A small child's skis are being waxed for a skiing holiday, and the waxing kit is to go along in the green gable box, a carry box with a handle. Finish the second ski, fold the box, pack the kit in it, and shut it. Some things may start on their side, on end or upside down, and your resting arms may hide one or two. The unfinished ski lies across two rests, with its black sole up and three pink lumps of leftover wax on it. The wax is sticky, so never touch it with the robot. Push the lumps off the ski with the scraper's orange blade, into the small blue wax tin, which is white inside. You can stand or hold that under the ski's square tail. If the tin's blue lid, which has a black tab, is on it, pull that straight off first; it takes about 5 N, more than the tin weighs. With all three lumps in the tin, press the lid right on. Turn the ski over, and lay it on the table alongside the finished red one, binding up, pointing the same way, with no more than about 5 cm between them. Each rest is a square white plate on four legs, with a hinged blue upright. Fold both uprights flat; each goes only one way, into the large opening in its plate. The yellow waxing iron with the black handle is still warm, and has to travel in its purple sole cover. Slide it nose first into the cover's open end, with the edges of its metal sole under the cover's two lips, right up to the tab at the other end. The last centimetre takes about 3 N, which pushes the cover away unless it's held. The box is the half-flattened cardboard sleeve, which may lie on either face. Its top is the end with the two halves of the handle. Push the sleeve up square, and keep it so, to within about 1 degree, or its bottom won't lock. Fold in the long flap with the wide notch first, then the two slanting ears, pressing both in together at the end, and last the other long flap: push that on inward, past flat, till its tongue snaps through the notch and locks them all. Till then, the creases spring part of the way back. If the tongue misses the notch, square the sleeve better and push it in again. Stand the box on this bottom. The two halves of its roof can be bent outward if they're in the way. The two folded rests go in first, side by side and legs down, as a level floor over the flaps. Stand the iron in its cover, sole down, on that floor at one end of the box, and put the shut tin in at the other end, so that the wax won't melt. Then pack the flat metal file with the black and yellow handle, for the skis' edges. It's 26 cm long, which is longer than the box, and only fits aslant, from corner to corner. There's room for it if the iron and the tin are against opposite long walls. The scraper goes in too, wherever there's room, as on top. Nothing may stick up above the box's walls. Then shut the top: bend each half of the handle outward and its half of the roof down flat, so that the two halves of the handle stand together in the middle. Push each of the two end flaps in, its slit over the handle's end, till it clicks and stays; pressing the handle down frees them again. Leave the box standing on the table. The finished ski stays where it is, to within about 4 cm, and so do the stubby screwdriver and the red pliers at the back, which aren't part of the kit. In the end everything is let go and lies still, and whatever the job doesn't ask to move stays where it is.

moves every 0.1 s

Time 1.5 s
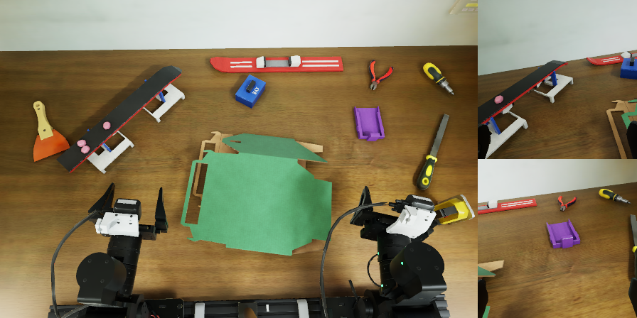C568 R577658291524532592596504473093 L447652292497509600599515502093

L508496504498503499494
L516492508497507499494
L522489511493509499491
L523479512493509499494
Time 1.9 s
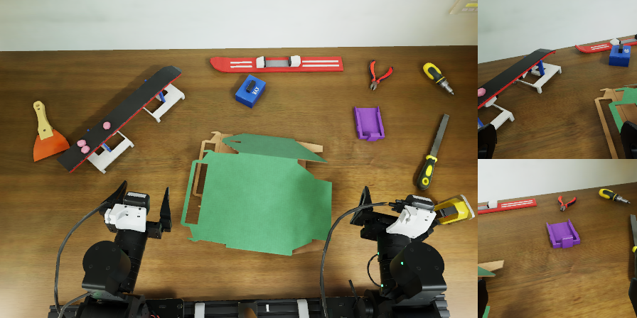C568 R577658291524532592596504473093 L451656294504519598599515493083

L528468519491509499491
L532465525487510499494
L539466534479510502491
L543468540474510504494
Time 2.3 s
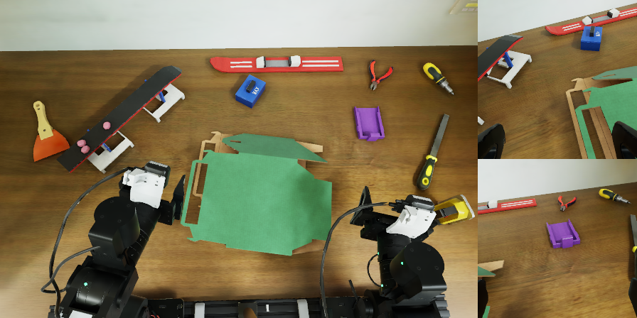C568 R577658291524532592596504473093 L463650302516544588596513476072

L548470547473510505491
L550472550474509506494
L551485552478508506491
L551493553482507506494
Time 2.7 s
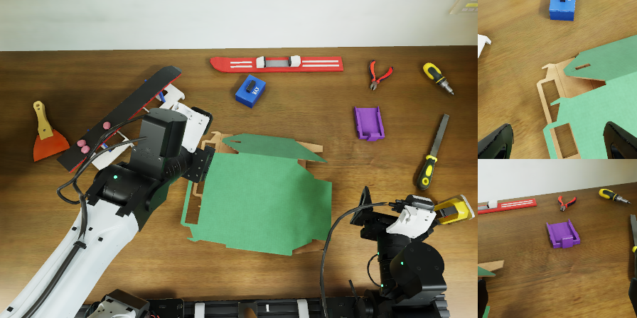C568 R577658291524532592596504473093 L479648318517576563592511462061

L544508553487505505491
L540517554491504505493
L532523555496502504491
L528525557499502503494
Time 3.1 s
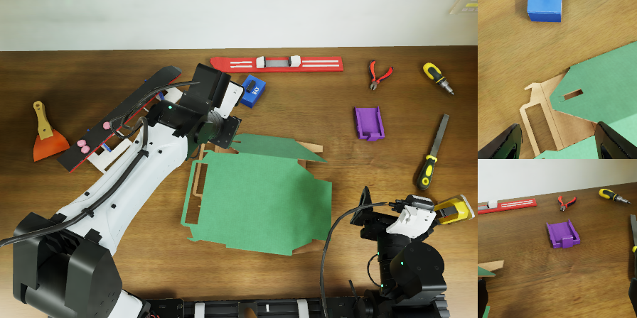C568 R577658291524532592596504473093 L491658335514586550589511456049

L523524561503502500491
L522521566507502497494
L520516569512505493491
L517513572515506489494
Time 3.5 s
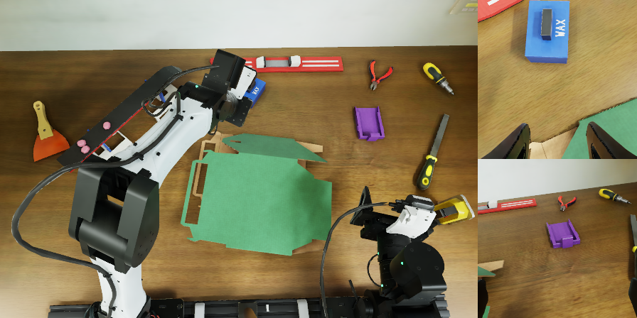C568 R577658291524532592596504473093 L498668355518581556589510456038

L516515561512507490500
L518520549508506493500
L517513529505506496500
L513503516503505498500
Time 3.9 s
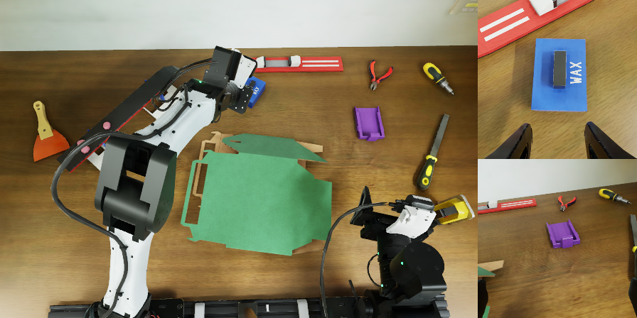C568 R577658291524532592596504473093 L500677368524576560589507455037

L509492510504504498500
L508487511505503498500
L507491509504503499500
L506491509504503499500
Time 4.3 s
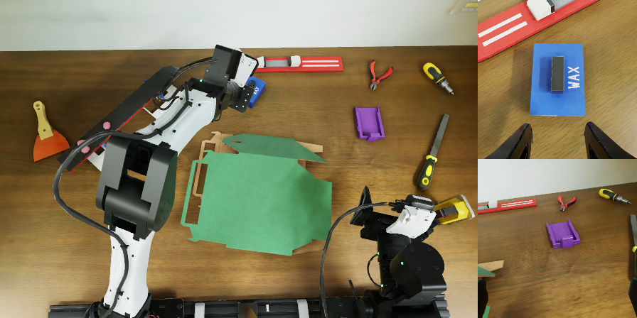C568 R577658291524532592596504473093 L501675369526575561588507454037

L505493507503503499500
L503499504
L502502501
L500503500
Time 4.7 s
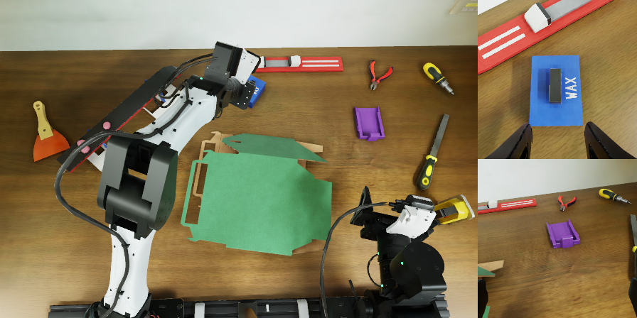C568 R577658291524532592596504473093 L503674370528574561587507452037

L500501500
hold
hold
L502506506
L505512512
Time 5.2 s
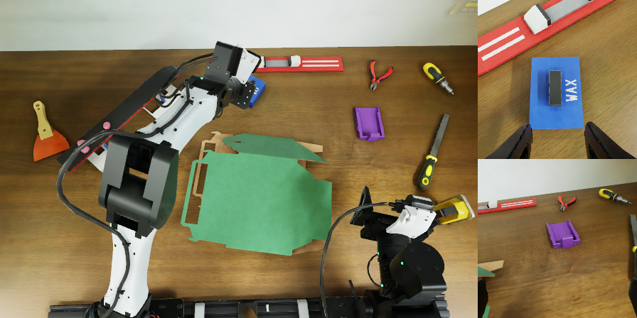C568 R577658291524532592596504473093 L503675371528573562587508451037

L507517516
L507519515
L505511510
L504508507
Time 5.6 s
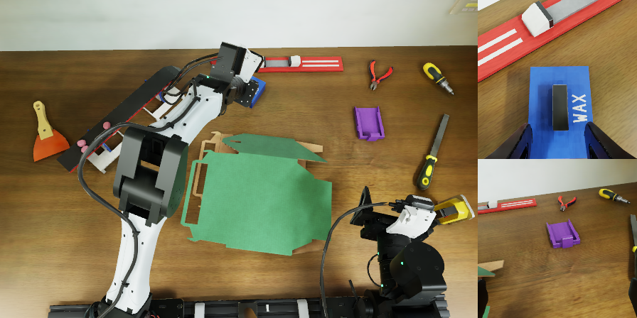C568 R577658291524532592596504473093 L505681376528574562587508451037

L504506508
L503505506
L502509504
L502510503
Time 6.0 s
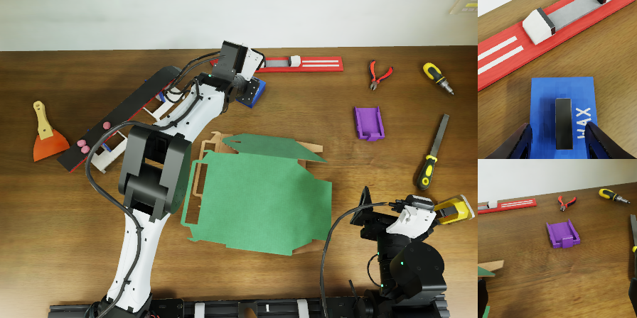C568 R577658291524532592596504473093 L506683379528573563587508452037

L502509504
L501507501
L501507501
L502507502
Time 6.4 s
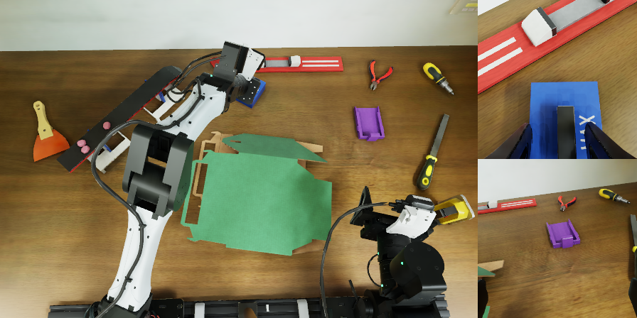C568 R577658291524532592596504473093 L507684381528572563587508452037

L503508503
L503509501
L502507499
L501505498
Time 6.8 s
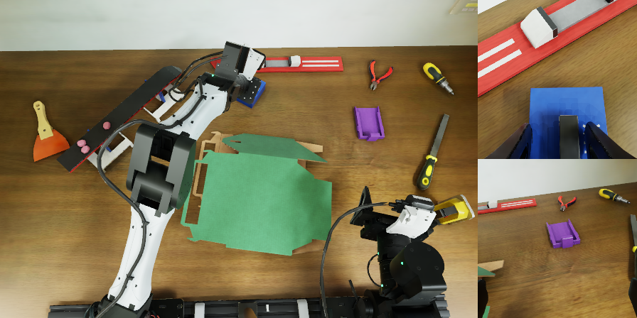C568 R577658291524532592596504473093 L507686382528573563587508452037

L501503497
L501502497
L501503497
L501503497
L501502498
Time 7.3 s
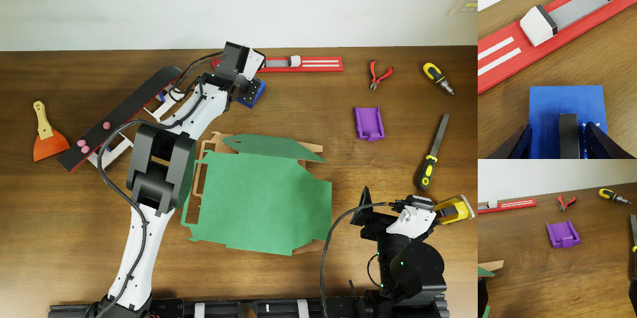C568 R577658291524532592596504473093 L507686382528573562587508451037

L501502498
hold
hold
hold
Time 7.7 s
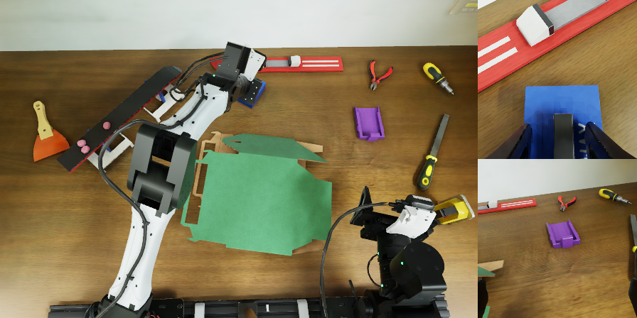C568 R577658291524532592596504473093 L508686381528573562587507451037

L499501500500499500463
L499501500500500500463
L499501500500500501488
L499501500500500501489
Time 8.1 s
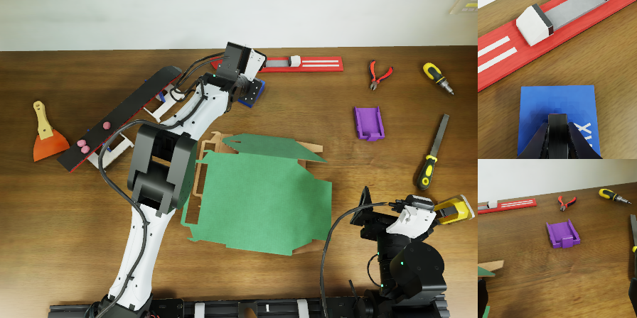C568 R577658291524532592596504473093 L508686381528573562587507452012

L499501500500500500489
L499501500500500500489
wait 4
L499481499
L499462498
L505453486496492498490
L512445476495484494490
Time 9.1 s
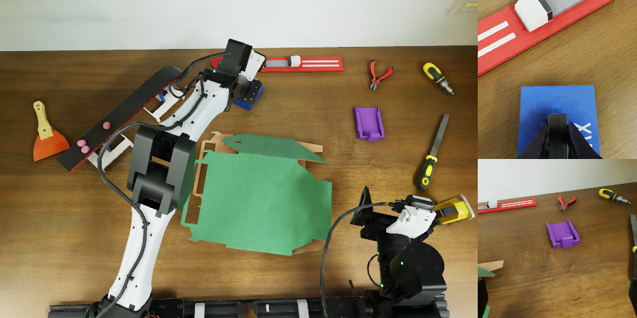C568 R577658291524532592596504473093 L507685378524579556589506454012

L520439461493474489490
L525435450493468485490
L523433444493465482490
L518434444493463480490
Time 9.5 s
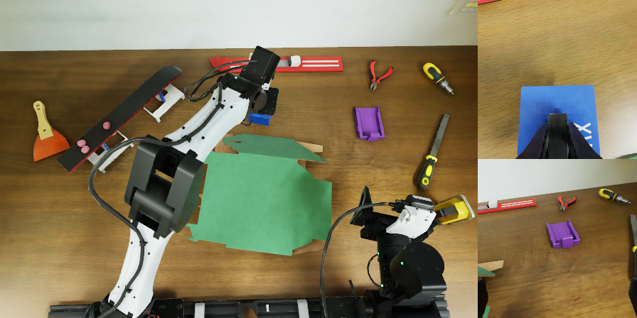C568 R577658291524532592596504473093 L516676359517586549598493479012

R499497501502500509500 L512439445492464479490
R499493501504500518500 L509444445491465477490
R497489501506500525500 L508448445490468476490
R493485502507498529500 L509451445488471475490
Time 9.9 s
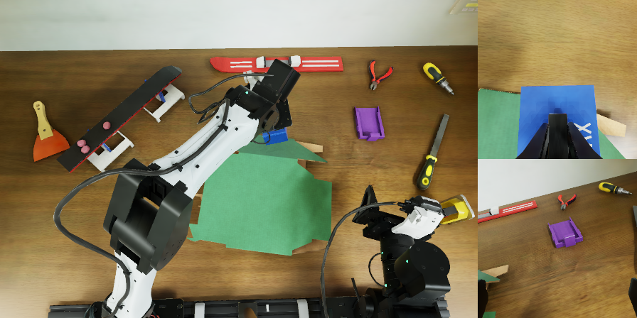C568 R579658291522533592594518471093 L519666340517589542596476513012

R490479502508496531500 L509453444485474474490
R489474501508495532500 L511455442483476472490
R486470500508493532500 L513457439479479470490
R484468499508490532500 L514458436475482469490
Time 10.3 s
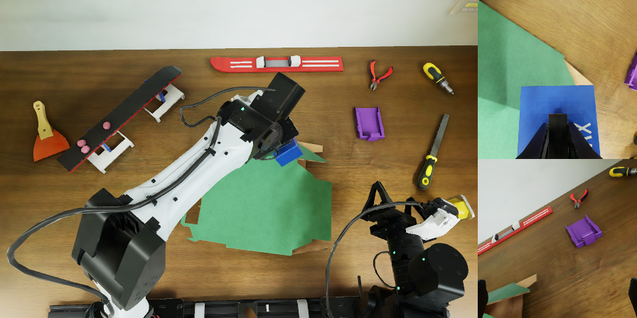C568 R578654291513533594584547472093 L521657323528591530583461541012

R479465495506483530500 L513460435471486469490
R474463492505476527500 L513461434468489469490
R469467490505467511500 L512462436466492470490
R466473488506460495500 L511463437464495470490
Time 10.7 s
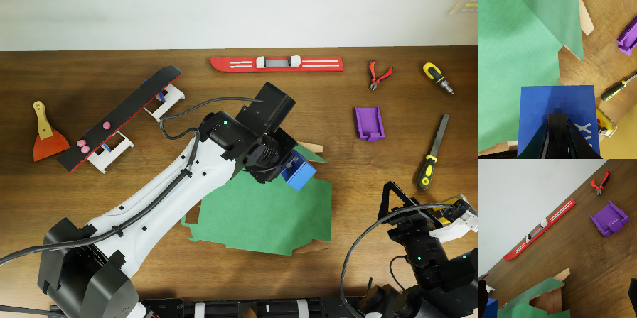C568 R578648289493534594572567481093 L523651306548587507566459564012

R468480489510458479500 L507464441463498471490
R473480491518459468500 L503465443462500471490
R479481493526462462500 L496466450462502471490
R486483496532465459500 L493466454462503470490
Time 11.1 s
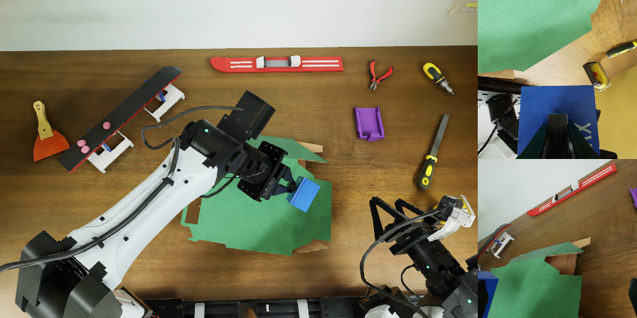C568 R571650285465535587581558510093 L523648292566572478555473579012

R485485500536465460500 L487469460462504468490
R484487504539464462500 L483471464463504467490
R473490507539460468500 L470479468469500467490
R461493509539456473500 L459485469475496468490
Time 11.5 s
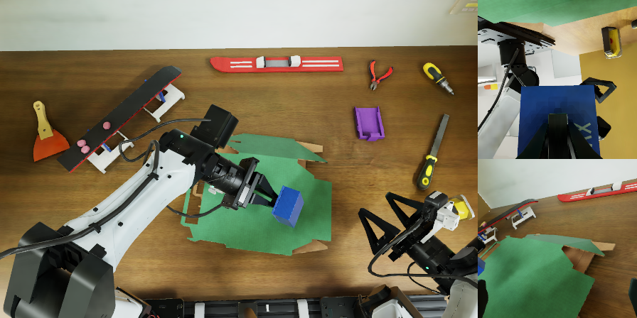C568 R565651285442527577580539546093 L514651284581542459548495588012

R447495505537453477500 L456482484488490485490
R441495499535456481500 L460473502501487500490
R444488497528461488500 L473480527508489514490
R448484497517464495500 L483497545508491523490
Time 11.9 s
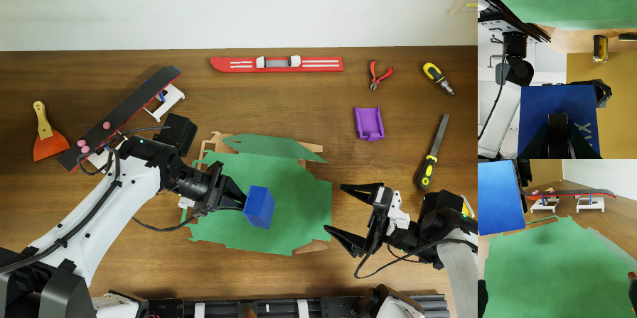C568 R545652283413523543546510588093 L502649286583545467535504594012

R454485505509474499500 L492502539507494517490
R458489511506483501500 L494504521502496510490
R458492505490493506500 L496497506501497503490
R457504497473499508500 L499490504
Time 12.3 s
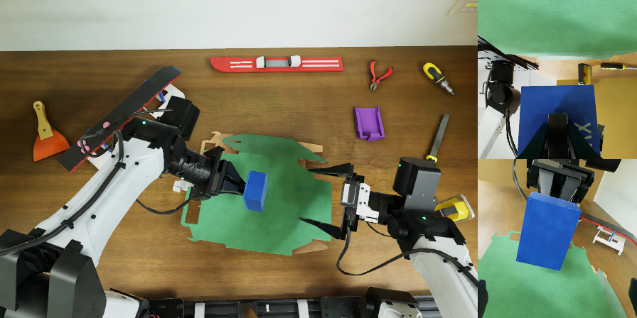C568 R531648289406517528524477594093 L500653292576558471531506595012

R471509497469503506500 L501487503501499497490
R485510497469505505500 L501486502501499496490
R496507500477505503500 L502486503502499496490
R499504500487503501500 L502489501501500496490
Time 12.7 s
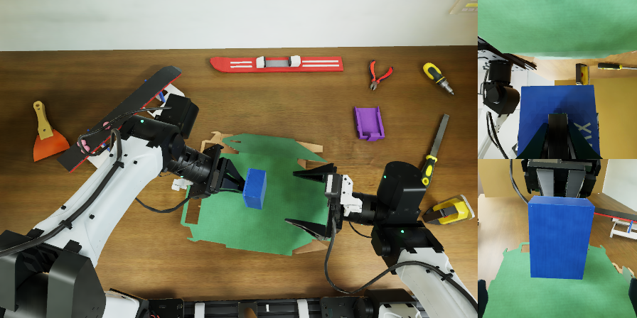C568 R526650288406519527527499596093 L500652293577558472530506595012

R499502499493501501500 L502490499501500497490
R499501499496501500500 L501492500501500497490
L500495499
L500496499
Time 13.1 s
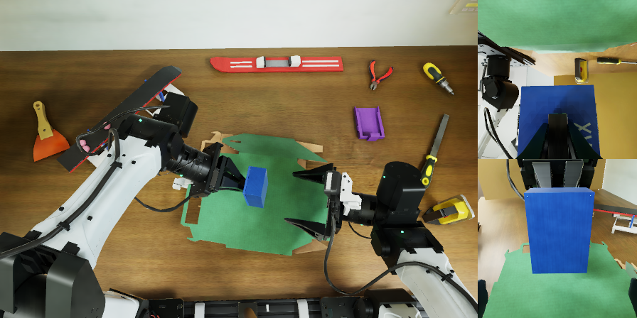C568 R526650288406520527528503596093 L500650293578556472530505595012

L500498499
hold
hold
hold
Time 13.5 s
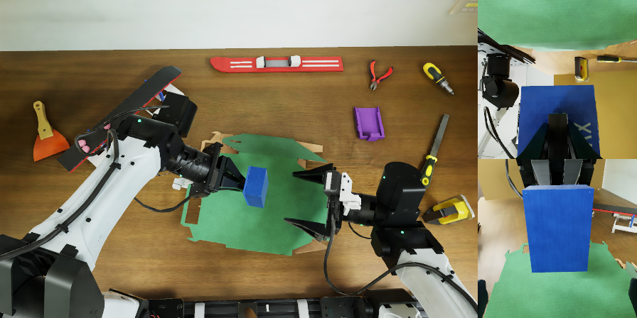C568 R526650288406520527528504596093 L500650293579555472530504595012

R487502503501499501500
R476502506
R476505507496500501500
R481509509492503500500
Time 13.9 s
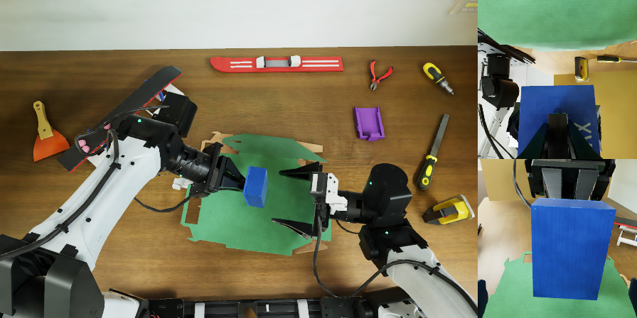C568 R518649289404517524524498597093 L500650293579555472530504595012

R485508510493504499500
R490507508495504499500
R492505508497504500500
R491503508499503500500
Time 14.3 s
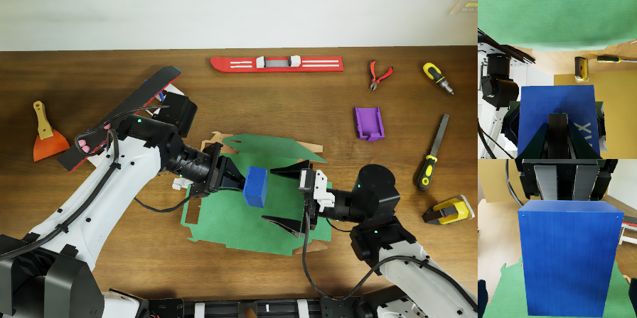C568 R514650290405518525525501597093 L500650293579555472530504595012

R491506507497502499500
R494505506498502499500
R495502507
R494500507
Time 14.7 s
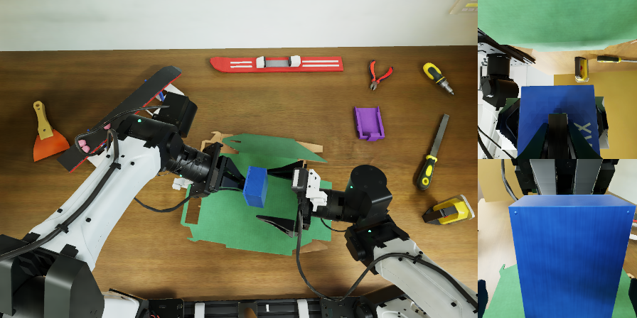C568 R512652290405520525526503597093 L500650293579555472530504595012

R492501507
R492500507
R494499508
R497498508
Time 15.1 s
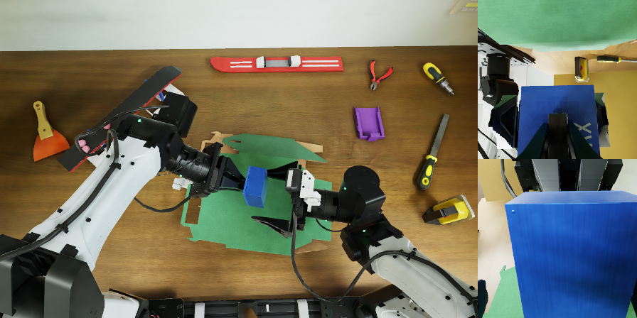C568 R510653290405520524525504597093 L500650293579555472530504595012

R499497508
R499496507
R499495506
R499496506
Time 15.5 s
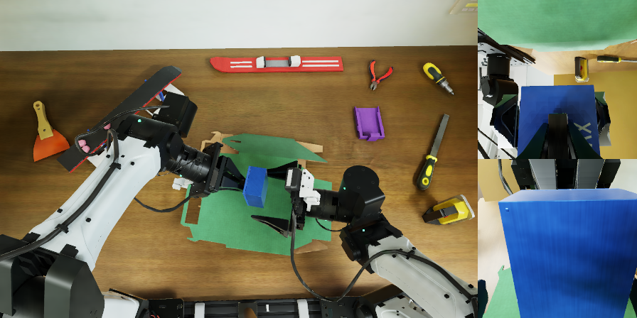C568 R510653290405520525526504596093 L500650293579555472530504595012

R499495506
R499495505
R499495504
R499496502
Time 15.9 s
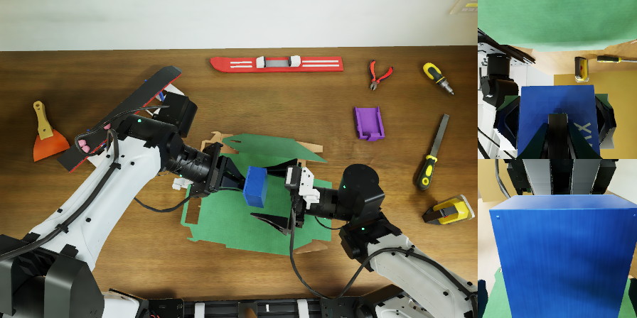C568 R509653291405520525527503596093 L500650293579555472530504595012

R500498501
hold
hold
R500500500500500500460
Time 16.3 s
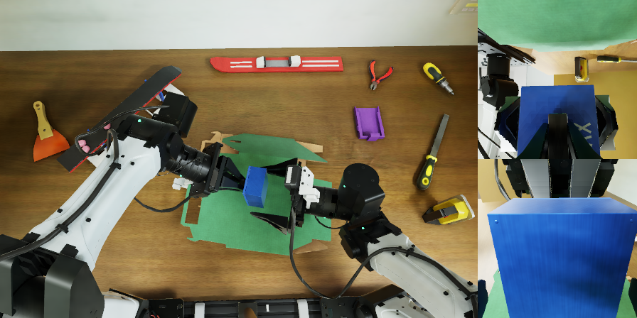C568 R509652292405520526527503596083 L500650293579555472530504595012

R500500500500500500460
R500500500500500500460
R500500500500500500460
R500500500500500500460
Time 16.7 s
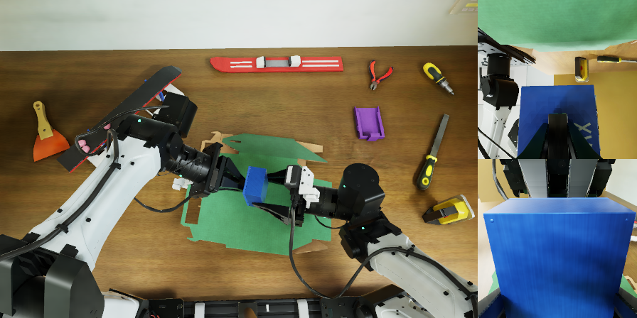C568 R509652292406520526527503596056 L500650293579555472530505595012

R500500500500500500460
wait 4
R502499499 L498503500500500502490
R504499499 L496505501501499503490
R506499498 L494507503501499504490
R507498497 L492509503501498506490
R506498497 L492508503501498505490
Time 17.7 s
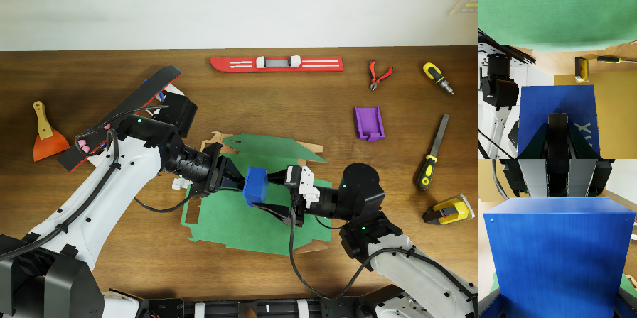C568 R510652292406520526527504596056 L500650293578556472530504595012

R508498496 L490509504501498505490
R509497496 L488509504500498505490
R510497496 L486509505501498505490
R509497494 L488508503501499504490
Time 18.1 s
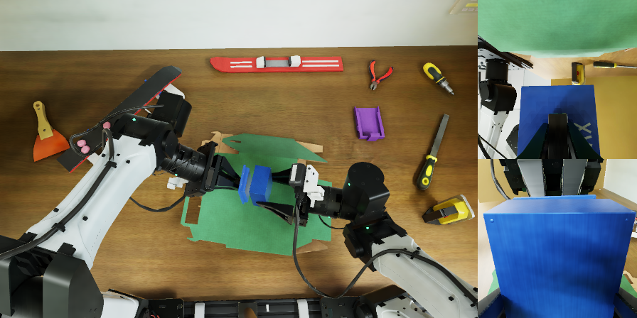C568 R512652292406521527529505596056 L497651294578558474528505596012

R506498493502498501490 L493507501501500503490
R504498493502497501490 L495506501
R503499493502497501490 L497505500
R503500494 L497505500
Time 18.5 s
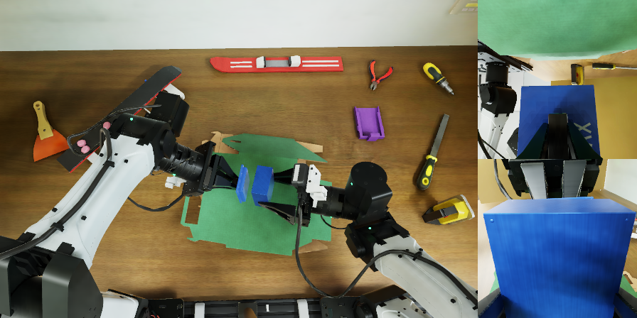C568 R512652292406520527528505596056 L496651295577559475528504596012

R503500494 L497505500
R503500494 L497505500
R502501495 L498504500
R501502495 L499504500
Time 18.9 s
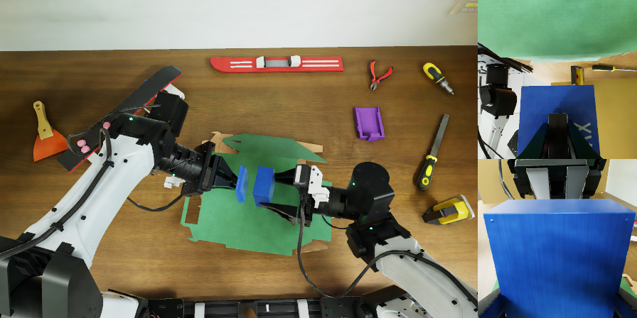C568 R513651291405519526527504596056 L496651295576560475528504596012

R501503497 L499503499
R501502498 L500503499
L500502499
L500502499
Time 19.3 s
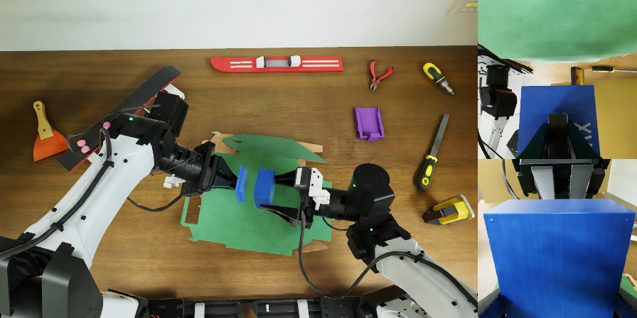C568 R513651291405519525526503596056 L496652295576560475528504596012

L500502499
L500502499
L500502499
L500502499
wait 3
L486505501
L471507502499500501490
L470511500507503512490
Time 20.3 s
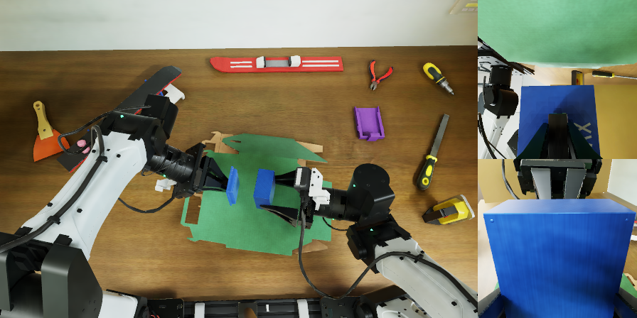C568 R513651291405519525526503596056 L490653294575561474526509596012

L478513497516508522490
L482512493522508530490
L481509491525506533490
L477507494527502534490
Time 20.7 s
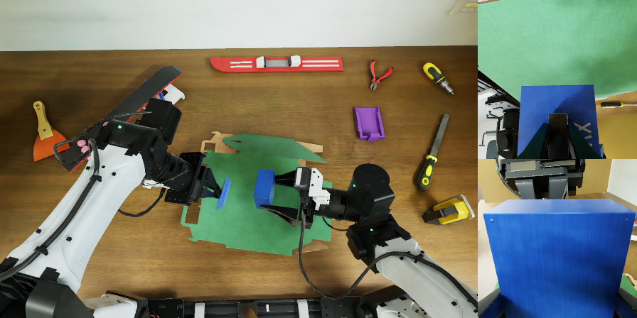C568 R513651291405519525526503596056 L485657291555582483534497594012

L474506497526497534490
L473503498528493532490
L473499499531490529490
L477496491534488518490
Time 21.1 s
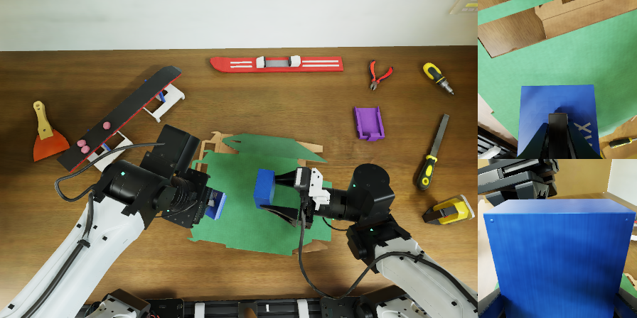C568 R513651291405519525526503596056 L481658287530595510537479591012

L481496484536487509490
L468496489530486503490
L455496501523485500490
L446501511516487505490
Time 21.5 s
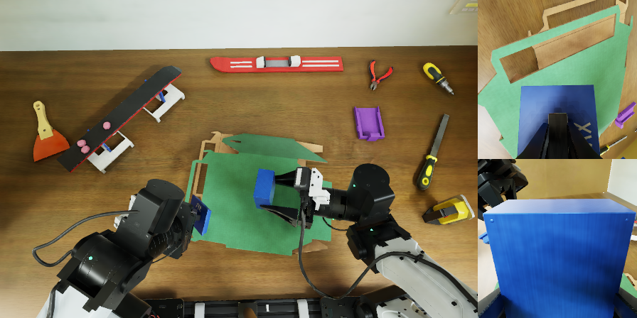C568 R513651291405519525526503596056 L472658281526588540526454585012

L447505511511492511490
L448515506504498518490
L446524500498502522490
L453536495489507525490
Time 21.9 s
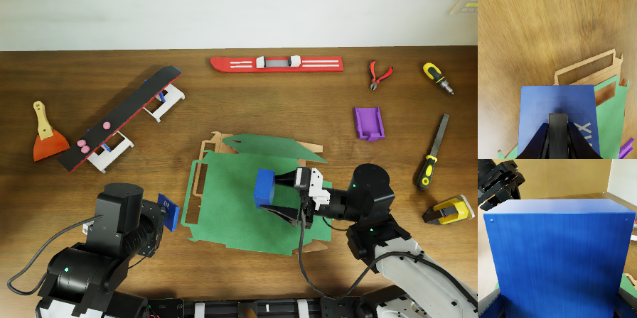C568 R513651291405519525526503596056 L455663282510590543525456586012

L462544494481511526490
L469543498479508529490
L469537502482503532490
L465524509491498537490
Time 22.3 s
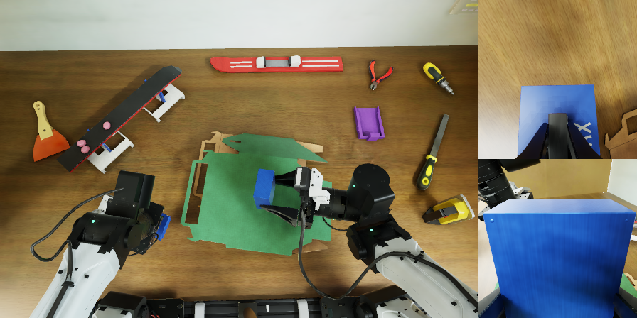C568 R513651291405519525526503596056 L447679281487598516539490591012

L463513514497495540490
L463502517504493543490
L464495520509493545490
L471494523513495536490
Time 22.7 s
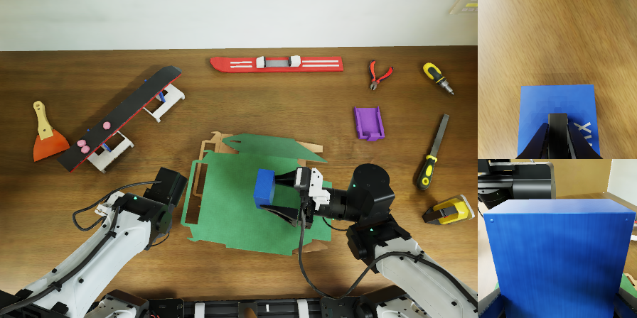C568 R513651291405519525526503596056 L440686282450586510539512592012

L476498522514495527490
L484506516512497517490
L488516507507498512490
L491513503504499508490
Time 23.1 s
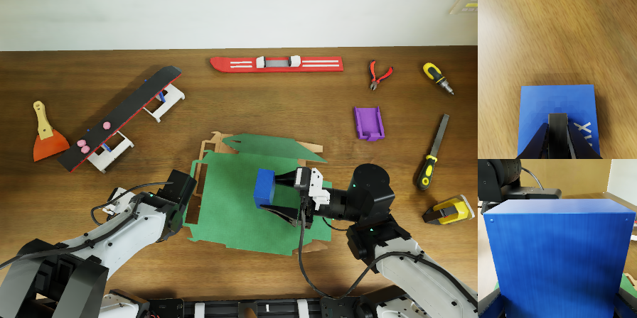C568 R513651291405519525526503596056 L437691287438577515534510593012

L493508502503499507490
L495501502504500505490
L497501500503500504490
L498500499
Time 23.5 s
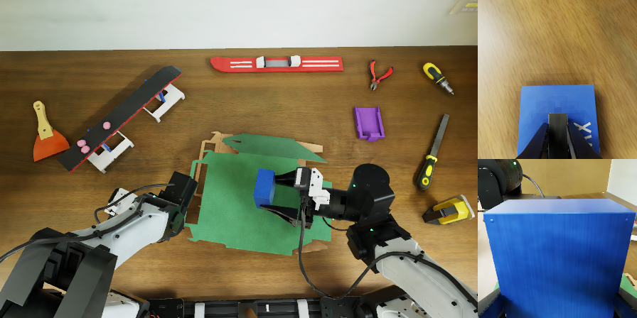C568 R513651291405519525526503596056 L436692287436575516534508594012

hold
hold
hold
hold
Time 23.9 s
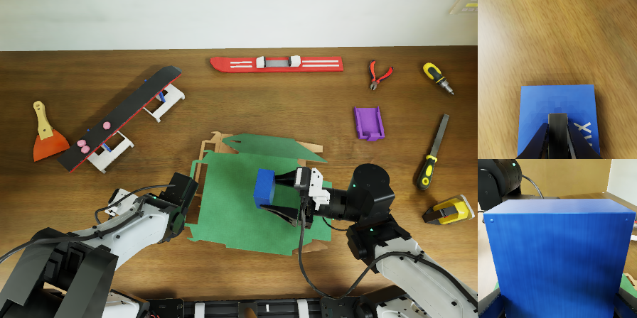C568 R513651291405519525526503596056 L436692287435574517534508594012

hold
hold
hold
L500500501500500500514
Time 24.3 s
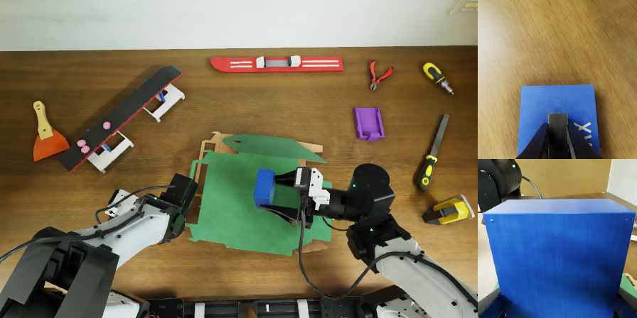C568 R513651291405519525526503596056 L436692287434574517534508594013

L500500501
L500500501500500500517
L500499501500500500507
hold
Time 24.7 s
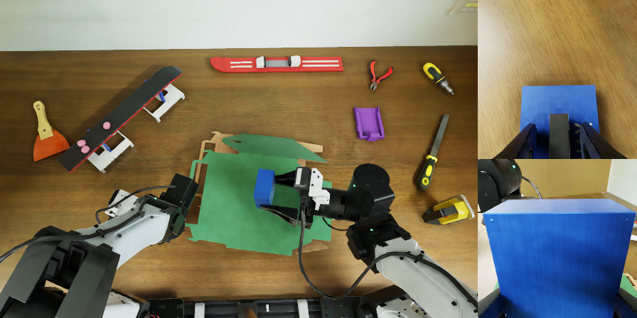C568 R513651291405519525526503596056 L436692287434573517534509594030

hold
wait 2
L503491502
L506484503
L513470505
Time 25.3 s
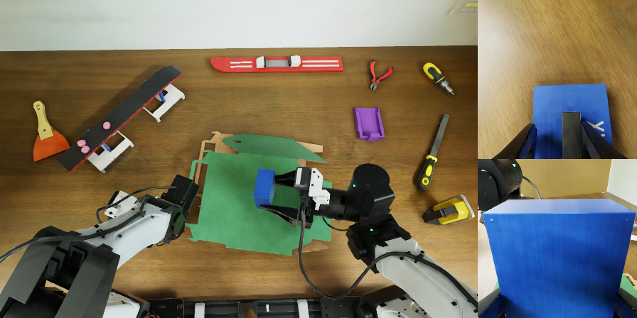C568 R513651291405519525526503596056 L436691284432573513534515593030

L520459510506499497500
L529456513506498487508
L535459513504496478508
L545460513500495469512
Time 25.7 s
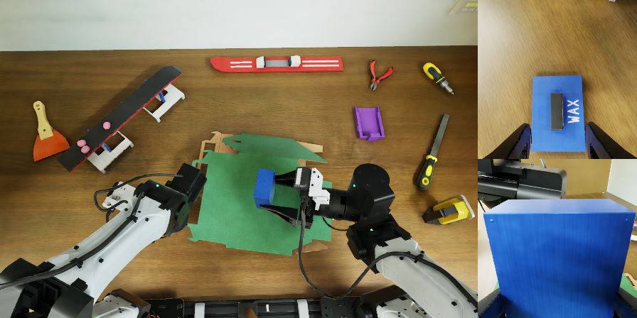C568 R513651291405519525526503596056 L442677286439579511534513593040

L552461511496495463508
L557460510493495459512
L558460508492496457508
L559458507492496456512
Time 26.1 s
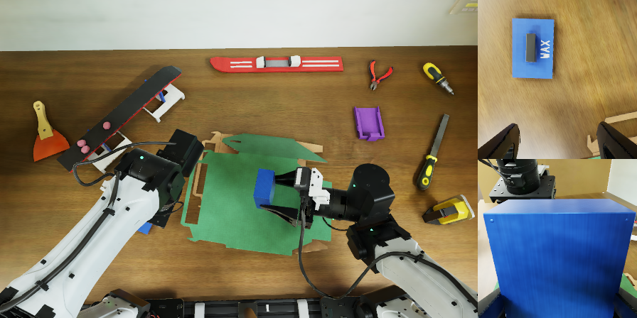C568 R513651291405519525526503596056 L456664289471596501532508594055

L560458506490498456509
L561457505489499456512
L561457505489499456508
L561455504489499455512
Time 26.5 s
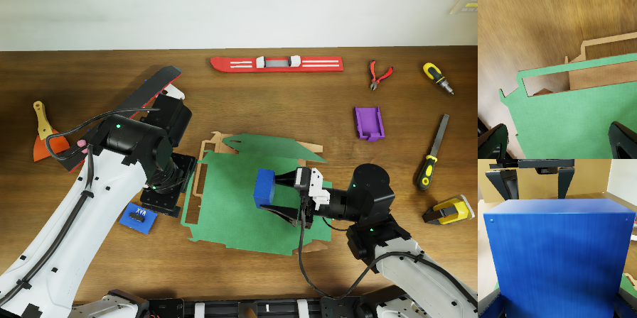C568 R513651291405519525526503596056 L470652291511599490530507595071

L561452504490499455508
L561450504490499454512
L561447504490499454508
L559445504489498454512
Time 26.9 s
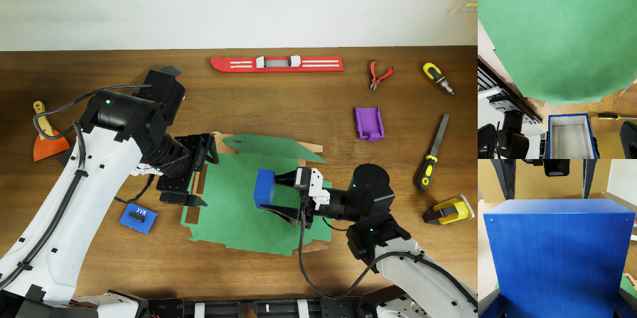C568 R513651291405519525526503596056 L485641293549585480530505595086

L558442503488498455509
L541454502491498466500
L525467500494498478500
L514477501498499487500
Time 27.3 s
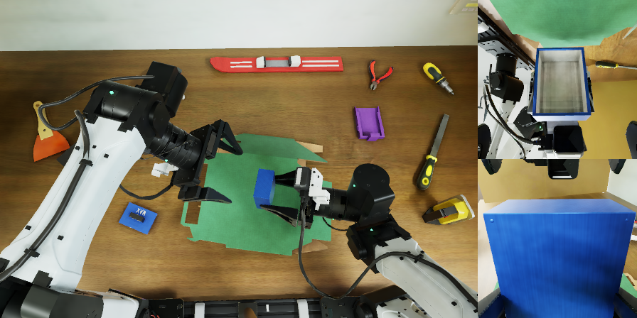C568 R513651291405519525526503596056 L495633293570566474530506595092

L509482502500499491500
L507485503501499493500
L505486503501499494500
L504489502501500496500
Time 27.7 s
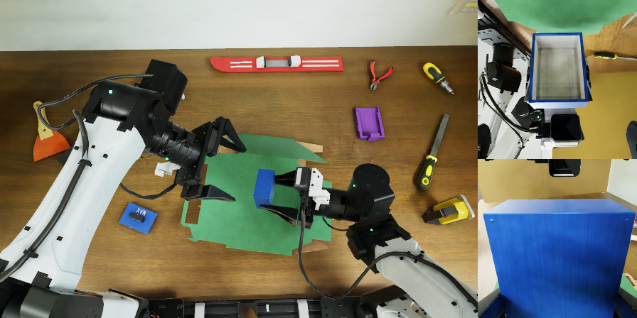C568 R513651291405519525526503596056 L497631294574562474529505595092

L502493501
L501497500
hold
hold
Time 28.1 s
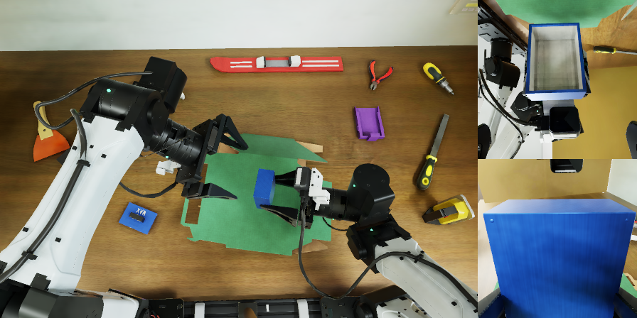C568 R513651291405519525526503596056 L497629294575561475529504595092

hold
L510510497499500500500
L518517495
L518521491496500501500
L515520486493500502500
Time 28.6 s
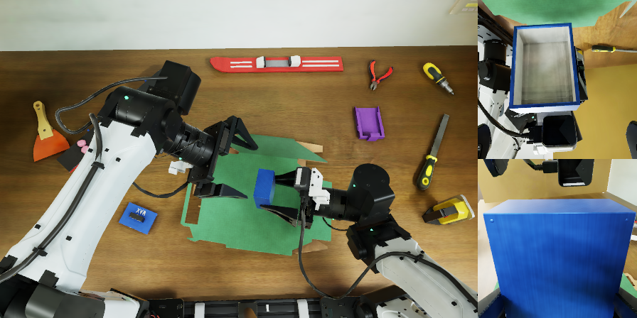C568 R513651291405519525526503596056 L502633295576560475530502595092

L512517488495499501500
L508514490496499501500
L507512489497499502500
L507509490
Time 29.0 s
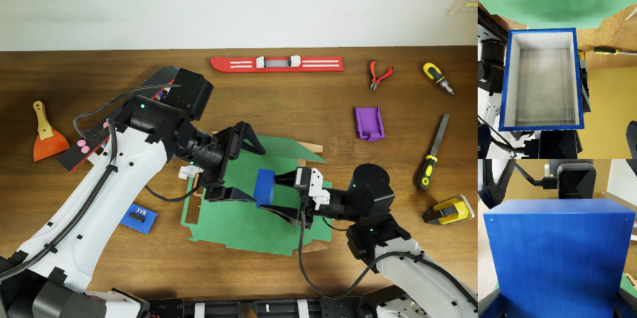C568 R513651291405519525526503596056 L506637294576559474530504595092

L506509489
L502508490
L502508491
L503509492
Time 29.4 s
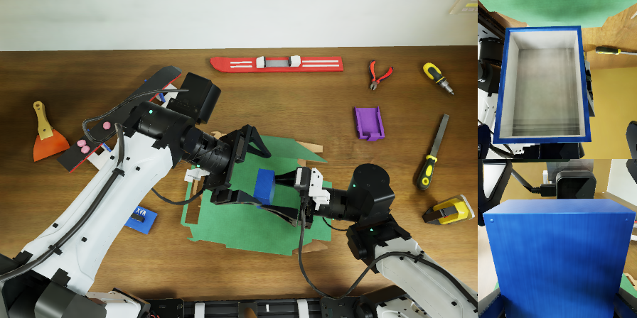C568 R513651291405519525526503596056 L509638293576559474530504595092

L503510491
L503511491
L501509492
L499507492
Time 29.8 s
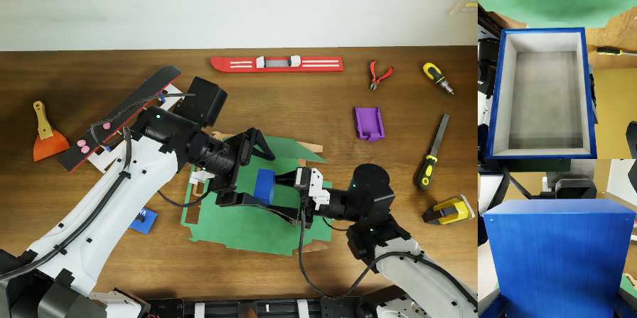C568 R513651291405519525526503596056 L511639293576559473530505595092

L497505493
L497505493
L497505494
L497505493
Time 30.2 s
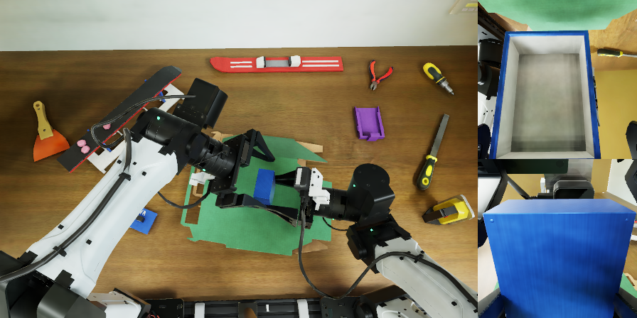C568 R513651291405519525526503596056 L510640292576560473529505595092

L498503495
L499502497
hold
hold
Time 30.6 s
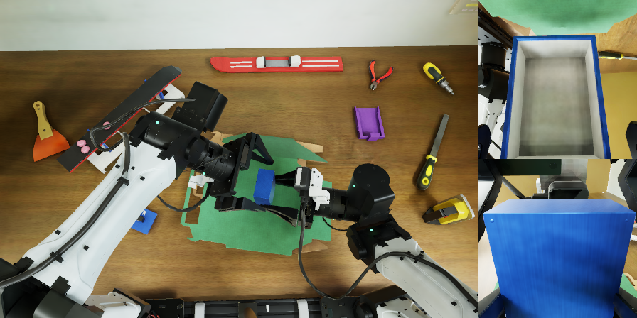C568 R513651291405519525526503596056 L510641291575561474529505595092

hold
hold
L500500500500500499460
L500500500500500499460
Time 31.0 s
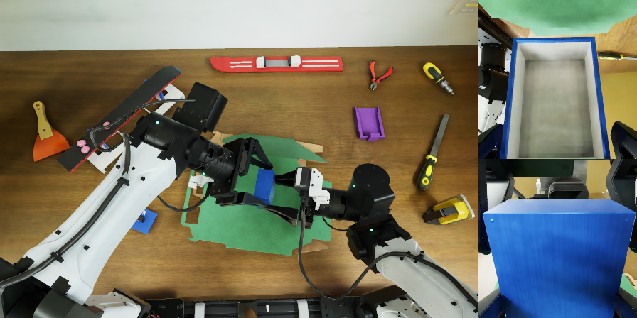C568 R513651291405519525526503596056 L510641291575561474529505595064

L500499500499500500460
L500499500499500500460
L500499501500500500460
L500499501500500500460
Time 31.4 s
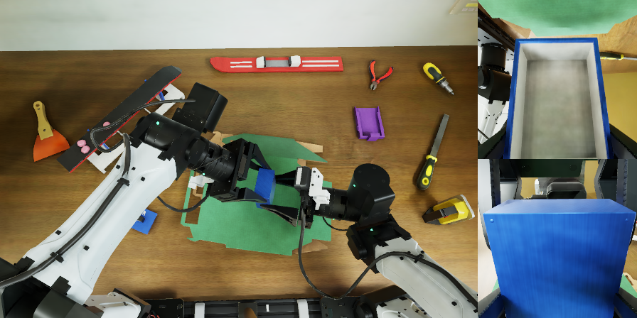C568 R513651291405519526527503596056 L510641291575561474529505595056

hold
hold
hold
hold
hold
hold
hold
L500498501
L500498501
L501499501
L501498501
L500498501
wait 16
R500501500500500500514
R500501500500500500505
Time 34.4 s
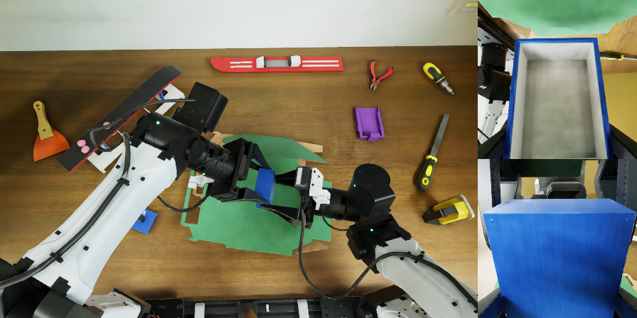C568 R513651291405519525526503596060 L510640291575561474529505595056

hold
L500503498
L500504499
L500504499
L499504499
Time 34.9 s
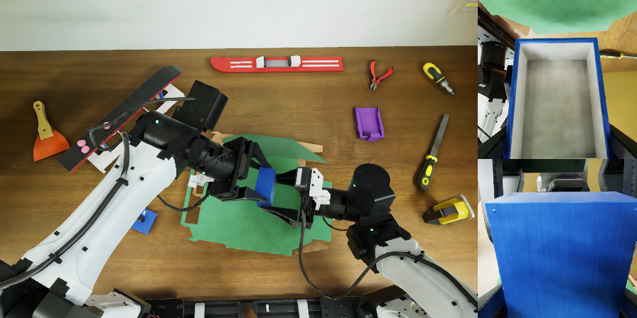C568 R513651291405519525526503597061 L510640291575561474529505595056

R500501501499501499515 L499504499
R500500501500501499515 L500504499
R500499501500501500507 L500504499
R500498502 L499504498
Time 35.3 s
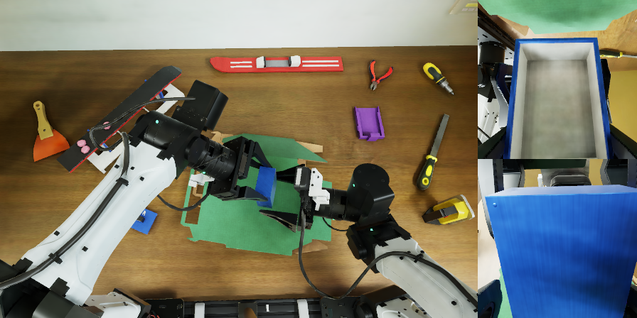C568 R513652290405519525526504597075 L510640291575561474529504595056

R500498502 L499504498
L499503499
R513497499
R526495495
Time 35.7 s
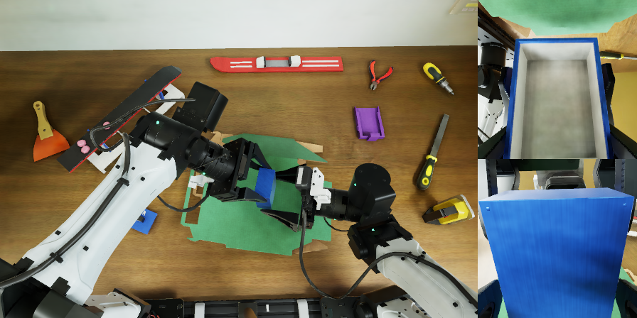C568 R516652291406521527529506596075 L510640291575561474529505595056

R532492492
R528489488505496501500
R521489488507494502500
R512484492510494502500
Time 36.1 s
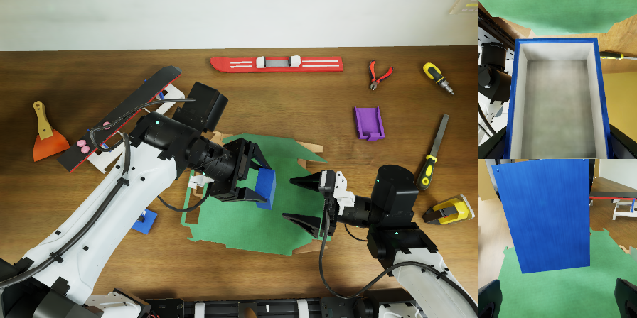C568 R525654288407524528532512594075 L510641291575561474529505595056

R509480495511494502500
R509481496510495502500
R510481498511495502500
R509482499511496502500
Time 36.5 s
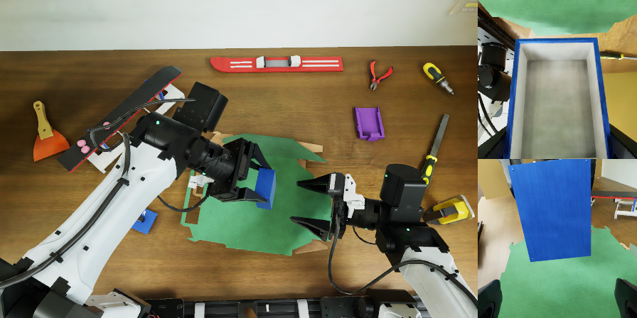C568 R529653287407524527530512595075 L510641291575561474529505595056

R508481500511496502500
R508483499510496502500
R508484500510496502500
R507484502511496502500
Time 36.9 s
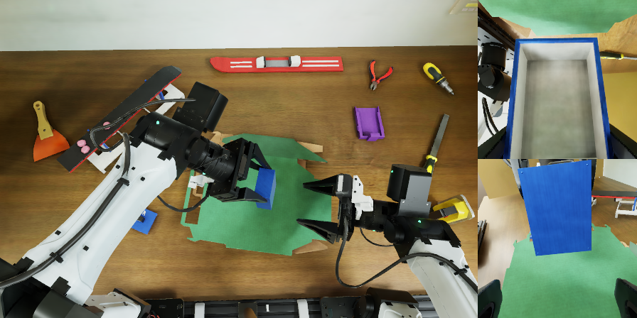C568 R532652285406524526529513595075 L510641291575561474529505595056

R504485503512497502500
R502485504512497502500
R500486503508498503500
R500486503506498503500
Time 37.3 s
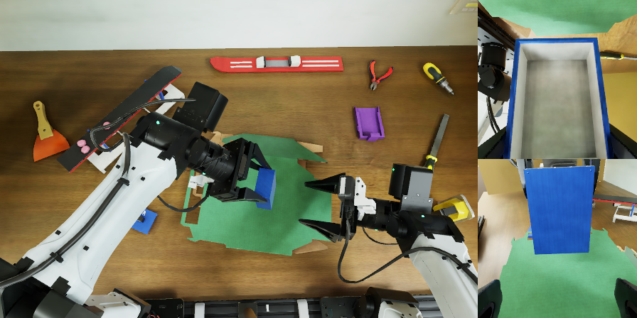C568 R532652286406523526528505596075 L510641291575561474529505595056

R500487502504498504500
R500488501503498504500
R500490502502499503500
R500493501
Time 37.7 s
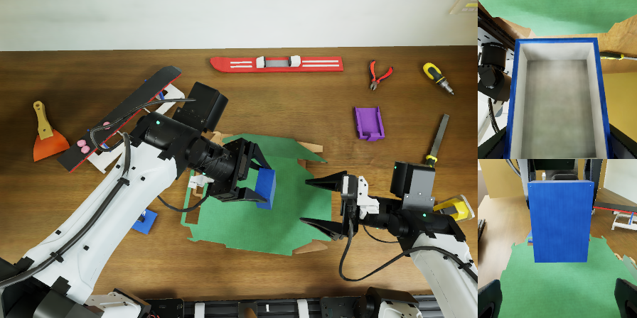C568 R532649286405520525527503596075 L510641291575561474529505595056

R500496501
R501497501
hold
hold
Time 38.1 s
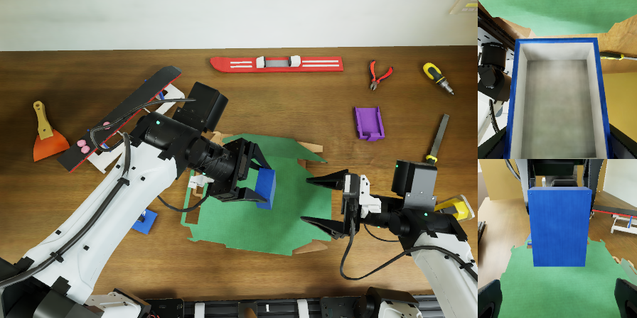C568 R532648286405519525526503596075 L510641291575561474529505595056

hold
hold
hold
L495505498509499508490
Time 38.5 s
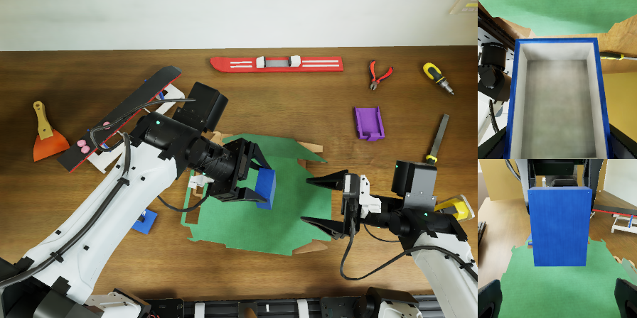C568 R532648286405519525526503596075 L510641291575561474529505595056

L489511496518498517490
L481511497528496523490
L475504501534495525490
L468500506537492526490
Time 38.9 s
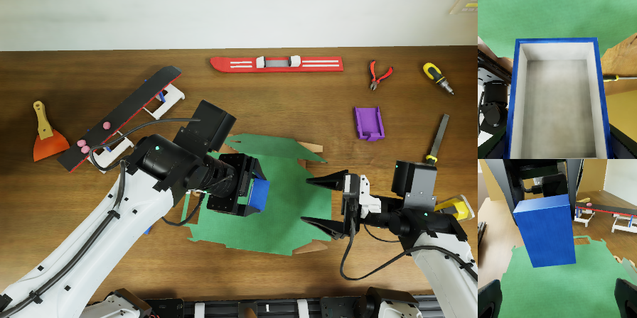C568 R532648286405519525526504596075 L507644287561578490530489595056

L464500509538491526490
L457500508540490526490
L452498507541489524490
L442505503537492521490
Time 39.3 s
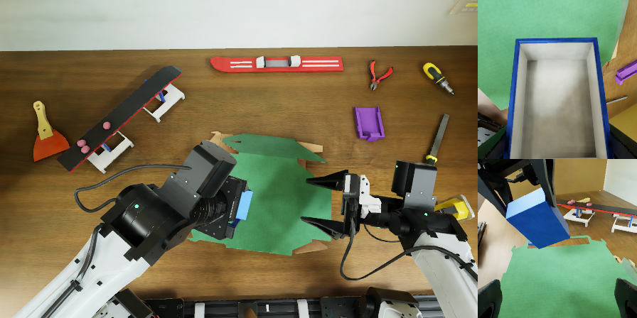C568 R532648286405519525526504596075 L497646283544587522530463588056

L435513500532496519490
L432518503524498518490
L434517508519500517490
L439512512515500518490
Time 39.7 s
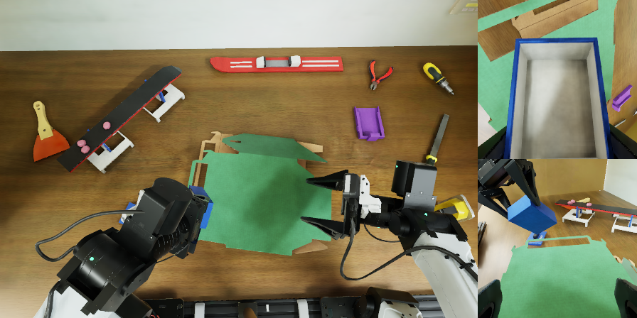C568 R532648286405519525526504596075 L477654281530586540534451580056

L444510511513501519490
L440509509511501521490
L433512507510499524490
L430513503507499527490
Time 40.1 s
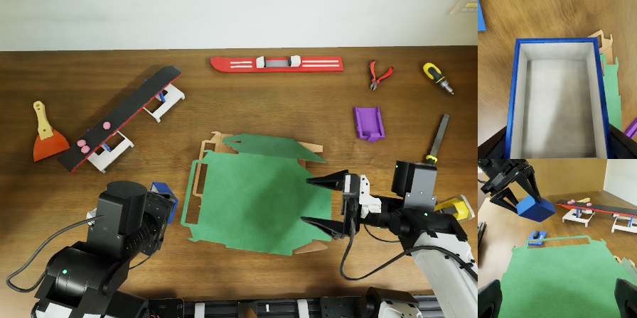C568 R532648286405519525526504596075 L458659283513587548538450578056

L430514500505500529490
L430514497502500530490
L430515495500500530490
L430516496497501529490
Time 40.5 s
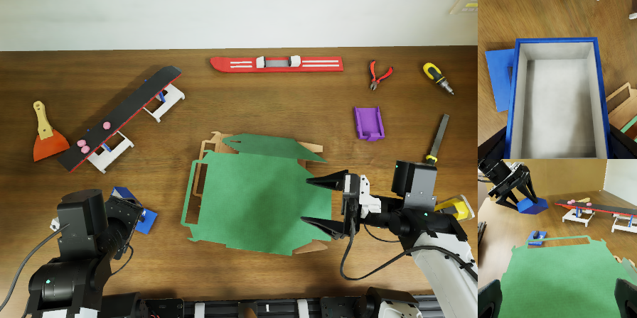C568 R532648286405519525527504596075 L437665282491586549543459580056

L430518496495502529490
L430521498493504528490
L431523498491506526490
L434521502491508524490
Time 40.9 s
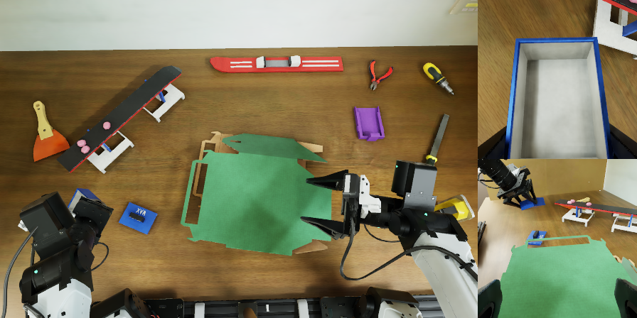C568 R532648286405519525527504596075 L415672284469584546549473583056

L440518506491509523490
L448514508491509521490
L455511508492508519490
L454509511492506519490
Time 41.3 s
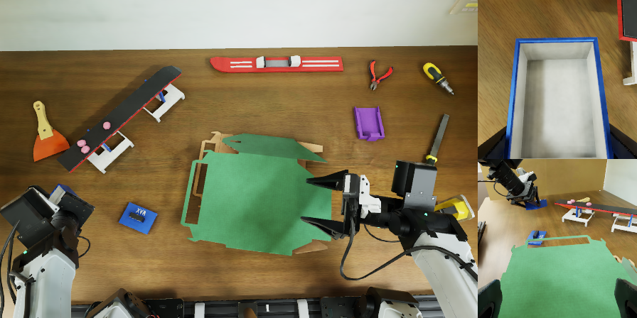C568 R532648286405519525527504596075 L400680288459580543559486580056

L451507513492505520490
L454508517492503520490
L456504522494501521490
L472503526496499518490
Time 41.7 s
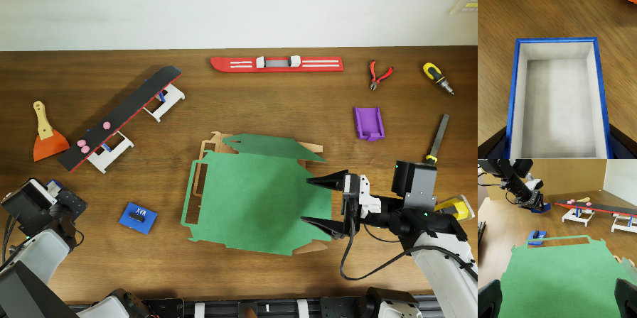C568 R532648286405519525527504596075 L390688294451577541564499577056

L488505526497498513490
L499502525498497509490
L499497524501495508490
L497491524503494507490
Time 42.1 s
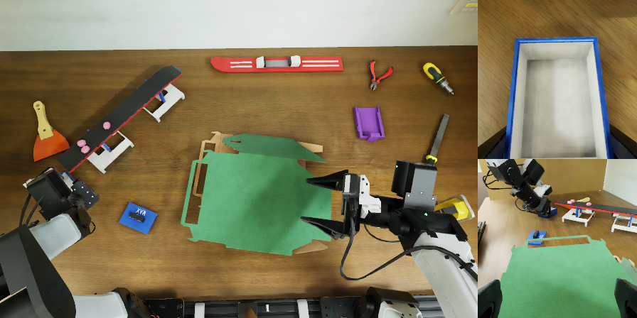C568 R532648286405519525527504596075 L394693301448576540567506574056

L499492523503494506490
L496491517503494505490
L493491511502494504490
L491490507502494504490
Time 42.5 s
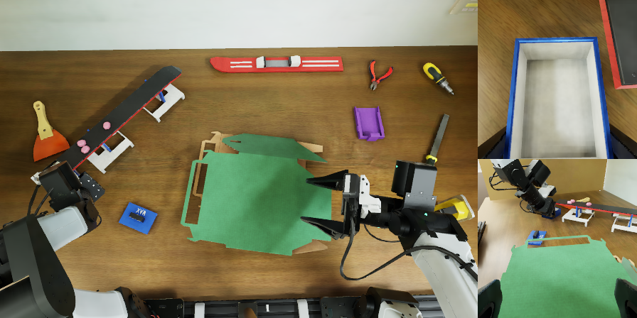C568 R532648286405519525527504596075 L395693304447575540565507575056

L491490507502495504490
L491490506502496504490
L490490506502496504490
L491491505502496504490
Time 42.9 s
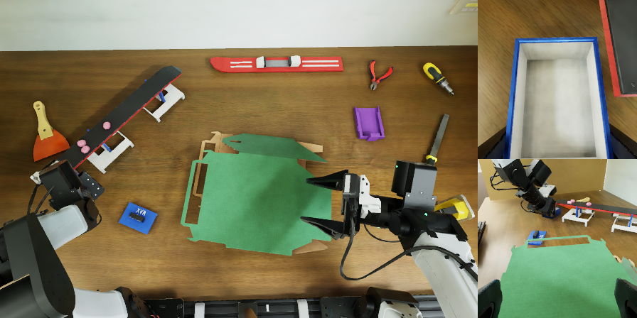C568 R532648286405519525527504596075 L395692305445574539564507577056

L493492504502497503490
L496495502
L497497502
L498498502
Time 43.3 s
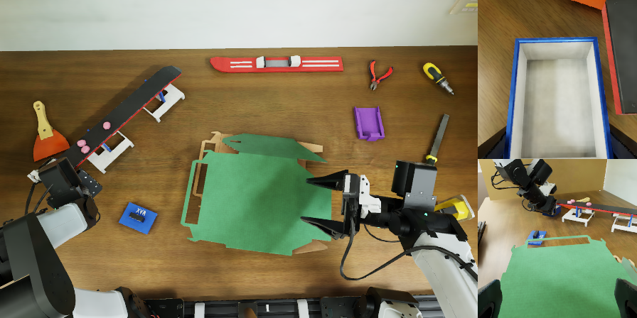C568 R532648286405519525527504596075 L393691305443573538562508578056

L499498502
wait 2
L501501504
L502502507
L502502507
L501503506
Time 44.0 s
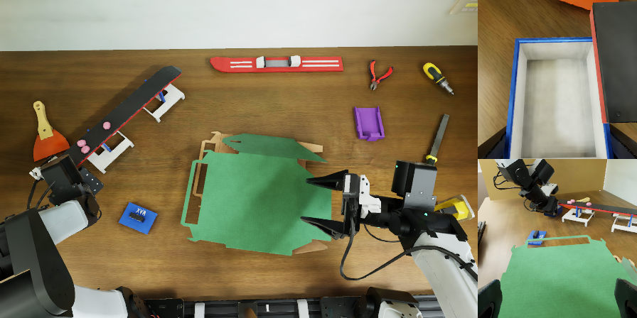C568 R532648286405519525527504596075 L394692307443573539562507578056

L500503507
L500503505
L499503504
L497504503
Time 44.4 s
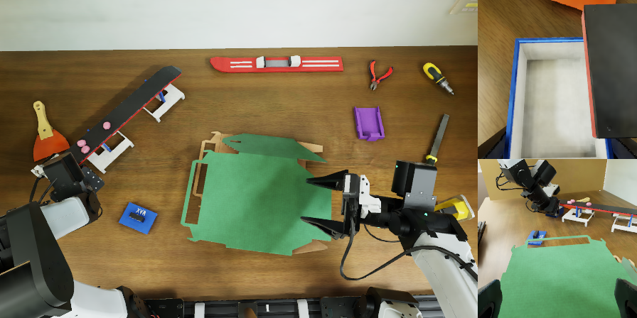C568 R532648286405519525527504596075 L394693309443572539562507578056

L498503502
L499502500
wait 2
L499501500
hold
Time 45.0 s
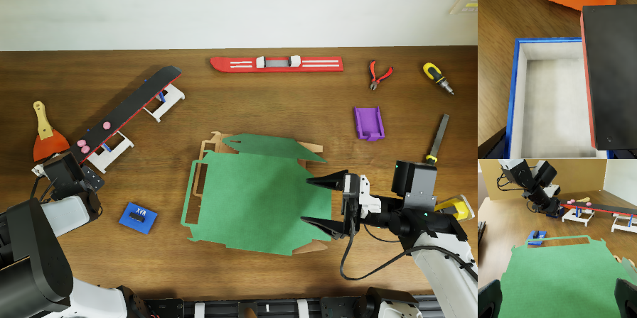C568 R532648286405519525527504596075 L394693309443572539562507578056

hold
hold
hold
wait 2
L500500500500500500514
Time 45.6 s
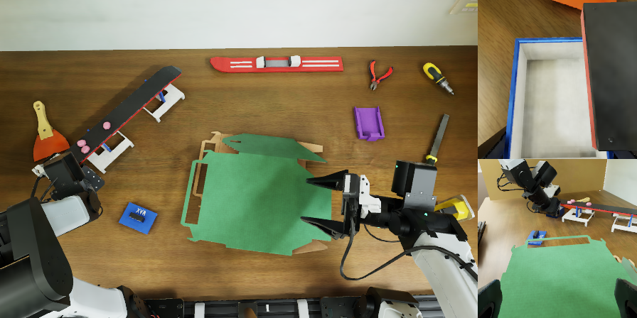C568 R532648286405519525527504596075 L394693309443572539562507578056

hold
L500500500500500500496
L501502498499500499487
L501503498499500499494
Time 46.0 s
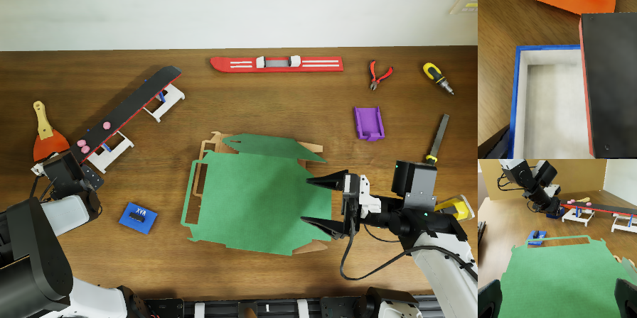C568 R532648286405519525527504596075 L393693310443572539562507578056

L502502498
L502502498
L501502498
L501502498499500499517
L502502499499501499517
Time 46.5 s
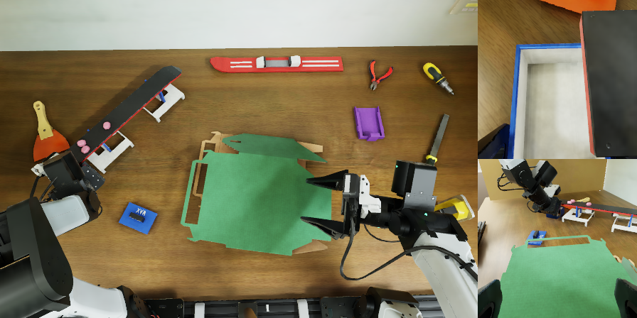C568 R532648286405519525527504596075 L393693310443572539562507578068

L502502499499501500509
L501501500
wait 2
L504493495
L507486490
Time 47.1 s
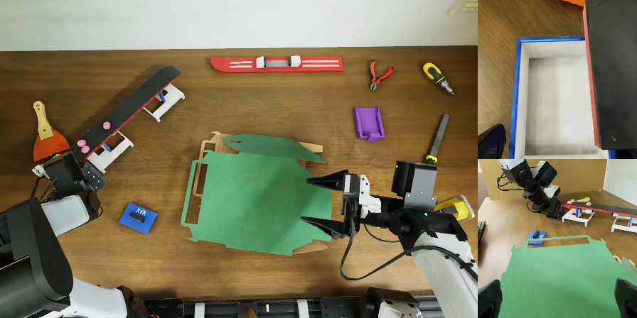C568 R532648286405519525527504596075 L394693309444574537562508578072

L512472483
L516462479503500501500
L523459483506504495500
L528458490510507490500
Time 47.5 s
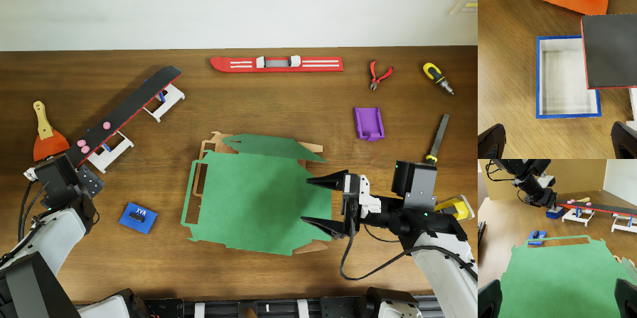C568 R532648286405519525527504596075 L399681303446575539564506577072

L527453508508513485495
L525447523506517482495
L505450547499519487494
L489456561493520493500
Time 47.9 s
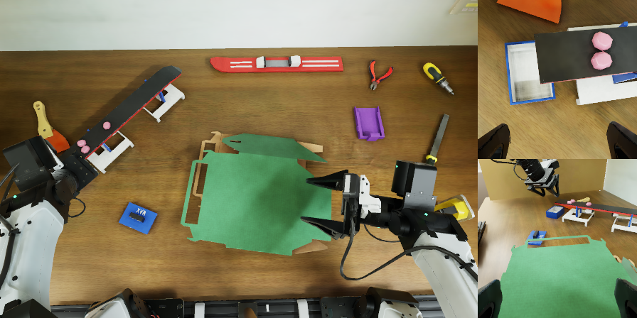C568 R532648286405519525527504596075 L403667309465584542573496568066

L475479563488520499494
L467494558487519503500
L459499552490517505495
L454500549493515507500
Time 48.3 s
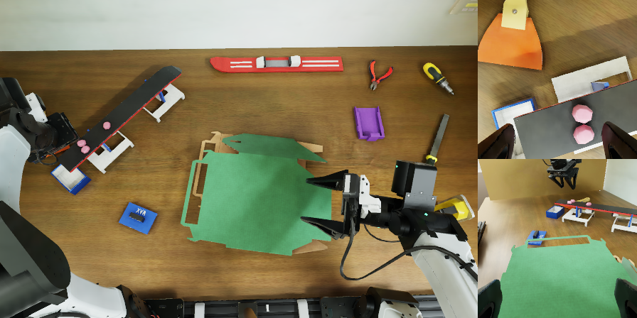C568 R532648286405519525527504596075 L392665329472590534583505555059

L448504543498513507495
L446508539500511507500
L446519531503510504495
L446526528505509503500
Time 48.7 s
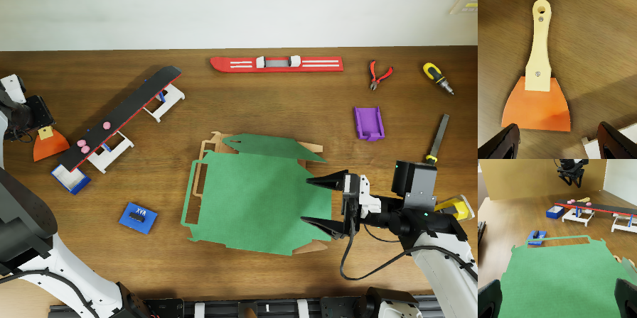C568 R532648286405519525527504596075 L373669342469588536587510549053

L460533525505508501500
L474535525504507501500
L490523518503506500500
L497509512503505500500
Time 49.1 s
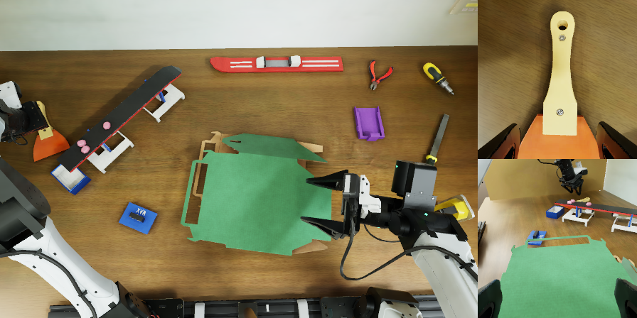C568 R532648286405519525527504596075 L364681346471588538588509547052

L499497508503504501500
L498493508503503502500
L499494507503503501500
L498494507503503501500
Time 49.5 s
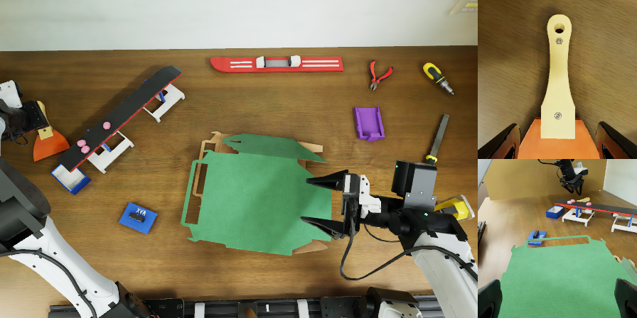C568 R532648286405519525527504596075 L364681348471587540589508546052

L499496505502502501500
L500498503
hold
hold
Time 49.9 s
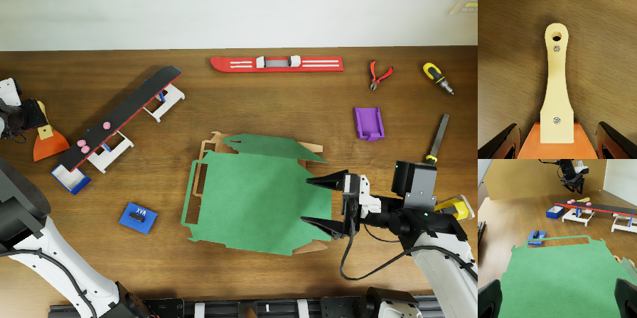C568 R532648286405519525527504596075 L364680348471586542589508544052

L497508506
L494516511
L493523513499501500500
L494527511
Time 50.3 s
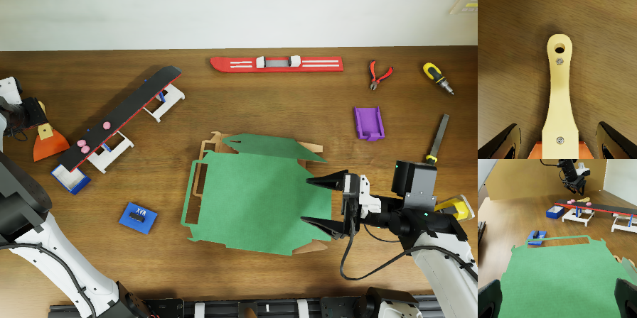C568 R532648286405519525527504596075 L361684352471586542589509544052

L497518507
L498513506
L498510507
L498512508
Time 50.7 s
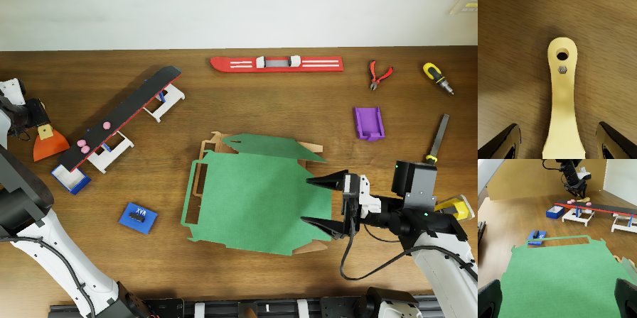C568 R532648286405519525527504596075 L359688354471586543589509544052

L500515506
L501515505
L502510504
L502508505
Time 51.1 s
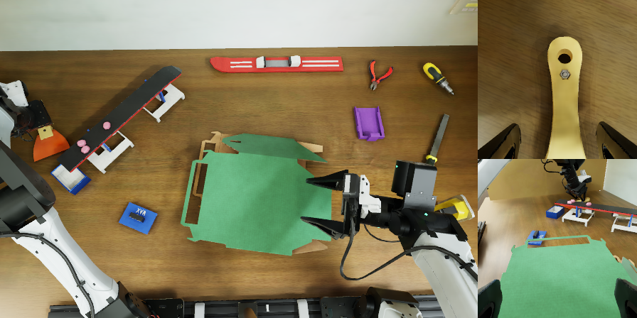C568 R532648286405519525527504596075 L359692355471586542590509544052

L502508506
L501510506
L502512505
L503509503
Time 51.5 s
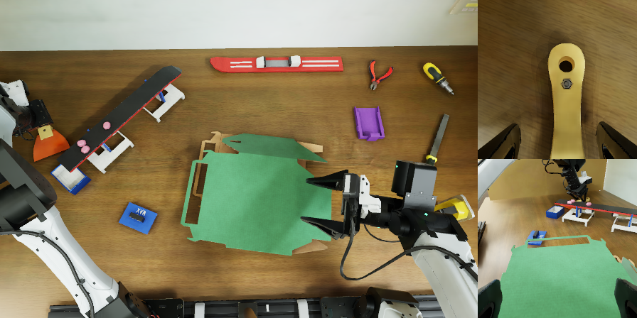C568 R532648286405519525527504596075 L358693357471586542590509544052

L504506502
L504504502
L504503502
L504503502
L503503501
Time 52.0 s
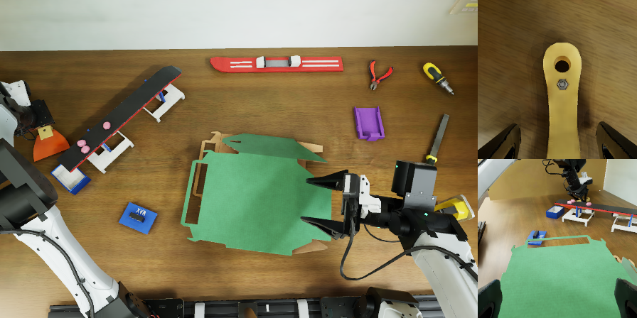C568 R532648286405519525527504596075 L359694357471586542590509543052

L502503500
L500502499
hold
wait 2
L499501499500499499460
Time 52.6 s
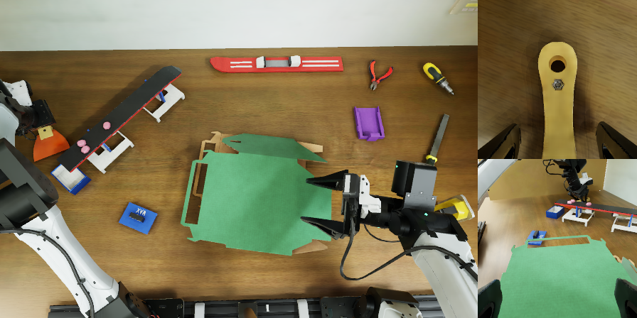C568 R532648286405519525527504596075 L359694357471586542590509543042

L499501499500500499460
L499501499500500500469
L500500499500500500477
L500501499500500499477
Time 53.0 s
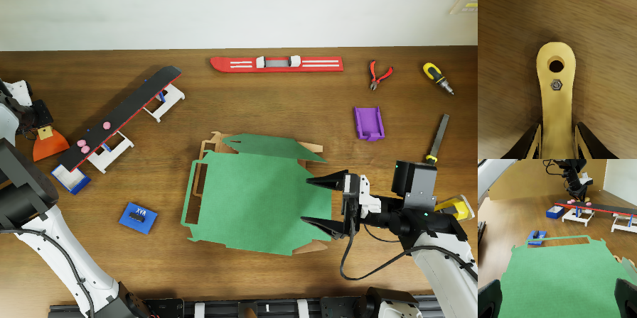C568 R532648286405519525527504596075 L359694358471586542590509543024

L500501499500500500477
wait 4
L500486499
L501472498
L494466488500506500490
L484461482503512501490
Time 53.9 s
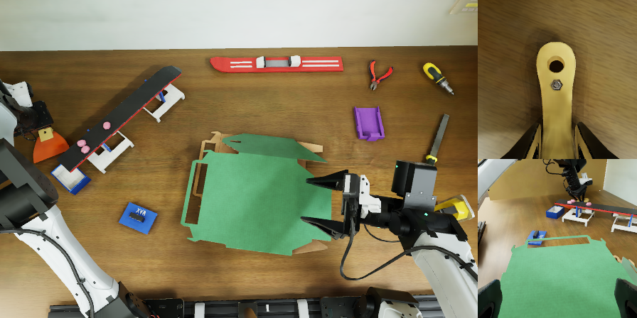C568 R532648286405519525527504596075 L360694355475588540591507541024

L477462468504521502490
L470462455505527504490
L474464448506533505490
L484467446505538505490
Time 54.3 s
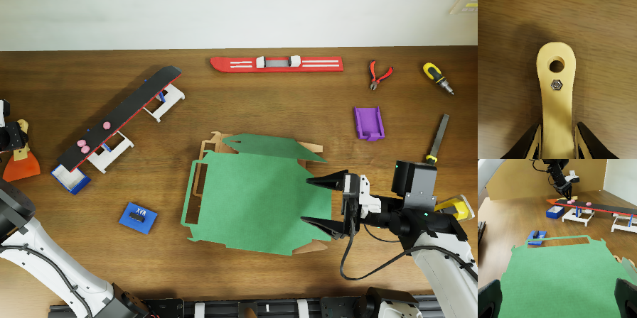C568 R532648286405519525527504596075 L349692338486589543597505522024

L496471449506542504490
L502472451507544505490
L507471451508544506490
L509470451510544507490
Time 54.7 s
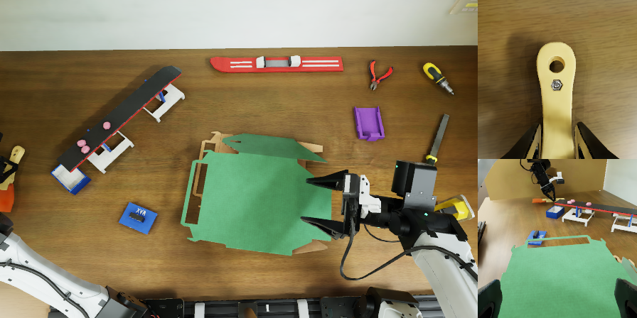C568 R532648286405519525527504596075 L348692319507590544599500486024

L514469451510544507490
L518471450510543507490
L517480462510537507490
L515488472510530508490
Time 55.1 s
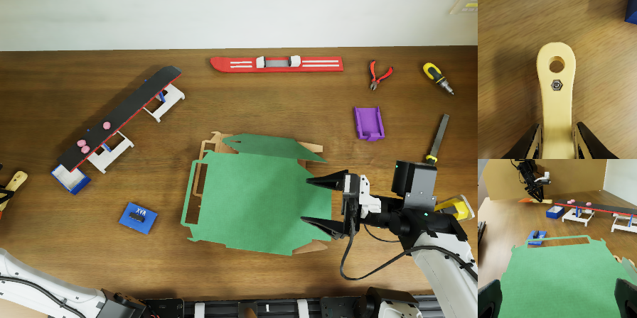C568 R532648286405519525527504596075 L352691302522588542588501453024

L511498487509520506490
L507505496507513505490
L502501501506507504490
L503499501505504502490
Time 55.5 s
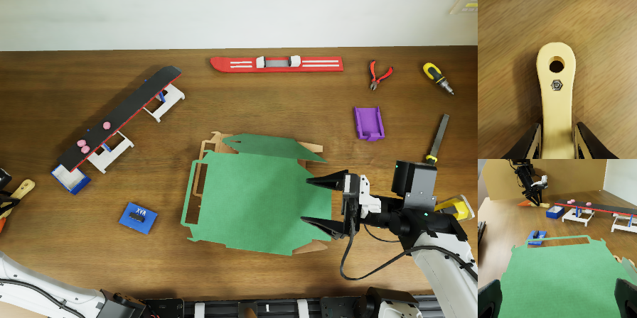C568 R532648286405519525527504596075 L354694300524587543582506443024

L504498500504503501490
L505498499502503500490
L505498498
L505498498
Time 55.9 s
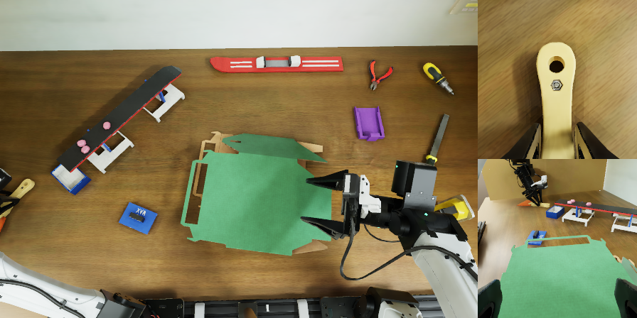C568 R532648286405519525527504596075 L354694300524586544581507442024

L505498499
L505497499
L505498499
L505498499
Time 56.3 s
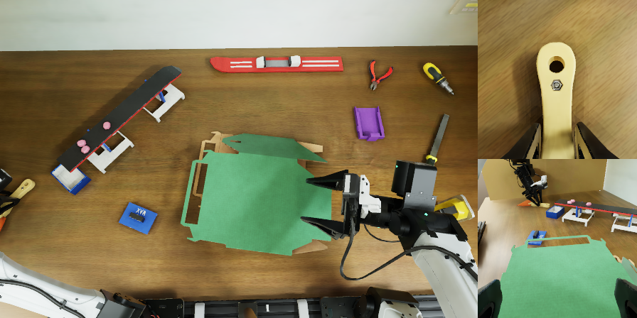C568 R532648286405519525527504596075 L354694300524586545580508441024

L504498499
L502498499
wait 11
L499498500
L499498500500499501514
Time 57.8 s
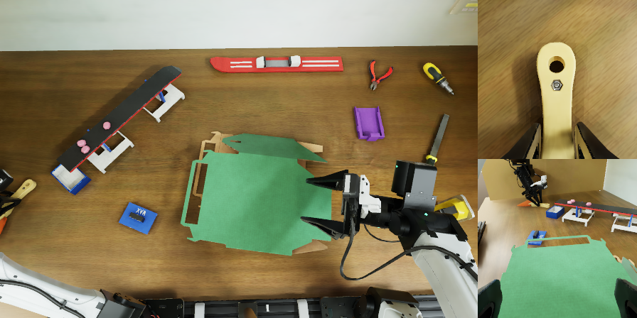C568 R532648286405519525527504596075 L355694300525586545580508440024

L499498500500499501506
L499498500
L496497502
L496497502
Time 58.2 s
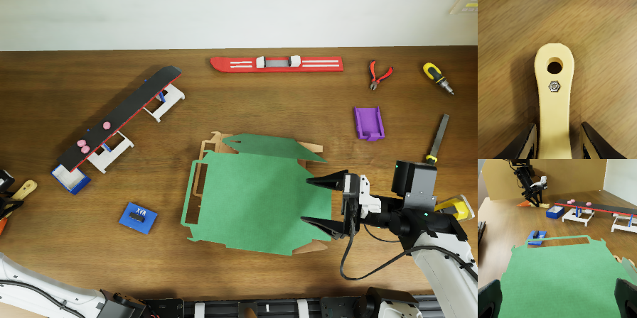C568 R532648286405519525527504596075 L356695300526586544580507441030

L497497501
L497497501
L497497501501500501513
L498499501501500501513
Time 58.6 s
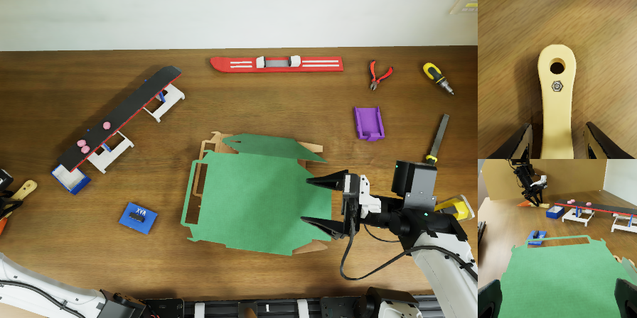C568 R532648286405519525527504596075 L355694300525586545580507441039

L499500501500500500507
hold
hold
hold
L496492500
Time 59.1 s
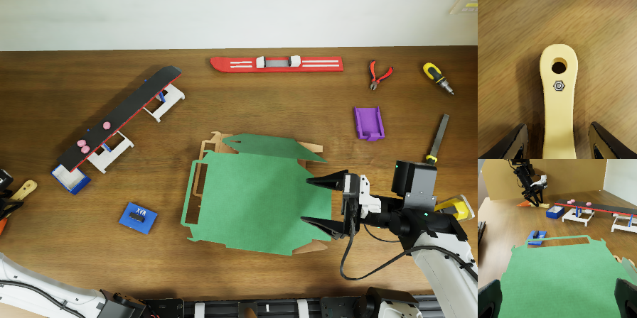C568 R532648286405519525527504596075 L355694300525586545580508441042

L493484499
L491474499498501503500
L491471499496501506500
L498471507489499515500
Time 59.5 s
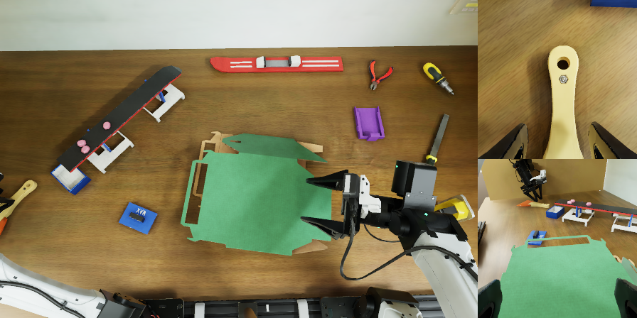C568 R532648286405519525527504596075 L353687299522588542580508441042

L504469516482497524500
L514467527481490528500
L523472532482483528500
L527481531490472521500
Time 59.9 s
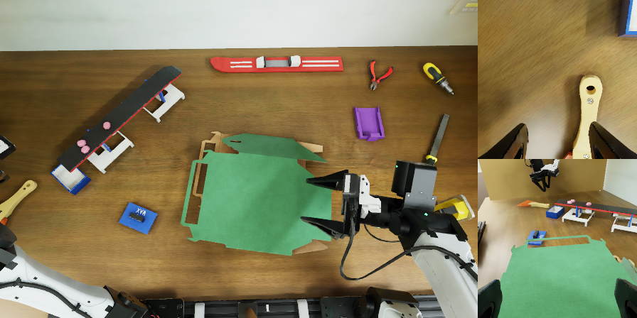C568 R532648286405519525527504596075 L358673312490594533578528444042

L527488529497464516500
L527496527504459507500
L528501526510458500500
L525508523513458493500
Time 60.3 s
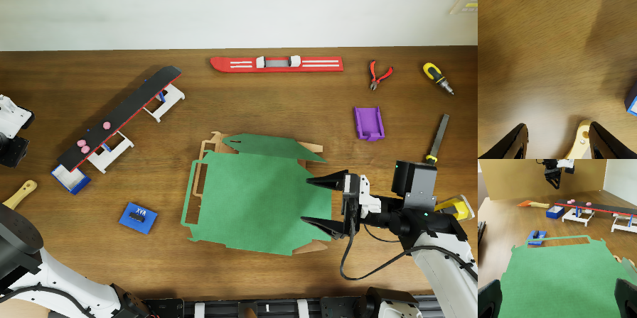C568 R532648286405519525527504596075 L367669325469589533588540476042

L524512520514458488500
L519516516514459484500
L516519513514460482500
L509521507512460482500
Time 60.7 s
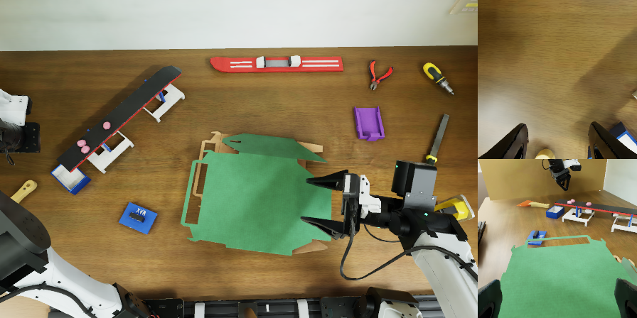C568 R532648286405519525527504596075 L371671330466587535594529518042

L507525503511460481500
L502528499509460481500
L498531494507460480500
L492532488506460481505
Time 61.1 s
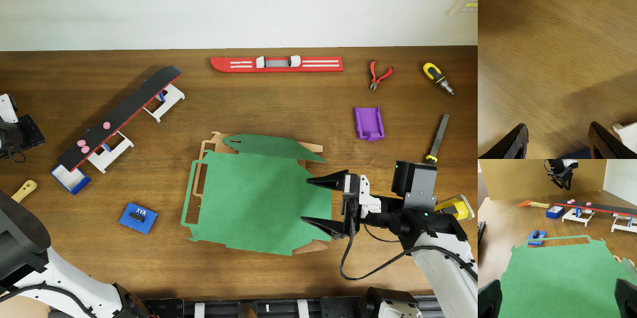C568 R532648286405519525527504596075 L370672331466588534582511556043

L488534484506459482505
L483531478505459482500
L482529475505459482500
L484526475505459482500
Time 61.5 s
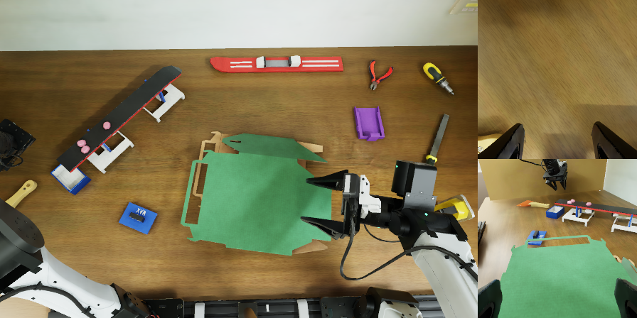C568 R532648286405519525527504596075 L363674325466589529553493584047

L486522476506460482500
L490518478506460482500
L492514480507460481500
L494509483507460481500
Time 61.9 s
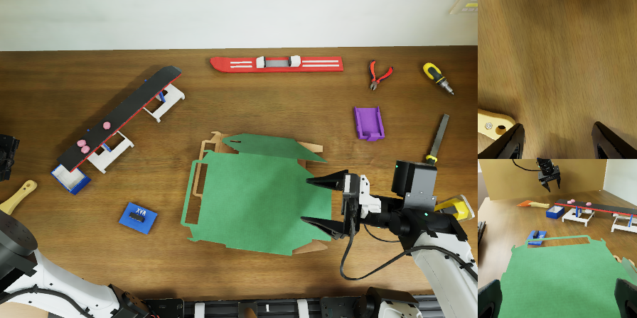C568 R532648286405519525527504596075 L360675318470593523514480597047

L494503487508461482500
L494499492507460483500
L496498495505460483500
L498503495500459485500
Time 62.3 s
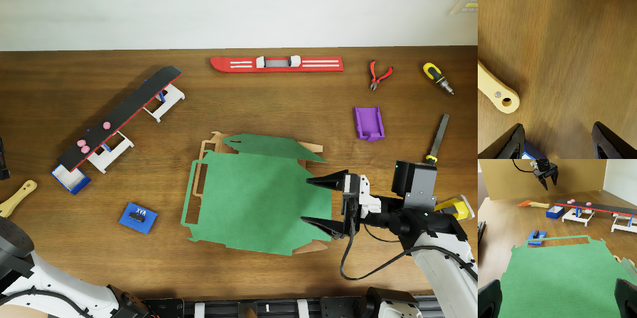C568 R532648286405519525527504596075 L359671314478596519472475593047

L499511494496459486500
L502522491488460489500
L501527487481461494500
L500529486474466502500
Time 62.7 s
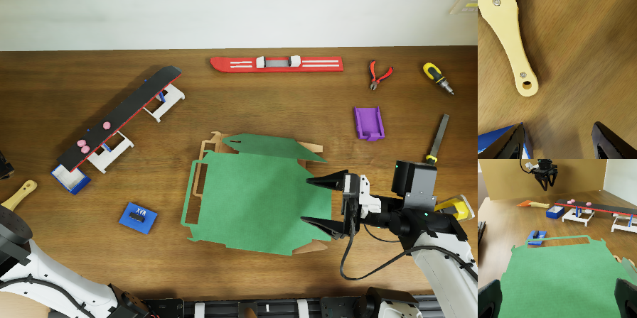C568 R532648286405519525527504596075 L361673311487599501436491577047

L499529484469471508500
L495526481465478514500
L491523479463484519500
L489517484473491517500
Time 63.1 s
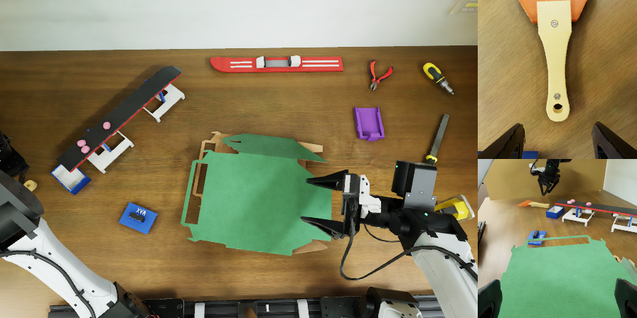C568 R532648286405519525527504596075 L363679307483592466422509562047

L488512490483495513500
L490506493490498508500
L493506496493499505500
L497510496493500502500
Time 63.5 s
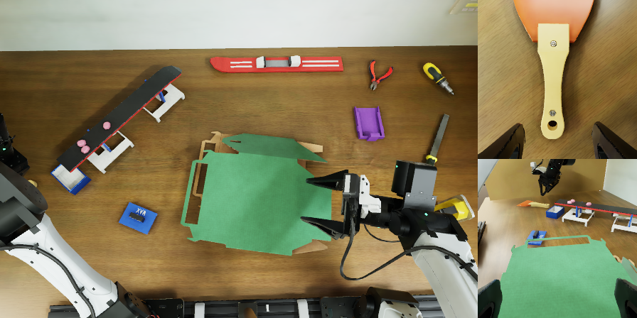C568 R532648286405519525527504596075 L361678306477588459419506558047

L498512496493501501500
L499511497495501501500
L500507499497501500500
L501502500
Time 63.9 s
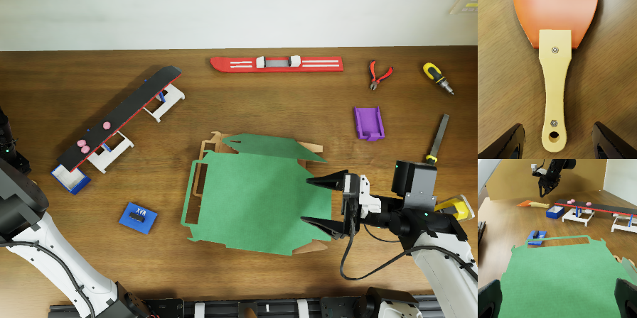C568 R532648286405519525527504596075 L361681305476586455419508558047

L502502501
L501502501
hold
hold
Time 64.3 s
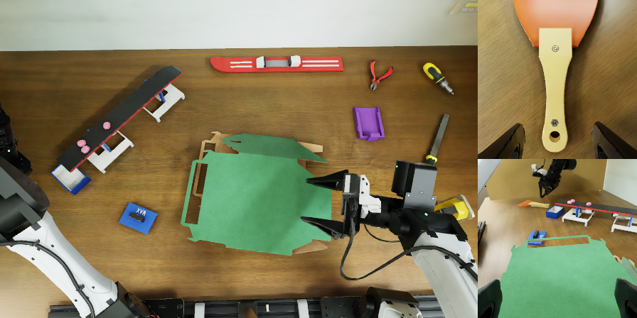C568 R532648286405519525527504596075 L361681306476586455419508558047

hold
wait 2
L498509495500501500500
L496518491
L498517489
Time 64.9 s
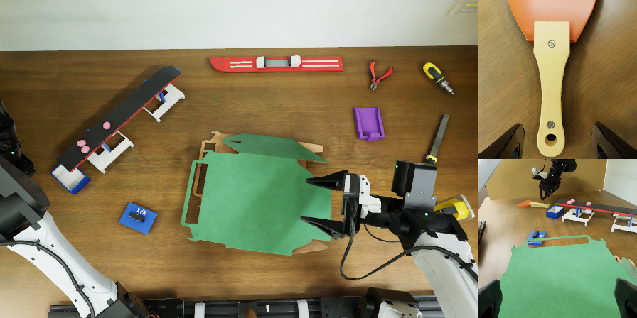C568 R532648286405519525527504596075 L361685306476586456419507559047

L499514486498503498500
L494513486499503499500
L495508485498502499500
L494504486
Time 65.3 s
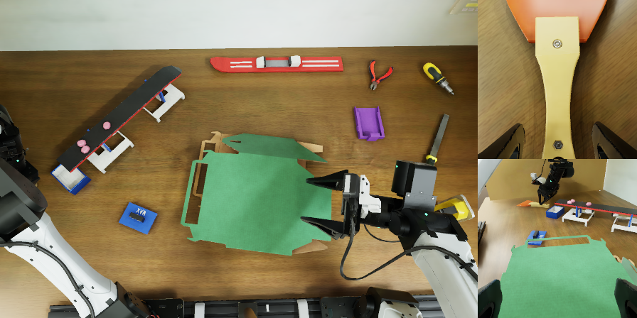C568 R532648286405519525527504596075 L360690304476586455420509560047

L494504489
L495505489
L496502489
L496502489
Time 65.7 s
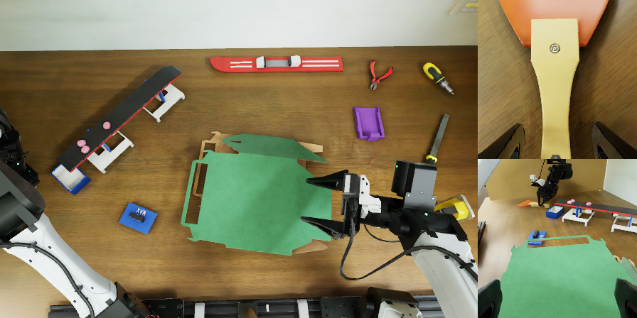C568 R532648286405519525527504596075 L359693303476586456420508560047

L496504489
L496505489
L496505488
L497504489
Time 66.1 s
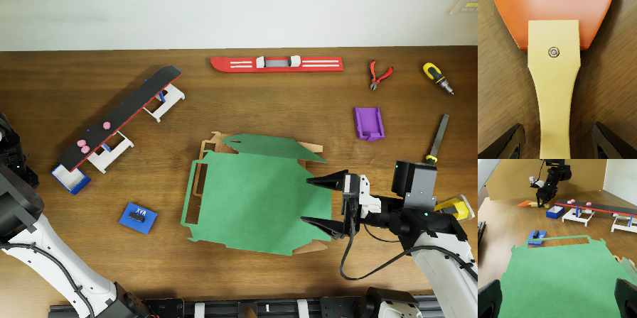C568 R532648286405519525527504596075 L358694302475586456420508560047

L497502490
L498501491
L499500492
L499500492
L499500492
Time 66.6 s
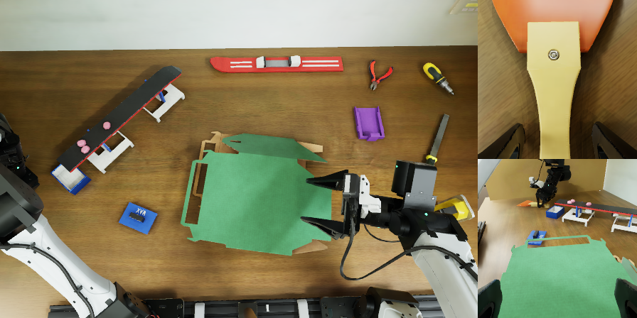C568 R532648286405519525527504596075 L358695301475586456420508560047

L499500492
L498499494
L499498496
L500498497
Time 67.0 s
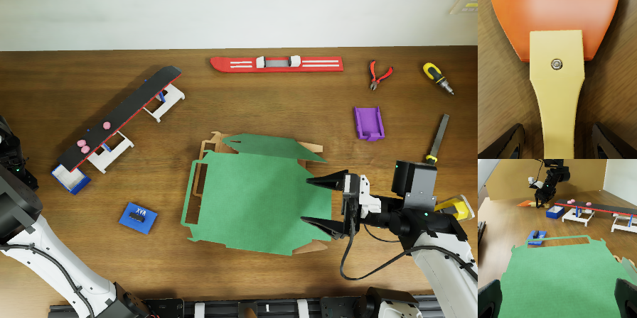C568 R532648286405519525527504596075 L357695300475585454421509561047

L501498499
hold
L501498502
L501499502
L501499502
L501499502
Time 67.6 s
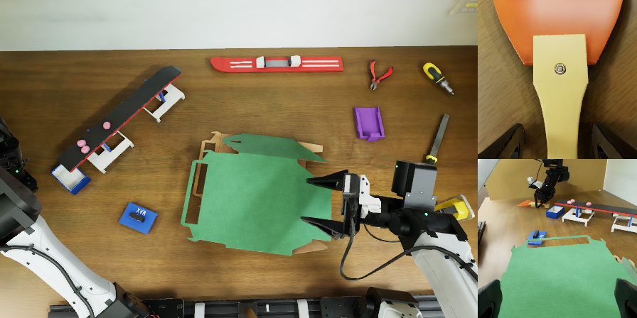C568 R532648286405519525527504596075 L357695299475585454421509560047

L501499502
L501499502
L501499502
hold
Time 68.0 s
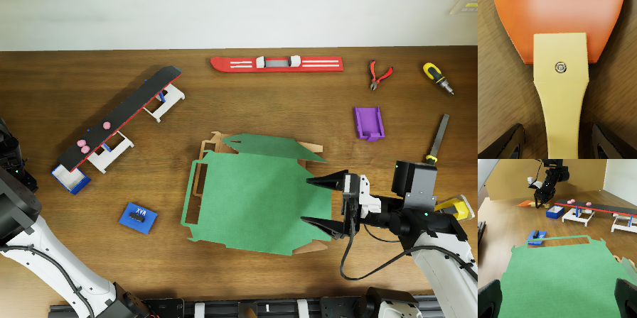C568 R532648286405519525527504596075 L358695299476586455421510560047

L500499501501500500460
L500499501500500500460
L500499500500500500475
L499499500500500501479
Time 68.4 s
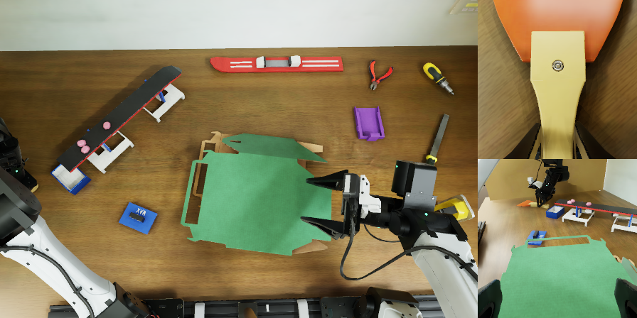C568 R532648286405519525527504596075 L358695299476586455421509560021

L499499501500500501479
L499499500500500500479
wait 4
R517505501507505498495 L500479500
R534509501514511496495 L500460501
R526494525520506490492 L507452507510500498490
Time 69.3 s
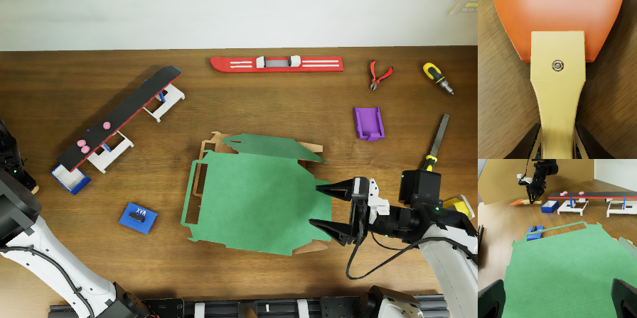C568 R538652285408522532535511593069 L360691298479586453421514560021

R509475547527497484495 L510451517521499498490
R485472556518493479493 L525458520528501493490
R468485552505494476495 L538471520531504489490
R458501548496501475492 L547481520528507488490
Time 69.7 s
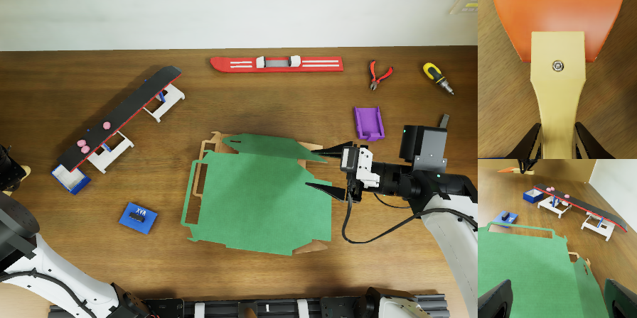C568 R533643303410532530523477595060 L366676303482597481422497563021

R457509550495508474494 L551482520526510489490
R456514551496515476492 L553480521523513493490
R457515553499519478495 L557476522522516496490
R457515553500524481493 L562474522520519500490
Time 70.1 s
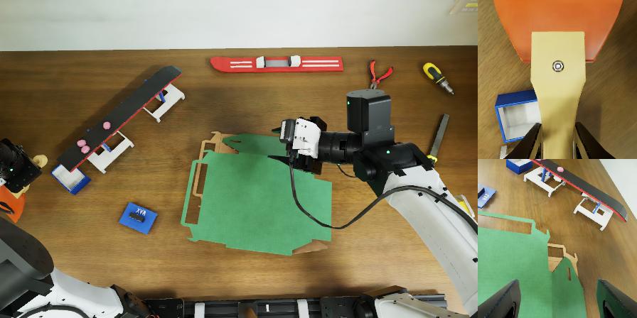C568 R516645316421551535522470593050 L382668307485598510430482569021

R456515553501526484495 L564473520519521503490
R455513551502528488492 L565472517516523507490
R454511550503530492494 L564472515515523509490
R453511547502530498492 L563474511514525510490
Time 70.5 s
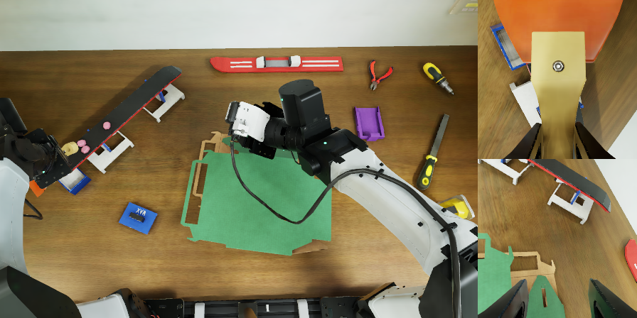C568 R497650329436558550535463586040 L403657312481592535451460578021

R452510546502530502495 L561477507514526511490
R451512542500528507493 L557484502514528513490
R449512540499527512495 L554490499515529515490
R449513537496523517492 L544500496514528519490
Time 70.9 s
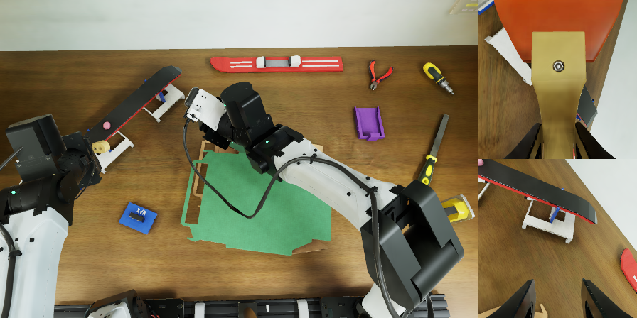C568 R478656341444553564555466576030 L421650313482578560483437576021

R447514535494519521494 L535507494513526523490
R446516533490512526492 L522513497513524526490
R445518532488506530495 L511515500514521529490
R452520527489502525500 L503514508515523525490
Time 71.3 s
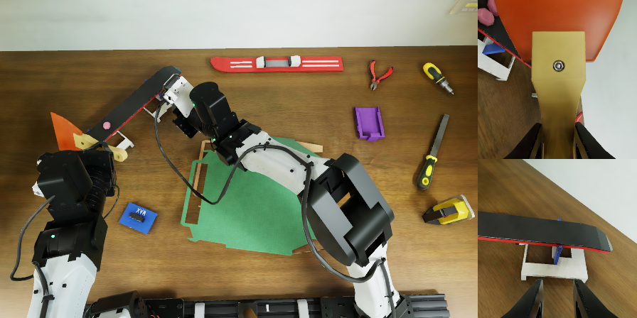C568 R461663353440544567569486571022 L427651313480555581517420558021

R457522522490499519500 L501515514515528520490
R463519519493499512500 L503514513513534511490
R465516518496499508500 L511519507510540503490
R476509510498499505500 L519524504506534499490
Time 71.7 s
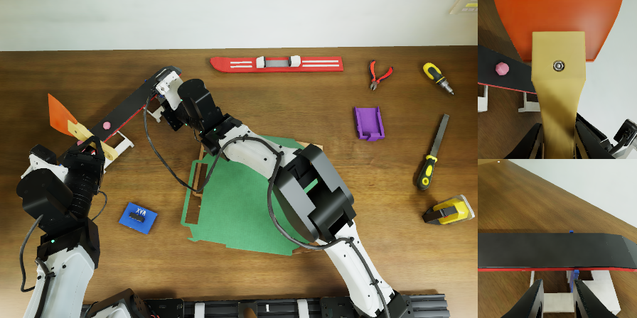C568 R451671361435541565570498571022 L421653318495536593540415535021

R485504502499499503500 L523526502503526498490
R490500497 L521531499500517498490
R490498498 L513533498498510498490
R491499497 L508534498497506498490
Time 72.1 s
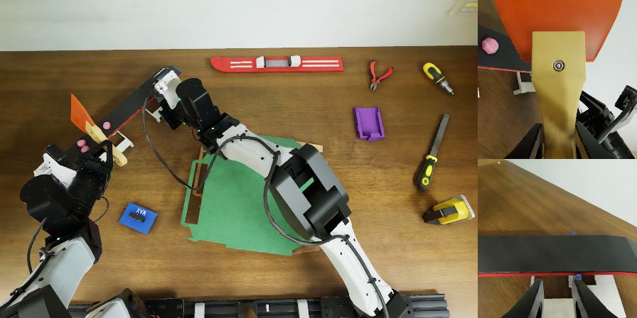C568 R449672361435540564570499572022 L425660318511533594544414525021

R491500497 L505534498497504499490
R493503497 L503525498497503499490
R496503498 L503517498497502499490
R499502500 L503508499
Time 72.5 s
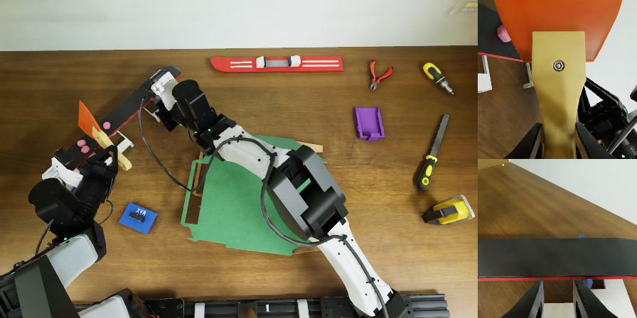C568 R447672360434540563569500572022 L426665318512534593544414526021

L502507499
L502508499
L502508499
L502507499
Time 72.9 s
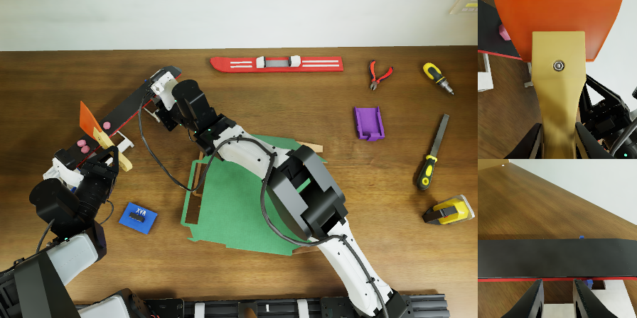C568 R447672360434540564569500572022 L426667318513535593544414526021

L502504499
hold
hold
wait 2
R494504506 L500503501
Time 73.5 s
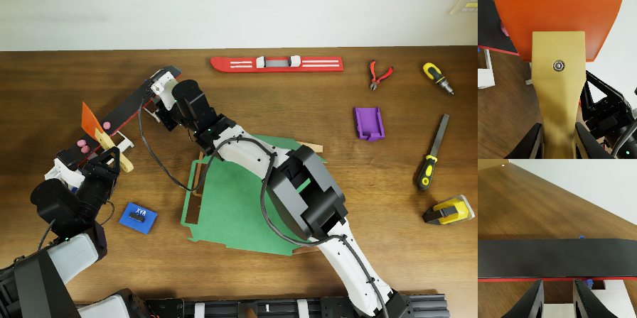C568 R447672361434540564569500572022 L426667318514535593544414526021

R488507512 L500506502500499499490
R484510514 L500509502
R483512513 L500509502500498498490
R488507508 L500506502500498498490
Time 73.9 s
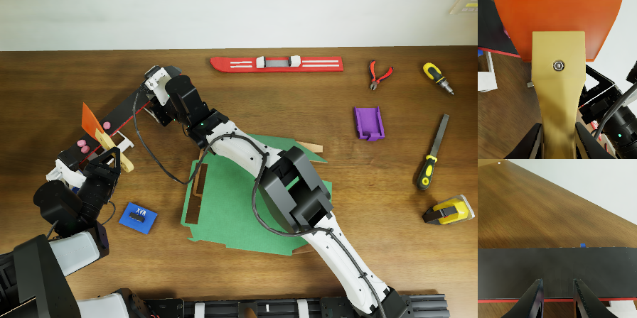C568 R442676366434540563569500572022 L426669318513533593545414524021

R490504505 L499505501499498497490
R490504504 L499502500498498497490
R492506503 L499501501499498498490
R495511500 L500500501499498498490
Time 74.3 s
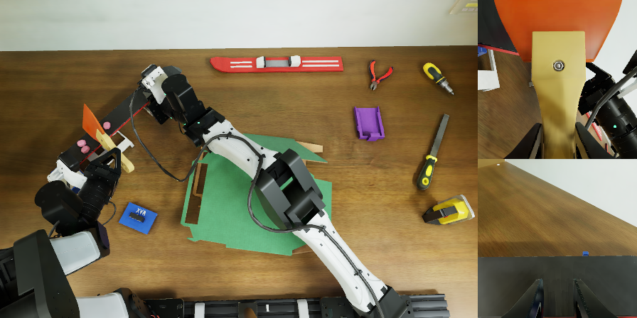C568 R440677368434540563569500572022 L426670318513533593544414525021

R498512498 L499500501499498498490
R498510498
R498506498
R498508498
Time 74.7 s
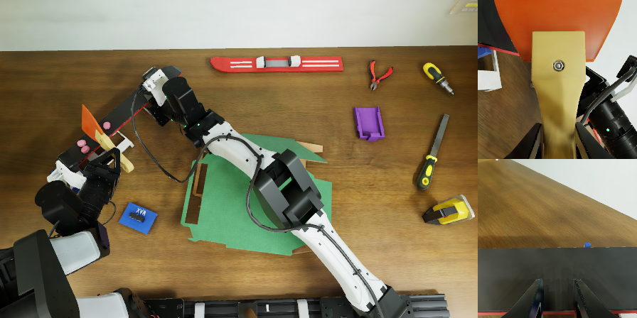C568 R440679368434540563569500572022 L426670319512534593542413526021

R498511498
R498512497
R498512497
R499512497 L500498500
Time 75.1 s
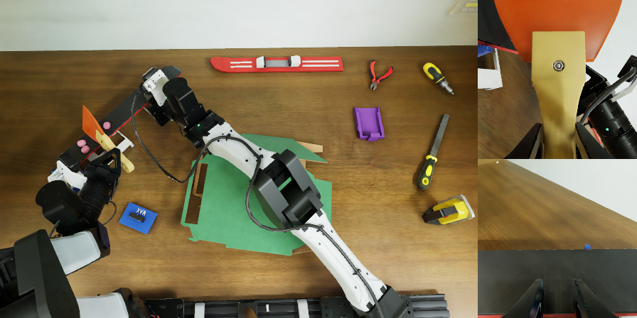C568 R440679368433539564569500572022 L426671319512534593542413527021

R499512497 L500498500
R499512497 L500498500
R499512497 L500498500
R499512496
R499511496
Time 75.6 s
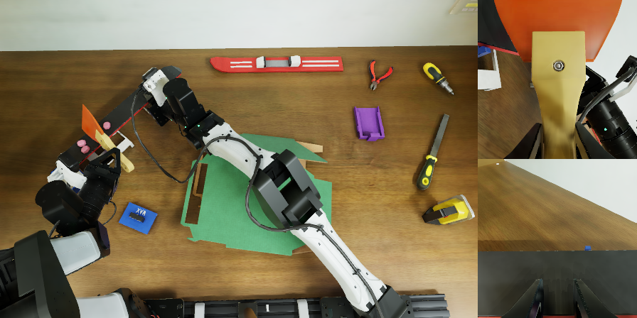C568 R440679368433538564569500572022 L426670319512534593542413526021

R500511496
R500511497
R500511497
R500511497
R500510497
R500510497
R500510497
R501510497
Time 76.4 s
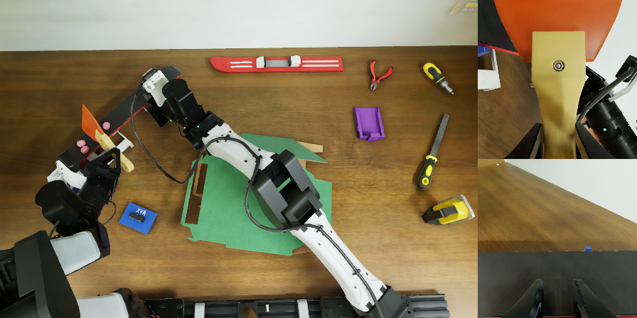C568 R439679368433537564569500572022 L426670319512534593542413526021

R501509498
R501510498
R502509499
R502509499
R501508499
R501507499
R501507499
R501507499
R501507499
R501507499
R501507499
R501507499
R501507499
R501507499
R501507499
R501510499 L500507500
R501513499 L500513501
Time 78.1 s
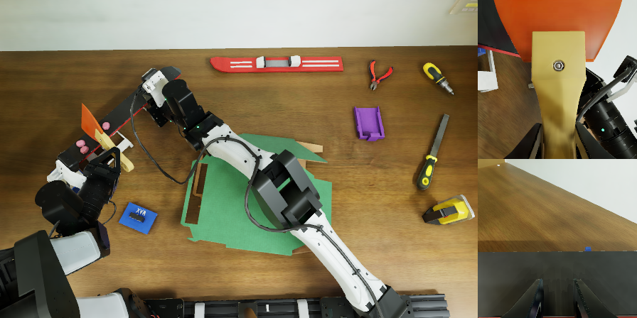C568 R439679368433537564569500572022 L425669319512532594543413524021

R501513499 L501519500
R501514499 L502525497496500498490
R501514499 L502522497497500498490
R501513499 L502519498
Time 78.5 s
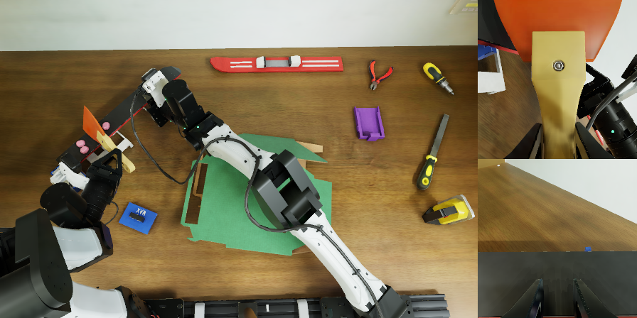C568 R439679368433537564569500572022 L425674319511532594543413524021

R501513499 L502516497497500498490
R501513499 L502513497497500498490
R501513499 L498509493
R501513499 L494509489
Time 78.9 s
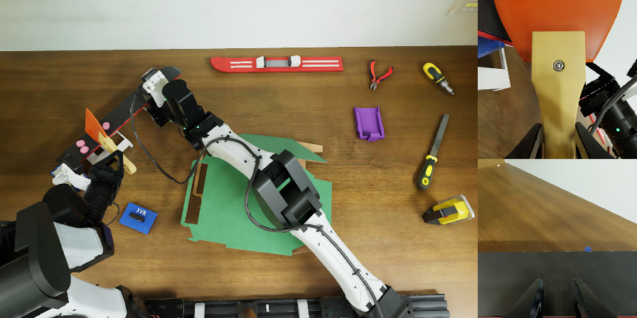C568 R439679368433537564569500572022 L425675319512532594543413525021

R501514499 L492509485
R501513499 L490508484
R501513499 L491507483
R501513499 L492506483
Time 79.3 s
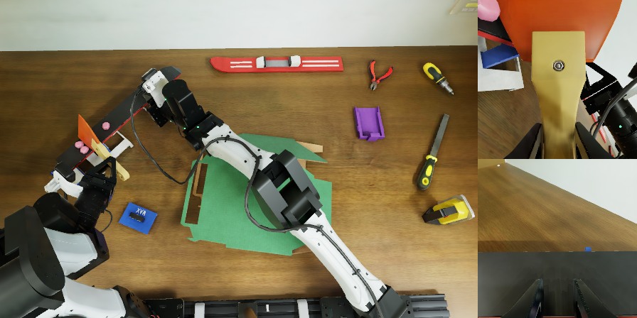C568 R439679368433537564569500572022 L421676315512532594543413524021

R501513499 L492506483
R501513499 L492506483
R501513499 L492506482
R501513499 L492506482
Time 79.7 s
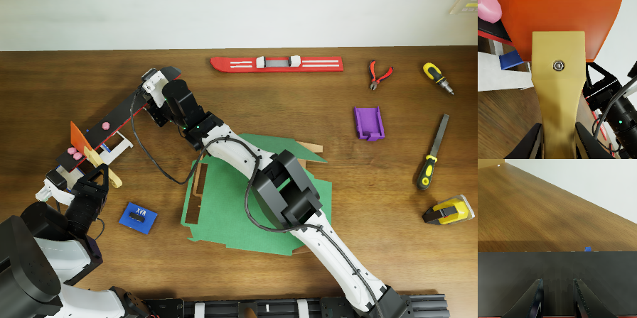C568 R439679368433537564569500572022 L417676310512532594543413524021

R501513499 L492506483
R502513499 L492506483
R501513499 L493506484
R502514499 L493506486
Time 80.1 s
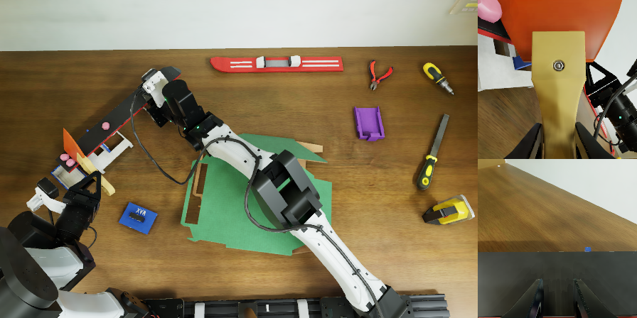C568 R439679368433537564569500572022 L414676306512532594544413524021

R501512499 L494506487
R502513499 L493506488498499498490
R502512500 L492506488498499498490
R502513499 L491506489498498498490
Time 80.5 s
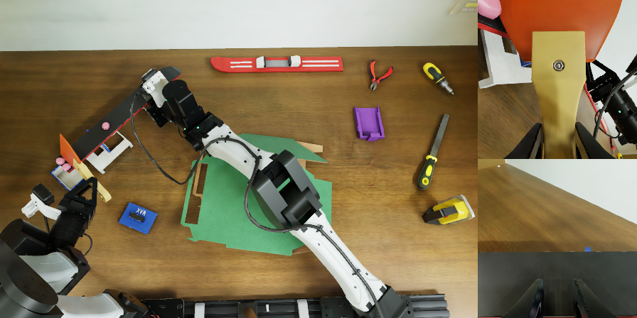C568 R439679368433536564569500572022 L412676302513532594545414523021

R501512499 L490506489498498498490
R502512500 L489506490498498497490
R501512499 L490491493498497497490
R502512500 L491477495498497497490
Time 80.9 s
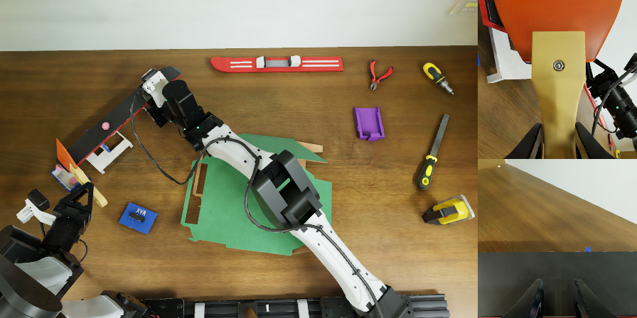C568 R439679368433536564569500572022 L411675299515533593542413524021

R502512500 L497471504499497499490
R502512500 L500469514501498503490
R502512500 L508480525
R502512500 L516490532499497498490
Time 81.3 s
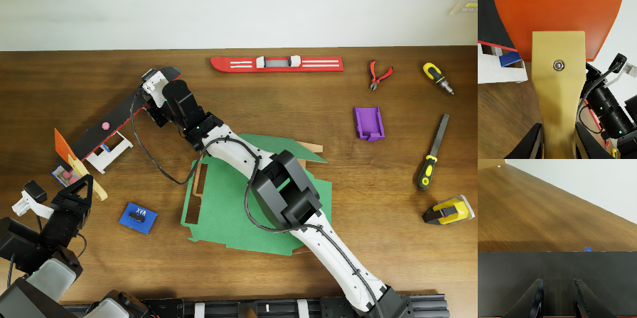C568 R439679368433536564569500572022 L415667303515532594547414522021

R502512500 L512498528498495496490
R502512500 L512504527496493494490
R502512500 L514508529496493494490
R502512500 L513509526496493494490
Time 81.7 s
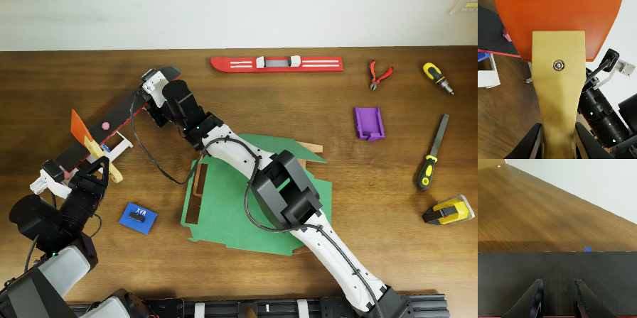C568 R439679368433536564569500572022 L423665312517531594547414520021

R502512500 L512508527495492494490
R502512500 L513506531496492496490
R502512500 L510502530498493497490
R502512500 L506499531499492498490
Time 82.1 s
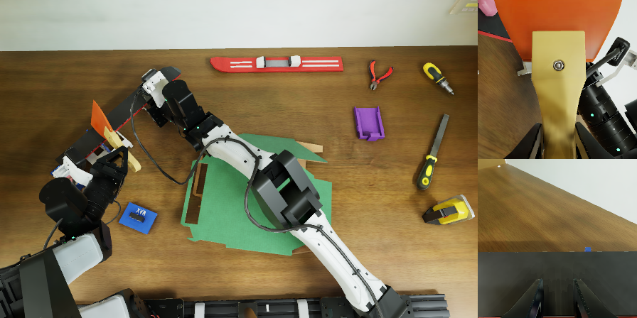C568 R439679368433536564569500572022 L432667319517534592545414524021

R502512500 L504498529500492498490
R502512500 L505498528500493498490
R502512500 L503498524500494498490
R502512500 L500498519500494498490
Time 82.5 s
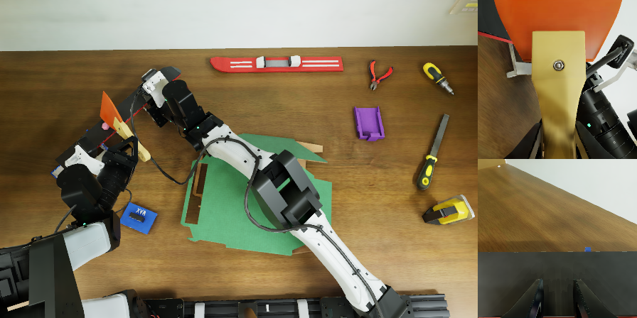C568 R439679368433536564569500572022 L436667325516535592544414525021

R502512500 L499499517501495498490
R502512500 L499500517501495499490
R502512500 L500502516500496499490
R502512500 L500501515500496498490
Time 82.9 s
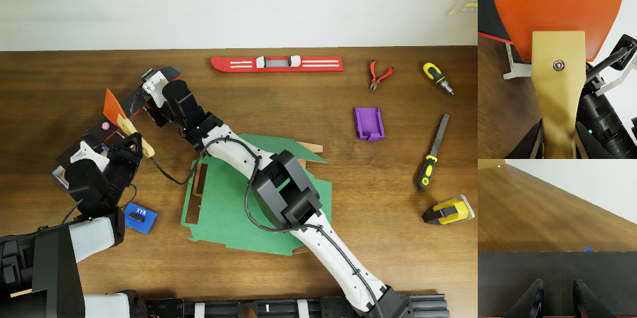C568 R439679368433536564569500572022 L438668328515535592544414526021

R502512500 L500500515501496498490
R502512500 L500500515501496498490
R502512500 L500501514501496499490
R502512500 L498500512501497499490
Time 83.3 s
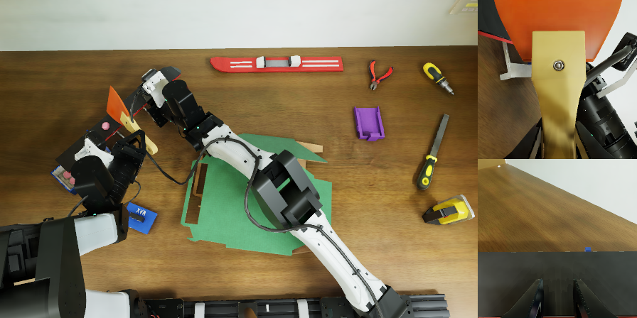C568 R439679368433536564569500572022 L439669330515535593544414526021

R502512500 L497499510501497499490
R502512500 L496498509501497498490
R502512500 L496498509501497498490
R502512500 L496498509501497498490
R502512500 L497498509501497499490
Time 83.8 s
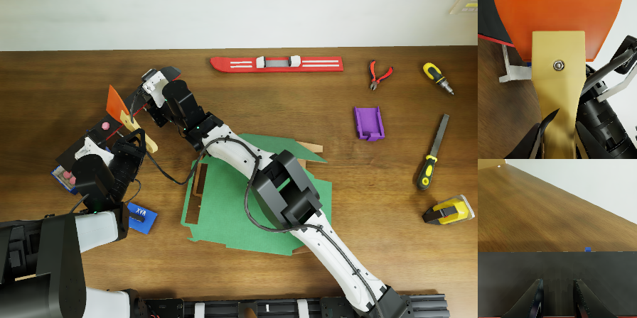C568 R439679368433536564569500572022 L439669331514535593543414526021

R502512500 L497499506
R502512500 L498499503
R502512500 L499500502
R502512500
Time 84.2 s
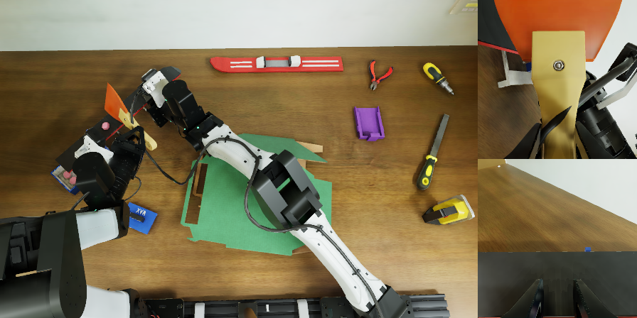C568 R439679368433536564569500572022 L438669332512534593542413526021

R502512500
R502512500
R502512500
R502512500 L501507500
R502512500 L501514500
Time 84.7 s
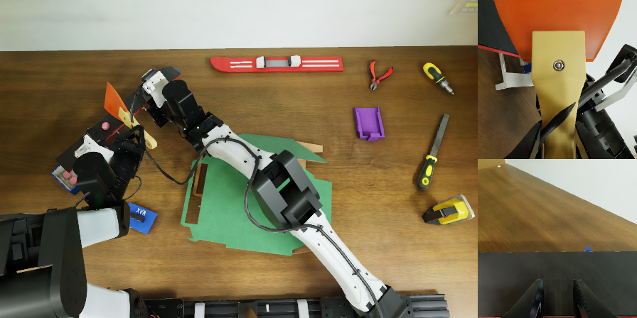C568 R439679368433536564569500572022 L438669333512532594543413525021

R502512500 L501520498
R502512500 L501522496
R502512500 L501520495
R502512500 L501520494497500499490
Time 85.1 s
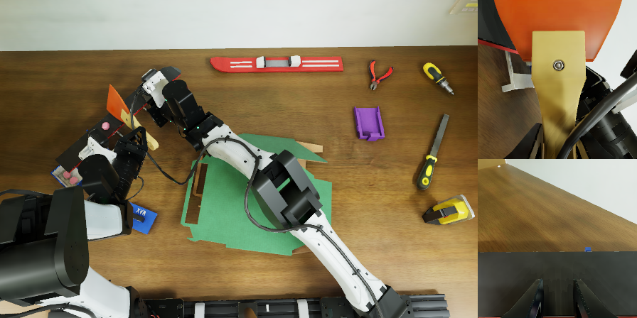C568 R439679368433536564569500572022 L438673334512531594543413524021

R502512500 L502516493497501499490
R502512500 L502512493497501499490
R502512500 L497509487497500499490
R502512500 L492508482497500499490
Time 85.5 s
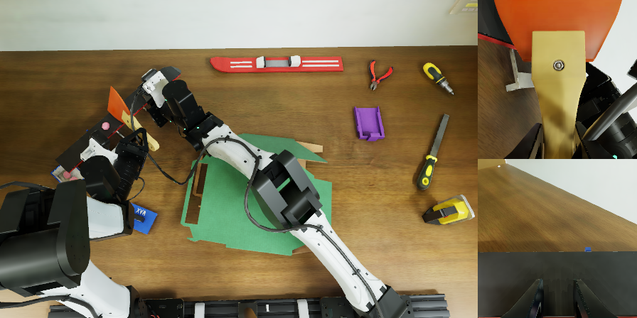C568 R439679368433536564569500572022 L438675334512532594543413524021

R502512500 L489509476497501499490
R502512500 L487507474
R502512500 L489506473497502500490
R502512500 L490506472497502500490
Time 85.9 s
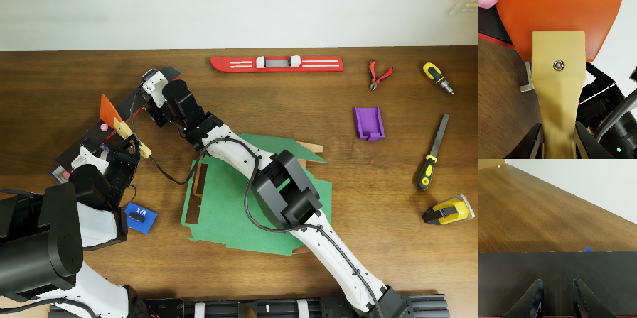C568 R439679368433536564569500572022 L433676329511532594542412525021

R502512500 L490506472497502500490
R502512500 L491506472497502500490
R502512500 L491507472497502500490
R502512500 L492507472498503500490
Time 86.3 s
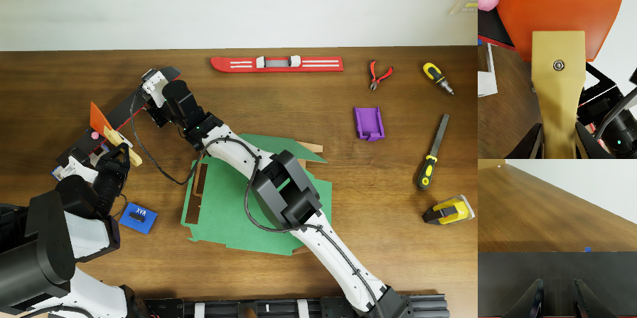C568 R439679368433536564569500572022 L427676324510532594542413525021

R502512500 L492507472498503500490
R502512500 L493507472497503500490
R502512500 L493507472497502500490
R502512500 L494506472497503500490
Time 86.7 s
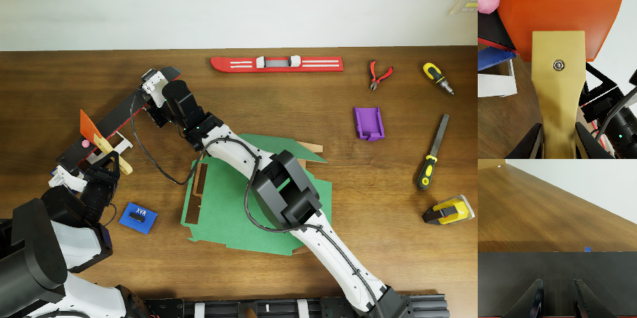C568 R439679367433536564569500572022 L422676318510532594542413525021

R502512500 L495506472497503499490
R502512500 L495506472498503499490
R502512500 L496507473498503499490
R502512500 L497507473498503499490
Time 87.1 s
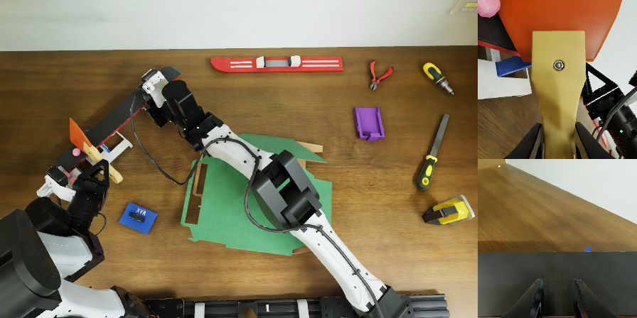C568 R439679367433536564569500572022 L417676313510532594542413525021

R502512500 L497507472498503499490
R502512500 L497506472498503499490
R502512500 L499506475498503498490
R502512500 L501506477498503498490
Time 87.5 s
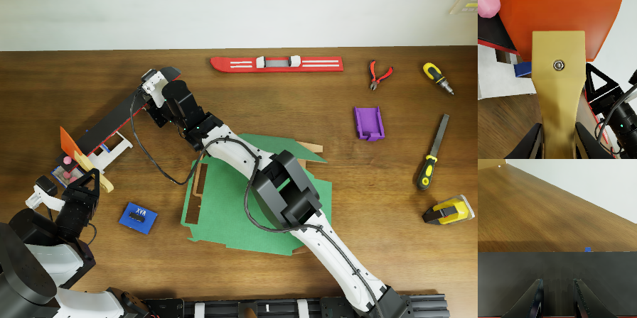C568 R439679367433536564569500572022 L413676307510532594543413525021

R502512500 L502506479498503498490
R502512500 L501506480498502498490
R502512500 L501506482
R502512500 L500506484
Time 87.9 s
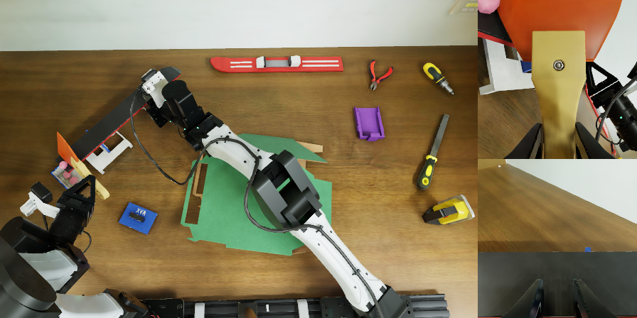C568 R439679367433536564569500572022 L411676303512532594544414524021

R502512500 L500506486
R502512500 L499506487498500498490
R502512500 L498505487498499497490
R502512500 L498505487498499497490
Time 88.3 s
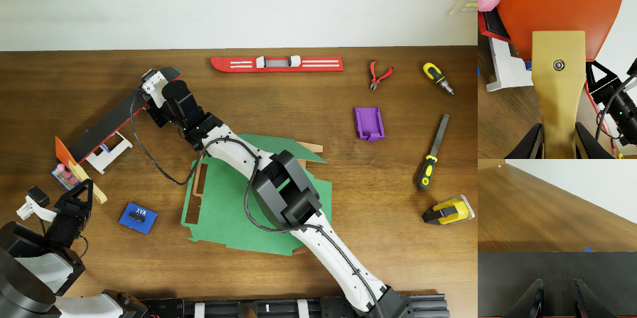C568 R439679367433536564569500572022 L410676301513532594545414523021

R502512500 L499505489498498497490
R502512500 L500505491498498497490
R502512500 L501506492498498497490
R502512500 L502505493498499497490
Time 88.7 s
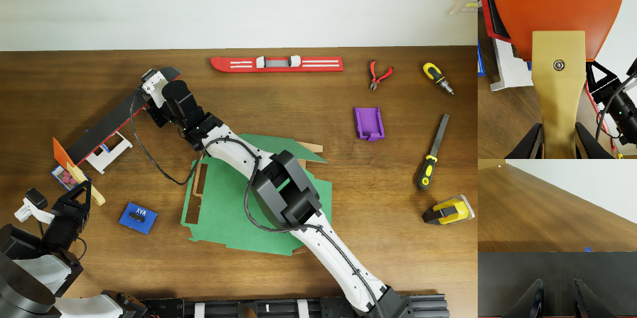C568 R439679367433536564569500572022 L409676300513532594545414523021

R502512500 L502506493498499497490
R502512500 L503505493498499497490
R502512500 L503505494498499497490
R502512500 L503505495498499497490
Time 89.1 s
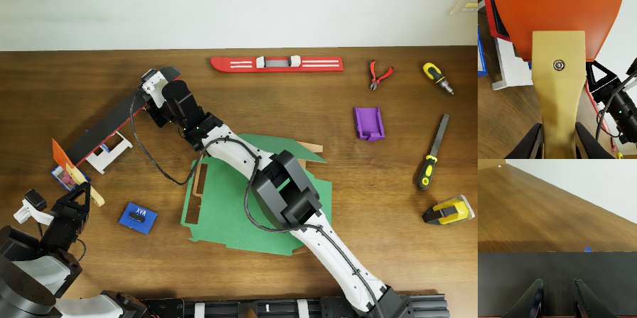C568 R439679367433536564569500572022 L409676300513532594545414523021

R502512500 L503505496498499497490
R502512500 L503504497498499498490
R502512500 L503504497
R502512500 L503504498
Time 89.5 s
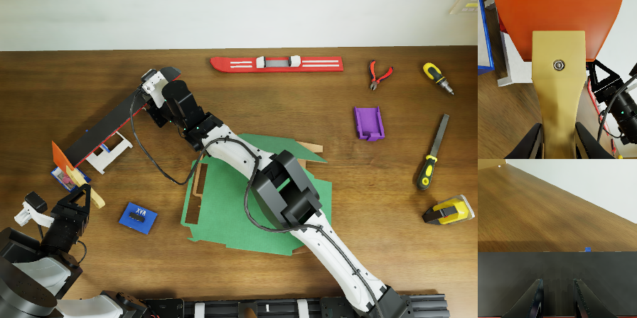C568 R439679367433536564569500572022 L409678298511534593542413527021

R502512500 L503502500
R502512500 L502496503
R502512500 L501496503502502501490
R502512500 L501496502502502501490
R502512500 L501496502502502501490
R502512501 L501496502502502501490
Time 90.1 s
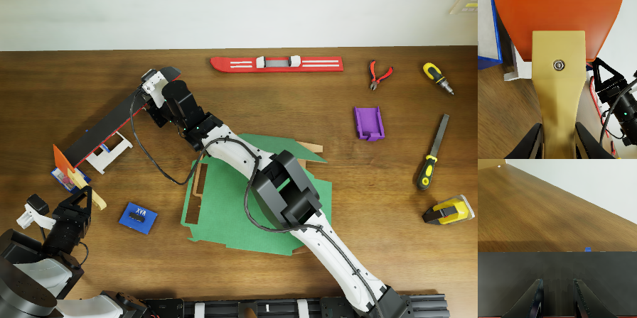C568 R439679367433536564569500572022 L409678298511535593541413528021

R502512500 L501496502
R502512500 L500497502
R502512500 L500497502
R502512500 L500497502
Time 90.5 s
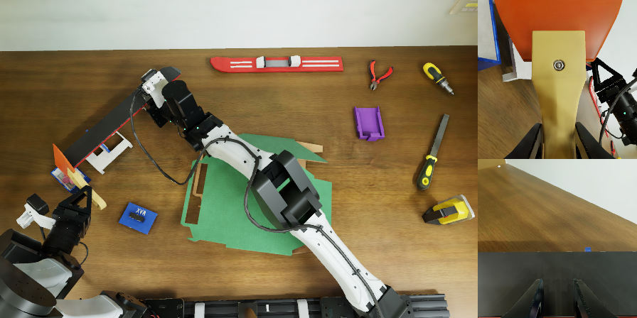C568 R439679367433536564569500572022 L409678298511535593541413528021

R503504499 L499488500
R504497498499500499500 L498479498
R505490497 L498463499502501502490
R505483496500500500500 L497451501503501505490
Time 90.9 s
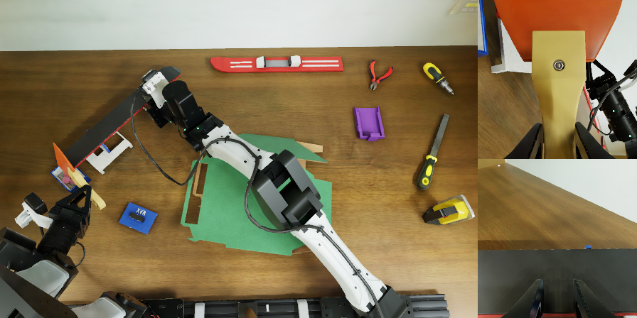C568 R439679367433537564569500572022 L411673297515536592536411528021

R512473491 L490463500494495511490
R518462486 L484482496484488514490
R524451483 L476503491475482518490
R524421486506500506500 L469514489470478522490
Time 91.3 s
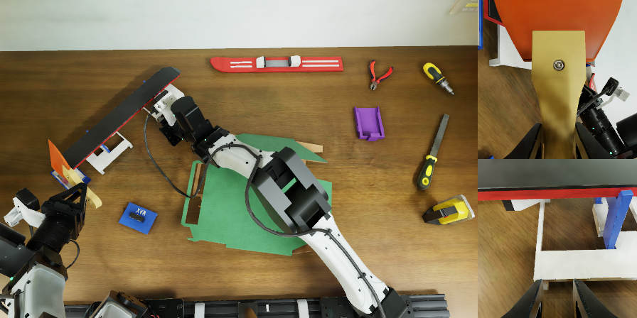C568 R448696357439555557569502572022 L412667295508551586536418545021

R525376492506501519504 L464520486467476523490
R528351497503501529500 L461522483465475523490
R534355497495502536511 L460521479464473523490
R543370497488502539509 L459519477464472522490
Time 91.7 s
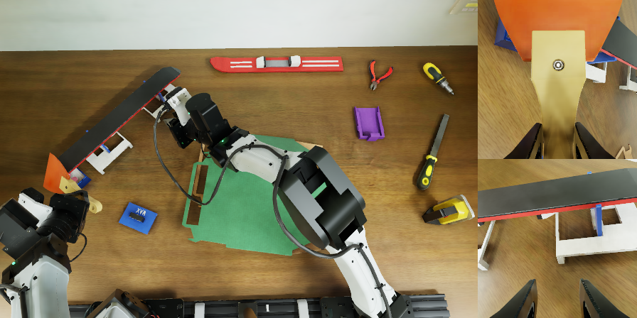C568 R457678349432551553569519570032 L408674293486577563538446575021

R548383495483502540512 L458518475464470521490
R547388490481501541508 L458519473464470521490
R545386486480500541512 L459517471464470521490
R545384483480500541509 L459514471464470522490
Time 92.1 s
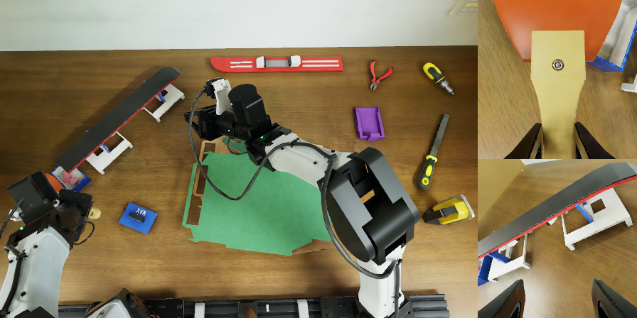C568 R474665344421544543562559553047 L404683289468591525527483595021

R546384482481499541512 L463514475472474521490
R548388481481499540508 L467514479480479520490
R549393479480498539512 L474516483488485516490
R550397476479498538509 L479518489493490513490
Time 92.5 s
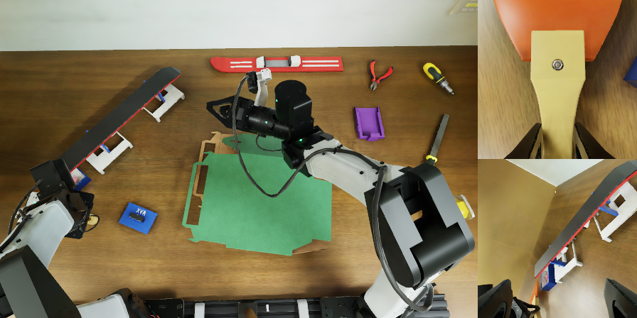C568 R488649338411527537538588528063 L398691287456590503513503599021

R551399474479498537512 L486515489495493510490
R552401472479497536508 L492514484493495507490
R553404472479497535512 L495508482493495506490
R554407470478497534509 L494503484494496506490
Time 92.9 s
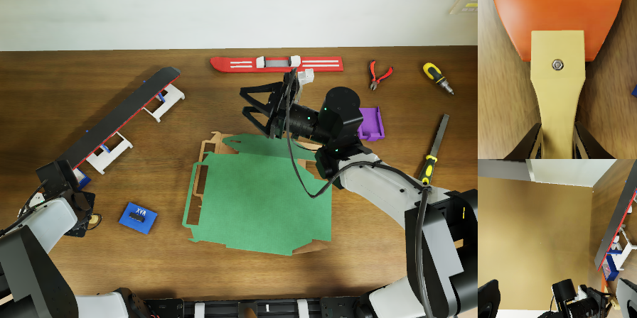C568 R504634333407506535506600499079 L397694287454589502510503599021

R538423476486497525500 L494501485495496506490
R522437482495497516500 L494501485494496506490
R510447487504497509500 L494501484494496506490
R509449489510499506500 L494500485494496506490
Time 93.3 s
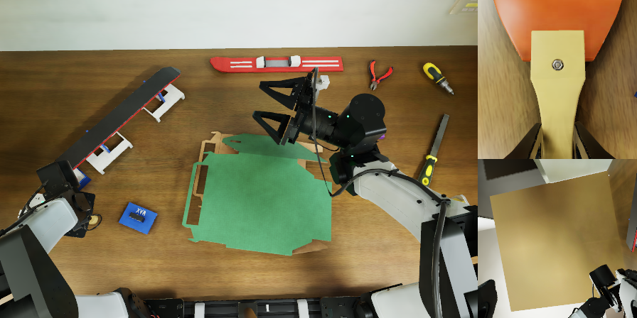C568 R509629330406500533492597478081 L397695286453588501509504599021

R510448491514500505500 L495500486495497506490
R510448491515501504500 L495500490496498504490
R509453492514501503500 L497499494497499503490
R506461493512501503500 L498499497
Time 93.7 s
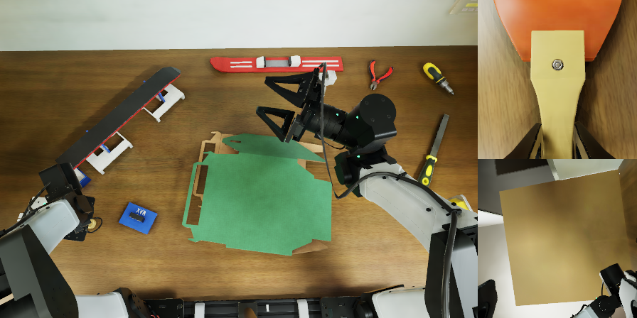C568 R511622328406495533489598485081 L396695284449586497507508599021

R503472497509500502500 L499499499
R501484500505500501500
R501491500
R501496500
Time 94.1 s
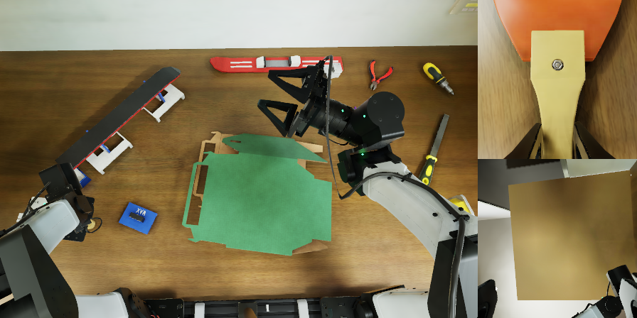C568 R511617328406492533488599490081 L395694284449586496507509599021

R500497500
R500498500
hold
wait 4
L500500501501500500514
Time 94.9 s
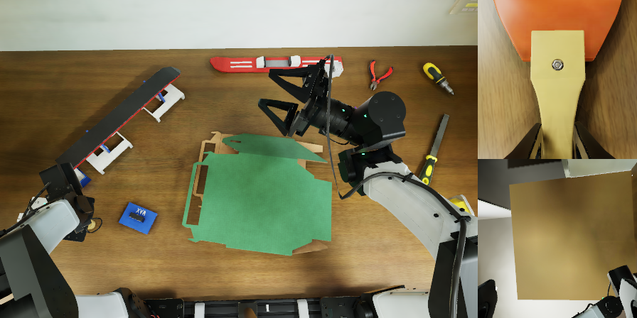C568 R511616328406492533488599491081 L395695284449586496507509599022

L500500501501500500506
hold
hold
hold
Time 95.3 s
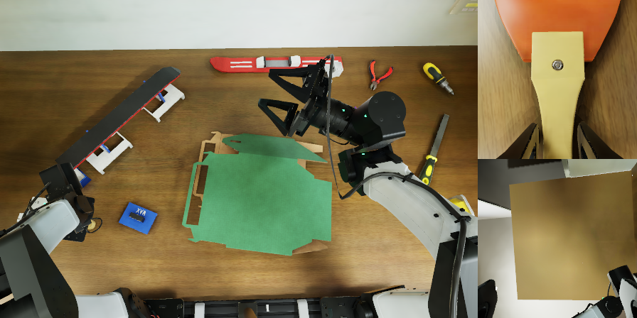C568 R511616328406492533488599491081 L395695284449586496507509599027

hold
hold
L500500500501500500513
L500500500501500500513
L500500500500500499507
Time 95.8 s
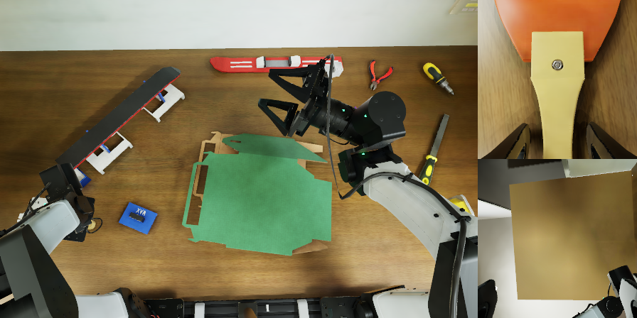C568 R511616328406492533488599491081 L396695284449586496507509599039

hold
hold
hold
L500491502
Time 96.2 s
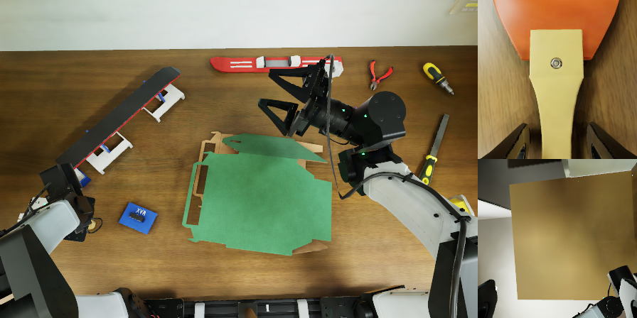C568 R511616328406492533488599491081 L396695283450586496507509599039

L501482503
L505467508503500500500
L508455514506501501500
L519457524514507492505
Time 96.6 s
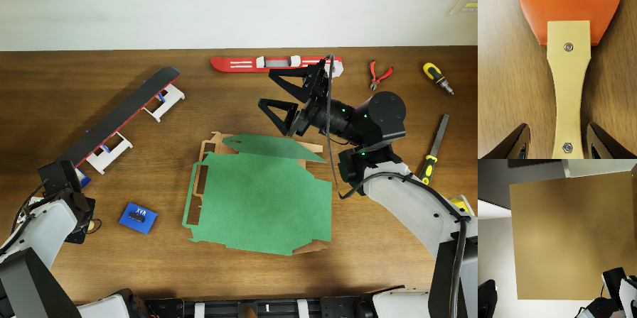C568 R511616328406492533488599491081 L400687282453588494509512599041

L530466530519512483505
L542473535519521477506
L550474539517528476500
L551473545512536483506
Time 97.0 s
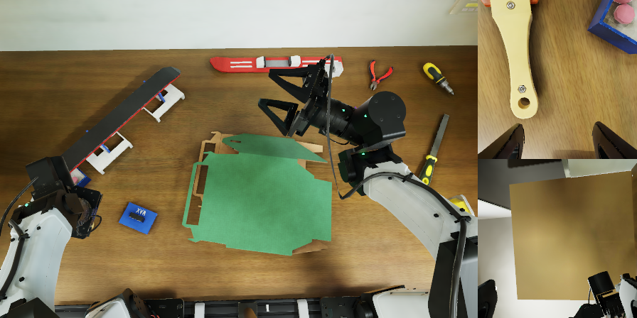C568 R511616328406492533488599491081 L411680288473595514526493596048

L549471549509542490500
L543473553505544498506
L538477555502544503500
L536483558500544507506
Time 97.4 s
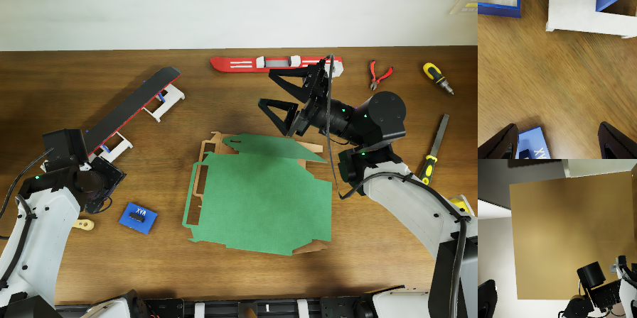C568 R511616328406492533488599491081 L424673305485595527564488576056

L536485560500544509500
L536486562502543510506
L535487563504543510500
L530487563506543512506
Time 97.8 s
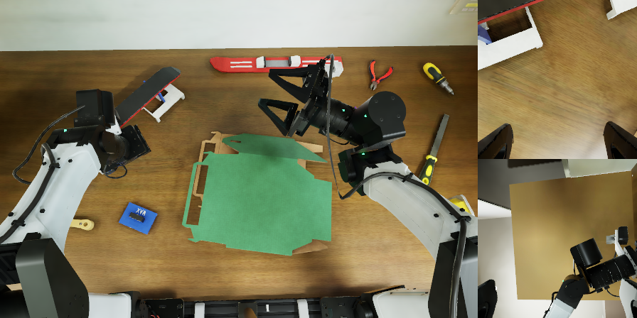C568 R511616328406492533488599491081 L435670324490594534590494543063

L526486563507543513500
L512483562507542517506
L500480561506541520500
L481479553501541523506
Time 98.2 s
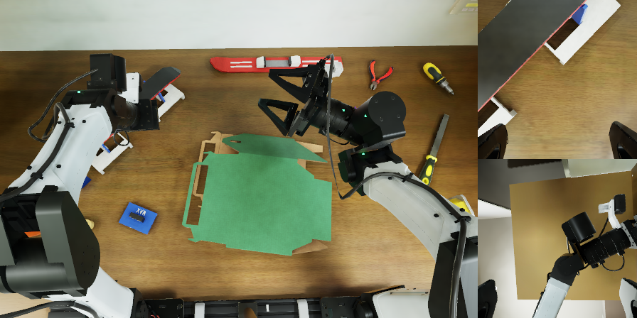C568 R511616328406492533488599491081 L439666344492590542600507504071

L468479546497541524500
L460481534495542518506
L453483525493543512500
L463489514494543500506
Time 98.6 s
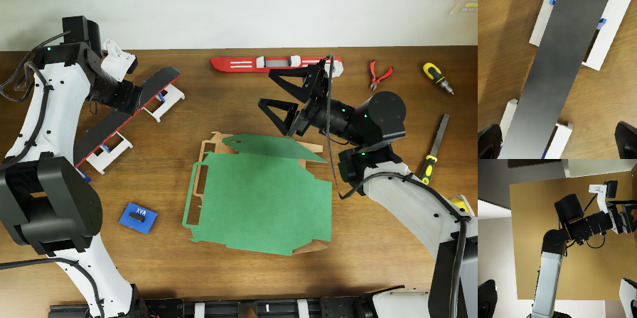C568 R511616328406492533488599491081 L426660353493594535592519466078

L477494510498544489500
L495509510501535487500
L506521516505525489500
L510518512504516492500
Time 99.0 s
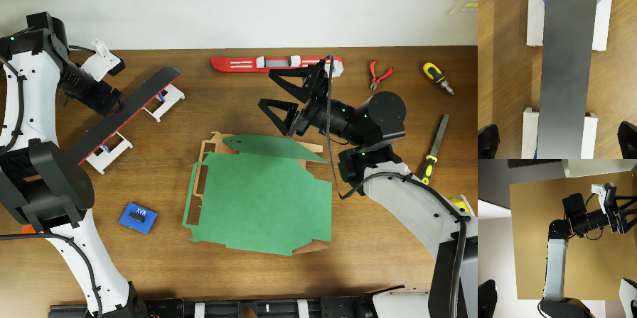C568 R511616328406492533488599491081 L420663355511594531581510442081

L511509509503510495500
L508504505502507496500
L505503505502505497500
L505503505502504498500
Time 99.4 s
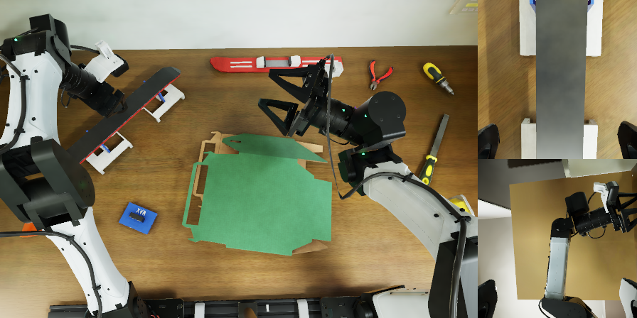C568 R511616328406492533488599491081 L421664355515594531578508438081

L504503505501503498500
L503503504501502498500
L502502504
L501499502
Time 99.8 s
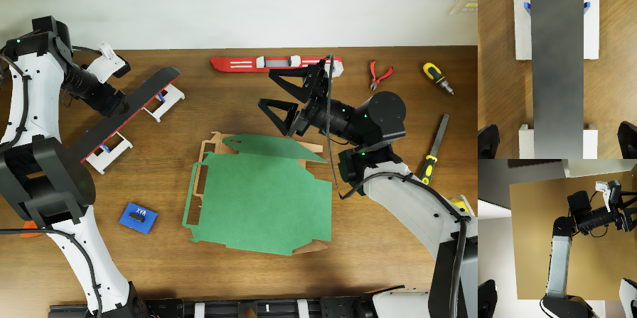C568 R511616328406492533488599491082 L422665356517593531577507436081

L500497502
L499497502
L499498502
hold
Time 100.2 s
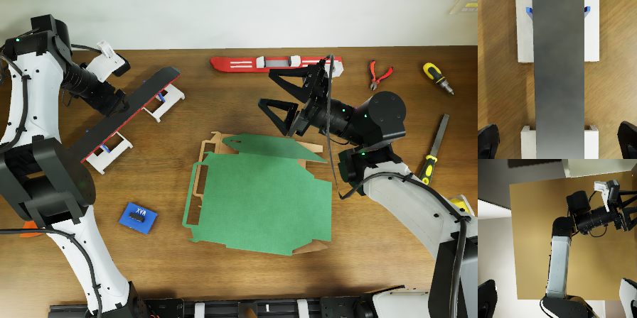C568 R511616328406492533488599491082 L422665356518593532577508436081

hold
hold
L502509502
L504518504
L507527502
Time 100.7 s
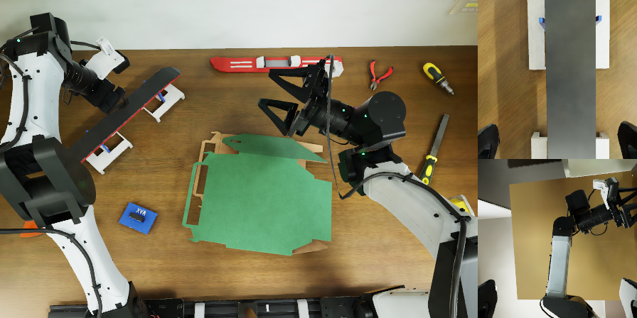C568 R511616328406492533488599491082 L422665359516592537576512436081

L511535497495500499500
L510529494494500499500
L508526493494499499500
L506524495495499499500
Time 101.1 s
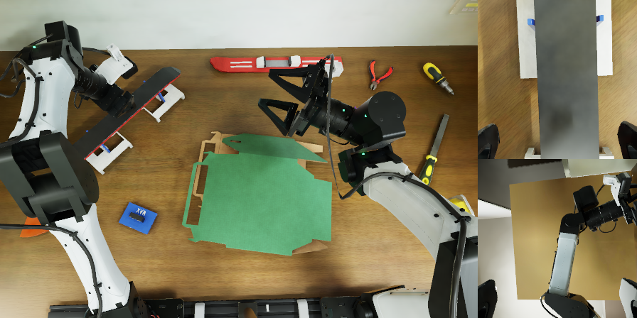C568 R511616328406492533488599491082 L424671361517592536575511435081

L505520494495498499500
L506522493494498499500
L506522493495498499500
L506522494495498500500
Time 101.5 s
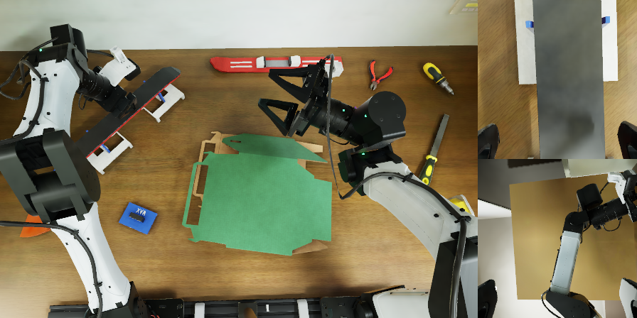C568 R511616328406492533488599491082 L425674362517592536575512435081

L505519492494498499500
L504518492494498499500
L503518493495498500500
L504518494495498500500
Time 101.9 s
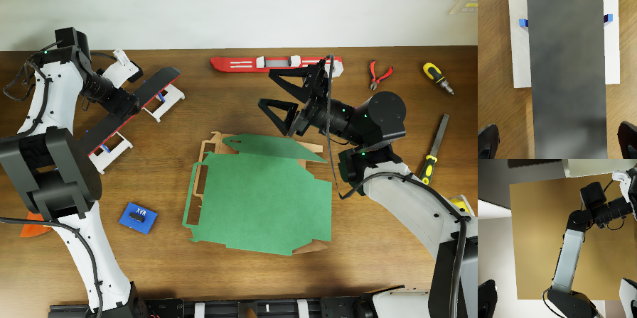C568 R511616328406492533488599491082 L425677362518592536575511434081

L504519493495498500500
L504518492495498500500
L503516491495497500500
L502513491495497500500
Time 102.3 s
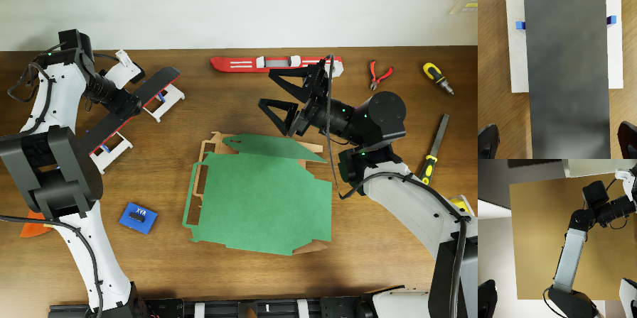C568 R511616328406492533488599491082 L426679363518592536575511434081

L502512491495497500500
L502511491495498500500
L502511491495498500500
L501509493496498500500
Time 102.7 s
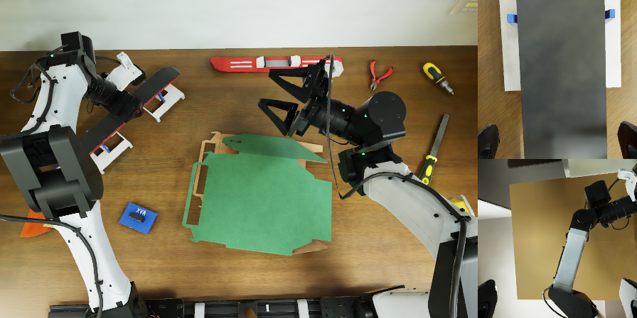C568 R511616328406492533488599491082 L427680362518592534575509435081

L500506495497498500500
L500503497
L500501498
L500501498
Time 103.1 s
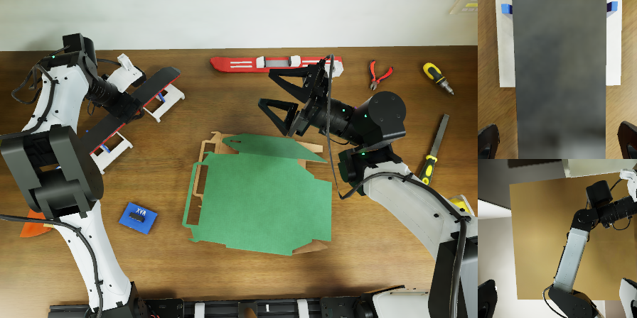C568 R511616328406492533488599491082 L426681361517593533576508436081

hold
hold
hold
L500500500500501500460
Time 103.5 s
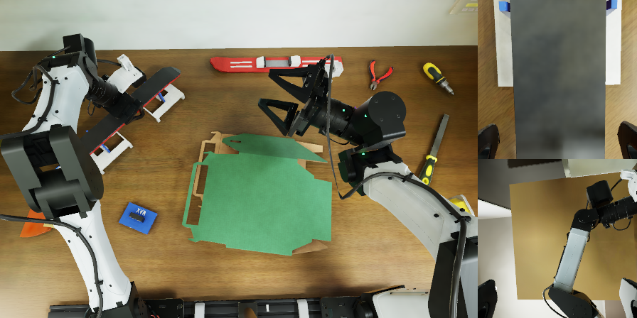C568 R511616328406492533488599491082 L426682361517593532576508436071

L500500500500501500460
L500500500500501500460
L500499500500500500460
L500499500500500500460
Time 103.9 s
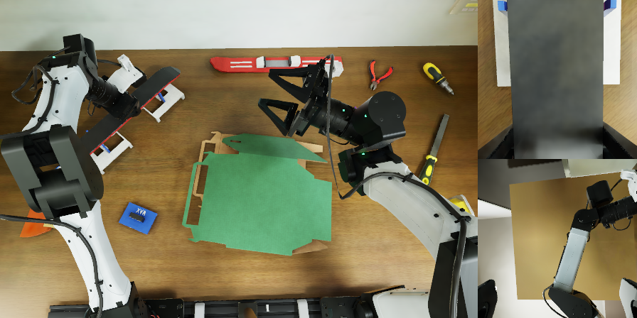C568 R511616328406492532488599491082 L426682361517593532576508436052

L500500500500500500460
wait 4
L500494500
R500500501 L500488500
L500474499
L499462500
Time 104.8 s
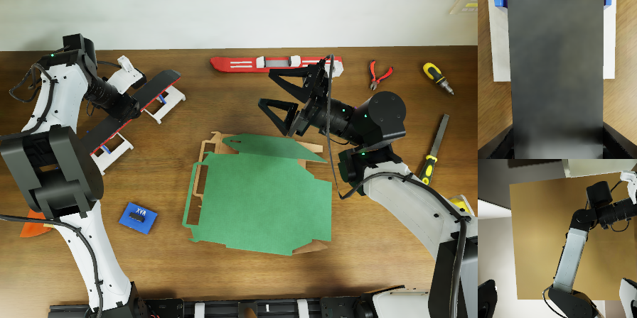C568 R511616328406492532488599491082 L427680358518595527576504436052

L500451503505500501490
L501442505508500502490
L512444504512499489490
L523446502516497477490
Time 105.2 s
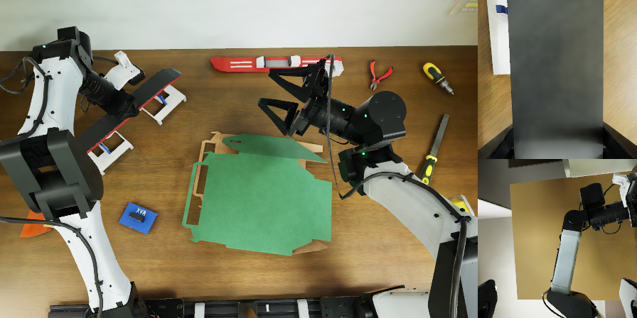C568 R511616328406491532488599491082 L429674356523594526576499435052

L535445499517495468490
L540444496515493464490
L543440493513493461490
L547436491511493458490
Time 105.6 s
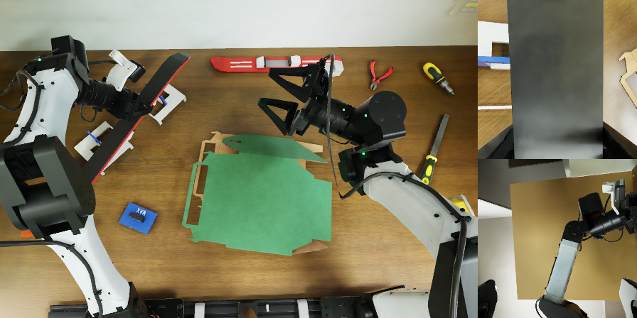C568 R511616328406491532488599491082 L440667353549580536577480440052

L551428487508494456490
L554420484505495454490
L556415479500497454490
L556412473496500455490
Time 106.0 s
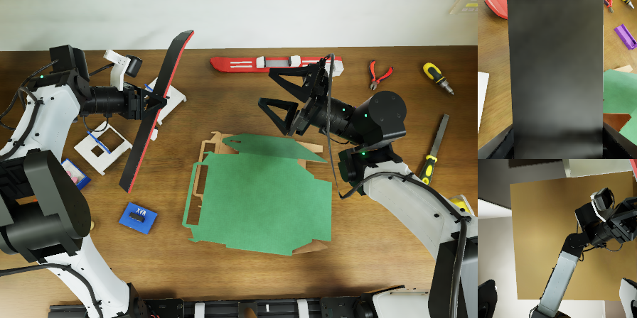C568 R511616328406491532488599491082 L453655349572555542568451446052

L556412466491504458490
L553413461488507461490
L547415456484508466490
L542418451480510469490
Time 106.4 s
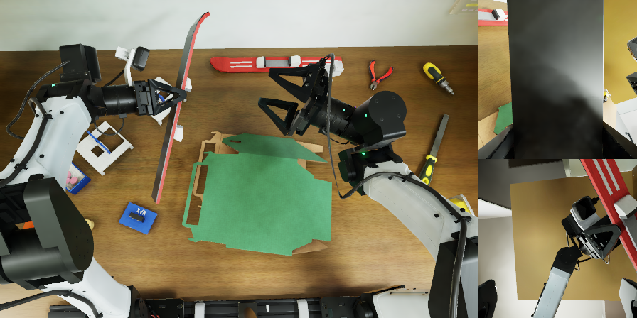C568 R511616328406491532488599491082 L468637340589533533545424454052

L524429466478507477490
L507440481477503485490
R480498508 L496445518482496490490
R461495516 L494448548488491493490
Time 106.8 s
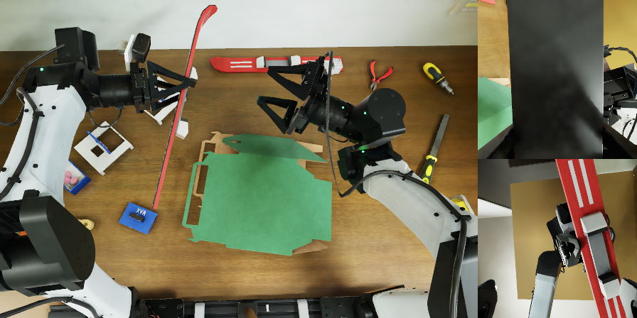C568 R509614329405491531488599491082 L472623338593528525534410475052

R452495520 L498453558479487489490
R454499521499503500500 L501455558469485485490
R461500522500505500500 L504466535471490487490
R464499523500505500500 L505475513477494490490
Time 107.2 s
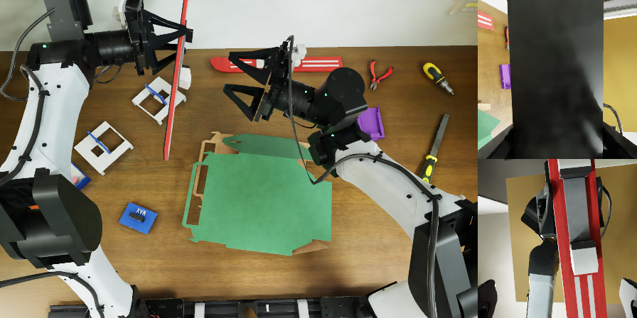C568 R493612334405491529488599491082 L471616355591525532527404499052

R477502517500505500500 L502481501489498494490
R488505511499505500500 L501480499498499497490
R496506507499504499500 L501480498
R497506506499503499500 L501480498504501499490
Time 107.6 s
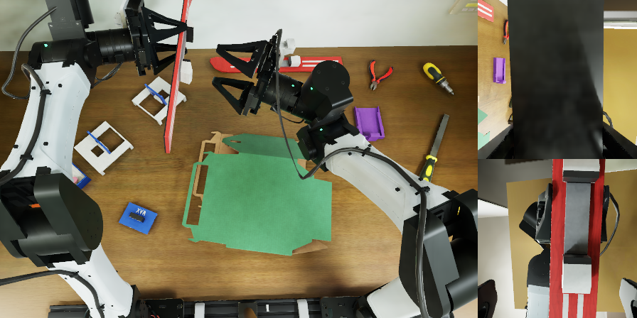C568 R490611336405491531488599492082 L472615356591525531524403509052

R496506504 L501482497505501499490
R496506504 L501485497505501500490
R497506503 L501491496
R498505502 L501492496
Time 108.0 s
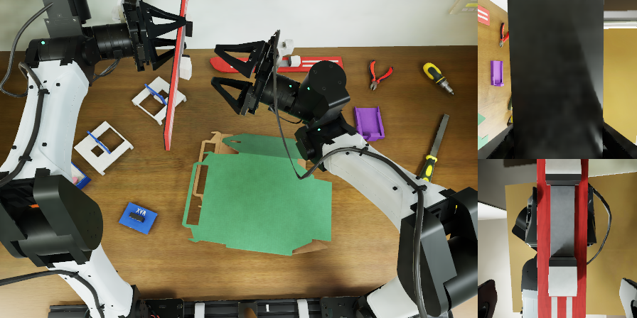C568 R489612337406492533488599492082 L472613356591524532524403506052

R499502501 L501493496
L501494496
L501495496
L501495497
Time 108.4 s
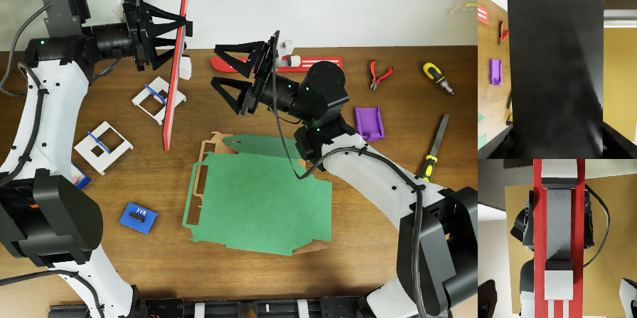C568 R489612337406492533488599492082 L472613356592524532523403506052

L501495497
L500495498
L500496498
L500498499
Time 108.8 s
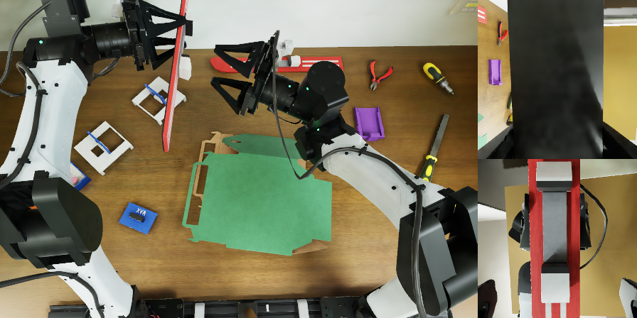C568 R489613337406492533489599492082 L472611355592524532524403505052

hold
hold
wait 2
R491498501500500500506
R484496502500500499506
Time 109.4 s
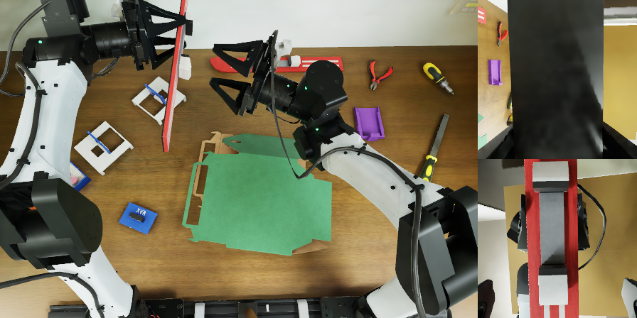C568 R487613337406493533489599491086 L472611355592524532524403504052

R481494503
R489494503
R492494505502502500506
R493496505501502500506
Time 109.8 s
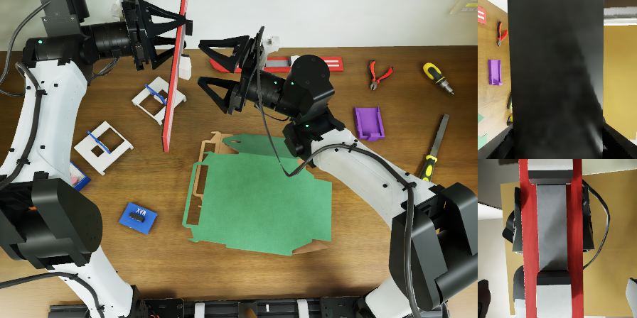C568 R482611338406493532490599491091 L472611355592524532524403504052

R492496504
R492496504
R493496504
R493496504501502500500
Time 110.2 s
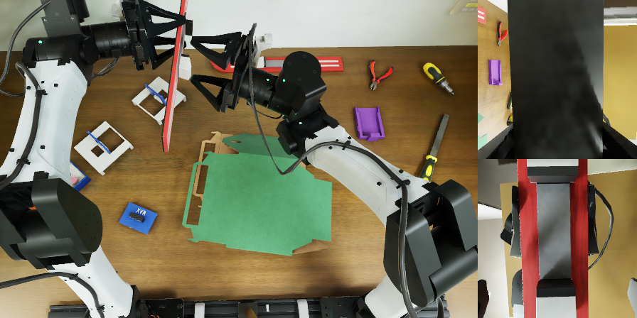C568 R479611339406493532490599491092 L472611355592524532524403504052

R493497503
R496497503
R499498503
R501498503
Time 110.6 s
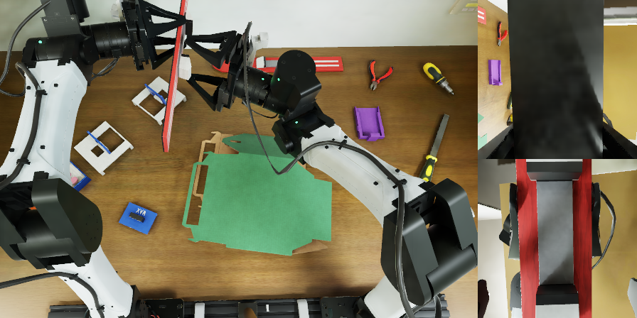C568 R478610339406493533490599491092 L472611355592524532524403504052

R501499502
R501499502
R501499502
hold
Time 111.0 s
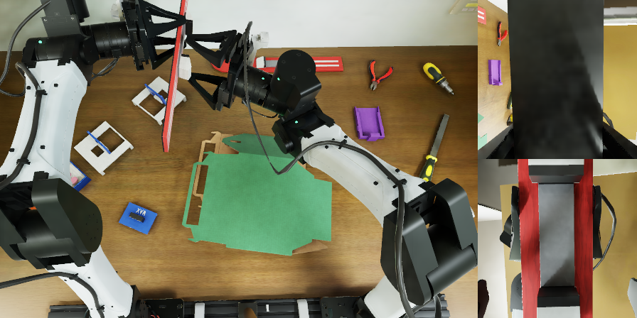C568 R478610339406493533490599492092 L472611355592524532524403504052

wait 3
R496499503
R492499504
R490499504
R492500502
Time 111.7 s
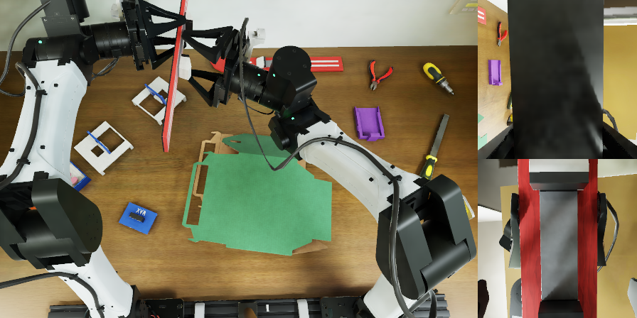C568 R476609341406493534490599492092 L472611355592524532524403504052

R493499501
R493499502
R491499502
R490500502
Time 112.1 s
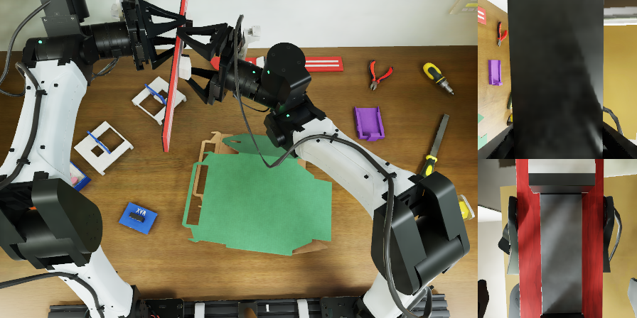C568 R474609342406493534490599492092 L472611355592524532524403504052

R493500501500501500500
R496500500
hold
hold
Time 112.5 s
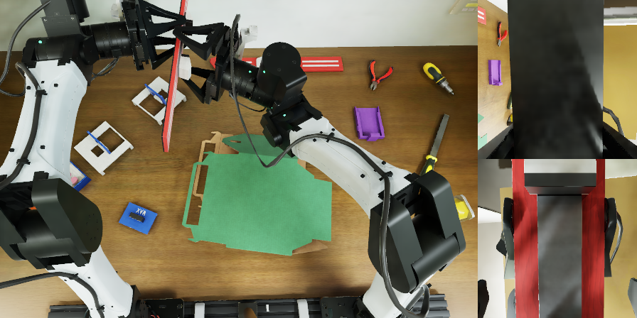C568 R473609342407493535490599492092 L472611355592524532524403504052

R499500499
R499500498
hold
R499500499500499500460
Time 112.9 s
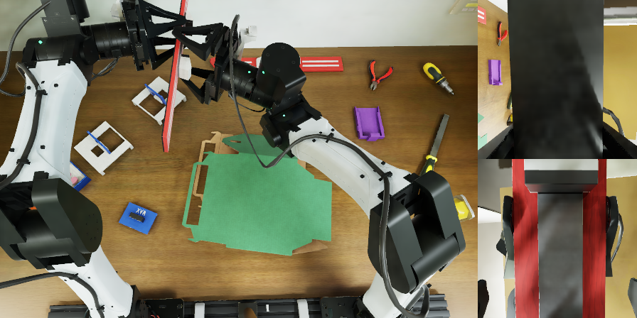C568 R472609342406493535490599492082 L472611355592524532524403504052

R500500499500499500460
R500500499500500500460
R500500499500500500460
R500499499500500500460
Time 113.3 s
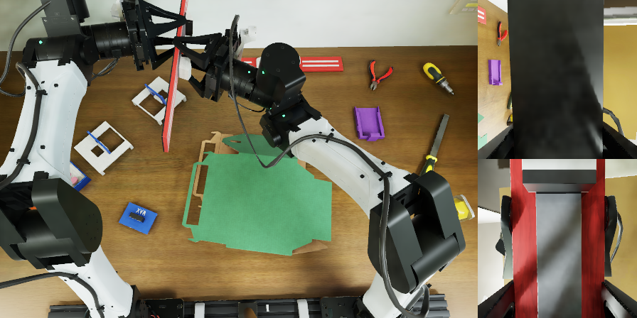C568 R472609342406493535490599492052 L472611355592524532524403504052

R500500499500500500460
R500499499500500500460
hold
hold
hold
hold
hold
L500501501
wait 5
L500501501499500500504
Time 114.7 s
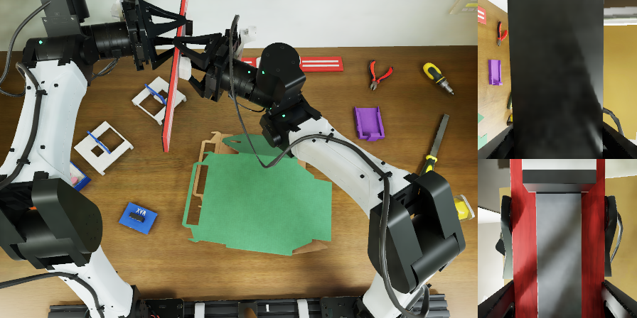C568 R472609342406493535490599492052 L472611355592524532524403504052

hold
hold
hold
hold
L500500501500500500514
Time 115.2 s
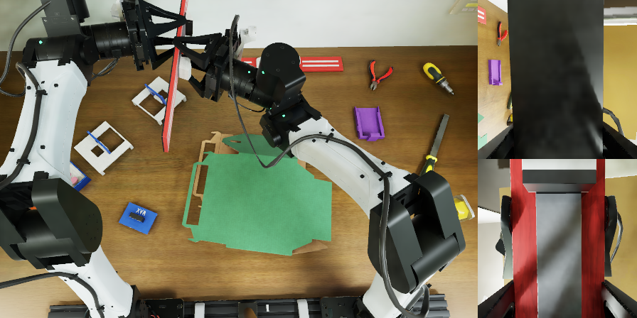C568 R472609342406494535490599492052 L472611355592524532524403504054

L500500501500500500509
hold
R503496501
R503497501
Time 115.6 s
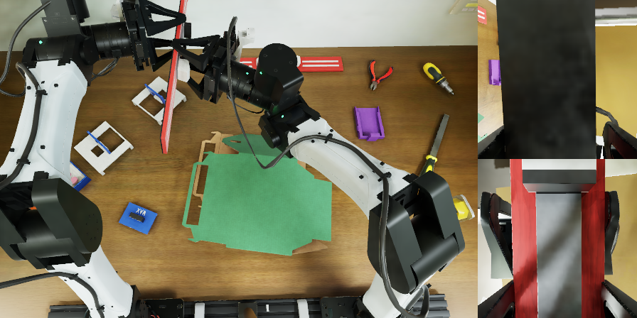C568 R471610342406495534491599491052 L472611355592524532524403505061

R503497501
R503497501
R502498501 L500500501500500500515
R502499501 L500500501500500500515
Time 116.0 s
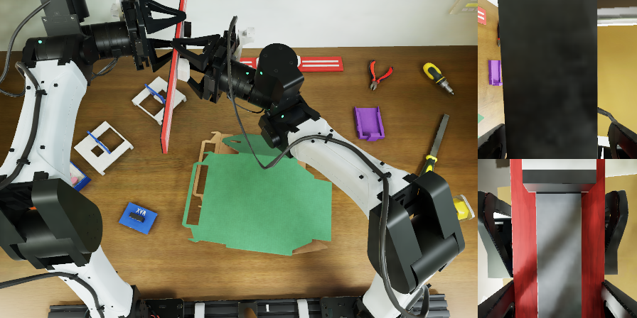C568 R472610342406494534490599492052 L472611355592524532524403504072

L500501500500500500508
hold
L500502500
hold
L487500496
L476498492
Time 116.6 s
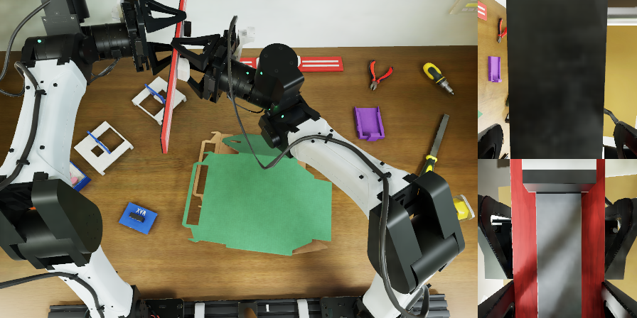C568 R472609342406494534490599492052 L472611353592525530523403509076

L471495492
L474495498507500501500
L478498500508500501500
L482500499506501501500
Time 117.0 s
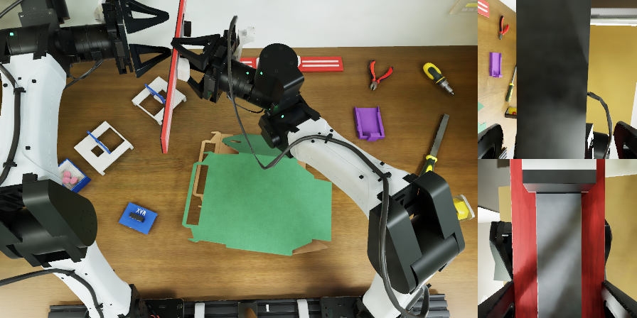C568 R472609342406494534490599492052 L465609351592525530523403510076

L481500498505500501500
L481500500507500501500
L483500500507500501500
L485500501506500501500
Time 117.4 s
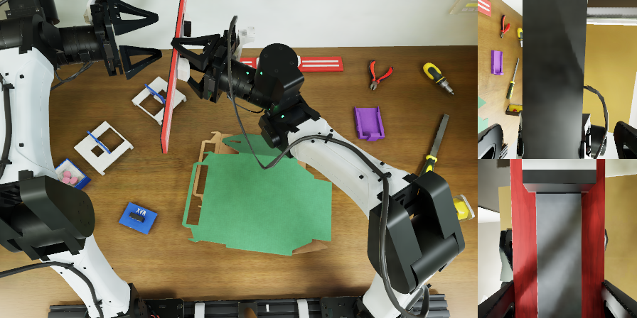C568 R472609342406494534490599492052 L461608350592525530523403509076

L485501501506500501500
L485501501505500501500
L486501501505500501500
L488502502506500501500
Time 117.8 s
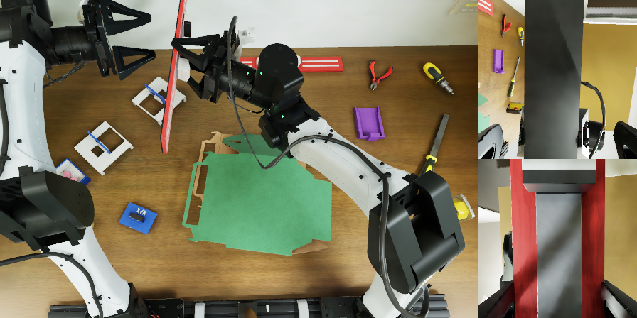C568 R472609342406494534490599492052 L458608349592525530523403509076

L491502503506500501500
L493502503504500500500
L494502502503499500500
L494503502
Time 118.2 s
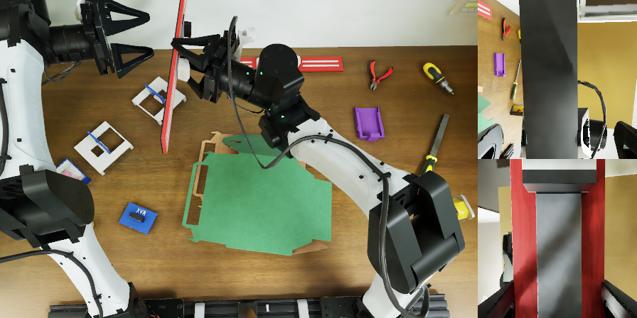C568 R472609342406494534490599492052 L458608350592524531524403504076

L494504501
L495502499
L497501499
hold
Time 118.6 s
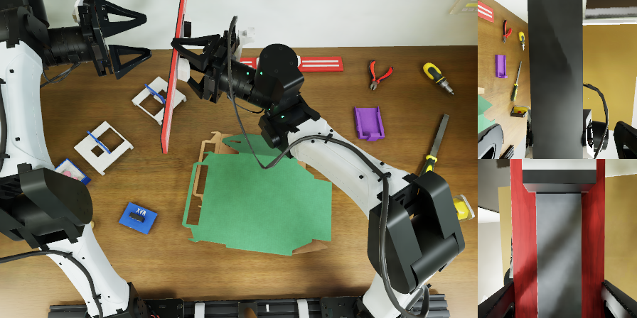C568 R472609342406494534490599492052 L456609350592524531524403505076

hold
L500497498
L500496498
L500496498
L500496498
L501496498
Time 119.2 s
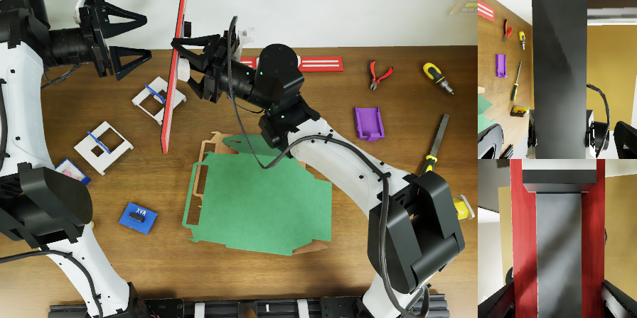C568 R472609342406494534490599492052 L456610350592524531523403506076

L501496498
L501497499
hold
hold
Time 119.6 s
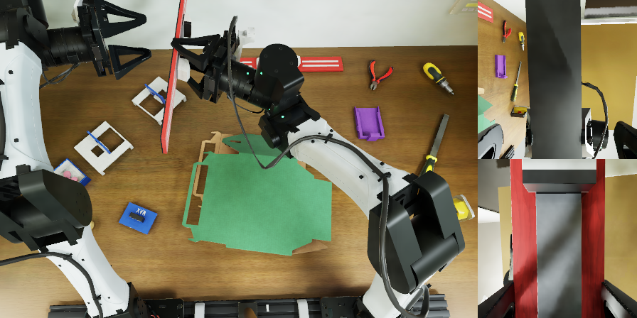C568 R472609342406494534490599492052 L456609350592524532524403504076

hold
R498503492501510493490
R497508483502520486490
R503509478508525478490
R509500477515525473490
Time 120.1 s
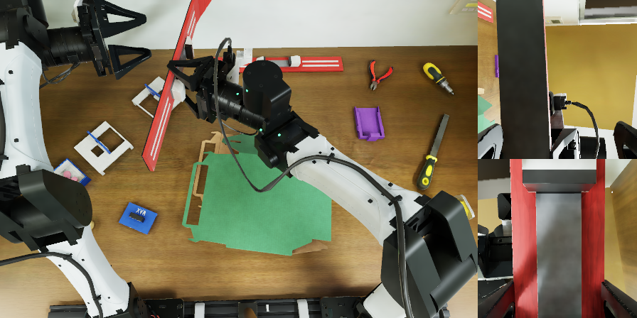C568 R470617334412512546507599487052 L456608350592524532524403504076

R520501486519523469490
R527507493521520465490
R529514497520514462490
R528518498519509460490
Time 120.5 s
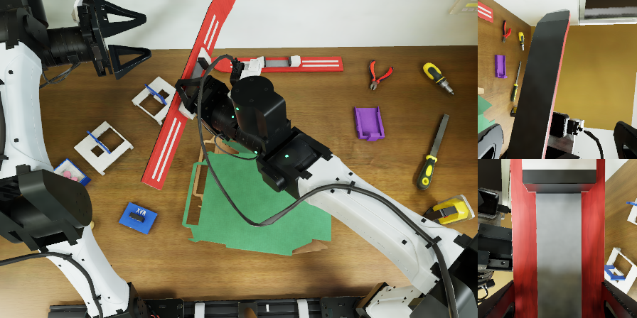C568 R476622329428534561540591497052 L456608350592524532524403505076

R528516500519504460490 L490517495497494510494
R528513502518499459490 L481532490495488520494
R529510506517494460490 L472542487494482529491
R529503511516490461490 L467544485494480535494
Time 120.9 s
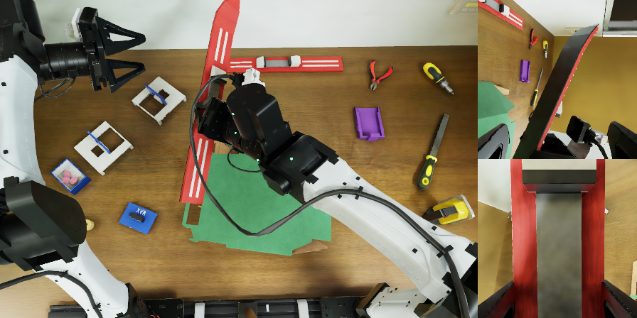C568 R485635327445558561575565506052 L452617346583540539538408513066

R531496519515487463490 L465547485492478537491
R535497527514485464490 L463552486490477537494
R539508533511483463490 L460556487489476537491
R541521535506480462490 L458557486488475537494
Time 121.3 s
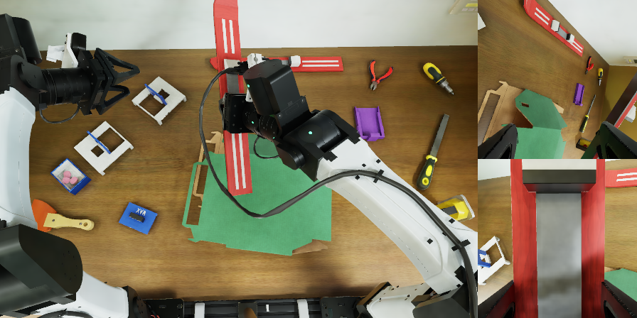C568 R499636333461571559592533521052 L443629340554567551563427528055

R544528536503478462490 L457556485487475538491
R545527537503476464490 L458554484487475538493
R543525536504473465490 L458552483488475538491
R543525535503471465490 L456551482488475538494
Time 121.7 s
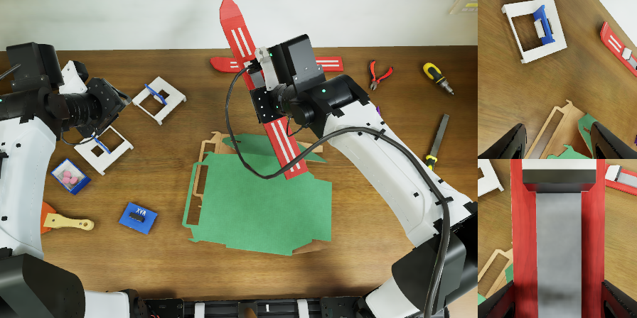C568 R516647343479583552592498539052 L435644334516584552575456548043

R539527533503469466490 L455550480488474538491
R537528534504468467490 L454548479489474539493
R532529534504466469490 L452547478489473540491
R530529534504464469490 L450545478490473540494
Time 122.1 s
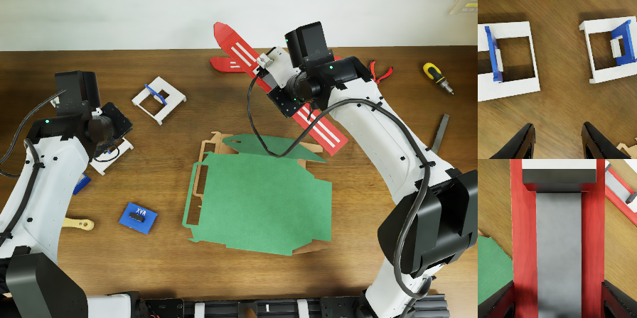C568 R528656353490587549572473564052 L427659330477587543573486567032

R526533537504462472490 L453541487492479531500
R522536539503461474490 L457542496492484522500
R517542543504459481490 L469532497493490514500
R512546546504457487490 L481521493493494509500
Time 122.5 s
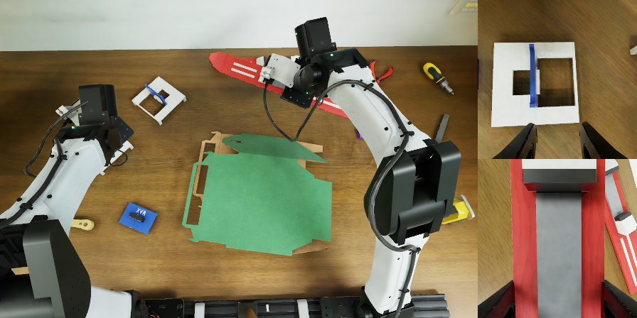C568 R536668365492587548537458583052 L420669330456582537566501575030

R505550546505457498490 L486510492495495507500
R500552544506458506490 L488508495496496506500
R494546532504468508490 L490508495496497505500
R489539522502478506490 L490509495496497505500
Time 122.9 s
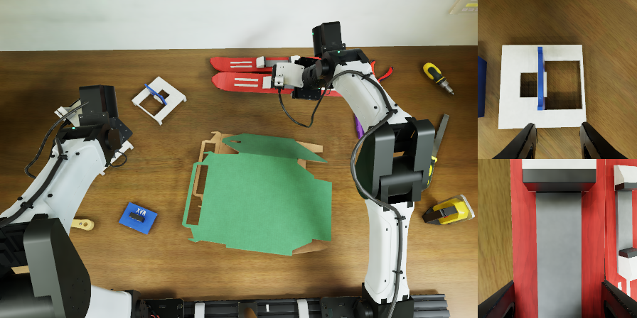C568 R540685379476586546509455589052 L418669329453581535564504577030

R485530516502487505490 L492508495496498504500
R486525516502492504490 L495507496497498502500
R488521512501495503490 L497503498
R490519508500496503490
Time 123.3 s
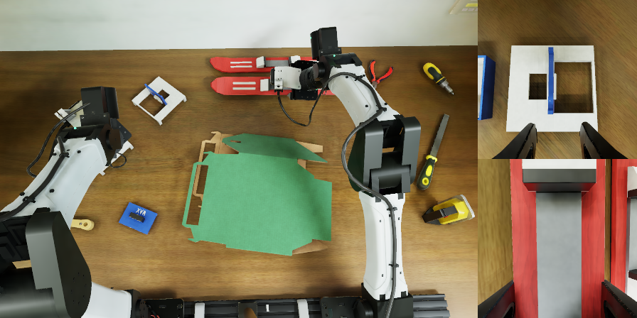C568 R539692383472584546504454588052 L416671329450581532563507578030

R492513504499497502490
R492508503499497502490
R492505503500497502490
R492506501499497502490
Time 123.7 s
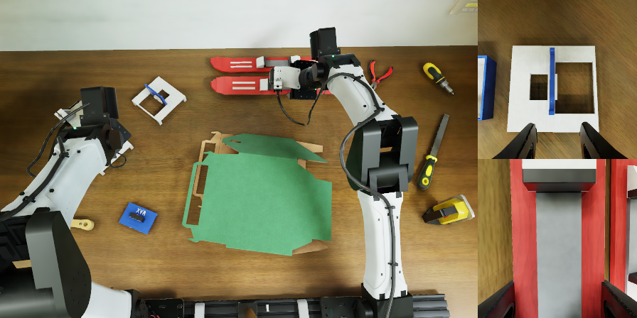C568 R538693384471584546504453588052 L416671328450581532562507578030

R493508499498497502490
R493508499498497502490
R494508498498497502490
R495506498
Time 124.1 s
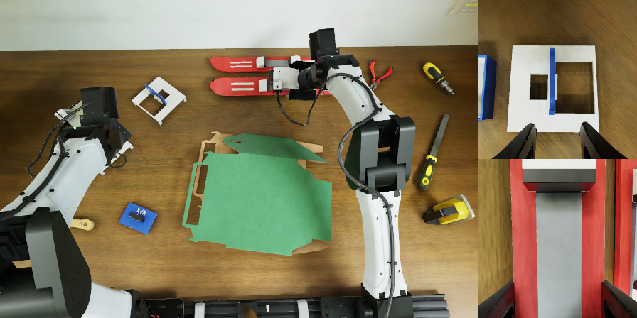C568 R537694384469584545503454589052 L416671328450581532562507578030

R496503499
R497500500
hold
hold
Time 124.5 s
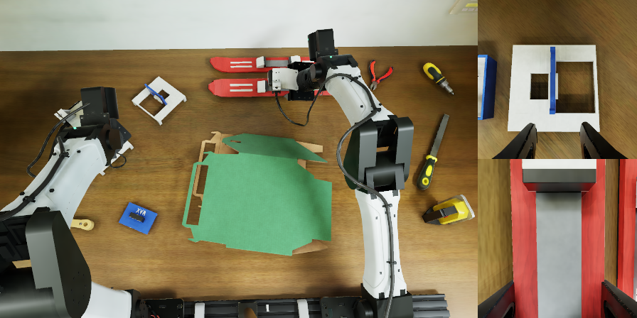C568 R536695384468584544503454589052 L416671328450581532562508578030

hold
hold
hold
hold
R501500500
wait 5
R501500500500501500509
hold
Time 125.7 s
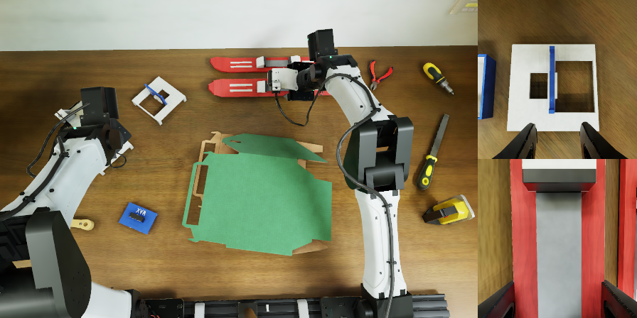C568 R536695384468584544503454589052 L416671328451581532563507578030

hold
hold
hold
R501500500500500500515
R501500500500500500515
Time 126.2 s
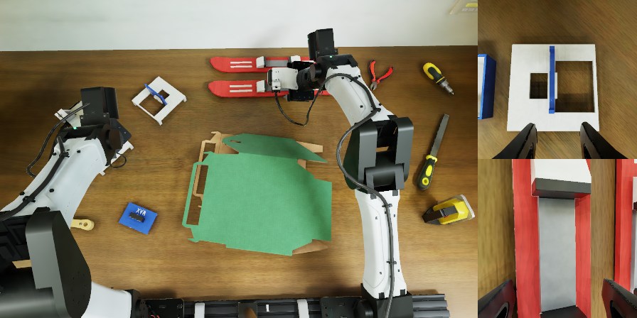C568 R536694385468583545503453588062 L416671328451581532563507578030

R501502498499501499508
R502504497
R502504497
R502503497
R505496495
R507488494
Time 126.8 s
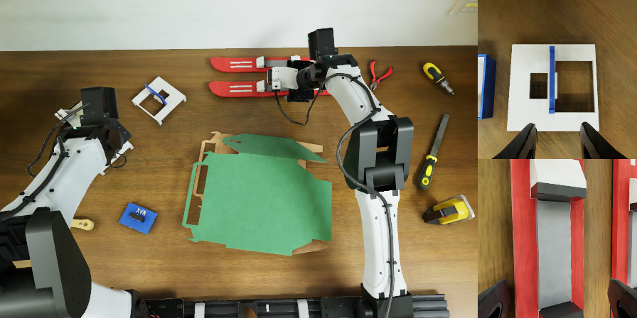C568 R536694385468583545503453588066 L416671328451581532563507578030

R513474488
R518461484
R516444479502505493500
R517431478504511487500
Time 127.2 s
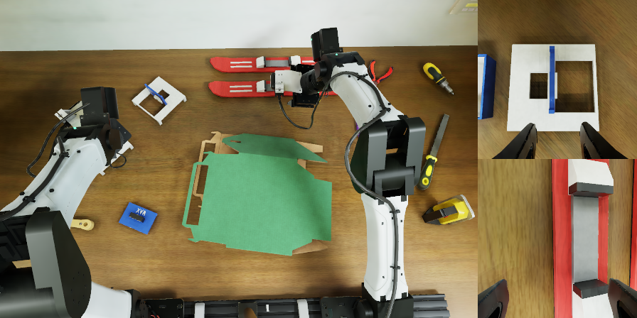C568 R539688376472588539503460592066 L416671328451581532563507578030

R507424477507517486494
R497425477509523488494
R478435476510525497493
R469444478511527506495
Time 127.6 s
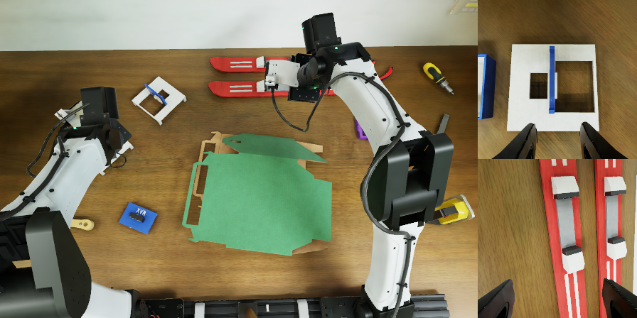C568 R534667367487586549514452587058 L416671328451581532563507578030

R459458487512526517494
R452469493511525524500
R446485496508521528494
R443497496506518529495
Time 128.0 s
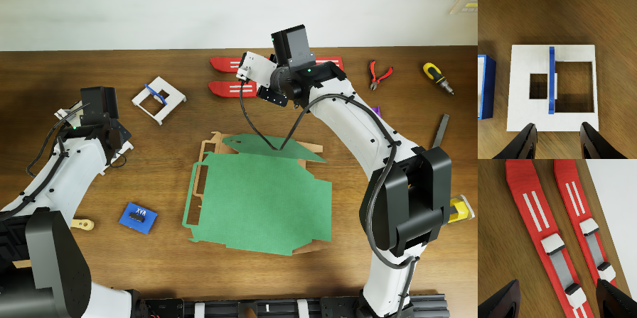C568 R516661365480575563541448575050 L416671328451581532563507578030

R443506495504516528494
R444510494503514528500
R445516493501513527494
R446526492499511526495
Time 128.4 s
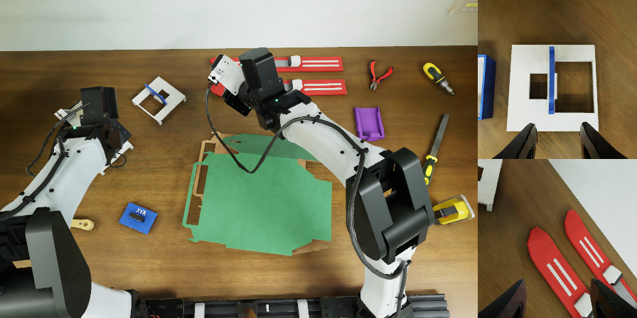C568 R494661364465560572563457565042 L416671328451581532563507578030

R446535490496509526494
R446540487494506526500
R449536487492502525494
R451530488491498525495
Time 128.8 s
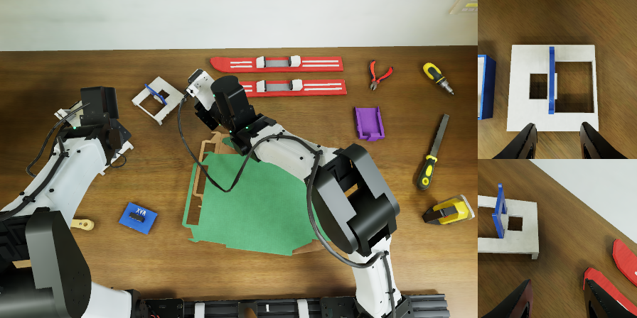C568 R475670360452548573574477563035 L416671328451581532563507578030

R454525492491494523494
R454522494491489522500
R455516505493490516500
R456508514496492512500
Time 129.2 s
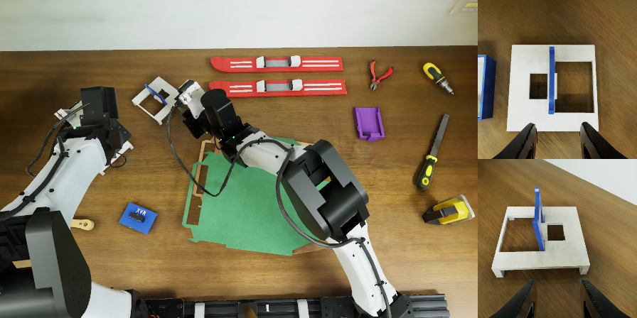C568 R463681360439545565572496570030 L416671328451581532563507578030

R468498513499495508500
R481495506500497505500
R490495502500498503500
R492494503
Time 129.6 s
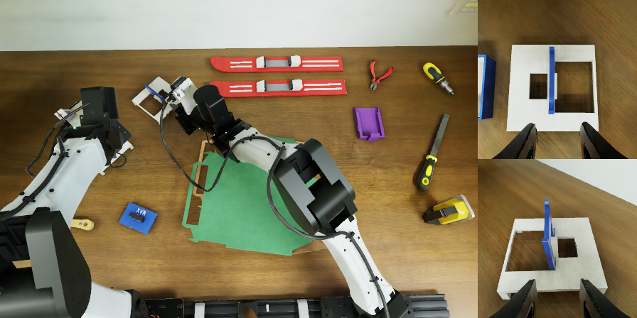C568 R458681362436543563570499571030 L416671328451581532563507578030

R493495502
R493496503
R495499501
R497500500
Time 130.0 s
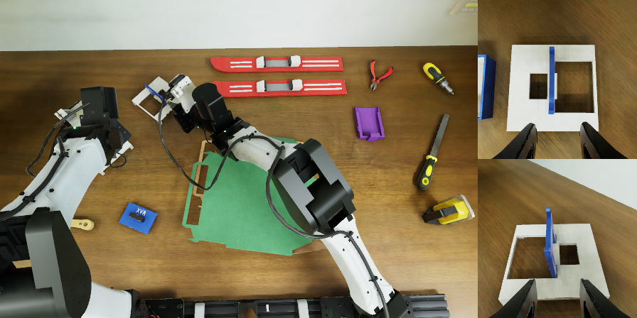C568 R457680362435542563569500572030 L416671328451581532563507578030

hold
hold
R499498501
hold
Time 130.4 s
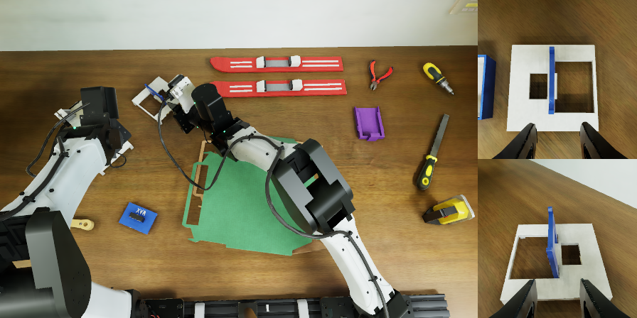C568 R456680362434542563569500572030 L416671328451581532563507578030

hold
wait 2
R491506505505500497500 L494511503500501500500
R483510508508499494500 L489519505500502500500
R485511507508499493500 L489521503
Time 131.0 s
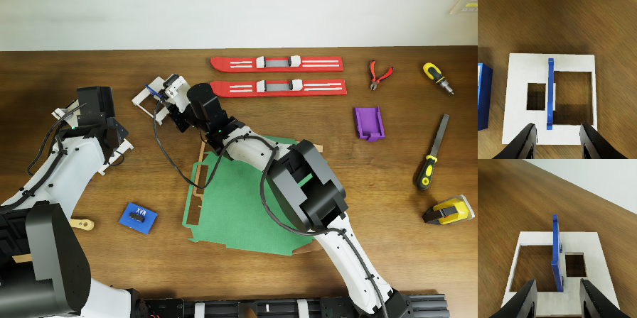C568 R452681364433540563568497574030 L414672331450580534561505579030

R489511507506500493500 L492524499496504500500
R493507510505501494500 L495524498496504500500
R497503511504502496500 L497523496496504500500
R498503510503502497500 L498522495496504500500
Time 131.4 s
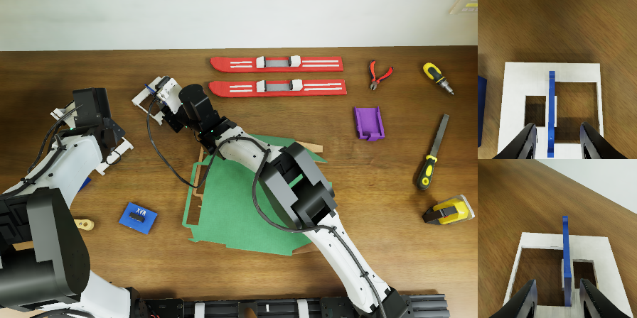C568 R448683365433540563566493574030 L411676333450580535562504578030

R498505509502502497500 L499521495496503500500
R498506509502502497500 L499521494495503500500
R500505506502502497500 L500519493495503500500
R500505506502502497500 L500516494496503500500
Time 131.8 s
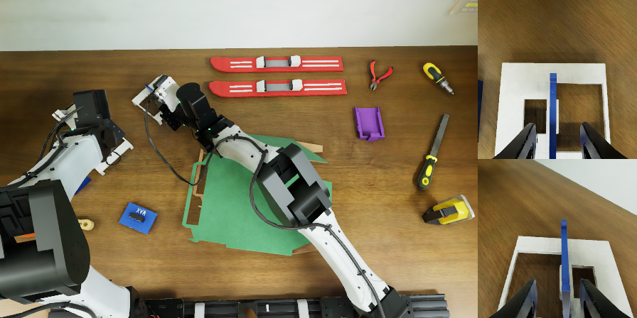C568 R446684367434540563567493574030 L410679334451580534562505578030

R499504507502502497500 L500515496497503500500
R498505508501502497500 L499517496497502500500
R499505507501502497500 L499517496497502500500
R501504505501502497500 L500514495497502500500
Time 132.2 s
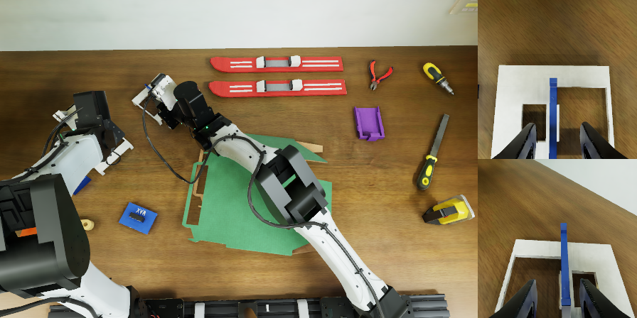C568 R445685369434540563567493574030 L408682334451580534562506578030

R502503504502502497500 L502511494497503500500
R503502503502502497500 L502509494498503500500
R503503503502502497500 L502509494498503500500
R503503503501502497500 L502510493497502500500
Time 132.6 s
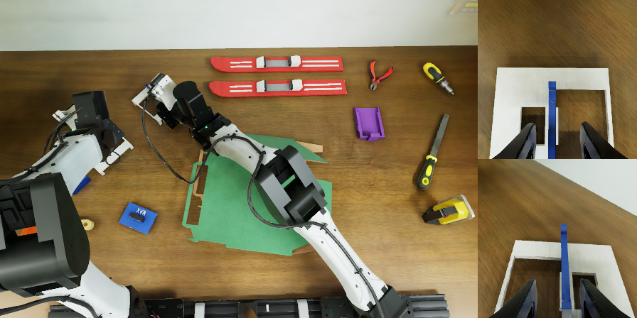C568 R445685369434540564567492574030 L408682335451580534563505578030

R503503503501501497500 L503510492497502500500
R503502502 L503509493497502500500
R502501502 L502506496
R502501501 L501502499
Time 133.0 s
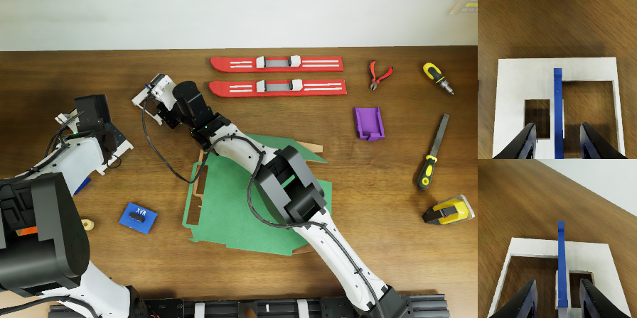C568 R445686369435541565567490573030 L409684333451581533564507577030

R502501501 L501501500
hold
R501500500500500500470 L501501499500500500470
R501500500500500500470 L501501500500500500470
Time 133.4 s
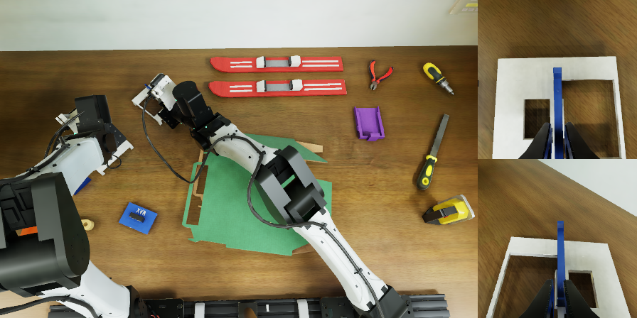C568 R445686369436541565567489573007 L409684333451581533564507576007

R501500500500501500491 L500501500500500500491
hold
hold
hold
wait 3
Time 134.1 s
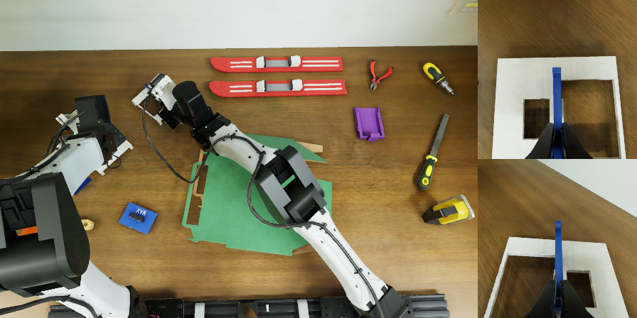C568 R445686370436541565568489573005 L409684333451581533564507576005

hold
hold
hold
R502490496 L502501501494500504496
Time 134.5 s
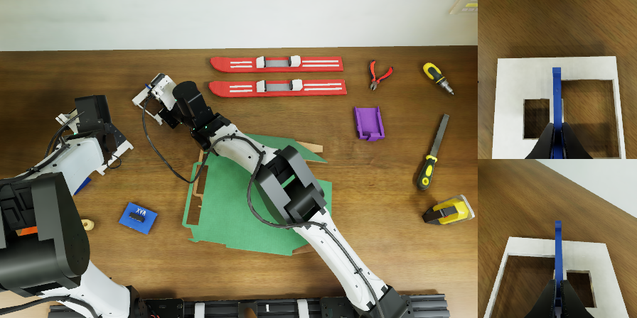C568 R445686370436540566568489573005 L409684333451581533564508576005

R505479493 L503502502489500509496
R509466489 L501501503486499513496
R510453487 L501501504486499514496
R508449489 L501502503489499511496
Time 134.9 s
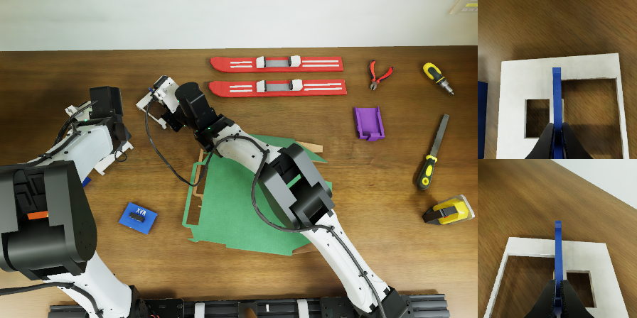C568 R449684366438545564568489573005 L410684335442578523562525574005

R510438491503499504496 L501502502488499511496
R512430490504499504496 L501503502487499511496
R511433492504499504496 L500503503489499510496
R522442501504503502496 L500503503490499510496
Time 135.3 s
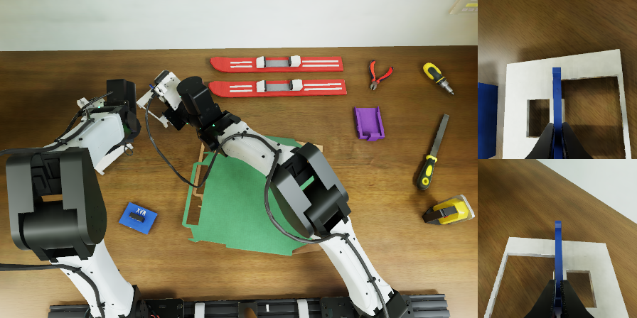C568 R452673362438545564568489573005 L411684336433573514559541569005

R533455507503508500496 L500503502490498510496
R540467509502510497496 L500503502490498510496
R548471515503512497496 L500503502490498510496
R551470517503512498496 L500503502491498509496
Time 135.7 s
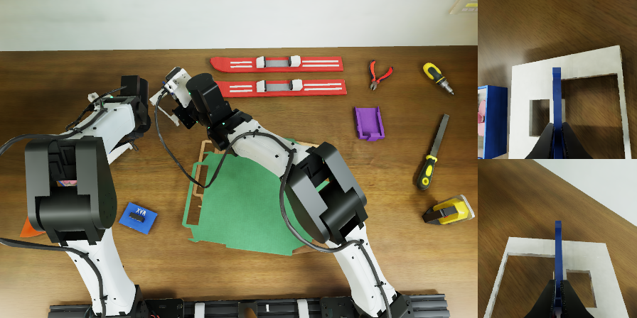C568 R463672362446550568573487567005 L412685337426567506555555563005

R552467516504512498496 L500503502491498510496
R537466513505508500496 L500503501494498507496
R536466510505507500496 L500503501494498507496
R539469507504507500496 L501504502493497507496
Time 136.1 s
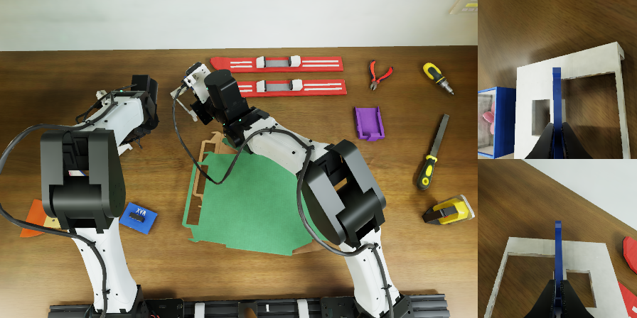C568 R475672364455553572578485560005 L412685338420560500549566557005

R546470508504508500496 L501504503492497509496
R536468509505507501496 L502503503495498506496
R537467509505506501496 L502502502499498502514
R539469506505506502496 L501502502501498500509
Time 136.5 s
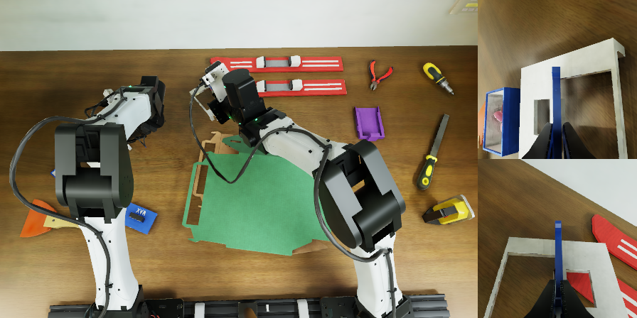C568 R487672365462555574582483554005 L413687338416555495544573552011

R545471504505507502496 L501501502502498499506
R535470506505505502496 L500496503
R535471504505505502496 L500493504503498500513
R537473501505505502496 L500493504503499500513
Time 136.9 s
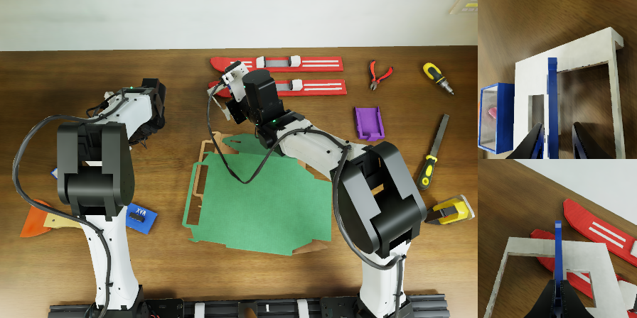C568 R499671365467556576586483549005 L413688337417555494544573552023

R544475499505506502496 L500494505503499501507
R534473503505505502496 L500495504
R533474501505504502496 L500496503502500501513
R535475498505504502496 L500497501500500501513
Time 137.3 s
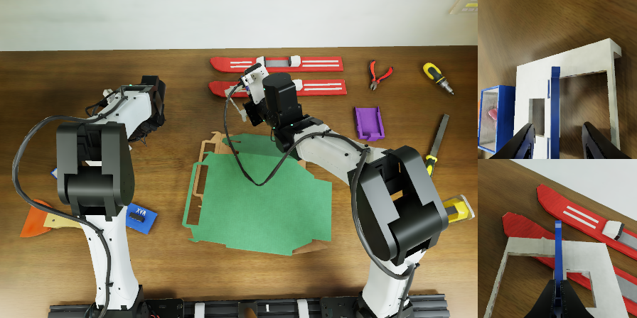C568 R510672363473556578588483543005 L413687338417555494544572554036

R543478495505505502496 L500499500499501501507
R533476499505504502496
R531477497505504503496 L501498500504501497500
R532478494505504503496 L502497500507501494500
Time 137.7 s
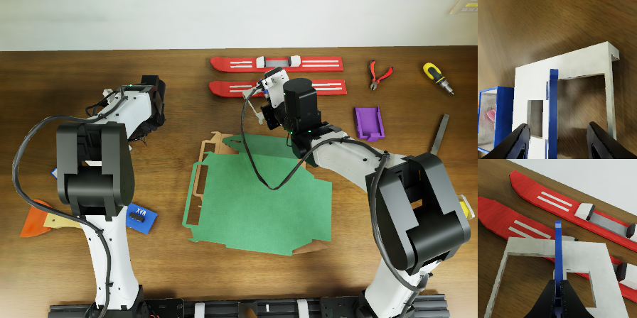C568 R522672361478556580591482537005 L413687339417556496544570556040

R540480491505505503496 L503496497509501491500
R531478496505504503496 L504495496506501491500
R530479495505504503496 L505494496506501490500
R531480491506504503496 L503494496508501489500
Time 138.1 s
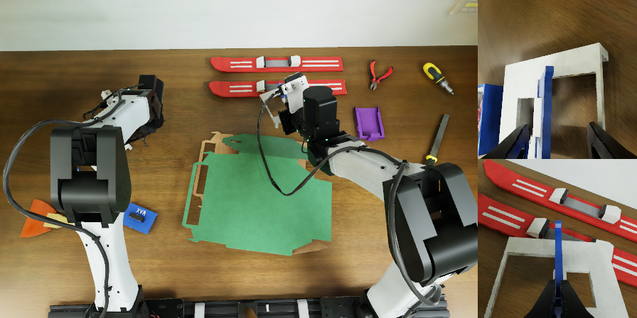C568 R533672357484555582594482530005 L414687339421561501549561562040

R539482488505505503496 L503493495510501487500
R529481493505503503496 L502493495507501490500
R527481492506504503496 L503493496507502490500
R528482488506504503496 L504494496509502489500
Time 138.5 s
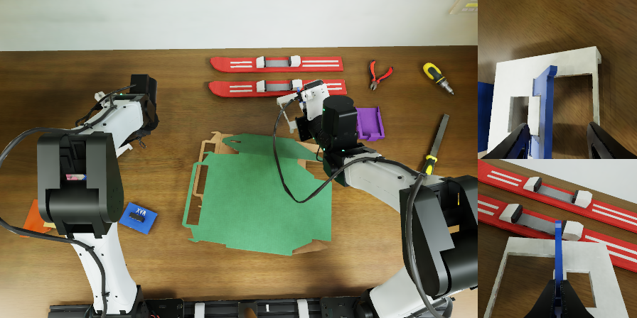C568 R544673353490554584596482523005 L415687339427568508554550568040

R536484484506506502496 L504493495510502488500
R527482491506504502496 L502492495507502490500
R526483490506504502496 L503493496507502490500
R529484486506506502496 L504495496509502489500
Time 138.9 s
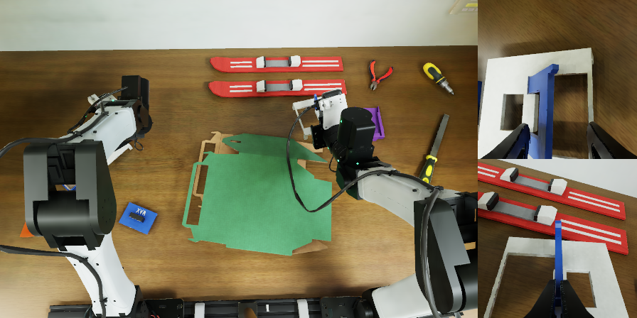C568 R554673348496552585597482516005 L416686339434573515558537573040

R537486482506508502496 L504494496510502488500
R526484489506505502496 L503493495507502490500
R526485488506506501496 L504493496509502490500
R528486485507507501496 L505494497511503488500
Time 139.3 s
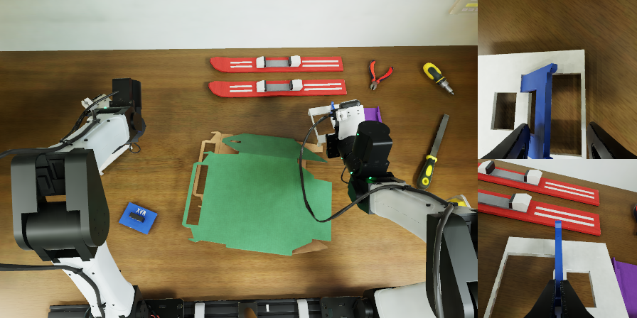C568 R563673342502550586598482508005 L416685339441577523561524576040

R532487482506508501496 L505494495511502488500
R534488481506509501496 L506496497509502489500
R535488480507510501496 L508499499507502491500
R533489481507510501496 L508502499505502493500
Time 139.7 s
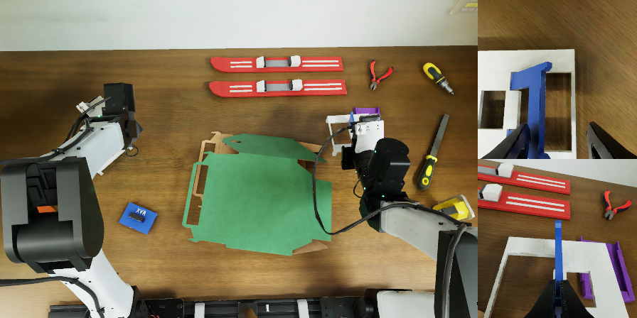C568 R574674334511547587598482498005 L417685340447579530563513576040

R534491479506511501496 L507505499503501494500
R535491477506512501496 L507507500502501495500
R528490483506510501496 L506507500502501496500
R528491482506509502496 L506511499501501497500
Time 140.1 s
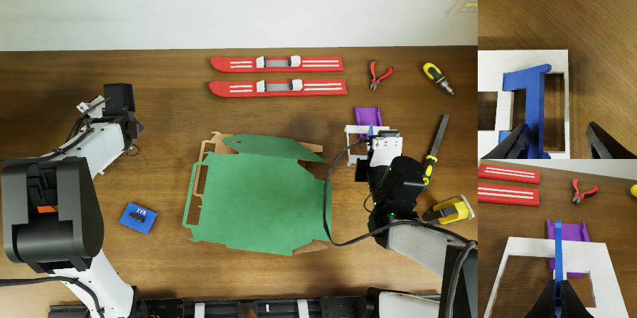C568 R583675326521545587597482486005 L418685341449579533563508577040

R531494480506509502496 L506516497
R528494482506508502496 L505518495498501497500
R522494485505506503496 L505521493497501498500
R519494487505504504496 L505522493497501498500
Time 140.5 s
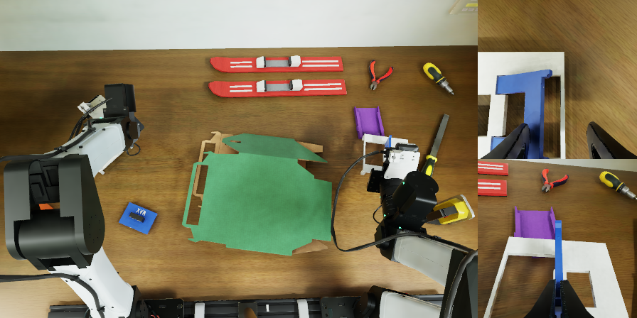C568 R593676319530544585595483475005 L418686342449579534563507578040

R520495488506503505496 L505519492497501498500
R519496490506501505496 L505516491497501498500
R513505494505499505496 L505513492497502498500
R507514497503497505496 L505513492497502498500
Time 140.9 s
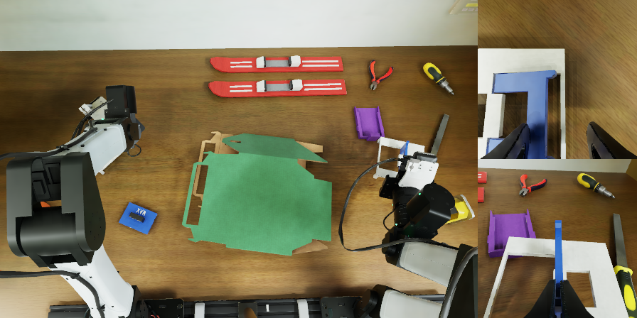C568 R600677315534539585594486469005 L418687342449579534563507578040

R501516498500496505496 L505513492497502498500
R498515499500496504496 L505513492497502498500
R497509502502497502496 L505511494498501498500
R498512502501498502496 L504507496
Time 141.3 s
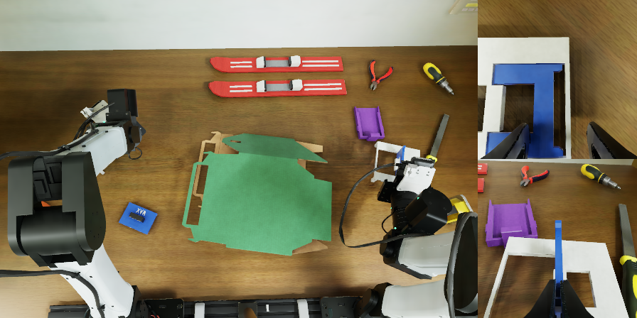C568 R601682315532540586595488470005 L418689341450580533563508577040

R498511501500498503496 L503504498
R498509502501498502496 L503504498
R499506502501498502496 L502504498
R499508501 L502503498
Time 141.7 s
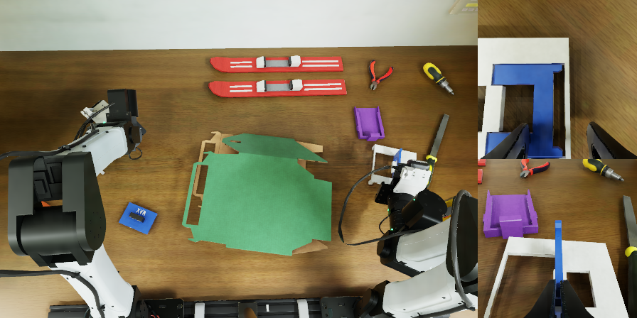C568 R600685315532541585595488470005 L418690341449580533563508577040

R499506502 L502503498
R499504502 L502503498
R499502502 L501503498
R499502501 L501503498
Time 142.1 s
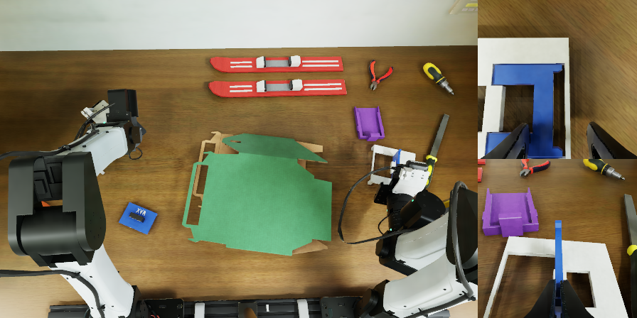C568 R600686315532540586595488470005 L418690341449580533563508577040

R499502501 L501503498
R499502501 L501503498
R499502501 L501503498
R498502501 L501503498
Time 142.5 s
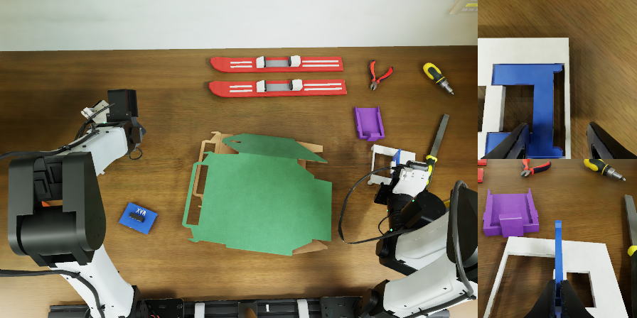C568 R600686315531540586595489471005 L418690341449579533563508577040

R499502501 L501502498
R499502501 L501502498
R499501501 L501502498
R499501501 L501503498
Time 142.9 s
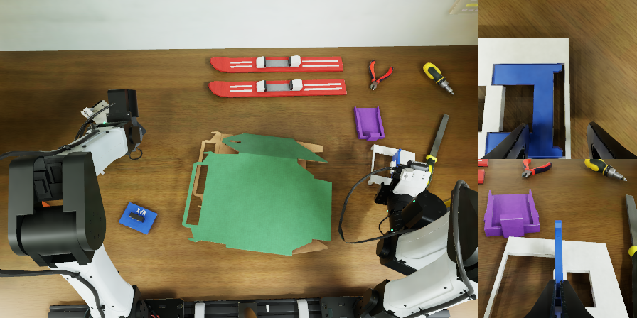C568 R600686315531540586595489471005 L418690341449579533563508577040

R499501501 L501503498
R499501501 L501503498
L501502498
R499501502500500501514 L501503498
R499501502500500500509 L501503498
R499500502500500500518 L501502498
R502494503502501498511 L501502498
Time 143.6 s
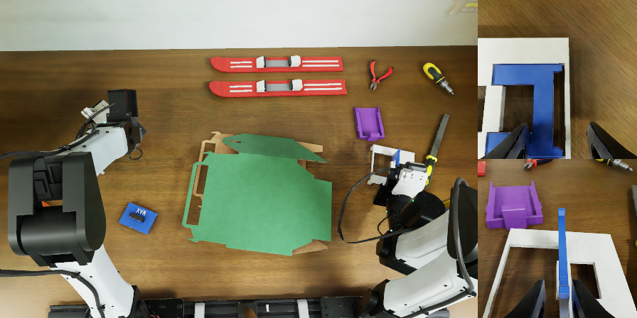C568 R600689314529543585596491472022 L418690341449579533563508577040

R503493503503501498506 L501502498
R503492503503501498500 L501502498
R503492503503501497500 L501502498
R503493503503501497500 L501502498
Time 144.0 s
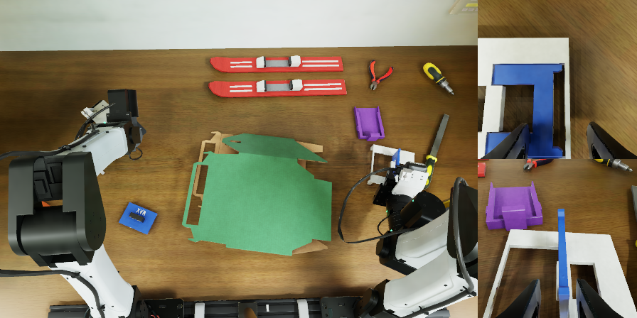C568 R600688315529542586595491472025 L418690341449579533563508577040

R503494503494501500500 L501502498
R502499503484502502500 L501503498
R504485507484503501500 L501503498
R507480510486503499500 L501503498
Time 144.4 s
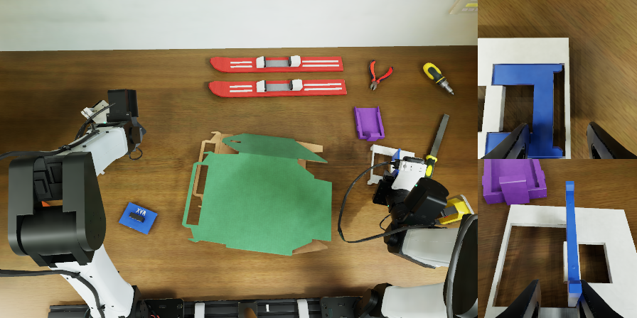C568 R599691314525563573596493473025 L418690341449579533563508577040

R509482510485504499500 L501502498
R509484510484504499500 L501502498
R508484510483504499500 L501503498
R508484510483504499500 L501502498
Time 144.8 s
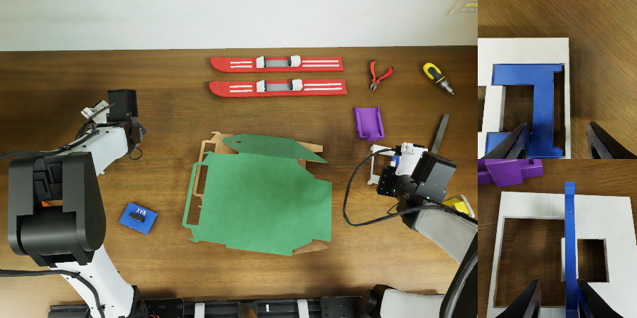C568 R599690314523581554596490473025 L418690341449579533563508577040

R508485509491503498500 L501502498
R508489508498503497500 L501502498
R505498501499502497500 L501503498
R503501499 L501502498
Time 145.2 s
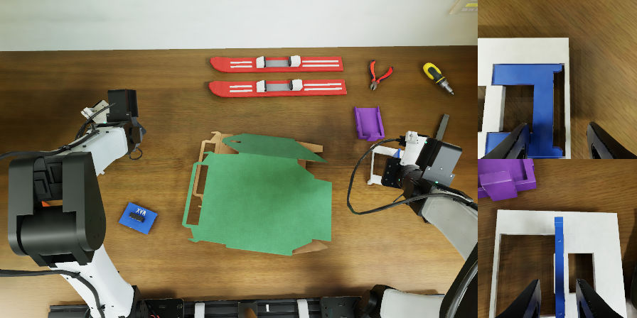C568 R601686317525583550595488472025 L418690341449579533563508577040

R502501499 L501502498
L501503498
L501503498
L501502498
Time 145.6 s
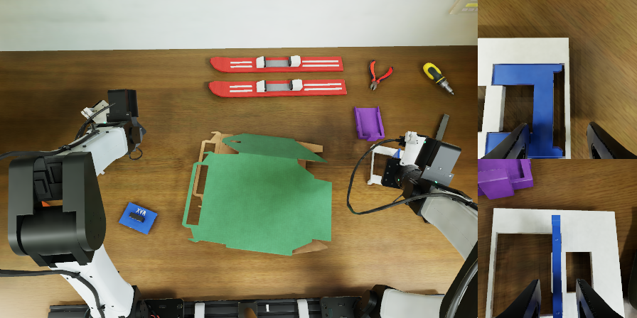C568 R601687317527583550595487471025 L418690341449579533563508577040

L501502498
L501502498
L501502498
L501502498
L501503498
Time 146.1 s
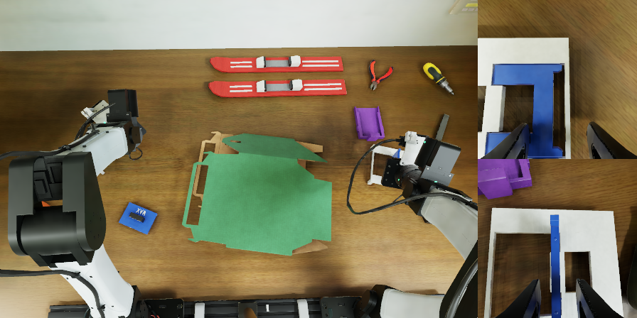C568 R601687317527583549595486471025 L418690341449579533563508577040

R499500501500500501474 L501502498
R499500500500500501474 L501502498
R499500501500500500493 L501503498
L501502498
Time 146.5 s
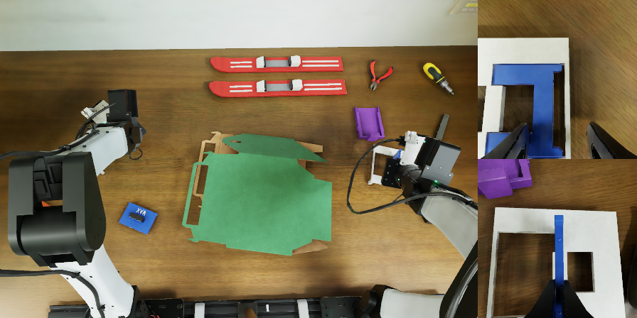C568 R601687317527583549595486471005 L418690341449579533563508577040

L501502498
L501503498
L501503498
L501502498
L501502498
L501503498
L501503498
L501503498
L501503498
L501502498
L501503498
L501503498
L501502498
L501502498
L501503498
R499501500499500493496 L501494500
R497503500497500486496 L500485503
R497504499495500481496 L501470504
R501506494493502479496 L501455505
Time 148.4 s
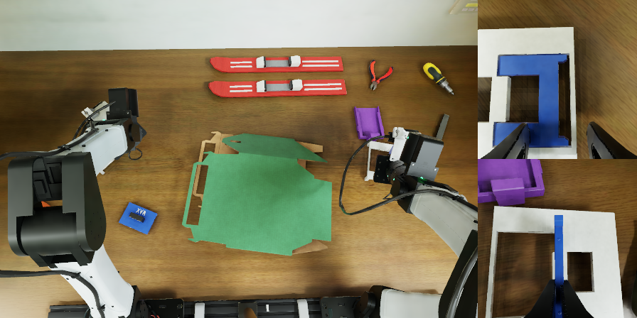C568 R598686320535580549593475474005 L419690338451583528564512576040

R505507490494503483496 L499453510505500500500
R506507489494503481496 L506448512510503495500
R505507488493503479496 L512443511513506489500
R503509487491503477496 L521441504513509486495
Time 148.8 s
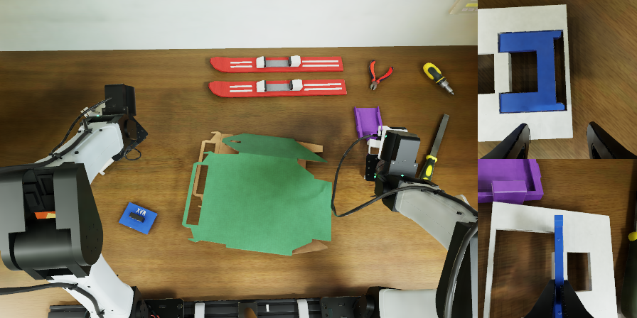C568 R597687321549574547587459474005 L424684335461588528568507573039

R505509486491503476496 L526447497512510484495
R508507486492503480496 L521460494509509488500
R509506485492503481496 L523466492508510490500
R508506485492503482496 L526467489508512492500
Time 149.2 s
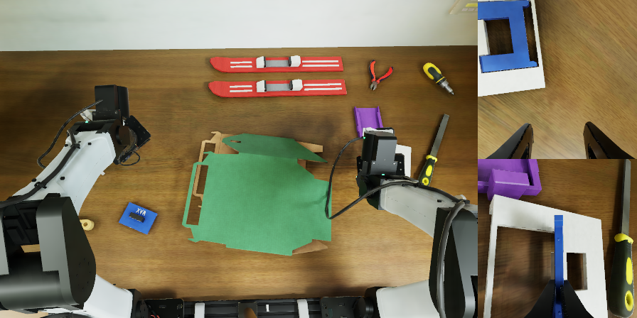C568 R596688321562566543578443476005 L432678330479592534574492567035

R506506486493502481496 L529464487509513492500
R507505487494502486514 L533461488510514494495
R508505486494502490509 L533463487510515495495
R508504486495502494505 L533465485510515497500
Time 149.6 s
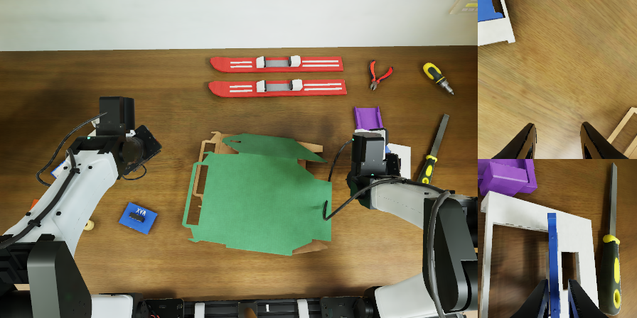C568 R596688321569560541571434477014 L444673323493592539581482556031

R506505487496501495500 L522470491509511499500
R504505488496501496513 L522471491510511500500
R504506488496501497513 L523472488511512502500
R503505490496501498507 L529471484512515502500
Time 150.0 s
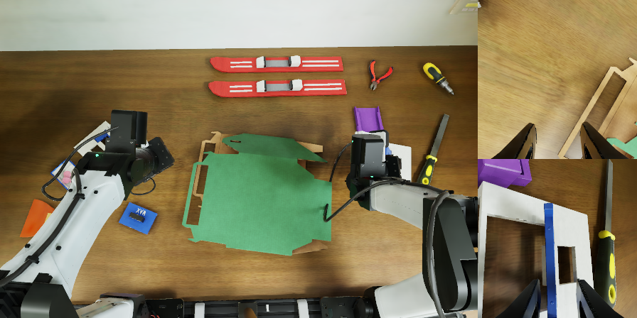C568 R597688319571558540569432477026 L453670316502591542587478544031

R502504493497500499500 L519471493512511502500
R501502496498500499514 L519472493512511503494
R501502497499500500514 L522474490513513504494
R501500499500500500506 L525473488514514504500
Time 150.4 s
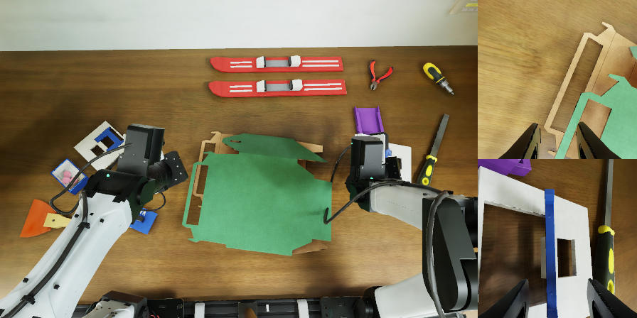C568 R597689318571558539569431478040 L463668309509589545593476529026

R499500499501500506500 L525471488516515504500
R497498499503500513500 L525472486517515504500
R495497500504499515500 L520474489516513504500
R494495503507500520500 L519473489517514504495
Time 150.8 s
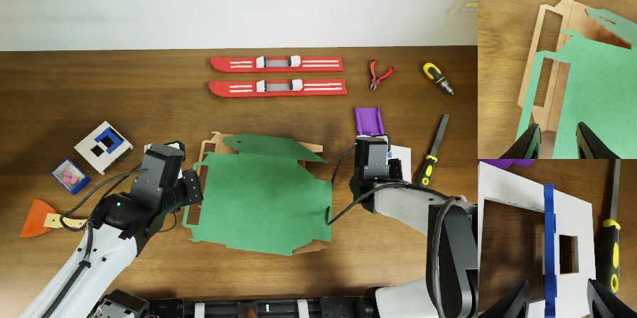C568 R597689316567564538573435479040 L473666301518585550596474510024

R492495504509500524500 L520473487518515503495
R492494505509500521500 L515475491517512503500
R490493507510499523500 L515475489517513502500
R489492506510499525500 L517476486518515502500
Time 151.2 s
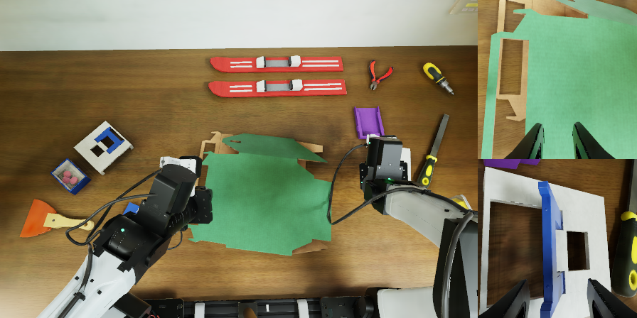C568 R596689315555574539584450477040 L481664293527580553596474490021

R491491506510500521500 L512477491516511501500
R489490507511500522500 L512477490517512500494
R488490505510499524500 L514478486517515500494
R489489504511500528500 L517480479518519500495
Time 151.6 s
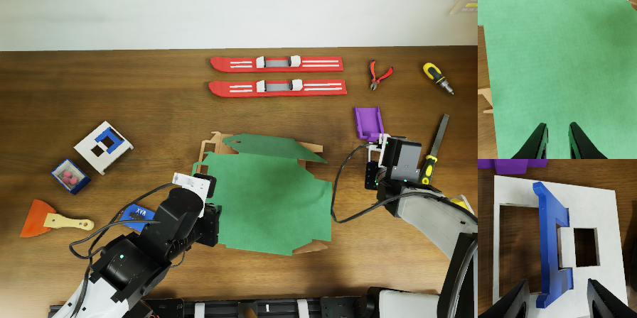C568 R595689315541581543591468473040 L487663284538575554592475470015

R487488505512499529500 L518480478519521499500
R484492506510499525500 L516484477519521499500
R482496507508498520500 L516486477519521499500
R482501507507498514500 L516490477519522500495
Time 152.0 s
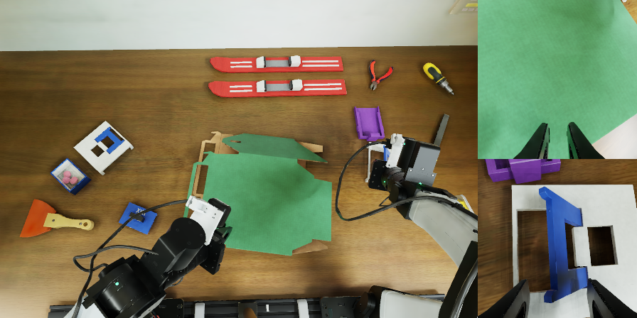C568 R593688315525584548595488472040 L492664274551568552582480446012

R485505506505499510500 L516493477519522501495
R488508505504500507500 L516498478518522502500
R489510504503500506500 L516499480518520502500
R490508503502500505500 L511495490516513501500
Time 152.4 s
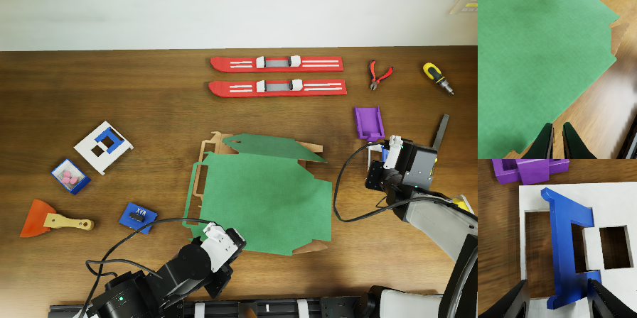C568 R592691316523583551595492470040 L498669263563565544564488424008

R490508502501500505500 L510494495515510501500
R491507502501499505500 L510492498514507500500
R492506501501500505500 L510494498513506501500
R493505501501499505500 L508495500512504501500
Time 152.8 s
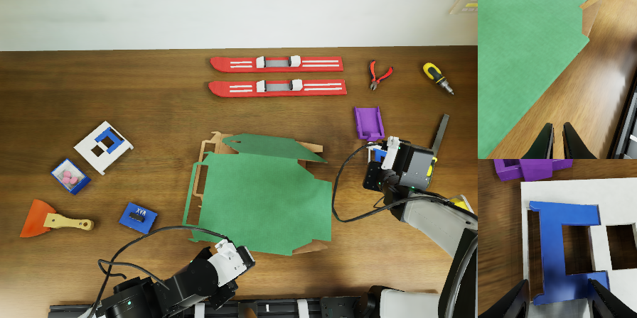C568 R591692316522583551595493470040 L501672258566564539554495416008

R493505501501499504500 L505490506511501500500
R492505501500499504500 L505488507510500499492
R492505499500499504500 L506487508510500498492
R492505499500499504500 L507488506510501498500
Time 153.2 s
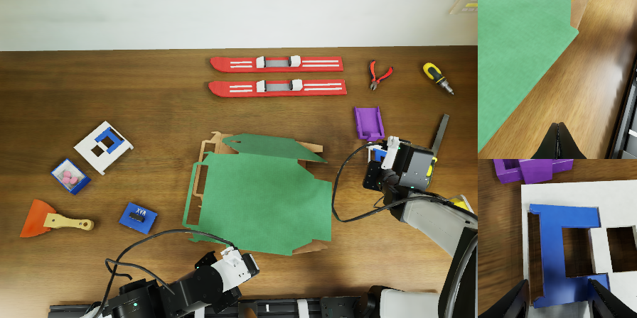C568 R591692317522583552595493470040 L502674256567564538551499414000

R492505499500499504500 L506489506509500499500
R492505499499499505500 L507489506509500498500
R493505499499499504500 L508488506509500498500
R493505499499499504500 L506487508509499498500
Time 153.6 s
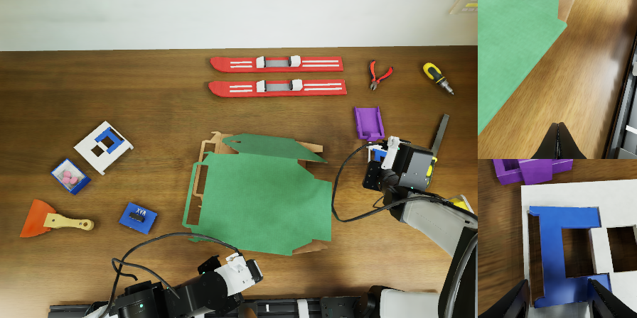C568 R591692317522583552595494469040 L503676254566565537547502412000

R493504499499498503500 L505485510508498497500
R494504499499498503500 L504483512508497496500
R494504499499498502500 L504483511507497496500
R495504499499498502500 L504483511507498496500
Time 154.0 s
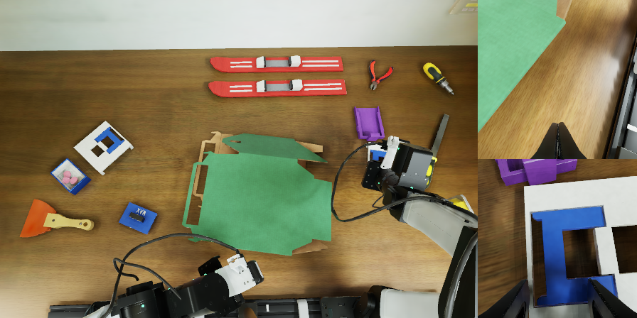C568 R590692317520583552595496470040 L503676254566565538547503412000

R497504498 L504482511507498496500
R499502498 L504483510506498496500
R499502498 L504486508504498496500
R499502498 L505487506503499496500
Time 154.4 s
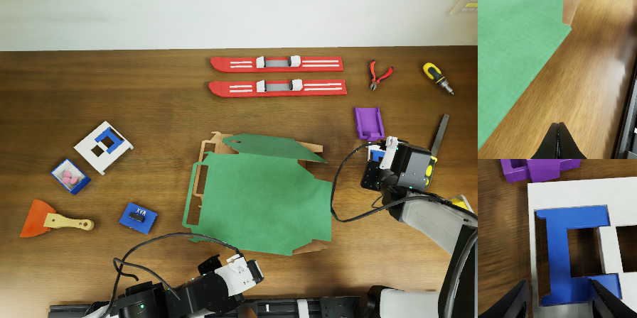C568 R590693317520583552595496470040 L504675255566563541548507412000

R499502498 L504490503502499497500
R499502498 L503492502
R499502498 L503493502
R499502498 L502495501
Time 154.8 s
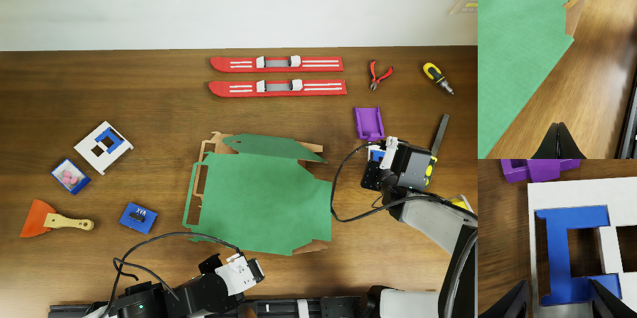C568 R590693317520583552595496470040 L504673256567561542548507413000

R499502498 L502498499
R499502498 L501500499
R499502498
R499502498
R499493500
R500484503
R501467504
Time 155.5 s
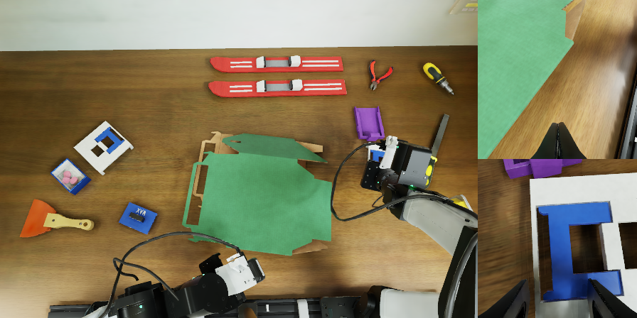C568 R589692316518586549596497471040 L504672256567561542548507413000

R503451504502499499500
R512432502501491489500
R523415505502483479500
R532413514503474476493
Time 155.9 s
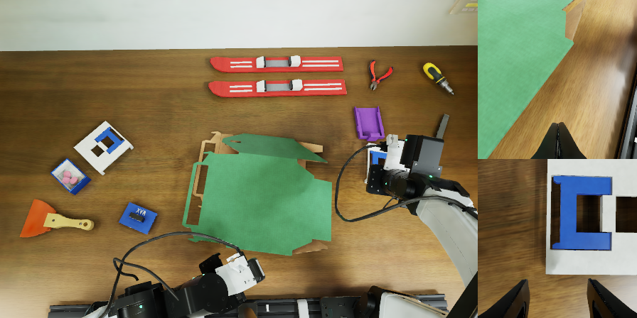C568 R587681309514592537598492484038 L504672256567560542549507413000

R537421518501468477493
R529438527504465488493
R517450535507462499500
R502462538513463510494
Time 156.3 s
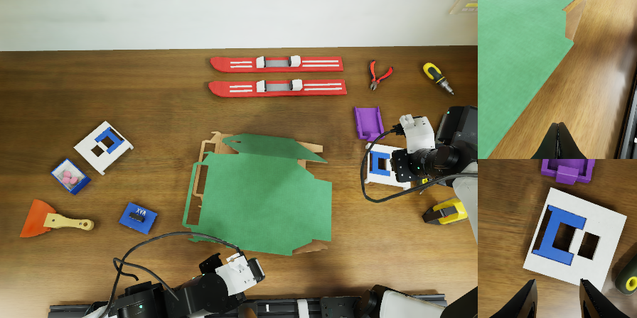C568 R593668314504593536598490516029 L504672256567560542549507413000

R493464539518465518495
R486463537523469523494
R484461536526472525500
R482460530528475527494
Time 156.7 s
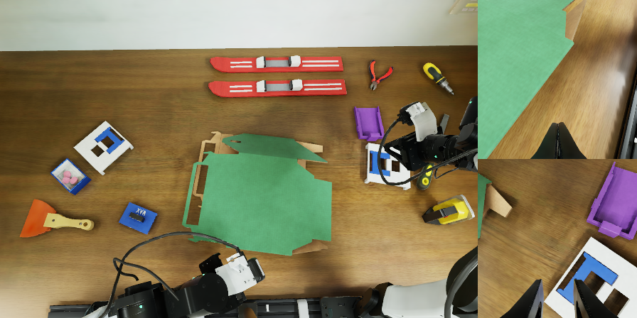C568 R587666323465584543589515543021 L504672256567560542549507413000

R483459527530478529500
R483460522532480529495
R483462518533482529500
R476476515532480525494
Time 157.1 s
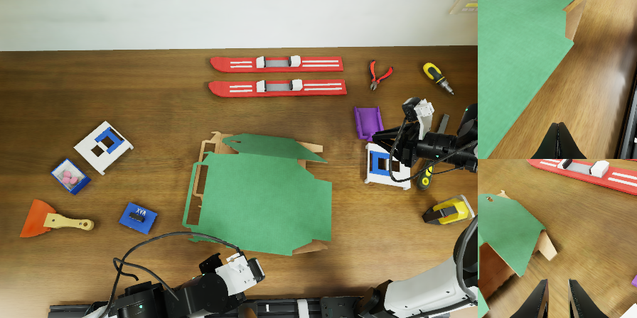C568 R579664327431555546569534563014 L504672256567560542549507413000

R470489513533479521500
R466507513530478509500
R462520513528476498500
R465529513524476487500
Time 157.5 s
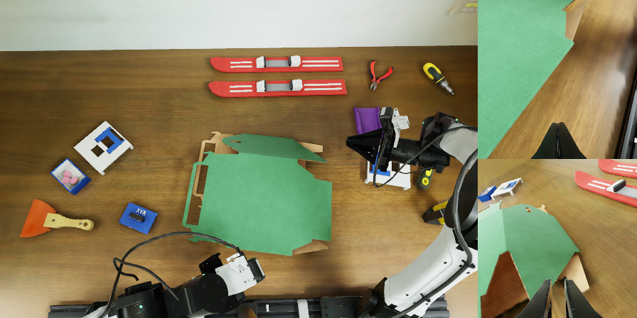C568 R565673328413535534546533582011 L504672256567560542549507413000

R471537514521476481500
R481537514518478478489
R490537514514481476489
R501522513513488481500
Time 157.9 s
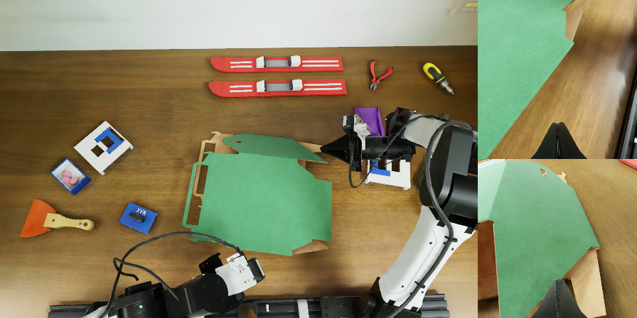C568 R554687329412544517529522593000 L504672256567560542549507413000

R509509512511493486500
R513499513510497490500
R513496514510498492500
R512495513509499493500
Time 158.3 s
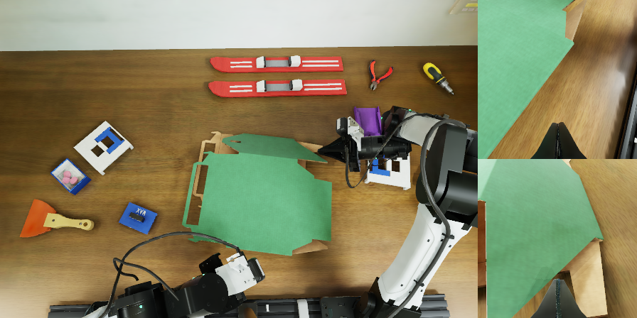C568 R554689329414549515526517595000 L504672256567560542549507413000

R511494513509500494500
R509495510507500495500
R506495507504500497500
R505494505504500498500
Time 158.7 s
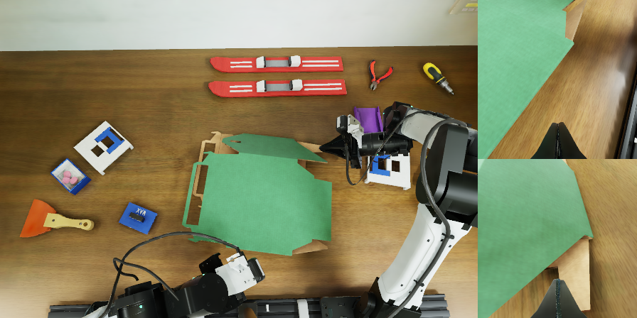C568 R555689331416551516525512596000 L504672256567560542549507413000

R504494504503500499500
R503495502
R502495502
R501496501
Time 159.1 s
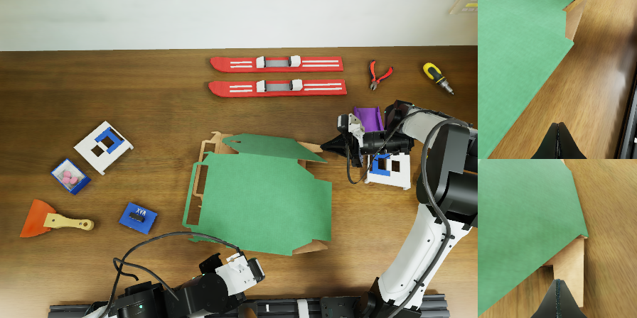C568 R556689332416552516525510596000 L504672256567560542549507413000

R500496500
R500496500
R500496500
R500497500
hold
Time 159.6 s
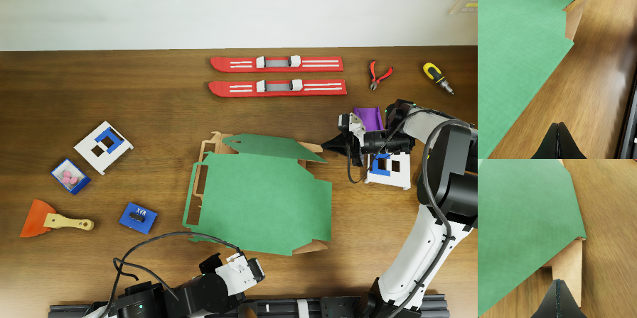C568 R556688332416552517525509596000 L504672256567560542549507413000

hold
hold
R501508500 L506509502
R503516501500501500500 L512517503
R504524501 L512528505498500504500
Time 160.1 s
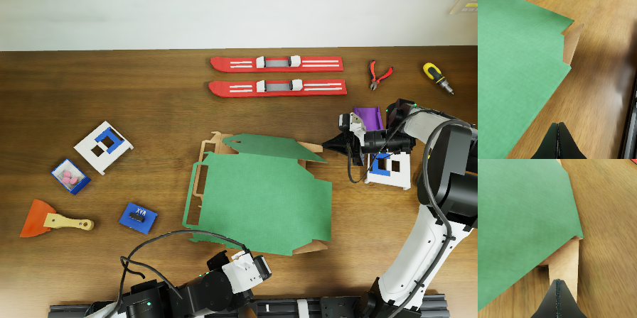C568 R557688333417552519526507596000 L510671258571555544549505413000

R504530498 L506536505497500507500
R501533494495501501500 L505535505497500507500
R499533493494500502500 L505532506498500506500
R498530491494500502500 L500526503498501506500
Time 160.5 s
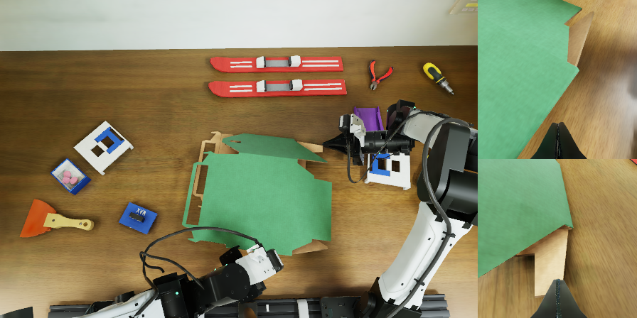C568 R558692335417552521527504596000 L515679261568559544551506414000

R497530490493500502500 L495518499499502505500
R497530491494500502500 L495510498499502503500
R497530490494500502500 L495508497500502503500
R496528489493500502500 L495507504500502503500
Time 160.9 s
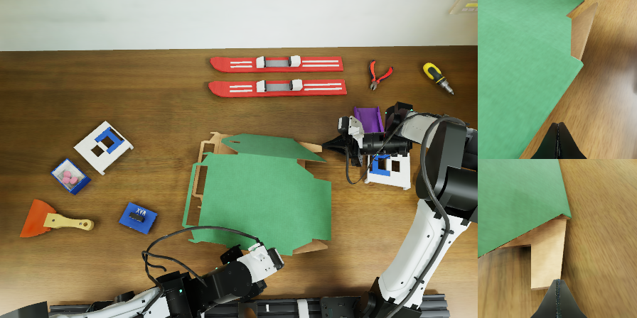C568 R559695335417552521527503596000 L515680262568559544551506414000

R496524488493500502500 L496505512500502503500
R496522488493500502500 L498499515500502503500
R496522488493500502500 L502490514500503502500
R496522488493500502500 L506484516501504500500
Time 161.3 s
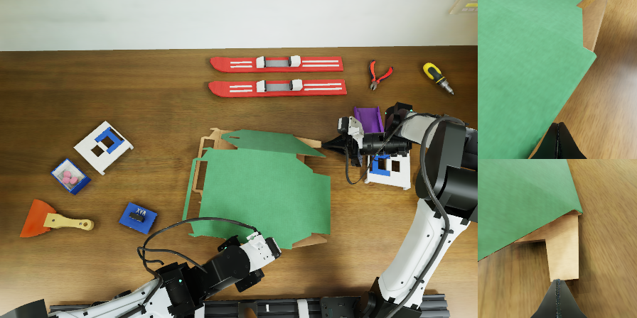C568 R559695335417552521527503596000 L513680267565562544552506415000

R496522488493500502500 L507481517501504499500
R496518489493500502500 L507481518502504499500
R498510494496500501500 L507482518502504499500
R498510494497499499500 L506485519502504499500
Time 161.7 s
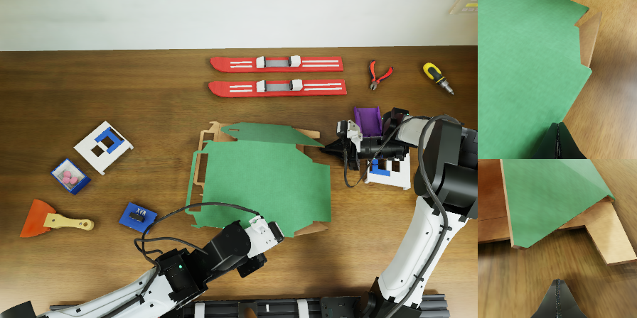C568 R558698334416550520527507596000 L515675274566561544552506415000

R499510494497499499500 L505488519501504500500
R500510495497499498500 L504495511500504501500
R500509496497499497500 L504497509500504501500
R501509496498499497500 L504498509499504501500
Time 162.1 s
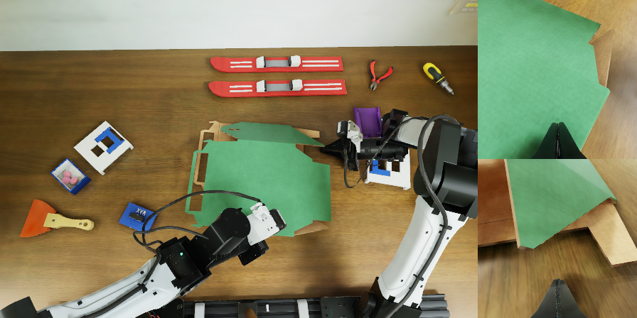C568 R557698334415548520527508596000 L515672279566560544551506414000

R501509496498499496500 L504497512500503501500
R501509496498499497500 L503498507500503501500
R501509496497499497500 L503499505500503501500
R501509496497499497500 L502500505
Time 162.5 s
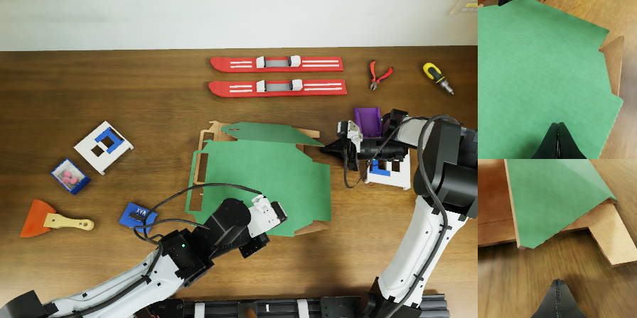C568 R557698334415548520528508596000 L516672282567560544551506414000

R502509497498499496500 L503500507
R502509497498499496500 L503500508
R502509497498499496500 L503500508
R502509497498499496500 L502499506
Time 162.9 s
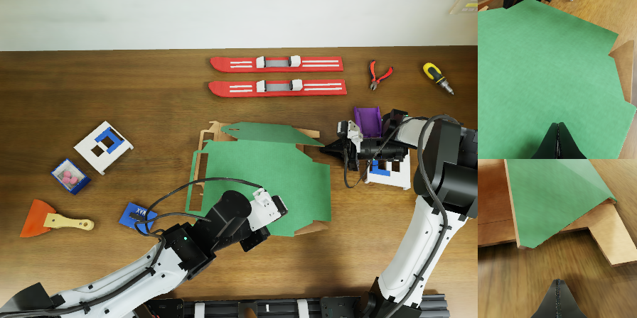C568 R557698334415548520528508596000 L516671285566560544551507414000

R502509497498499496500 L502499502
R502509497498499496500
R502509497498499496500
R502509497498499496500
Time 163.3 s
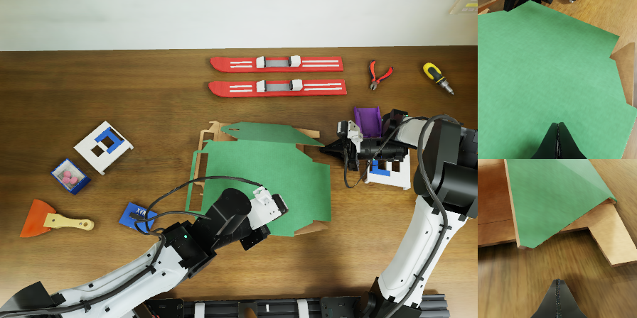C568 R557698334415548520528508596000 L516671286567560544550507414000

R503509496498499496500
R503509496498499496500
R502509497498499496500
R502509497498499496500
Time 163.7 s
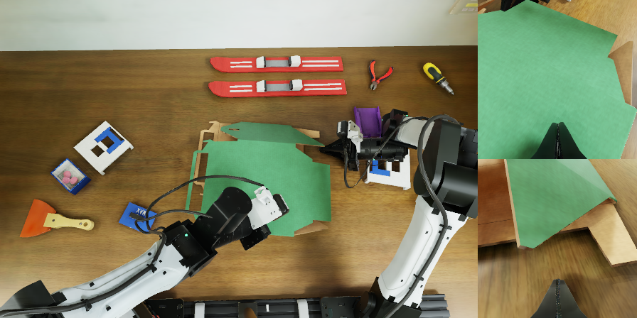C568 R557698334415548520528508596000 L517671286567561543549507413000

R502509497498499496500
R502509497498499496500
R502509497498499496500
R502509496498499496500
R502509496498499496500
R507500499501497496500 L498501486499496501500
R511492501505495495500 L495501472499493502500
R513488509508494494514 L492500462499489501500
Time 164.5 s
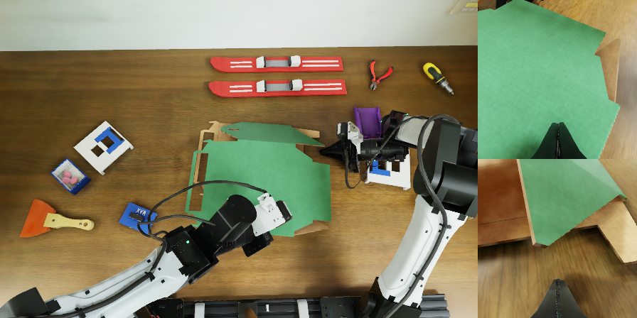C568 R558698332414549517525511596002 L518670280567561542549507413000

R516484518512494494509 L486503459498485502500
R514485526512496496522 L483510463497482503500
R511485532511498498515 L483511468497480503500
R508486534510500500526 L487519484498483501500
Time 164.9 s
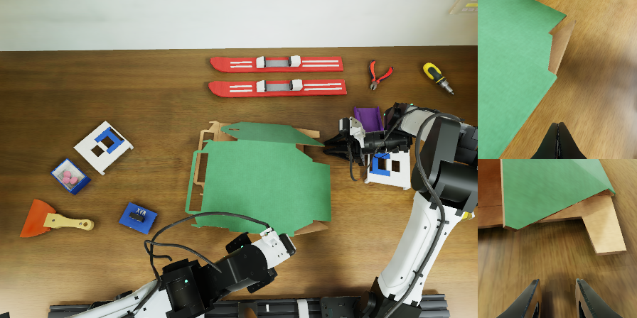C568 R561698336416553515520505598030 L517670265562564545554507416000

R506486533508501501519 L492525498500486500500
R503486526506501501509 L492524505500489501500
R501486518505501501500 L492526504499493503500
R501486513504501501500 L496521505500495502500
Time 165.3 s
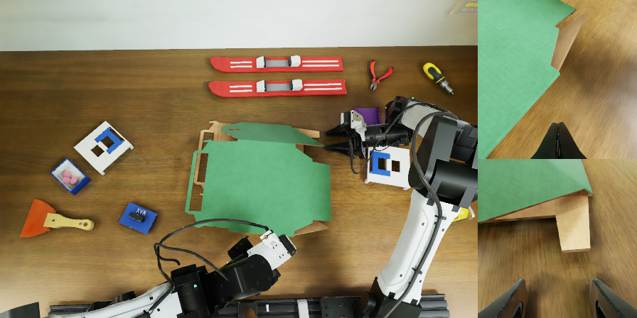C568 R562698341417553516520503598043 L519675266559563550561506421000

R501486512504501501500 L497522505499496502500
R501486512504501501500 L493519503499496503500
R501486512504501501500 L493515503500497502500
R501486510504501502500 L495512504500497501500
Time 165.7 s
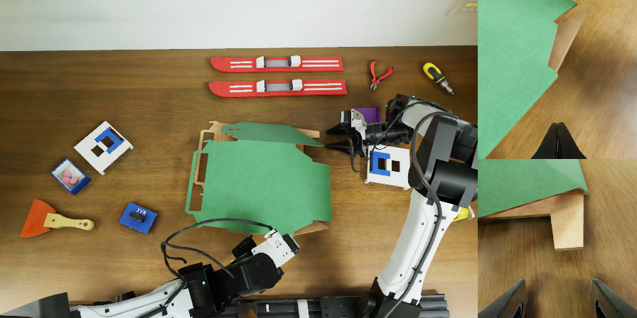C568 R563698342417554516520501598043 L521678267558564550561506421000

R500487508503501503500 L495514505500497501500
R499489506503501503500 L495514505500497502500
R498491504502501503500 L496513505
R498492503502501503500 L496510504
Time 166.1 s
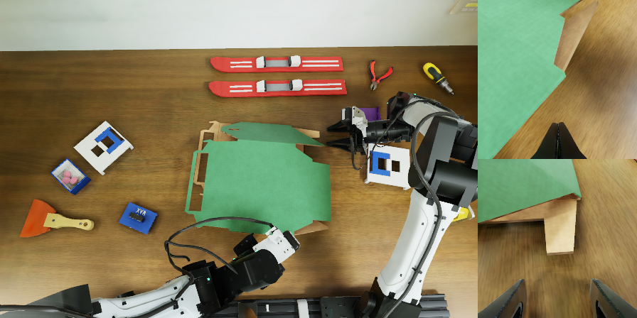C568 R563696343417553517521500598043 L521681269557565551562507422000

R499493502 L496506502
R499494502 L497503501
R499496501 L497502501
R500497501 L497502501
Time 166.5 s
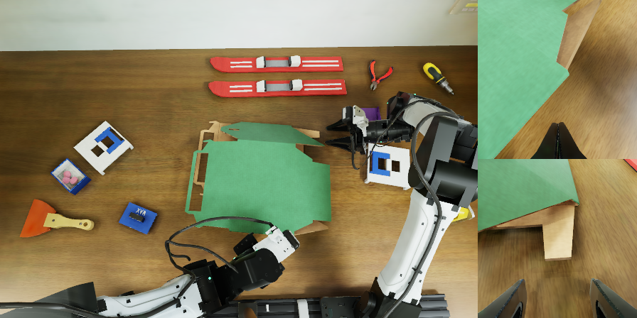C568 R562695344416551518521500598043 L521682269556565551562507422000

R500497500 L497502501
R500498500 L496503500
R500498500 L495504500
R500498499 L495504500
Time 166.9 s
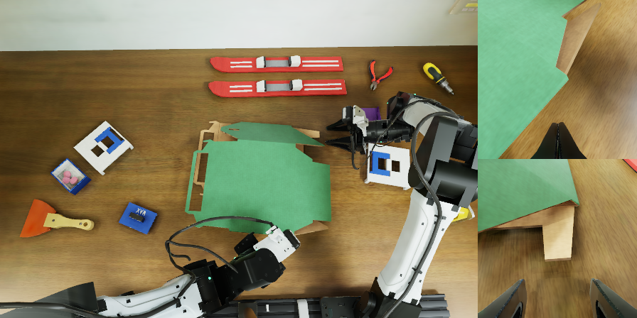C568 R562695344416551518521500598043 L521681269557564551563506422000

R500498499 L495505500
R500498499 L496503500
R500498499 L497502500
R500498499
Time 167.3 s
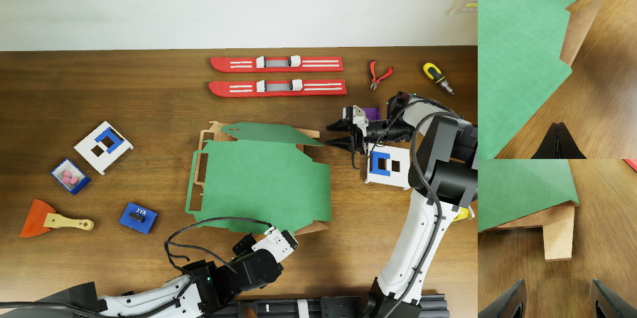C568 R562695344416551518521500598043 L520682269556565552563507423000

hold
hold
hold
hold
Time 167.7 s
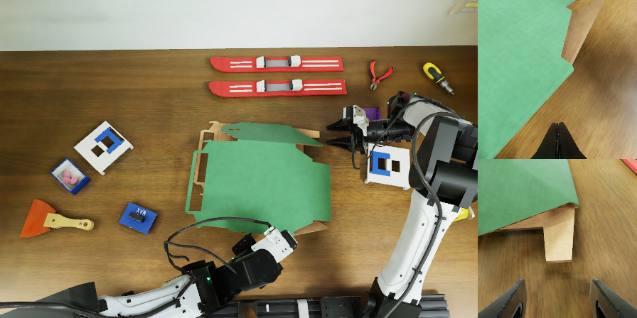C568 R562695344416551518521500598043 L520682269556565552563507423000

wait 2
R495501501
R489502502
R490501501
R487500500497499501500
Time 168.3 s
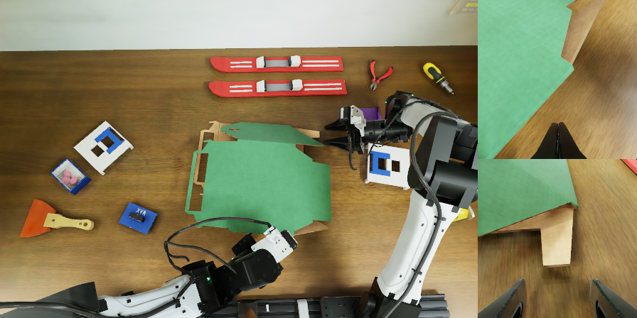C568 R561695344416551519522499598043 L520682269556565552563507423000

R487500500
R488500501
R490499501
R490499501
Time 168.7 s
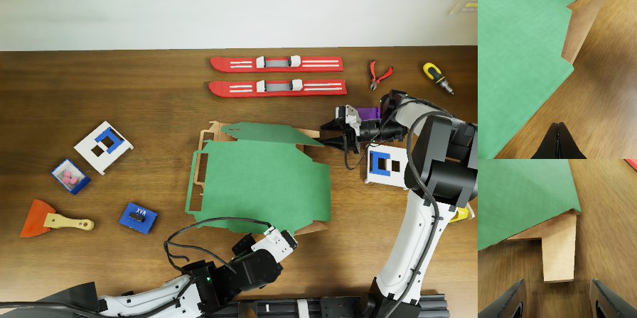C568 R558696344416552518521500598043 L520682269556565552563507423000

R490499501
R488499501
R488499500499500502500
R491498500
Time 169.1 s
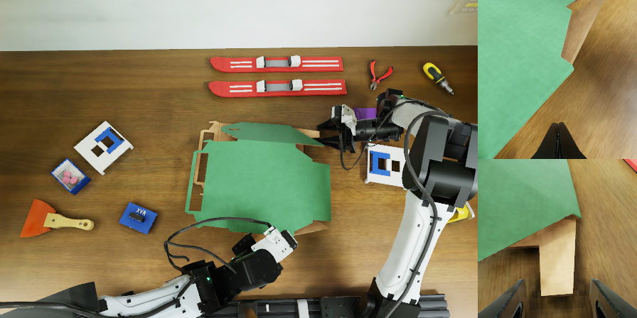C568 R556696345416552518521500598043 L520682269556565552563507423000

R494498499
R496497500
R496498500
R496498501
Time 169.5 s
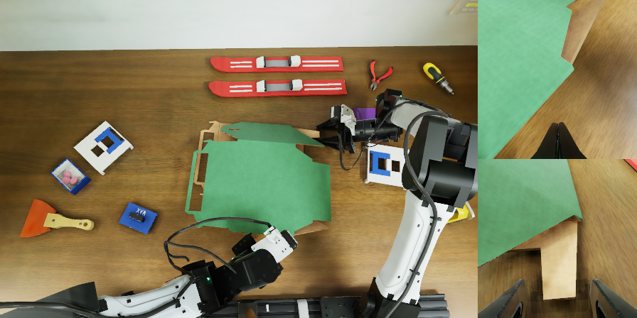C568 R555696345416551518522501598043 L520682269556565552563507423000

R496498500
R497498500
R498499500
hold
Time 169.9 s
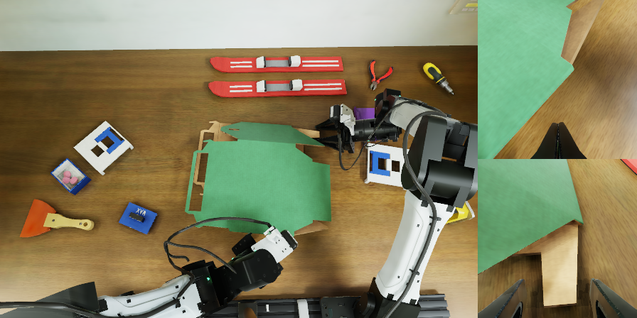C568 R555696345416551518521501598043 L520682269556565552563507423000

R499499500500500500468
R499500500500500500468
R500500500500500500486
R500500500500500500491
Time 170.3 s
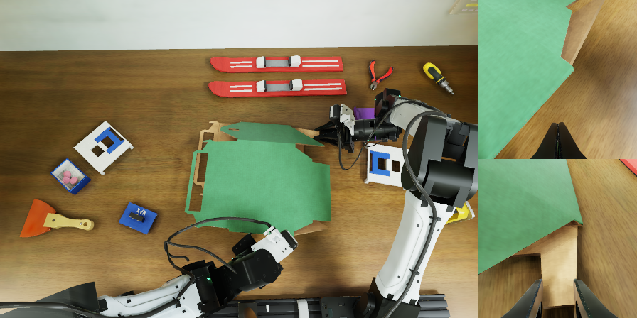C568 R555695345416550518521501598021 L520682269556565552563507423000

R500500500500500500491
R500500500500500500491
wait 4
L501497507
L502495514
L503491518
L507487518
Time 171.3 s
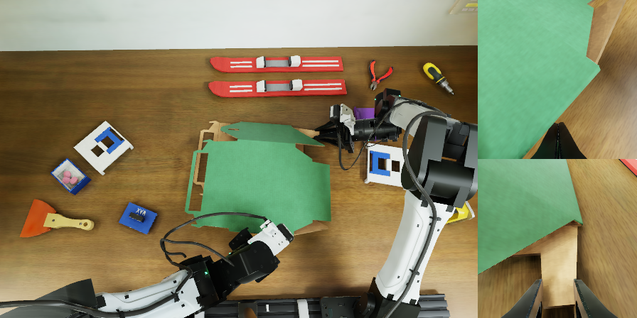C568 R555695345416550518522501598022 L518683272554567552565507424000

L511481519501504498500
L513476524502503497500
L513474526503502497500
L512473527503501497500
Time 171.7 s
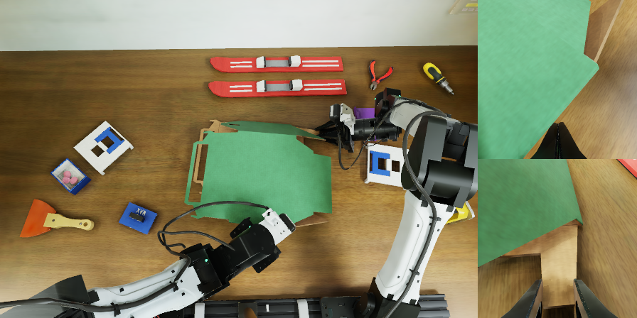C568 R555695345416550519522501598022 L519680277554568549563506422000

L511474527504501497500
L511475528504501497500
L510478528503501497500
L511479528503501498500
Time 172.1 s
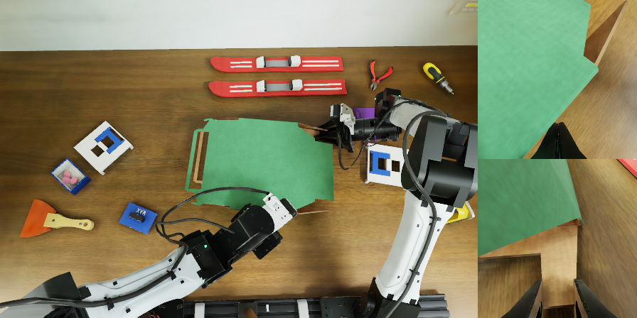C568 R555695345416550519522501598022 L520675284555567550564505423000

L510485520503501499500
L510487519503502499500
L510489519502502499500
L510489521
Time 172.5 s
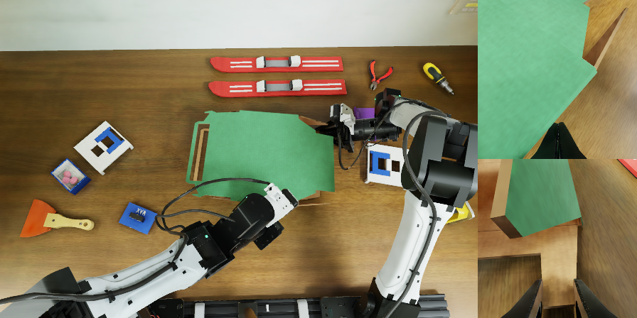C568 R555695345416550519522501598022 L520674288555566551564506423000

L509490516
L508491515
L508491516
L509491517
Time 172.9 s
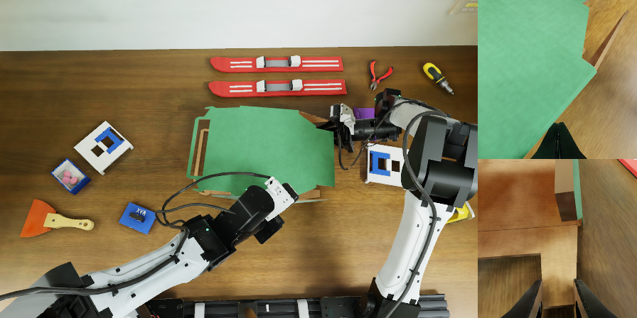C568 R555695345416550519522500598022 L521673291555566551564506423000

L509492517
L508492517
L508492514
L507492512
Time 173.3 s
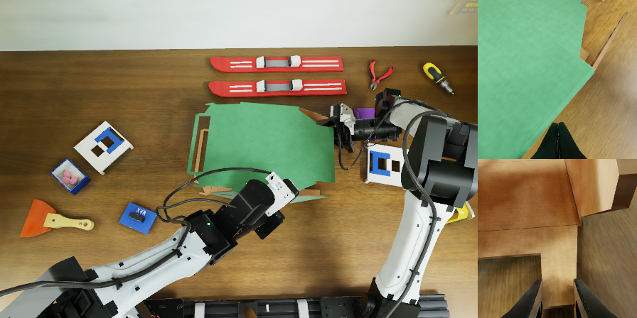C568 R555695345416550519522500598022 L521673293556566550563505423000

L507492511
L507492511
L507492511
L507492511
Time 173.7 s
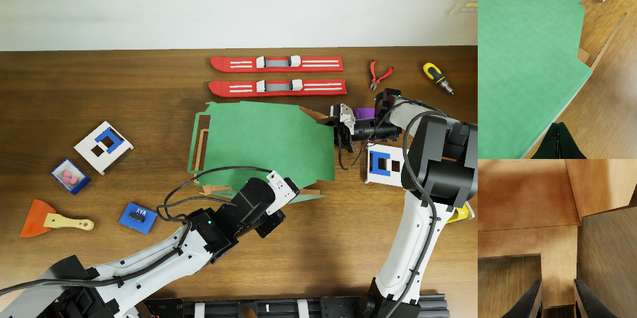C568 R555695345416550519522500598022 L522673294556566550563506422000

L506493508
L504494505
L502497503
hold
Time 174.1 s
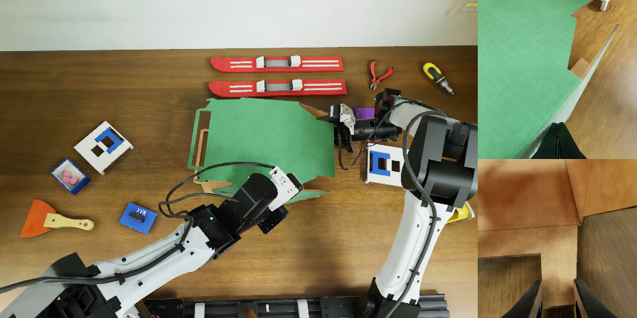C568 R555695345416550519522500598022 L523671295557565551563506422000

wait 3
L491501489
L483501479
L475501475500503500514
L471502475500507500507
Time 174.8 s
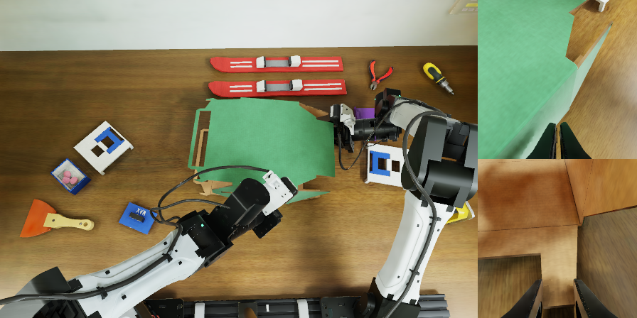C568 R555695345416550519522500598022 L519669293558563552563507422006

L472505478499511500506
L474506478498515500500
L477504476497517498508
L480502474497519496506
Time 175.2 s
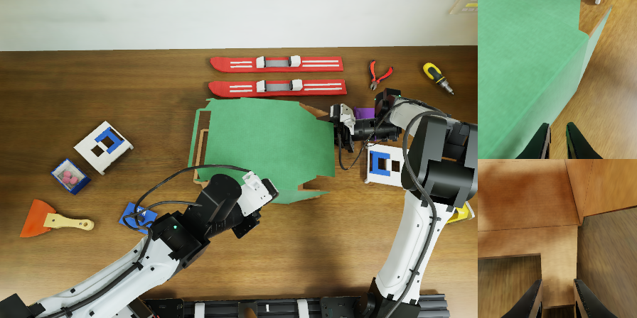C568 R555695345416550519522500598022 L510667292562562548556507418013

L482500471497518494509
L484500469496518493507
L485499468495516491509
L486498468495514490506
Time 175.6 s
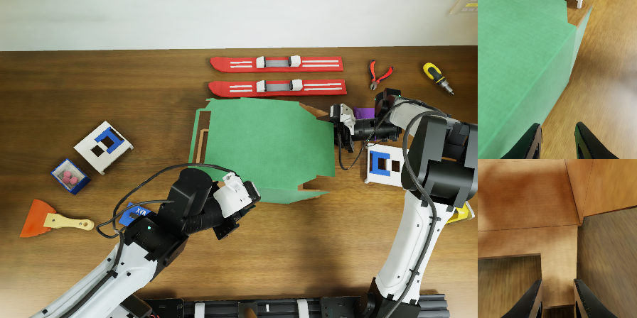C568 R555695345416550519522500598022 L503664289572557540548502412025

L485495464492513487509
L484492462490512484507
L481485457485510478509
L479480452480509472506
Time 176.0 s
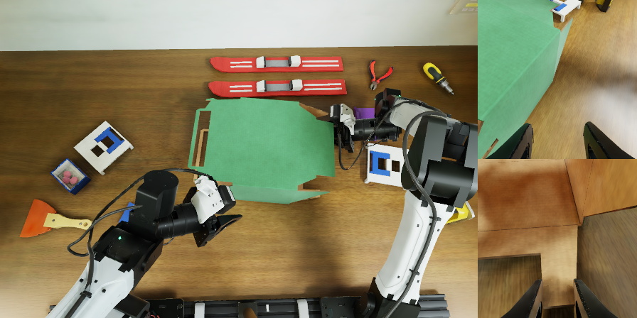C568 R555695345416550519522500598022 L495659284581547534544489411037

L480475450475506469509
L483473451470504467507
L486474455466502468509
L487477460463500469506
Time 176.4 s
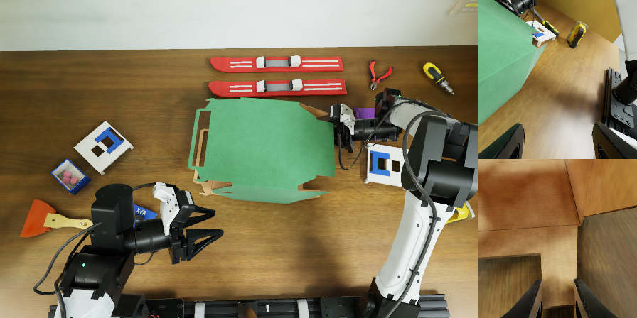C568 R555695345416550519522500598022 L486650275591529530541456420048

L488488473461498472509
L488499484460497475507
L486518499458495480509
L484532511458493484506
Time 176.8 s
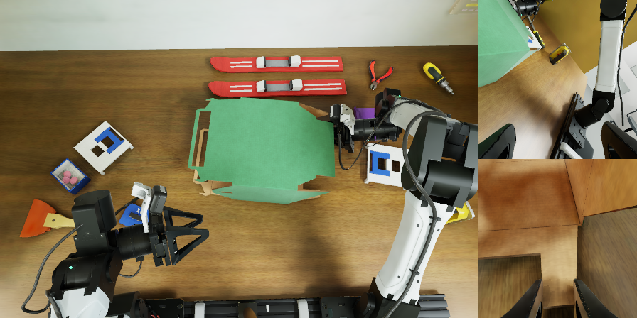C568 R555695345416550519522500598022 L479651276593522530535422448060

L480534521465491487509
L478528526474489490507
L476520531482488492509
L475516535485488493507
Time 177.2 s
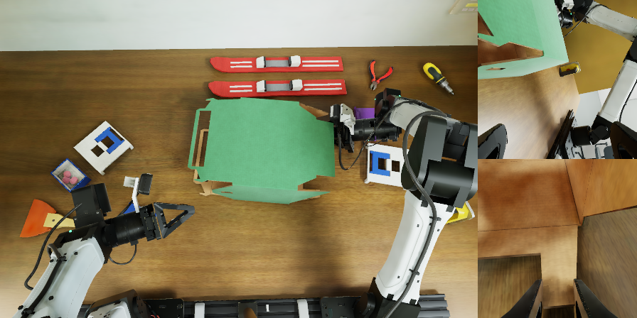C568 R555695345416550519522500598022 L470663287589524538534409478072

L477518536481490491509
L480520537478491489506
L489513522482494491500
L498506506484497492500
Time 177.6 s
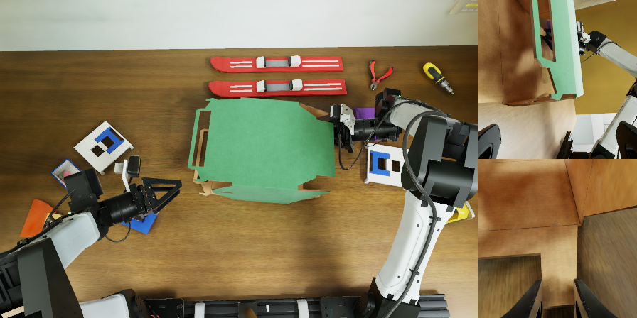C568 R555695345416550519522500598022 L463669298587525543530405494079

L503501496490499494500
L503500496494500496500
L504500495495501496500
L504500495496501497500
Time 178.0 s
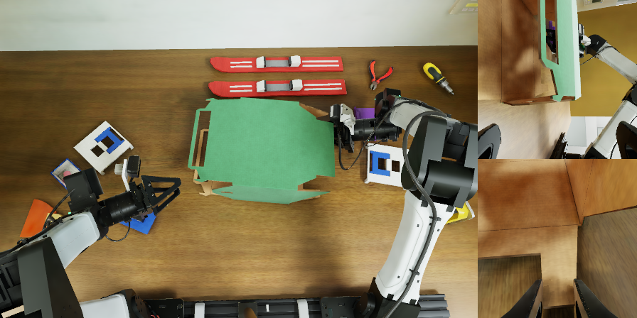C568 R555695345416550519522500598022 L463669299587525543528404498079

L504500495497501497500
L503500496498501498500
L503500496
L503500496
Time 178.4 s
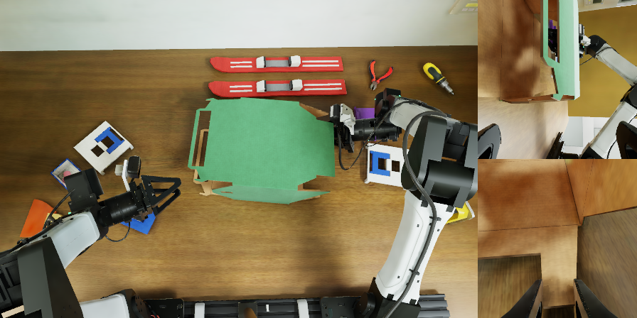C568 R555695345416550519522500598022 L463669299587525543527404501079

L502500497
L501500497
L501501497
L501501498
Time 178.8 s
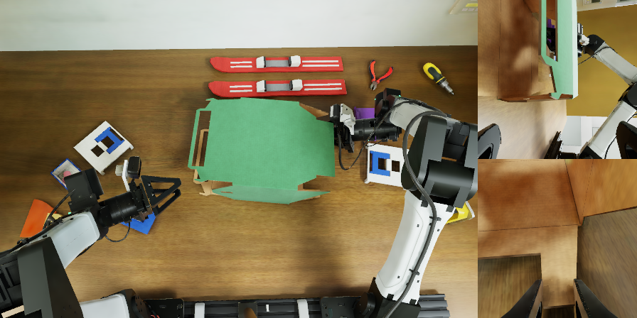C568 R555695345416550519522500598022 L463669298587524542526404501079

L501501498
hold
hold
hold
hold
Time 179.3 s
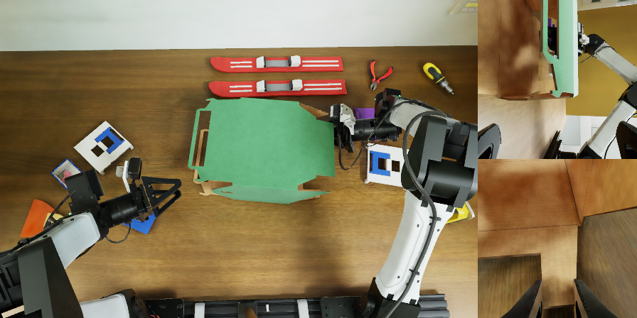C568 R555695345416550519522500598022 L464669298587524542526403501079

L508499503
L516499505
L523499506494499498500
L523501506487497497500
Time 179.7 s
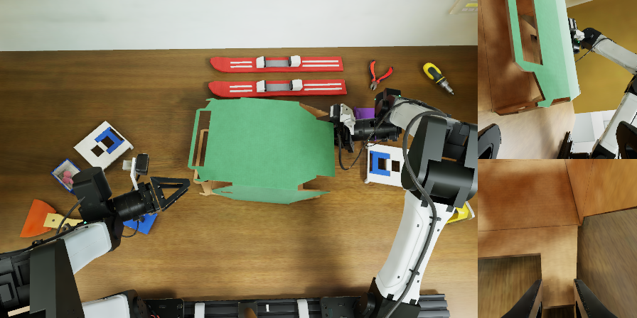C568 R555695345416550519522500598022 L469667299588521542529405487079

L521503509484496497500
L519504512485495497500
L518504514488495498500
L517506514488494498500
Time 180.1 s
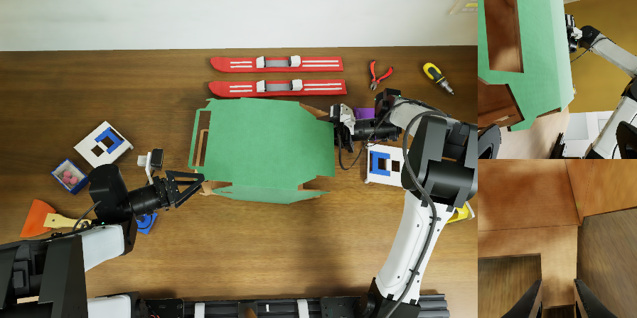C568 R555695345416550519522500598022 L477666301589521540527404491079

L517505515490494499500
L516505515491494499500
L510504514492494500500
L508503515494494500500
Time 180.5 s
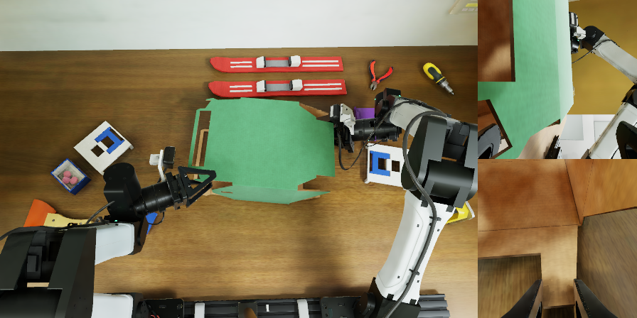C568 R555695345416550519522500598022 L482667303589523539527404497079

L508500516497494500500
L509499517498495500500
L507498517498495500500
L503497516499495500485
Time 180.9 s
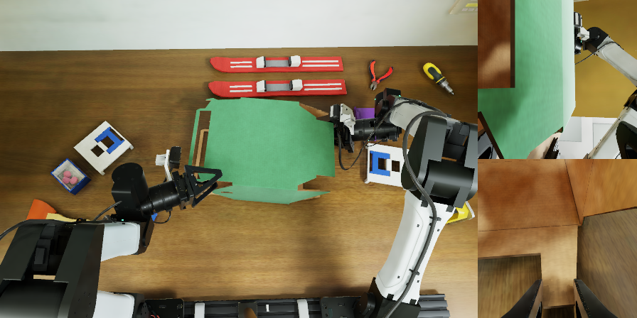C568 R555695345416550519522500598022 L485668303589525539527404500075

L501495516500495500485
L500495515500496500492
L500495514501496500500
L500495514501497500500
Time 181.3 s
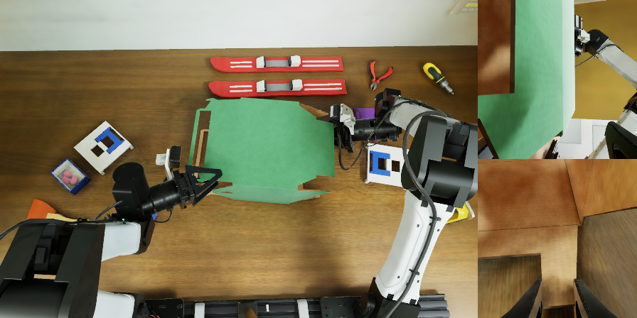C568 R555695345416550519522500598022 L485668304588525540527404501064

L500495513501497500500
L500496510501497500484
L500499506500498500484
L500500503500499500492
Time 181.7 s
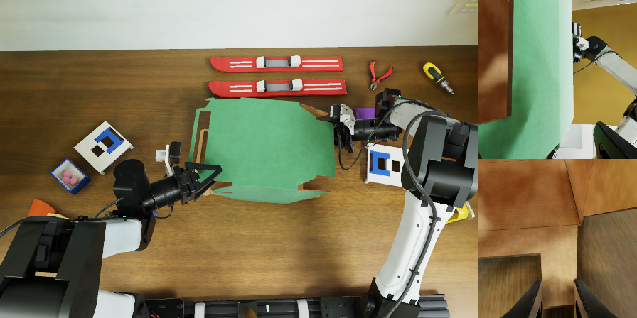C568 R555695345416551519522500598022 L485667307587525542527404501049

L500499502
hold
hold
L500499500500500500484
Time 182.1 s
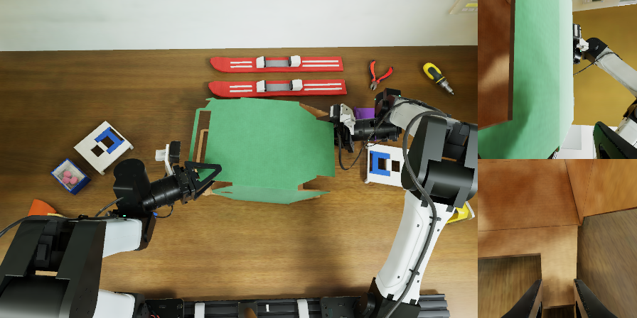C568 R555695345416551519522500598022 L485667307587525543527404501044

L500499500500500500484
L500499500500500500492
hold
hold
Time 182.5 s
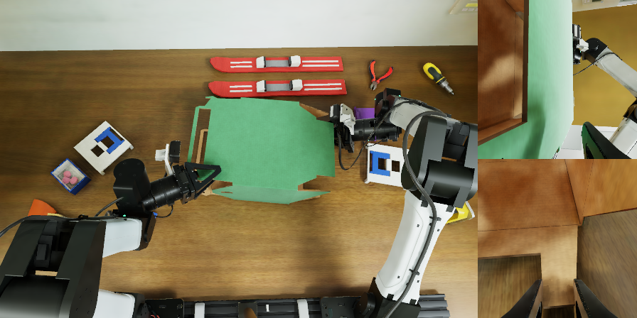C568 R555695345416551519522500598022 L485667307587525543527404501033

hold
L500499500500500500483
L500499500500500500483
L500499500500500500492
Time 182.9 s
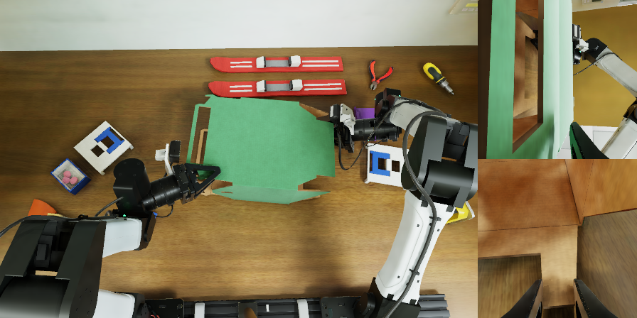C568 R555695345416551519522500598022 L485667307587525543527404501016

hold
hold
hold
L500499499501500500484
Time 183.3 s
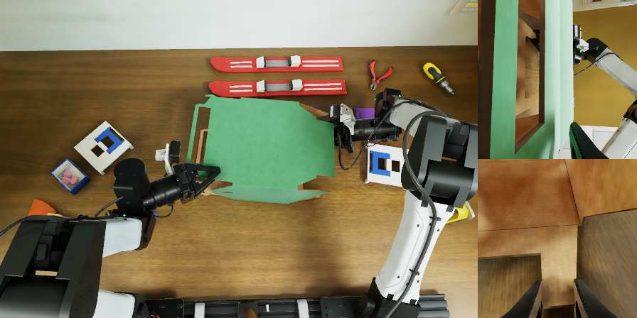C568 R555695345416551519522500598022 L485667307587525543527404501010

L500499500501500500484
hold
hold
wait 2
L501498499500500508498
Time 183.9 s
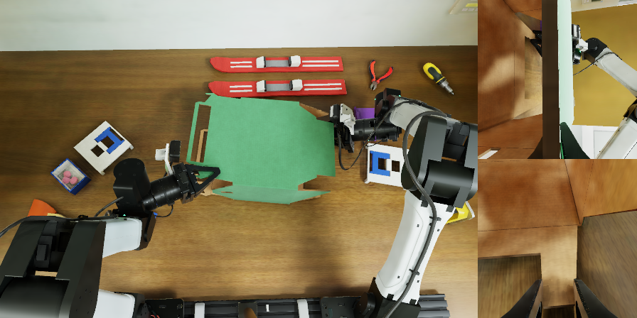C568 R555695345416551519522500598022 L485666307587526543528404500003

L501496499501500515498
L502494499504500521498
L502498500505500523498
L501501502505500516498
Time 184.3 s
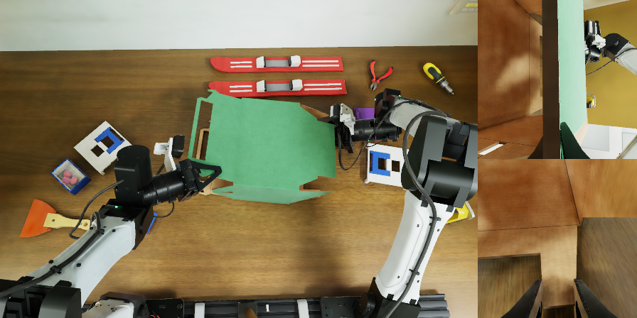C568 R555695345416551518522502598022 L486663306580542542546411500003

L499504502504500509498
L498507502502500505498
L499505502502500503498
L499504502
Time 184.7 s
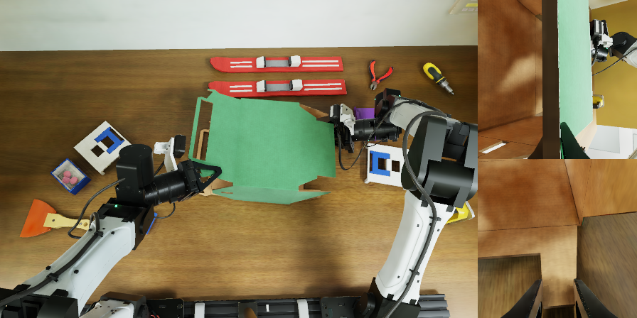C568 R555695345416551518522501598022 L486663306579544543550413499003

L500504502
L500504501
L499503501
L499503501
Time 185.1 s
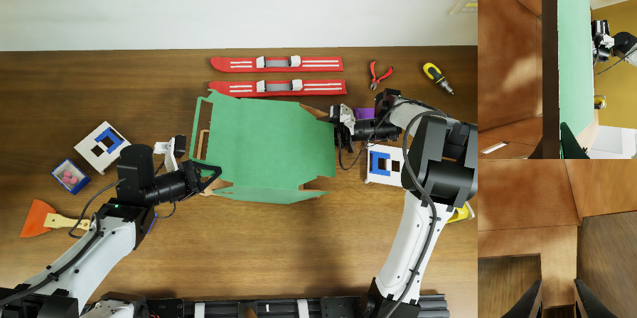C568 R555695345416551518522500598022 L486664307578545544551414499003

L500502501
hold
hold
L501499500500500508498
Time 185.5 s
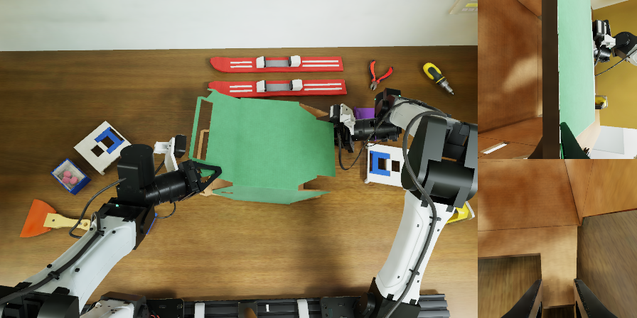C568 R555695345416551519521500598022 L486664307577546544552415498003

L502497500501500515498
L503494499503500521498
L503495498503500522498
L503496498503500523498
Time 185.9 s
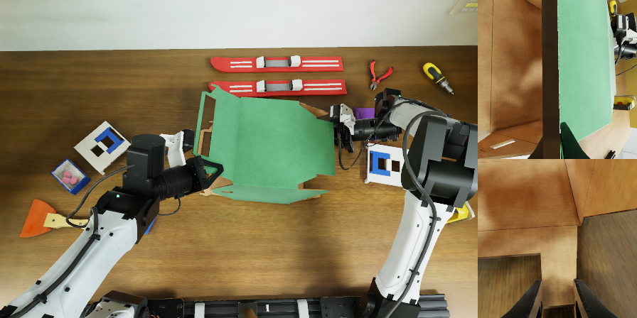C568 R555695345416551519522500598022 L487661307565561544570428496003

L503496498503500523498
L504497498503499523498
L504498497503499523498
L503498497503499523498
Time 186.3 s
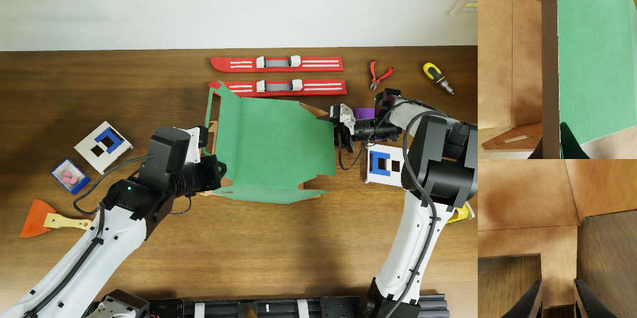C568 R555695345416551519521500598022 L490659307547575546586449495003

L503498498503500523498
L503499500503500523498
L503499500503500524498
L502500500502500516514
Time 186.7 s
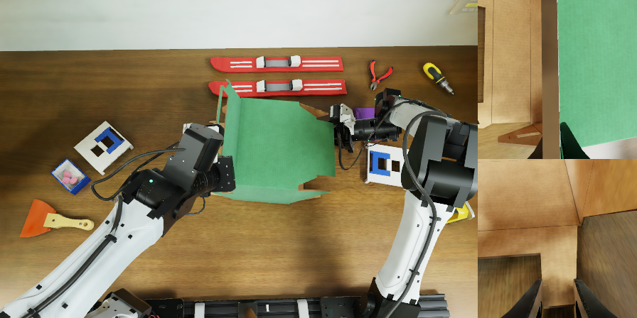C568 R555695345416551519521500598022 L492658306528584547596472493004

L500501500502500509512
L498501500501499504508
L497498500
L497498500
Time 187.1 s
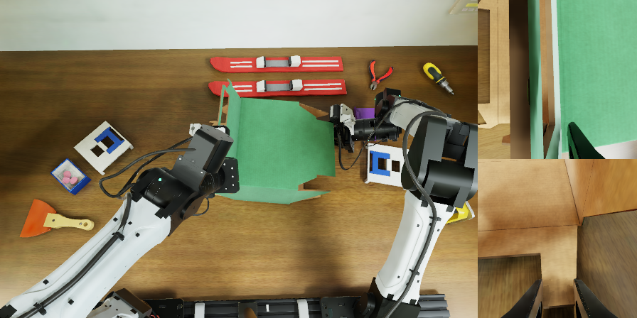C568 R555695345416551519521500598022 L492658306524585548597477492014

L498498500
L499497500500499499513
L500497500500499499513
L500497500500499499506
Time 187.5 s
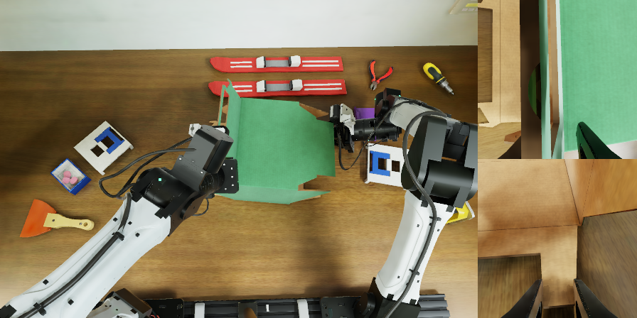C568 R555695345416551519521500598021 L492658306523585548597478492026

L500497500
hold
hold
L500499500500499499514
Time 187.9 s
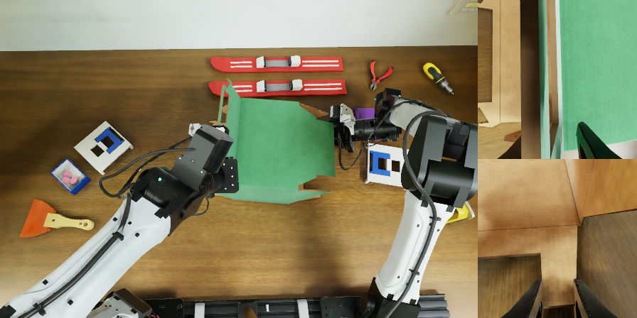C568 R555695345416551519521500598021 L492658306523585548597478493029

L500499500500500499514
L500499500500500499507
hold
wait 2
L496487493
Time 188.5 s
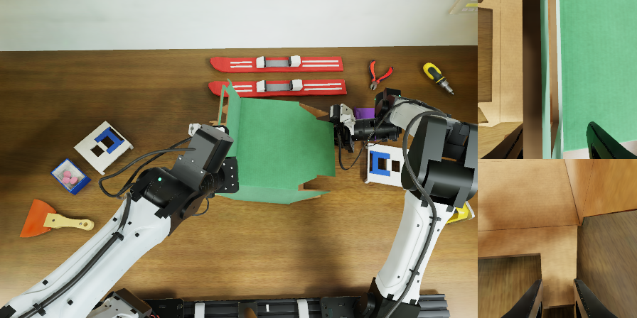C568 R555695345416551519521500598021 L492658306523585547597478493039

L492476486
L490465483
L490461485503500498500
L489464484
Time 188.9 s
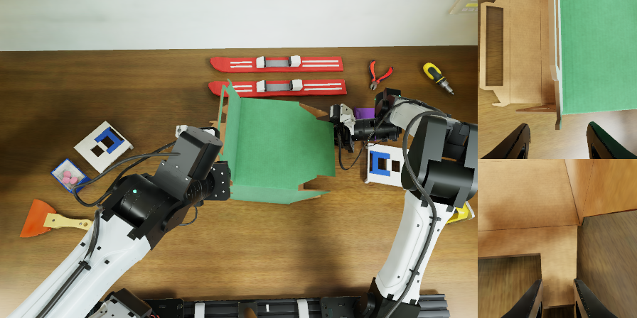C568 R555695345416551519521500598021 L488647299523585548597478493039

L489467484
L494479491
L499490498
hold
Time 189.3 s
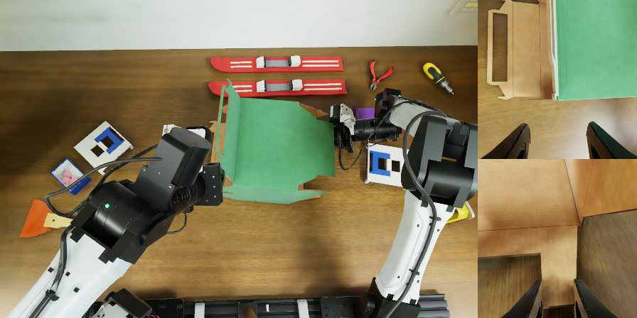C568 R555695345416551519521500598021 L486639296524583550597476492039

L500504500
L500504500
L500504500
L500504500
L500503500
L501503500
L501502500
hold
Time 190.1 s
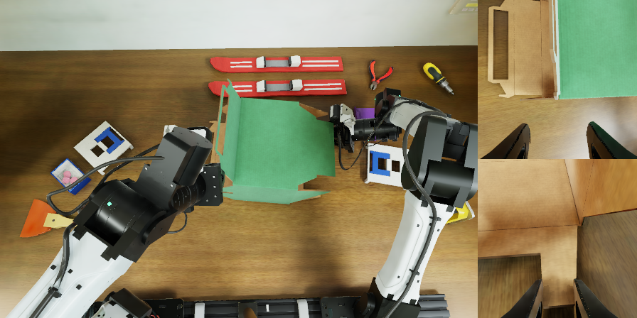C568 R555695345416551519521500598021 L486640296523584548597477493039

hold
hold
L501508490498498498500
L502515480496497496500
L500525469494494494500
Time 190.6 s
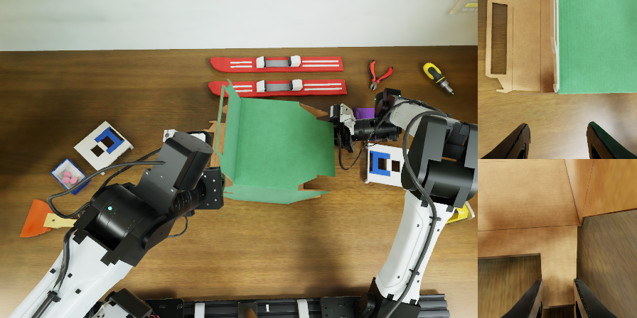C568 R555695345416551519521500598021 L486642293524585547597475495039

L499530463493492492500
L499525470494493493500
L496525471493490492500
L494528469492487491500
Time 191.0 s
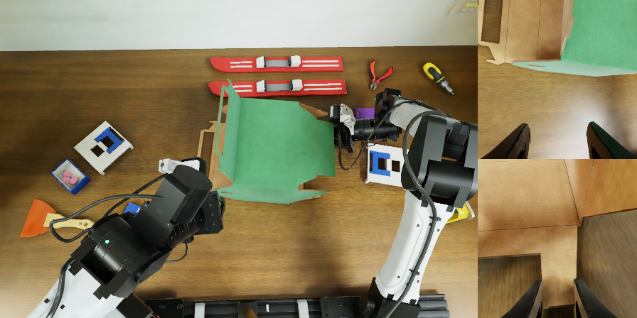C568 R555695345416551519521500598021 L485649283528586544594467503039

L493526473493488492500
L490525476492485491500
L487528478491482490500
L484532479490480489500
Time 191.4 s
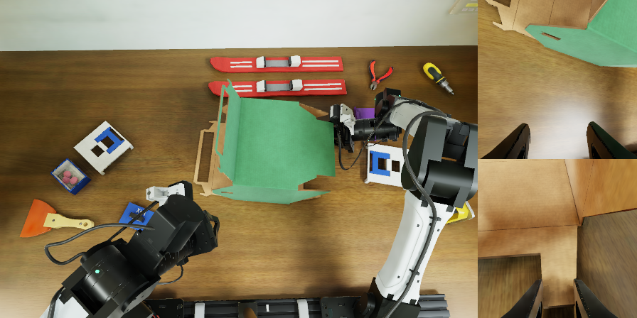C568 R555695345416551519521500598021 L482656275531586541589459520039

L484531483490478489500
L485531489489477490500
L485531493488476490500
L485531497487476492500
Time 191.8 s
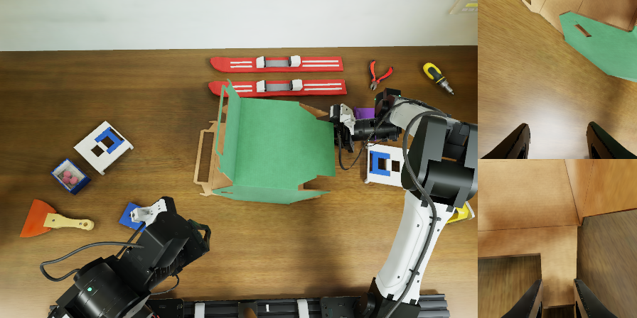C568 R555695345416551519521500598021 L477663271531586540577452542039

L486531499487476493500
L487529502487476494500
L487529503486476496500
L487526506486476498500
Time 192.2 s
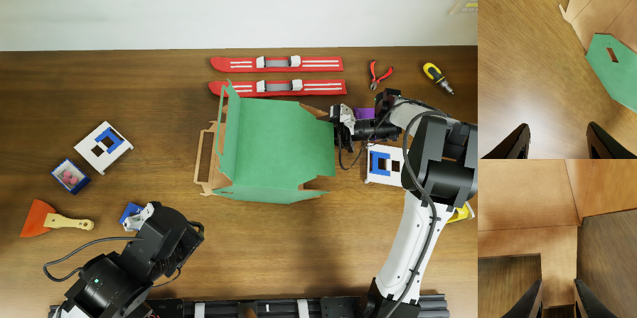C568 R555695345416551519521500598021 L474668273527589537561455565039

L487522509486476500500
L488513517488475501500
L489503526490475501500
L492488537492477500500
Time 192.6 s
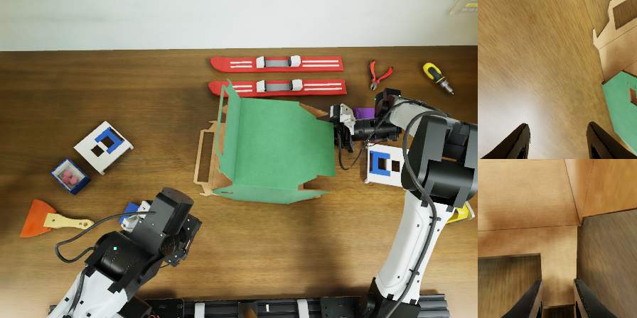C568 R555695345416551519521500598021 L472672278518595527543468584039

L493482541492480500500
L494486531494486500500
L498489525491491495500
L500491523486494491500
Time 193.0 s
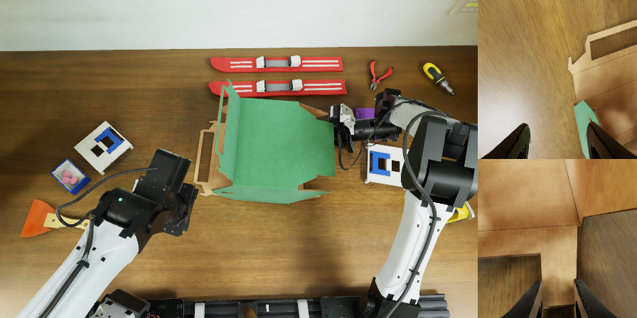C568 R555695345416551519521500598021 L470668289514597518528478593039

L505494520483497486500
L510496515484501482500
L513497508486503479500
L515497506487504477500
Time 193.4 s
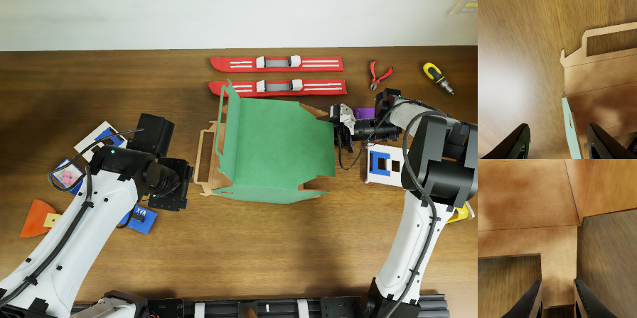C568 R555695345416551519521500598021 L470667296529596501521492598039

L515496504488503476500
L516495504489503475500
L515493504490502474500
L514492505491501474500
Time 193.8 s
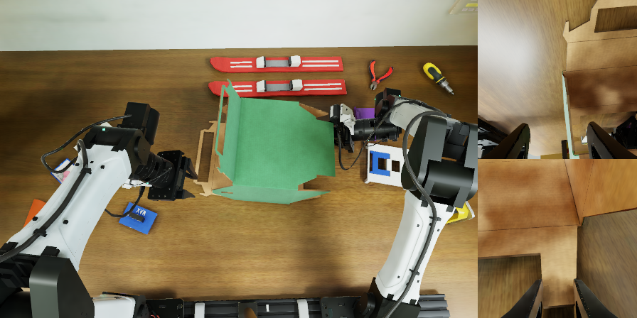C568 R555695345416551519521500598021 L473667298550586489519502598039

L514492505493500473500
L514492505494499473500
L517494505495499477500
L519496505497499481500
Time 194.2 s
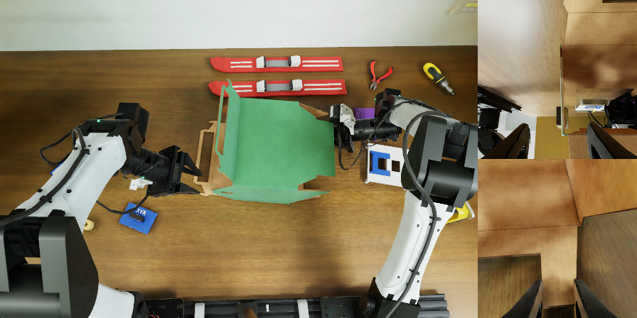C568 R555695345416551519521500598021 L475667300568571483517507598039

L521501503499499487500
L520505501500500492500
L518510495497499495500
L516514489494500497500
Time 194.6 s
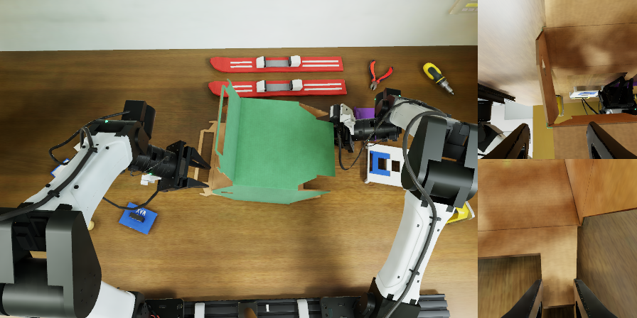C568 R555695345416551519521500598021 L480667303574566487517500599039

L513515487493499498500
L511514488494499498500
L510513488494499498500
L509513488494500498500
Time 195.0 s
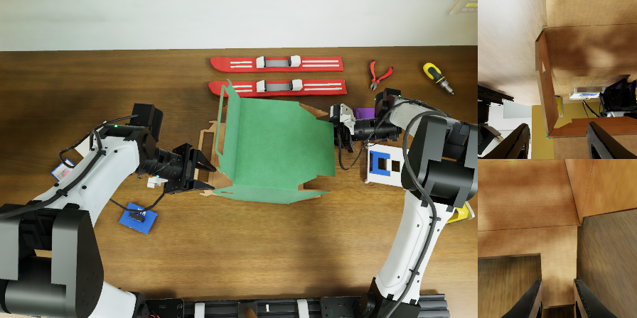C568 R555695345416551519521500598021 L483669303574566487517501599039

L509513488494500499500
L508512489495500499500
L505510489495500499500
L503509489495500499500
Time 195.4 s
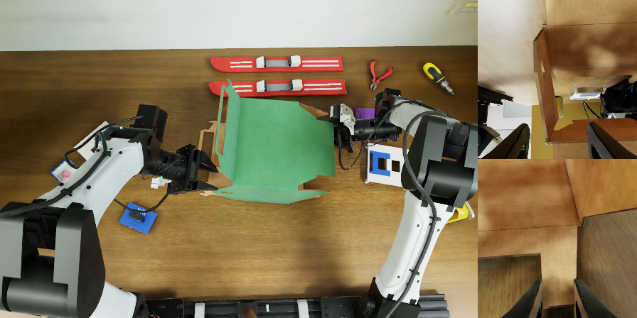C568 R555695345416551519521500598021 L484670303574566487516502599039

L502509489495500499500
L502509489495500499500
L502509489495500499500
L502507491496500499500
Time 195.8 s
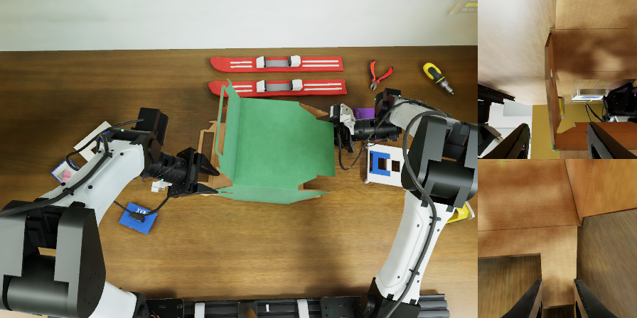C568 R555695345416551519521500598021 L485672301574565485516505599039

L502503495
L502501498
hold
hold
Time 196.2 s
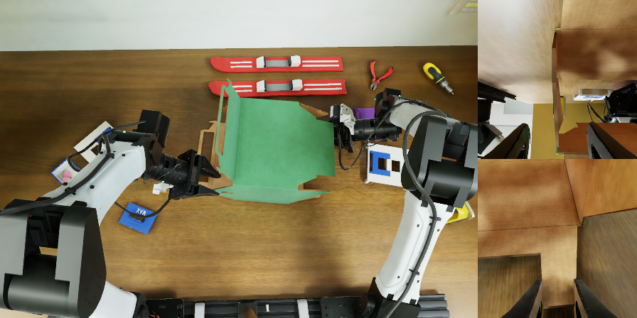C568 R555695345416551519521500598021 L485672300575564484516506598039

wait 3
L508508499
L517516497
L515514495
L513513494496499501500
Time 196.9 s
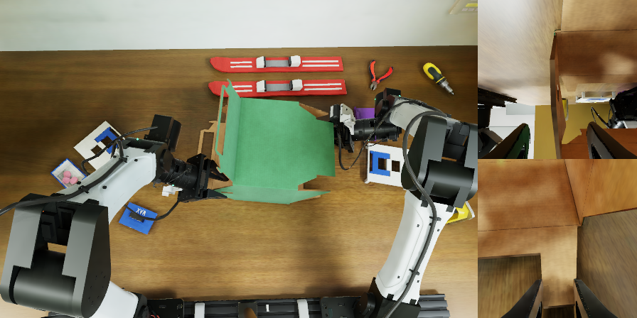C568 R555695345416551519521500598021 L490676300575564484518504598040

L512512498
L514513497
L511512496497499501500
L508510498498498502500
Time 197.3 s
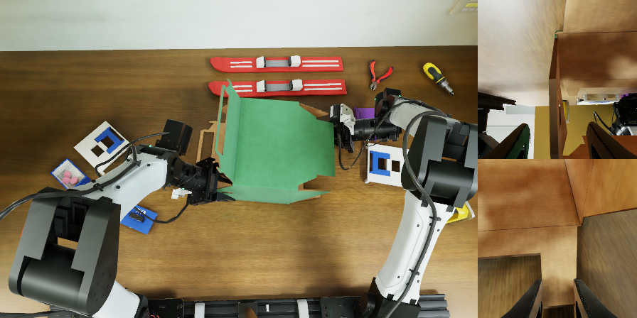C568 R555695345416551519521500598021 L495680299576563483518504598040

L506508499
L503506500
L502506500498499502500
L503507501
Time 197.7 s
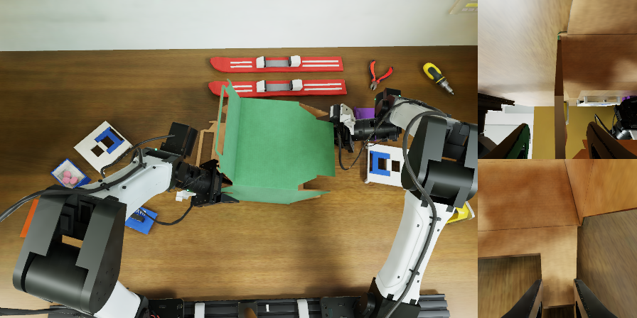C568 R555695345416551519521500598021 L497682298576563483518505598040

L504508501
L505507501
L502506500
L500504501
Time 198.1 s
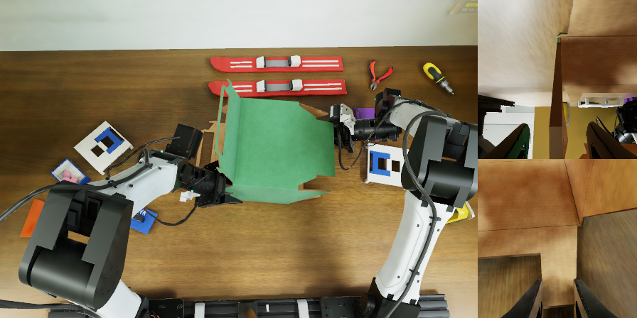C568 R555695345416551519521500598021 L499683298576563482518506598040

L498503501
L498503502
L498502502
L498502502
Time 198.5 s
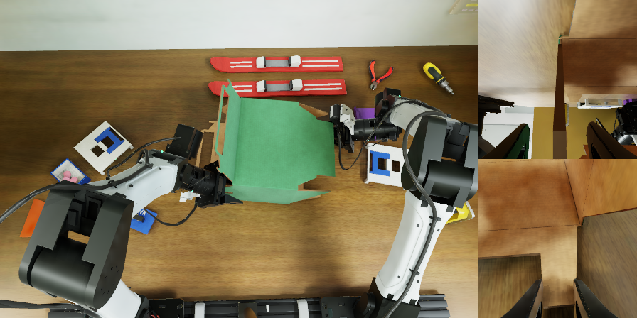C568 R555695345416551519521500598021 L499683298576563483517506598040

L498502502
L499501501
hold
L500500501501500500460
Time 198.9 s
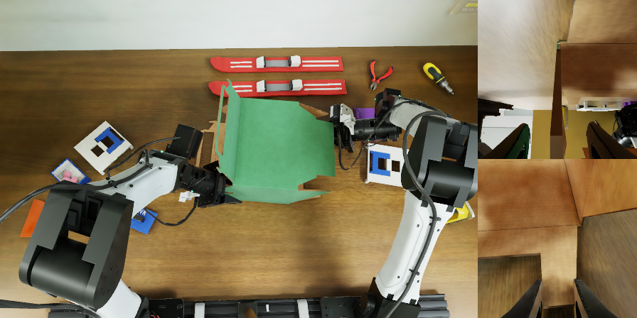C568 R555695345416551519521500598021 L498684298575564483517506598027

L500500501501500500460
L500499500500500500485
hold
hold
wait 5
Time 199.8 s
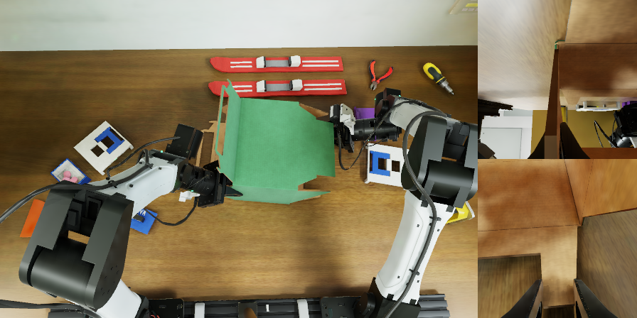C568 R555695345416551519521500598021 L498684299575564484517505598003

R500500500500500500514
R500500500500500500505
hold
hold
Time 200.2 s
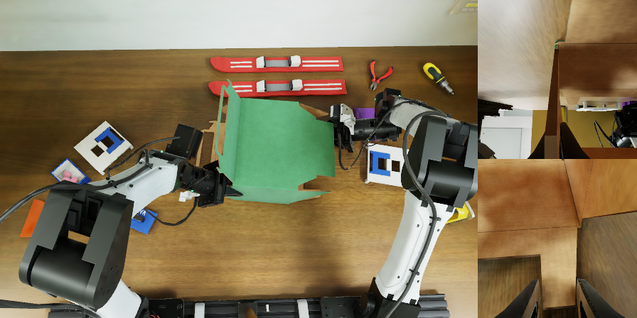C568 R554695345415550519522500598026 L498684299575564484517505598003

hold
hold
hold
R500501500500500500514
R500501500500500500514
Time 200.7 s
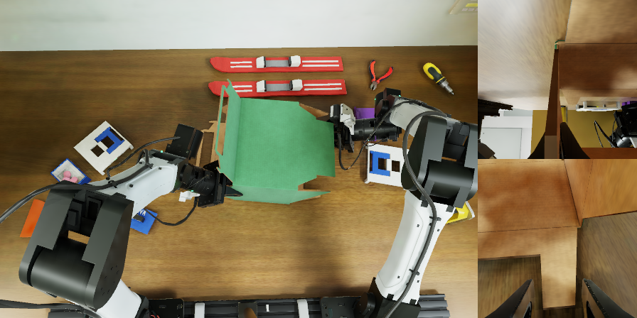C568 R554695345415550519522500598036 L498684299575564484517505598003

R500501500500500500507
hold
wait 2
R507494499
R514487498
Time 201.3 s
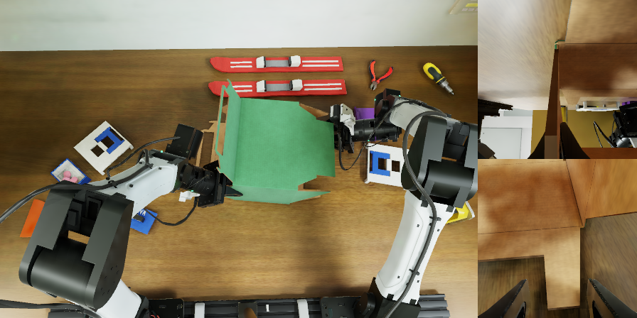C568 R554695344415550517521503598040 L498684299575564484517505598003

R525479500
R537473505506500498500
R532481506508500497500
R533485505508499497500
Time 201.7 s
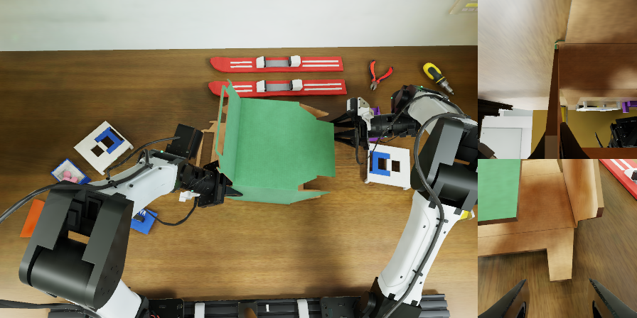C568 R562687343415549517523506597040 L498684299575564484517505598003

R533484500505498497500
R528489503506497497500
R514499490506499497493 L492500503500503498498
R497505475503500498493 L484500506500505496498
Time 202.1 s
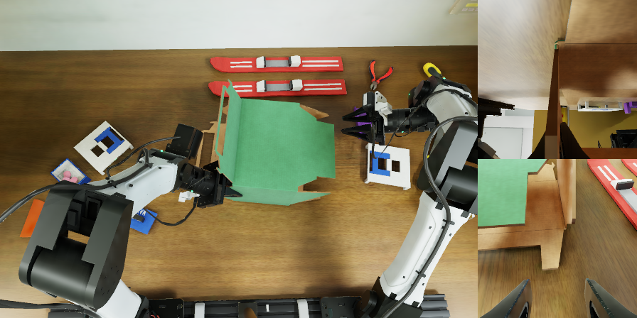C568 R568682342415549519523501597035 L497683298574564481518507598003

R492504474 L487500506501505496498
R490488474501501498493 L485501510503507494498
R488483472502502498493 L482500510503508492498
R491487476 L486500510503507493498
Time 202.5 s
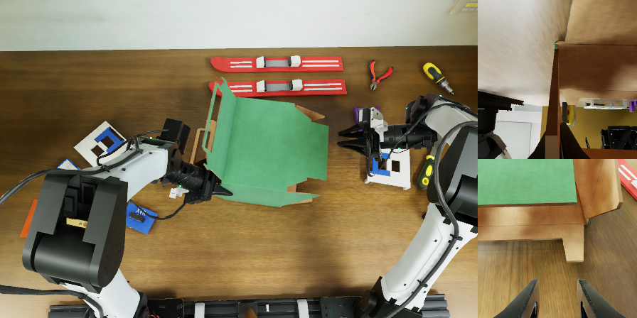C568 R565680333415549521524500597027 L491683299575561476524509597003

R488487475499503500493 L485501511504507492498
R484490471499503500493 L483500512504509492498
R486490475498503501500 L487501511505507492498
R485487475498503501493 L485502512506507492498
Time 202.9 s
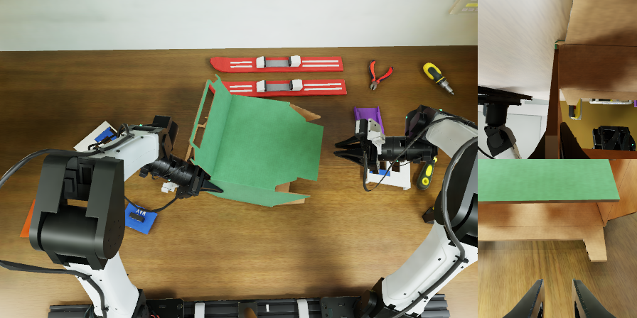C568 R561677325417550524527499596019 L486684301576558470530509595003

R483488472499503501493 L482500511505508491498
R486490476498502502500 L485501512506507492498
R486489478498503502494 L492503511507504494498
R487491478499503502495 L499502507506503495498
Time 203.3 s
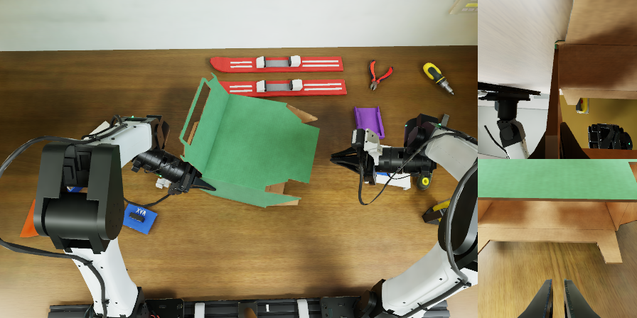C568 R556674317417550526530500596008 L482684303577555467536507593003

R485491475498503502500 L500501507504502496498
R490492484 L500501506503501497498
R491494487498502502493 L500501506503500497498
R492496487498501501493 L500501504502500497498
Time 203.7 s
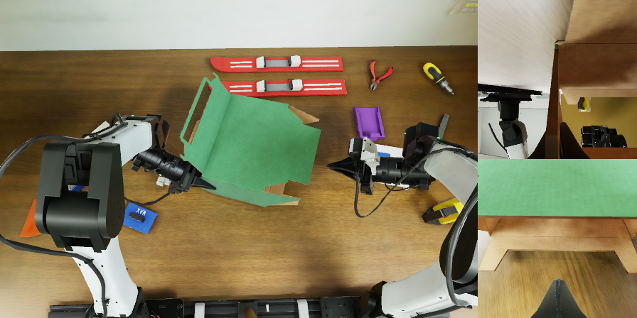C568 R553672311417549528532500595000 L482684303577554467537504593003

R491496486 L500501504
R493496489500501501500 L500501503
R494497490
R494497490
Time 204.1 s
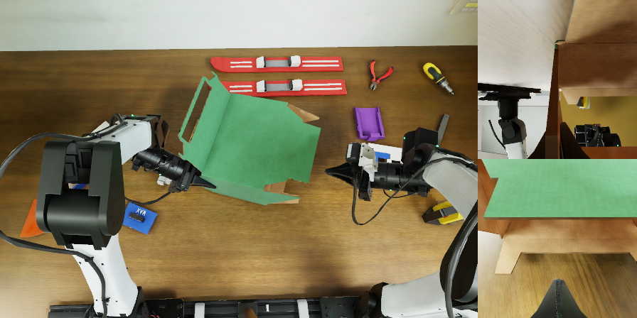C568 R552671308418549528533500594000 L482684304578553467537503593003

R494497491
R494497491499501501500
R495498493
R496499495
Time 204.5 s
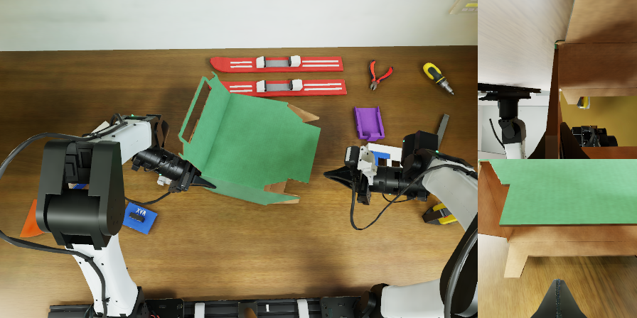C568 R550670306418549529534501594000 L482684304578553467537502593003

R497500497
R497500497
R498500497
R498500497
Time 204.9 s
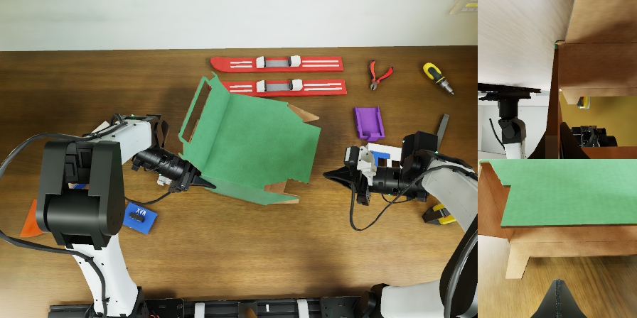C568 R550670306418549529534502594000 L482684304578553467537502593003

R498500498
hold
hold
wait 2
R490500503
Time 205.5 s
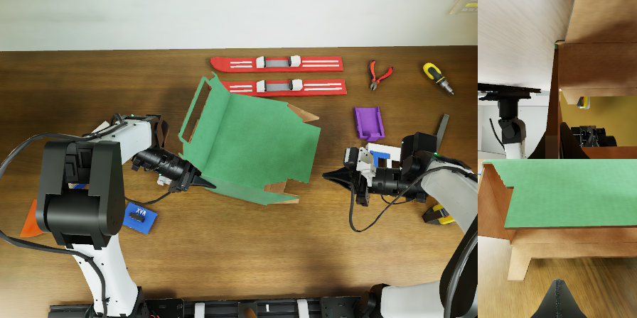C568 R549670306418549529533500594000 L482684304578553467537502593003

R479500506
R472499506498501500500
R471499505494503501500
R480491503492504500500
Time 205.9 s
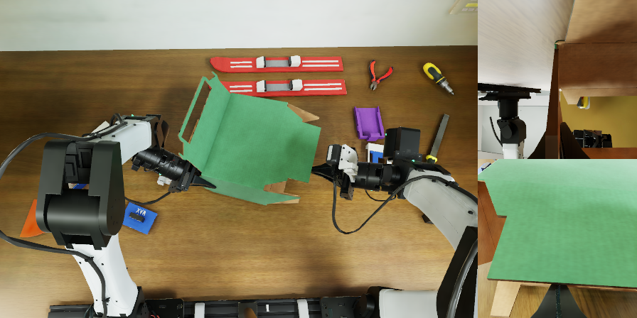C568 R540668309417547530531494595000 L482684304578553467537502593003

R488483501490504500500
R493475503493504499500
R494468507497503498500
R493463512500503498500
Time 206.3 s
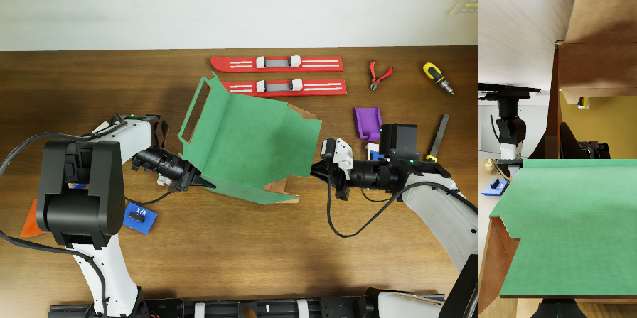C568 R536661307417548528532502595000 L482684304578553467537502593003

R492461513502502498500
R488464513501502498500
R485467514501502498500
R482471514500503498500
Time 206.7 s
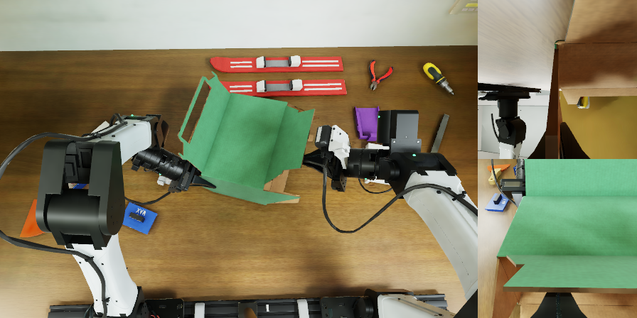C568 R531652309417548527532501595000 L482684304578553467537502593003

R482474515500503498500
R481478516500504498500
R481480517501504498500
R501493511501504498500
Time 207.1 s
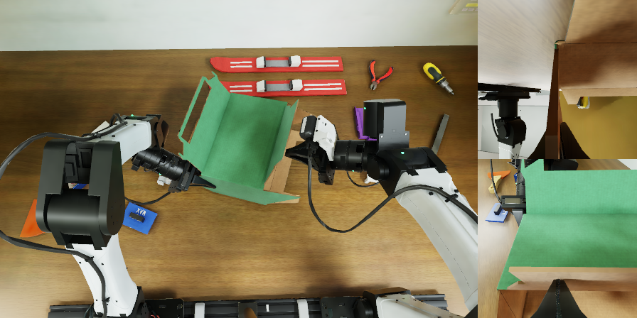C568 R524647310417549527532502595000 L482684304578553467537502593003

R520505506501504499500
R525509503502503498500
R530516498502501498500
R529519494503499499500
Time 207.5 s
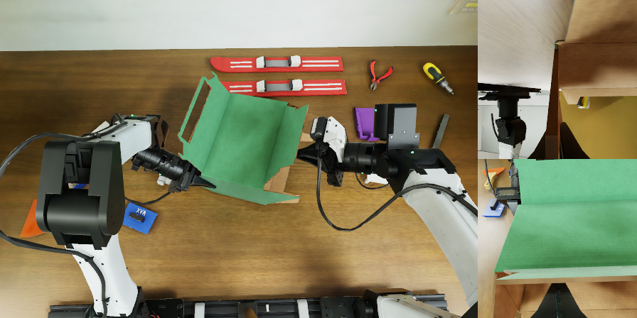C568 R531650310418550529535504594000 L482684304578553467537502593003

R529520495504499499500
R519515497504498499500
R516514498503498499500
R516515498
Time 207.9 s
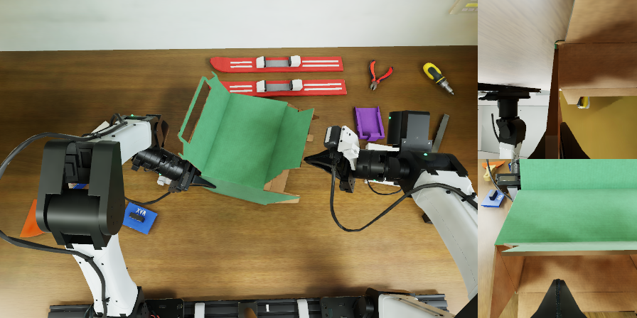C568 R537653308418549530534501594000 L482684304578553467537502593003

R517517499
R515516499
R513514499
R512513499
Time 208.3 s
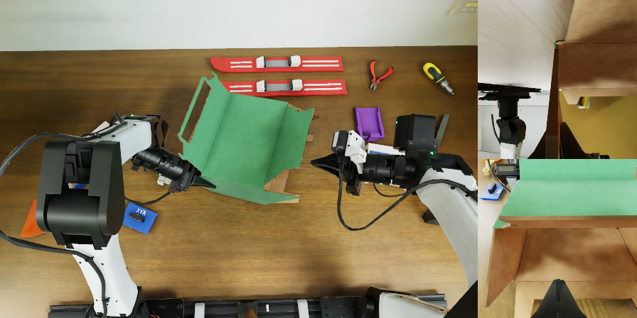C568 R540655308418549530534499594000 L482684304578553467537502593003

R511513499
R511513499
R511513499
R509511500
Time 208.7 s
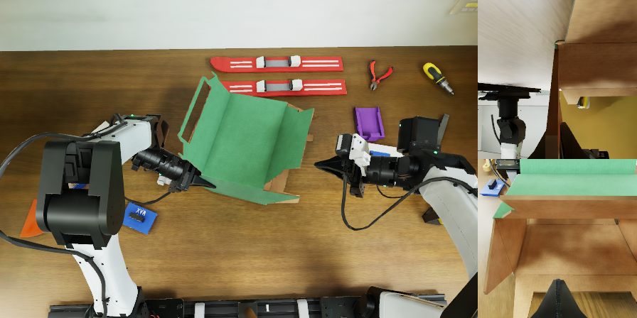C568 R542657307418549530534498594000 L482684304578553467537502593003

R507510501
R505508500
R505508500
R505508500
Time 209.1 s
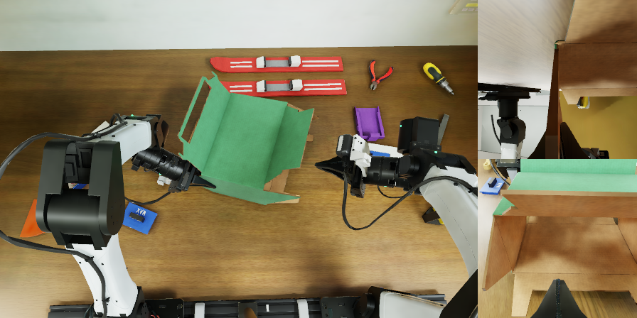C568 R543657307418549530533498594000 L482684304578553467537502593003

R505508501
R503506501
R502504500
hold
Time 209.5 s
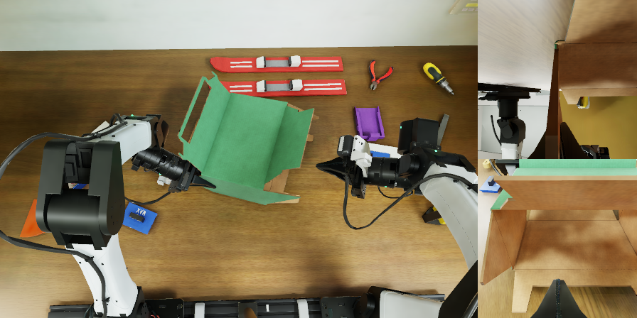C568 R544659307418549530534499594000 L482684304578553467537502593003

hold
hold
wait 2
R489496504
R478493507
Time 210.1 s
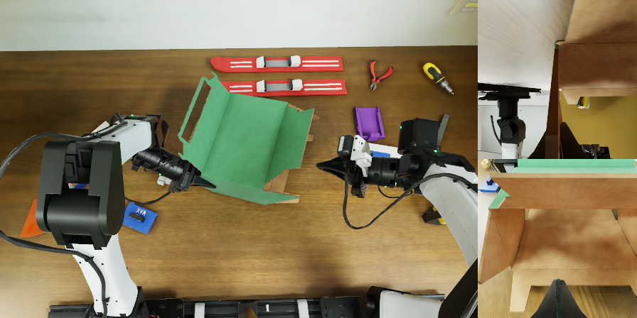C568 R543659308418549530533498594000 L482684304578553467537502593003

R470488509
R467484507496502500500
R471477506496503499500
R474472506495504499500
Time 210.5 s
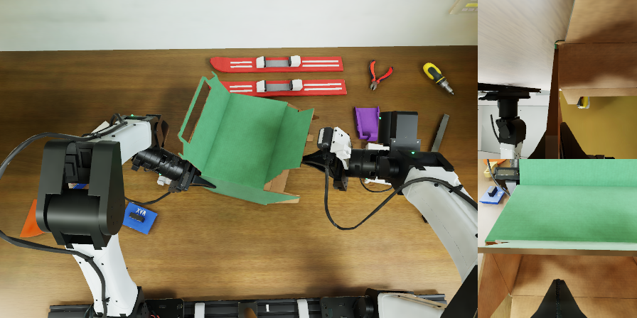C568 R533656310417549527531501595000 L482684304578553467537502593003

R476471509498504499500
R477468514502504499500
R477469515503504499500
R476470514503503499500
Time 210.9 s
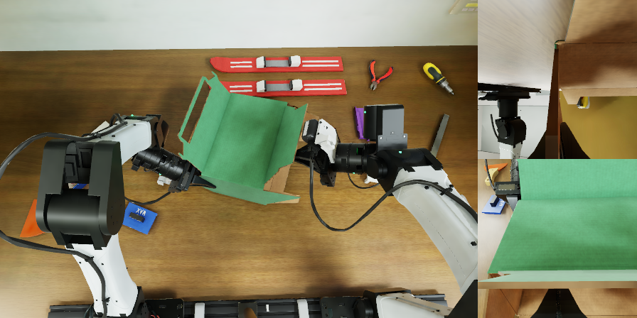C568 R526653311418551526533504594000 L482684304578553467537502593003

R482473512504503499500
R489476510504503500500
R494479509505502500500
R495479509506501500500
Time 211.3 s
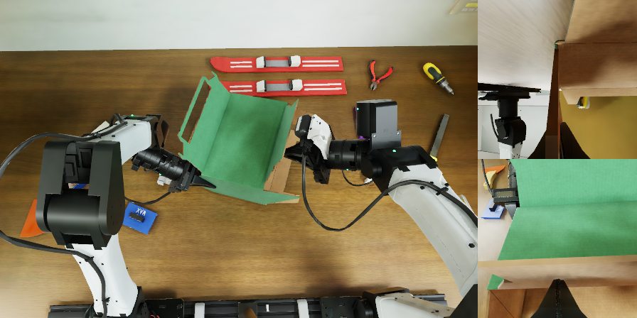C568 R524652312419552526534506594000 L482684304578553467537502593003

R507486505507501500500
R520494501507501500500
R522498497506500500500
R527505493506499500500
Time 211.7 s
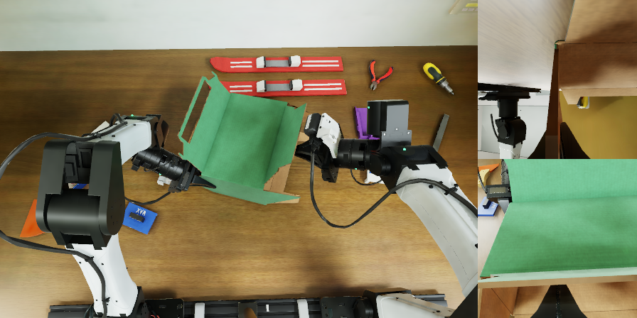C568 R529652313420552529537504593000 L482684304578553467537502593003

R525509488505497501500
R525511487505497501500
R515506491505497501500
R512506492505497501500
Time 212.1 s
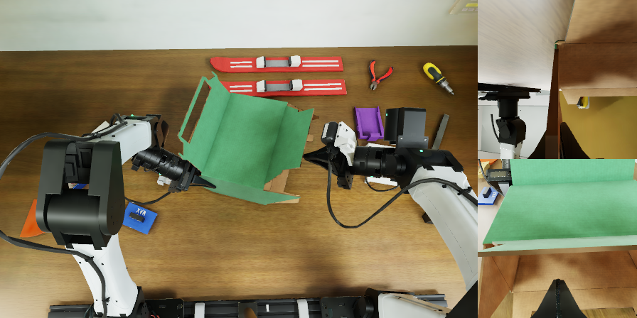C568 R536654311420551530536502593000 L482684304578553467537502593003

R511508492503497501500
R513510492502498501500
R510510493
R508509494
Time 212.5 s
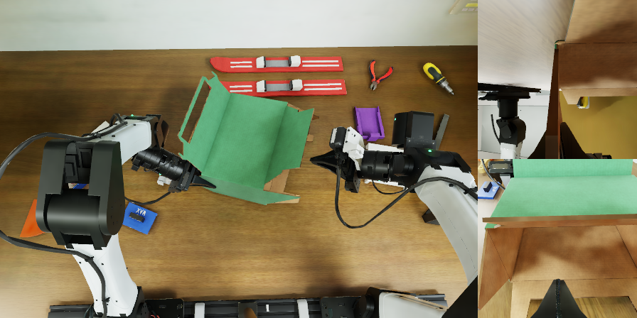C568 R540656309419551531536500593000 L482684304578553467537502593003

R507509494
R507509494
R507509494
R507508494
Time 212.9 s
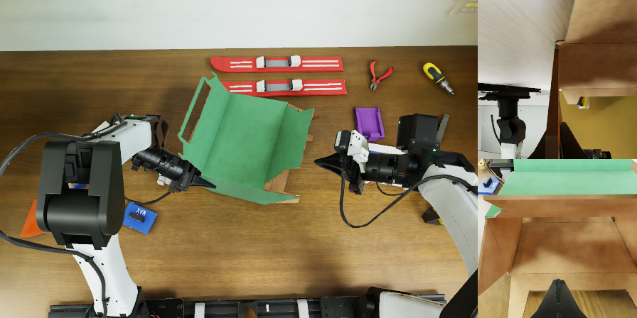C568 R543657309419550531535499594000 L482684304578553467537502593003

R504507495
R502505496
R500504496
R500504496
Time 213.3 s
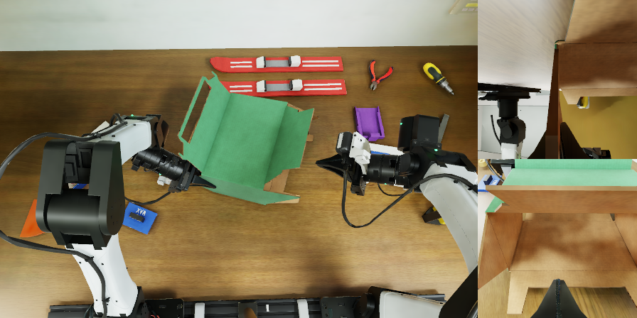C568 R543658308419550531534498594000 L482684304578553467537502593003

R500504496
R500504496
R500504497
R500502498
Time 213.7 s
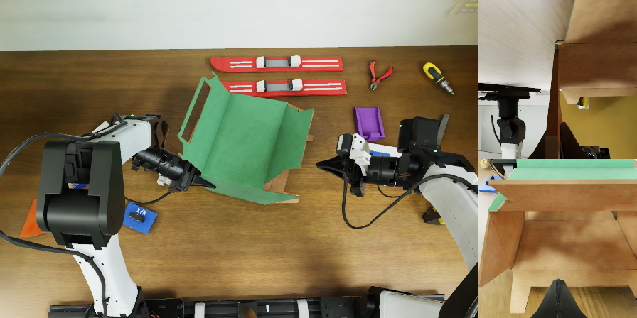C568 R543659308419550530534499594000 L482684304578553467537502593003

hold
hold
hold
R503510499500499500518
R505519498500499500518
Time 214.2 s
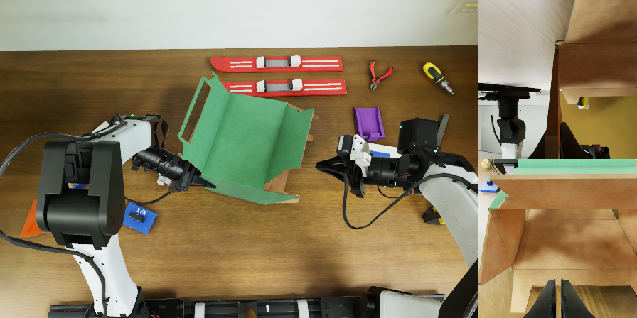C568 R544660307418549529534500594011 L482684304578553467537502593003

R507527497500498500530
R507527497501498500519
R507526499503498499527
R507526500504498499519
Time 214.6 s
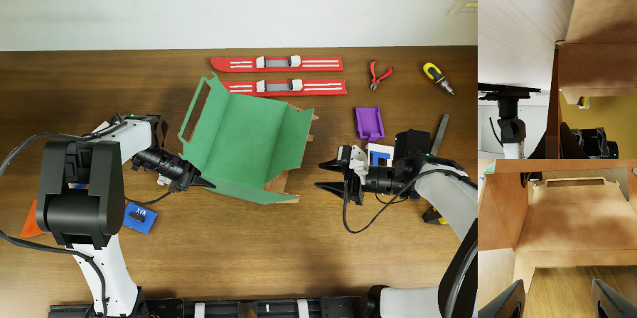C568 R546670305418550527533504594050 L482684304578553467537502593003

R507526499504497499527
R507526499503497499519
R507526499504497499527
R506527500504498499519
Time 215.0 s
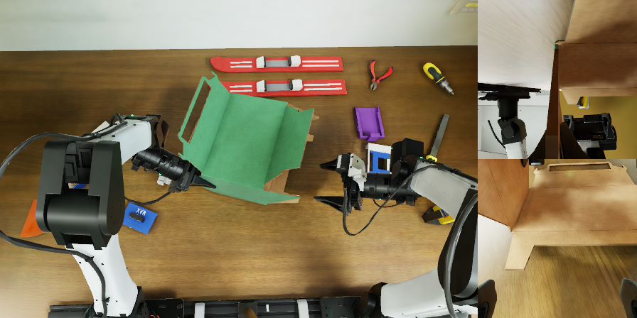C568 R549679304417549525531504595086 L482684304578553467537502593003

R504529501504499499511
R502531501503500499500
R499532501502501500500
R498532501500502500500
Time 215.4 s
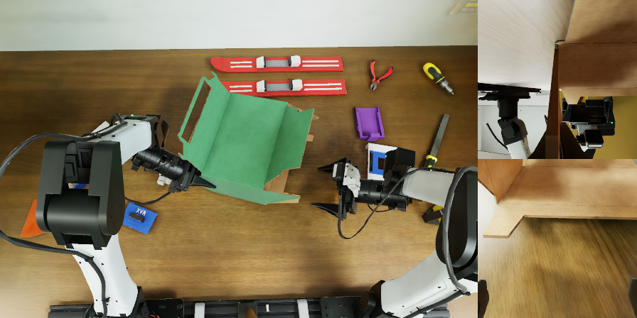C568 R549690305418549528531498595092 L482684304578553467537502593003

R490524502
R482515504497502501500
R474508506496502501500
R470507504493502502500
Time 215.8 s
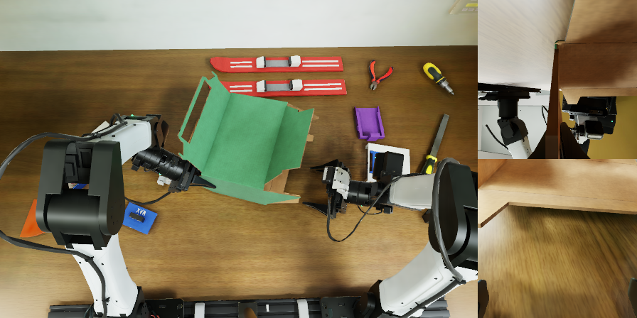C568 R545695307418547532532491594092 L482684304578553467537502593003

R479505501490502502500
R490505499489503501500
R494494502493501501500
R492484503496499502500
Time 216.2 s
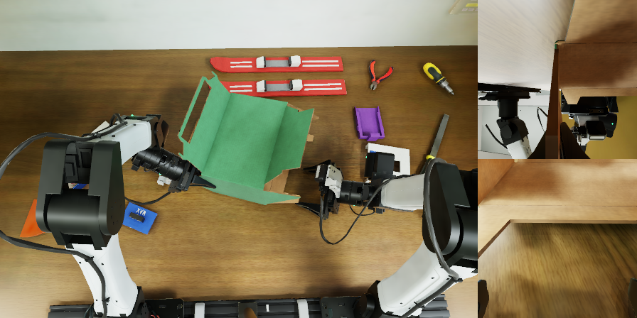C568 R541696306417548529533501594092 L482684304578553467537502593003

R489475506499497503500
R488465513505496504500
R485460518507495507500
R483460517507495509500
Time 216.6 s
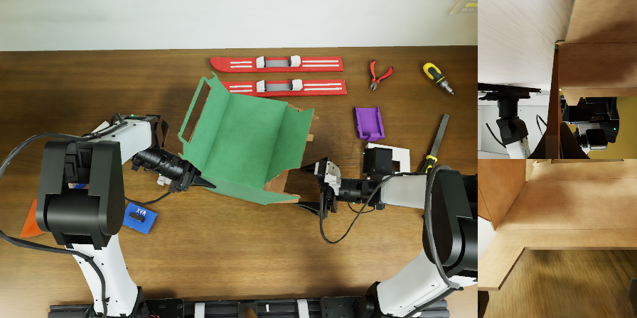C568 R538690306414544525529504595092 L482684304578553467537502593003

R478463516506495510500
R474464516506494511500
R470468516505496512500
R469473516503498512500
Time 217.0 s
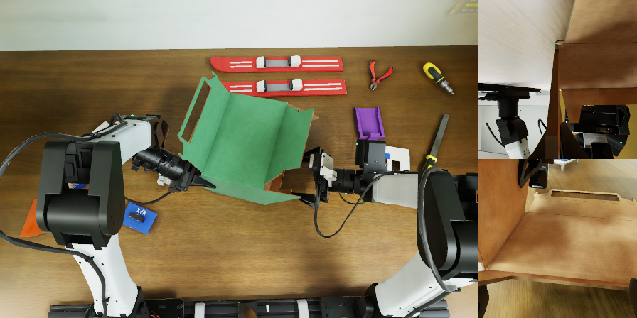C568 R531682312409533525525493597092 L482684304578553467537502593003

R471483508495499510500
R474495500487499507500
R476501500487500505500
R476502501490500503500
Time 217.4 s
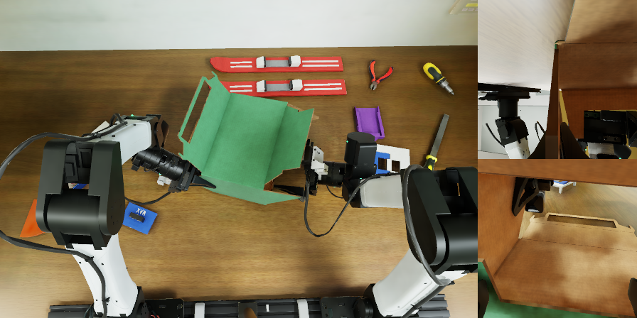C568 R523679314406525524524495597092 L482684304578553467537502593003

R496499496490502500486
R517496492491504496486
R518492496498504496493
R522482504511503495485
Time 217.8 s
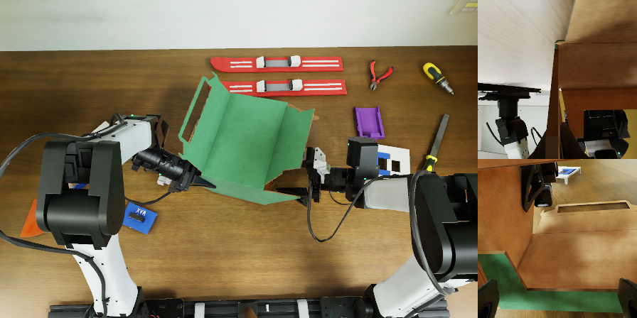C568 R526681309407531521526512596075 L482684304578553467537502593003

R522485500509502495485
R524483502511502495493
R515481509515500496500
R512481511516499496486
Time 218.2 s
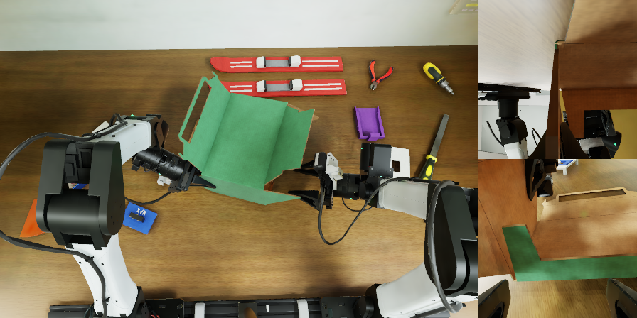C568 R533680306409534523529513595061 L482684304578553467537502593003

R512481510514499496486
R513481510513500496493
R511481512513500496500
R510483511512500497500
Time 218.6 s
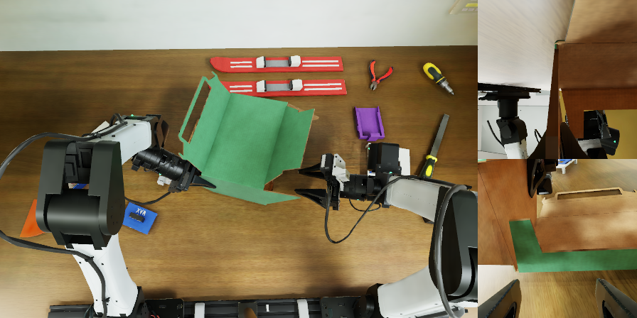C568 R536679305410536524530511595050 L482684304578553467537502593003

R510484511511500497500
R510484511510500497500
R510483511511500496500
R507484512511500496500
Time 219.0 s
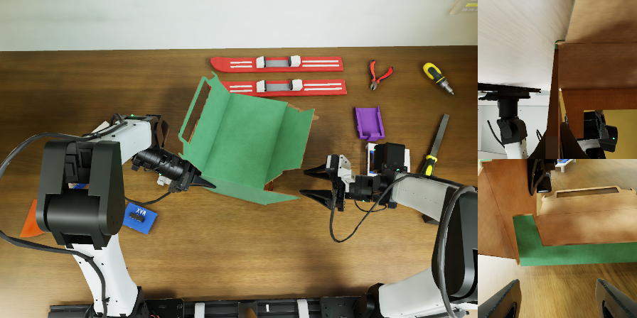C568 R539678304410536525530510595050 L482684304578553467537502593003

R505486512511499497500
R503487512509499497500
R503488512508500497500
R502489511507500498500
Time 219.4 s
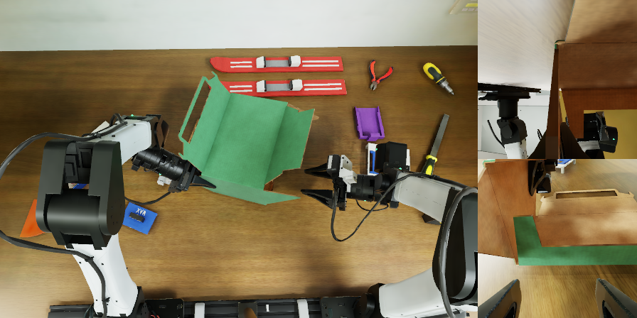C568 R539677305410536525530507595050 L482684304578553467537502593003

R502489511506500498500
R502491509505500498500
R501494506504500498500
R501498503
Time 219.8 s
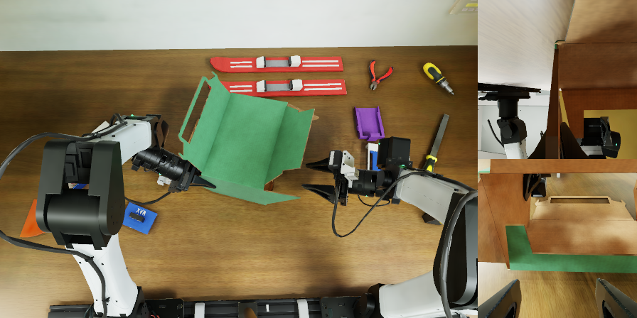C568 R540674307411536527530502595050 L482684304578553467537502593003

hold
hold
hold
hold
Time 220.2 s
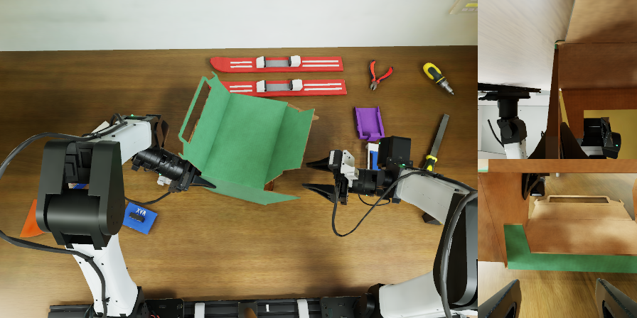C568 R540675307411536527530501595050 L482684304578553467537502593003

hold
hold
R504493487500504499500
R508486475499507498500
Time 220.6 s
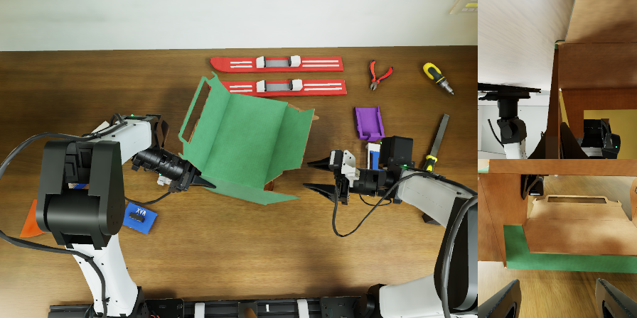C568 R541672306412537530531498595050 L482684304578553467537502593003

R508487472498507498500
R504494469495506499491
R501501465493506499491
R495504461493504499478
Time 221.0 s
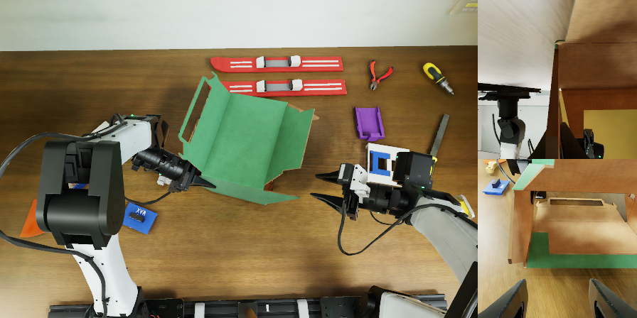C568 R543667298415539536537494593037 L482684304578553467537502593003

R491506463494502499482
R488510464493501499476
R486512464492500500483
R479512472491500501485
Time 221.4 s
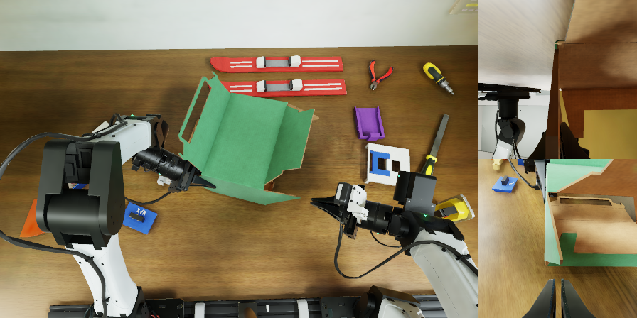C568 R540666288417541538537491592003 L482684304578553467537502593003

R474514480491500502494
R469516491489501504500
R468519497485503506500
R479520506482504508500
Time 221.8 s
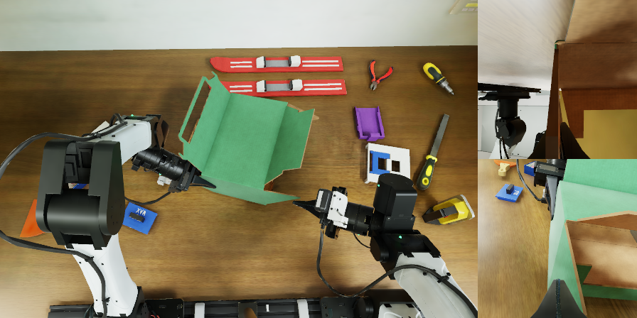C568 R530665289414535538534483592000 L482684304578553467537502593003

R492523512480505509500
R499522518483504510500
R500517519488501511500
R496514519490499513500
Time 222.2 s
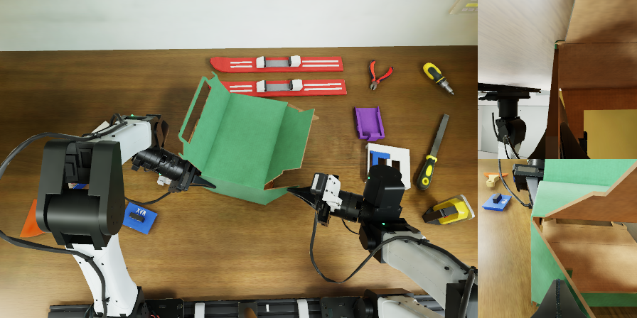C568 R528669298413529539538490592000 L482684304578553467537502593003

R493510521492499514500
R487509519491499513500
R483510515489498512500
R479511511488499510500
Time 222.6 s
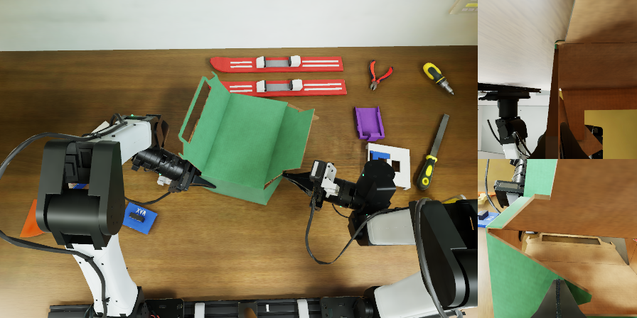C568 R525669306410516539538490592000 L482684304578553467537502593003

R477512510488499508500
R484512505487500505500
R491511502488501503500
R510507499491502499500
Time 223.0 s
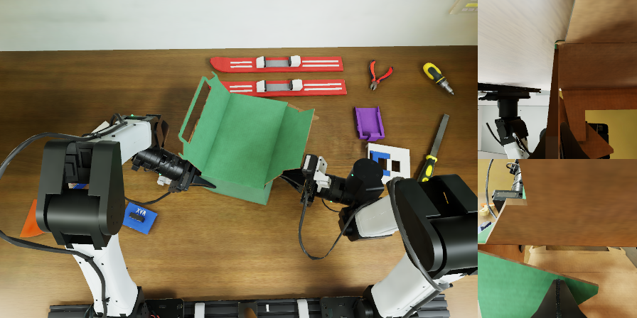C568 R521671308408514537537499593000 L482684304578553467537502593003

R521505498492502496500
R526497498498502495500
R518489498507499497500
R513491498507497497500
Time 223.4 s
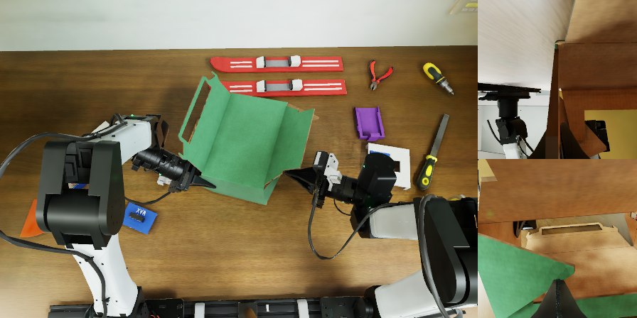C568 R529672308410522539541506591000 L482684304578553467537502593003

R513496496503497497500
R513493497505498497500
R511491499508498498500
R509494499506497498500
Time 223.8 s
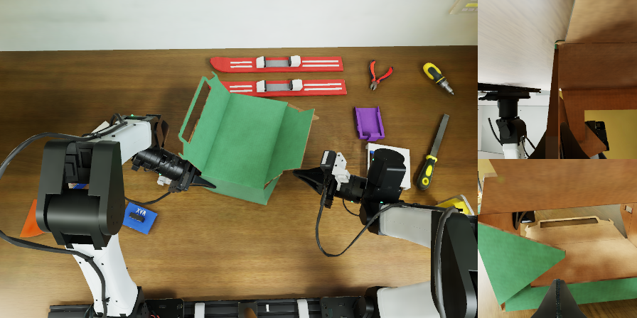C568 R533671308411526539541505591000 L482684304578553467537502593003

R508496498504497499500
R508494498505498499500
R507494498505498499500
R506495498504498499500
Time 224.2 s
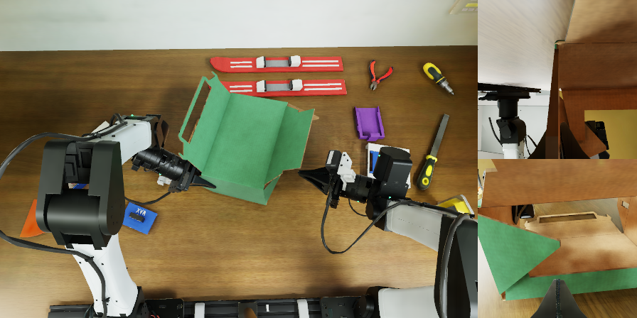C568 R536671308412527538541505591000 L482684304578553467537502593003

R503495499504498500500
R501495499504498500500
R500496498503498501500
R500497498
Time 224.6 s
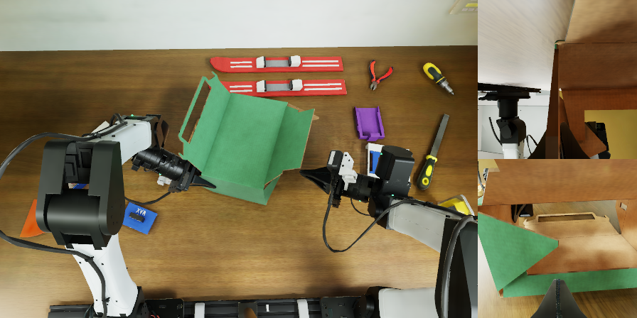C568 R537671308412527539540502591000 L482684304578553467537502593003

R500497498
R499497498
R499498499
hold
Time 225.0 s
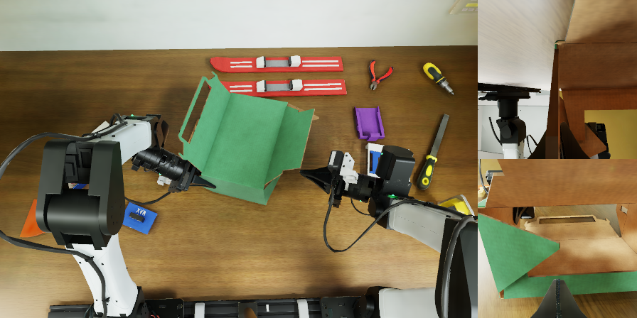C568 R536670308411526538540501592000 L482684304578553467537502593003

hold
hold
R511500510498500498500
R522499521497500496500
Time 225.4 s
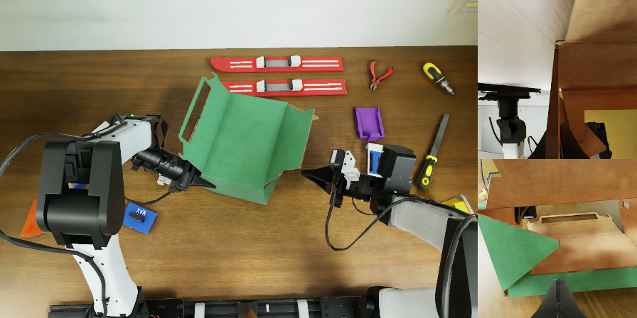C568 R538670308411528536540508591000 L482684304578553467537502593003

R520496522504500495500
R518498526508498493500
R517503527503498494500
R517505526504499494500
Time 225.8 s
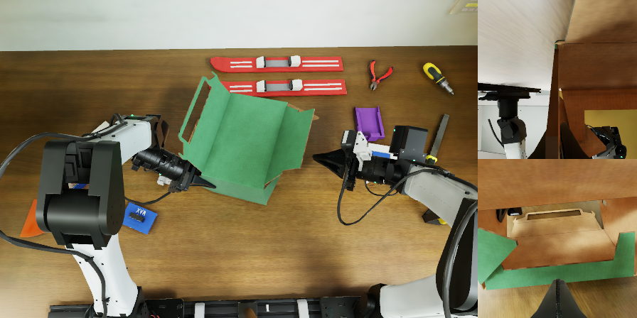C568 R545667317412531537540505592000 L482684304578553467537502593003

R519505529504499493500
R520506530501499492500
R518509528501499492500
R518509530502500492500
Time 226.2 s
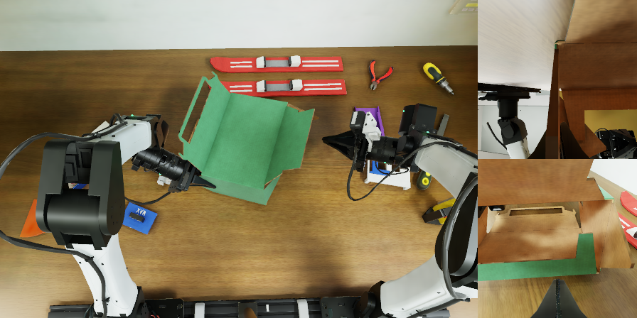C568 R551665327414535537539501592000 L482684304578553467537502593003

R517511532500500493500
R515511529498500494500
R512512531498501494500
R509513535497501495500
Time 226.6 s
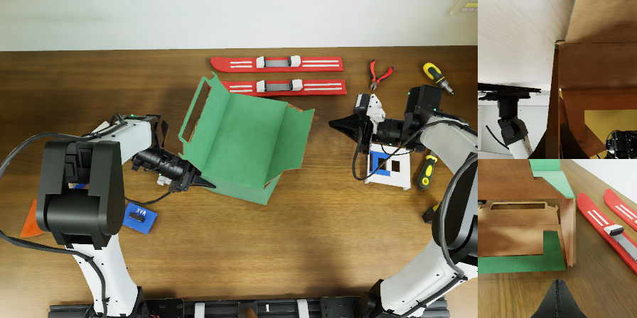C568 R556664338416538538540497592000 L482684304578553467537502593003

R507513533496501496500
R497516529494501497500
R488517527494501499500
R475519520493501501500
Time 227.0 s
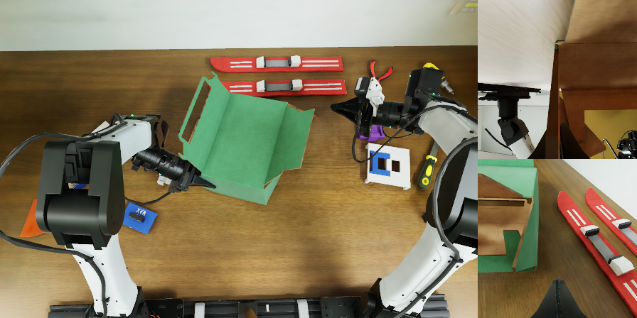C568 R557665349417539540540491591000 L482684304578553467537502593003

R464520513492501502500
R465521494490501506500
R471525477487501508500
R477521466487501510500
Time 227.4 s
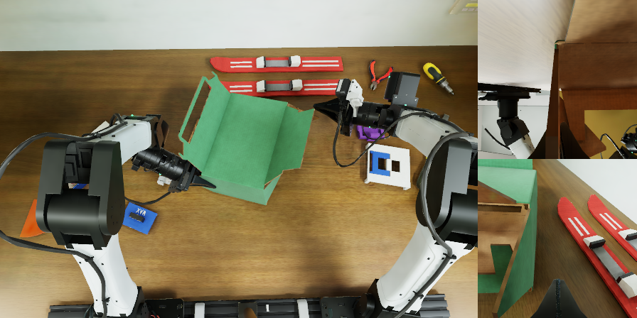C568 R548670350416535541541491591000 L482684304578553467537502593003

R477507465492501512500
R472500466495499514500
R469502467492498515500
R475507473487498512500
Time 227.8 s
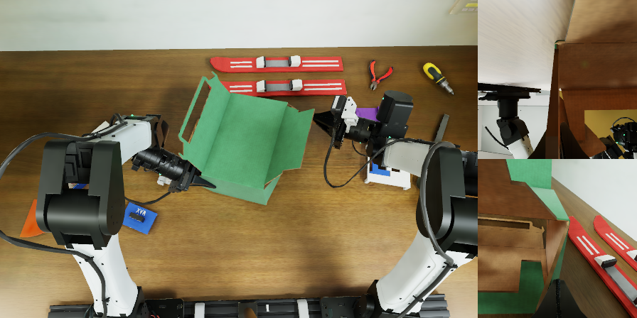C568 R542669343413522544542487590000 L482684304578553467537502593003

R476510478484498511500
R477508484488499509500
R476512485488499508500
R481518486485499507500
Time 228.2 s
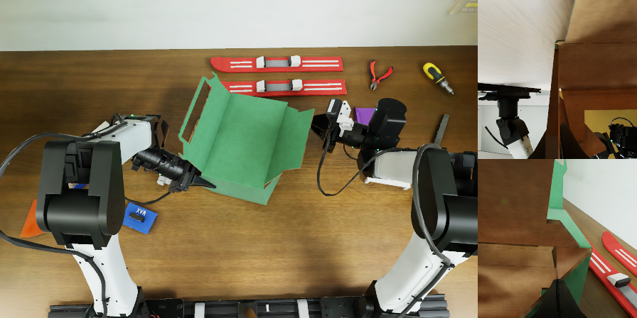C568 R537666341411514543541488590000 L482684304578553467537502593003

R484522489485499505500
R485523492486500504500
R484523492488500503500
R483523493489500503500
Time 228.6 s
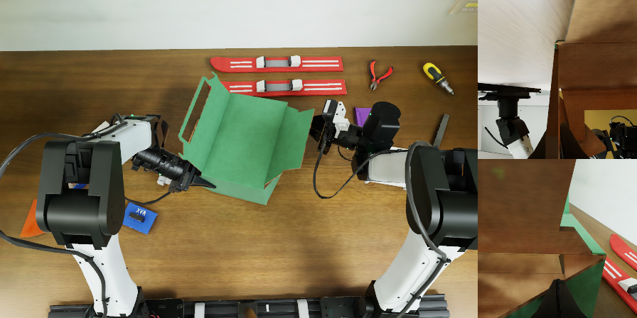C568 R534666340410512541540492591000 L482684304578553467537502593003

R484523494489501502500
R486523495489501502500
R489522495489502501500
R491522495490502501500
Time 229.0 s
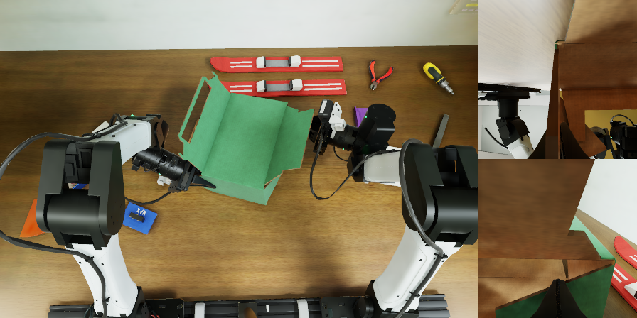C568 R532667340409511541540494591000 L482684304578553467537502593003

R492521495490502500500
R492521495490501500500
R492521494491501500500
R494517495493501500500
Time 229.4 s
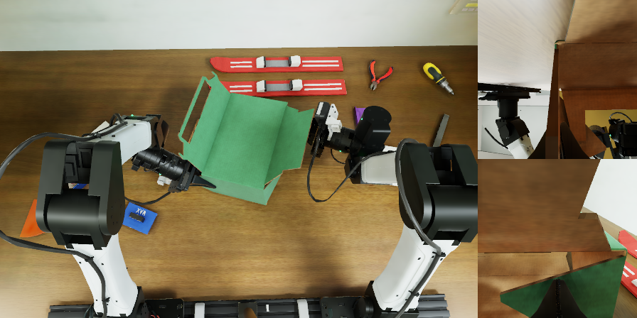C568 R530670339409513540540498591000 L482684304578553467537502593003

R497512497495501500500
R500504500
hold
hold
R511499491499500499514
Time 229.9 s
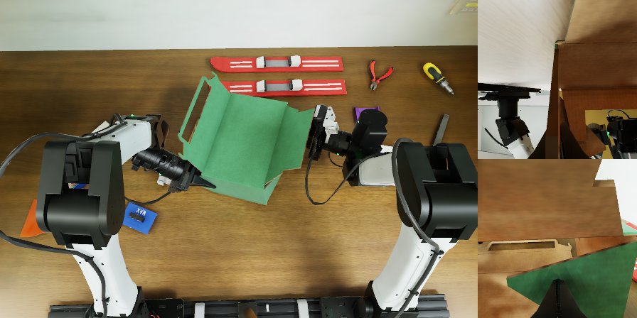C568 R529673337410515540541503591002 L482684304578553467537502593003

R521497481499500497514
R528491474502499496523
R533474474511497496514
R523470479515495496523
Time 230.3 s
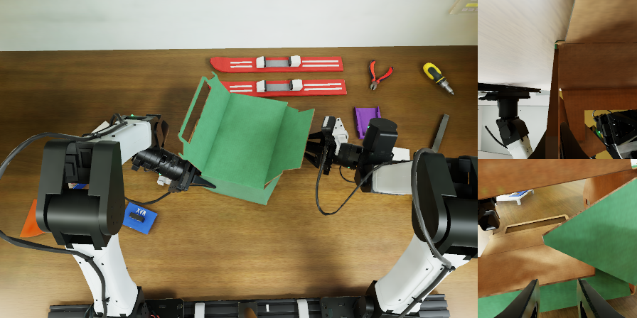C568 R537676329411524538543516589031 L482684304578553467537502593003

R513474482517494497517
R503478485517494498524
R501482486513495499517
R500483487510495500524
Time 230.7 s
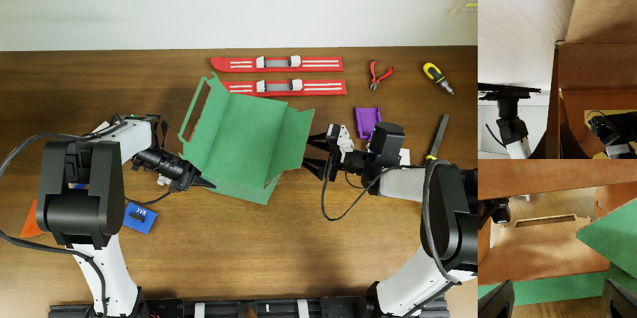C568 R537675324410524536539510591064 L482684304578553467537502593003

R498482487510495500517
R497482487510495500525
R496482487509495500517
R498483491509496501508
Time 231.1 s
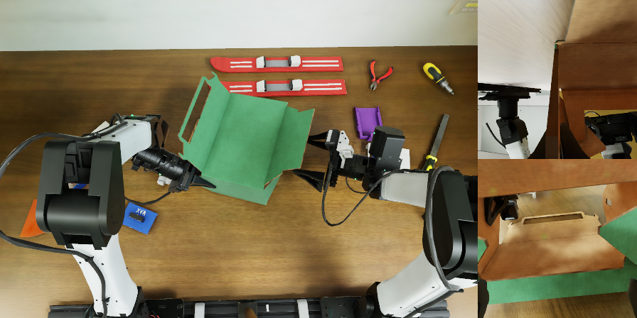C568 R537675320410525535538509592092 L482684304578553467537502593003

R498483495509497501500
R499483497508497501500
R499483498508497501500
R492483501508497502500
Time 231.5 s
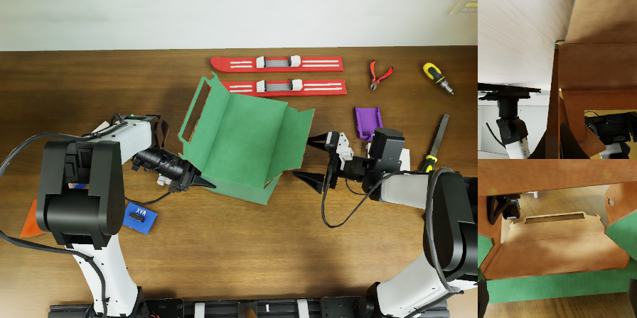C568 R537675320410524535537506593092 L482684304578553467537502593003

R485484503509497504500
R480490503504498505500
R480501502495499506500
R481510503490500506500
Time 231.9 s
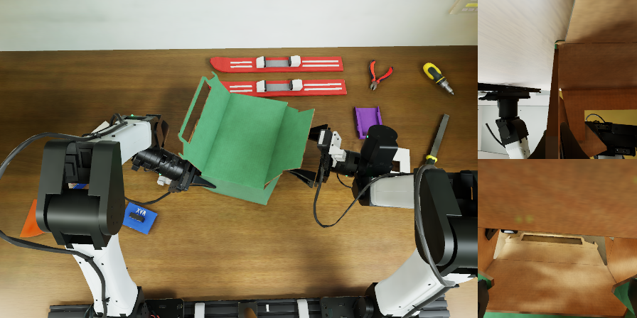C568 R530670322407516534533493594092 L482684304578553467537502593003

R482511505490501505500
R481510506491502505500
R481509507492502505500
R488508506491502503500
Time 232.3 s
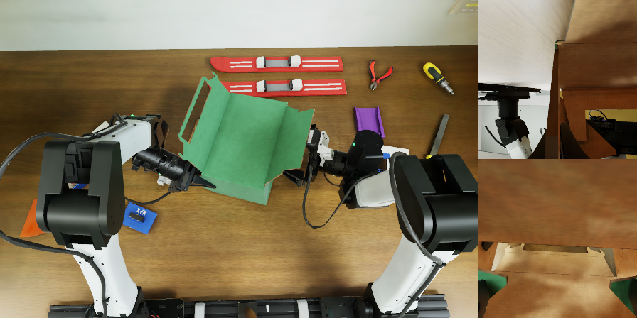C568 R524672323406512533533497594092 L482684304578553467537502593003

R494507505492502502500
R512500502495503498486
R526498498496502494486
R536489494502501491478
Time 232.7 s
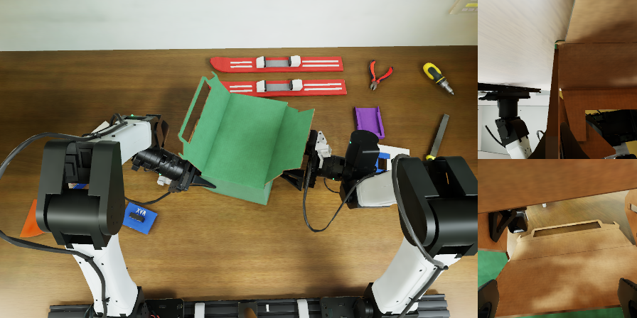C568 R526677320408523531535519592075 L482684304578553467537502593003

R542475496513500490484
R540470498520497489478
R538467503524496489485
R527469509528495491493
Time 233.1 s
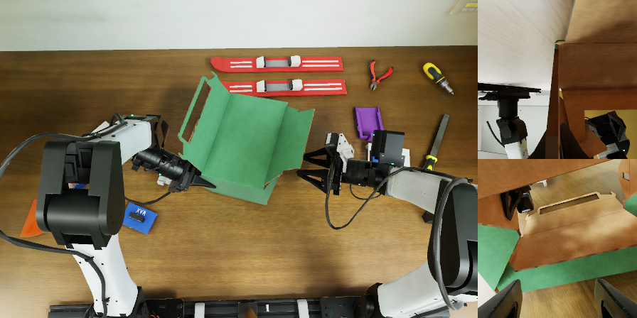C568 R538675314410534528537523590049 L482684304578553467537502593003

R521470511527495489483
R519472508519496488483
R522471508516497485476
R525471510515498483483
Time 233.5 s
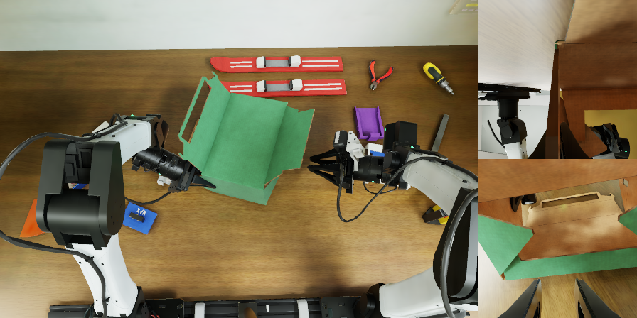C568 R543669313412541526535516593020 L482684304578553467537502593003

R525473509514498482476
R525474509512499482483
R520480510512499487500
R515485510511500491500
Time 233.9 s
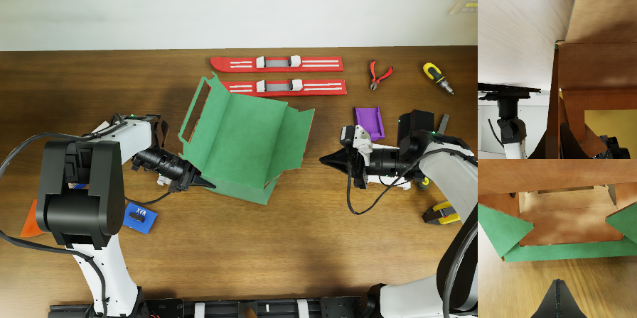C568 R548664313418551526534507594000 L482684304578553467537502593003

R510489509509500495500
R508488508507501497500
R507487508507501498500
R507486508507501498500
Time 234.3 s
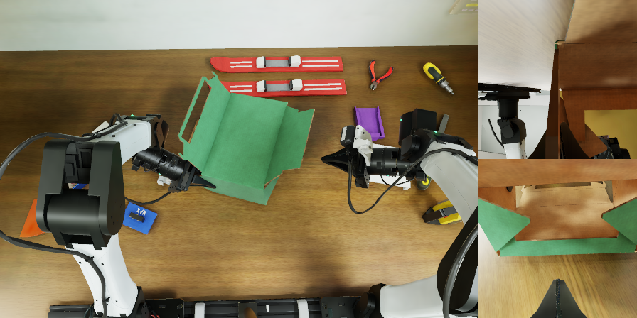C568 R549664314419553527534504594000 L482684304578553467537502593003

R506488507506501499500
R503492504503500499500
R501497501
hold
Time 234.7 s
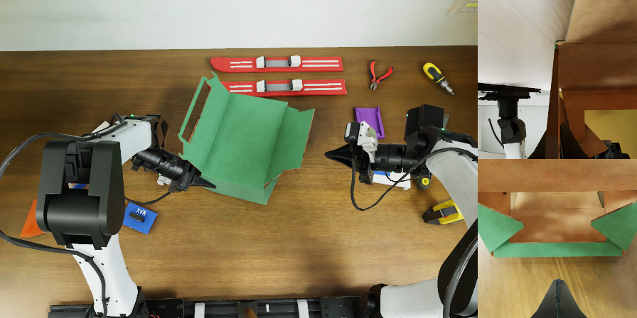C568 R550661315420553529534500594000 L482684304578553467537502593003

hold
hold
R498482501
R495463501499500498500
R492448503501500497500
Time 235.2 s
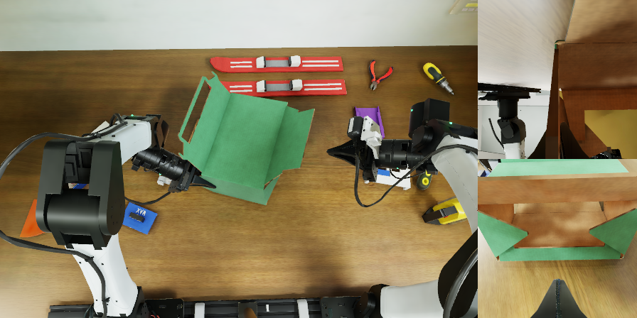C568 R550654315421554529534500594000 L482684304578553467537502593003

R491444504502501497500
R483459504498500495500
R477474505495501492500
R469491507492501489500
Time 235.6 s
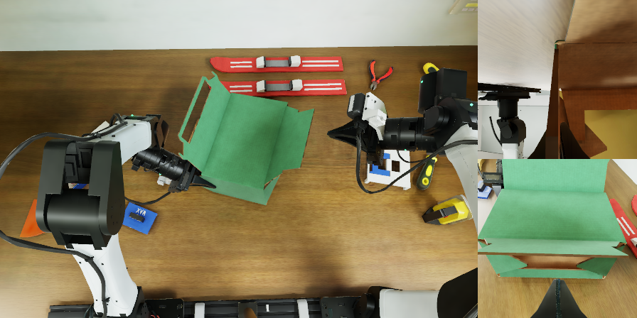C568 R545639317424558529532495594000 L482684304578553467537502593003

R466501508491503487500
R469514508491504488500
R475522509492505490500
R490530506493505494500
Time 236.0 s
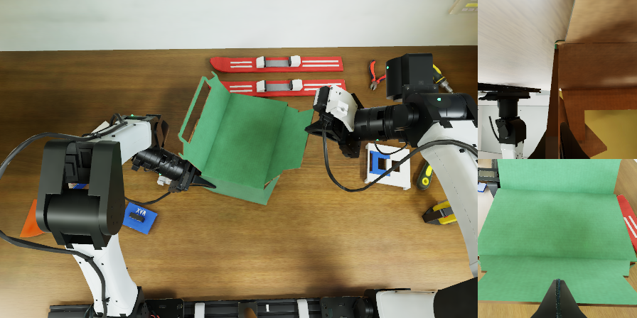C568 R535640320431566528531493595000 L482684304578553467537502593003

R500537501493505498500
R511545494492504500500
R517545490492502501500
R518543491495501502500
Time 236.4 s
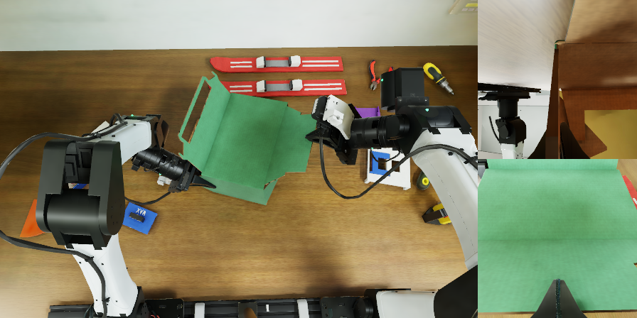C568 R538649319433568529535496593000 L482684304578553467537502593003

R514542492497499503500
R505545492497498504500
R500548493497498505500
R493550493495498506500
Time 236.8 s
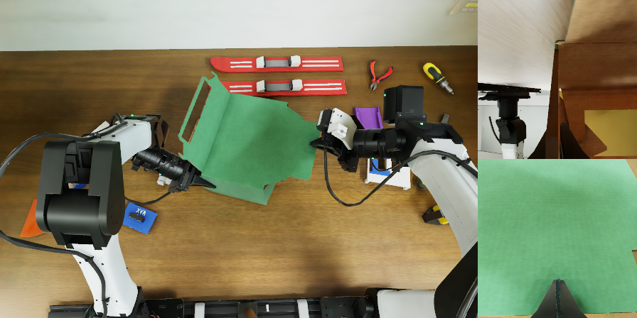C568 R541660320432566532535492593000 L482684304578553467537502593003

R489551493493498506500
R483547494493499506500
R477545494492499505500
R472539492490499505500
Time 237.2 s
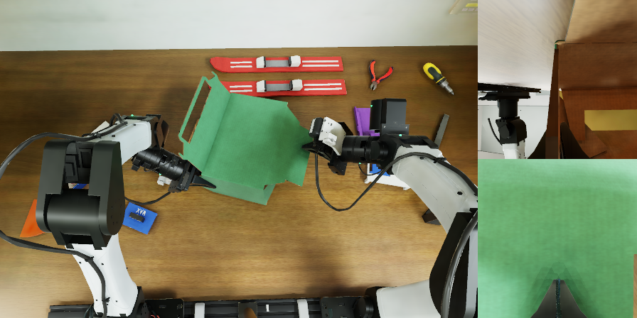C568 R538670323430562534535489593000 L482684304578553467537502593003

R470534491489500504500
R471531491488500503500
R471531491488500502500
R480529489488501501500
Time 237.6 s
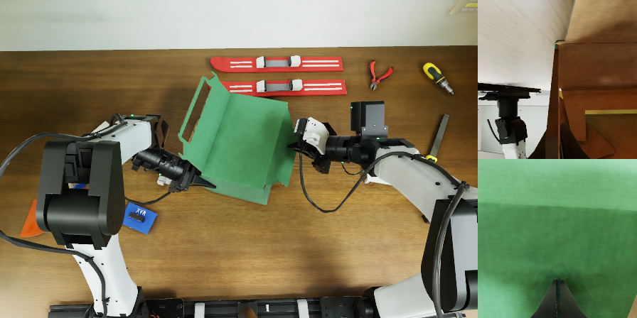C568 R531673325428561533534490593000 L482684304578553467537503593003

R482526489489501501500
R481525489490500501500
R479524489490500501500
R479523488490499501500
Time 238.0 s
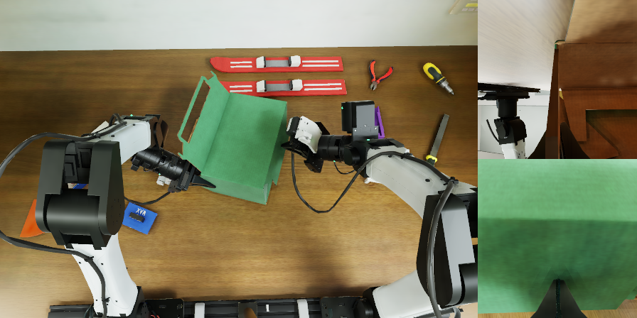C568 R528675326429561534536491593000 L482684304579553468537503593003

R481521488490499501500
R481520488491499501500
R482519489492499501500
R483518490492498501500
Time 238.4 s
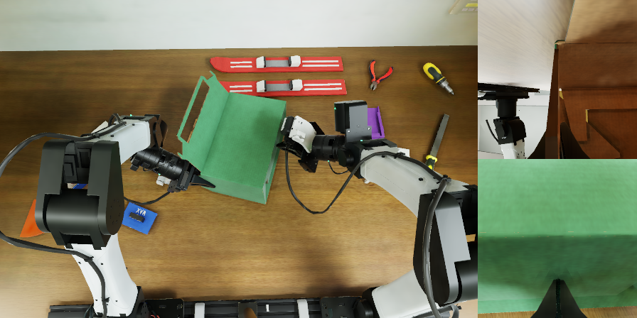C568 R525676327429562534537492593000 L482684304579553468536503593003

R482518490492498501500
R481517490492497501500
R481517489493497501500
R483514490494497502500
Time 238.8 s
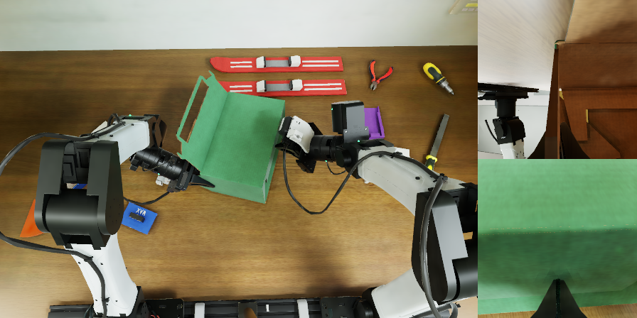C568 R525677327430563533538494592000 L481684305579553468536503593003

R483513490494497502500
R484513489494496502500
R484513489494496502500
R484513489495496502500
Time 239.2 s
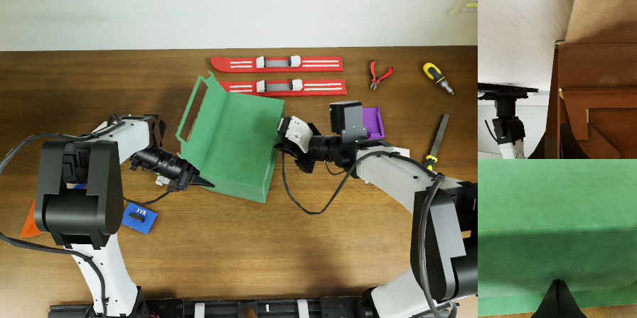C568 R524678327430564533538495592000 L481684305579553468536503593003

R486511490495496502500
R488508491496496502500
R489506491496497502500
R493502494498498502500
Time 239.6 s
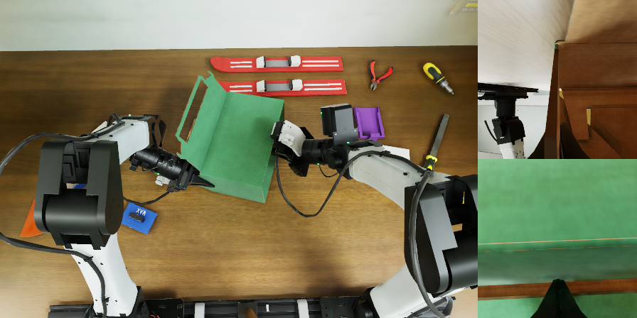C568 R521681325429565528536498593000 L481684305579553468535503593003

R499498498
R500498498
R500498498
R500498498
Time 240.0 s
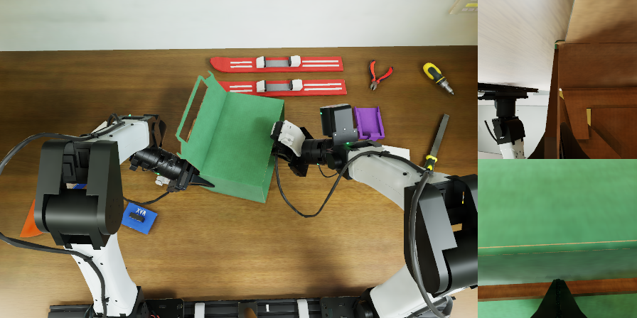C568 R520681325429564528536499593000 L481684305579553468535503593003

R501498498
R501498498
R501498499
R501498499
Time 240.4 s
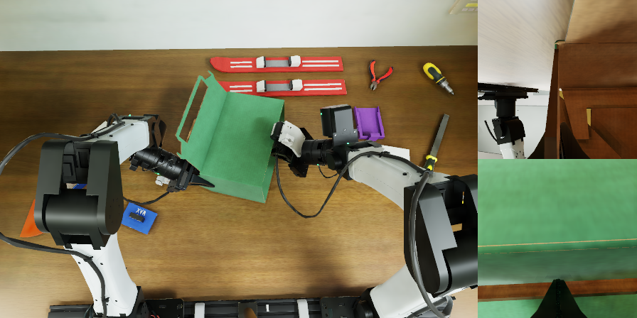C568 R520681324428564528536499593000 L481684305579553468535503593003

R501498500
hold
R501498501
hold
R514497497502500502500
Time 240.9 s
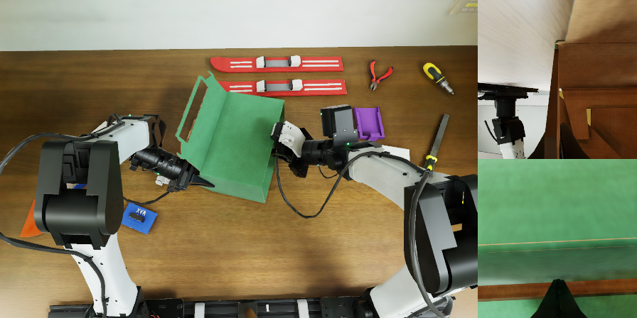C568 R520681324427563527535500594000 L481684305579553468536503593003

R527495493502500505500
R538494490504500506500
R544493492505501505500
R542494493505501503500
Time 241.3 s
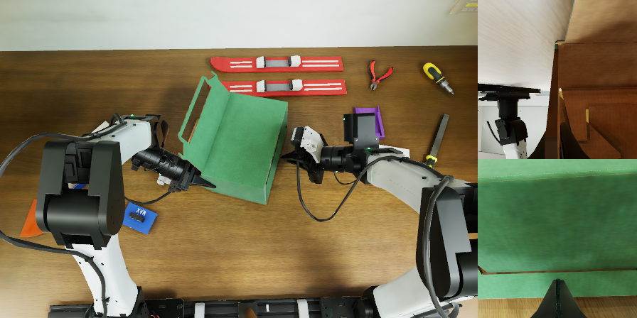C568 R529679320421556526534504594000 L482684304578553467537502593003

R538497494506500502500 L498500501
R532499495506500501500 L498500501
R523501498506500499500 L498500501
R520502498505501498500 L498500501
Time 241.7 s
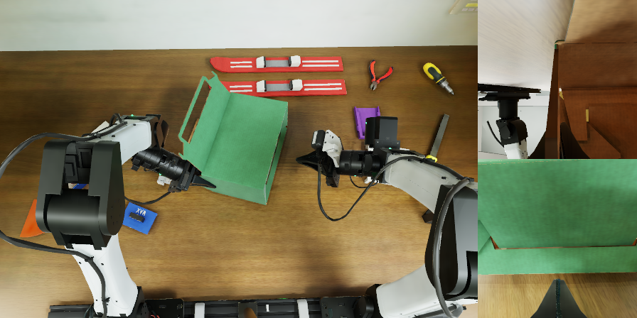C568 R537676318417549527533503594000 L482684304578553467537502593003

R520504498503502497500 L498500501
R521505498502503497500 L498500501
R520505499501502496500 L498500501
R519505498501502496500 L498500501
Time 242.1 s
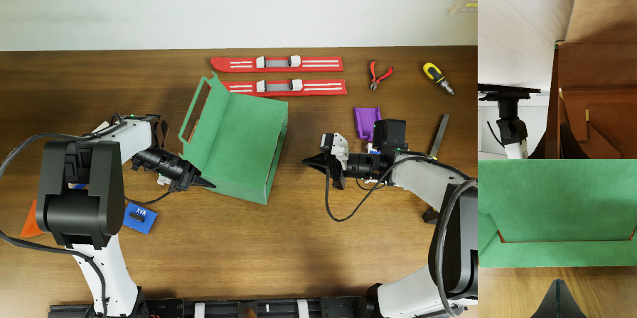C568 R540676316416547527533503594000 L482684304578553467537502593003

R519505501502502496500 L498500501
R519504503503502496500
R518505504502502495500
R515505505502502495500
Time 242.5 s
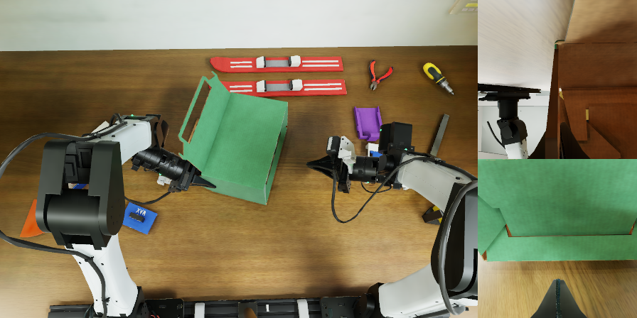C568 R543675314415545528532503595000 L482684304578553467537502593003

R513506507502502494500
R512506508501503494500
R512507508500503494500
R512507507500503494500
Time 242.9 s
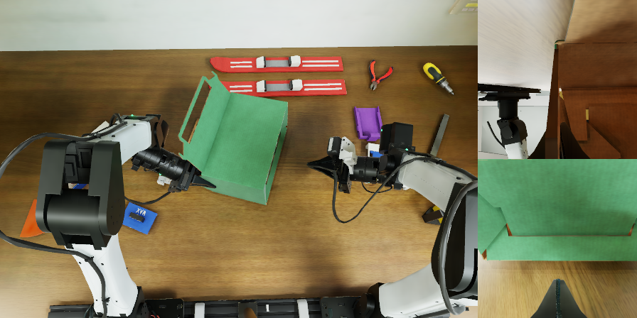C568 R543675314415544528532501595000 L482684304578553467537502593003

R512507507500503494500
R510507507500503494500
R507507505499502495500
R504506502498501497500
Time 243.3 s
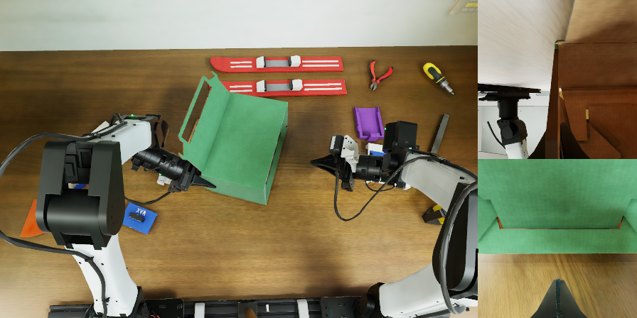C568 R545676316417547530534499594000 L482684304578553467537502593003

R503504502
R501503500
hold
hold
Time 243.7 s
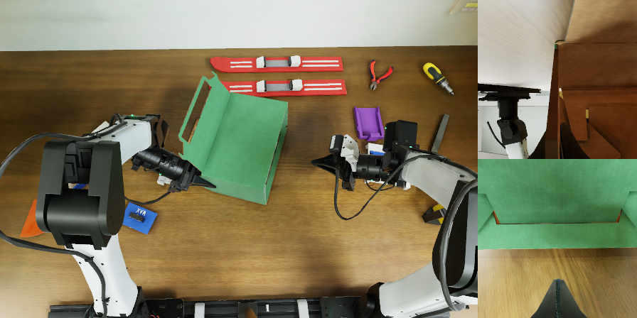C568 R546677316418549530534500594000 L482684304578553467537502593003

hold
R510490497499500497500
R520479494498500495500
R530470496502499491500
R532464499507498489500
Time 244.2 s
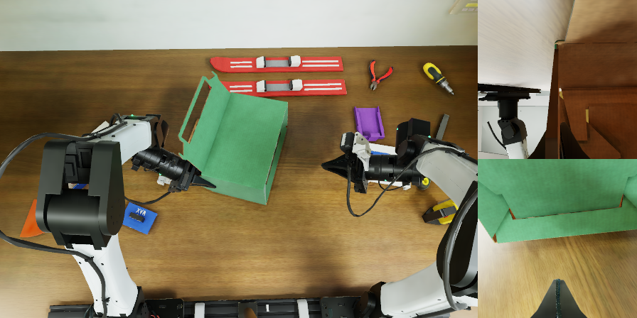C568 R552672312420554525536511593000 L482684304578553467537502593003

R522473502511497490500 L499496499502504506498
R511484503512497492500 L497491497503509512498
R502492500507497496500 L496483497506513517498
R500493499504498497500 L496477497509515520498
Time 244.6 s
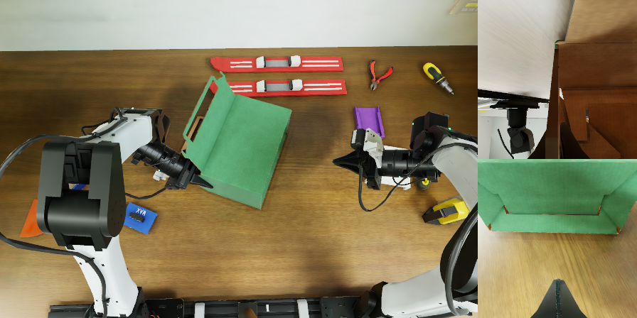C568 R556668313422557526534503594000 L480682303568562462545506589003

R500492500504499498500 L498472496511515519498
R500492501504499498500 L499468500513515518498
R500492501503500499500 L498469501514514518498
R500495501 L498470501515514517498
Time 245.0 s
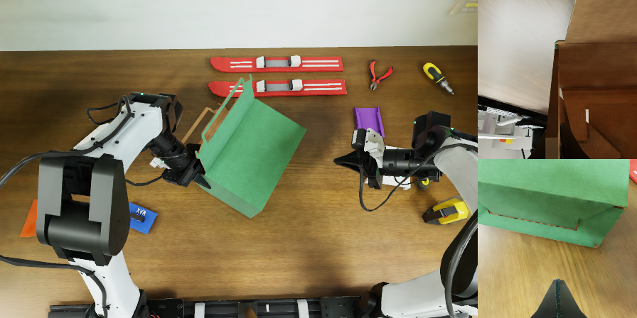C568 R556667313423558528534500594000 L480676302547577458558509581003

R499497500 L497470500516514517498
L497470500516514516498
L497471501517514516498
L497472501517514515498
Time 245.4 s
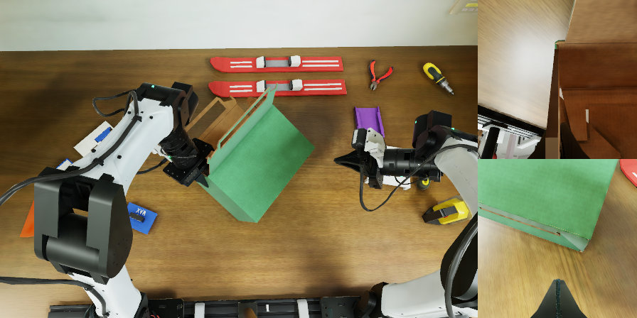C568 R556666313423558528534499594000 L479669302526589463568510573003

L497473500518515514498
L497474499518515514498
L497474499519516513498
L496475500520516513498
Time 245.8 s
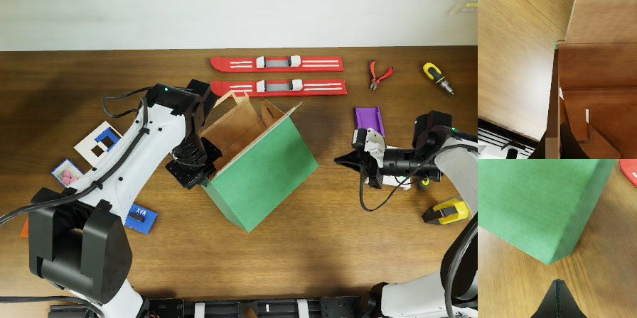C568 R556666313423558528534499594000 L479665301507597475577511563003

L496477499520516512498
L496479498520516511498
L496482496520516510498
L497485496520516510498
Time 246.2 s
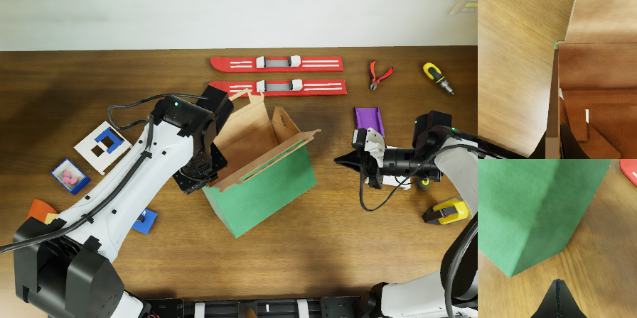C568 R556666313423558528534500594000 L479660300491599494585511551003

L496487496520516509498
L496488496520516509498
L495489496520515508498
L496489496521515507498
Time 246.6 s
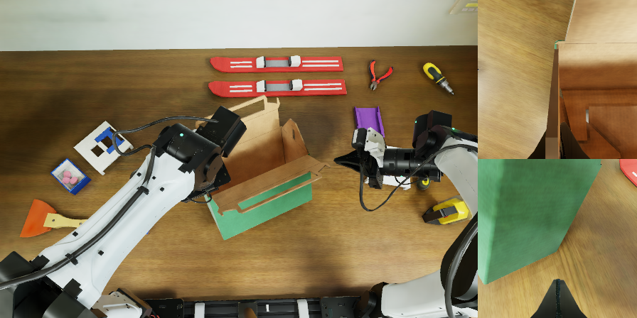C568 R556666313423558528534500594000 L478660299482597516591510540003

L496491496521516507498
L496492496521516507498
L495494495521516506498
L495496495521516506498
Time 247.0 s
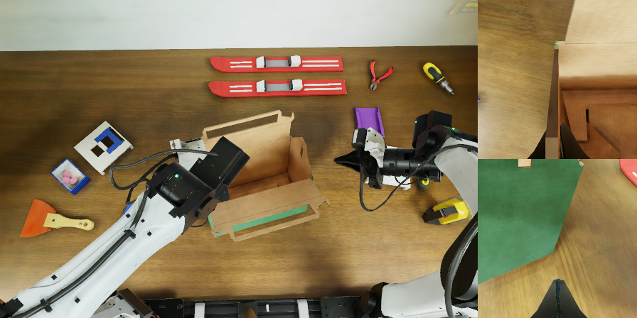C568 R556666313423558528534500594000 L478660297481590540596508527003

L495497495521515506498
L496498495521515505498
L495499495516515504498
L495499495511515504498
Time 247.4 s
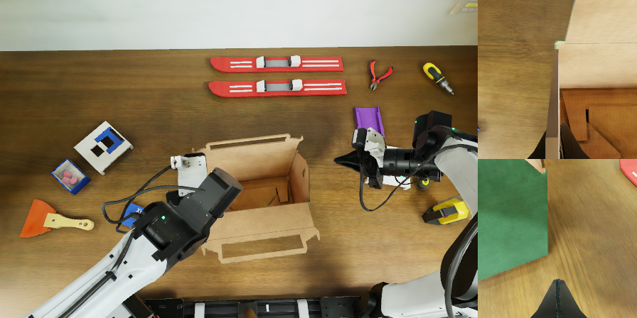C568 R556666313423558528534500594000 L476662296485579559599508514003

L498501497506511503498
L501504497503507501498
L502502498502504500498
L501499498502503499498
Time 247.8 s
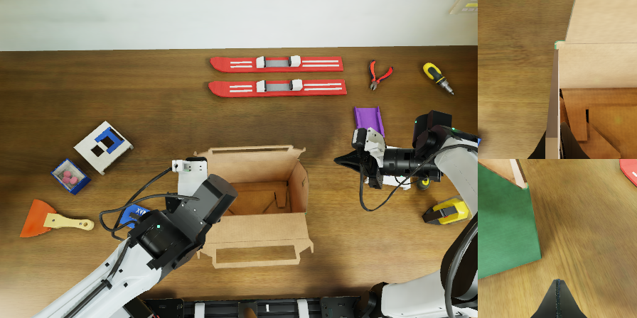C568 R556666313423558528534500594000 L476663296487577562599509508003

L501499497501503499498
L501498497
L501498497
L501498497
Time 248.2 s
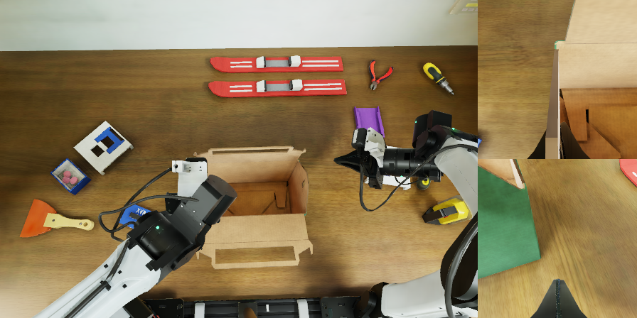C568 R556666313423558528534500594000 L476663295488577563599510508003

L501499498
L502499499
L503499499
L503500499
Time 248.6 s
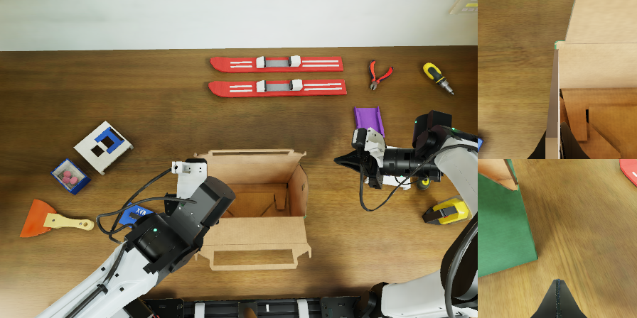C568 R556666313423558528534500594000 L476663295489577563599510506003

L502499500
hold
hold
hold
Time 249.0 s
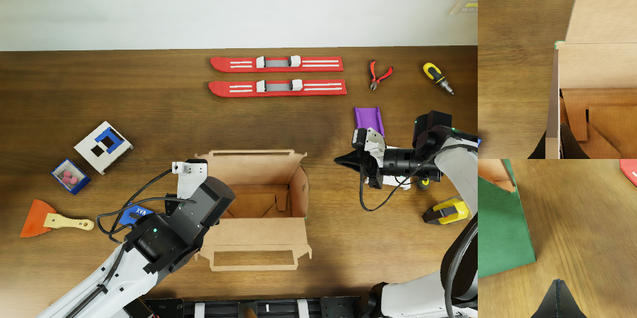C568 R556666313423558528534500594000 L476663295490577563599509505003

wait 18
R495487494499509508500
R489474488497519516500
R483461480490523525500
R480455476482523533500
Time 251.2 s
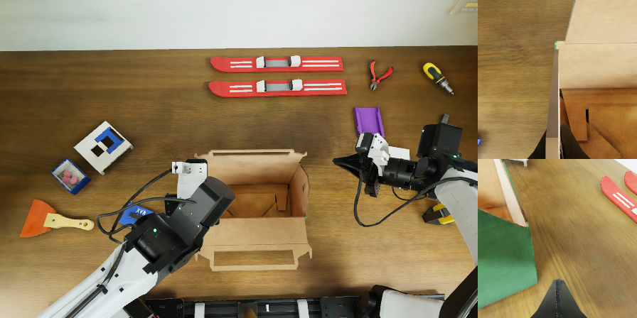C568 R553658310422546543548498588000 L476663295490577563599509506003

R481457474474519538500
R483459471468515541500
R492460469465514542500
R501462466464513542500
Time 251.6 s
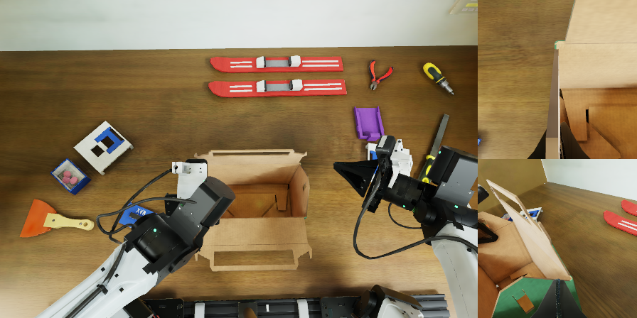C568 R548643301418525551557530577000 L476663295490577563599509506003

R500480462461513535500
R494498460458512529500
R474505469456506518500
R459503480457501510500
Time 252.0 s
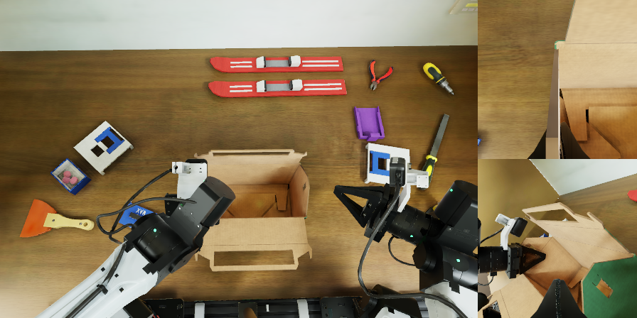C568 R542638286415522548549568555000 L476663295490577563599509506003

R452501492456506501500
R456497503456516493500
R469495518466529484500
R482500530475539477500
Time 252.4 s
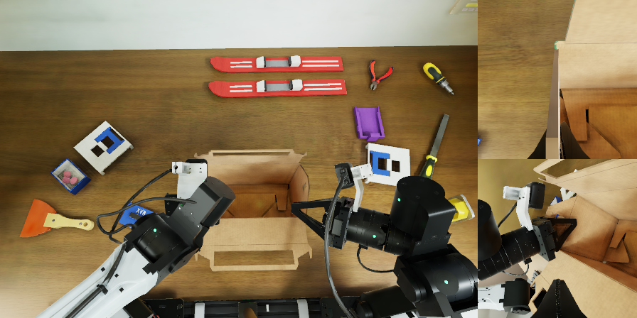C568 R522635279417544533553580527000 L476663295490577563599509506003

R495511538487544470500
R503515541497543465500
R509511539509539463500
R511504536517533462500
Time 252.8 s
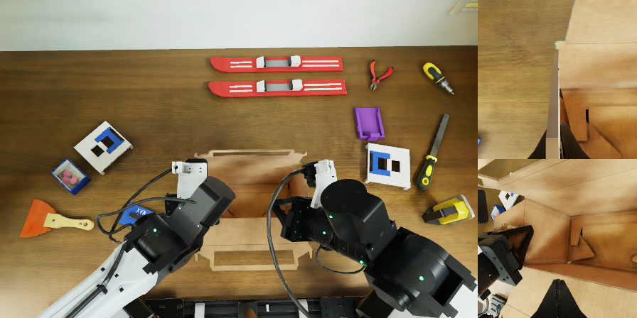C568 R515642282448573544582557504000 L476663295490577563599509506003

R510497531523526462500
R507490526527520463500
R508485523523515474500
R510483522518513486500
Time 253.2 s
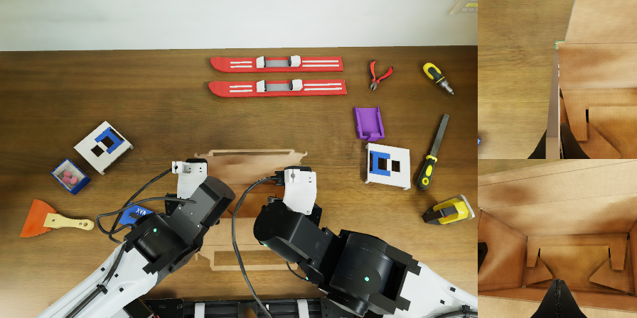C568 R515645285479577561597526501000 L476663295490577563599509506003

R510483519513511494500
R506486514509507496500
R503488511507505497500
R501489509506504498500
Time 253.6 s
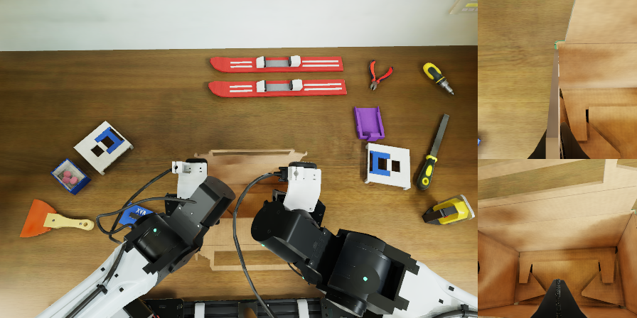C568 R516642287484573566597523498000 L476663295490577563599509506003

R501492507505504498500
R502495505503503498500
R501498503
hold
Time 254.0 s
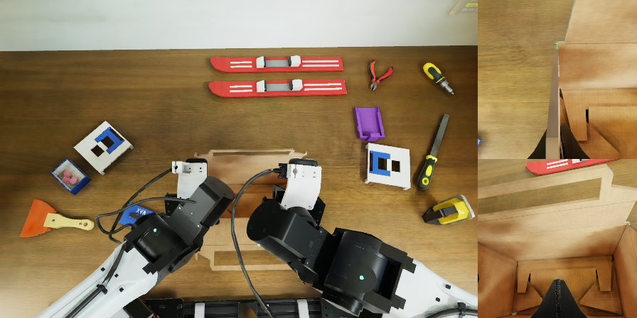C568 R516641289487571569598521496000 L476663295490577563599509506003

hold
hold
hold
R488500500 L500501500
R476499500
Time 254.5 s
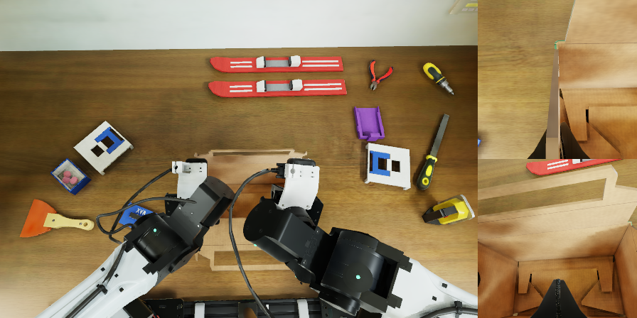C568 R514641289487571569598521496000 L476663295490577563599509506003

R475506507
R482512514
R489518522
R493523526
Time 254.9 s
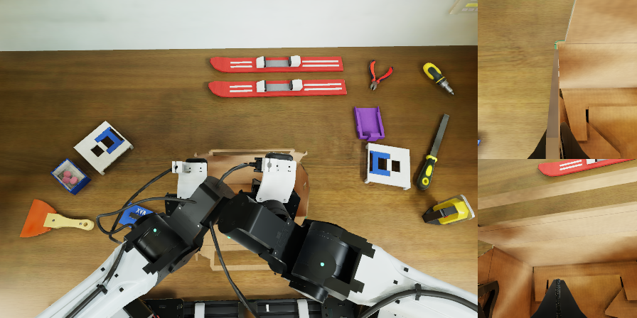C568 R506642294485569571597525495000 L476663295490577563599509506003

R498530527
R502530515496497495500
R503525504496496495500
R503518498497496496500
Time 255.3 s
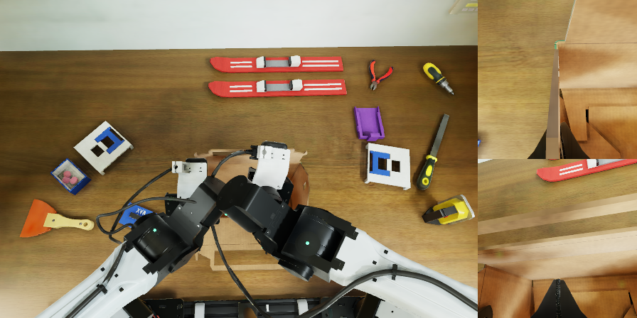C568 R505646300486569571597525495000 L476663295490577563599509506003

R504515498497497497500
R505515498497497497500
R504515498497497497500
R504511499498498498500
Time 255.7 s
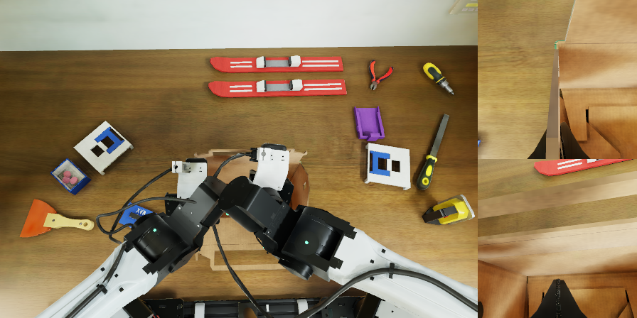C568 R506649299487571569597522496000 L476663295490577563599508506003

R502505499
hold
hold
hold
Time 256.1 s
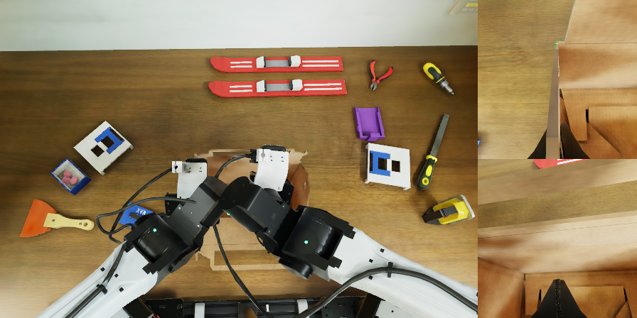C568 R506650299486571569598522497000 L476663295490577563599508506003

R501498501
R501498500
R500498500
R500498500
R500498500
R500498500
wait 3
R500498510
R499497520
R498498527
R494500530
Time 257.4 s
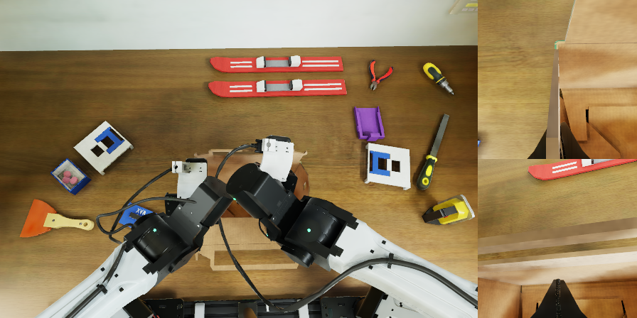C568 R508650305488571570597522494000 L476663295490577563599508506003

R491504530499497499500
R490506529499497500500
R491512525499497499500
R491516522499497499500
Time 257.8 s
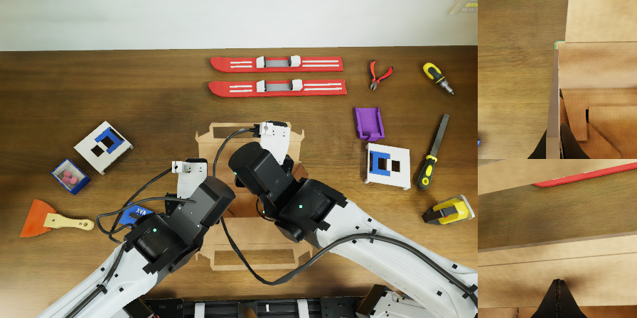C568 R507653313487571570597523495000 L476663295490577563599509506003

R492516516499497499500
R494517511499497499500
R496507505498498498500
R499501500497498497500
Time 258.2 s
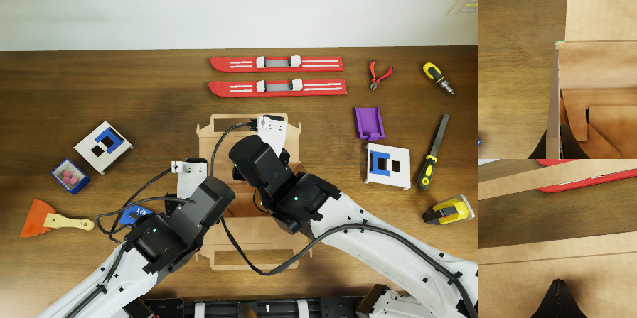C568 R506654316486570570597524496000 L476663295490577563599509506003

R499493499497499497500
R496482501
R502467504 L500500499500500500514
R510459505 L500500499500500500513
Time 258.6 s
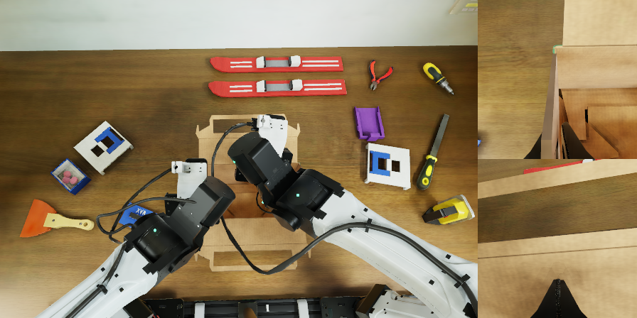C568 R509652315489573567598519495000 L476663295490577563599509506010

R512460505502499503500 L500500499500500500509
R504467505503499504500 L500500500500500500516
R497480503502498503500 L499500500500500500516
R496490502 L499500500500500501507
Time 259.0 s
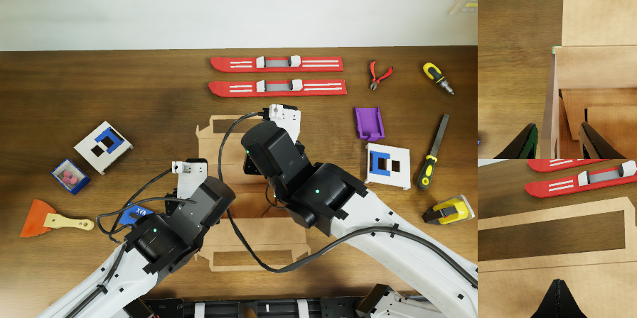C568 R511645316488572568598521495000 L476663295490577564599509506030

R496491502
R496491502
R497491502
R497492502 L500489490
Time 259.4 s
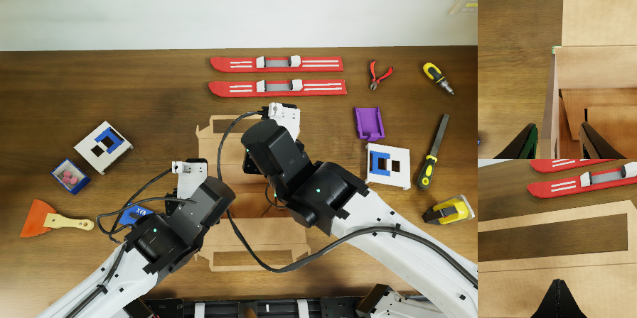C568 R511644316487572568597522496000 L476663294489577563599509505030

R498495502 L500477480
R499498501 L502466479
L506459488506497495500
L505463492506496495500
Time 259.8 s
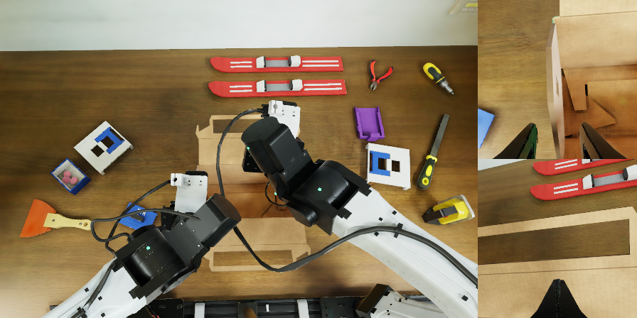C568 R511643316486571569597523497000 L476658286489578561599512502030

L503474496504496496500
L502476498504496496500
L502477497503497497500
L503477497503498497500
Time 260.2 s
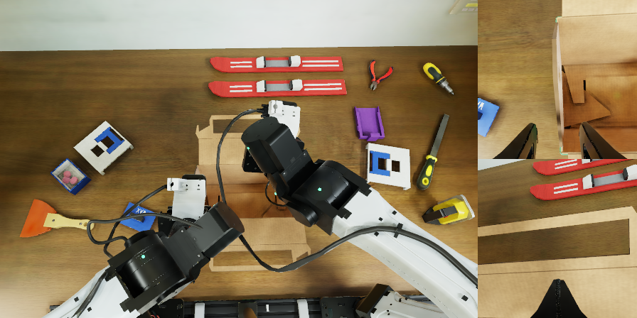C568 R511643316486571569597523497000 L476653283488578561599512504030

L503478498504498497500
L502480499504498497500
L502481499503498498500
L502481499503498498500
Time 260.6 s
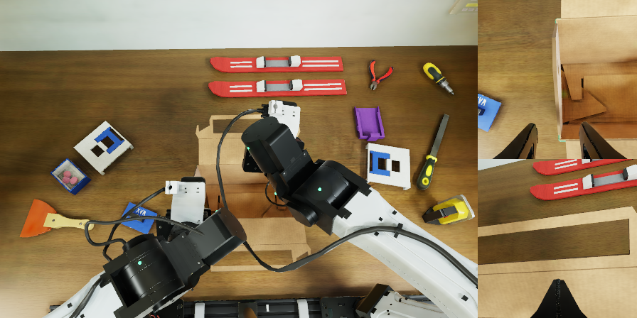C568 R511643316486571569597523497000 L476650281488578562599511505030

L502481499503498498500
L502484500503498498500
L502486502503498497500
L501488503503499498500
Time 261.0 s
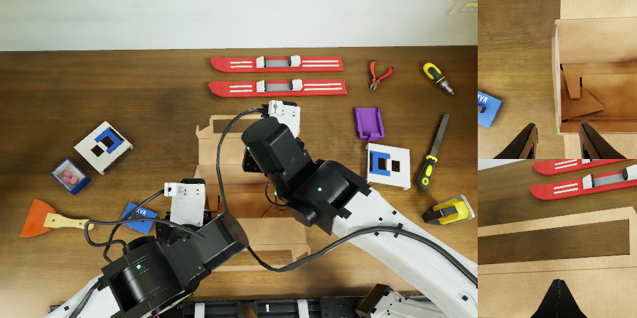C568 R511643316486571569597523497000 L477649280488578562599511505030

L501489503503499498500
L501489503502499498500
L501489503
L501491502
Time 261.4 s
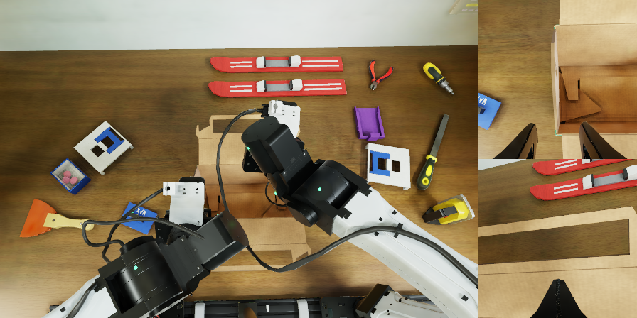C568 R511643316486571569597523497000 L477647280489577563599509506030

L500495502
L499498501
hold
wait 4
R517502497494500504514 L498495501495501489500
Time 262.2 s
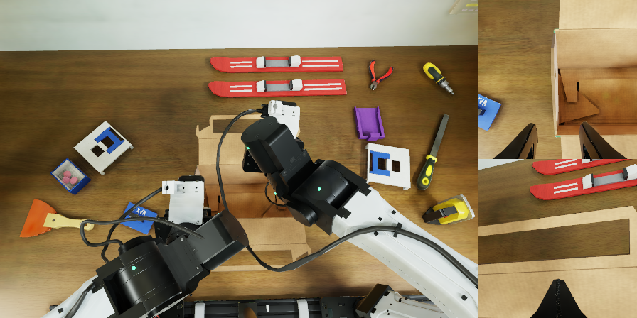C568 R511643316486572568597522496002 L476646281490577563599508507030

R534503495489501508507 L496490501490501477500
R548500489486502512505 L492481508491500467500
R551497480486502514500 L494475512493502463500
R552505477485503511505 L489484525494498472500
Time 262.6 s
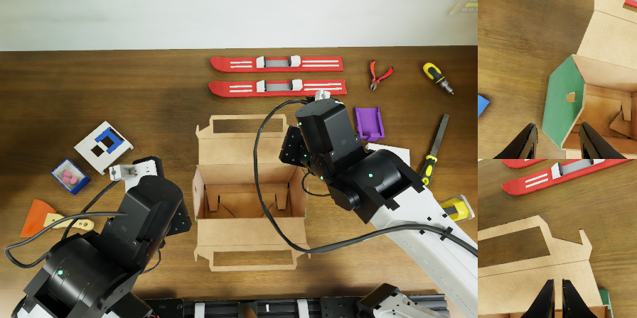C568 R530642316485580558594529483008 L466639286505580560595477522030

R552515478485504508500 L486492536493494481500
R552525484486505502505 L484505546491489489500
R552530487487505498500 L482516552489486494500
R551535492488503493505 L481525553488484495500
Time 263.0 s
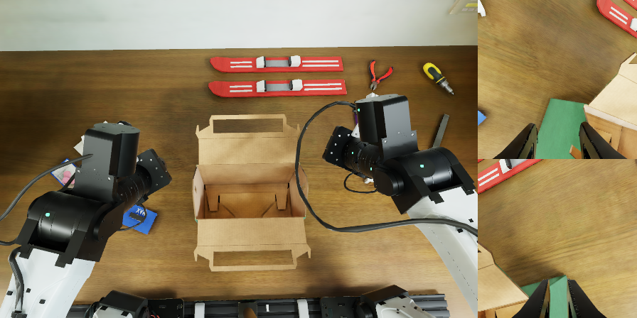C568 R550647313491587548591527467015 L458640302502585552586472542030

R551539496488502490500 L479529554488482494500
R550546501485499488506 L476532551489482493500
R550551503483497487505 L474536548489482493500
R550551506482494488506 L467539541487484494500
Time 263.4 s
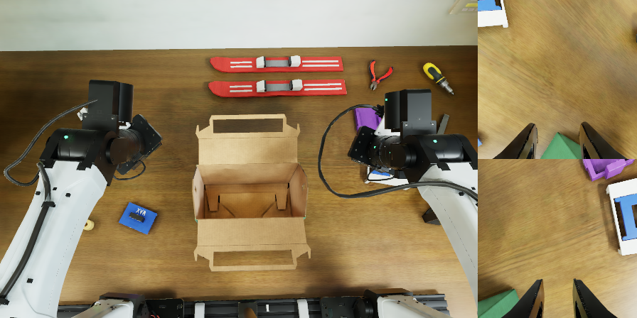C568 R568659316503594534591512460022 L448651319494592539574478563030

R549546509483491490500 L462539537486485496500
R551538513484488493506 L455536531485488498500
R552532516485485495500 L451535525484491500500
R553521509481483499505 L447532521483496500500
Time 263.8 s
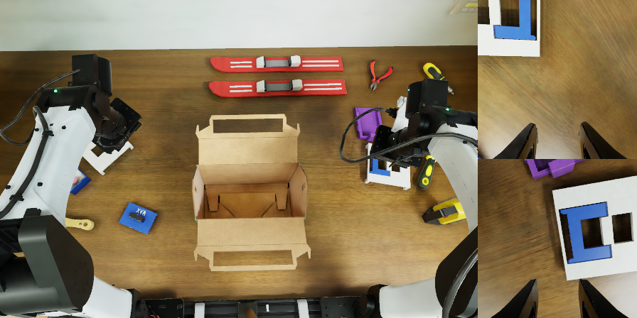C568 R587673320508599513594497465029 L432662330490597520562490578030

R553514501476481502500 L444531519483501501500
R537517501483485502500 L441532515482507499500
R521527504493488501500 L440533511481511496500
R504522499496492501500 L457541507486512495500
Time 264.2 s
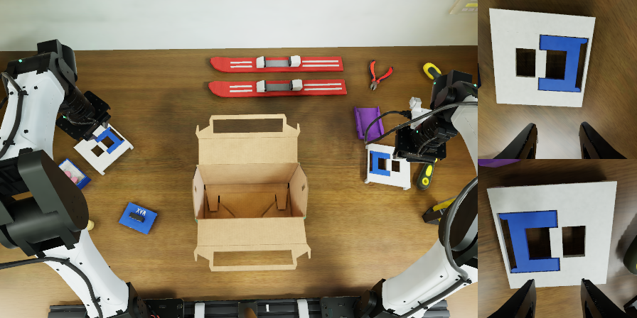C568 R600679320505600495597494476031 L411671335491600500561506579030

R498512498498495501500 L476548506493511495500
R497507497499497501500 L495536501496509495500
R497506497 L503522502498507496500
R497506497 L505514500498505496500
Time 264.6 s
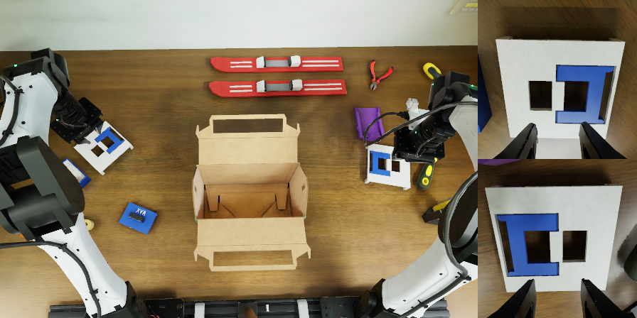C568 R600680320505600495598494479031 L406678336492600496566509575030

R497506497 L505513500499504496500
R496506496 L505513500499503496500
R496505495 L506513500499503496500
R497503496 L505512499498502497500
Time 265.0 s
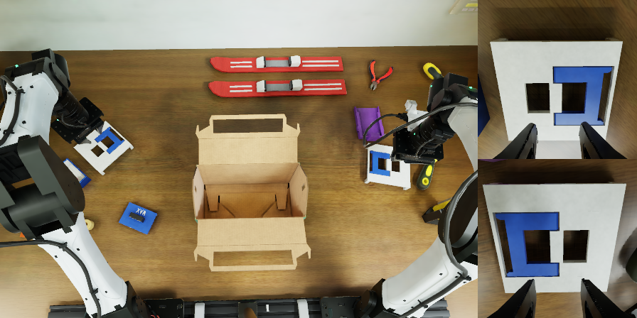C568 R600681319504600494598494480031 L406679336493600496567508573030

R498502498 L504510498498502498500
L503506498
L502503498
L501502497
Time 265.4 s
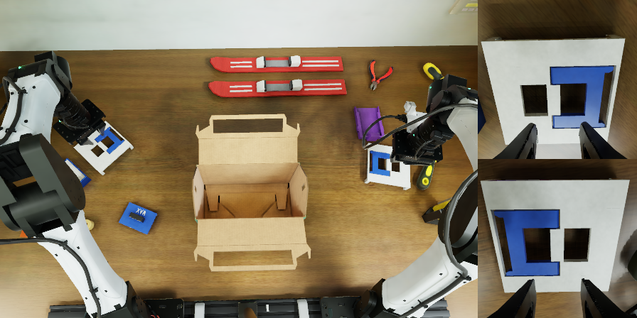C568 R600681319504600493598494480031 L406681336494600495568508573030

L500502498
hold
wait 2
R500509503 L500509498
R501518506 L500516498
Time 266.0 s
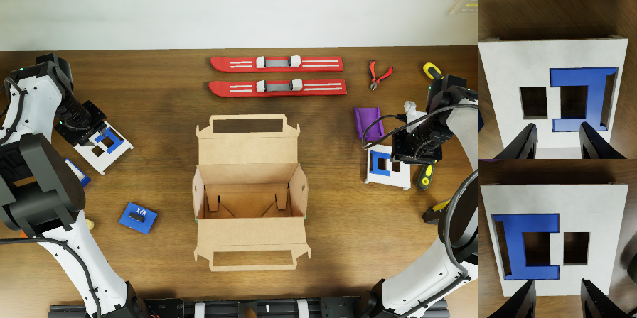C568 R600682320505600495598494480031 L406683336494600495568508573030

R500523505 L501519496
R499525500497500501500 L500516497
R499522497497500501500 L500515498
R499514498 L500510498
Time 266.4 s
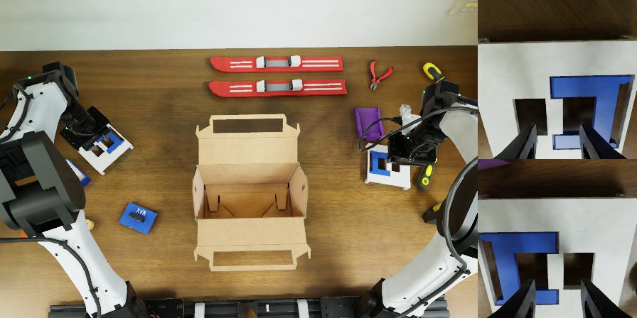C568 R601688321505600495598494480031 L407688335494600495568508573030

R499512498 L500510498
R499512499 L500509499
R499514498 L500510500
R499515497 L500510499
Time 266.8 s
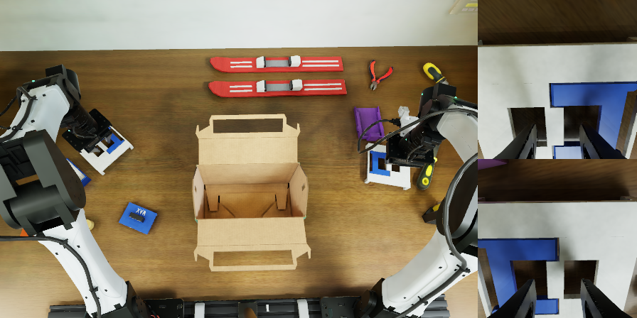C568 R601690321505600496598494480031 L407691335494600495568508573030

R499515497 L500511499
R499514498 L500510499
R499512498 L499508499
R499509498 L499505498
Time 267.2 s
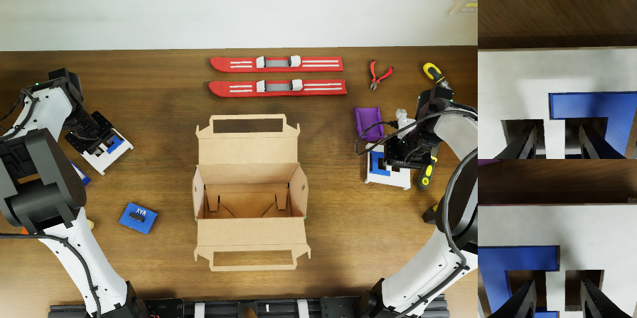C568 R601693321505600495598494480031 L407693335494600495568508573030

R499507498 L500503499
R499506498
R499506498
R499505499
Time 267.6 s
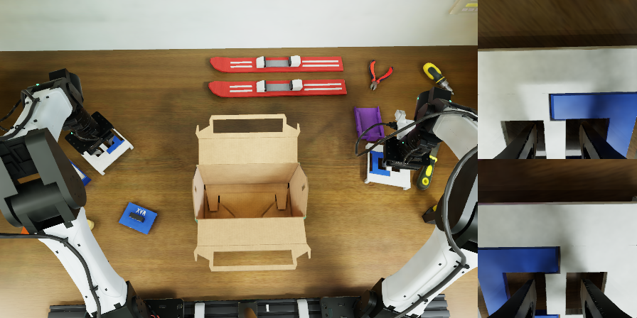C568 R601694321505600494598494480031 L407694335494600495568508572030

R499503499
hold
hold
R500500500500500500468 L500500500500500499470
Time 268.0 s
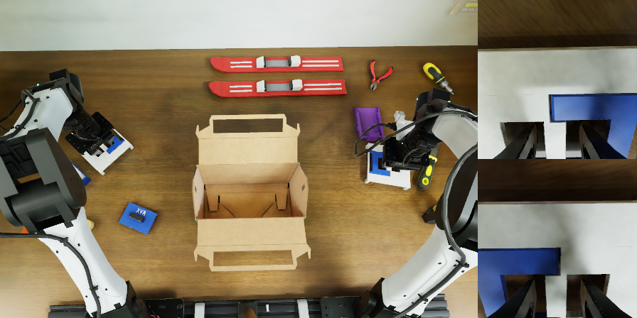C568 R601695321504600494598494480021 L407694335494600495568508572020

R500500500500500500468 L500500500500500499470
R500500500500500500490 L500500500500500500490
R500500500500500500489 L500500500500500500489
R500500500500500500489 L500500500500500500489
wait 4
R500480500
R499461500
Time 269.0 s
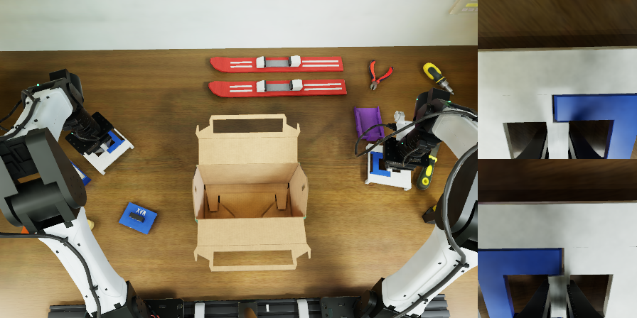C568 R600694319503599490598495480012 L407694335494600495569508572012

R498454509506494498490
R500450525516487494490
R494448533522477492490
R488448535524469490490
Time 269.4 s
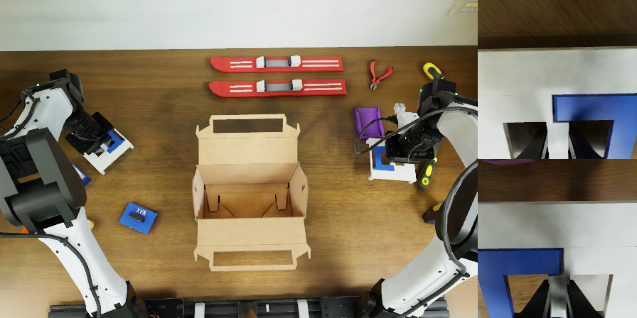C568 R598685323507600501599493492012 L407694335494600495569508572012

R478445529523465489490
R470444520520463489490
R462440514519464488490
R458436511519465488490
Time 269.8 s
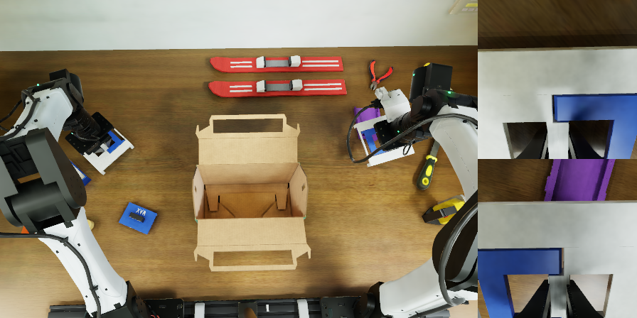C568 R588671330512596525595482526012 L407694335494600495569508572012

R453435505519467490490
R453436502519469491490
R451439499518472492490
R448442497517473494490
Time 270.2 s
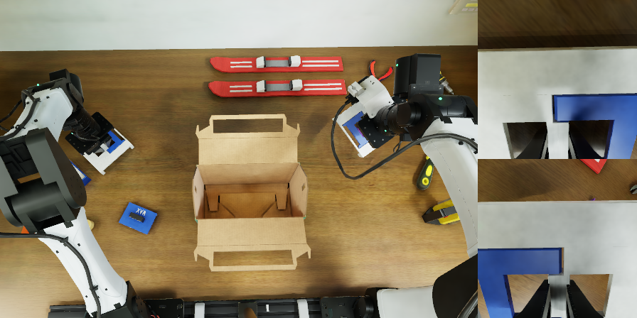C568 R572654332508589544580468551012 L407694335494600495569508572012

R447447496515476495490
R449449495514478497490
R450451495513479498490
R451448496514480499490
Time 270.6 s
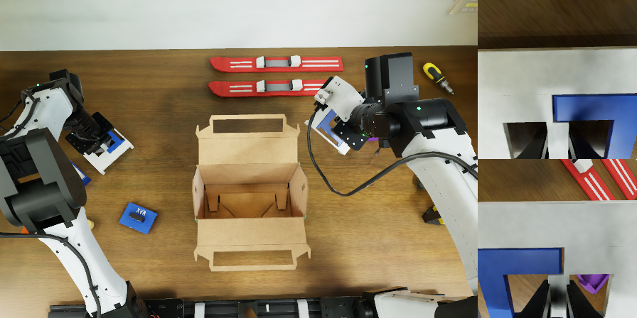C568 R554646330499585552564461566012 L407694335494600495569508572012

R445447493513479500490
R440449488511479501490
R437457481507478501490
R438465477503478500490
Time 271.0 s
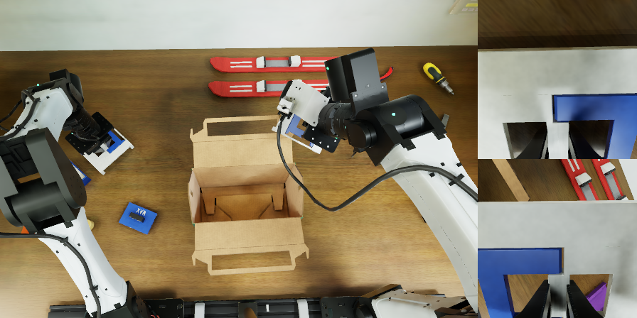C568 R534638325487584553545457578012 L407694335494600495569508572012

R444477471498480498490
R449489469493481496490
R461500466489483493490
R469502467489485492490
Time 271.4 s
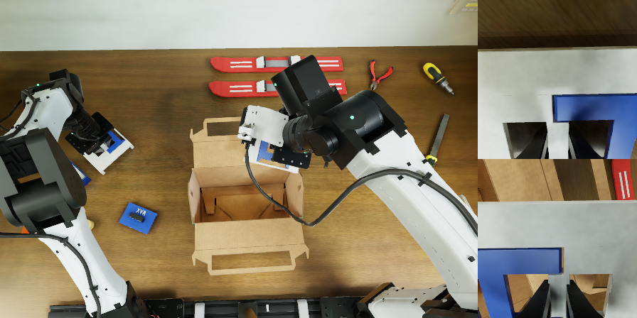C568 R519640312484592537523467592012 L407694335494600495569508572012

R478503463486486489490
R484503460484487487490
R491506464484489486490
R495509469485490486490
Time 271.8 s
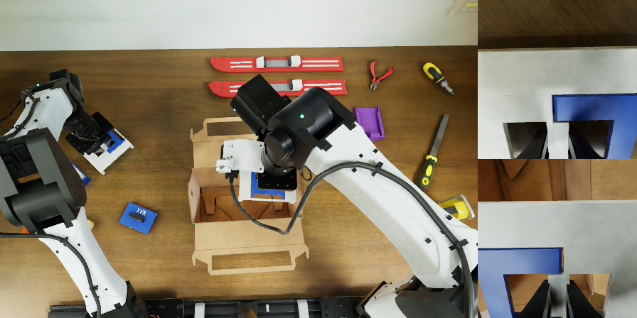C568 R515646298499599512505488599012 L407694335494600495569508572012

R497513483491494491490
R497517495495496495490
R499510500
R500505500
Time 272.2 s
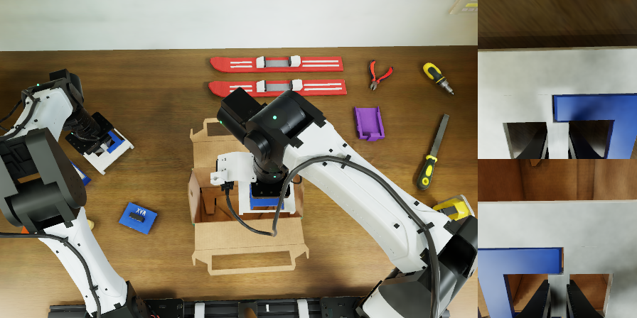C568 R514651295506600503501497600012 L407694335494600495569508572012

R500500500
R500498500
R500498500
R500498500
R500498500
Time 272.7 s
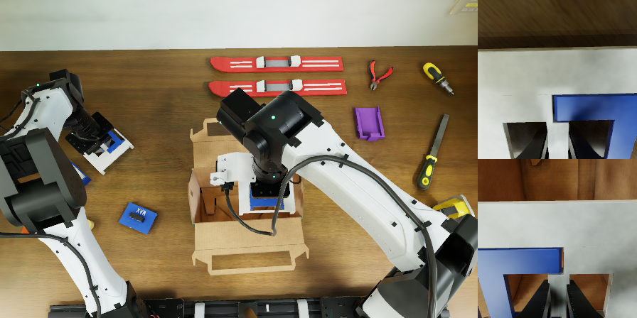C568 R514651295506600503500497600012 L407694335494600495569508572012

R500498500
R500498500
R500498500
R500498499
R500498500
R500498499
R501509500501499501490
R502521500502499501490
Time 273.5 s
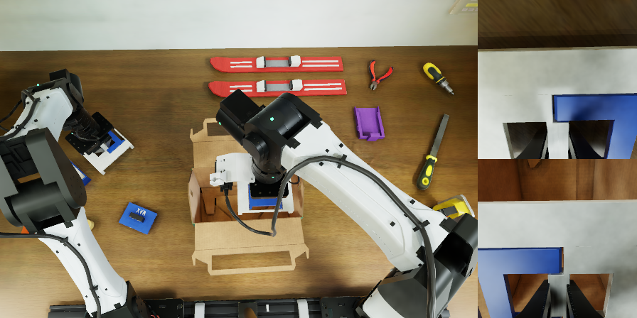C568 R514654295505600504500496600012 L407694335494600495569508572012

R506528498501498500490
R508526496501497500490
R509524498
R510524499
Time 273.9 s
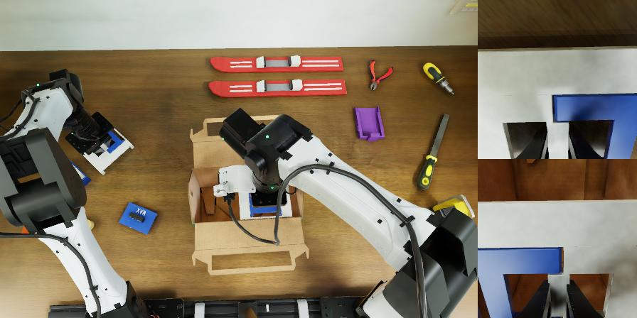C568 R515666294505600504496496600012 L407694335494600495569508572012

R511524500
R512525500
R514525501
R515525502
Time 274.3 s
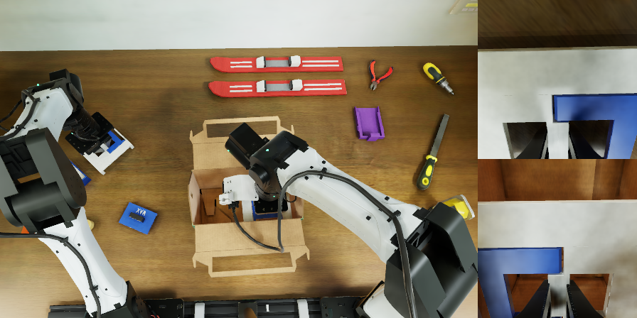C568 R517677294505600505495496600012 L407694335494600495569508572012

R514523502
R513522502
R511518502
R509516502
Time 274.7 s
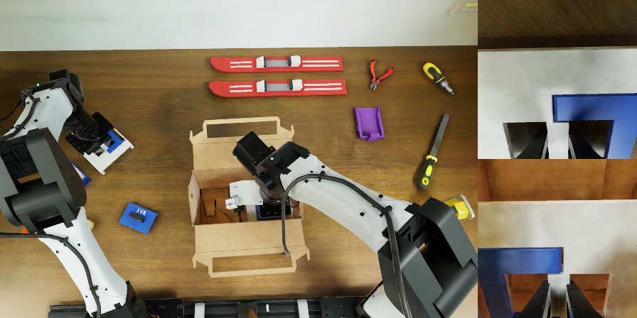C568 R519684294504600506495494600012 L407694335494600495569508572012

R508515502
R508516502
R508514501
R508514501499502498490
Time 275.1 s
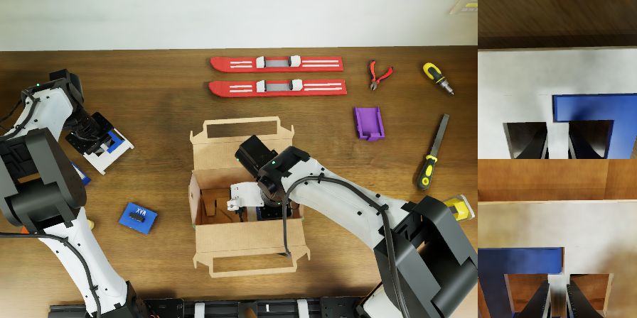C568 R519687294503600507495493600012 L407694335494600495569508572012

R508514501498502498490
R508514501498502498490
R508513501498502498490
R508513500498502498490
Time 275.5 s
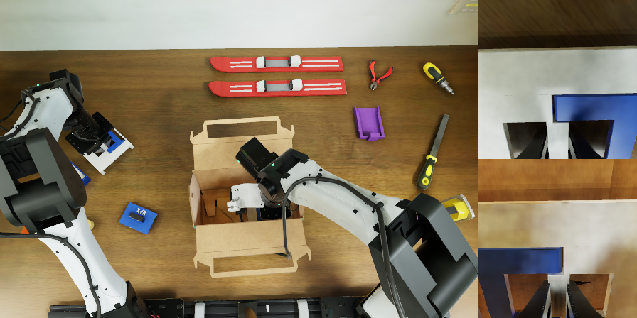C568 R520690294503600507495493600012 L407694335494600495569508572012

R508513500498502498490
R508512501498502498490
R508510501498502498490
R507508501498502498490
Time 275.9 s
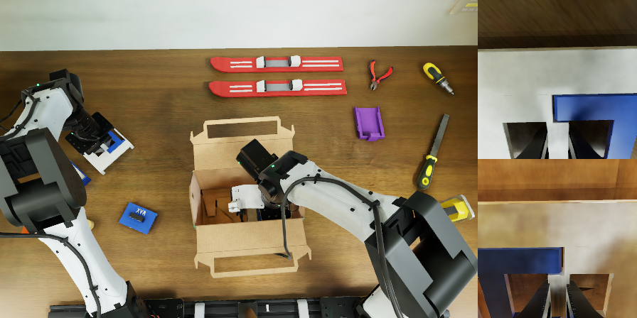C568 R520692294503600507495493600012 L407694335494600495569508572012

R507507500498502498490
R507506501498502498490
R507506501498502498490
R507506501498502498490
R506505500
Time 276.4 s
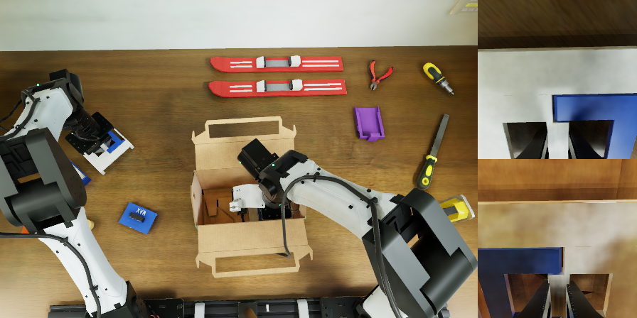C568 R521693294504600506496494600012 L407694335494600495569508572012

R504503500
R502501500
hold
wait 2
R501501500500500499514 L500480500
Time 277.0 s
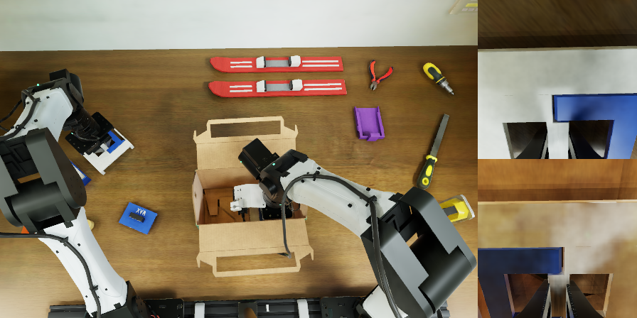C568 R521693294504600506496494600013 L407694335494600494569508572012

L500461500
R501501501500500500511 L508448510507502503490
L513440527517504506490
R499483499 L528431533524508508490
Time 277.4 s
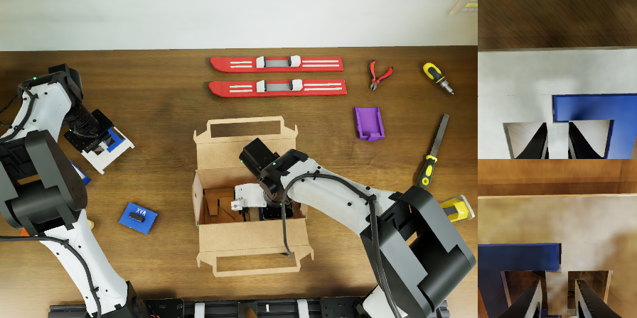C568 R522693294506600505497495600024 L410687335494600495571508570012

R498465498 L540426536529512509490
R491449503 L547427526528516509490
R482436511506500505500 L548432517525518508490
R479432512508500507500 L545433507522522509490
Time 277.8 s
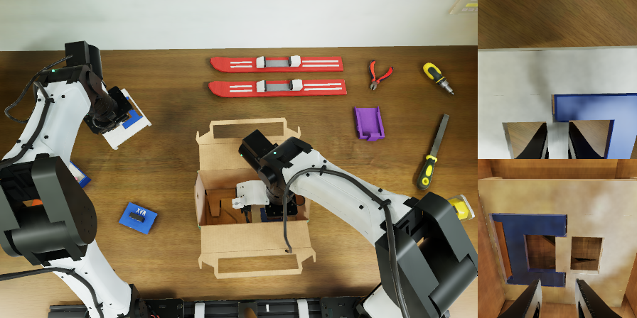C568 R524682293510600500497501600024 L426669344489596525582495557012

R480433510508500507500 L543432502522525510490
R481434506507500506500 L541429495521528512490
R480434505507500506500 L540427490521530513490
R481434505507500506500 L539428485521532515490
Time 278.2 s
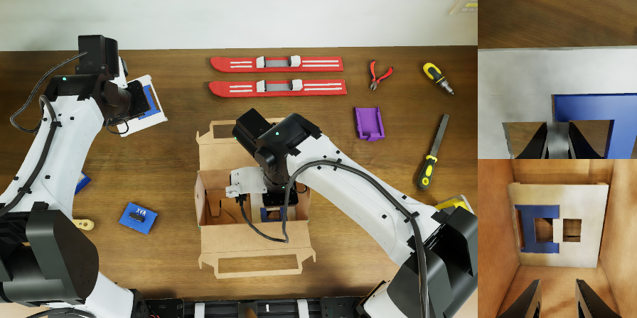C568 R521664294509600501496500600024 L441652342491588546595494529012

R481435504507500506500 L538430481521533516490
R487443509509502508500 L536438478519532517490
R492452514512505510500 L535444477517531517490
R507467525518511513500 L535451476516531517490
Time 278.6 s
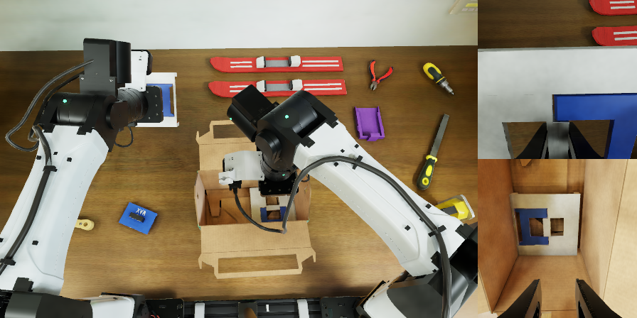C568 R517650297503600508498492600024 L454636335498579562600506495012

R520471536525516517500 L535455475515531517490
R534473541528519518500 L539462473514533517490
R541477537525520515500 L543466471512535518490
R545483536522519511500 L546477468509537518490
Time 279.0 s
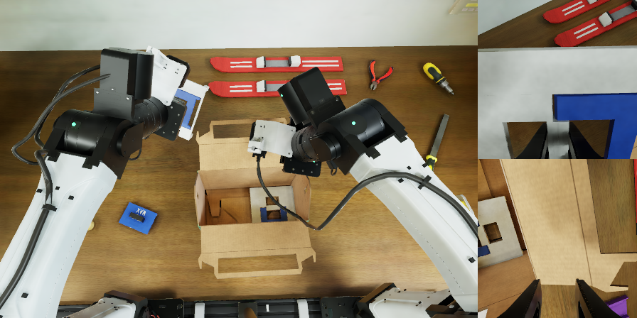C568 R528645313490592538522464591024 L468628328510573568590523463012

R549488535519518509500 L547486467506538518490
R552494533516516506500 L546495466502537518490
R553498531513513503500 L545502464498537517490
R551507528509509499500 L541505466495534516490
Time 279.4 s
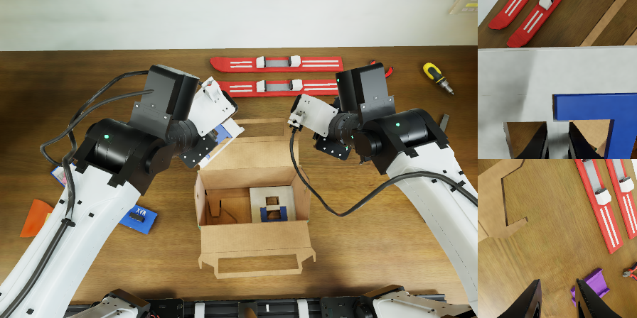C568 R547646326496583555543452576024 L483633316520580557563534430012

R549513526506505496500 L538507470493532515490
R546522525502501494505 L533505471491530514490
R544532525498498492505 L529503470489528514490
R541540524495494491500 L523499470486525515490
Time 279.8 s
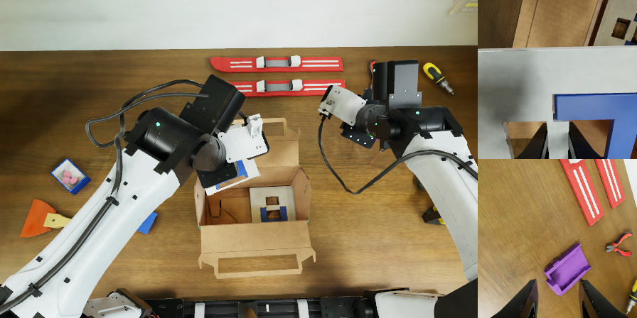C568 R566654336507582556545447572029 L493641304516593532530526408012

R538541524494491490500 L520497470485523515490
R536541524492487490500 L515497477486519513490
R534538527492485490500 L511498482488516512490
R535531533493480490500 L508505492494510507490
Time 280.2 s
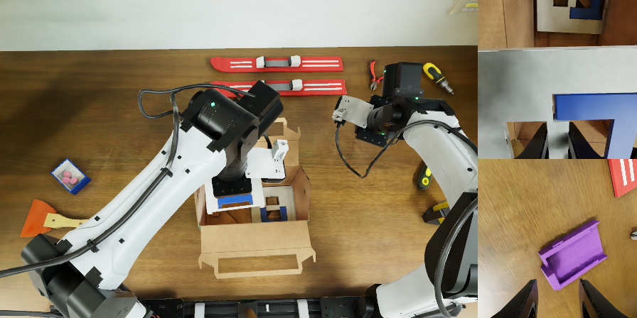C568 R581673341513589544533455583029 L497646296501600508508508401012

R535526537493477490500 L506512498499506502490
R533516529486473494500 L503506501501503500490
R531508518480471498500
R521485503479476506500 L500496499
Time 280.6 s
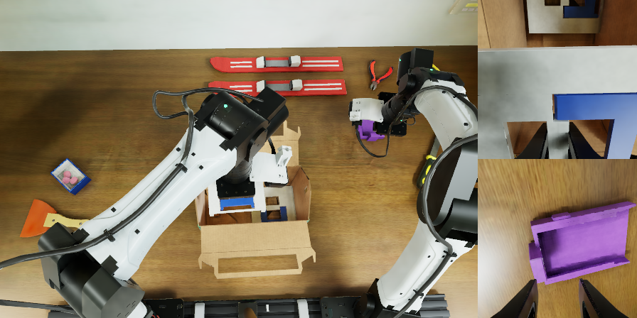C568 R594682345509598520513479597029 L498649295500600506505506400012

R513468490479483512500 L500496499
R502480493488490511500 L500496499
R497503505499494507500 L500496499
R492512505501496505500 L500496499
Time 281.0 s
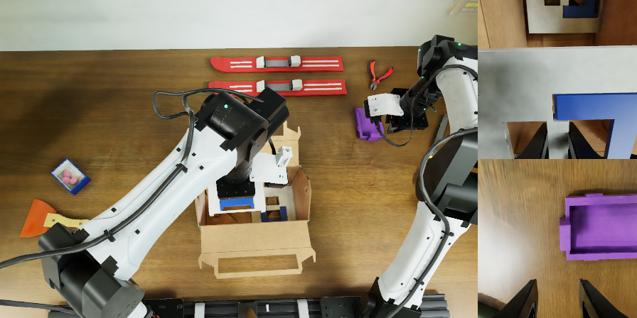C568 R598678341500600503505497600029 L498649295499600506504507400012

R490509502500497505500 L500496500
R491504502501498504500 L500496500
R492502503501498504500 L500496500
R492502502501498503500 L500496500
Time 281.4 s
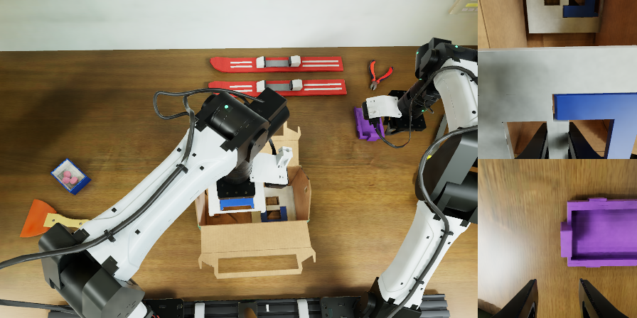C568 R597679341499600503504497600029 L498649295499600507504507400012

R492501503501498503500 L500496500
R493501502 L500497500
R495501502 L500497500
R497501501 L500498500
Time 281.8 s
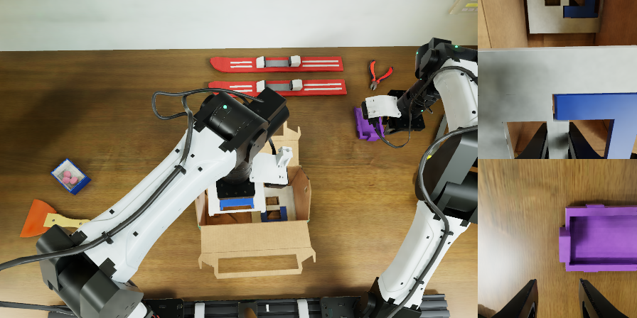C568 R596680341497600503503497600029 L498648295500600507504507400012

hold
hold
hold
L499511499
L498523497501500500490
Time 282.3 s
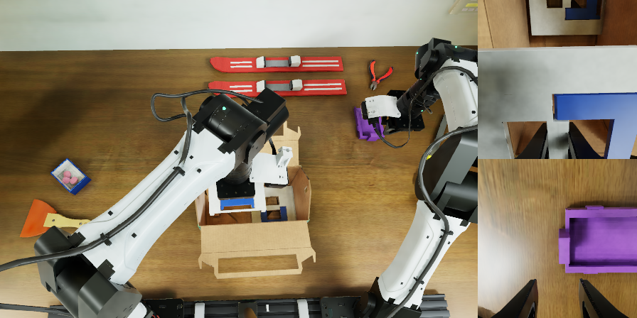C568 R596680342496600503503497600029 L498650295501600509504509400012

L495532495
L493534493500501502490
L493534495
L492533496
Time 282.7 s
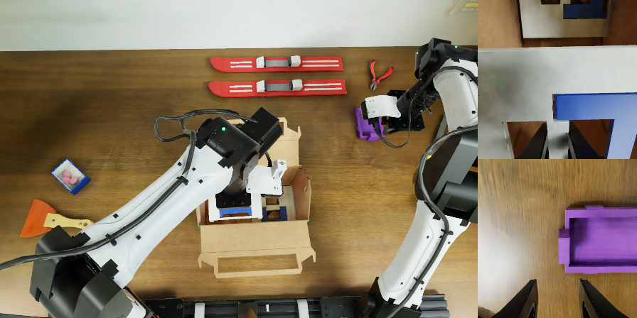C568 R596680342496600503503497600029 L497661294501599510503510401012

L491534497
L490534497
L489532498
L488530498
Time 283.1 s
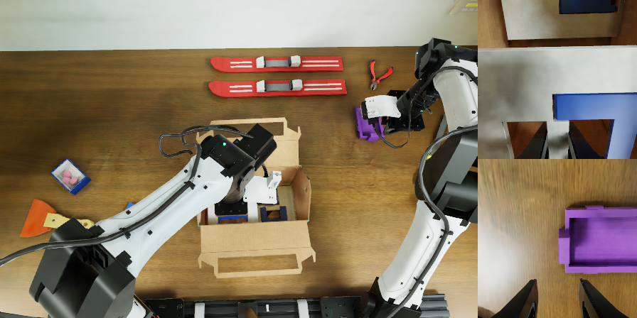C568 R596680342496600503503497600029 L496672293501599510502510401012

L489522500
L489519500
L491518501
L490518500
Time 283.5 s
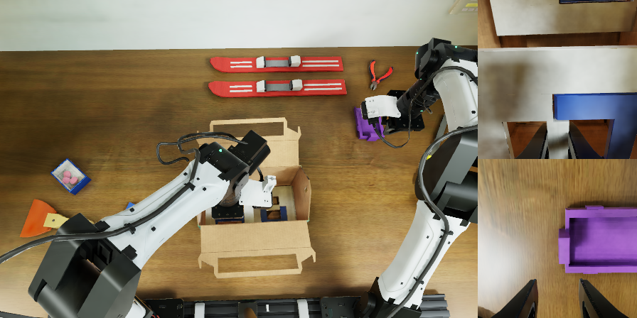C568 R596680342496600503503497600029 L494677293501599511502511401012

L491516499
L492515500
L493512500
L491512500
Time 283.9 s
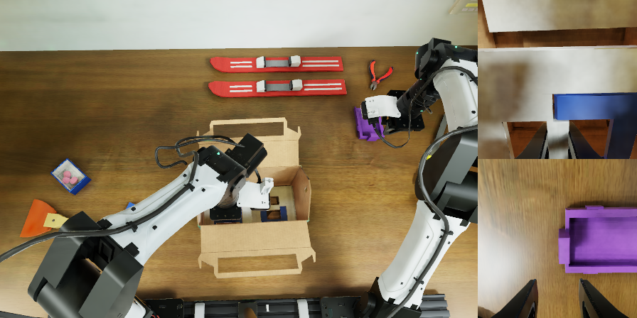C568 R596680342496600503503497600029 L493680293502599511501511401012

L490513500498499502490
L489514500498499502490
L491512499498499502490
L493510499498499501490
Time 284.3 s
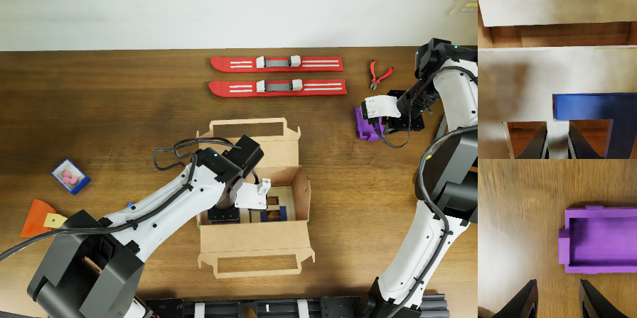C568 R596680342496600503503497600029 L492682293502599511501511401012

L493508499497499501490
L493507499497499502490
L494507499498499502490
L495507499498499501490
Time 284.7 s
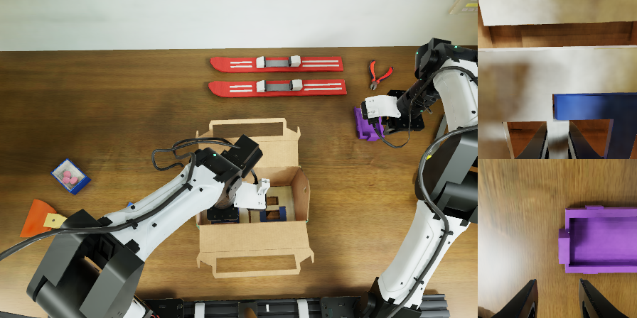C568 R596680342496600503503497600029 L491682293501599511501511401012

L495507499498499501490
L496506499
L498505499
L499504499
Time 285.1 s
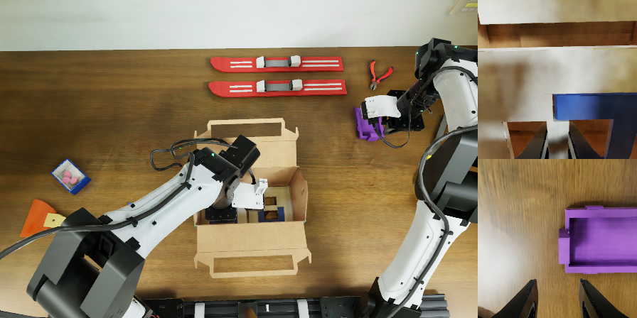C568 R596680342496600503503497600029 L490683293501599510502510401012

L500503499
hold
hold
hold
L500503500
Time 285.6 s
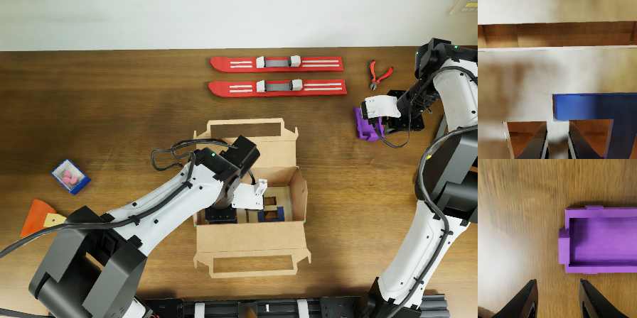C568 R596680342496600503503497600029 L490684293500600510502510400012

L498507500
L497509499
L496510498
L496510499
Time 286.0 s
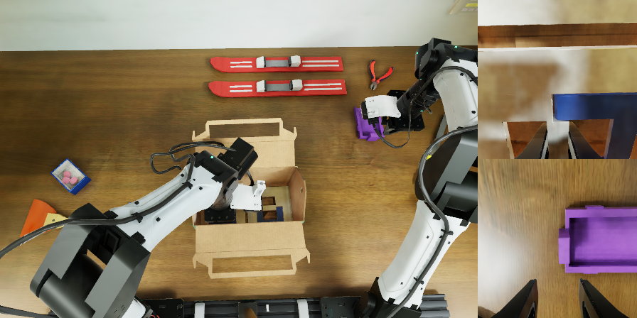C568 R596680342496600503503497600029 L489687293501599510502510401012

L496510499
L497509499
L498508499
L499508499
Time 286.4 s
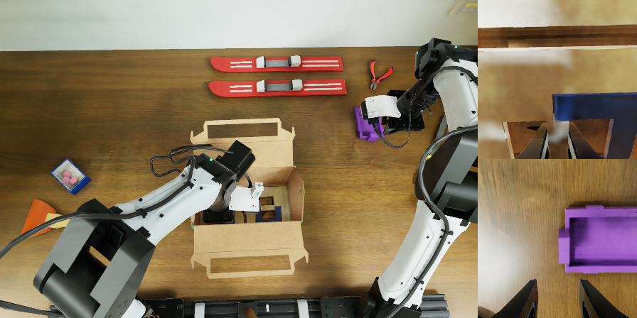C568 R596680342496600503503497600029 L489690293501600510502510401012

L499506500
L499506499
L499506500
L499505500
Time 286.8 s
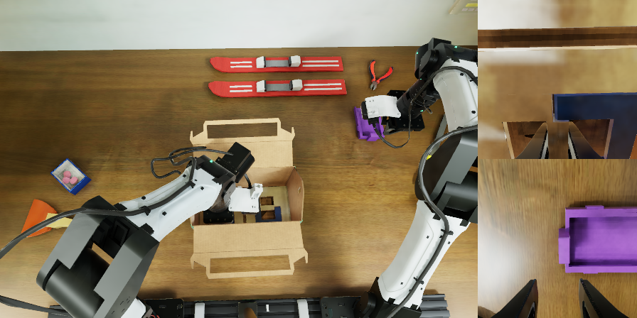C568 R596680342496600503503497600029 L489691293501599510502510401012

L499503499
L499503498
L499503498
L499503498
L499503498
L499503498
L499503498
L499503498
L499503498
L499503498
L499503498
L499503498
L499503498
R498509502 L498503498499500501514
R497518504 L498504497
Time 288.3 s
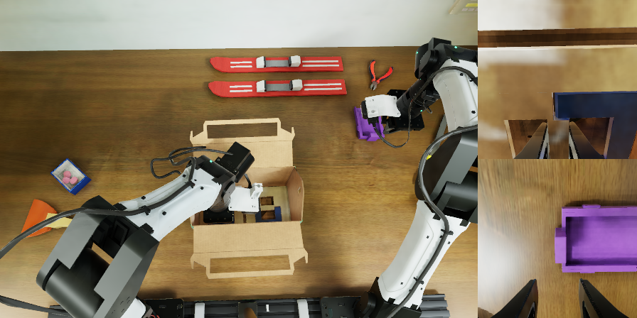C568 R597681343497600505503495600029 L489691294501599511503511401018

R496524502 L498504497498500501511
R494525499 L498505492496500502500
R495521498 L498489492496500502500
R496517498 L499474493497500501500
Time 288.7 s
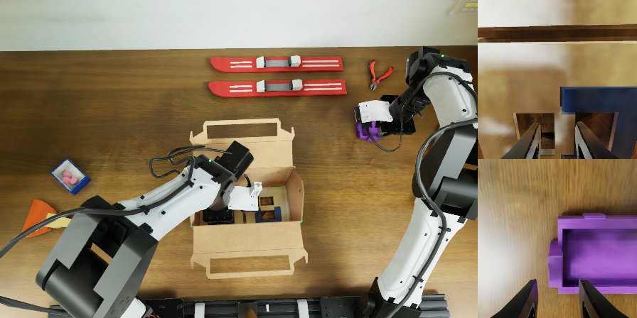C568 R596688343497600505502496600029 L487691293499600509502509400024

R497512498 L501472496
R497513497 L510458508503500497500
R497514498 L516446513506500495500
R497512497 L517448515508500494500
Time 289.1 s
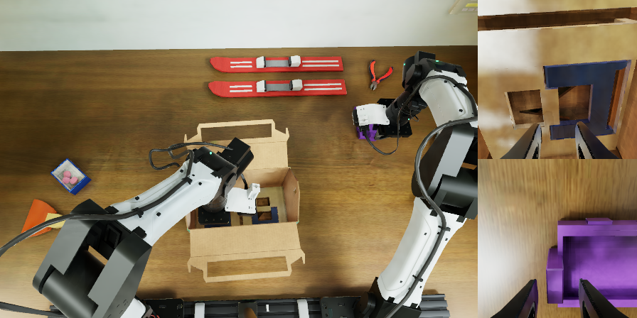C568 R595692343497600505502495600029 L486684290495600503502503400024

R497508497 L519446514509499493500
R497504498 L517444509506499495500
R498503499 L517449510507499494500
R498503499 L518446511508499493500
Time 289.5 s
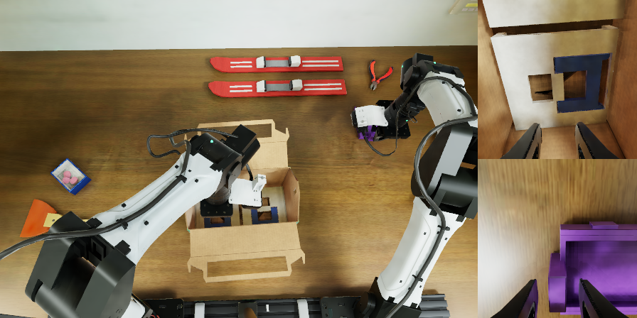C568 R595693343497600504502496600029 L488674292495600504501504400024

R498502499 L516443507507498494500
R499502499 L516448507507498494500
L516448508508498493500
L514448505506498494500
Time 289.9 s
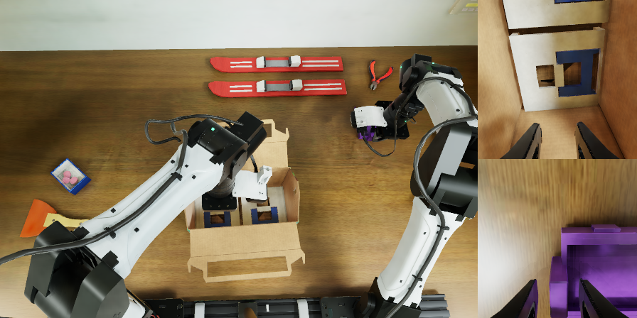C568 R595693343497600503503497600029 L490663293495600504501504400024

L514449505506498494500
L513460504506498494500
L511467503505498495500
L509469501504499496500
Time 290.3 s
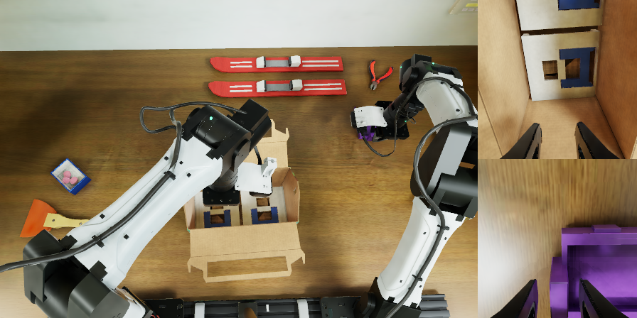C568 R595693343497600503503497600029 L491654293497600506501506400024

L510468502504499495500
L510472501504498496500
L509475501503498496500
L509478500503498497500
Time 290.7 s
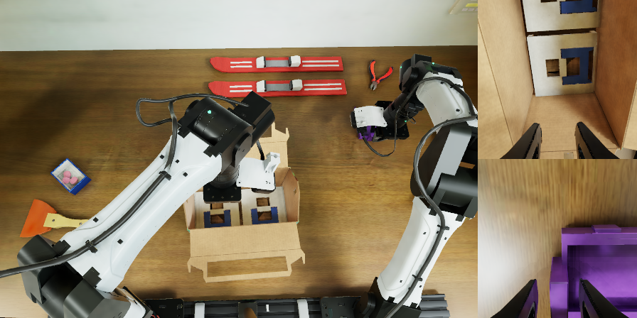C568 R595693343497600503503497600029 L492649294497600507501507400024

L508478501503499497500
L508477500503499496500
L508478500503499496500
L507481500503498496500
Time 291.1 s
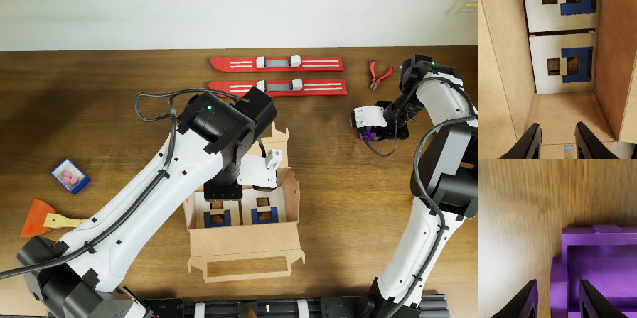C568 R595693343497600503503497600029 L493646294498600508501508400024

L507484500502498497500
L507486499502499497500
L507486499502499497500
L506486499503499496500
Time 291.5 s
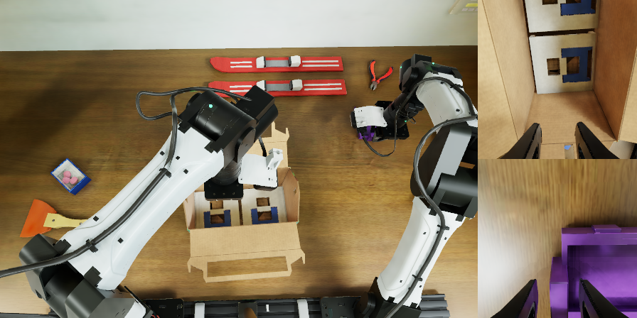C568 R595693343497600503503497600029 L493646294497600507501507400024

L506486499503499496500
L505488499502499497500
L503490499502499498500
L501493499
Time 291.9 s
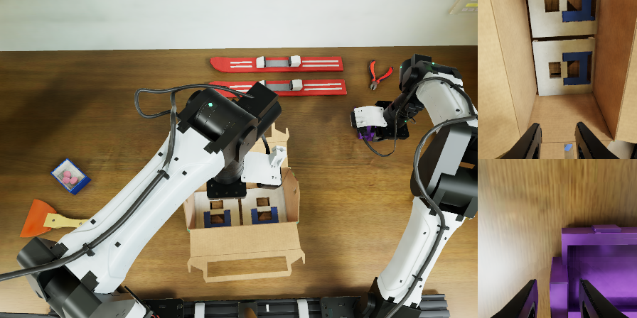C568 R595693343497600503503497600029 L494644294499600508502509400024

L500496499
L499497499
L499497499
L499497499
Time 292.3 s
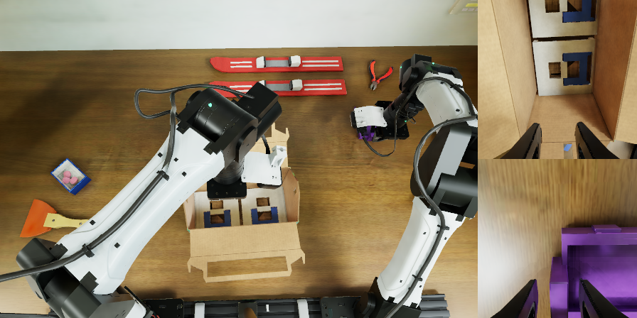C568 R595693343497600503503497600029 L494643294500600509502509400024

L499498499
hold
hold
hold
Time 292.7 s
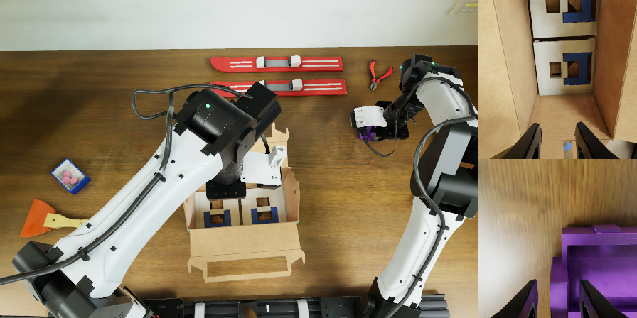C568 R595693343497600503503497600029 L494643294500600510502510400024

R500500500500499500471
R500500500500499500471
R500500500500500500490
R500500500500500500490
R500500500500500500491
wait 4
R502485500502500499491
R505471499504501497491
R511468501512509492491
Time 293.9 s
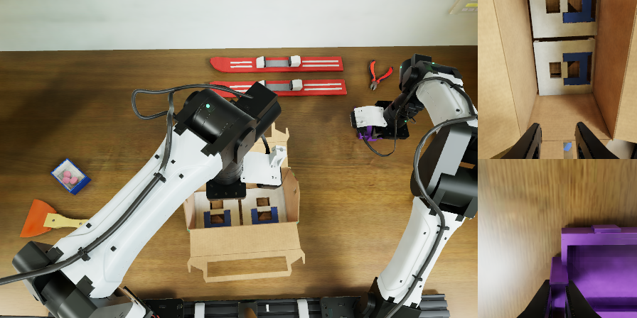C568 R595693343497600504503496600010 L494643294500600510502510400024

R518465502520517487491
R518461500521527489491
R514460498519534494491
R508466499515539501491
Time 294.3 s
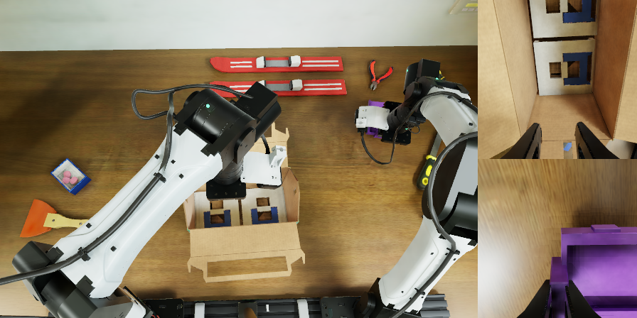C568 R598688342509597521524477594010 L494643294500600510502510400024

R503471500512542506491
R497475502510543509491
R493476505510544511491
R488476508509545511491
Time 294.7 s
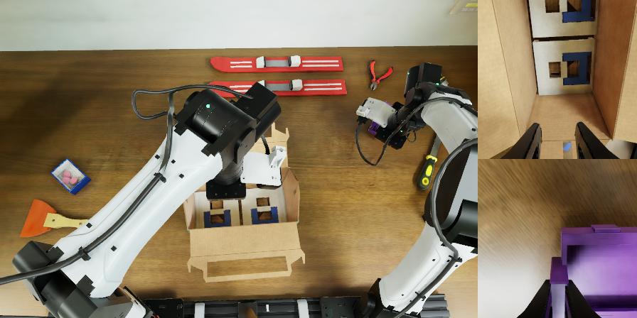C568 R597688340511597521561477576010 L494643294500600509502509400024

R482477511509545512491
R473478514509544512491
R469479516508545512491
R462479519508545512491
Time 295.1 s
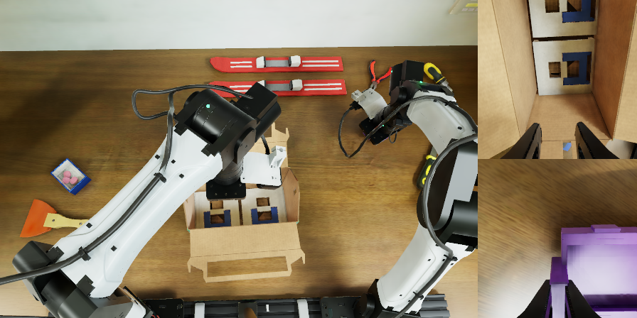C568 R587688342509598519588483545010 L494643294500600509502509400024

R457479522508546512491
R451478525506545512491
R448478526504544511491
R445482522501541509491
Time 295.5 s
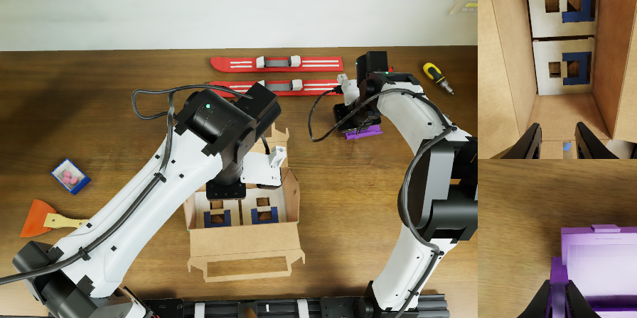C568 R569685346506599516599493508010 L494643294500600509502509400024

R443485517498538508491
R442486511496534505491
R441486508494531503491
R456495507496524501491
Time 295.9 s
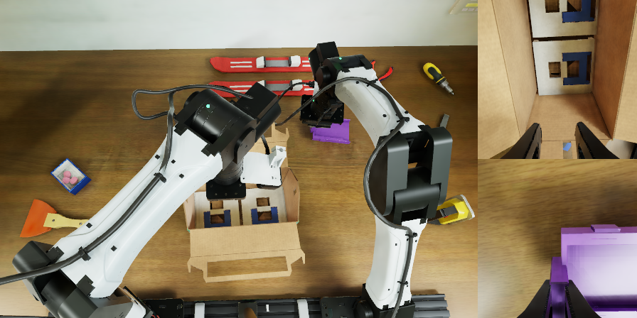C568 R548685347505600503598496482010 L494643294500600509502509400024

R472504508500518500491
R490513507501512499491
R500516508503509499491
R503512509503506499491
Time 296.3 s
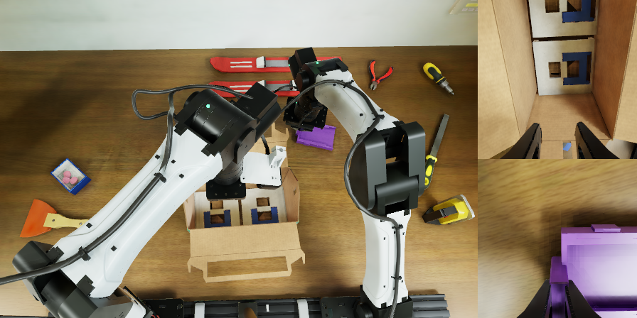C568 R541692347504600500596496472010 L494643294500600509502509400024

R505509504502504498491
R505504502501503498491
R505501502501503498491
R505501501
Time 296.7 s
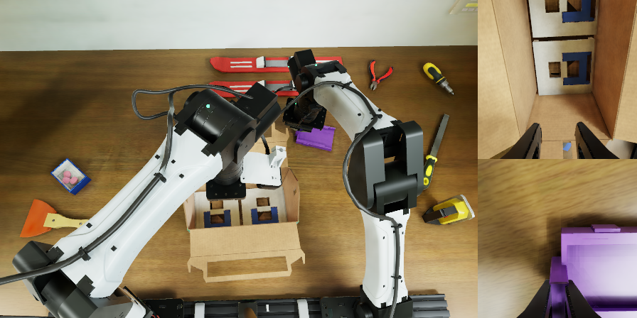C568 R541693348505600501596496471010 L494643294500600509502509400024

R505501501
R505501501
R505501501
R504501501
R504501500
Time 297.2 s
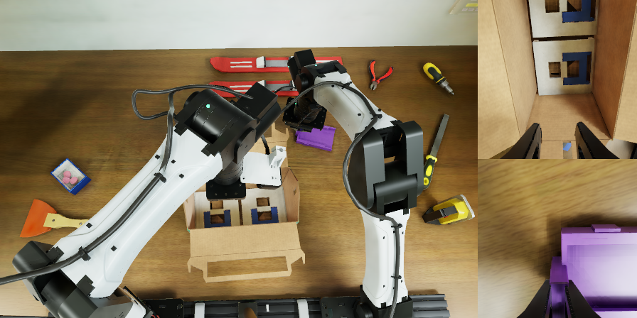C568 R542693348505600501595495470010 L494643294500600509502509400024

R503501500
hold
hold
R501501500500499500514
R501501500500499500506
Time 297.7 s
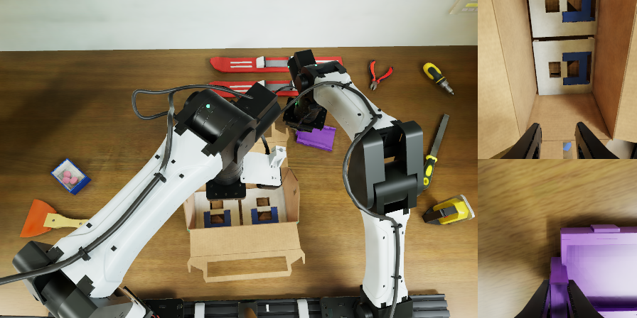C568 R542694348506600501595494469015 L494643294500600509502509400024

R501501500500499500519
R499498502501499501512
R498496503501499501507
R498496502
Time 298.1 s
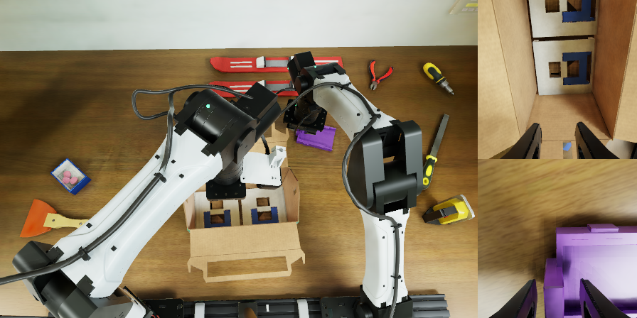C568 R543694348507600501595494469030 L494643294500600509502509400024

R498497502
R498497502
R498488504
R497479505
R499472507505494503505
R501470506508489504505
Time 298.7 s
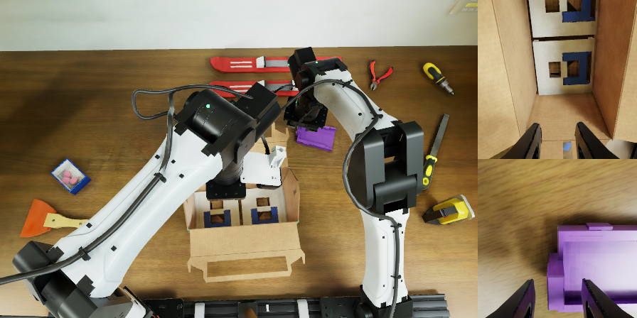C568 R543692348507600501596493472034 L494643294500600509502509400024

R509472500511478507512
R516469497516470509510
R519468495518464511513
R518472492517461510509
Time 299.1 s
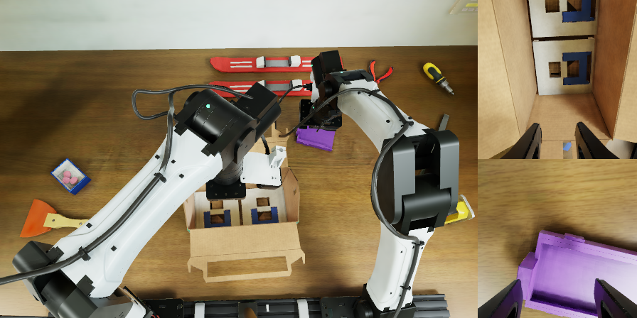C568 R550688348498599517600503496051 L494643294500600509502509400024

R514478490517458510514
R510482489517456511510
R509484490518455511512
R508484492520455512508
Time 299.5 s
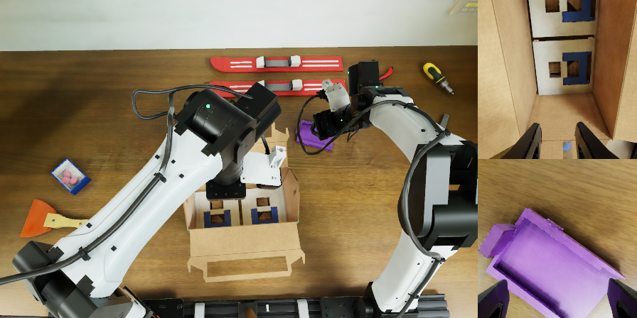C568 R559688345480595525593510534068 L494643294500600509502509400024

R507486492521454513512
R506487492523454513508
R505490493524454513511
R504496491523454514508
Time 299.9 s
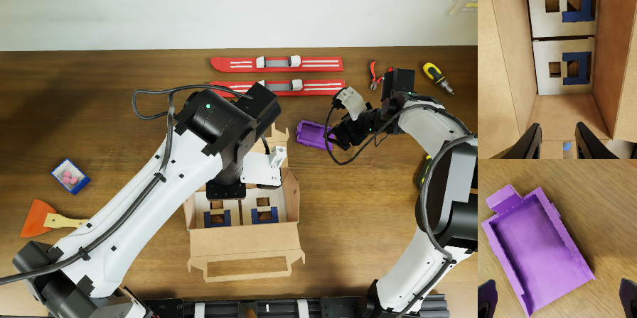C568 R566687343459587529571510570083 L494643294500600509502509400024

R504503490521454514512
R507501496524455514508
R503492505524468511500
R498487510521480508500
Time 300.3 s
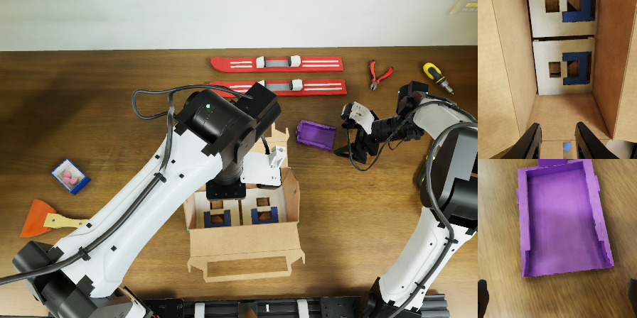C568 R570692339441578520540506592092 L494643294500600509502509400024

R493484509514489506500
R493486508509494505500
R494489506505497505500
R494491505504498504500
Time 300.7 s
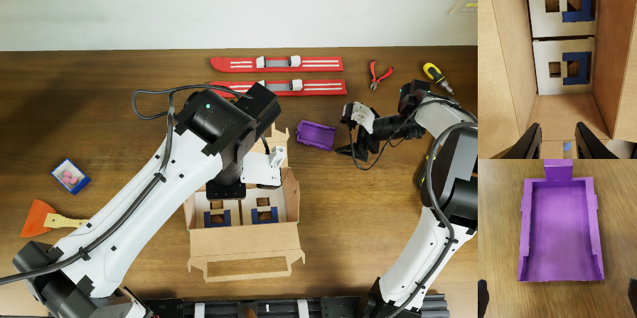C568 R569690341438575523533499594092 L494643294500600509502509400024

R496493504502499503500
R497496502
R498497501
hold
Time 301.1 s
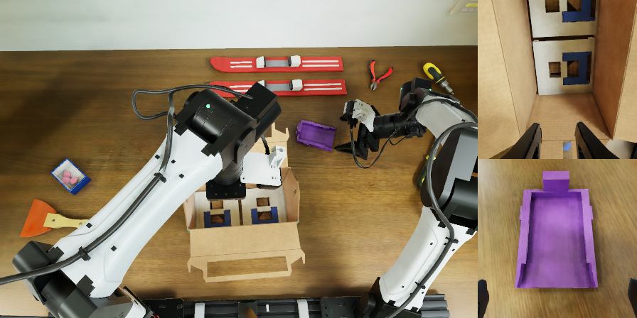C568 R569689342436573524533498595092 L494643294500600509502509400024

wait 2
R493507501
R487512503
R485514501
R482517497496501501500
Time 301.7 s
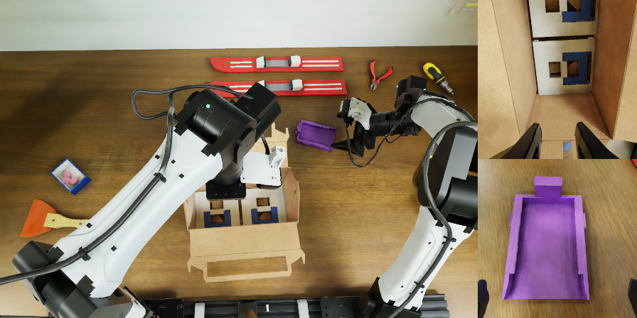C568 R566690344437573526532495595092 L494643294500600509502509400024

R484518494495501501500
R487518493495501501500
R490514493495501501500
R491513493495501501500
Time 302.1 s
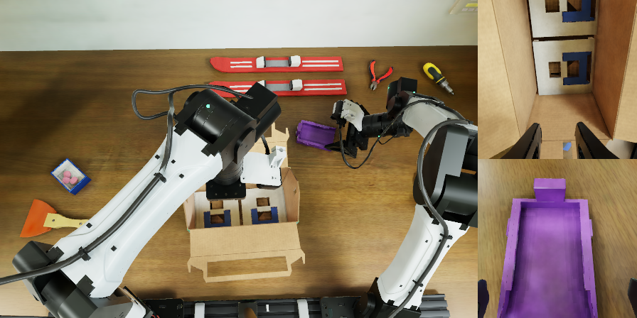C568 R563692345436573525532496595092 L494643294500600509502509400024

R491513494496501501500
R490514494496501501500
R489515493496501501500
R490514493496501501500
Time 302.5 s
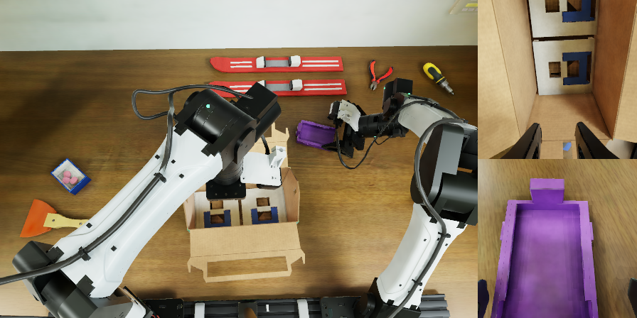C568 R562694346436573525532496595092 L494643294500600509502509400024

R492512492496501501500
R494510492496501501500
R495509492496501501500
R495508492496501500500
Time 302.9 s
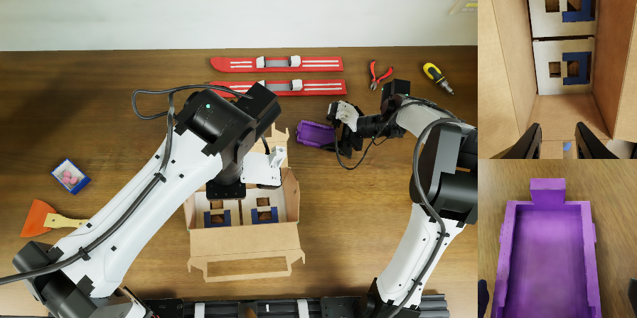C568 R561695346436573525533496594092 L494643294500600509502509400024

R495508492496501500500
R495508492496501500500
R496506494
R499503497
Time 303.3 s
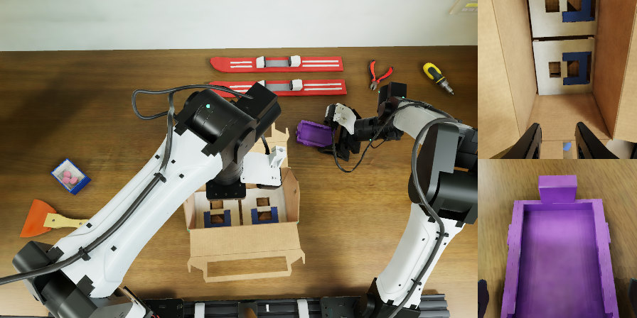C568 R560696344436573523533499594092 L494643294500600509502509400024

R500502499
hold
hold
R501501499500499499460
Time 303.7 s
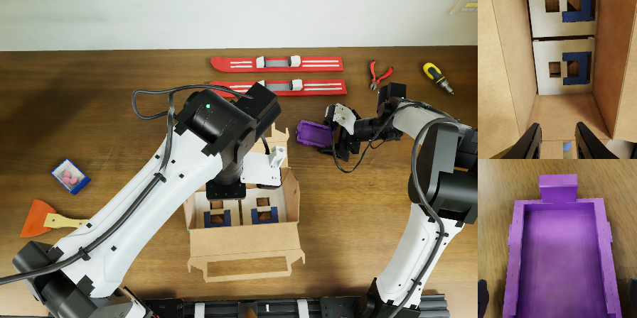C568 R560697344436573523534500594082 L494643294500600509502509400024

R501500500501499499460
R501500500501499500460
R501500500501499500460
R501500500500500500460
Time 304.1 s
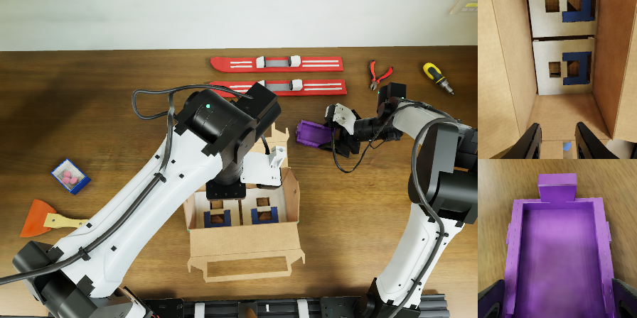C568 R560697344436573523534500594069 L494643294500600509502509400024

R501500500500500500460
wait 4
R500489502
R499478505
R485477511501497499490
R472477519504495499490
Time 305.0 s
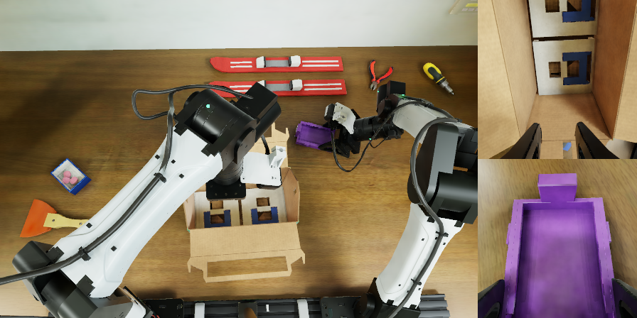C568 R558695343436574520532502595069 L494643294500600509502509400024

R471480519506495500490
R467486515503496501490
R466490516501496501490
R469490517501497501490
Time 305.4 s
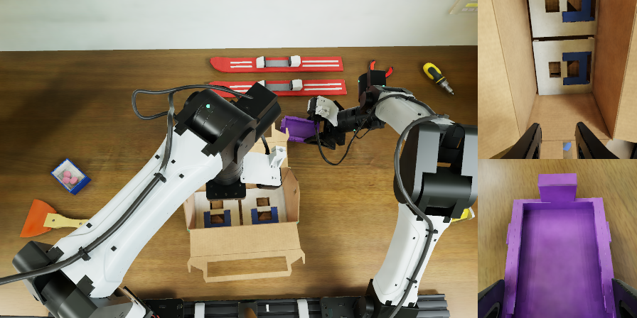C568 R547693347435574517524499597069 L494643294500600509502509400024

R464491516501496501490
R462492514500496501490
R468491513500497501490
R464491510500497501490
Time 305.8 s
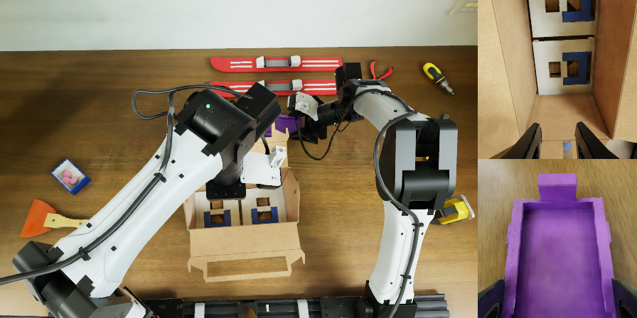C568 R535693350434574512517499599069 L494643294500600509502509400024

R462491509500496501490
R466491509501497501490
R463492508501496501490
R461492508500496501490
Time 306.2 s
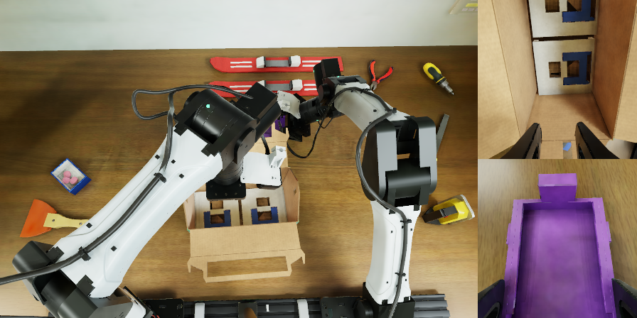C568 R524693351433574508511499599069 L494643294500600509502509400024

R465491508500496502490
R465492506500496502490
R469492507501497502490
R471491507501498502490
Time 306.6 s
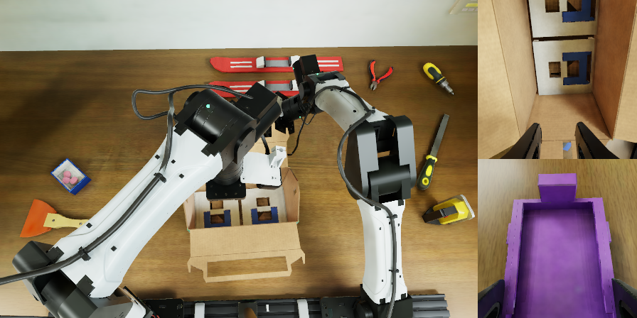C568 R513693352433574504504499600069 L494643294500600509502509400024

R474491506500498501490
R481495506
R488500507
R493502506
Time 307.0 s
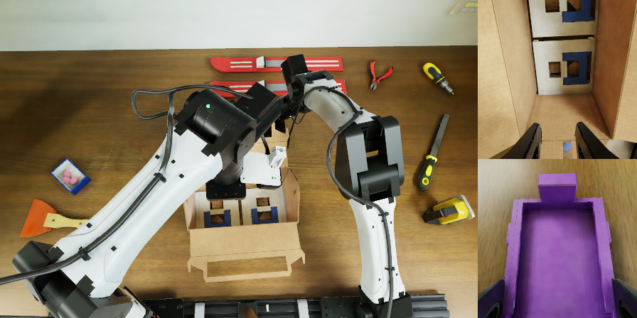C568 R508695351433574501502500600069 L494643294500600509502509400024

R494502506
R493500507
R494500506
R494502504
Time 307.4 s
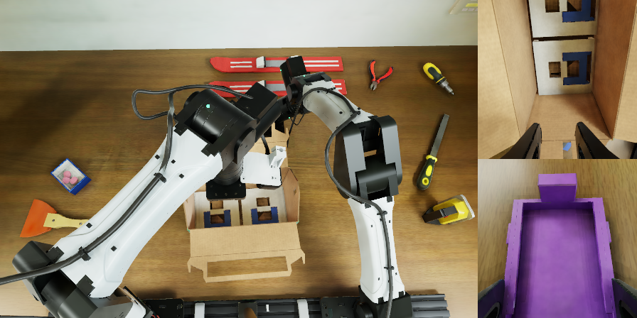C568 R508696352433574502502499600069 L494643294500600509502509400024

R495503503
R495502502
R496502501
R496502501
R496502501
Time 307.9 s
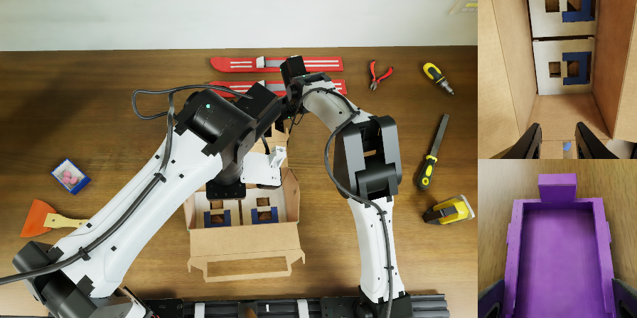C568 R508696353433574503503499600069 L494643294500600509502509400024

R496502501
R496502501
R497502501
R498501501
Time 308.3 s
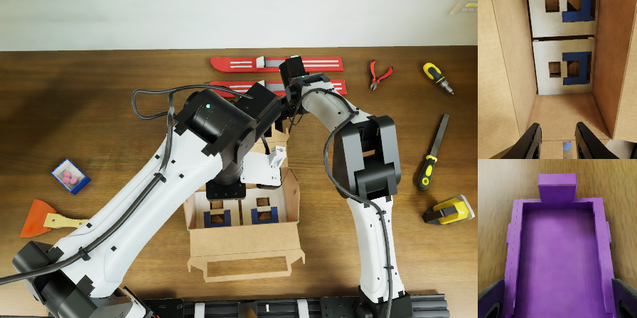C568 R507696353432573502503500600069 L494643294500600509502509400024

hold
hold
hold
hold
hold
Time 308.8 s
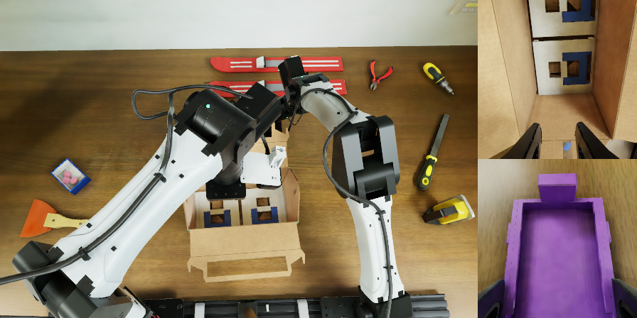C568 R506697353432573502503500600069 L494643294500600509502509400024

R501501500500500500514
R502502500500500500510
R502501500500500500521
R501497500501499501512
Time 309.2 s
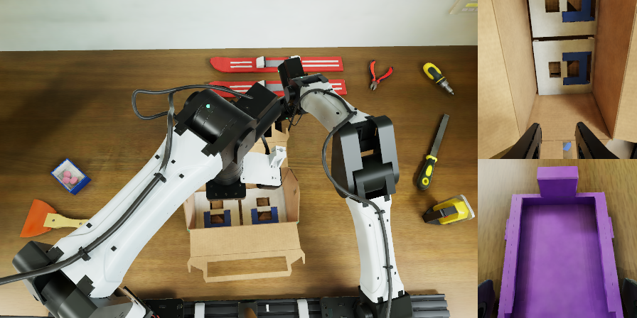C568 R507698353432574502503500600087 L494643294500600509502509400024

R501497501501499501506
R500497501
R500497500
R500498501
R506491502
R512485504
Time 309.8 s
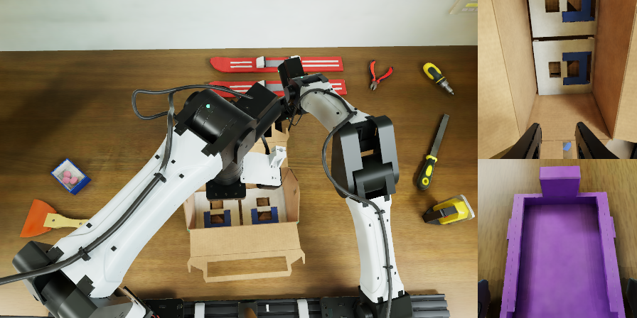C568 R507697352433574501502501600090 L494643294500600509502509400024

R522473505
R532464508503500501500
R542460509500509496500 L496512504509499491500
R544455512500516492500 L493524508519498483500
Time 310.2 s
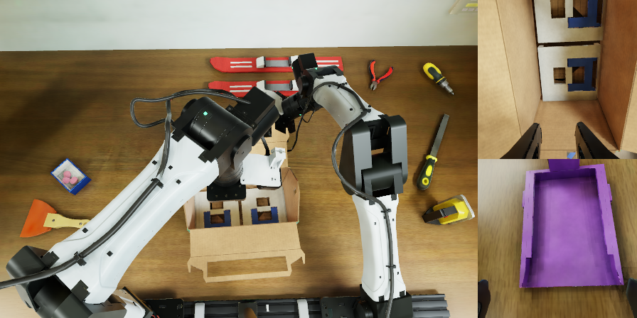C568 R517694352436577499506507600090 L495646295506598517504516401024

R545452508497524486495 L490512515525499481505
R548452502493530483495 L489494523526499482505
R552458497491535481494 L492479534526501486500
R556466494490538481500 L491474537524501491500
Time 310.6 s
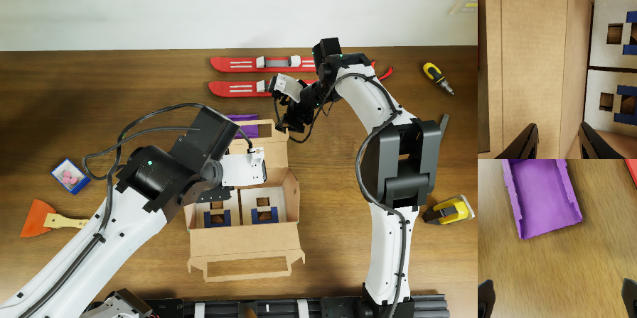C568 R530682352450586509533510594083 L492643303526584548514546412029

R558471490490540481495 L485468543523501495500
R558472487491542482500 L479465546523499499500
R558472484494543482495 L469471550517497504506
R558471482495544483500 L464475553512496508506
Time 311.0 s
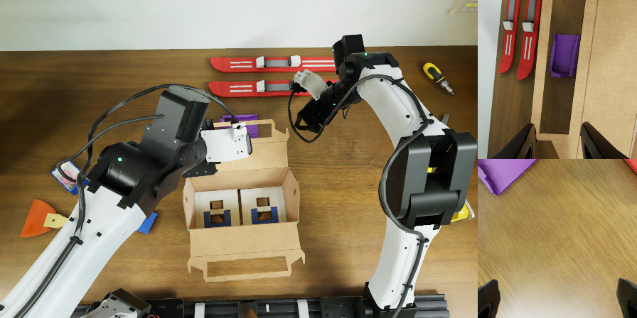C568 R546677348472595514567509573077 L485635316526572565519562424033

R558473480498545484495 L462487557504496511500
R558474479500545484500 L463502555496497512500
R557477476502545485495 L464521546487499511500
R556478475504546485500 L467528541483501508500
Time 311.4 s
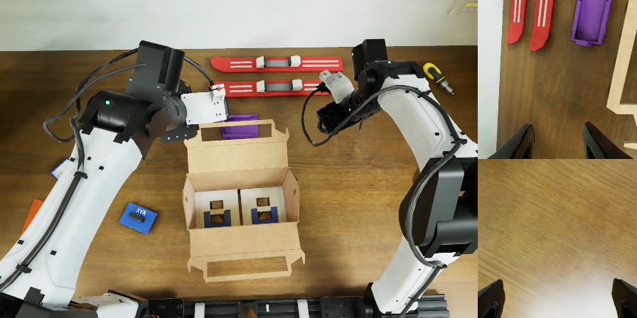C568 R561672340494598517592499540071 L472638332513580559517557419034

R556480472506546485500 L472535536479506502506
R555481470508546485500 L477541533476509496506
R554483467511546486494 L485546530476514486500
R552485464512546486494 L492548528477516478500
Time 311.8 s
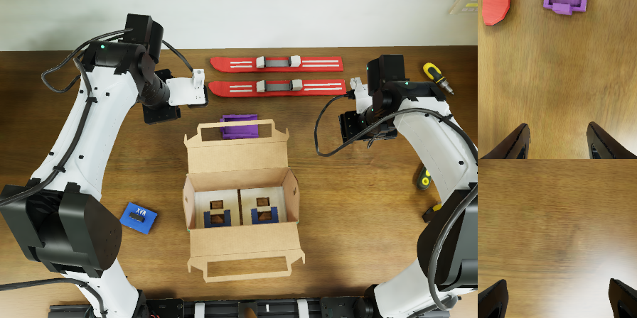C568 R574670331516597520599484499066 L462653341516594530515527405040

R551487460514546486494 L503545527482517469500
R549488460516545486500 L512541527488516463500
R548490457517545486495 L522534524495513468500
R546491455519544486500 L529529521500510475500
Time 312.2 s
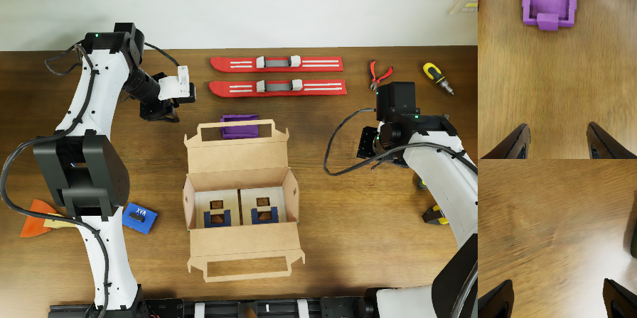C568 R586670319536591521587475459059 L461669348544589509509506401040

R544493452521544486495 L535523517503506483500
R542494450522543486500 L539521516504504489500
R540496449524542485495 L543525510501503492500
R539497448526542485500 L544534504496501494500
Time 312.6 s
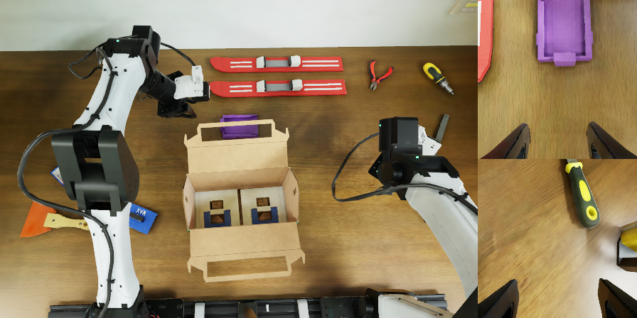C568 R595672305554582520562477425053 L472674354552584513504513401040

R536500446527541484495 L529531500494500496500
R534502444528540484500 L514524497494498497500
R529505453526532482500 L504515498496498497500
R525506463523524480500 L502511499496498497500
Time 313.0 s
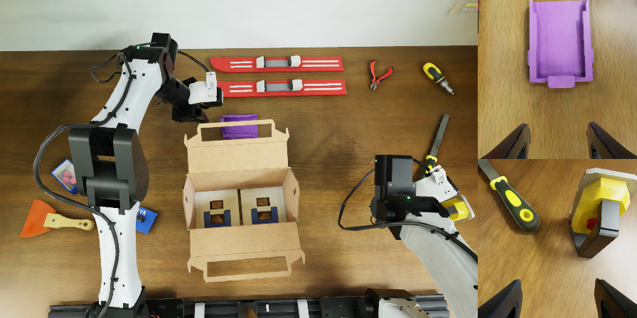C568 R603677291571569517531491405049 L478679353553584511504510401040

R520508472517516477500 L501508500497499497500
R517508476512510476500 L501508501498499497500
R514511478508507475500 L502507501498500497500
R513515476504505474500 L501506501
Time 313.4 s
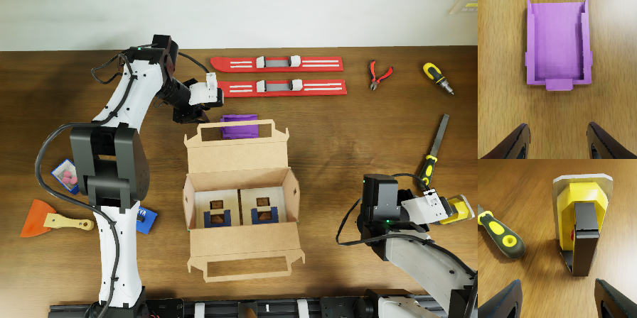C568 R607682289584549523522507403049 L479680353554584509505508400040

R510509476498504480500 L500503502
R508501476492504486500 L499498503
R506493485496503491500 L499496503
R504492490499503494500 L498496503
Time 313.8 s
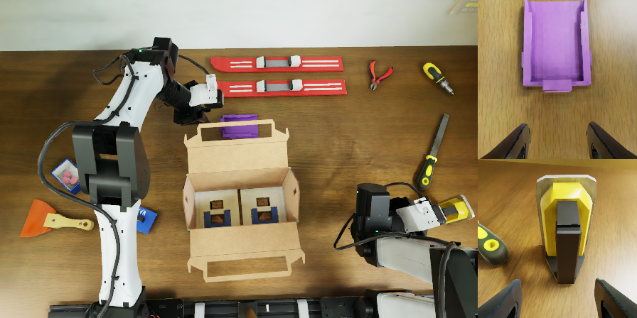C568 R608685285589540520521502402049 L479682353555583508505506400040

R503495489499502495500 L499496502
R502496490499502496500 L499496502
R502496493500501497500 L500497502
R501496497
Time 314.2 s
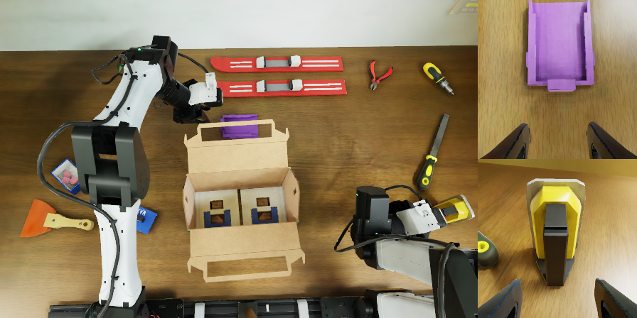C568 R609684283591538518520498402049 L479681354555583509505508400040

R500497498
R500498500
hold
hold
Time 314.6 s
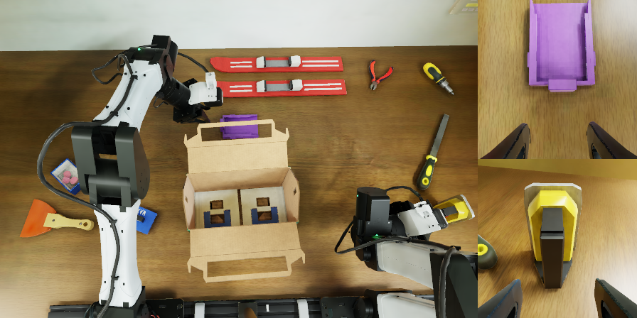C568 R609684283591537518520499402049 L479681354555583509505508400040

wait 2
R508503505
R515506508
R516512504494498501500
R515517500489497501500
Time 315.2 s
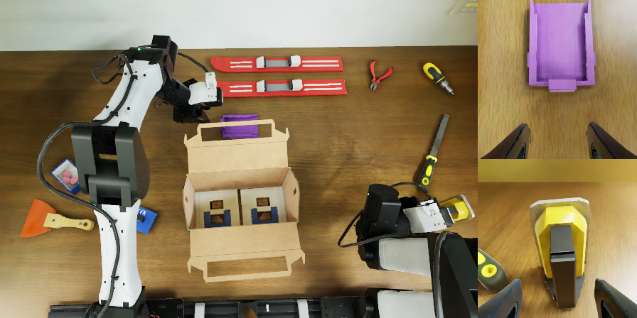C568 R613682286592534520518508402049 L479681354555583509505508400040

R513516501490497502500
R511515502490497502500
R507513502492497502500
R506512502494497502500
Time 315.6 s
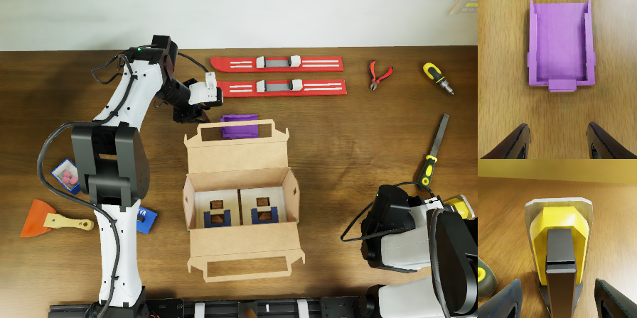C568 R616684286592534519519503402049 L479681354555583509505508400040

R507511502495497503500
R508512501495498503500
R508512502496498503500
R507512503496498503500
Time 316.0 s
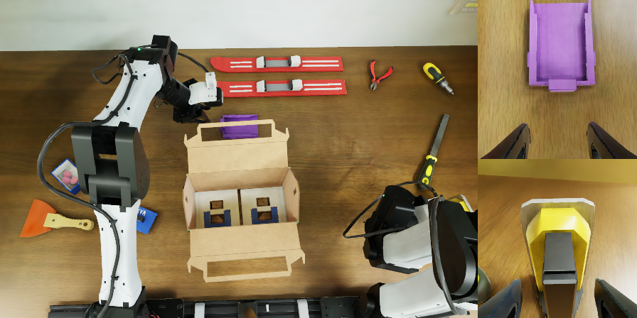C568 R619685286592535519519502402049 L479681354555583509505508400040

R505510503497498503500
R503508503498498502500
R502506503498498502500
R501507502498498502500
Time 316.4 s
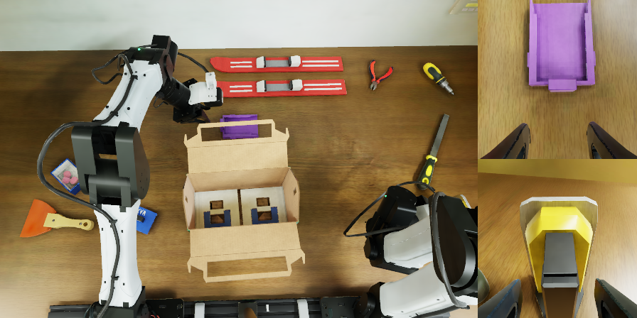C568 R619686287592535519520501402049 L479681354555583509505508400040

R501507502498499502500
R501507502498499502500
R501505502
R501503502
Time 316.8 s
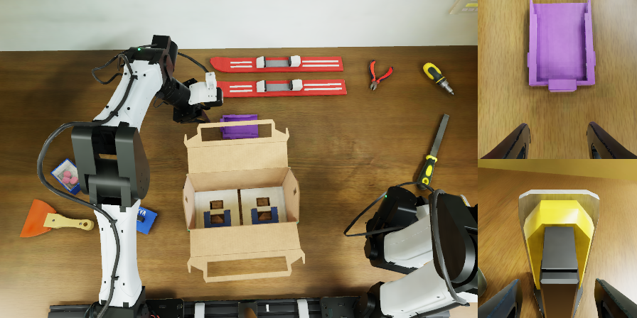C568 R620687286591536519521500402049 L479681354555583509505508400040

R501502502
R500501502
R500499502
R501498502
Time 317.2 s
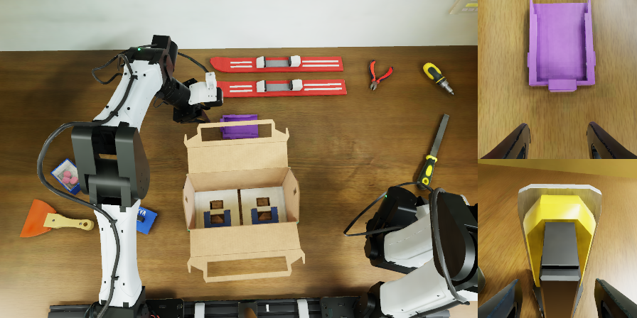C568 R620688287591537519521499402049 L479681354555583509505508400040

R500498502
R500499501
hold
R500499501501500500460
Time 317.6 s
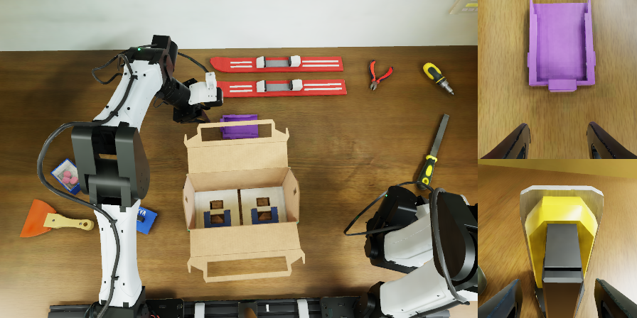C568 R620688287591537519521499402038 L479681354555583509505508400040

R500499501501500500460
R500499501501500500473
R500499500500500500481
R500499500500500500481
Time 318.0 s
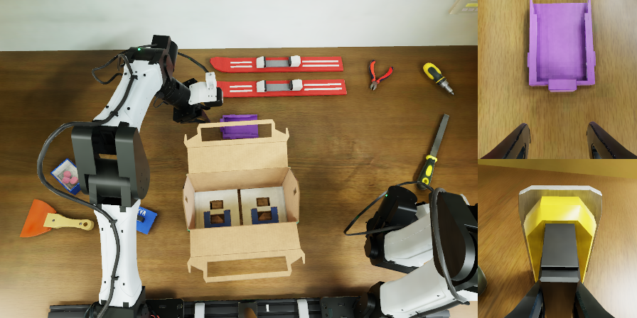C568 R620688287591537519521499402019 L479681354555583509505508400040

R500499501501500500481
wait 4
R500491500
R500483500500500501490
R503479500499500511490
R508476503500502520490
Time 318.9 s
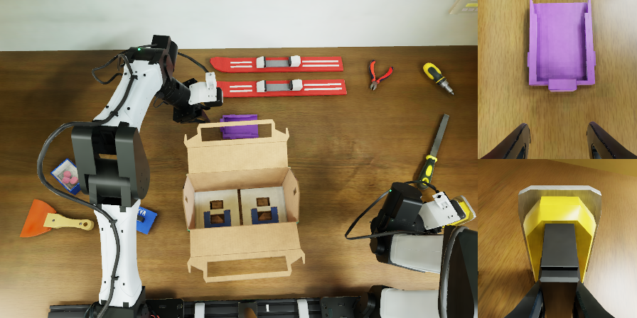C568 R619686284587547514522489403019 L479681354555583509505508400040

R510476508504503526490
R510477515508503528490
R509481518508502529490
R509484517506502530490
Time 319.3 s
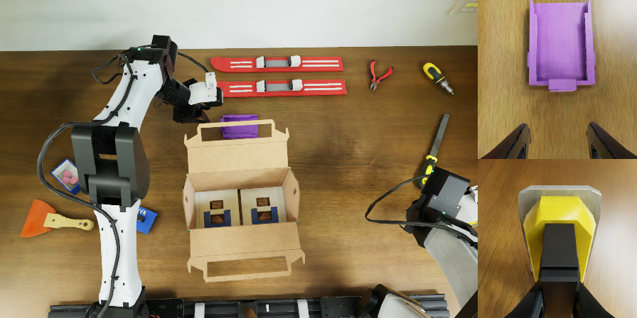C568 R622681283567574505519489402019 L479681354555583509505508400040

R508487516504502530490
R508490517503501530490
R508496515501501530490
R508498514500500531490
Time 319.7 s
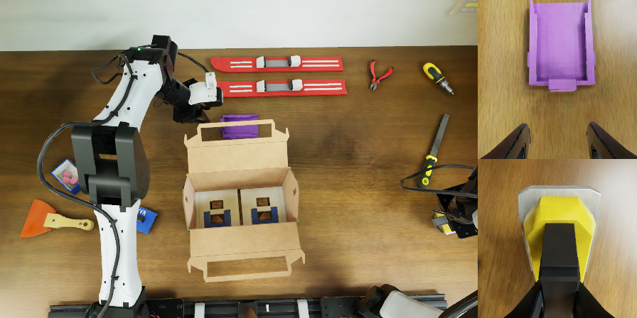C568 R625678284537593498516492402019 L479681354555583509505508400040

R508500514500499531490
R508501514500498530490
R508504514499498530490
R508506513499498530490
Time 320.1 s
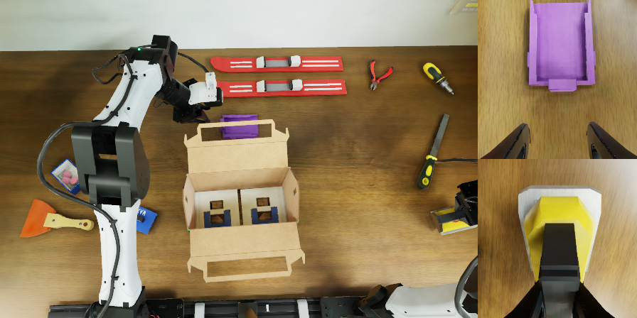C568 R627678285502600491516491402019 L479681354555583509505508400040

R509509513499498530490
R509511511499499531490
R507515510501499524490
R506518510503499518490
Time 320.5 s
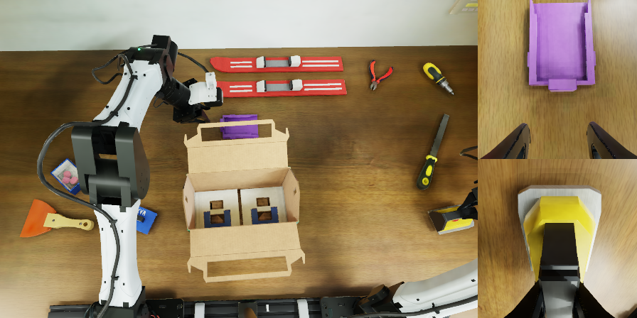C568 R631682286472595485518490402019 L479681354555583509505508400040

R501515507503498511490
R500512506503498506490
R499508504503499503490
R500505504502500502490
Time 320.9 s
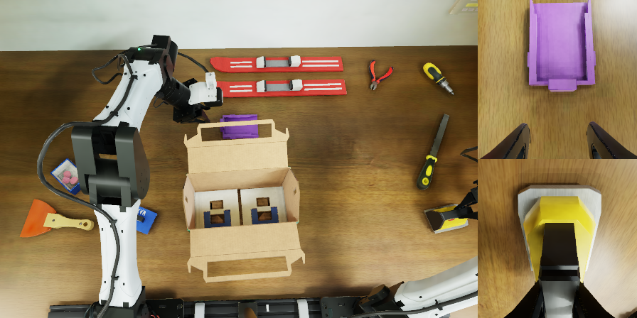C568 R631684287467593486520492402019 L479681354555583509505508400040

R499505503
R499505502
R499505502
R499505502
R499505502
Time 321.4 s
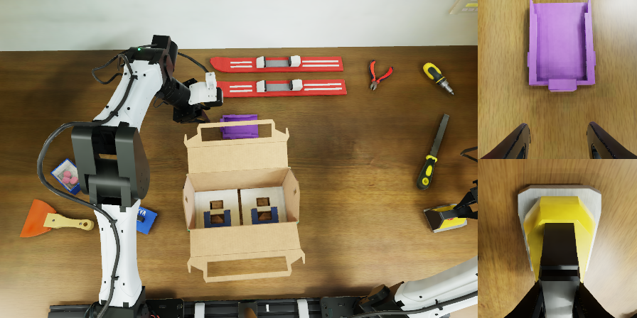C568 R631685287466593487519493402019 L479681354555583509505508400040

R500503501
hold
hold
hold
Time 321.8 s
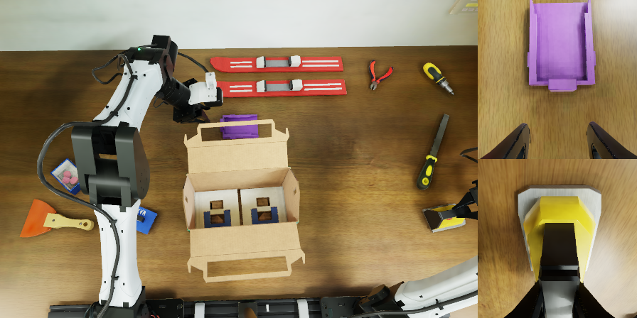C568 R631686288465593487519494402019 L479681354555583509505508400040

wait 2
R500500501500500500507
R500501501
R500501501500500500514
R500500501500500500513
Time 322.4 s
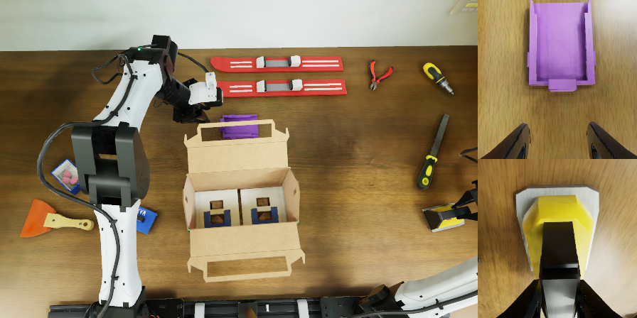C568 R631686288465593487519494402028 L479681354555583509505508400040

R501500501500500500507
hold
hold
R499501499
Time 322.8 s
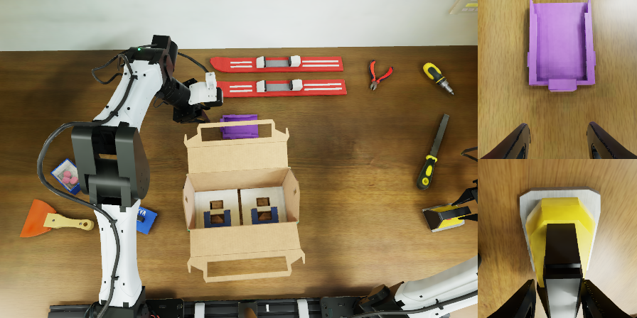C568 R631685288465593488519494402032 L479681354555583509505508400040

R499501499500499500516
R499501499500499500516
R499501499500500500508
hold
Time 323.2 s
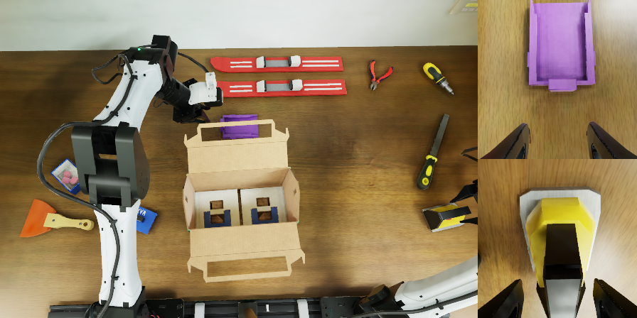C568 R631685288465593488520494402047 L479681354555583509505508400040

R499501499
R498501498
R496497498501500491500
R494494497503500481500
R491485495504501474500
R491475496504501469500
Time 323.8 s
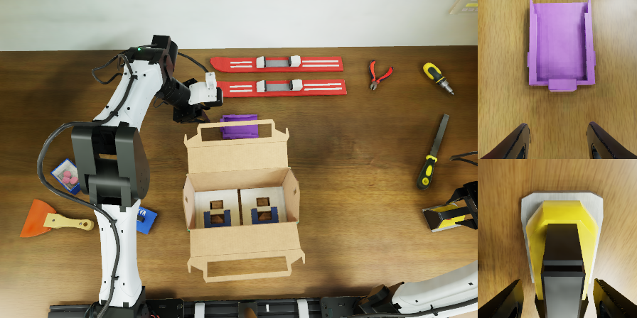C568 R629686288483598494520498402048 L479681354555583509505508400040

R492476495504502468500
R492481491502503468500
R493485489502504469500
R494487489502505468500
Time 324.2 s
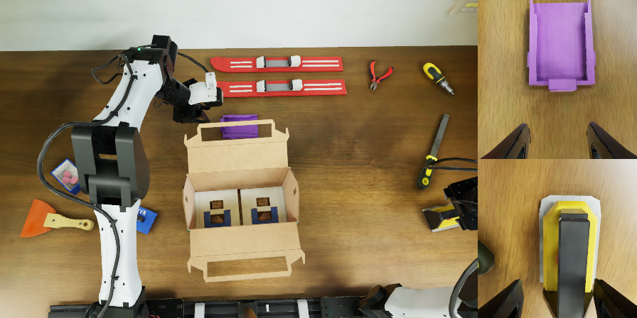C568 R626682289517598503521499402048 L479681354555583509505508400040

R495490489502506468500
R495492488502506468500
R497492487503507467500
R498492486503507467500
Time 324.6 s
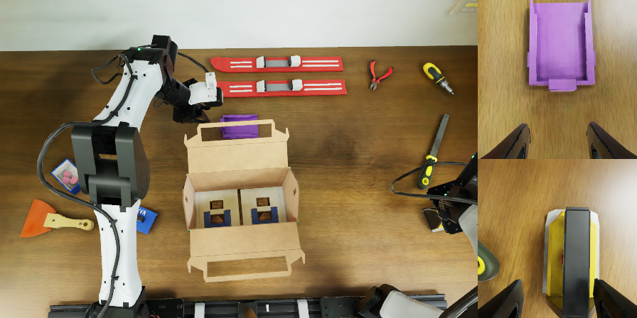C568 R623682289548587510521500402048 L479681354555583509505508400040

R498491485504508466500
R498491484504508466500
R501491484501508476500
R504491484499508485500
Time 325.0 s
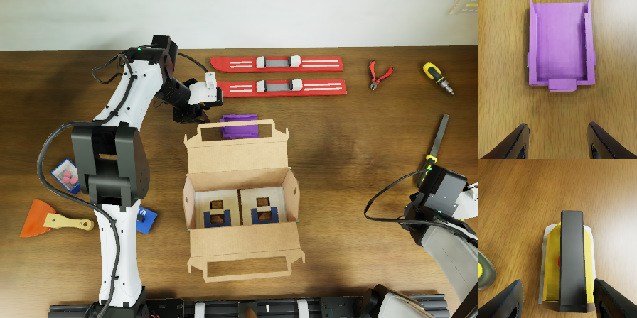C568 R621682287570570513519498402048 L479681354555583509505508400040

R506489489500507491500
R503491493501505494500
R501493494502503495500
R500494495502503496500
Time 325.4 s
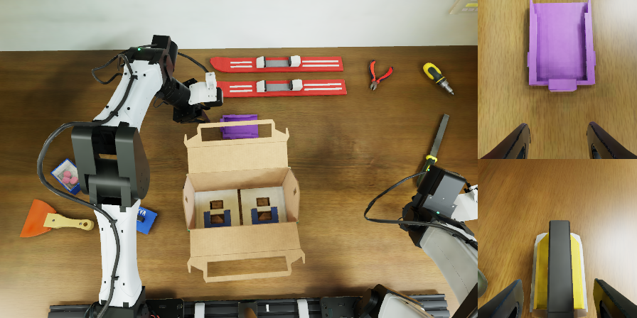C568 R622681286574567510516497401048 L479681354555583509505508400040

R501495496501502497500
R501497498
hold
hold
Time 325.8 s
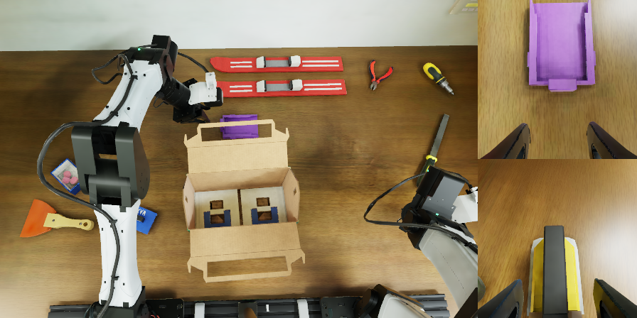C568 R623680285575565509514498401048 L479681354555583509505508400040

hold
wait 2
R504504502 L503510499
R508507504 L506520498
R511511504 L508530495
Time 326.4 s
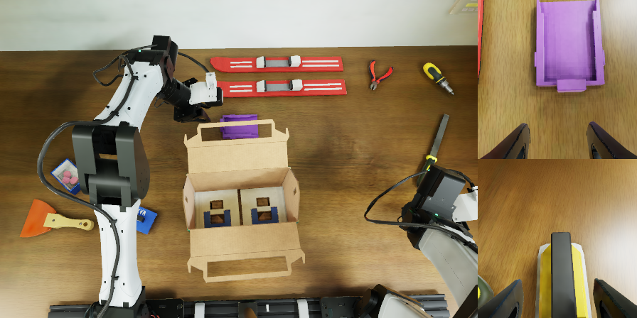C568 R624679287577563512514501401048 L479683355555582512505511401040

R512517502496498502500 L509536490496499501500
R508514500496497503500 L509527490495499501500
R508515500495497503500 L508525489495499501500
R510516502496497503500 L505525491495499500500
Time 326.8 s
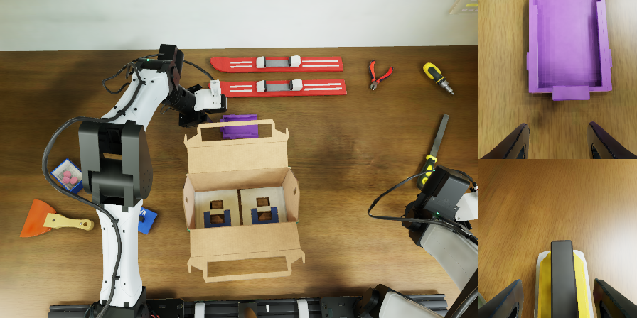C568 R627681288577563511514501401048 L481688355555582512504512401040

R508515501496497503500 L503527491495499500500
R504511500496497503500 L502527491495499500500
R501508500497497503500 L502522490495499500500
R501507500497498503500 L502517490495499500500
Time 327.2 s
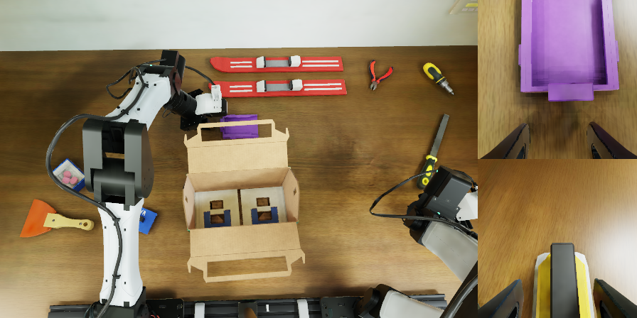C568 R628683288576563511515500401048 L481693355555583512504511401040

R501507499498498503500 L506512492496499500500
R501507499498498502500 L509512492496499500500
R501506500498498502500 L509512492496499500500
R500504500 L510512491495499500500
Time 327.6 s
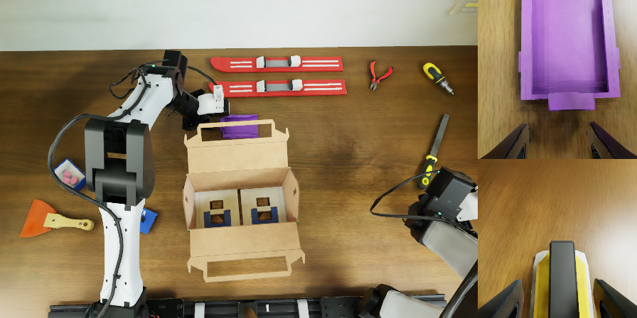C568 R629684288575565511516499401048 L483693355555582512504512401040

R500502500 L510512491495498501500
L508512492495498501500
L509512493496498501500
L509512493496498500500
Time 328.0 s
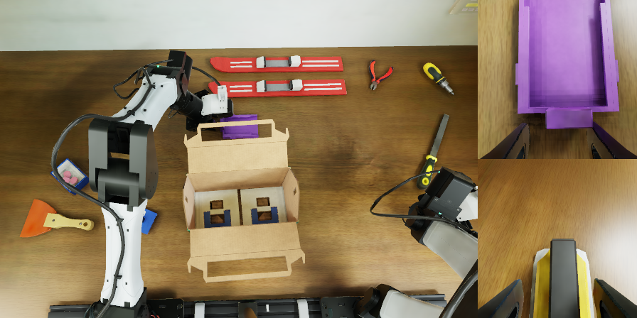C568 R629685288575565512517498401048 L485693355555583512504511401040

L508512493496498500500
L505512492495499500500
L503513492495499501500
L502512492496499501500
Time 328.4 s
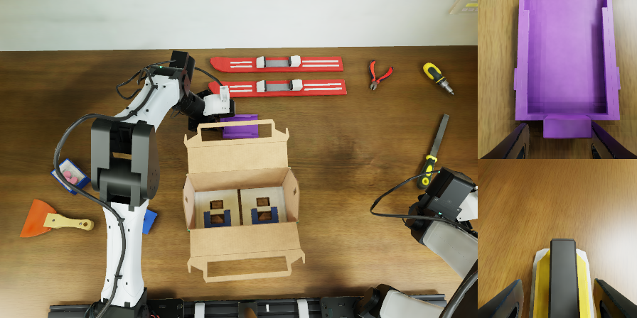C568 R629685288575565512517498401048 L486693355555583512504511401040

L503510493496499500500
L503509493496499500500
L502508493497499500500
L502508494497499500500
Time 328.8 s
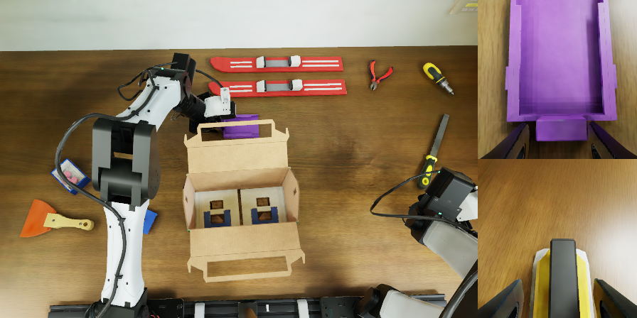C568 R629685288575565512517498401048 L486695353555583510505509401040

L501505497
L500503498
L500503499
L500503499
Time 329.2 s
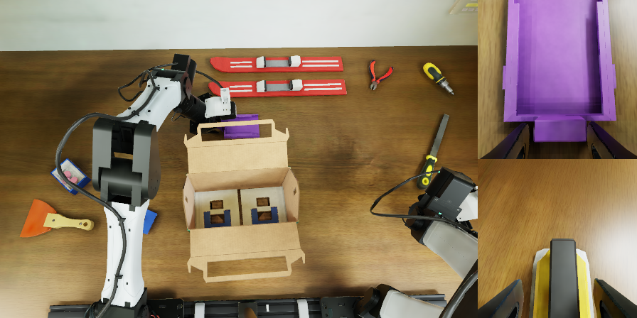C568 R629685288575566512517498401048 L487695353555583510506508401040

L500503499
L500503499
L500503498
L500503499
L499502498
L499502499
L499502499
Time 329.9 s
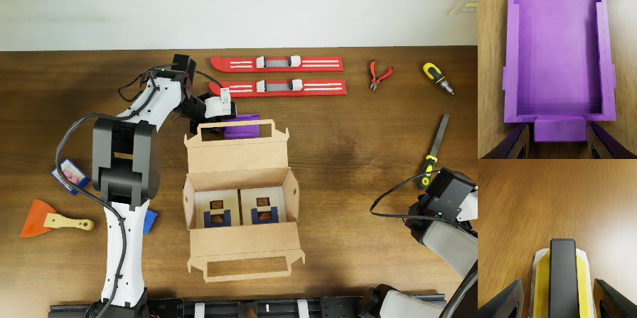C568 R629685288575566512517498401048 L487695353556582510506508401040

R500500500500501500460 L499502499499500501460
R500499500500501500460 L499502499500500501460
R501499501500501499474 L498502499500500501476
R501498502501500499482 L498502499500500501475
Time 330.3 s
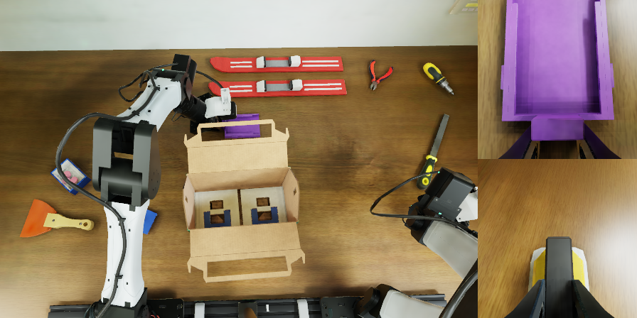C568 R629685287575566511517497401019 L487695353556582510506508400025

R501498501501500500482 L498502499500500501475
R500499501501500500482 L498502499
R501499501 L498502499
R500499501 L498502499
L498502499
L498502499
L498502499
L498502499
L498502499
L498502499
L498502499
L498502499
L498502499
L498502499
L498502499
R500499501500500500507 L498502499
L498502499
L498502499
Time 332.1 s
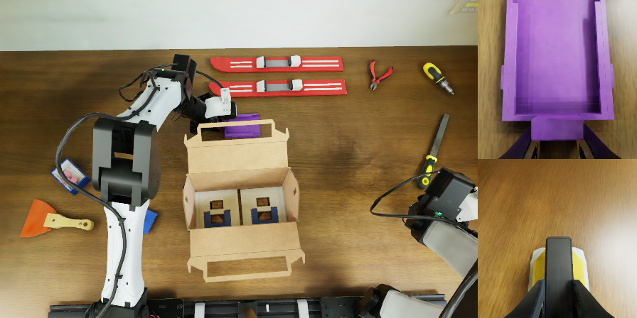C568 R629685287574566511516498401019 L487695353556582510506508401025

L498502499
L498502499
R501499501500500499514 L498502499
R501499501500500499511 L498502499
R500499501500500500505 L498502499
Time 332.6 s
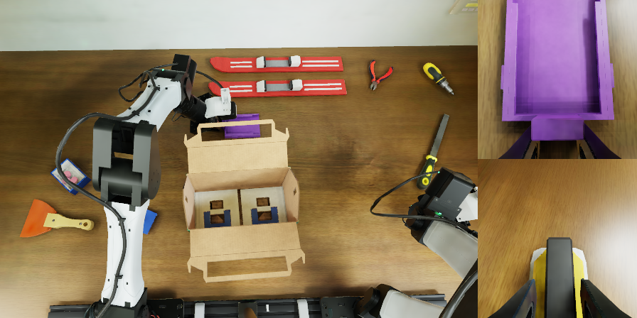C568 R629685288575566511516498401031 L487695353556582510506508401025

L498502499
L498502499
L498502499
R502503499 L498502499
R505505500 L498502499
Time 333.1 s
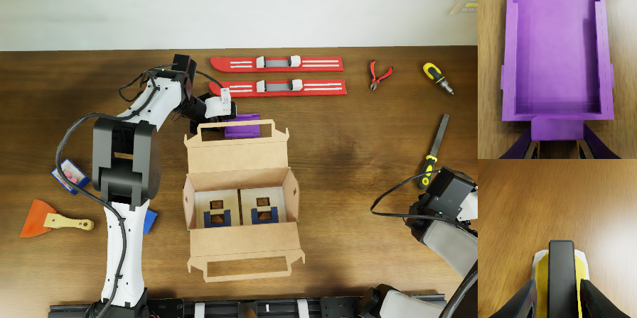C568 R629684288575565512516499401030 L487695353556582510506508401025

R504505500 L498502499
R503505499 L498502499
R501504499 L498502499
R501503500 L498502499
R501504500 L498502499
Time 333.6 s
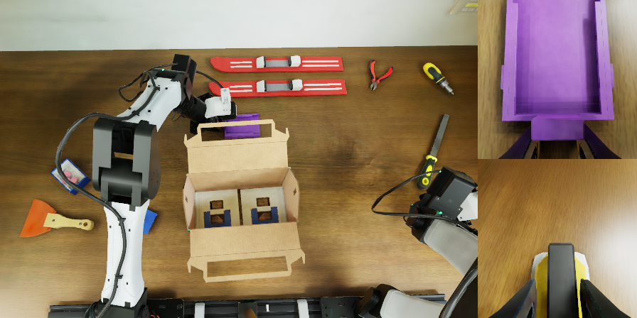C568 R630685288575565511516499401030 L487695353556582510506508401025

R501504499 L498502499
R501503500 L498502499
L498502499
L498502499
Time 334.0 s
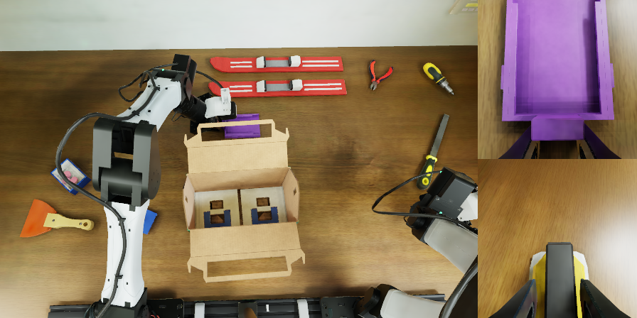C568 R630686288575566511516498401030 L487695353556582510506508401025

L498502499
L498502499
L498502499
L498502499
L498502499
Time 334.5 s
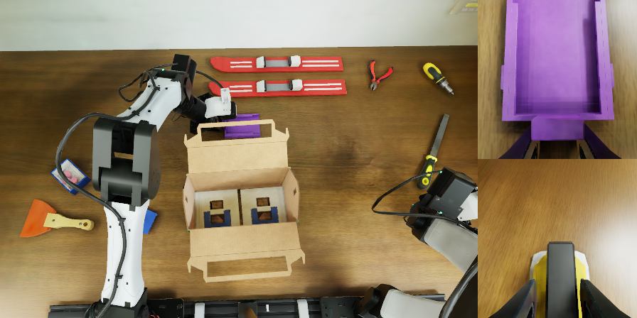C568 R630686288574566511516498401030 L487695353556582510506508401025

R500500500500500499470 L498502499
R500500500500500499470 L498502499
R499500499500500500482 L498502499
R499500498499500500482 L498502499
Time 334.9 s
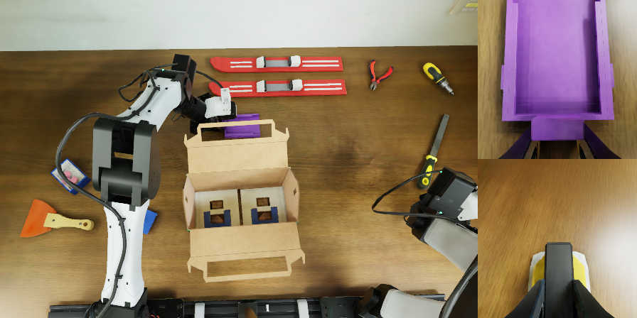C568 R630686288575566511516499401019 L487695353556582510506508401025

R499500499500500500482 L498502499
L498502499
L498502499
L498502499
L498502499
L498502499
L498502499
L498502499
L498502499
L498502499
L498502499
L498502499
L498502499
L498502499
R500484498 L498502499
R500468498 L498502499
R500459509499496500490 L498502499
R504452525500491499490 L498502499
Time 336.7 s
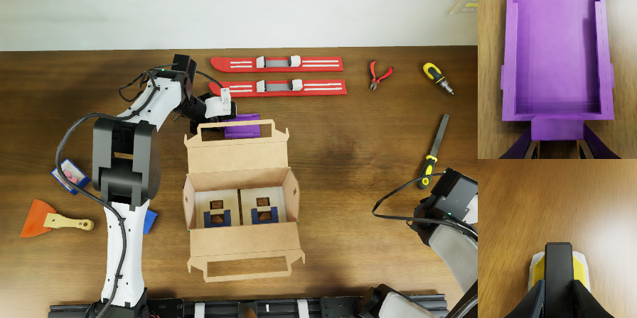C568 R628681285571570508518492402019 L487695353556582510506508401025

R501457541496481502490 L498502499
R495466547490473505490 L498502499
R488475553487466507490 L498502499
R484481555486462508490 L498502499
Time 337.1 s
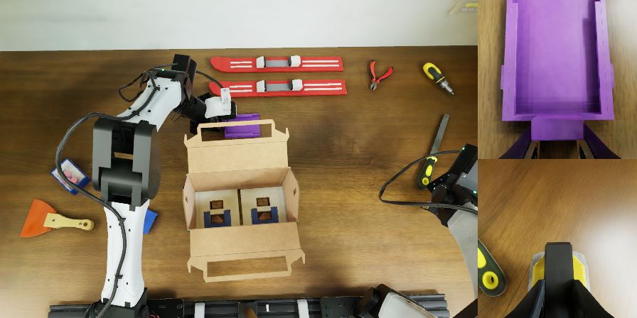C568 R626672295563577515542483411019 L487695353556582510506508401025

R479486553486460508490 L498502499
R475486553486458508490 L498502499
R472486552488457508490 L498502499
R470487552489457509490 L498502499
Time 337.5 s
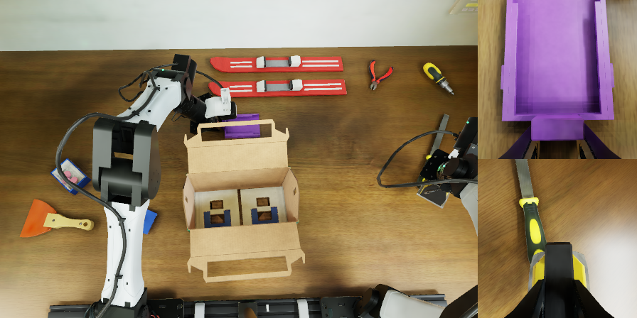C568 R618669306545586521575476438019 L487695353556582510506508401025

R467488550491456509490 L498502499
R464490550493456509490 L498502499
R460491548494455510490 L498502499
R457492546495455510490 L498502499
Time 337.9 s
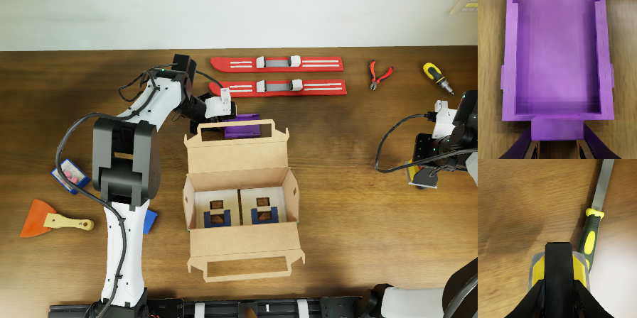C568 R608667317525594524595480477019 L487695353556582510506508401025

R455494545498455511490 L498502499
R452495544499454512490 L498502499
R449496542501454513490 L498502499
R447497541502454514490 L498502499
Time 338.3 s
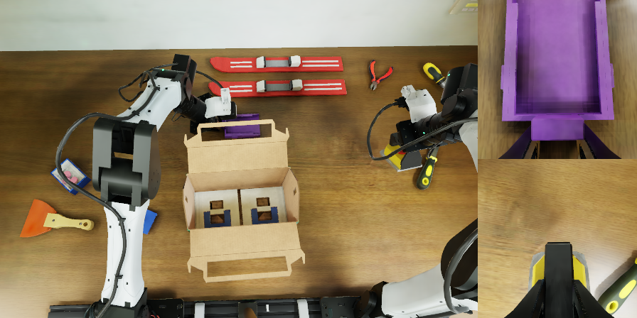C568 R595667328503597524597492521019 L487695353556582510506508401025

R445498539504455515490 L498502499
R443499537506455517490 L498502499
R441500535508456518490 L498502499
R439500534509456520490 L498502499
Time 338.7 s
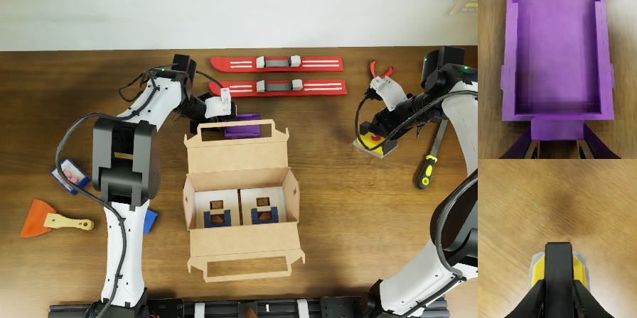C568 R581669337479596520580505559019 L487695353556582510506508401025

R437501532511457521490 L498502499
R436501531513457523490 L498502499
R435502528514459525490 L498502499
R434502527516460527490 L498502499
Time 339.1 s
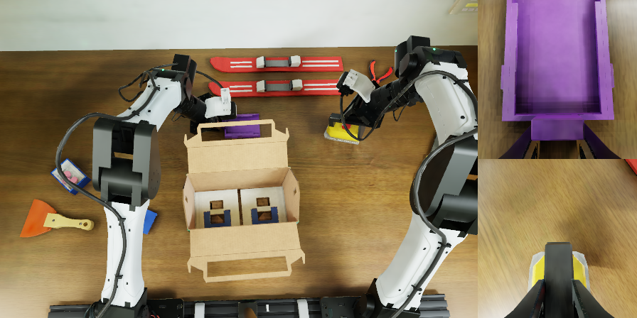C568 R564672345455589512548512587019 L487695353556582510506508401025

R434501525518462529490 L498502499
R433500524519463531490 L498502499
R436499520518470528490 L498502499
R439500517518476526490 L498502499
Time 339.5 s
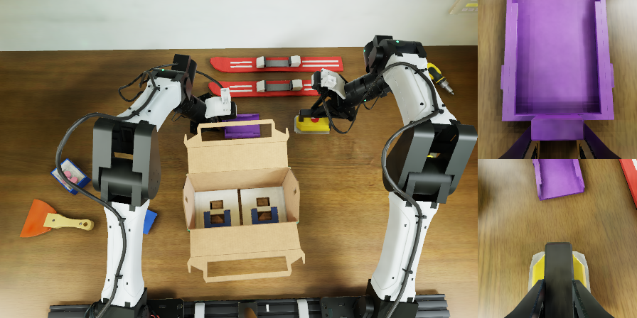C568 R547676351434575503512507599019 L487695353556582510506508401025

R445498510512486520490 L498502499
R450497507508492515490 L498502499
R460498504503497511490 L498502499
R467502497498499509490 L498502499
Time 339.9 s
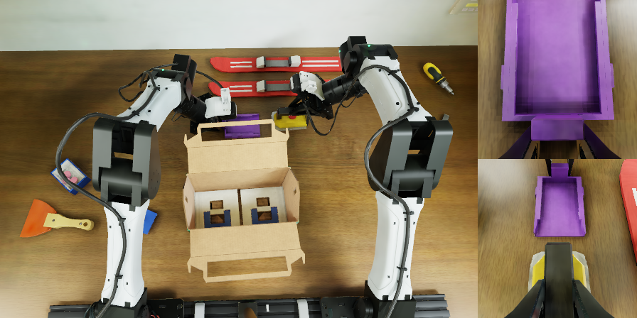C568 R534678353429570503501497600019 L487695353556582510506508401025

R473501497497501508490 L498502499
R475498497497501507490 L498502499
R474494497497501507490 L498502499
R473491498498501507490 L498502499
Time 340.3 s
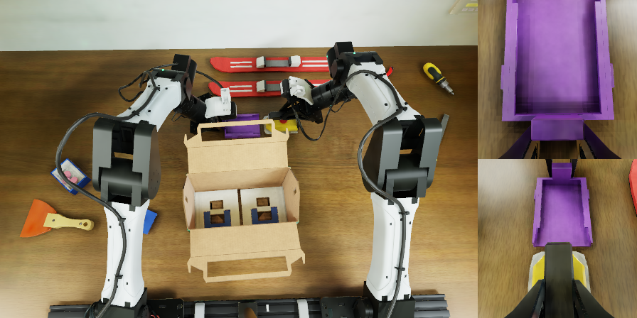C568 R529682353428570502501499600019 L487695353556582510506508401025

R478489498498501507490 L498502499
R485486498498501507490 L498502499
R490484500500501507490 L498502499
R491484501500501507490 L498502499
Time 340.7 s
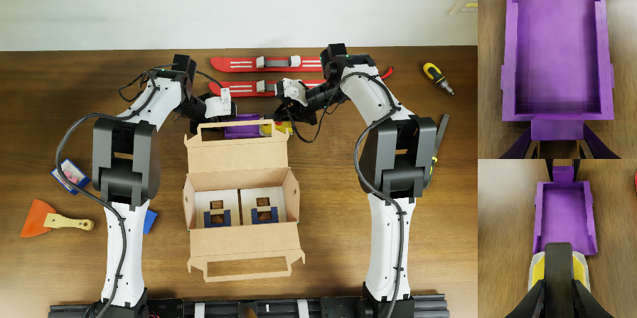C568 R526683352429570501502500600019 L487695353556582510506508401025

R491484500500501507490 L498502499
R491483500501500507490 L498502499
R492484500501500506490 L498502499
R492484500501500506490 L498502499
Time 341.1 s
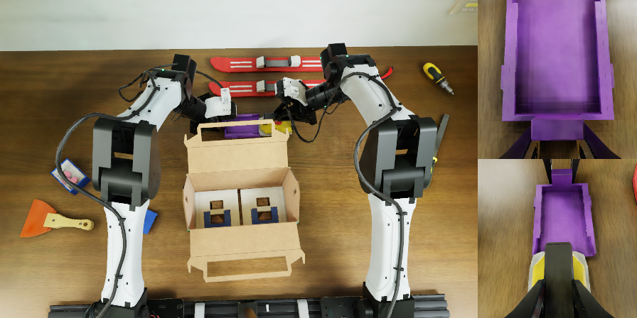C568 R526682353427569502503501600019 L487695353556582510506508401025

R493486500501500505490 L498502499
R495491499500500504490 L498502499
R498499499 L498502499
R501505500 L498502499
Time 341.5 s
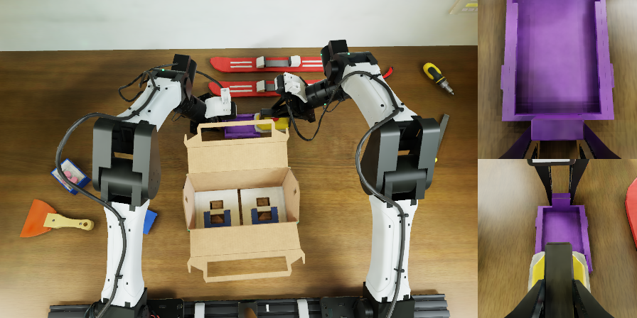C568 R524678353423564502503500600019 L487695353556582510506508401025

R502506500 L498502499
R502505501 L498502499
R502505500 L498502499
R502505500 L498502499
R502505500 L498502499
R502505500 L498502499
R501504500 L498502499
R501503500 L498502499
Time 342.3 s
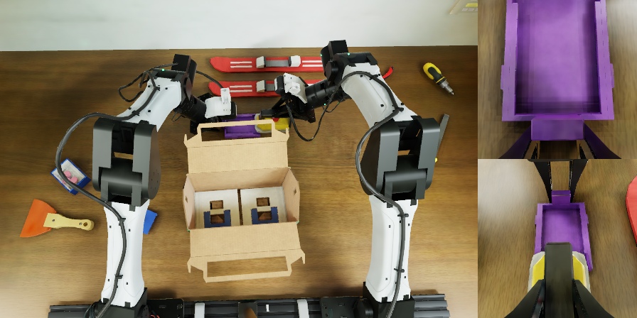C568 R524679353424565502503500600019 L487695353556582510506508401025

R501503500 L498502499
R500502500 L498502499
L498502499
L498502499
L498502499
L498502499
L498502499
L498502499
L498502499
R501503503500499498490 L498502499
R501504505 L498502499
R501504507 L498502499
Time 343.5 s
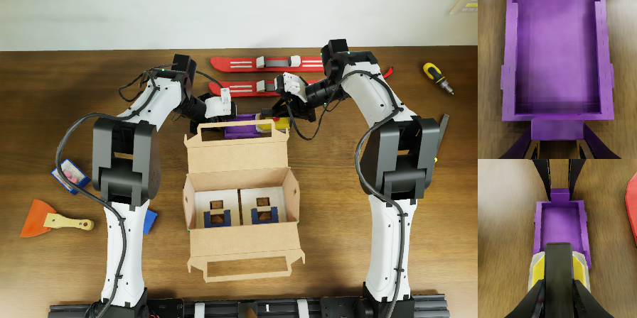C568 R524678353425566502503500600019 L487695353556582510506508401025

R500504506 L498502499
R500505504 L498502499
R500504503 L498502499
R500503503 L498502499
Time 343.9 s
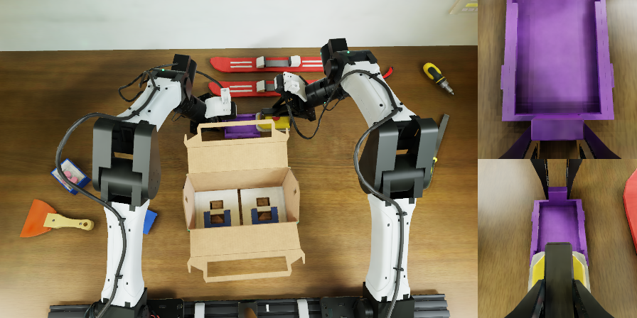C568 R525679354425567502503500600019 L487695353556582510506508401025

R500503503 L498502499
R500503502 L498502499
R500502501 L498502499
L498502499
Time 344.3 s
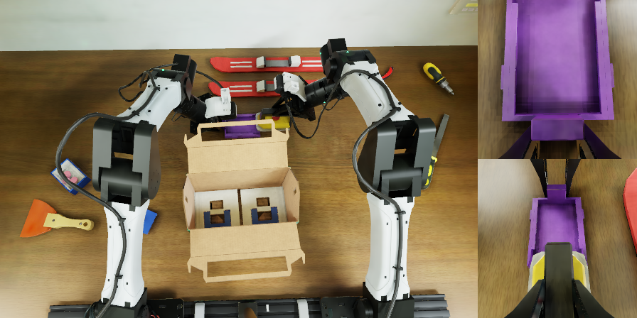C568 R525680354426567502502499600019 L487695353556582510506508401025

L498502499
L498502499
L498502499
L498502499
L498502499
R501504498500500499490 L498502499
R501508496 L498502499
R501508495 L498502499
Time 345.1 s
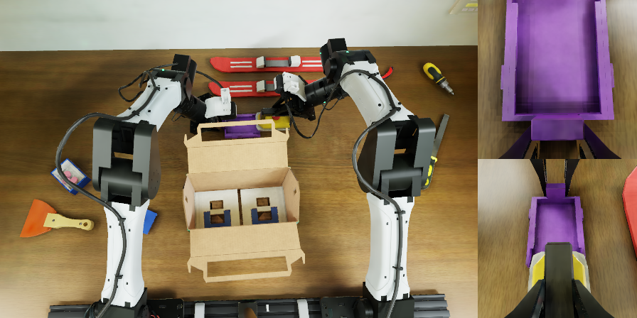C568 R525680354426567502502499600019 L487695353556582510506508401025

R501510493 L498502499
R501510494 L498502499
R501507494 L498502499
R500507495 L498502499
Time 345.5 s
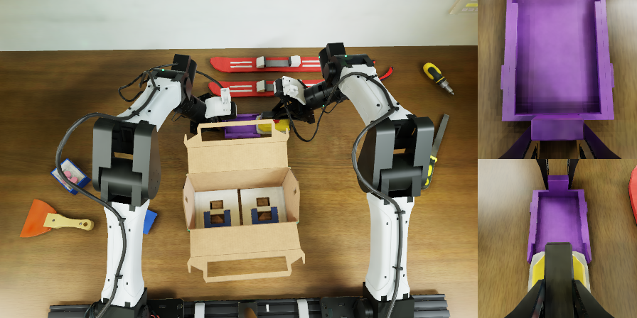C568 R525683354426567502502499600019 L487695353556582510506508401025

R500507496 L498502499
R500509496 L498502499
R500511495 L498502499
R500510495 L498502499
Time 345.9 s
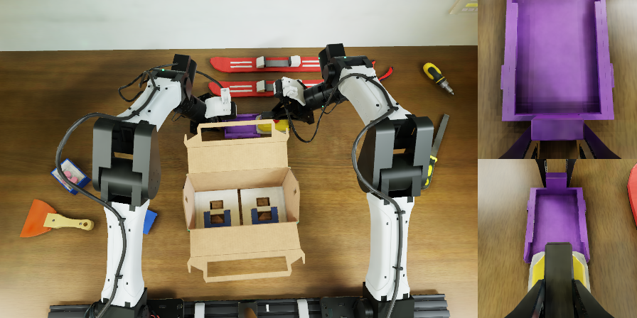C568 R525684354426567503502498600019 L487695353556582510506508401025

R500508495 L498502499
R500508495 L498502499
R500508495 L498502499
R500508495 L498502499
R500508495 L498502499
R501508494 L498502499
R501507495 L498502499
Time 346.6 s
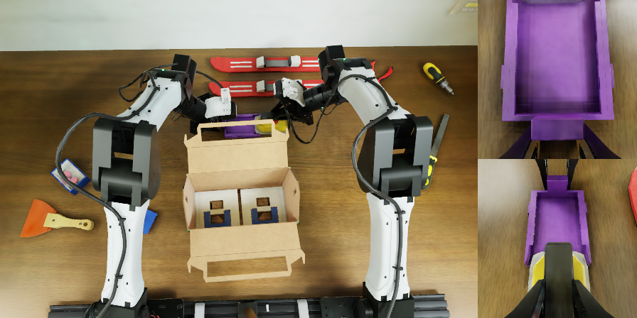C568 R524684354425566503502498600019 L487695353556582510506508401025

R503506496498501498490 L498502499
R503506497498501497490 L498502499
R504505498499501496490 L498502499
R504504499499500496490 L498502499
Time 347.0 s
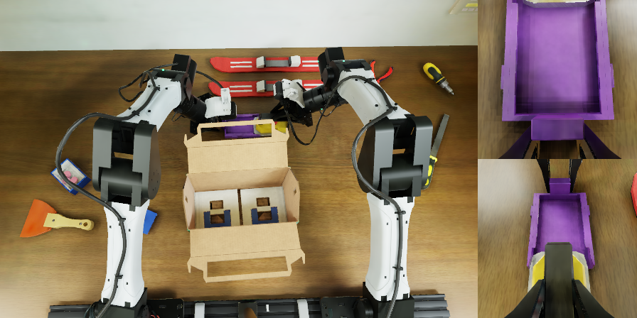C568 R524685353423564502502499600019 L487695353556582510506508401025

R504504499499500496490 L498502499
R504504500500500496490 L498502499
R504504500500501496490 L498502499
R503504500500501496490 L498502499
R503504500500500496490 L498502499
R504504500 L498502499
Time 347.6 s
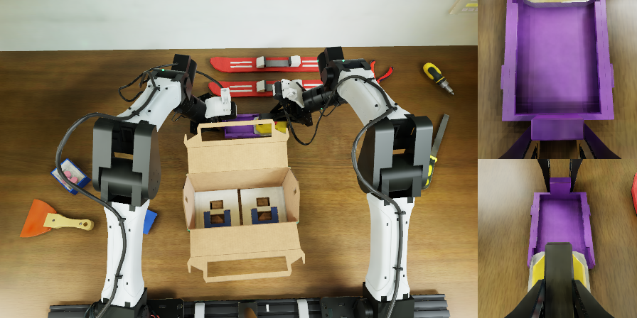C568 R524684353424565502502499600019 L487695353556582510506508401025

R504504501 L498502499
R503504501 L498502499
R503504501 L498502499
R500504500 L498504499
R496504500500501499490 L498505499
R493505499 L498506499499500501514
R490505497 L498508499499500502506
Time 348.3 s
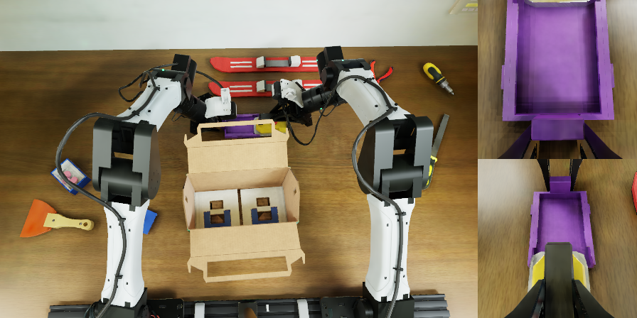C568 R523684353425566503503499600019 L487695353556582510506508401030

R487506497499500502490 L498507499
R483506496499499503490 L498507498
R479505496499498505490 L499507499
R476504496498497506490 L500507499
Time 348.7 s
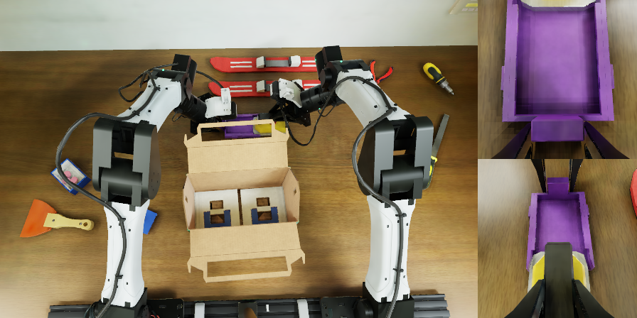C568 R522684353426567504504499600019 L487695353556582510506508401031

R473503496498496507490 L500507499
R470502496499496508490 L501507499
R467502496499496508490 L502507499
R464501495498497508490 L503507499
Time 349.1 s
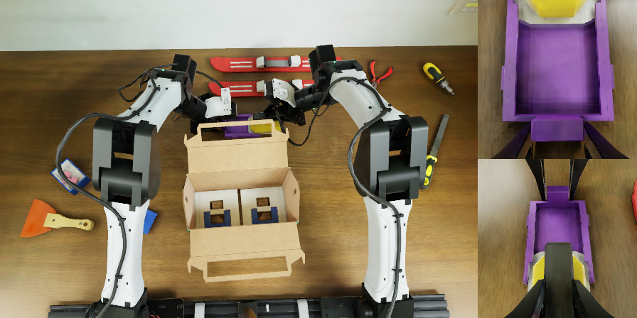C568 R518684353426567504503497600019 L487695353556582510506508401031

R467501494497497508490 L502507499
R470501494497498508490 L502507499
R472500494497497508490 L502507499
R475501493497497508490 L502507499
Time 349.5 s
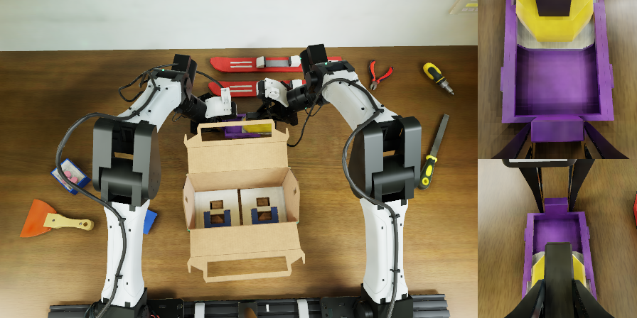C568 R514684354426567504504498600019 L487695353556582510506508401031

R476500493497497508490 L502507499
R475500493497497508490 L502507499
R474499493498496508490 L502507499
R475499493498496508490 L502507499
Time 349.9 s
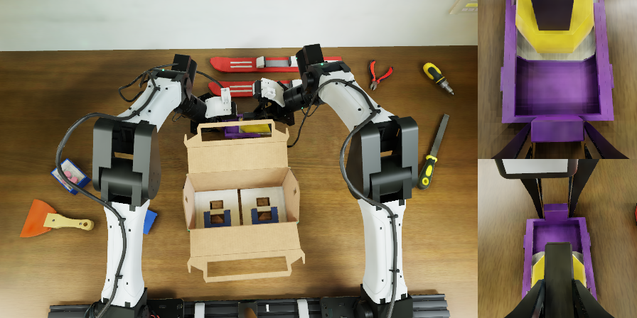C568 R512684354426568504504498600019 L487695353556582510506508401031

R477499493498496508490 L502507499
R478499493498496508490 L502507499
R479499493498496508490 L502507499
R479499493498496508490 L502507499
R480499493498496508490 L502507499
R480499493498496508490 L502507499
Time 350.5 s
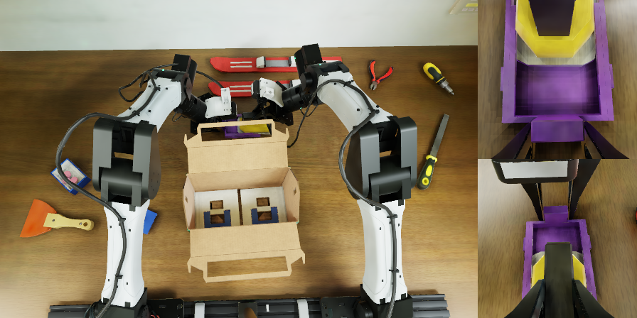C568 R512684354426568504504499600019 L487695353556582510506508401031

R480499493498496508490 L502507499
R481499493498496508490 L502507499
R481499493498496508490 L502507499
R481499493498496508490 L502507499
R481499493498496508490 L502507499
R481499493498496508490 L502507499
R481499493498496508490 L502507499
R481499493498496508490 L502507499
R481499493498496508490 L502507499
R481499493498496508490 L502507499
R481499493498496508490 L502507499
R484499493498496508490 L501507500
R486499494498496508490 L500507500
R488499495498496507490 L500507500
R491499495498496507490 L500507500
R493498497499496507490 L500507500
R495498498499496507490 L500507500
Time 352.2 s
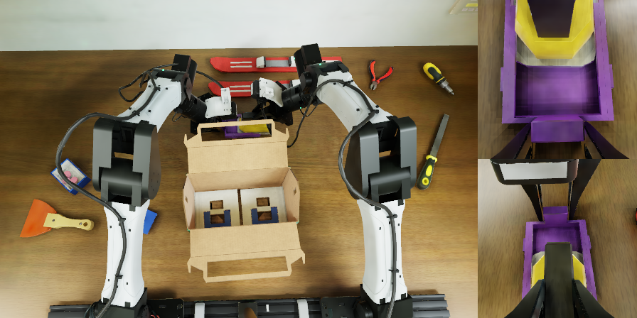C568 R511684354427568504504498600019 L487695353556582510506508401031

R497498498499496507490 L500507500
R499497499499496507490 L500507500
R502497500499497506490 L500507500
R504497501499498506490 L500507500
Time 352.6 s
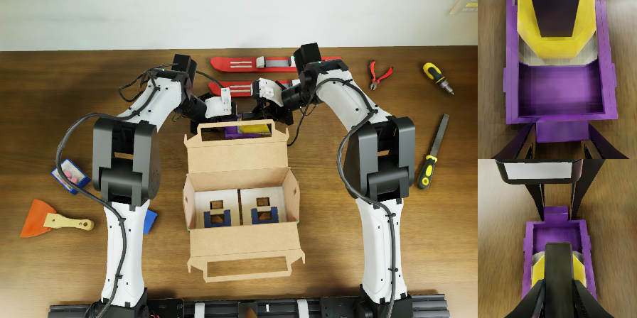C568 R511684353427568502502498600019 L487695353556582510506508401031

R503497501499498507490 L500507500
R501497501499498507490 L500507500
R497497500499498507490 L501507500
R493497500499498507490 L502507500
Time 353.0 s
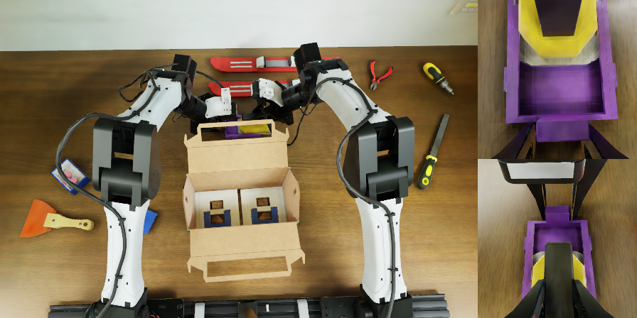C568 R512684353427568502501499600019 L487695353556582510506508401031

R491497500499498507490 L503507500
R489496501499499507490 L504507500
R490496501499499507490 L504506500
R487496500499499507490 L504506500
R484496499499499508490 L504507500
R484496499498498507490 L504507500
R481496498498498507490 L503507500
R478495498499498508490 L503507500
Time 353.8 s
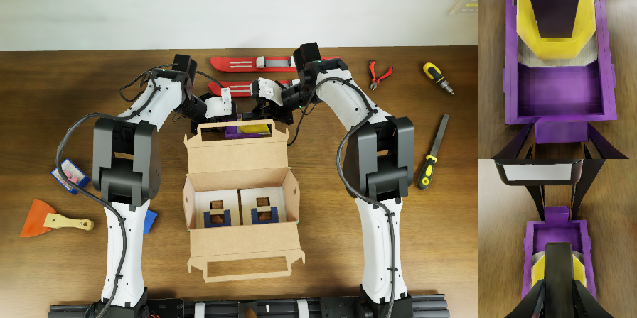C568 R511684354427568502501499600019 L487695353556582510506508401031

R478495498498498508490 L504506500
R478496498498498508490 L504507500
R478495497498498508490 L504507500
R478495497498497508490 L504506500
R478496497498497508490 L504507500
R478495497499497508490 L504507500
R479495497498497508490 L504506500
R479496497498497508490 L504506500
R479495497499497508490 L504507500
R479496497498497508490 L504507500
R479496497498497508490 L504507500
R478496497498497508490 L504506500
R478495497498497508490 L504507500
R479496497498497508490 L504506500
R500500500500500500490 L500500500500500500500
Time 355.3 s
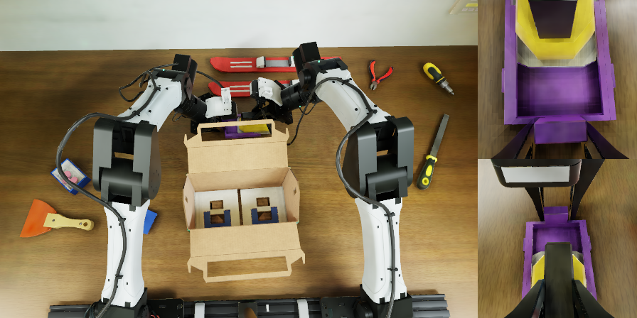C568 R511684354427569502502498600019 L487695353556582510506508401031

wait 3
R500500500500499502490 L500505500
R502499499499498504490 L500508500500501502500
R503499499499497506490 L499508500
R504498500499497508490 L499508500
R503498501499497509490 L500507500
R501499500499497509490 L500507500
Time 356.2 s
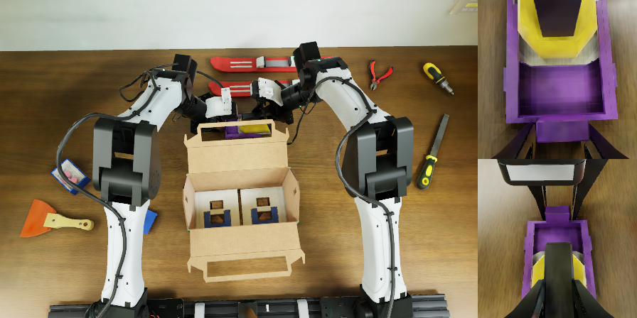C568 R512684354427569501500498600019 L487695353556582510506508401031

R497498500499498508490 L501507500
R493497499499498508490 L502507500
R491496499499498508490 L503507500
R489496500499499508490 L504507500
R490496500499499508490 L504507500
R487496498498499508490 L503507500
R484496498498498508490 L503507500
R484496498498498508490 L503507500
R481495498498498508490 L503507500
R478495498498498508490 L503507500
R477495498498498508490 L503507500
R477495498498498508490 L503507500
R478495498498498508490 L503507500
R478495498498498508490 L503507500
R478495498498498508490 L503507500
R478495498498498508490 L503507500
R478495498498498508490 L503507500
R478495498498498508490 L503507500
R478495498498498508490 L503507500
R478495498498498508490 L503507500
R478495498498498508490 L503507500
R478495498498498508490 L503507500
R478495498498498508490 L503507500
R478495498498498508490 L503507500
R500500500500500500490 L500500500500500500500
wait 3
R500499500500500502490 L499505500
R502499499499500504490 L499508500500501502500
R503499498499500506490 L499508500
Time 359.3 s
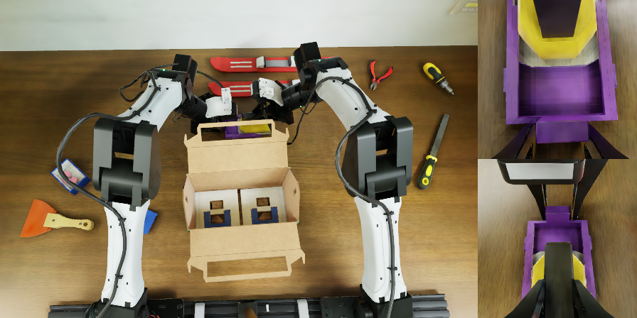C568 R512684354427568501500499600019 L487695353556582510506508401031

R505498498498500508490 L500508500
R504498498498500507490 L500507500
R503498498498499506490 L500507500
R499498497498499506490 L501507500
R495497498499499507490 L502507500
R493496498499499507490 L503507500
R491497497498499507490 L504507500
R488496497498499507490 L504507500
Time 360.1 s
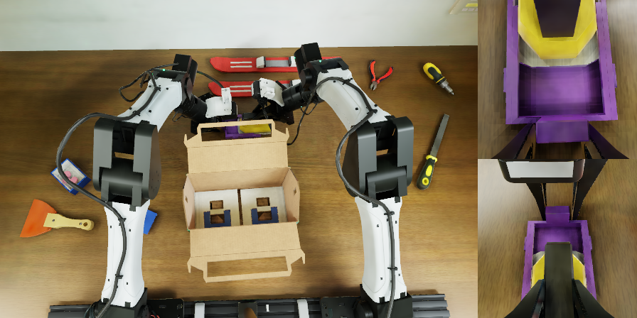C568 R512684354426567501500499600019 L487695353556582510506508401031

R485496497498499507490 L504507500
R485496497498499507490 L504507500
R484496496498498507490 L504507500
R483495496498498507490 L504507500
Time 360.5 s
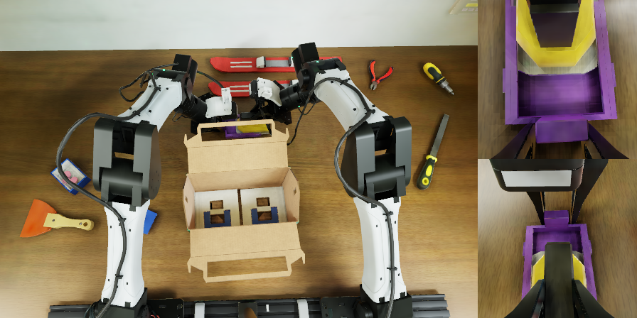C568 R510684354426567501501499600019 L487695353556582510506508401031

R484495496498498507490 L504507500
R485495496498498507490 L504507500
R486495496498498507490 L504507500
R486495496498498507490 L504507500
R486495496498498507490 L504507500
R486495496498498507490 L504507500
R486495496498498507490 L504507500
R486495496498498507490 L504507500
R486495496498498507490 L504507500
R486495496498498507490 L504507500
R486495496498498507490 L504507500
R486495496499498507490 L504507500
R486495496498498507490 L504507500
R486495496498498507490 L504507500
R487496496499498507490 L501505500500501501507
R488496497499498506490 L498503500500501501507
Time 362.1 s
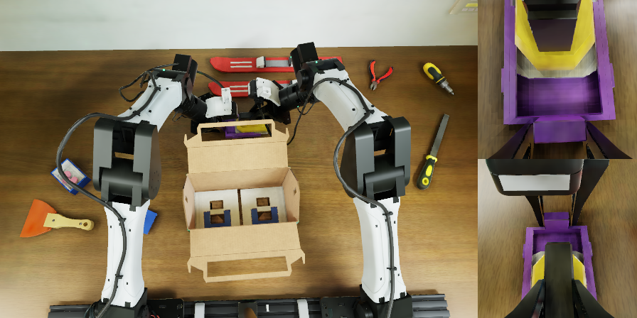C568 R510684354426567502501499600019 L487695353556582510506508401035

R490497496499499505490 L495500500500500501511
R492497497499498504490 L492498499500500501508
R494498496499498504490 L481490498
R497498498499499503490 L469481498
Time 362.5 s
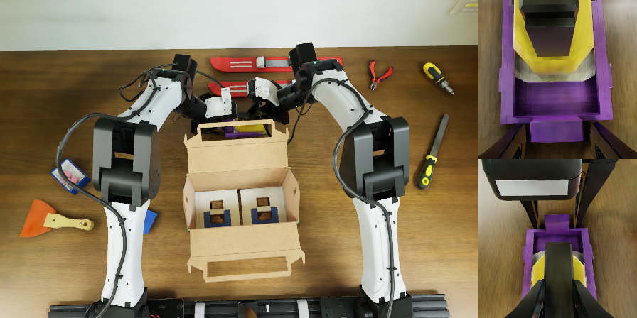C568 R509684354426567502501499600019 L487695353556582509506507400044

R498498498500499502490 L463475498501499505500
R499499498 L457470502503496509500
R500499499500499501490 L459468507506489519500
R502500499500499500490 L462466508508484527500
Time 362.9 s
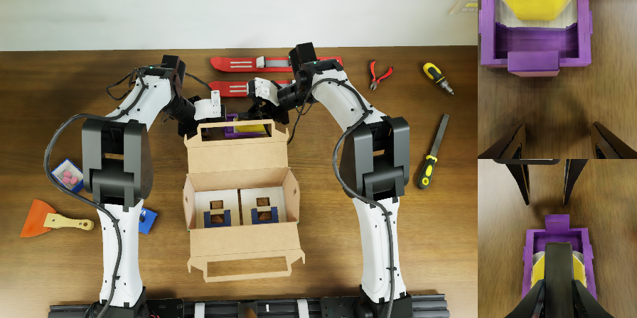C568 R509684354426567502501499600019 L477695349545589507509503400045

R500492499 L464462508509476530500
R497484500 L465457510511471529500
R497472500 L468454509513465524500
R497462501 L468453509514461519500
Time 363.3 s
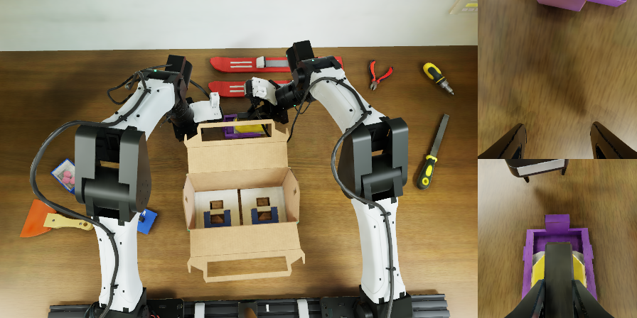C568 R508683353430571500501500600019 L469692347512598517531512406045

R504451498499503510490 L468458505513457511500
R511440497499506518490 L469463503513455504500
R521432488498509525490 L472468498511454497500
R530422484498511531490 L474471496509453492500
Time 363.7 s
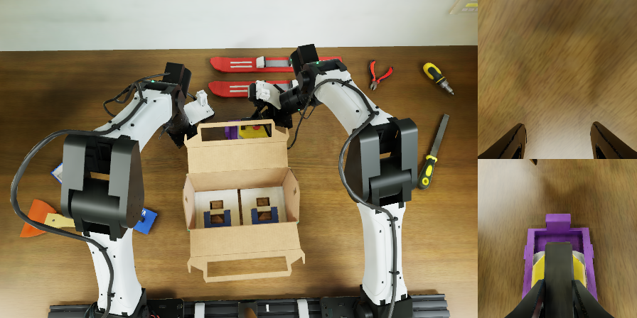C568 R513682348429570500506506600019 L461691343496597522563520425045

R539415481501513534490 L474472494508453489496
R542410478504512535490 L472472493508453487500
R543416474506511532490 L473471489507454486500
R543424473508510530490 L475470487507454487500
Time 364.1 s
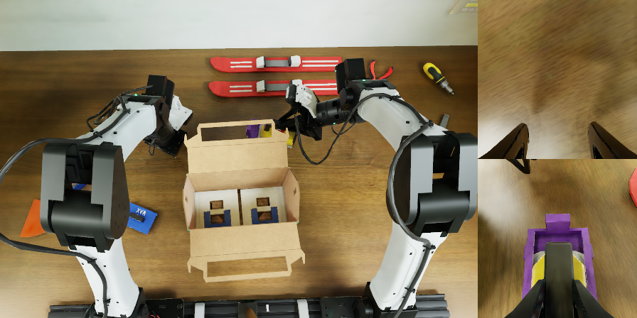C568 R529673340420559513523510597019 L452693335492598518591514460041

R541437473510509525490 L479467483507454487500
R540446474510509522490 L481466479507454489500
R542455473511511518490 L484464475507454490500
R546461471512512515490 L485463472507454492500
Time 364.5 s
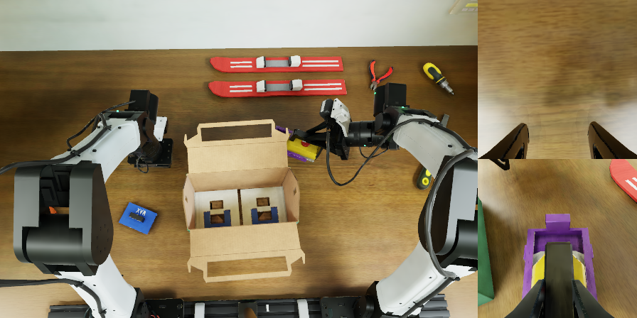C568 R545672330421555526538512592019 L446691323491599512600509502041

R548466466512515513490 L488463468507453492500
R547470465514517512490 L489464465506453493500
R541469459516520512490 L491465462504452493495
R535467454516521513490 L493466461503452493495
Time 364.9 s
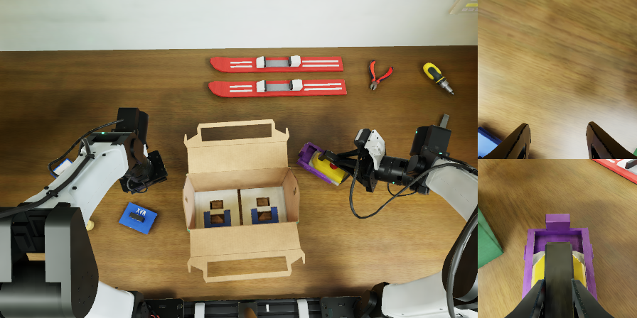C568 R562676315430555546559509580019 L444685307491599505590506544038

R532468450512523511490 L492464463503452493500
R532470451510525508490 L491463464502452493500
R537476457504523498490 L485459467500453496500
R541484461498520490490 L480457469498454497500
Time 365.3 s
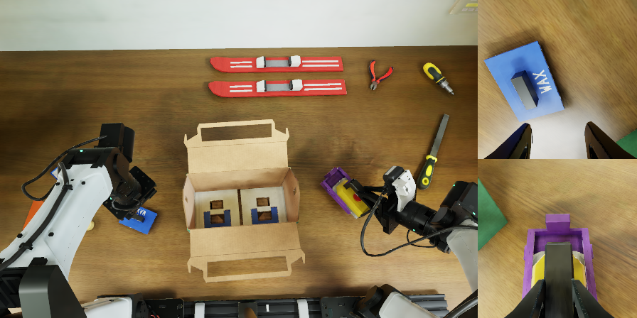C568 R574676295448561560581513557019 L440677290493599491562511578037

R530484482504510490490 L484465487502467498500
R517482498511503492490 L491472506508480499500
R505477507514499498490 L496477516511490500500
R500474509514499502490 L497478514510494499500
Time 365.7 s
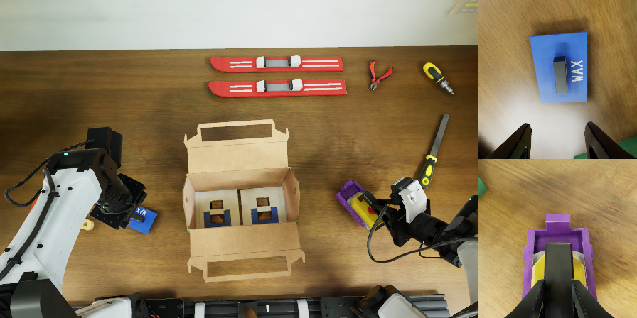C568 R580678290459570558585506552019 L438675286495599486546515588037

R498473509514499504490 L497478513510495499500
R498472510515499505490 L497478514510496499500
R497474510514499505490 L498482511509497500500
R495476510513498506490 L500490506505498499500
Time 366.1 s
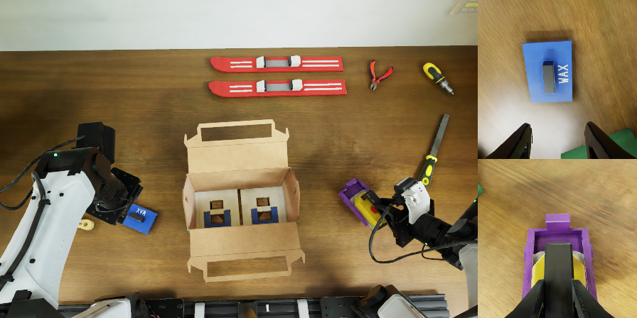C568 R581676291461568562586502552019 L437670289495600494542508590037

R494479509511498506490 L500497501
R494483508509498506490
R496486507507498505490
R498489506505499504490
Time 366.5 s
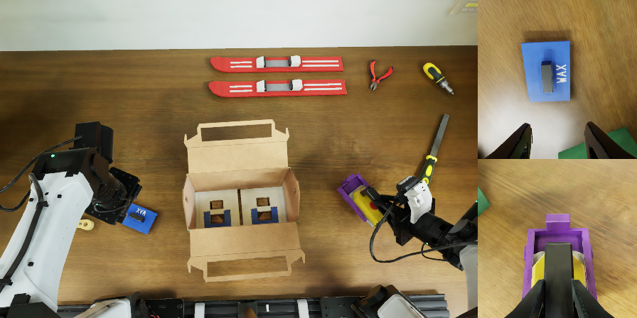C568 R580673292457563565585502553019 L437670289496600494542507591037

R499492505504499502490
R499496502
hold
hold
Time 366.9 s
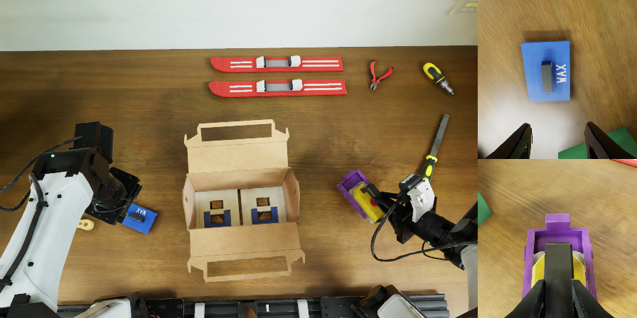C568 R579671293456560567584502554019 L437670289496600494542507591037

hold
R513507489491502493490 L498511498499499501500
R525512477484503486490 L496522496498498501500
R524524482485502484490 L497521494497498501500
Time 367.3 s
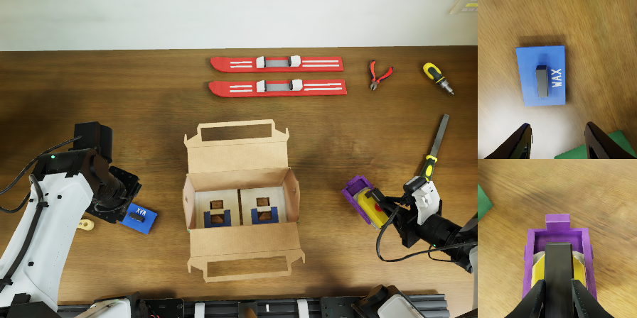C568 R582671289460567563586504551019 L436671290496600496541505591037

R517535490489500485490 L499519489495499500500
R507535493491499491490 L500514491495499500500
R498535490491500497490 L500514492496499500500
R492532489491500500490 L500513492496500500500
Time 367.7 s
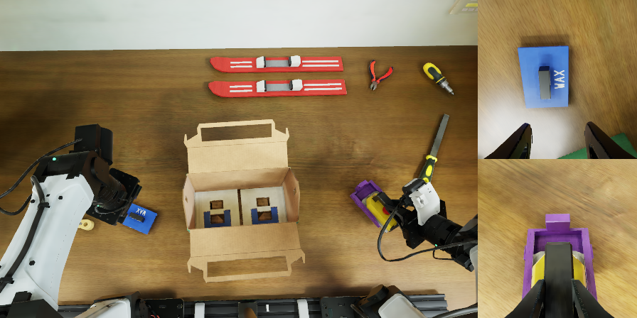C568 R587677290468573561586496550019 L436672289496600496540505591037

R492529491491499500490 L500513492496500500500
R488521496486500497490 L500510494496500500500
R486516499481501493490 L499506497
R487509502478503490490 L499503498
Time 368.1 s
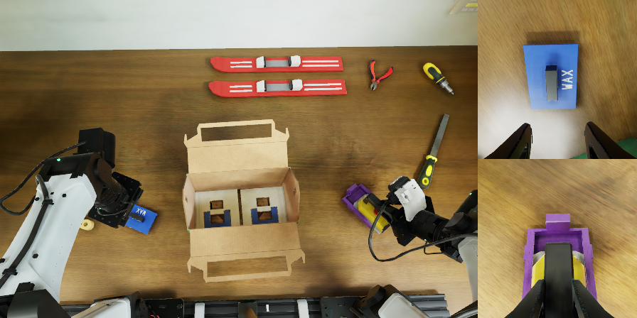C568 R583681291467579552583498555019 L436675288496600492540508591037

R495502506478505487490
R501498509478507485490
R502499509478508483490
R503502509477508483490
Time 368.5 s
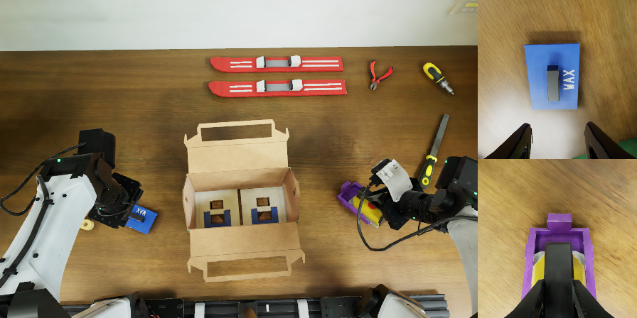C568 R578677295475590536582500558019 L436675287496600492540509591037

R503503509477508482490
R505503510478508481490
R505503510479507480490
R505504511480507479490
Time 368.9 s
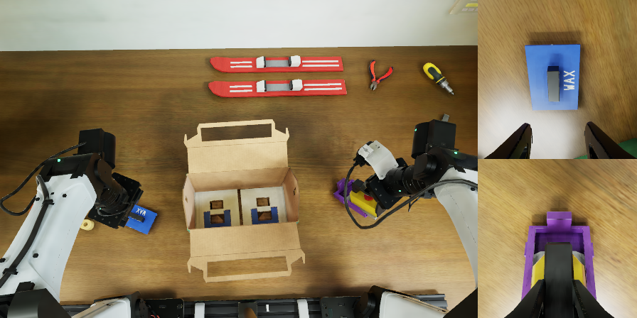C568 R574675300486598516582502557019 L436675287496600492540509591037

R505505512480506478490
R504506512480506478490
R505506512481505478490
R505508510484504479490
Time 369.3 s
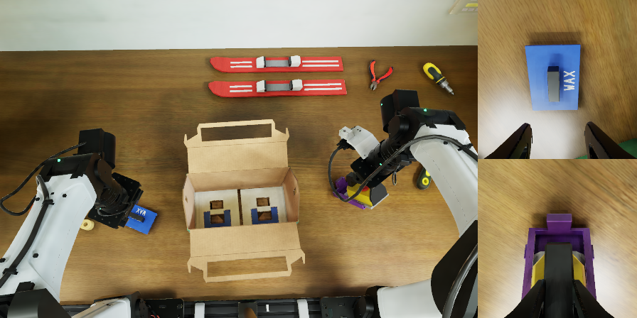C568 R571674306499600496583503556019 L436675287496600492540509591037

R506509509487503481490
R508512506492503484490
R509513504495502486490
R509514502497502488490
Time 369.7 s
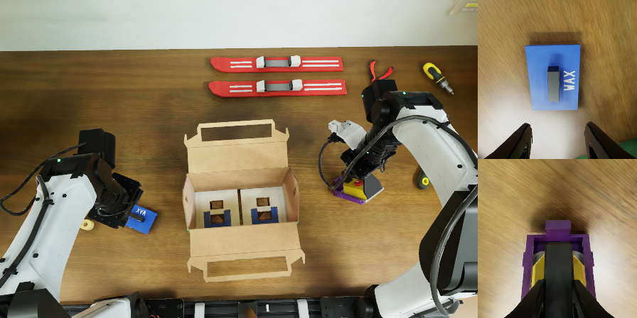C568 R569676309504599489584502554019 L436675287496600492540509591037

R509516503497501489490
R509518499496501490490
R508519497495500491490
R508520495495500491490
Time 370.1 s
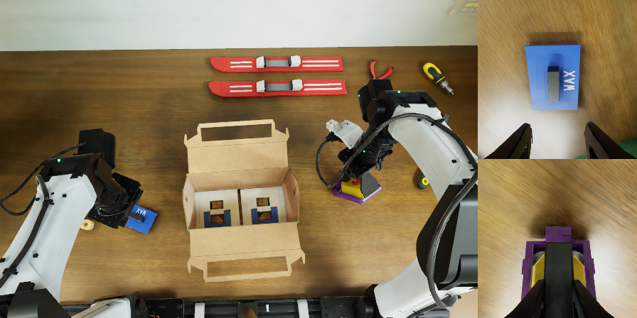C568 R568677310505599489584502554019 L436675287496600492540509591037

R508523494494500492490
R508521492494500492490
R509518490494500492490
R509517490494500491490
R510518490494500491490
R510518490494500491490
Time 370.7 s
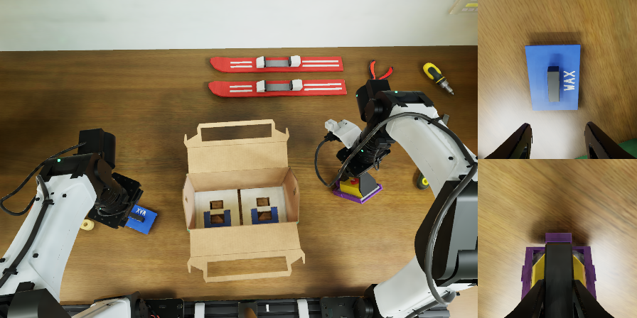C568 R568678311505599489585502553019 L436675287496600492540509591037

R510517490494500491490
R509517490494499492490
R509517490494499492490
R509517490494499492490
R509517490494499492490
R509517490494499492490
R509517490494499492490
R509517490494499493490
R500500500500500500490
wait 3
R508497495501499497490
R515493491502499494490
R518492485508499497490
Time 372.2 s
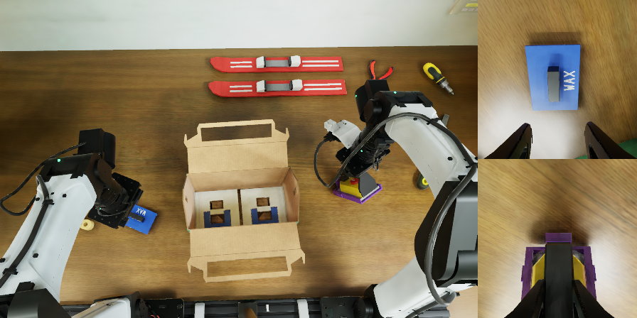C568 R568678311505599490584501554019 L436675287496600492540509591037

R523490480514499500490
R524491476520500506490
R521493476523499510490
R515496475524497513490
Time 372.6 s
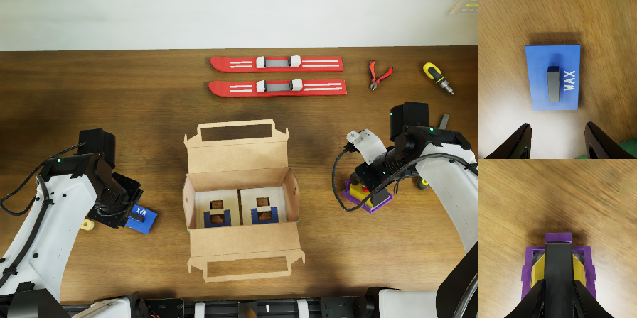C568 R576677305497599514587496550019 L436675287496600492540509591037

R511499476525495515490
R507502477525494516490
R505503478526494517490
R502505481527493517490
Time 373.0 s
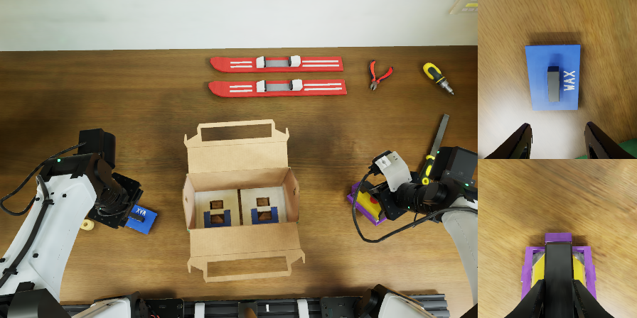C568 R582680298481590539588498547019 L436675287496600492540509591037

R500506483529493518490
R496506486528492516490
R494506487526492515490
R491506492518493510490
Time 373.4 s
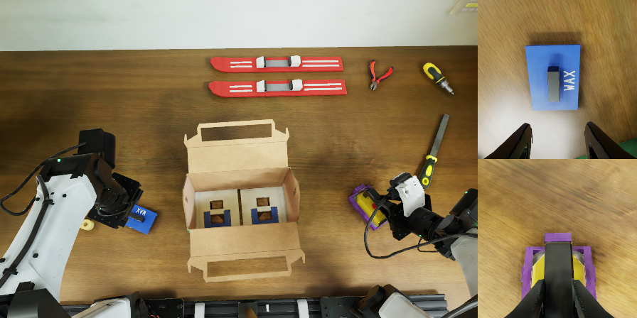C568 R585683294468573561588500547019 L436675287496600492540509591037

R489506496512494506490
R489504497506495503490
R492503496503497503490
R494502496502499502490
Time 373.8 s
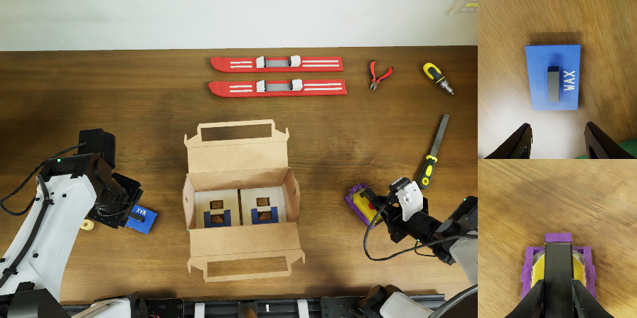C568 R583684294463568564586499551019 L436675287496600492540509591037

R495502496
R495502496
R495502496
R496501496
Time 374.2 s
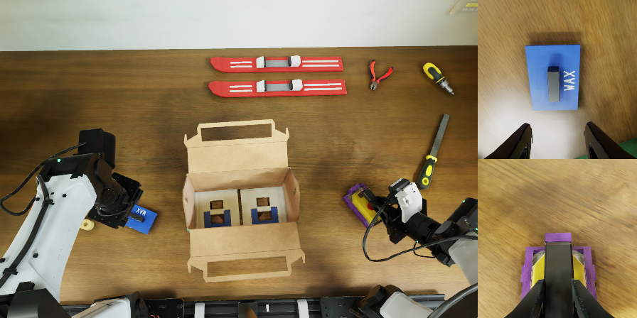C568 R582685294462566565586500551019 L436675287496600492540509591037

R497501497
R499501498
hold
hold
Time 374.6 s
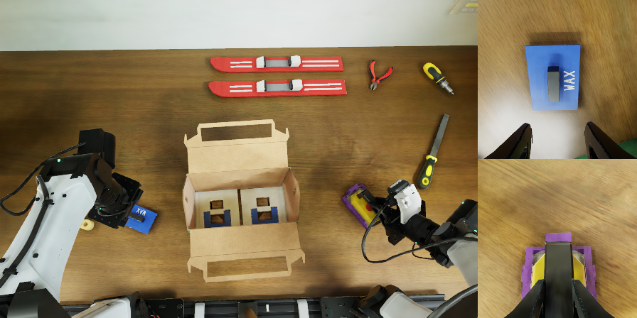C568 R582685293461566565586500551019 L436675287496600492540509591037

hold
R501501499499500500505
hold
R501501499499500500514
R501501499499500500508
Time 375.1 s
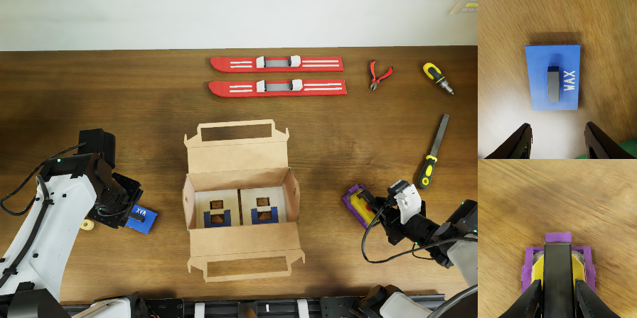C568 R582685293461566565586500551026 L436675287496600492540509591037

hold
hold
hold
hold
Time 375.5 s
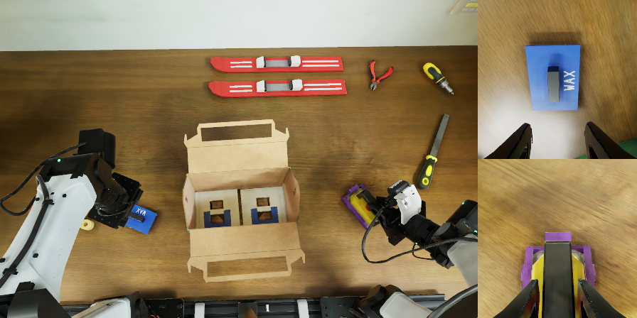C568 R582685293461566565586499552027 L436675287496600492540509591037

hold
R501500501500500499513
R501500501500500499513
R501500501500500499506
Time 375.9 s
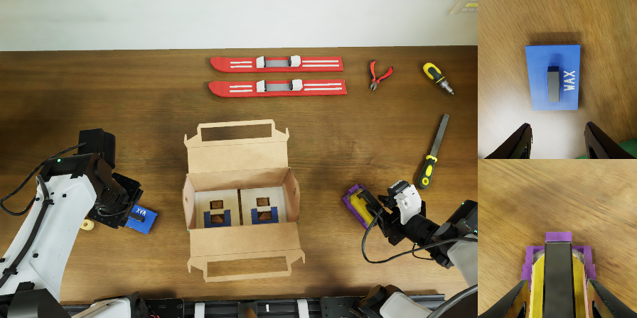C568 R582685293461566565586499552039 L436675287496600492540509591037

hold
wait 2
R501499500491500494500
R501498500482500488500
R505495502478501482500
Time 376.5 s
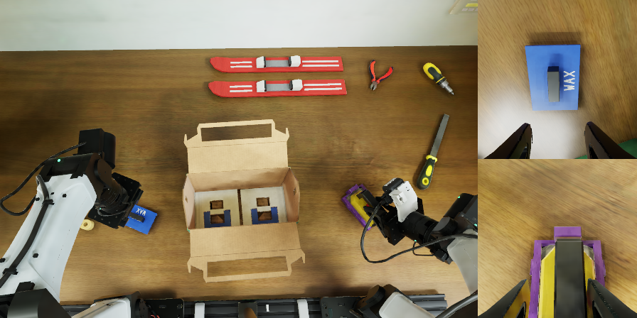C568 R580684292463575556584501554039 L436675287496600492540509591037

R510495504476503478500
R511499501474505478500
R513500500474506477500
R514502500474506476500
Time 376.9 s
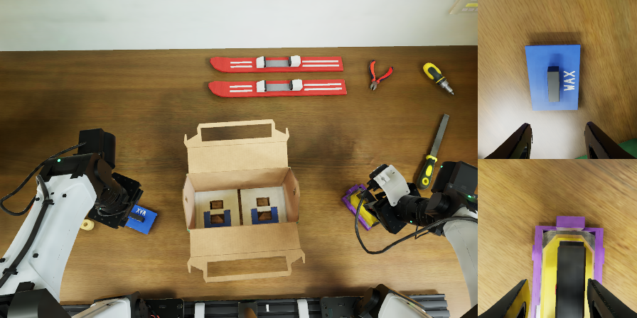C568 R580682293479592532582499557039 L436675287496600492540509591037

R514505500473506476500
R514507500473506476500
R515507501474506475500
R514504502484505481500
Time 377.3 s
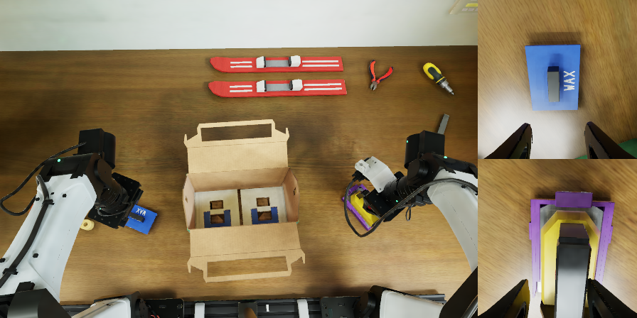C568 R581684292499600503582500557039 L436675287496600492540509591037

R513502503493505487500
R510499502498504492500
R506499502499502495500
R503499502500501497500
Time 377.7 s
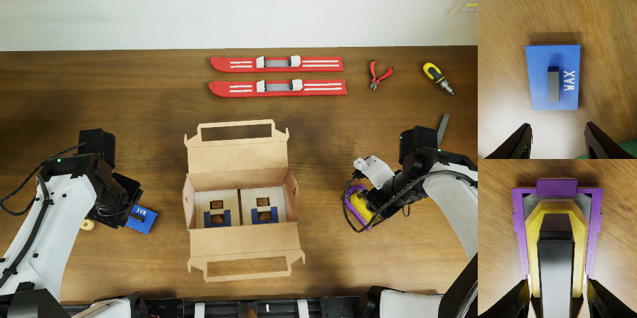C568 R583684292505600499584496554039 L436675287496600492540509591037

R502499502
R501499502
R500499502
hold
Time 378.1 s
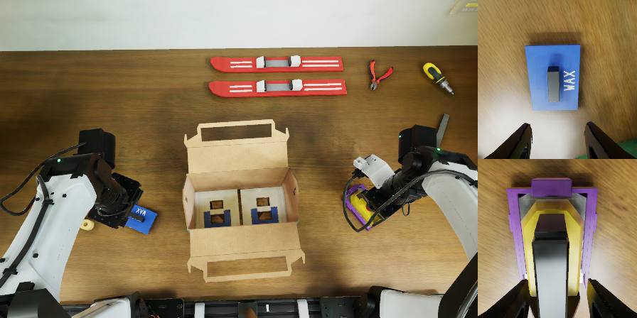C568 R583684293507600499584495554039 L436675287496600492540509591037

hold
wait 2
R498501500
R496503500
R496502500
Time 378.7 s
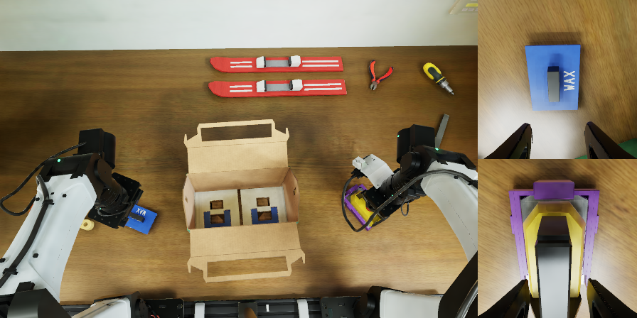C568 R583684293507600499584495554039 L436675287496600492540509591037

R497503498
R499502498
R499502497
R499502497
R499502498
R499502497
R499502497
R499502497
R499502497
R499502497
R499502497
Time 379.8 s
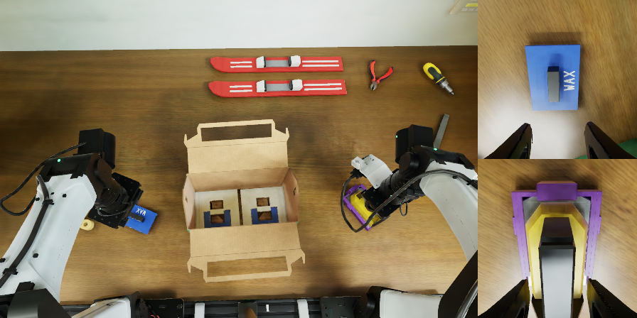C568 R582684292507600499584495554039 L436675287496600492540509591037

R499502498
hold
hold
R500500501500500500460
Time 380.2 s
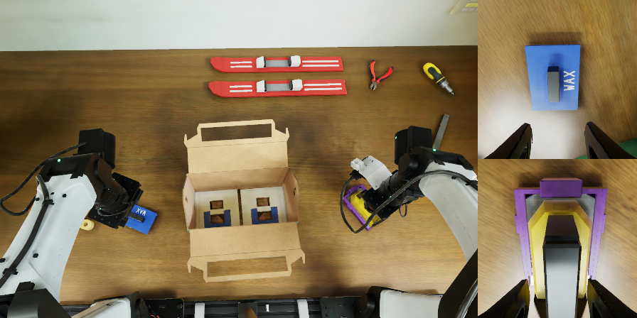C568 R582685292507600498584495554029 L436675287496600492540509591037

R501500501500500500460
R500500501500500500482
R501500500500500500482
R501500501500500500482
R500500500
R500500501
R500499501
R500500501
R500480501
R500461500
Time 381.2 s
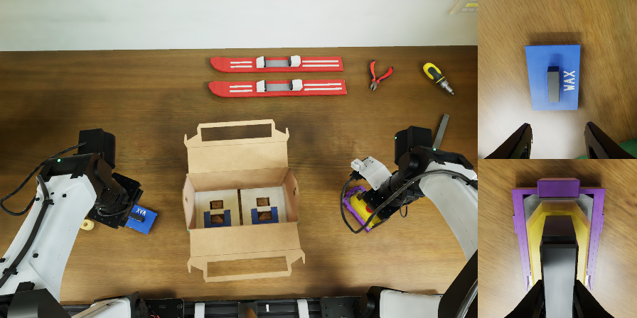C568 R582683290506600494584498554019 L436675287496600492540509591037

R501442506
R503429516508500499490
R503422517510500498490
R503421514510500498490
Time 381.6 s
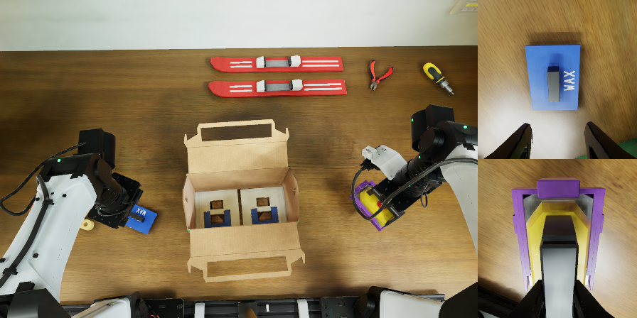C568 R582664290506599491584500554019 L436675287496600492540509591037

R502437507510500498490
R502453502510500498490
R502484492510499498490
R503507488512498497490
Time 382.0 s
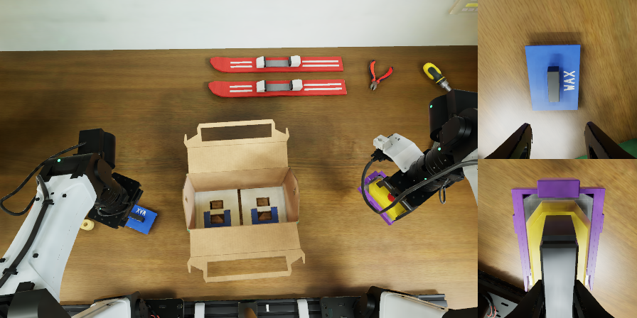C568 R582655290507600498584495554019 L436675287496600492540509591037

R502517484510498497490
R502525490509496497490
R505529501512495497490
R505533505513495496490
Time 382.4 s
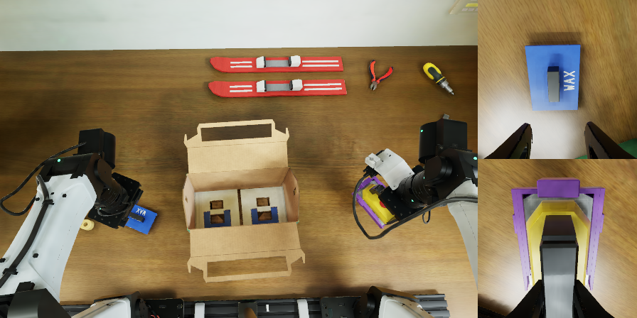C568 R582666289510599510582486556019 L436675287496600492540509591037

R504520499508496497490
R502514509505493498490
R502512525506490498490
R502512529506489498490
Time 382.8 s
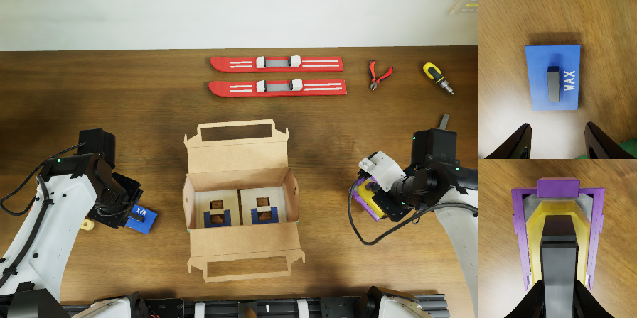C568 R583673294511598518578480559019 L436675287496600492540509591037

R491496526499484498490
R479475528497479498490
R471451536501478498490
R469437540508479498490
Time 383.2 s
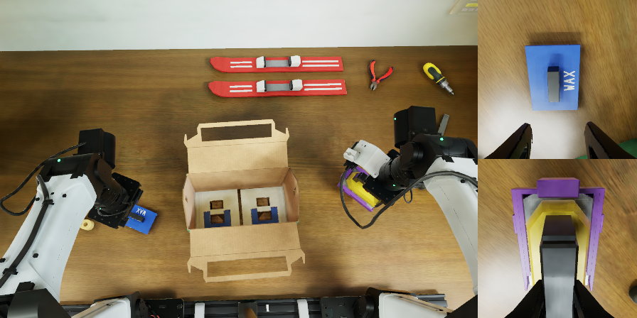C568 R576668301509599513565484574019 L436675287496600492540509591037

R465434532509481498490
R463437524509482498490
R459440518509482499490
R457441514510482499490
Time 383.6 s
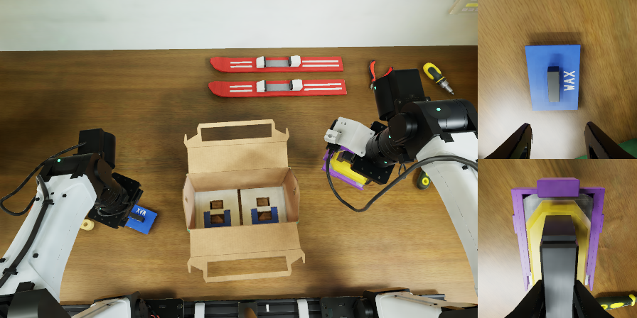C568 R562650307506598519548481585019 L436675287496600492540509591037

R455446509510483500490
R454450505509484501490
R458459501507486501490
R461465499506488502490
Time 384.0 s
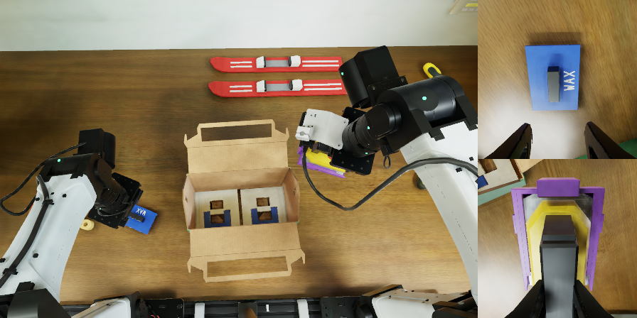C568 R546637307501597524530477592019 L436675287496600492540509591037

R473474499506492502490
R473477497505493502490
R471478495504493502490
R468480493503492502490
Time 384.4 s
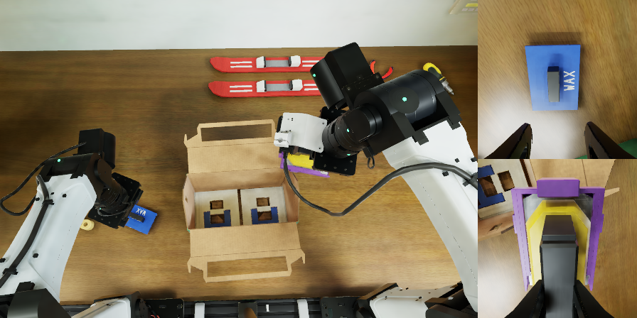C568 R536633305498597525520476595019 L436675287496600492540509591037

R469483493503493503490
R472486492502494503490
R473488492501494502490
R475490491501494502490
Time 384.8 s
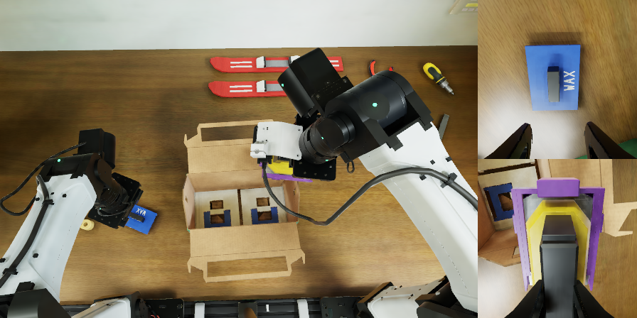C568 R527633301496597523511478597019 L436675287496600492540509591037

R475492491501495502490
R476493490500495502490
R476494490500495502490
R477497489499495501490
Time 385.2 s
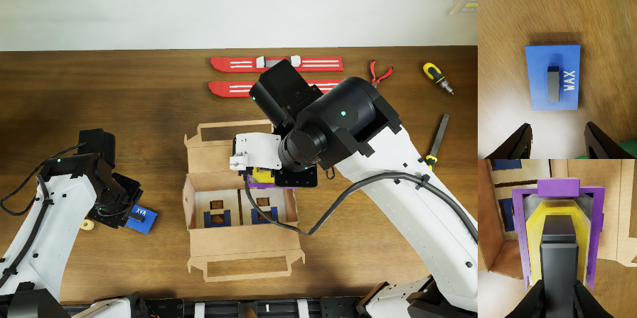C568 R519634298495598520503480598019 L436675287496600492540509591037

R477500487498495501490
R479504487496496500490
R482506488496497499490
R485506490496498500490
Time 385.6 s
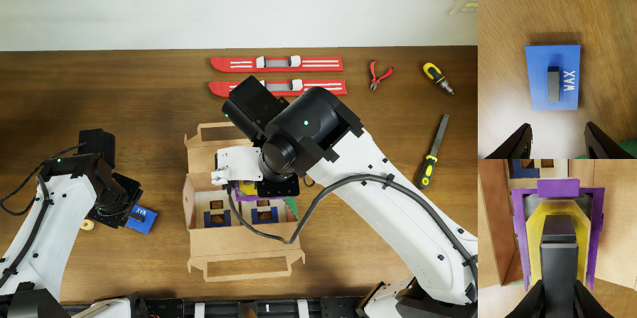C568 R513638294498599515497485599019 L436675287496600492540509591037

R489501493
R494501495498500501490
R496503496497500500490
R497506497496500499490
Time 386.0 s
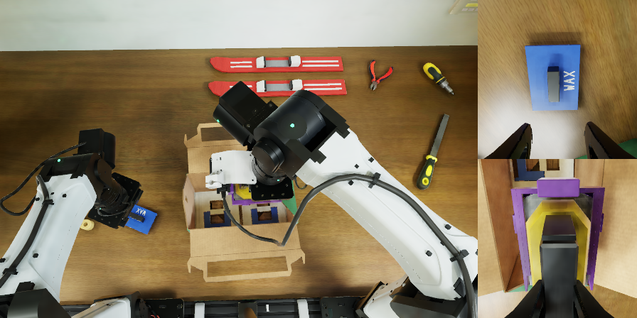C568 R512640293499599513496487599019 L436675287496600492540509591037

R497507497496500499490
R498506497496500499490
R499506496496500499490
R499507496496500499490
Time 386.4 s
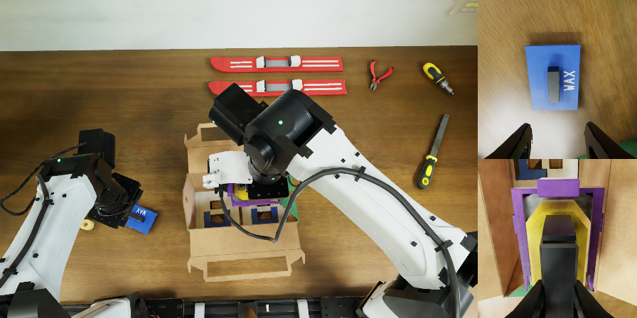C568 R511643294501599511496489599019 L436675287496600492540509591037

R499504496
R499502495
R499500495
R499500496
R499500496
R499500496
R499500496
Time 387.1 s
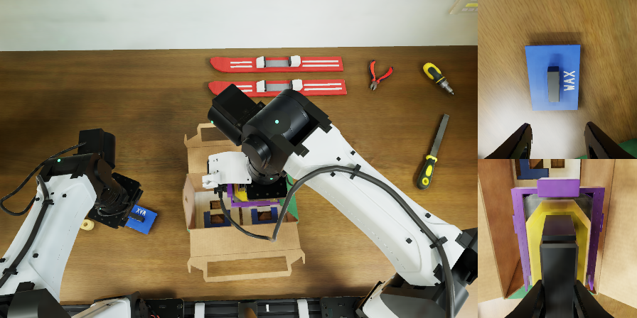C568 R511643293502600510496490599019 L436675287496600492540509591037

R499500496
R500500497
hold
hold
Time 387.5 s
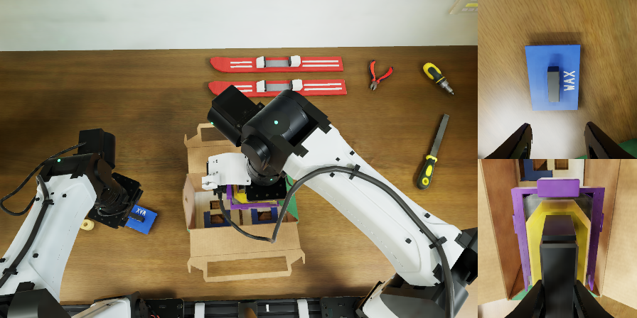C568 R510644293501600508496492600019 L436675287496600492540509591037

hold
hold
R491496499501500501490
R481494498
R476497500
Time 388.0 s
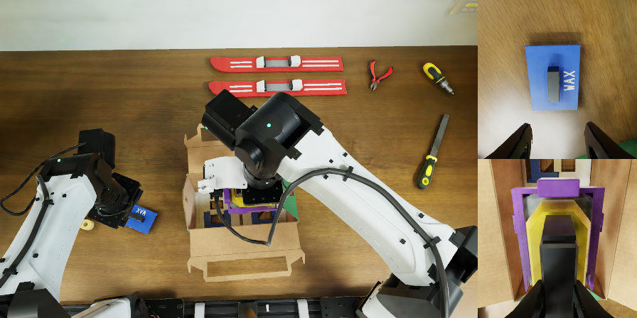C568 R508644291503600507495494600019 L436675287496600492540509591037

R475500504503501503490
R484510506502501501490
R490518507501501500490
R495526506500501498490
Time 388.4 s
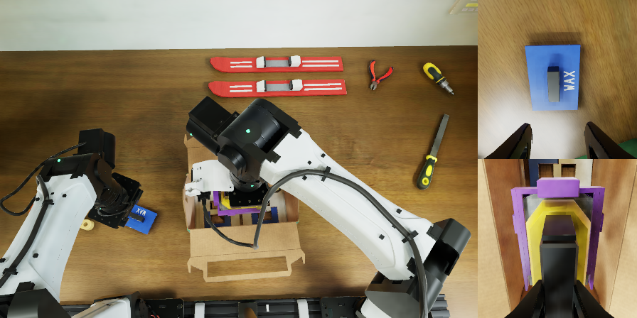C568 R504648291503600506495494600019 L436675287496600492540509591037

R500533503498501496490
R508522504499501497490
R514509505
R517495506
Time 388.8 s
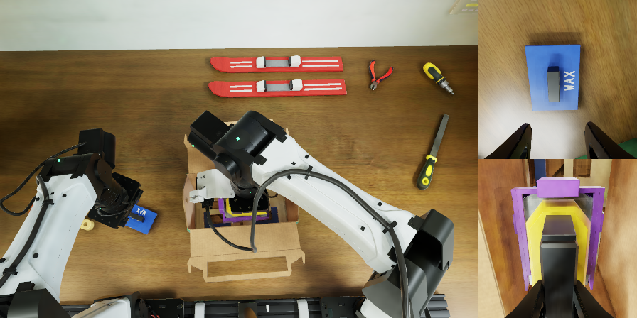C568 R506657289508600501496499600019 L436675287496600492540509591037

R518484509503500502490
R518475509504499503490
R517469508505498504490
R515466508506498505490
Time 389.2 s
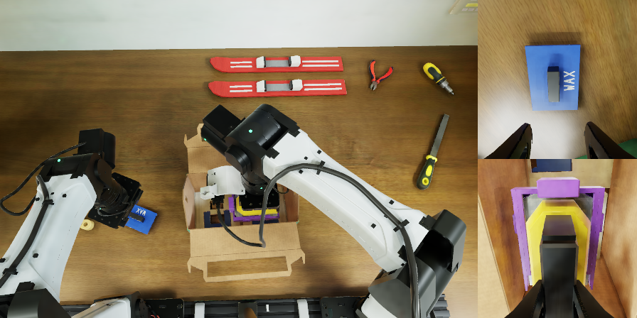C568 R511655290510599499497501600019 L436675287496600492540509591037

R513464510507498505490
R514463511508498506490
R515464512509498507490
R517467511509498507490
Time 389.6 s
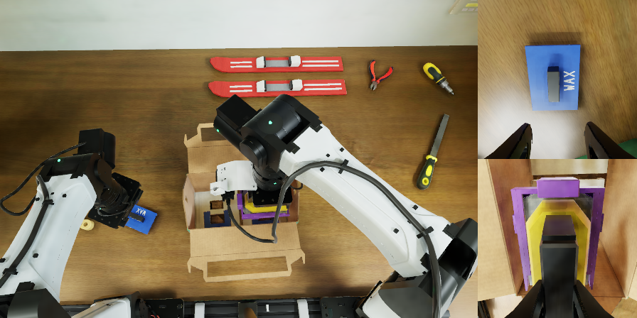C568 R516649290509600500497500600019 L436675287496600492540509591037

R518469511508498506490
R518474509507498505490
R518477509507498505490
R513480508507498504490
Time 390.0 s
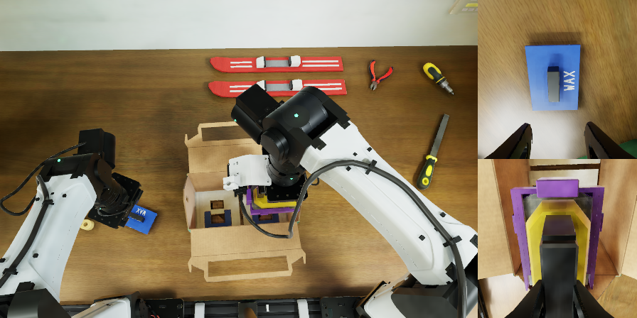C568 R520645291506600502497498600019 L436675287496600492540509591037

R510483507506498503490
R507487506505498502490
R506488506505499502490
R498490505506499502490
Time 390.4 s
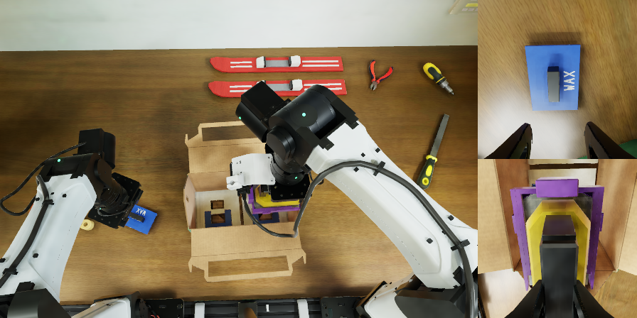C568 R521644292505600503495498600019 L436675287496600492540509591037

R489491505506500503490
R490491504505500503490
R486492504505500502490
R482493505505500503490
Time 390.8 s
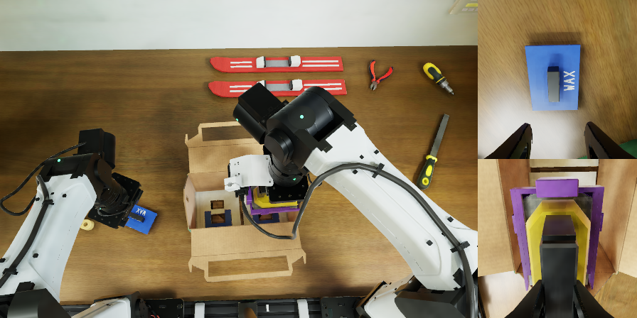C568 R520644291505600503495497600019 L436675287496600492540509591037

R480494505505501503490
R485497507504501502490
R486498508504501501490
R485499508504501501490
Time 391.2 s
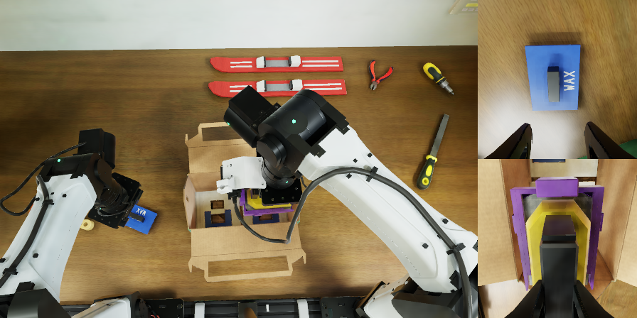C568 R517643290504600504495496600019 L436675287496600492540509591037

R484498508504501502490
R484498508504501502490
R484498509504501502490
R485498508504501502490
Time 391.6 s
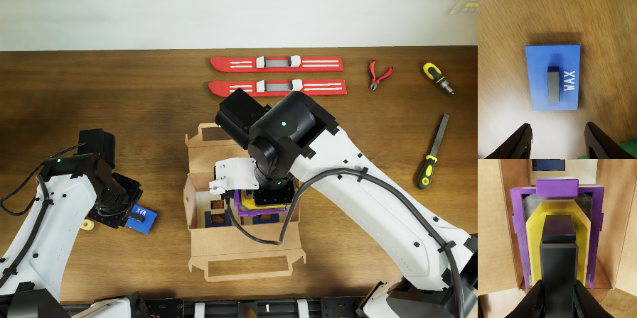C568 R514644290503600505495495600019 L436675287496600492540509591037

R488498508504501502490
R491497508504501501490
R492497508504501501490
R492497508504500501490
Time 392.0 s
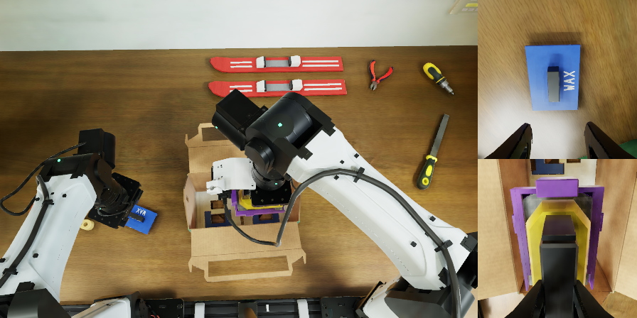C568 R513644290503600505496495600019 L436675287496600492540509591037

R493497508504500501490
R495498507503500501490
R498499505
R499499503
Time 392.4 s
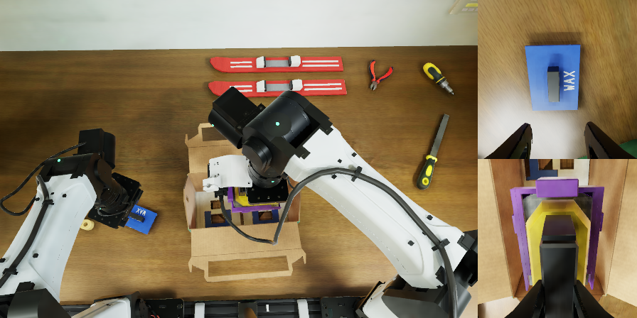C568 R511643291502600507496493600019 L436675287496600492540509591037

hold
hold
hold
hold
R503511502499500499490
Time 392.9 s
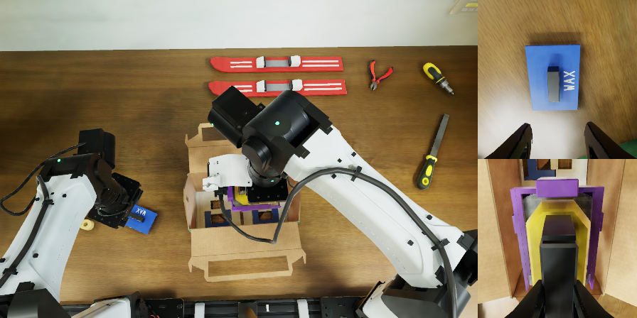C568 R511643292501600508496492600019 L436675287496600492540509591037

R506521504498501498490
R512531503496501496490
R517537499494500493490
R519537502495500494490
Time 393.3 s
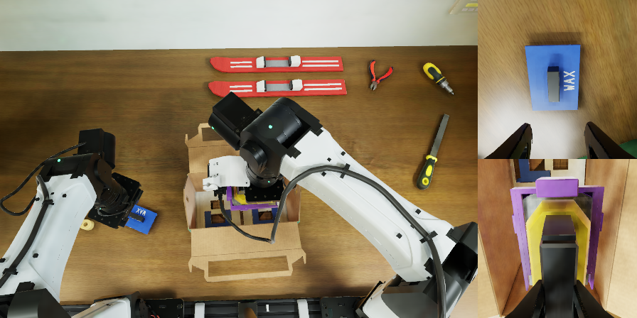C568 R511651294502600508497492600019 L436675287496600492540509591037

R519537504496500494490
R520537505496499495490
R520537505496499496490
R520537505496498496490
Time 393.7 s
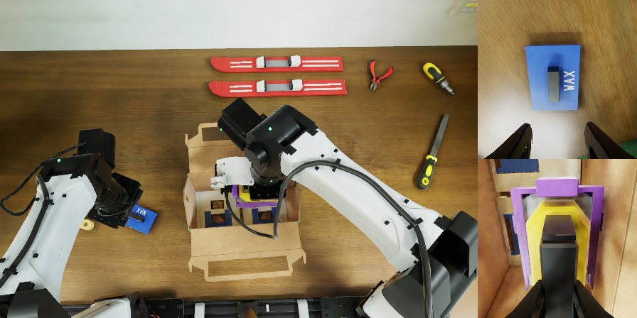C568 R513660297503600508498492600019 L436675287496600492540509591037

R520536504496498496490
R517528501496498496490
R515525500496499496490
R514524499497499497490
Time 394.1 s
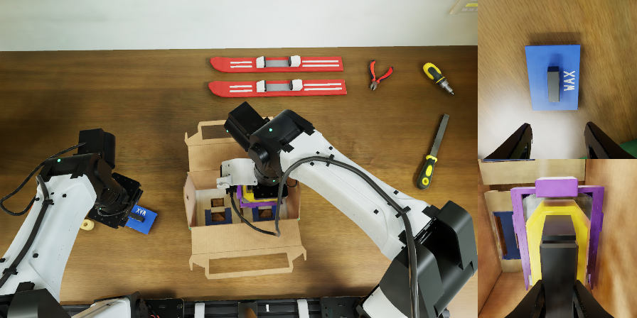C568 R515667299504600507497493600019 L436675287496600492540509591037

R513522498497499497490
R514521497496499497490
R513520497496499497490
R513519496496499497490
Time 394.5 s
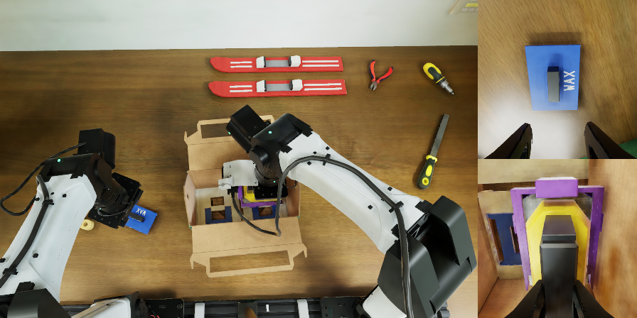C568 R516671300504600507496493600019 L436675287496600492540509591037

R513519496496499497490
R512516495497500497490
R512516494497500497490
R512516494497500497490
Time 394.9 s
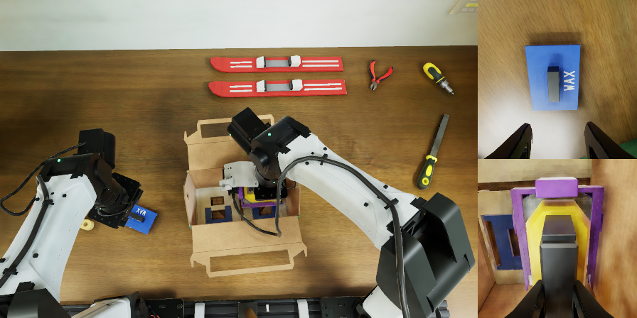C568 R516674301504600507496493600019 L436675287496600492540509591037

R512515494496500497490
R512513494496500497490
R511512494496500497490
R511510494497500497490
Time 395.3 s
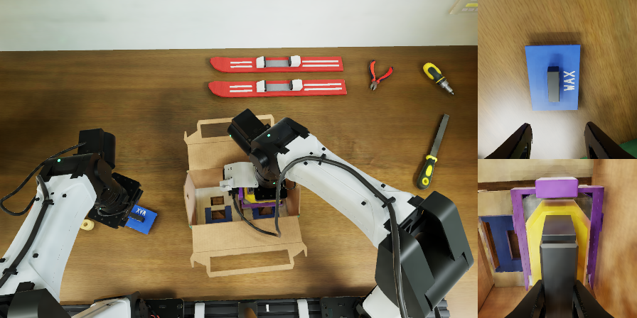C568 R516675301504600507496493600019 L436675287496600492540509591037

R511510494497500497490
R511510494497500497490
R511509494497500497490
R510507495497500498490
R506504497
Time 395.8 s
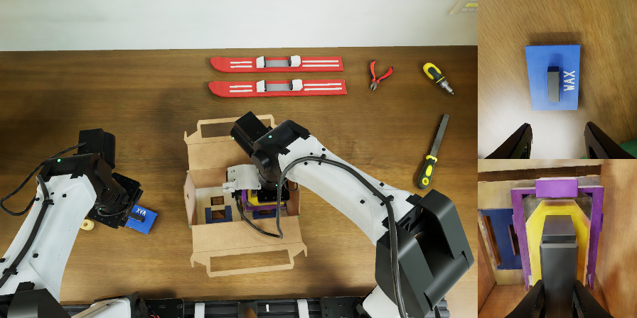C568 R519677300506600505497495600019 L436675287496600492540509591037

R503502498
R501501498
R501501498
R501501498
R501501498
R501501498
R501501498
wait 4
R501501499500500500508 L499509499
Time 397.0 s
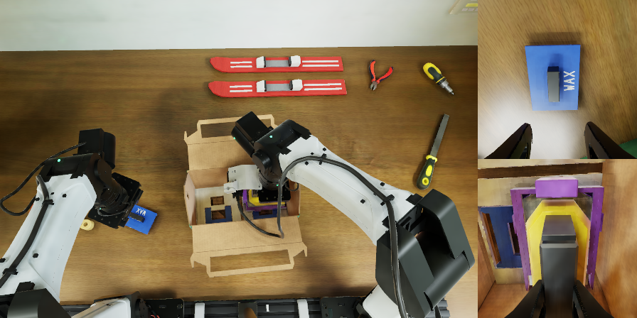C568 R519677300506600505496495600019 L436675288496600493540508591037

R501501499 L499518498
R501500499500500500514 L499526494
R501500499500499500513 L499530490497500499500
R497480501501499500507 L500528491496500499500
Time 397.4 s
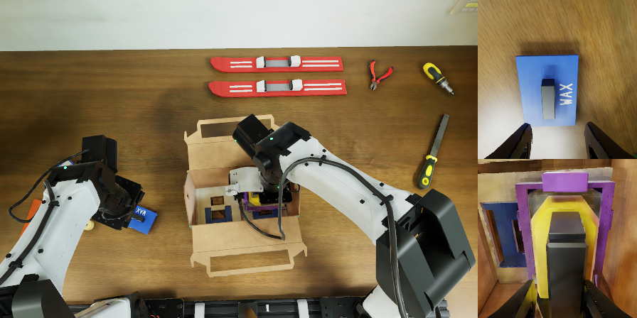C568 R520678298508600503496497600031 L435681288496600496539506592037

R494462501 L500525492496501499500
R486447504503500503500 L501523493496501499500
R479440507506500505500 L501523493496501499500
R477438505506500505500 L501523493496501499500
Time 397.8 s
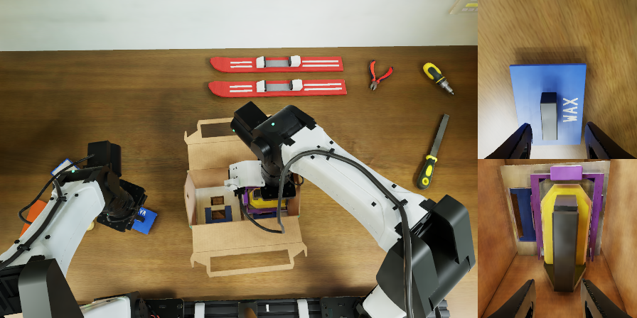C568 R520665297511599500495501600032 L435688288496600495539506592037

R476439502506501505500 L501523493497501499500
R479443506510502508500 L501517492497501499500
R482449509513504511500 L502511491496501499500
R497458520519509516500 L502507493497501499500
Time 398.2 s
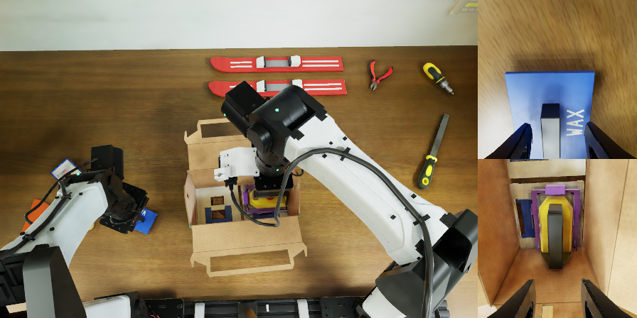C568 R515651299505600508496493600032 L435691288496600495539507592037

R509458531525514521500 L501506494
R527465537527519521500 L501506494497501499500
R541477537524523517500 L501506494497501499500
R547494531517524512505 L502505495
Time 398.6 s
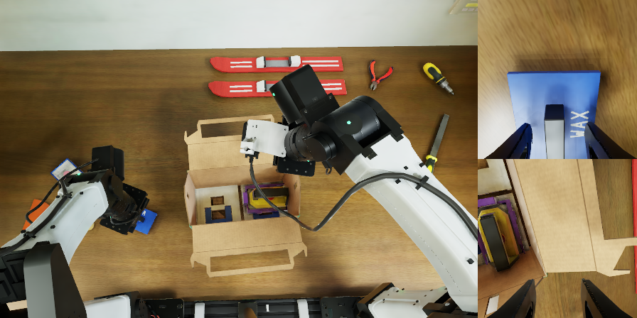C568 R524642312487592538520465592033 L435692287496600493539508592037

R549503525513523510505 L501503497
R553512518508524507500
R555516512506524506500
R556520504503525505500
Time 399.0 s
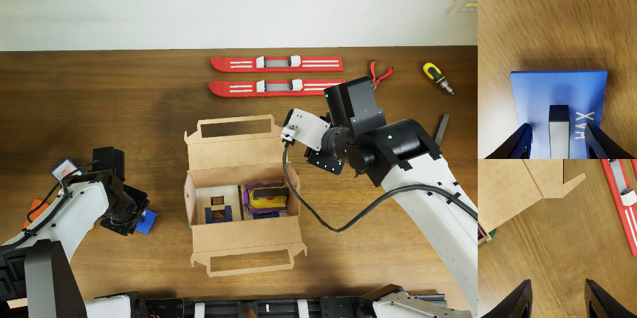C568 R543650317493588548544460580036 L435692286496600492540509591037

R556522499501525505500
R555523493500526505505
R554523490499526505505
R554521487498528506500
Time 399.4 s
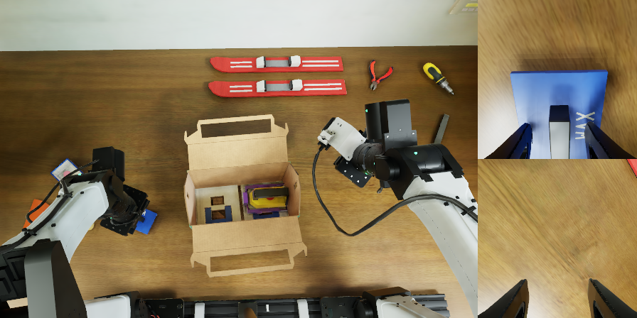C568 R563661313505590544566464566041 L435692286496600492540509591037

R554519487498530506500
R556514489499533507500
R557511492500536507500
R558505499502538508505
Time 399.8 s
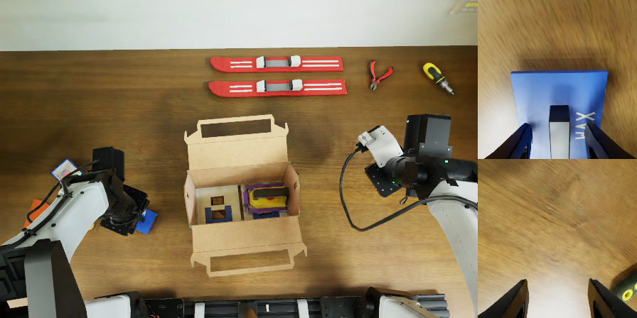C568 R583668308515592536587470539042 L435692286496600492540509591037

R557503504503540508505
R556504508505540509500
R557500513508540509500
R557498515512540509500
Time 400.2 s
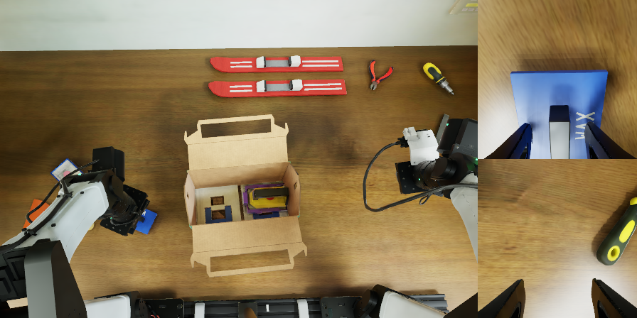C568 R602673307522593529597477499045 L435692286496600492540509591037

R557497516514540509500
R555503516517539510500
R554508518520538512500
R540518522516527511505
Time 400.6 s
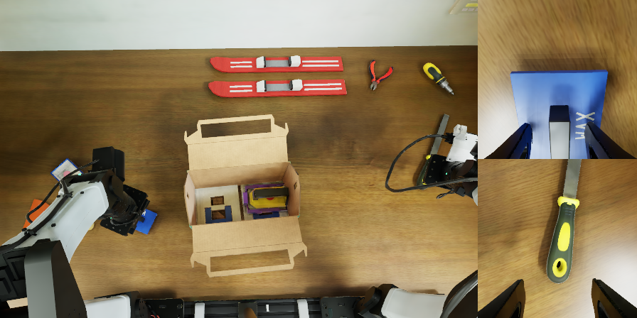C568 R621677310529590534590487458046 L435692286496600492540509591037

R525529522510517510505
R509522518506508507500
R503509512504504505500
R501497509504503503500
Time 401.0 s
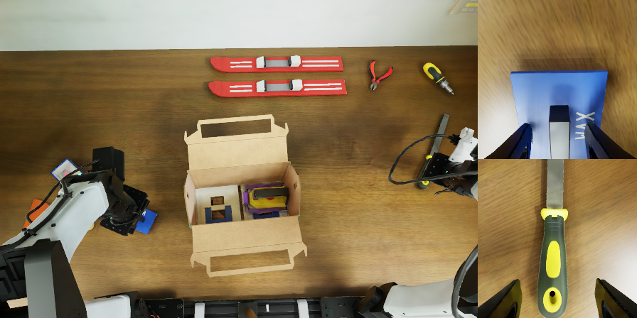C568 R625685313527590534586493450050 L435692286496600492540509591037

R502496508504502502500
R502496508504502502500
R502496508504502501500
R502496508503501501500
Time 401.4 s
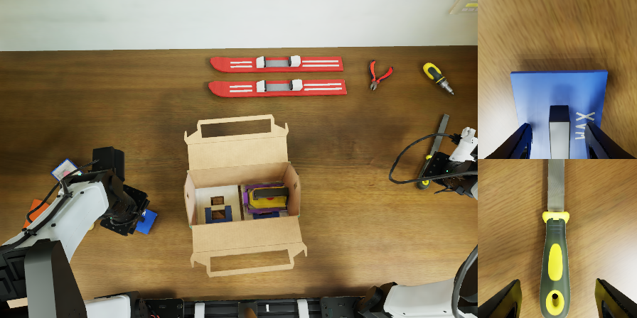C568 R625684313526590535585495448050 L435692286496600492540509591037

R502497506
R502496505
R503495505
R503495504
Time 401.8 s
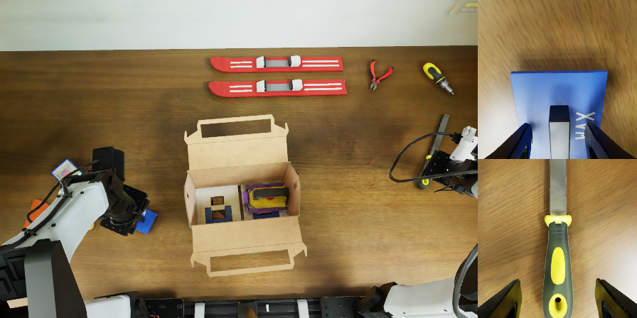C568 R625684314526590536585497448050 L435692286496600492540509591037

R502497502
hold
hold
L500500500500500500463
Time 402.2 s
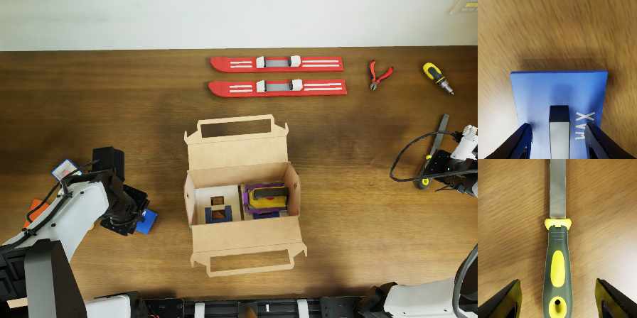C568 R625684315526589537585497448050 L435692286496600492540509591025

L500500500500500500463
L500500500500500500488
L500500500500500500489
L500500500500500500489
L500500500500500500489
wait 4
L500481500
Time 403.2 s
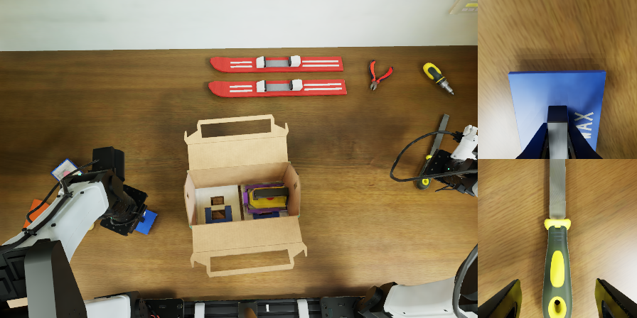C568 R625684315526589537585497448050 L435692286497600491540510591012

L500462501
L496458519508503502490
L490463543519507504490
L485473546516508504490
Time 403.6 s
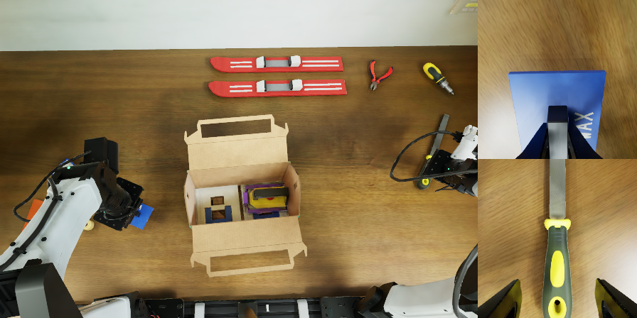C568 R625684315526589537585497448050 L434683289496600496542506591012

L482478544511509503490
L479480546509508503490
L485486534506507502490
L483487532505507502490
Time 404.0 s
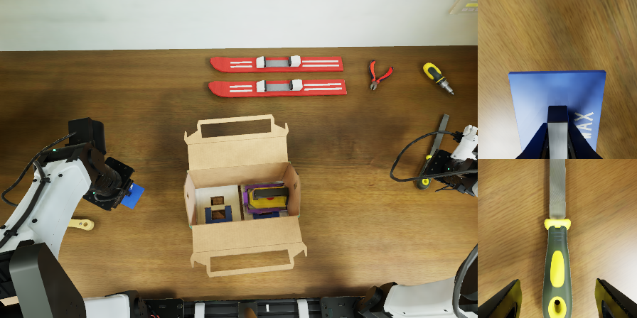C568 R625684315526589537585497448050 L429680301494600503547500588012

L478487535504507502490
L472487540504508503490
L480489529503507502490
L477491523500508503490
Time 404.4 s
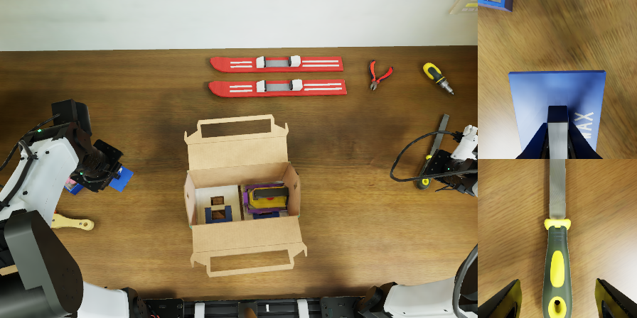C568 R625684315526589537585497448050 L421678310492600506551499586012

L471492522499509503490
L465493524498510503490
L461492518497511503490
L459492512495512502490
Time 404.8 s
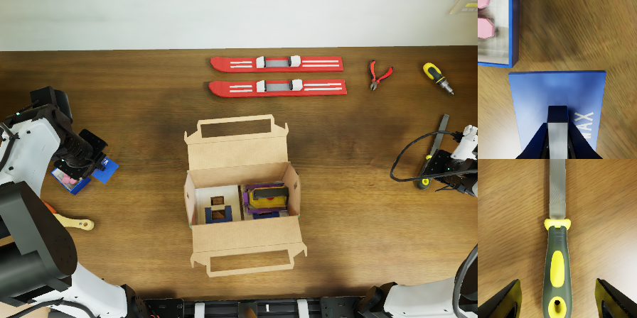C568 R625684315526589537585497448050 L410678316492600502556503583012

L470492508497510502490
L469490503498510502490
L468488498496509500490
L469488500497508500490
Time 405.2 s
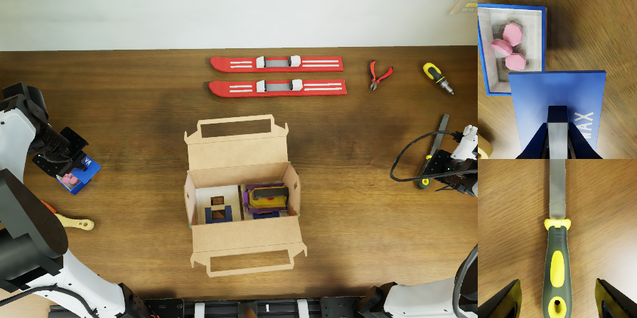C568 R625684315526589537585497448050 L400676316493600497561507579012

L471490498498507500490
L477491495498507499490
L478491495499507499490
L482493498500506499490
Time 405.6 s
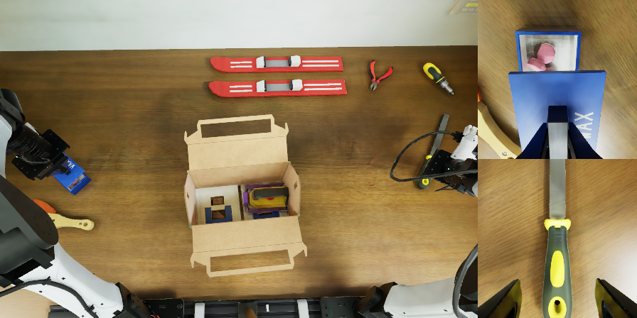C568 R625684315526589537585497448050 L392675313495600494565508576012

L489498501500505500490
L495503503500504500490
L498505504
L498505503
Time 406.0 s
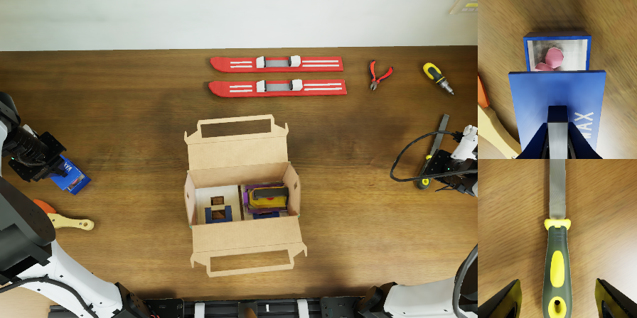C568 R625684315526589537585497448050 L390677312495600493567508574012

L498506503
L499508502
L500510500
L502509498
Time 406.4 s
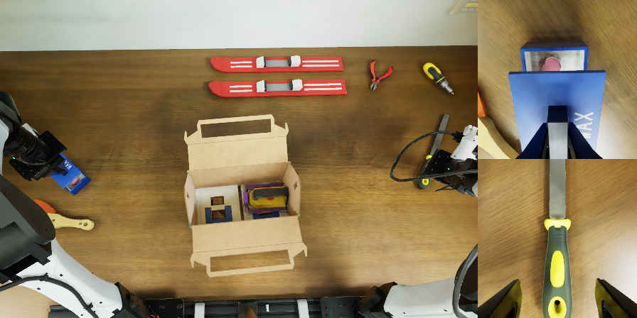C568 R625684315526589537585497448050 L390678314494600494567508574012

L502507497
L502504497
L501504498
L501503498
L501503498
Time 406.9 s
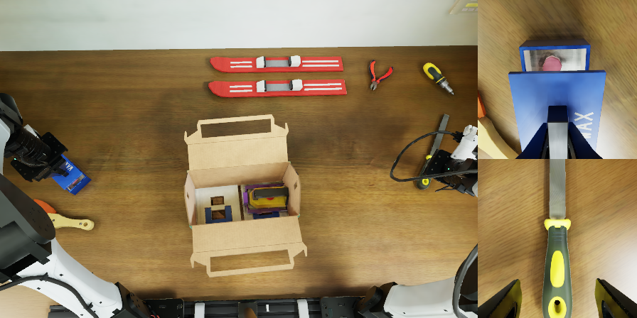C568 R625684315526589537585497448050 L390679313495600494567508574012

L501503499
L501502499
hold
hold
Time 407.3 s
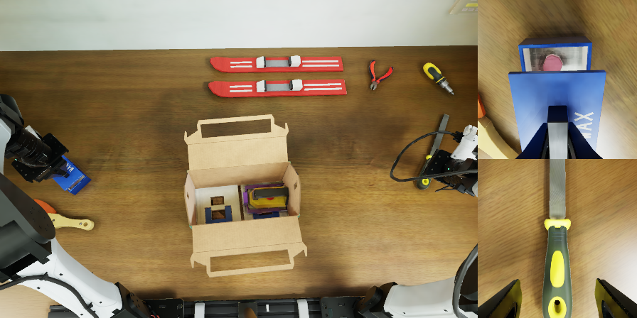C568 R625684315526589537585497448050 L390679313495600493568508573012

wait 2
L499503501
L497506502
L498506501
L498506501500499500490
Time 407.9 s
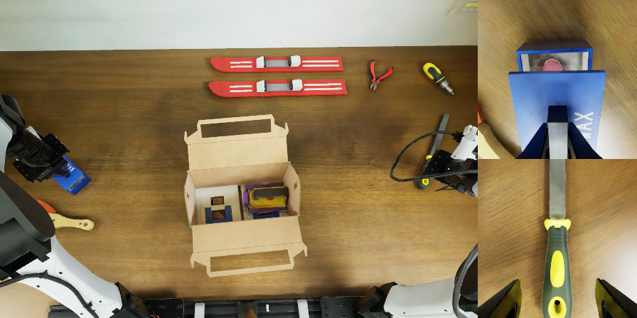C568 R625684315526589537585497448050 L389681313495600493568508573012

L497506502
L497505501
L498507500
L497507501
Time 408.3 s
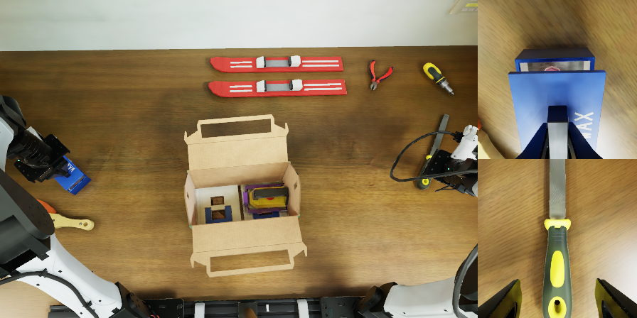C568 R625684315526589537585497448050 L389683314495600494567508574012

L497506501
L498503500
hold
hold
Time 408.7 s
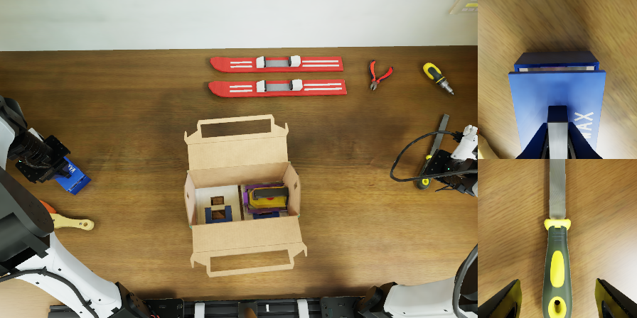C568 R625684315526589537585497448050 L388685314495600493567508574012

hold
L499501500500499500490
L500502500
L500504500
L501505499
L501506499
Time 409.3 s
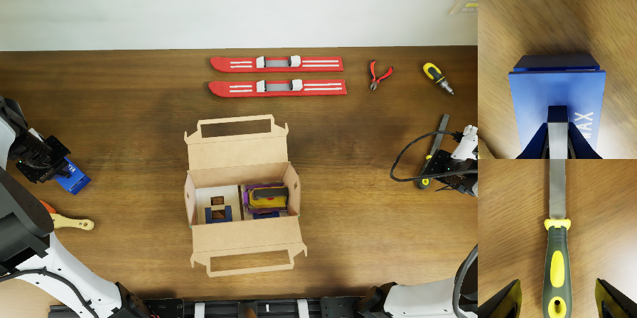C568 R625684315526589537585497448050 L388685314495600494567508574012

L501506499
L501505499
L501503499
L501503499
L501503499
L501503499
L501503499
L501503499
L501503499
L501503499
L501502499
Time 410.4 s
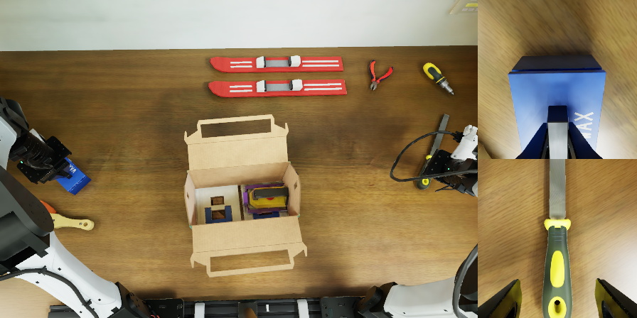C568 R625684315526589537585497448050 L388686314495600494567508574012

L501502499
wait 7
L501501499
L501504498499499500490
L502507497498499499490
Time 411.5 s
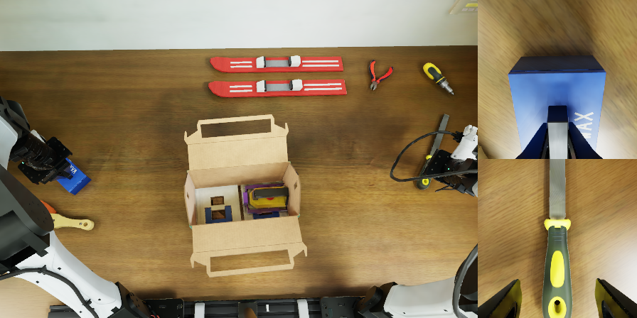C568 R625684315526589537585497448050 L388687314495600494566508574012

L503509496
L503511495497500498490
L504514493496500497490
L504513494496500498490
L504513494497500498490
L504513494497500498490
L504513494496500497490
L504513494496500498490
L504513494497500498490
L504513494496500498490
L504513494496500497490
L504513494497500498490
L504513494497500498490
L504513493496500498490
L504513493496500498490
L504513494497500498490
L504494494497500497490
L504475493496500497490
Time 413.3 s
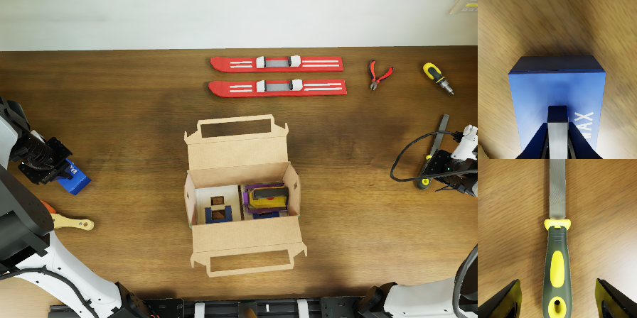C568 R625684315526589537585497448050 L389687312497600491566509574012

L506462499498501499490
L501451514505502504490
L512460533514507510490
L529470543519513513490
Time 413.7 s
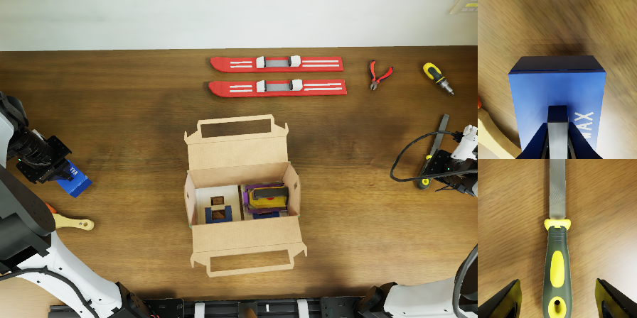C568 R625684315526589537585497448050 L393682314497599489569509572012

L544476545521518513490
L550477536519519511490
L546475529519520510490
L544471526519522510490
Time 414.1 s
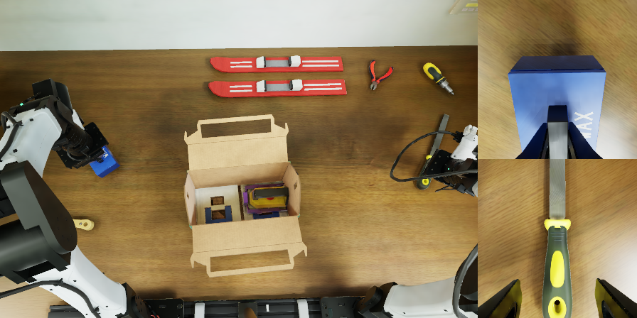C568 R625684315526589537585497448050 L411682325489599509582504558012

L545461524520527511490
L546454524522532512490
L545443520523535514490
L543437517524536514490
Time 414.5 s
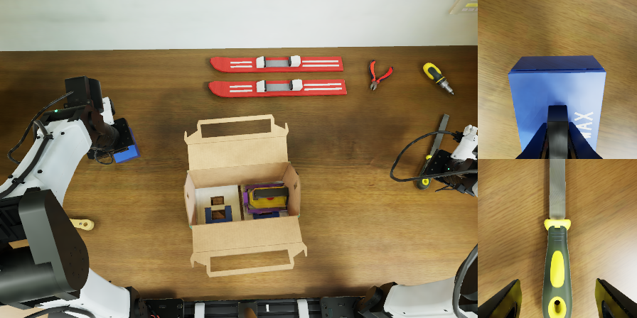C568 R625684315526589537585497448050 L427674330487594531595503531012

L541430513524535515490
L541426510525535515490
L541423506525534515490
L540422504526533515490
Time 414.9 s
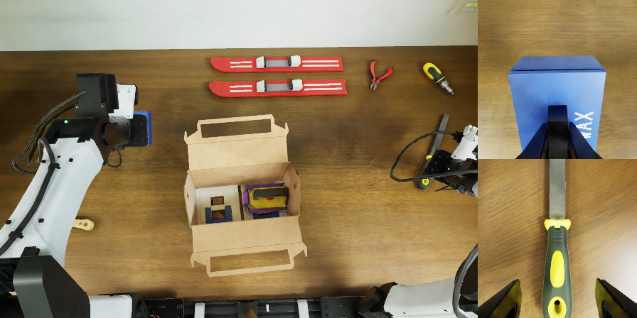C568 R625684315526589537585497448050 L441657331491584553599512499012

L541423501525532514490
L542424497525531514490
L543427494524530513490
L544427492523529512490
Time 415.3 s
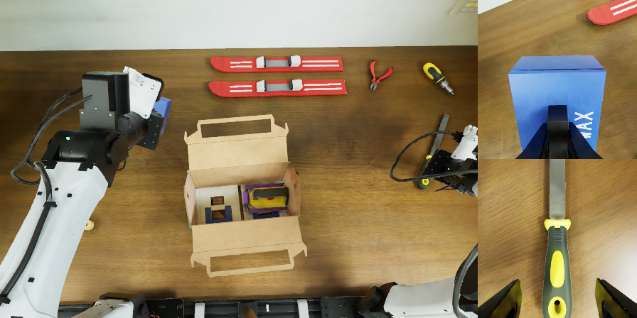C568 R625684315526589537585497448050 L453641329500573569593525474012

L544432491521527511490
L543433490520526510490
L544436486517526509490
L546438483516527509490
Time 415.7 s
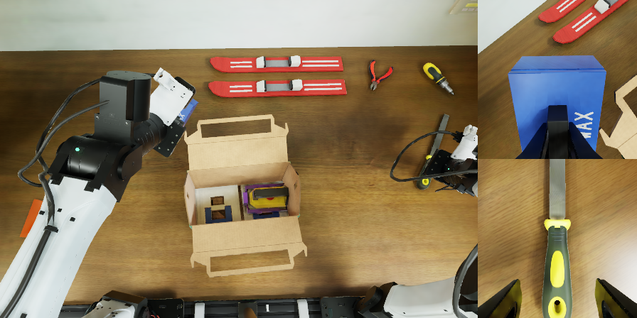C568 R625684315526589537585497448050 L467633325511568572581536453012

L549449476510529511490
L551461470505531512490
L549478464497532513490
L546493463490532514490
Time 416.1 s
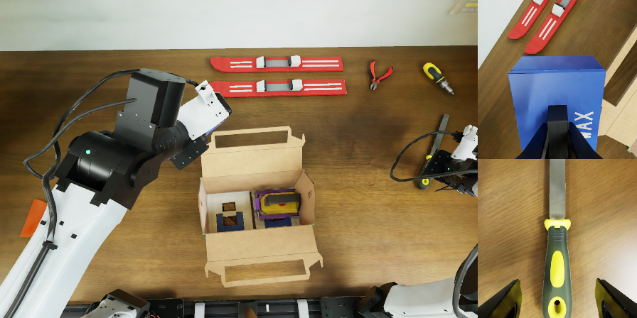C568 R625684315526589537585497448050 L480627316519574564558544432012

L538504463484530514490
L534511461480529514490
L530509460479527512490
L528502463480526510490
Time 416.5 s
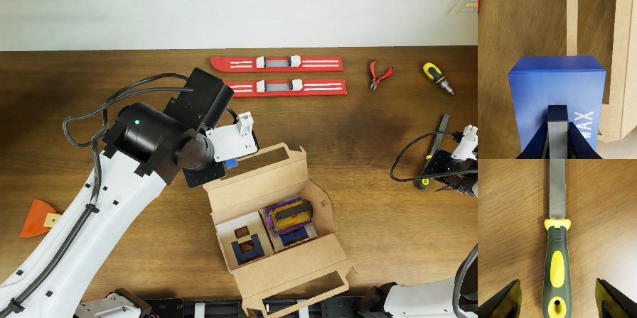C568 R625684315526589537585497448050 L487636303512594533529528409012

L523498469482522508490
L519499474483519507490
L514506486487513504490
L512517487488510504490
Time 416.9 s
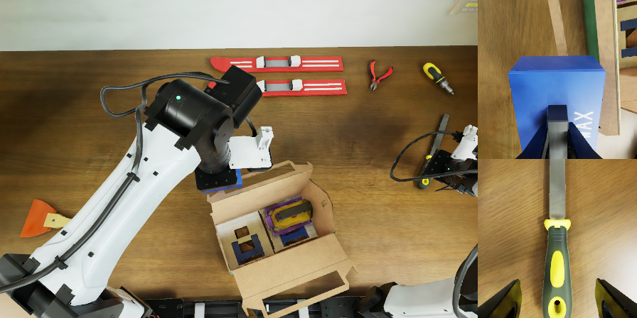C568 R625684315526589537585497448050 L490638299504599516514515402012

L510516487490508502490
L511513484490507500490
L512507483491506497490
L511499486495505495490
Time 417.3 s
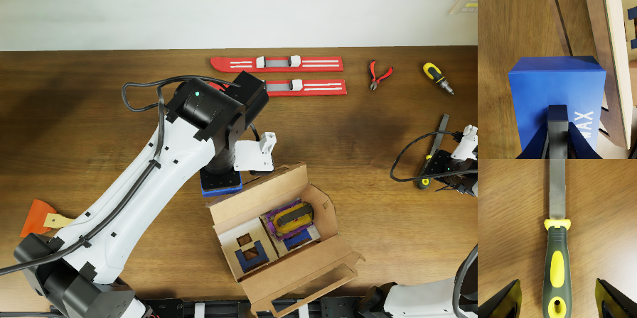C568 R625684315526589537585497448050 L491644298499600509512509401012

L509495488497505495490
L508495489497505495490
L507495491498504496490
L505495495500503497490
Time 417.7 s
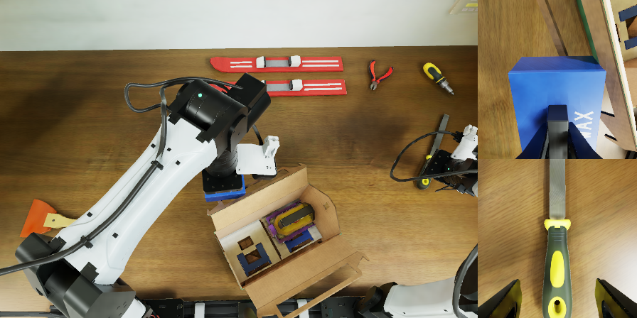C568 R625684315526589537585497448050 L493644296502600506509505401012

L503495497
L501495499
L499495500
L499496500
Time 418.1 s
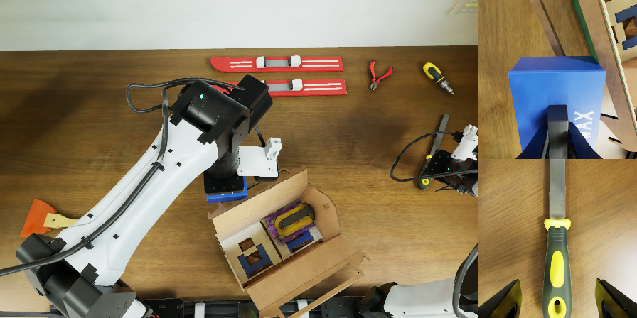C568 R625684315526589537585497448050 L494643295503600505507505400012

L499496501
L498497501
L498499502
L497499502
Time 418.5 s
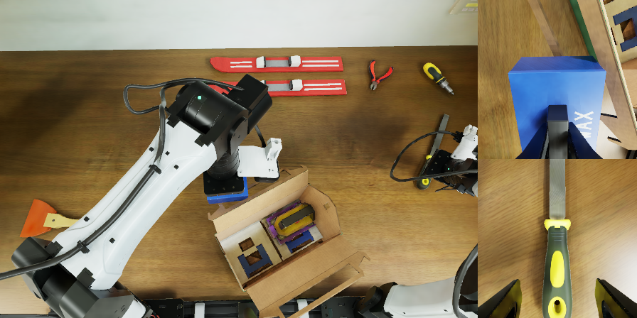C568 R625684315526589537585497448050 L494643295505600506507505400012

L497500502
L498500502
L498500502
L498500502
L498500502
L498500502
L498500502
hold
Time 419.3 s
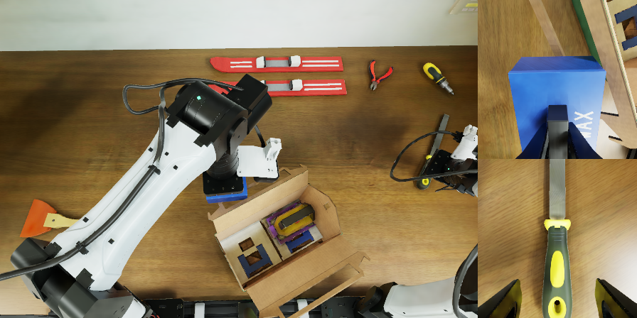C568 R625684315526589537585497448050 L494643295504600506507506400012

hold
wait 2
L499494502
L499488503
L500481505502500498490
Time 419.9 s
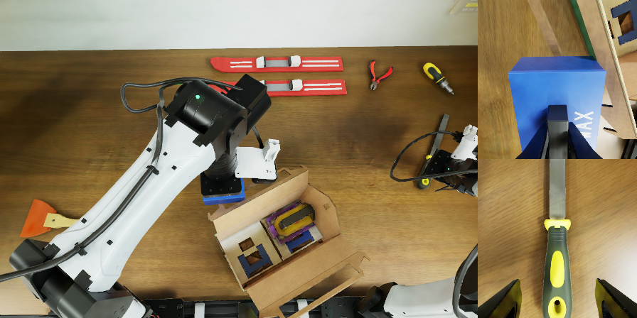C568 R625684315526589537585497448050 L492641294503600505507505400012

L503477509505500496490
L503476509508500493490
L503473508511500491490
L500469507513500489490
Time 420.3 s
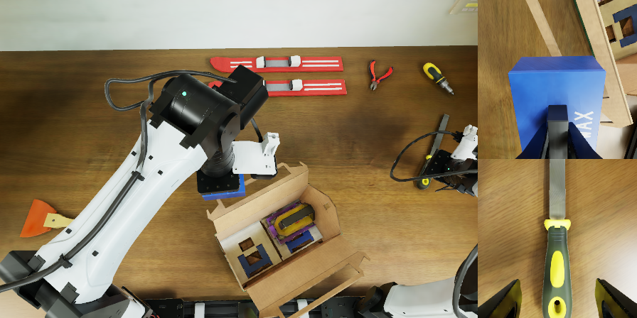C568 R625684315526589537585497448050 L492635295507599511508511401012

L499467507516501487490
L489474508513501491490
L480484506508501496490
L470496507503501501490
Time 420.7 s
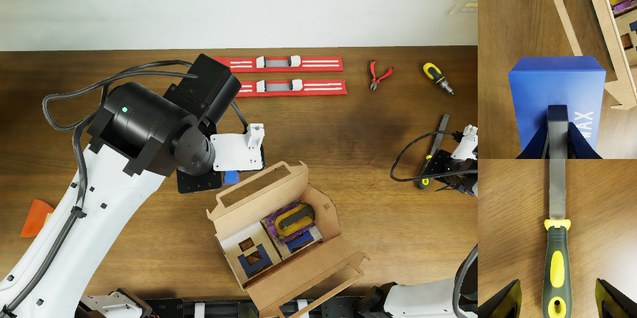C568 R625684315526589537585497448050 L487625296515595526511524404012

L465502508501502503490
L462503508502503503490
L460502506502504503490
L475501504502504502490
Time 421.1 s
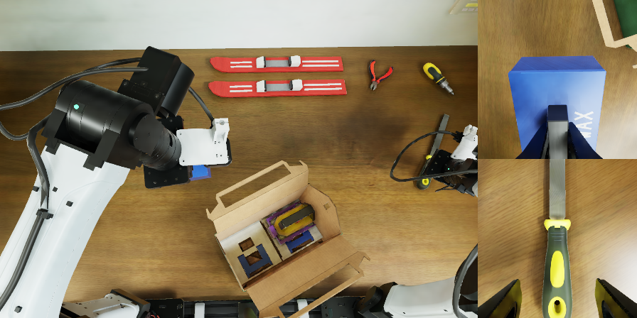C568 R625684315526589537585497448050 L474626299512595528513526404012

L478501504502504502490
L479502505501504502490
L476502506501503502490
L485502504501503501490
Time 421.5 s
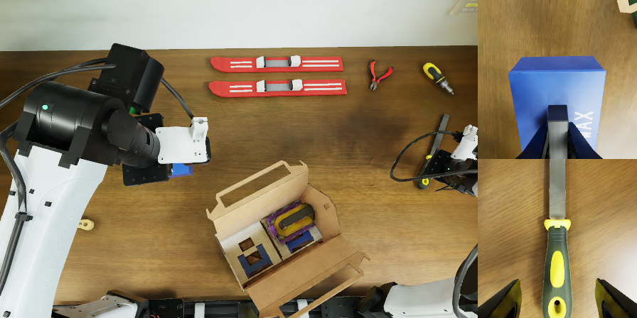C568 R625684315526589537585497448050 L466626300510595529511528405012

L488502503501504501490
L489501503501503501490
L489501504
L490501504
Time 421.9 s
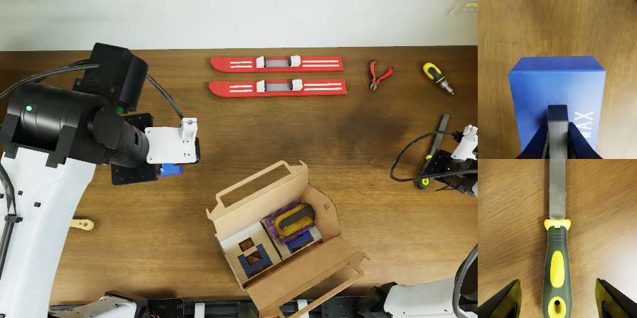C568 R625684315526589537585497448050 L462625300509595530510529405012

L491502503
L492502503
L493502503501502500490
L494501503
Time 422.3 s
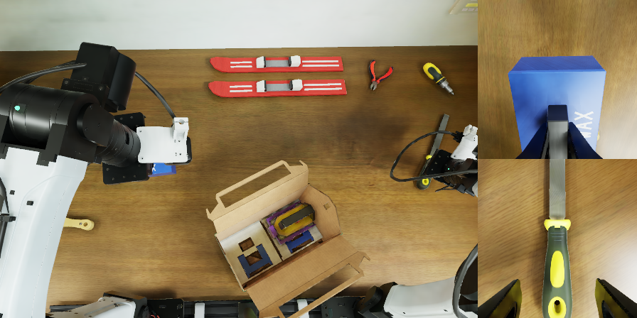C568 R625684315526589537585497448050 L459626300508595530509529405012

L497501503
L499501503
L500501503
L501501503
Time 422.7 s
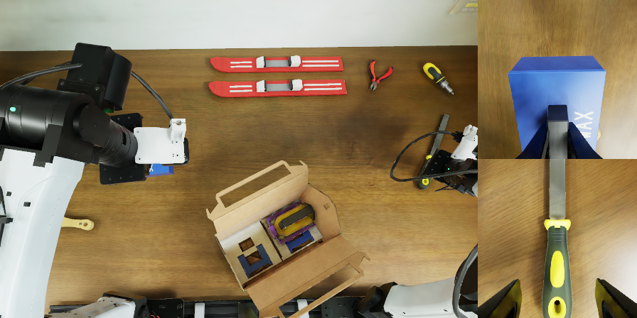C568 R625684315526589537585497448050 L458626300508595530508529405012

L501501504
L501501503
L501501503
L502502502
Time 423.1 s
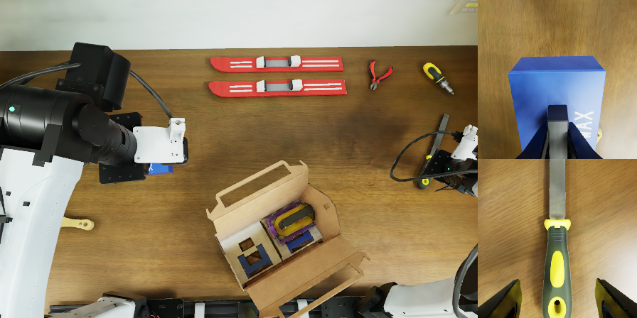C568 R625684315526589537585497448050 L458626301508595531508530405012

L502501501
hold
hold
hold
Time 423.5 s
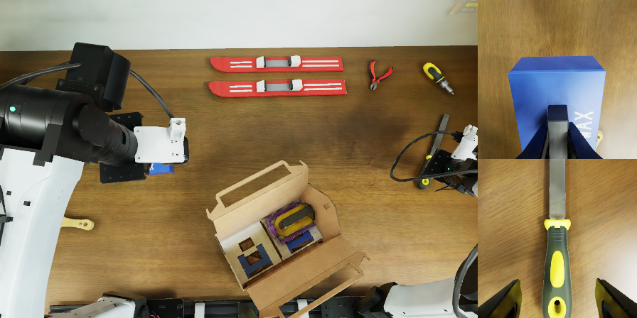C568 R625684315526589537585497448050 L458626301509595531508530405012

hold
hold
R484488492499492500500
R469476483497485500500
R457465478498478499500
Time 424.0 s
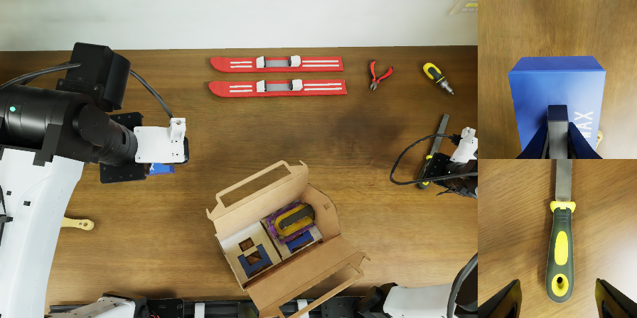C568 R621680310523591535588496453050 L458626301509595531508530405012

R452460479500474498500
R447466479498471500496
R445470478497471501500
R447469479498471500500
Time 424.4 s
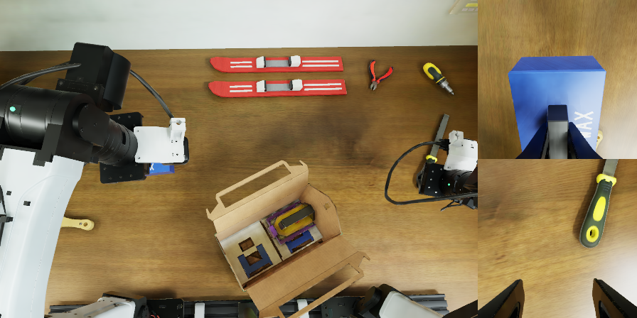C568 R606668301513593534597495477046 L458626301509595531508530405012

R449464481500471499500
R451460483501471499500
R453457485502471499500
R453457486502471499495
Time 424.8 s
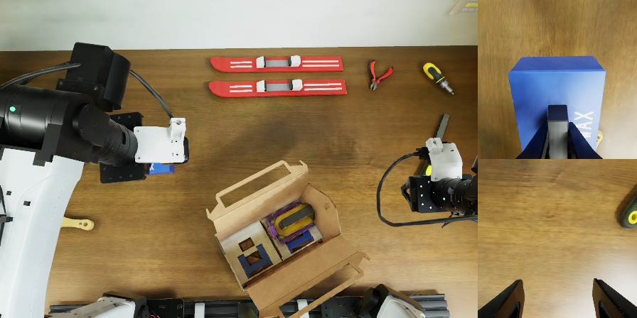C568 R591657292502595531600496505045 L458626301509595531508530405012

R452459484502471500495
R452461483502472500500
R452462482501473500500
R454470483502479500500
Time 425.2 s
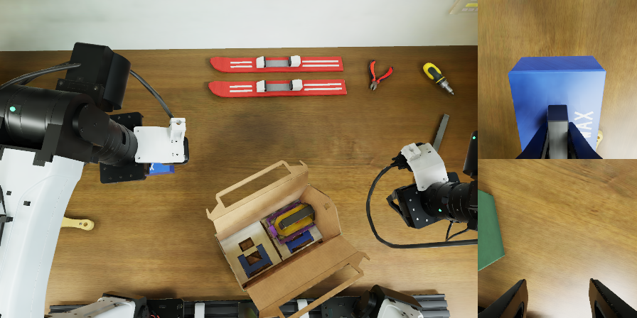C568 R576645285494596528594496534042 L458626301509595531508530405012

R457478483503485501500
R461488481502493501500
R464492481
R467497481500503501500
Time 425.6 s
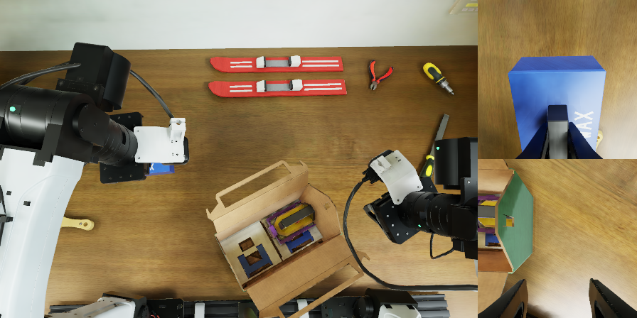C568 R562640280489595531587495548042 L458626301509595531508530405012

R469502479498506501500
R474510481497507500500
R480517484496509500500
R489522493496509499500
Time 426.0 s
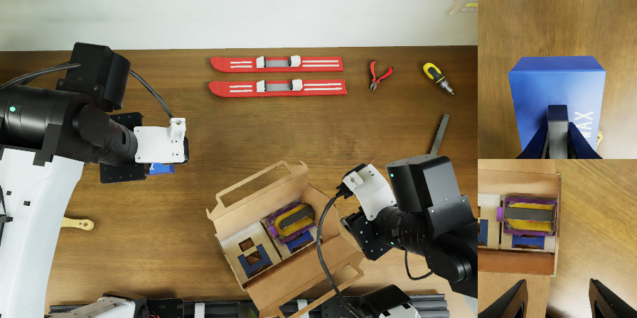C568 R551642275487594530587496549042 L458626301509595531508530405012

R496523500497509499500
R499522502498507499500
R500520501498504499500
R500517499498502499500
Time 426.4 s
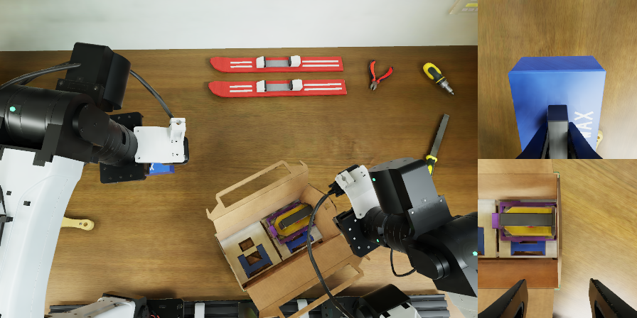C568 R550647277489595530590497544042 L458626301509595531508530405012

R500515499
R500515499
R499515499
R499515499
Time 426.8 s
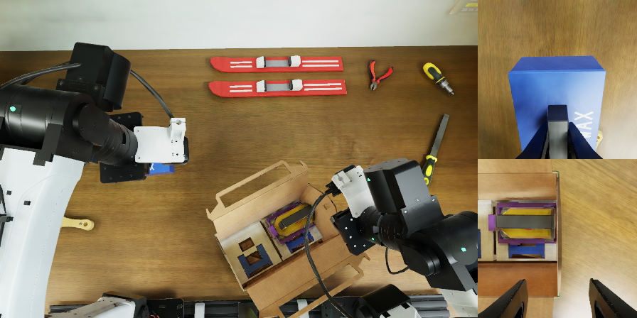C568 R550649278489595530590497544042 L458626301509595530508530405012

R500512498
R501510497
R501508497
R500508497
R500508497
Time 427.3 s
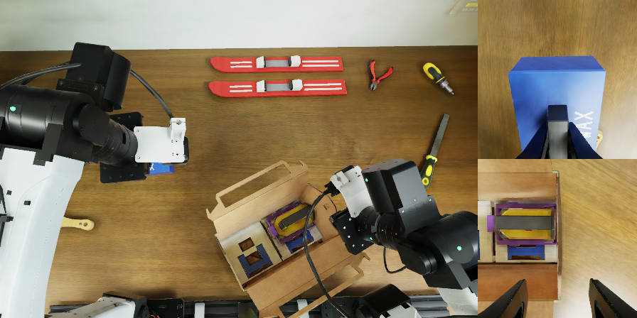C568 R549651278489595530590497544042 L458626301509595530508530405012

R501508497
R501505498
R500502499
hold
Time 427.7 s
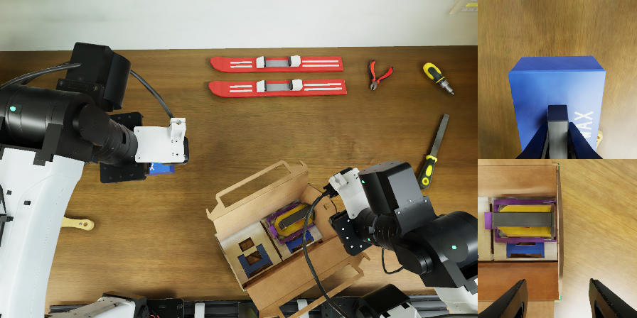C568 R550652277490595529590496544042 L458626301509595530508530405012

hold
hold
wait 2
R499508503
R498515505
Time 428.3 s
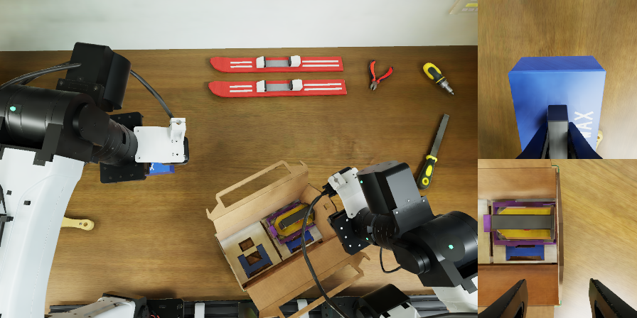C568 R549653278490595530590496543042 L458626301509595530508530405012

R497521506
R497522507
R498515504
R499514502
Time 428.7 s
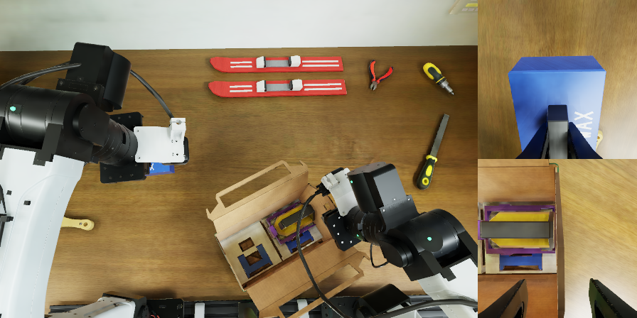C568 R548659280489595530590496543042 L458626301509595530508530405012

R498513504
R499512503
R499512502
R499511502
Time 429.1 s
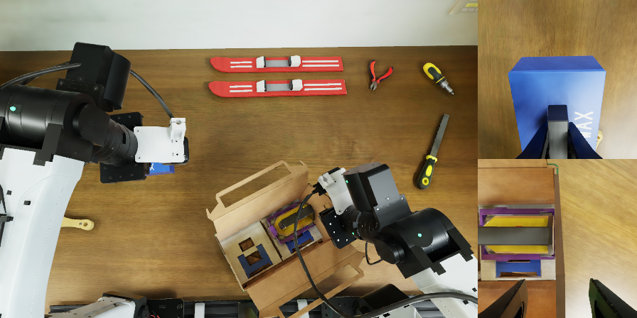C568 R548663282489595530590496543042 L458626301509595530508530405012

R499511502
R499510502
R499510502
R499510502
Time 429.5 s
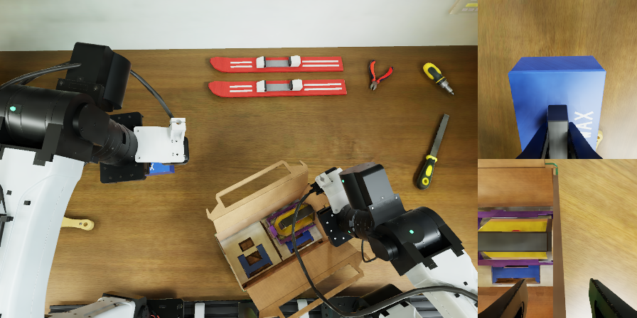C568 R547666283489595530590496543042 L458626301509595530508530405012

R499509501
R499506500
R500503499
R500502500
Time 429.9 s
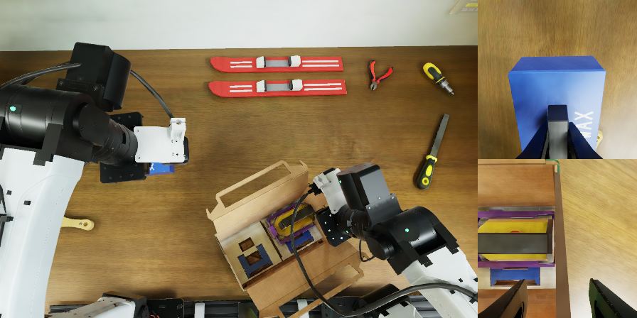C568 R547667283489595530590496544042 L458626301509595530508530405012

R500502500
R500502500
hold
hold
R500500500500499500460
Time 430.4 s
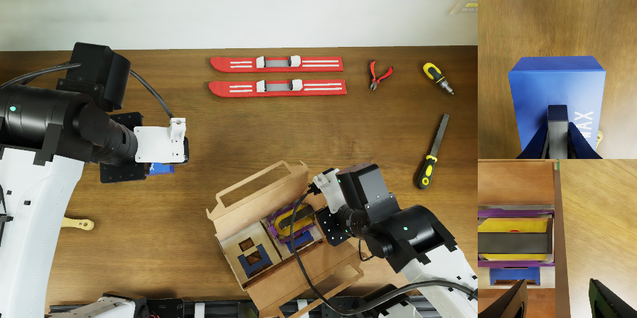C568 R547667283490595529590496544029 L458626301509595530508530405012

R500500500500499500460
R500500500500499500483
R501500498
R501500498
R501500498
R501500498
hold
R501500498
R501500498
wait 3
R499500506500500500498
R498499513500502499498
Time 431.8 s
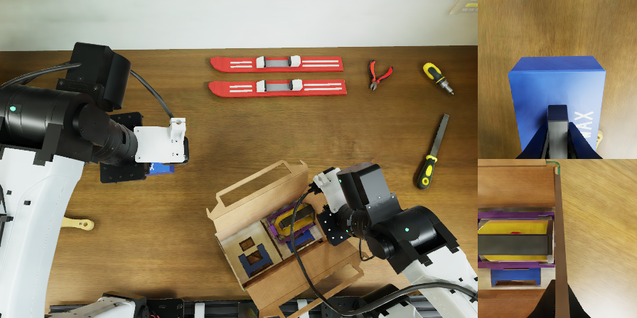C568 R547667283490595530590496544003 L458626301509595530508530405012

R497498517
R496499520500504500498
R495500518501507501498
R494500516502510501498
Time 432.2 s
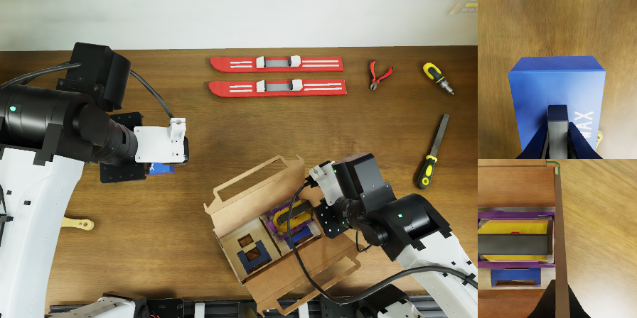C568 R546666286490596528590496544003 L458626301509595530508530405012

R500500500500500500498
R500500500
R504502496
R503501497
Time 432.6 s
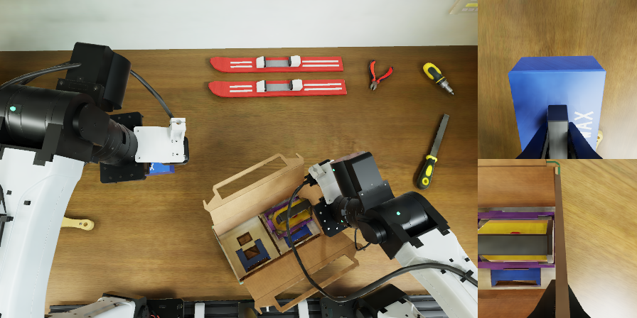C568 R545666287491596528590496543003 L458626301509595530508530405012

R503496497501499502498
R503491497502499504498
R503491497502499504498
R500492499502500504498
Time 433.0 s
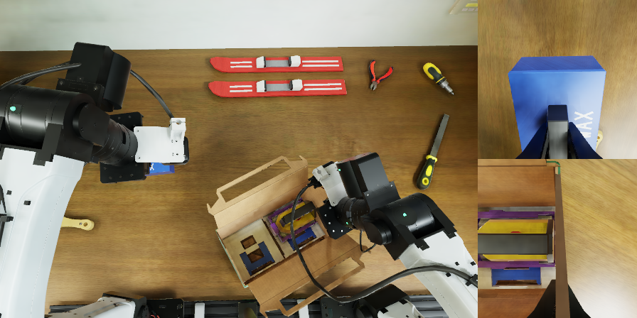C568 R548666285491596526590496544003 L458626301509595530508530405012

R494493507502503504498
R490492513503507504498
R488492515503510504498
R486492517503514504498
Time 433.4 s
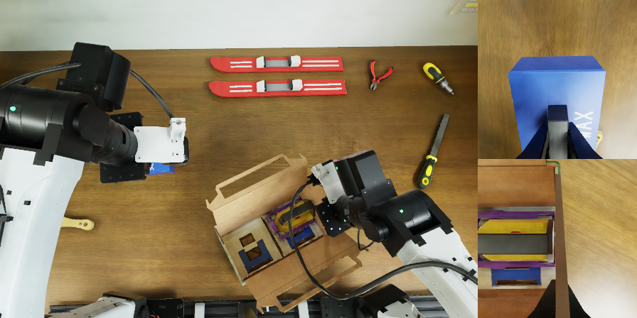C568 R546666286492596526591497541003 L458626301509595530508530405012

R485492516503516504498
R485492515504518504498
R485492513504519504498
R485492512504519504498
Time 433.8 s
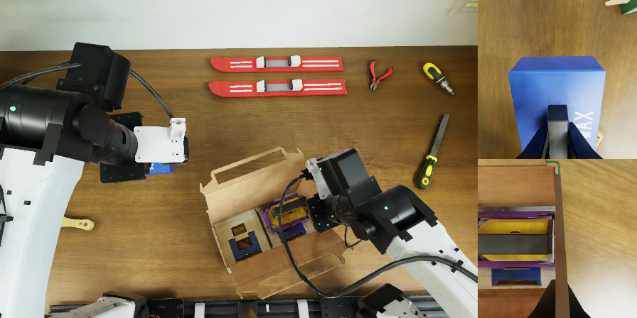C568 R543666288495596527595497531003 L458626301509595530508530405012

R485492513504519504498
R485492513504519504498
R485492512504519503498
R486492512505520503498
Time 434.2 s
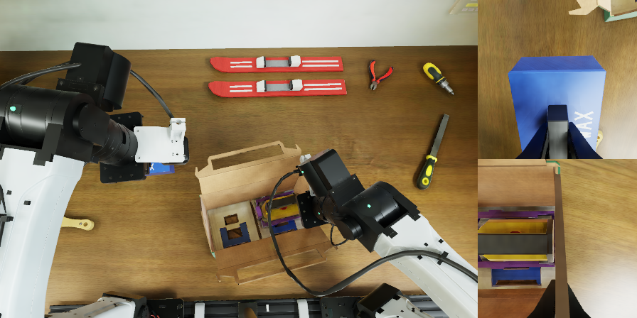C568 R539666288499596527598496518003 L458626301509595530508530405012

R487493512505520503498
R488494512505519503498
R491496512505515502498
R494499511505512501498
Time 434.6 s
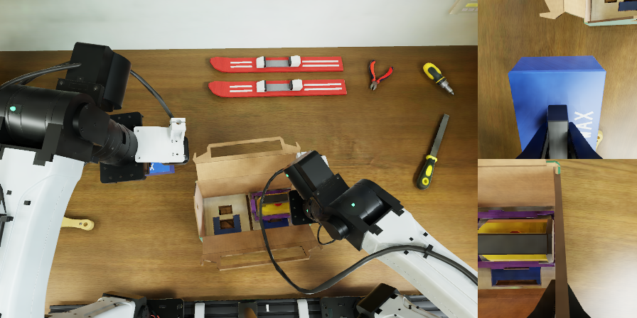C568 R535666289502596527600496507003 L458626301509595530508530405012

R496502510505509500498
R498505510504507499498
R499505509504506499498
R500505507503505499498
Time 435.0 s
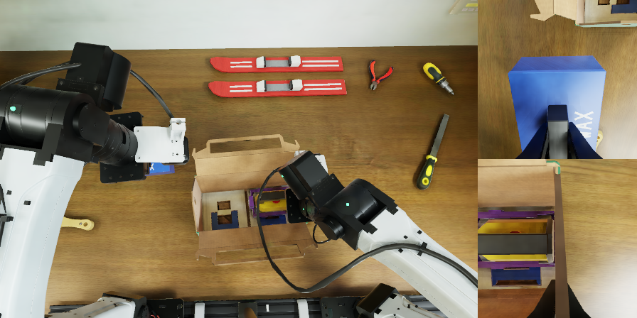C568 R534666290502596529600496504003 L458626301509595530508530405012

R501505506503505499498
R501504505502505499498
R502504505502505499498
R502504505502505499498
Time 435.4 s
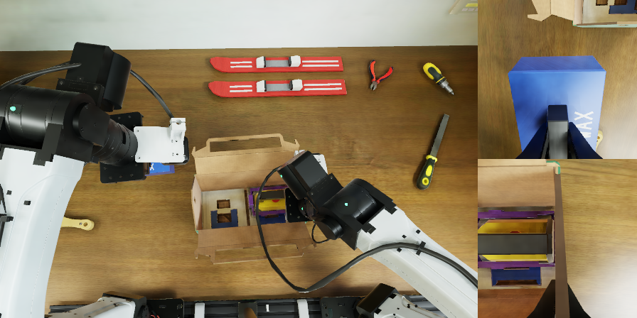C568 R534666291503595530600496503003 L458626301509595530508530405012

R502504504502504499498
R503504502501503499498
R503503501
R503503501
R503503501
R503503501
R503503501
R503503501
R503503501
R503503501
R503503501
R503503500501501499514
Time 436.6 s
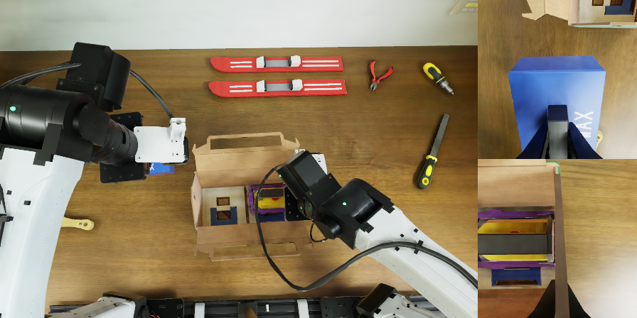C568 R534667291503595531600496501004 L458626301509595530508530405012

R503502499501501499511 L500500501
R503502497500500499521
R500497497500498501513
R499496496500497502520
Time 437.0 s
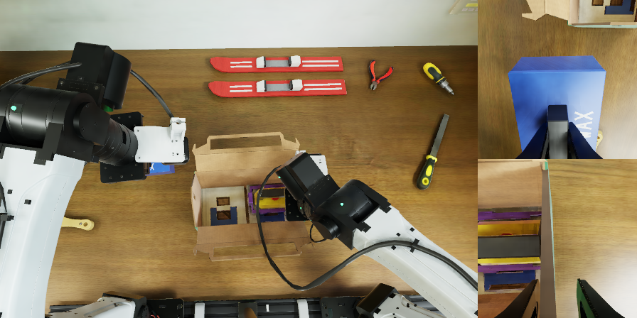C568 R535668291506595531600494499030 L458626301509595530508530405012

R498495496500497502514
R498484493500497502506
R498474490
R496464490502498503500
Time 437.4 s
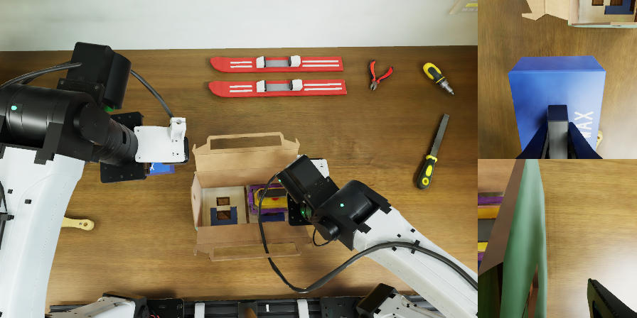C568 R537668288509596526600491500040 L458626301509595530508530405012

R492454495505499505500
R491449497506500506500
R492450496506501506500
R493450494506500506500
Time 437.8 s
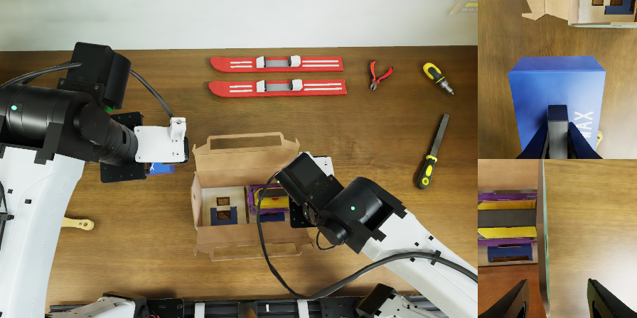C568 R536658285510596527599490499040 L458626301509595530508530405012

R494449491506500506500
R495448490505499506500
R495448490505499507500
R510460495505499507500
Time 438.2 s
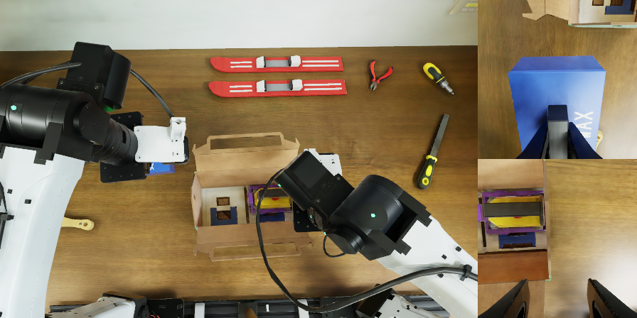C568 R536647282509596528600490499040 L458626301509595530508530405012

R526472499505499506500
R527480499504498505500
R531487497502495504500
R534494495499493502500
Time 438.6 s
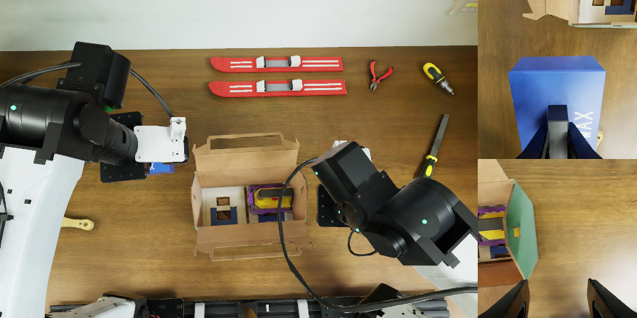C568 R546642284509594532600493493040 L458626301509595530508530405012

R529496494499493502500
R527498496500492502500
R529502498500493503500
R524502499501493503500
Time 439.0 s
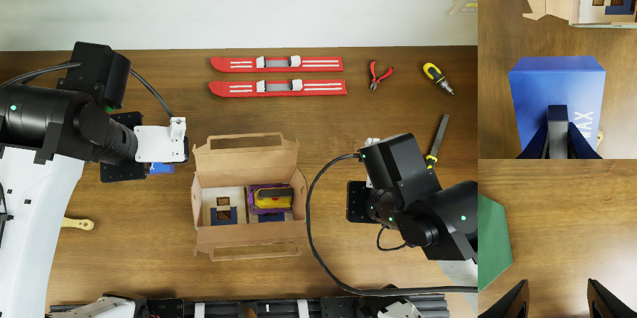C568 R559643285511595530599492489040 L458626301509595530508530405012

R522506502502493503500
R522510507503495503500
R523512507503497503500
R522512508503497503500 L509500498
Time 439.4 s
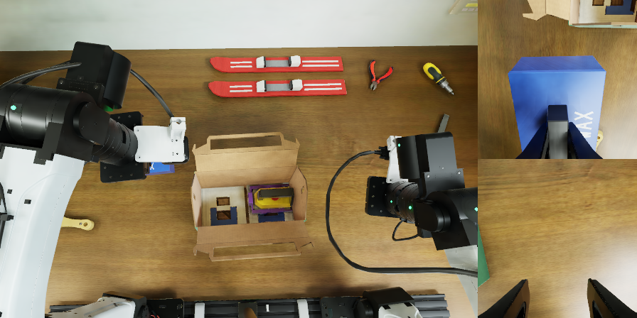C568 R570649289513594531598492484040 L458626301509595530508530405012

R523513509504498503500 L518500496499501499490
R522513510504498502500 L523499495499501498490
R523514510503498502500 L527499494499500497490
R524515512503499502500 L528499493498500497490
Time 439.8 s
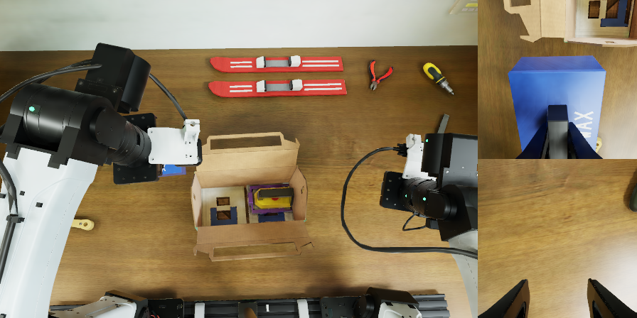C568 R580655293516593533597492476040 L465625300511595530506530405012

R523515511503499502500 L527500493498499497490
R522515512503499502505 L527500493498499497490
R523515513503499503505 L528500492498499497490
R522515513503499503500 L527499492498499497490
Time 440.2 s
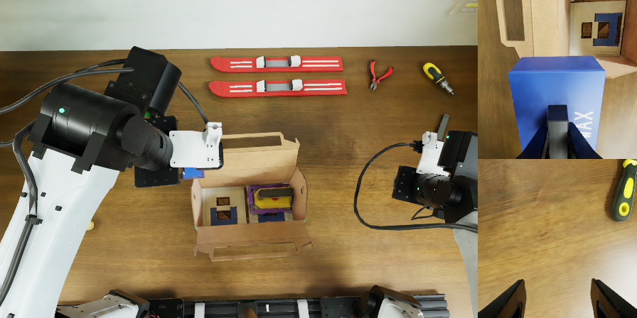C568 R591662298519592533595492469044 L473625298513595529506528404012

R523515513503500502500 L527499492498499497490
R524515514504500502500 L527500492498499497490
R523514514504500502500 L527500492498499497490
R524515514504500502500 L527500492498499497490
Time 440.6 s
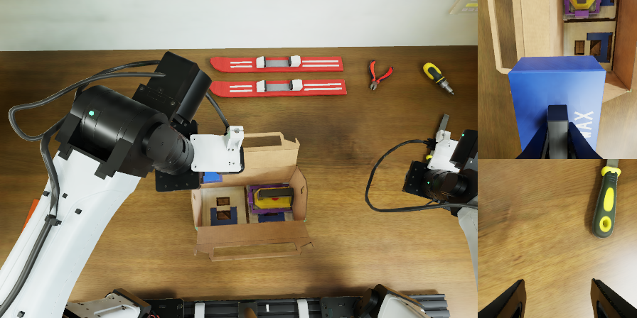C568 R602669303522591534592493462044 L481625297516595527506527404012

R525515515504501502500 L528499493498499497490
R524514514504501502500 L528499493498500497490
R524514514504501502500 L525502494498500498490
R526513516504501502500 L523504493497499498490
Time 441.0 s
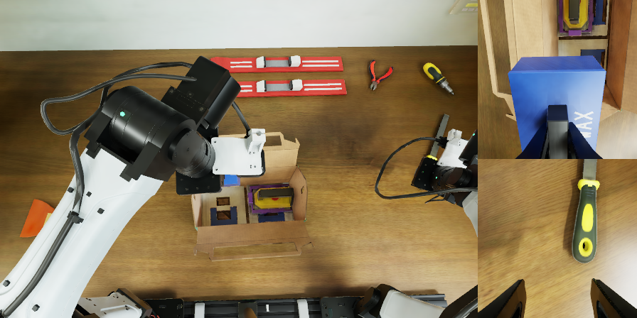C568 R612676307524591534589493455044 L489625295517595526505525403012

R525512516504501502500 L521505494497499498490
R528509520505502501506 L516508495496499500490
R531504525508502500506 L512511496495499502490
R533500526508502499500 L509513496494500503490
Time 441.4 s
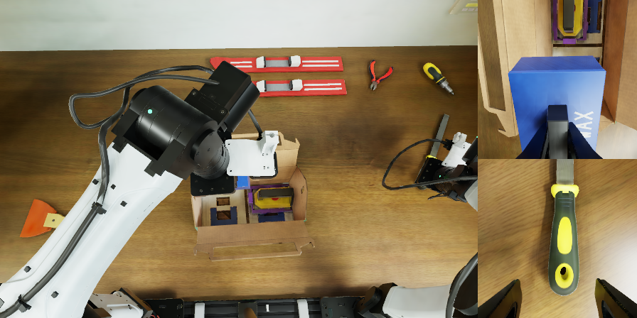C568 R621686310526591532586493449050 L493628295516596522506522403012

R522493520507500500500 L507518496493500504490
R511486516507499500500 L506521495492500505490
R506481515508497500500 L504516494493500504490
R505481515508497500500 L503518493493501505490
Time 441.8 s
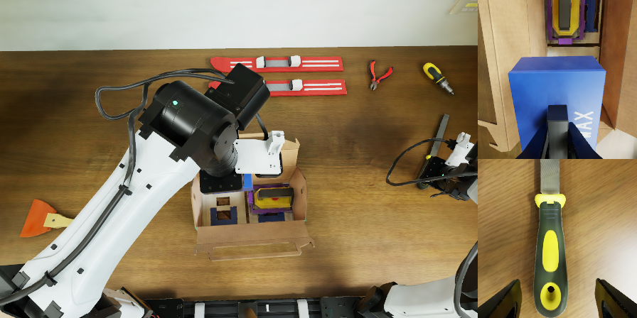C568 R624688311526591531585494447050 L495633296513598518506517402012

R505481515507497500500 L502518492493501505490
R505481514507497499500 L502519491492501506490
R504484511506497499500 L501517491493501505490
R501490506503498500500 L500516491493500505490
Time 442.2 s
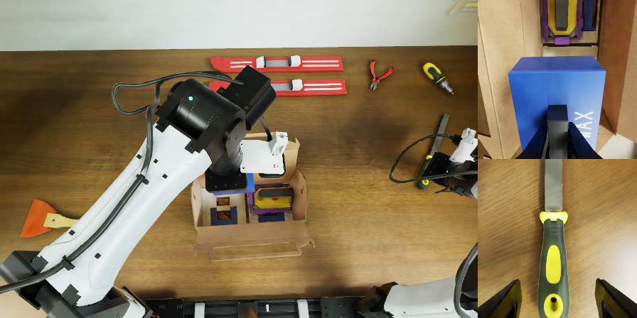C568 R625686314526590536585497447050 L496636297510598514505513401012

R501492505 L499514490494500504490
R501493503 L500516490493501505490
R499497500 L499517489492501505490
R499498499 L500519489492501506490
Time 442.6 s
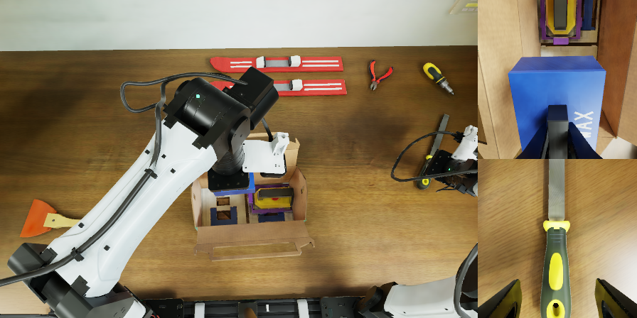C568 R626684315525589537586497448050 L497639297508599512505511401012

R499498499 L499516489493501505490
R500498499 L499513489494501504490
R500498499 L498511489495501504490
L498510489495501504490
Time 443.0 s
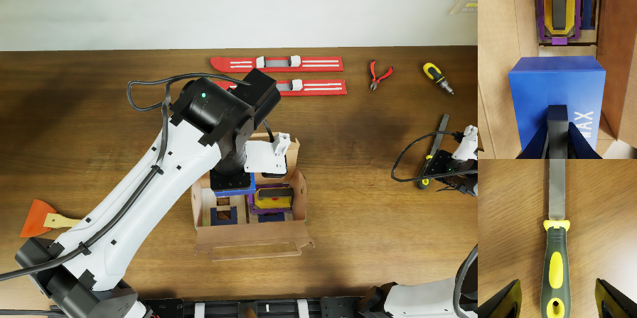C568 R626684315525589537586497449050 L497640297508599510505510401012

L497510488495501504490
L497510489495500504490
L498508491496500503490
L499505495
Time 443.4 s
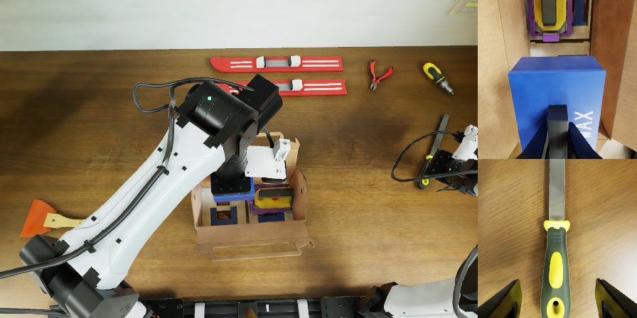C568 R626683315525589537586497449050 L497642295505600507504507400012

L499502497
L499501498
hold
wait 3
L497509498497500500490
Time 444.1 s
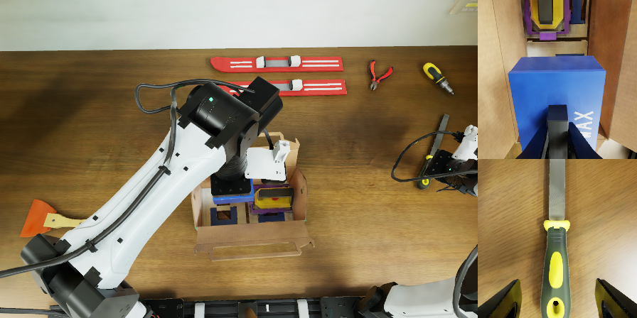C568 R626684315525589537586497449050 L497643294504600506504505400012

L494518496494501501490
L492525494492501501490
L494526496492501499490
L494526498492501499490
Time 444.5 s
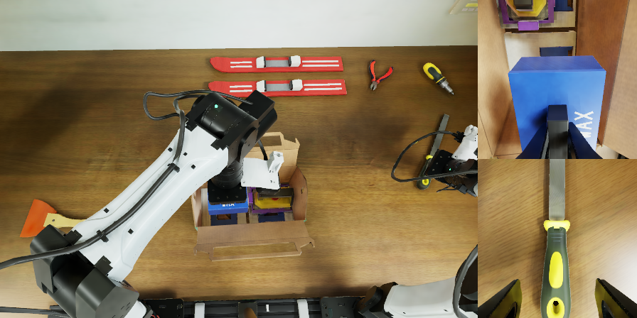C568 R626684315525589537586497449050 L494651291500600496505497400012

L494526498492501499490
L495527498494502498490
L495528497495502497490
L495527496496502497490
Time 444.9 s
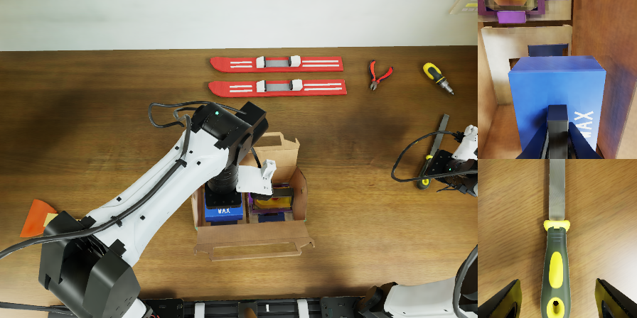C568 R626684315525589537586497449050 L492661290498599490505490401012

L495526495497501497490
L495525496498501497490
L495523496498501497490
L497514498499501497490
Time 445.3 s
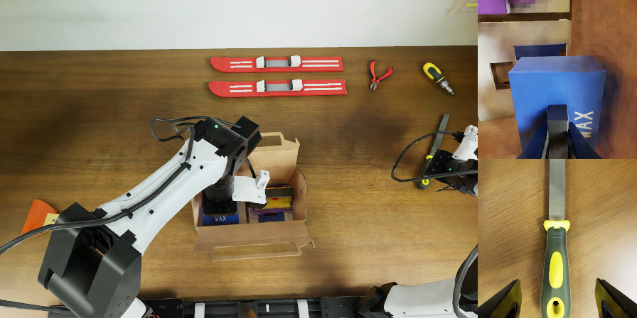C568 R626684315525589537586497449050 L490670287498599486505487401012

L499511500500501496490
L500511502501501496490
L500509501500501496490
L499507501500501497490
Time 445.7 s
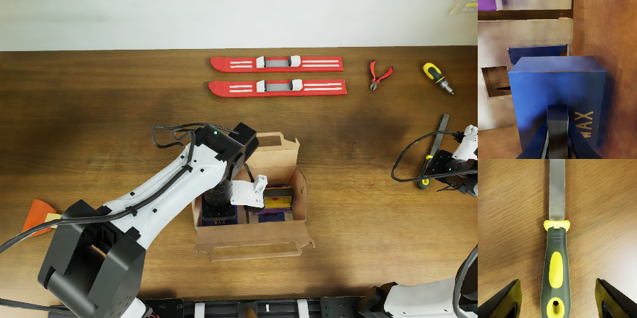C568 R626684315525589537586497449050 L489675287498599486505487401012

L500507502500501497490
L500507502500501497490
L500507502500501497490
L500508502
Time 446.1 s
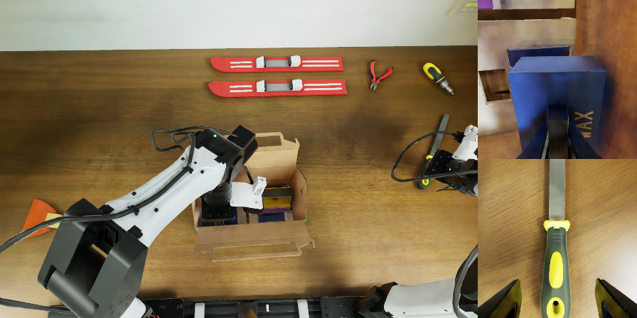C568 R626684315525589537586497449050 L489677286499599487505487401012

L500509502
L501507502
L501504502
L500503501
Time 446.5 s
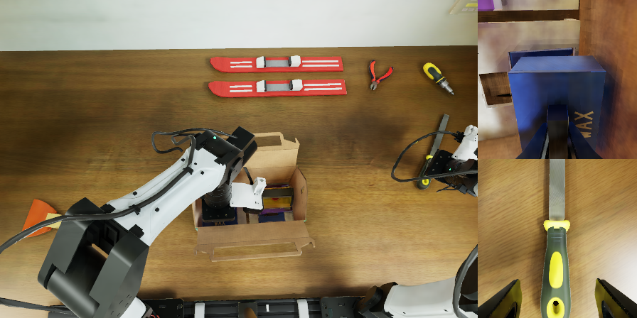C568 R626684315525589537586497449050 L489678287499599488505488401012

L500504501
L500504501
L500503501
L499503500
L499502500
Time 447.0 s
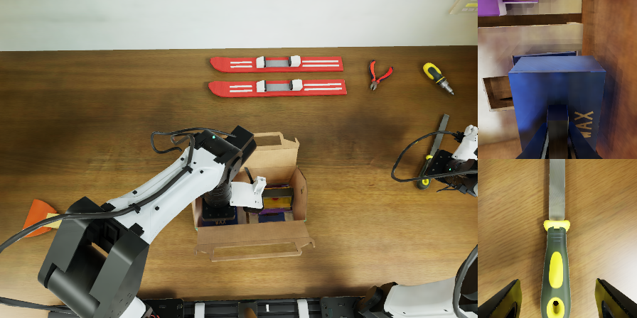C568 R626684315525589537586497449050 L489678287501599488504488401012

L499502499
L499501499
L499501499
L499501499
L499501499
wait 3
R502509506 L499501499499500501514
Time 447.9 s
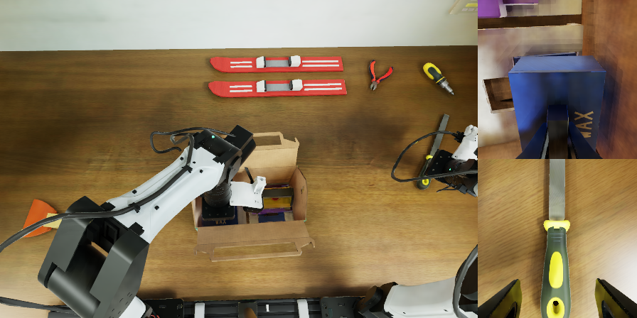C568 R626683315526589538586497449050 L490678288502599488503488401013

R505517512500502500500 L499502498
R507524515 L499502498499500501511
R507529514498502501500 L499501499
R507525514 L500486499
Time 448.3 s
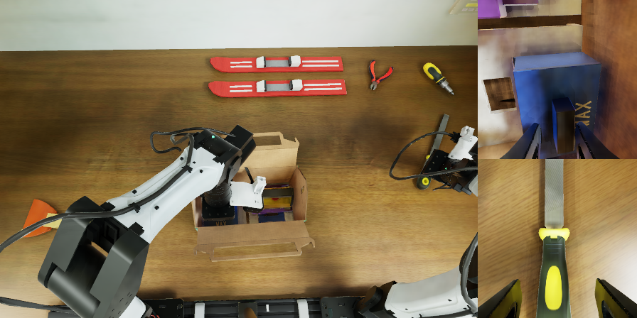C568 R627689318526589537585497448050 L489678287502599487503487401024

R507521515 L501472499
R506515512 L503471502
R505516511 L511464511505500497500
R505517512 L517455516507500496500
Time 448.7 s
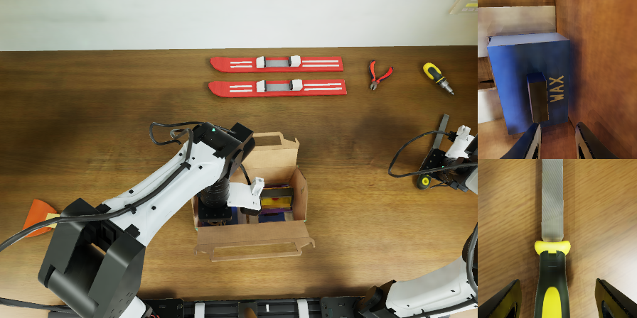C568 R629693320526589537585497448050 L487671284497598480504480402024

R504516511 L517459516508500495500
R502513507 L518458516508499495500
R502509506 L517455511506499496500
R502506506 L517460512507499495500
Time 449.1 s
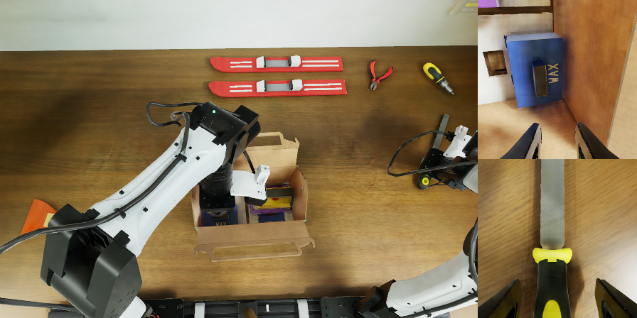C568 R630695321526589537585497448050 L490660287498598481504481402024

R502507506 L519459512512499491500
R501507506 L518455510515499489500
R501507506 L516457508514500490500
R500506503 L515448507517500487500
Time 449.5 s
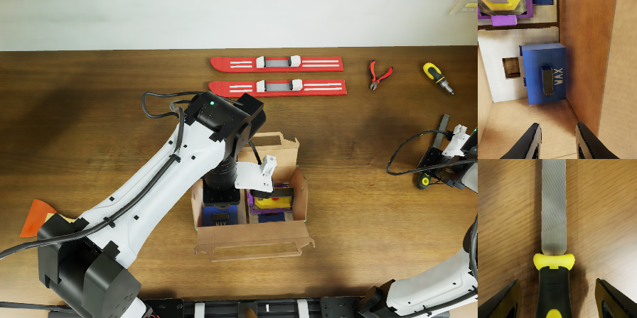C568 R630696322526589537585497447050 L492653289502599487503486401024

R501503502 L513441506520500484500
R501501502 L512446505519499485500
L501450502518499487500
L490455501516499488500
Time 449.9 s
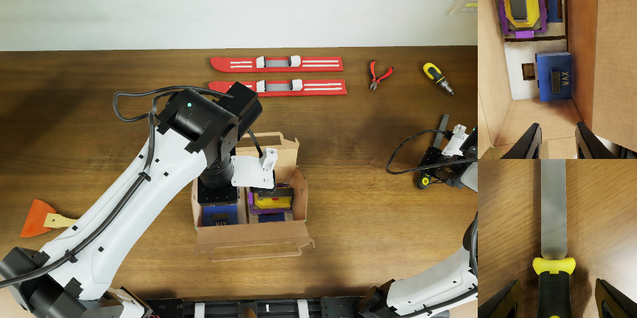C568 R630697322526589537585497447050 L493642289512599499503498400024

L476463500514500490500
L465471499513501493500
L468481497511502495500
L468486496510504497500
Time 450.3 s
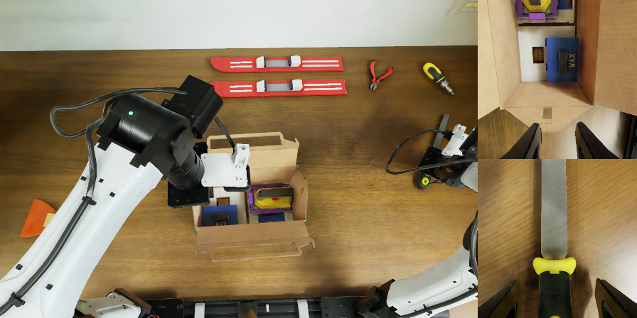C568 R630697322526589537585497447050 L482637289517598506506505400024

L467487496510504498500
L468487497510504498500
L480486498510504498500
L484487498509504499500
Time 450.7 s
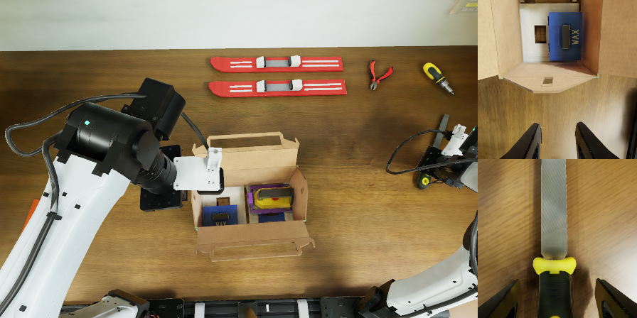C568 R630697322526589537585497447050 L473637288518598509506508400024

L485488498508504499500
L484487498509503499500
L486487498509503499500
L488487498509503499500
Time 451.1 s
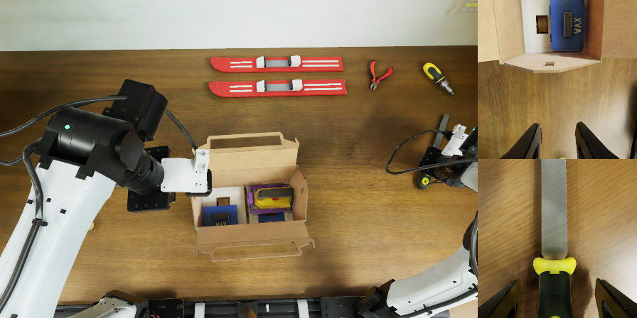C568 R630697322526589537585497447050 L468637288518598511505510401024

L490488498508502500500
L491488498508502500500
L491488498508502500500
L490488498508502500500
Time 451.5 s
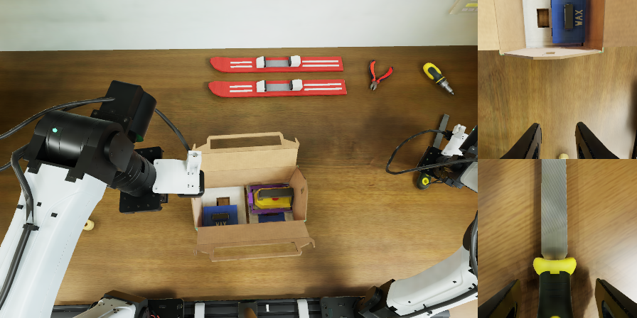C568 R630697322526589537585497447050 L465637288518598512505511401024

L493488499508502500500
L496488499508502500500
L498488499507501500500
L498488498507501500500
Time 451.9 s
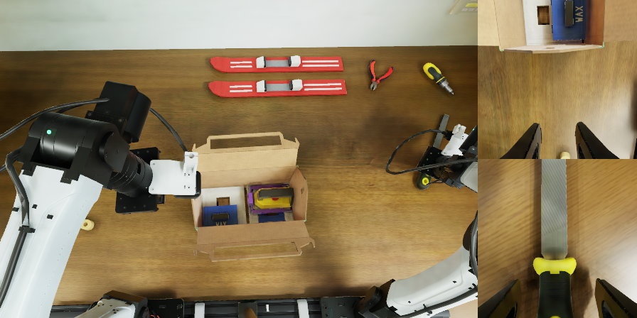C568 R630697322526589537585497447050 L464637288518598512504512401024

L498488499507501500500
L498488499507501500500
L498490499506501500500
L498493501504500501500
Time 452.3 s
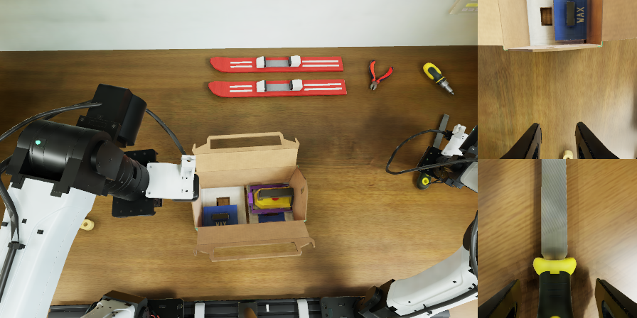C568 R630697322526589537585497447050 L464635287518597516503516401024

L499496502
L499497502
L500497502
L501497502
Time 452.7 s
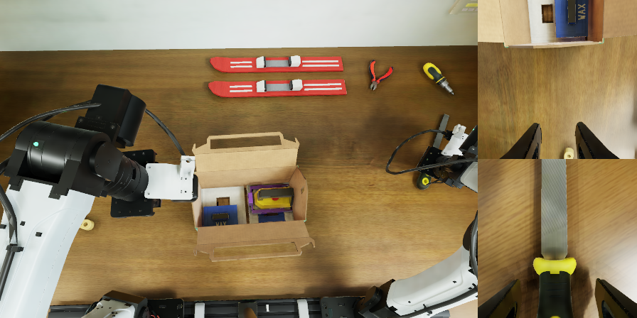C568 R630697322526589537585497447050 L463634287517597517503517401024

L501497502
L501498501
hold
hold
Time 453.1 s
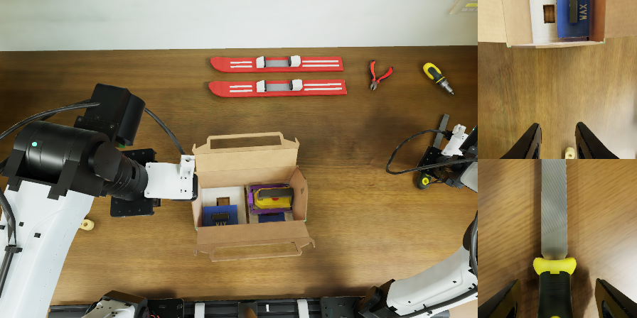C568 R630697322526589537585497447050 L463634287517597518503517402024

R500500500500500500460
R500500500500500500460
R500500499500500500471
R500500499500500500479
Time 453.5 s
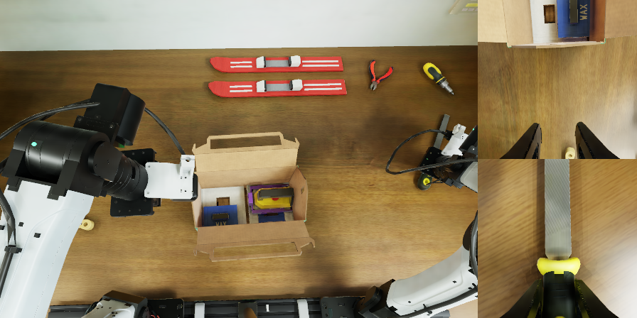C568 R630697323526589537585497447022 L463634287517597518503518402024

R500500499500500500479
R500500499500500500479
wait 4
R500485499 L495503500499494499500
R500470499 L489506500497488499500
R501461500 L487508499496486499500
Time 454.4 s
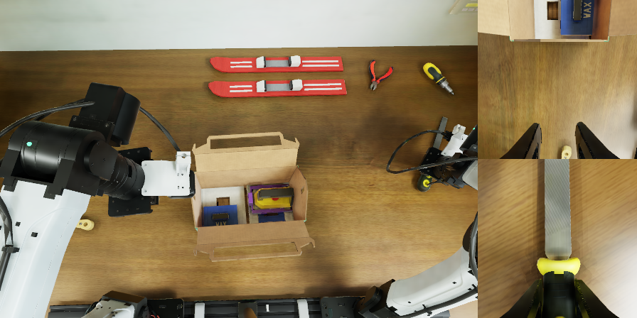C568 R629696321524591533585497447022 L461634288517597519510517402024

R504448505504500498490 L486511498495484499500
R506439508506501496490 L485514497494483499500
R506436508506501496490 L485515496494483498500
R506435508506500496490 L486515496494483498506
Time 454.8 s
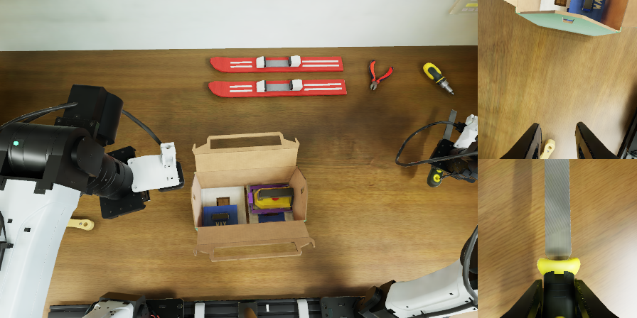C568 R629683321523592532585497447022 L456636288514598517527513405026

R505436507506500496490 L487515497495483498506
R504436505505500496490 L487515497495483498500
R504449505505500496490 L492513497496488498500
R504448505506500496490 L492513497496488498500
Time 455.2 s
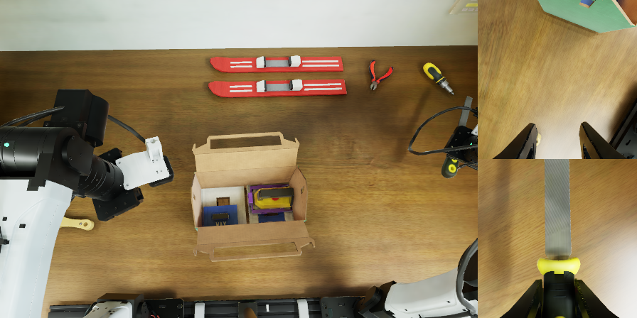C568 R629670322524591533585497447022 L452638288512598516542510410030

R502446502504500497490 L490514497496487498500
R502439502504500497490 L487515497495484498500
R504445504507500496490 L492513497495488498500
R502444503507501495490 L492513497495488498500
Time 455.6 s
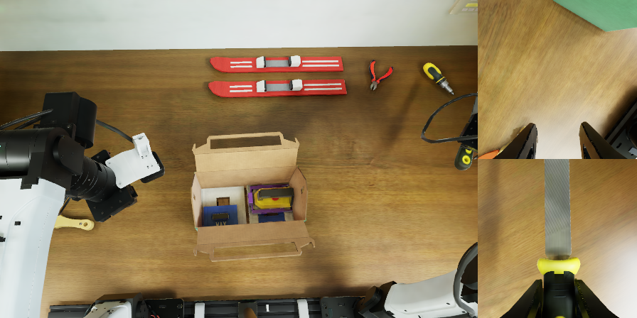C568 R630659323524591533585497447022 L448640288510598515554507416030

R498445499505501497490 L490515498495486498500
R498439499504500497490 L487517498494484498500
R490439497505495496490 L484519497493480498505
R481445494505490496490 L482522497492478497505
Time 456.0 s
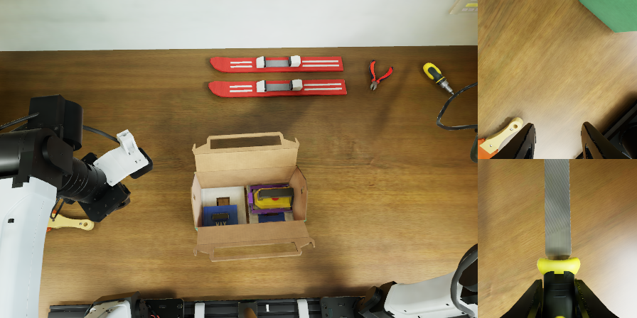C568 R629645321524591533585497448022 L442642288508599515568505427033

R468460488503484497490 L480523497491476497505
R461467486504479497490 L481523498491476497500
R467473489505481497490 L487520498492482497500
R462482486503480498490 L488520497492483497500
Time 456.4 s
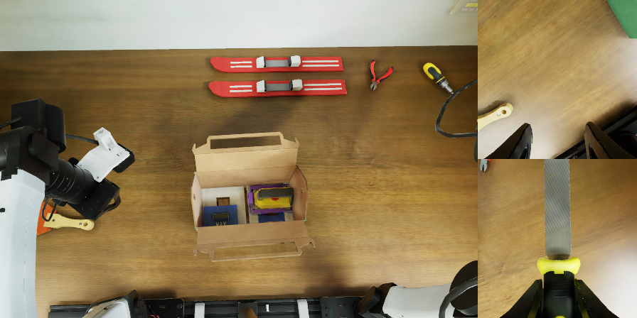C568 R621636318521590539592494462022 L436646288507599511583500444037

R457492482499478500490 L486521497492481497500
R460497483498481501490 L488519497493483498500
R460494483500480500490 L487520497493482498500
R457493481501478500490 L485520496493481498500
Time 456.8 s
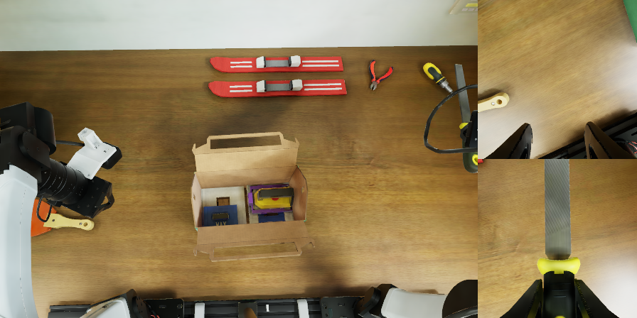C568 R610636314514591539598493480022 L431648288506599509592498461037

R461493482500481501490 L486520496492483497500
R459492482501480501490 L486521495492483497505
R457494481500478501490 L485521496492481497505
R461496482500481501490 L487519496493484498500
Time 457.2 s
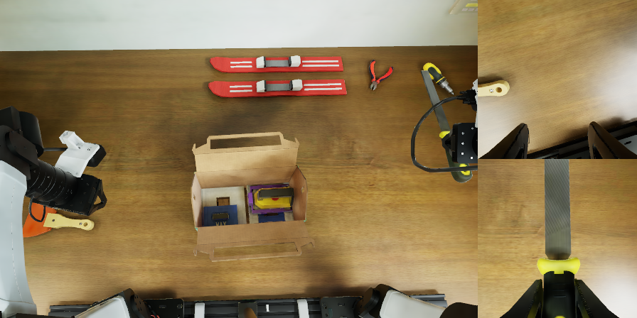C568 R599634309507591540600493499022 L426651288506600506598495479041

R460494482501480501490 L487520496492483498500
R457495480500479501490 L485521495492481498500
R462496481500481501490 L486520495492483498500
R461495481500480501490 L486521494492482497500
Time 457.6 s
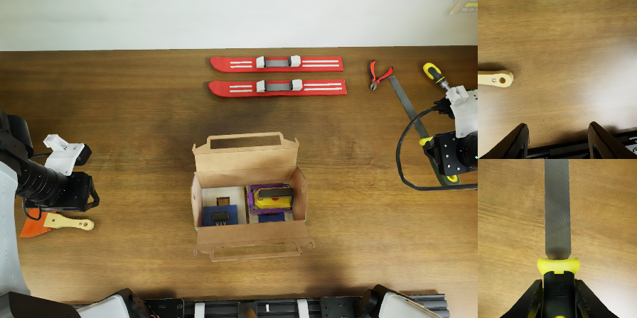C568 R589632305500592540598493518022 L421654288507600503600493497041

R459496479499479501490 L485521495492481497500
R463498481499482502490 L487520495493483498500
R462497481500481502490 L487520495492482498506
R459497478499480502490 L485520494492480498506
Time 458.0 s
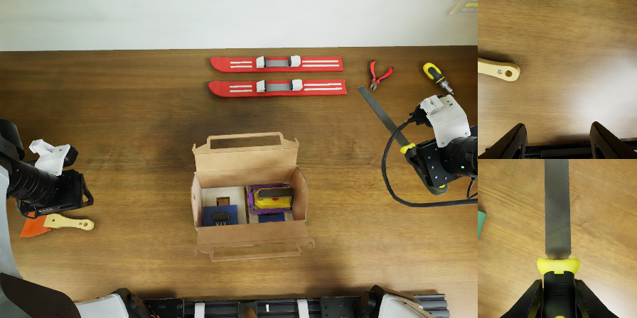C568 R578631301493593537593492536022 L416657288508600500598492516045

R463498479499482502490 L486519494493483498500
R463497479500482502490 L485518495493482498500
R460497477499480502490 L484518496493481498500
R465498479498483502490 L486518497493483498500
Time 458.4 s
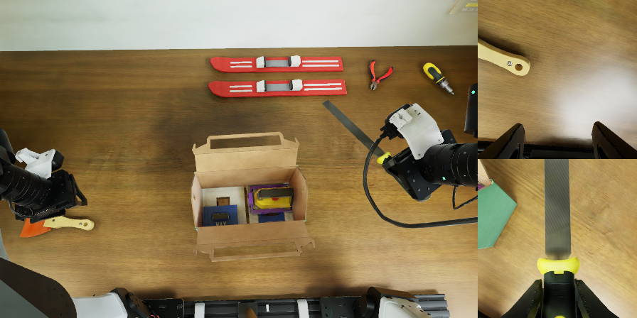C568 R567630296486593534584493554022 L411661287510599496593492534047

R464497479499482502490 L484517498494482499500
R462496478499481502490 L482515499494481499500
R467496479499483502490 L483513499495483499500
R467494478499483502490 L482514500495482500506
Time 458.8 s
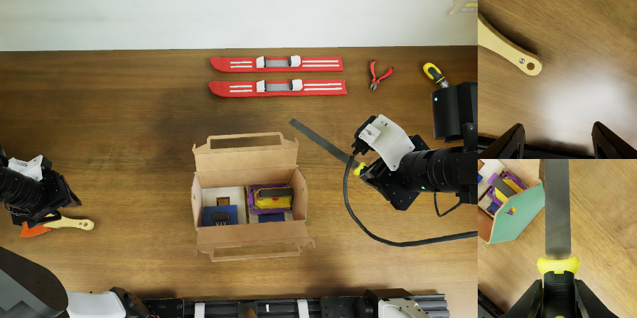C568 R556630292480594528572494569022 L406665286513599493586492551048

R464493477500482501490 L480514501495481500506
R468492480500484502490 L482513501495483500500
R469490481501484502490 L481514500495482500500
R467488480501483501490 L480514500494480500500
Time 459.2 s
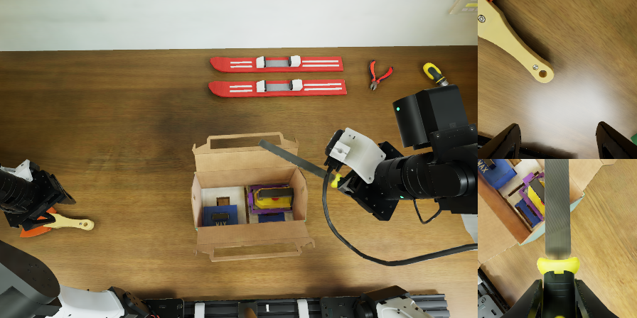C568 R545630287475594522557495582022 L401667286515599492575494566052

R471489482500485501490 L482513500495483500500
R473498484499487500490 L481515499494481499500
R473508485498487499490 L479515499494478499500
R478522490496492495490 L476517499494476499505
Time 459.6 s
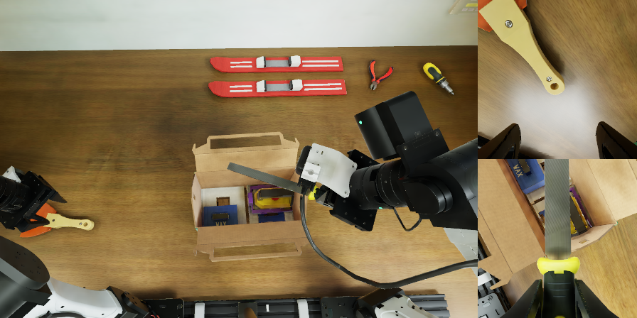C568 R535629282472594518540494591022 L396670286517598490560497580053

R487532495494497492490 L478517499494477500505
R495535497493502490490 L482514500495481500500
R495528500494503488490 L483514500494481499500
R494520500494503487490 L482514500495482499500
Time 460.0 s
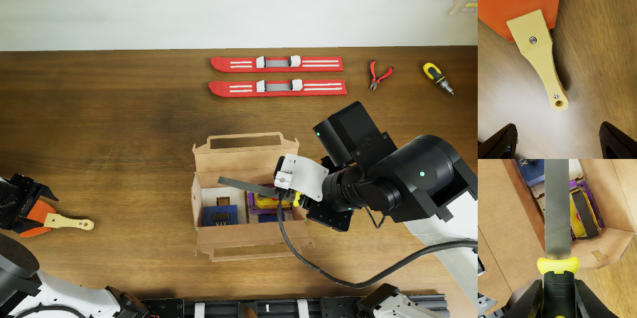C568 R530638282481597512536496593022 L390673286520598490542501591056

R493517502495503487490 L483515499495482499500
R497508502497504491490 L489512498496488499500
R498501502499504493490 L490511499496490499500
R498498502500503494490 L491511500497491499500
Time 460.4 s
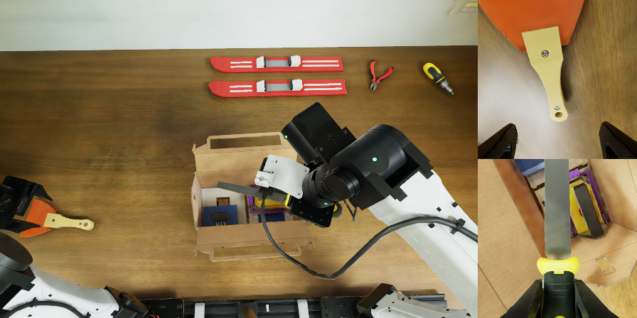C568 R528642284490599508537496593022 L387675286521597489530504595056

R496501501499502494490 L490512499497490499500
R497502501498502493490 L491512498497490499500
R497501501498503493490 L490511499497491499500
R496501502499503494490 L490511499497491499500
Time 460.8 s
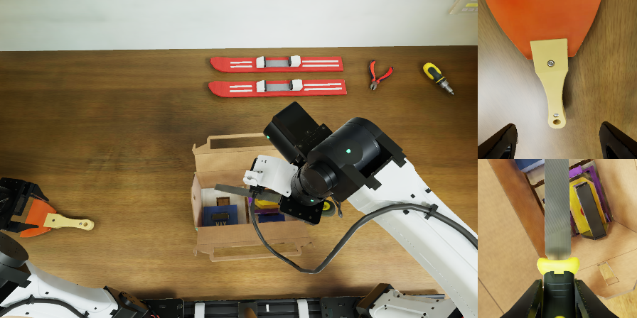C568 R525644284497600505537496593022 L384676286522597489521506598057

R498500501500502496490 L493511499497493499500
R501498500500502497490 L496510498498495499500
R502496499 L497508499498498499500
R502496499 L497508499
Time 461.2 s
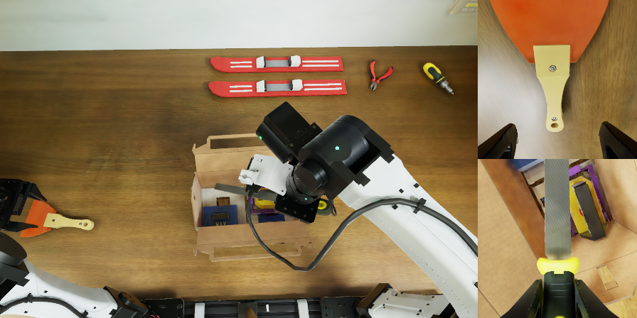C568 R525645285499600505537495593022 L383677286523597489517507598057

R502496498 L497508499
R502496498 L498509499
R501497499 L499507498
L499504499
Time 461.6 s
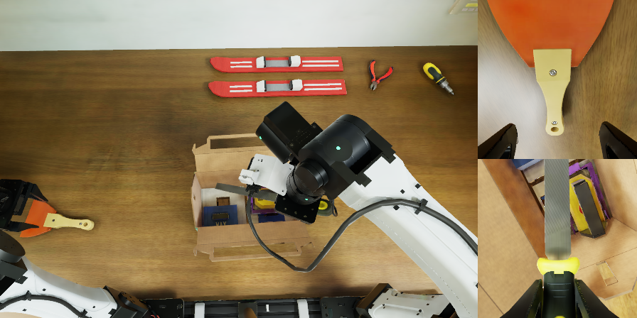C568 R525644284500600505538495592022 L383678286524596488517508598057

L499502499
hold
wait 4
R494507502499500498490
R488515505498500495490
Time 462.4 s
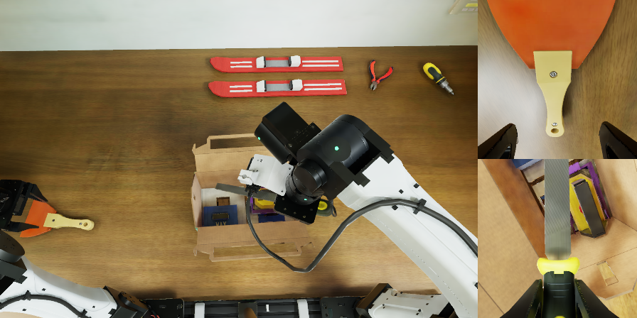C568 R524645284501600505538495592022 L383679286524596488517508598057

R484523506497500493490
R484526507497501493490
R485526508499502495490
R487526509500502497490
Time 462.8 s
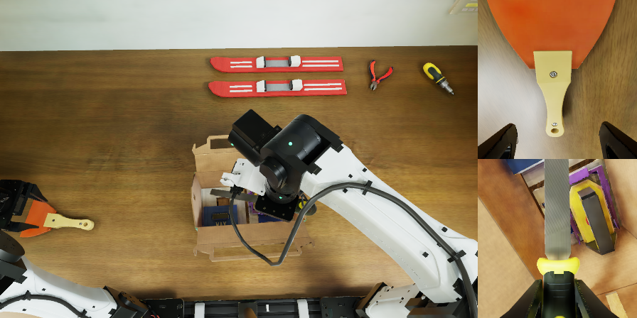C568 R519653286508600501537496593022 L383679286524596488517508598057

R488528507500501497490
R491532504499501496490
R497527500498501495490
R501527498498501497490
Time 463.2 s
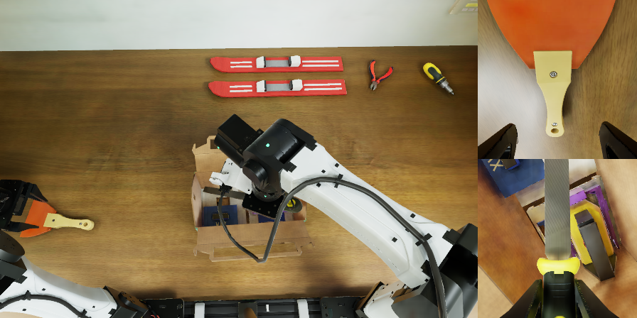C568 R514659289509600503537494593022 L383679286524596488517508598057

R501526499
R501527497499500500490
R503521496
R505519494498500501490
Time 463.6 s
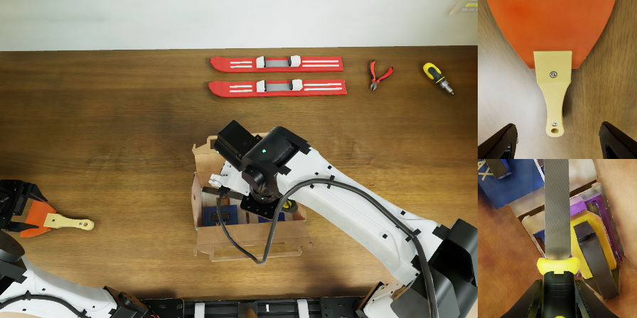C568 R513664290508600504538493592022 L383679286524596488517508598057

R505518495499500503490
R506517494500500504490
R507512494500500506490
R505505494500500506490
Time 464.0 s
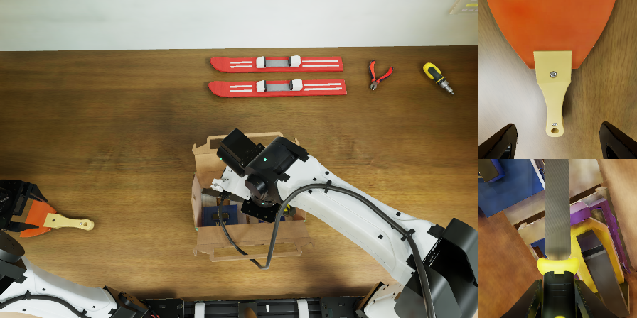C568 R513670289505600506538493592022 L383679286524596488517508598057

R505505494499500504490
R505507495499500503490
R505507496
R505505495
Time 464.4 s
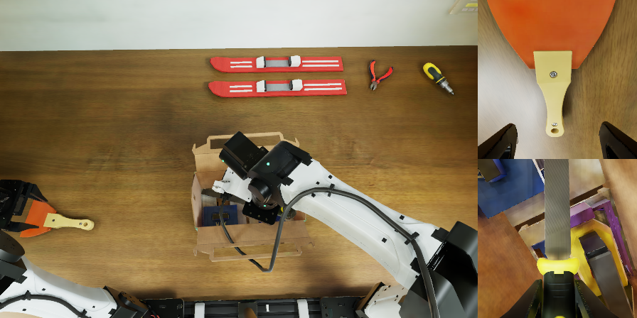C568 R513671289504600507538492592022 L383679286524596488517508598057

R505504496
R505504496
R505504496
R505504496
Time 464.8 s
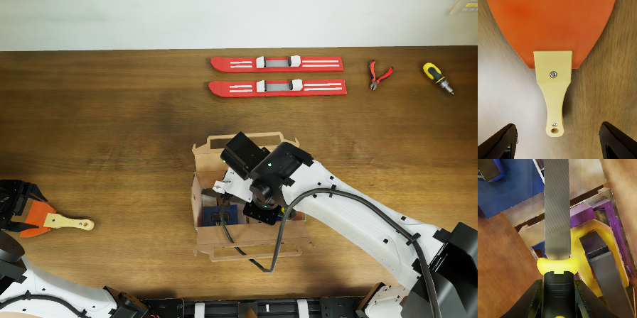C568 R514671289503600506539493592022 L383679286524596488517508598057

R504503496
R503502497
R503501498
R502501498
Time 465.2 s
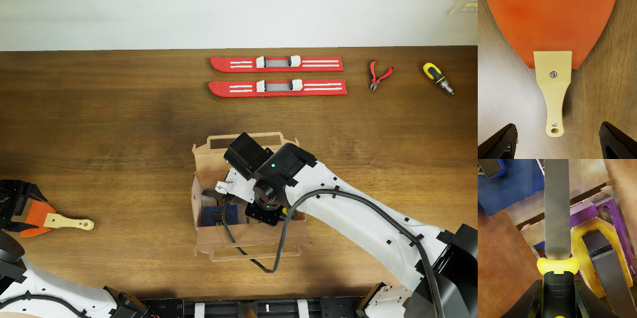C568 R514671288501600506539494592022 L383679286524596488517508598057

R502501499
R501501499
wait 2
R501501499500500500506 L503508498
L505517497
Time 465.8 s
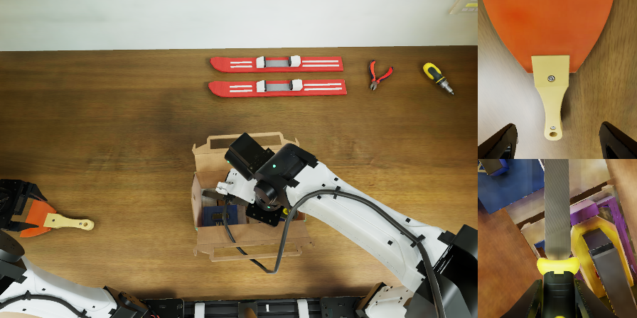C568 R515672288502600505538494592022 L382680286523597490516507598057

R500501500499499499514 L510523494
R499500501500500500513 L512524493
R497484502500500500508 L511521494
R496469502 L510518495
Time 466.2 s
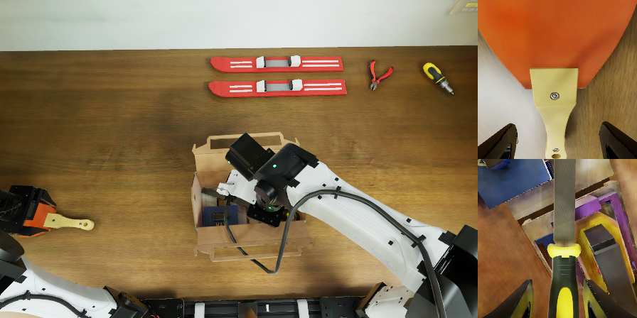C568 R516670287503600504538495593035 L384687285523597490516507598057

R493467504 L509513496
R487463509503500504500 L508512497
R487458508503500503500 L508513498
R487463508503500503500 L508512497
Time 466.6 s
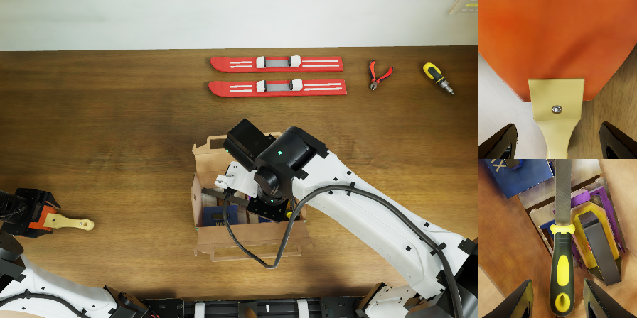C568 R515658288503600504538495592035 L385691284523597490516507598057

R486464509503501503500 L509513497
R488463506 L509514497
R487469507 L509512497
R488468507504501505500 L509508497
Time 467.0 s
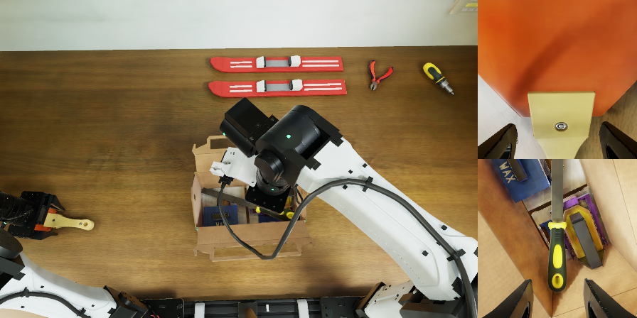C568 R514646289501600506538494592035 L386695284523597490516507599057

R492466504506501506500 L507504498
R493471503505500506500 L506502499
R508478504505500505500 L506502499
R524483503504500503500 L506502499
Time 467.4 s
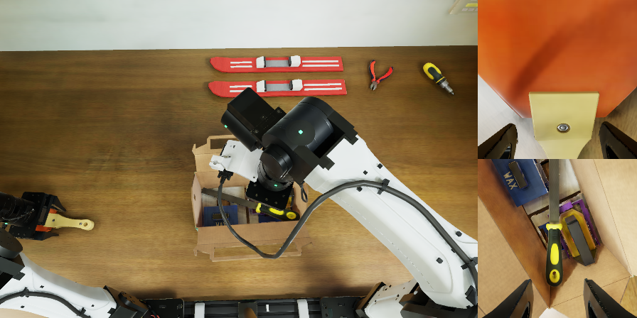C568 R514640290498600509538492592035 L386695284524597489515507599057

R524485502503500503500 L505501500
R531491501 L503501500
R534498501501499500500
R534500501
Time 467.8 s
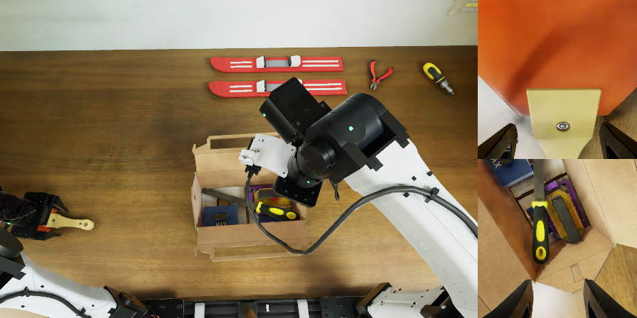C568 R526637291497599511540491591035 L387695284524596489516508598057

R535498500
R535498500501497499500
R533499501
R520499500500497500500
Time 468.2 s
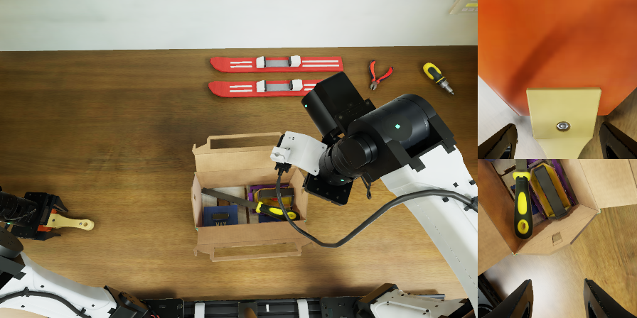C568 R537637292498599513540489591035 L387695284524596489516508598057

R517499499500497500500
R515500499
R517499499
R514499498
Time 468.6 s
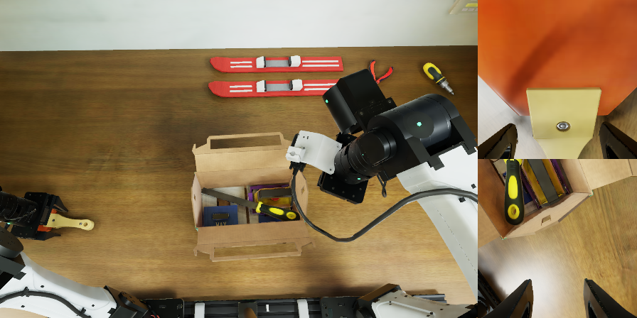C568 R543637293498599513539489591035 L387695284524596489516508598057

R511499498
R509499498
R508500499500499500500
R508500498
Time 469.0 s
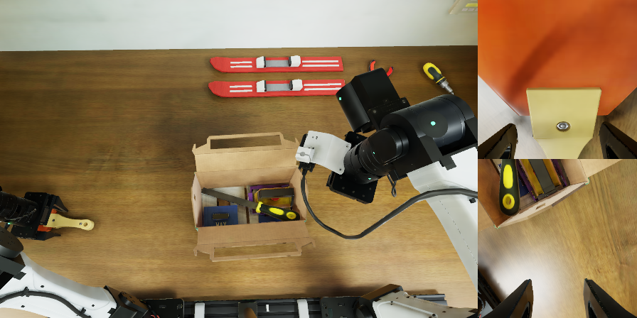C568 R546637293498599513539489592035 L387695284524596489516508598057

R508499499
R506499499
R503499499
R501499498
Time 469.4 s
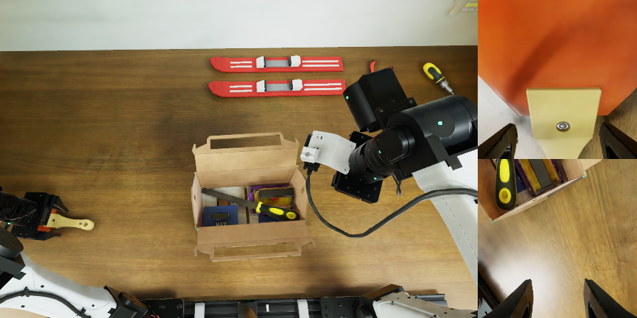C568 R548637293499599513538488592035 L387695284524596489516508598057

R501499498
R501499498
R501499498
hold
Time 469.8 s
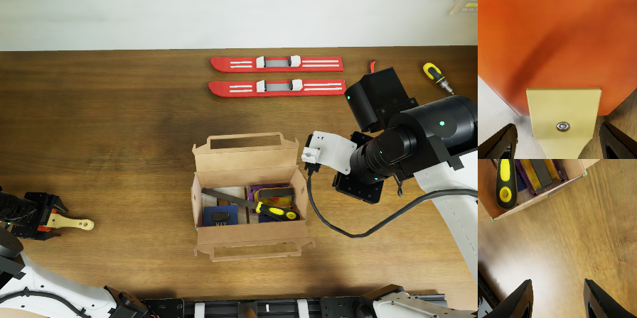C568 R548637293498599513538488592035 L387695284524596489516508598057

hold
hold
hold
L500500500500501500460
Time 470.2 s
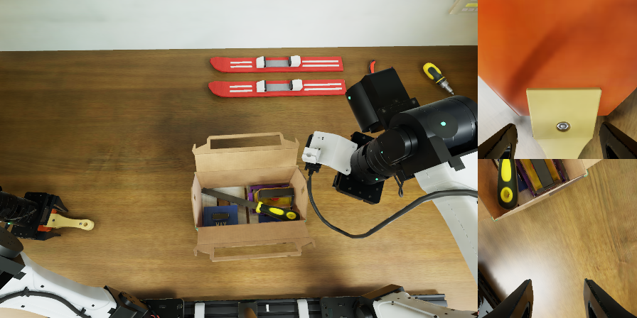C568 R548637292498599513538489592035 L387695284524596489516508598047

L500500500500501500460
L500500500500501500464
L500500500501501500466
L500500500501500500466
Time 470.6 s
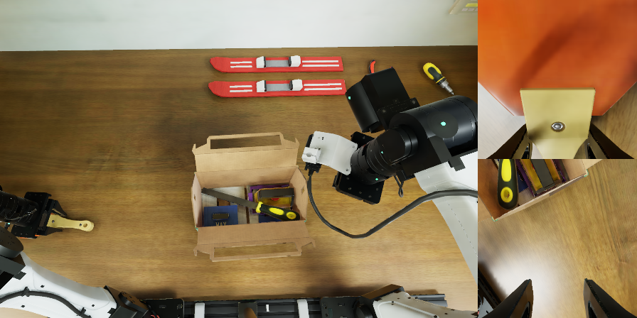C568 R548637292498599513538489592035 L387695284524596489516508598035

L500500500500501500466
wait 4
R506506512500497505491 L500485500
R511512525501494510491 L500470500
R510513526501493511500 L498465502
R507517529500489513491 L493456508506507505490
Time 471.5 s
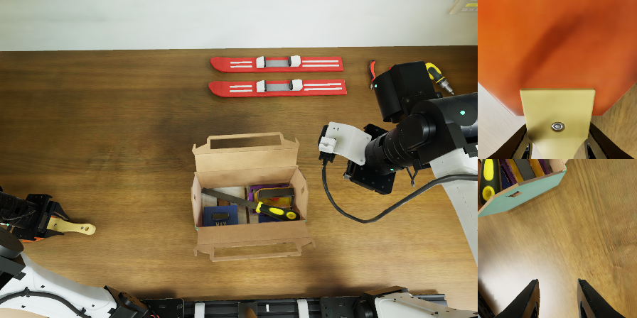C568 R554639298490598515539490592024 L390692281530594484518511598035

R506520532500487515491 L491448511509514507490
R505519529500488514500 L492451511510515508490
R505519529501487515491 L494452512510517508490
R506518533502486517491 L499452509509519507490
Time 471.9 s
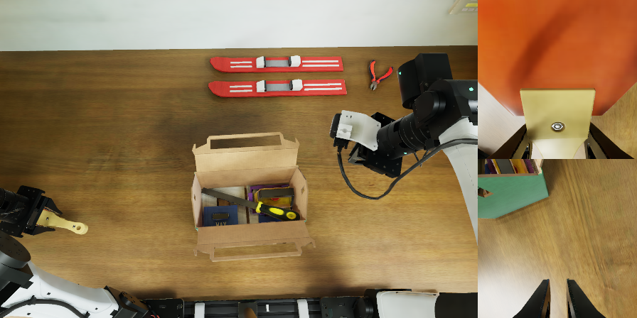C568 R558645307475596513533496594011 L391681282527595485532506594035

R505516531502488515500 L499456508508517507490
R505514536504487516491 L501455509509519507490
R506508541507487517491 L504454507509520507490
R507506539507489515500 L504458507509518507490
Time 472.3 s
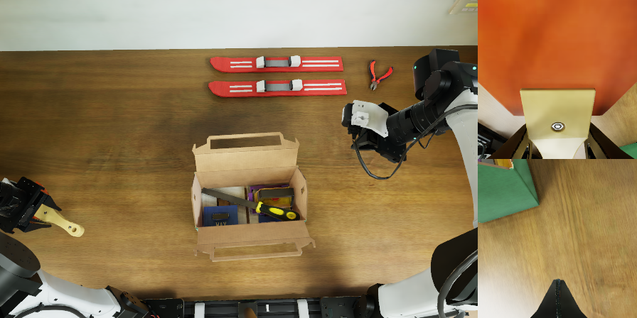C568 R563651316460591509525501597000 L395671283523596484550502587035

R501504526506492510500 L507456508510519507490
R496499515505494506500 L512453507510522507490
R495495511505496503500 L509460507509517507490
R497496510504498502500 L511460508511518508490
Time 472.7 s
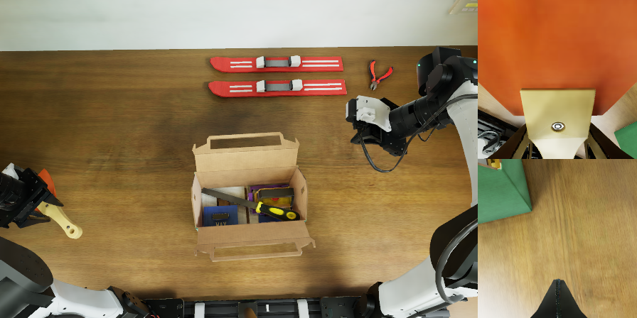C568 R563652319454588510520499598000 L400662285519597486566498575035

R498498509503499502500 L515459506512520508490
R498498509 L522456506514523509490
R499499508 L525455507517523511490
R499501505 L528458505517523510490
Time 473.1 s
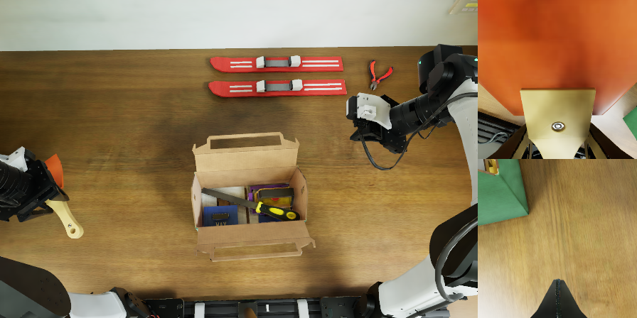C568 R562651320453588511519498598000 L408651287509599495582496557035

R500502503 L531463503515522509490
R500501501 L534468500513523507490
L537471499512523506490
L526479498509516504490
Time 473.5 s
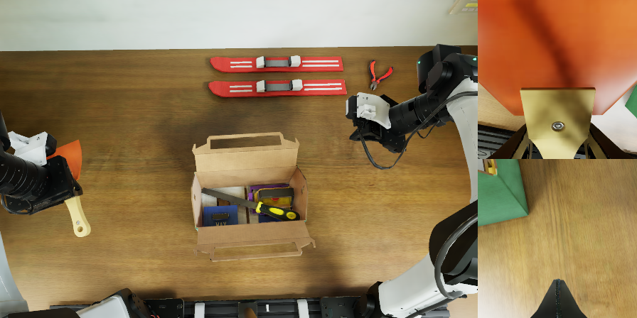C568 R562652321452587511519498598000 L419642288501600507594497534035

L527480498509515503490
L532480499510517503490
L527482498508514502490
L529480498510514501490
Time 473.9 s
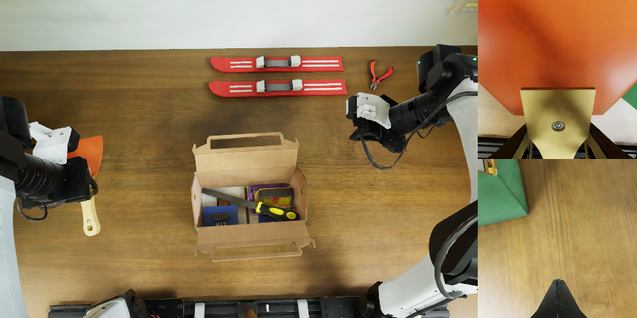C568 R562652321452587511519498598000 L428638289499599514599498517035

L533479499510516501490
L529482498508514501490
L531481498509515500490
L534480499510517500490
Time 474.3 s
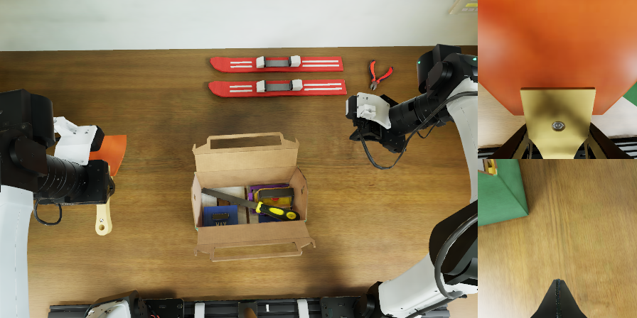C568 R562652321452587511519498598000 L438635289501598519600499499035

L528481500510514500490
L530479500510514500490
L535478502510516500490
L530479503509514500490
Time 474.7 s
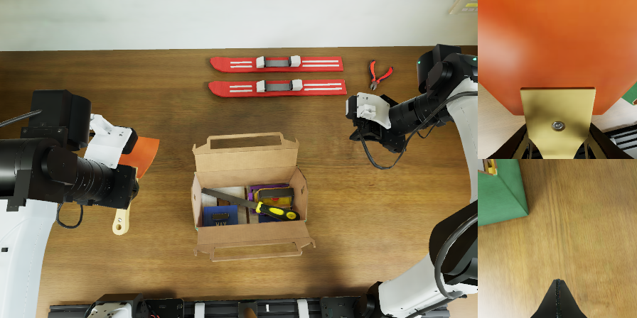C568 R562652321452587511519498598000 L449633289505598522598500479035

L529477504509514500490
L533476505508516500490
L528478505507513500490
L529482505507514501490
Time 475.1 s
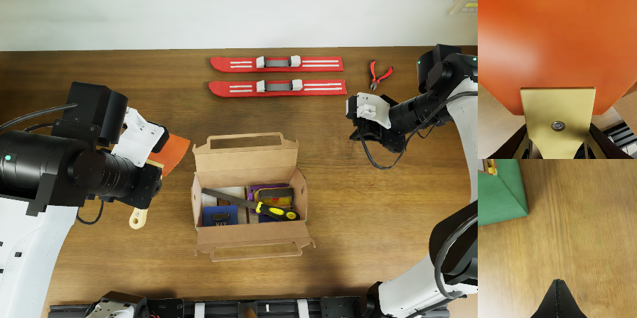C568 R562652321452587511519498598000 L460630290509597524592501461035

L532483504508517501490
L525483503508513501490
L527483505508515501490
L532482508508518502490
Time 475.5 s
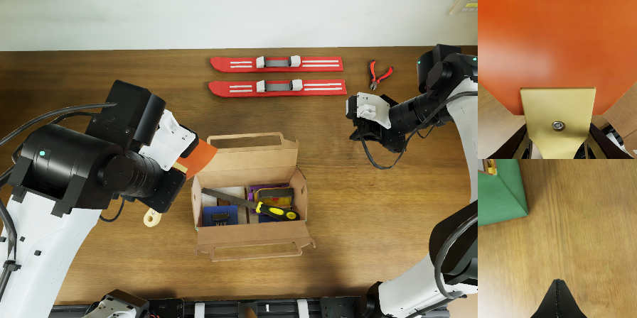C568 R562652321452587511519498598000 L470629290511596524583505445035

L539483508507522503490
L539485508507523504490
L535487506507523504490
L533487506508523503490
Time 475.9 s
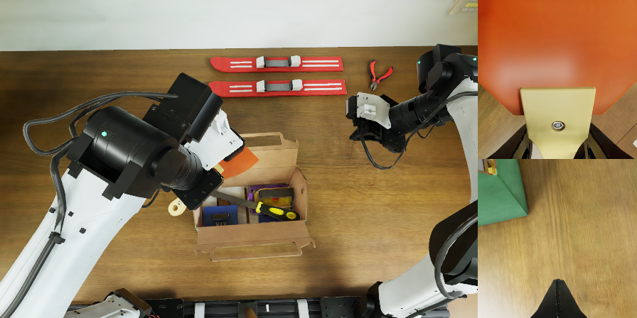C568 R562652321452587511519498598000 L485628291513596523565509425035

L530489505508524503490
L529490505508525504490
L527491506508525504490
L526492506508525504490
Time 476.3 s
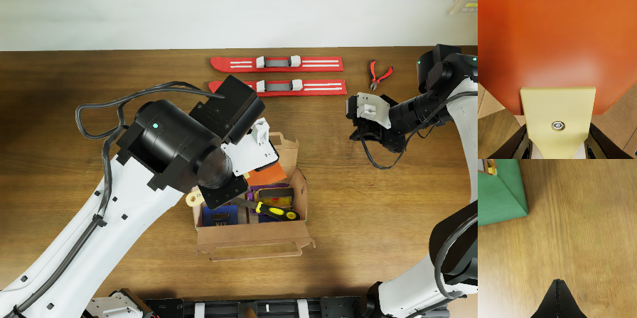C568 R562652321452587511519498598000 L495630292513597522542515411035

L522493506507526504490
L520494505506526504490
L516500505504524504490
L513505503503522505490
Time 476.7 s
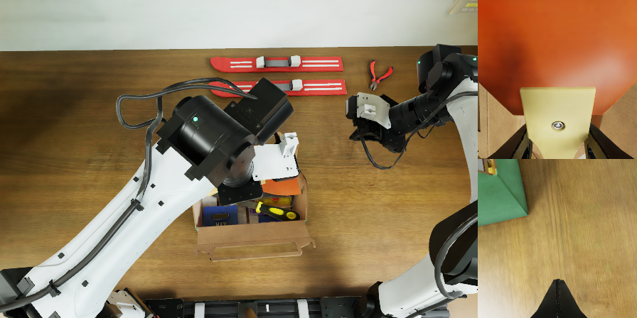C568 R562652321452587511519498598000 L502633292512597520517518403035

L508514503500515505490
L505518503498509505490
L502521502496504505490
L501515501497502504490
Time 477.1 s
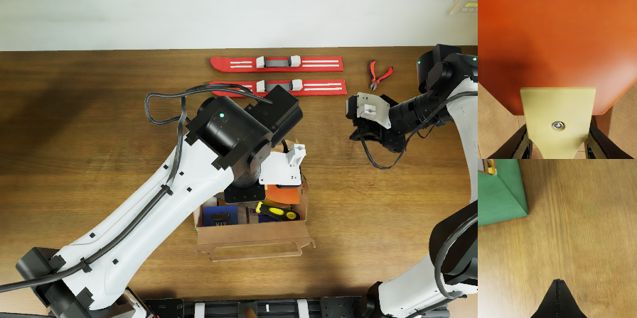C568 R562652321452587511519498598000 L503640293507599515506514401035

L501512501498501503490
L501509501498500502490
L500511501498500502490
L501510501498500502490
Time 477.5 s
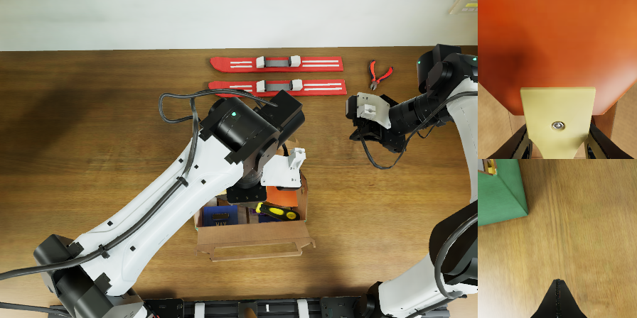C568 R562652321452587511519498598000 L503645293503599511505511401035

L501508501498500502490
L501506501
L500506501499500501490
L500506501499500501490
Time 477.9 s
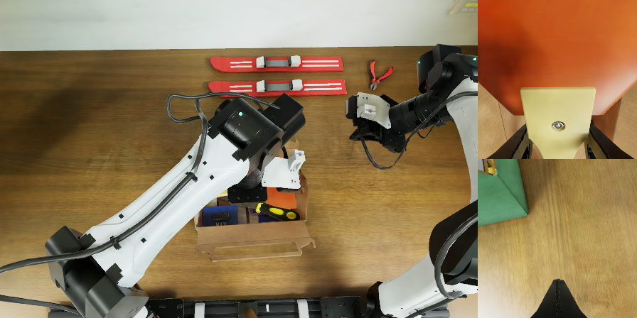C568 R562652321452587511519498598000 L503648293501600508504508400035

L501505501
L501502501
hold
L501498501
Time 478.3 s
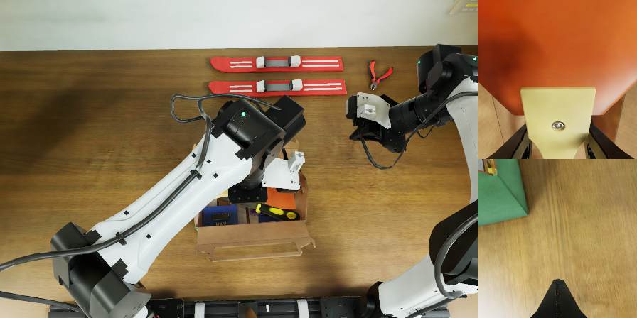C568 R562652321452587511519498598000 L503649293500600507504507400035

L501498501
L501498501
L501498501
L500498501
L500498501
L500498501
hold
L500498500
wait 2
L499508500
L497518500500499499490
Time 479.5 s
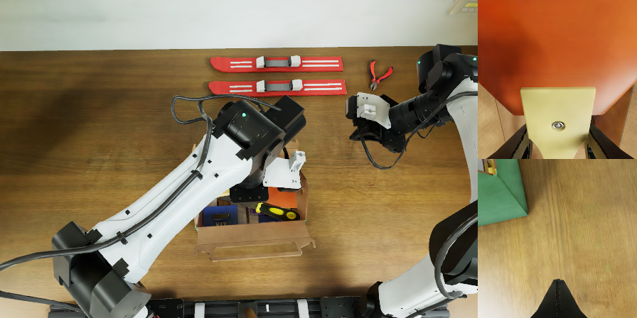C568 R562652321452587511519498598000 L504651294501600508504508400035

L494526497
L492525496500499499490
L493523496
L493521496500499497490
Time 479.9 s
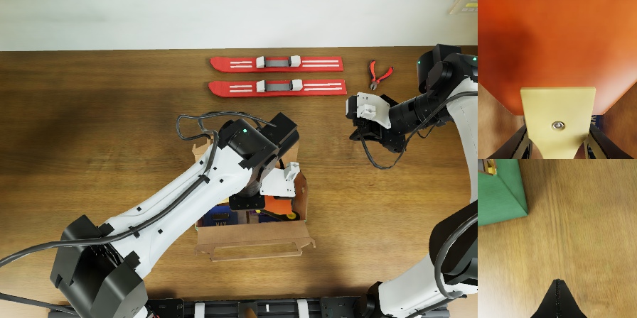C568 R562652321453587511519498598000 L503663293501600508504508400035

L494512497
L494510498
L496509499
L497508498
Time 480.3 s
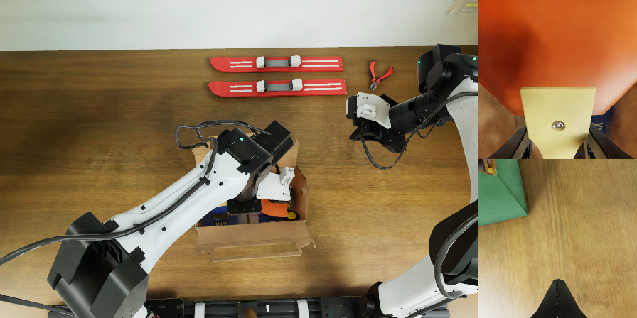C568 R562652321452587511519498598000 L502668293501600508505508400035

L497507498
L498505499
L498505499
L498505499
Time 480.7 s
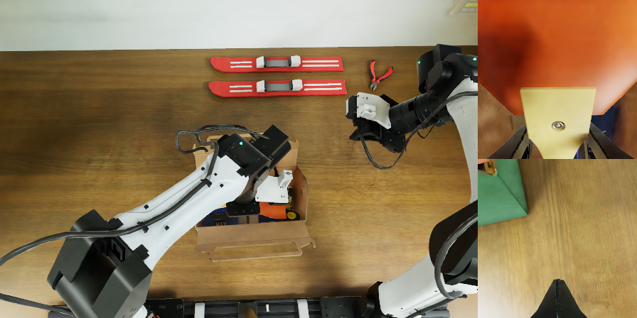C568 R562652321453587511519498598000 L502671293501600509505509400035

L498503499
L498503499
L498505499
L498504499
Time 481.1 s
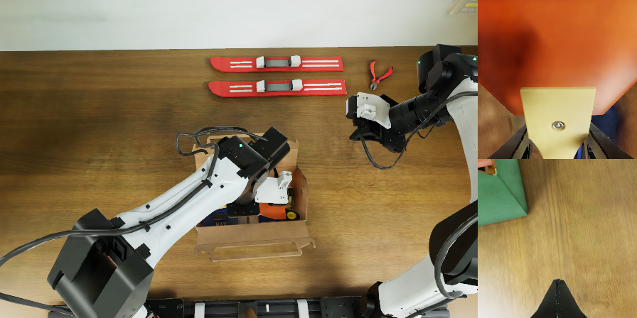C568 R562652321453587511519498598000 L502673293502600509505509401035

L497503498
L498501499
hold
hold
hold
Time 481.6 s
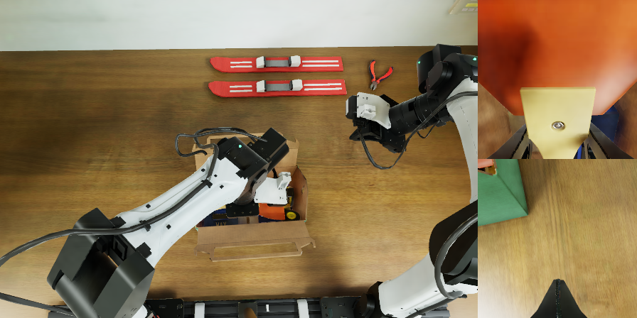C568 R562652321453587511519498598000 L502674293502600509505509400035

hold
hold
hold
hold
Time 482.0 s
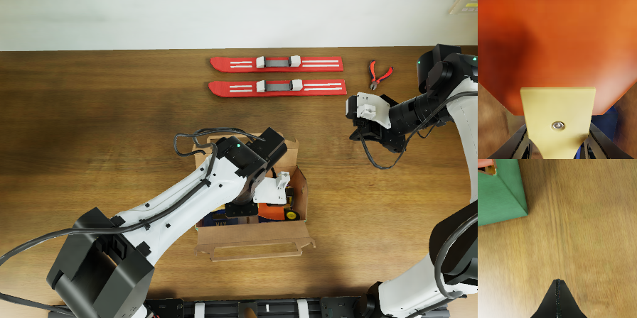C568 R562652321453587511519498598000 L501674292502600507505507400035

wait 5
L500498500
L500498500501500500508
hold
hold
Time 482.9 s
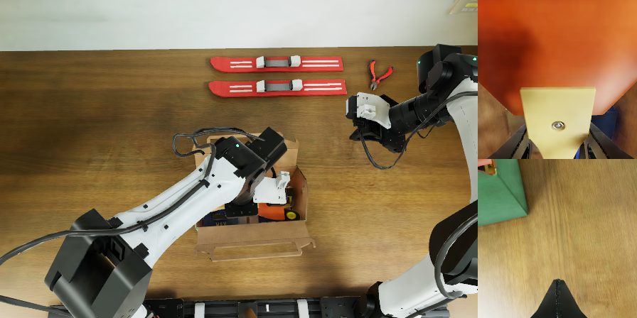C568 R562652321453587511519498598000 L501673292503600508505508400035

hold
hold
L500500500500500500514
L500500500500500500513
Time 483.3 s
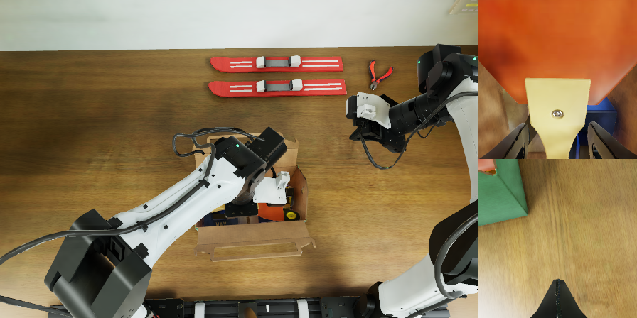C568 R562652321453587511519498598000 L501673292503600508505508400044

L500500500500500500507
hold
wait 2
L500484500
L500467500
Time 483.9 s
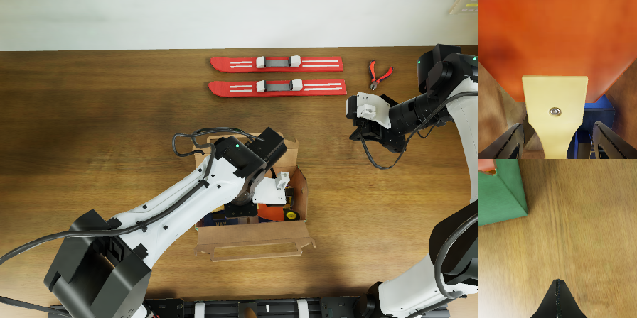C568 R562652321453587511519498598000 L500672291501600506505506400047

L502450503
L508440509504499496500
L507440506505500492500
L506443502504500488500
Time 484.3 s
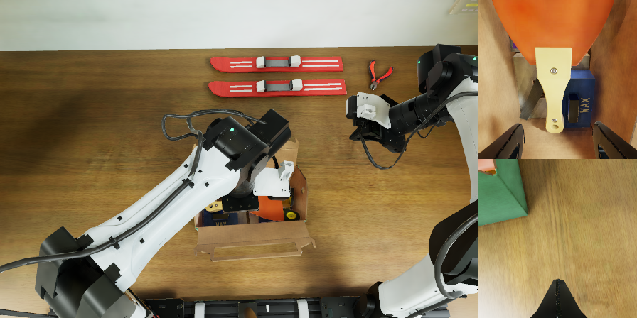C568 R562652321453587511519498598000 L500655291504600508505508400047

L505444493503500484500
L505444486502500481500
L505450473501501479500
L505456464501502477500
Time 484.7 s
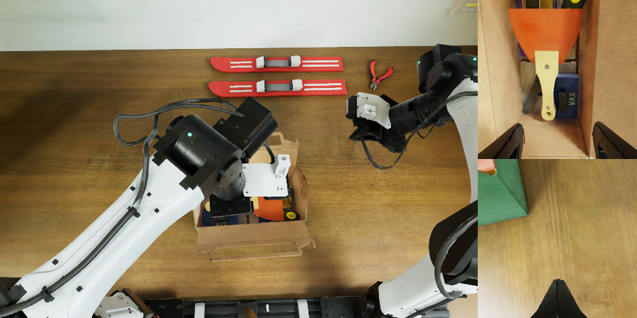C568 R562652321453587511519498598000 L499638286522597513507511401047

L503470456499502479500
L502486455497501483500
L505495462496500487500
L506500474494500492500
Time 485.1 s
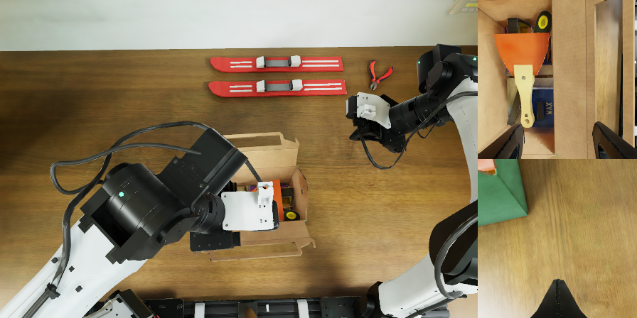C568 R562652321453587511519498598000 L497631273540591515507513401047

L506503479495499494500
L506505481495499495500
L504505480496499495500
L504502483496499495500
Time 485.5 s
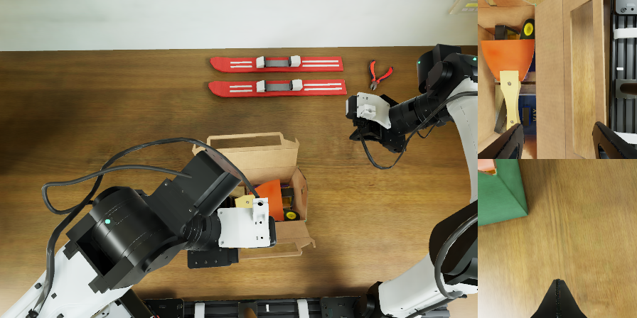C568 R562652321453587511519498598000 L497632268545588514508512401047

L503503485496499496500
L504503487496499497500
L504504488496500498500
L504503489496500498500
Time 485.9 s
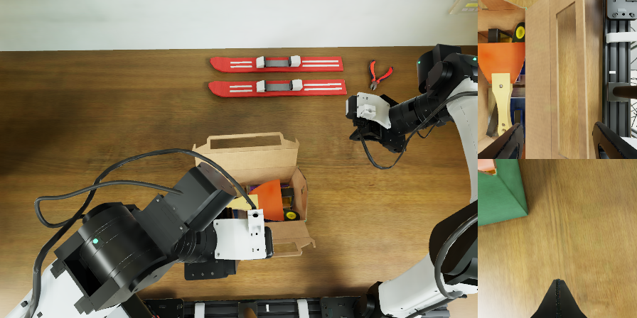C568 R562652321453587511519498598000 L497632264548587514508511401047

L504503489497500498500
L504503491497499498500
L504502494497499499500
L504503497496499500500
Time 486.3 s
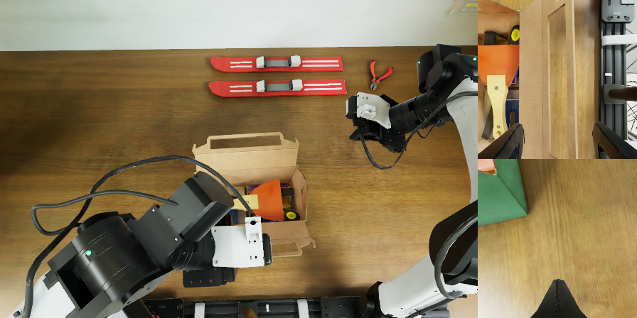C568 R562652321453587511519498598000 L497632262550585514509511401047

L504503498496499500500
L504503498497500500500
L504503498497500500500
L504503498497500500500
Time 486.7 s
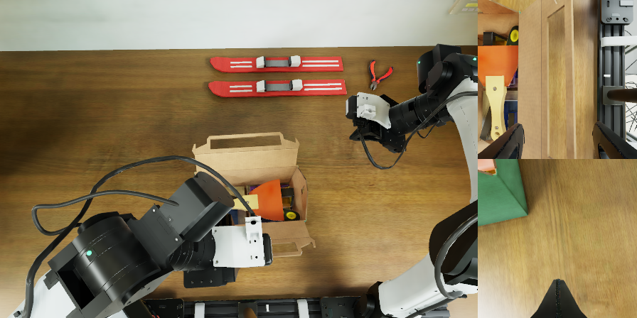C568 R562652321453587511519498598000 L498632262550585513509510401047

L503503499
L502503499
hold
hold
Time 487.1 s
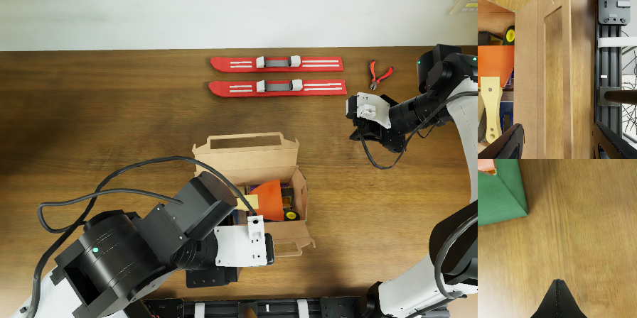C568 R562652321453587511519498598000 L498633262550586512509508401047

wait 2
L500511500
L501522500
L499527500
L498523501
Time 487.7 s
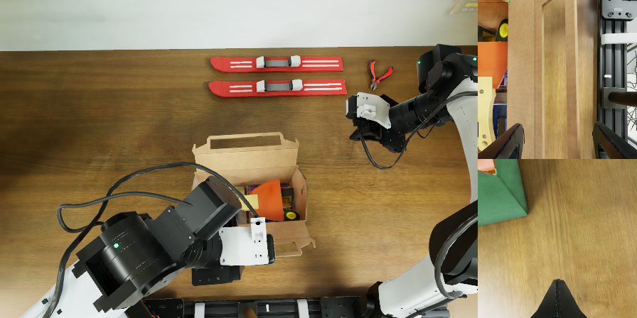C568 R562652321453587511519498598000 L499641262550586511509507401047

L497508508501500500491
L496495515501500500491
L497487521502501499485
L499480524503502499489
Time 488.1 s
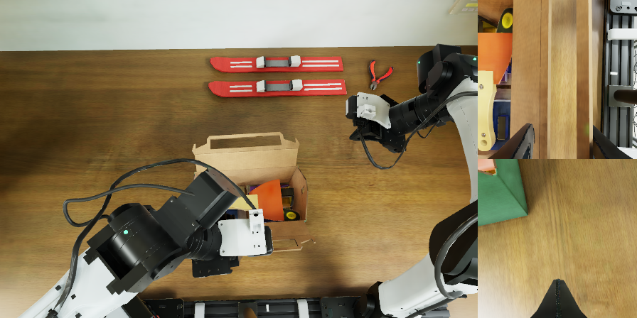C568 R562652321453587511519498598000 L498643266548587509511505401031

L500476525504503498482
L500477525504503498486
L499481526504503498484
L498484527504503498490
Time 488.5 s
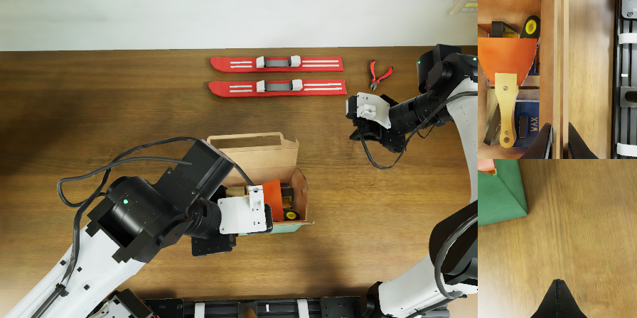C568 R562652321453587511519498598000 L498639274548587510511505401006

L498488527504503498500
L498491527504503498500
L498495526504503498500
L498499526504503498500
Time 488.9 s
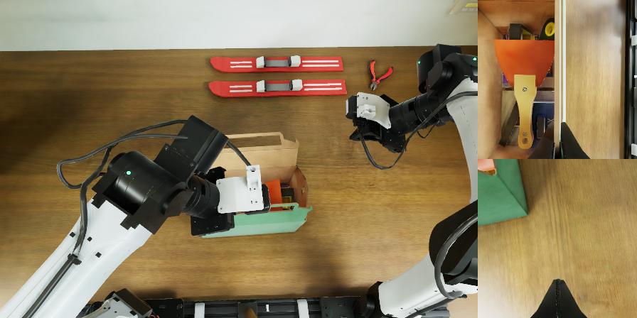C568 R562652321453587511519498598000 L498639281549587509511505401003

L498504526504503499500
L498508525504503500500
L498511522503502500500
L498511518503502500500
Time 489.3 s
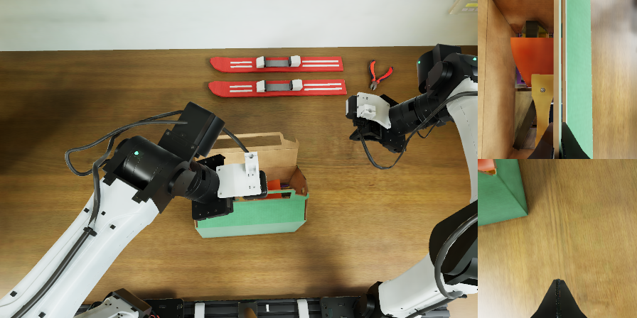C568 R562652321453587511519498598000 L497643288549586510510506401003

L498510513503502500500
L499510509502502500500
L499510507
L499511506
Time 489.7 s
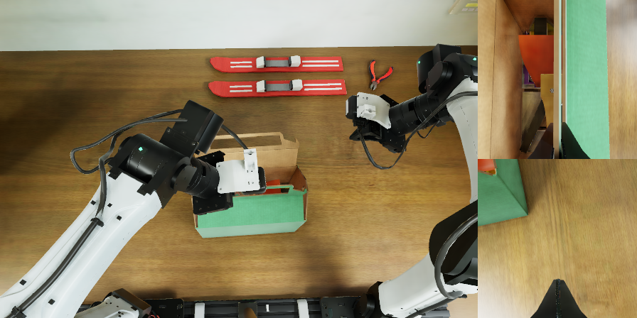C568 R562652321453587511519498598000 L497646290549586512510508401003

L498510504
L498510503
L498511502
L498512501
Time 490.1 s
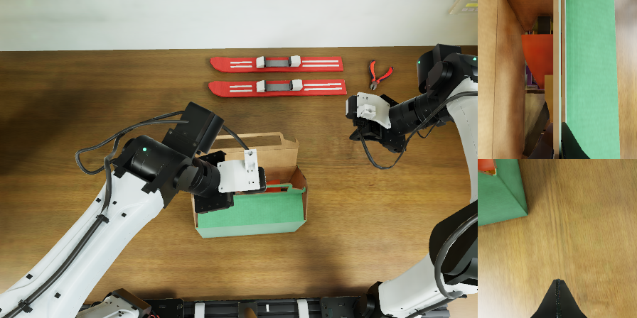C568 R562652321453587511519498598000 L498648292550586513510509401002

L497510500
L497507499
L497504500
L497503501
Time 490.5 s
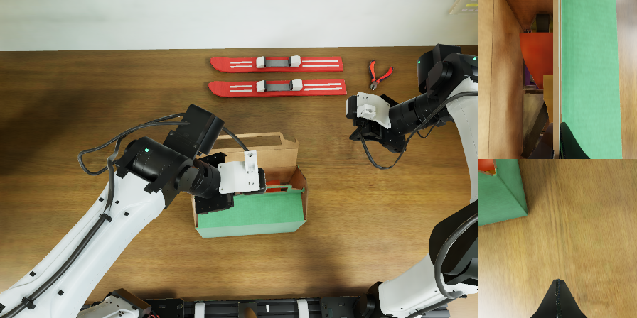C568 R562652321453587511519498598000 L498650291550586512510508401002

L497503501
L497503501
L497503500
L497502500
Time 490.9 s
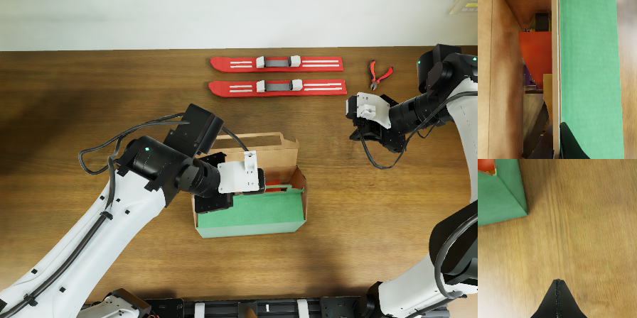C568 R562652321453587511519498598000 L497650292550586511509508401002

L498501500
hold
hold
hold
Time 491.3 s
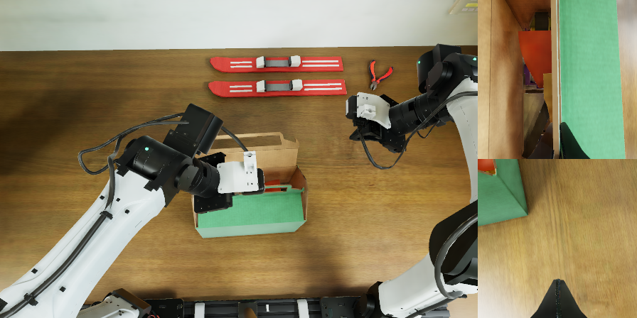C568 R562652321453587511519498598000 L497650292550586511508508401002

L499500500500500500511
L499500500500500500511
L500500500500500500517
L500500499500500500512
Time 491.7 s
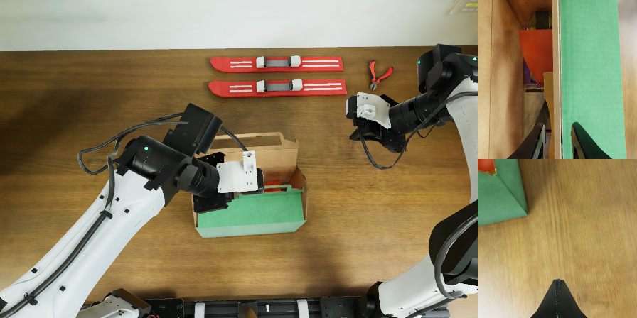C568 R562652321453587511519498598000 L497650292550586511508508401021

L500500499500500500506
hold
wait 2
L493490500
L486482499
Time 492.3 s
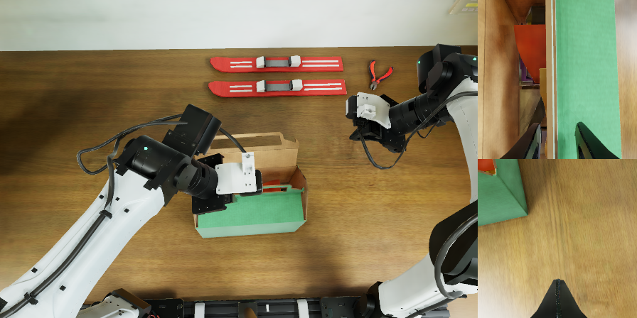C568 R562652321453587511519498598000 L495651290548587508509505401024

L482472503
L483462508506501496500
L479463508508502493500
L473468506509503490500
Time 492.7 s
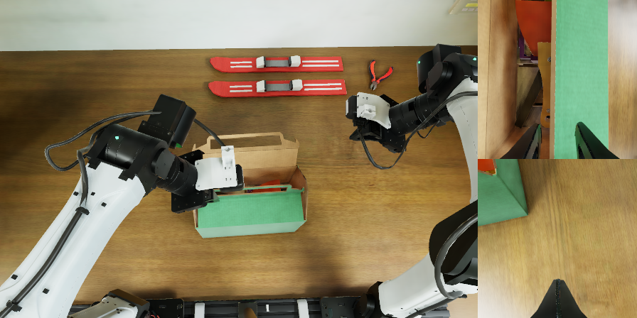C568 R562652321453587511519498598000 L486646290547588507512501401024

L468475504509503488500
L467478503509504487500
L466482500509505487500
L466485499509506488500
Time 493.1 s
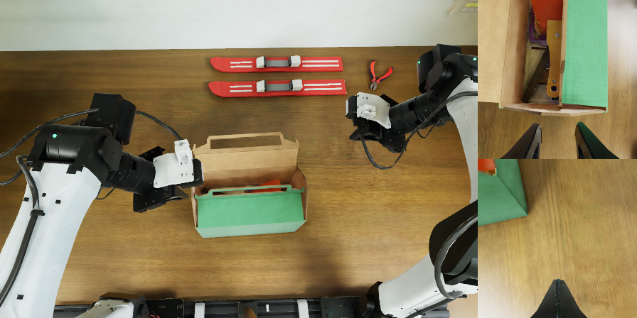C568 R562652321453587511519498598000 L471642291555583510515501401024

R486501507500497500500 L480491500510506486505
R473502513500495500500 L493498501510505485505
R466503517501494500500 L502502500508503484500
R462507518500494500500 L503503501507500484506
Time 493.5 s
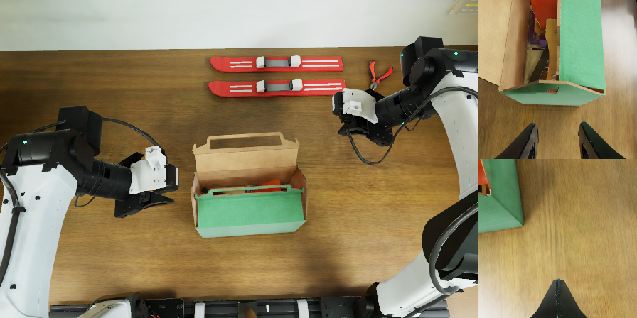C568 R555651324452587510512495599000 L466645289565575512515503401030

R462508518499494500500 L503502503508499484506
R463507518499495500500 L503501503508498484500
R462507517499495500500 L503502503508498485500
R461507516499495499500 L503503503507498486500
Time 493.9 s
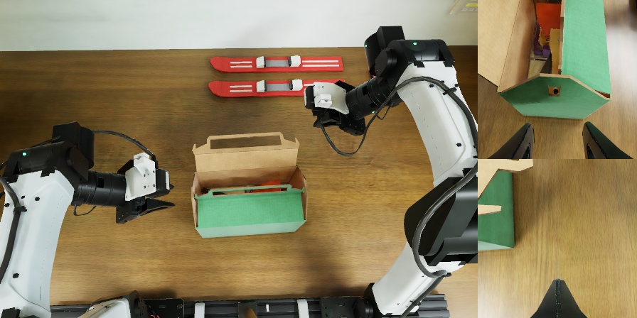C568 R542653330451587507503494600000 L465649289575565516519503402034

R463507515499495499500 L502503503507499488500
R461508512499495499500 L502505504506500491500
R460509510500494499500 L503509505505500494500
R465509507500495499500 L503510504504500496500
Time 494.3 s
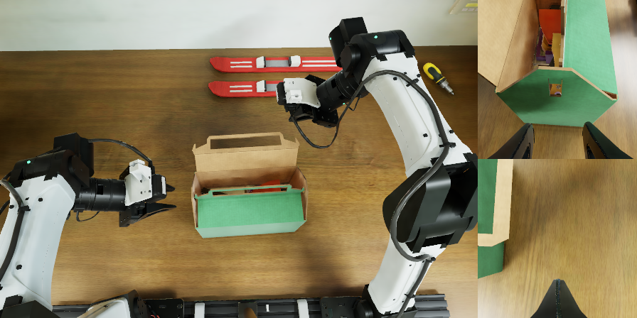C568 R529654333451587504495492600000 L465652289579559519520505402034

R464509505500495499500 L502505503502500497500
R465509504500495499500 L501500503502500497500
R465508504500495499500 L501497504502500498500
R476508502499497499500 L501497504502500498500
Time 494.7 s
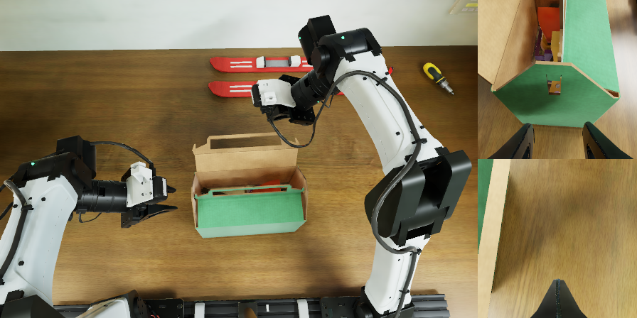C568 R518655334451587502487491599000 L465654289579558519520505402034

R481508503499498499500 L501497504502499498500
R483507503499498499500 L501497504502499498500
R482508502 L501497503
R483508500498498499500 L500498502
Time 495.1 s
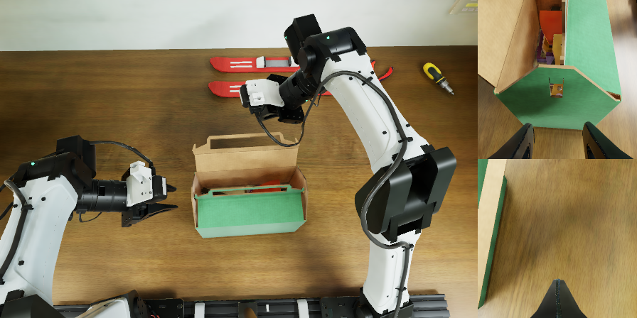C568 R512655335451587501484489598000 L465653289580557520520506402034

R486508500 L500499502
R488507501498499499500
R489508500
R489508500498499498500
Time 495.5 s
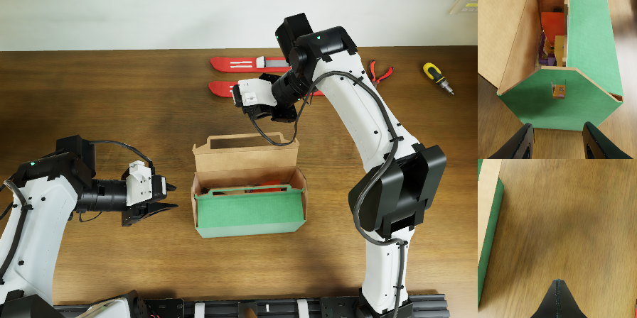C568 R509655336450587502482488598000 L465653290580556520520506402034

R489508499498499498500
R491508499498499498500
R495508499497500498500
R497508499497500498500
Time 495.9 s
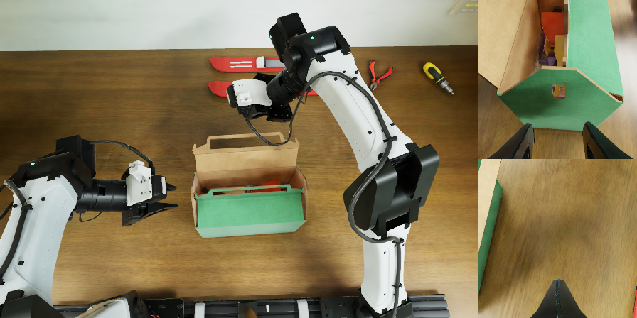C568 R507655336450587501481488597000 L465653290580556520520506402034

R498508499497501499500
R498508499
R498508498497501498500
R498508498497500498500
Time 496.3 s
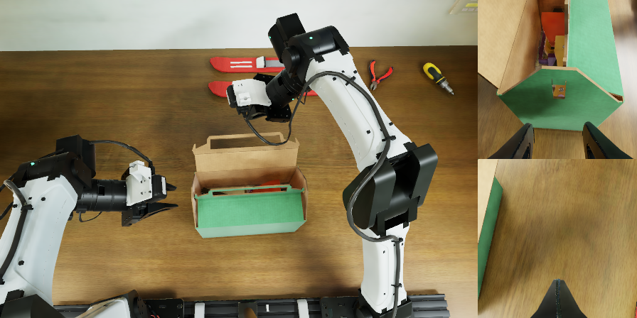C568 R507656336451587500481489598000 L465653290580556520520506402034

R498505499
hold
R500498501
R500497500
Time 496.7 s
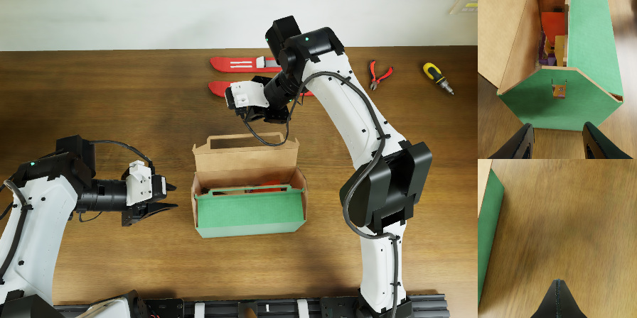C568 R506658336452588499481491598000 L465653290580556520520506402034

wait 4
R501503489497500498500
R501508477493500496500
R502506470493500496500
R503498468496500498500
R505480474
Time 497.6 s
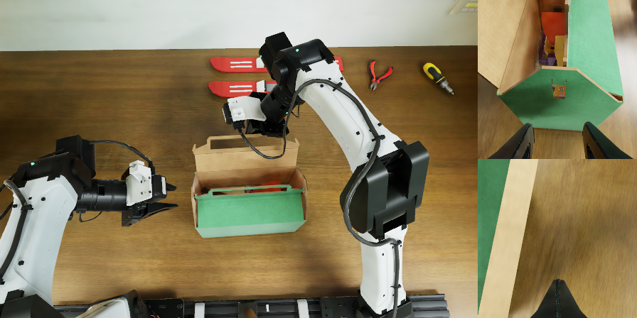C568 R506662327456589490480501598000 L465653290580556520520506402034

R505469479503501501500
R505469480503501501500
R505474477
R506479473
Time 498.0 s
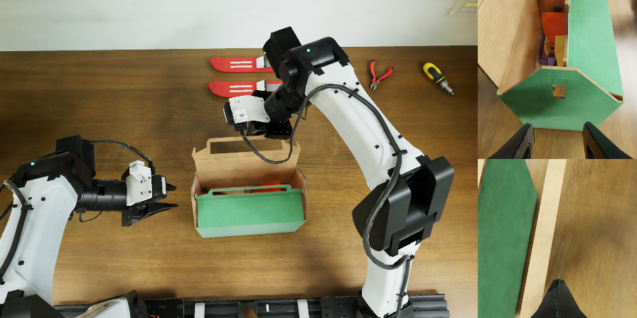C568 R507654323455589494481497598000 L465653290580556520520506402034

R506482471
R507484469
R507486468
R507490468
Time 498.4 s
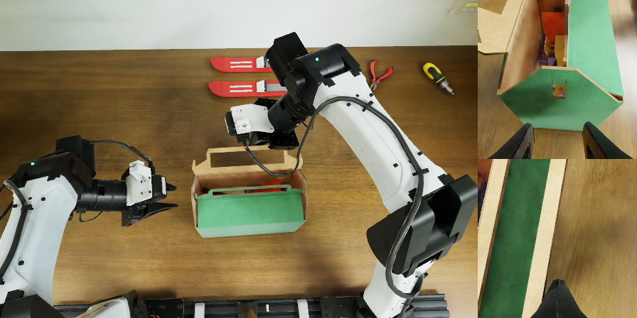C568 R508649314455589493480498598000 L465653290580556520520506402034

R506493468
R505499468
R503503470
R503509471
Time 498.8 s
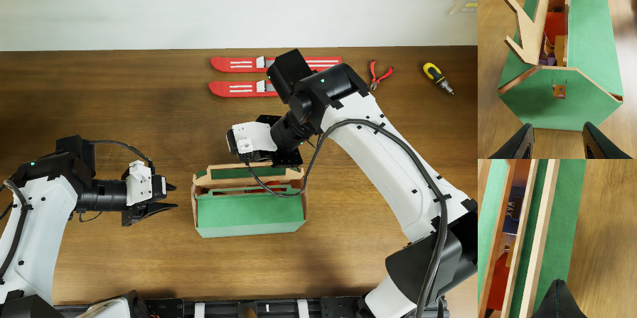C568 R509649305456589493480498598000 L465653290580556520520506402034

R503511472
R503512476
R503512479
R503511483
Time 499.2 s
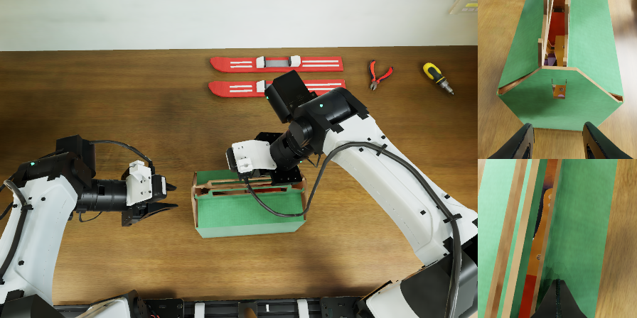C568 R509653299456589493480498598000 L465653290580556520520506402034

R502511485
R502508489
R503505491
R503493502
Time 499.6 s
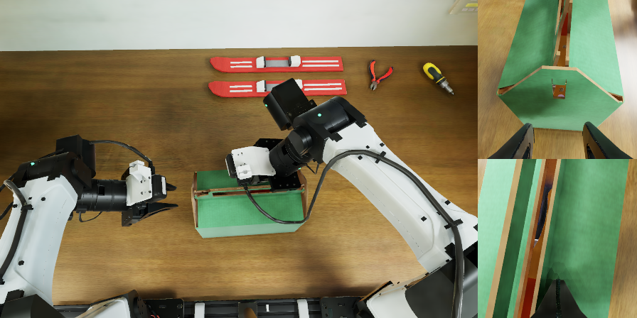C568 R508655297456589493481498598000 L465653290580556520520506402034

R502483511
R501472518501502498514
R501471520503504496508
R506474512503507490516
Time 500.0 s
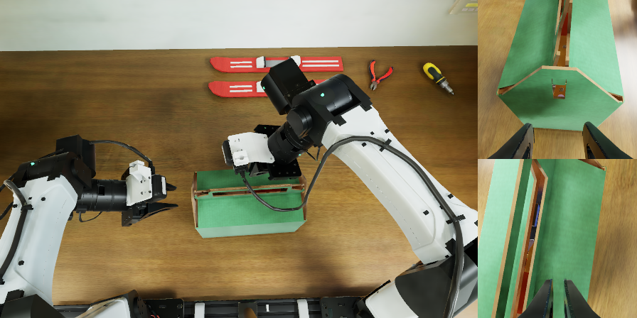C568 R508645300459591494482498598011 L465653290580556520520506402034

R508475505504511485511
R509484500504511486523
R507493497503509489517
R509499494502508491525
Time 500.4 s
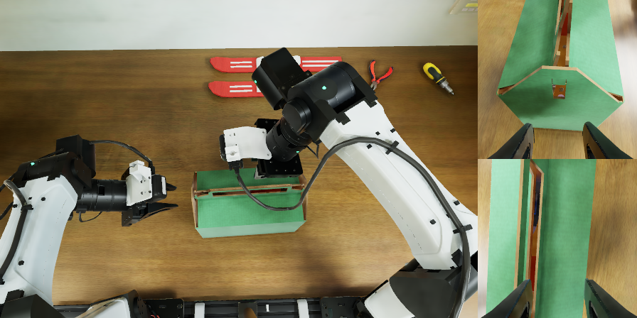C568 R510640299470595499490498599041 L465653290580556520520506402034

R508498493502506493517
R507496492502505495508
R508495491503504496517
R509494490503504497517
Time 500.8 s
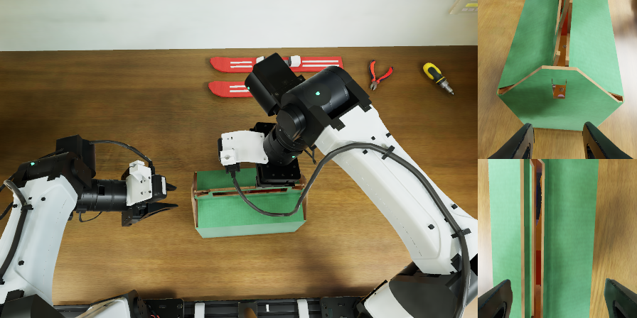C568 R510640298476597501494498600065 L465653290580556520520506402034

R509494488502504497508
R509497488501503496500
R508500490500502497500
R507501493
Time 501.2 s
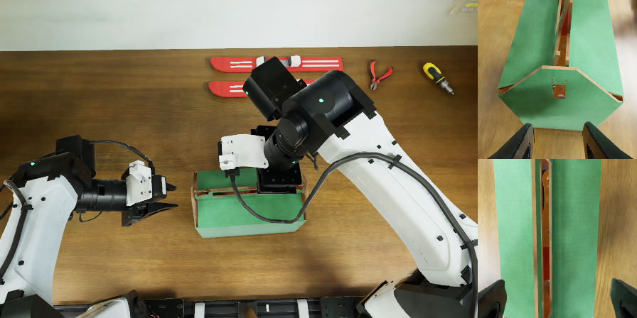C568 R511638296478598503496496600069 L465653290580556520520506402034

R507501494
R507500494
R507500494
R506500494
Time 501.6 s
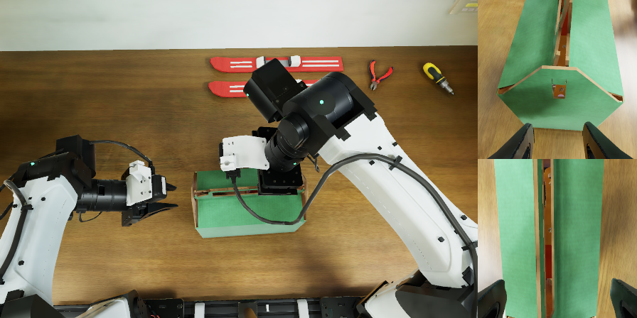C568 R512639295479598502497497600069 L465653290580556520520506402034

R505499496
R503500498
hold
hold
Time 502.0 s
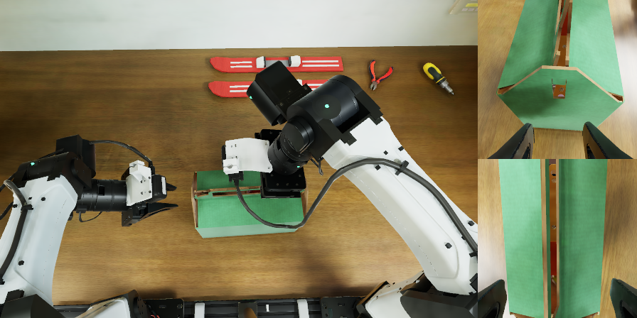C568 R512638294479598503497496600069 L465653290580556520520506402034

hold
hold
hold
R501510498500500500489
R501520496500500500489
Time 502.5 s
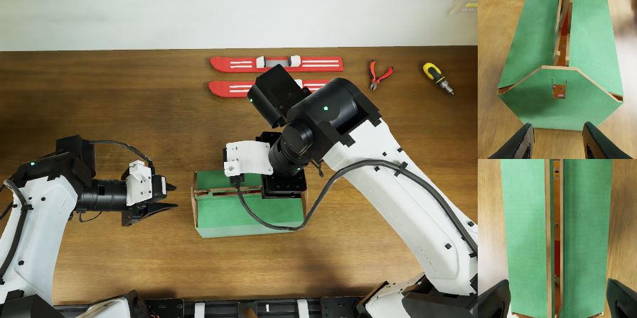C568 R513641293480598502497497600062 L465653290580556520520506402034

R500525497501500500484
R500526498501500500489
R499526499501500500484
R498524499501500500489
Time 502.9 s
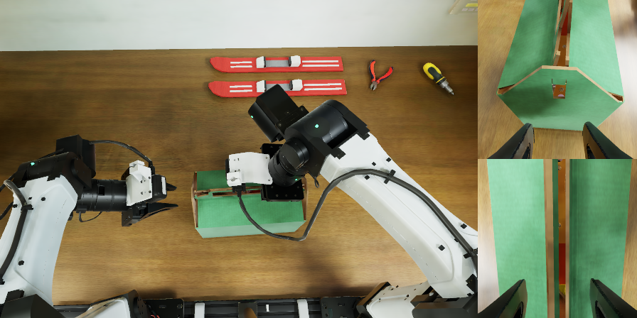C568 R514650293480598502497497600040 L465653290580556520520506402034

R498516500500500500495
R498511500500500501491
R497509501501500501491
R497510501501499501488
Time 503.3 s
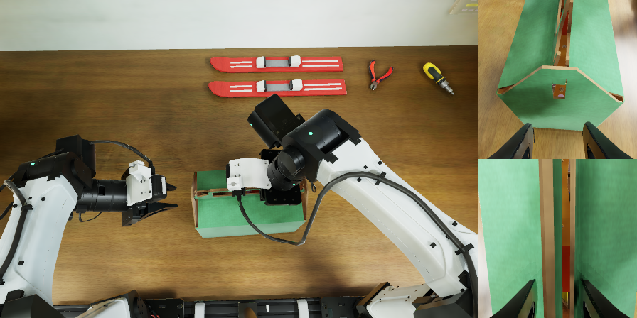C568 R514655292481598502498497600027 L465653290580556520520506402034

R497509501501499501491
R497507500
R498507499500499501494
R498507500500499501495
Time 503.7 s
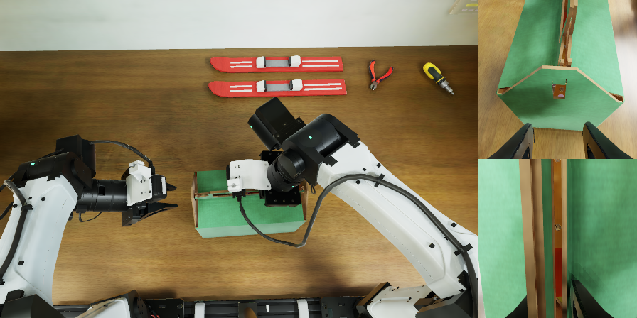C568 R514657292480598503498496600017 L465653290580556520520506402034

R497508500500499500493
R497508500499499500495
R497509500499499500493
R497510500500499500495
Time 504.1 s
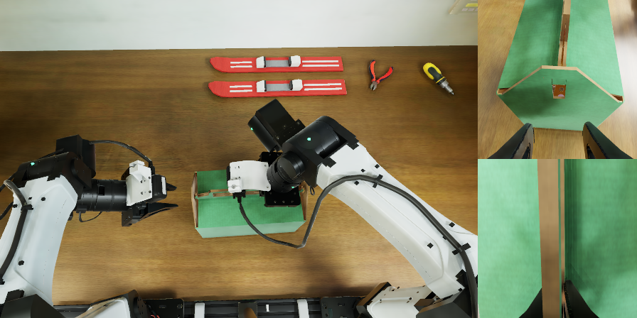C568 R514658293480598504498496600008 L465653290580556520520506402034

R497509499499499500492
R497505499499499501493
R496502500499499501495
R496501500499499501495
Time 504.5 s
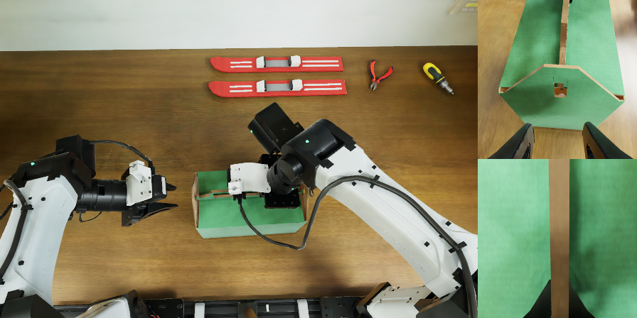C568 R514660292481598503498496600005 L465653290580556520520506402034

R496501500499499501495
R496501501
R496501500
R496501500
R496501500
R496500500
R496500500
R496499500
R497499500
R497499500
R497498500
R497498500
R497498500
R497498500
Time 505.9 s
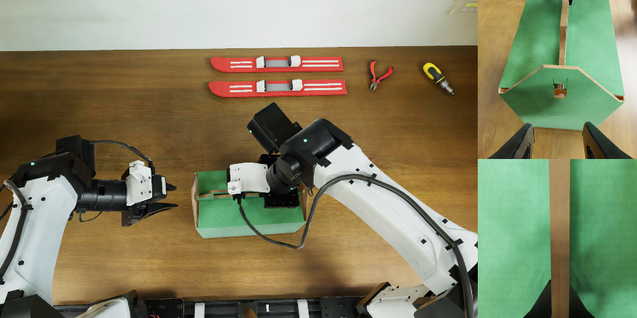C568 R514660292481598502498497600005 L465653290580556520520506402034

R497498500
R498498500501500501514
R498498500501500501514
R499499500501500501510
R505500504
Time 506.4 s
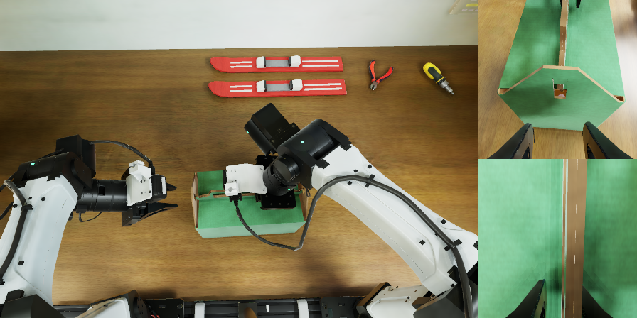C568 R512660291478597501496498600018 L465653290580556520520506402034

R507501504502502498500
R507501504502502497500
R507501504502501497519
R506501503502501498519
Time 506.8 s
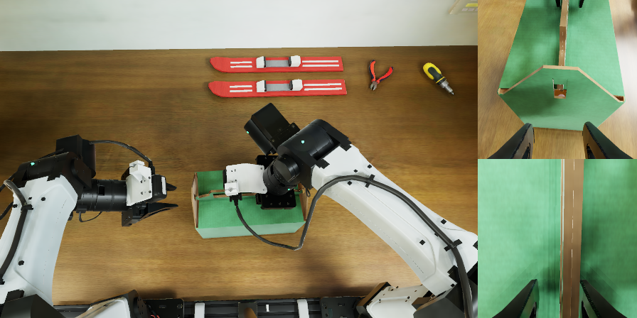C568 R512660292478598502496498600032 L465653290580556520520506402034

R505501502501501498509
R504501501
R503500500
R502500500
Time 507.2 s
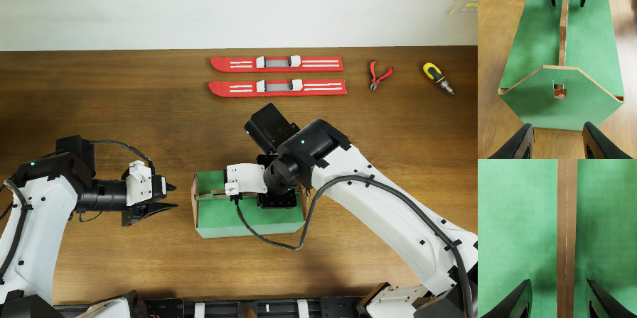C568 R512660292480598503496496600036 L465653290580556520520506402034

R502500500500500500518
R501500499500500500518
R501500499500500500509
hold
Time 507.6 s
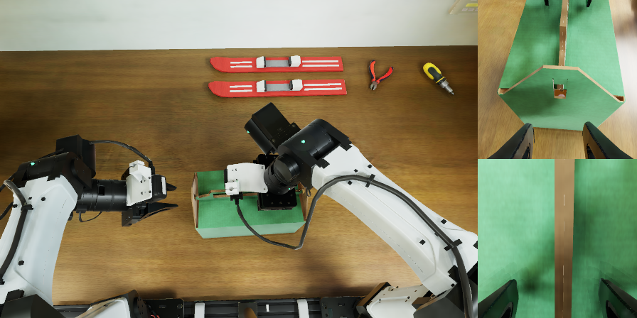C568 R513660292480598503496496600054 L465653290580556520520506402034

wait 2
R502485499
R503471499
R504459502
R503454507503500503500
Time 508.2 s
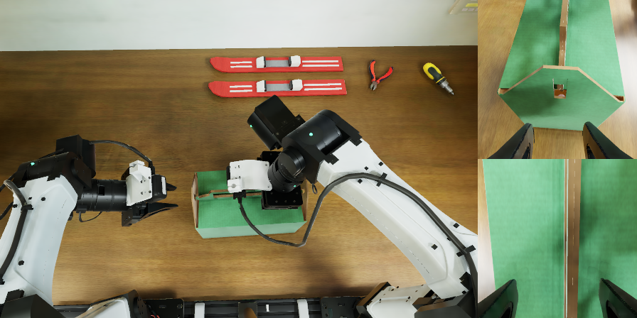C568 R515652291482598501497499600055 L465653290580556520520506402034

R519465507503499503500
R532476508503499503500
R543484507502498502500
R545487504502496502500
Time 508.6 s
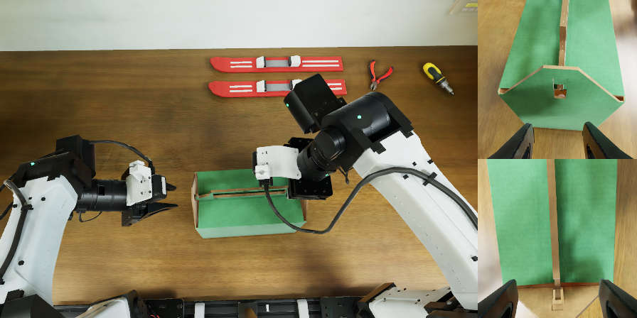C568 R528644294482598504502496600055 L465653290580556520520506402034

R545493501501495502500
R545497500499494502500
R530504497498494512500
R515508497499495522500
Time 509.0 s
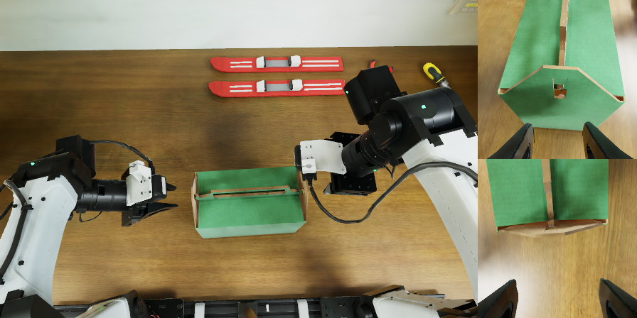C568 R544644295478597505504496600055 L465653290580556520520506402034

R501510495499496530492
R493507497500496535492
R489507497500497538491
R488506498501497540495
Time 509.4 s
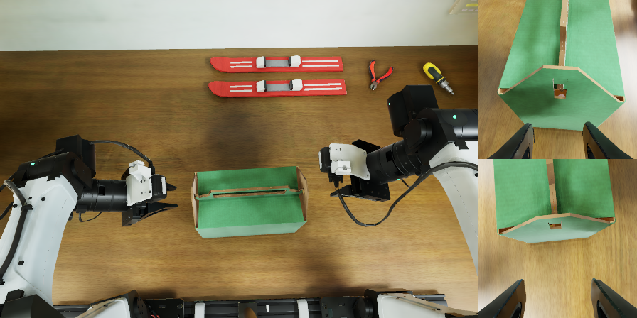C568 R547649294450587504507500600044 L465653290580556520520506402034

R488505499502498540493
R488505501503499539495
R488512504503498529500
R489517505503498519500
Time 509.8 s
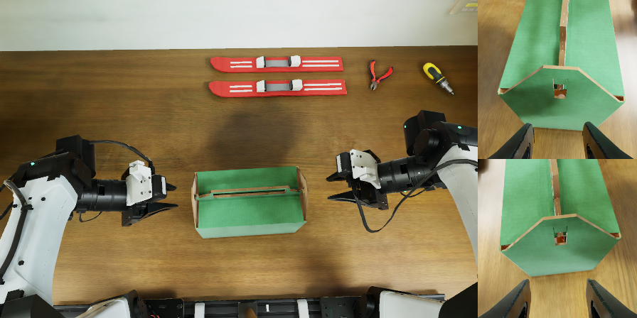C568 R547654293427568506508500600038 L465653290580556520520506402034

R491511504502498511500
R493505502499499508500
R495502502499500506500
R496503502498500505500
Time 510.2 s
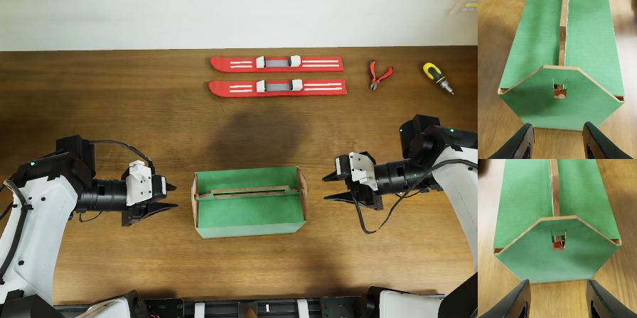C568 R545655293424565506507498600038 L465653290580556520520506402034

R496503501498500505500
R497503501498500505500
R497502501498500504500
R498501501
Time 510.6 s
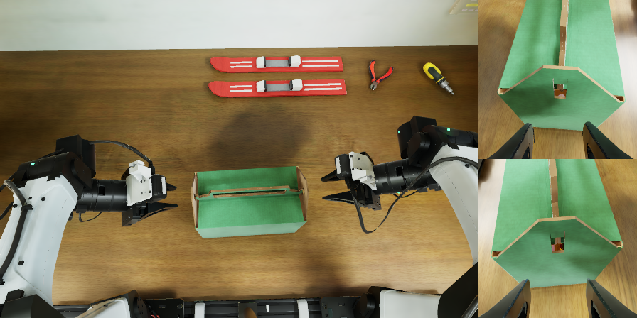C568 R545656294422562505507500600038 L465653290580556520520506402034

hold
hold
hold
hold
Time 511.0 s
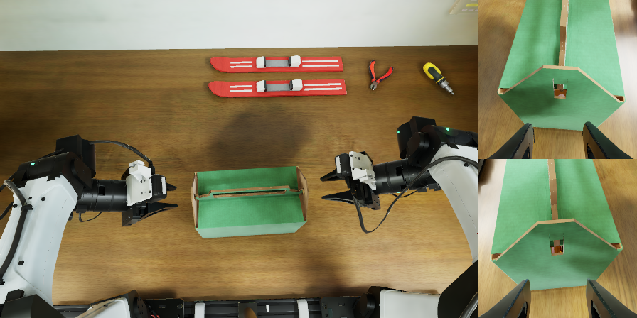C568 R544656294421561505507500600038 L465653290580556520520506402034

R495502500 L505501500
R489502500 L511502501
R484502499 L515503500
R480500498 L519503497
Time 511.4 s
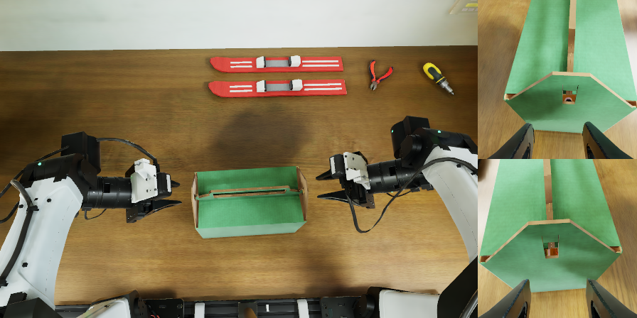C568 R542658295421561506506498600038 L467654292580556522520509403034

R483496497497502500500 L517501496
R486492496498503500500 L515499495497500499500
R488491496498502500500 L513498494497500499500
R488491496 L512498495
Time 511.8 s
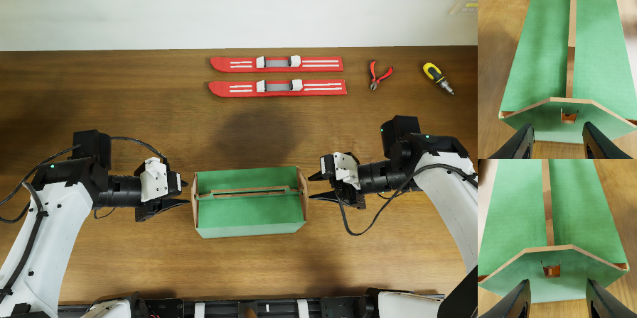C568 R538658295421562505507500600038 L471654292580557521520508402034

R488493497 L512500495
R488494497 L512501495
R491494496 L509502494
R491495496 L509502494
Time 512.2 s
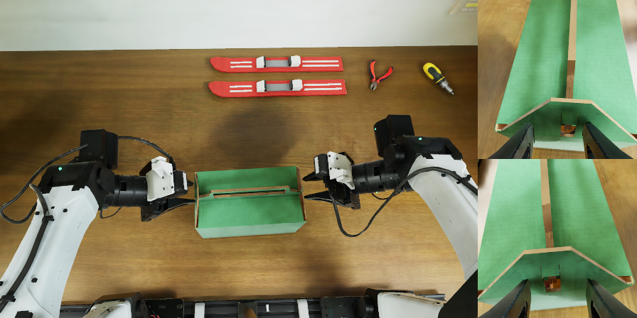C568 R536658295422562505507501600038 L474654292580556521521507402034

R490496497 L510503495
R490496496 L509503495
R490497496 L509504494
R490497496 L509505494
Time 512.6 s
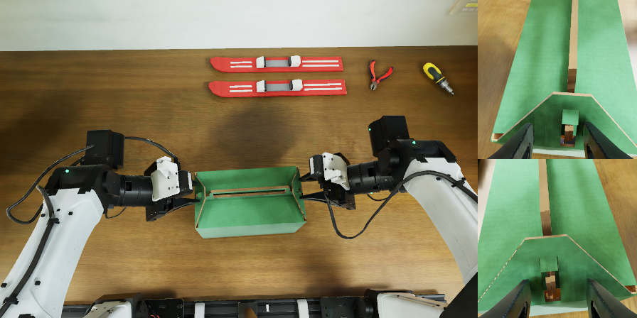C568 R534659295422562506507500600038 L476654293580556521521508402034

R491497496 L508505494
R493496496 L505504494
R494497496 L504503494
R494497496 L504503494
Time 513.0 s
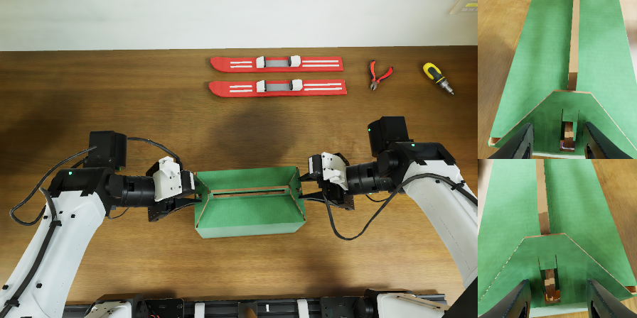C568 R533659295422562507509501600038 L477655293580556522522507403034

R493497496 L504503494
R493497496 L504503494
R494497496 L504503494
R494497496 L504503494
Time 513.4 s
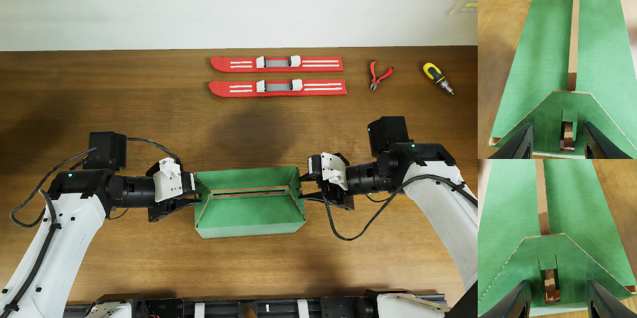C568 R533659295422563507509500600038 L477655293579557523522508403034

R494497496 L504503495
R494497496 L504503495
R494497496 L504503495
R494497496 L504503495
R494497496 L504503495
R494497496 L504503495
R503495496 L495502494
R512494497 L486501493
R511494499 L487500496
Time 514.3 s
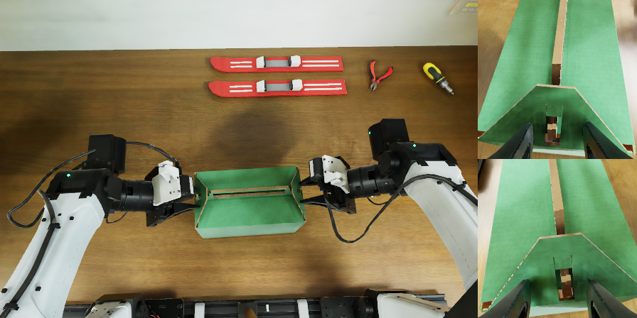C568 R534659292422562504508504600038 L475656290579558519521503402034

R515493507505499501500 L483496504504501499500
R517491509505499500500 L482493505505502499500
R518490510506500500500 L481491507506501499500
R513491510507499500500 L487489511508502499500
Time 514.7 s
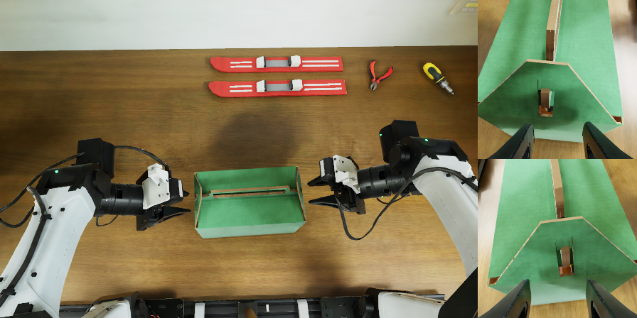C568 R539659292421562504508504600038 L471657288579558517521501402034

R511492509506499499500 L488489511508502499500
R511492509505499499500 L488489510507501499500
R513492509504500499500 L487490510507500499500
R513493508504500499500 L487489510507500499500
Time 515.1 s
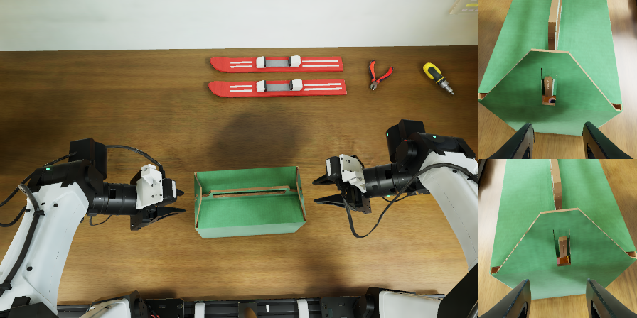C568 R541658293421561504508504600038 L468656288580558518520502402034

R513494508504499499500 L487490510506500499500
R513494508504499499500 L487490510505501499500
R511494508505499498500 L490491509505501499500
R508495507505499498500 L493492510506501500500
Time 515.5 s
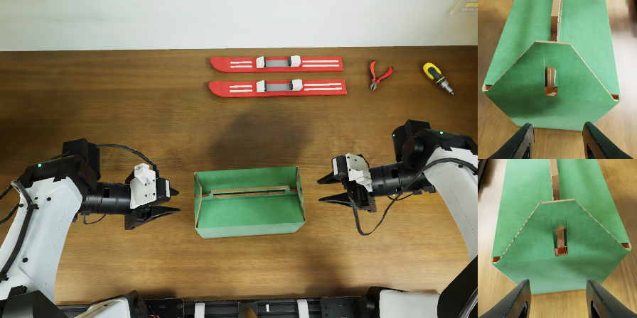C568 R543657293420560504507503600038 L466656288580557517520502402034

R506495507504500498500 L494492509506500500500
R506495506503500498500 L494492509505499500500
R506495506502500498500 L494492509505499500500
R506495506503500498500 L494492509504499500500
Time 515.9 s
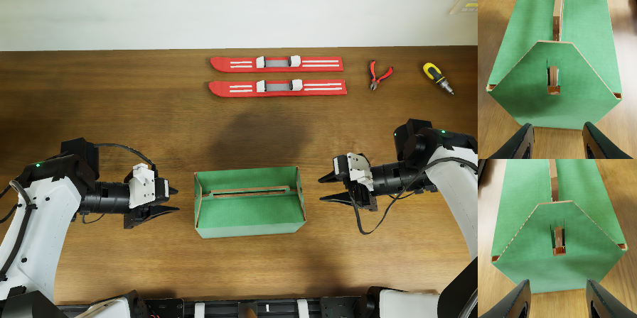C568 R544657294420560505507501600038 L465655289580557519520505402034

R504497505 L496493507504500499500
R503500502 L498496504
R502500501 L500498502
hold
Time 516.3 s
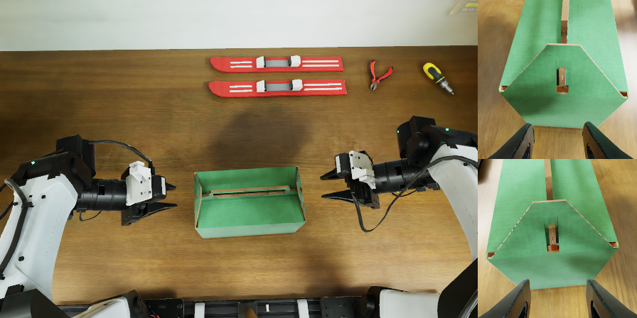C568 R545656295421561506507499600038 L465654290580556520519508402034

hold
hold
hold
hold
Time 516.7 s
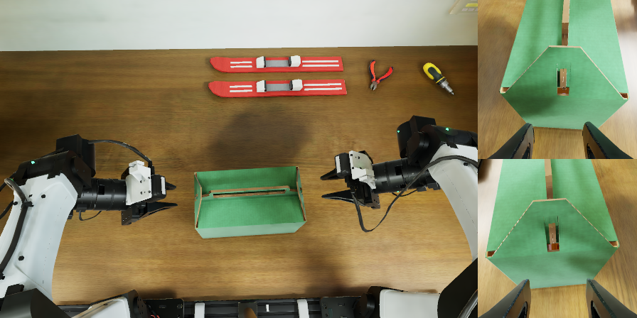C568 R545656295421562506507499600038 L465654291580556520519508402034

R515495497498511499518 L485495495498489502522
R530490494497522498518 L470491489497479503522
R540486489497530496527 L460487484497472504529
R540486482495532497519 L459490479495471504519
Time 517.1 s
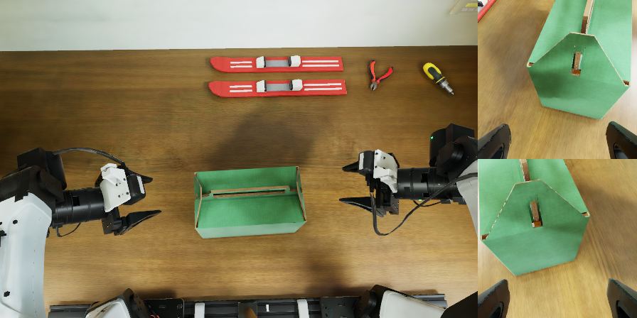C568 R556652294427564525530497595069 L454648288573557539541509409070

R539489481493533498527 L460495477492470504527
R539492482492533498519 L460497477491470504519
R523497487493522499509 L475502483493480503509
R508502491494511501500 L489506490494491502500
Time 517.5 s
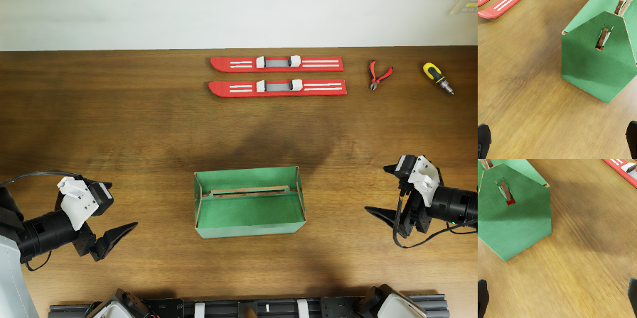C568 R568647291440567544557497582092 L442644283557560556565508424092

R498506493495504503500 L499508493495497500500
R497506494496503502500 L501507494495498500500
R496506494496502502500 L501507495496499500500
R496506494496502502500 L502507495496499500500
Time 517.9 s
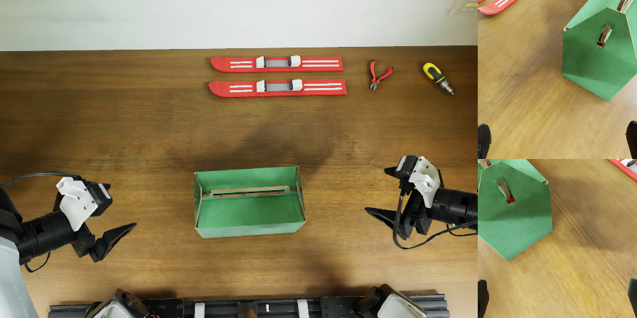C568 R568648290440568543559500581092 L441645283556561555566507425092

R497504496 L502506495497499500500
R498501498 L502505496
R498500499 L501503497
L501502499
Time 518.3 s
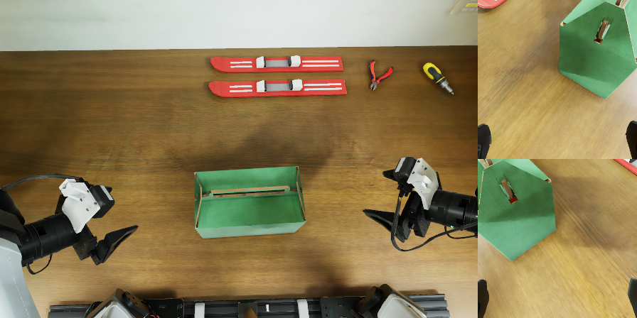C568 R568649289440568543560503580092 L442646282556563554566505425092

hold
hold
hold
hold
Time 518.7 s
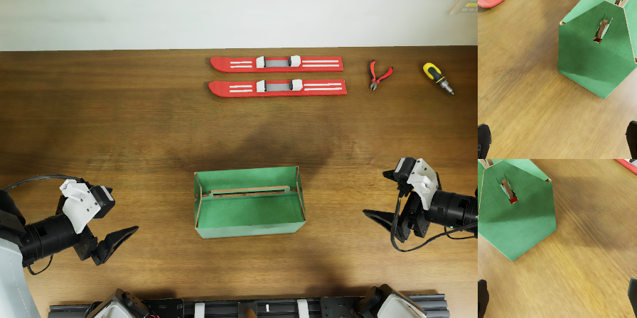C568 R568649289440568543560503580092 L442646281556563554567505426092

hold
hold
hold
hold
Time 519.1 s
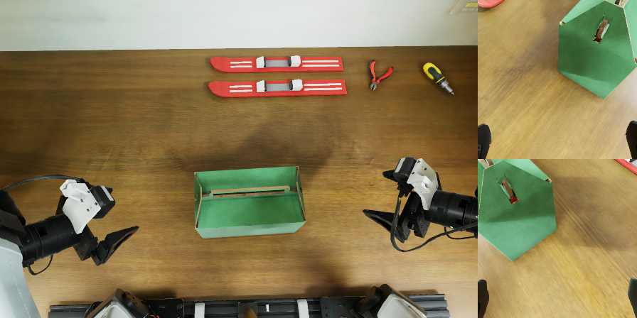C568 R568649289440568543560503580092 L442646281556563554567505426092

hold
hold
hold
hold
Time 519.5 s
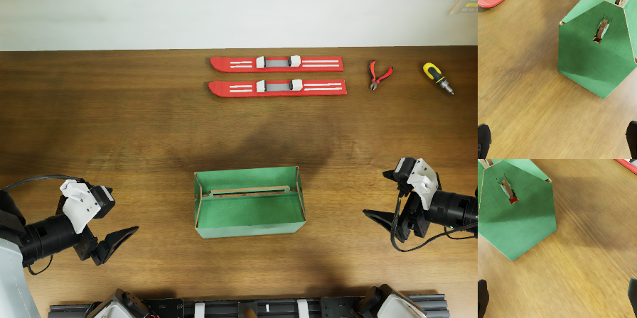C568 R568649289440568543560503580092 L442646281556563554567505426092

hold
hold
hold
hold
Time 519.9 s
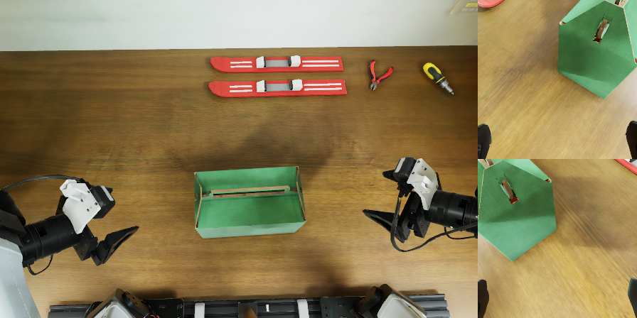C568 R568649289440568543560503580092 L442646281556563554567505426092

done
